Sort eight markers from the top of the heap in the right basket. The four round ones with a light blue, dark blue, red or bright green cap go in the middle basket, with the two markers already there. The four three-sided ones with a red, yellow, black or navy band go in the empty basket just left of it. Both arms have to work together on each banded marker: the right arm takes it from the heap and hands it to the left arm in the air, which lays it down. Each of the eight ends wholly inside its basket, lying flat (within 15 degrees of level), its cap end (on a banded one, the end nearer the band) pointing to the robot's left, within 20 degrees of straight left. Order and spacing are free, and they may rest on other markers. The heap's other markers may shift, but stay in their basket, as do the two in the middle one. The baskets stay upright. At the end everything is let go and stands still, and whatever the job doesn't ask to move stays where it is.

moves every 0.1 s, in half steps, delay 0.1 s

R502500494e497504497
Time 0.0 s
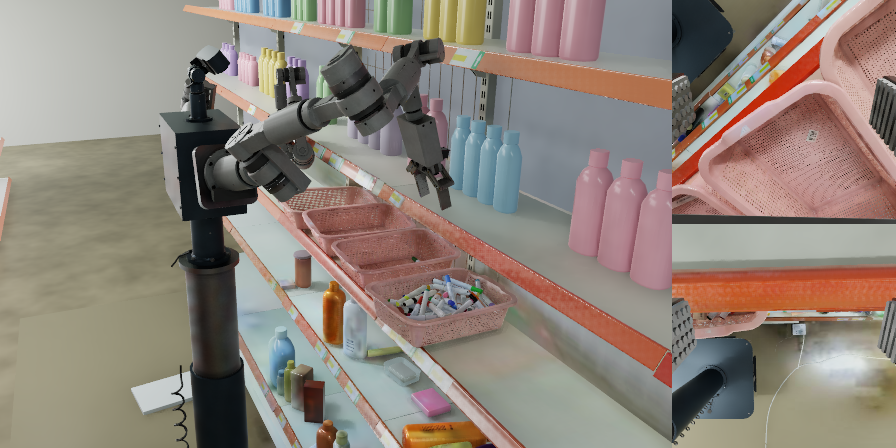C520 R553615593528595513537501407083e512549513 L453655799504600504533495594082e471631761

R507498483502500496500e487514484
R513496464503500493500e475528468
R516498446504500491500e465544455
R521504435505502489500e456562445
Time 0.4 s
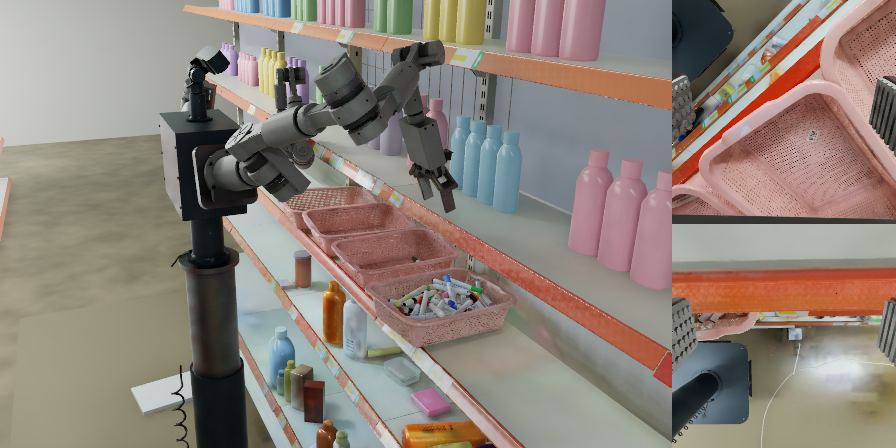C520 R555615587531594513538500407082e508554509 L453655799504600504533495594082e471631761

R520514426507502488500e450582442
R515528424507500488500e447606441
R510542428509498489500e447624450
R506558440512496492500e449646461
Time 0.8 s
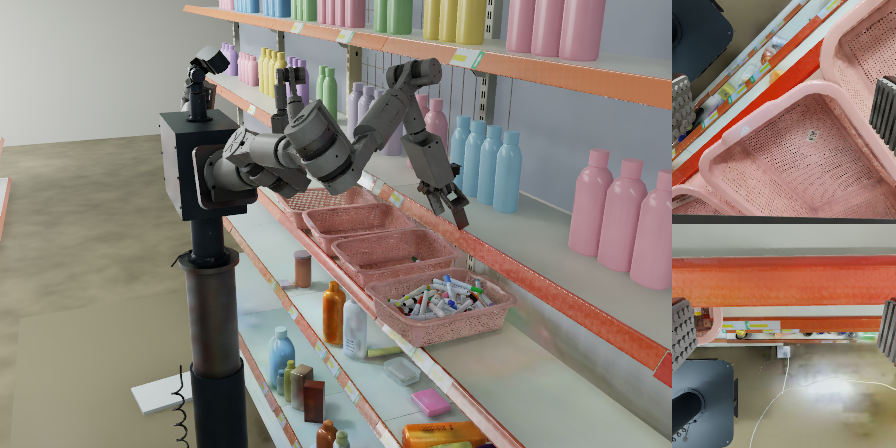C520 R559618573539591515538499408082e499568498 L453655799504600504533495594082e471631761

R500576454511494494500e455662479
R495590481513490495500e463676500
R492602510515486495500e470684524
R488608538516482498500e478684547
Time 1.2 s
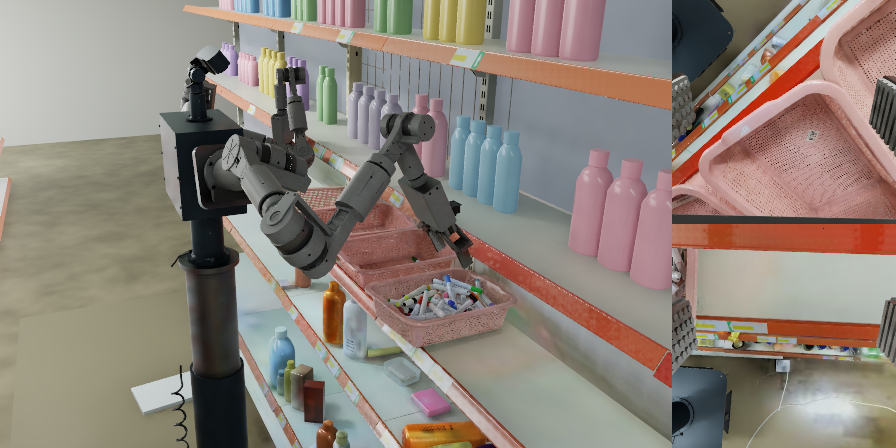C520 R560637562543587525545503411082e489606495 L453655799504600504533495594082e471631761

R484608569518476499500e488678571
R481602596518472499500e496668594
R476588620518472499500e502650609
R473572638517470496500e506630622
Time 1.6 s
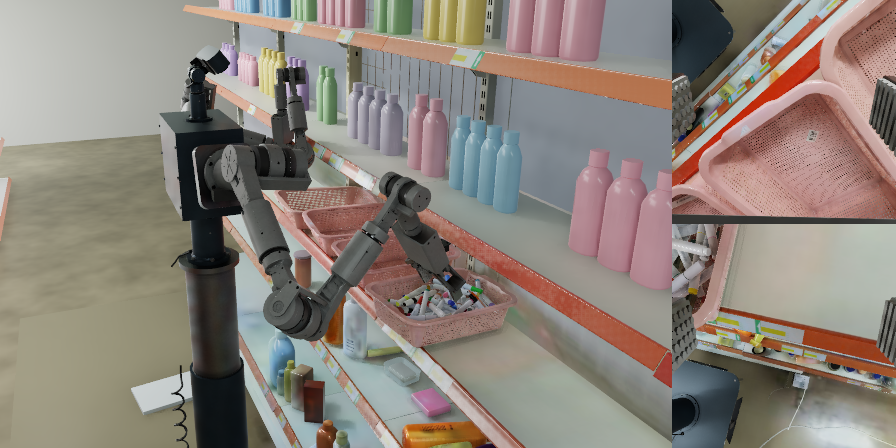C520 R556660577538582541562510422082e486642510 L453655799504600504533495594082e471631761

R470556646515468495500e506612626
R465538646515466495500e507590624
R464522637514468493500e503570616
R464512622513474495500e499554606
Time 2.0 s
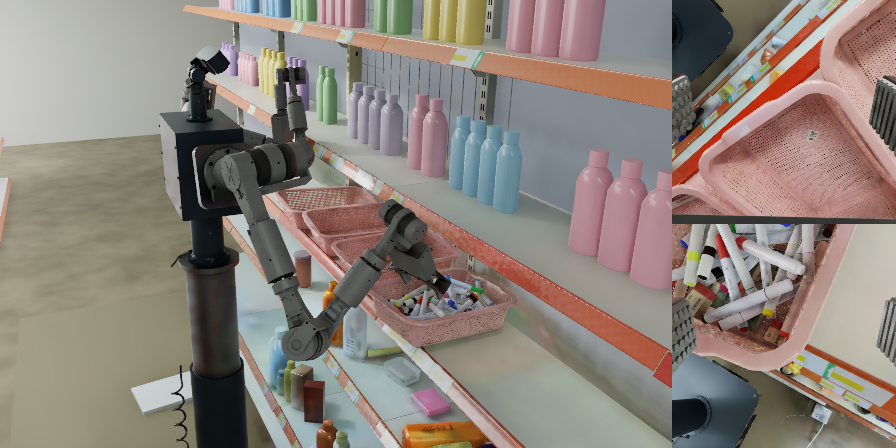C520 R550671606530576557579514441082e488664535 L453655799504600504533495594082e471631761

R469502600510478496500e501538587
R475498574509484495500e502524564
R486496544506492496500e498514536
R493496517e503504514
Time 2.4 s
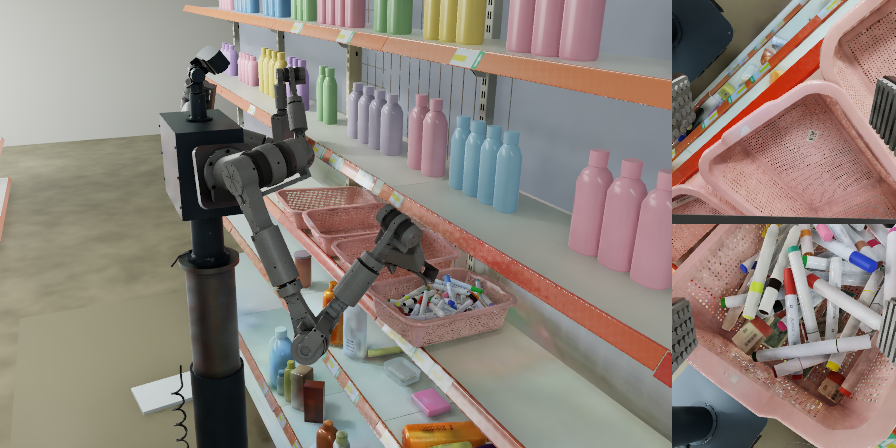C520 R544672625524571566587514453082e488672551 L453655799504600504533495594082e471631761

R498498504
hold
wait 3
R504506510499502502500e506500507
R512522533498508506500e505504519
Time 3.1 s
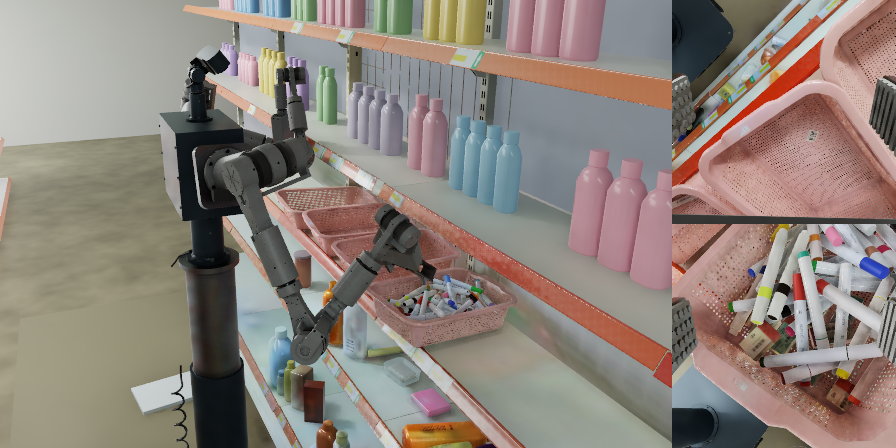C520 R544672627524571566588514454082e487673554 L453655799504600504533495594082e471631761

R520542560497514507500e505510535
R524556584493516506500e502512546
R523560596492516503500e505512554
R518558596492516499500e502512553
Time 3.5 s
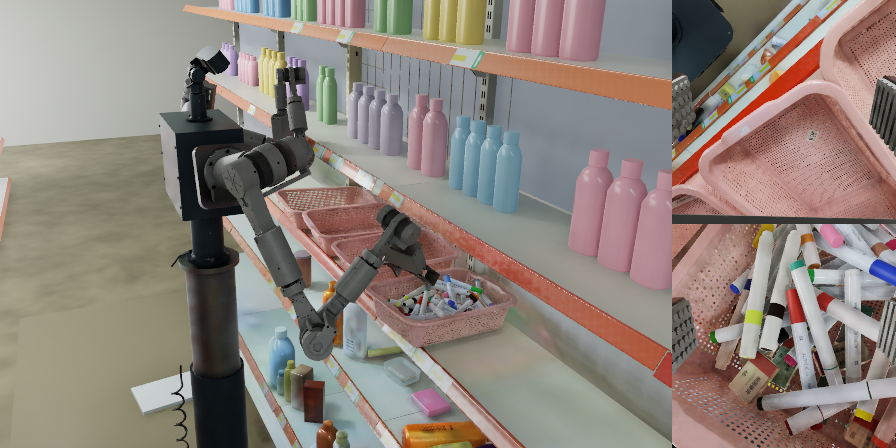C520 R549681637528574561582515445082e488674559 L453655799504600504533495594082e471631761

R512548590492514494500e501510548
R504532573493508491500e501506539
R500516548496502494500e499504523
R496506520e501502509
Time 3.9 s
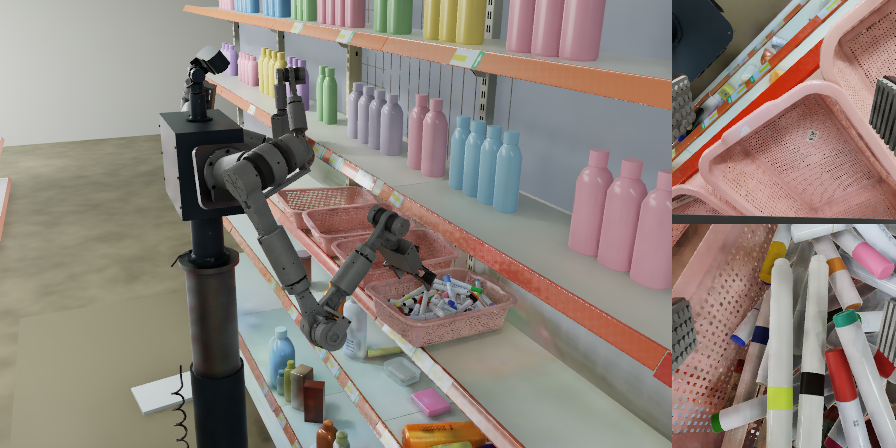C520 R552691657537576553576508436082e489676569 L453655799504600504533495594082e471631761

R498500504
hold
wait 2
R501504503500500500460
R504508506500500500460
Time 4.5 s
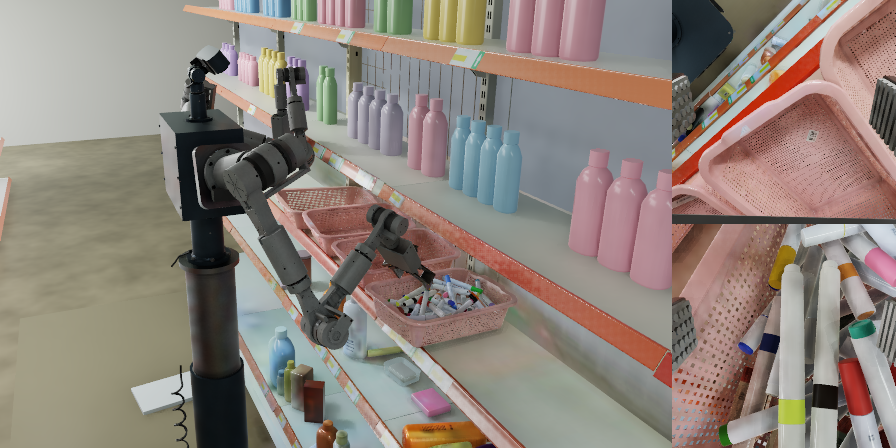C520 R552692658537576553576507436082e489677571 L453655799504600504533495594082e471631761

R504508506500500500460
R502508505500500500468
R504510506500500500488
R504510506
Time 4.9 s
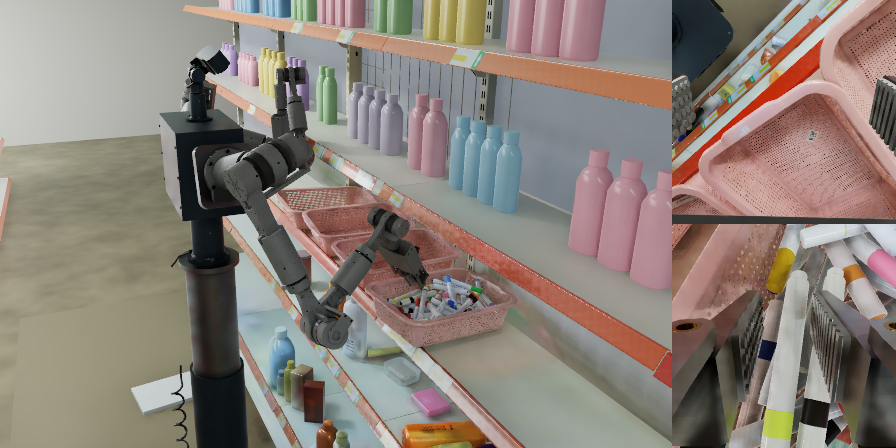C520 R553693660537576553576508435023e489677571 L453655799504600504533495594082e471631761

R504510506
R504510506
R504510506
R502508505
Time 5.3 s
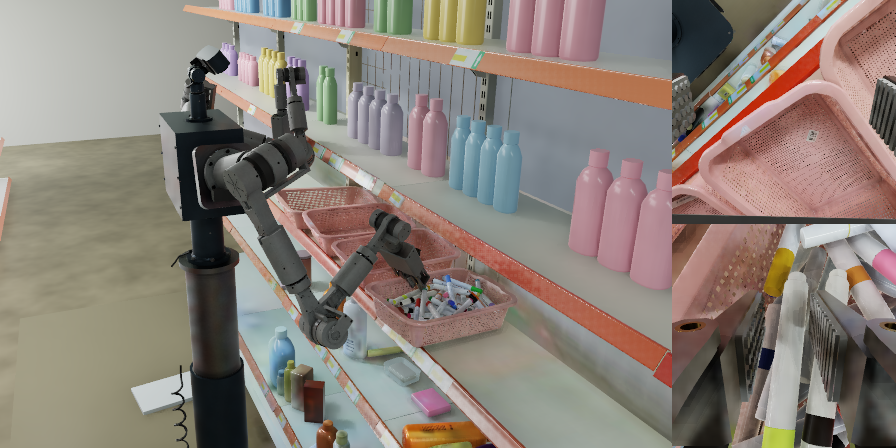C520 R554695661537576553576508435023e488677572 L453655799504600504533495594082e471631761

R502506505
R502506505
R502506505
R503506503
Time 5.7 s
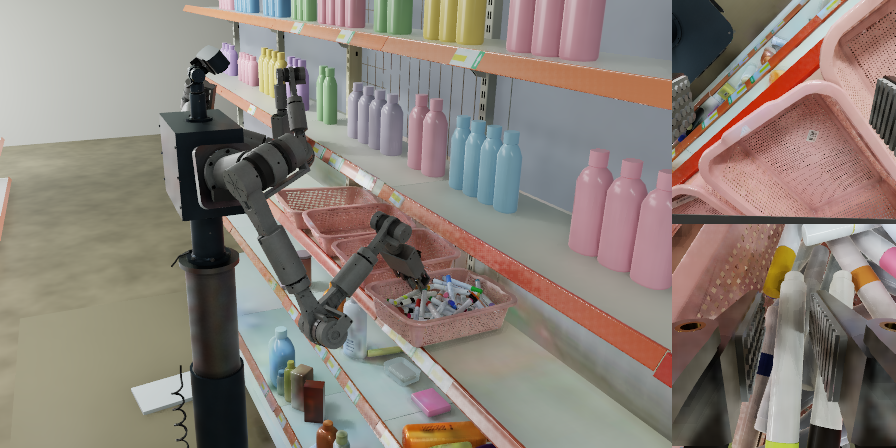C520 R555697662537576553576508435023e488677572 L453655799504600504533495594082e471631761

R503506503
R501504503
R501504503
R503504503
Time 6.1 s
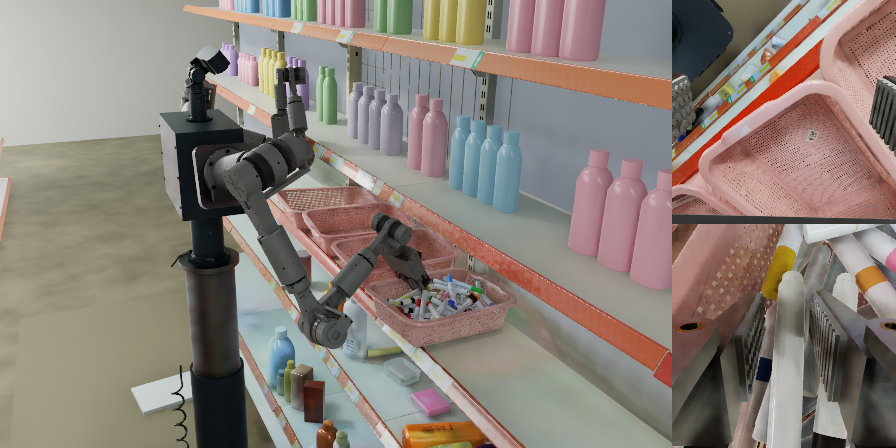C520 R555698662537576553576508435023e488677572 L453655799504600504533495594082e471631761

R501502503
R501502503e506498492
R501504503e506498492
R501504503
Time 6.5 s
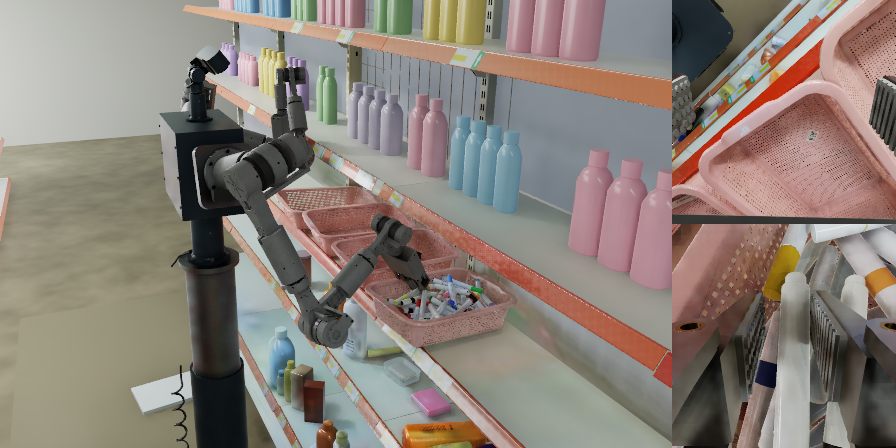C520 R555699664537576553576508436023e488677572 L453655799504600504533495594082e471631761

R501504503
R501504503
R501504503
R501504503
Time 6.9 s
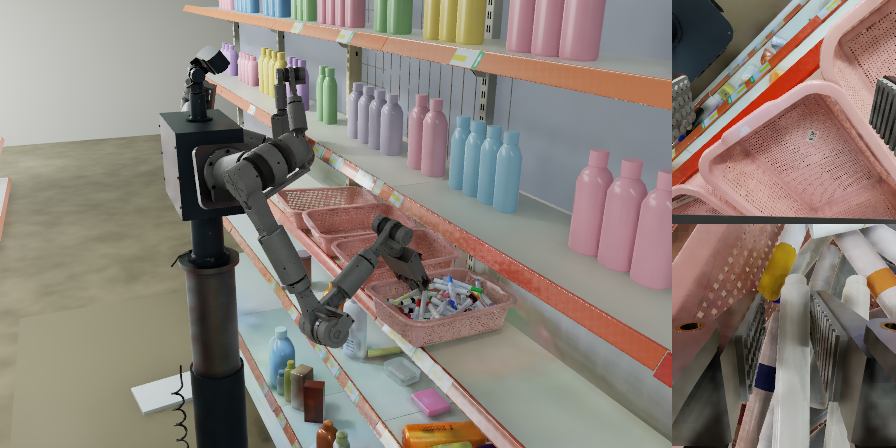C520 R556699664537576553576508436023e488677572 L453655799504600504533495594082e471631761

hold
hold
hold
hold
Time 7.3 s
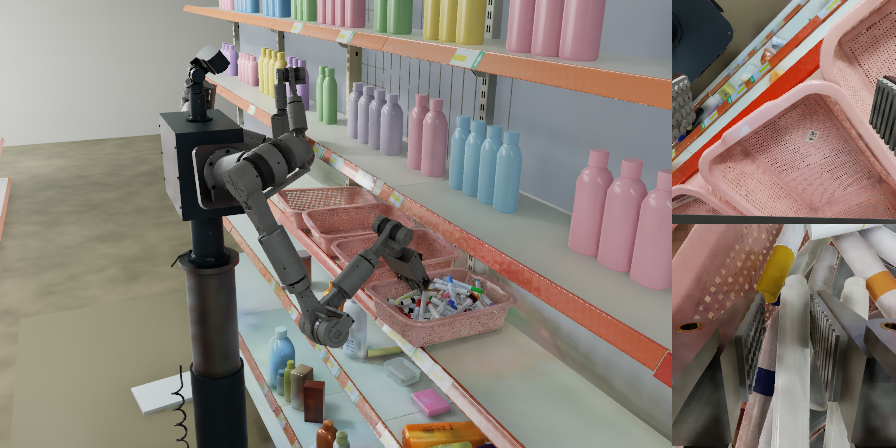C520 R556700664537576553576508435023e488677572 L453655799504600504533495594082e471631761

hold
R502500501500502500486
R500500500500502500486
R500500500500500500491
R500500500500500500495
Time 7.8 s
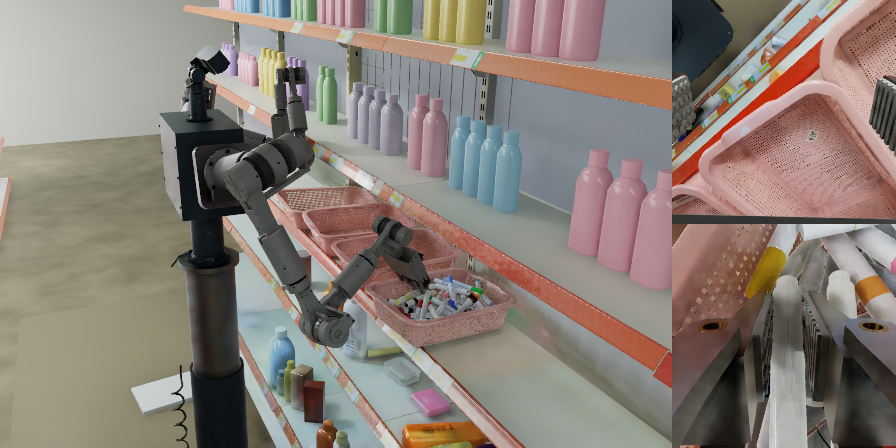C520 R557700664538576552575507435014e488677572 L453655799504600504533495594082e471631761

R500500500500500500495
R500500500500500500495
R500500500500500500504
hold
R500488500
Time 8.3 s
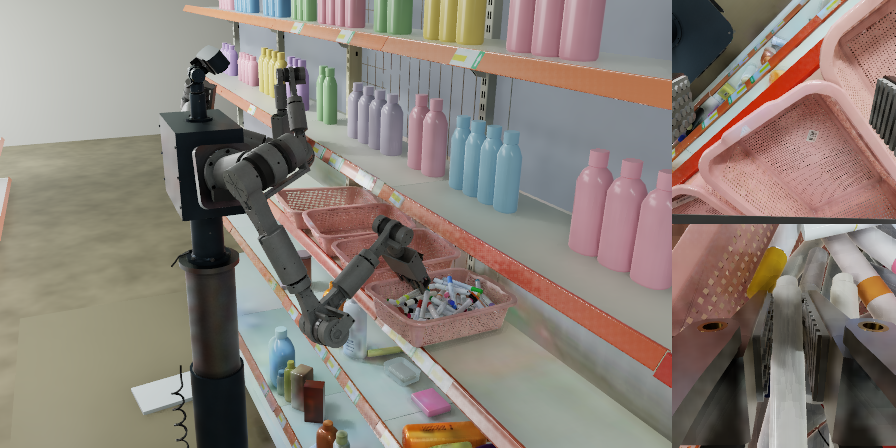C520 R557700664538576553576507435014e488677572 L453655799504600504533495594082e471631761

R500476500501500498500
R502472501
R502472501501502498500
R502482501
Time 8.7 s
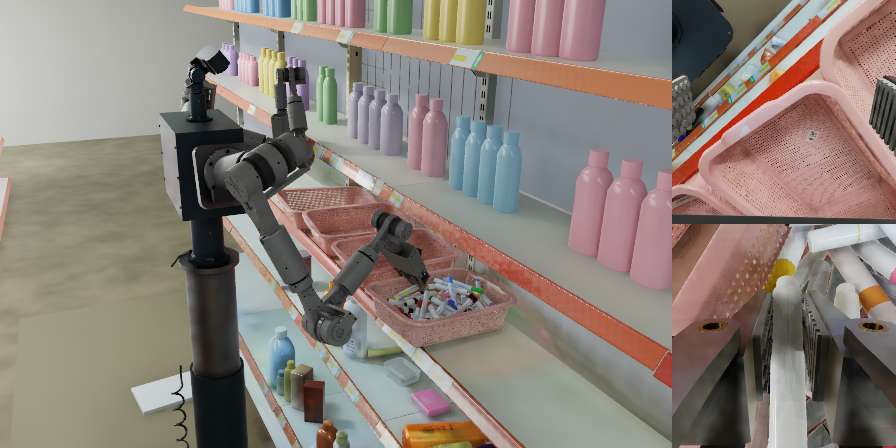C520 R556696664538576553576507435014e490677573 L453655799504600504533495594082e471631761

R502480501
R500474500503500499500
R501470503
R500472500501502498500
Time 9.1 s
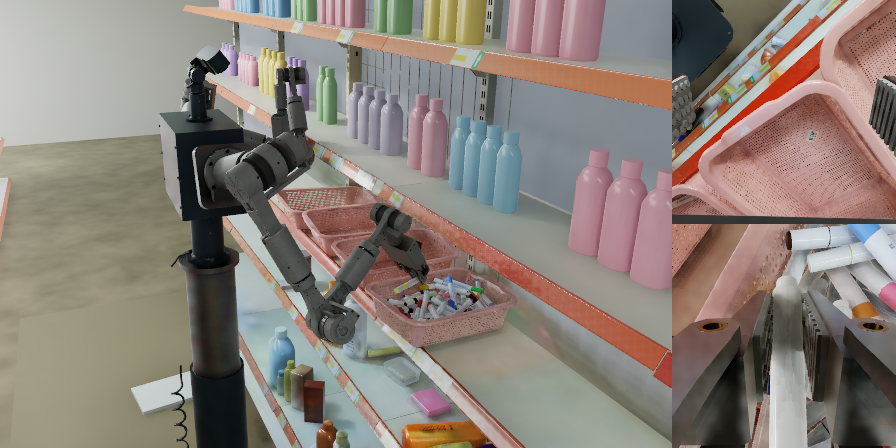C520 R556691665539575553575507435014e492676575 L453655799504600504533495594082e471631761

R502480501
R502494501
hold
hold
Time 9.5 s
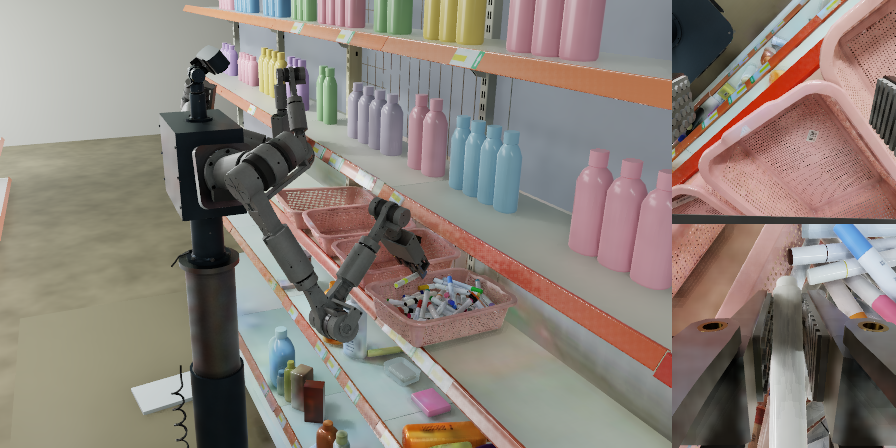C520 R556687665540575554575507434014e493676576 L453655799504600504533495594082e471631761

hold
R499496508503502499500e498500499
R496490531509506499500e497502503
R491484557518508499500e498502506
R485476578526510500500e495502507
R473474586529512503500e496502509
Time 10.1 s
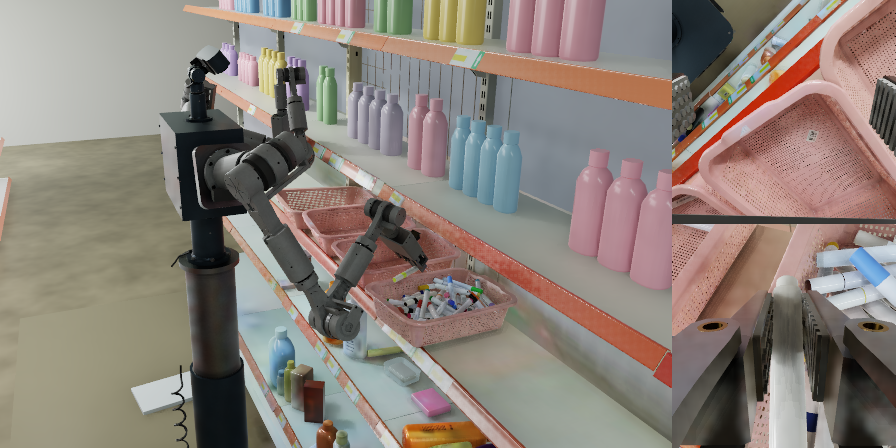C520 R555684673544568558571514431014e493676576 L453655799504600504533495594082e471631761

R465470589529508503500e497502512
R459470583527504503500e498502510
R464474565524504504500e498502506
R477486538514502504500e498502504
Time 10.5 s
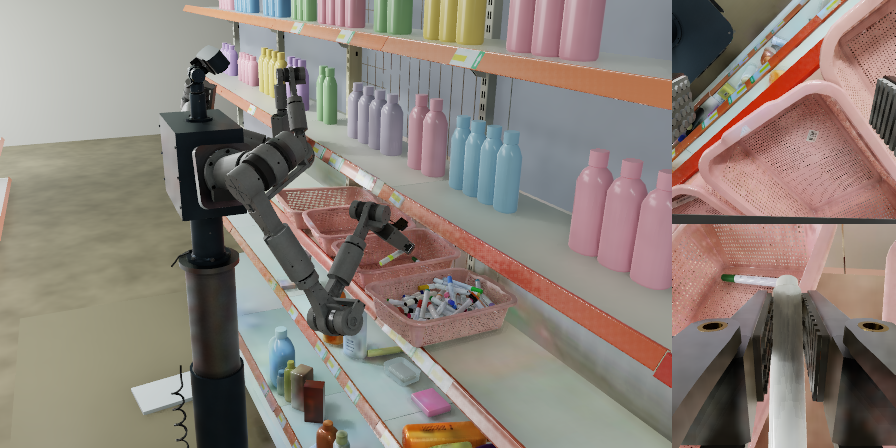C520 R548678691546555569566531431014e493676578 L453655799504600504533495594082e471631761

R490496513e499500502
hold
hold
hold
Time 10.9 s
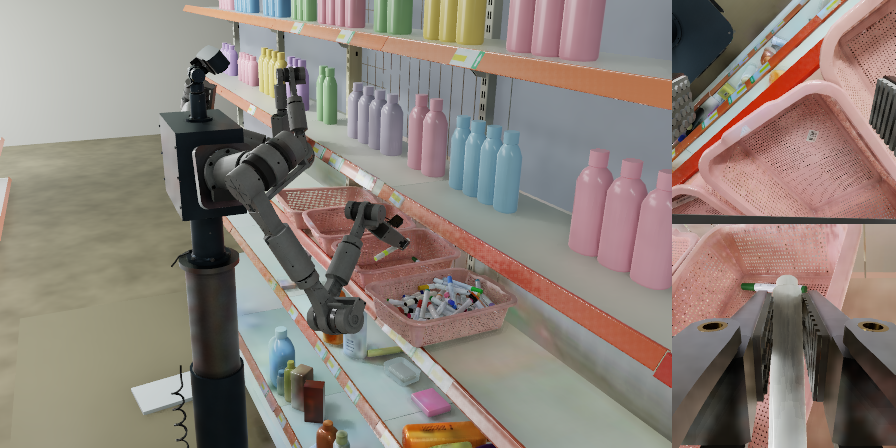C520 R546677695546553571565534432014e493676579 L453655799504600504533495594082e471631761

hold
R499496508504500500500e503500497
R496488531512500503500e509498504
R489482556519502506500e516494513
R479474576525504508500e523492518
R472472584528500510500e526490522
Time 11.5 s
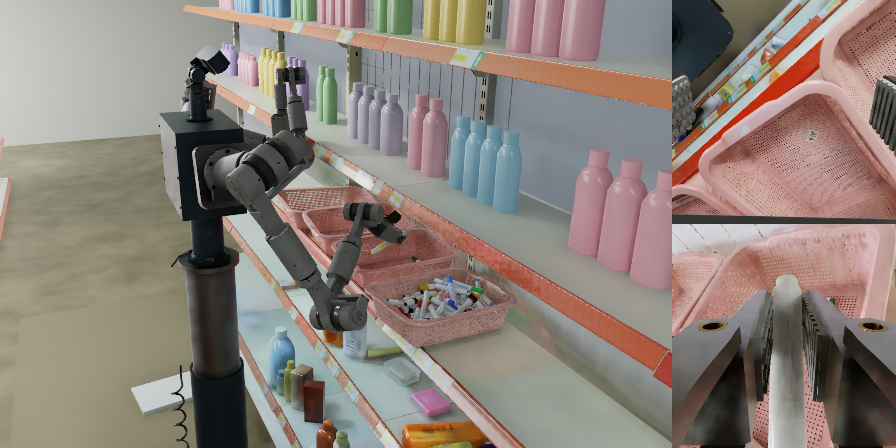C520 R544673704545546576562545436014e495676581 L453655799504600504533495594082e471631761

R467470584530498510500e525490519
R465474572526498511500e523490518
R469482554518496508500e519492517
R480488533511496505500e511496509
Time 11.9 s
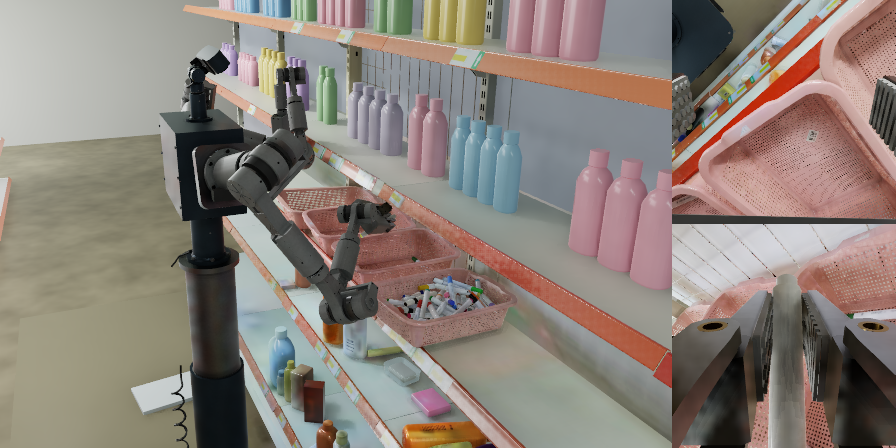C520 R537667721541532585558562448014e499674585 L453655799504600504533495594082e471631761

R493496512e505498504
hold
hold
hold
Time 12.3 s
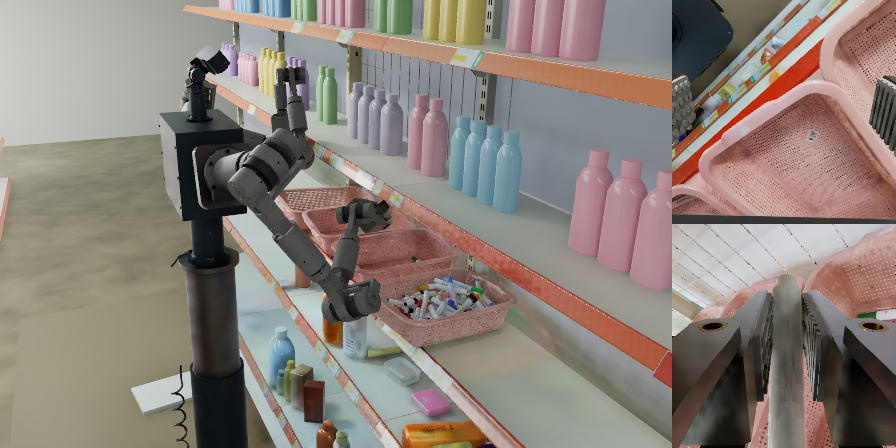C520 R535666723540530587558565451014e501673586 L453655799504600504533495594082e470632761

hold
L496502505504502502500e497506501
L484508522512508507500e487524505
L469514543522514514500e473546513
L456518559530522521500e458566517
L448516567536532528500e441580517
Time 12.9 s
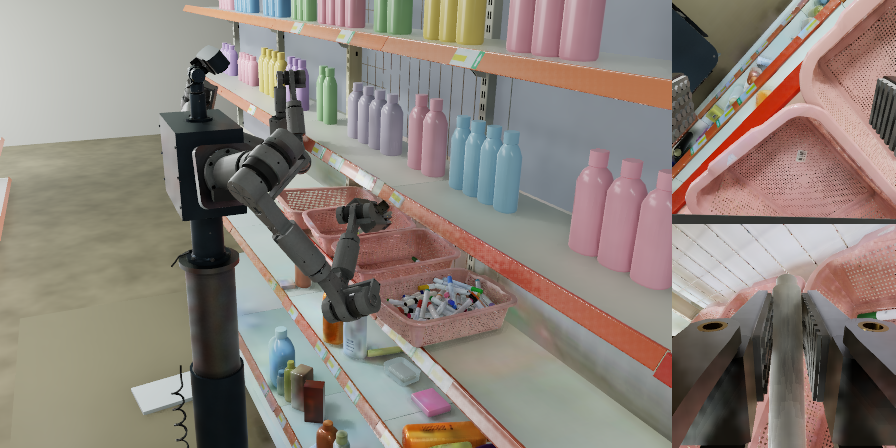C520 R535666723540530587558565451014e501673586 L449657806497599516541486590082e466639763

L444510572539538536500e427588515
L445508568541544541500e412594513
L454506559537552546500e398594511
L463504547533556551500e389586506
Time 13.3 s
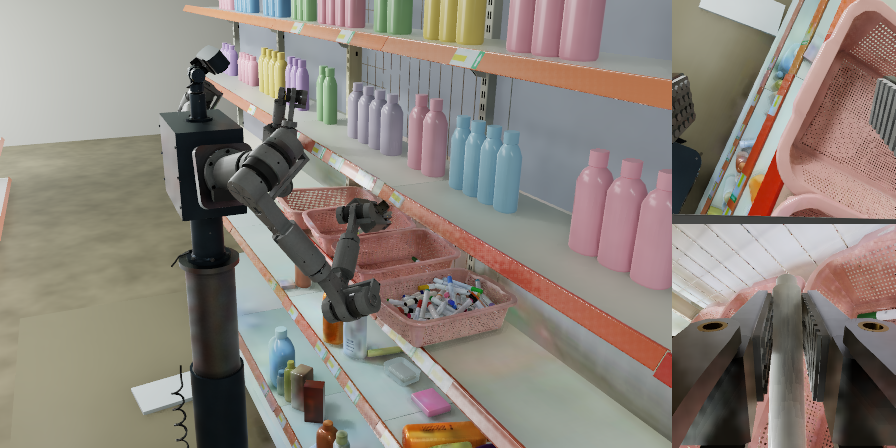C520 R535666723540530587558565451014e501673586 L438659821482586548572478566082e450657766

L475504533530556552500e385576500
L489508515525556549500e385564495
L500516500517554546500e390550493
L500524489510548543500e400540491
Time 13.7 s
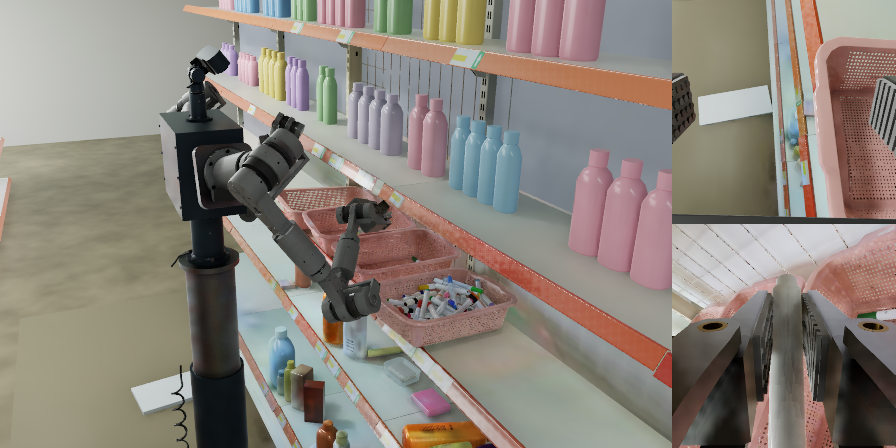C520 R535666723540530587558565451014e501673586 L434660828480566573597500526082e427672766

L502524484507542535500e416528489
L504520484504530526500e437518491
L503512488503516514500e464510493
L500506496502506505500e484504498
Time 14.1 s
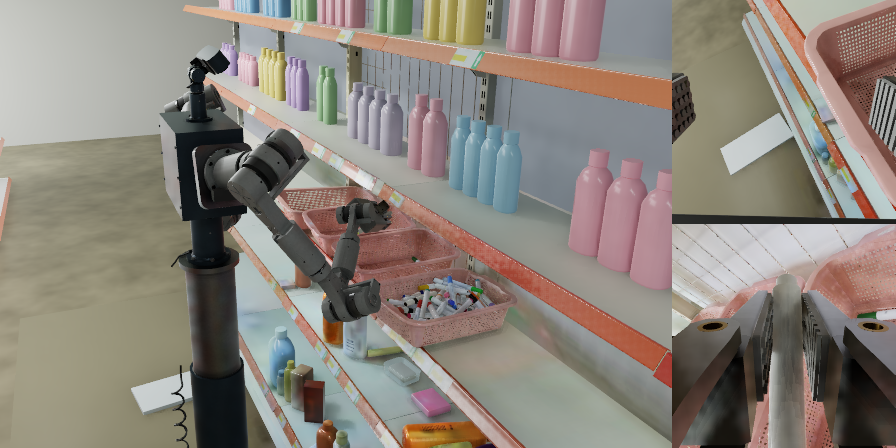C520 R535666723540530587558565451014e501673586 L435664825487558580597522500082e411677764

hold
hold
hold
hold
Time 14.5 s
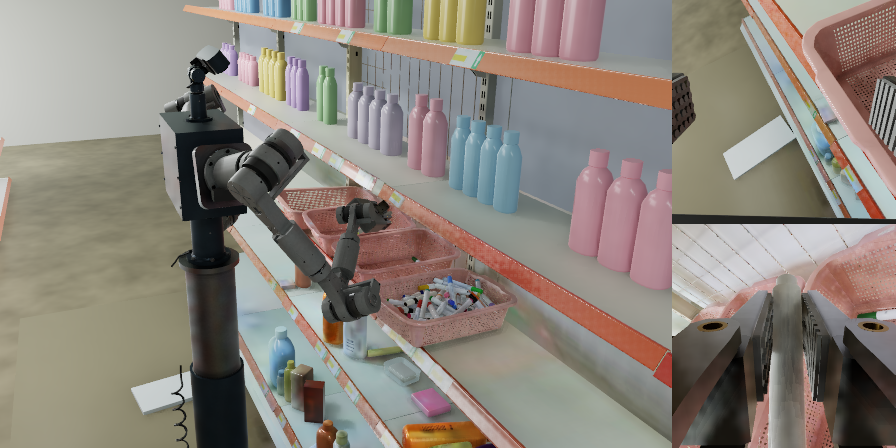C520 R535666723540530587558565451014e501673586 L435664825488558581597524498082e409678764

L510500502498506504500e500500500
L542504504498526510500e494502498
L581514503499548519500e481504494
L614524491500568526500e472506490
L638534471501582529500e469506487
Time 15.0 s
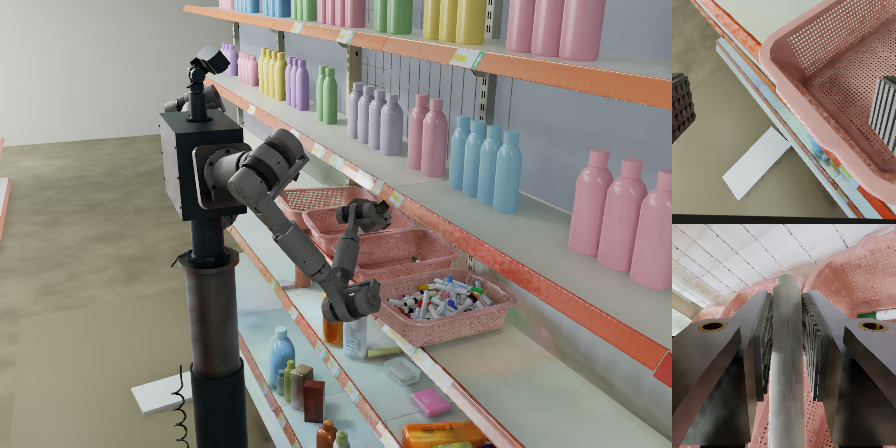C520 R535666723540530587558565451014e501673586 L449666826504558582590534472082e407678763

L652546442499588528500e467506486
L652552412499590523500e469504485
L640550389499586517500e466504483
L617546376500578511500e468504484
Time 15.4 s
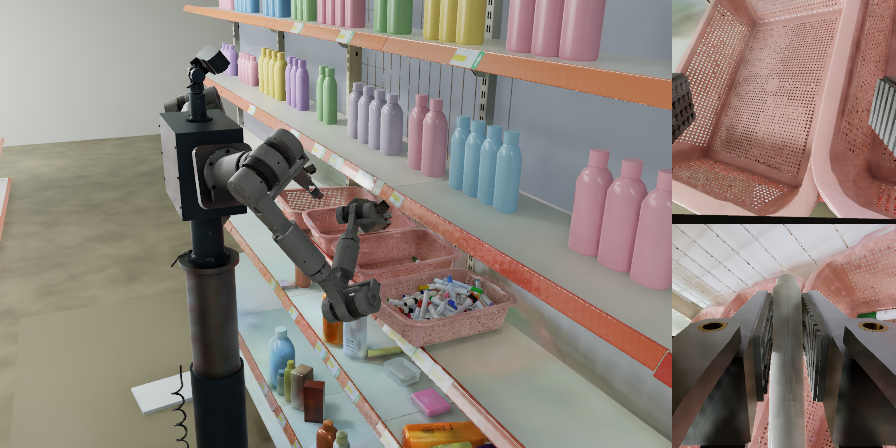C520 R535666723540530587558565451014e501673586 L482675811544562565544548424082e400680760

L589536381500566506500e470502488
L558528403498550504500e478502491
L531514441498528499500e484500496
L509506478498508499500e494500500
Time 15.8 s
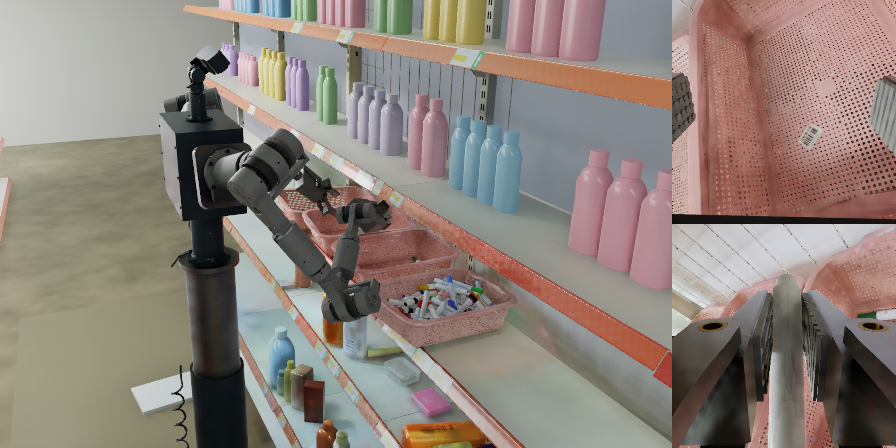C520 R535666723540530587558565451014e501673586 L500682788565565540504549413082e395680758

hold
hold
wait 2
L505500498500502500500e500500504
L518502484495506496500e500500511
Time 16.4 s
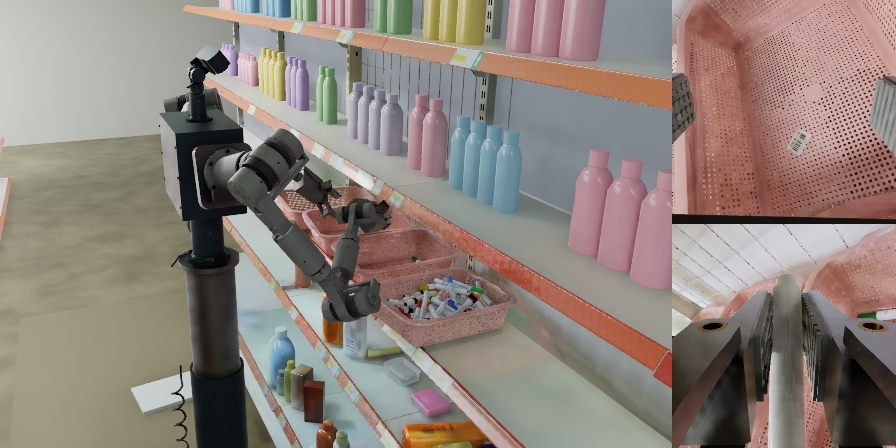C520 R535666723540530587558565451014e501673586 L501683787566565538503549413082e394680757

L532504466489510491500e498500516
L541506450485514489500e497500523
L547508433479518489500e501500529
L549508419470520488500e501498535
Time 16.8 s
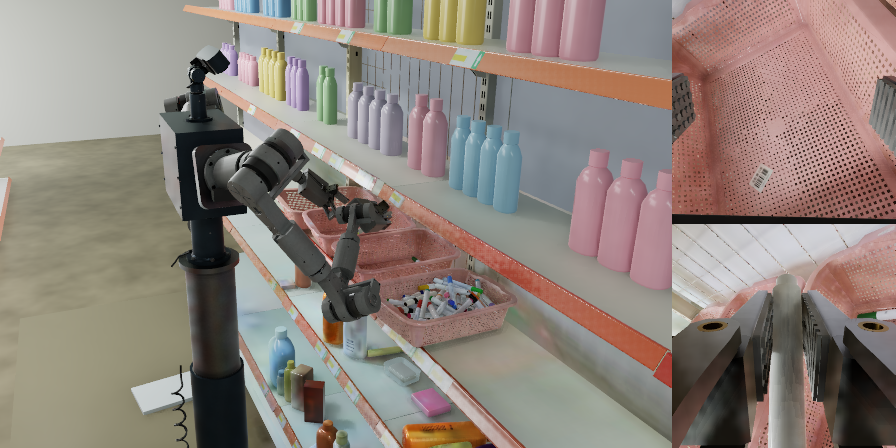C520 R535666723540530587558565451014e501673586 L509684776574563524497539408082e394680761

L547506407464520487500e498498540
L541506396459520489500e497496544
L530504391454520491500e496496546
L518498390448520494500e493494549
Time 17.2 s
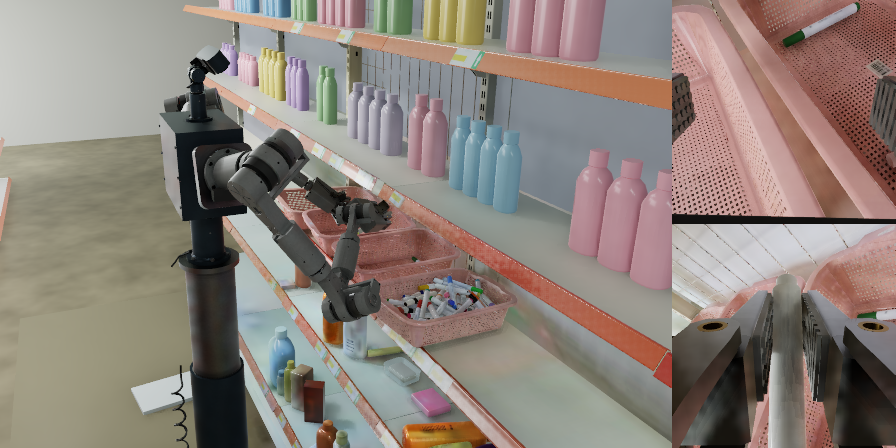C520 R535666723540530587558565451014e501673586 L519685754581558493484511402082e393679770

L509492395445516497500e494492552
L500488402441514501500e494490550
L492482414439512505500e494488550
L488476430440508509500e497488549
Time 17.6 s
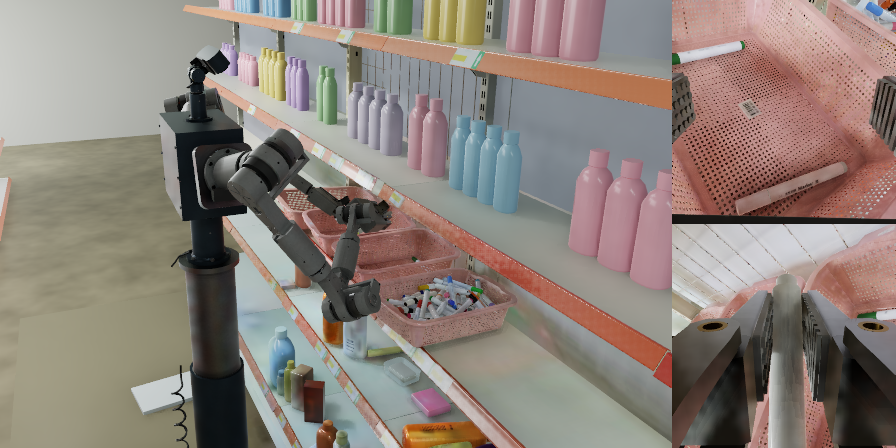C520 R535666723540530587558565451014e501673586 L521682731579545460472468410082e392678780

L486472446443504513500e496486546
L488470460444502514500e497486544
L491472475448500515500e496486540
L494474489454498516500e497488533
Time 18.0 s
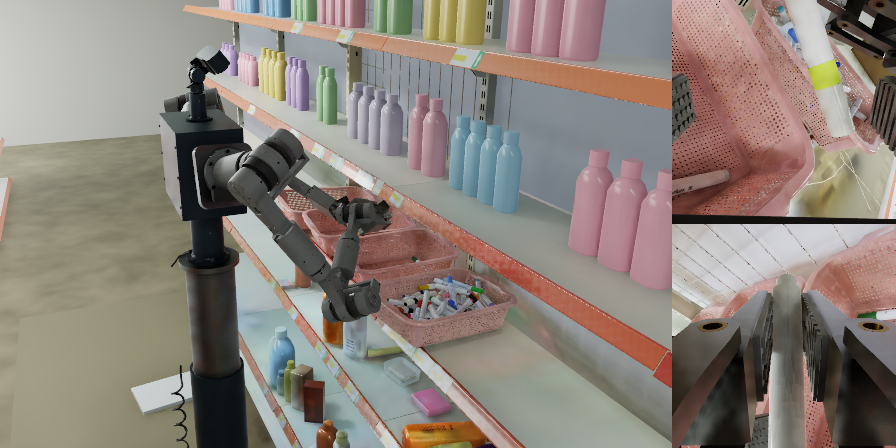C520 R535666723540530587558565451014e501673586 L519676719575531441474433431082e391675789

L497476497462498514500e497488529
L499482502469498511500e497490523
L501486503477498508500e498492516
L500494504489498506500e498496510
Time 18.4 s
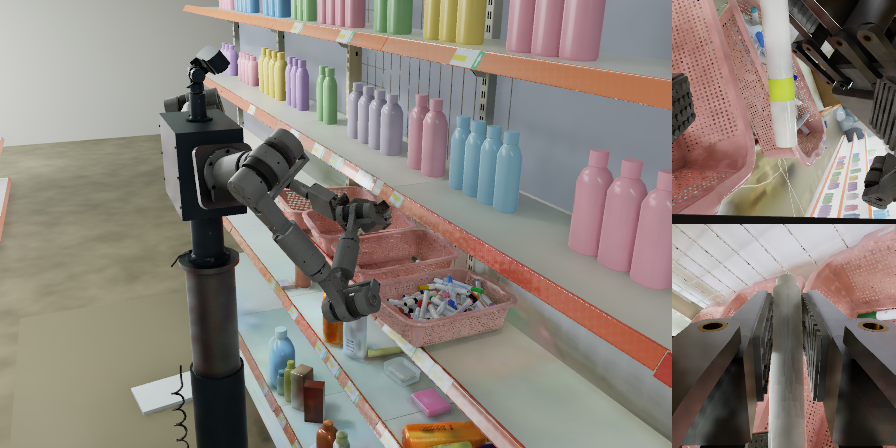C520 R535666723540530587558565451014e501673586 L518670718573518434483411457082e390673796

Le498498504
hold
hold
hold
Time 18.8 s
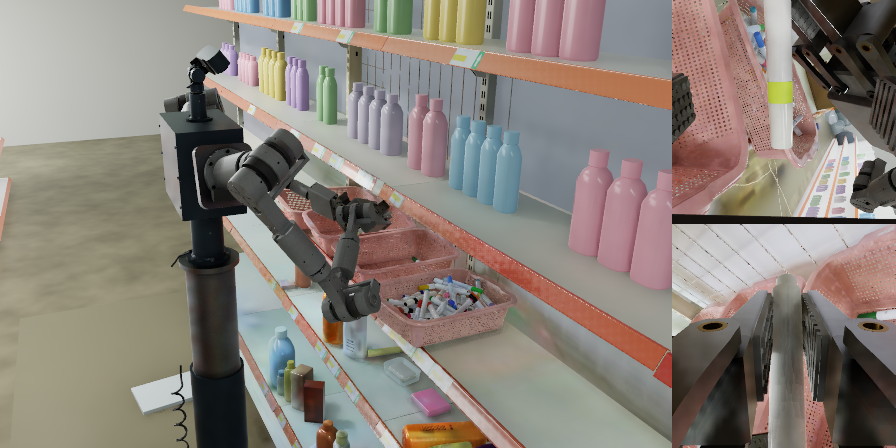C520 R535666723540530587558565451014e501673586 L518670718573518434486409460082e390672797

hold
L504502495497500501460
L509504493497498503460
L509504493498498504461
L507502494497500503480
L507502494
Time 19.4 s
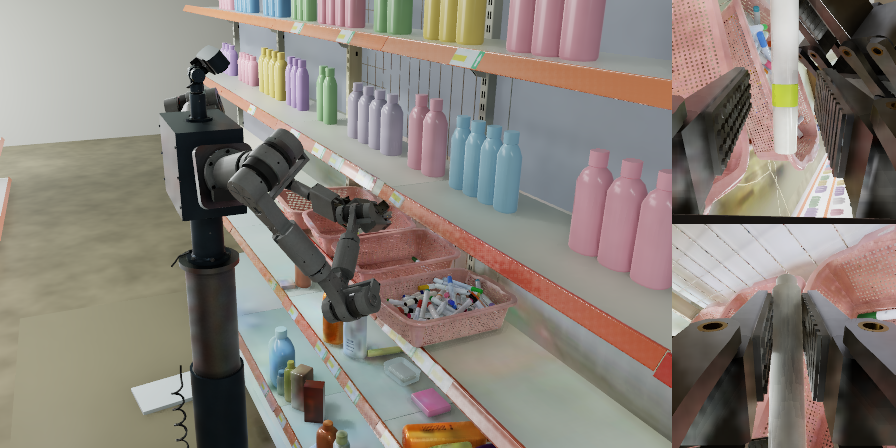C520 R535666723540530587558565451014e501673586 L519671718573518434488409461030e391673795

L506502496499500502505
L506500496
L506500496
L504502495
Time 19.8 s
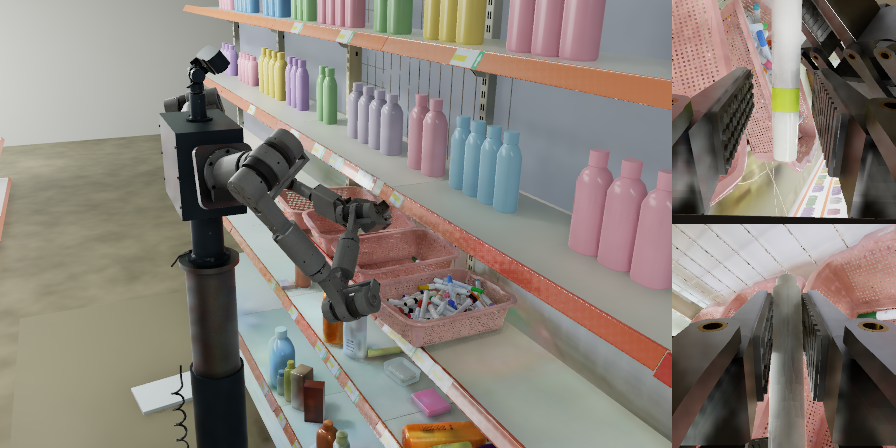C520 R535666723540530587558565451014e501673586 L520671717573519434489408462030e392673795

L503502497
L503500497
L503500497
L503500497
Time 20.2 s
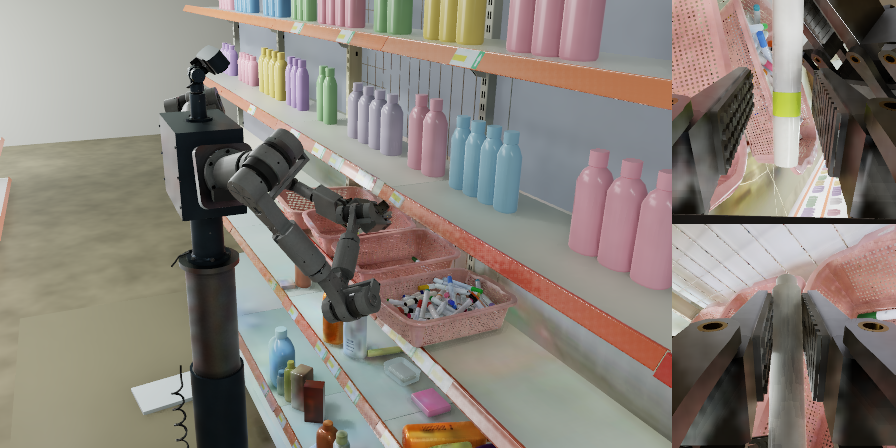C520 R535666723540530587558565451014e501673586 L521672716573519434489408462030e393673794

L503500497
L503500497
L504502495
L504500495
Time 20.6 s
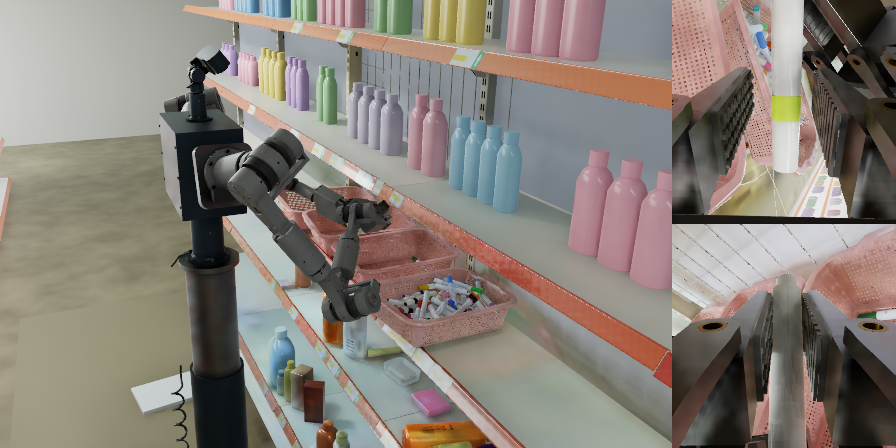C520 R535666723540530587558565451014e501673586 L522672716573519434489408462030e394673793

L503500497
L503500497
L503500497
hold
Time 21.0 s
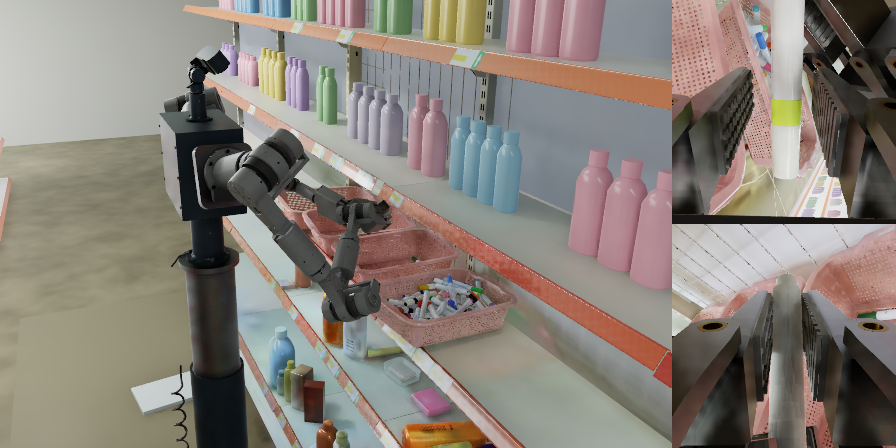C520 R535666723540530587558565451014e501673586 L523672715573518434489408462030e395674793

hold
hold
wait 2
L502500501500500500478
L501500498500500500478
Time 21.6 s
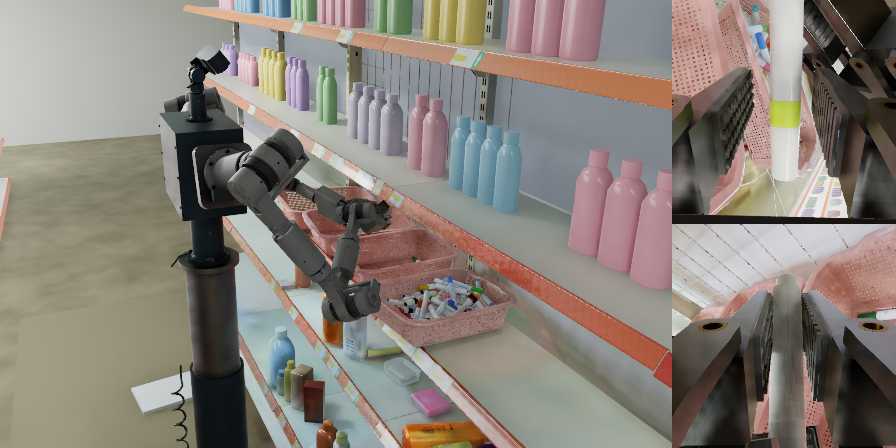C520 R535666723540530587558565451014e501673586 L523672715573518434489408462027e395674792

L500500500500500500486
hold
hold
hold
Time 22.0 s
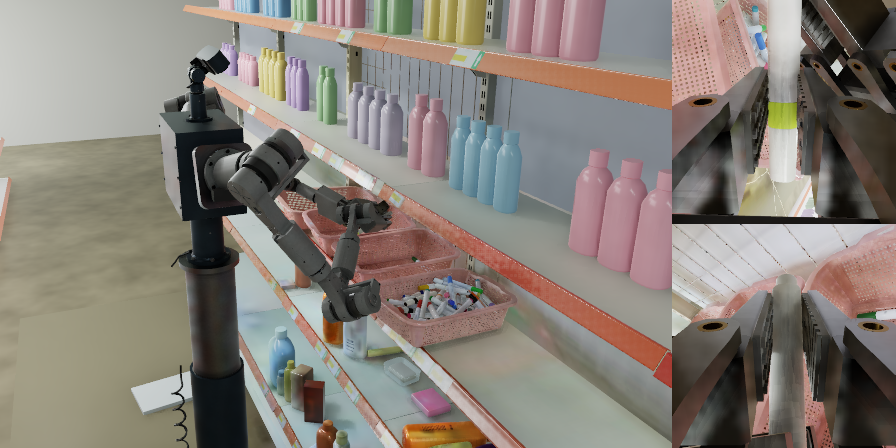C520 R535666723540531586558564450014e501673586 L523672715573518434489408462013e395674792

L501500498500500500505
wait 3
R500500500500500500526
R500500500500500500526
R500502500500500500521
R500500500500500500506
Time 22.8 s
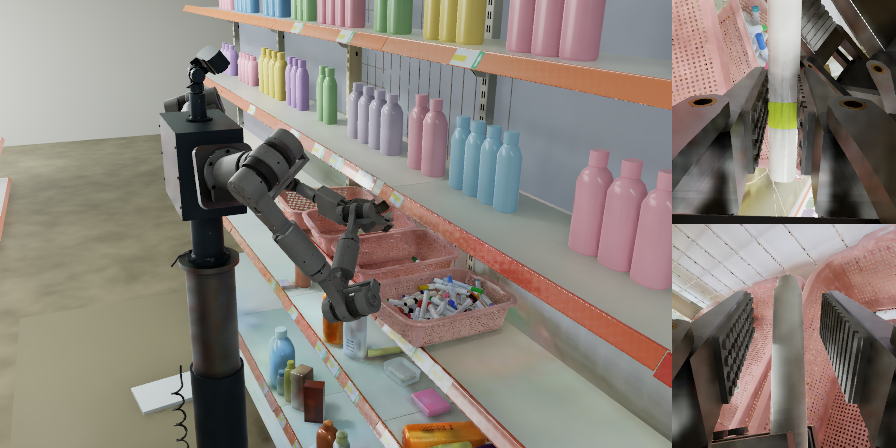C520 R535666723540530587558565451036e501673586 L523672715573518434489408462013e395674792

hold
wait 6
R500500496498500499500e496502500
R500496485493502497500e490504504
R499494471488502497500e480506511
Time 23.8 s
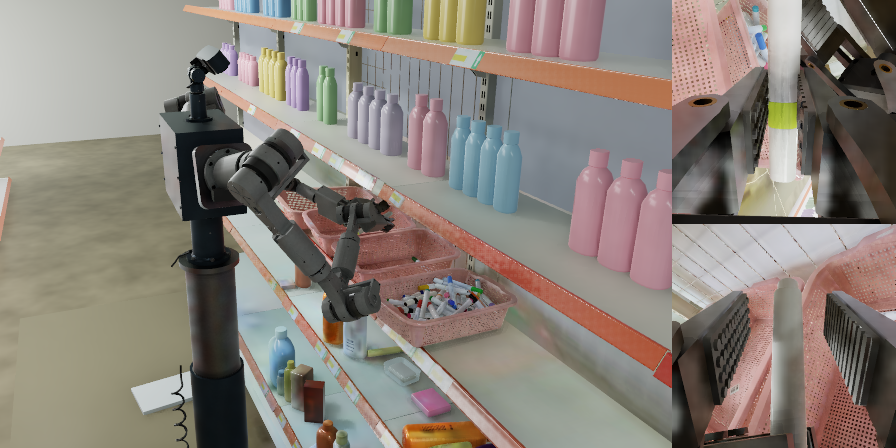C520 R536666722540532586559563449038e500673586 L523672715573518434489408462013e395674792

R496492457483502499500e472508514
R496496446479502498500e471508518
R493496445479500498500e471508518
R488500445480500500500e471506518
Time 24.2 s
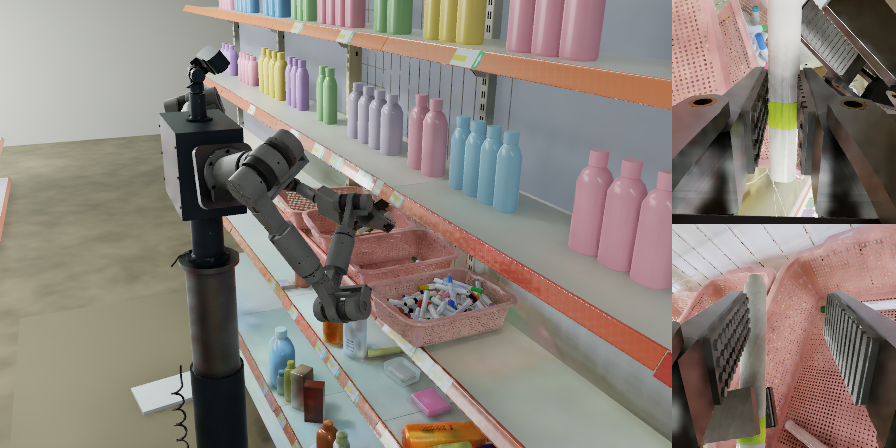C520 R536665714542541581559555441038e496675588 L523672715573518434489408462013e395674792

R489502454485500500500e477506514
R492500473491500501500e486504507
R498498490e495502502
R500498500
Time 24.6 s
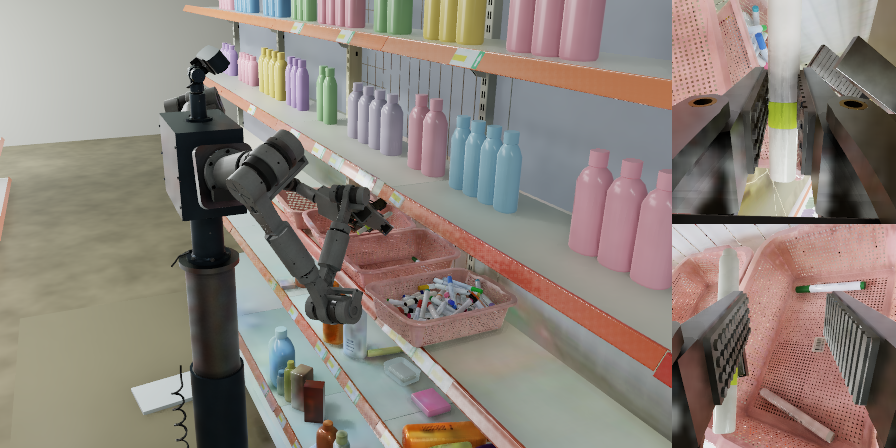C520 R533666704542551575559548435038e491676591 L523672715573518434489408462013e395674792

hold
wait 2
R501506492496498498500e502500496
R511522474486498496500e507498494
R522540448474500494500e513496495
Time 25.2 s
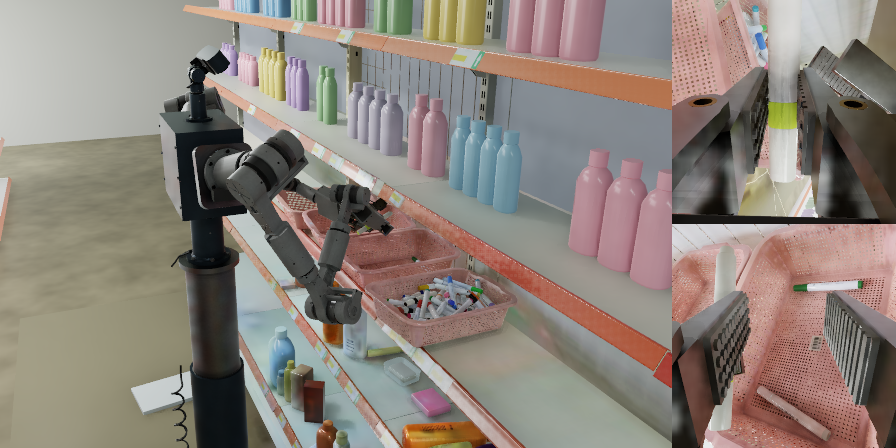C520 R533667703542552574560545434038e491676591 L523672715573518434489408462013e395674792

R529552425463500491500e519494495
R532560403454498491500e524492495
R528558386448496494500e527490492
R525554374447494497500e527490492
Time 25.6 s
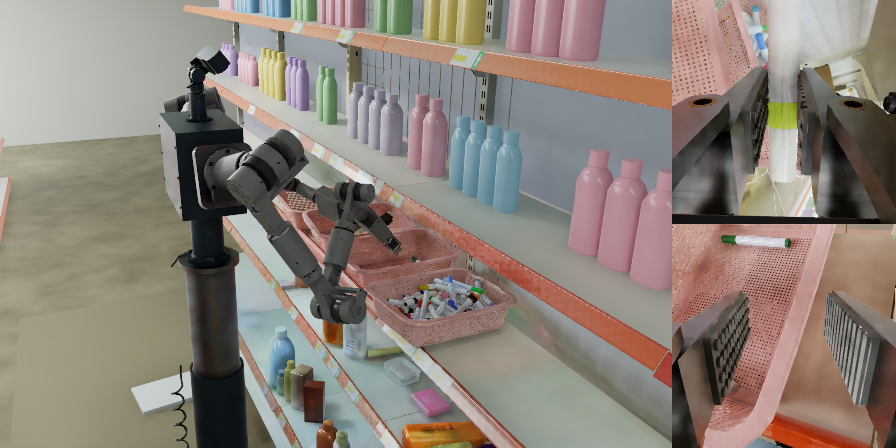C520 R538678688544568559563524426038e494675590 L523672715573518434489408462013e395674792

R516544368450494501500e526490489
R506536370453494504500e526490489
R499526383456494506500e525490493
R494516400465496507500e522490494
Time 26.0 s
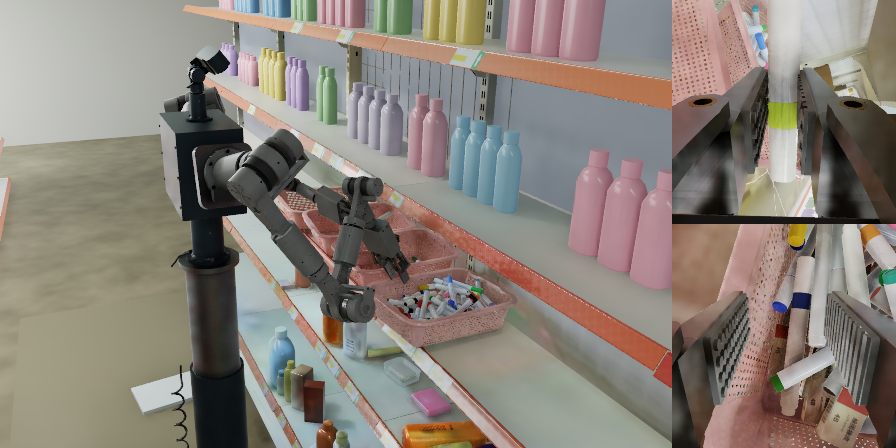C520 R541689656540587527568491427038e500673588 L523672715573518434489408462013e395674792

R491508427475496507500e515494495
R495504459486498503500e508496497
R499500487e503498499
hold
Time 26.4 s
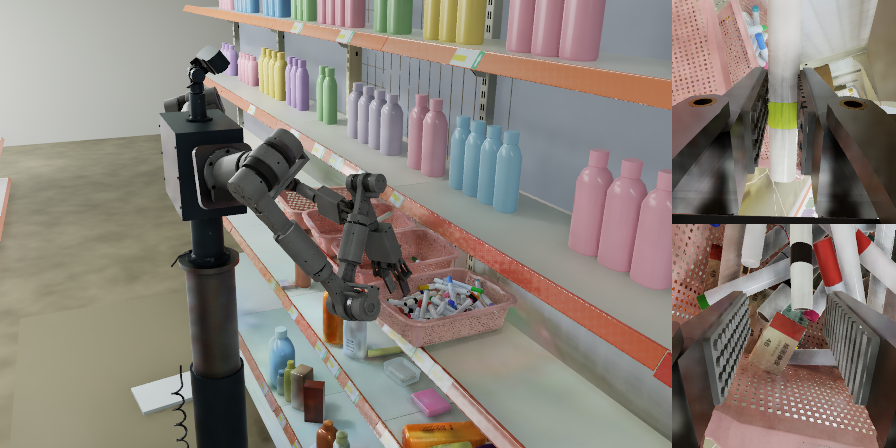C520 R540691643537592513570482430038e503671587 L523672715573518434489408462013e395674792

hold
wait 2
L503506519508498497500e494498504
L511520567527494487500e486492524
L518530622549490477500e477480549
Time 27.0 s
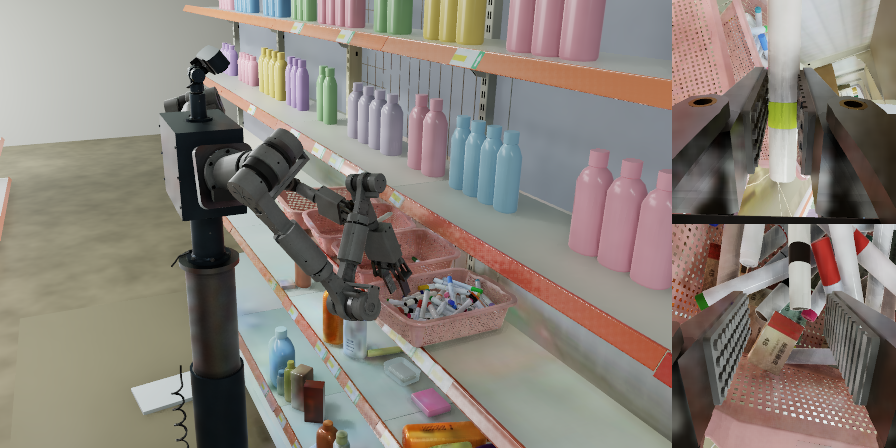C520 R540691642537592513570482430038e503671587 L524673717574520436486411457013e394673794

L522532670569488470500e470470568
L517526693580490470500e467464573
L510514699582492474500e465458574
L505500684576494478500e468458567
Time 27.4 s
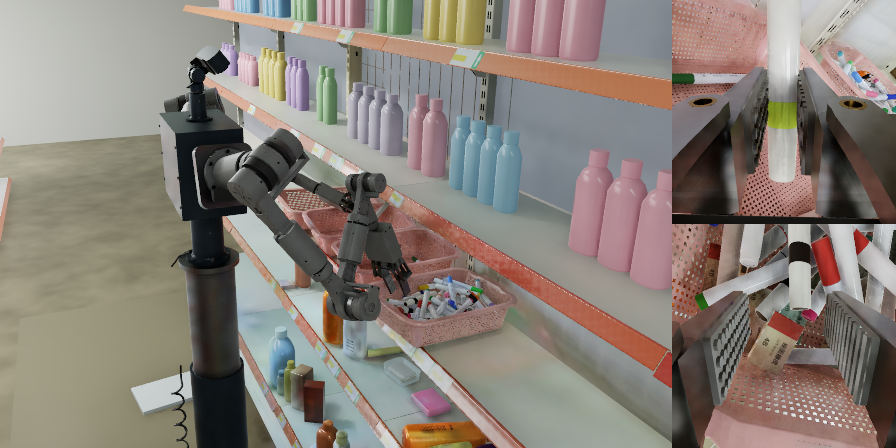C520 R540691642537592513570482430038e503671587 L528679753584532456475450417013e389667806

L500492645561496484500e475464550
L498492588537498489500e483476530
L499496532514500497500e493490512
L500502506
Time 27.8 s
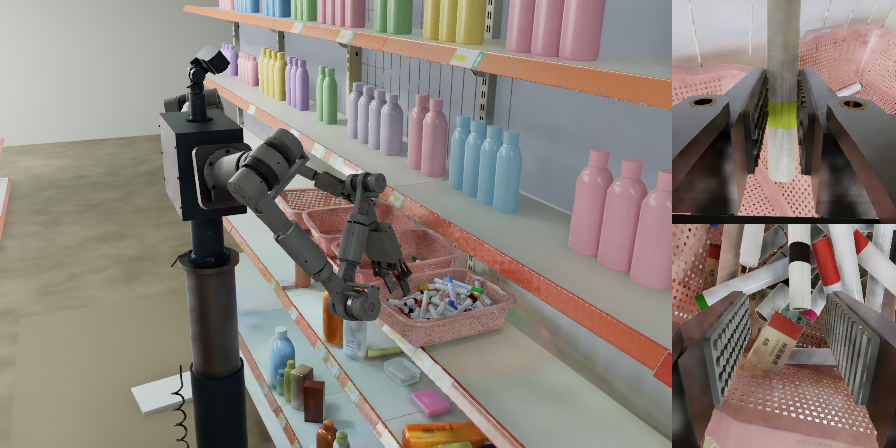C520 R540691642537592513570482430038e503671587 L528677781589537472474488404013e384661816

hold
hold
hold
L502502501503500499500e499502497
L504506506509502499500e504504495
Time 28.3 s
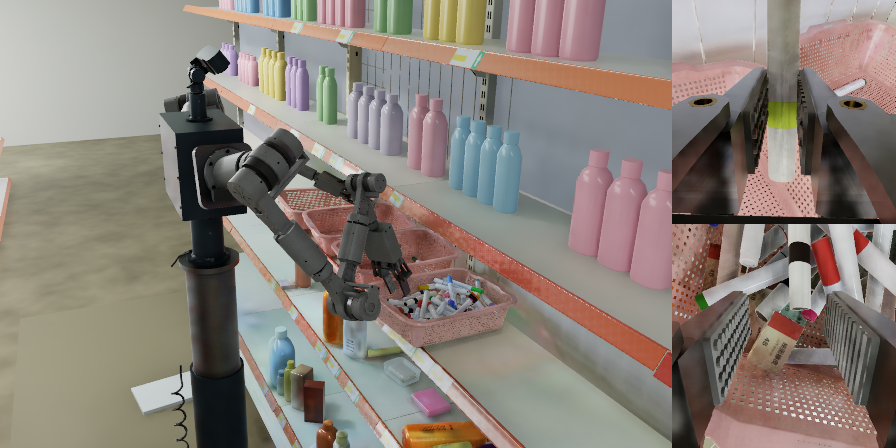C520 R540691642537592513570482430038e503671587 L528678781588537472474489404013e384660816

L508514512520504500500e510508491
L512522518530504500500e517512485
L514526523537506500500e520514482
L516530528542508503500e526516478
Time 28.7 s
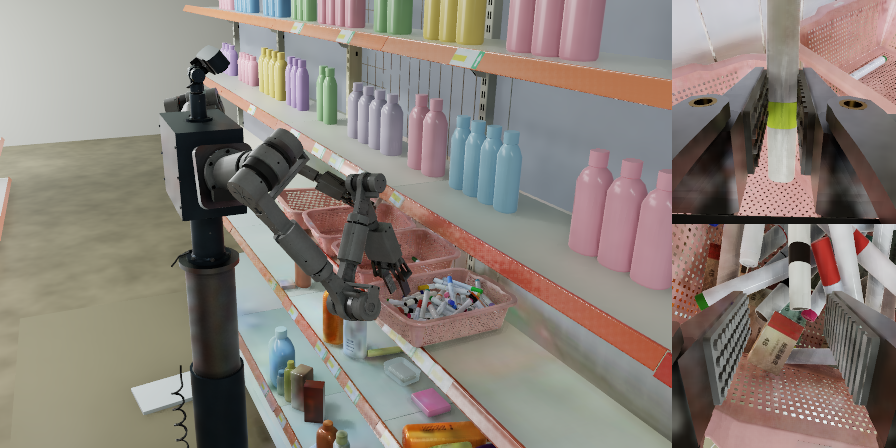C520 R540691642537592513570482430038e503671587 L530682784587542476470507405013e386662814

L517534533548508505500e530518476
L514536534550510506500e533518473
L512536533551514508500e534518471
L509538534552514511500e536516470
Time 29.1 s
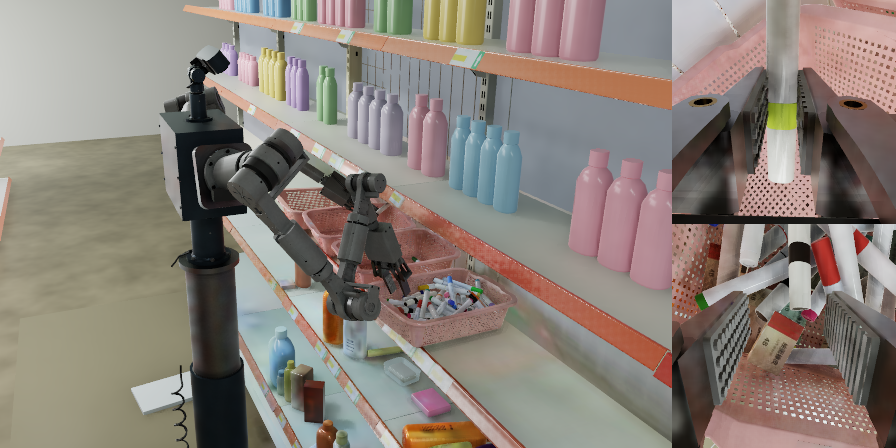C520 R540691642537592513570482430038e503671587 L532688791584552486464536414013e392665810

L506536533549516512500e535516469
L502536531546516515500e535514469
L498534530543516516500e535512469
L495530522539518516500e532510470
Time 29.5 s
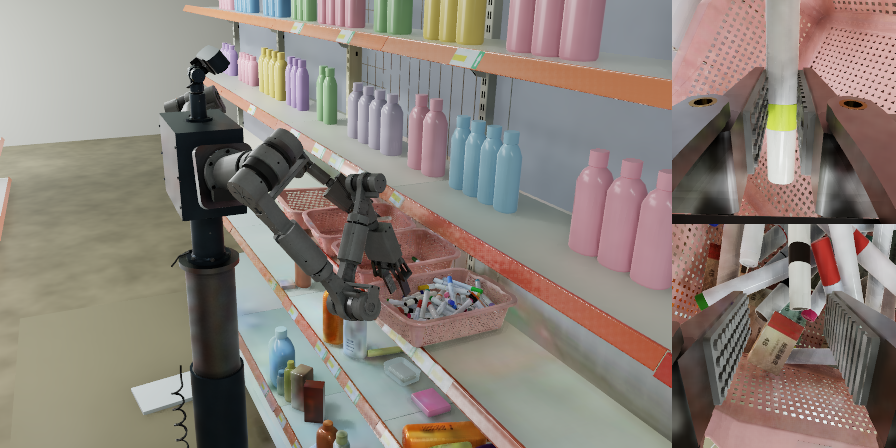C520 R540691642537592513570482430038e503671587 L532698800576565500447562442013e400669803

L492528518534516517500e529508473
L493524517528514516500e525506476
L493518512521512513500e519506480
L494510508516508509500e512504486
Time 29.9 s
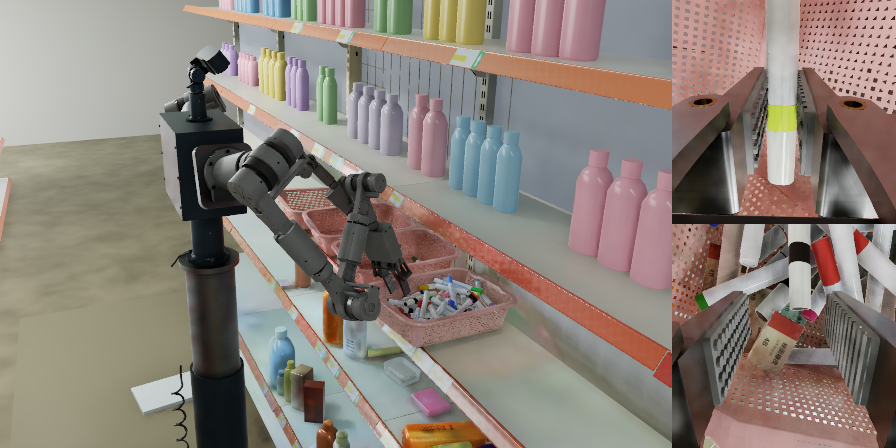C520 R540691642537592513570482430038e503671587 L531704804568573508433566466013e406671797

L497508503509504504500e506502492
L500502500e502502496
hold
hold
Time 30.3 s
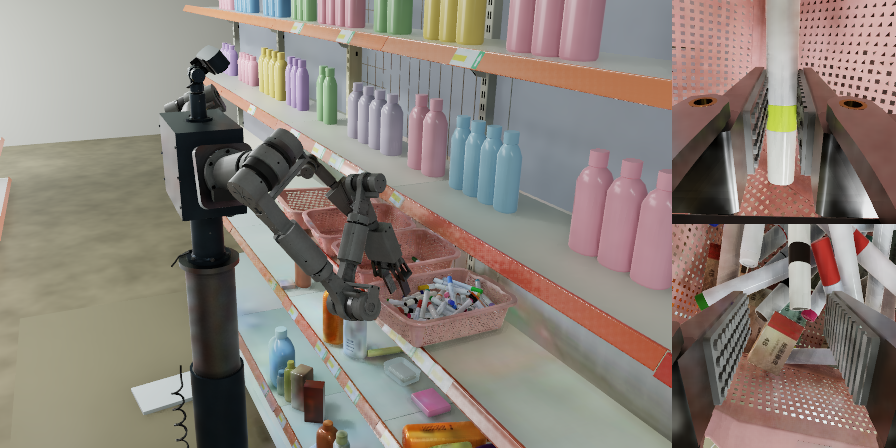C520 R540691642537592513570482430038e503671587 L530705805566574511431566471013e408671795

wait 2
L500510500502498505500e512498498
L501526498505496513500e532496492
L502524496505494513500e534494491
L504508495502498505500e519496495
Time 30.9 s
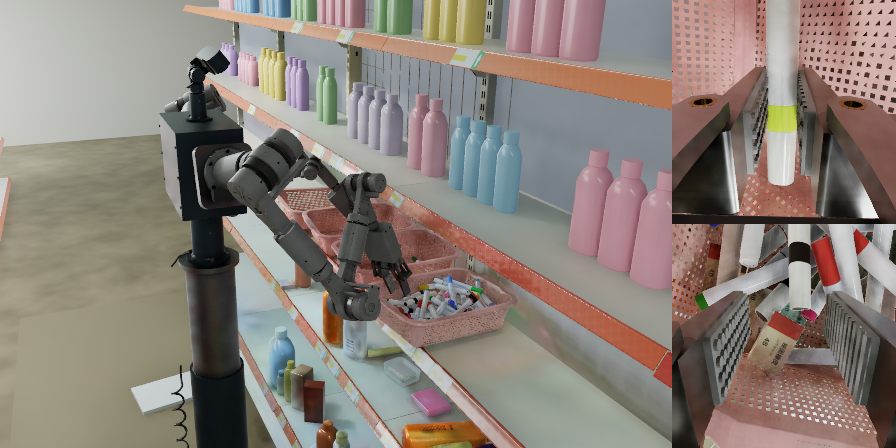C520 R540691642537592513570482430038e503671587 L529709806561578514427562471013e410671795

hold
hold
hold
hold
L500500500500500500519
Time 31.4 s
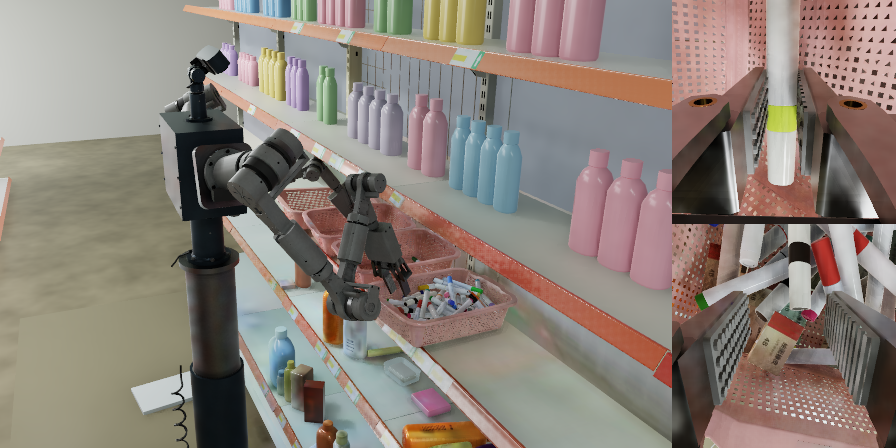C520 R540691642537592513570482430038e503671587 L530709805560579515426561471013e412670794

L500500500500500500519
L500500500500500500515
hold
hold
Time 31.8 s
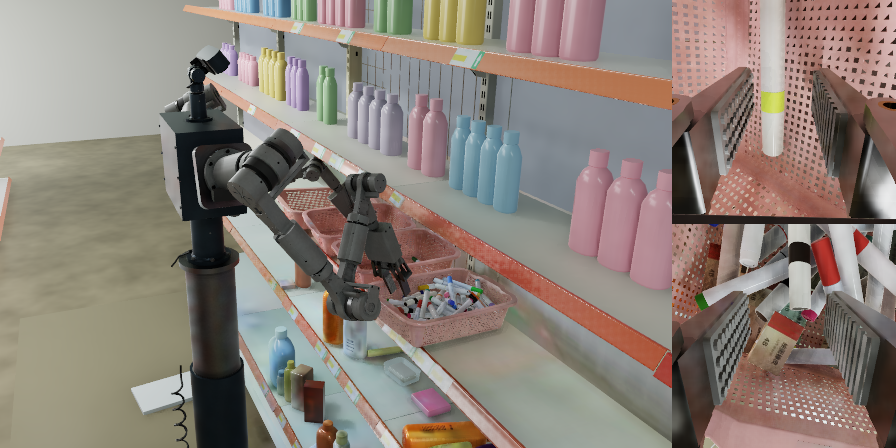C520 R540691642537592513570482430038e503671587 L530709805560579515426561471030e412670794

hold
hold
hold
hold
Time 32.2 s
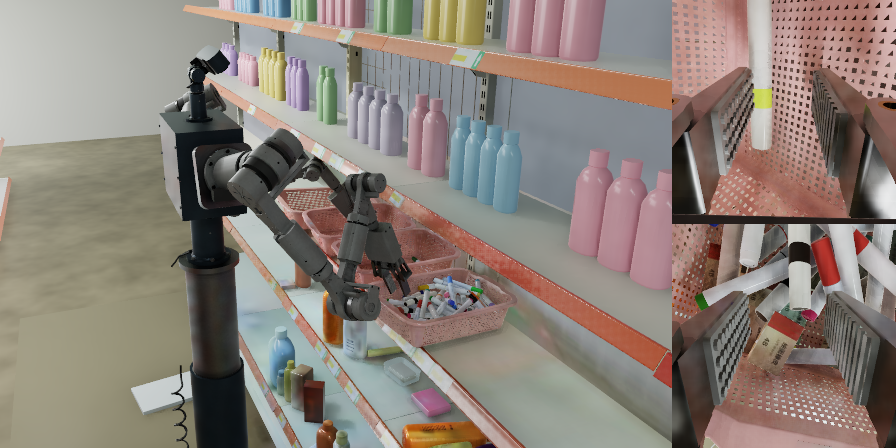C520 R540691642537592513570482430038e503671587 L530709805560579515426561471030e412670794

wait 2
L501496503504502500500e502500501
L507486505519510497500e497500503
L513472505535522493500e491500507
L520454500550532490500e485500509
L522442483561540489500e483500510
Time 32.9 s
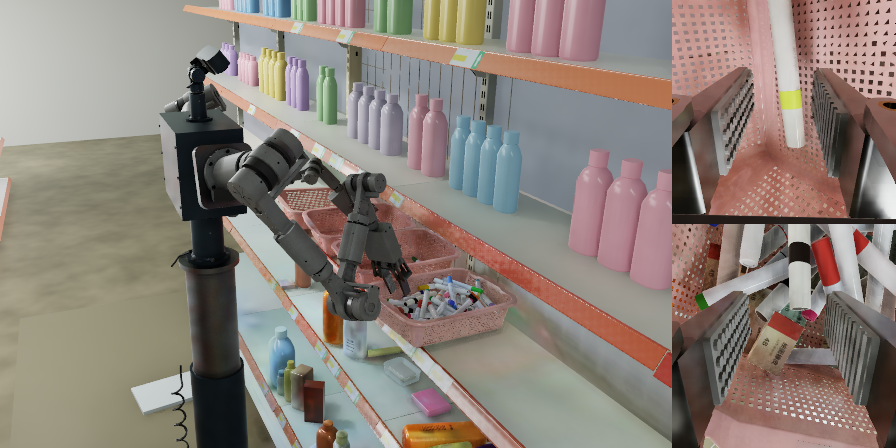C520 R540691642537592513570482430038e503671587 L533704805565573522427568493030e411670794

L521430465570546488500e478498512
L517426438574550488500e475498513
L514422410576554484500e473498513
L501426388576556484500e469498513
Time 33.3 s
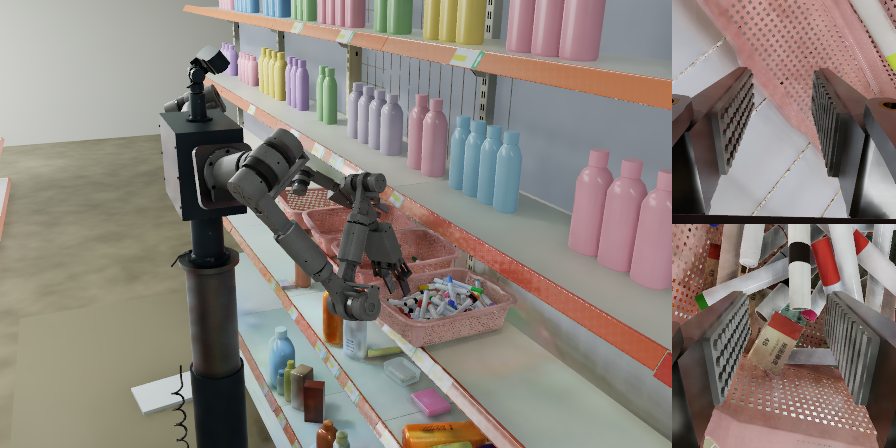C520 R540691642537592513570482430038e503671587 L538687795582550529443562554030e406670797

L489434372572554484500e471498512
L477444363565550484500e475498509
L467454371556542485500e477498508
L464466385545536486500e480498507
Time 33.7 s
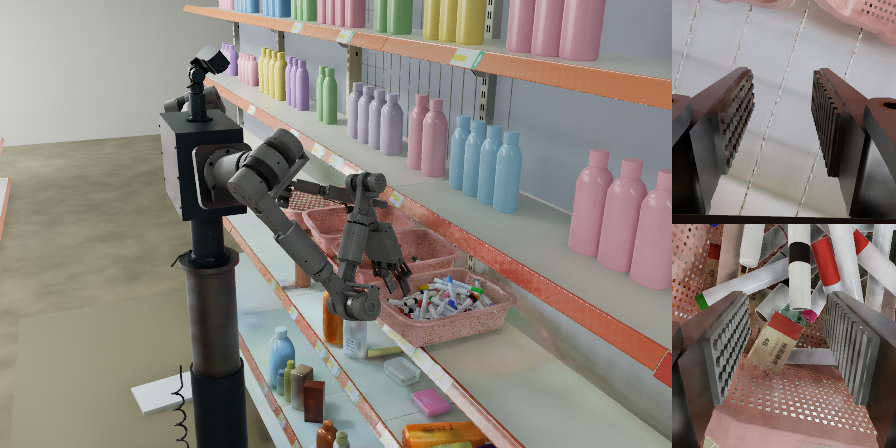C520 R540691642537592513570482430038e503671587 L535672767596526514479525595030e400670799

L467478413532528490500e484498506
L479490448518516492500e490500502
L492498482507504499500e497500501
hold
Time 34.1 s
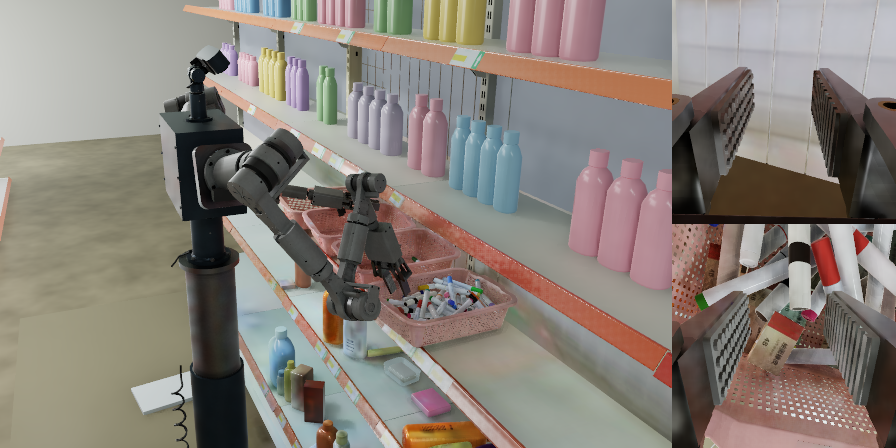C520 R540691642537592513570482430038e503671587 L530668751598517502497505600030e398670800

hold
hold
hold
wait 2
R505510498500500500486
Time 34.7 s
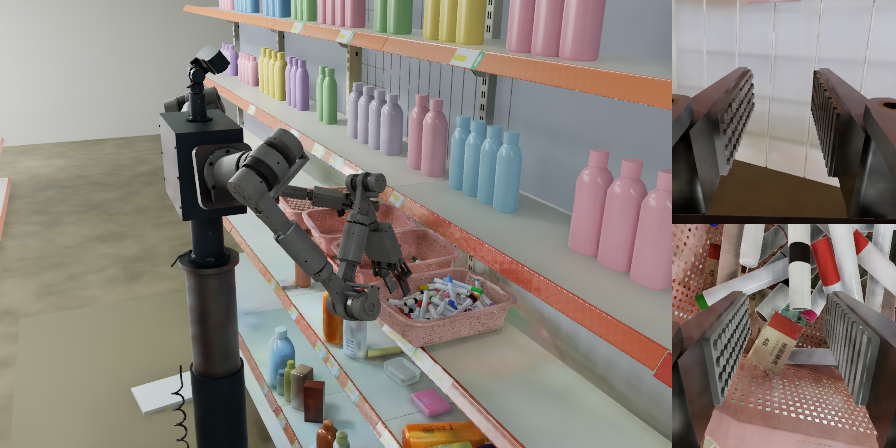C520 R540691642537592513570482430038e503671587 L530668751598518502497505600030e398670800

R510518498501500498486
R509518495501498498489
R507516494
R508514497
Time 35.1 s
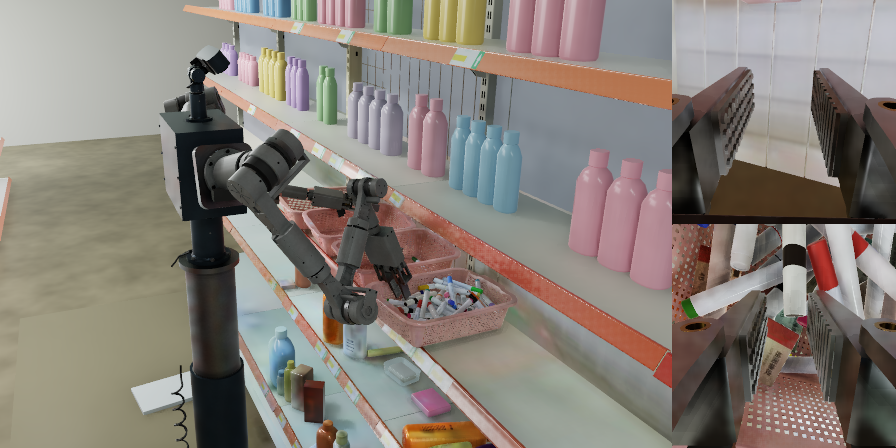C520 R542693642538591514570481431021e502672584 L530668751598518502497505600030e398670800

R505514498501500498500
R505512498e501500477
R503508497e508498482
R505506498
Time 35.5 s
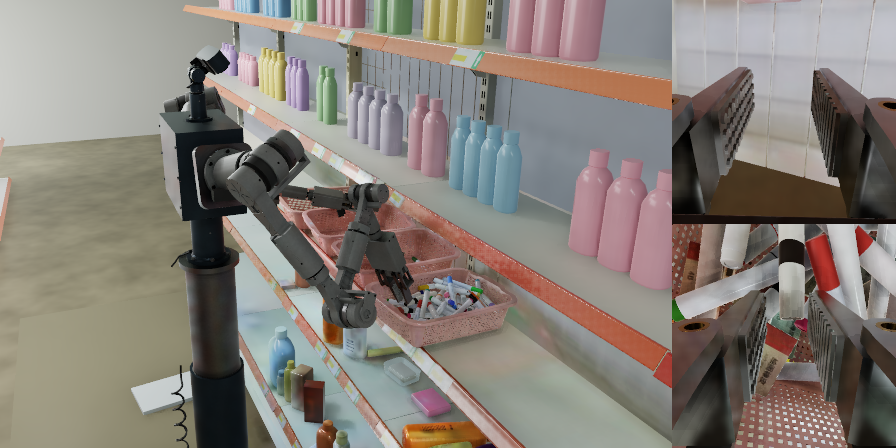C520 R543696642539591514570481431021e501673581 L530668751598518502497505600030e398670800

R504508500
R504510500
R502508501
R502506501
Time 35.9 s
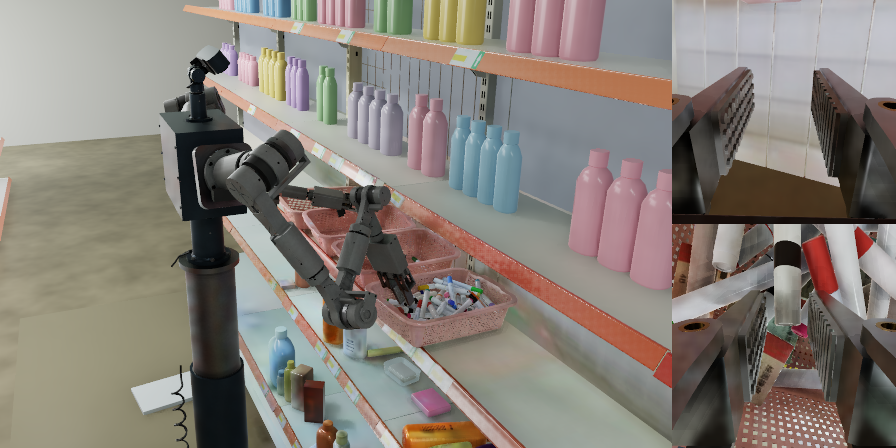C520 R544697642539591514570481431021e501673579 L530668751598518502497505600030e398670800

R502506501501498498500
R502506501
R503506499
R503506499
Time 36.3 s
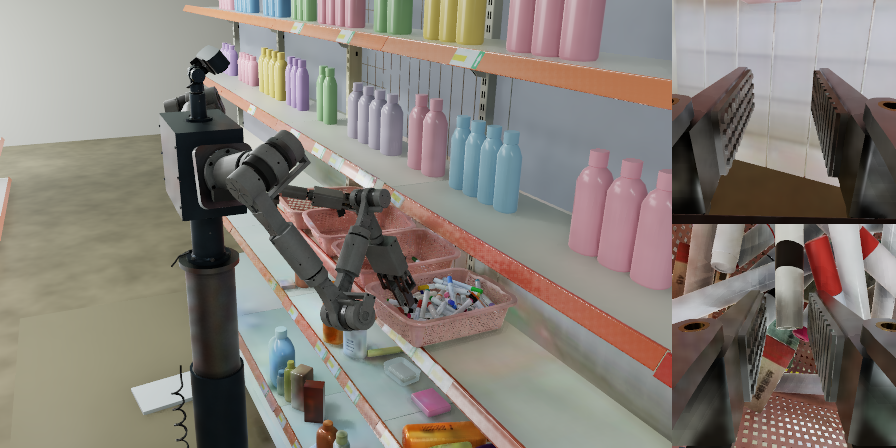C520 R545699642540591515570481431021e500673578 L530668751598518502497505600030e398670800

R500506500
R502504501e508496490
R502504501e511496489
R503504499
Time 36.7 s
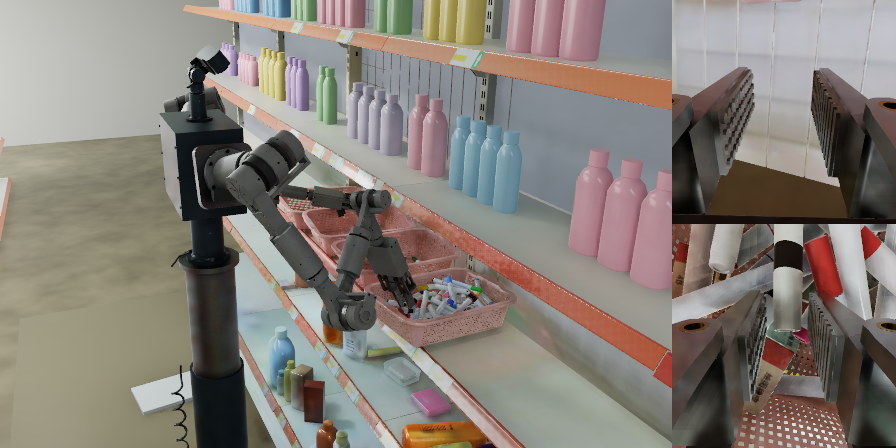C520 R545700642540591515571481432021e501673577 L530668751598518502497505600030e398670800

R502504501
R502506501
R503508499
R504508502
R506510502
R504510502
R504510502
R506510502
R504510502
R504510502
R504510502
R504510502
R506510502
R504508502
R504510502
R504510502
R504510502
R504510502
R504510502
R502510501
R499510502
R497510501
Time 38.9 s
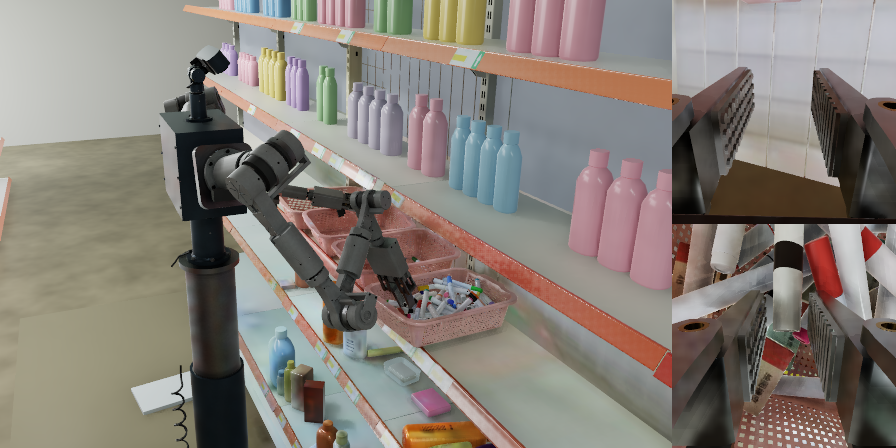C520 R545700643540590516571481432021e501673576 L530668751598518502497505600030e398670800

R500510500
R500508500
R500510500
R503508499
R503508499
R501508498
R500508500
R502508501
R500508500
R500508500
R503508499
R503508499
R500508500
R500508500
R496498498
R493488497
R494492498
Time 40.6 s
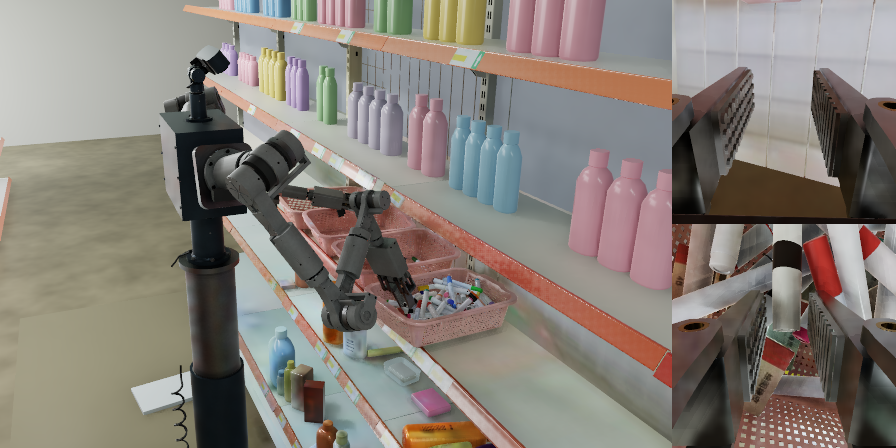C520 R545700642540590515570481431021e501673576 L530668751598518502497504600030e398670800

hold
hold
hold
R502502501
R502504501
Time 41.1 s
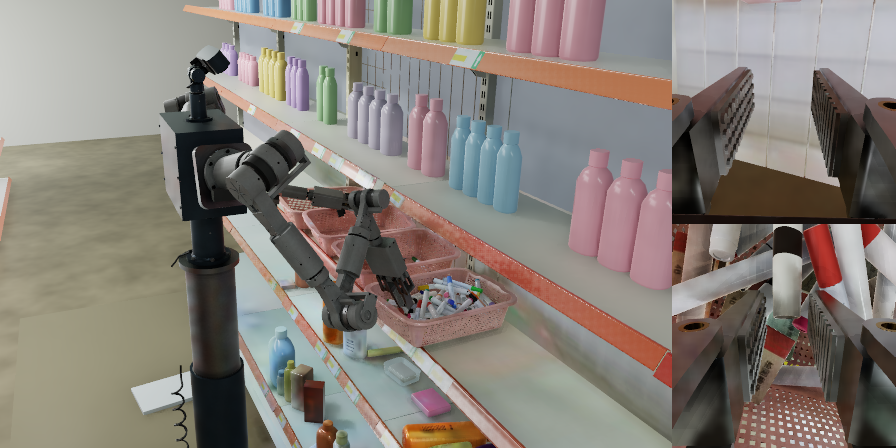C520 R544699641540591514570480431021e501673576 L530668751598518502497504600030e398670800

R499504502
R501504503
R501504503
R501504503
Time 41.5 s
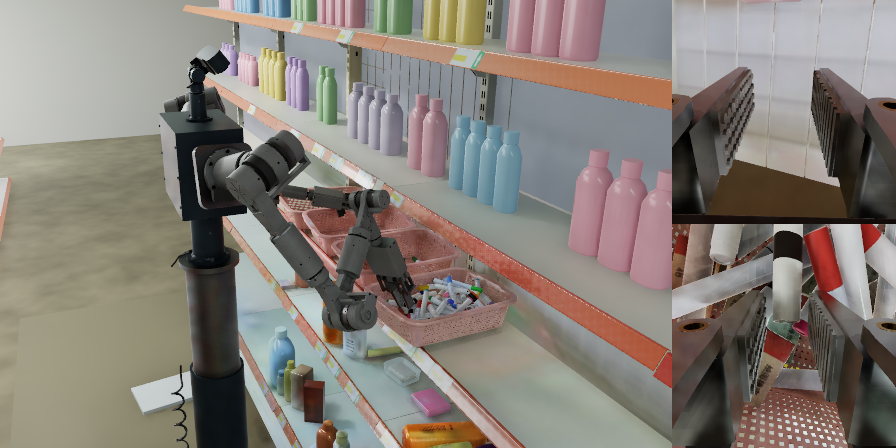C520 R544700642540591515570480432021e501673576 L530668751598518502497504600030e398670800

R501504503
R503506503
R503506503
R503506503e504498491
R504506502e505498489
R504506502
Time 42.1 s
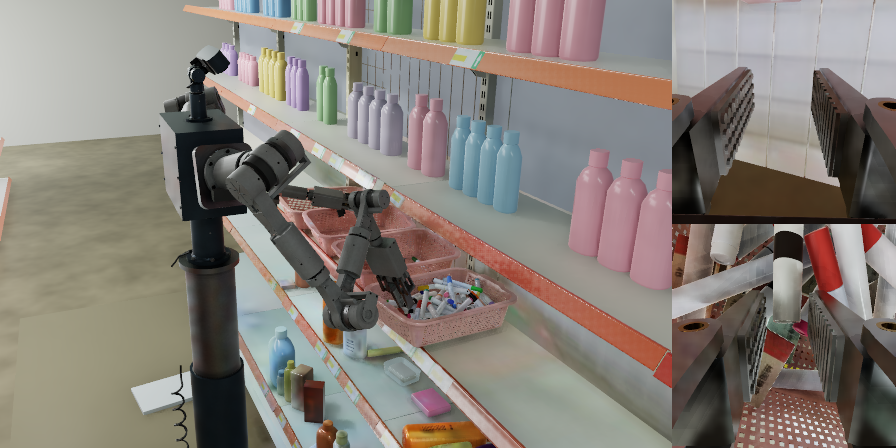C520 R544700642540590515571480432021e502673576 L530668751598518502497504600030e398670800

R503506503
R503506503
R504506502
R503506503
R503506503
R504506502
R503506503
R503506503
R503506503
R503506503
R499498502
R495490502
R496492505
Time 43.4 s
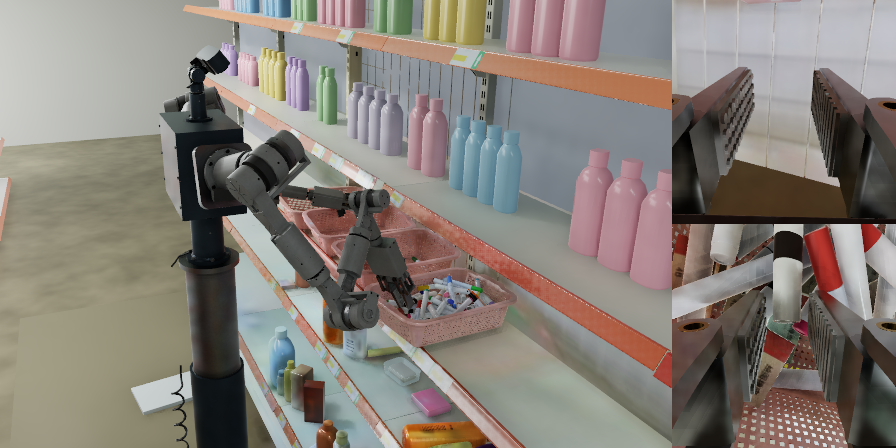C520 R544700642540591514570480432021e502672576 L530668751598518502497504600030e398670800

R498498504
R497500503
R499500502
hold
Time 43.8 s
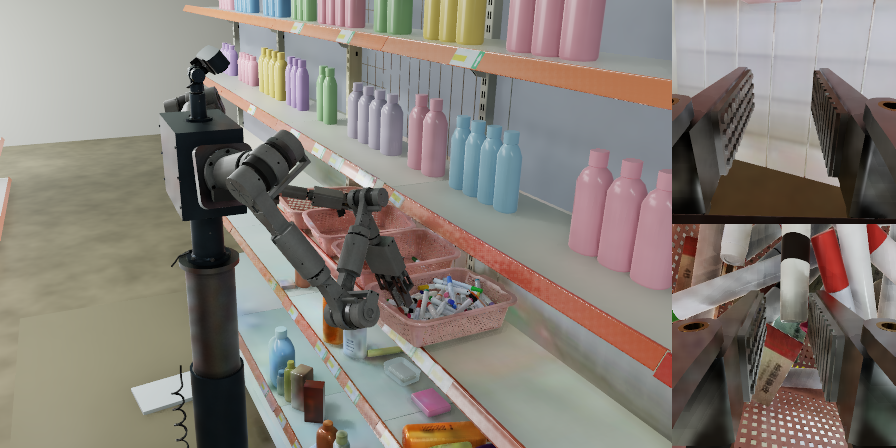C520 R543699642540591514570480432021e502672577 L530668751598518502497504600030e398670800

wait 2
R500502500
R502504501
R502506501
R502506501
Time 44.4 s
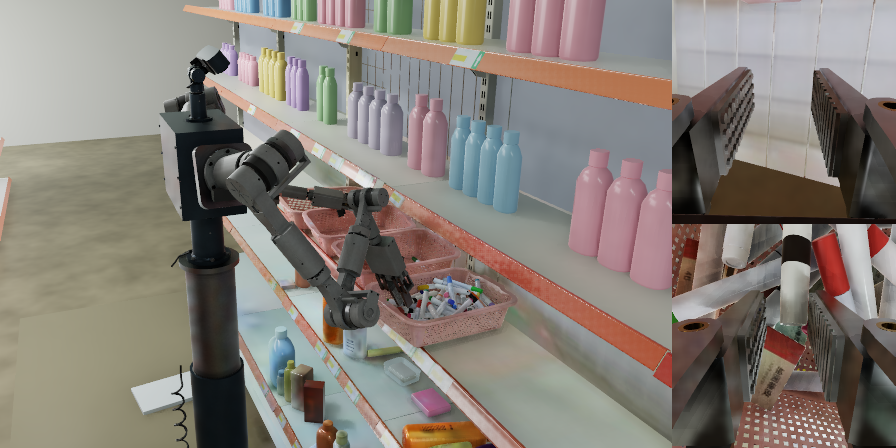C520 R544699643540590515570480432021e502672577 L530668751598518502497504600030e398670800

R502504501
R502504501
R502504501
R502506501
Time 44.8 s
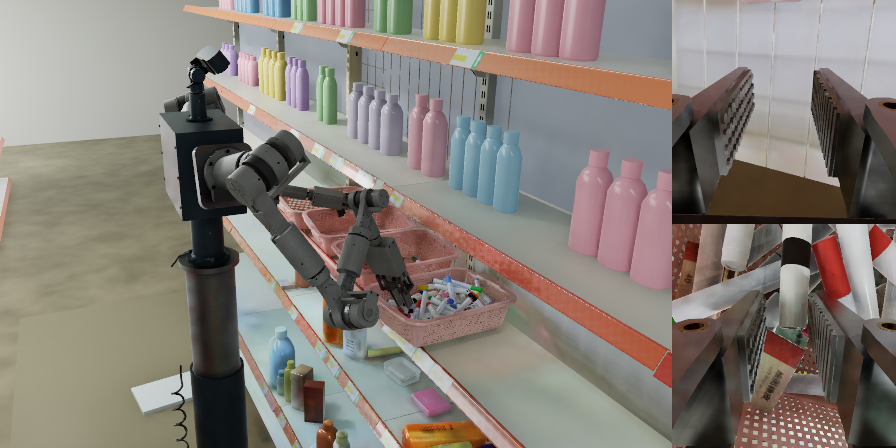C520 R544700643540590515570480432021e502673577 L530668751598518502497504600030e398670800

R502506501
R501504498
R500504500e504498491
Re506498492
hold
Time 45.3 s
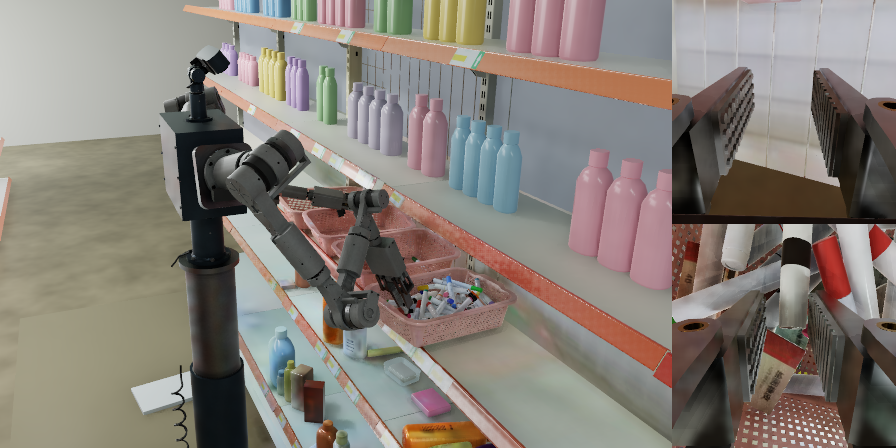C520 R544700643540590515570480432021e502672576 L530668751598518502497504600030e398670800

hold
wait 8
R500498500
R498492499
R500494500502502501500
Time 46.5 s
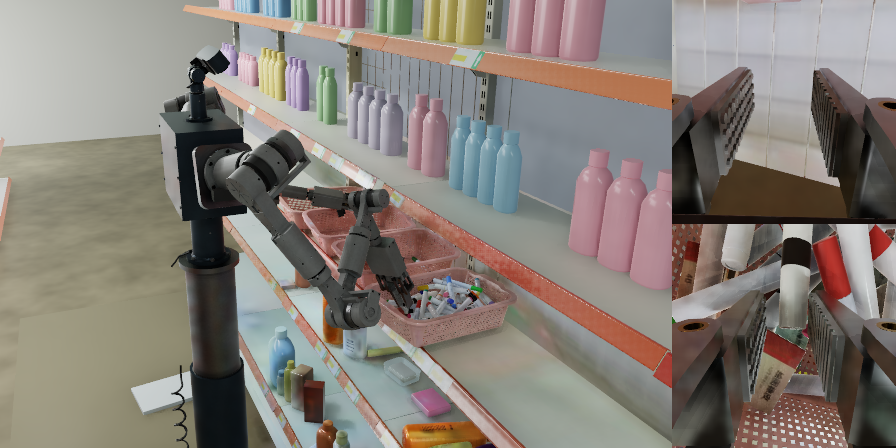C520 R544700643540590515570480432021e503672576 L530668751598518502497504600030e398670800

R503498503504504502500
R505500504502504501500
R506500502502504501500
R503500503502506501500
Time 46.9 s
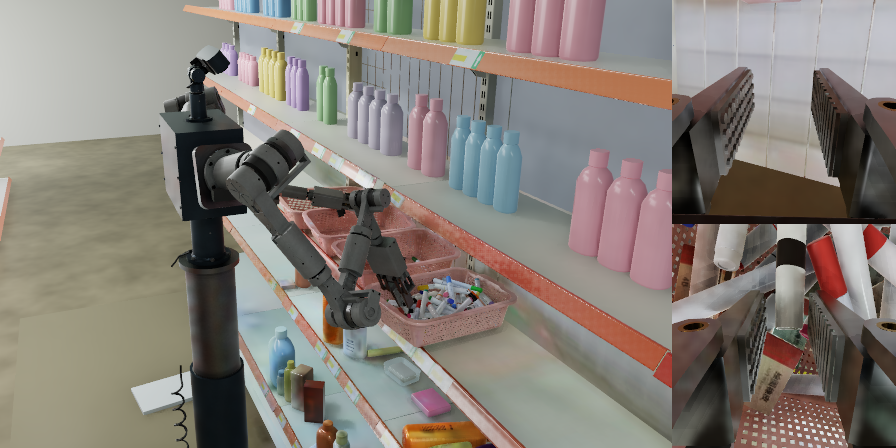C520 R544700643540591515569482430021e503672577 L530668751598518502497504600030e398670800

hold
hold
hold
hold
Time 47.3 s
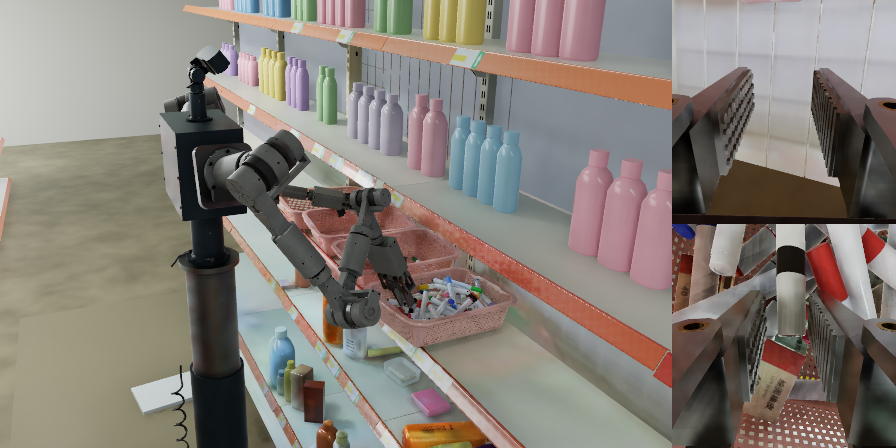C520 R545700644540591515567482428021e503672578 L530668751598518502497504600030e398670800

hold
R502500501
R503498503
R503498503
R503500503
R502504501
R502504501
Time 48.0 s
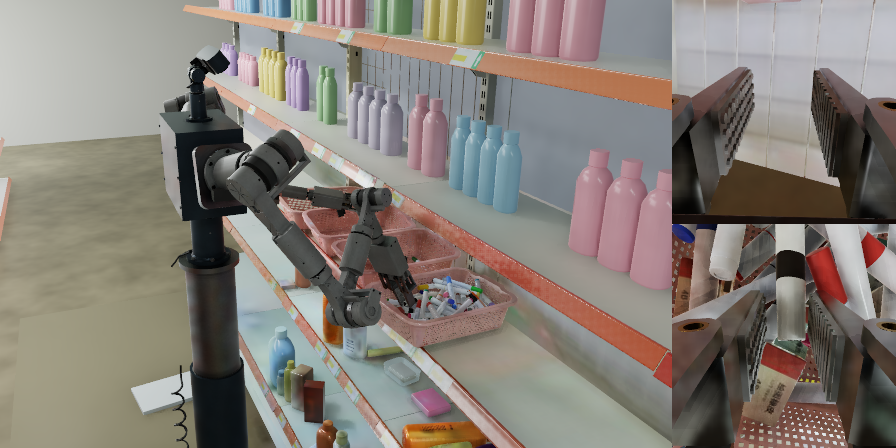C520 R545699644540591515567482428021e503672578 L530668751598518502497504600030e398670800

R502504501
R502504501
R502504501
R502504501
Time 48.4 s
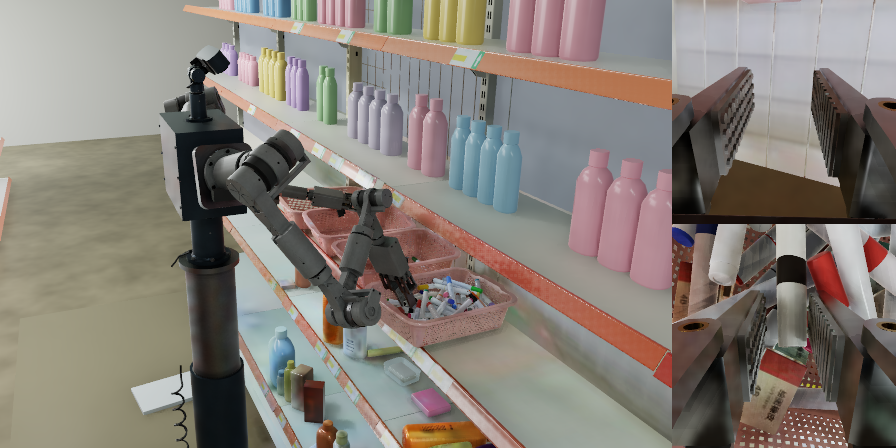C520 R546700645540590515567482428021e503672578 L530668751598518502497504600030e398670800

Re506498492
Re506496492
hold
hold
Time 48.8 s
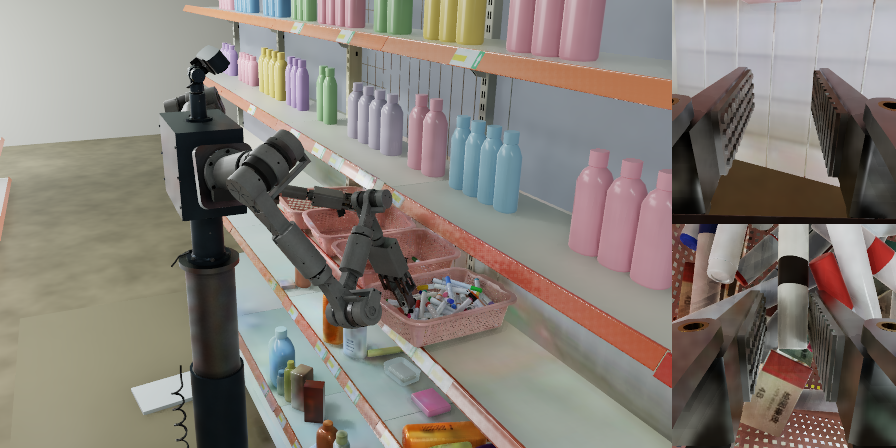C520 R545701645540591515567483428021e503672578 L530668751598518502497504600030e398670800

hold
hold
hold
hold
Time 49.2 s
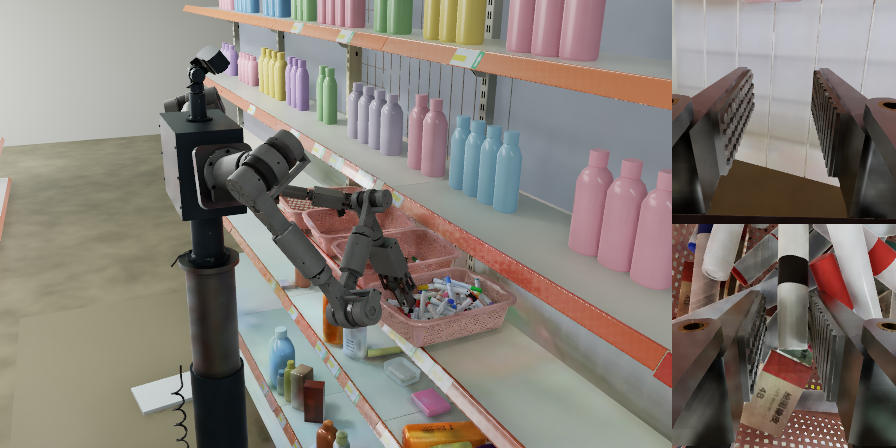C520 R545701645540591515567483428021e503672578 L530668751598518502497504600030e398670800

R500500500500500500487
R500500500500500500487
R502500501500500500490
hold
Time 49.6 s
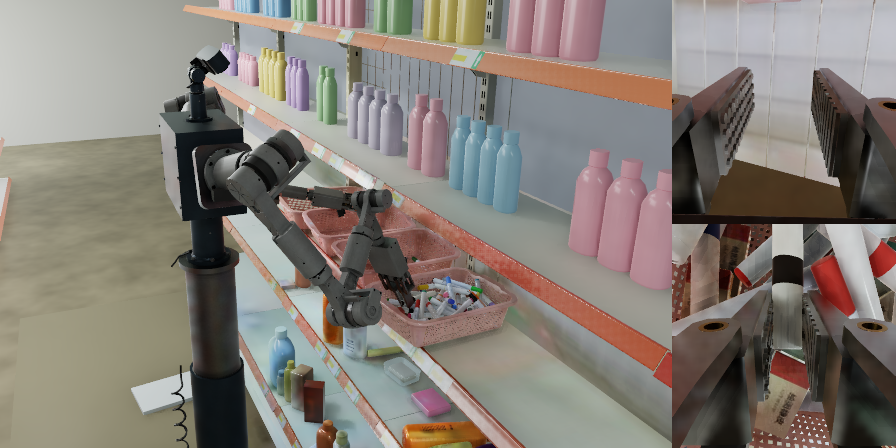C520 R545701646539591515567483428013e503672578 L530668751598518502497504600030e398670800

R499502497500500500495
R500500500500500500495
R500500500500500500504
hold
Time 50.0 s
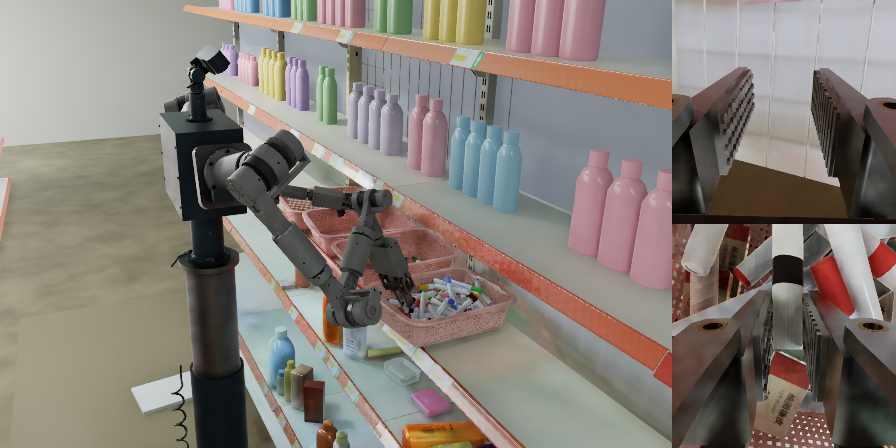C520 R545701645540591515567483428014e503672578 L530668751598518502497504600030e398670800

R500488500
R500476500
R502472501
R501472503
R501482503
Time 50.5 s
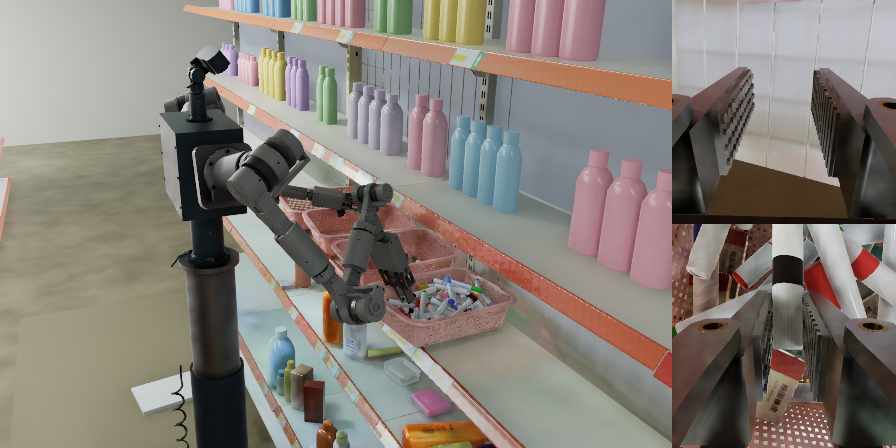C520 R545697645539591515567483428014e506671580 L530668751598518502497504600030e398670800

R502480501
R500474500
R499472502
R501472503
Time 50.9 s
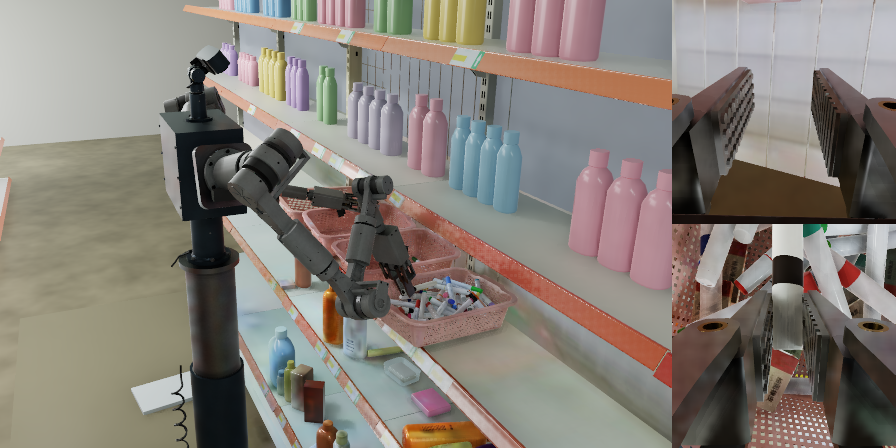C520 R545692645539591515567483428014e509669583 L530668751598518502497504600030e398670800

R502482501e519488501
R502494501e511494494
hold
hold
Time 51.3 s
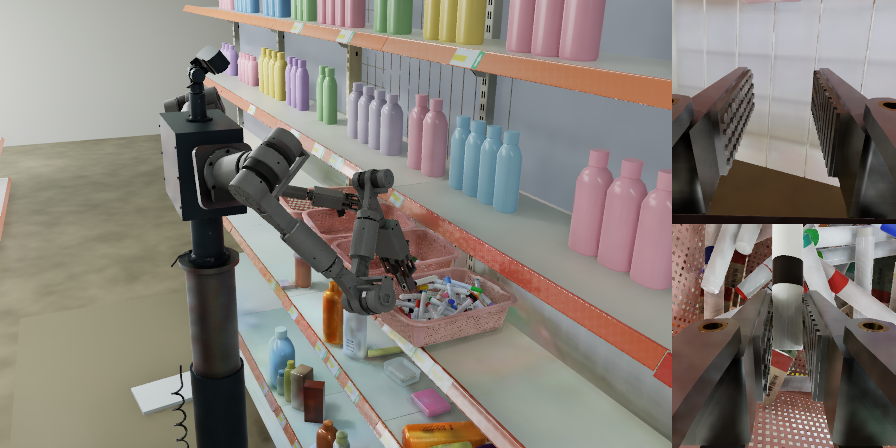C520 R546689645539591515567483428014e512667584 L530668751598518502497504600030e398670800

hold
R499498502501498498500e498500499
R503498508500494496500e500500500
R507498514496488494500e501500503
R509498521493480491500e502500505
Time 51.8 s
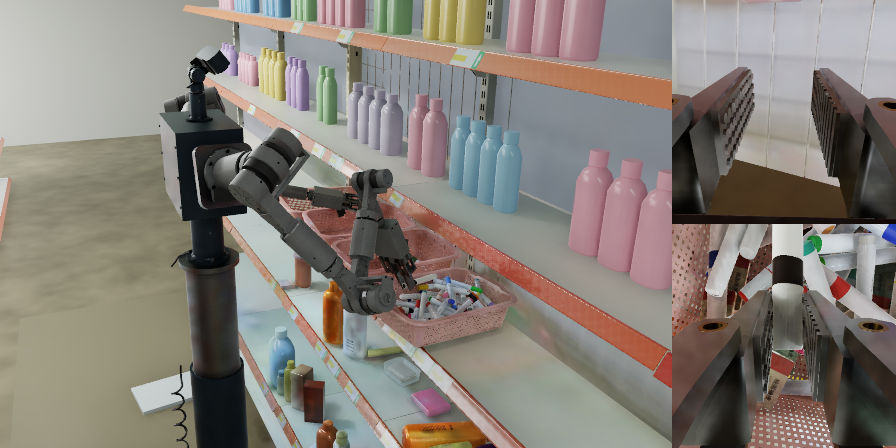C520 R546688646541590516569481430014e512667584 L530668751598518502497504600030e398670800

R512496529491474485500e502500505
R512494533490470483500e501500507
R513492540489466480500e501498507
R514492545486460477500e503498508
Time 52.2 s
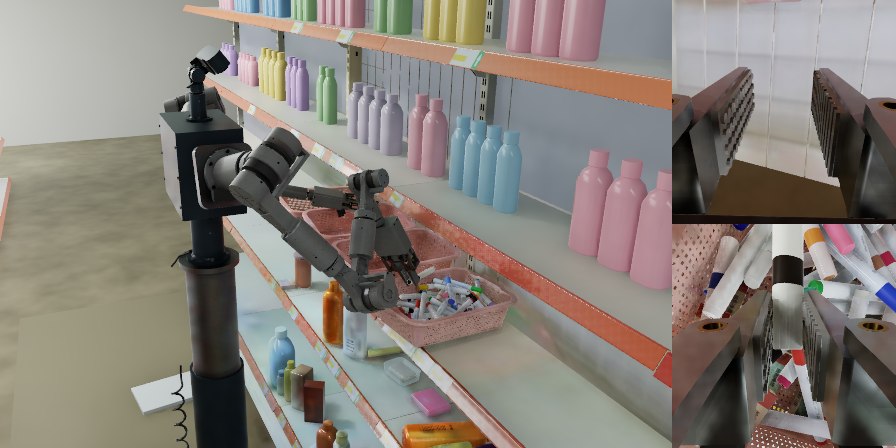C520 R550687652548586518579467448014e513667585 L530668751598518502497504600030e398670800

R513488551483456473500e504498510
R514486556480454470500e505496513
R510484558477452467500e505496513
R509482562476452464500e505496513
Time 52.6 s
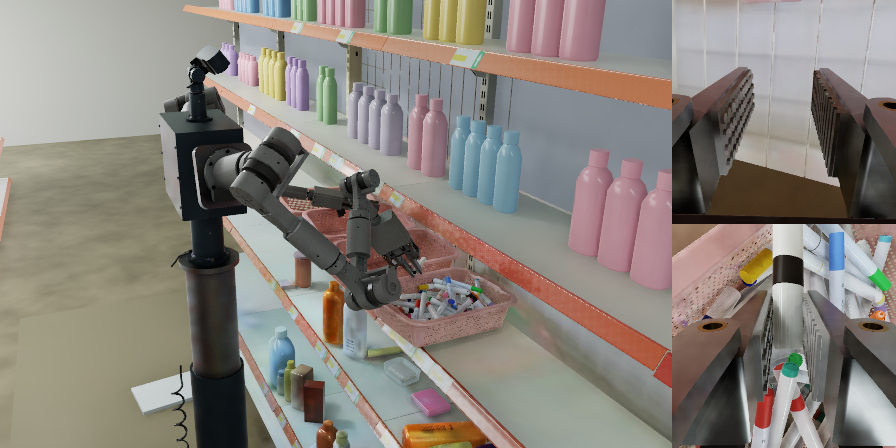C520 R553685663558577525581444483014e514666587 L530668751598518502497504600030e398670800

R505482567474450463500e505496513
R499478569471448462500e505496513
R495476569469448459500e505496513
R491474574471448455500e504496510
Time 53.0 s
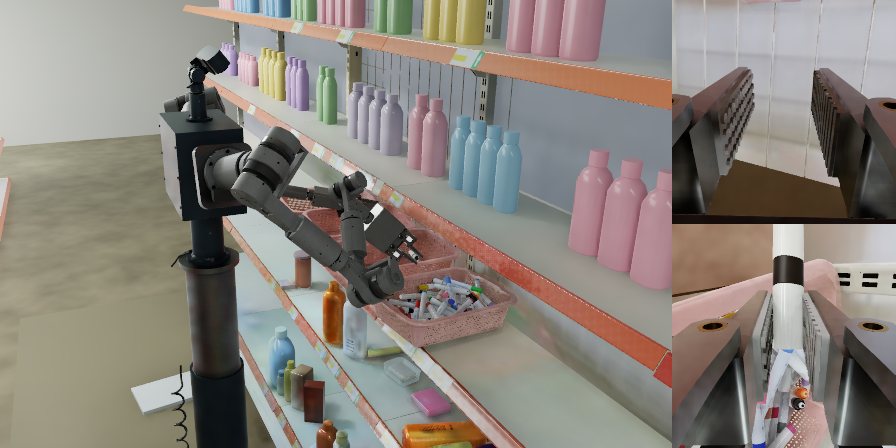C520 R554680678568565534560424526014e515665590 L530668751598518502497504600030e398670800

R485476572469448455500e504496510
R480476570467450454500e506496511
R475474570468454452500e507494514
R470476568470456453500e505494513
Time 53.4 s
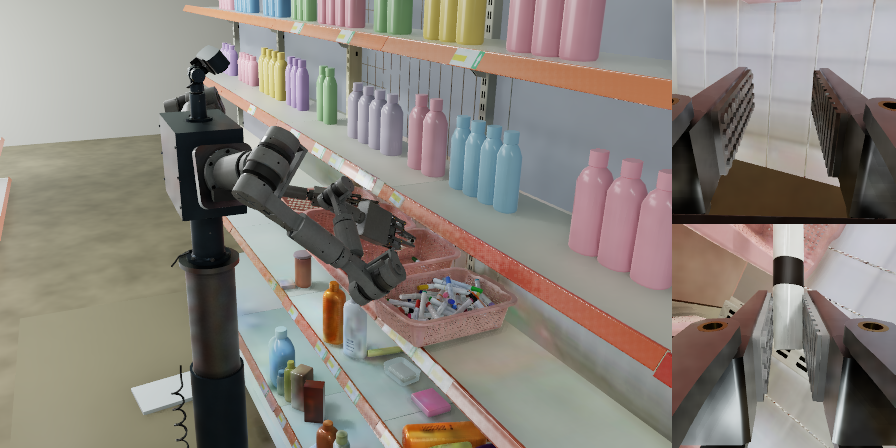C520 R551675694572550548514422561014e516664593 L530668751598518502497504600030e398670800

R464478565471456451500e507494509
R462480560473460452500e507494509
R460482555472464454500e504494512
R457484551475466457500e504496512
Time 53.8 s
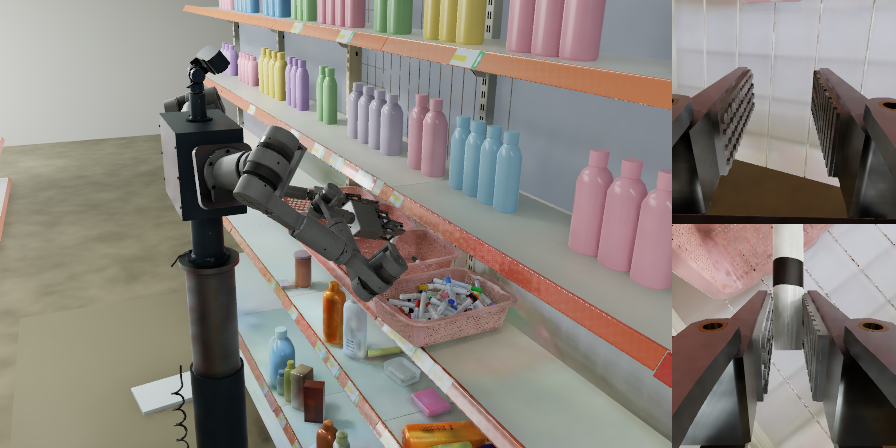C520 R545670706571537560470438573014e518663595 L530668751598518502497504600030e398670800

R457486547478470460500e505496509
R460488539481474462500e503496508
R462492534484476465500e504496506
R467494527486480472500e504496506
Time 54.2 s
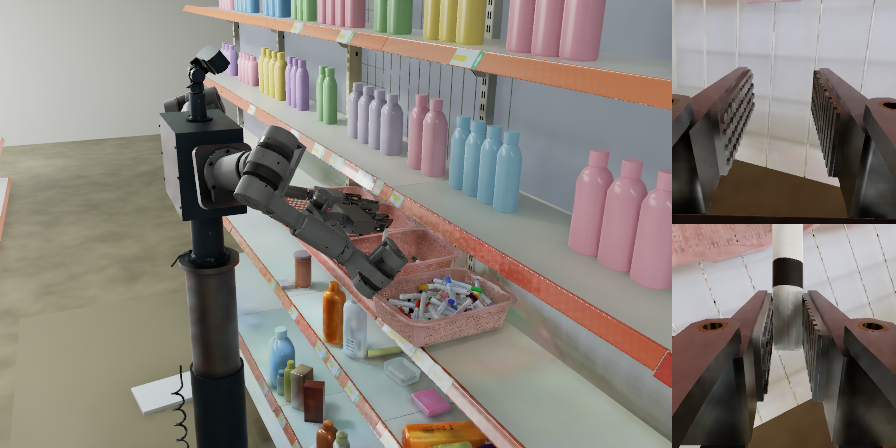C520 R535667717565525571435470570014e518662597 L530668751598518502497504600030e398670800

R474494522490486478500e502498505
R480496516492490484500e500498504
R486500507495494491500e501500503
R494500504e501500498
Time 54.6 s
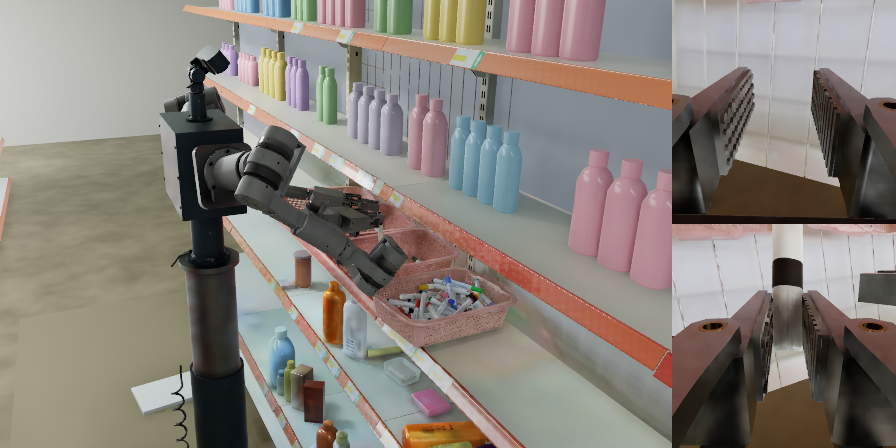C520 R530666721562521576425486565014e519661598 L530668751598518502497504600030e398670800

hold
hold
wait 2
L495510470512508498500e497502497
L484534402536526496500e501506487
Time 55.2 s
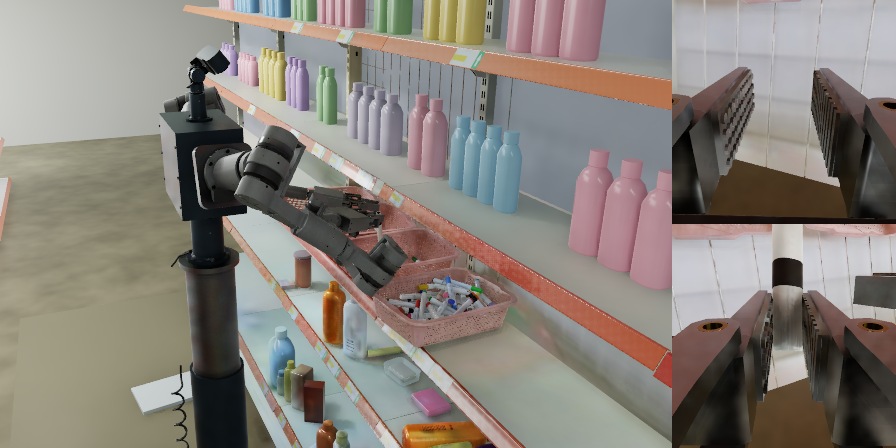C520 R530666721561521576425487565014e519661598 L530668750598517502498502600030e398670800

L470552355552540494500e504508480
L468546380541532495500e503508482
L484520450516512498500e501504492
L498504490
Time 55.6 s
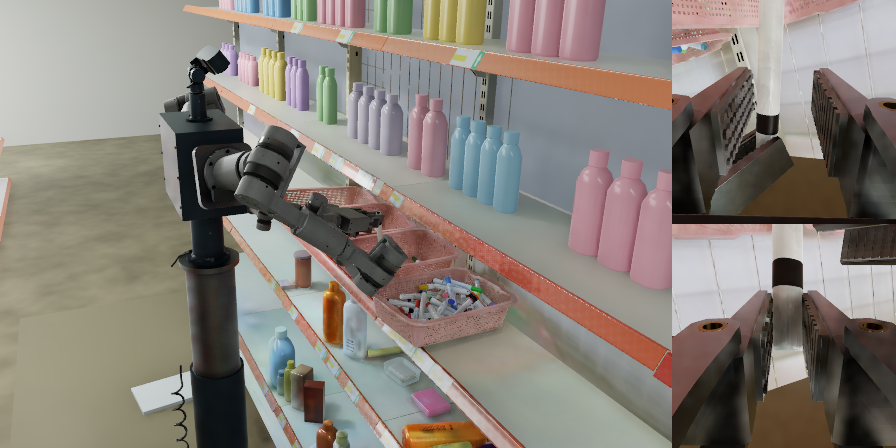C520 R530666721561521576425487565014e519661598 L524676727598516485519473594030e398671797

hold
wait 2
L515504495502500501500e514500497
L547512487504500500500e541500485
L552510485e544500482
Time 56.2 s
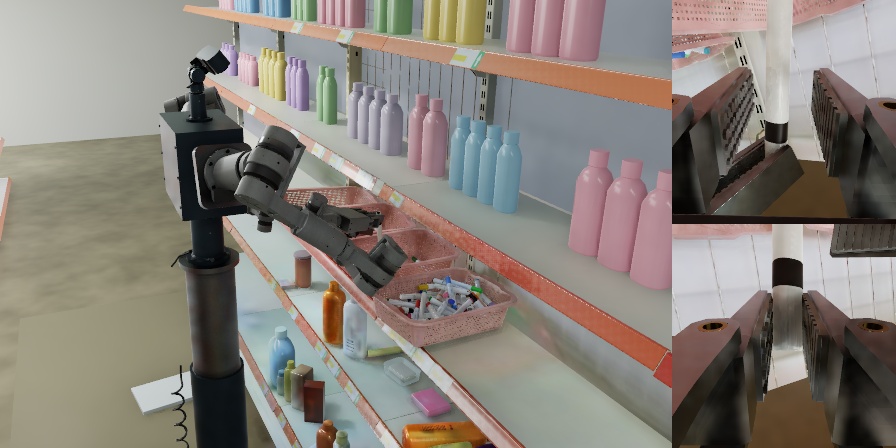C520 R530666721561521576425487565014e519661598 L527678726597517485519471594030e400671796

L526504494e523500492
L505500498
hold
hold
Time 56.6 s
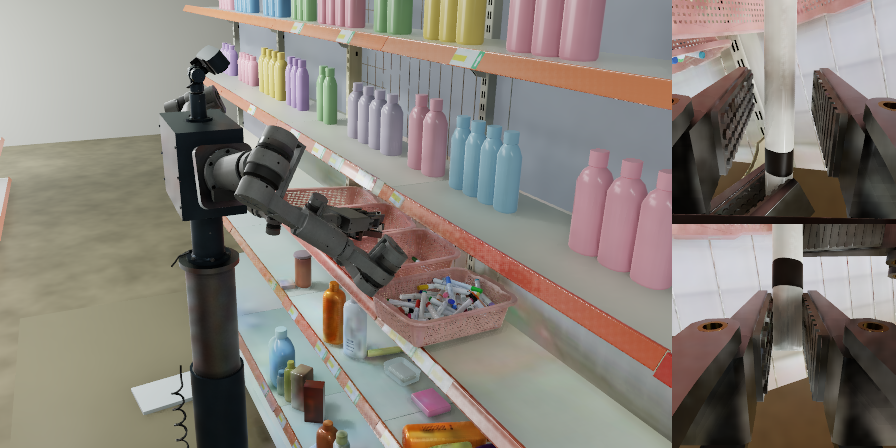C520 R530666721561521576425487565014e519661598 L532679725598516485519470593030e405671794

hold
L500500500502500501479
L500500500502500501479
L500500500500502500486
hold
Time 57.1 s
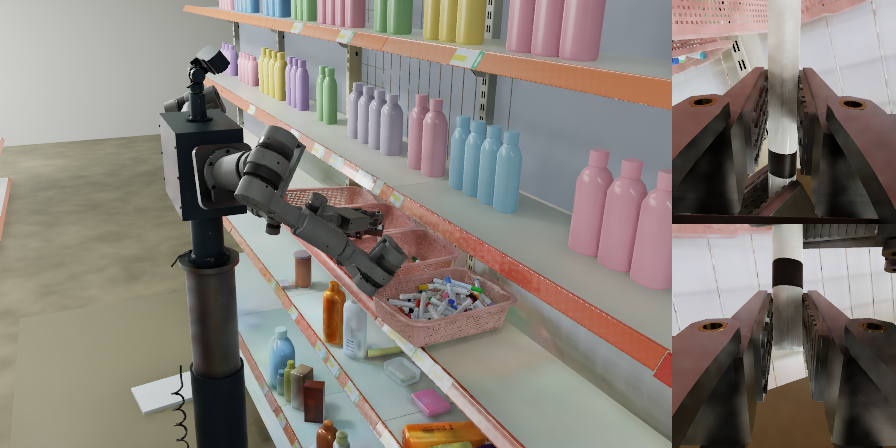C520 R530666722561521576425487564014e519661598 L532679725597517485519470593013e406671794

hold
hold
L500500500500500500505
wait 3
R500500500500500500526
R500500500500500500526
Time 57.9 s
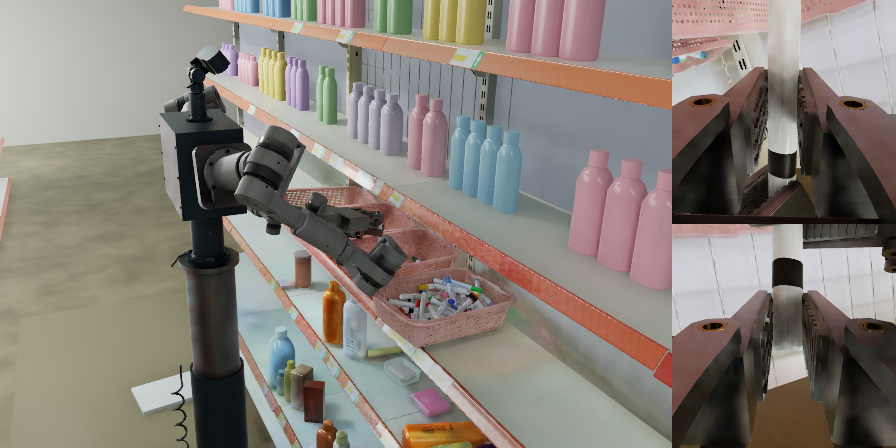C520 R530666721562521576425487565016e519661598 L532679724597517485520470593013e406671794

R500498500500500500521
R500500500500500500506
hold
hold
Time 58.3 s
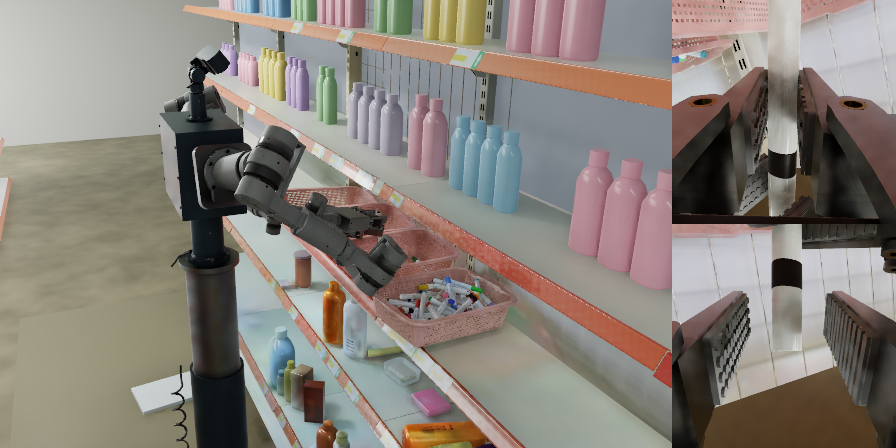C520 R530666722561521576425487564038e518661598 L532679724597517485520470593013e406671794

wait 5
R498502495503500508500e496504494
R492510484513506531500e485514483
R486516470523512559500e472526473
R481516462530516578500e461534464
R480510455536522585500e454536459
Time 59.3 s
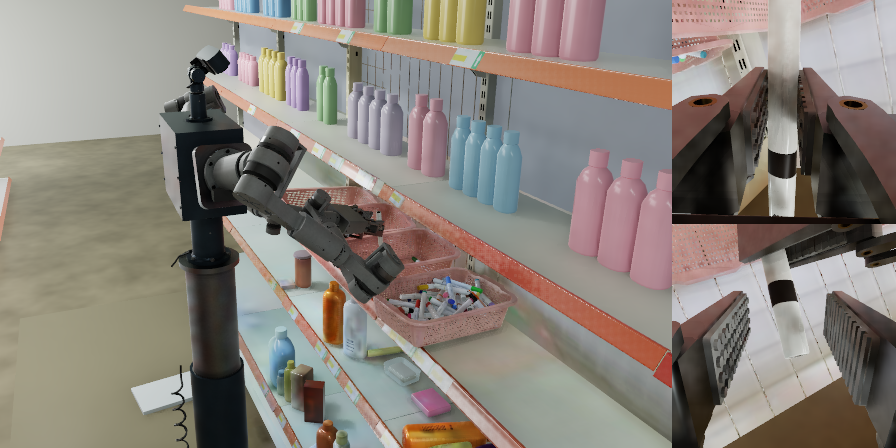C520 R527668718557530576438455564038e514665594 L532679724597517485520470593013e406671794

R481502453536524585500e451534458
R484496454534522575500e454528459
R492492462527518559500e465520466
R495496476516510535500e478512480
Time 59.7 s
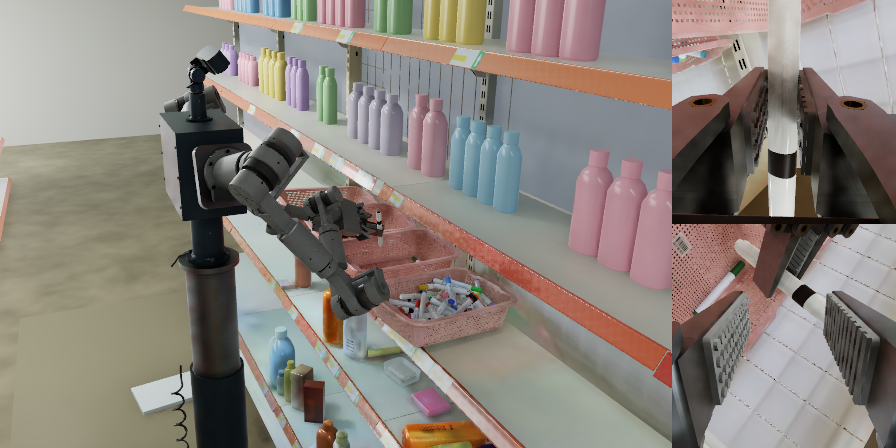C520 R523668709548541577483418554038e506671587 L532679724597517485520470593013e406671794

R499498491505504513500e492504494
hold
hold
hold
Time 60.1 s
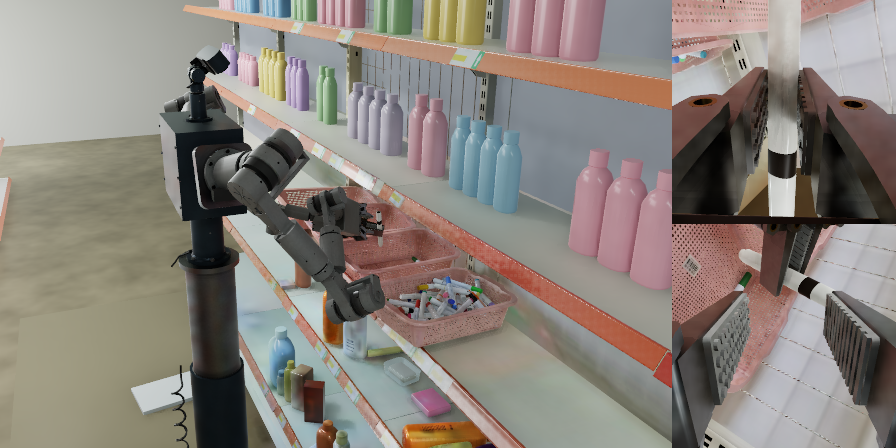C520 R522667706545543578499413549038e503672584 L532679724597517485520470593013e406671794

hold
R509504493500506504500e498502499
R536516472500518520500e496502494
R565532443502532538500e497502486
R587544415504548552500e496500479
R589554390506558563500e496500474
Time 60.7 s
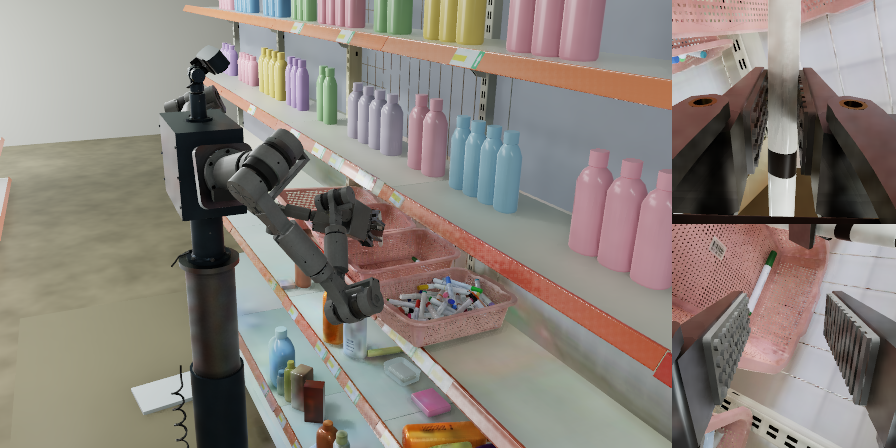C520 R529671700548550572519414547038e502673583 L532679724597517485520470593013e406671794

R584554371507566570500e495500470
R570554358509570571500e496500468
R554546356513570568500e496498464
R531538363512568564500e495498465
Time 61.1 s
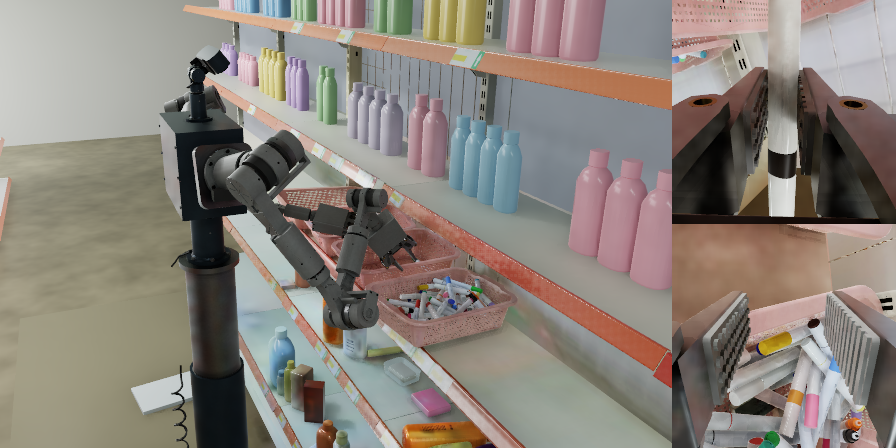C520 R548684669544575550582444512038e502673576 L532679724597517485520470593013e406671794

R517528377511562557500e498498473
R504518398509550547500e499496476
R499510424507538535500e501496483
R501504457503522519500e500498489
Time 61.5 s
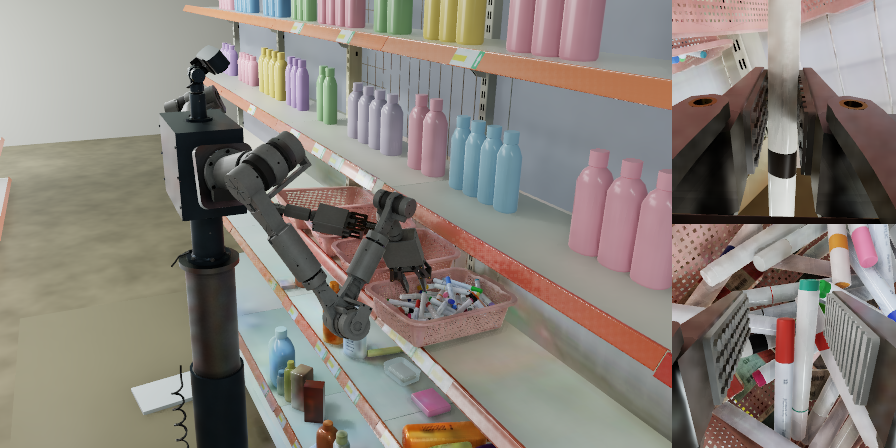C520 R551690645530587540593481470038e501672570 L532679724597517485520470593013e406671794

R501500483500508506500e500500496
hold
hold
hold
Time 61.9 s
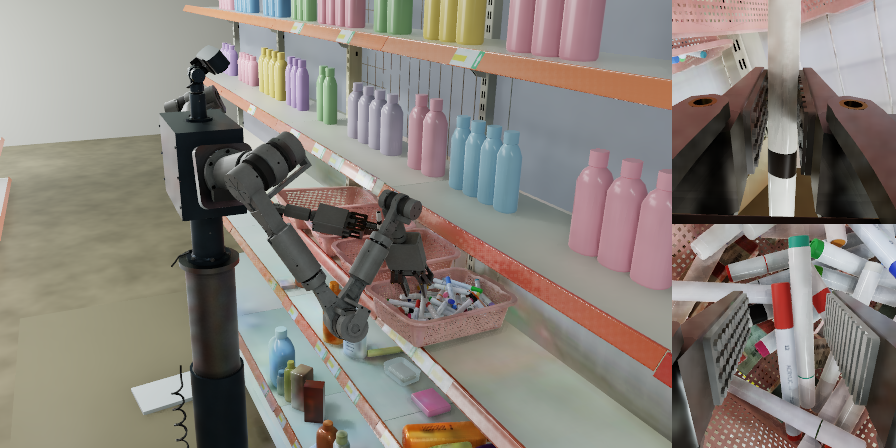C520 R550691641527588538592487463038e501672569 L532679724597517485520470593013e405671794

hold
L506494518491494501500e496502498
L515480567466478508500e489504495
L522468628438460513500e478508495
L516466669420446514500e471510492
L499476690410440514500e467510491
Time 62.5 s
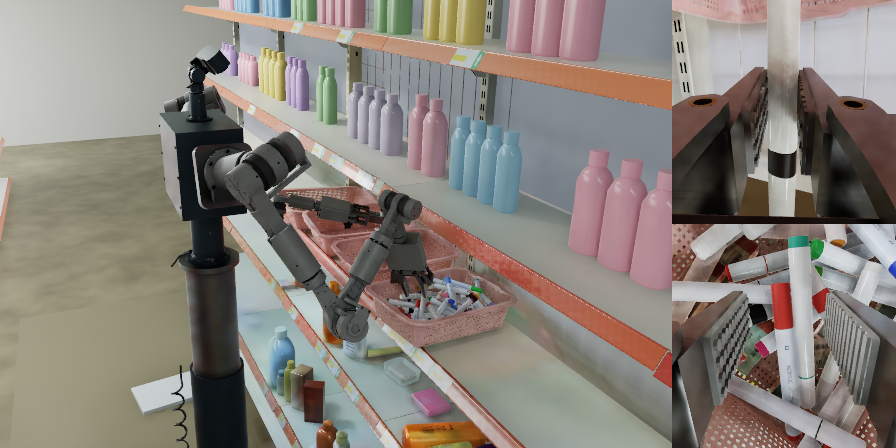C520 R550691641527588538592487463038e501672569 L535675739598519496505495600013e403672794

L479490684407442511500e463510491
L466500659416448508500e465510490
L462506621435458505500e473508491
L473502569462474502500e483504495
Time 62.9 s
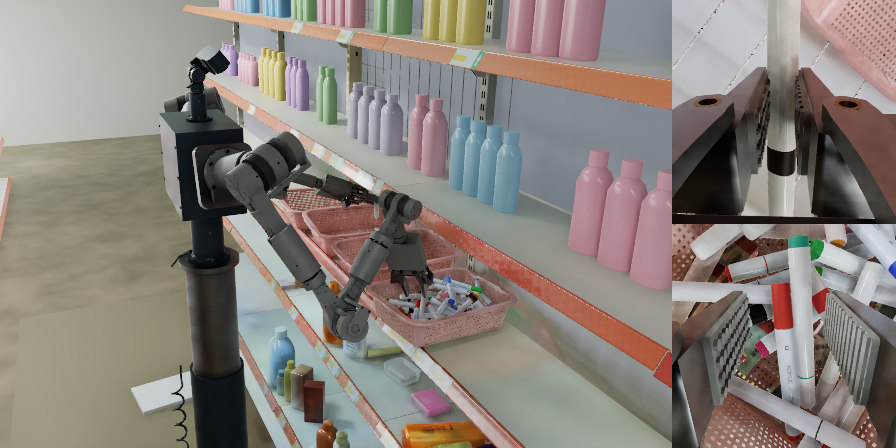C520 R550691641527588538592487463038e501672569 L532672778592535520463557573011e396674792

L489500526487492501500e492502499
L498500504
hold
hold
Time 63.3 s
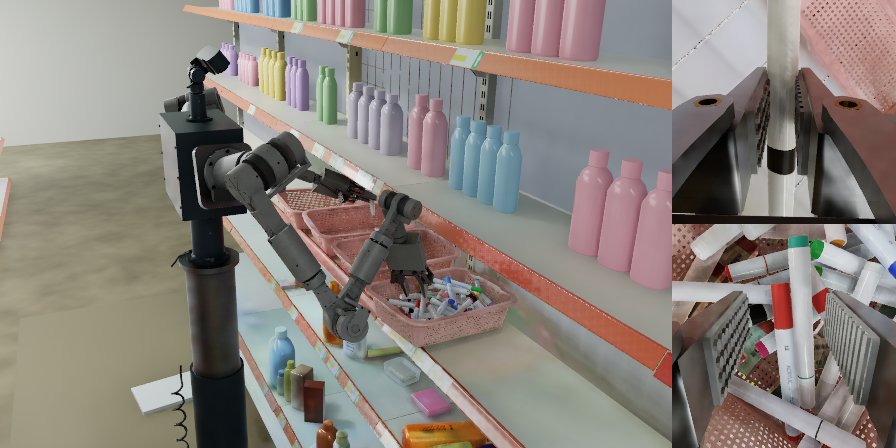C520 R550691641527588538592487463038e501672569 L528673786589539523455568558011e394674791

hold
L502510505493496501500e501500498
L504540521477488508500e510498502
L506572537458478513500e521496507
L505590545443470517500e530494510
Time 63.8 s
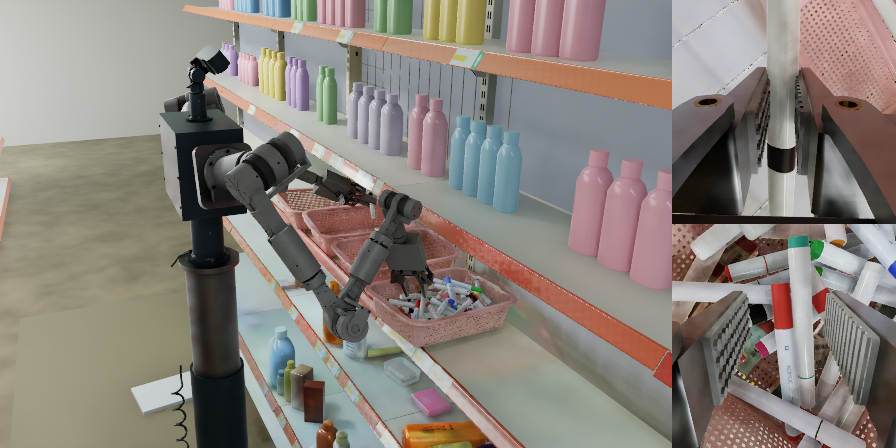C520 R550691641527588538592487463038e501672569 L528680789586546523448573545011e396674791

L499596543435464521500e536492513
L495590533433460520500e538490512
L493574523440462518500e534490512
L494554510452470517500e528492510
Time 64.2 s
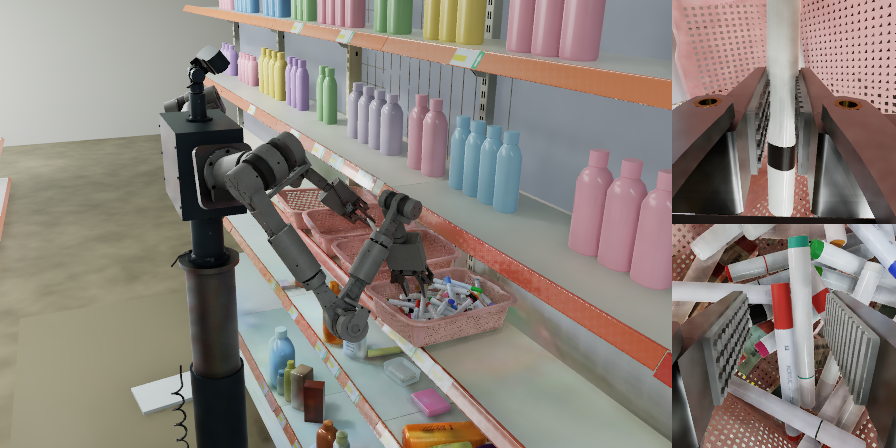C520 R550691641527588538592487463038e501672569 L527700796571568517432573490011e402673793

L496530505472482510500e519494506
L501508503490494502500e506498502
hold
hold
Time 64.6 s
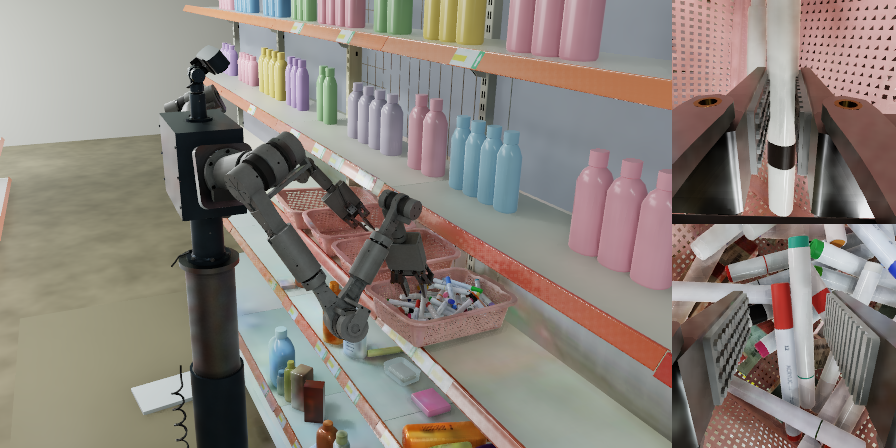C520 R550691641527588538592487463038e501672569 L527706797565575512430565469011e406672795

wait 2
L500508500498500504500e506498502
L497524501495502511500e517494505
L499524502497502512500e521492507
L502508501e511496505
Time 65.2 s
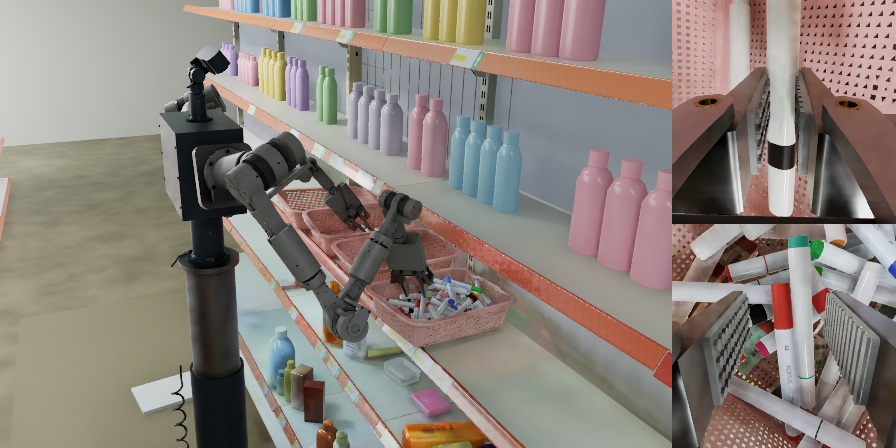C520 R550691641527588538592487463038e501672569 L526709797561579510427561469011e407671795

hold
hold
hold
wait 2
L499500502500500500521
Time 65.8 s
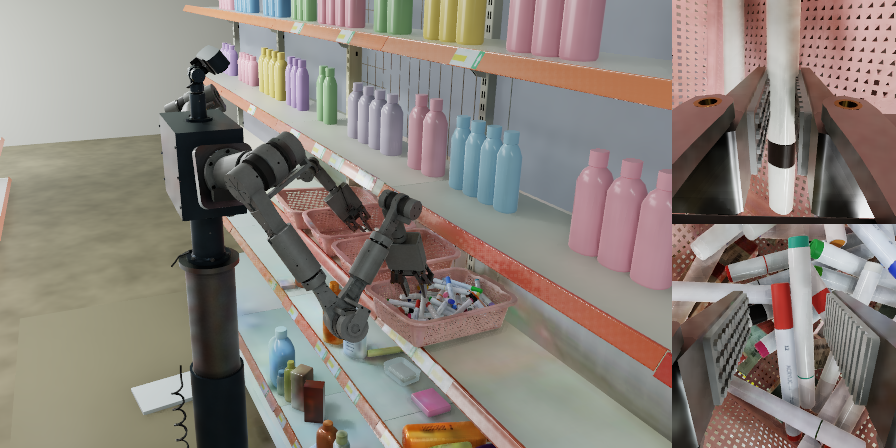C520 R550691641527588538592487463038e501672569 L526710798560579510426560469011e409671796

L499500502500500500521
L500500500500500500516
hold
hold
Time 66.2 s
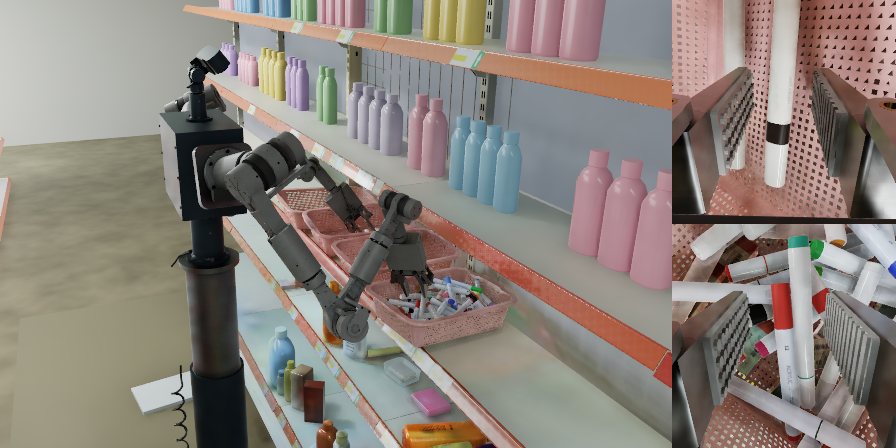C520 R550691641527588538592487463038e501672569 L526710798560579510426560469030e409670796

hold
hold
hold
hold
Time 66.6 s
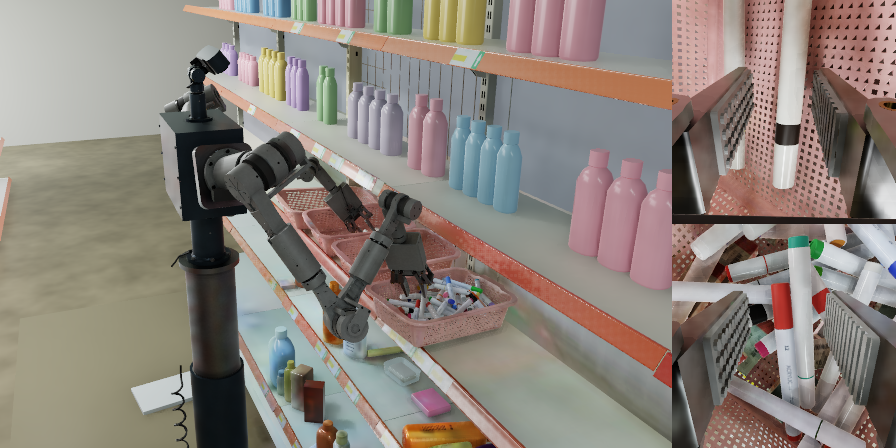C520 R550691641527588538592487463038e501672569 L526710798560579510426560469030e409670796

hold
hold
L503496497497498497500e496500500
L510484487488492488500e486502503
L518468473474486478500e474504504
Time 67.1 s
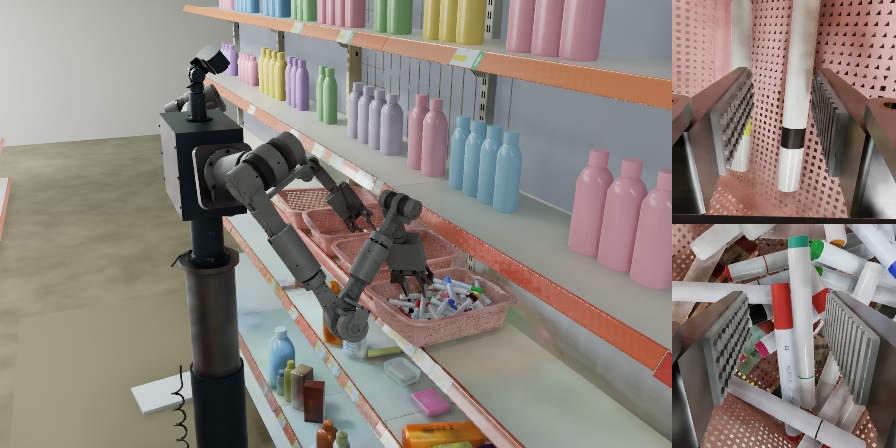C520 R550691641527588538592487463038e501672569 L528708797562578509428561466030e408671796

L520456463466482473500e463504506
L518442458458480470500e458504506
L511434453454482470500e454504507
L506432455453484472500e455502505
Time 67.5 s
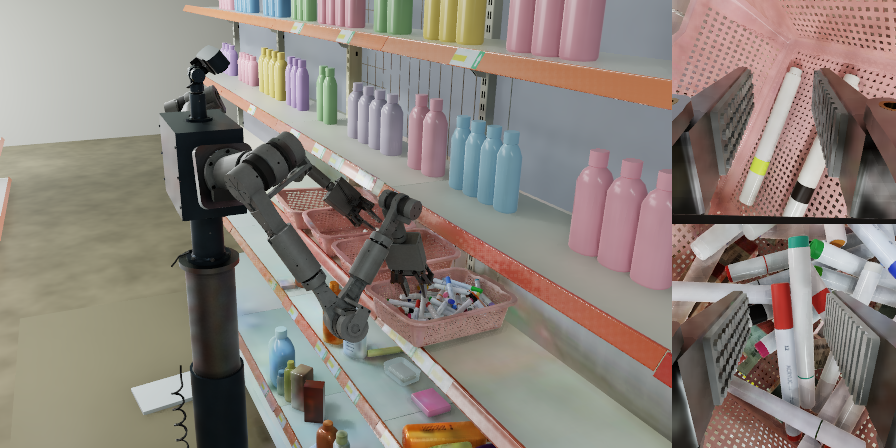C520 R550691641527588538592487463038e501672569 L532697788577563498449561439030e400671797

L500436459458488476500e459502505
L495450470466492483500e468500504
L496470483480496492500e481500503
L498488495495498496500e493500501
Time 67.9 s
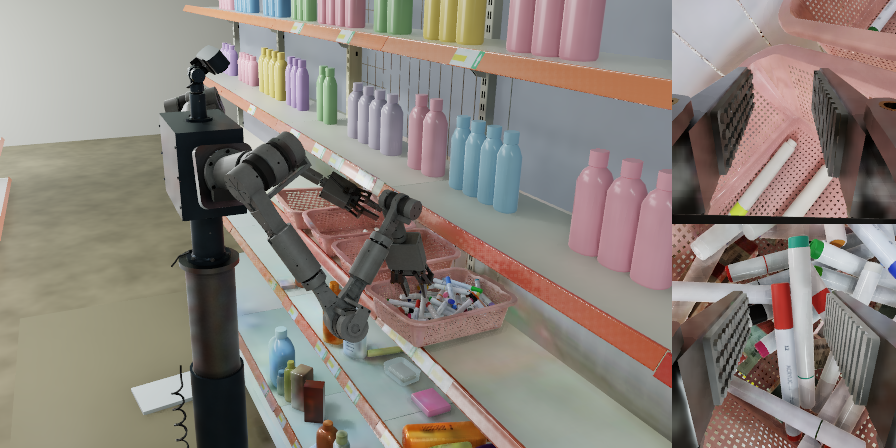C520 R550691641527588538592487463038e501672569 L533684780587548489464547420030e393672798

hold
hold
hold
hold
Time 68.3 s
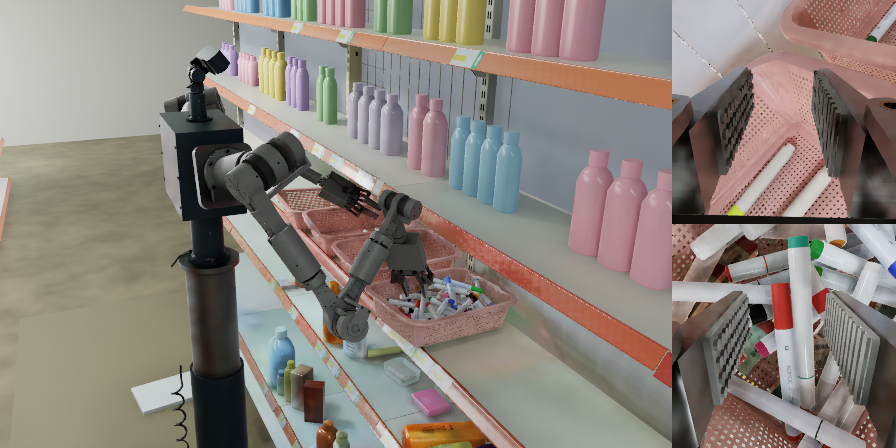C520 R550691641527588538592487463038e501672569 L532683780588547488465546419030e392672798

R497506512501498498485
R493510523502496496485
R490510524501494498488
R490510524501494498500
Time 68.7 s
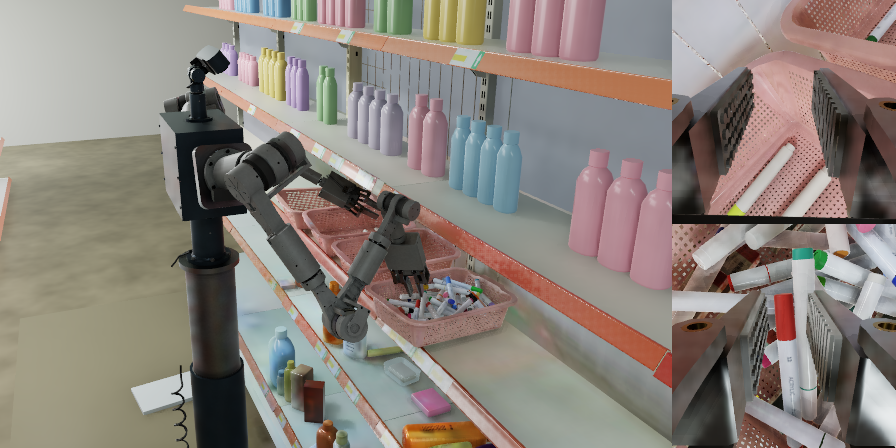C520 R550692643528588539592486465020e500672570 L532683780588547489465546419030e392672798

R492510525499494497500
R490512524499494497500
R492510525502494496500
R492508514e500500494
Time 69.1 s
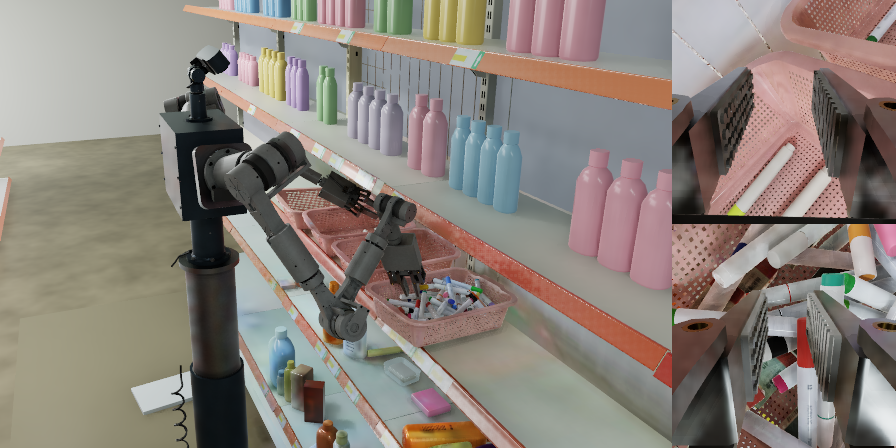C520 R549694649529587540594484469020e499673571 L532683780588547489465546419030e392672798

R501512509e499500491
R510518513502500496500
R510518513
R514508502502502496500
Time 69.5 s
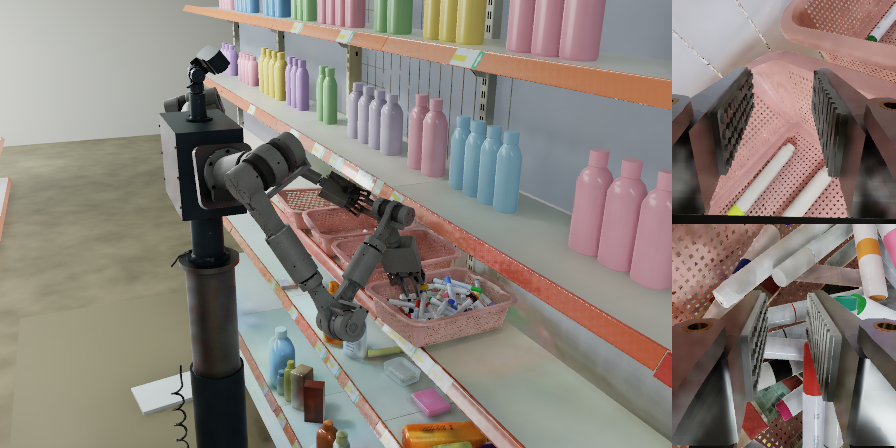C520 R550696652530586542593482469020e497674570 L532683780588547489465546419030e392672798

R522498494502502494500
R525496491502502494500
R525496493502502494500
R509502484
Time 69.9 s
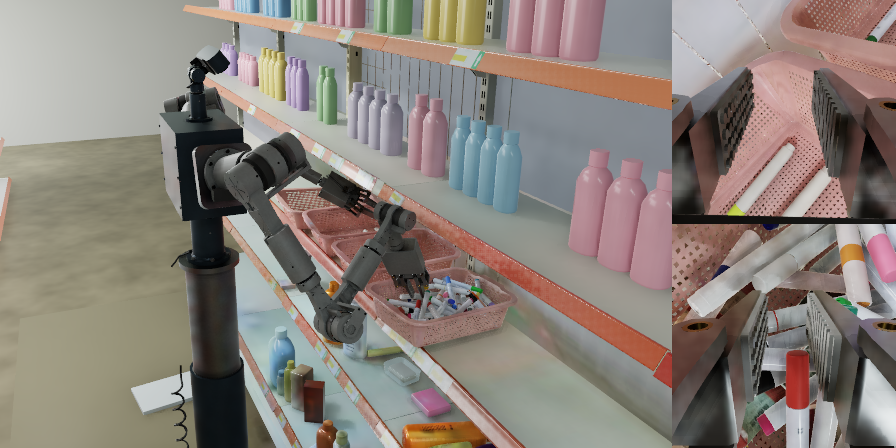C520 R553696652533584543592480468020e496674569 L532683780588547489465546419030e392672798

R495508476498498504500
R492510473498498506500e504494476
R496508474497500503500
R494508478497500503500
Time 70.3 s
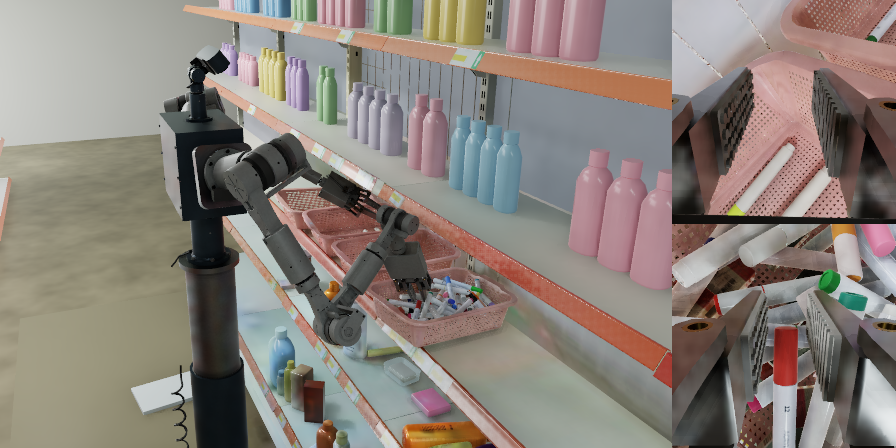C520 R553698647532585542593481469020e496673565 L532683780588547489465546419030e392672798

R494506482498498504500
R495506481
R495506481498500504500
R494506482
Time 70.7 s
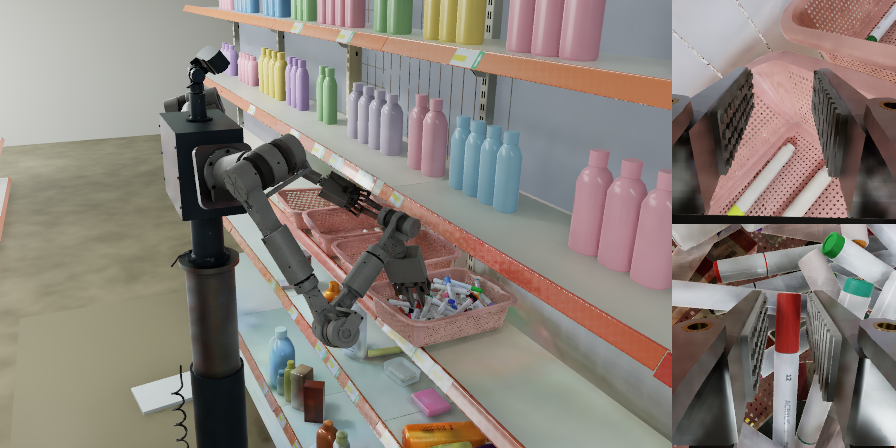C520 R552699643530586542594483469020e495673561 L532683780588547489465546419030e392672798

R497504486499498502500
R496504488
R498504488497500501500
R496504490e507494488
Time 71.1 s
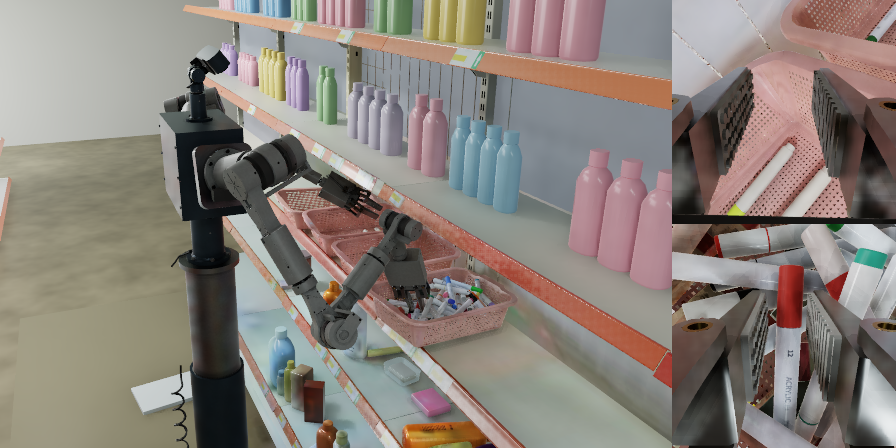C520 R551700640528587541594484470020e495673559 L532683780588547489465546419030e392672798

R499502493499500502500e507494488
R500506494
R501506498
R498508499
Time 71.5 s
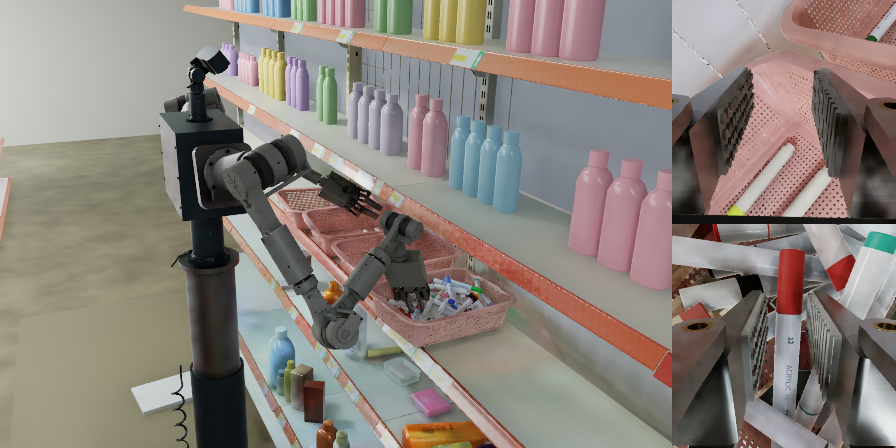C520 R551701638527587540594485470020e495672557 L532683780588547489465546419030e392672798

R499508497
R499506497
R501506498
R501506498
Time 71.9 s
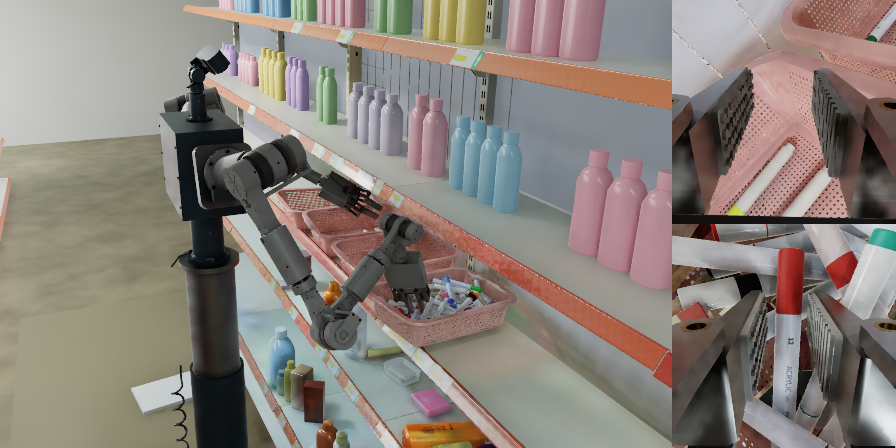C520 R551701639527587541594485470020e495672557 L532683780588547489465546419030e392672798

R499506497
R499508497
R499508497
R499508497
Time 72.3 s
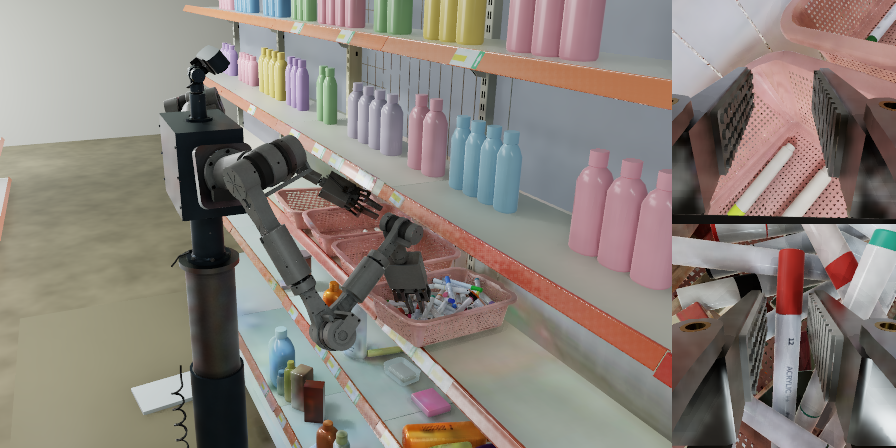C520 R551701639528587542594484470021e494672556 L532683780588547489465546419030e392672798

R502510496
R502512496e501496487
R502512496e501496487
R502514496
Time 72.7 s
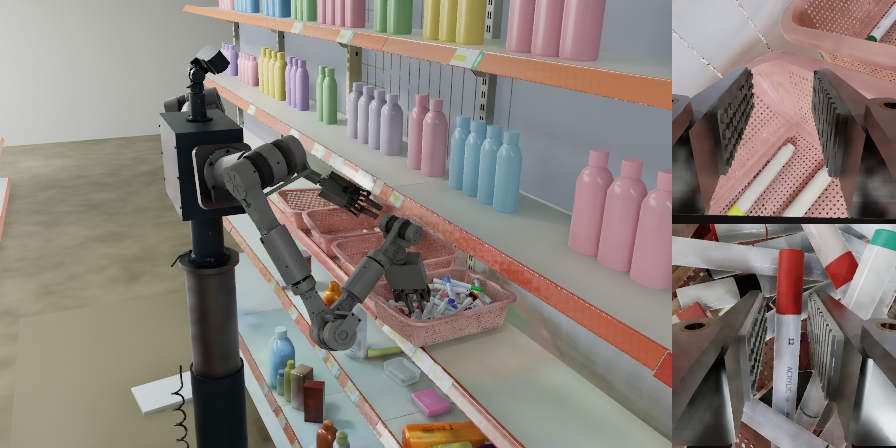C520 R551701639528586542594484470021e494672555 L532683780588547489465546419030e392672798

R502516496
R501516498
R501516498
R501516498
R501516498
R501516498
R501516498
R501516498
R501516498
R501516498
R501516498
R501516498
R501516498
R501516498
R501504503501498498500
R501494507504498495500
R501484509504500495500
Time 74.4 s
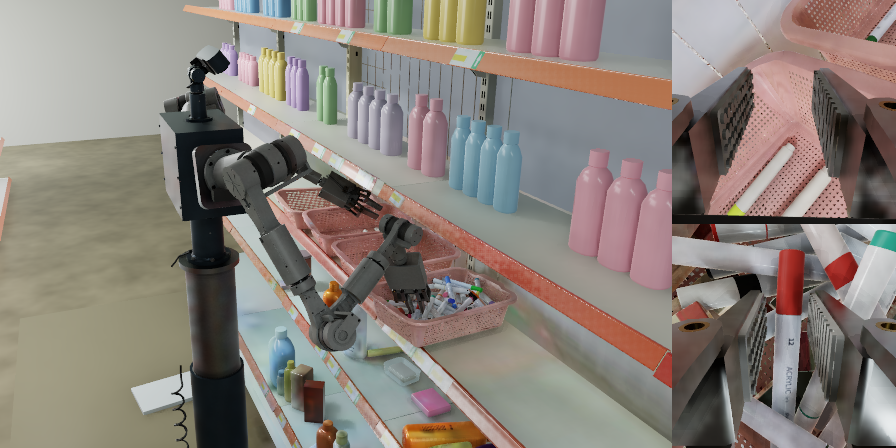C520 R551701639528586543594484470021e494672554 L532683780588547489465546419030e392672798

R500484506503500497500
R502490510
R502496510
R502498512
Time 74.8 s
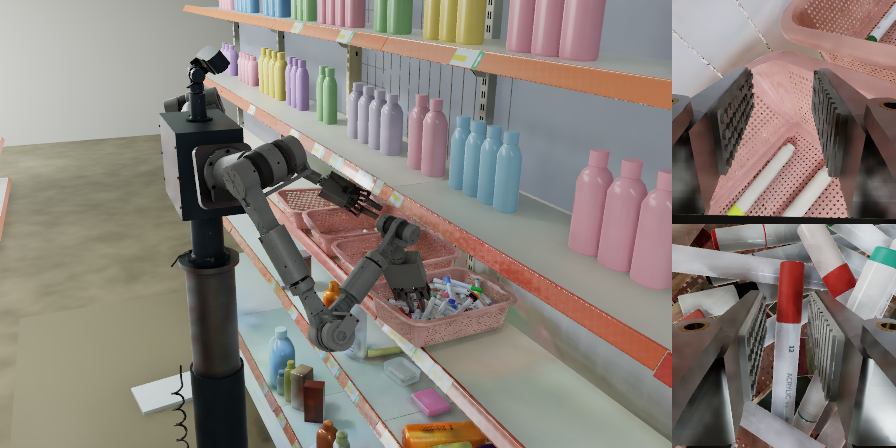C520 R552700639530585544594482470021e493672554 L532683780588547489465546419030e392672798

R502498510
R502498510
R502500510
R501500507
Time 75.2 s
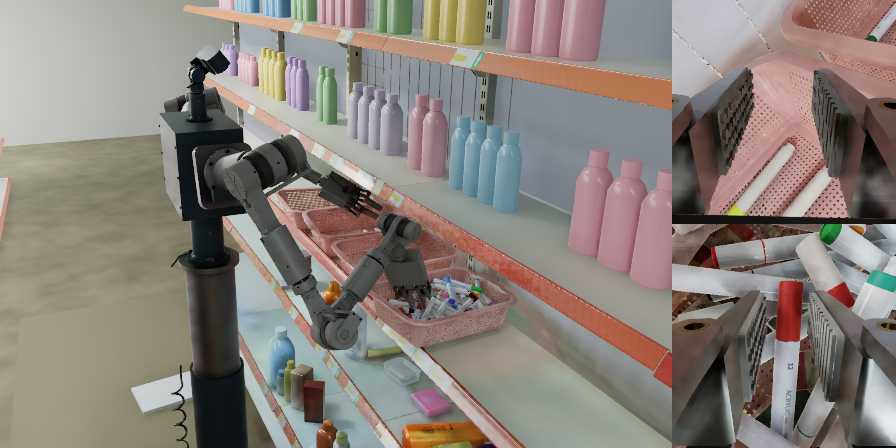C520 R552699642530585544594482470021e495672556 L532683780588547489465546419030e392672798

R500498504
R501502503
R501504503
R501504503
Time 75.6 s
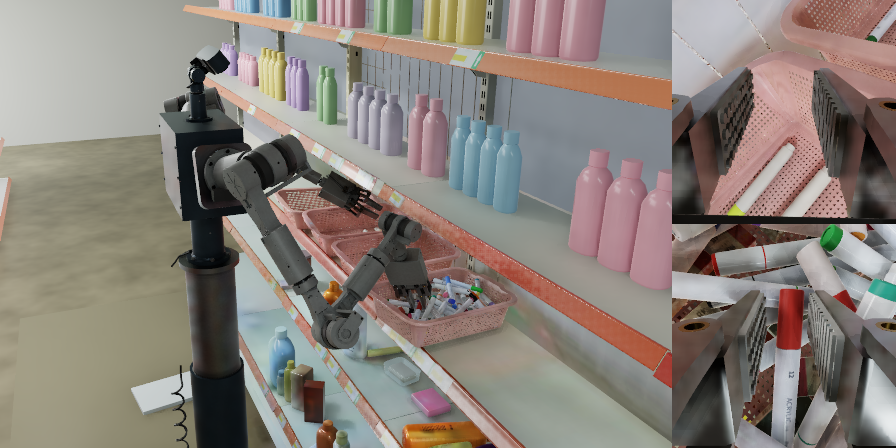C520 R553700642530585544594482470021e495672557 L532683780588547489465546419030e392672798

R501504503e504496491
R502506501e504496491
R502506501
R500504500
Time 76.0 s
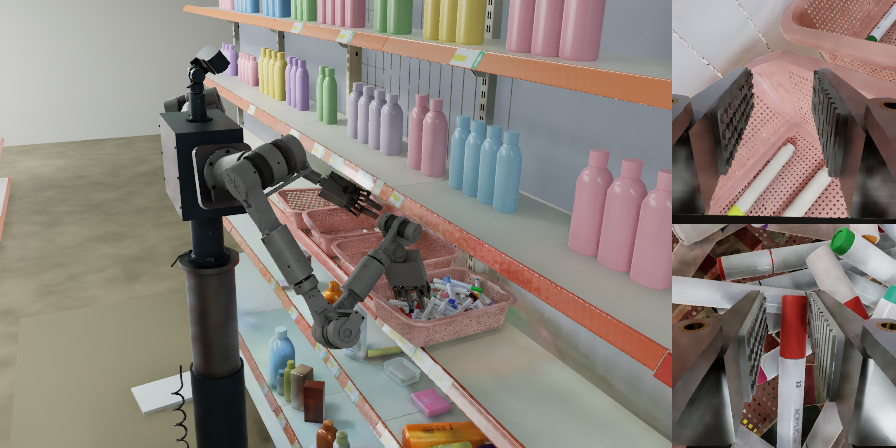C520 R552701644529585544594483470021e495672557 L532683780588547489465546419030e392672798

R499504502
R501504503
R502504501
R502504501
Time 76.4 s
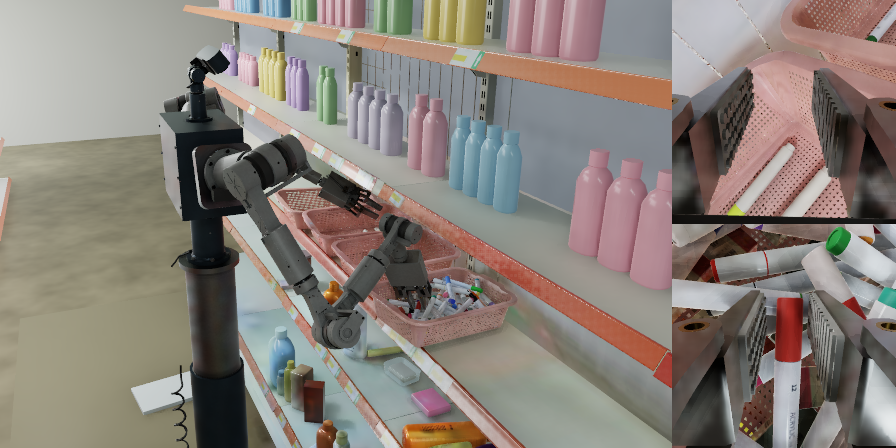C520 R553701644530585544594483470021e495672557 L532683780588547489465546419030e392672798

R502506501
R502504501
R500502500
hold
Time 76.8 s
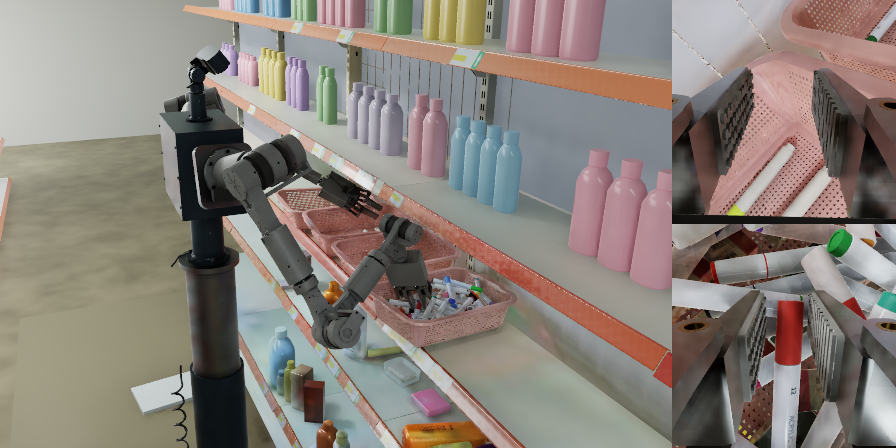C520 R553701644530584545594482471021e495672557 L532683780588547489465546419030e392672798

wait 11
R501504498500500500487
R501502498500500500487
R501502498498502499491
hold
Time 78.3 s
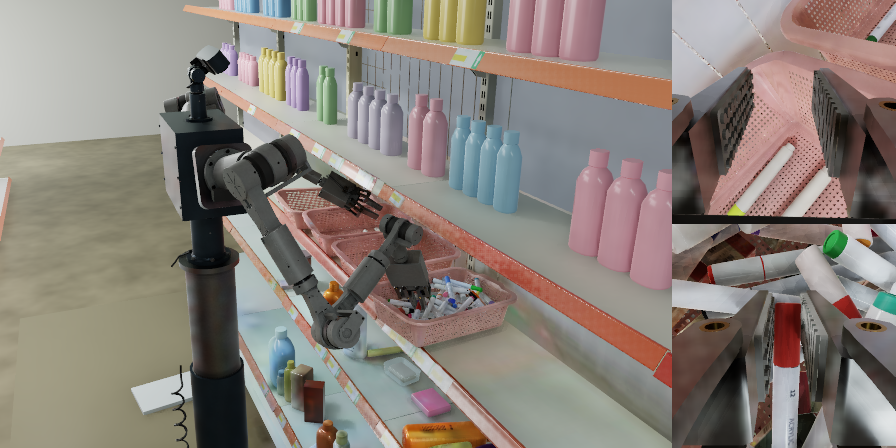C520 R553701645530584545594482470013e495672556 L532683780588547489465546419030e392672798

hold
hold
R501502498500498500505
hold
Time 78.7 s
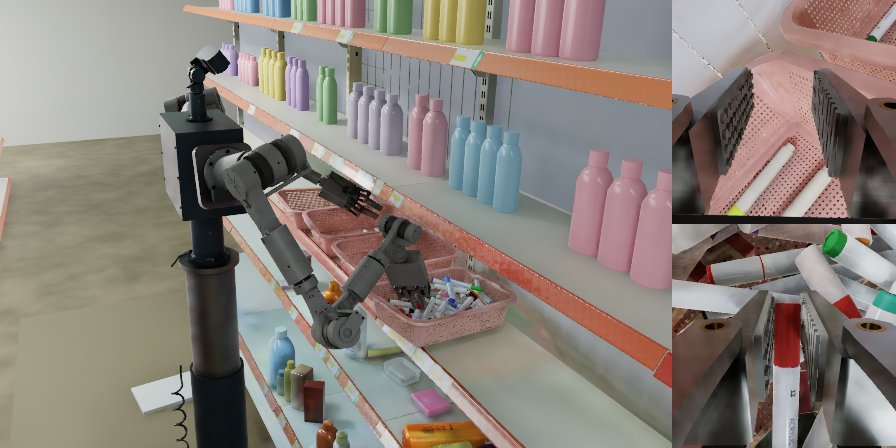C520 R553701645531584545593482469013e495672557 L532683780588547489465546419030e392672798

R497494507503500499500
R498486516507498499500
R500484522505500498500
R500486522502502496500
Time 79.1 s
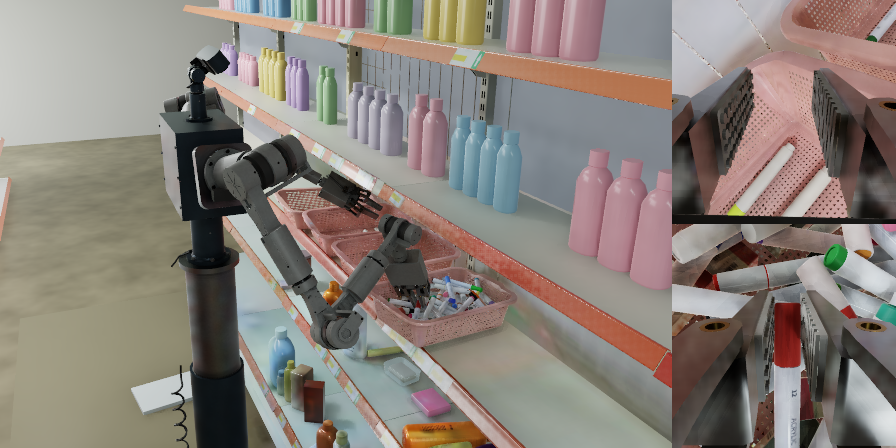C520 R553700646531583546594482470013e495672557 L532683780588547489465546419030e392672798

R500486526502500496500
R499490517
R499490517502502496500
R502488520
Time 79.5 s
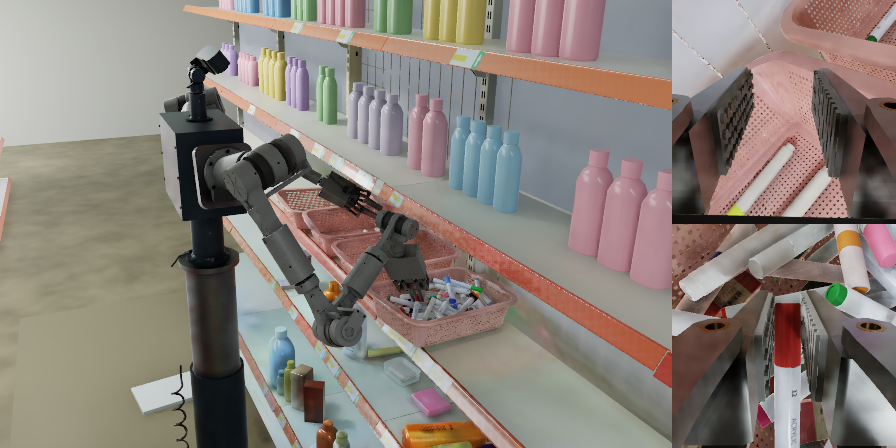C520 R553698650533582547593481469013e496673560 L532683780588547489465546419030e392672798

R499488523503500499500
R501490518
R499484508497500497500
R498476504493502495500
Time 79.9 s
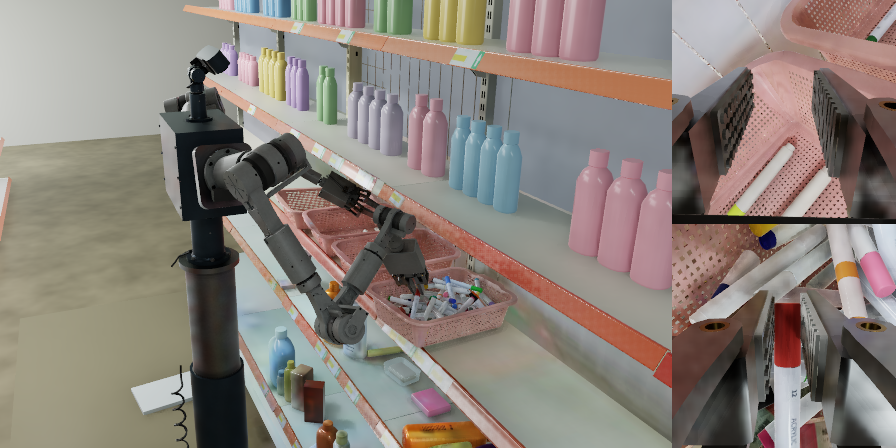C520 R553695654535581547592479468013e498673564 L532683780588547489465546419030e392672798

R496472505493502495500
R498474504493500495500
R498474504493500495500
R498472506493502495500
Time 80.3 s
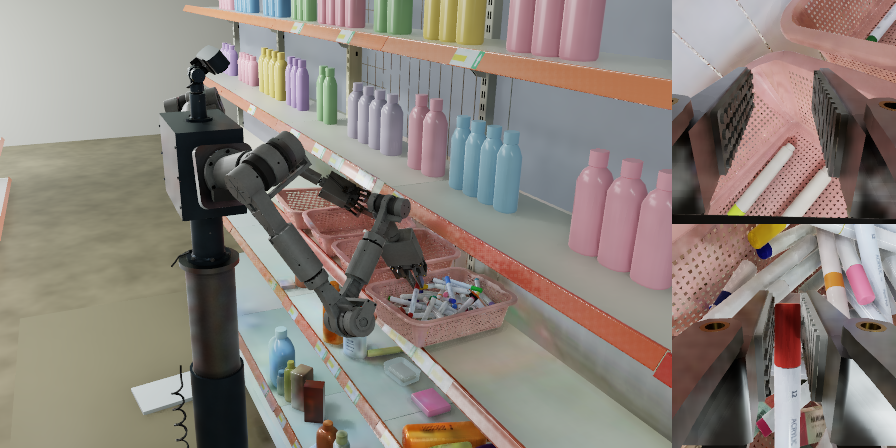C520 R553690654538582542591474468013e503671570 L532683780588547489465546419030e392672798

R498470506493502495500
R498474506495500496500e533484520
R500486504e521490507
R502498501
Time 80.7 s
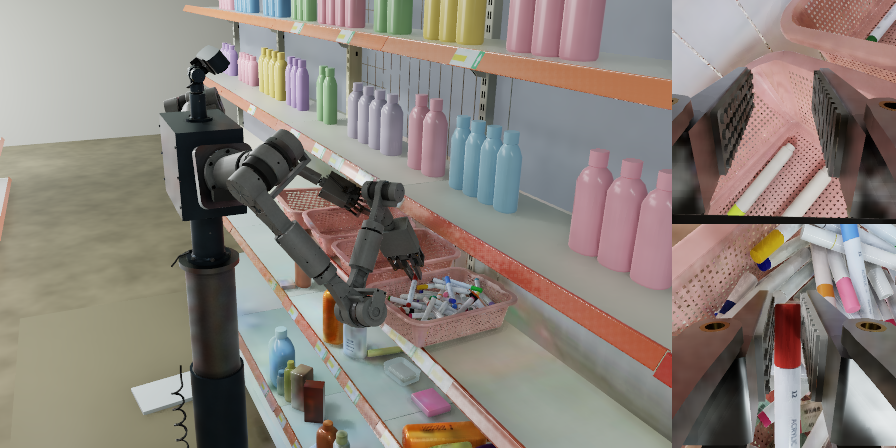C520 R552685655540583539590471468013e508669575 L532683780588547489465546419030e392672798

hold
hold
R503500508499498497500e504498506
R507500525496488490500e505498509
R510500550492476477500e505498509
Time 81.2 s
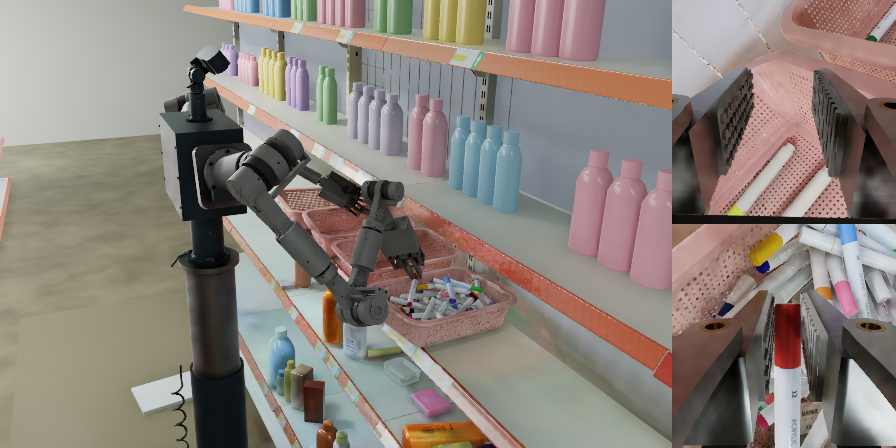C520 R552685657541582539590468471013e509669575 L532683780588547489465546419030e392672798

R513500573491468466500e506498511
R508502590487458458500e508498512
R500500604486450451500e509498515
R487500614482444445500e509496515
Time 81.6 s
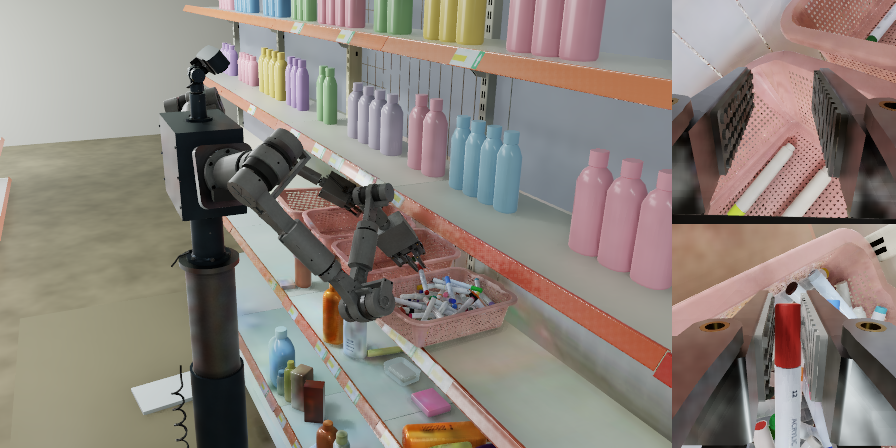C520 R556684673553572545581442499013e511668577 L532683780588547489465546419030e392672798

R475498617482442440500e512496518
R460500617482440438500e513494516
R445502611481442438500e512494518
R432506600482444440500e512494518
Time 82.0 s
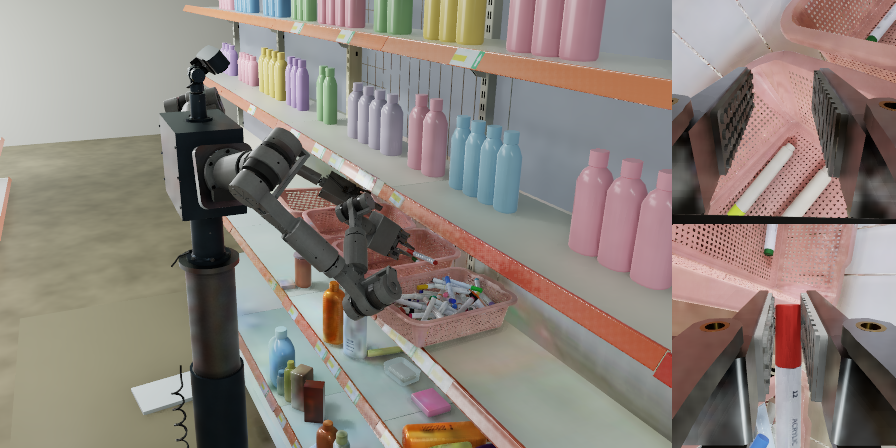C520 R549684699558553562538415537013e513667580 L532683780588547489465546419030e392672798

R428508585485448448500e510494513
R432512565488458456500e509494510
R447512545492470466500e507496509
R466508525495482481500e504498506
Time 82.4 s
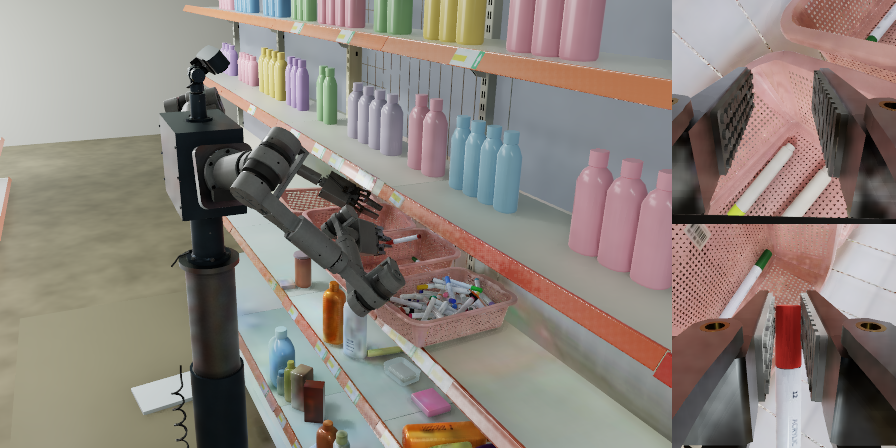C520 R535685716551539577489415551013e515666583 L532683780588547489465546419030e392672798

R487504510498494495500e501500503
hold
hold
hold
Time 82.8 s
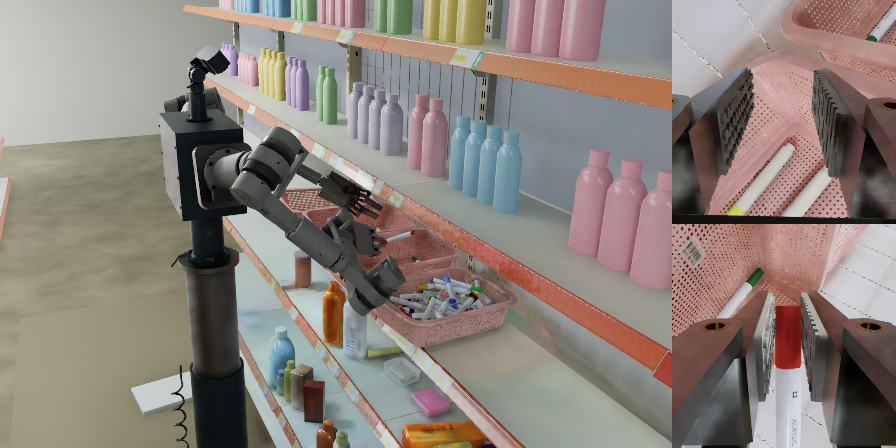C520 R532686718549538579481417552013e515666584 L532683780588547489465546419030e392672798

hold
R505504504501500503500e504498506
R516518520501506513500e506494522
R530532536503514525500e509488547
R540542554507520535500e512482564
R545548562508526542500e511476576
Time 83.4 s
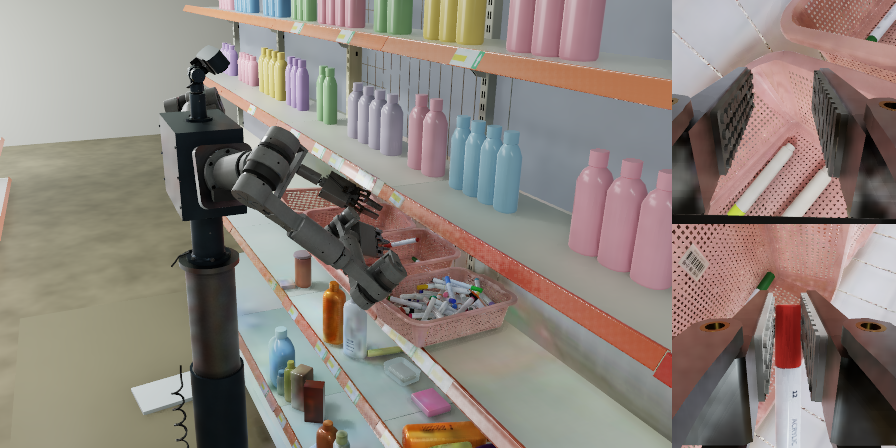C520 R537692723549543576497414551013e517664591 L532683780588547489465546419030e392672798

R547548563507530546500e508472586
R545544562508534549500e505468587
R538538559510534548500e504464584
R532530553511532541500e501464574
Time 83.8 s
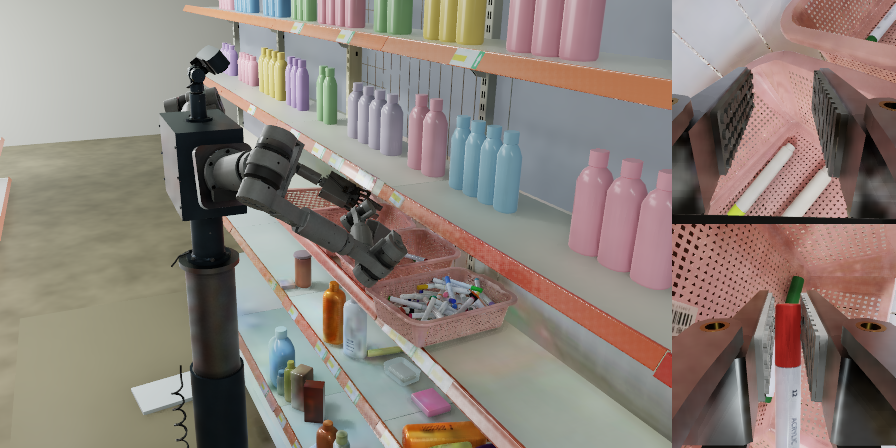C520 R547702736548556568540418540013e519658607 L532683780588547489465546419030e392672798

R525522543508530534500e497468564
R518516529504524526500e496474550
R510508517505514515500e497484527
R503500508502504505500e499494508
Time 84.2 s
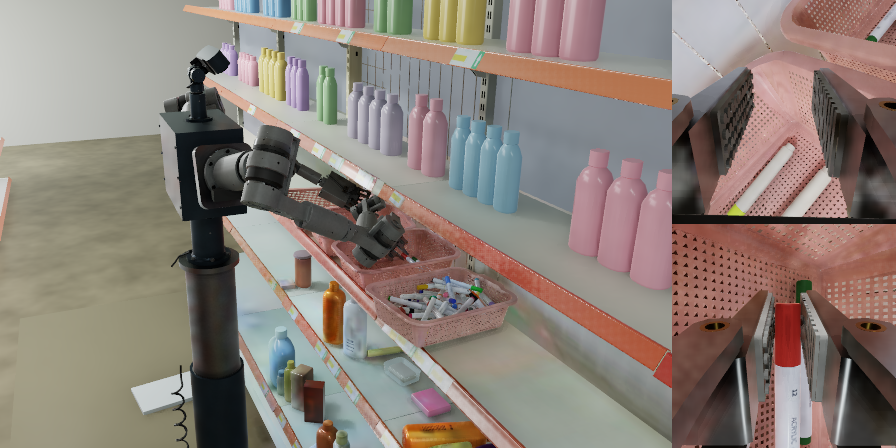C520 R552707744547563562565428525013e518652620 L532683780588547489465546419030e392672798

hold
hold
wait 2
R501508498496502498500e493498512
R499522497486508496500e483490534
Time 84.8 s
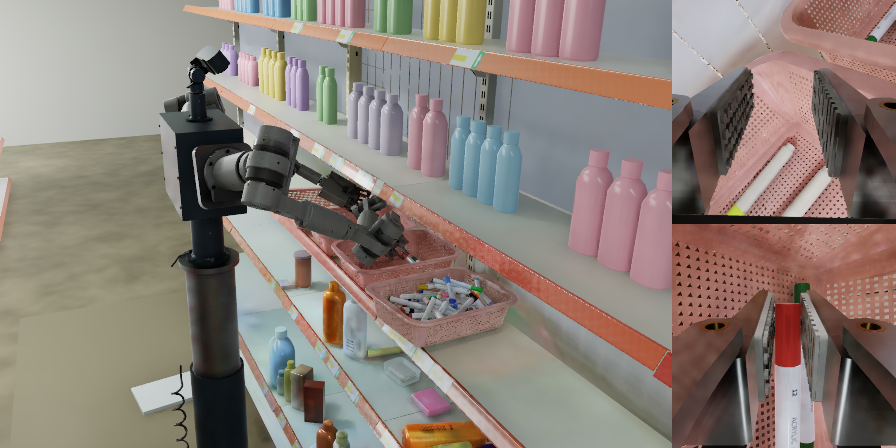C520 R552707745547564561566429524013e518651621 L532683780588547489465546419030e392672798

R496524498484508496500e480488542
R495510502494502498500e490494520
R497500503
hold
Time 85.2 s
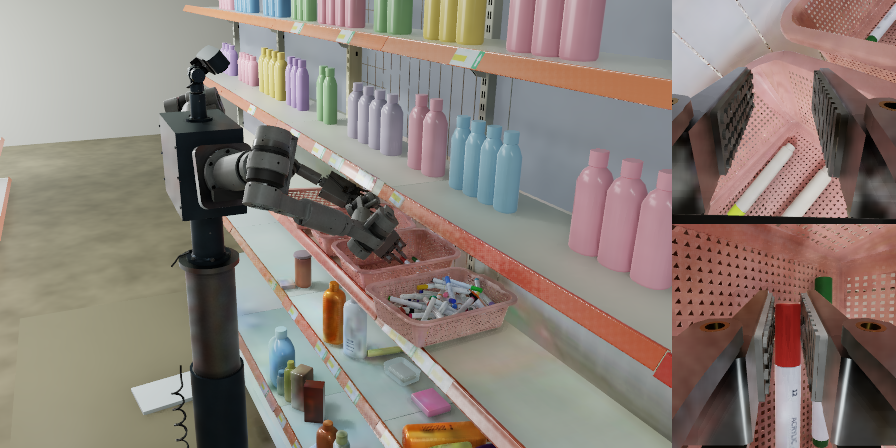C520 R551711745550567555566430527013e515650626 L532683780588547489465546419030e392672798

hold
hold
R500500500500500500514
R500500500500500500514
R500500500500500500512
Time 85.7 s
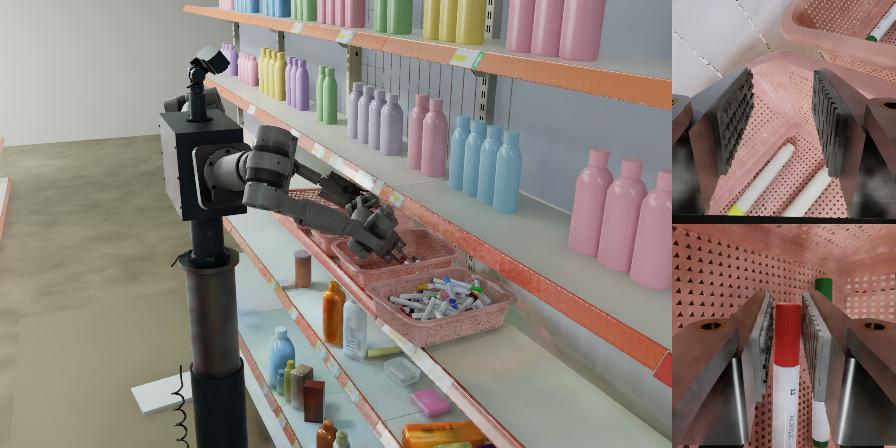C520 R551711745550567555566430527018e515650626 L532683780588547489465546419030e392672798

hold
hold
hold
hold
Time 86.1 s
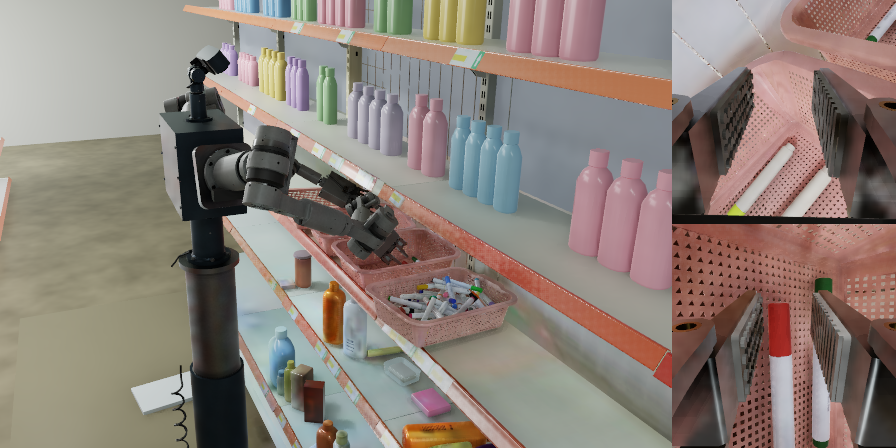C520 R551711745550567555566430527024e515650626 L532683780588547489465546419030e392672798

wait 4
R499498497e499502497
R498494490502498496500e502510486
R497488481503494493500e504520469
R495482470505492489500e505528452
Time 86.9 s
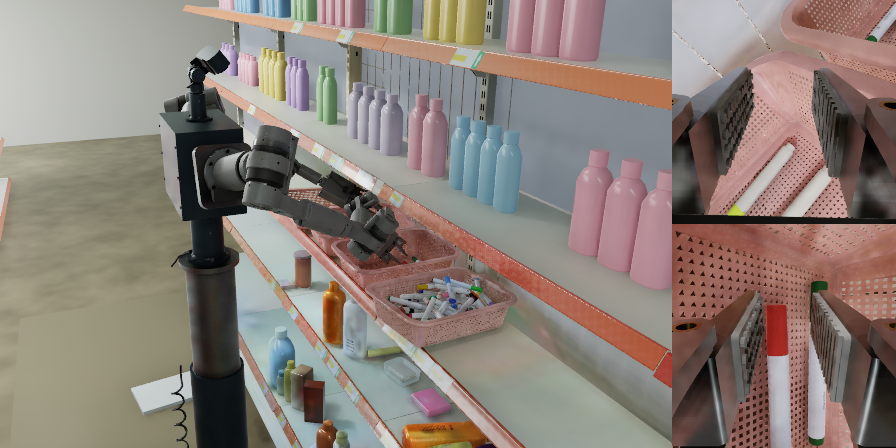C520 R550709744550565557564428527024e515651624 L532683780588547489465546419030e392672798

R495476459507494488500e504534439
R493468449508492486500e502538427
R491458440510492482500e498540417
R493452430510494480500e494538411
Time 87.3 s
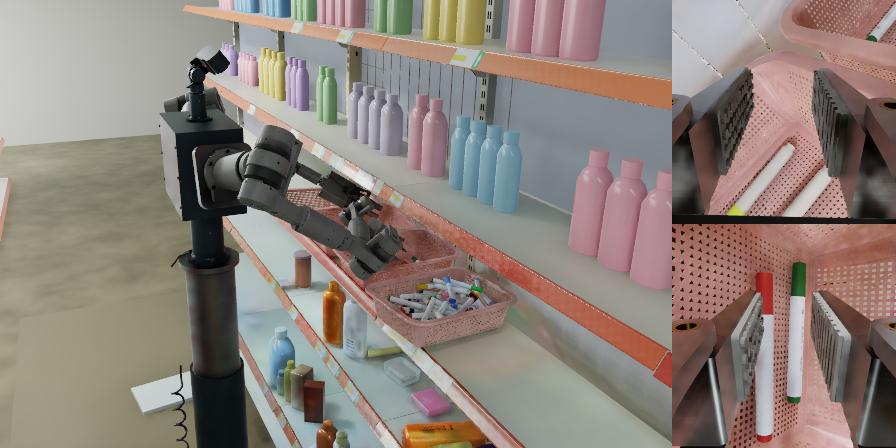C520 R548702735553556563554420526024e516658610 L532683780588547489465546419030e392672798

R490446424510494480500e490534409
R487440423510496480500e488530410
R484438424510498480500e485524416
R483442428510498482500e485520422
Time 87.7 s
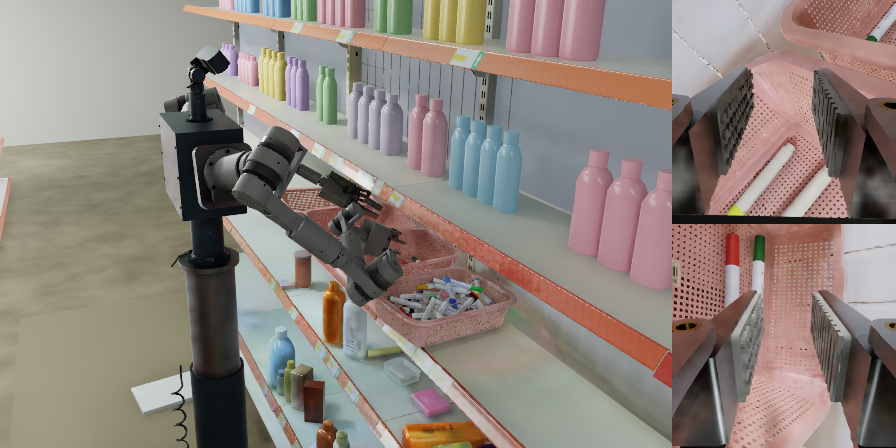C520 R546689719559542569540411521024e514665592 L532683780588547489465546419030e392672798

R484448439508498486500e486514436
R487462453506498490500e488510452
R492478473502500494500e493504471
R498494488e498502490
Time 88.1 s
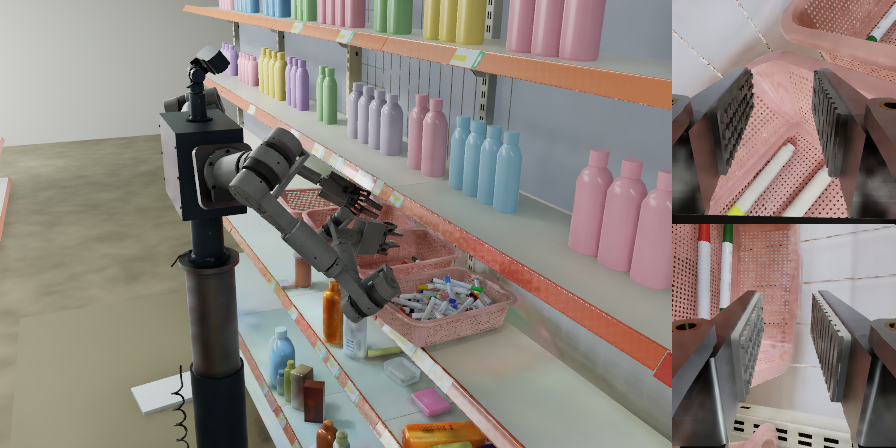C520 R543679708562533572531406516024e512668579 L532683780588547489465546419030e392672798

hold
hold
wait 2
R507500494e499500497
R527500477497508503500e496502494
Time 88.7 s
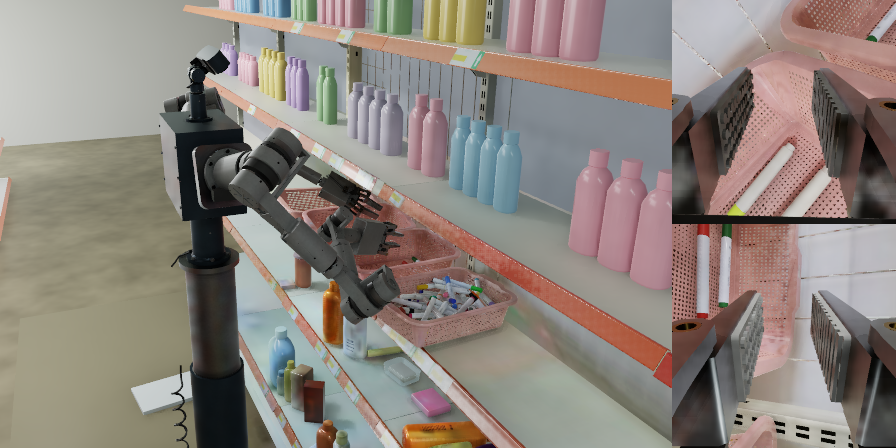C520 R544679707562532572530406516024e511668578 L532683780588547489465546419030e392672798

R553500451494520510500e493504497
R568502426491526516500e489506495
R573508403487530521500e486506492
R570516384485532526500e484506491
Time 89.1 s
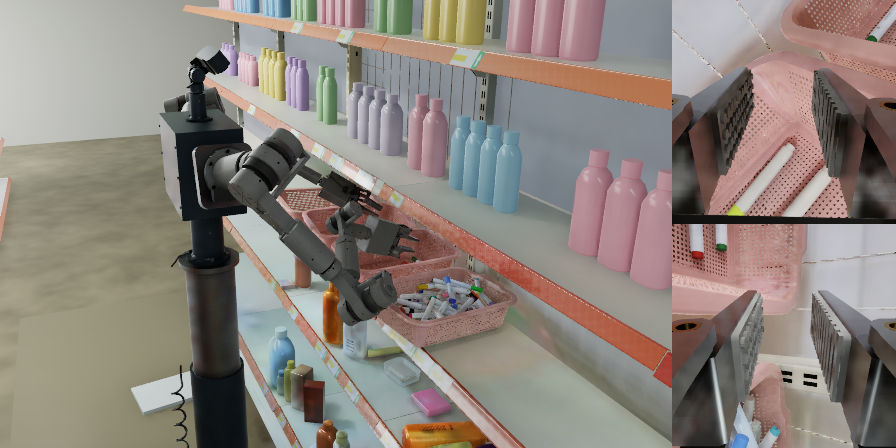C520 R556679694569542559541410517024e509669577 L532683780588547489465546419030e392672798

R560520371483530530500e485506489
R542522364482528534500e486506488
R522524360485524537500e484506487
R502522366486518538500e483506484
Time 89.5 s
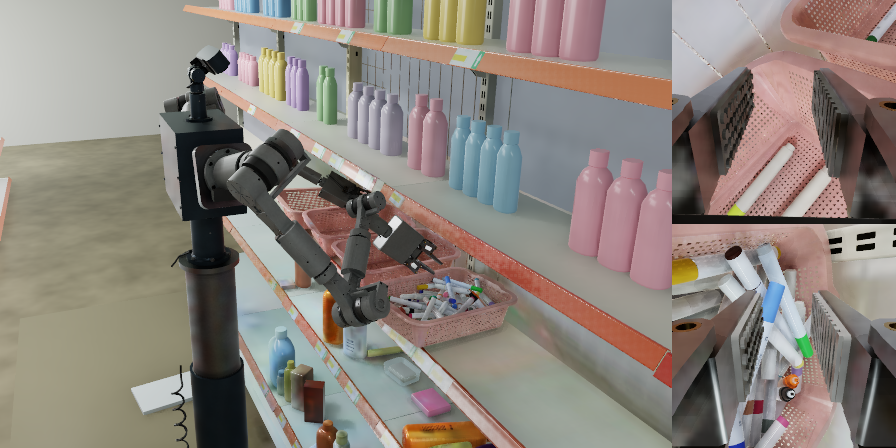C520 R566685665566566536565426517024e506670575 L532683780588547489465546419030e392672798

R486520377490512535500e485504485
R476514390492508534500e487504484
R470510405494506530500e490502487
R470506427497502523500e492502488
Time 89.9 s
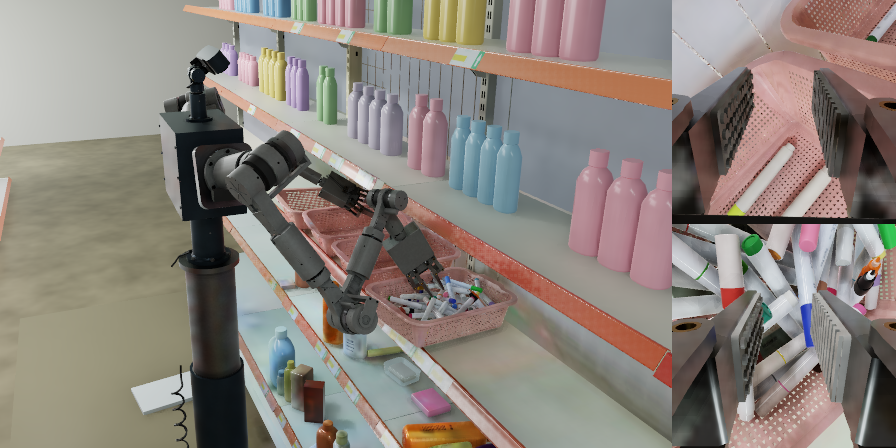C520 R563689642550583526582445517024e503671572 L532683780588547489465546419030e392672798

R476504444498500516500e493502491
R487502469499500508500e497500497
R496500490e500500500
R498500499
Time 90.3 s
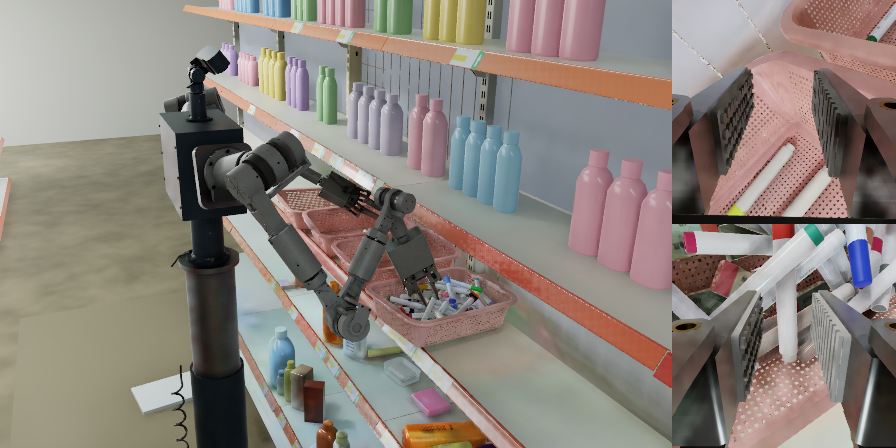C520 R558690629539589524588456518024e502672570 L532683780588547489465546419030e392672798

hold
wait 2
R506510496
R511518494498500499500
R511520494496500498500
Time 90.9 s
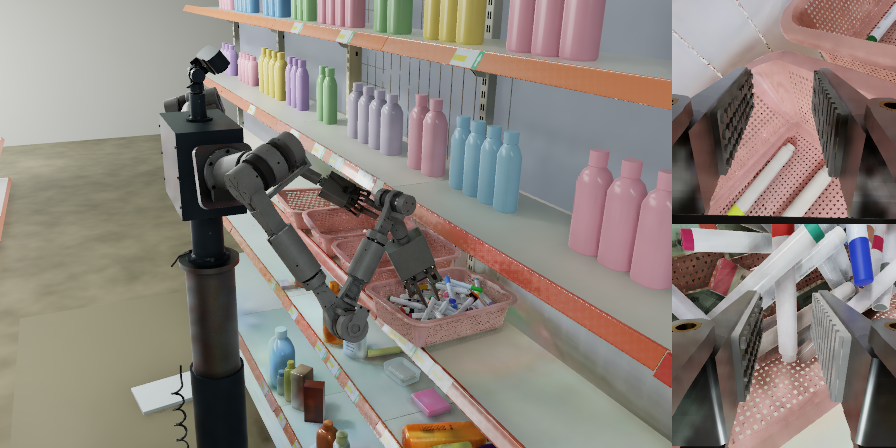C520 R559691629539589524588456518024e501672569 L532683780588547489465546419030e392672798

R509518493
R507518494498498499500
R509516495
R507514494498500499500e501496481
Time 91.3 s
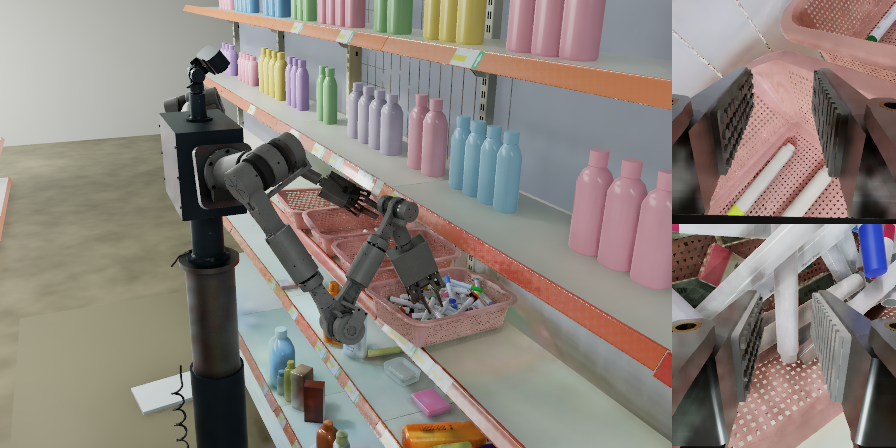C520 R561694628540589523588456519024e499672567 L532683780588547489465546419030e392672798

R506512496e501496481
R506512496496498498500
R503510497
R503508499
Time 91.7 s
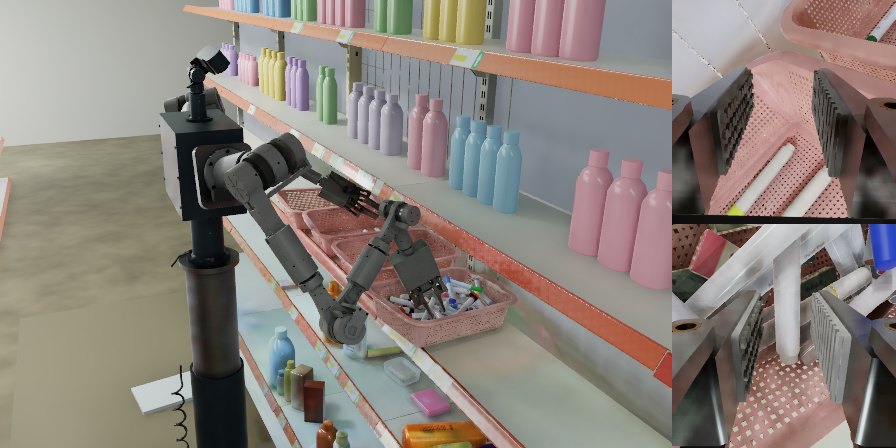C520 R562697627541589522587455520024e499672564 L532683780588547489465546419030e392672798

R504508500
R504508502
R502508501
R502506501
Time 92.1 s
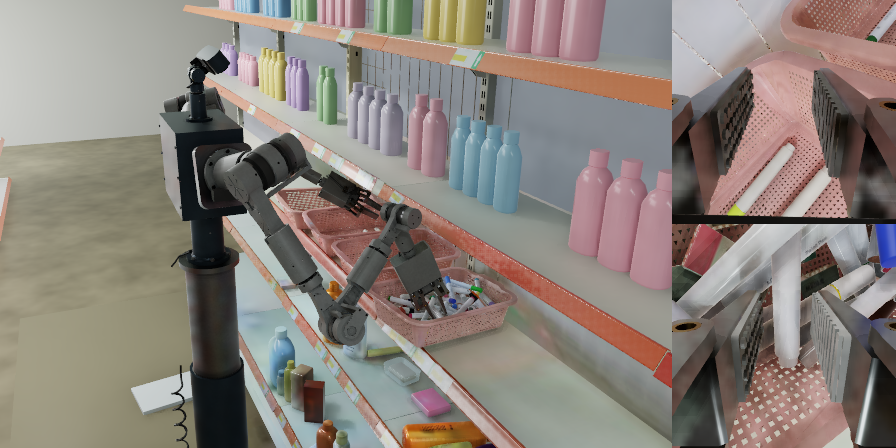C520 R563699627541589522587455521024e499672563 L532683780588547489465546419030e392672798

R502506501
R502506501499500497500
R502504501
R499504502e506496490
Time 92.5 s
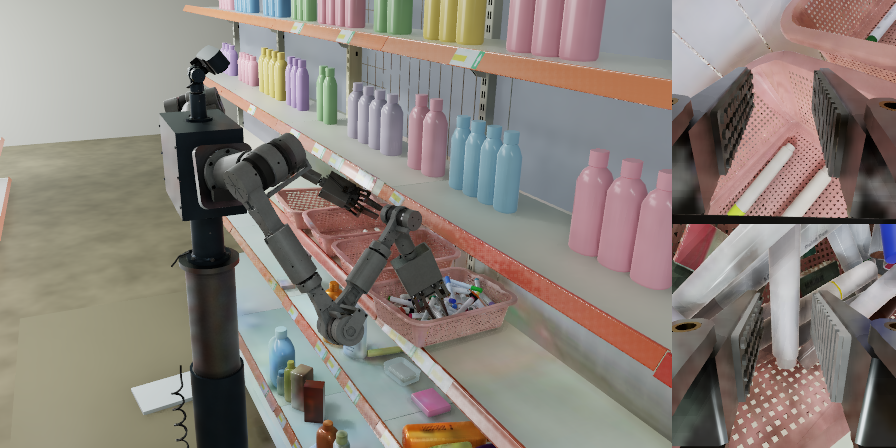C520 R564700627542588521586454521024e498672563 L532683780588547489465546419030e392672798

R502506501e509494489
R503506499
R502504501
R502504501
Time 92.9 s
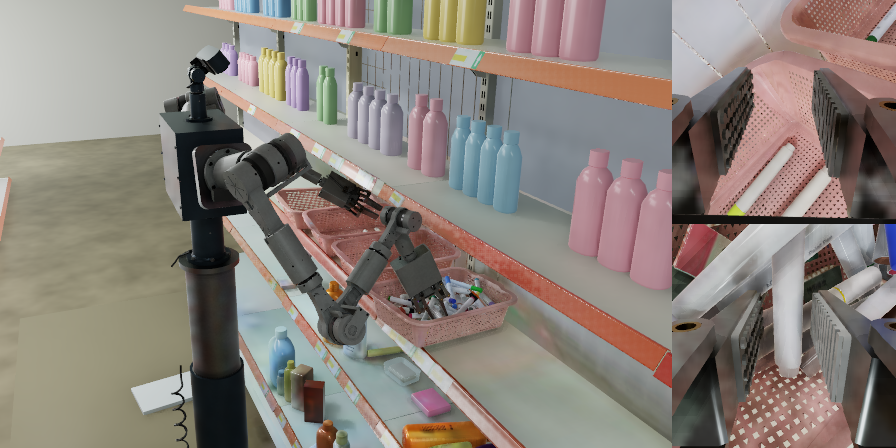C520 R564701628542588521586454521024e498672562 L532683780588547489465546419030e392672798

R502504501
R502504501
R502504501
R502504501
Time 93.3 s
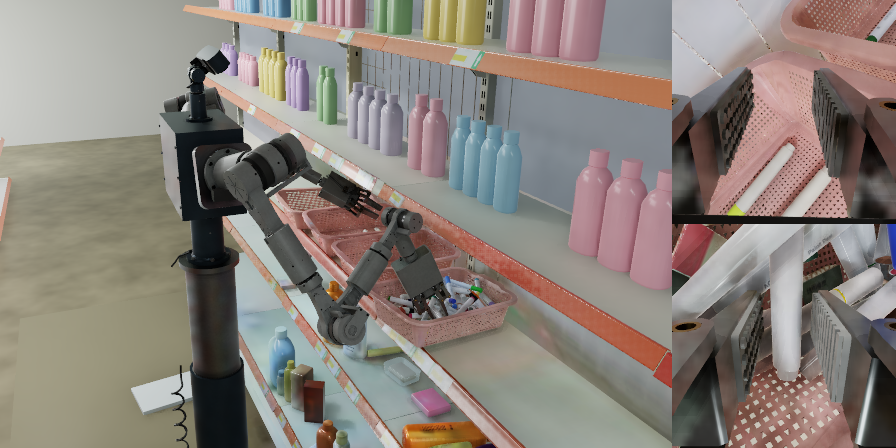C520 R565702628542588521586454521024e498672561 L532683780588547489465546419030e392672798

R500504500498498499500
hold
hold
hold
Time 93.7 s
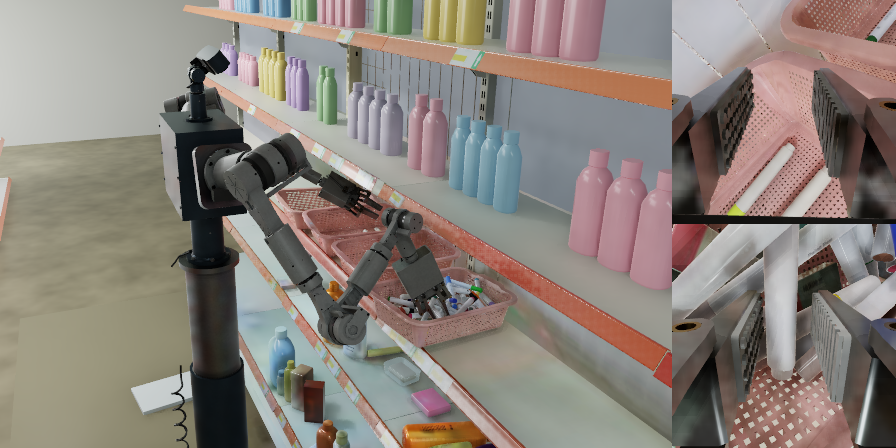C520 R566702628543588521586453522024e499672561 L532683780588547489465546419030e392672798

hold
R500500500500500500484
R500500500500500500484
R500500500500500500488
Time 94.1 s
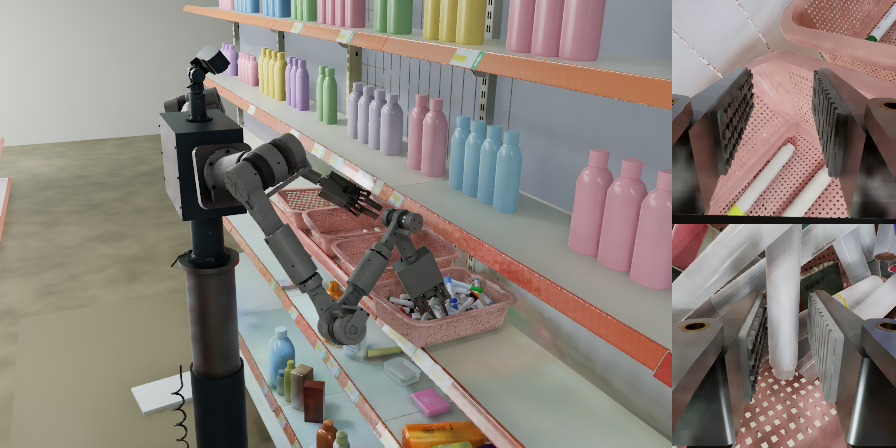C520 R565702628542588521586454522017e498672561 L532683780588547489465546419030e392672798

hold
hold
hold
R500500500500500500505
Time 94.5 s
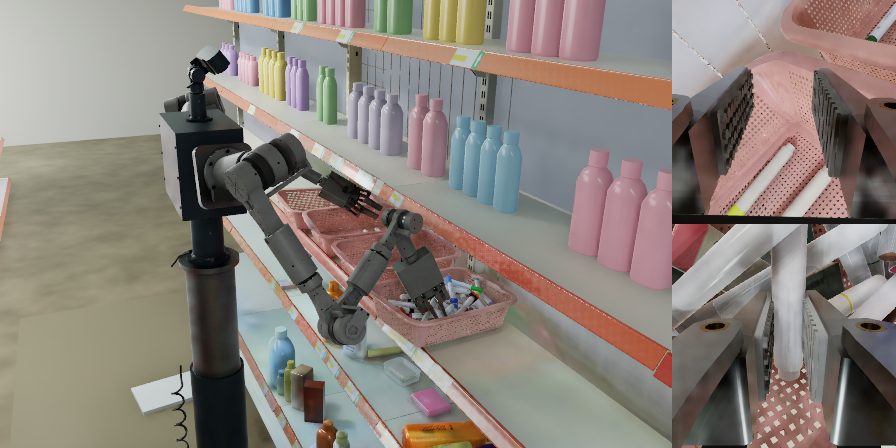C520 R565702628542588521586454522013e498672561 L532683780588547489465546419030e392672798

hold
R511496500500500496500
R522490498500502489500
R514494497500502494500
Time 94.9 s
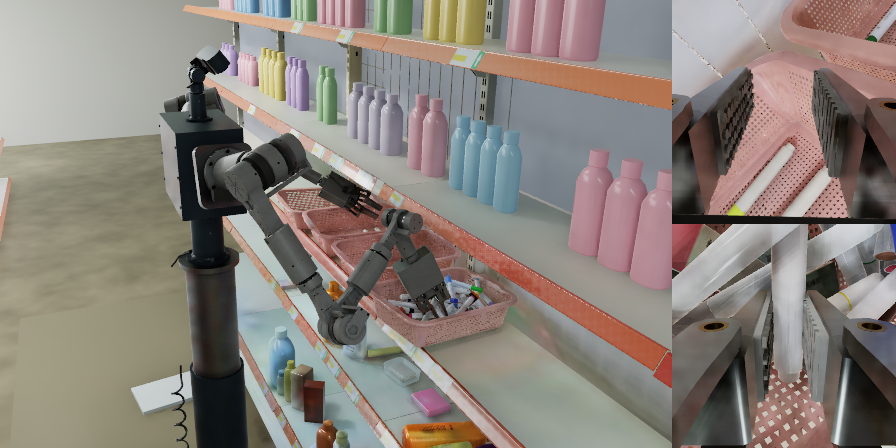C520 R567702628544587521585452522013e499672561 L532683780588547489465546419030e392672798

R506488496
R509478493499500497500
R511476494
R506474496500500496500
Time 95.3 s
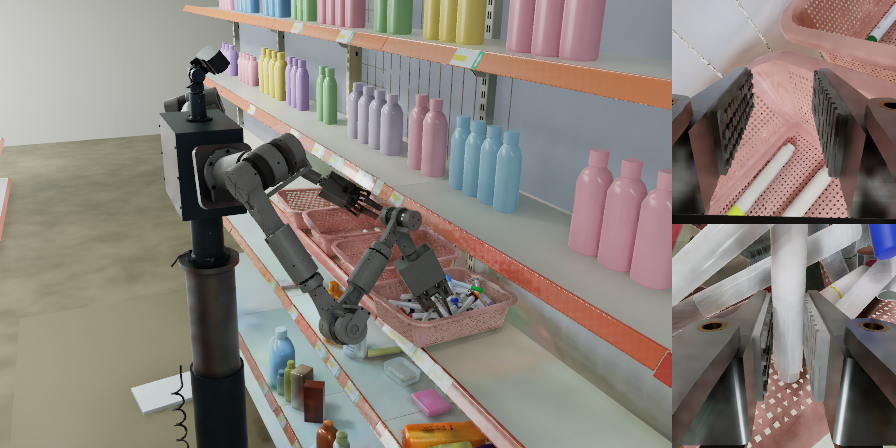C520 R568699627546586520584450522014e499671561 L532683780588547489465546419030e392672798

R501472498502500496500
R498472499503500497500
R500478500
R498480499503498497500e508492486
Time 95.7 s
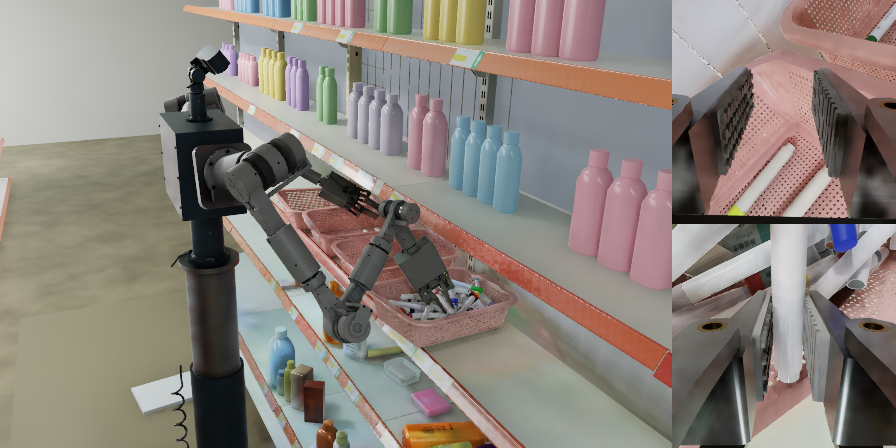C520 R569693626548585521583448521014e502670560 L532683780588547489465546419030e392672798

R498474499506498496500e510492482
R500470496
R499478497503500499500
R502490501
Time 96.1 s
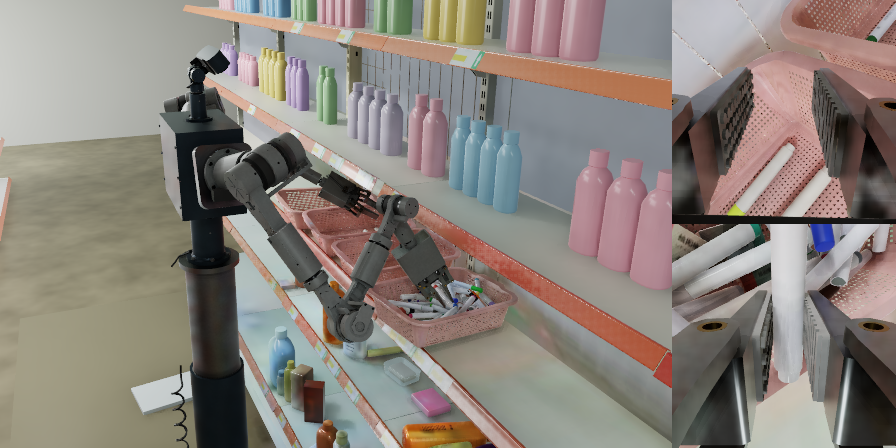C520 R568688626549584524582446520014e503669559 L532683780588547489465546419030e392672798

hold
hold
hold
hold
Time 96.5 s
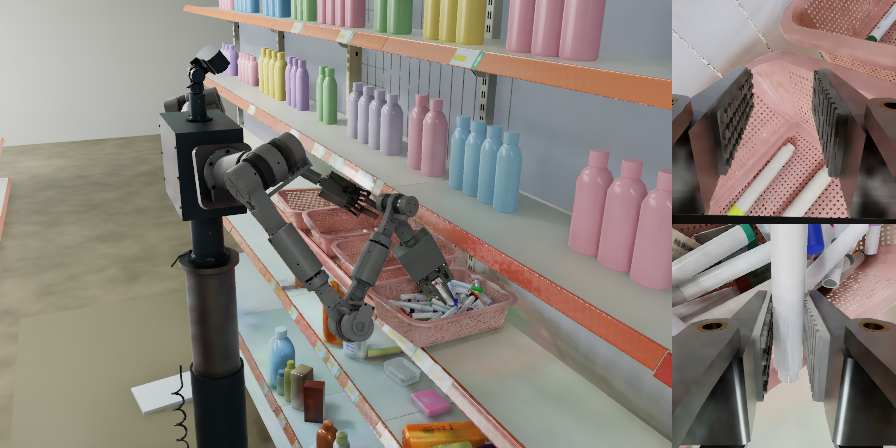C520 R568687626550583524581445520014e504669559 L532683780588547489465546419030e392672798

hold
R501502507499500497500e497502503
R505504530499496493500e497504512
R507506561497488486500e500506522
R509506588496482479500e501508533
R502504614494476474500e502510542
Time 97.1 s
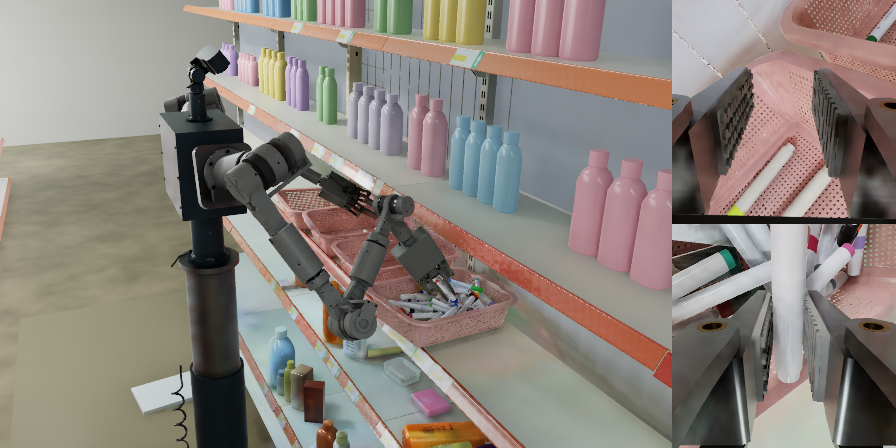C520 R570688635556579526575439525014e504669562 L532683780588547489465546419030e392672798

R494496634494472467500e503508551
R480488652493466460500e502508553
R462478664494462456500e503506555
R444470670495458455500e503504555
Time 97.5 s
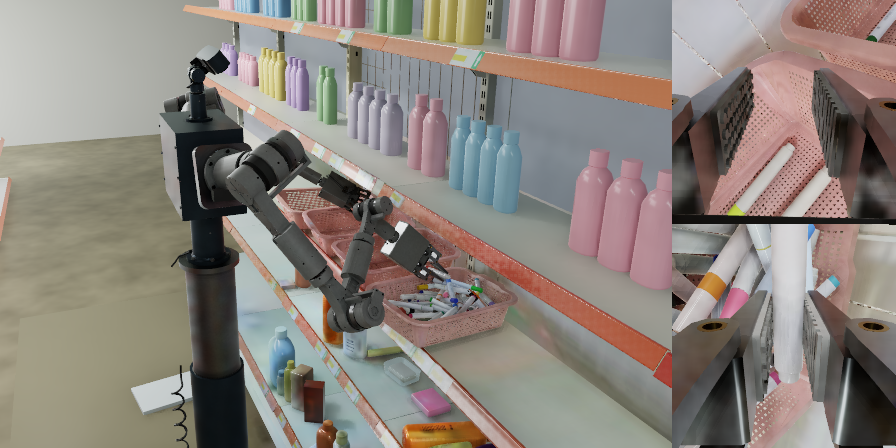C520 R569686664569563536548423542014e504671572 L532683780588547489465546419030e392672798

R426464666497456455500e502502553
R409462655499456456500e501500548
R402464637500458459500e502498542
R409470609499464465500e502498536
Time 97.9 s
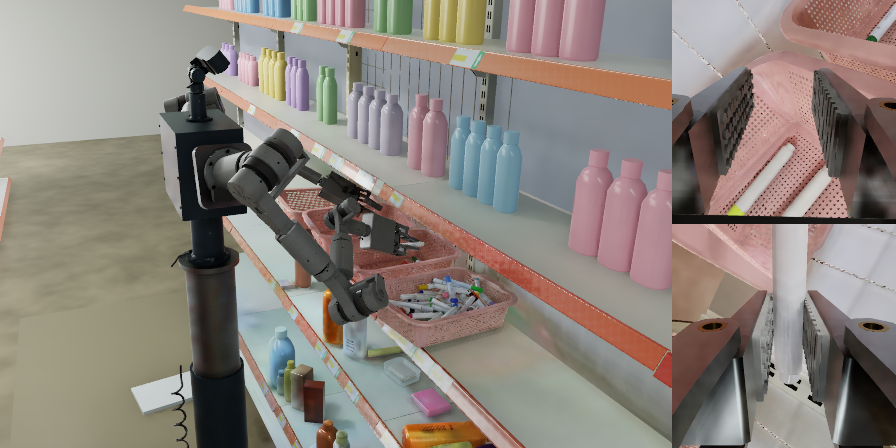C520 R553678699571539559504415552014e505672583 L532683780588547489465546419030e392672798

R424476579500474474500e501498529
R452488543502486486500e499500517
R482496516500494496500e500500504
R497500503
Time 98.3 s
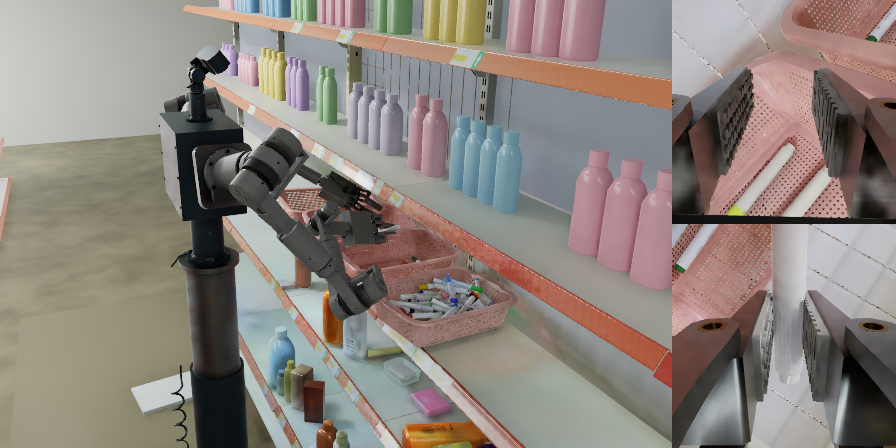C520 R538674714565528571481416551014e505672588 L532683780588547489465546419030e392672798

hold
hold
hold
L503498482496502500500e507498503
L506490433488506504500e528498501
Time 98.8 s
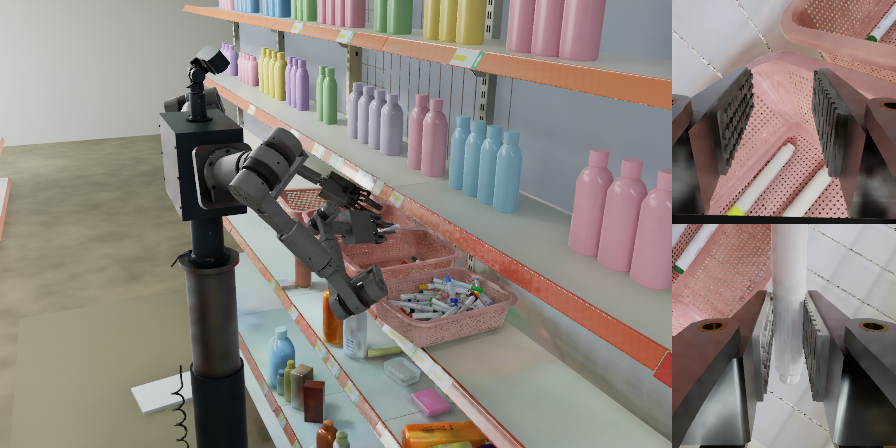C520 R539674714565528571481416551014e505671588 L532684779588547488465546419030e393672798

L505480379481512509500e552496496
L501470338478516510500e569494490
L491468325479516513500e576490489
L476472325480518516500e579488487
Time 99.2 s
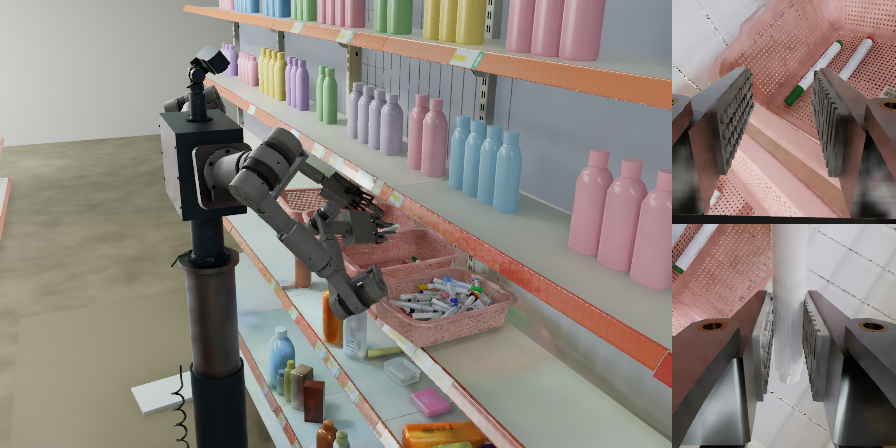C520 R539674714565528571481416551014e505671588 L532680753582551475455531416030e403670798

L469474351486516514500e571486486
L470482386491512511500e557486489
L479490431495506507500e534492492
L491496475e512496496
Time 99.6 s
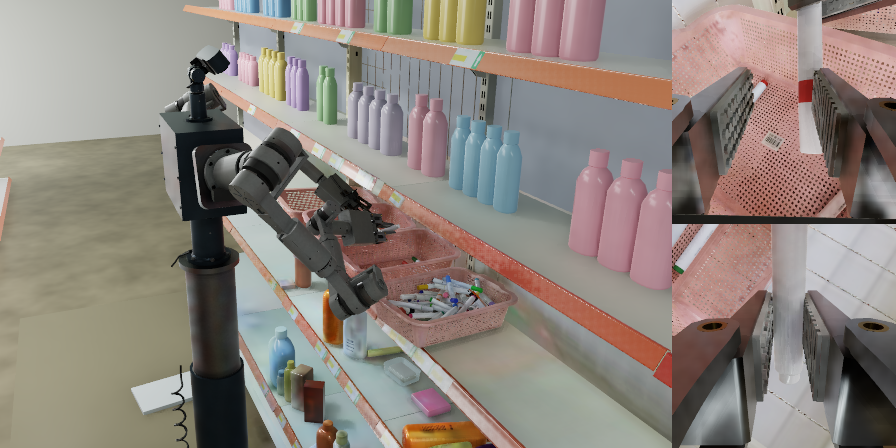C520 R539674714565528571481416551014e505671588 L526676724574555462445517418030e416668795

L498500495
hold
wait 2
L514508493e506502490
L539526479497496501500e517506470
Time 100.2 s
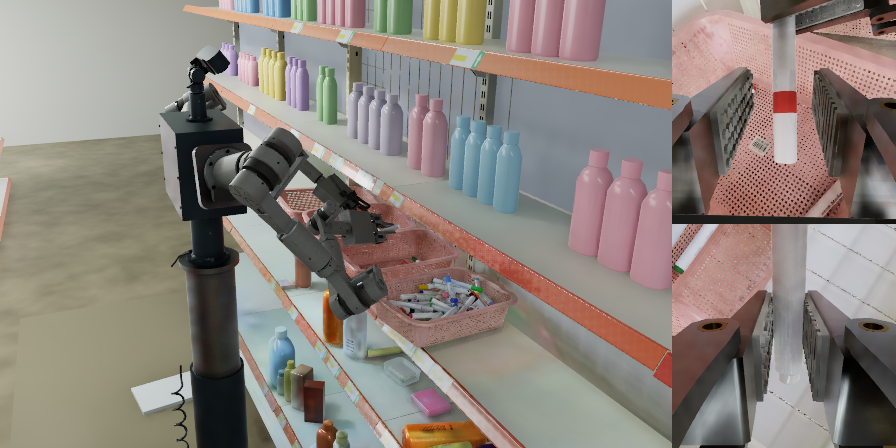C520 R539674714565528571481416551014e505671588 L526676722573556461444516418031e417668794

L540530476497494503500e517508466
L518516488e510504482
L503502497
hold
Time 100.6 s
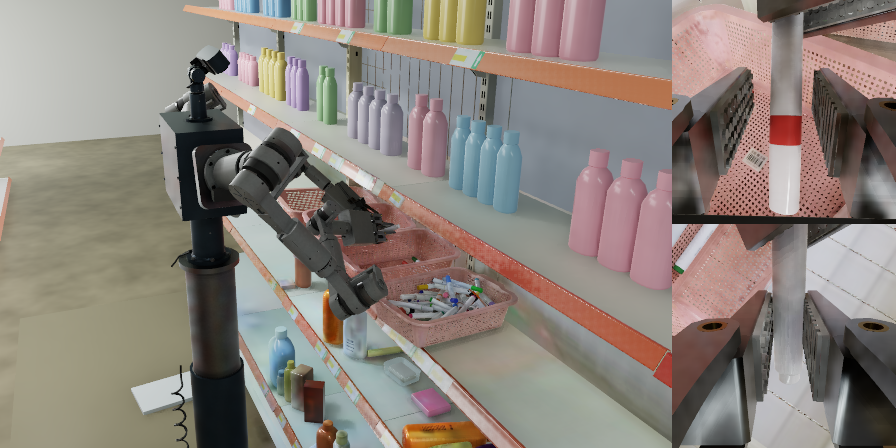C520 R539674714565528571481416551014e505671588 L532680719574556462447515417031e420669790

hold
hold
L500500500500500500478
L500500500500500500478
L500500500500500500486
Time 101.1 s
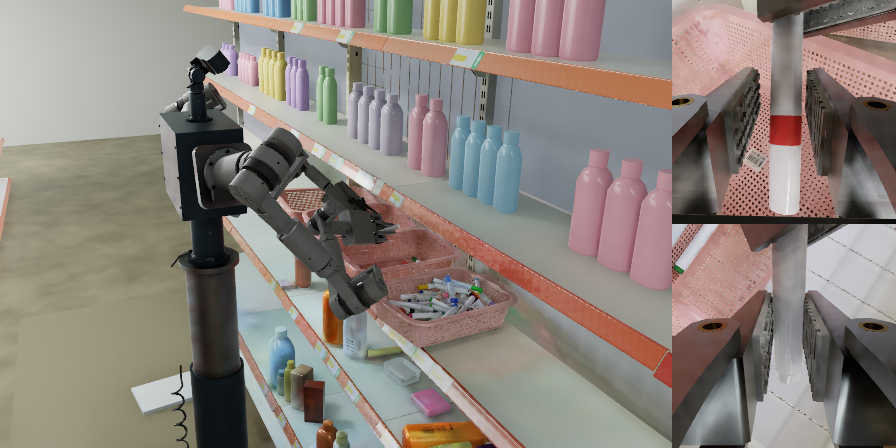C520 R539673714565528571481416551014e505671588 L532680719574556462446515417018e420669790

hold
hold
hold
L500500500500500500505
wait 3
R500502500502500501526
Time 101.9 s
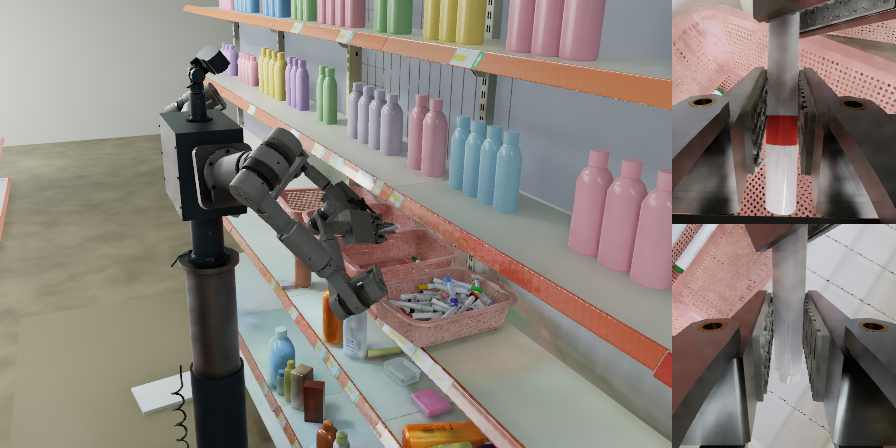C520 R539673714565528570481416551014e505671588 L532680719574556462446515417014e420669790

R500500500502500501526
R500500500500500500521
R500500500500500500506
hold
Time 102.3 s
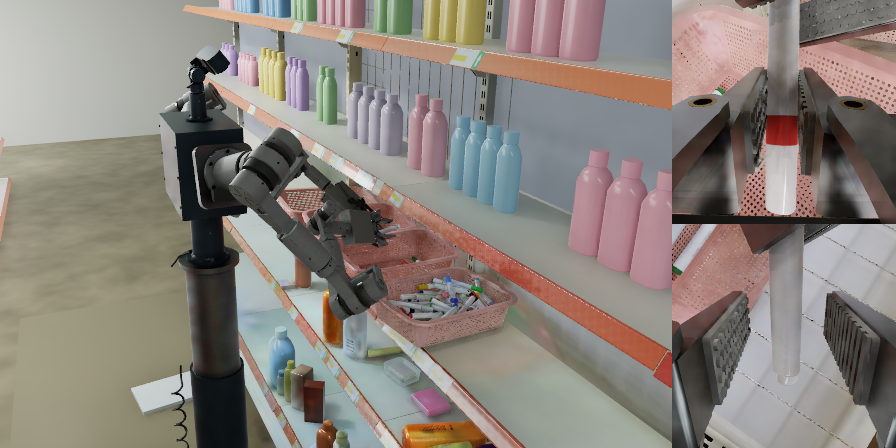C520 R538673714565528571481416550038e505671588 L532680719574556462446515417014e420669790

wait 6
R505496493504504506500e501500498
R515488474516512524500e506498492
R524478454530522543500e510496480
R523474445535526547500e513494479
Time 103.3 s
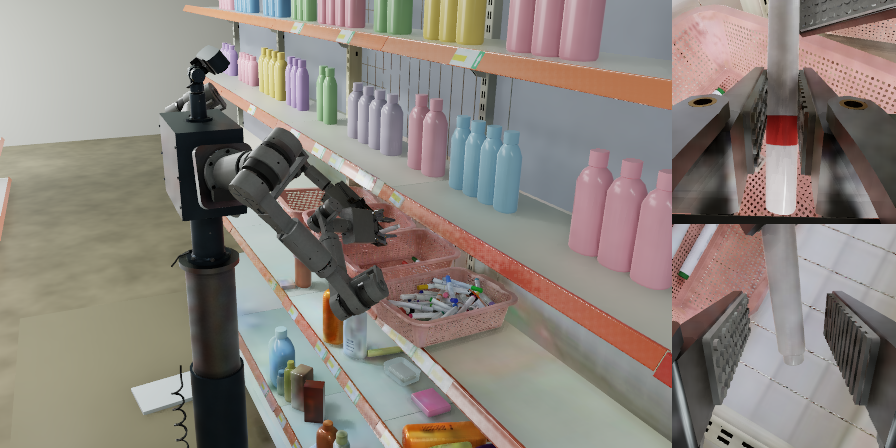C520 R540671710566530569496410543038e505671587 L532680719574556462446515417014e420669790

R519476449531522541500e511494479
R512482466522514526500e509496484
R505494487507506509500e503498493
hold
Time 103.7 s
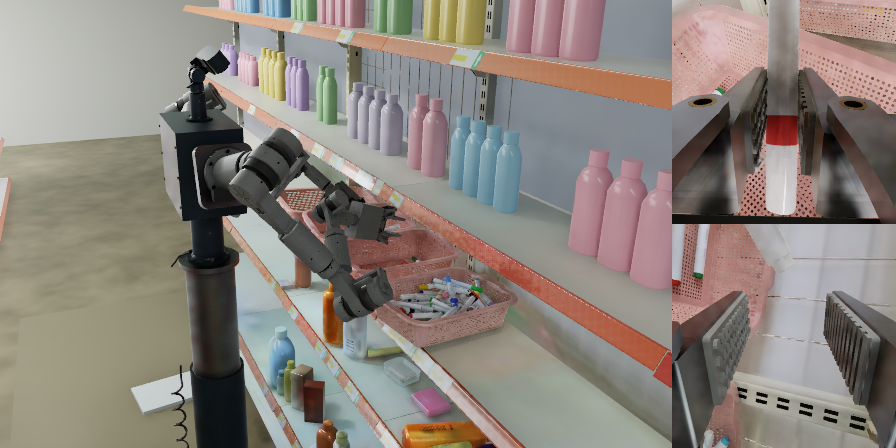C520 R544667701567534566525406524038e507670584 L532680719574556462446515417014e420669790

hold
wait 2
R504502495503502503500e501500498
R515508485505510513500e498500499
R526518470508520527500e496502505
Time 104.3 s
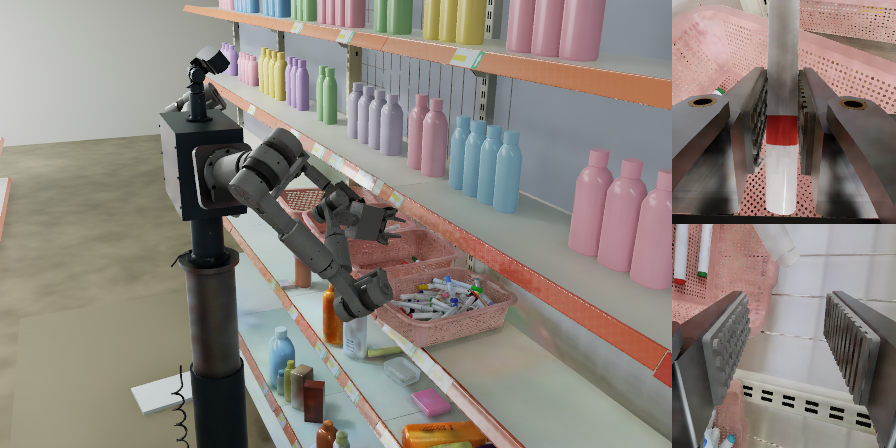C520 R544668701567535566526406523038e507670583 L532680719574556462446515417014e420669790

R534524456512528538500e496502505
R535530443516536546500e494502504
R531538431518542555500e493502506
R523544425520548560500e492502503
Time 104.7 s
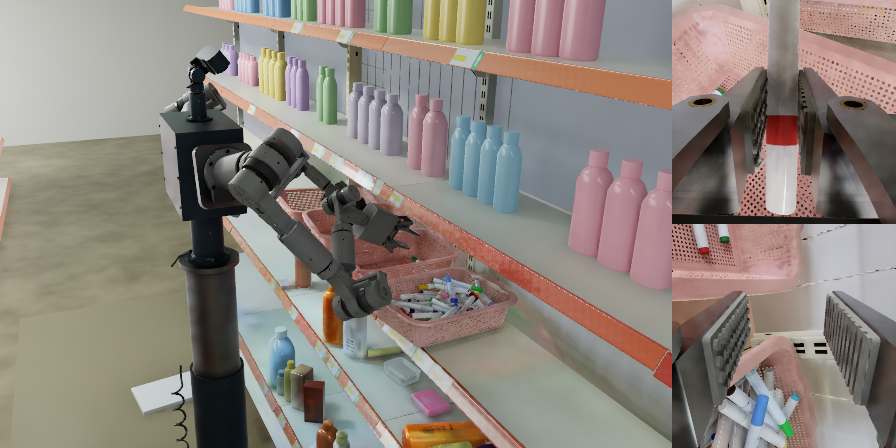C520 R552674689568551553559419503038e507670584 L532680719574556462446515417014e420669790

R510546420522552561500e491502505
R495542418521554563500e492502503
R482540419519554564500e493502506
R471534425519554562500e491502505
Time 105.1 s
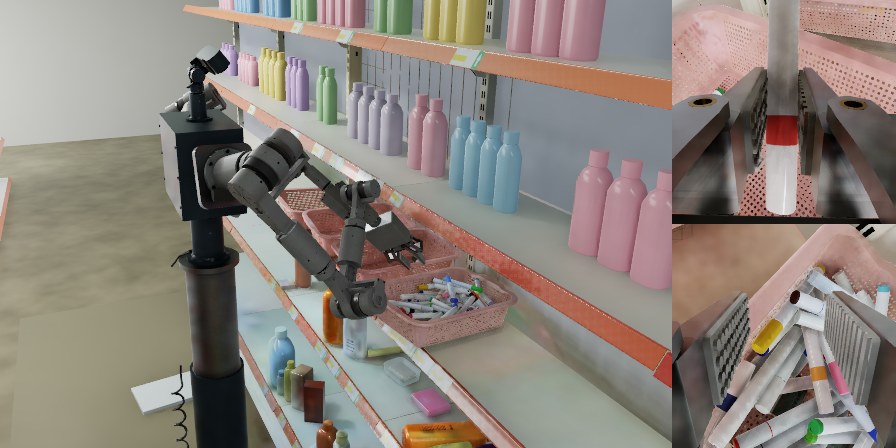C520 R553684671555575538583459462038e505671585 L532680719574556462446515417014e420669790

R462526430517552559500e492502503
R457518437514548554500e494500504
R453512446510542548500e495502502
R457508454508536542500e496500505
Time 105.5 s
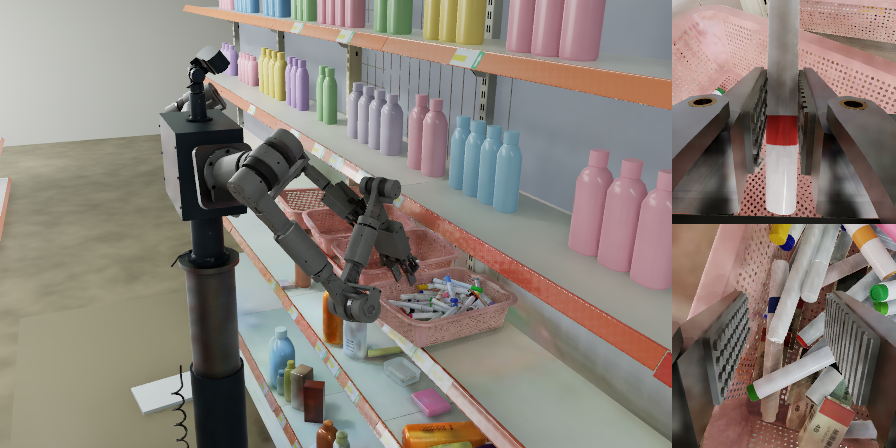C520 R545690658534589531573496432038e504671586 L532680719574556462446515417014e420669790

R465500464508528534500e495500502
R474500474503520523500e497500501
R485500485501510513500e499500502
R493500495e499500502
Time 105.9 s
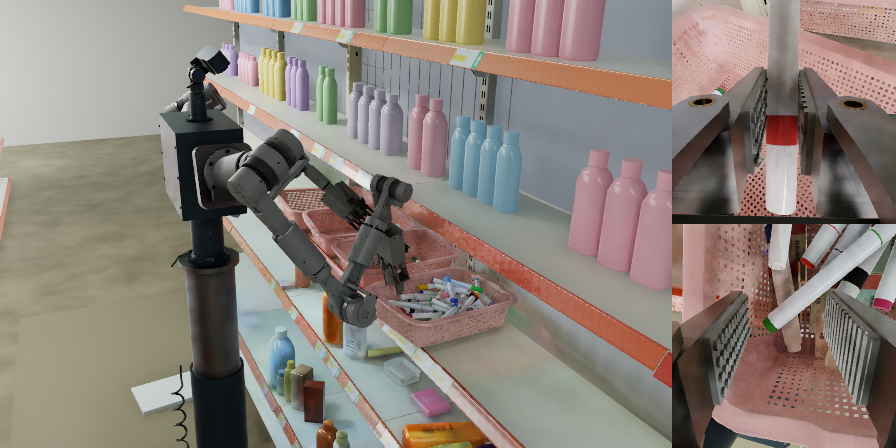C520 R537691649516594530553518417038e503671587 L532680719574556462446515417014e420669790

hold
hold
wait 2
L503502519502500496500e487502510
L511506572509500489500e462500538
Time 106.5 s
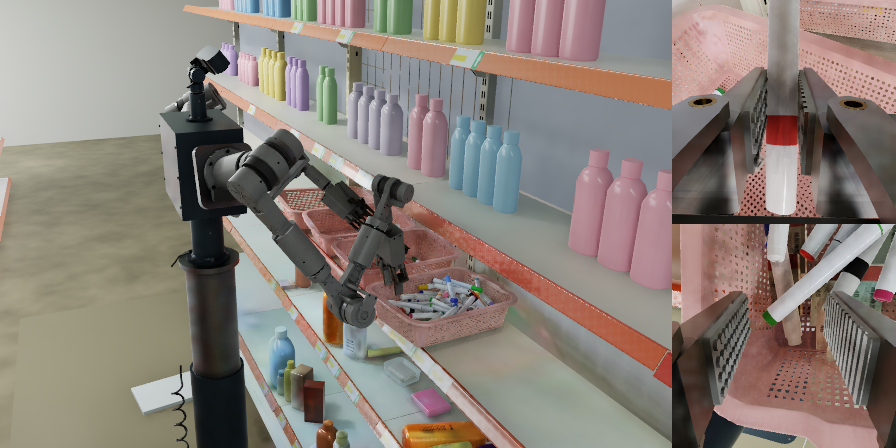C520 R536691648515594530552518417038e503671587 L532680719574555462446515417014e418669791

L515510636519498480500e434492570
L511504691527496472500e407482593
L498496718536498472500e390468602
L482486720542498472500e388456596
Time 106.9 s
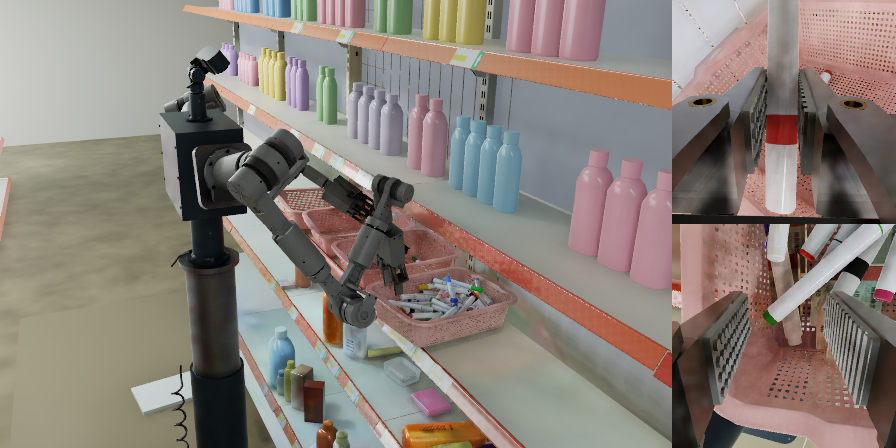C520 R536691648515594530552518417038e503671587 L535679749583546470451538422014e405666805

L471472698542498472500e395448586
L468472654536500481500e415450564
L477482590524500490500e450468537
L489492537509500495500e479486515
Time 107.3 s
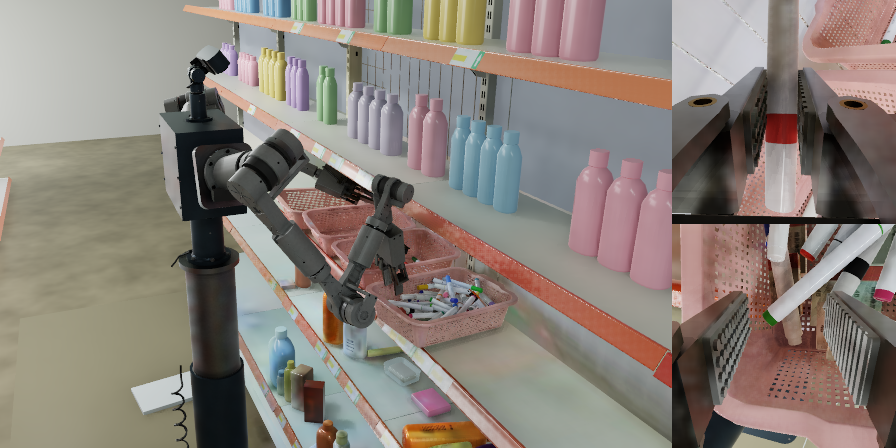C520 R536691648515594530552518417038e503671587 L530673786591537482460566436014e386657820

L500498506
hold
hold
hold
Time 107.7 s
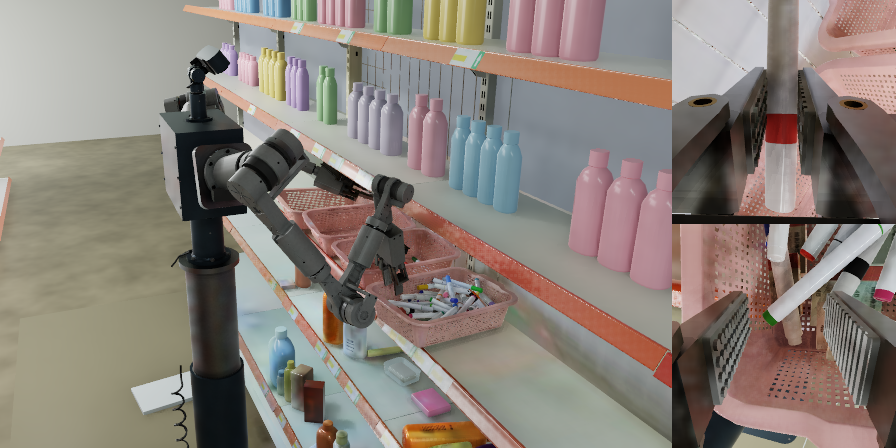C520 R536691648515594530552518417038e503671587 L529671789592536482461568438014e383655822

hold
L499508502501500503500e504498502
L499534508506502511500e511492509
L498564516513506521500e523484518
L493582523517510527500e529476525
L484590528518514529500e532470528
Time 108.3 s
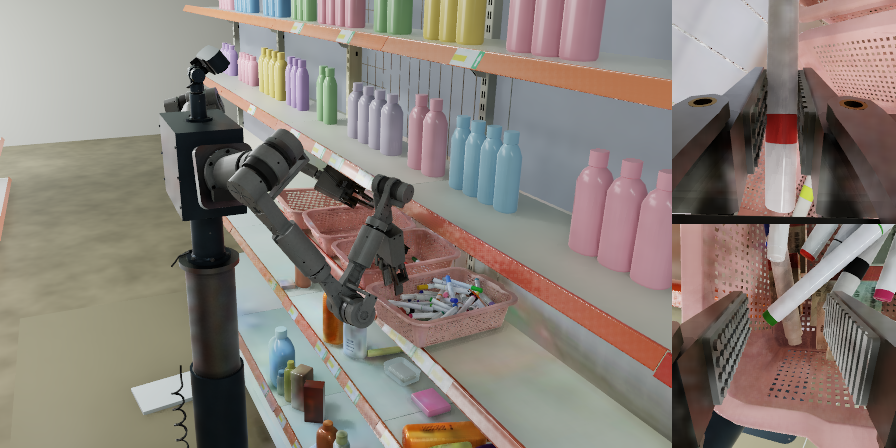C520 R536691648515594530552518417038e503671587 L528682790586547482451567444014e386653825

L476586527517516531500e532468528
L470576526516516530500e532468527
L470562524513516527500e529470523
L474542520509514521500e523476518
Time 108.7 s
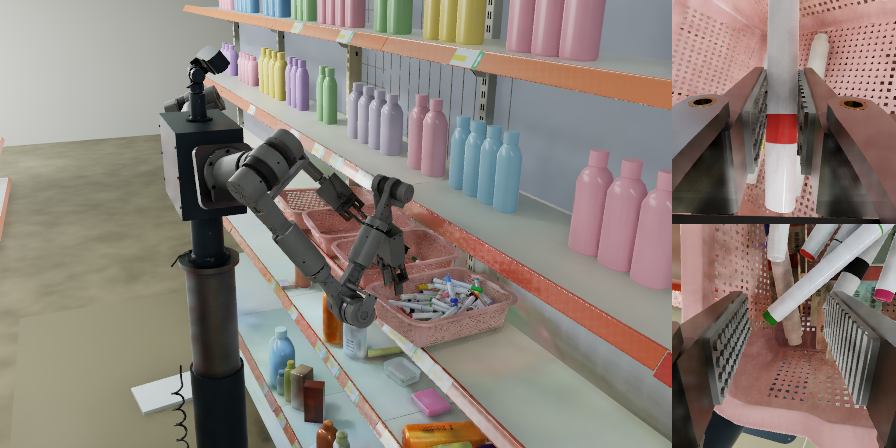C520 R536691648515594530552518417038e503671587 L522701796570568479430559459014e393647830

L486520514506508511500e513486510
L498504506e505494504
hold
hold
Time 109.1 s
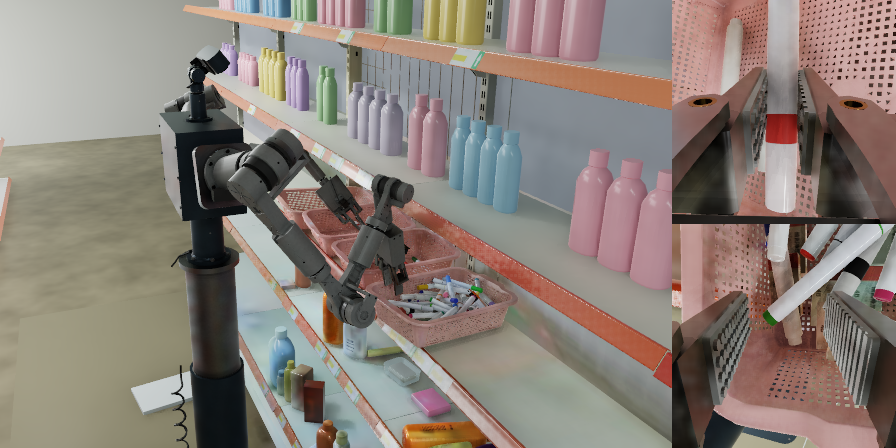C520 R536691648515594530552518417038e503671587 L520705798563574478424555465014e396644832

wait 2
L500510500500500504500e507502499
L500524500504498510500e524502495
L502524501506498511500e528502494
L503510499502500505500e514500497
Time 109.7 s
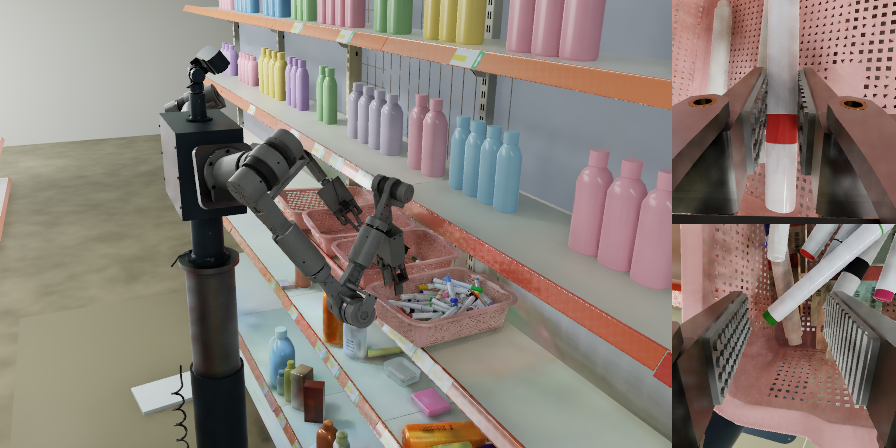C520 R536691648515594530552518417038e503671587 L519708800560578481422552466014e398643832

hold
hold
hold
hold
R502500501500502500484 L500500500500500500519
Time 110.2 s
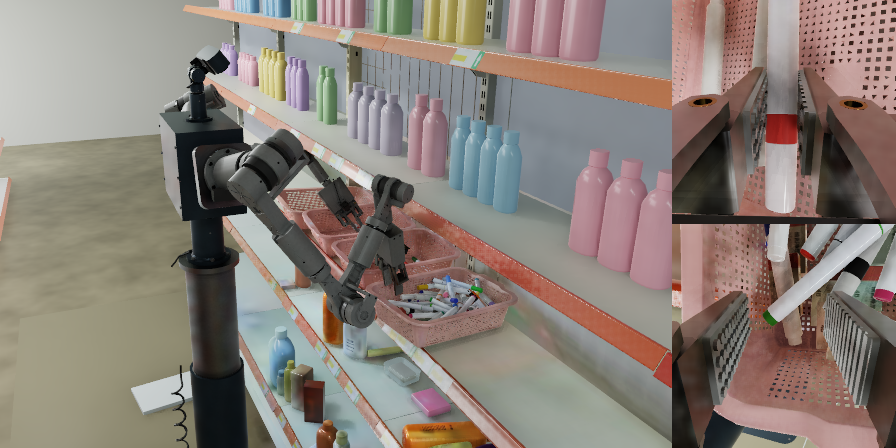C520 R536691648515594530552518417038e503671587 L520709800559579482421551466014e399643832

R500500500500500500484 L500500500500500500519
R499498502500500500488 L500500500500500500515
hold
hold
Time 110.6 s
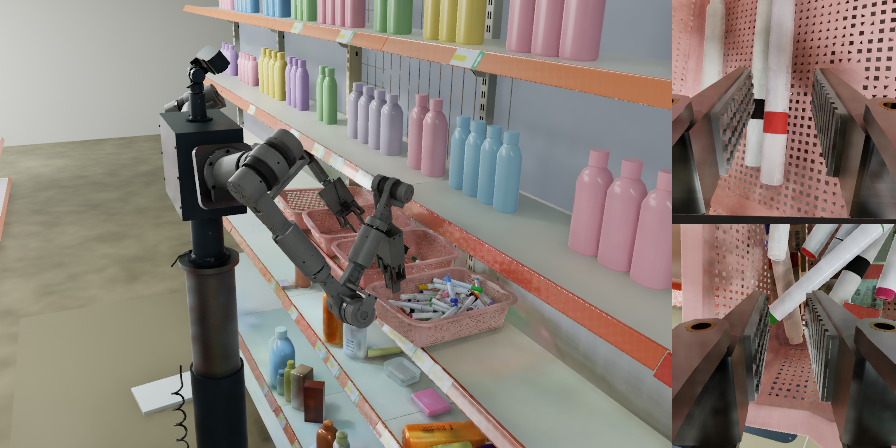C520 R536691648515594530552519417019e503671587 L520709800559579481421551466030e399643832

hold
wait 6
L505492487495498496500e495508496
L517468453479488487500e484526482
L528438423462478477500e468546467
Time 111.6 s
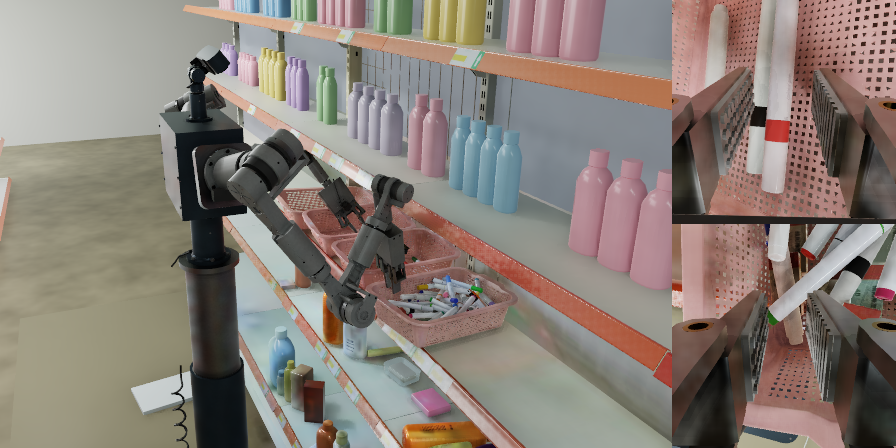C520 R536691648515594530552519417019e503671587 L521707797561576480423552462030e398645830

L530410417449474472500e456556455
L522400431447472471500e451554451
L513408458454474476500e453544457
L502440479469486485500e469528470
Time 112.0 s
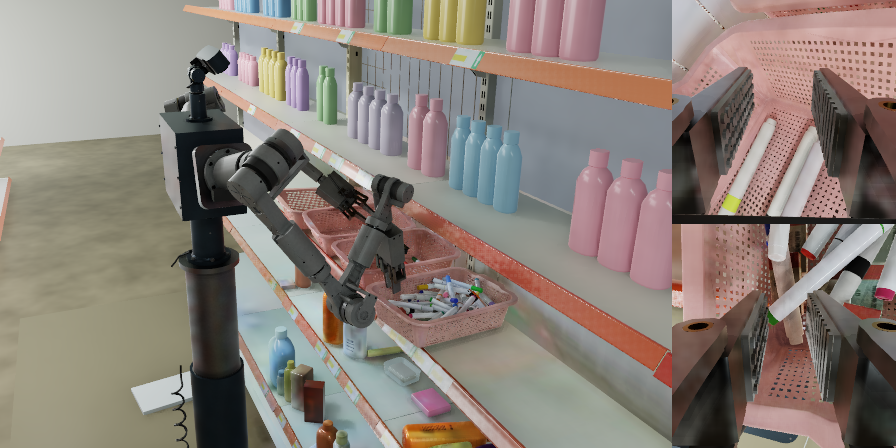C520 R536691648515594530552519417019e503671587 L527688781580552470444546431030e391655823

L500478494489494495500e488512488
hold
hold
hold
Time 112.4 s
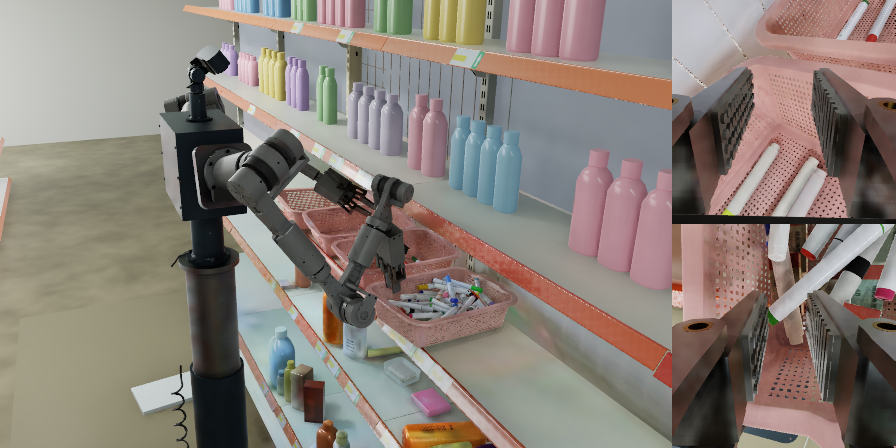C520 R536691648515594530552519417019e502672586 L527683780584546470450541424030e387658819

hold
R492522494500496500500e482510482
R477560482499494502500e448526452
R472566478498494504500e443526450
R482536486e468512472
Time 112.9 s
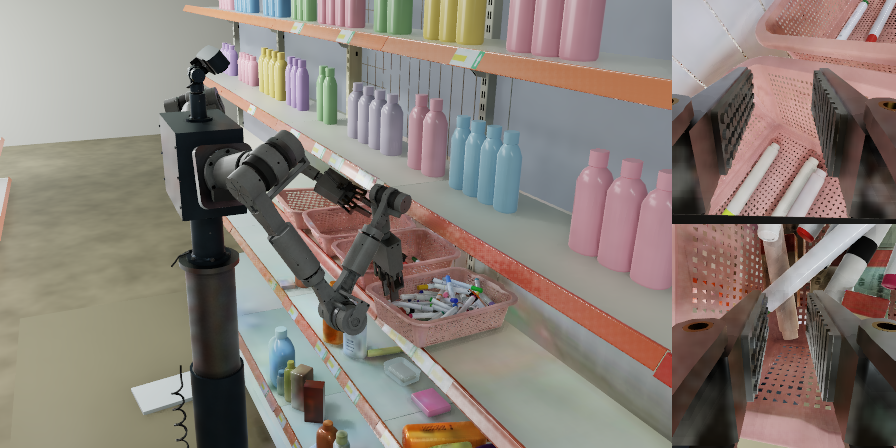C520 R534698646514594530554519418019e498674582 L527683780584546470450541424030e387658819

R495508496
hold
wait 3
R499508502
R497514503
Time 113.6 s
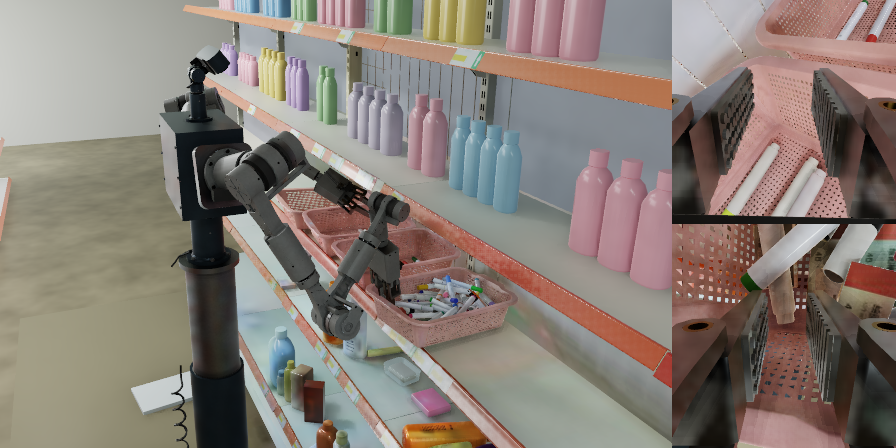C520 R532701646513594530555519418019e494675579 L527683780584546470450541424030e387658819

R497514503
R497512503
R497510501
R497510501
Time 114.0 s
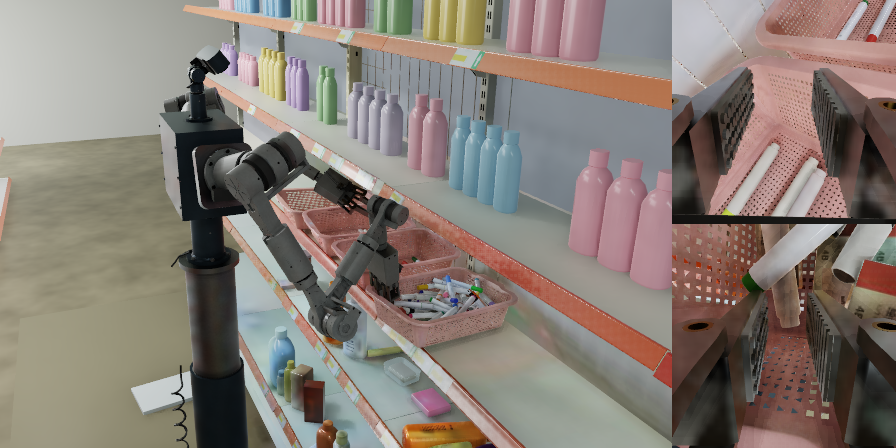C520 R532703647512594531555519418019e493676579 L527683780584546470450541424030e387658819

R499510502
R499506502
R499504502e505498489
R499506502e505498487
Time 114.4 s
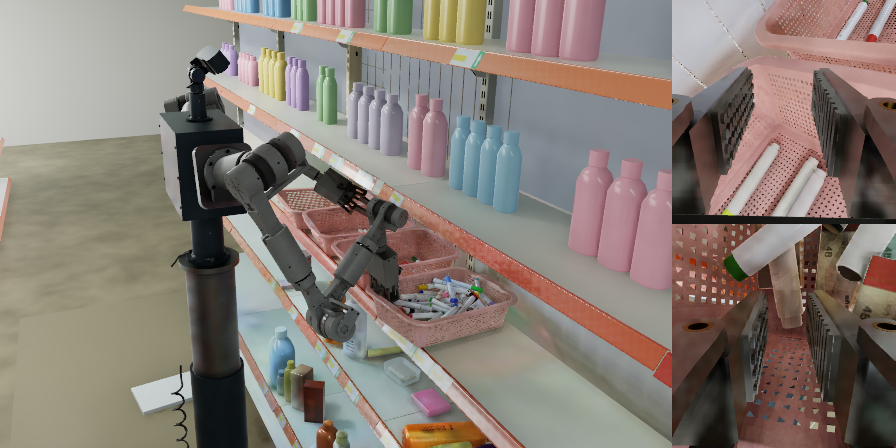C520 R531705647512594531555519419019e492676578 L527683780584546470450541424030e387658819

R502506501
R502506501
R500506500
R500506500
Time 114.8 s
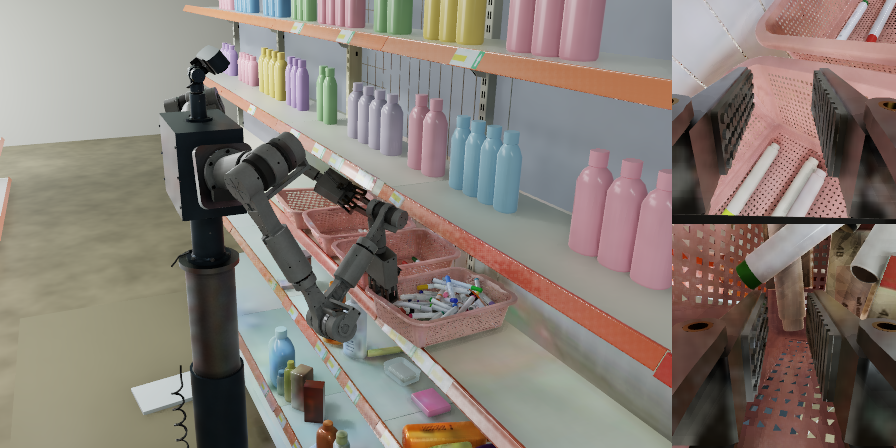C520 R531706648512594531555520419020e492676577 L527683780584546470450541424030e387658819

R502504501
R500504500
R499506502
R502506501
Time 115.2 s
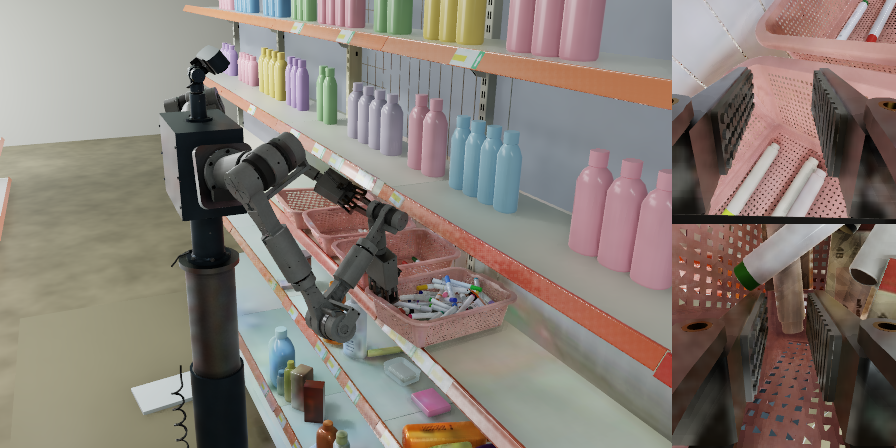C520 R531707648512594531555520419020e491676577 L527683780584546470450541424030e387658819

R502504501
R500506500
R500506500
R500506500e505498489
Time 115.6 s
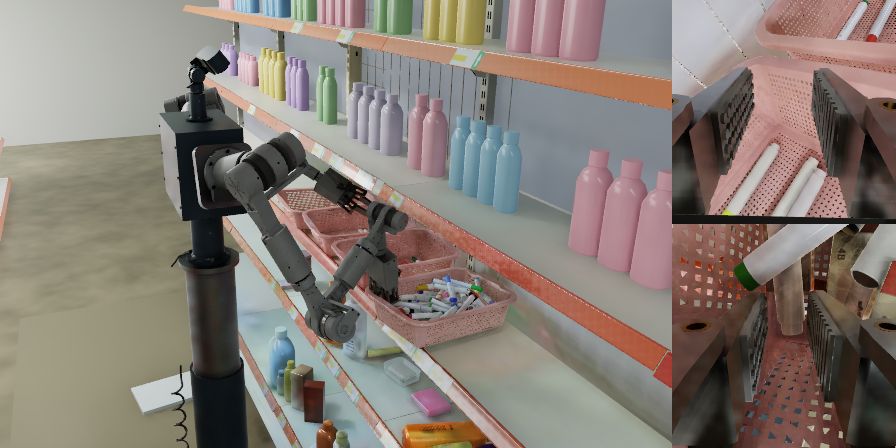C520 R531707649512594532556520419020e491676577 L527683780584546470450541424030e387658819

R500506500e505498489
R501506498
R501506498
R501504498
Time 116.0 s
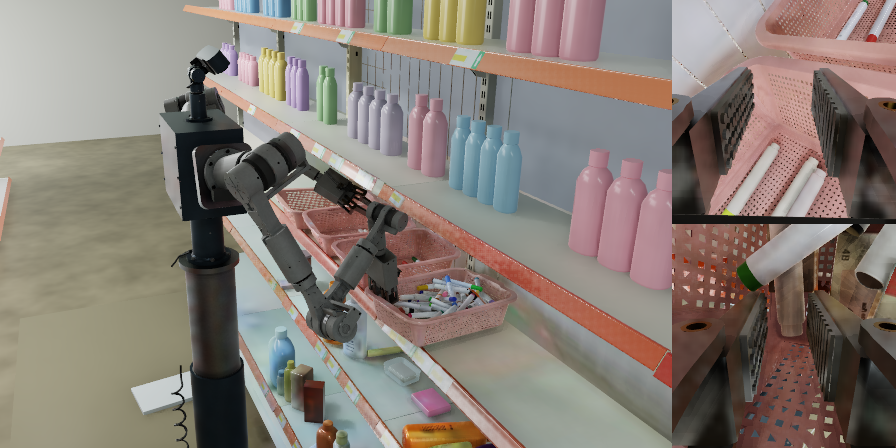C520 R531707649512594532556520420020e492676576 L527683780584546470450541424030e387658819

R501506498
R500506500
R500506500
R501506498
R501506498
R500504500
R500504500
R501506498
R501506498
R501506498
R503504499
R504506500
R506506500
R506506500
R506506500
R504506500
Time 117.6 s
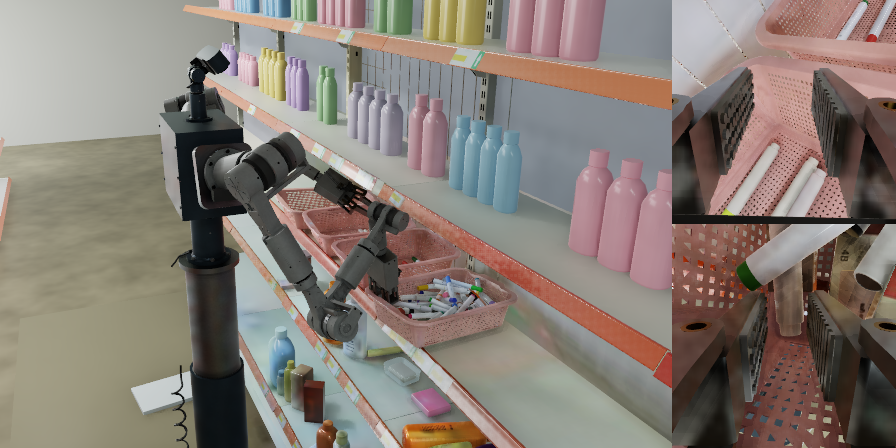C520 R531707649511594532557520420020e493676576 L527683780584546470450541424030e387658819

R504508500
R504506502
R504506502
R504506500
R504506500
R504506500
R504506500
R504506500
R504506502
R504506502
R504506500
R504506500
R504508500500500500488
R504506500500500500488
R504506500500502500490
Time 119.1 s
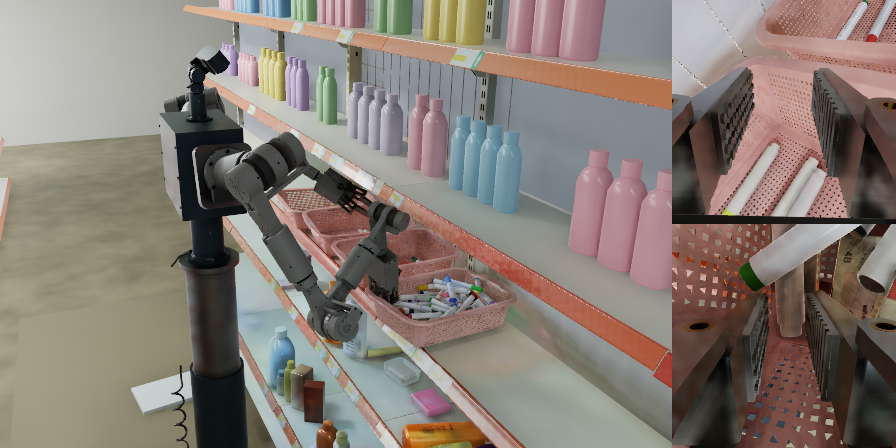C520 R531707650511594533557521421016e493676576 L527683780584546470450541424030e387658819

R512506492
R504504495
R504504495
R504504495498502499505
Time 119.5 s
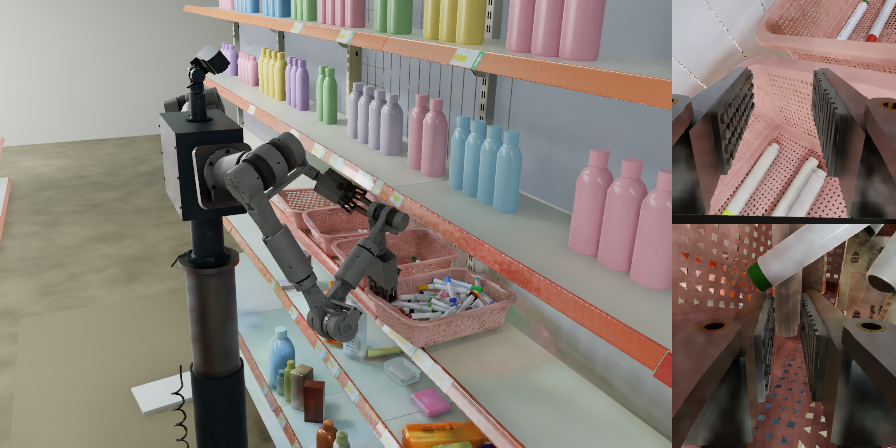C520 R531707650511594533557521421013e492676576 L527683780584546470450541424030e387658819

R504502495
R505492498502498496500
R506480500503494493500
R506476500503494493500
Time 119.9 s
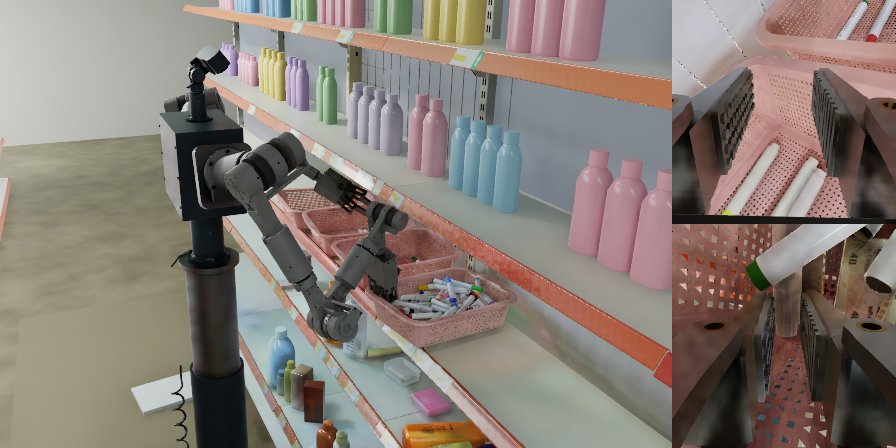C520 R531706650513594533558520421013e493676575 L527683780584546470450541424030e387658819

R504478502504496495500
R500482506
R495480513502498496500
R493478517
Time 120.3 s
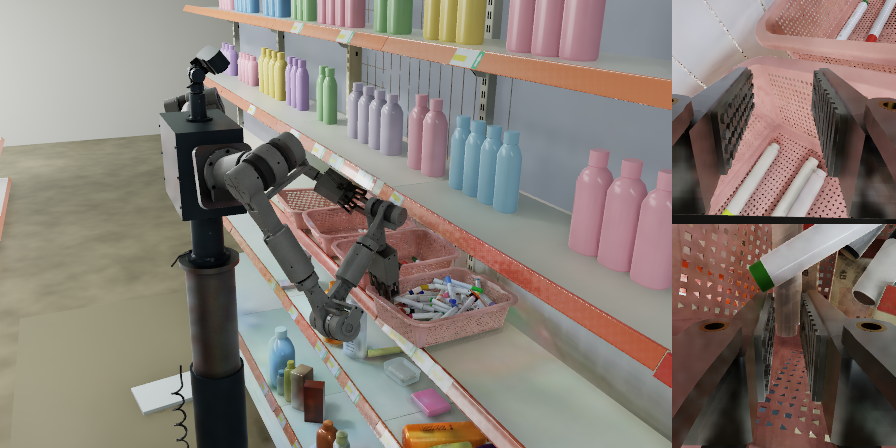C520 R532703649515593534560519422013e494675575 L527683780584546470450541424030e387658819

R493478517502500496500
R496482516
R495480511
R497474507499500502500e532488516
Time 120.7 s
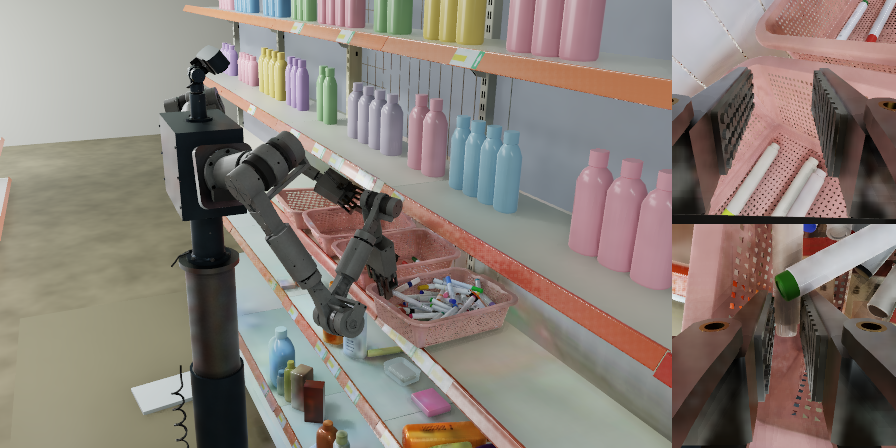C520 R531698653517592535561518423013e496675579 L527683780584546470450541424030e387658819

R499472508498500504500e537484520
R501478507
R501478507499498502500
R500474506
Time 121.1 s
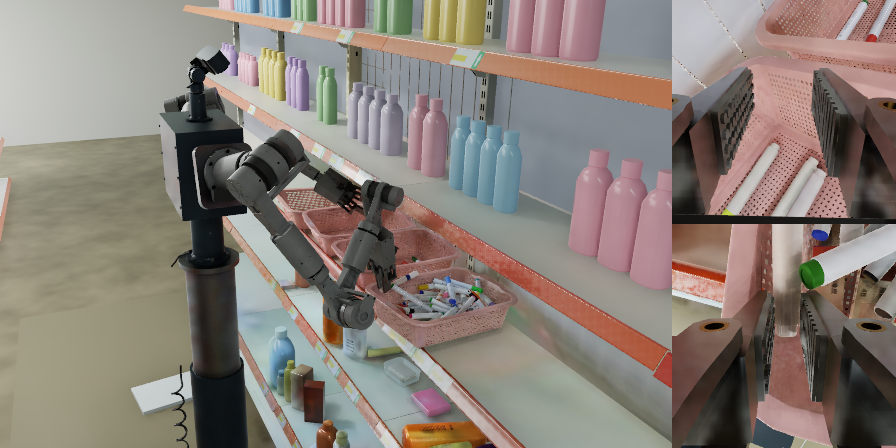C520 R530693654515593534561519423013e502672583 L527683780584546470450541424030e387658819

R499472508499500502500
R500476506498500504500
R502488505
R501498503
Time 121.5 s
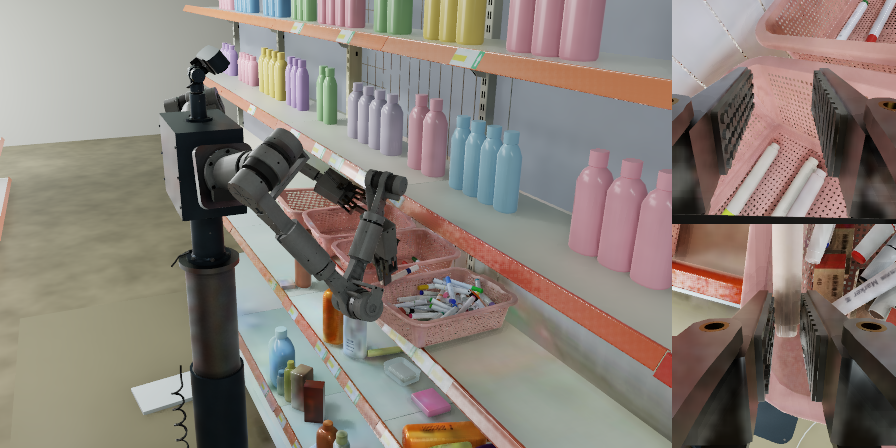C520 R531688655513593533560519423013e506670588 L527683780584546470450541424030e387658819

hold
hold
hold
R503498508500496496500e500500500
R512496524501482483500e501500498
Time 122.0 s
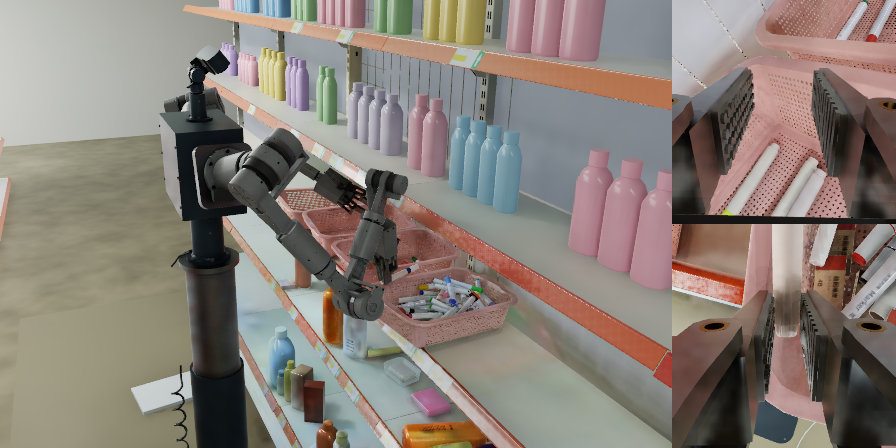C520 R531688655513593533561519423013e506669588 L527683780584546470450541424030e387658819

R517496546504464469500e500502494
R519492562504452460500e499502491
R515488569500446452500e502500494
R509484573501444451500e503500493
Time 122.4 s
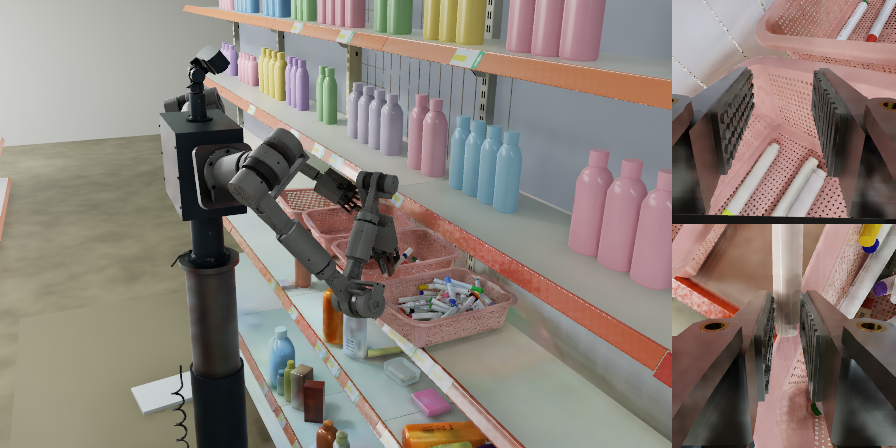C520 R534686667525587542584502445013e506670588 L527683780584546470450541424030e387658819

R500486567499448456500e503500493
R498488551499462465500e502500496
R496492531500478478500e502500496
R497496512499492493500e502500501
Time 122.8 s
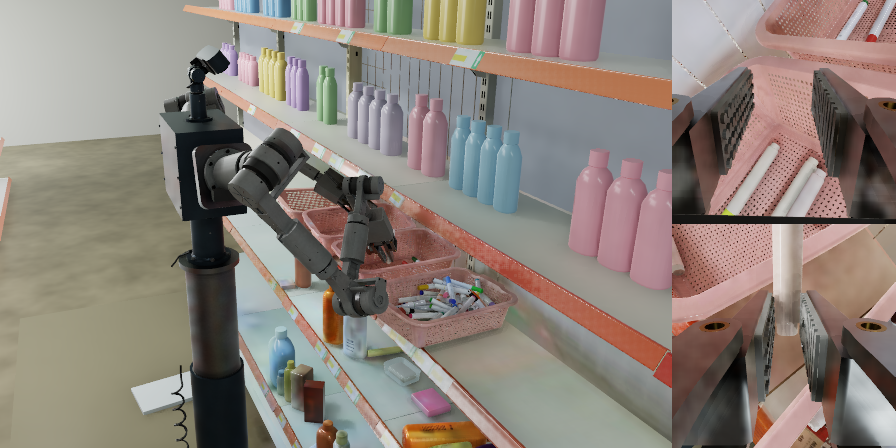C520 R534683680534578552594475476013e507670586 L527683780584546470450541424030e387658819

hold
hold
hold
hold
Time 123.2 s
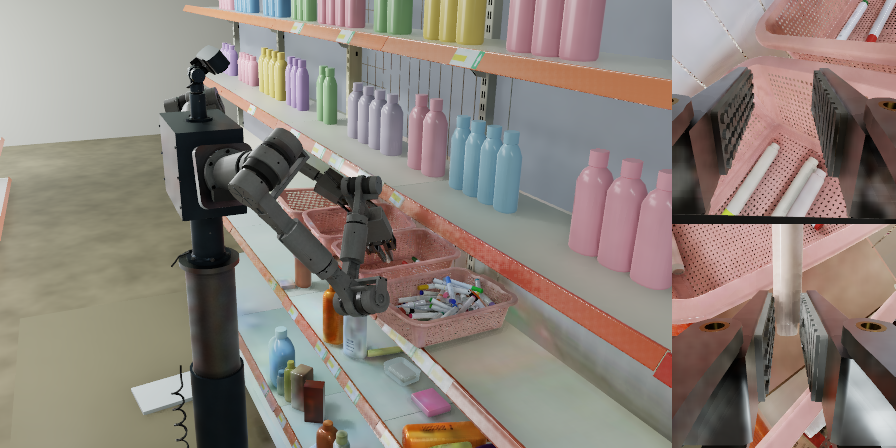C520 R534683681535578552594473478013e507670586 L527683780584546470450541424030e387658819

R501500503501498498500e499502497
R505500509499492491500e498502495
R509500519498486484500e499502497
R514498530498480480500e497502497
R515498537496474472500e497502497
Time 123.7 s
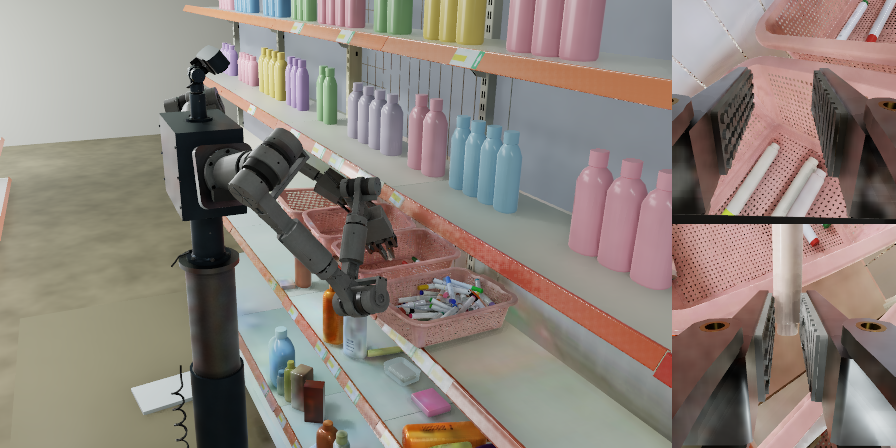C520 R536682684537575555592464486013e507670586 L527683780584546470450541424030e387658819

R517496542494470467500e495504496
R517496546494466463500e495504496
R516496550492464458500e494504493
R516496550491464453500e494504493
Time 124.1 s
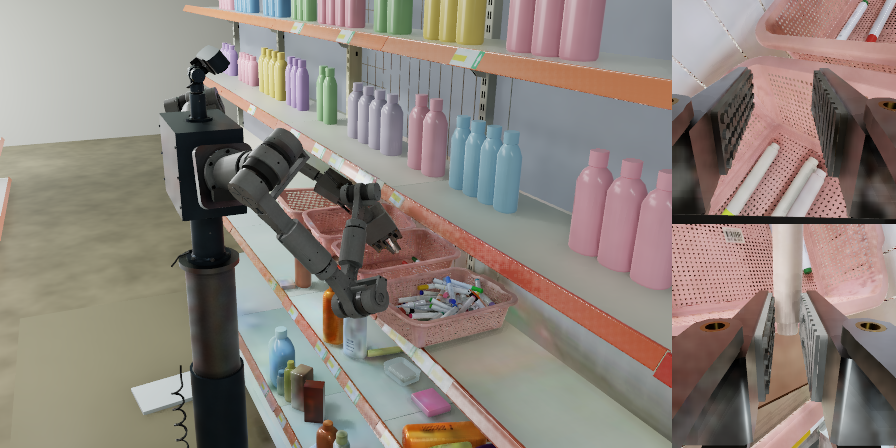C520 R540680694543566561579440509013e506670585 L527683780584546470450541424030e387658819

R513494551490462450500e494504493
R509492547489464450500e494504493
R504492547489466450500e495504496
R499494543489468450500e496504494
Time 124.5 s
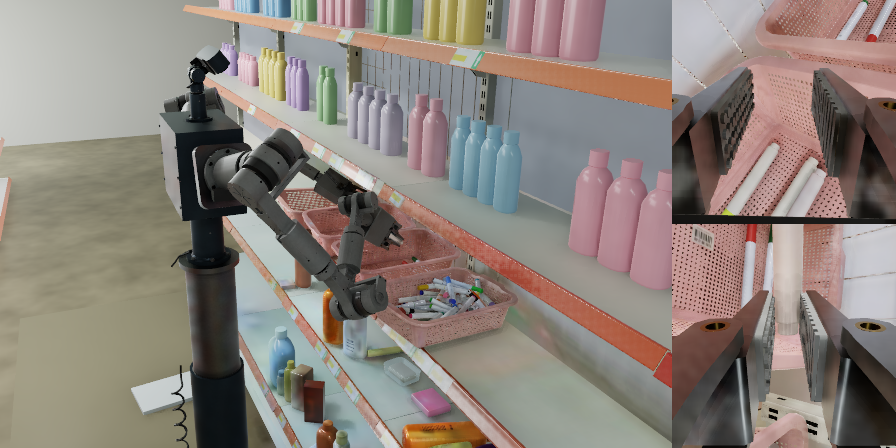C520 R543679703547555569550419531012e505671584 L527683780584546470450541424030e387658819

R496494540490470452500e494504493
R493494536490474457500e495502496
R492496529491478464500e497502497
R493498523493482471500e497502497
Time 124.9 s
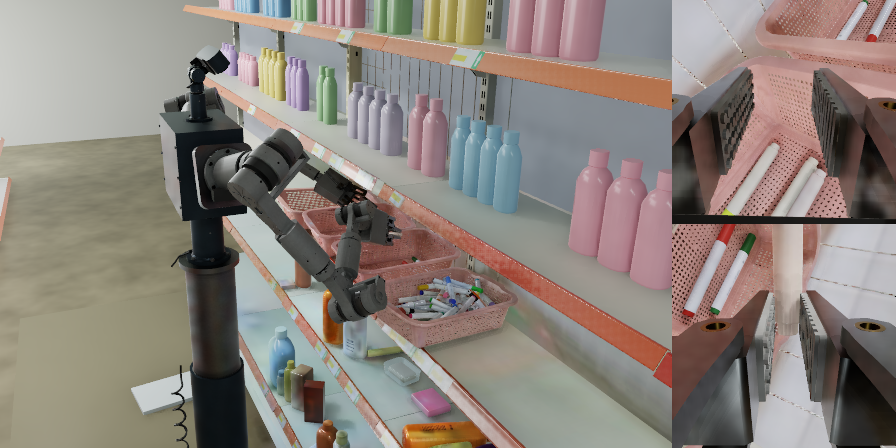C520 R543677713549542576505411546012e504672583 L527683780584546470450541424030e387658819

R493498517494488478500e497502497
R494500508497492486500e499502497
R498500504500496496500e499500497
hold
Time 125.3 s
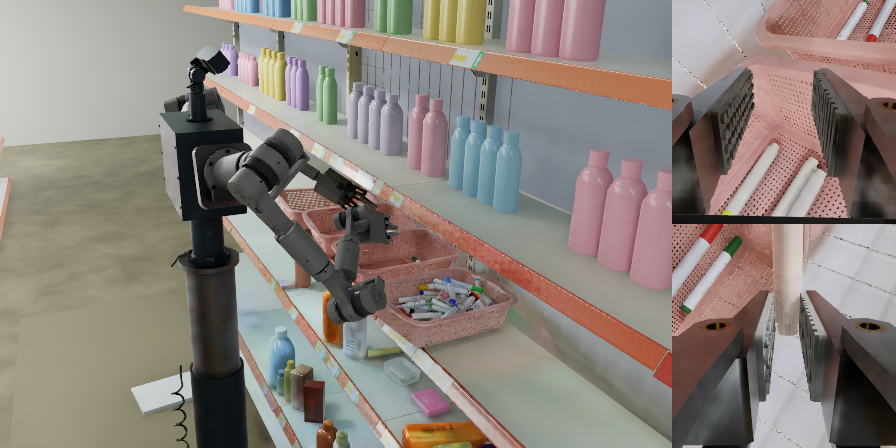C520 R541676717548538579488413548012e504672583 L527683780584546470450541424030e387658819

hold
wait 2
L499498456497504503500e515506491
L495492366490510513500e554524469
L492478312488512519500e584532449
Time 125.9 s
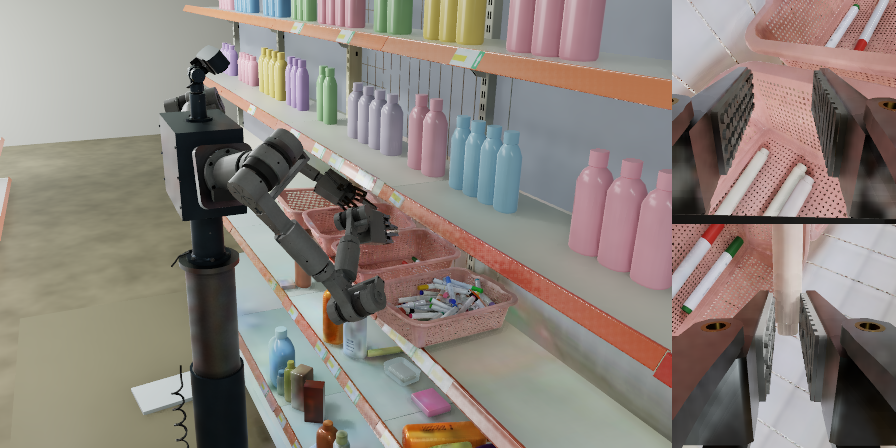C520 R541676717548538579488413549012e504672583 L527683773581548468447538424030e390659818

L493470352491508511500e571524454
L497480434495504502500e530510480
L501494483
hold
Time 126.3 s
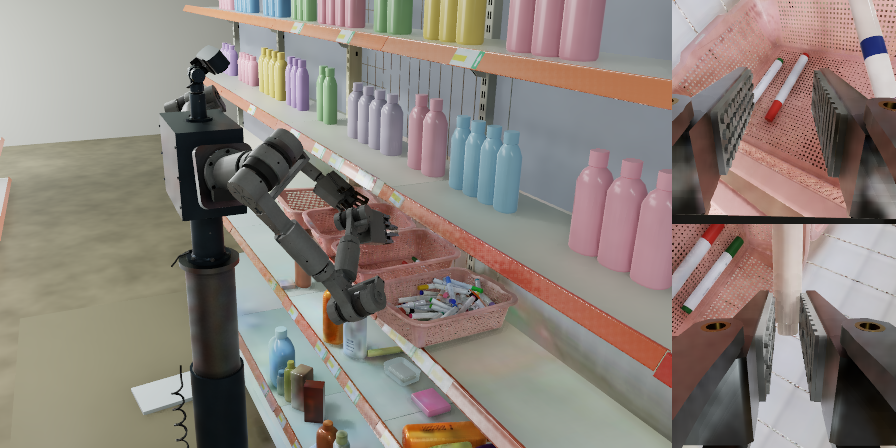C520 R541676717548538579488413549012e504672583 L526679747576551460441529425030e402664810

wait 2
L498504488501498503500e508504490
L497508460498496510500e532508475
L496510431497492518500e560510460
L497502414496486520500e579510446
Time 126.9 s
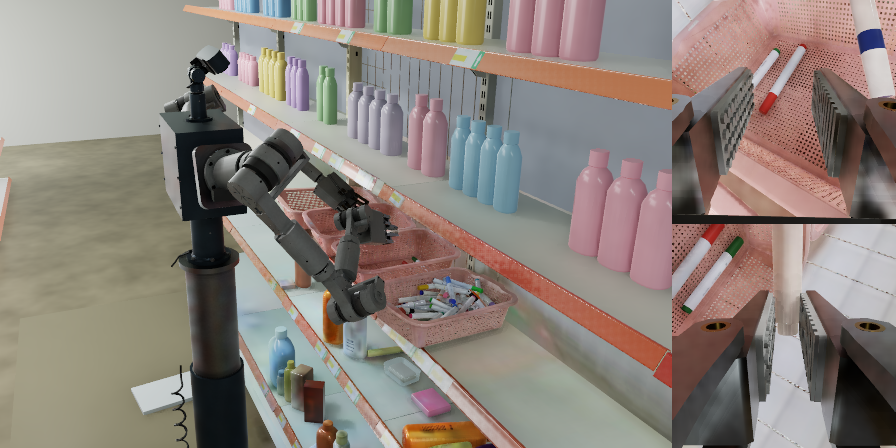C520 R541676717548538579488413549012e504672583 L525681744574556463443525422030e406665807

L497492419498484516500e579506442
L496484431497486512500e566502445
L498486458498490506500e543500466
L499492482e516498487
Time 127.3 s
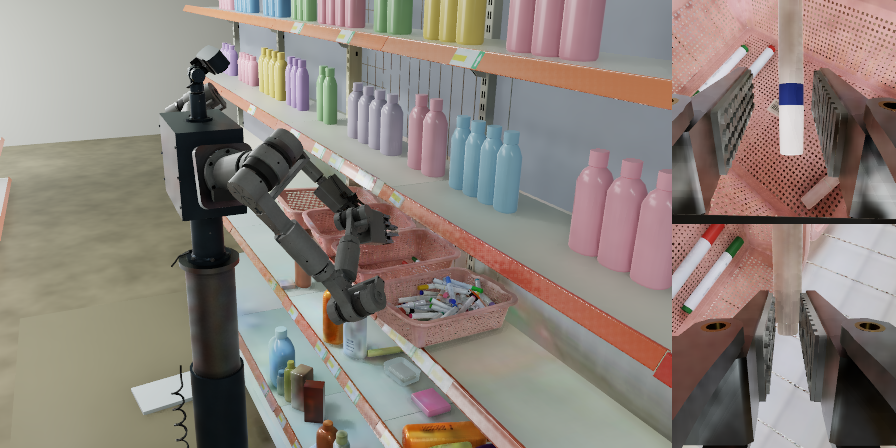C520 R541676717548538579488413549012e504672583 L525680729571564471450517415030e420666796

L500498496
hold
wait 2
L512508496e505500493
L538528492e512500486
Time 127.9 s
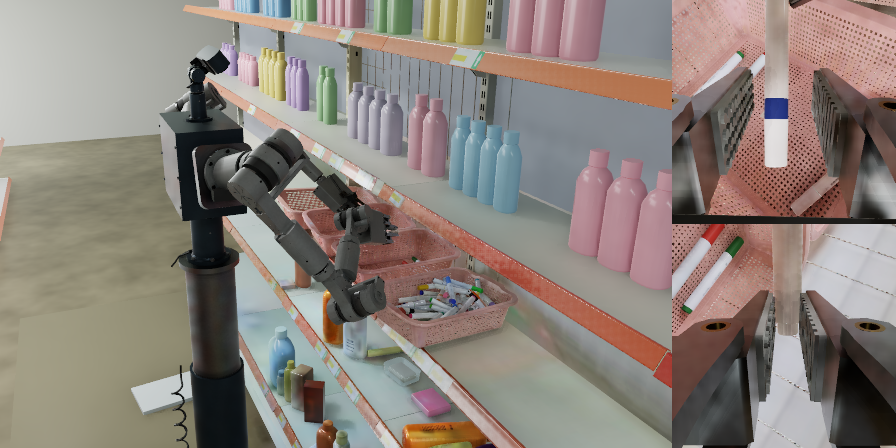C520 R541676717548538579488413549012e504672583 L525679727572564471451516415030e422666795

L541532491500498500500e512500486
L519516497e508500492
L503504499
hold
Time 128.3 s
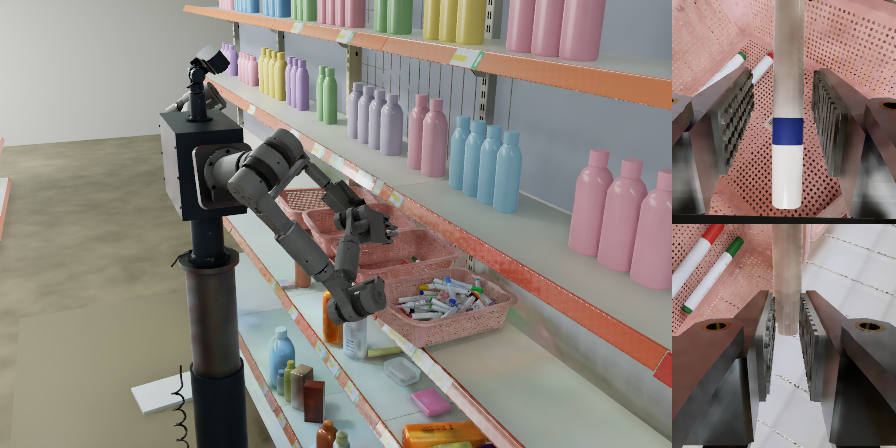C520 R541676717548538579488413549012e504672583 L531684727572564472451517414030e423666793

hold
hold
L500500500500500500479
L500500500500500500479
L500500500500500500486
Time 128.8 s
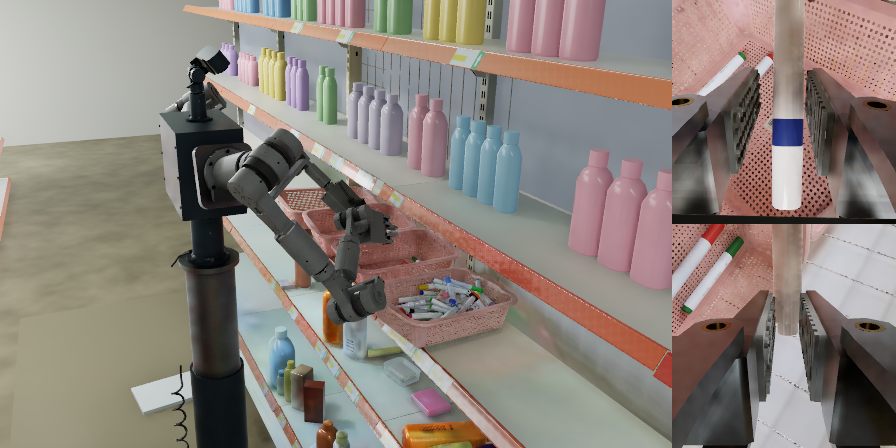C520 R541676717548538579488413549012e504672583 L531684727572563472451517414018e423666793

hold
hold
hold
L500500500500500500505
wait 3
R500500500500500500528
R500500500500500500528
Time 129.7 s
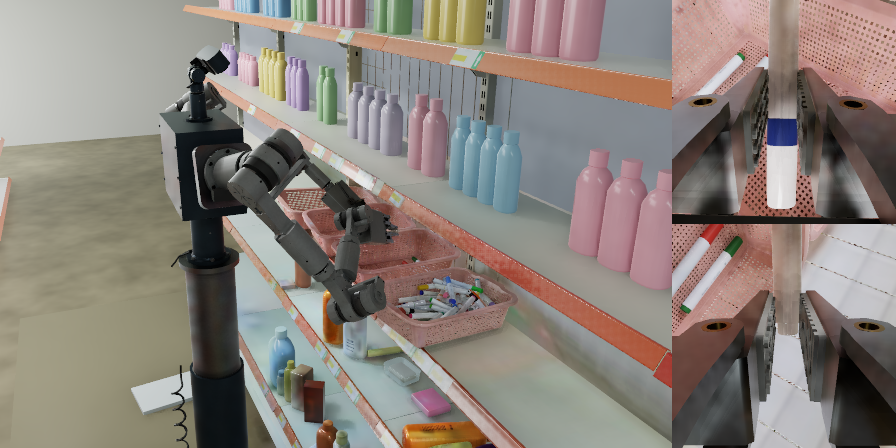C520 R541676717548538579488413549015e504672583 L531684726572563472451517414013e423666793

R500500500500500500522
R500500500500500500505
hold
hold
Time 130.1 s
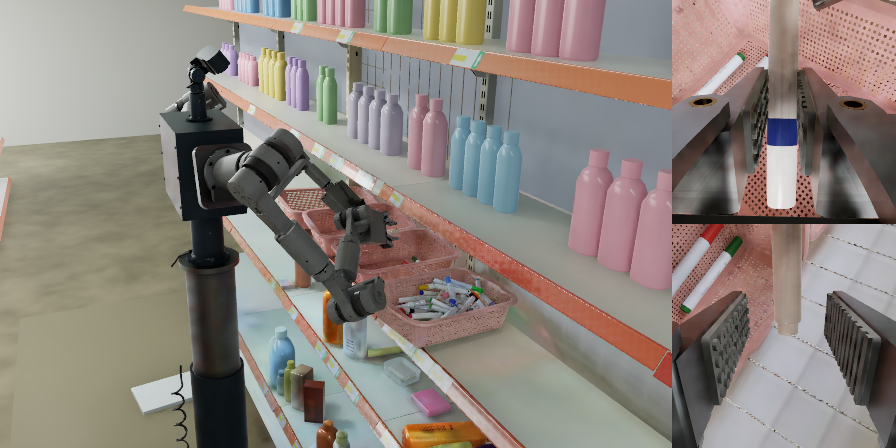C520 R541676717548538579488413549038e503672583 L531684726572563472451517414013e423666793

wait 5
R501502498502502505500e496502500
R502504494508506523500e485506500
R507506488517512546500e472512499
R512504481526518563500e460516496
R522498472532524574500e454516496
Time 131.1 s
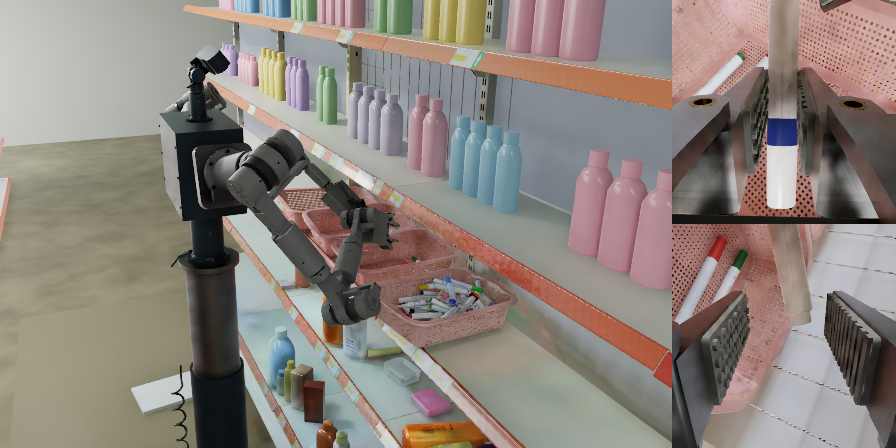C520 R542677715543542580513409540038e499674582 L531684726572563472451517414013e423666793

R525490467538526581500e450516496
R535478458541528582500e446516495
R540472452545528579500e447514493
R544468447544526571500e451512493
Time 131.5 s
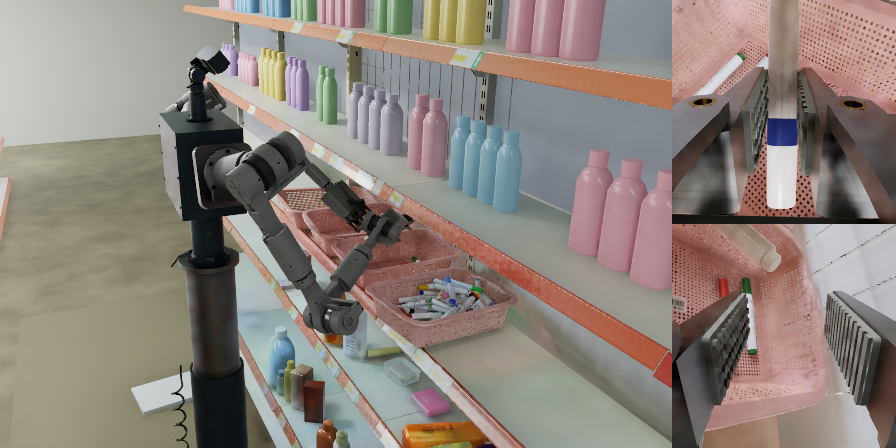C520 R548674707533540585570429506038e489677581 L531684726572563472451517414013e423666793

R543472444539522557500e457508493
R537476453532518544500e467506495
R521488470518510525500e481504499
R510496487505504509500e494500500
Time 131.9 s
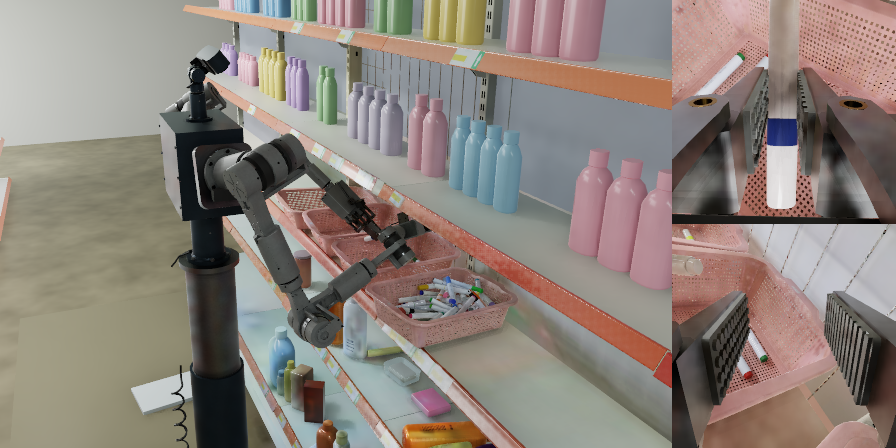C520 R556668697532530590591463480038e481679580 L531684726572563472451517414013e423666793

hold
hold
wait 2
R508520490495498502500e512498492
R534562460484490506500e545490471
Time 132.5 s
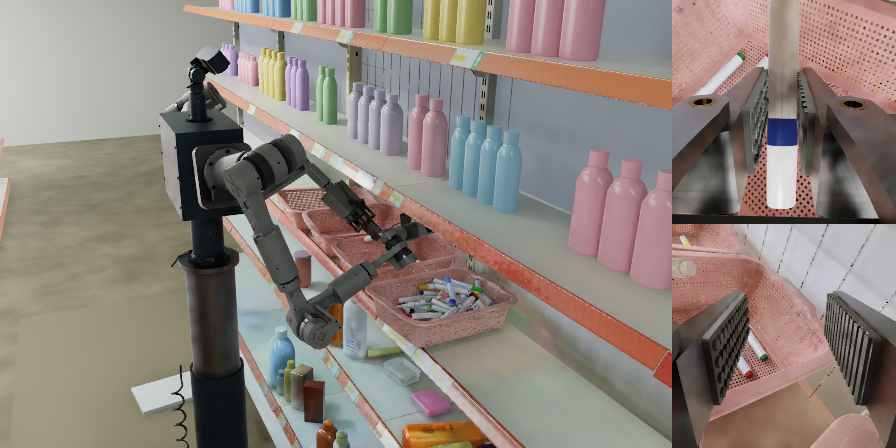C520 R557668696532529590592466478038e480679580 L531684726572563472451517414013e423666793

R560596419473484513500e580478449
R579594383472484516500e599464435
R582566367475484518500e599456433
R571534378483488515500e585454442
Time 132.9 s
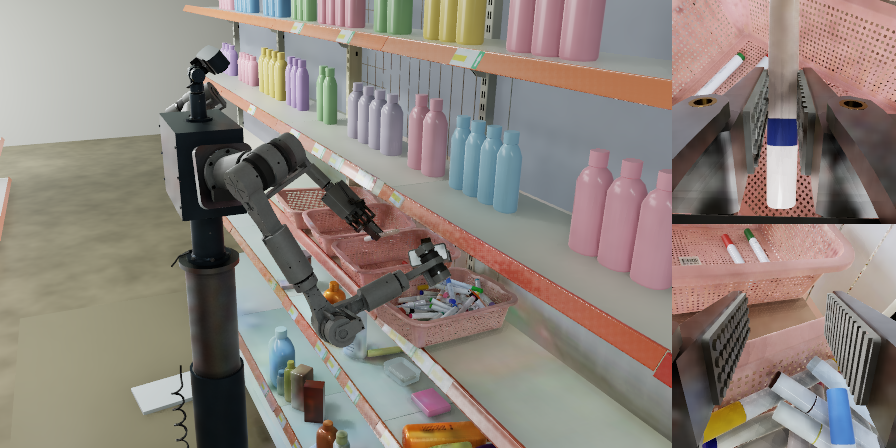C520 R566686681518546587596473494038e494675571 L531684726572563472451517414013e423666793

R548508422491494507500e551468461
R521498470e521486485
R505498493
hold
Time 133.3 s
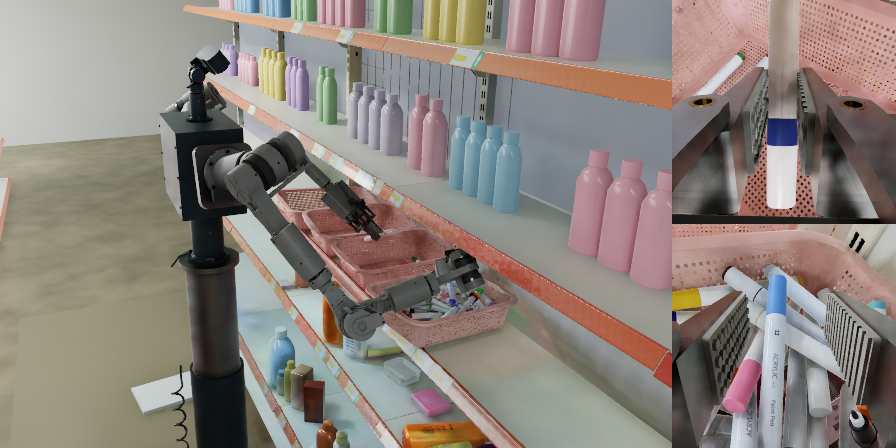C520 R577689663511555583598479501038e507668562 L531684726572563472451517414013e423666793

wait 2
L503498514501498498500e492502503
L509490551502498490500e467510512
L511484602508494482500e432518523
L507480650514490478500e406520528
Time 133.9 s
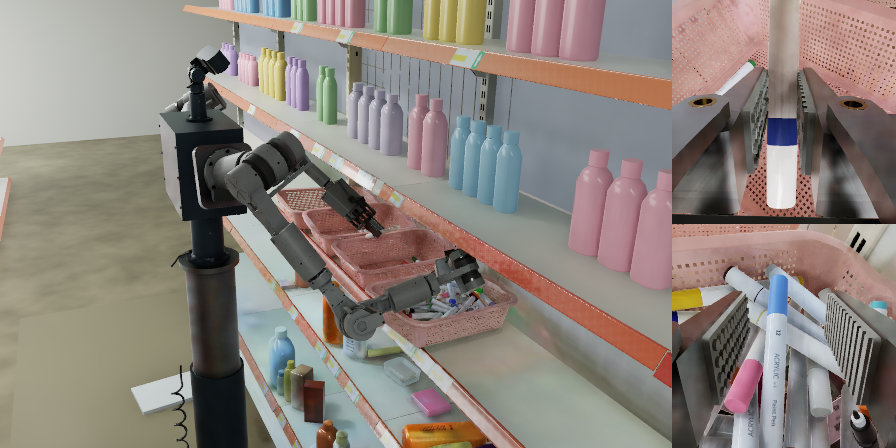C520 R576690663510555583598479502038e507668562 L532682732576559472453521414013e418667794

L495476682520488474500e388516529
L480474698529486473500e382510529
L465478687531484478500e390502524
L465478652526486485500e413496516
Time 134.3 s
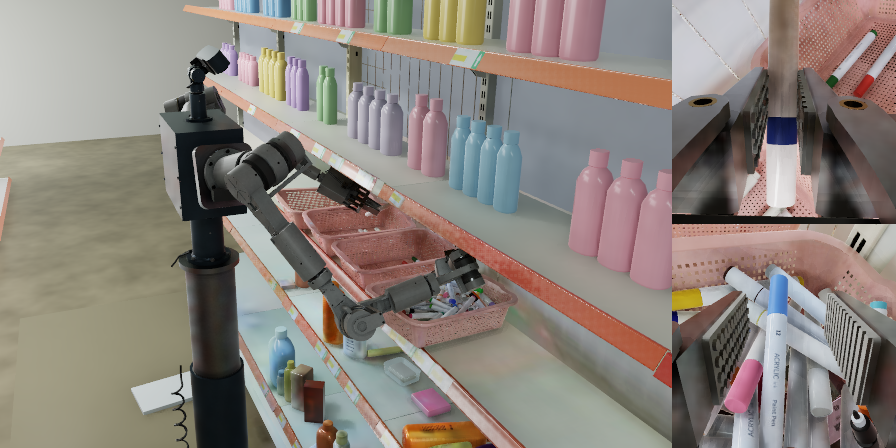C520 R576690663510555583598479502038e507668562 L531675771588546489466545417013e397670800

L473488595518492492500e447496508
L486498538507496499500e477498503
L497502507
hold
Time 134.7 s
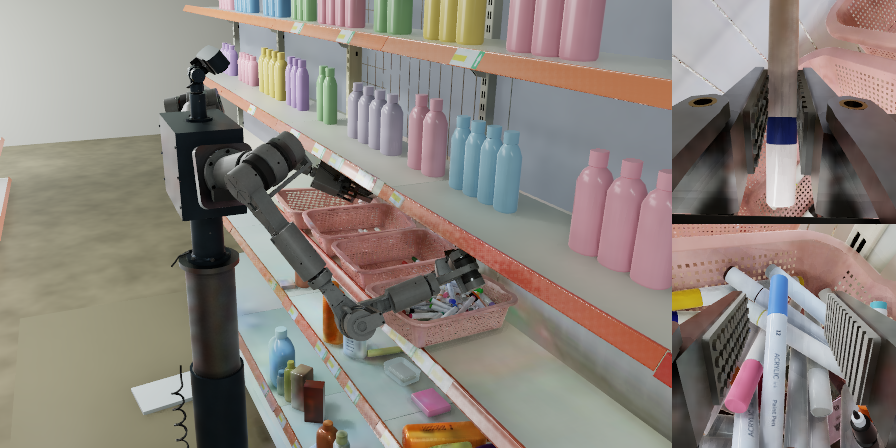C520 R576690663510555583598479502038e507668562 L526673788591542499473555421013e386670802

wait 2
L499502502e498500499
L498514510507502505500e500500500
L497530518513504510500e504500500
L493542523516506513500e505502498
L488550528516510518500e507502499
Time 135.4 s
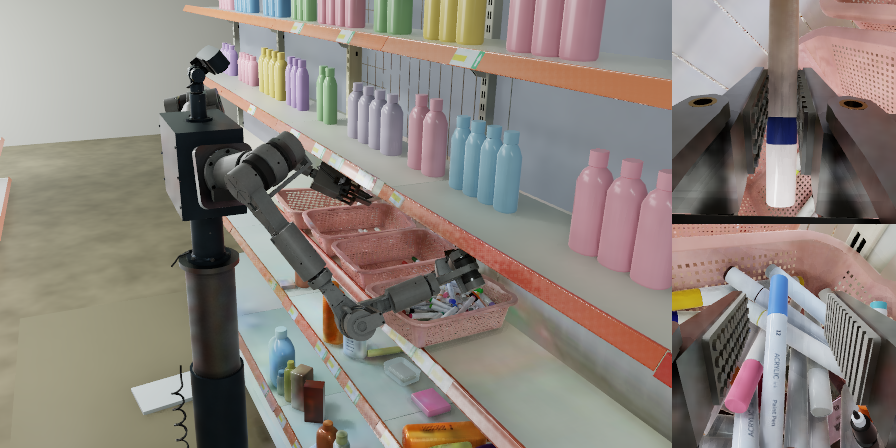C520 R576690663510555583598479502038e507668562 L525678790588547499468559426013e386670802

L486556529518514520500e510502498
L484558528520516519500e512502498
L480558522519518521500e512502498
L477556514518522520500e514502497
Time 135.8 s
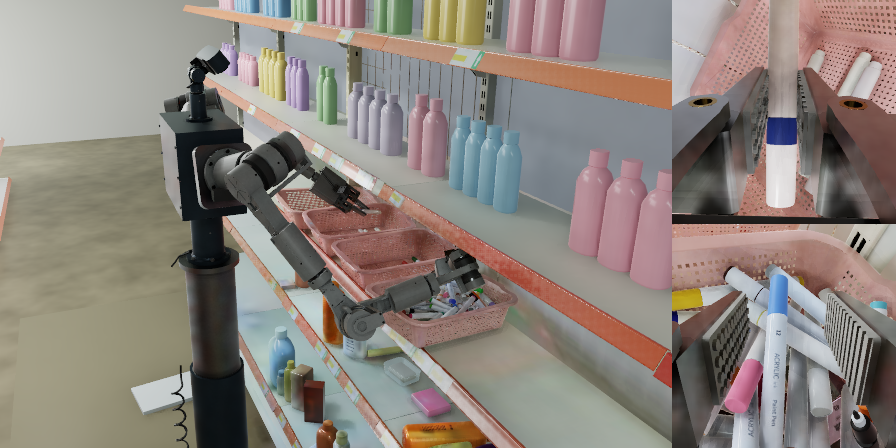C520 R576690663510555583598479502038e507668562 L521690797580561498450563441013e388670802

L476550510514524519500e512502498
L476544505513524516500e512500498
L478536500510522513500e508502497
L483528495507518509500e507502499
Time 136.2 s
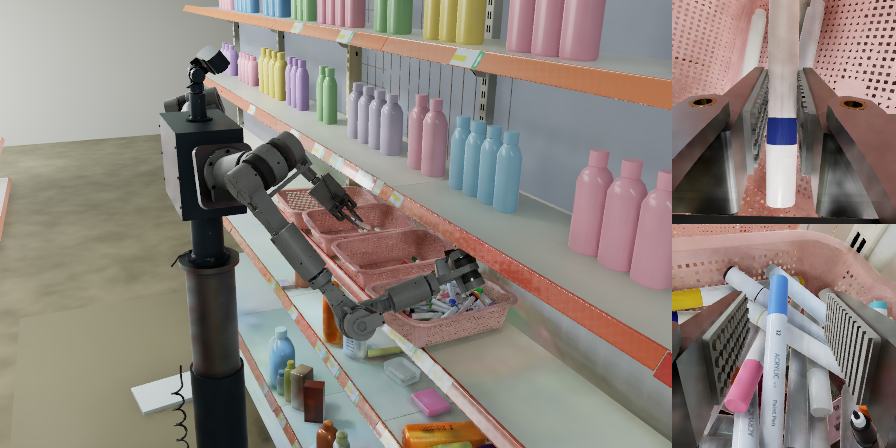C520 R576690663510555583598479502038e507668562 L516701798569572492432561459013e391670802

L486520496504514506500e504500500
L493512497500510504500e504500500
L498504499e503500499
hold
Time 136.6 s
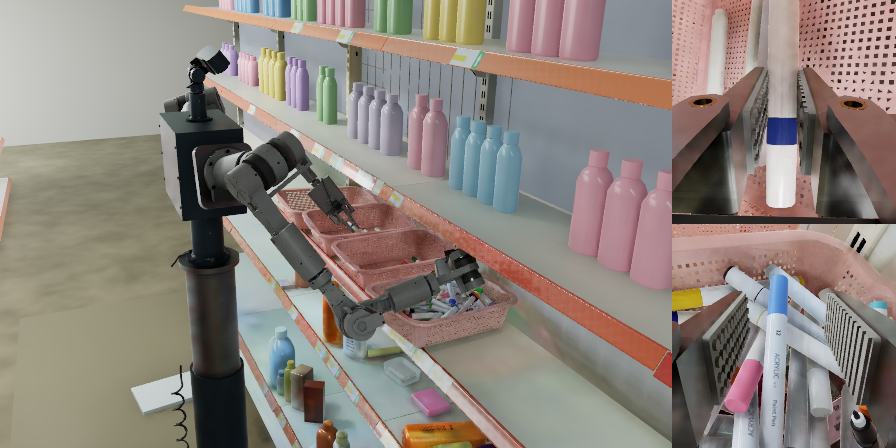C520 R576690663510555583598479502038e507668562 L513705797565575487426558467013e392670802

hold
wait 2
L498508499501500503500e504500500
L498522499501502509500e515496506
L499524497498502510500e520494510
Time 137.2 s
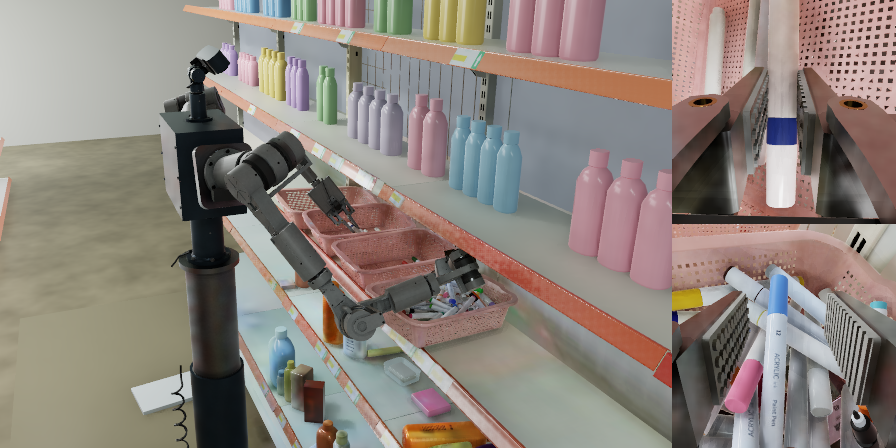C520 R576690663510555583598479502038e507668562 L513707797563576487425557467013e393670802

L500510500e511496505
hold
hold
hold
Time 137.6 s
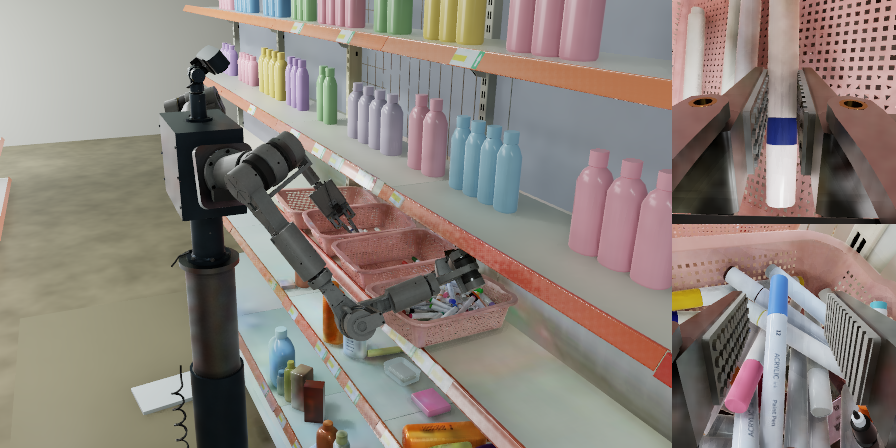C520 R576690663510555583598479502038e507668562 L513709796561578485423554467013e394670802

hold
L500500500500500500519
L500500500500500500519
L501500498499500502515
L500500500
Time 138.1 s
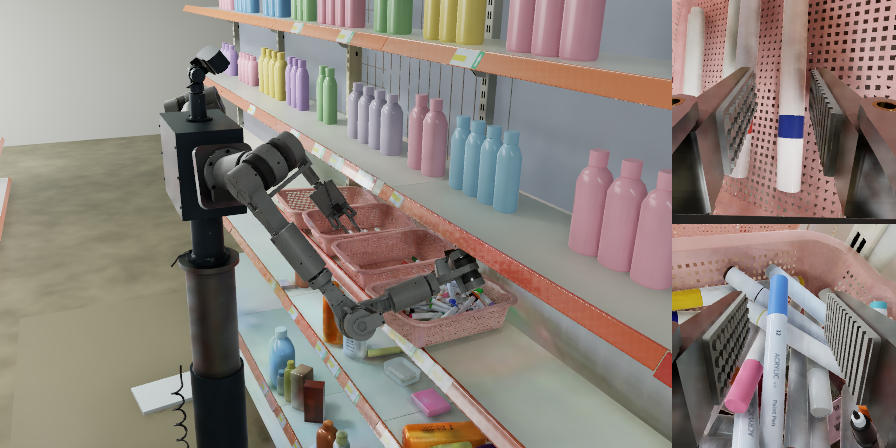C520 R576690663510555583598479502038e507668562 L513709796560578485422554467029e395670802

hold
hold
hold
hold
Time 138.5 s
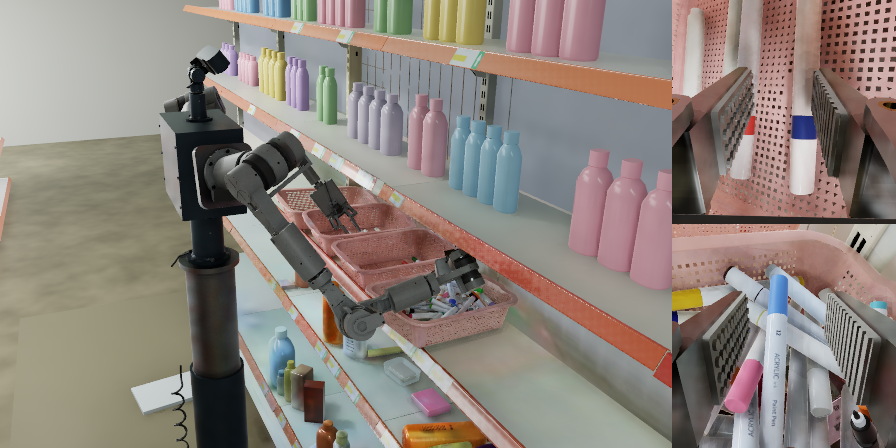C520 R576690663510555583598479502038e507668562 L513709796560578485422553467030e395670802

hold
hold
hold
hold
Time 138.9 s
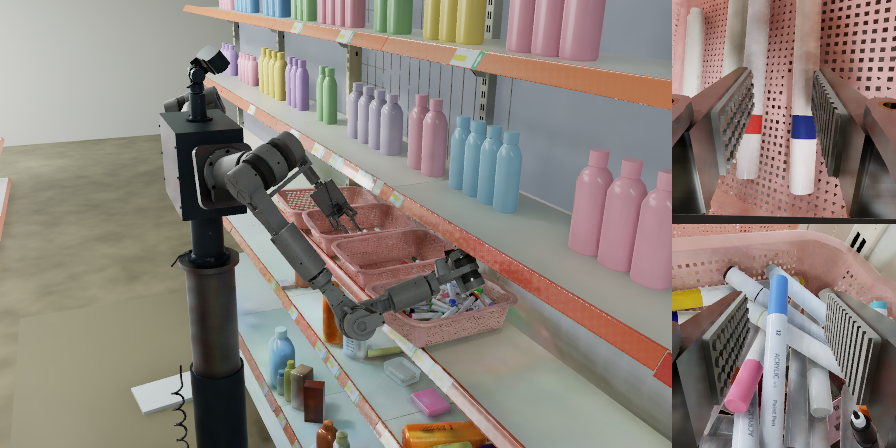C520 R576690663510555583598479502038e507668562 L513709796560578485422553467030e395670802

hold
L501500498e498500499
L503496493494494498500e494500500
L504490486484488496500e489502500
L506486481478484495500e488502497
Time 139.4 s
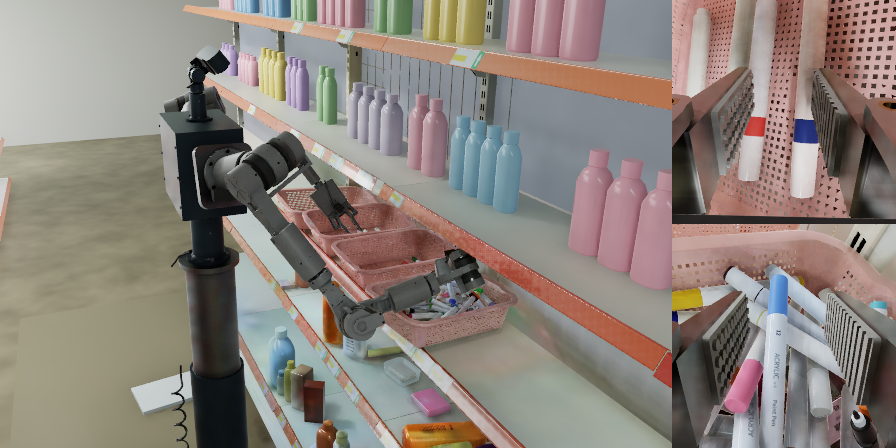C520 R576690663510555583598479502038e507668562 L514708795562577484424553462030e394670802

L507482479473478497500e487502499
L507478473468474498500e486502498
L506474470465472496500e479502498
L505470467458470496500e476502496
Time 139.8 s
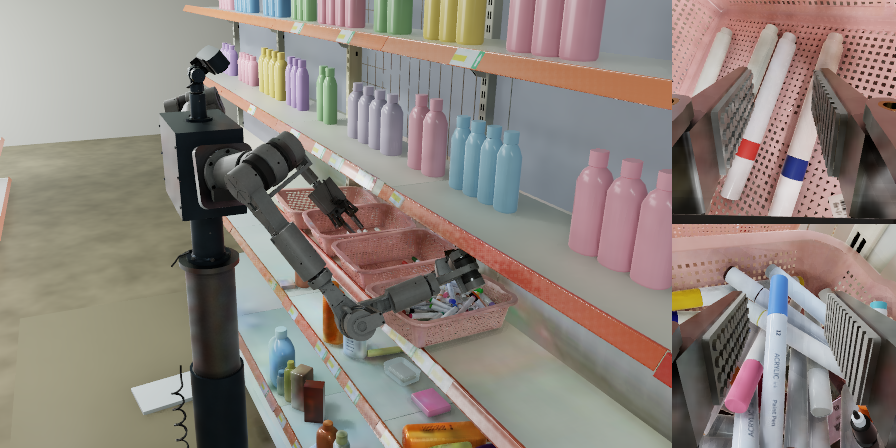C520 R576690663510555583598479502038e507668562 L515704791566572480433545441030e392670802

L506468466456470497500e476502496
L503466467455472499500e477500497
L501466466455472499500e477500497
L502464468452472500500e476500496
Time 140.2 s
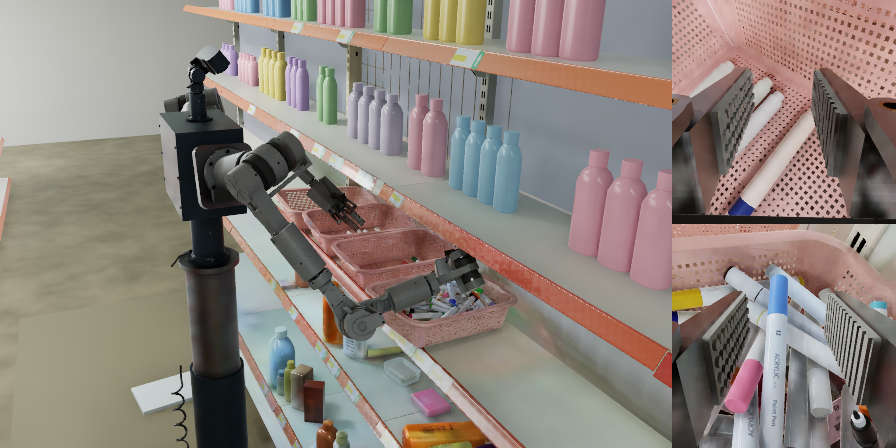C520 R576690663510555583598479502038e507668562 L517696783575561473453518413030e386671801

L500464470454476500500e479500498
L498464473456480501500e479500498
L497468477460482503500e482500497
L499472482467484501500e484500498
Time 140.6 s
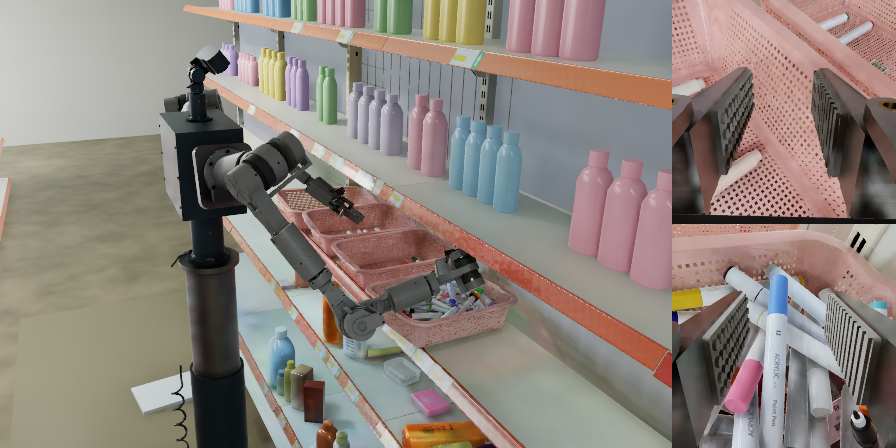C520 R576690663510555583598479502038e507668562 L517688776580551467470485406030e382671801

L498476484471488501500e486500498
L498484490478492502500e490500498
L498492495489494500500e494500500
Le498500499
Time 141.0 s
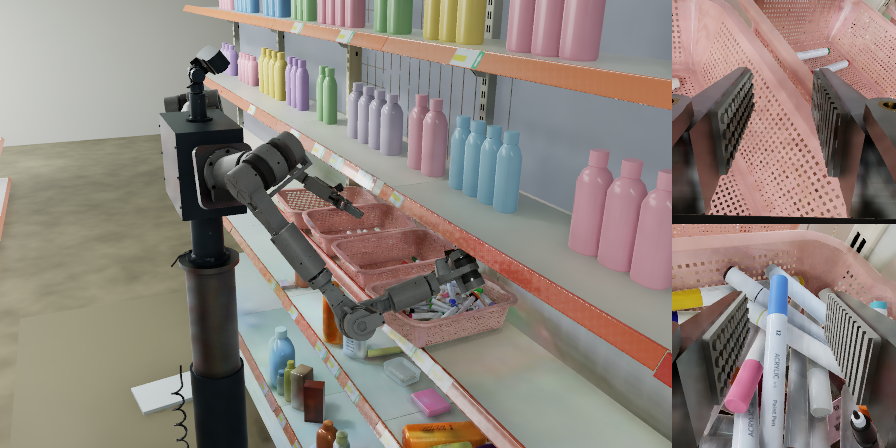C520 R576690663510555583598479502038e507668562 L517683773582544465478467408030e379671800

hold
hold
hold
hold
R499506508499502502486
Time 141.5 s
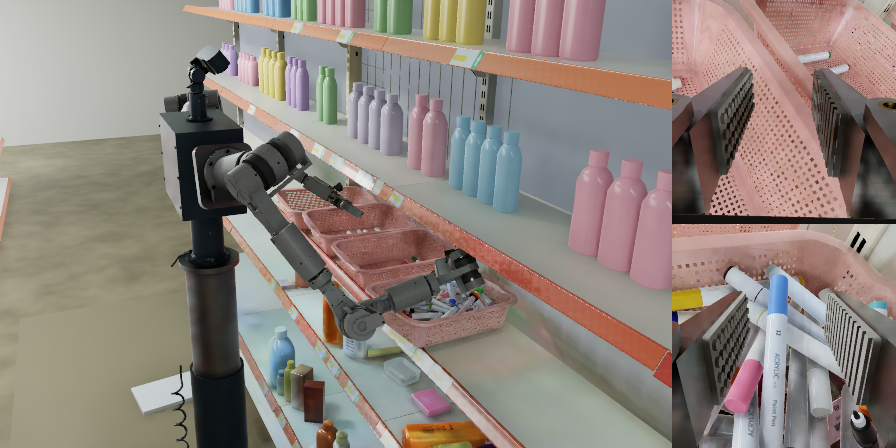C520 R576690663510555583598479502038e507668562 L517683773583544465479467408030e379671800

R498512516497502501486
R496512520496502500490
R499510519
R498508514498502499500
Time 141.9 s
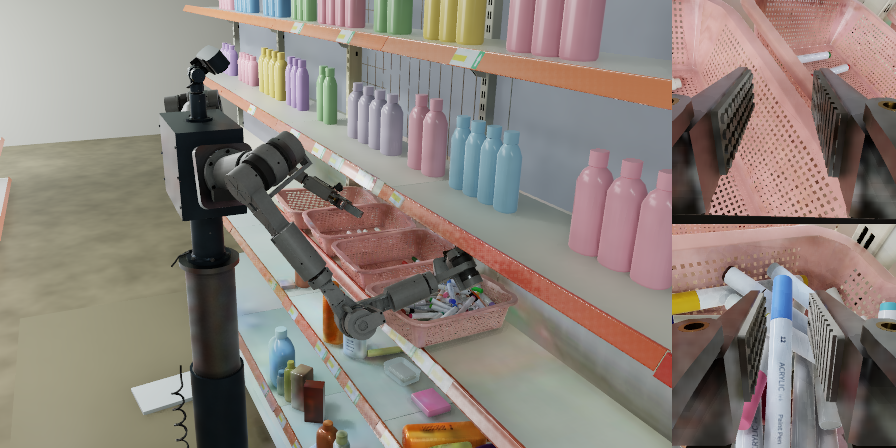C520 R576691666511557582598480501022e507668564 L517683773583544465479467408030e379671800

R499508513
R499508513497502501500
R498508510
R498506510
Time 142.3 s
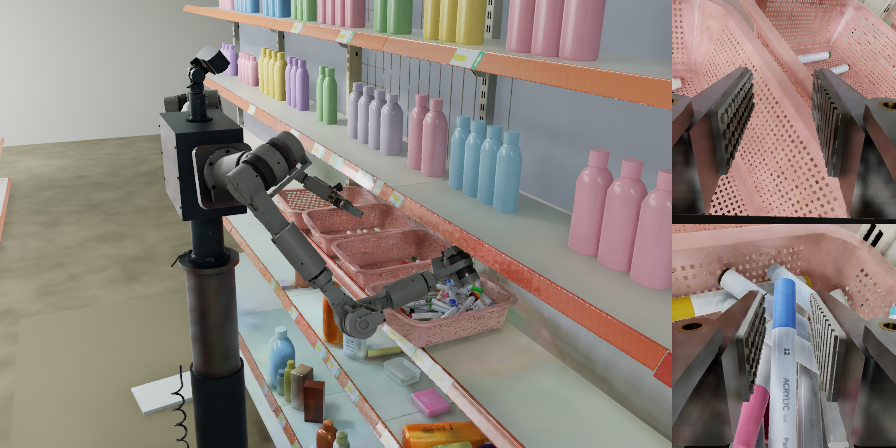C520 R576693668512558581598480499022e506669566 L517683773583544465479467408030e379671800

R500504506
R500504504
R501504507497502501500
R500504506
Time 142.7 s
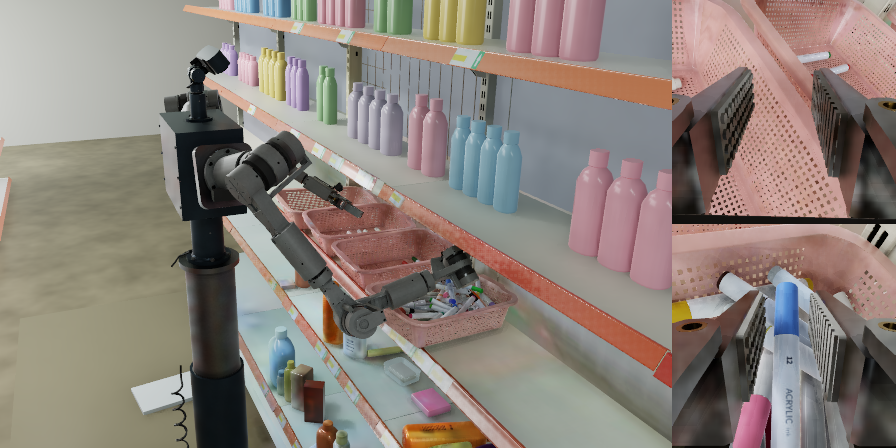C520 R576694670513558580598480499022e506669567 L517683773583544465479467408030e379671800

R500502506
R501504507
R500504504
R500504504
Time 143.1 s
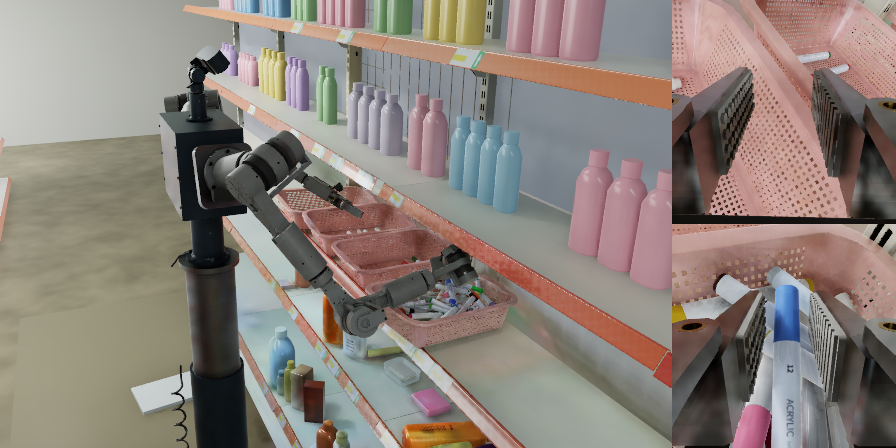C520 R576695671513559580598481499022e507669568 L517683773583544465479467408030e379671800

R500504504
R500502504
R500502504
R500504504498502499500
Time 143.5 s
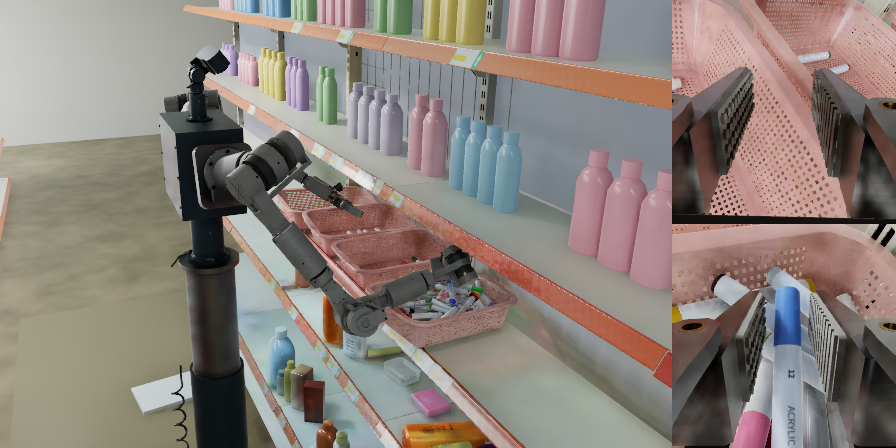C520 R576696672513559580598481498022e507669569 L517683773583544465479467408030e379671800

R500504504
R500502504
R501502503
R500502504
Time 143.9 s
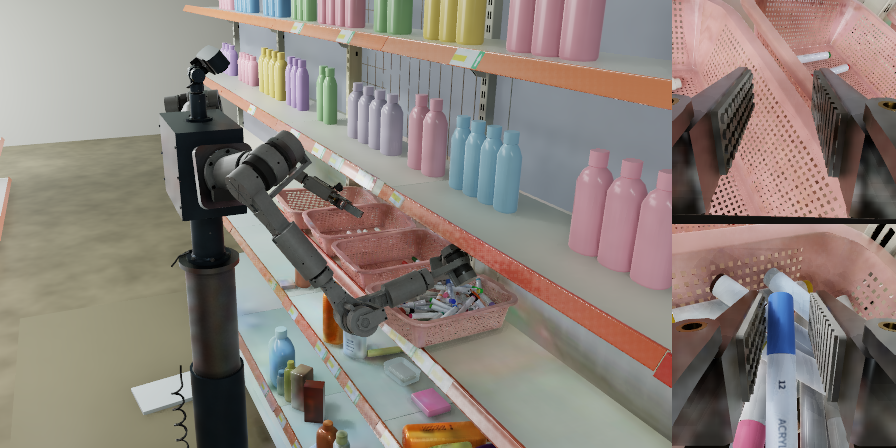C520 R577696673514559579598480498022e507669569 L517683773583544465479467408030e379671800

R500504504
R498504504
hold
hold
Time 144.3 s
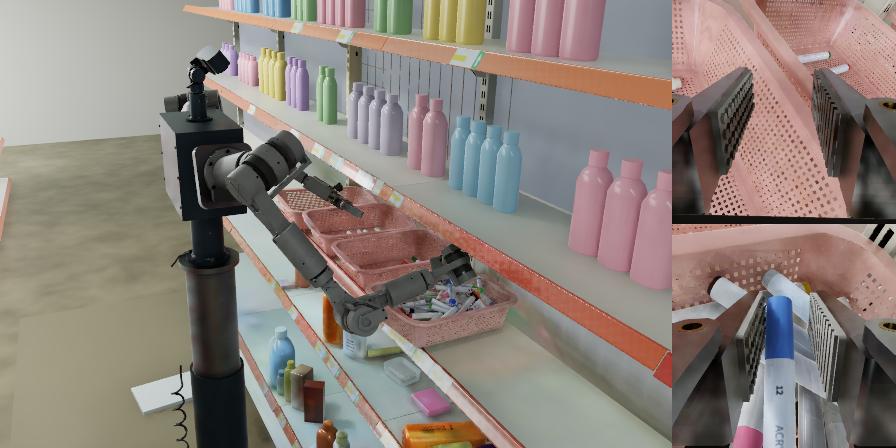C520 R577696674514559579598480497022e507669570 L517683773583544465479467408030e379671800

hold
hold
R500500500499500502486
R500500500499500502486
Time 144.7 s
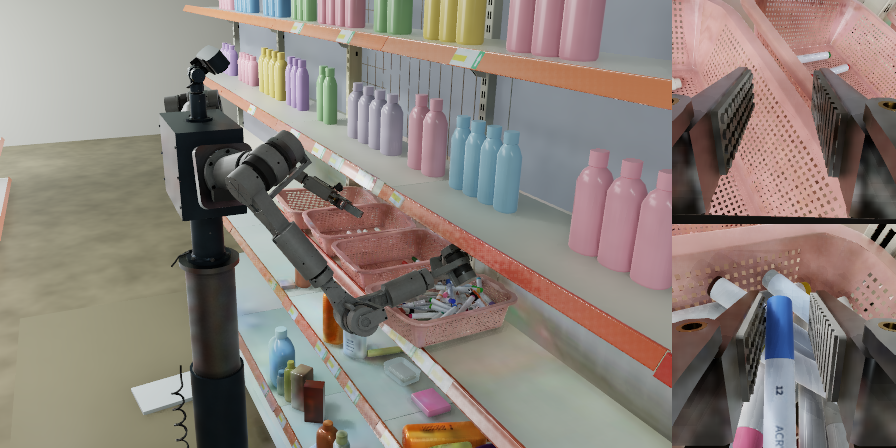C520 R577696674514559579598480497020e507669570 L517683773583544465479467408030e379671800

R500500500500500500490
hold
hold
hold
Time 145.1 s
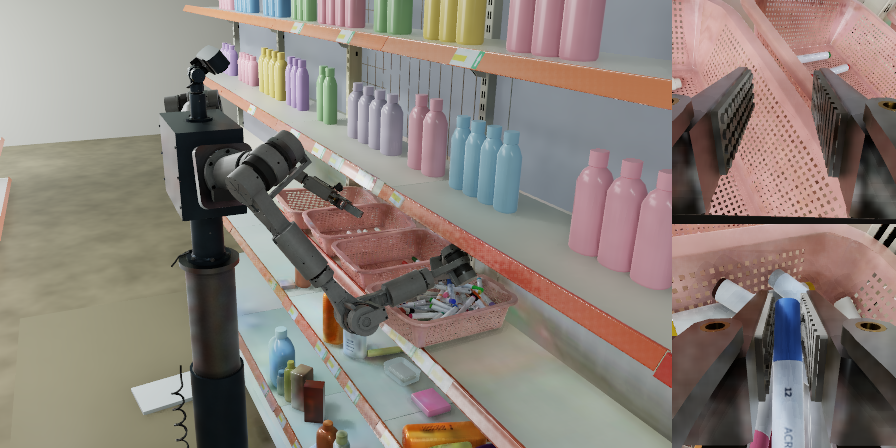C520 R577697674514560579598481497013e507669570 L517683773583544465479467408030e379671800

R500500500500500500505
hold
R501488503
R501478507
R500482506
R500480504505500498500
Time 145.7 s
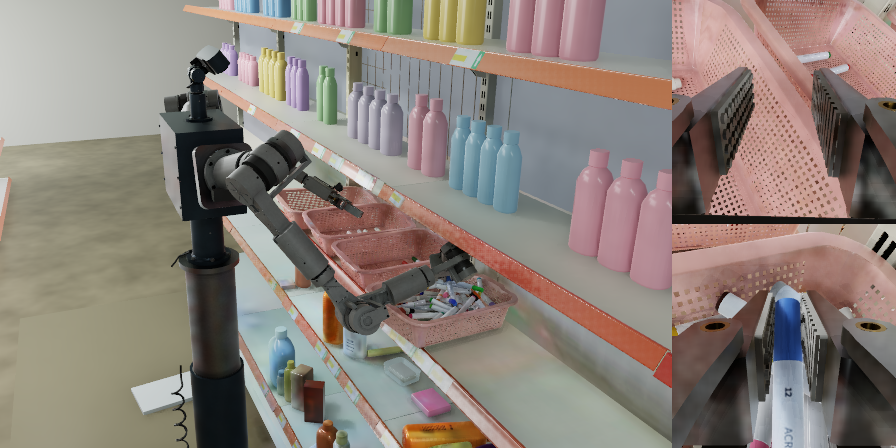C520 R576694675513560579598481498013e507669571 L517683773583544465479467408030e379671800

R500474504508502497500
R500472504510502496500
R499484502507500499500
R499486502504500500500
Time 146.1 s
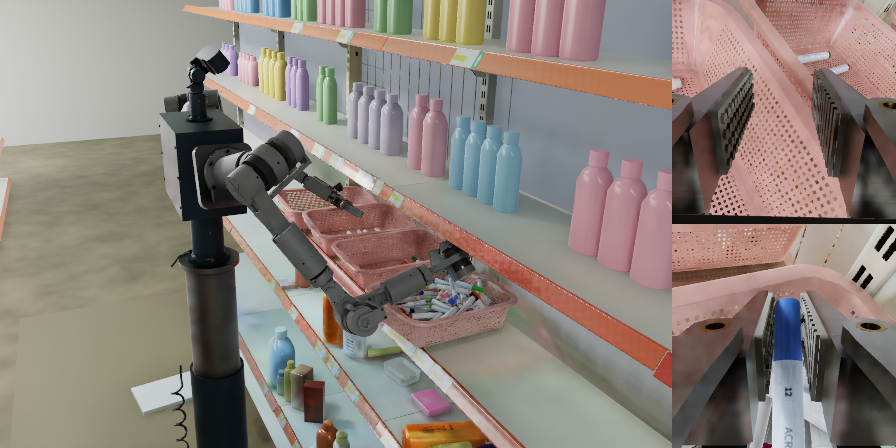C520 R577689676515555582597477497013e507669570 L517683773583544465479467408030e379671800

R500476504508502497500
R500472504510502496500
R499484502505500498500
hold
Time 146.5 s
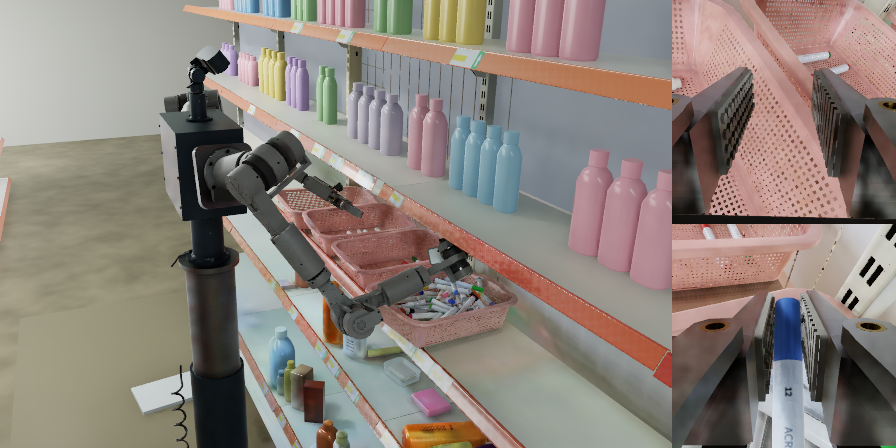C520 R576685676517550585597475495013e505670570 L517683773583544465479467408030e379671800

hold
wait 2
R490490530506498500500e502500510
R460462600517488496500e507500531
R427434665526480494500e514498556
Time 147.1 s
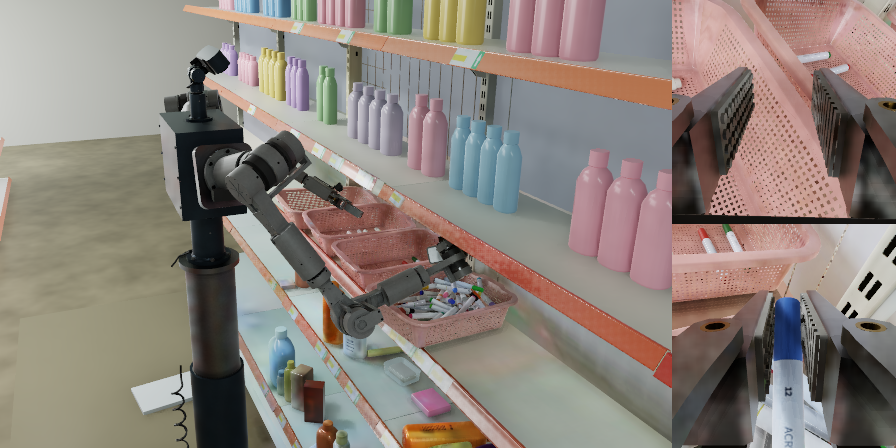C520 R575682682516546587597475496013e505670572 L517683773583544465479467408030e379671800

R403424685531478493500e514496564
R408428659528482496500e512494559
R435456599517490501500e508494538
R471486538506496500500e503498514
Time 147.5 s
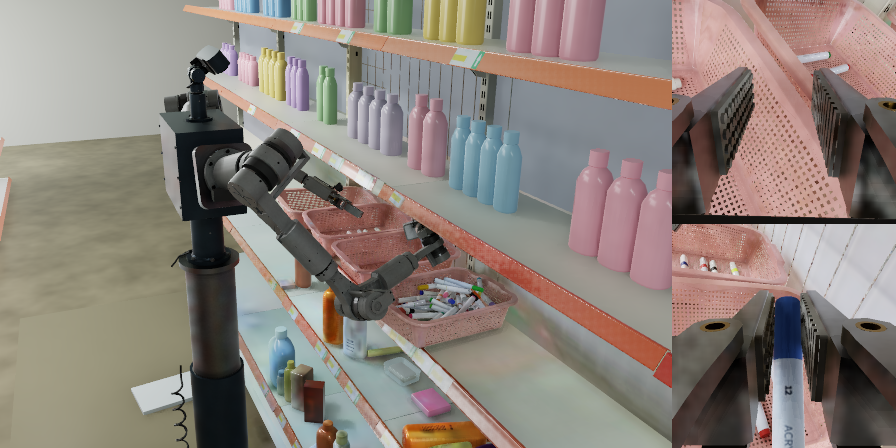C520 R556668716504527596596472504013e508669583 L517683773583544465479467408030e379671800

R493498506
hold
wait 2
R489508511497496501500e507496505
R460530539490490502500e519488521
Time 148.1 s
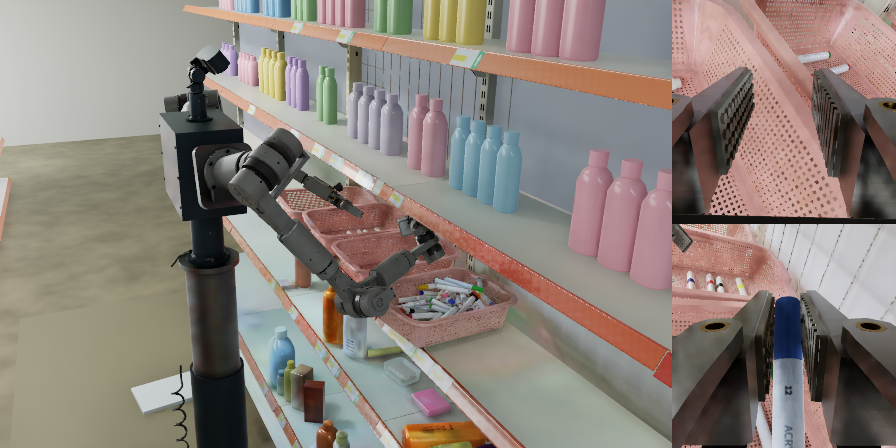C520 R554667720503525597596472505013e509669586 L517683773583544465479467408030e379671800

R430558568480482502500e535476541
R412584580471478503500e546464556
R415606575463480500500e552454563
R436612555460482492500e553446565
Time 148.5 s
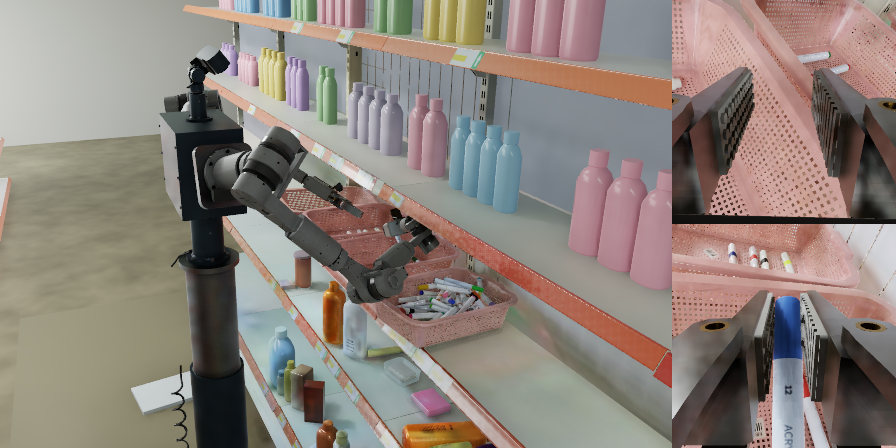C520 R539682733490542590595477521013e516663594 L517683773583544465479467408030e379671800

R467612532460488487500e548444561
R500596515465494485500e542444555
R516570502473496487500e531454541
R519540497483498489500e518472525
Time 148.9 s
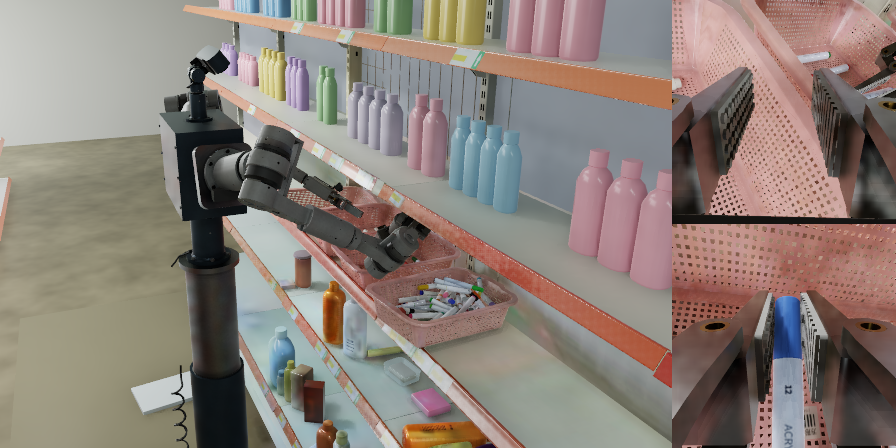C520 R534705738489566574591477535013e525653605 L517683773583544465479467408030e379671800

R510514498493500495500e507490509
R502500505e504490510
hold
R506480518e507486514
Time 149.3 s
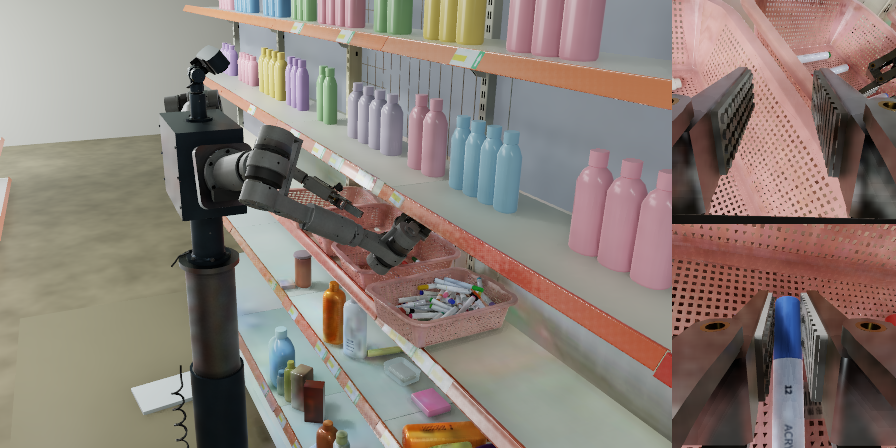C520 R535711736489570570591478535013e526651607 L517683773583544465479467408030e379671800

R505480519e506486516
R498498504
R506474522e507486514
R502486510
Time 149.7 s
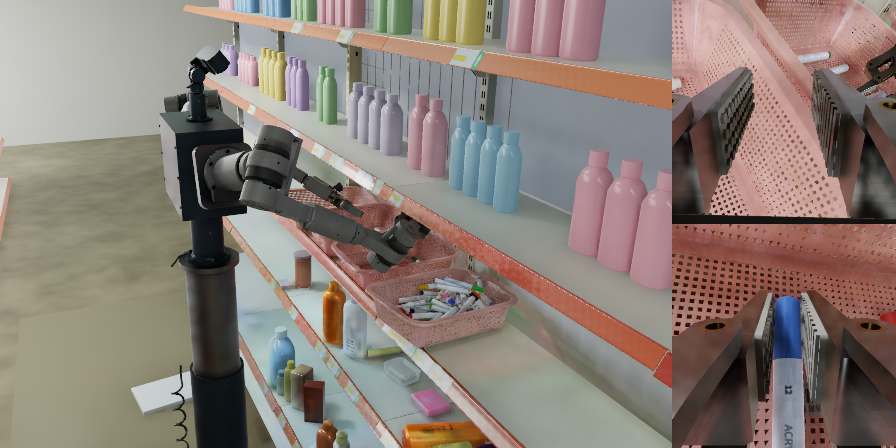C520 R535711737490571570590477536013e527650608 L517683773583544465479467408030e379671800

R502476520e506488511
R501488509
R509492504e507492503
R506494502e506494502
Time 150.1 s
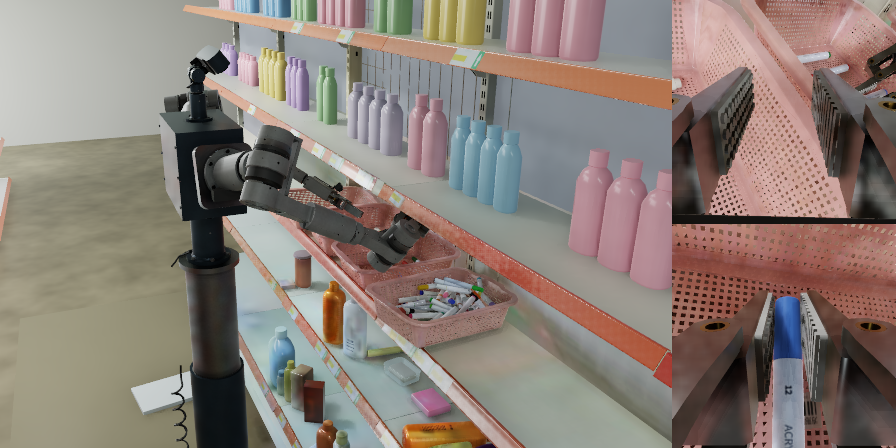C520 R535709738490571570590477536013e527650608 L517683773583544465479467408030e379671800

R506496500
R521472513e511488505
R508488506
R516484504e508490501
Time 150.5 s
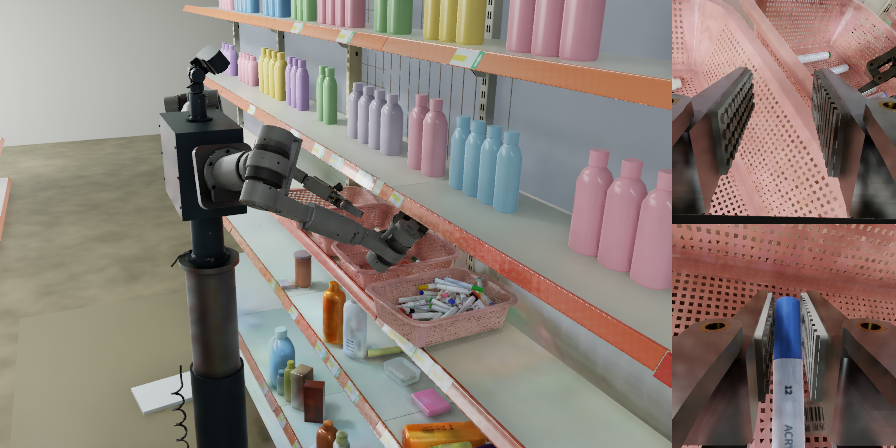C520 R534709738490570571590477536013e526651609 L517683773583544465479467408030e379671800

R507492503
R513486501e510490498
R506492502
R511486500e510490498
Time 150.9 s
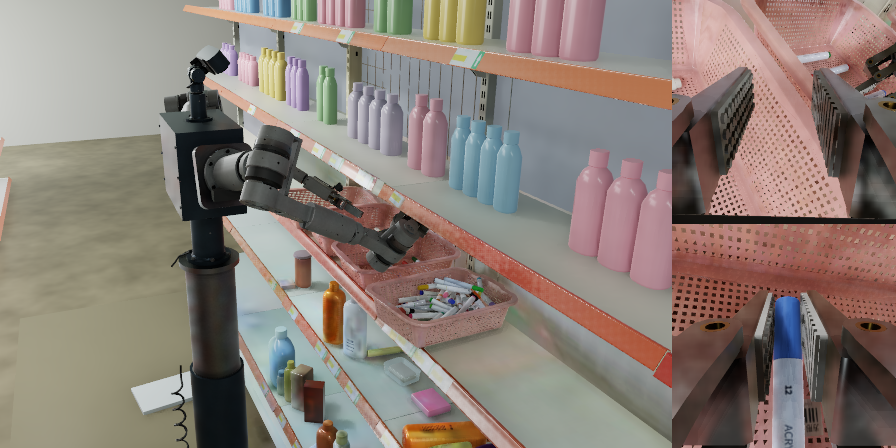C520 R535709739490570570590477536013e526650609 L517683773583544465479467408030e379671800

R504494500
R511488500e510492498
R506496500
R509492499e510492498
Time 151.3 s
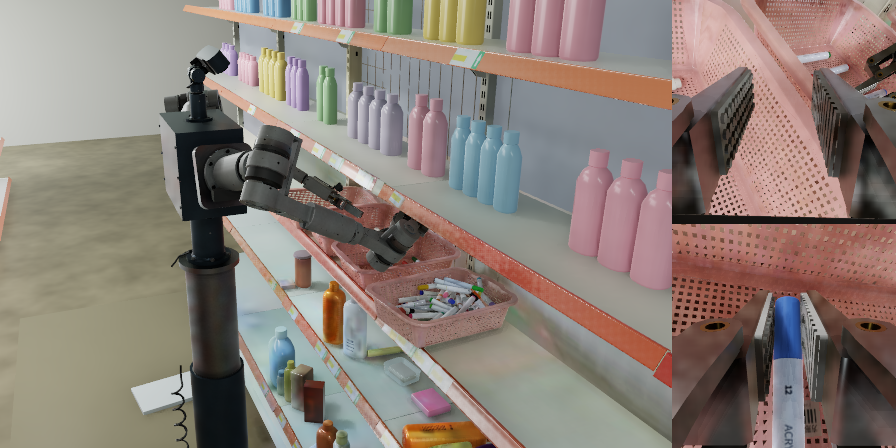C520 R535709739490570571590477536013e526650609 L517683773583544465479467408030e379671800

R504498500
R506492500e509492499
R504496500
R507492499e510492498
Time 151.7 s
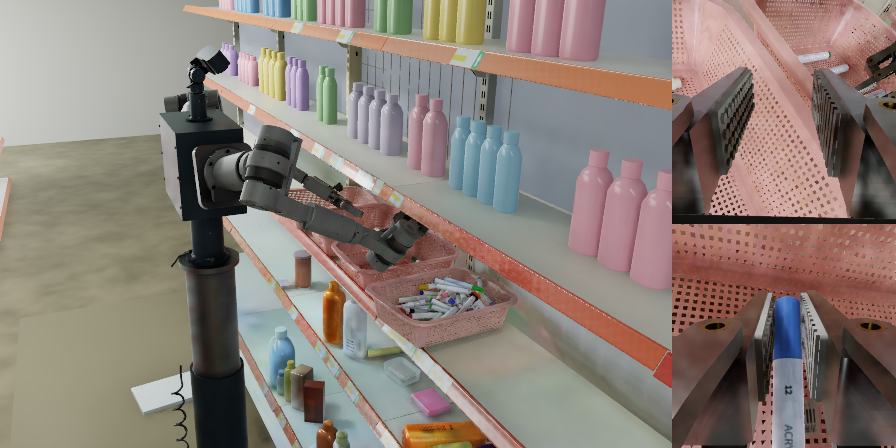C520 R535709739490570571590476536013e526650609 L517683773583544465479467408030e379671800

R503498499
R504496500e507494499
R504498500
R506492500e509492499
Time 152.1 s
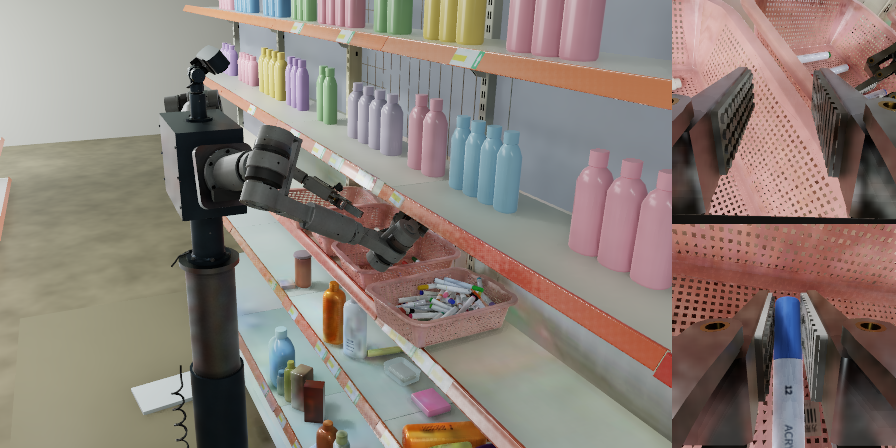C520 R535709739490570571590477536013e526650609 L517683773583544465479467408030e379671800

R504498500
R506492500e509492499
R503498499
R506492500e509492499
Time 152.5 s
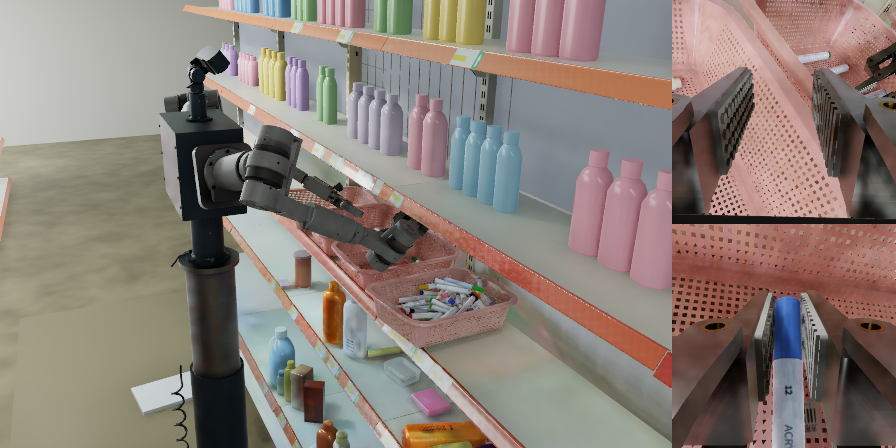C520 R535709739490570571590476536013e526650609 L517683773583544465479467408030e379671800

R504496500
R505498498e507494499
R504498500
R506492502e509492499
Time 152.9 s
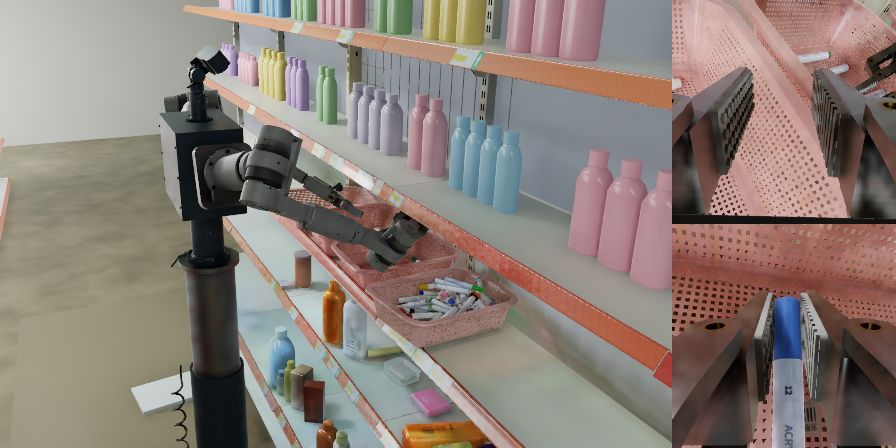C520 R535709739490570571590477536013e526650609 L517683773583544465479467408030e379671800

hold
R504492502e509492499
R508488501e512488498
R504498500
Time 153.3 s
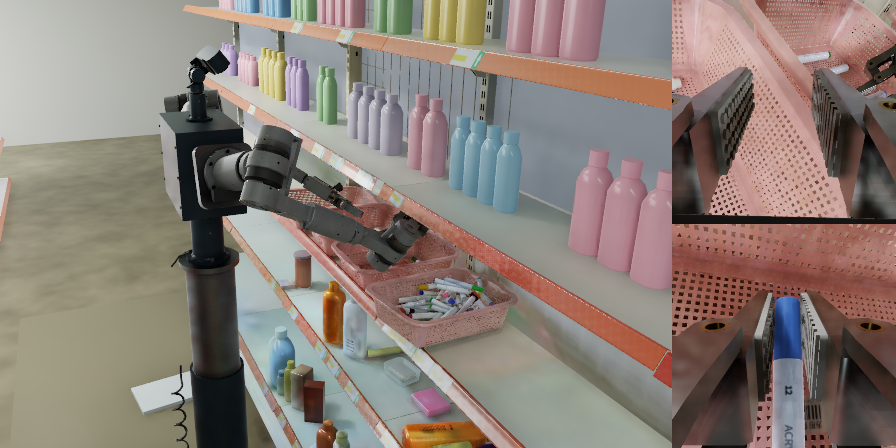C520 R534709738490571570590477536013e527650609 L517683773583544465479467408030e379671800

R517480505e513488501
R507490503
R509492499e510492498
R504496500
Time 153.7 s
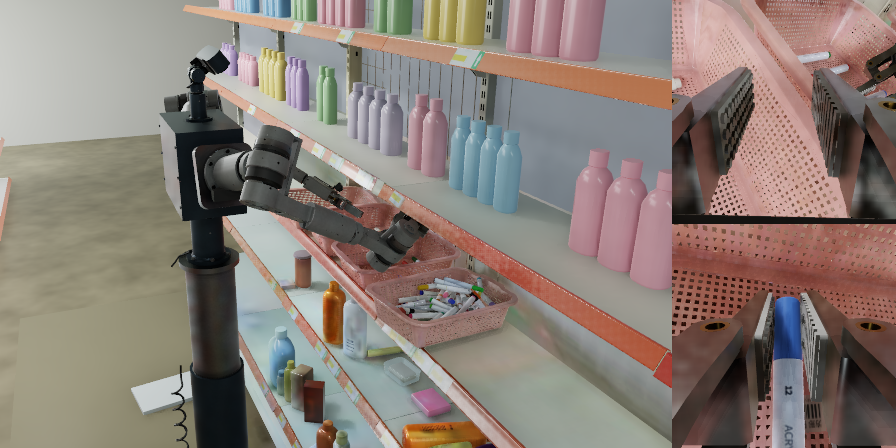C520 R535709739490570570590477536013e526650609 L517683773583544465479467408030e379671800

R511488500e510490498
R504496500
R508492501e510492498
R504498500
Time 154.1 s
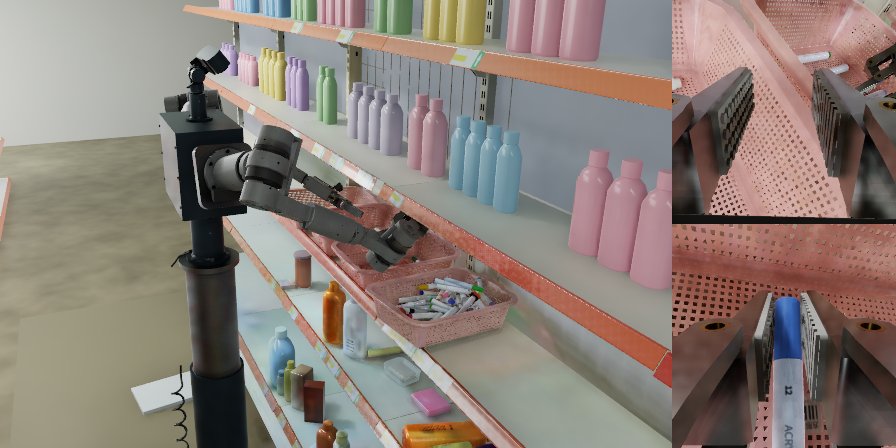C520 R535709739490570571590476536013e526650609 L517683773583544465479467408030e379671800

R508492501e510492498
R504496500
R504492500e510492498
hold
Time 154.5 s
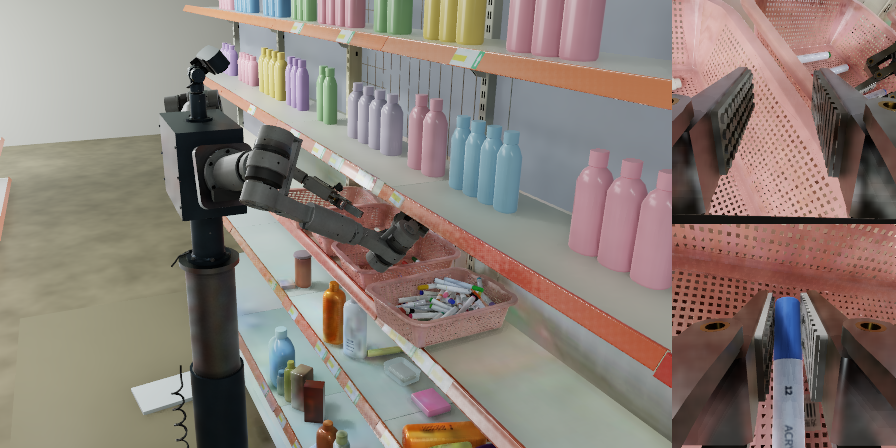C520 R535709739490570571590477536013e526651609 L517683773583544465479467408030e379671800

R503496499e507494499
R511490500e512490498
R501496503
R517486501e512490498
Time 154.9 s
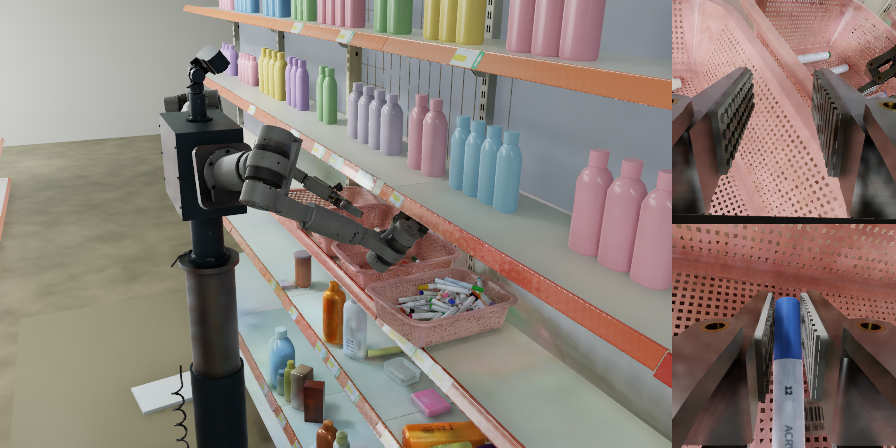C520 R534709738490570570590477536013e526651609 L517683773583544465479467408030e379671800

R506494500
R514486502e510490498
R516482502e512490498
R502496501
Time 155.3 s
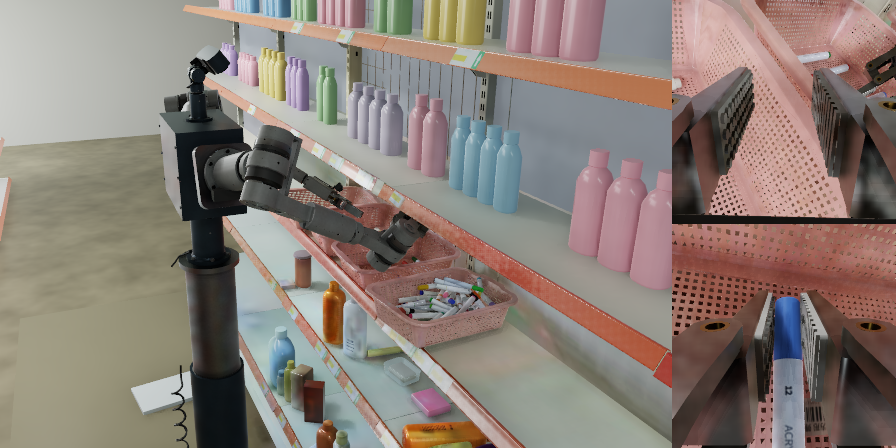C520 R534710738490571570590477537013e526650609 L517683773583544465479467408030e379671800

R519478501e512490498
R521476502e512488496
R507492503
R525480502e512488498
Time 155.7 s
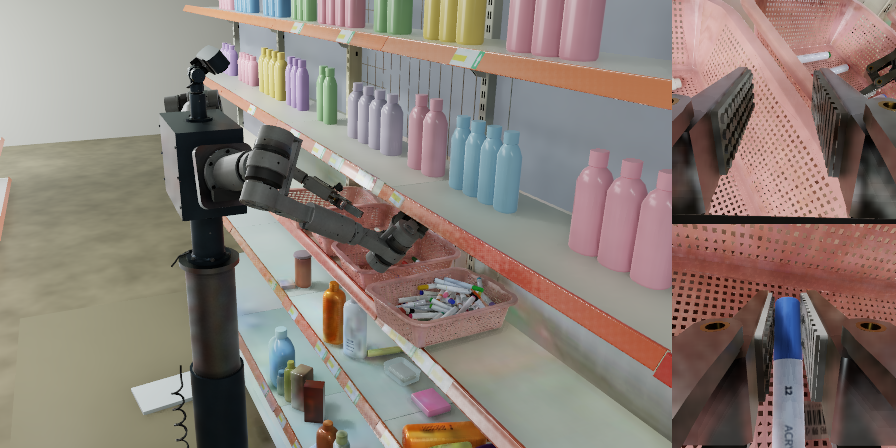C520 R533710738489571570590477537013e526651609 L517683773583544465479467408030e379671800

R510490502
R520484498e510490496
R506494502
R518484499e510490496
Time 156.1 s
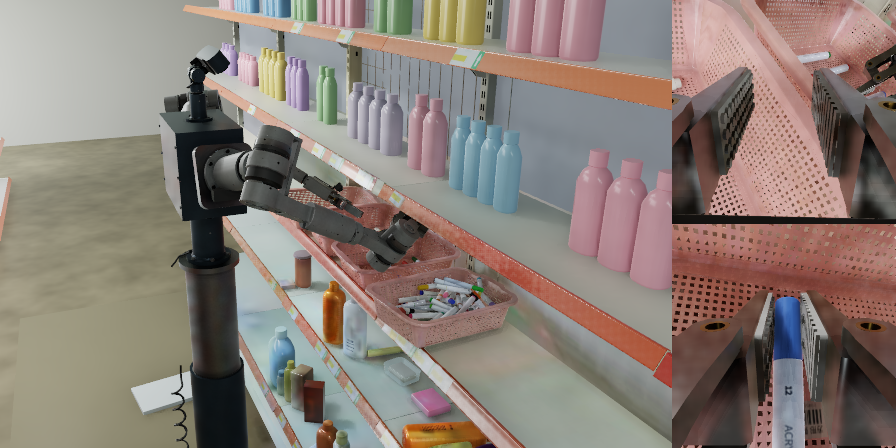C520 R534710739490570570590477536013e526650609 L517683773583544465479467408030e379671800

R504494502
R518484499e511490494
R504494502
R516486498e511490494
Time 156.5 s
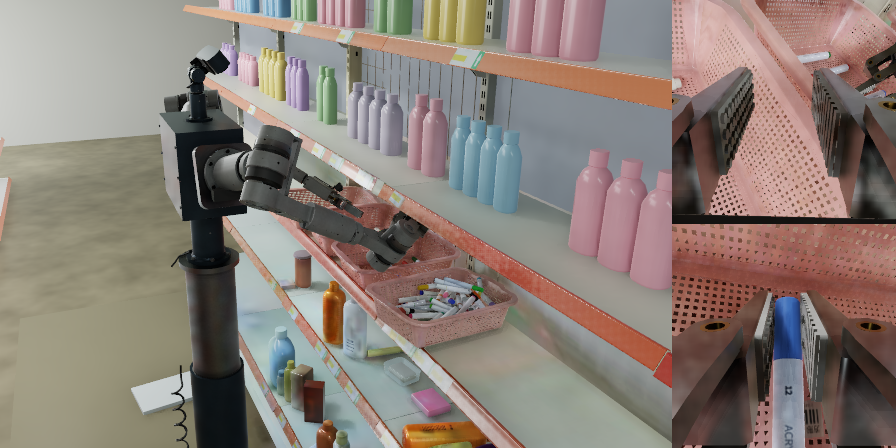C520 R534709739490570570590477536013e526650609 L517683773583544465479467408030e379671800

R507494499
R511488500e510492496
R504496500
R511488500e510490496
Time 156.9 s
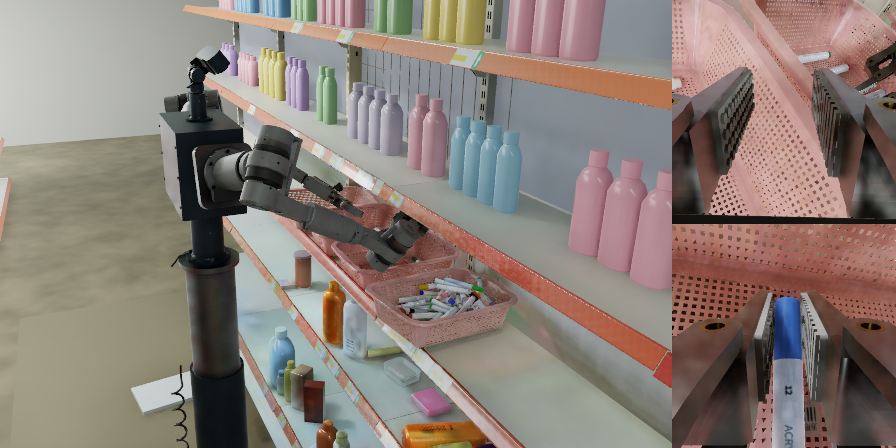C520 R535709739490570570590476536013e526650609 L517683773583544465479467408030e379671800

R504496500
R508492501e509492499
R505498498
R508494501e509492499
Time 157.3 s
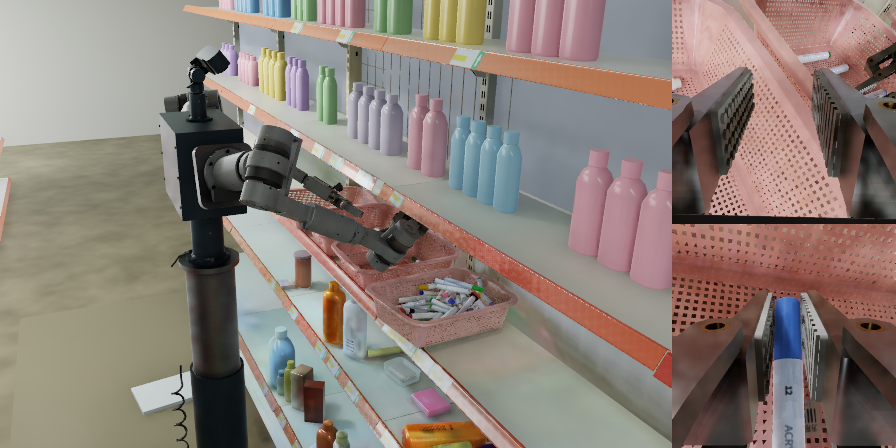C520 R535709739490570571590477536013e526650609 L517683773583544465479467408030e379671800

R504498500
R506494500e509492499
R504496502
R506492502e509492499
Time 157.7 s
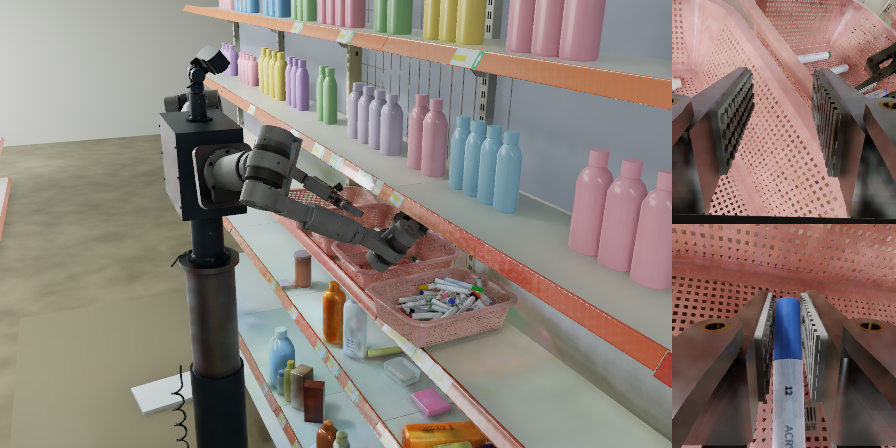C520 R535709739490570571590477536013e526650609 L517683773583544465479467408030e379671800

R503496499
R506490502e510492498
hold
R504500500e507494499
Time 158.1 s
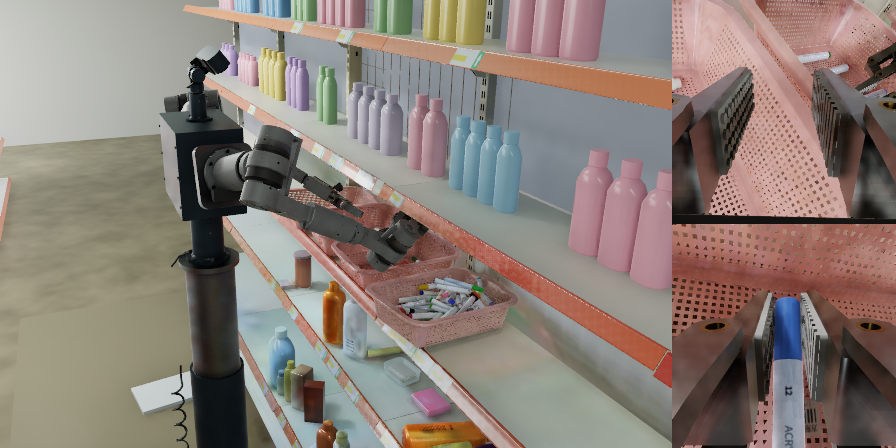C520 R535708739490570571590477536013e526650609 L517683773583544465479467408030e379671800

R511492500e511488500
R503500497
R518482503e513488501
R507494503
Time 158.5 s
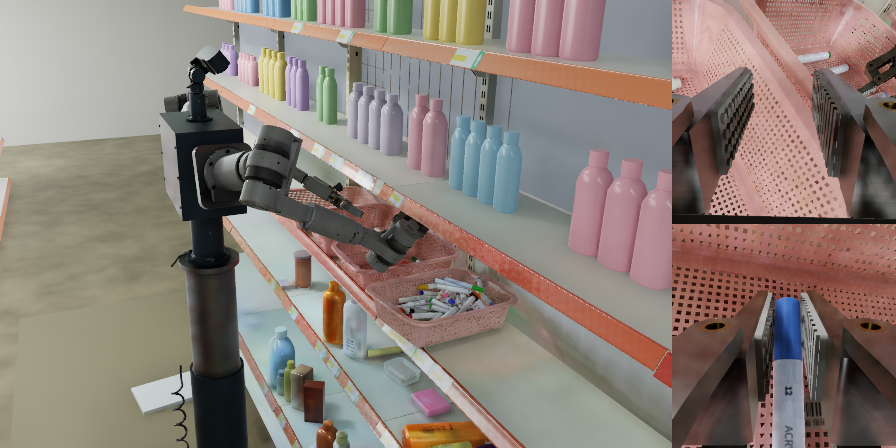C520 R534709738490570570590477536013e526651609 L517683773583544465479467408030e379671800

R511488500e510490498
R504494500
R507492499e510492498
R504496500
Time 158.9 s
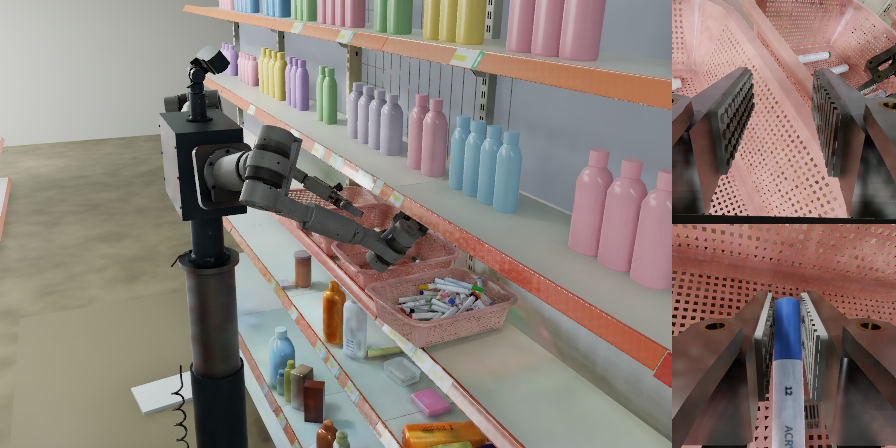C520 R535709739490570571590476536013e526650609 L517683773583544465479467408030e379671800

R509492499e510492498
R504498500
R509494499e510492498
R504496500
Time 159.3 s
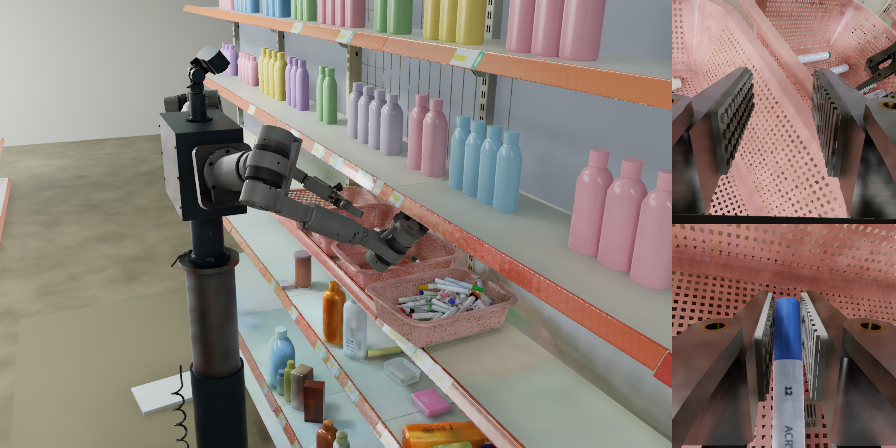C520 R535709739490570571590477536013e526650609 L517683773583544465479467408030e379671800

R507492503e508490501
R504496502
R504494502e509492499
R504498500
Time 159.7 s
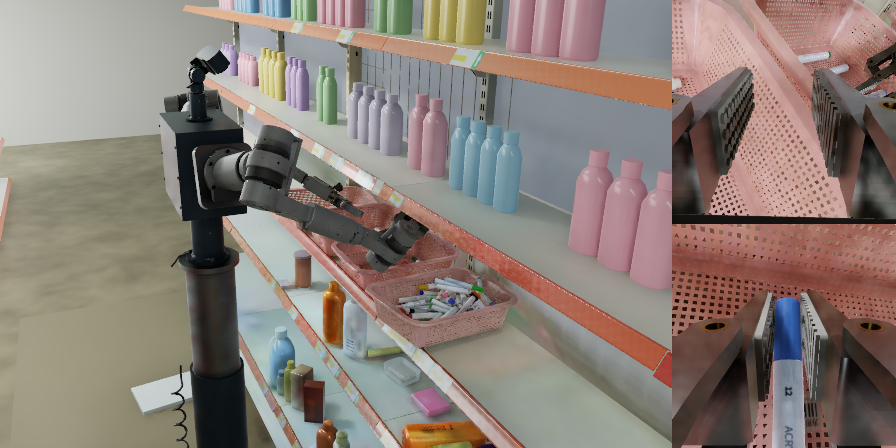C520 R535709739490570571590477536013e526650609 L517683773583544465479467408030e379671800

R504492502e509492499
R502498501
Re507494499
R503498499
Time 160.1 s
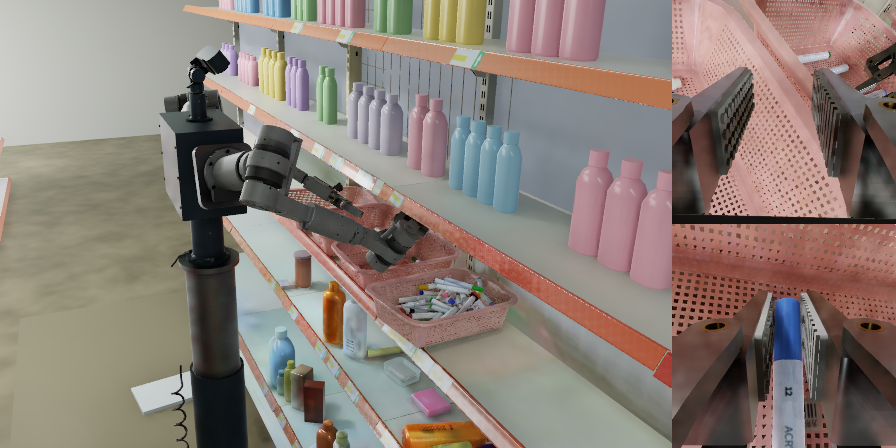C520 R535709739490570571590477536013e526651609 L517683773583544465479467408030e379671800

R504492502e509492499
R504498500
R504498500e507494499
R504496500
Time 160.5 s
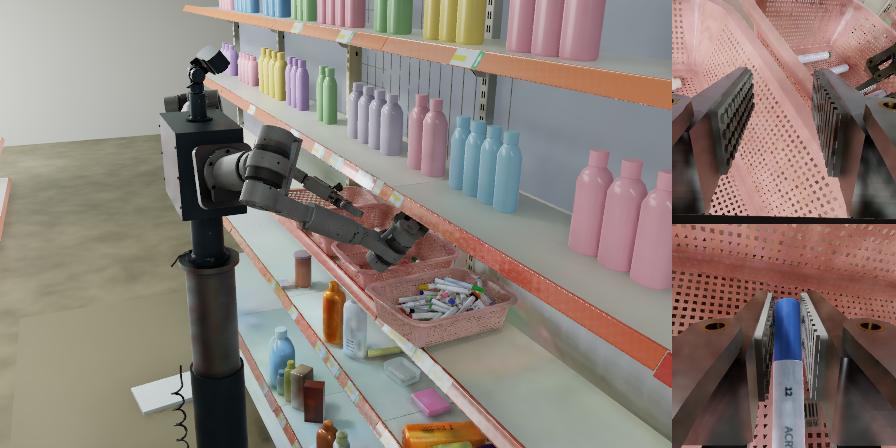C520 R535709739490570571590477536013e526651609 L517683773583544465479467408030e379671800

R504492502e509492499
hold
R506492502e508492501
R512488503e513488501
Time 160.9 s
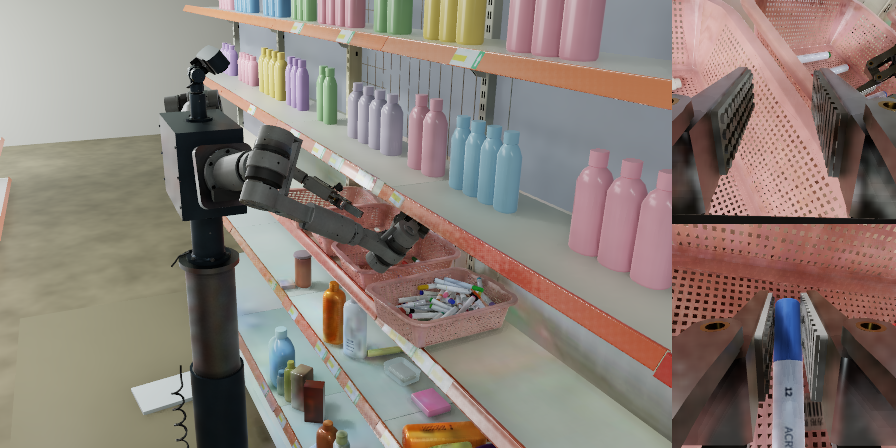C520 R534709738490570570590477536013e526651608 L517683773583544465479467408030e379671800

R506496500
R516486502e511490500
R506494500
R514486502e510490498
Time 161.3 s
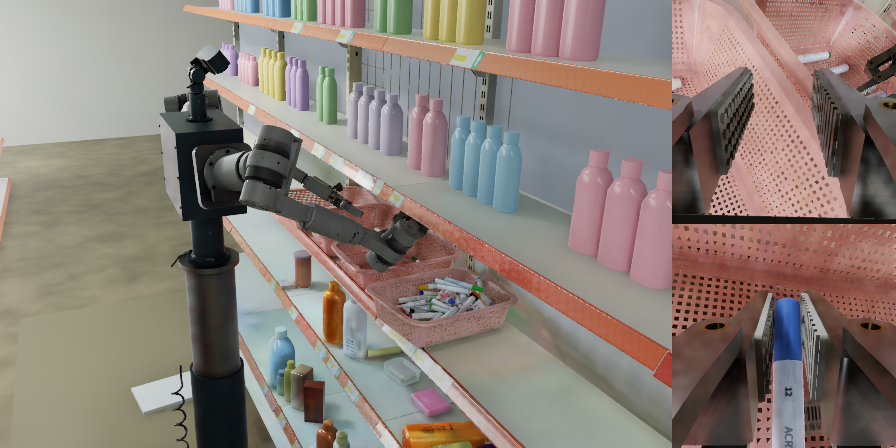C520 R534709738490571570590477536013e526650609 L517683773583544465479467408030e379671800

R506494502
R513486501e510490498
R506494500
R509490499e510492498
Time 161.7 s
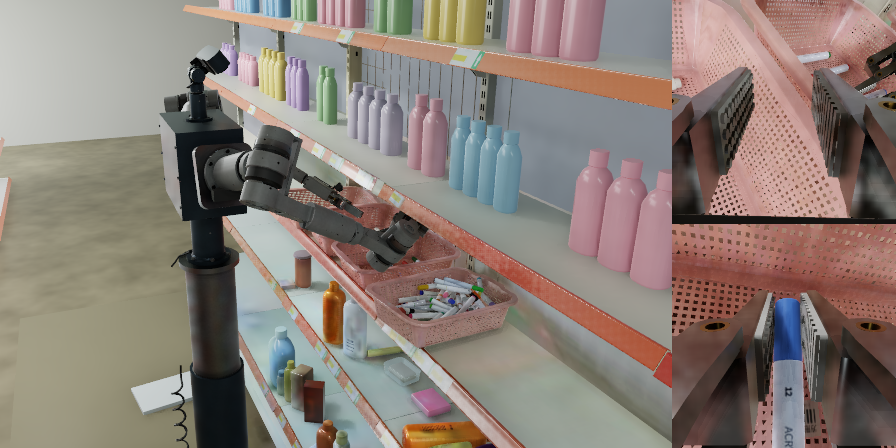C520 R535709739490570571590477536013e526650609 L517683773583544465479467408030e379671800

R504498500
R504496500e504496500
R504498500
R506492502e509492499
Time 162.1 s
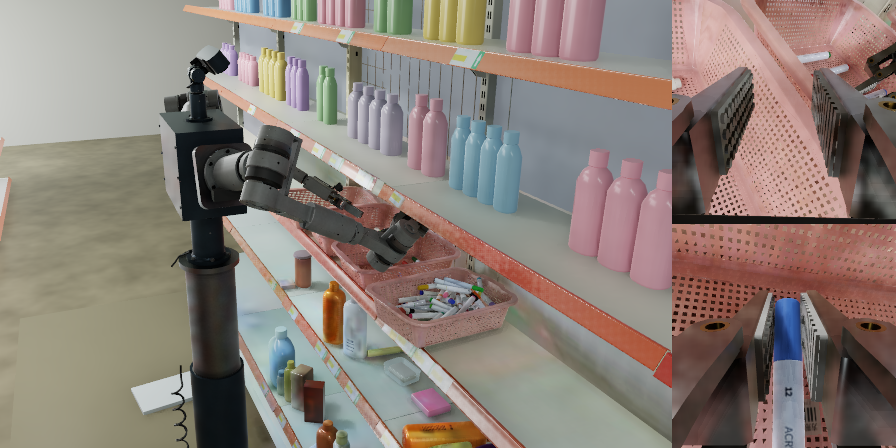C520 R535709739490570571590477536013e526650609 L517683773583544465479467408030e379671800

R503496499
R506490502e510492498
R504498502
R506494500e509492499
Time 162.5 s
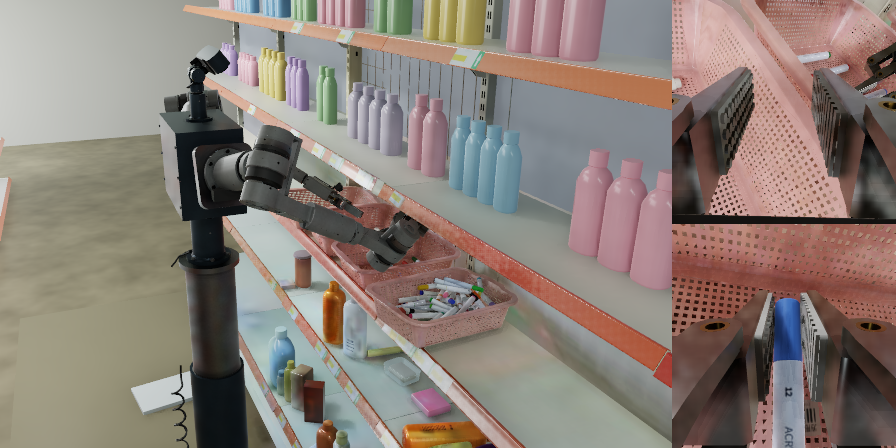C520 R535709739490570571590477536013e526650609 L517683773583544465479467408030e379671800

R503498499
R504492502e510492498
R502496501e510492498
R504498500e507494499
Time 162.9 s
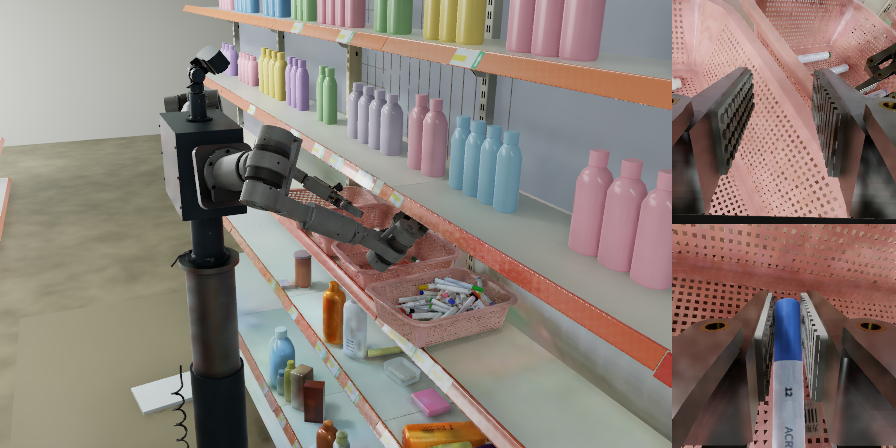C520 R534709739490570571590477536013e526650609 L517683773583544465479467408030e379671800

hold
R516482502e511488500
R516482502e511488500
R504494502
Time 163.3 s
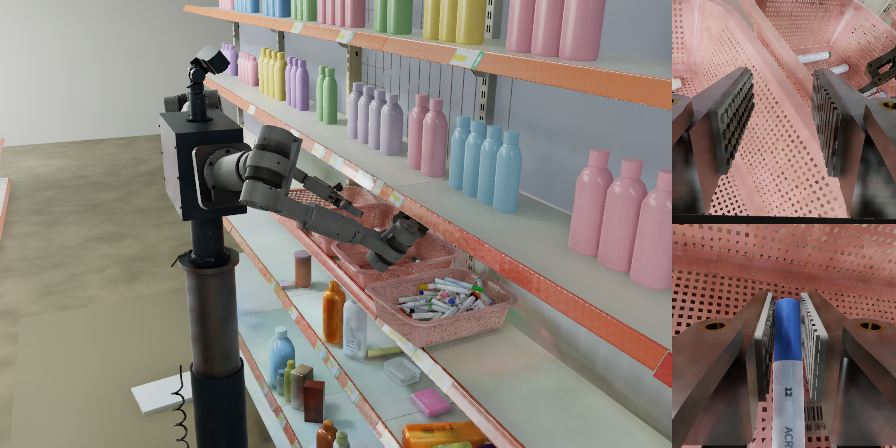C520 R534710738490570570590477536013e526650609 L517683773583544465479467408030e379671800

R519482501e512490498
R503492503
R520482500e510490498
R508492501
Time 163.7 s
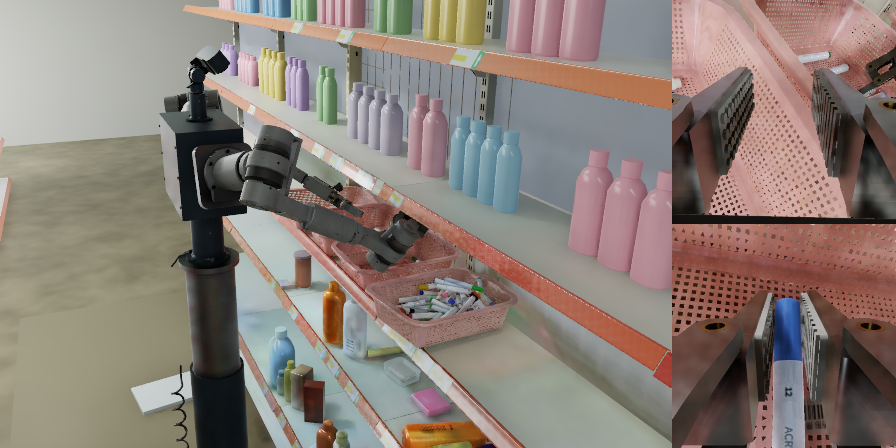C520 R534710738490571570590477537013e526651609 L517683773583544465479467408030e379671800

R519490501e497500501
R508516501499500497500e474520511
R498526499e468524515
R496512500e484512508
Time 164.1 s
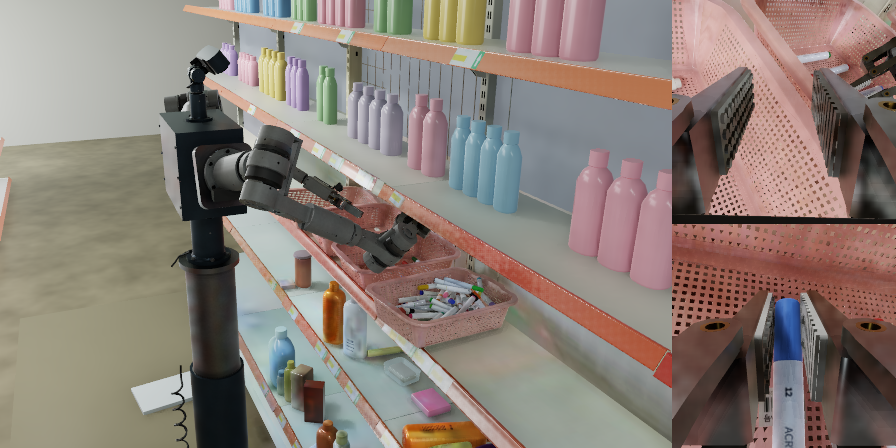C520 R538710738492571570590475536013e525652610 L517683773583544465479467408030e379671800

hold
hold
hold
hold
R500500500498500499514
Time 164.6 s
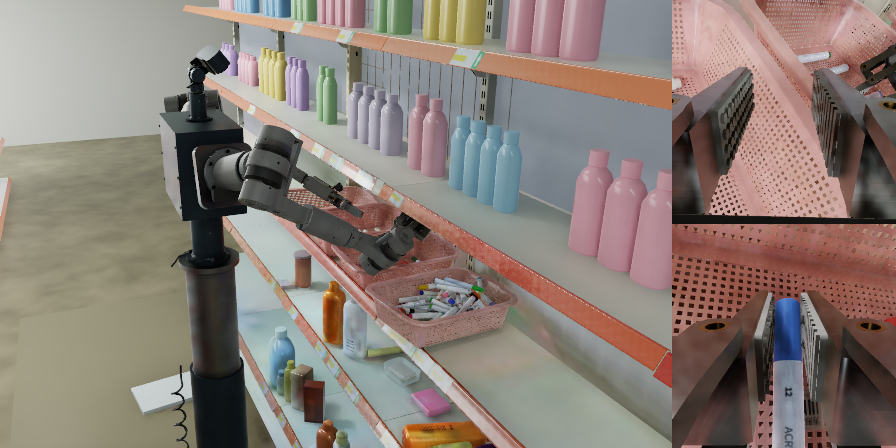C520 R536712738491571570590476536013e522653610 L517683773583544465479467408030e379671800

R500500500498500499514
R500500500500500500512
hold
hold
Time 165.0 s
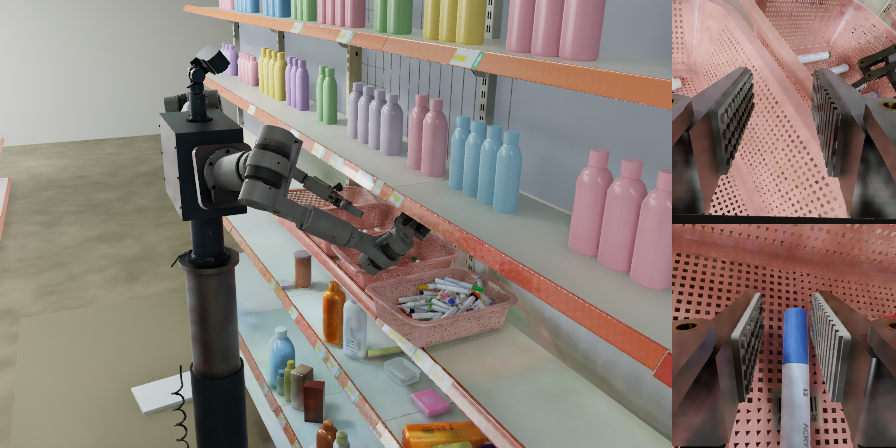C520 R536712738491571570590476536024e522653610 L517683773583544465479467408030e379671800

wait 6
R503498497e501500498
R510490487501496503500e502504490
R520480472505492504500e502506479
R530470458510490506500e502510468
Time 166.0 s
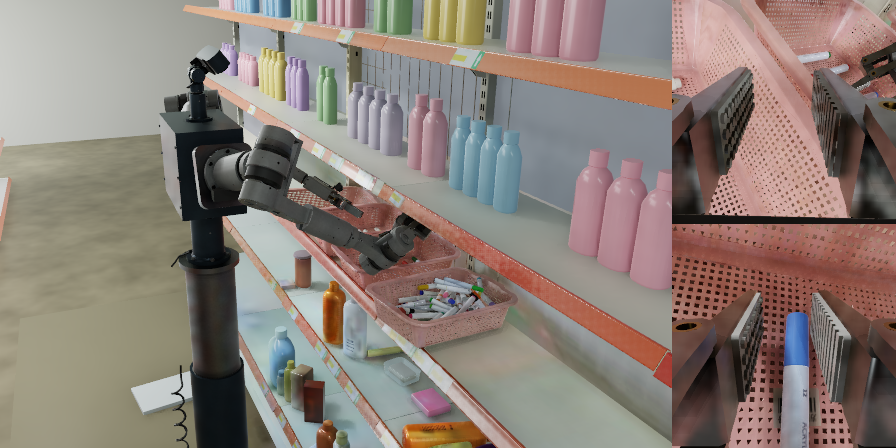C520 R536710737488570570589476539024e522654609 L517683773583544465479467408030e379671800

R541458448513488505500e504510460
R549446440518488503500e505510457
R553440431523488501500e505510452
R558434424524488499500e503508451
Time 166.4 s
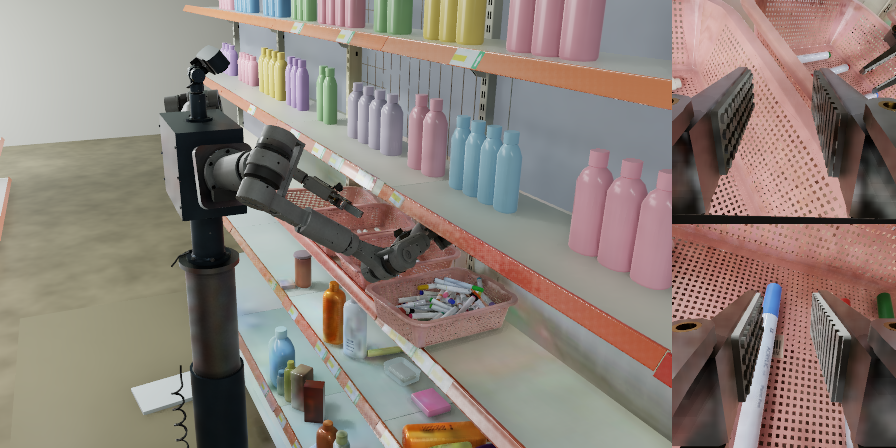C520 R545700725479561576585473545024e523656601 L517683773583544465479467408030e379671800

R556432424526488496500e504506454
R552432427529490493500e503506456
R546442432525494493500e501504461
R535454447518496494500e501502472
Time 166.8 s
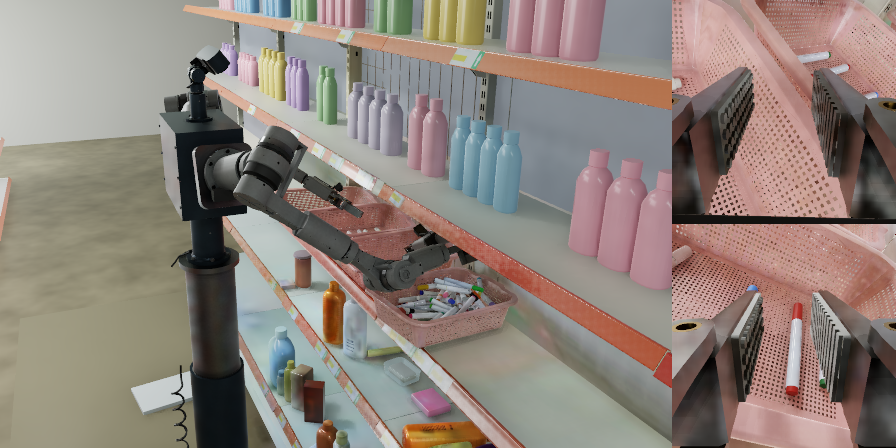C520 R556685709473546585579461547024e524657592 L517683773583544465479467408030e379671800

R521474470510498496500e500500485
R509490489e500500494
hold
hold
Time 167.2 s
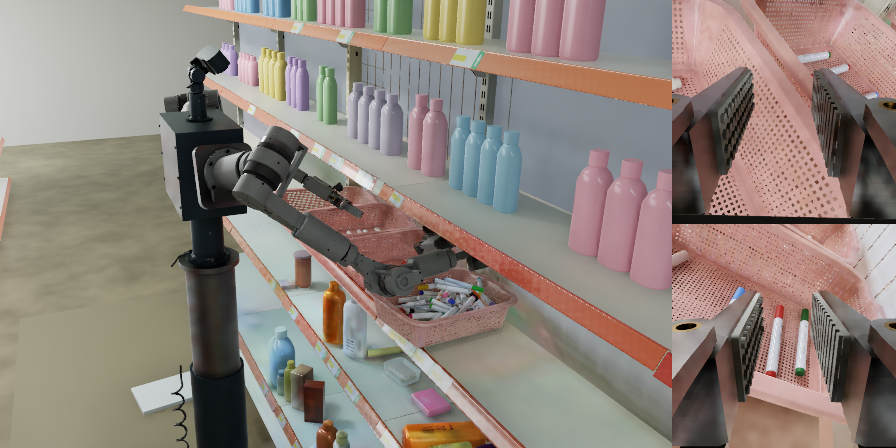C520 R560680704473541587578455544024e524657589 L517683773583544465479467408030e379671800

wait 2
R510506491499500497500e503496499
R534516465498498490500e514488493
R559524436494494484500e525478487
R574530412491492481500e535468484
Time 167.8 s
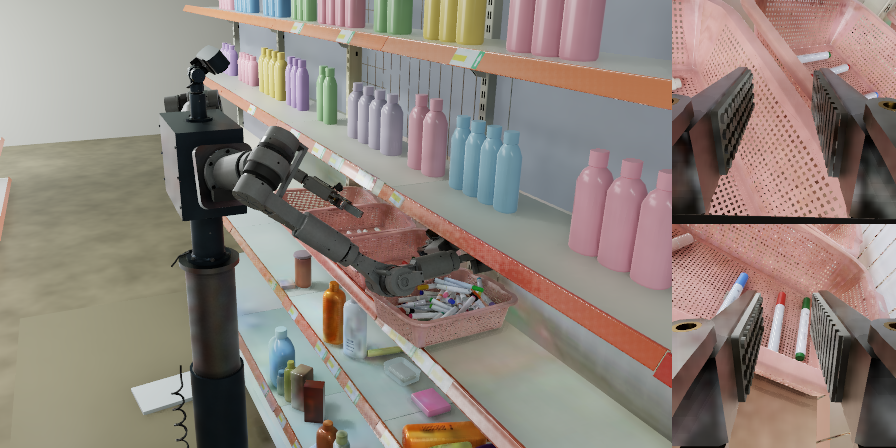C520 R564683698473544586574453547024e526656587 L517683773583544465479467408030e379671800

R572526400491490481500e535464478
R562518398494488484500e536462476
R545508408497488486500e530466480
R530502428499490491500e523472481
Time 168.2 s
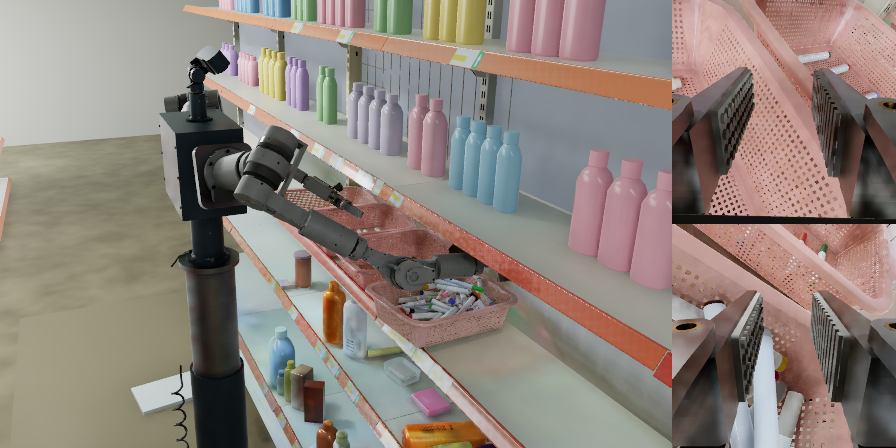C520 R577689677472552581562446556024e533649583 L517683773583544465479467408030e379671800

R517498459500494496500e515480489
R509496484e506492496
R502498496
hold
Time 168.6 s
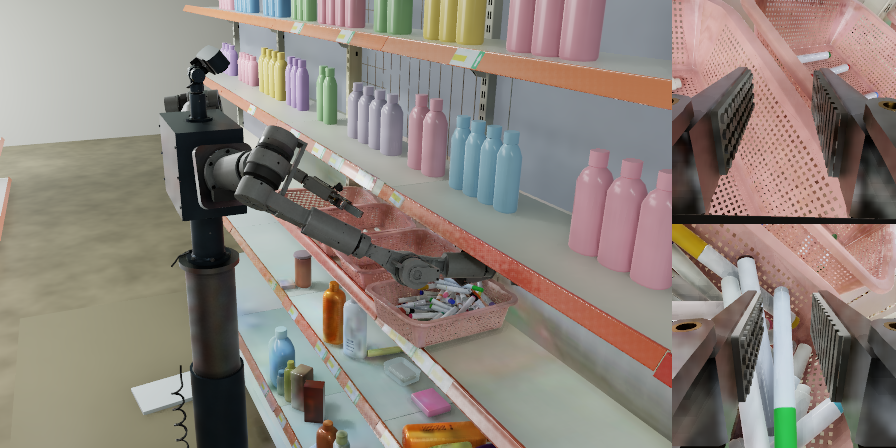C520 R581689669471554579558444559024e536645581 L517683773583544465479467408030e379671800

hold
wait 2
R492506518496500505500e503498514
R479516550488504514500e502494538
R477514555488504514500e500496541
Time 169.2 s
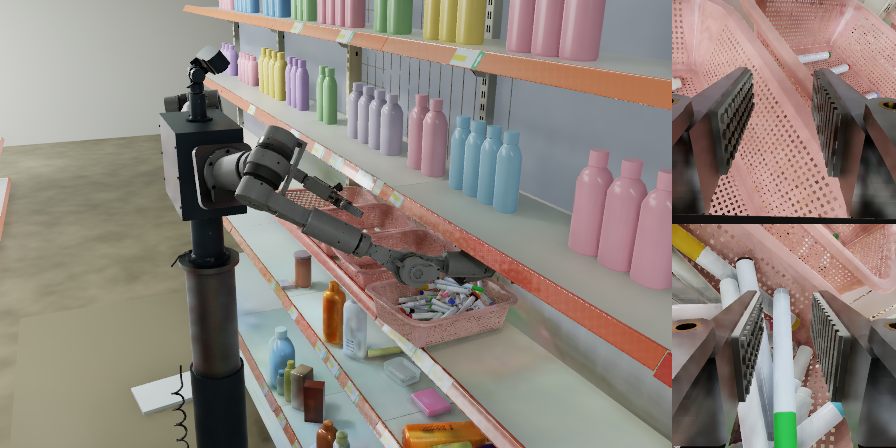C520 R580689671471555578561448560024e536645582 L517683773583544465479467408030e379671800

R486504529496500505500e500498522
R495500507
hold
hold
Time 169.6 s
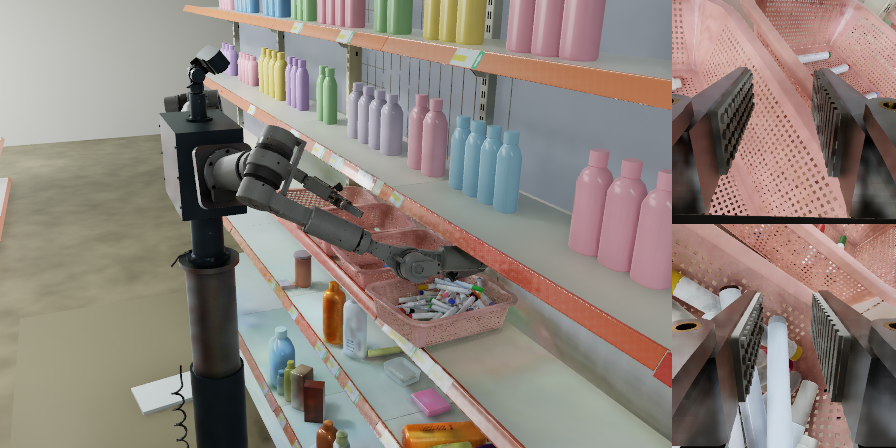C520 R577691678468556576563452561024e536645587 L517683773583544465479467408030e379671800

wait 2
R500506504497500501500
R501512507494500500500
R501512507494502498500
R501510507496502498500
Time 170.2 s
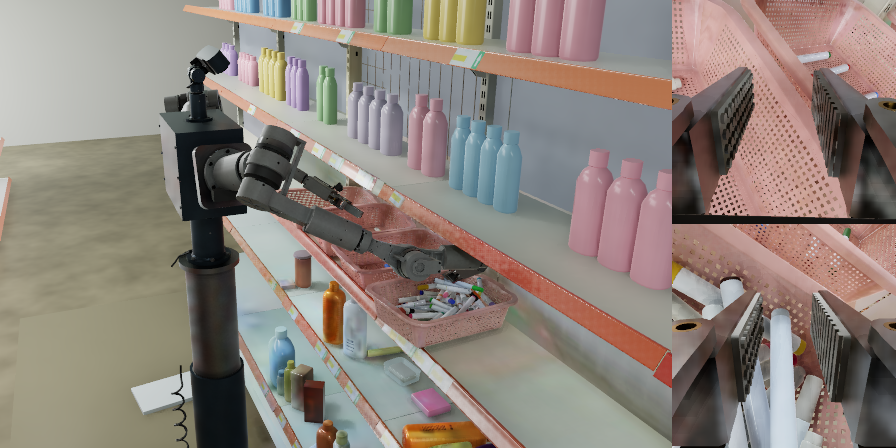C520 R578692678469559575563454562024e536644588 L517683773583544465479467408030e379671800

R501510507496500498500
R501510507
R500508506496500498500
R500508504
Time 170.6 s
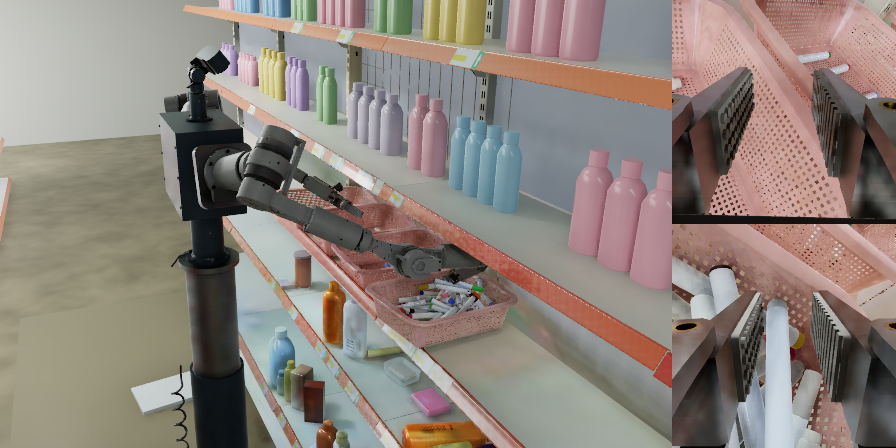C520 R578694679471561574563455563024e536644589 L517683773583544465479467408030e379671800

R500506504496500498500
R500506504
R501504503
R499506502
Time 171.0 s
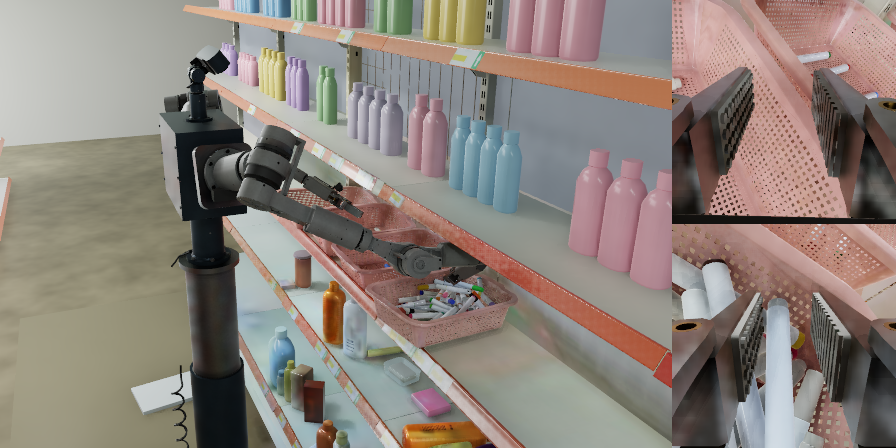C520 R578696680471563572563456564024e536644590 L517683773583544465479467408030e379671800

R499506502498500499500
R502504501
R502504501
R501504503498500499500
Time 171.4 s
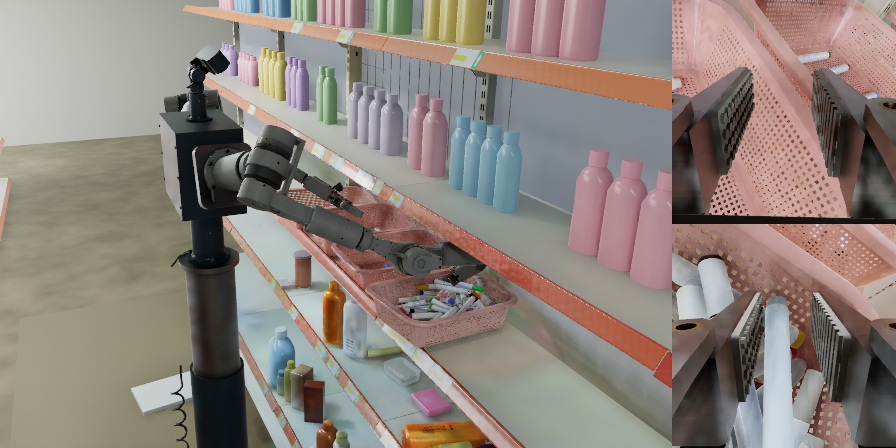C520 R579697680471563572563456564024e536644591 L517683773583544465479467408030e379671800

R501504503
R502506501498500499500
R502506501
R500504500498500499500
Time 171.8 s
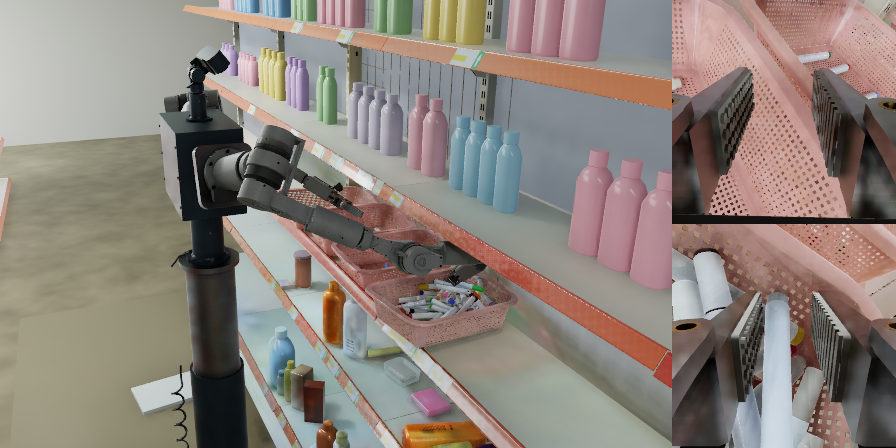C520 R579697681472564571563456564024e537643591 L517683773583544465479467408030e379671800

R499504502
R501504503
R502504501498500499500
hold
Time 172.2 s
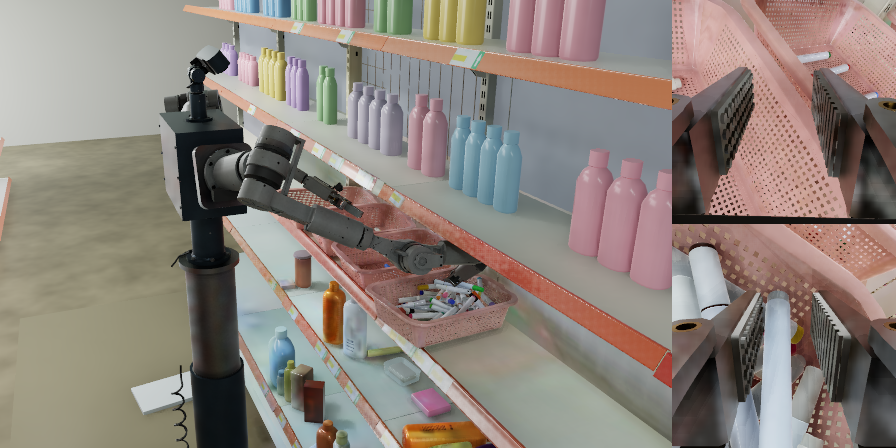C520 R579698681472565571563456565024e537643592 L517683773583544465479467408030e379671800

hold
hold
hold
R500502500498500499484
R500502500500500500484
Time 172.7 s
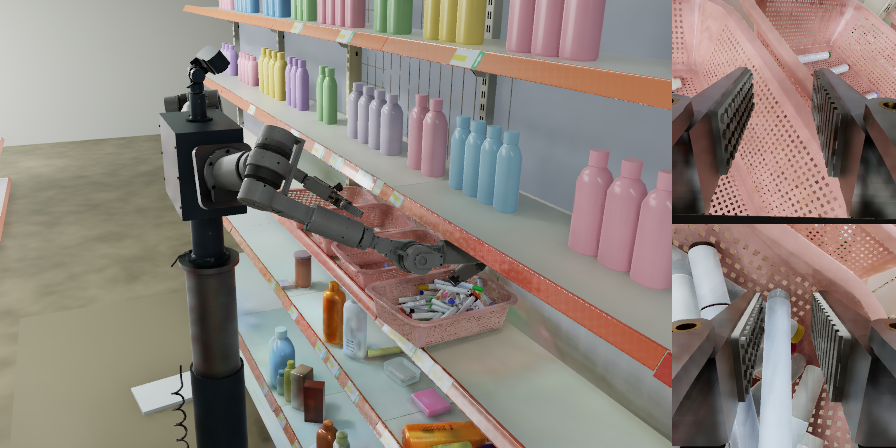C520 R580698681472566570563457565022e537643592 L517683773583544465479467408030e379671800

R500500500500500500489
hold
hold
hold
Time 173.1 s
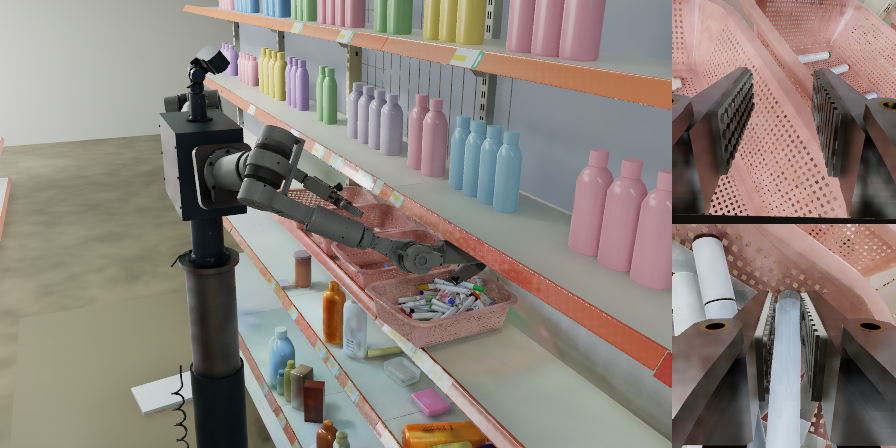C520 R579699681472566570562457565013e537643592 L517683773583544465479467408030e379671800

R500500500500500500505
hold
R501488498506500502500
R504476495510502502500
R507474494510502502500
R503486497
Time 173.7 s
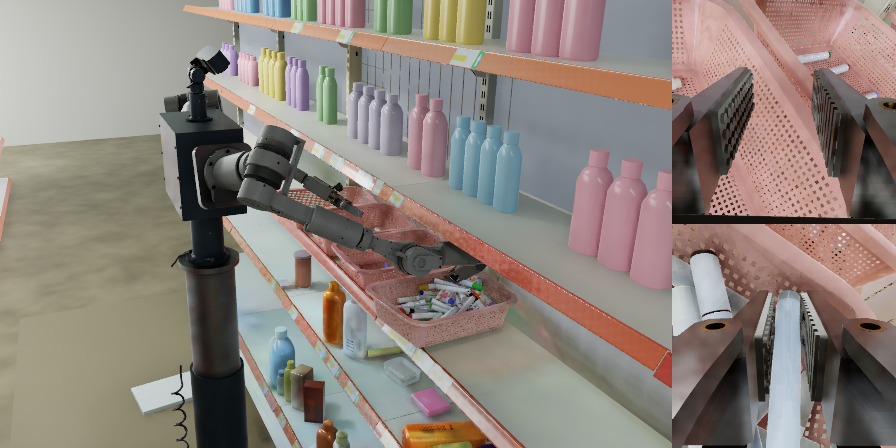C520 R579696681472562573563455563013e536644591 L517683773583544465479467408030e379671800

R502486494506502502500
R500476494510502502500
R501474492510500502500
R502482494506500502500
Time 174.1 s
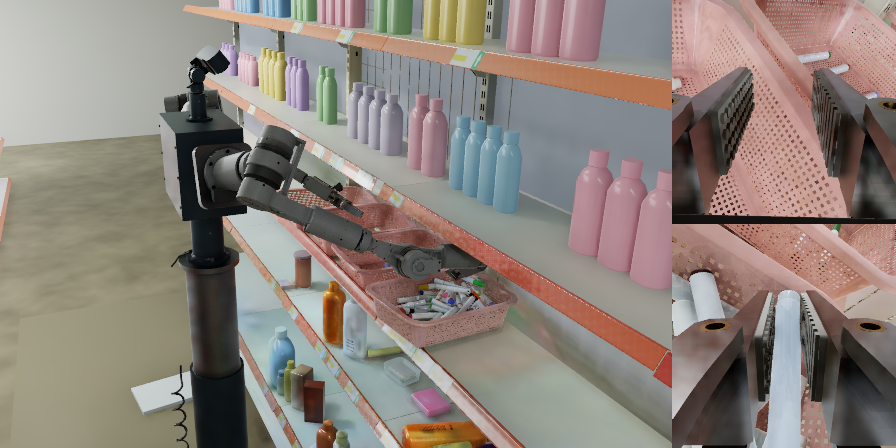C520 R579692680471557577564452560013e536644589 L517683773583544465479467408030e379671800

R504480495507500503500
R500476494509500504500
R501474492509502504500
R502482494507502503500
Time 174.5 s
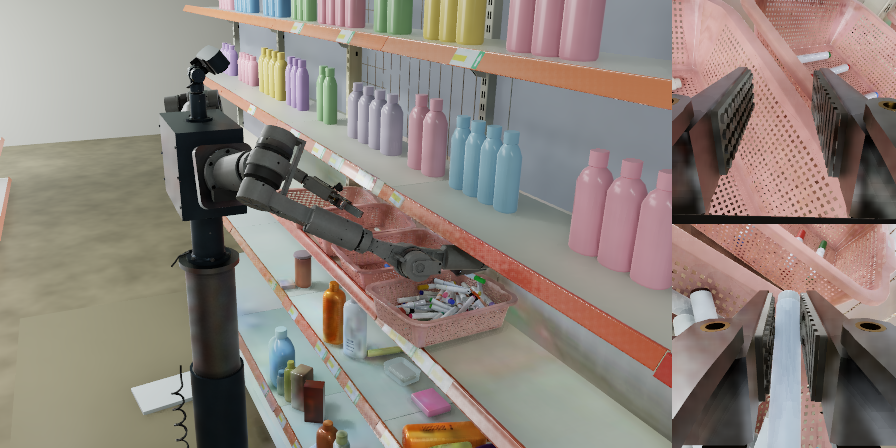C520 R580687679470552580565450557013e537644588 L517683773583544465479467408030e379671800

R502494496
hold
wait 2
R499500502e500500500
R495500507e493508501
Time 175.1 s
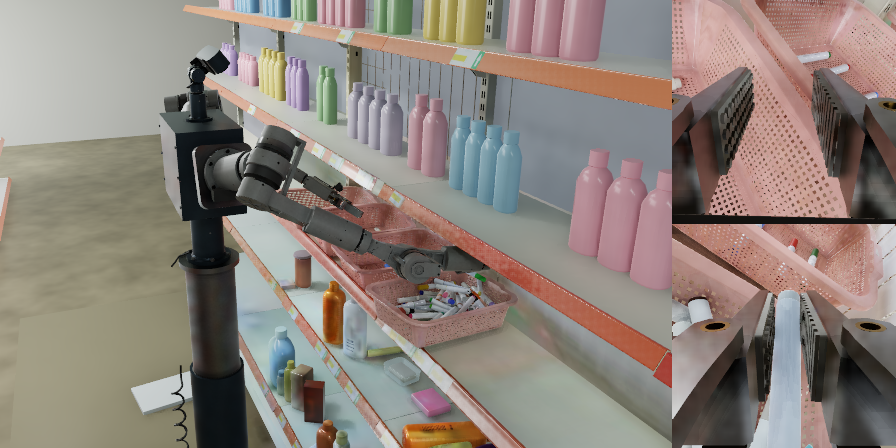C520 R580685679470549582566449555013e536644587 L517683773583544465479467408030e379671800

R488502512501504503500e484520502
R482502518501508507500e473532502
R476500520501510509500e466538503
R471496523501514509500e457546504
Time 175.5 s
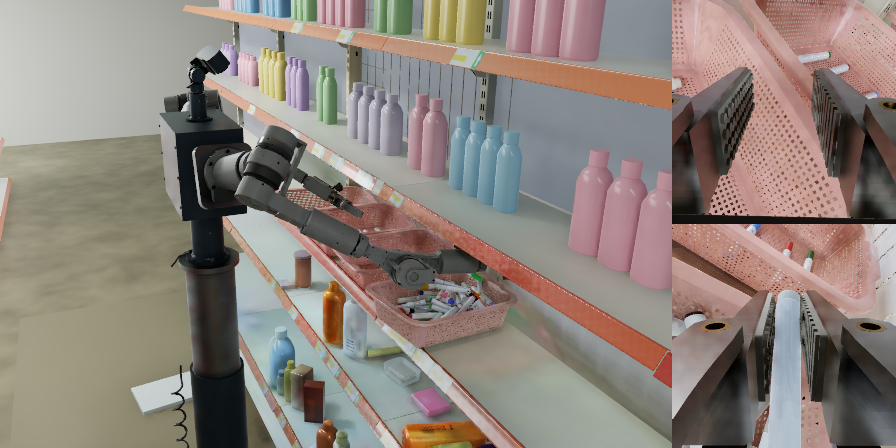C520 R578684681472548583571452552013e532648587 L517683773583544465479467408030e379671800

R467496523502516510500e449552503
R467490523504518512500e445552503
R466486518505520515500e438552502
R465480511508524516500e428554500
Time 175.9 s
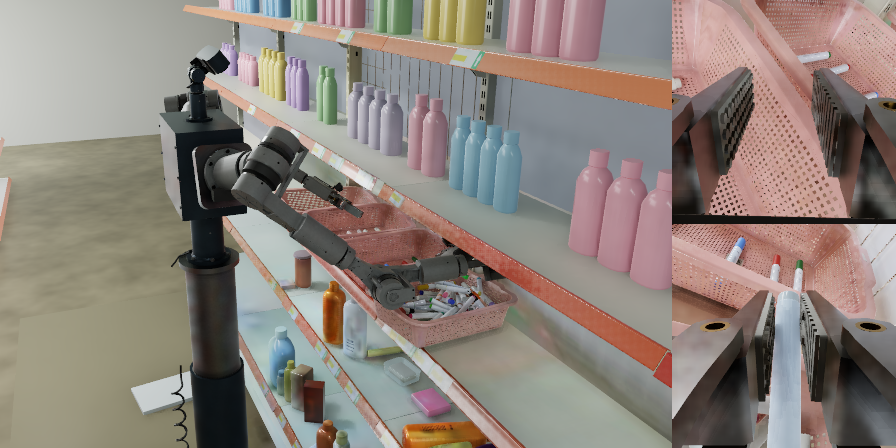C520 R572682685480545587581458541013e521659587 L517683773583544465479467408030e379671800

R467474501510528517500e420554499
R468470493509530519500e418550500
R471466486509530519500e415544501
R475464477511532520500e414538499
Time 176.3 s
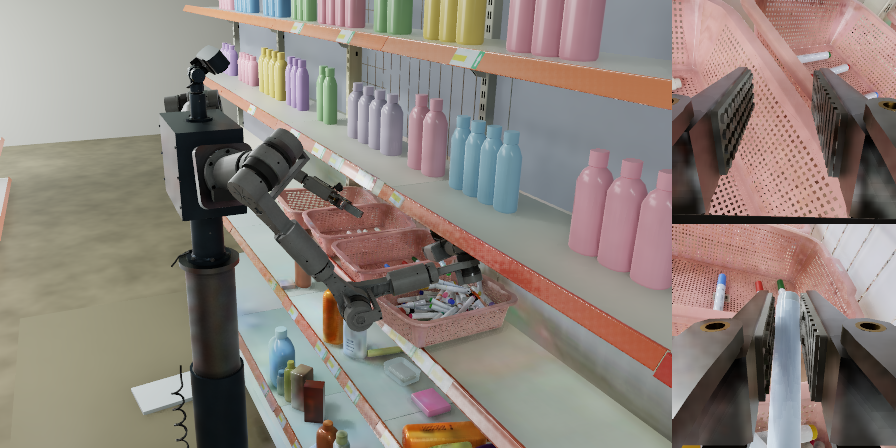C520 R565676685494537593593468519013e505670587 L517683773583544465479467408030e379671800

R479458467514534519500e412536498
R480460459514534519500e413528501
R481464453511532520500e416522499
R483460452512530518500e424516501
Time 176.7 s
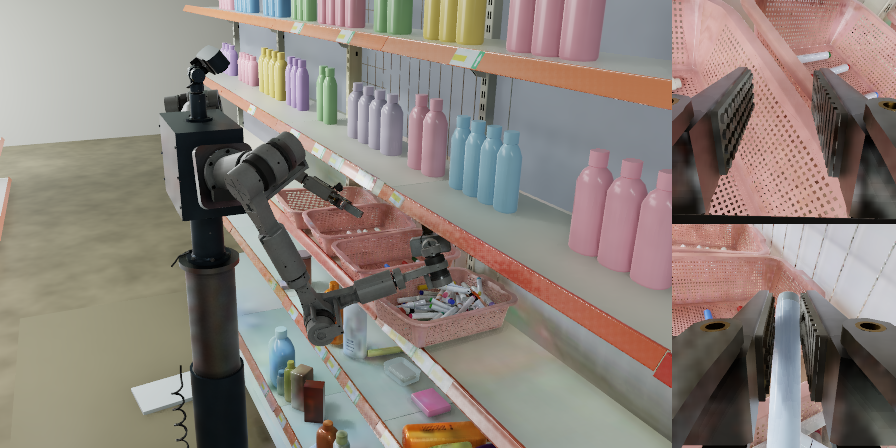C520 R562667678514528595598482491013e487676587 L517683773583544465479467408030e379671800

R486464451511530515500e428512500
R485466453510526513500e435508501
R487470458511522511500e445506501
R491476464507518509500e456502501
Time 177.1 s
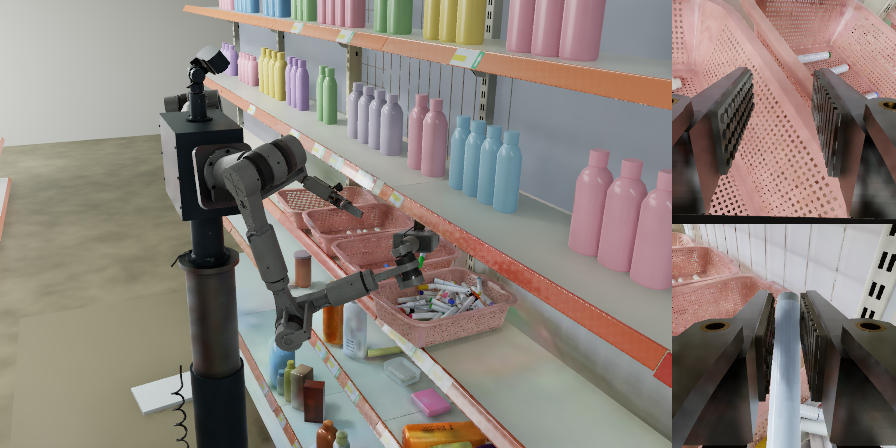C520 R559659667531523592595495469013e473679588 L517683773583544465479467408030e379671800

R491484475504514506500e469502502
R495490487503508503500e480500502
R495498496e493500501
hold
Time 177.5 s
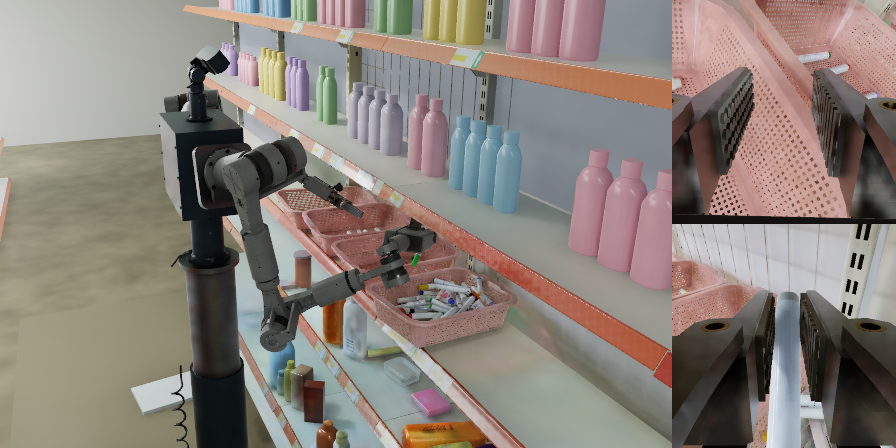C520 R558656662538522590592500461013e466679588 L517683773583544465479467408030e379671800

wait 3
R498498504e500500500
R499502508499500502500e502500501
R496506514500500506500e504500502
R496506520499500508500e508500501
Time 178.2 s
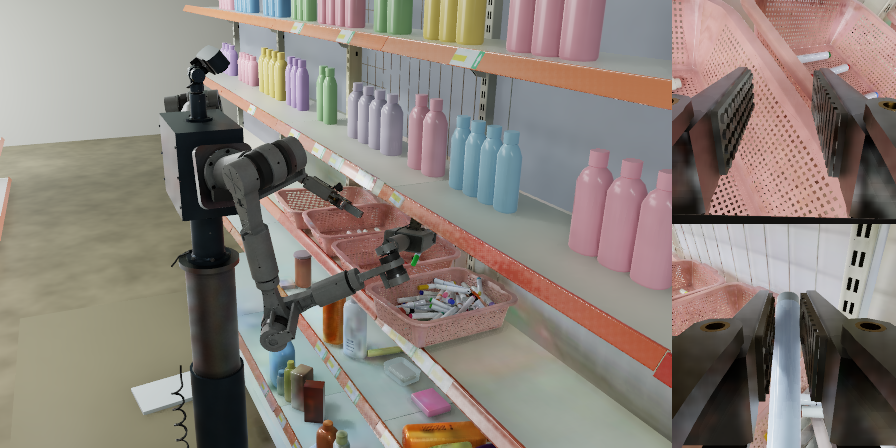C520 R558657663538523590592502460013e466679588 L517683773583544465479467408030e379671800

R496508526498498510500e510500502
R493510532497500512500e513500501
R492512536496502514500e511500500
R487516540496500516500e514500502
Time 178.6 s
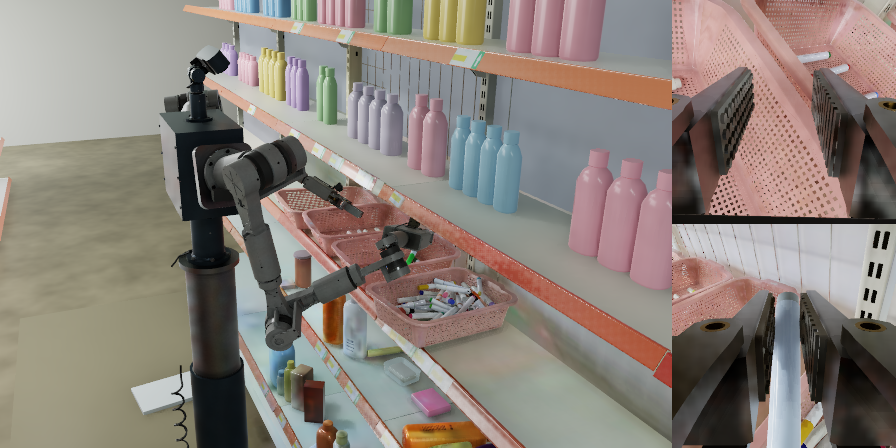C520 R556659669536528589591510460013e468679589 L517683773583544465479467408030e379671800

R489516543495502517500e518500503
R489518543495504517500e518498503
R488518545495504517500e518498503
R485520546494506519500e523498503
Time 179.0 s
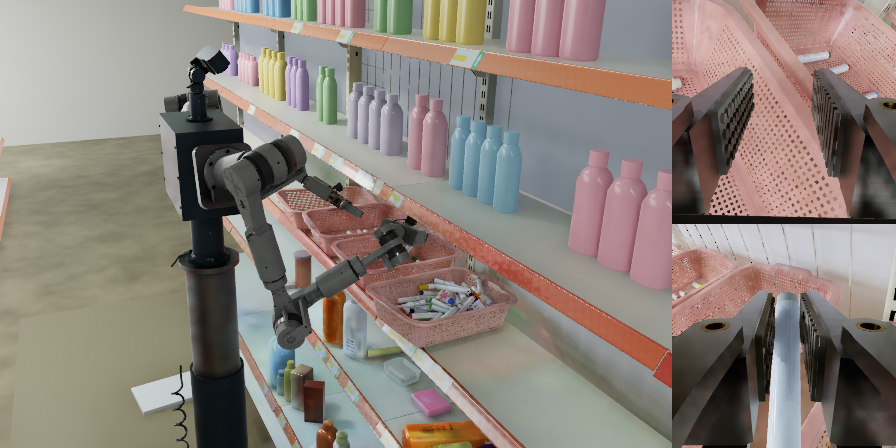C520 R554663678534536587588522457013e471679589 L517683773583544465479467408030e379671800

R485520546493508517500e523498503
R485522546491508516500e524498504
R487520542493510517500e527498503
R487518540495512513500e523498501
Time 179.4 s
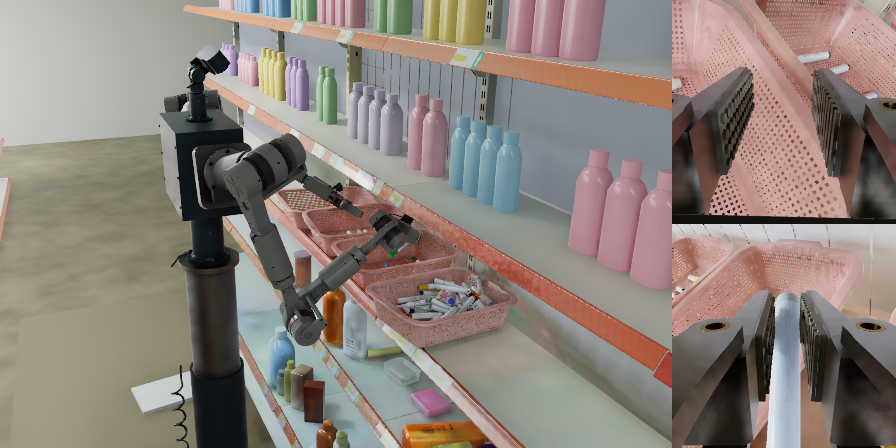C520 R551668688534545582580531450012e476679590 L517683773583544465479467408030e379671800

R490518539495514511500e523498501
R491516537495516511500e527496503
R490514535496518509500e527496503
R492512534498518506500e526496500
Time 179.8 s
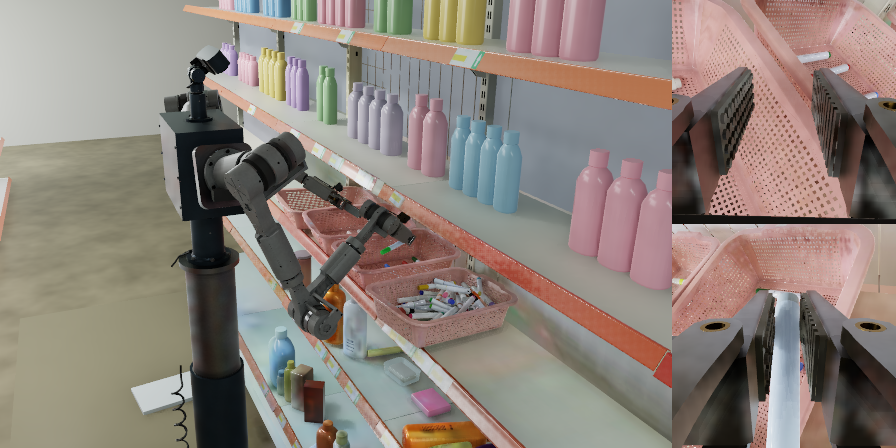C520 R549673695539552576570537439012e481678590 L517683773583544465479467408030e379671800

R493510532501516503500e527496498
R494506530504516502500e527494498
R495506528504518502500e530494502
R496502526505518498500e529492503
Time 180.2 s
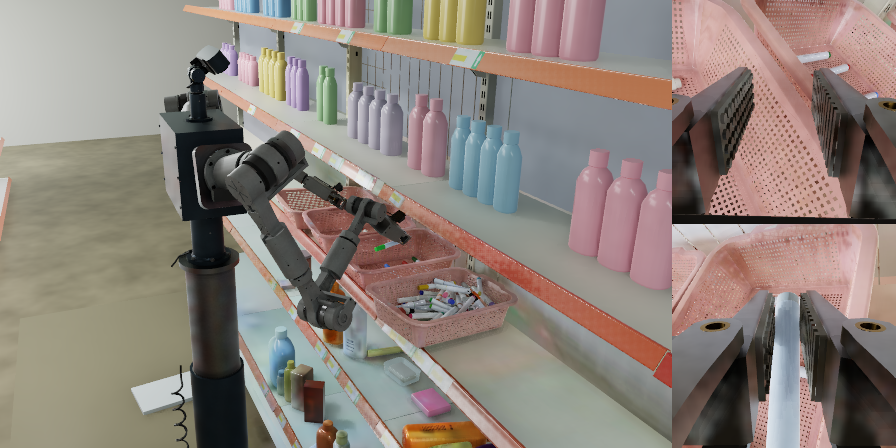C520 R548675702548552570559540430012e487677590 L517683773583544465479467408030e379671800

R496496524508516497500e528492501
R494492524510514496500e528492501
R494490524513514495500e528492501
R493490523513512495500e528490501
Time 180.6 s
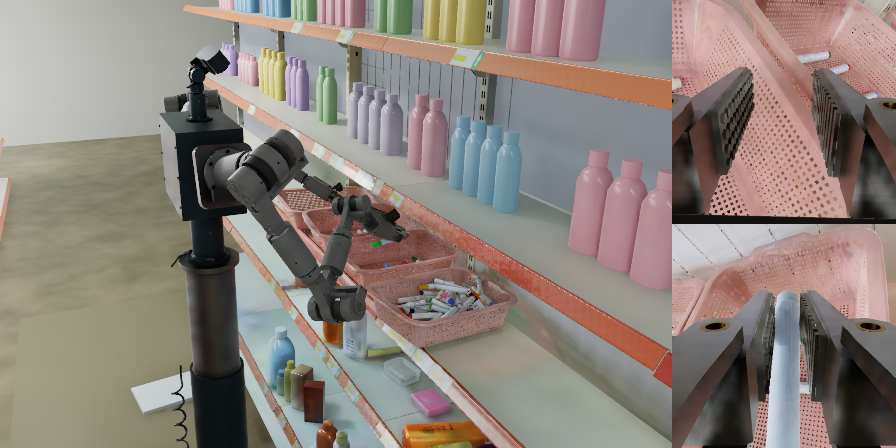C520 R548674707558546567550545426012e493675590 L517683773583544465479467408030e379671800

R491488522513508495500e528490501
R492484520516506494500e526490500
R492484520516506494500e524490499
R490484520516504494500e523490503
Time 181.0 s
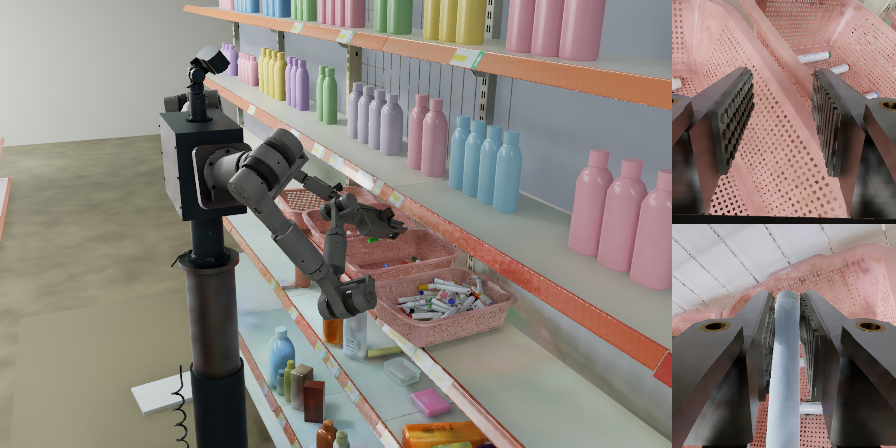C520 R546671711565536567546552428012e499674590 L517683773583544465479467408030e379671800

R488484519516502494500e522490500
R488486514515502495500e522490500
R486486514515500495500e519492501
R486486514513500495500e517492501
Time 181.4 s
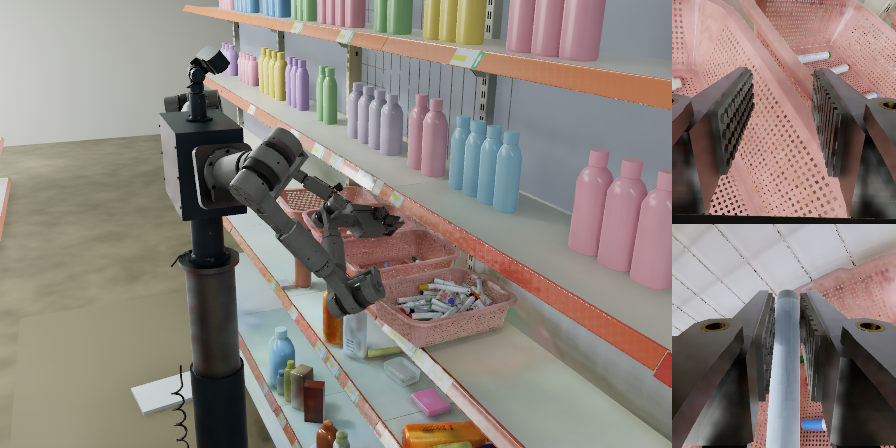C520 R544668715568525569546559434012e503672590 L517683773583544465479467408030e379671800

R486488512510498496500e514492502
R486490512510496496500e513494499
R490492509510498498500e511494500
R491494507507498499500e508496501
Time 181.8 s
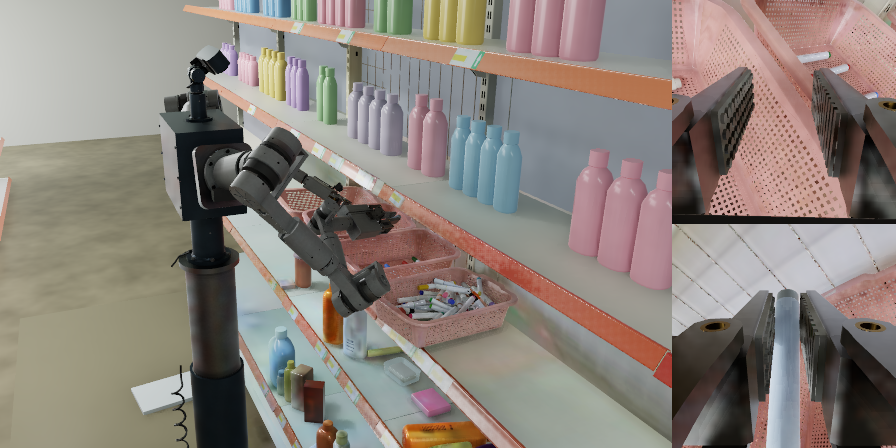C520 R541665717568517572548563440012e506670590 L517683773583544465479467408030e379671800

R494496504e506496500
R497498503e504498502
Re502500501
hold
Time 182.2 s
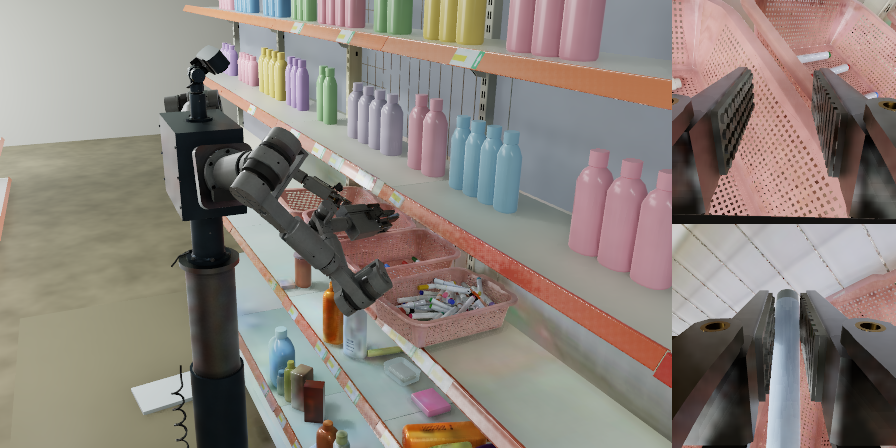C520 R540664718567515573549564441012e508670590 L517683773583544465479467408030e379671800

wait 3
L510492465488504502500e518500503
L529476380462514508500e554504501
L537458299439522516500e590504497
L527444269432526523500e605500492
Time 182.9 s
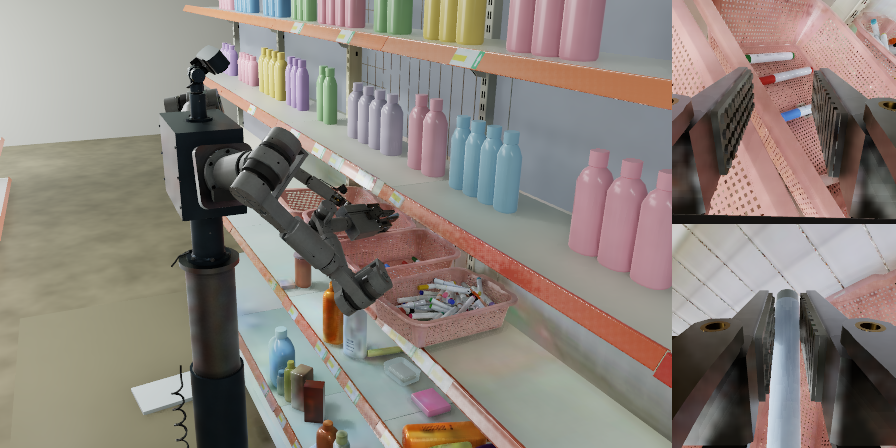C520 R540664718567515573549564441012e508670590 L520680756578540452476448418030e386671800

L506448288444528526500e598496489
L497464362466520518500e567494491
L498486447488508508500e528496496
L500496489
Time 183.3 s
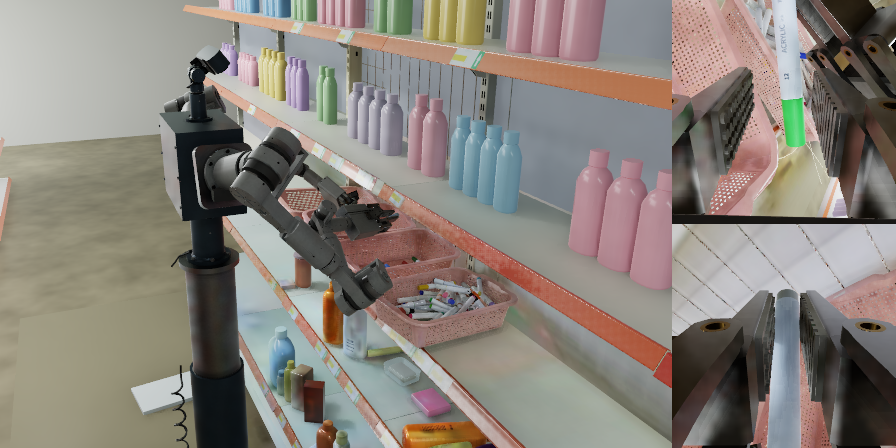C520 R540664718567515573549564441012e508670590 L522671718563529428475419446030e403670798

hold
hold
hold
L511506489497498503500e508504486
L530512469493494512500e528510464
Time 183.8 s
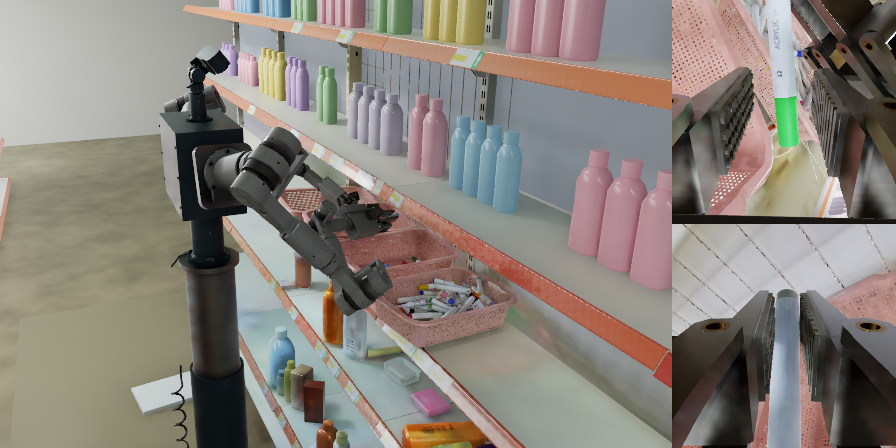C520 R540664718567515573549564441012e508670590 L522671718563529428477418447030e404670797

L533512464492494514500e534510460
L516502478496498505500e517504479
L503500493
hold
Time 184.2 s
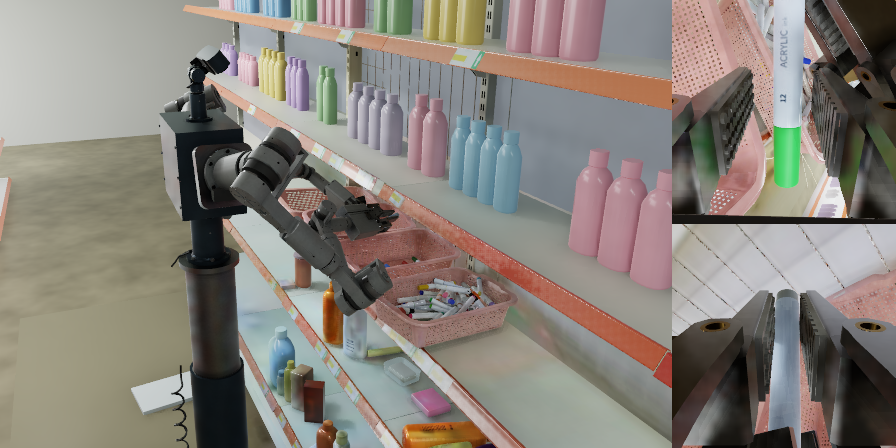C520 R540664718567515573549564441012e508670590 L527673714564530429484415450030e408672792

hold
hold
L500498500500500500479
L500500500500500500479
L500500500500500500486
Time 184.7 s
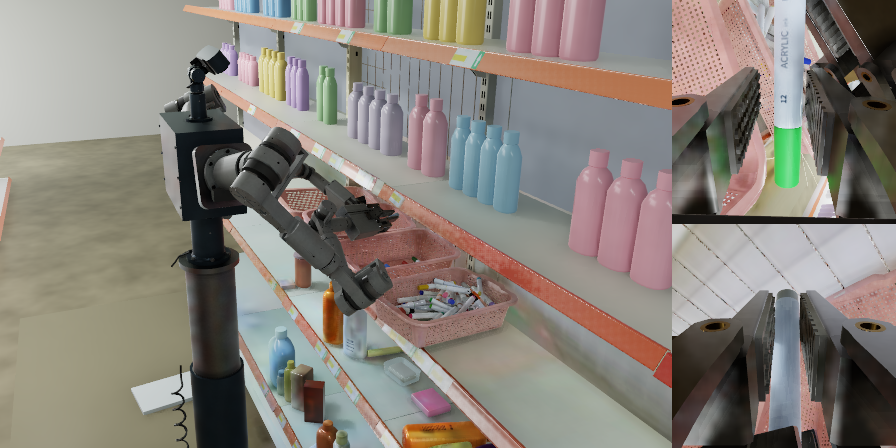C520 R540664718567515573549564441012e508670590 L527673714564530429484415450018e408672792

hold
hold
hold
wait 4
R500500500503500499527
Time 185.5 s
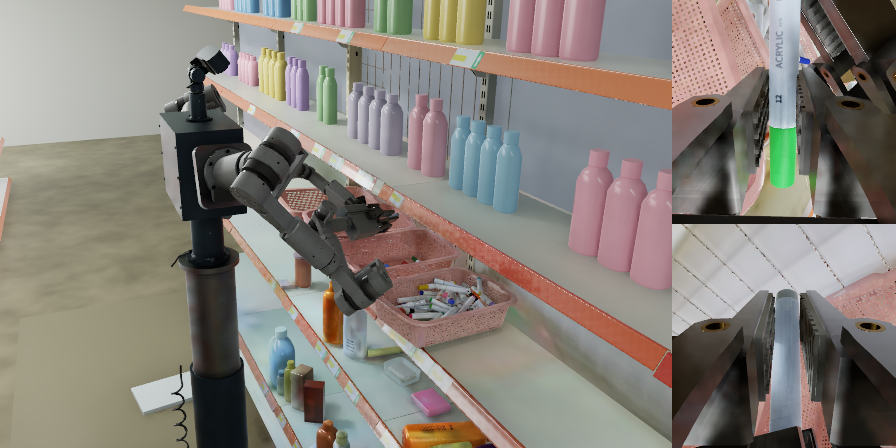C520 R540664718567515573549565442012e508670590 L527672713564530429484415450012e408672792

R500500500503500499527
R500502500500500500522
R500500500500500500506
hold
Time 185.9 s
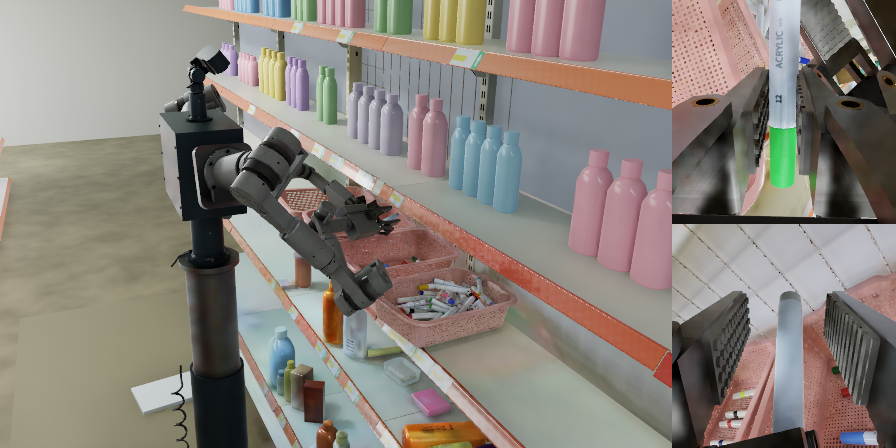C520 R540664718567514573550564442038e507670590 L527672714564530429484415450012e408672792

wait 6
R506500490502506505500e492504503
R520498463509522519500e474512511
R533502427518540536500e454520517
R529514404524550547500e439524522
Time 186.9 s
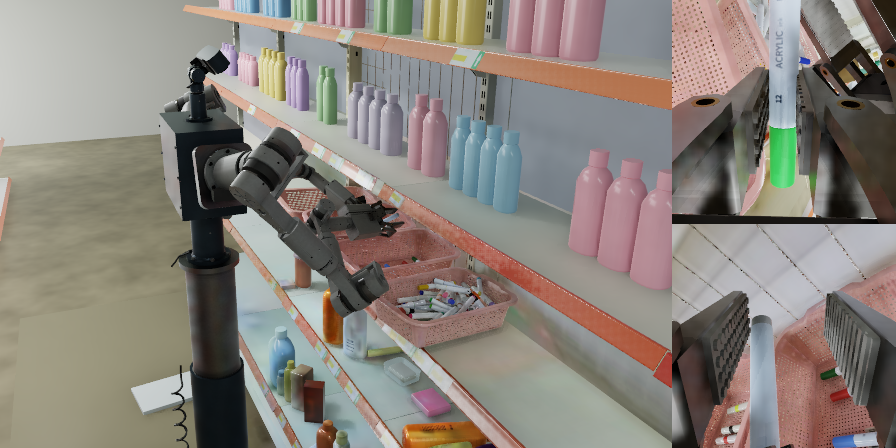C520 R544664711574518565535572440038e504671591 L527672714564530429484415450012e408672792

R522524394525552549500e436522523
R508530404519546543500e444516520
R498524438511528526500e464510513
R496510479504510510500e486504503
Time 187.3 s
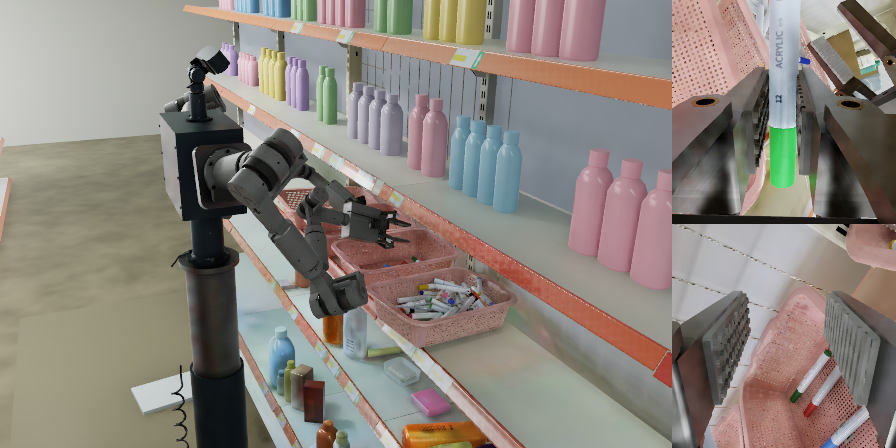C520 R549669692584534541492584447038e493675595 L527672714564530429484415450012e408672792

hold
hold
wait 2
R515512480498508504500e504498500
R551538426492530510500e513496499
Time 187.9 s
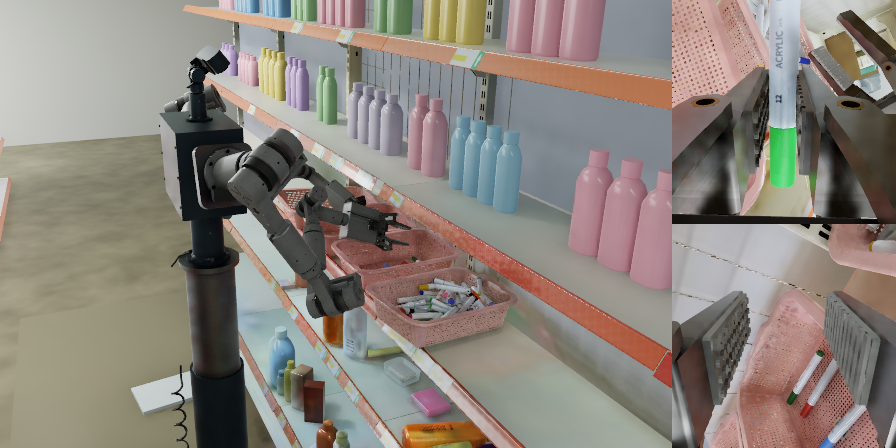C520 R548670688585538537484585449038e491675596 L527672714564530429484415450012e408672792

R579560362487554516500e522492500
R579564323487570521500e528490501
R554556314488572519500e528488501
R528540340489562515500e524490499
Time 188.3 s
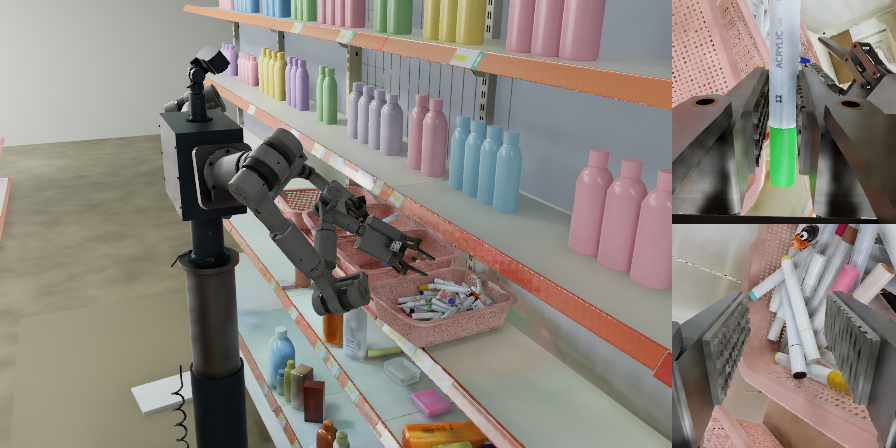C520 R562683657586551496453576456038e495674596 L527672714564530429484415450012e408672792

R509520400494540510500e515494500
R501506466498514504500e506498500
R502502496
hold
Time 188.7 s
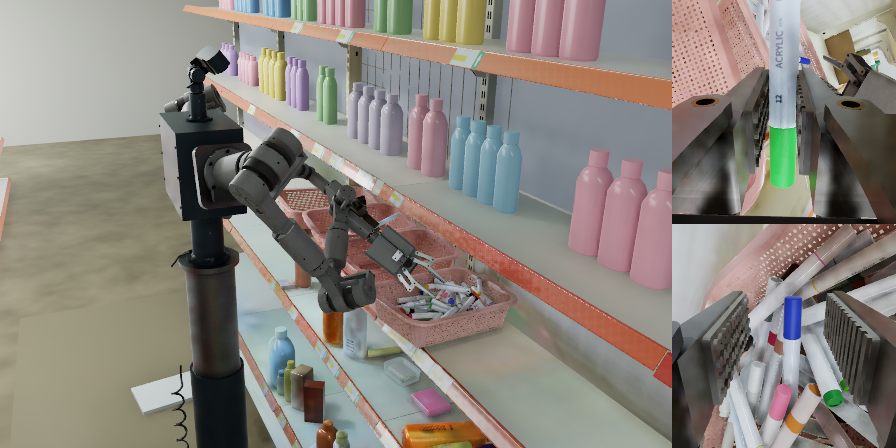C520 R565687639579555473439572467038e498673596 L527672714564530429484415450012e409672792

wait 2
L503512497510502498500e508498501
L513546490536512487500e533486509
L525580491566522476500e561472521
L538600507589530468500e582458526
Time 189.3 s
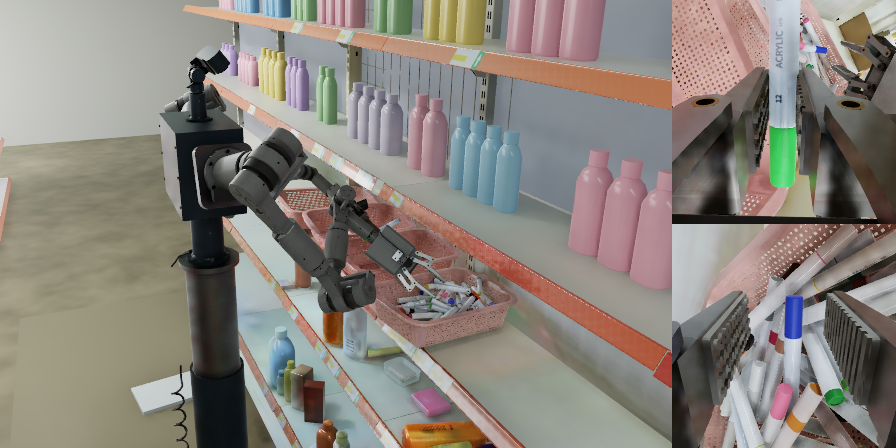C520 R565687639579555474439572467038e498673596 L529679712562539432475428436012e414670793

L555602538604536463500e592446528
L566586565607536462500e592440523
L576554584600532464500e580440521
L567524578579526472500e563448515
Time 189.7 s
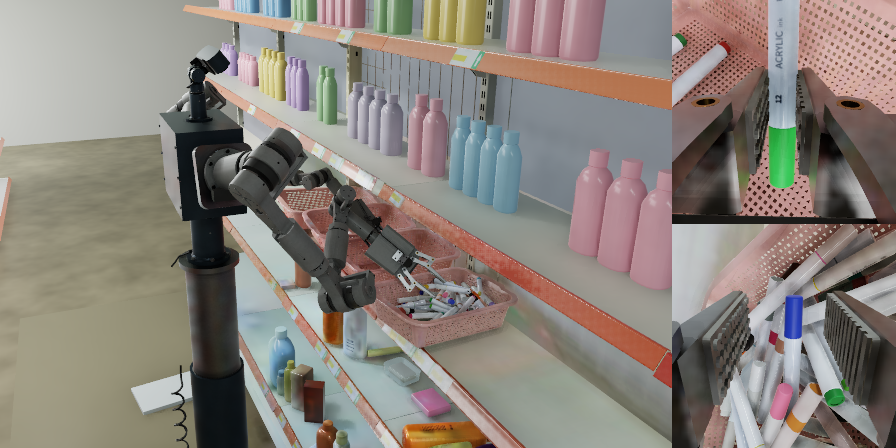C520 R565687639579555474439572467038e498673596 L542699722562566458444500417012e431659798

L542510550548516483500e536468508
L516500518516506492500e512488503
hold
hold
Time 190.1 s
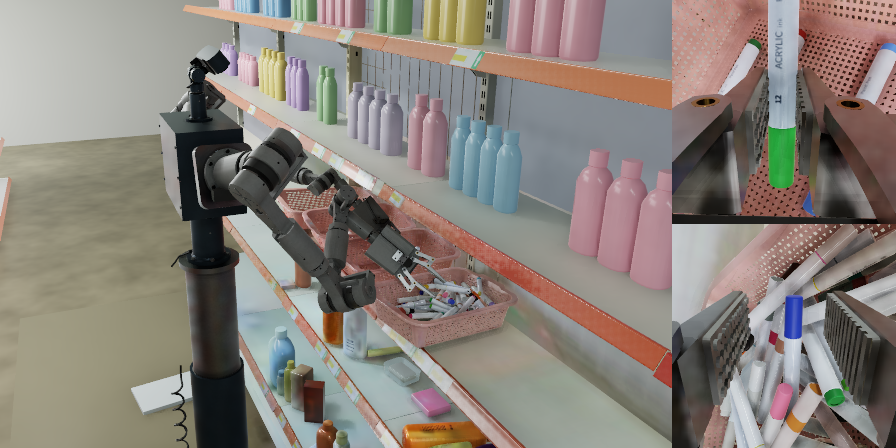C520 R565687639579555474439572467038e498673596 L549702731567570473438531428012e439653800

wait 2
L503516499521508502500e523490486
L511540505566522502500e566470452
L524532521596532499500e590454429
L525504519580526496500e570458441
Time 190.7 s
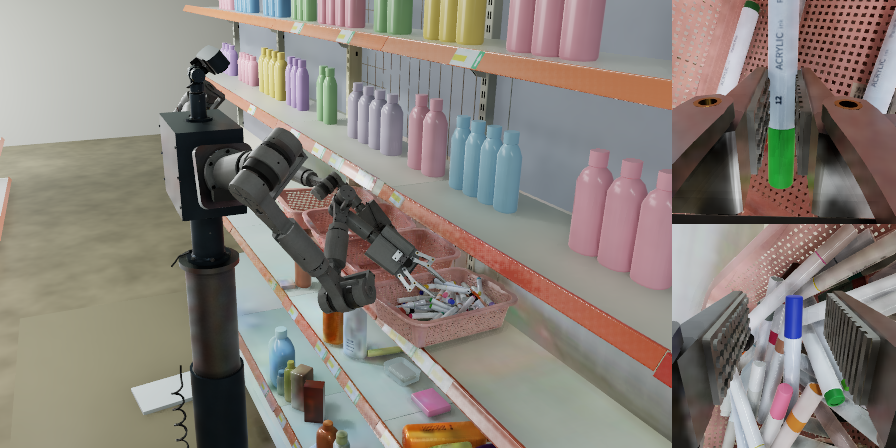C520 R565687639579555474439572467038e498673596 L550708735563577492431551449011e445649796

L513492505534510497500e531480472
L505494493
hold
hold
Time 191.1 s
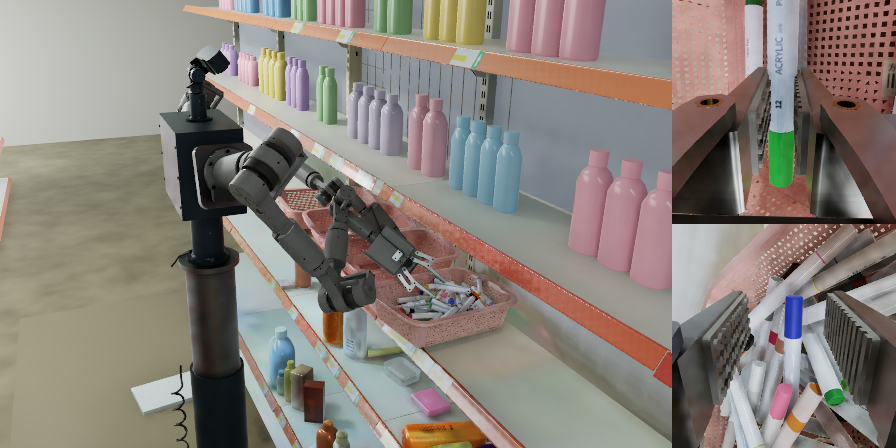C520 R565687639579555474439572467038e498673596 L553707736565576505429563469010e454645788

hold
hold
hold
hold
hold
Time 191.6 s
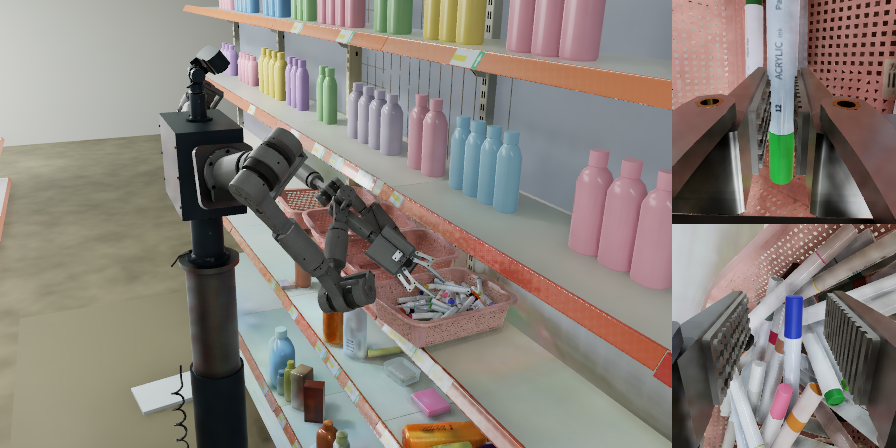C520 R565687639579555474439572467038e498673596 L553707736565576505429563469010e454645788

hold
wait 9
L501510498504496506500e512494481
L499524491514490514500e533486442
L496520488515490515500e534484434
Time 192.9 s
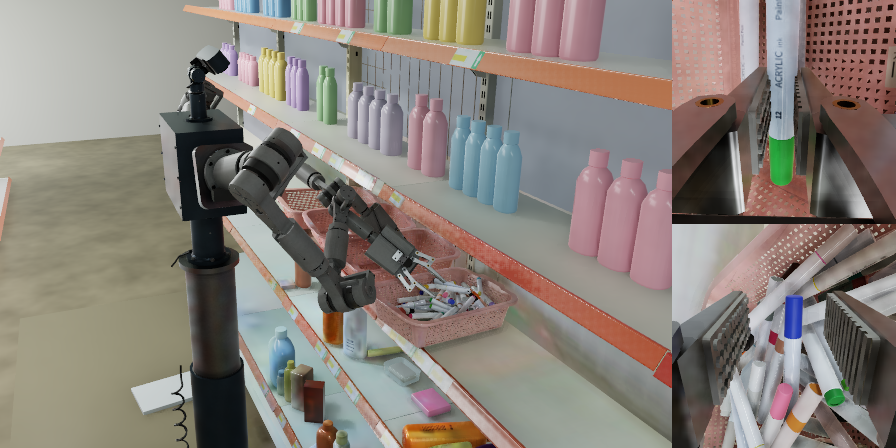C520 R565687639579555474439572467038e498673596 L553709737561578510427561468010e455644786

L499506491506496507500e517492466
L502498494
hold
hold
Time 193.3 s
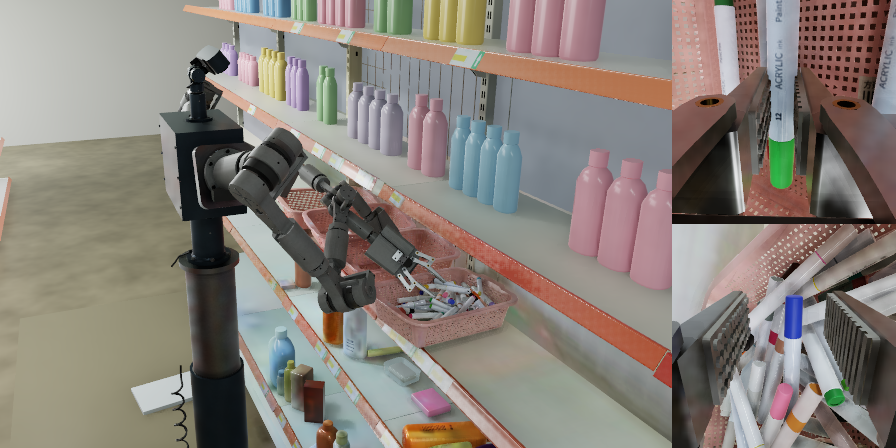C520 R565687639579555474439572467038e498673596 L553711733557581514425559470010e459643778

hold
hold
hold
hold
hold
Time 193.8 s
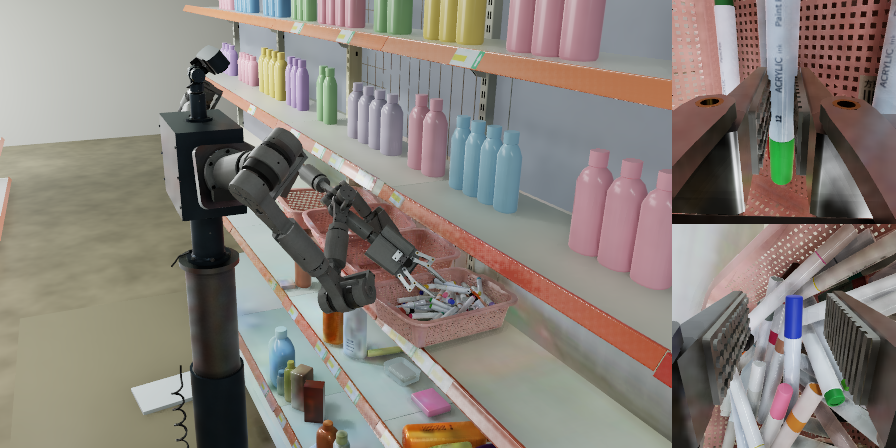C520 R565687639579555474439572467038e498673596 L553711733557581514425559470010e459643778

L500500500500500500522
L500500500500500500522
L500500500500500500516
hold
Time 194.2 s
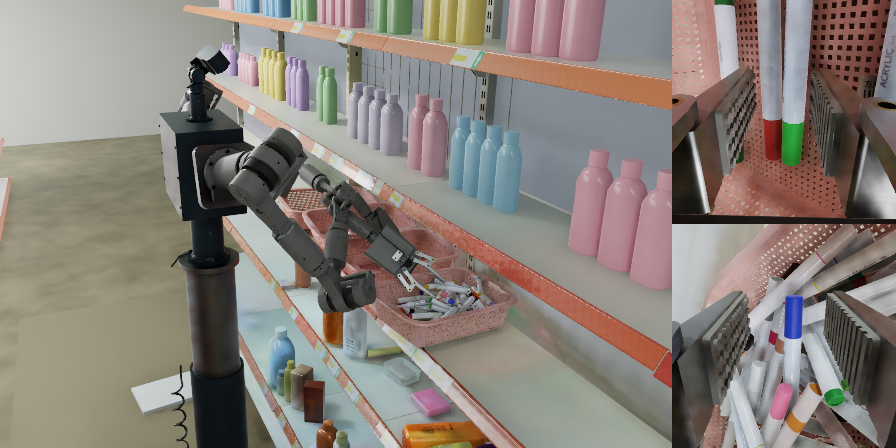C520 R565687639579555474439572467038e498673596 L553711733557581514425559470029e459643778

hold
hold
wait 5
L498500499499498497500e496504500
L491494501496496494500e484516508
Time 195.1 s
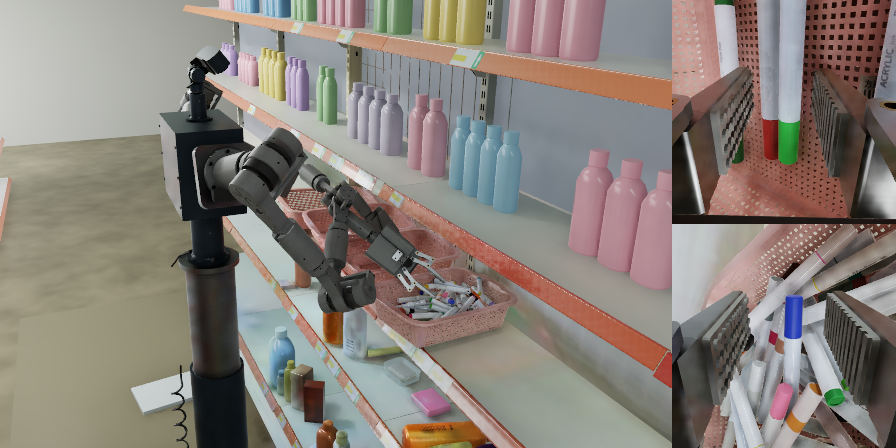C520 R565687639579555474439572467038e498673596 L553711734558580515425559469030e458643779

L483484504489492489500e468532519
L478472512482486482500e453544530
L474460526480480476500e437552537
L471442544475474472500e426556536
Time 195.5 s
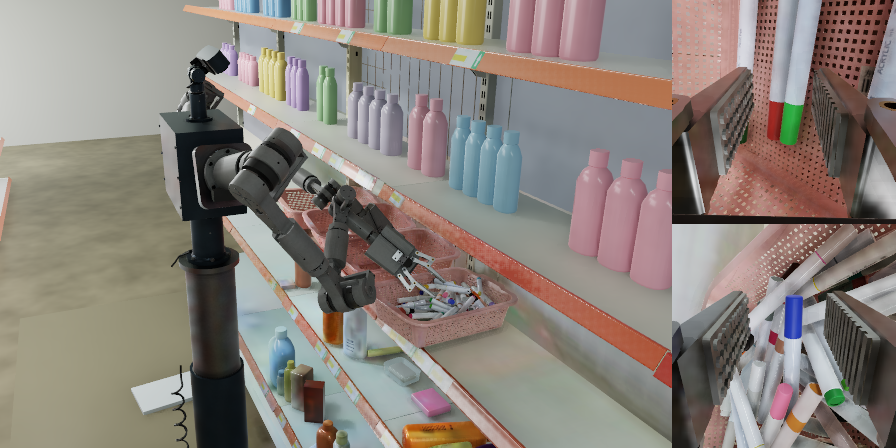C520 R565687639579555474439572467038e498673596 L550707735564576512433563461031e453649782

L467426562472470469500e416556541
L462414581473466467500e411550537
L458406595473464465500e410544534
L453410602477466467500e414536529
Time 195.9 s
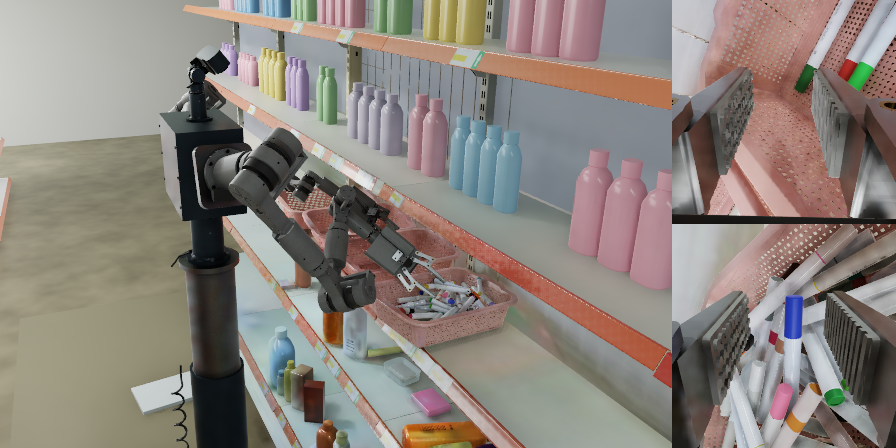C520 R565687639579555474439572467038e498673596 L543687750579559516465565433031e434661791

L451422597482470471500e423528524
L459438578486476477500e443518517
L475464550490484487500e466510509
L490488520495494496500e487504501
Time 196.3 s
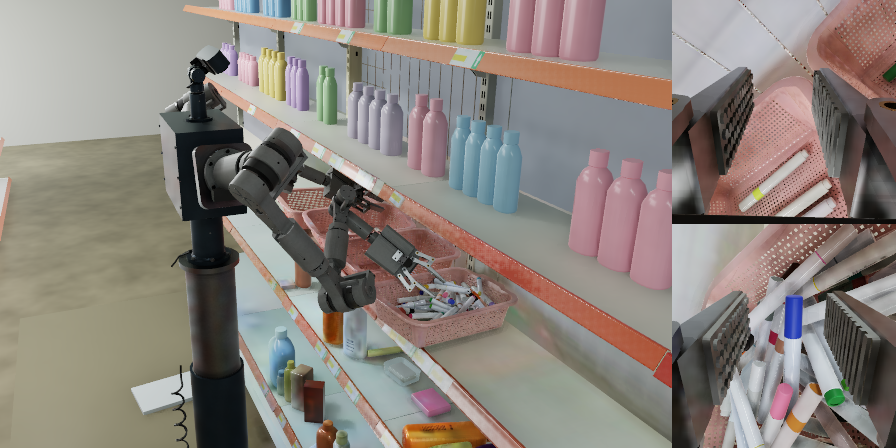C520 R565687639579555474439572467038e498673596 L534672769585546526492560421031e420666796

L497498503
hold
hold
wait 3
R505508504500500500485
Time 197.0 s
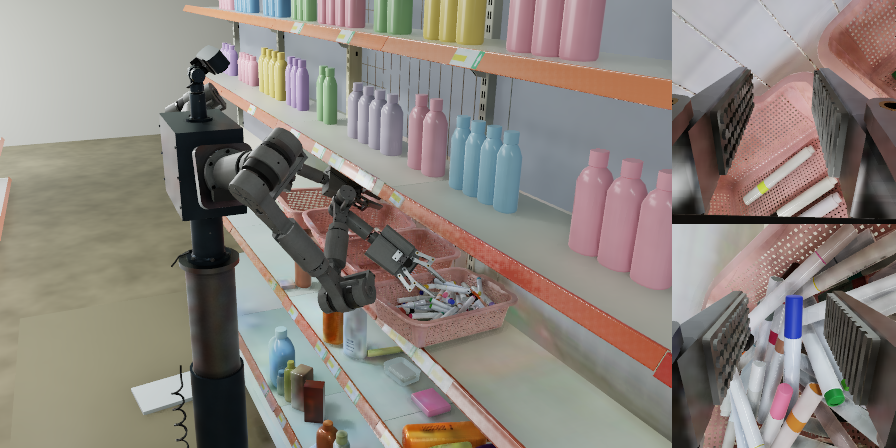C520 R565687639579555474439572467038e498673596 L533671770585545527494559420031e419667796

R511518509501500498485
R513522510501500498489
R513522510
R510516508e519494497
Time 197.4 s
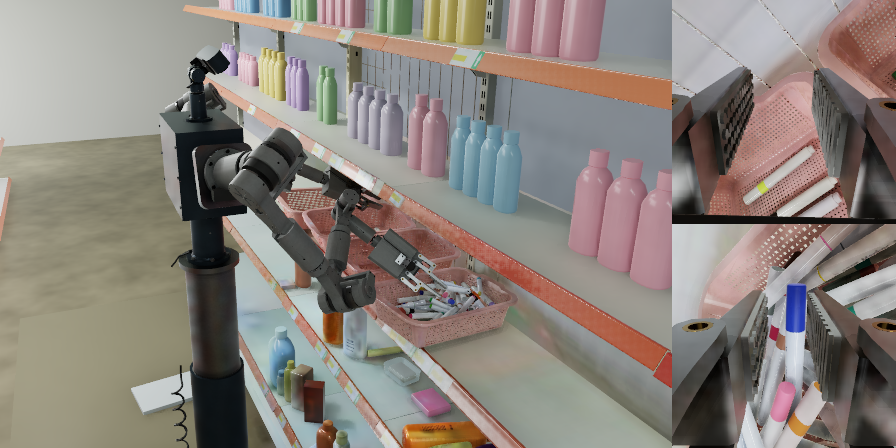C520 R567689641580554474440573467020e498673596 L533671770585545527494559420031e418667796

R508514506499500497500e521492496
R512512507
R510514506
R508512508501500498500
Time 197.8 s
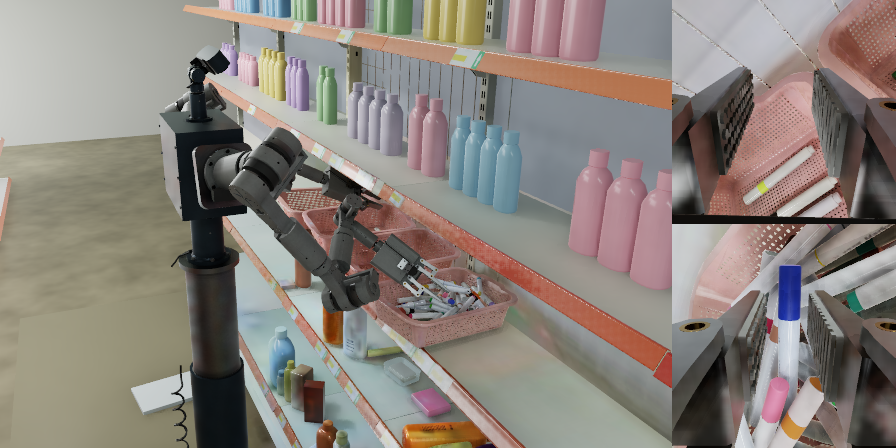C520 R569694643580554474440573467021e500672596 L533671770585545527494559420031e418667796

R506512507
R507512505e513494499
R507510505e516494498
R507504505
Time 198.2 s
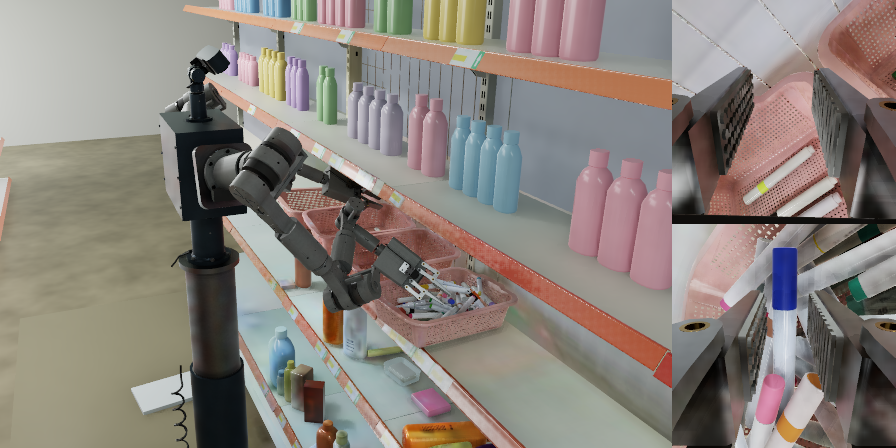C520 R571696644581553474441574467021e501672596 L533671770585545527494559420031e418667796

R506504500
R507504499501500498500
R507506499
R507506499
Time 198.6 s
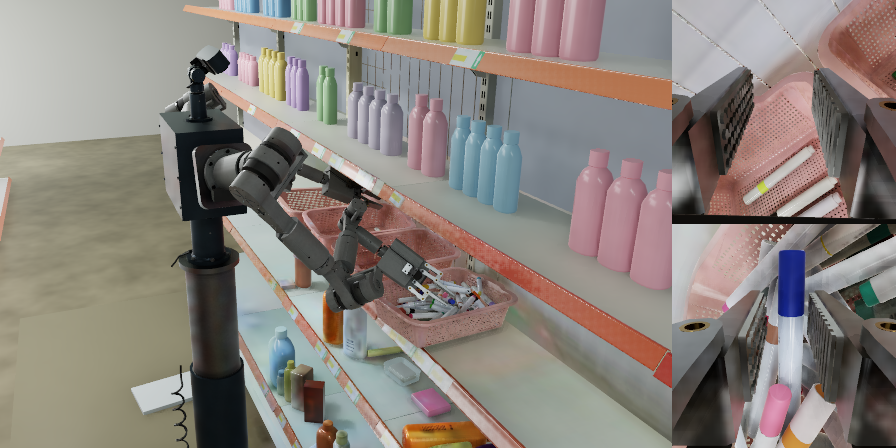C520 R573697644581552473442574467021e503671595 L533671770585545527494559420031e418667796

R505504498e516494494
R504504500e516494494
R506504500
R504504500
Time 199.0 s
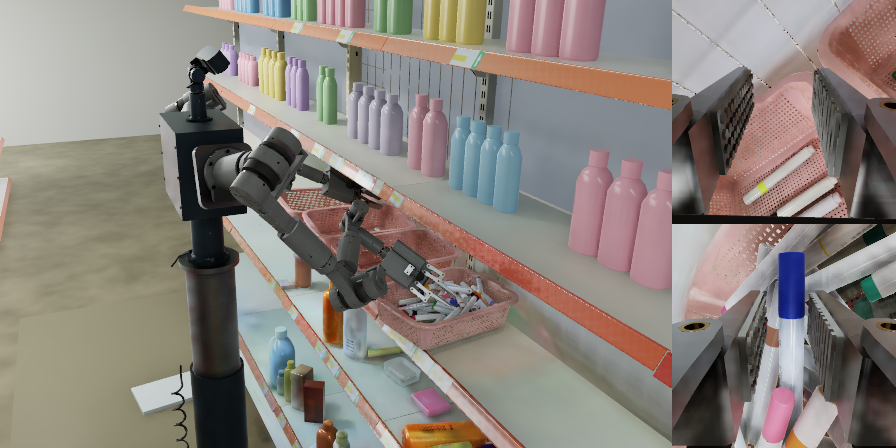C520 R574697643581552473442575467021e505670595 L533671770585545527494559420031e418667796

R505504498
R504506500
R504506500503500499500
R504506500
R504508502
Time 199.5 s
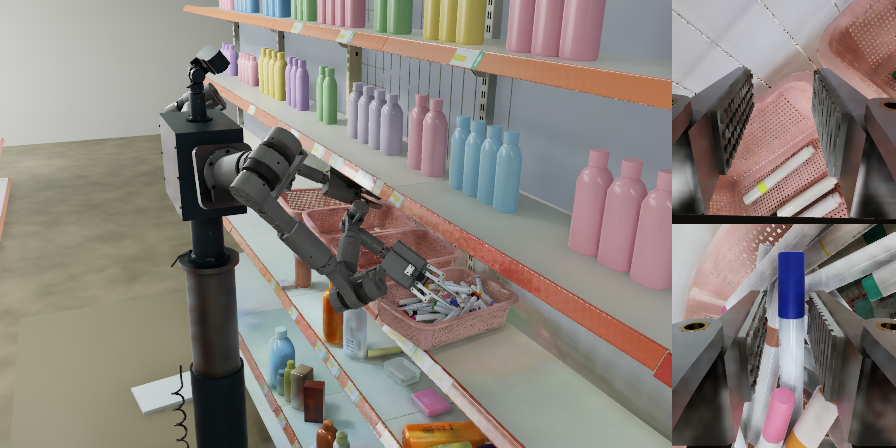C520 R574697643582552474442575467021e505670594 L533671770585545527494559420031e418667796

R506510500
R508510501e512494496
R508510501e512494496
R511510500
R508512501
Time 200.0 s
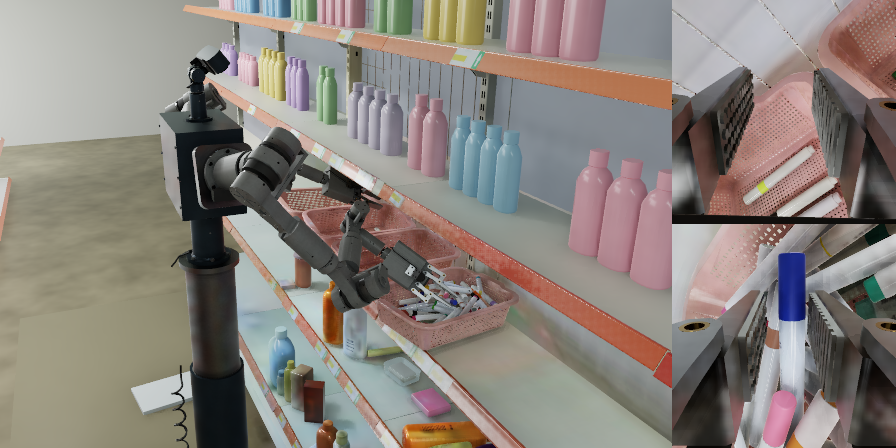C520 R575697643582552474442575467021e506670594 L533671770585545527494559420031e418667796

R506510502
R506510502
R506510502
R506510502
R506510502
R506510502
R506510502
R506510502
R505510504
R505510504
R506510502
R506510502
R504510502
R497502501503500503500
R488492502505500509500
R485488500504498510500
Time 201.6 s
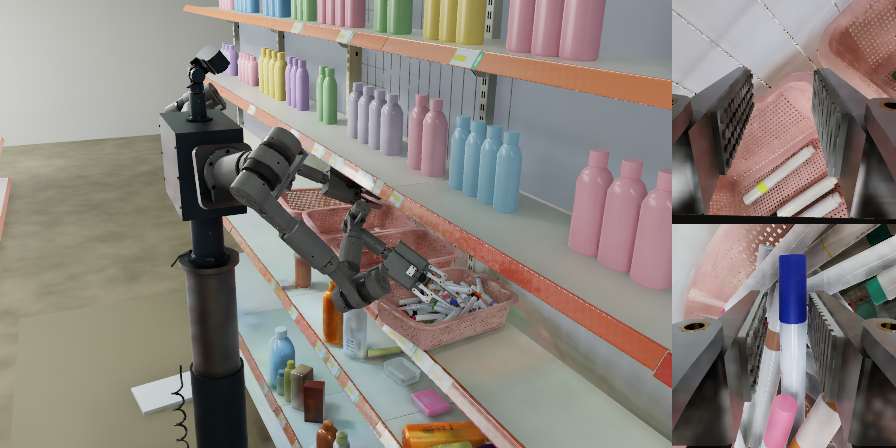C520 R575697643581553475441574468021e506670593 L533671770585545527494559420031e418667796

R494492493
R500496489
R500498489
R501498492
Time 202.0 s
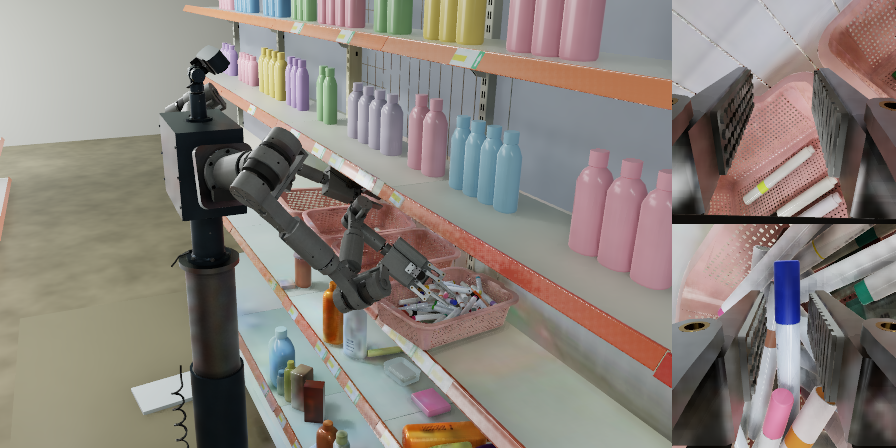C520 R573696642579557477439573469021e507670592 L533671770585545527494559420031e418667796

R501498492
R501498492
R500498494
R500500496
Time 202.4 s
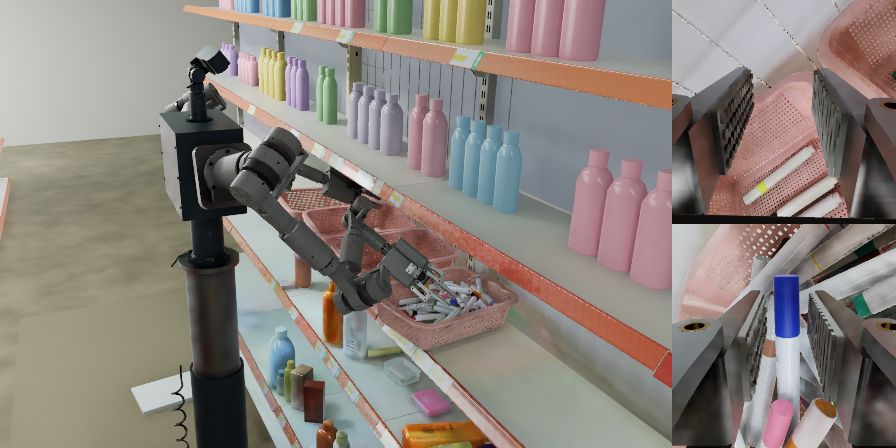C520 R574696641579557477439573469021e507670590 L533671770585545527494559420031e418667796

R502502496
R503504497
R504504500
R504502500
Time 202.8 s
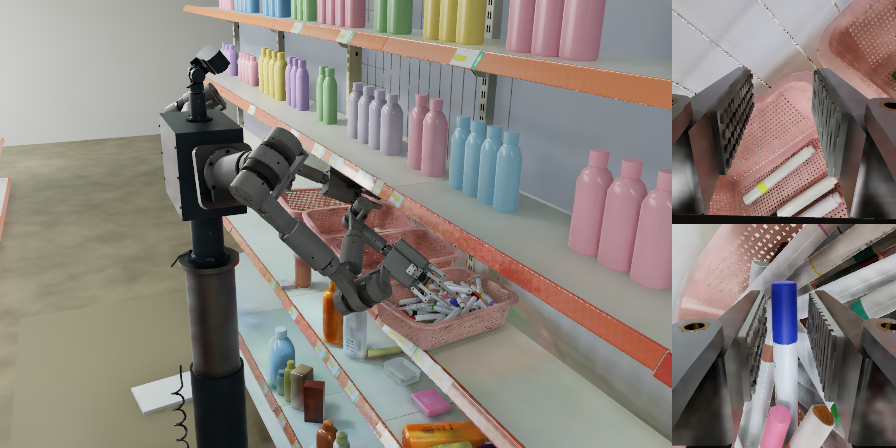C520 R574696640579557477439572469021e507670590 L533671770585545527494559420031e418667796

R503502499
R503504499
R503504499
R503504499
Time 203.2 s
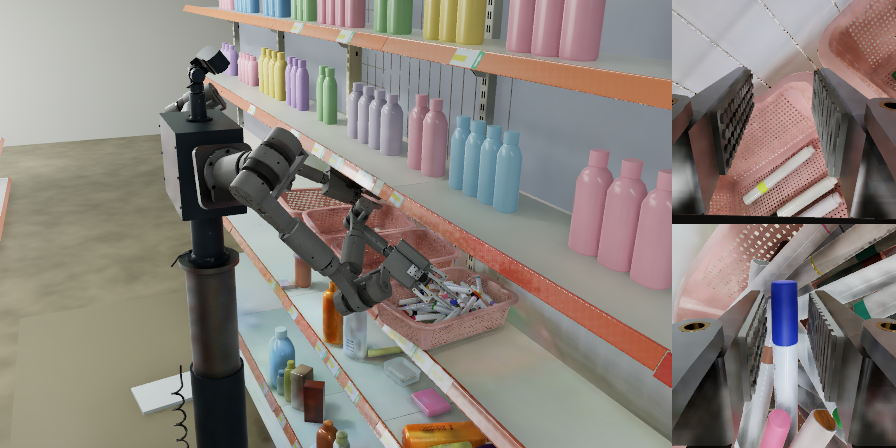C520 R575697640579557477439572468021e507670589 L533671770585545527494559420031e418667796

R505502498
R503502497
R503504499
hold
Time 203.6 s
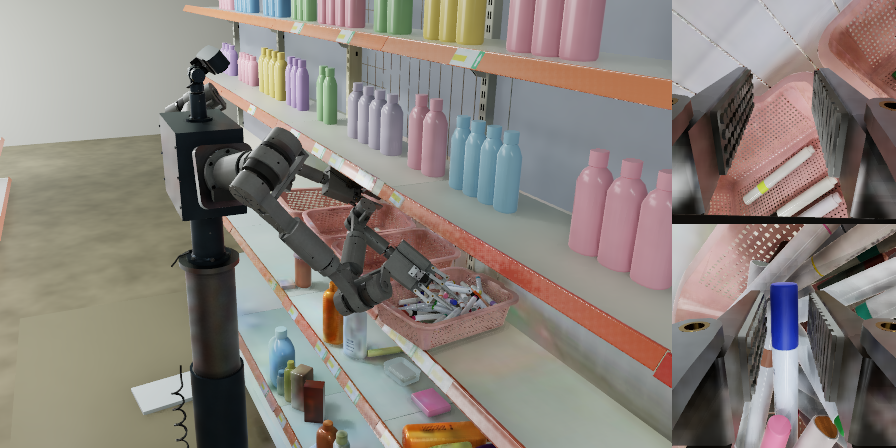C520 R575698640579557477439572468021e507670589 L533671770585545527494559420031e418667796

hold
hold
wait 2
R500500500500500500487
R500500500500500500487
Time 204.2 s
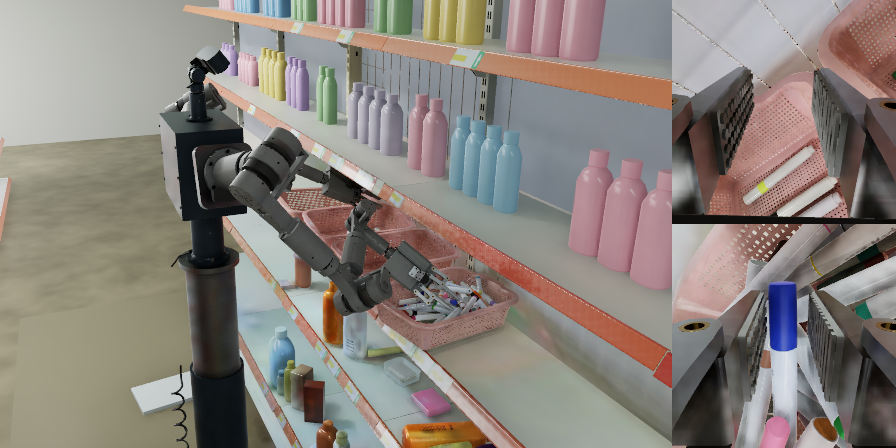C520 R576698640579557477439572468020e507670589 L533671770585545527494559420031e418667796

R500500500500500500491
hold
hold
hold
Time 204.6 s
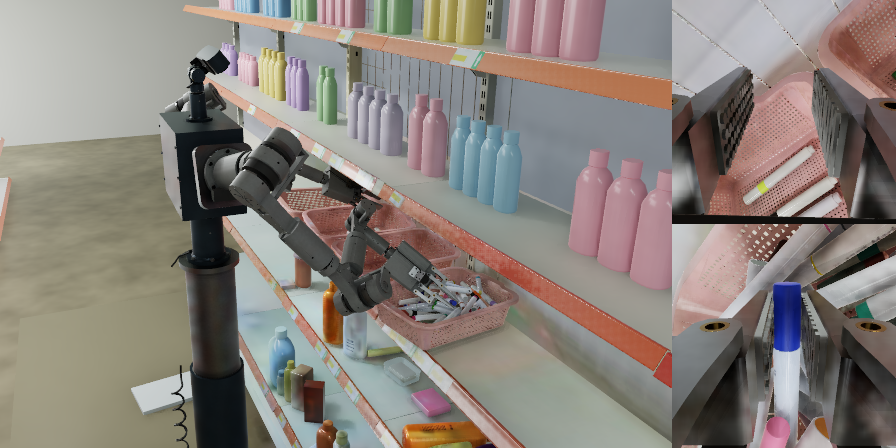C520 R576698640579557477439572469013e507670589 L533671770585545527494559420031e418667796

R500500500500500500505
hold
R500494489
R502486479496500498500
R502486479
R499488482
R500488478
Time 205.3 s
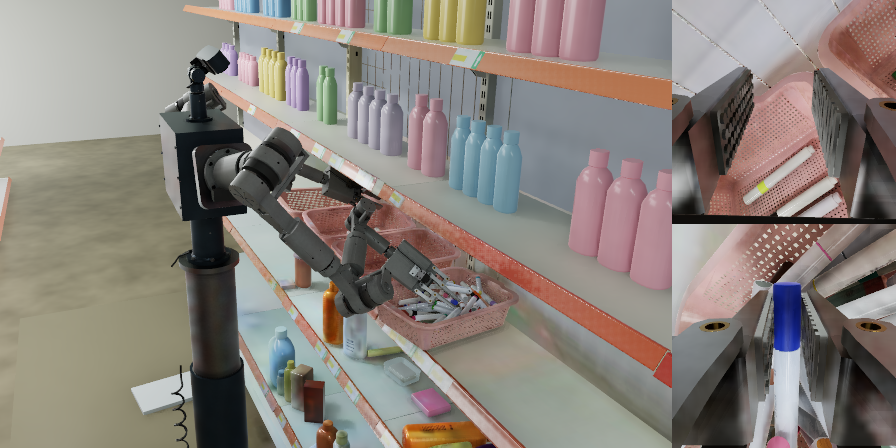C520 R576696636579556476439572467013e508670586 L533671770585545527494559420031e418667796

R501488477
R501488477
R501486477
R500482478502500501500
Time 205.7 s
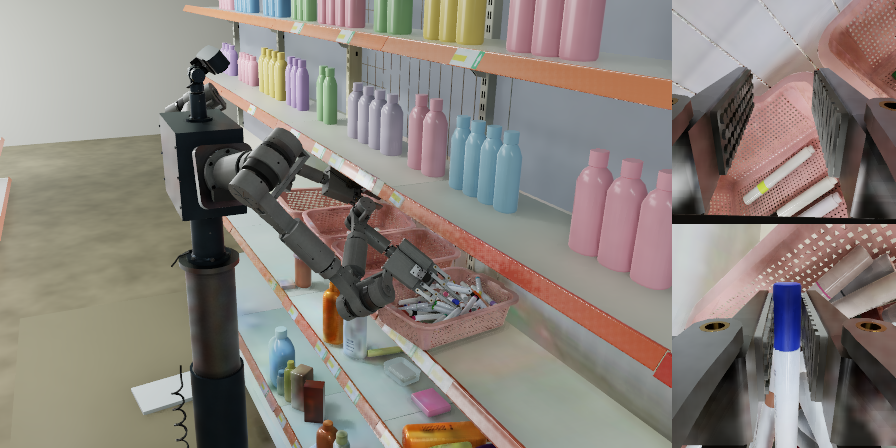C520 R576693631579556476439572467013e509669583 L533671770585545527494559420031e418667796

R502482479
R502482479502502501500
R501490487
R502484496509500499500
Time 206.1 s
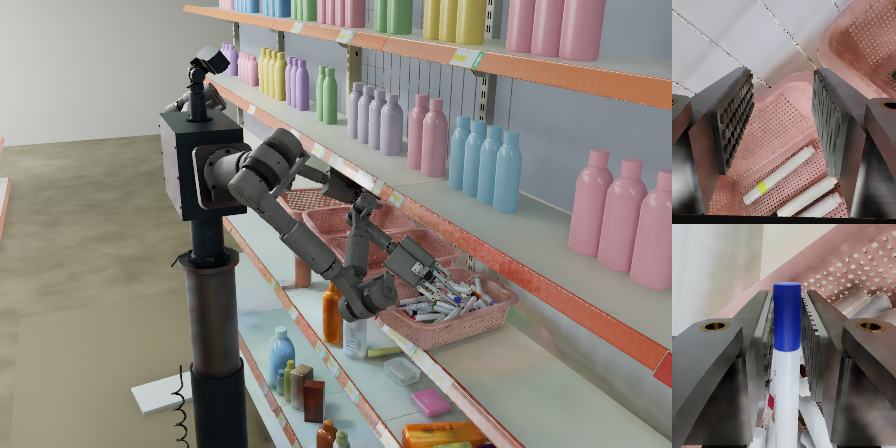C520 R576689627579557476438572469013e510669579 L533671770585545527494559420031e418667796

R500476500513500499500
R501474498513500499500
R501474498515500500500
R501472498517500501500
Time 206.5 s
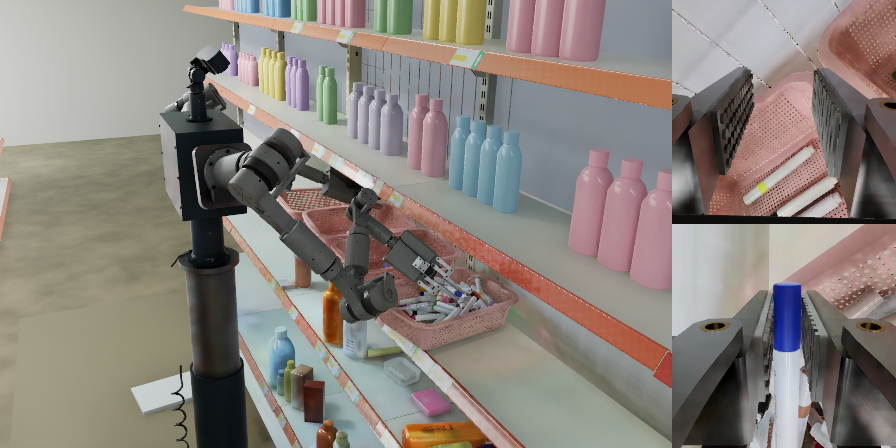C520 R576685627579559482438575475013e511668577 L533671770585545527494559420031e418667796

R501474498515500500500
R501486498507500499500
hold
hold
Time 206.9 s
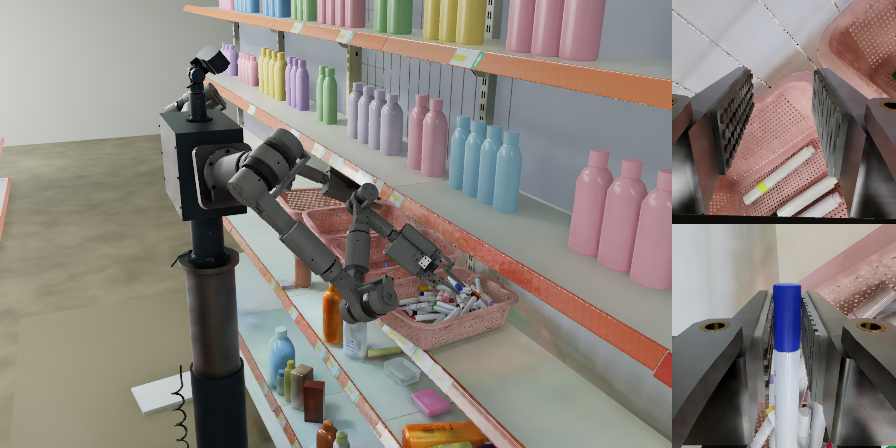C520 R576680627579560487439577481013e511668575 L533671770585545527494559420031e418667796

hold
R501498507498498499500e500500504
R508494532493488497500e503500514
R515490563483476493500e502500527
R519482590476466490500e502500538
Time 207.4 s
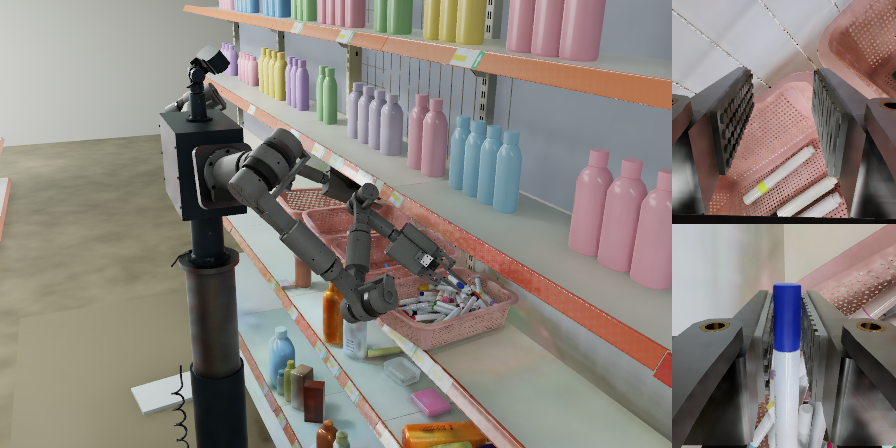C520 R578680630581558489441577474013e511668577 L533671770585545527494559420031e418667796

R517476615469458485500e502498546
R513470635465452479500e502496553
R506464648461448475500e500496556
R495458656456448471500e499494560
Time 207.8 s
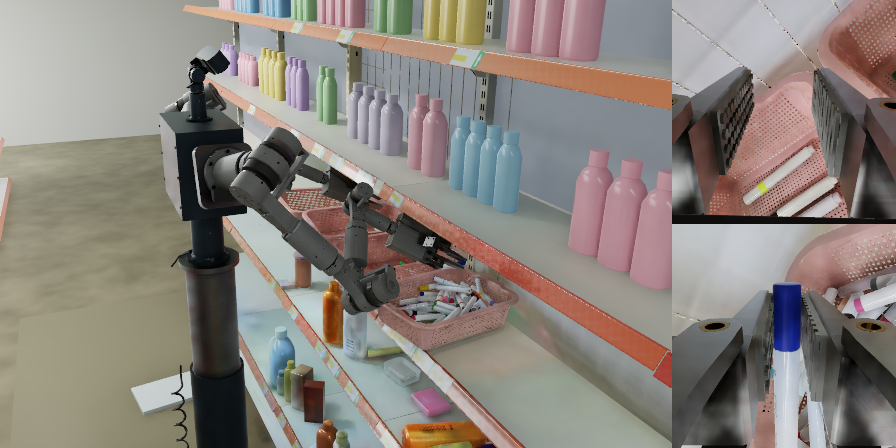C520 R581674656589545504467572439013e512667587 L533671770585545527494559420031e418667796

R483456660455448468500e498490562
R473454658456452466500e497490559
R465454646459456463500e497488555
R459460628463462465500e496490546
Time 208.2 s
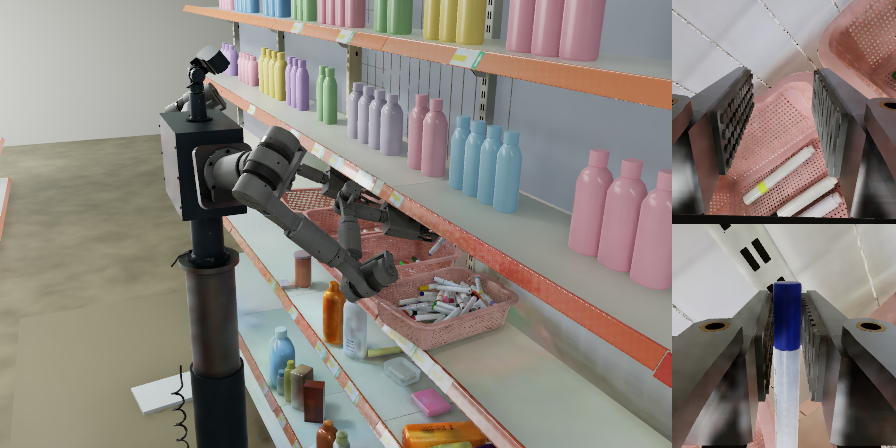C520 R578664690592527527511548413013e511666600 L533671770585545527494559420031e418667796

R460466605469470470500e495490539
R467476579478478476500e497492529
R479484545488486486500e498496516
R491494516495496496500e500498506
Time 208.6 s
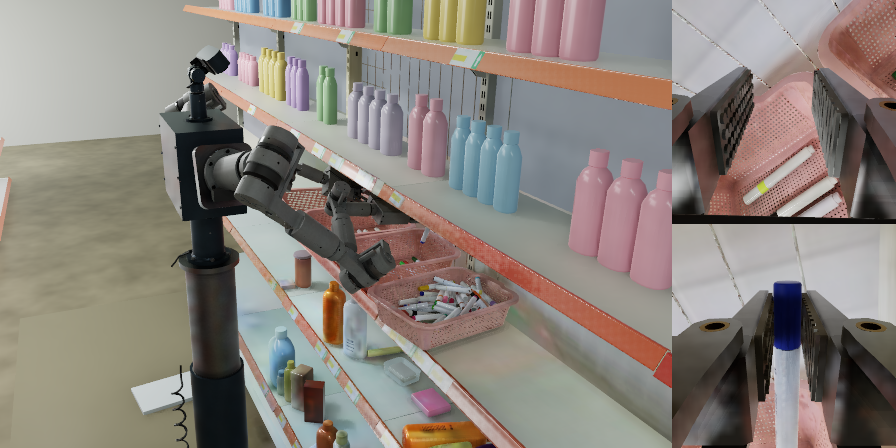C520 R570658711590515542538523410013e511664607 L533671770585545527494559420031e418667796

hold
hold
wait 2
R498504504498498499500e500500500
R495512511492496499500e501498503
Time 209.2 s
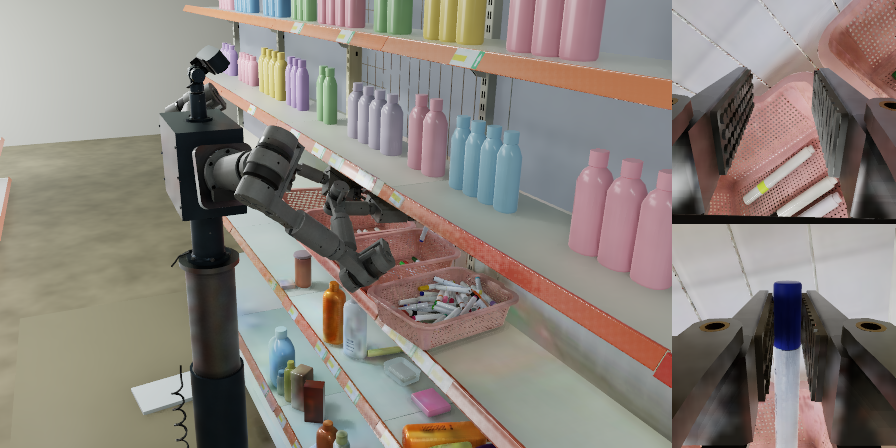C520 R570657712589515543539522411013e511663608 L533671770585545527494559420031e418667796

R490522520481494499500e502494510
R484532528473490497500e502492516
R478538536467486495500e501492518
R477548540462484493500e502490522
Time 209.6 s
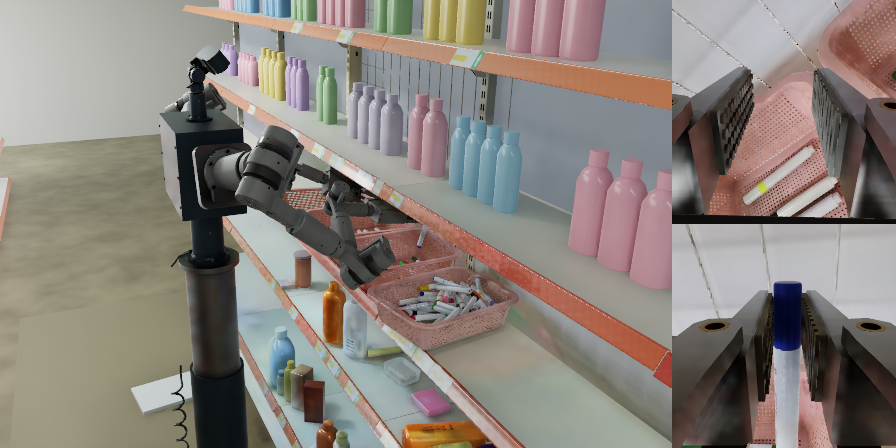C520 R567663717587520545545506411013e511662610 L533671770585545527494559420031e418667796

R471554544456482490500e503486525
R469558543452480491500e503484529
R467558543448476489500e503484529
R466562540446474488500e503482529
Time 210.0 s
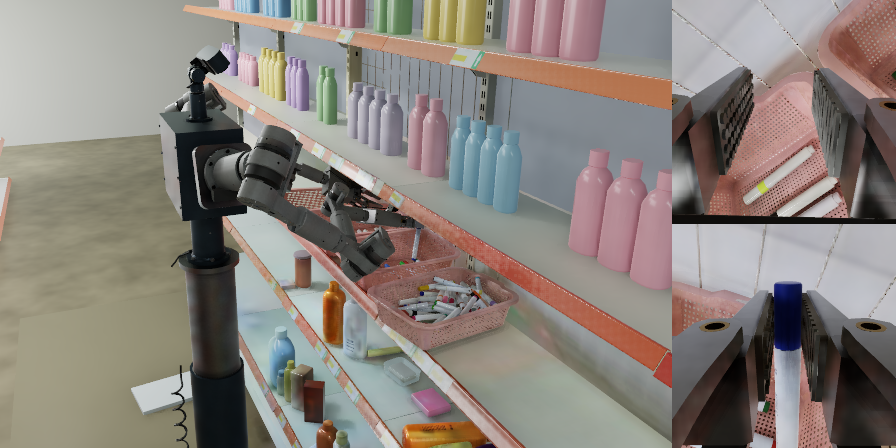C520 R562674725582530548555477420013e511660615 L533671770585545527494559420031e418667796

R466562535448474489500e502482531
R466560534449472487500e500482530
R471556529450472485500e500480530
R471554523452472486500e500480530
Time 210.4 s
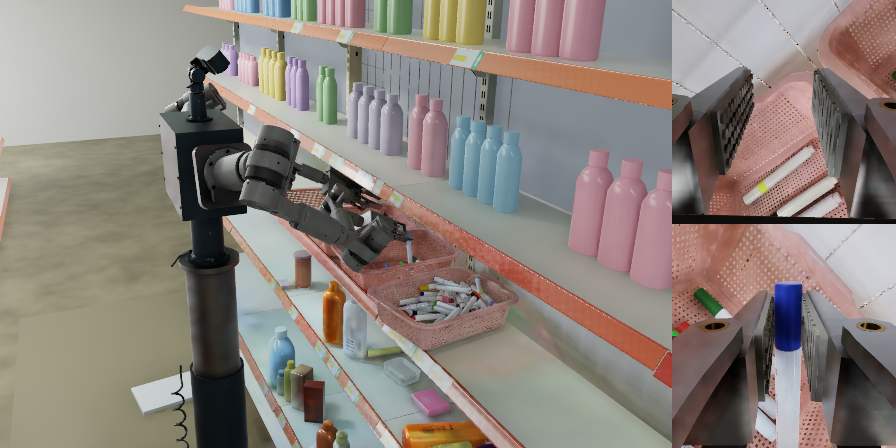C520 R553689734575545550566440455013e512656622 L533671770585545527494559420031e418667796

R474550520453472487500e499480528
R478544517457474489500e497482527
R482540512461476490500e499484523
R484532508467478491500e500484520
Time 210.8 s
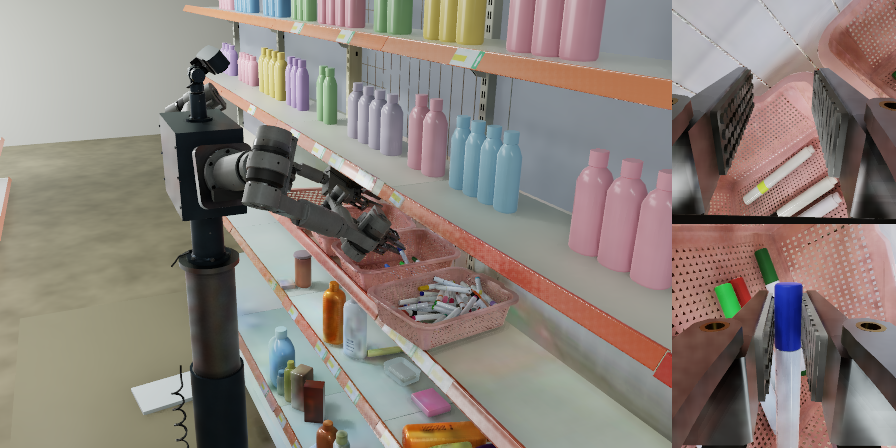C520 R549699737570554548565425489013e512652628 L533671770585545527494559420031e418667796

R487528505473482491500e499486517
R491520505479484493500e498490514
R494514504484488496500e498492510
R497508501491494496500e497496507
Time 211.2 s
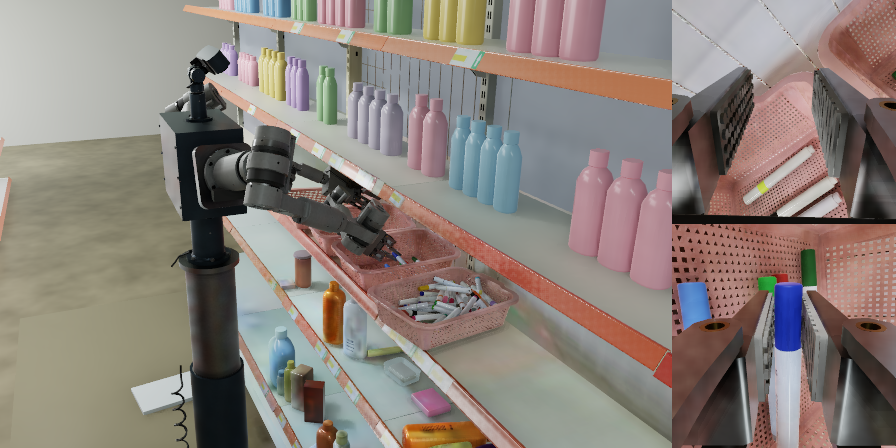C520 R545706739566560545560422517013e512649631 L533671770585545527494559420031e418667796

Re498498504
hold
hold
hold
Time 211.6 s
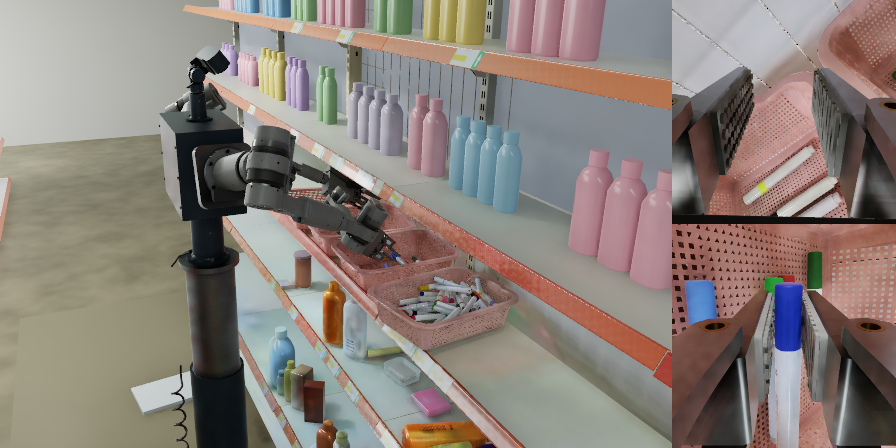C520 R545706739566561545558422520013e511649632 L533671770585545527494559420031e418667796

hold
R500508500498502504500e497500503
R500522500495502507500e493498506
R500524500495500507500e495500507
R500512500e497500501
hold
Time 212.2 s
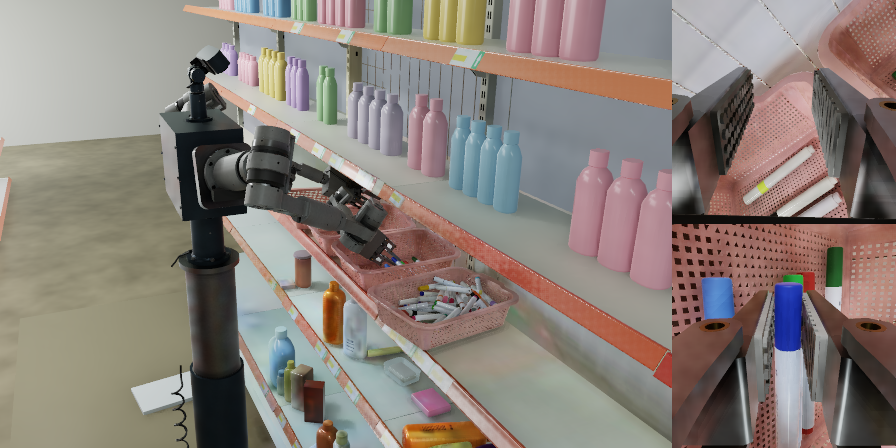C520 R545710739564564543561424522013e510648633 L533671770585545527494559420031e418667796

hold
hold
hold
R500500500500500500514
R500500500500500500514
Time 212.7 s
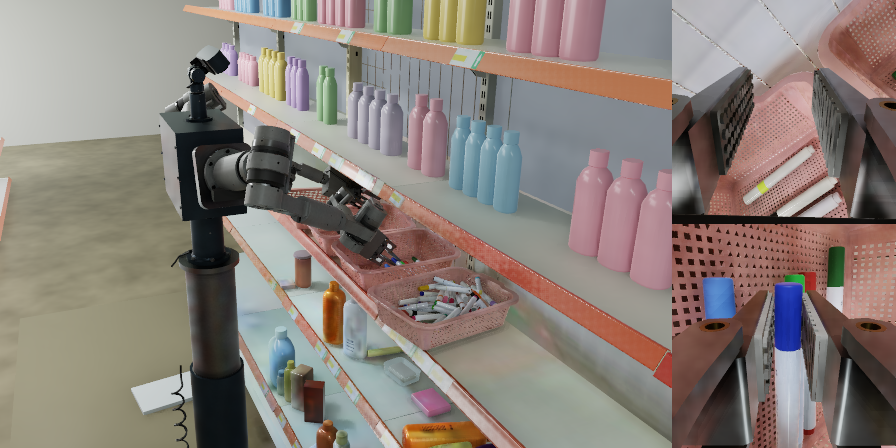C520 R545710739564564542562424522013e510648633 L533671770585545527494559420031e418667796

R500500500500500500512
hold
hold
hold
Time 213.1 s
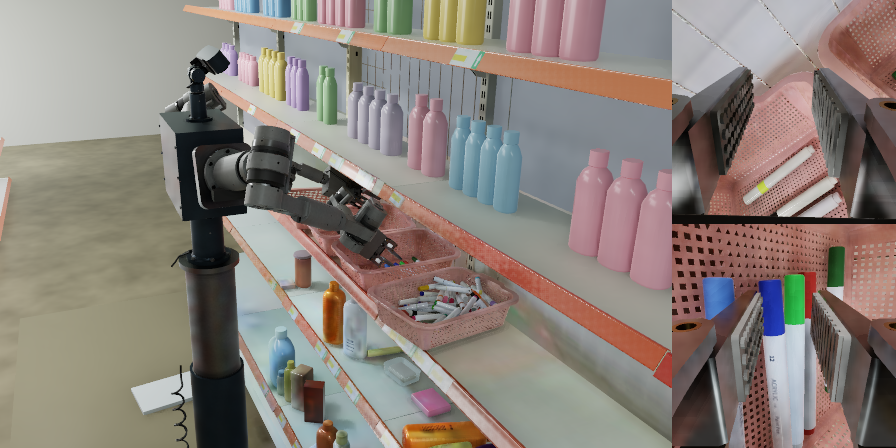C520 R545710739564564542562424522024e510649633 L533671770585545527494559420031e418667796

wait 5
R506496502507502503500e503508488
R521486502526504506500e507530457
R547466491546510509500e509556415
R581438467562516507500e506570381
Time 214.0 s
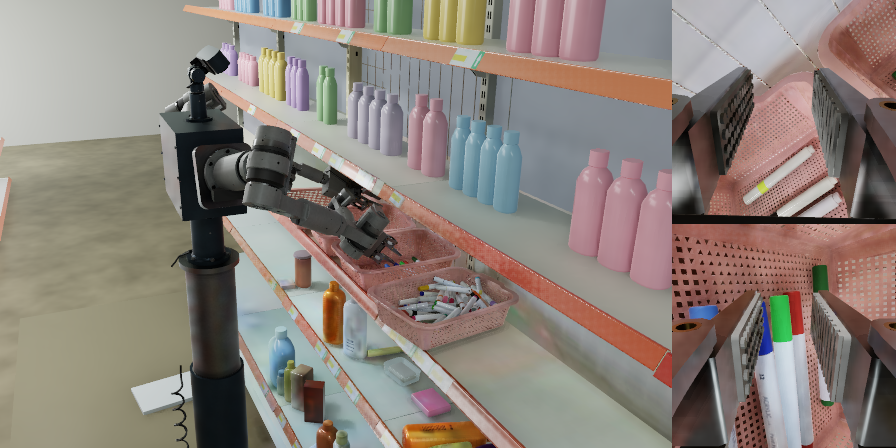C520 R547707741562559551564424510024e511653626 L533671770585545527494559420031e418667796

R612408430569518501500e497574356
R624390389566520493500e487566345
R617386365556518486500e478550354
R590406368537514483500e475536379
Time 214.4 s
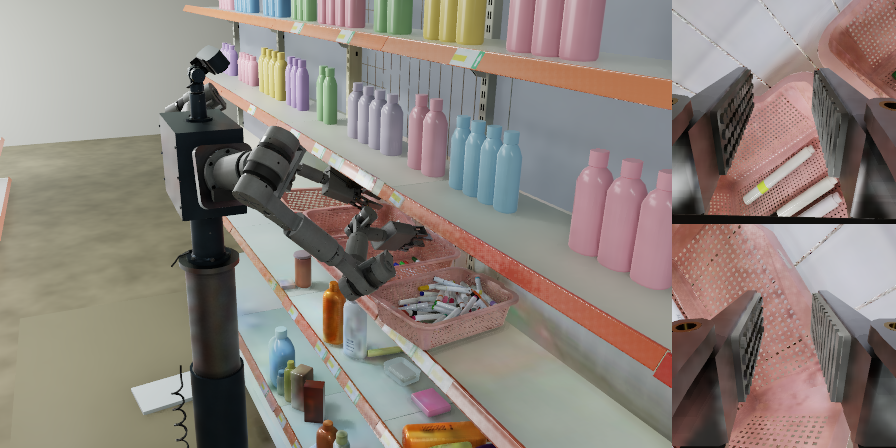C520 R570685725570528565561429464024e510666599 L533671770585545527494559420031e418667796

R552442411522508490500e481518425
R523484460506504496500e493506469
R504500491
hold
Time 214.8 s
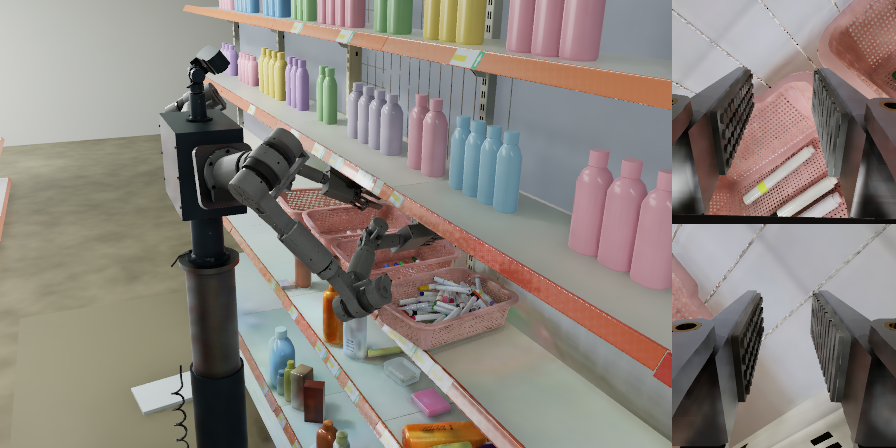C520 R581674709575514564554431451024e507670584 L533671770585545527494559420031e418667796

hold
hold
hold
hold
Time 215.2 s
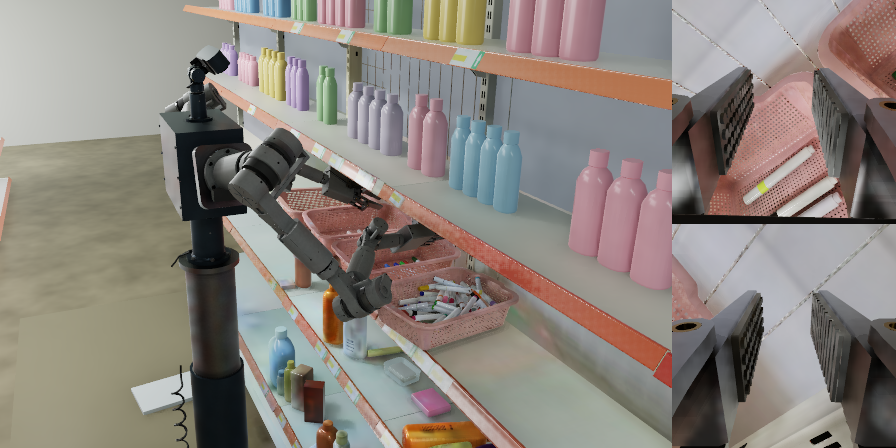C520 R581674709575514564554431451024e507670584 L533671770585545527494559420031e418667796

hold
hold
hold
hold
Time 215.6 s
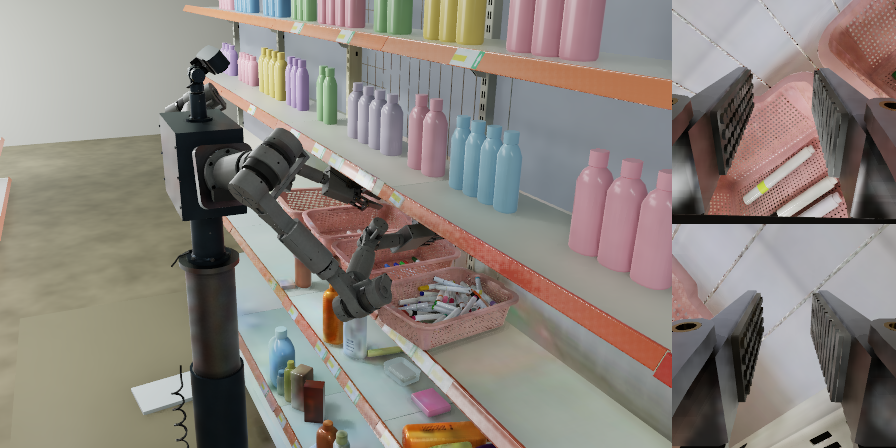C520 R581674709575514564554431451024e507670584 L533671770585545527494559420031e418667796

hold
hold
hold
hold
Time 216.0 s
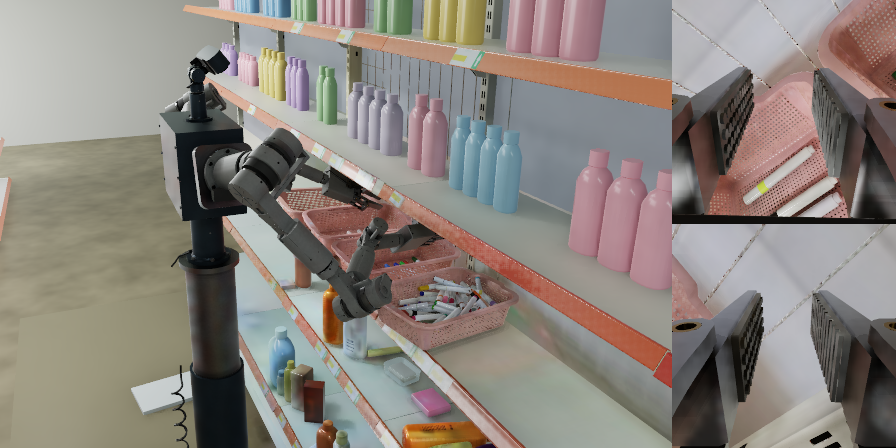C520 R581674709575514564554431451024e507670584 L533671770585545527494559420031e418667796

done
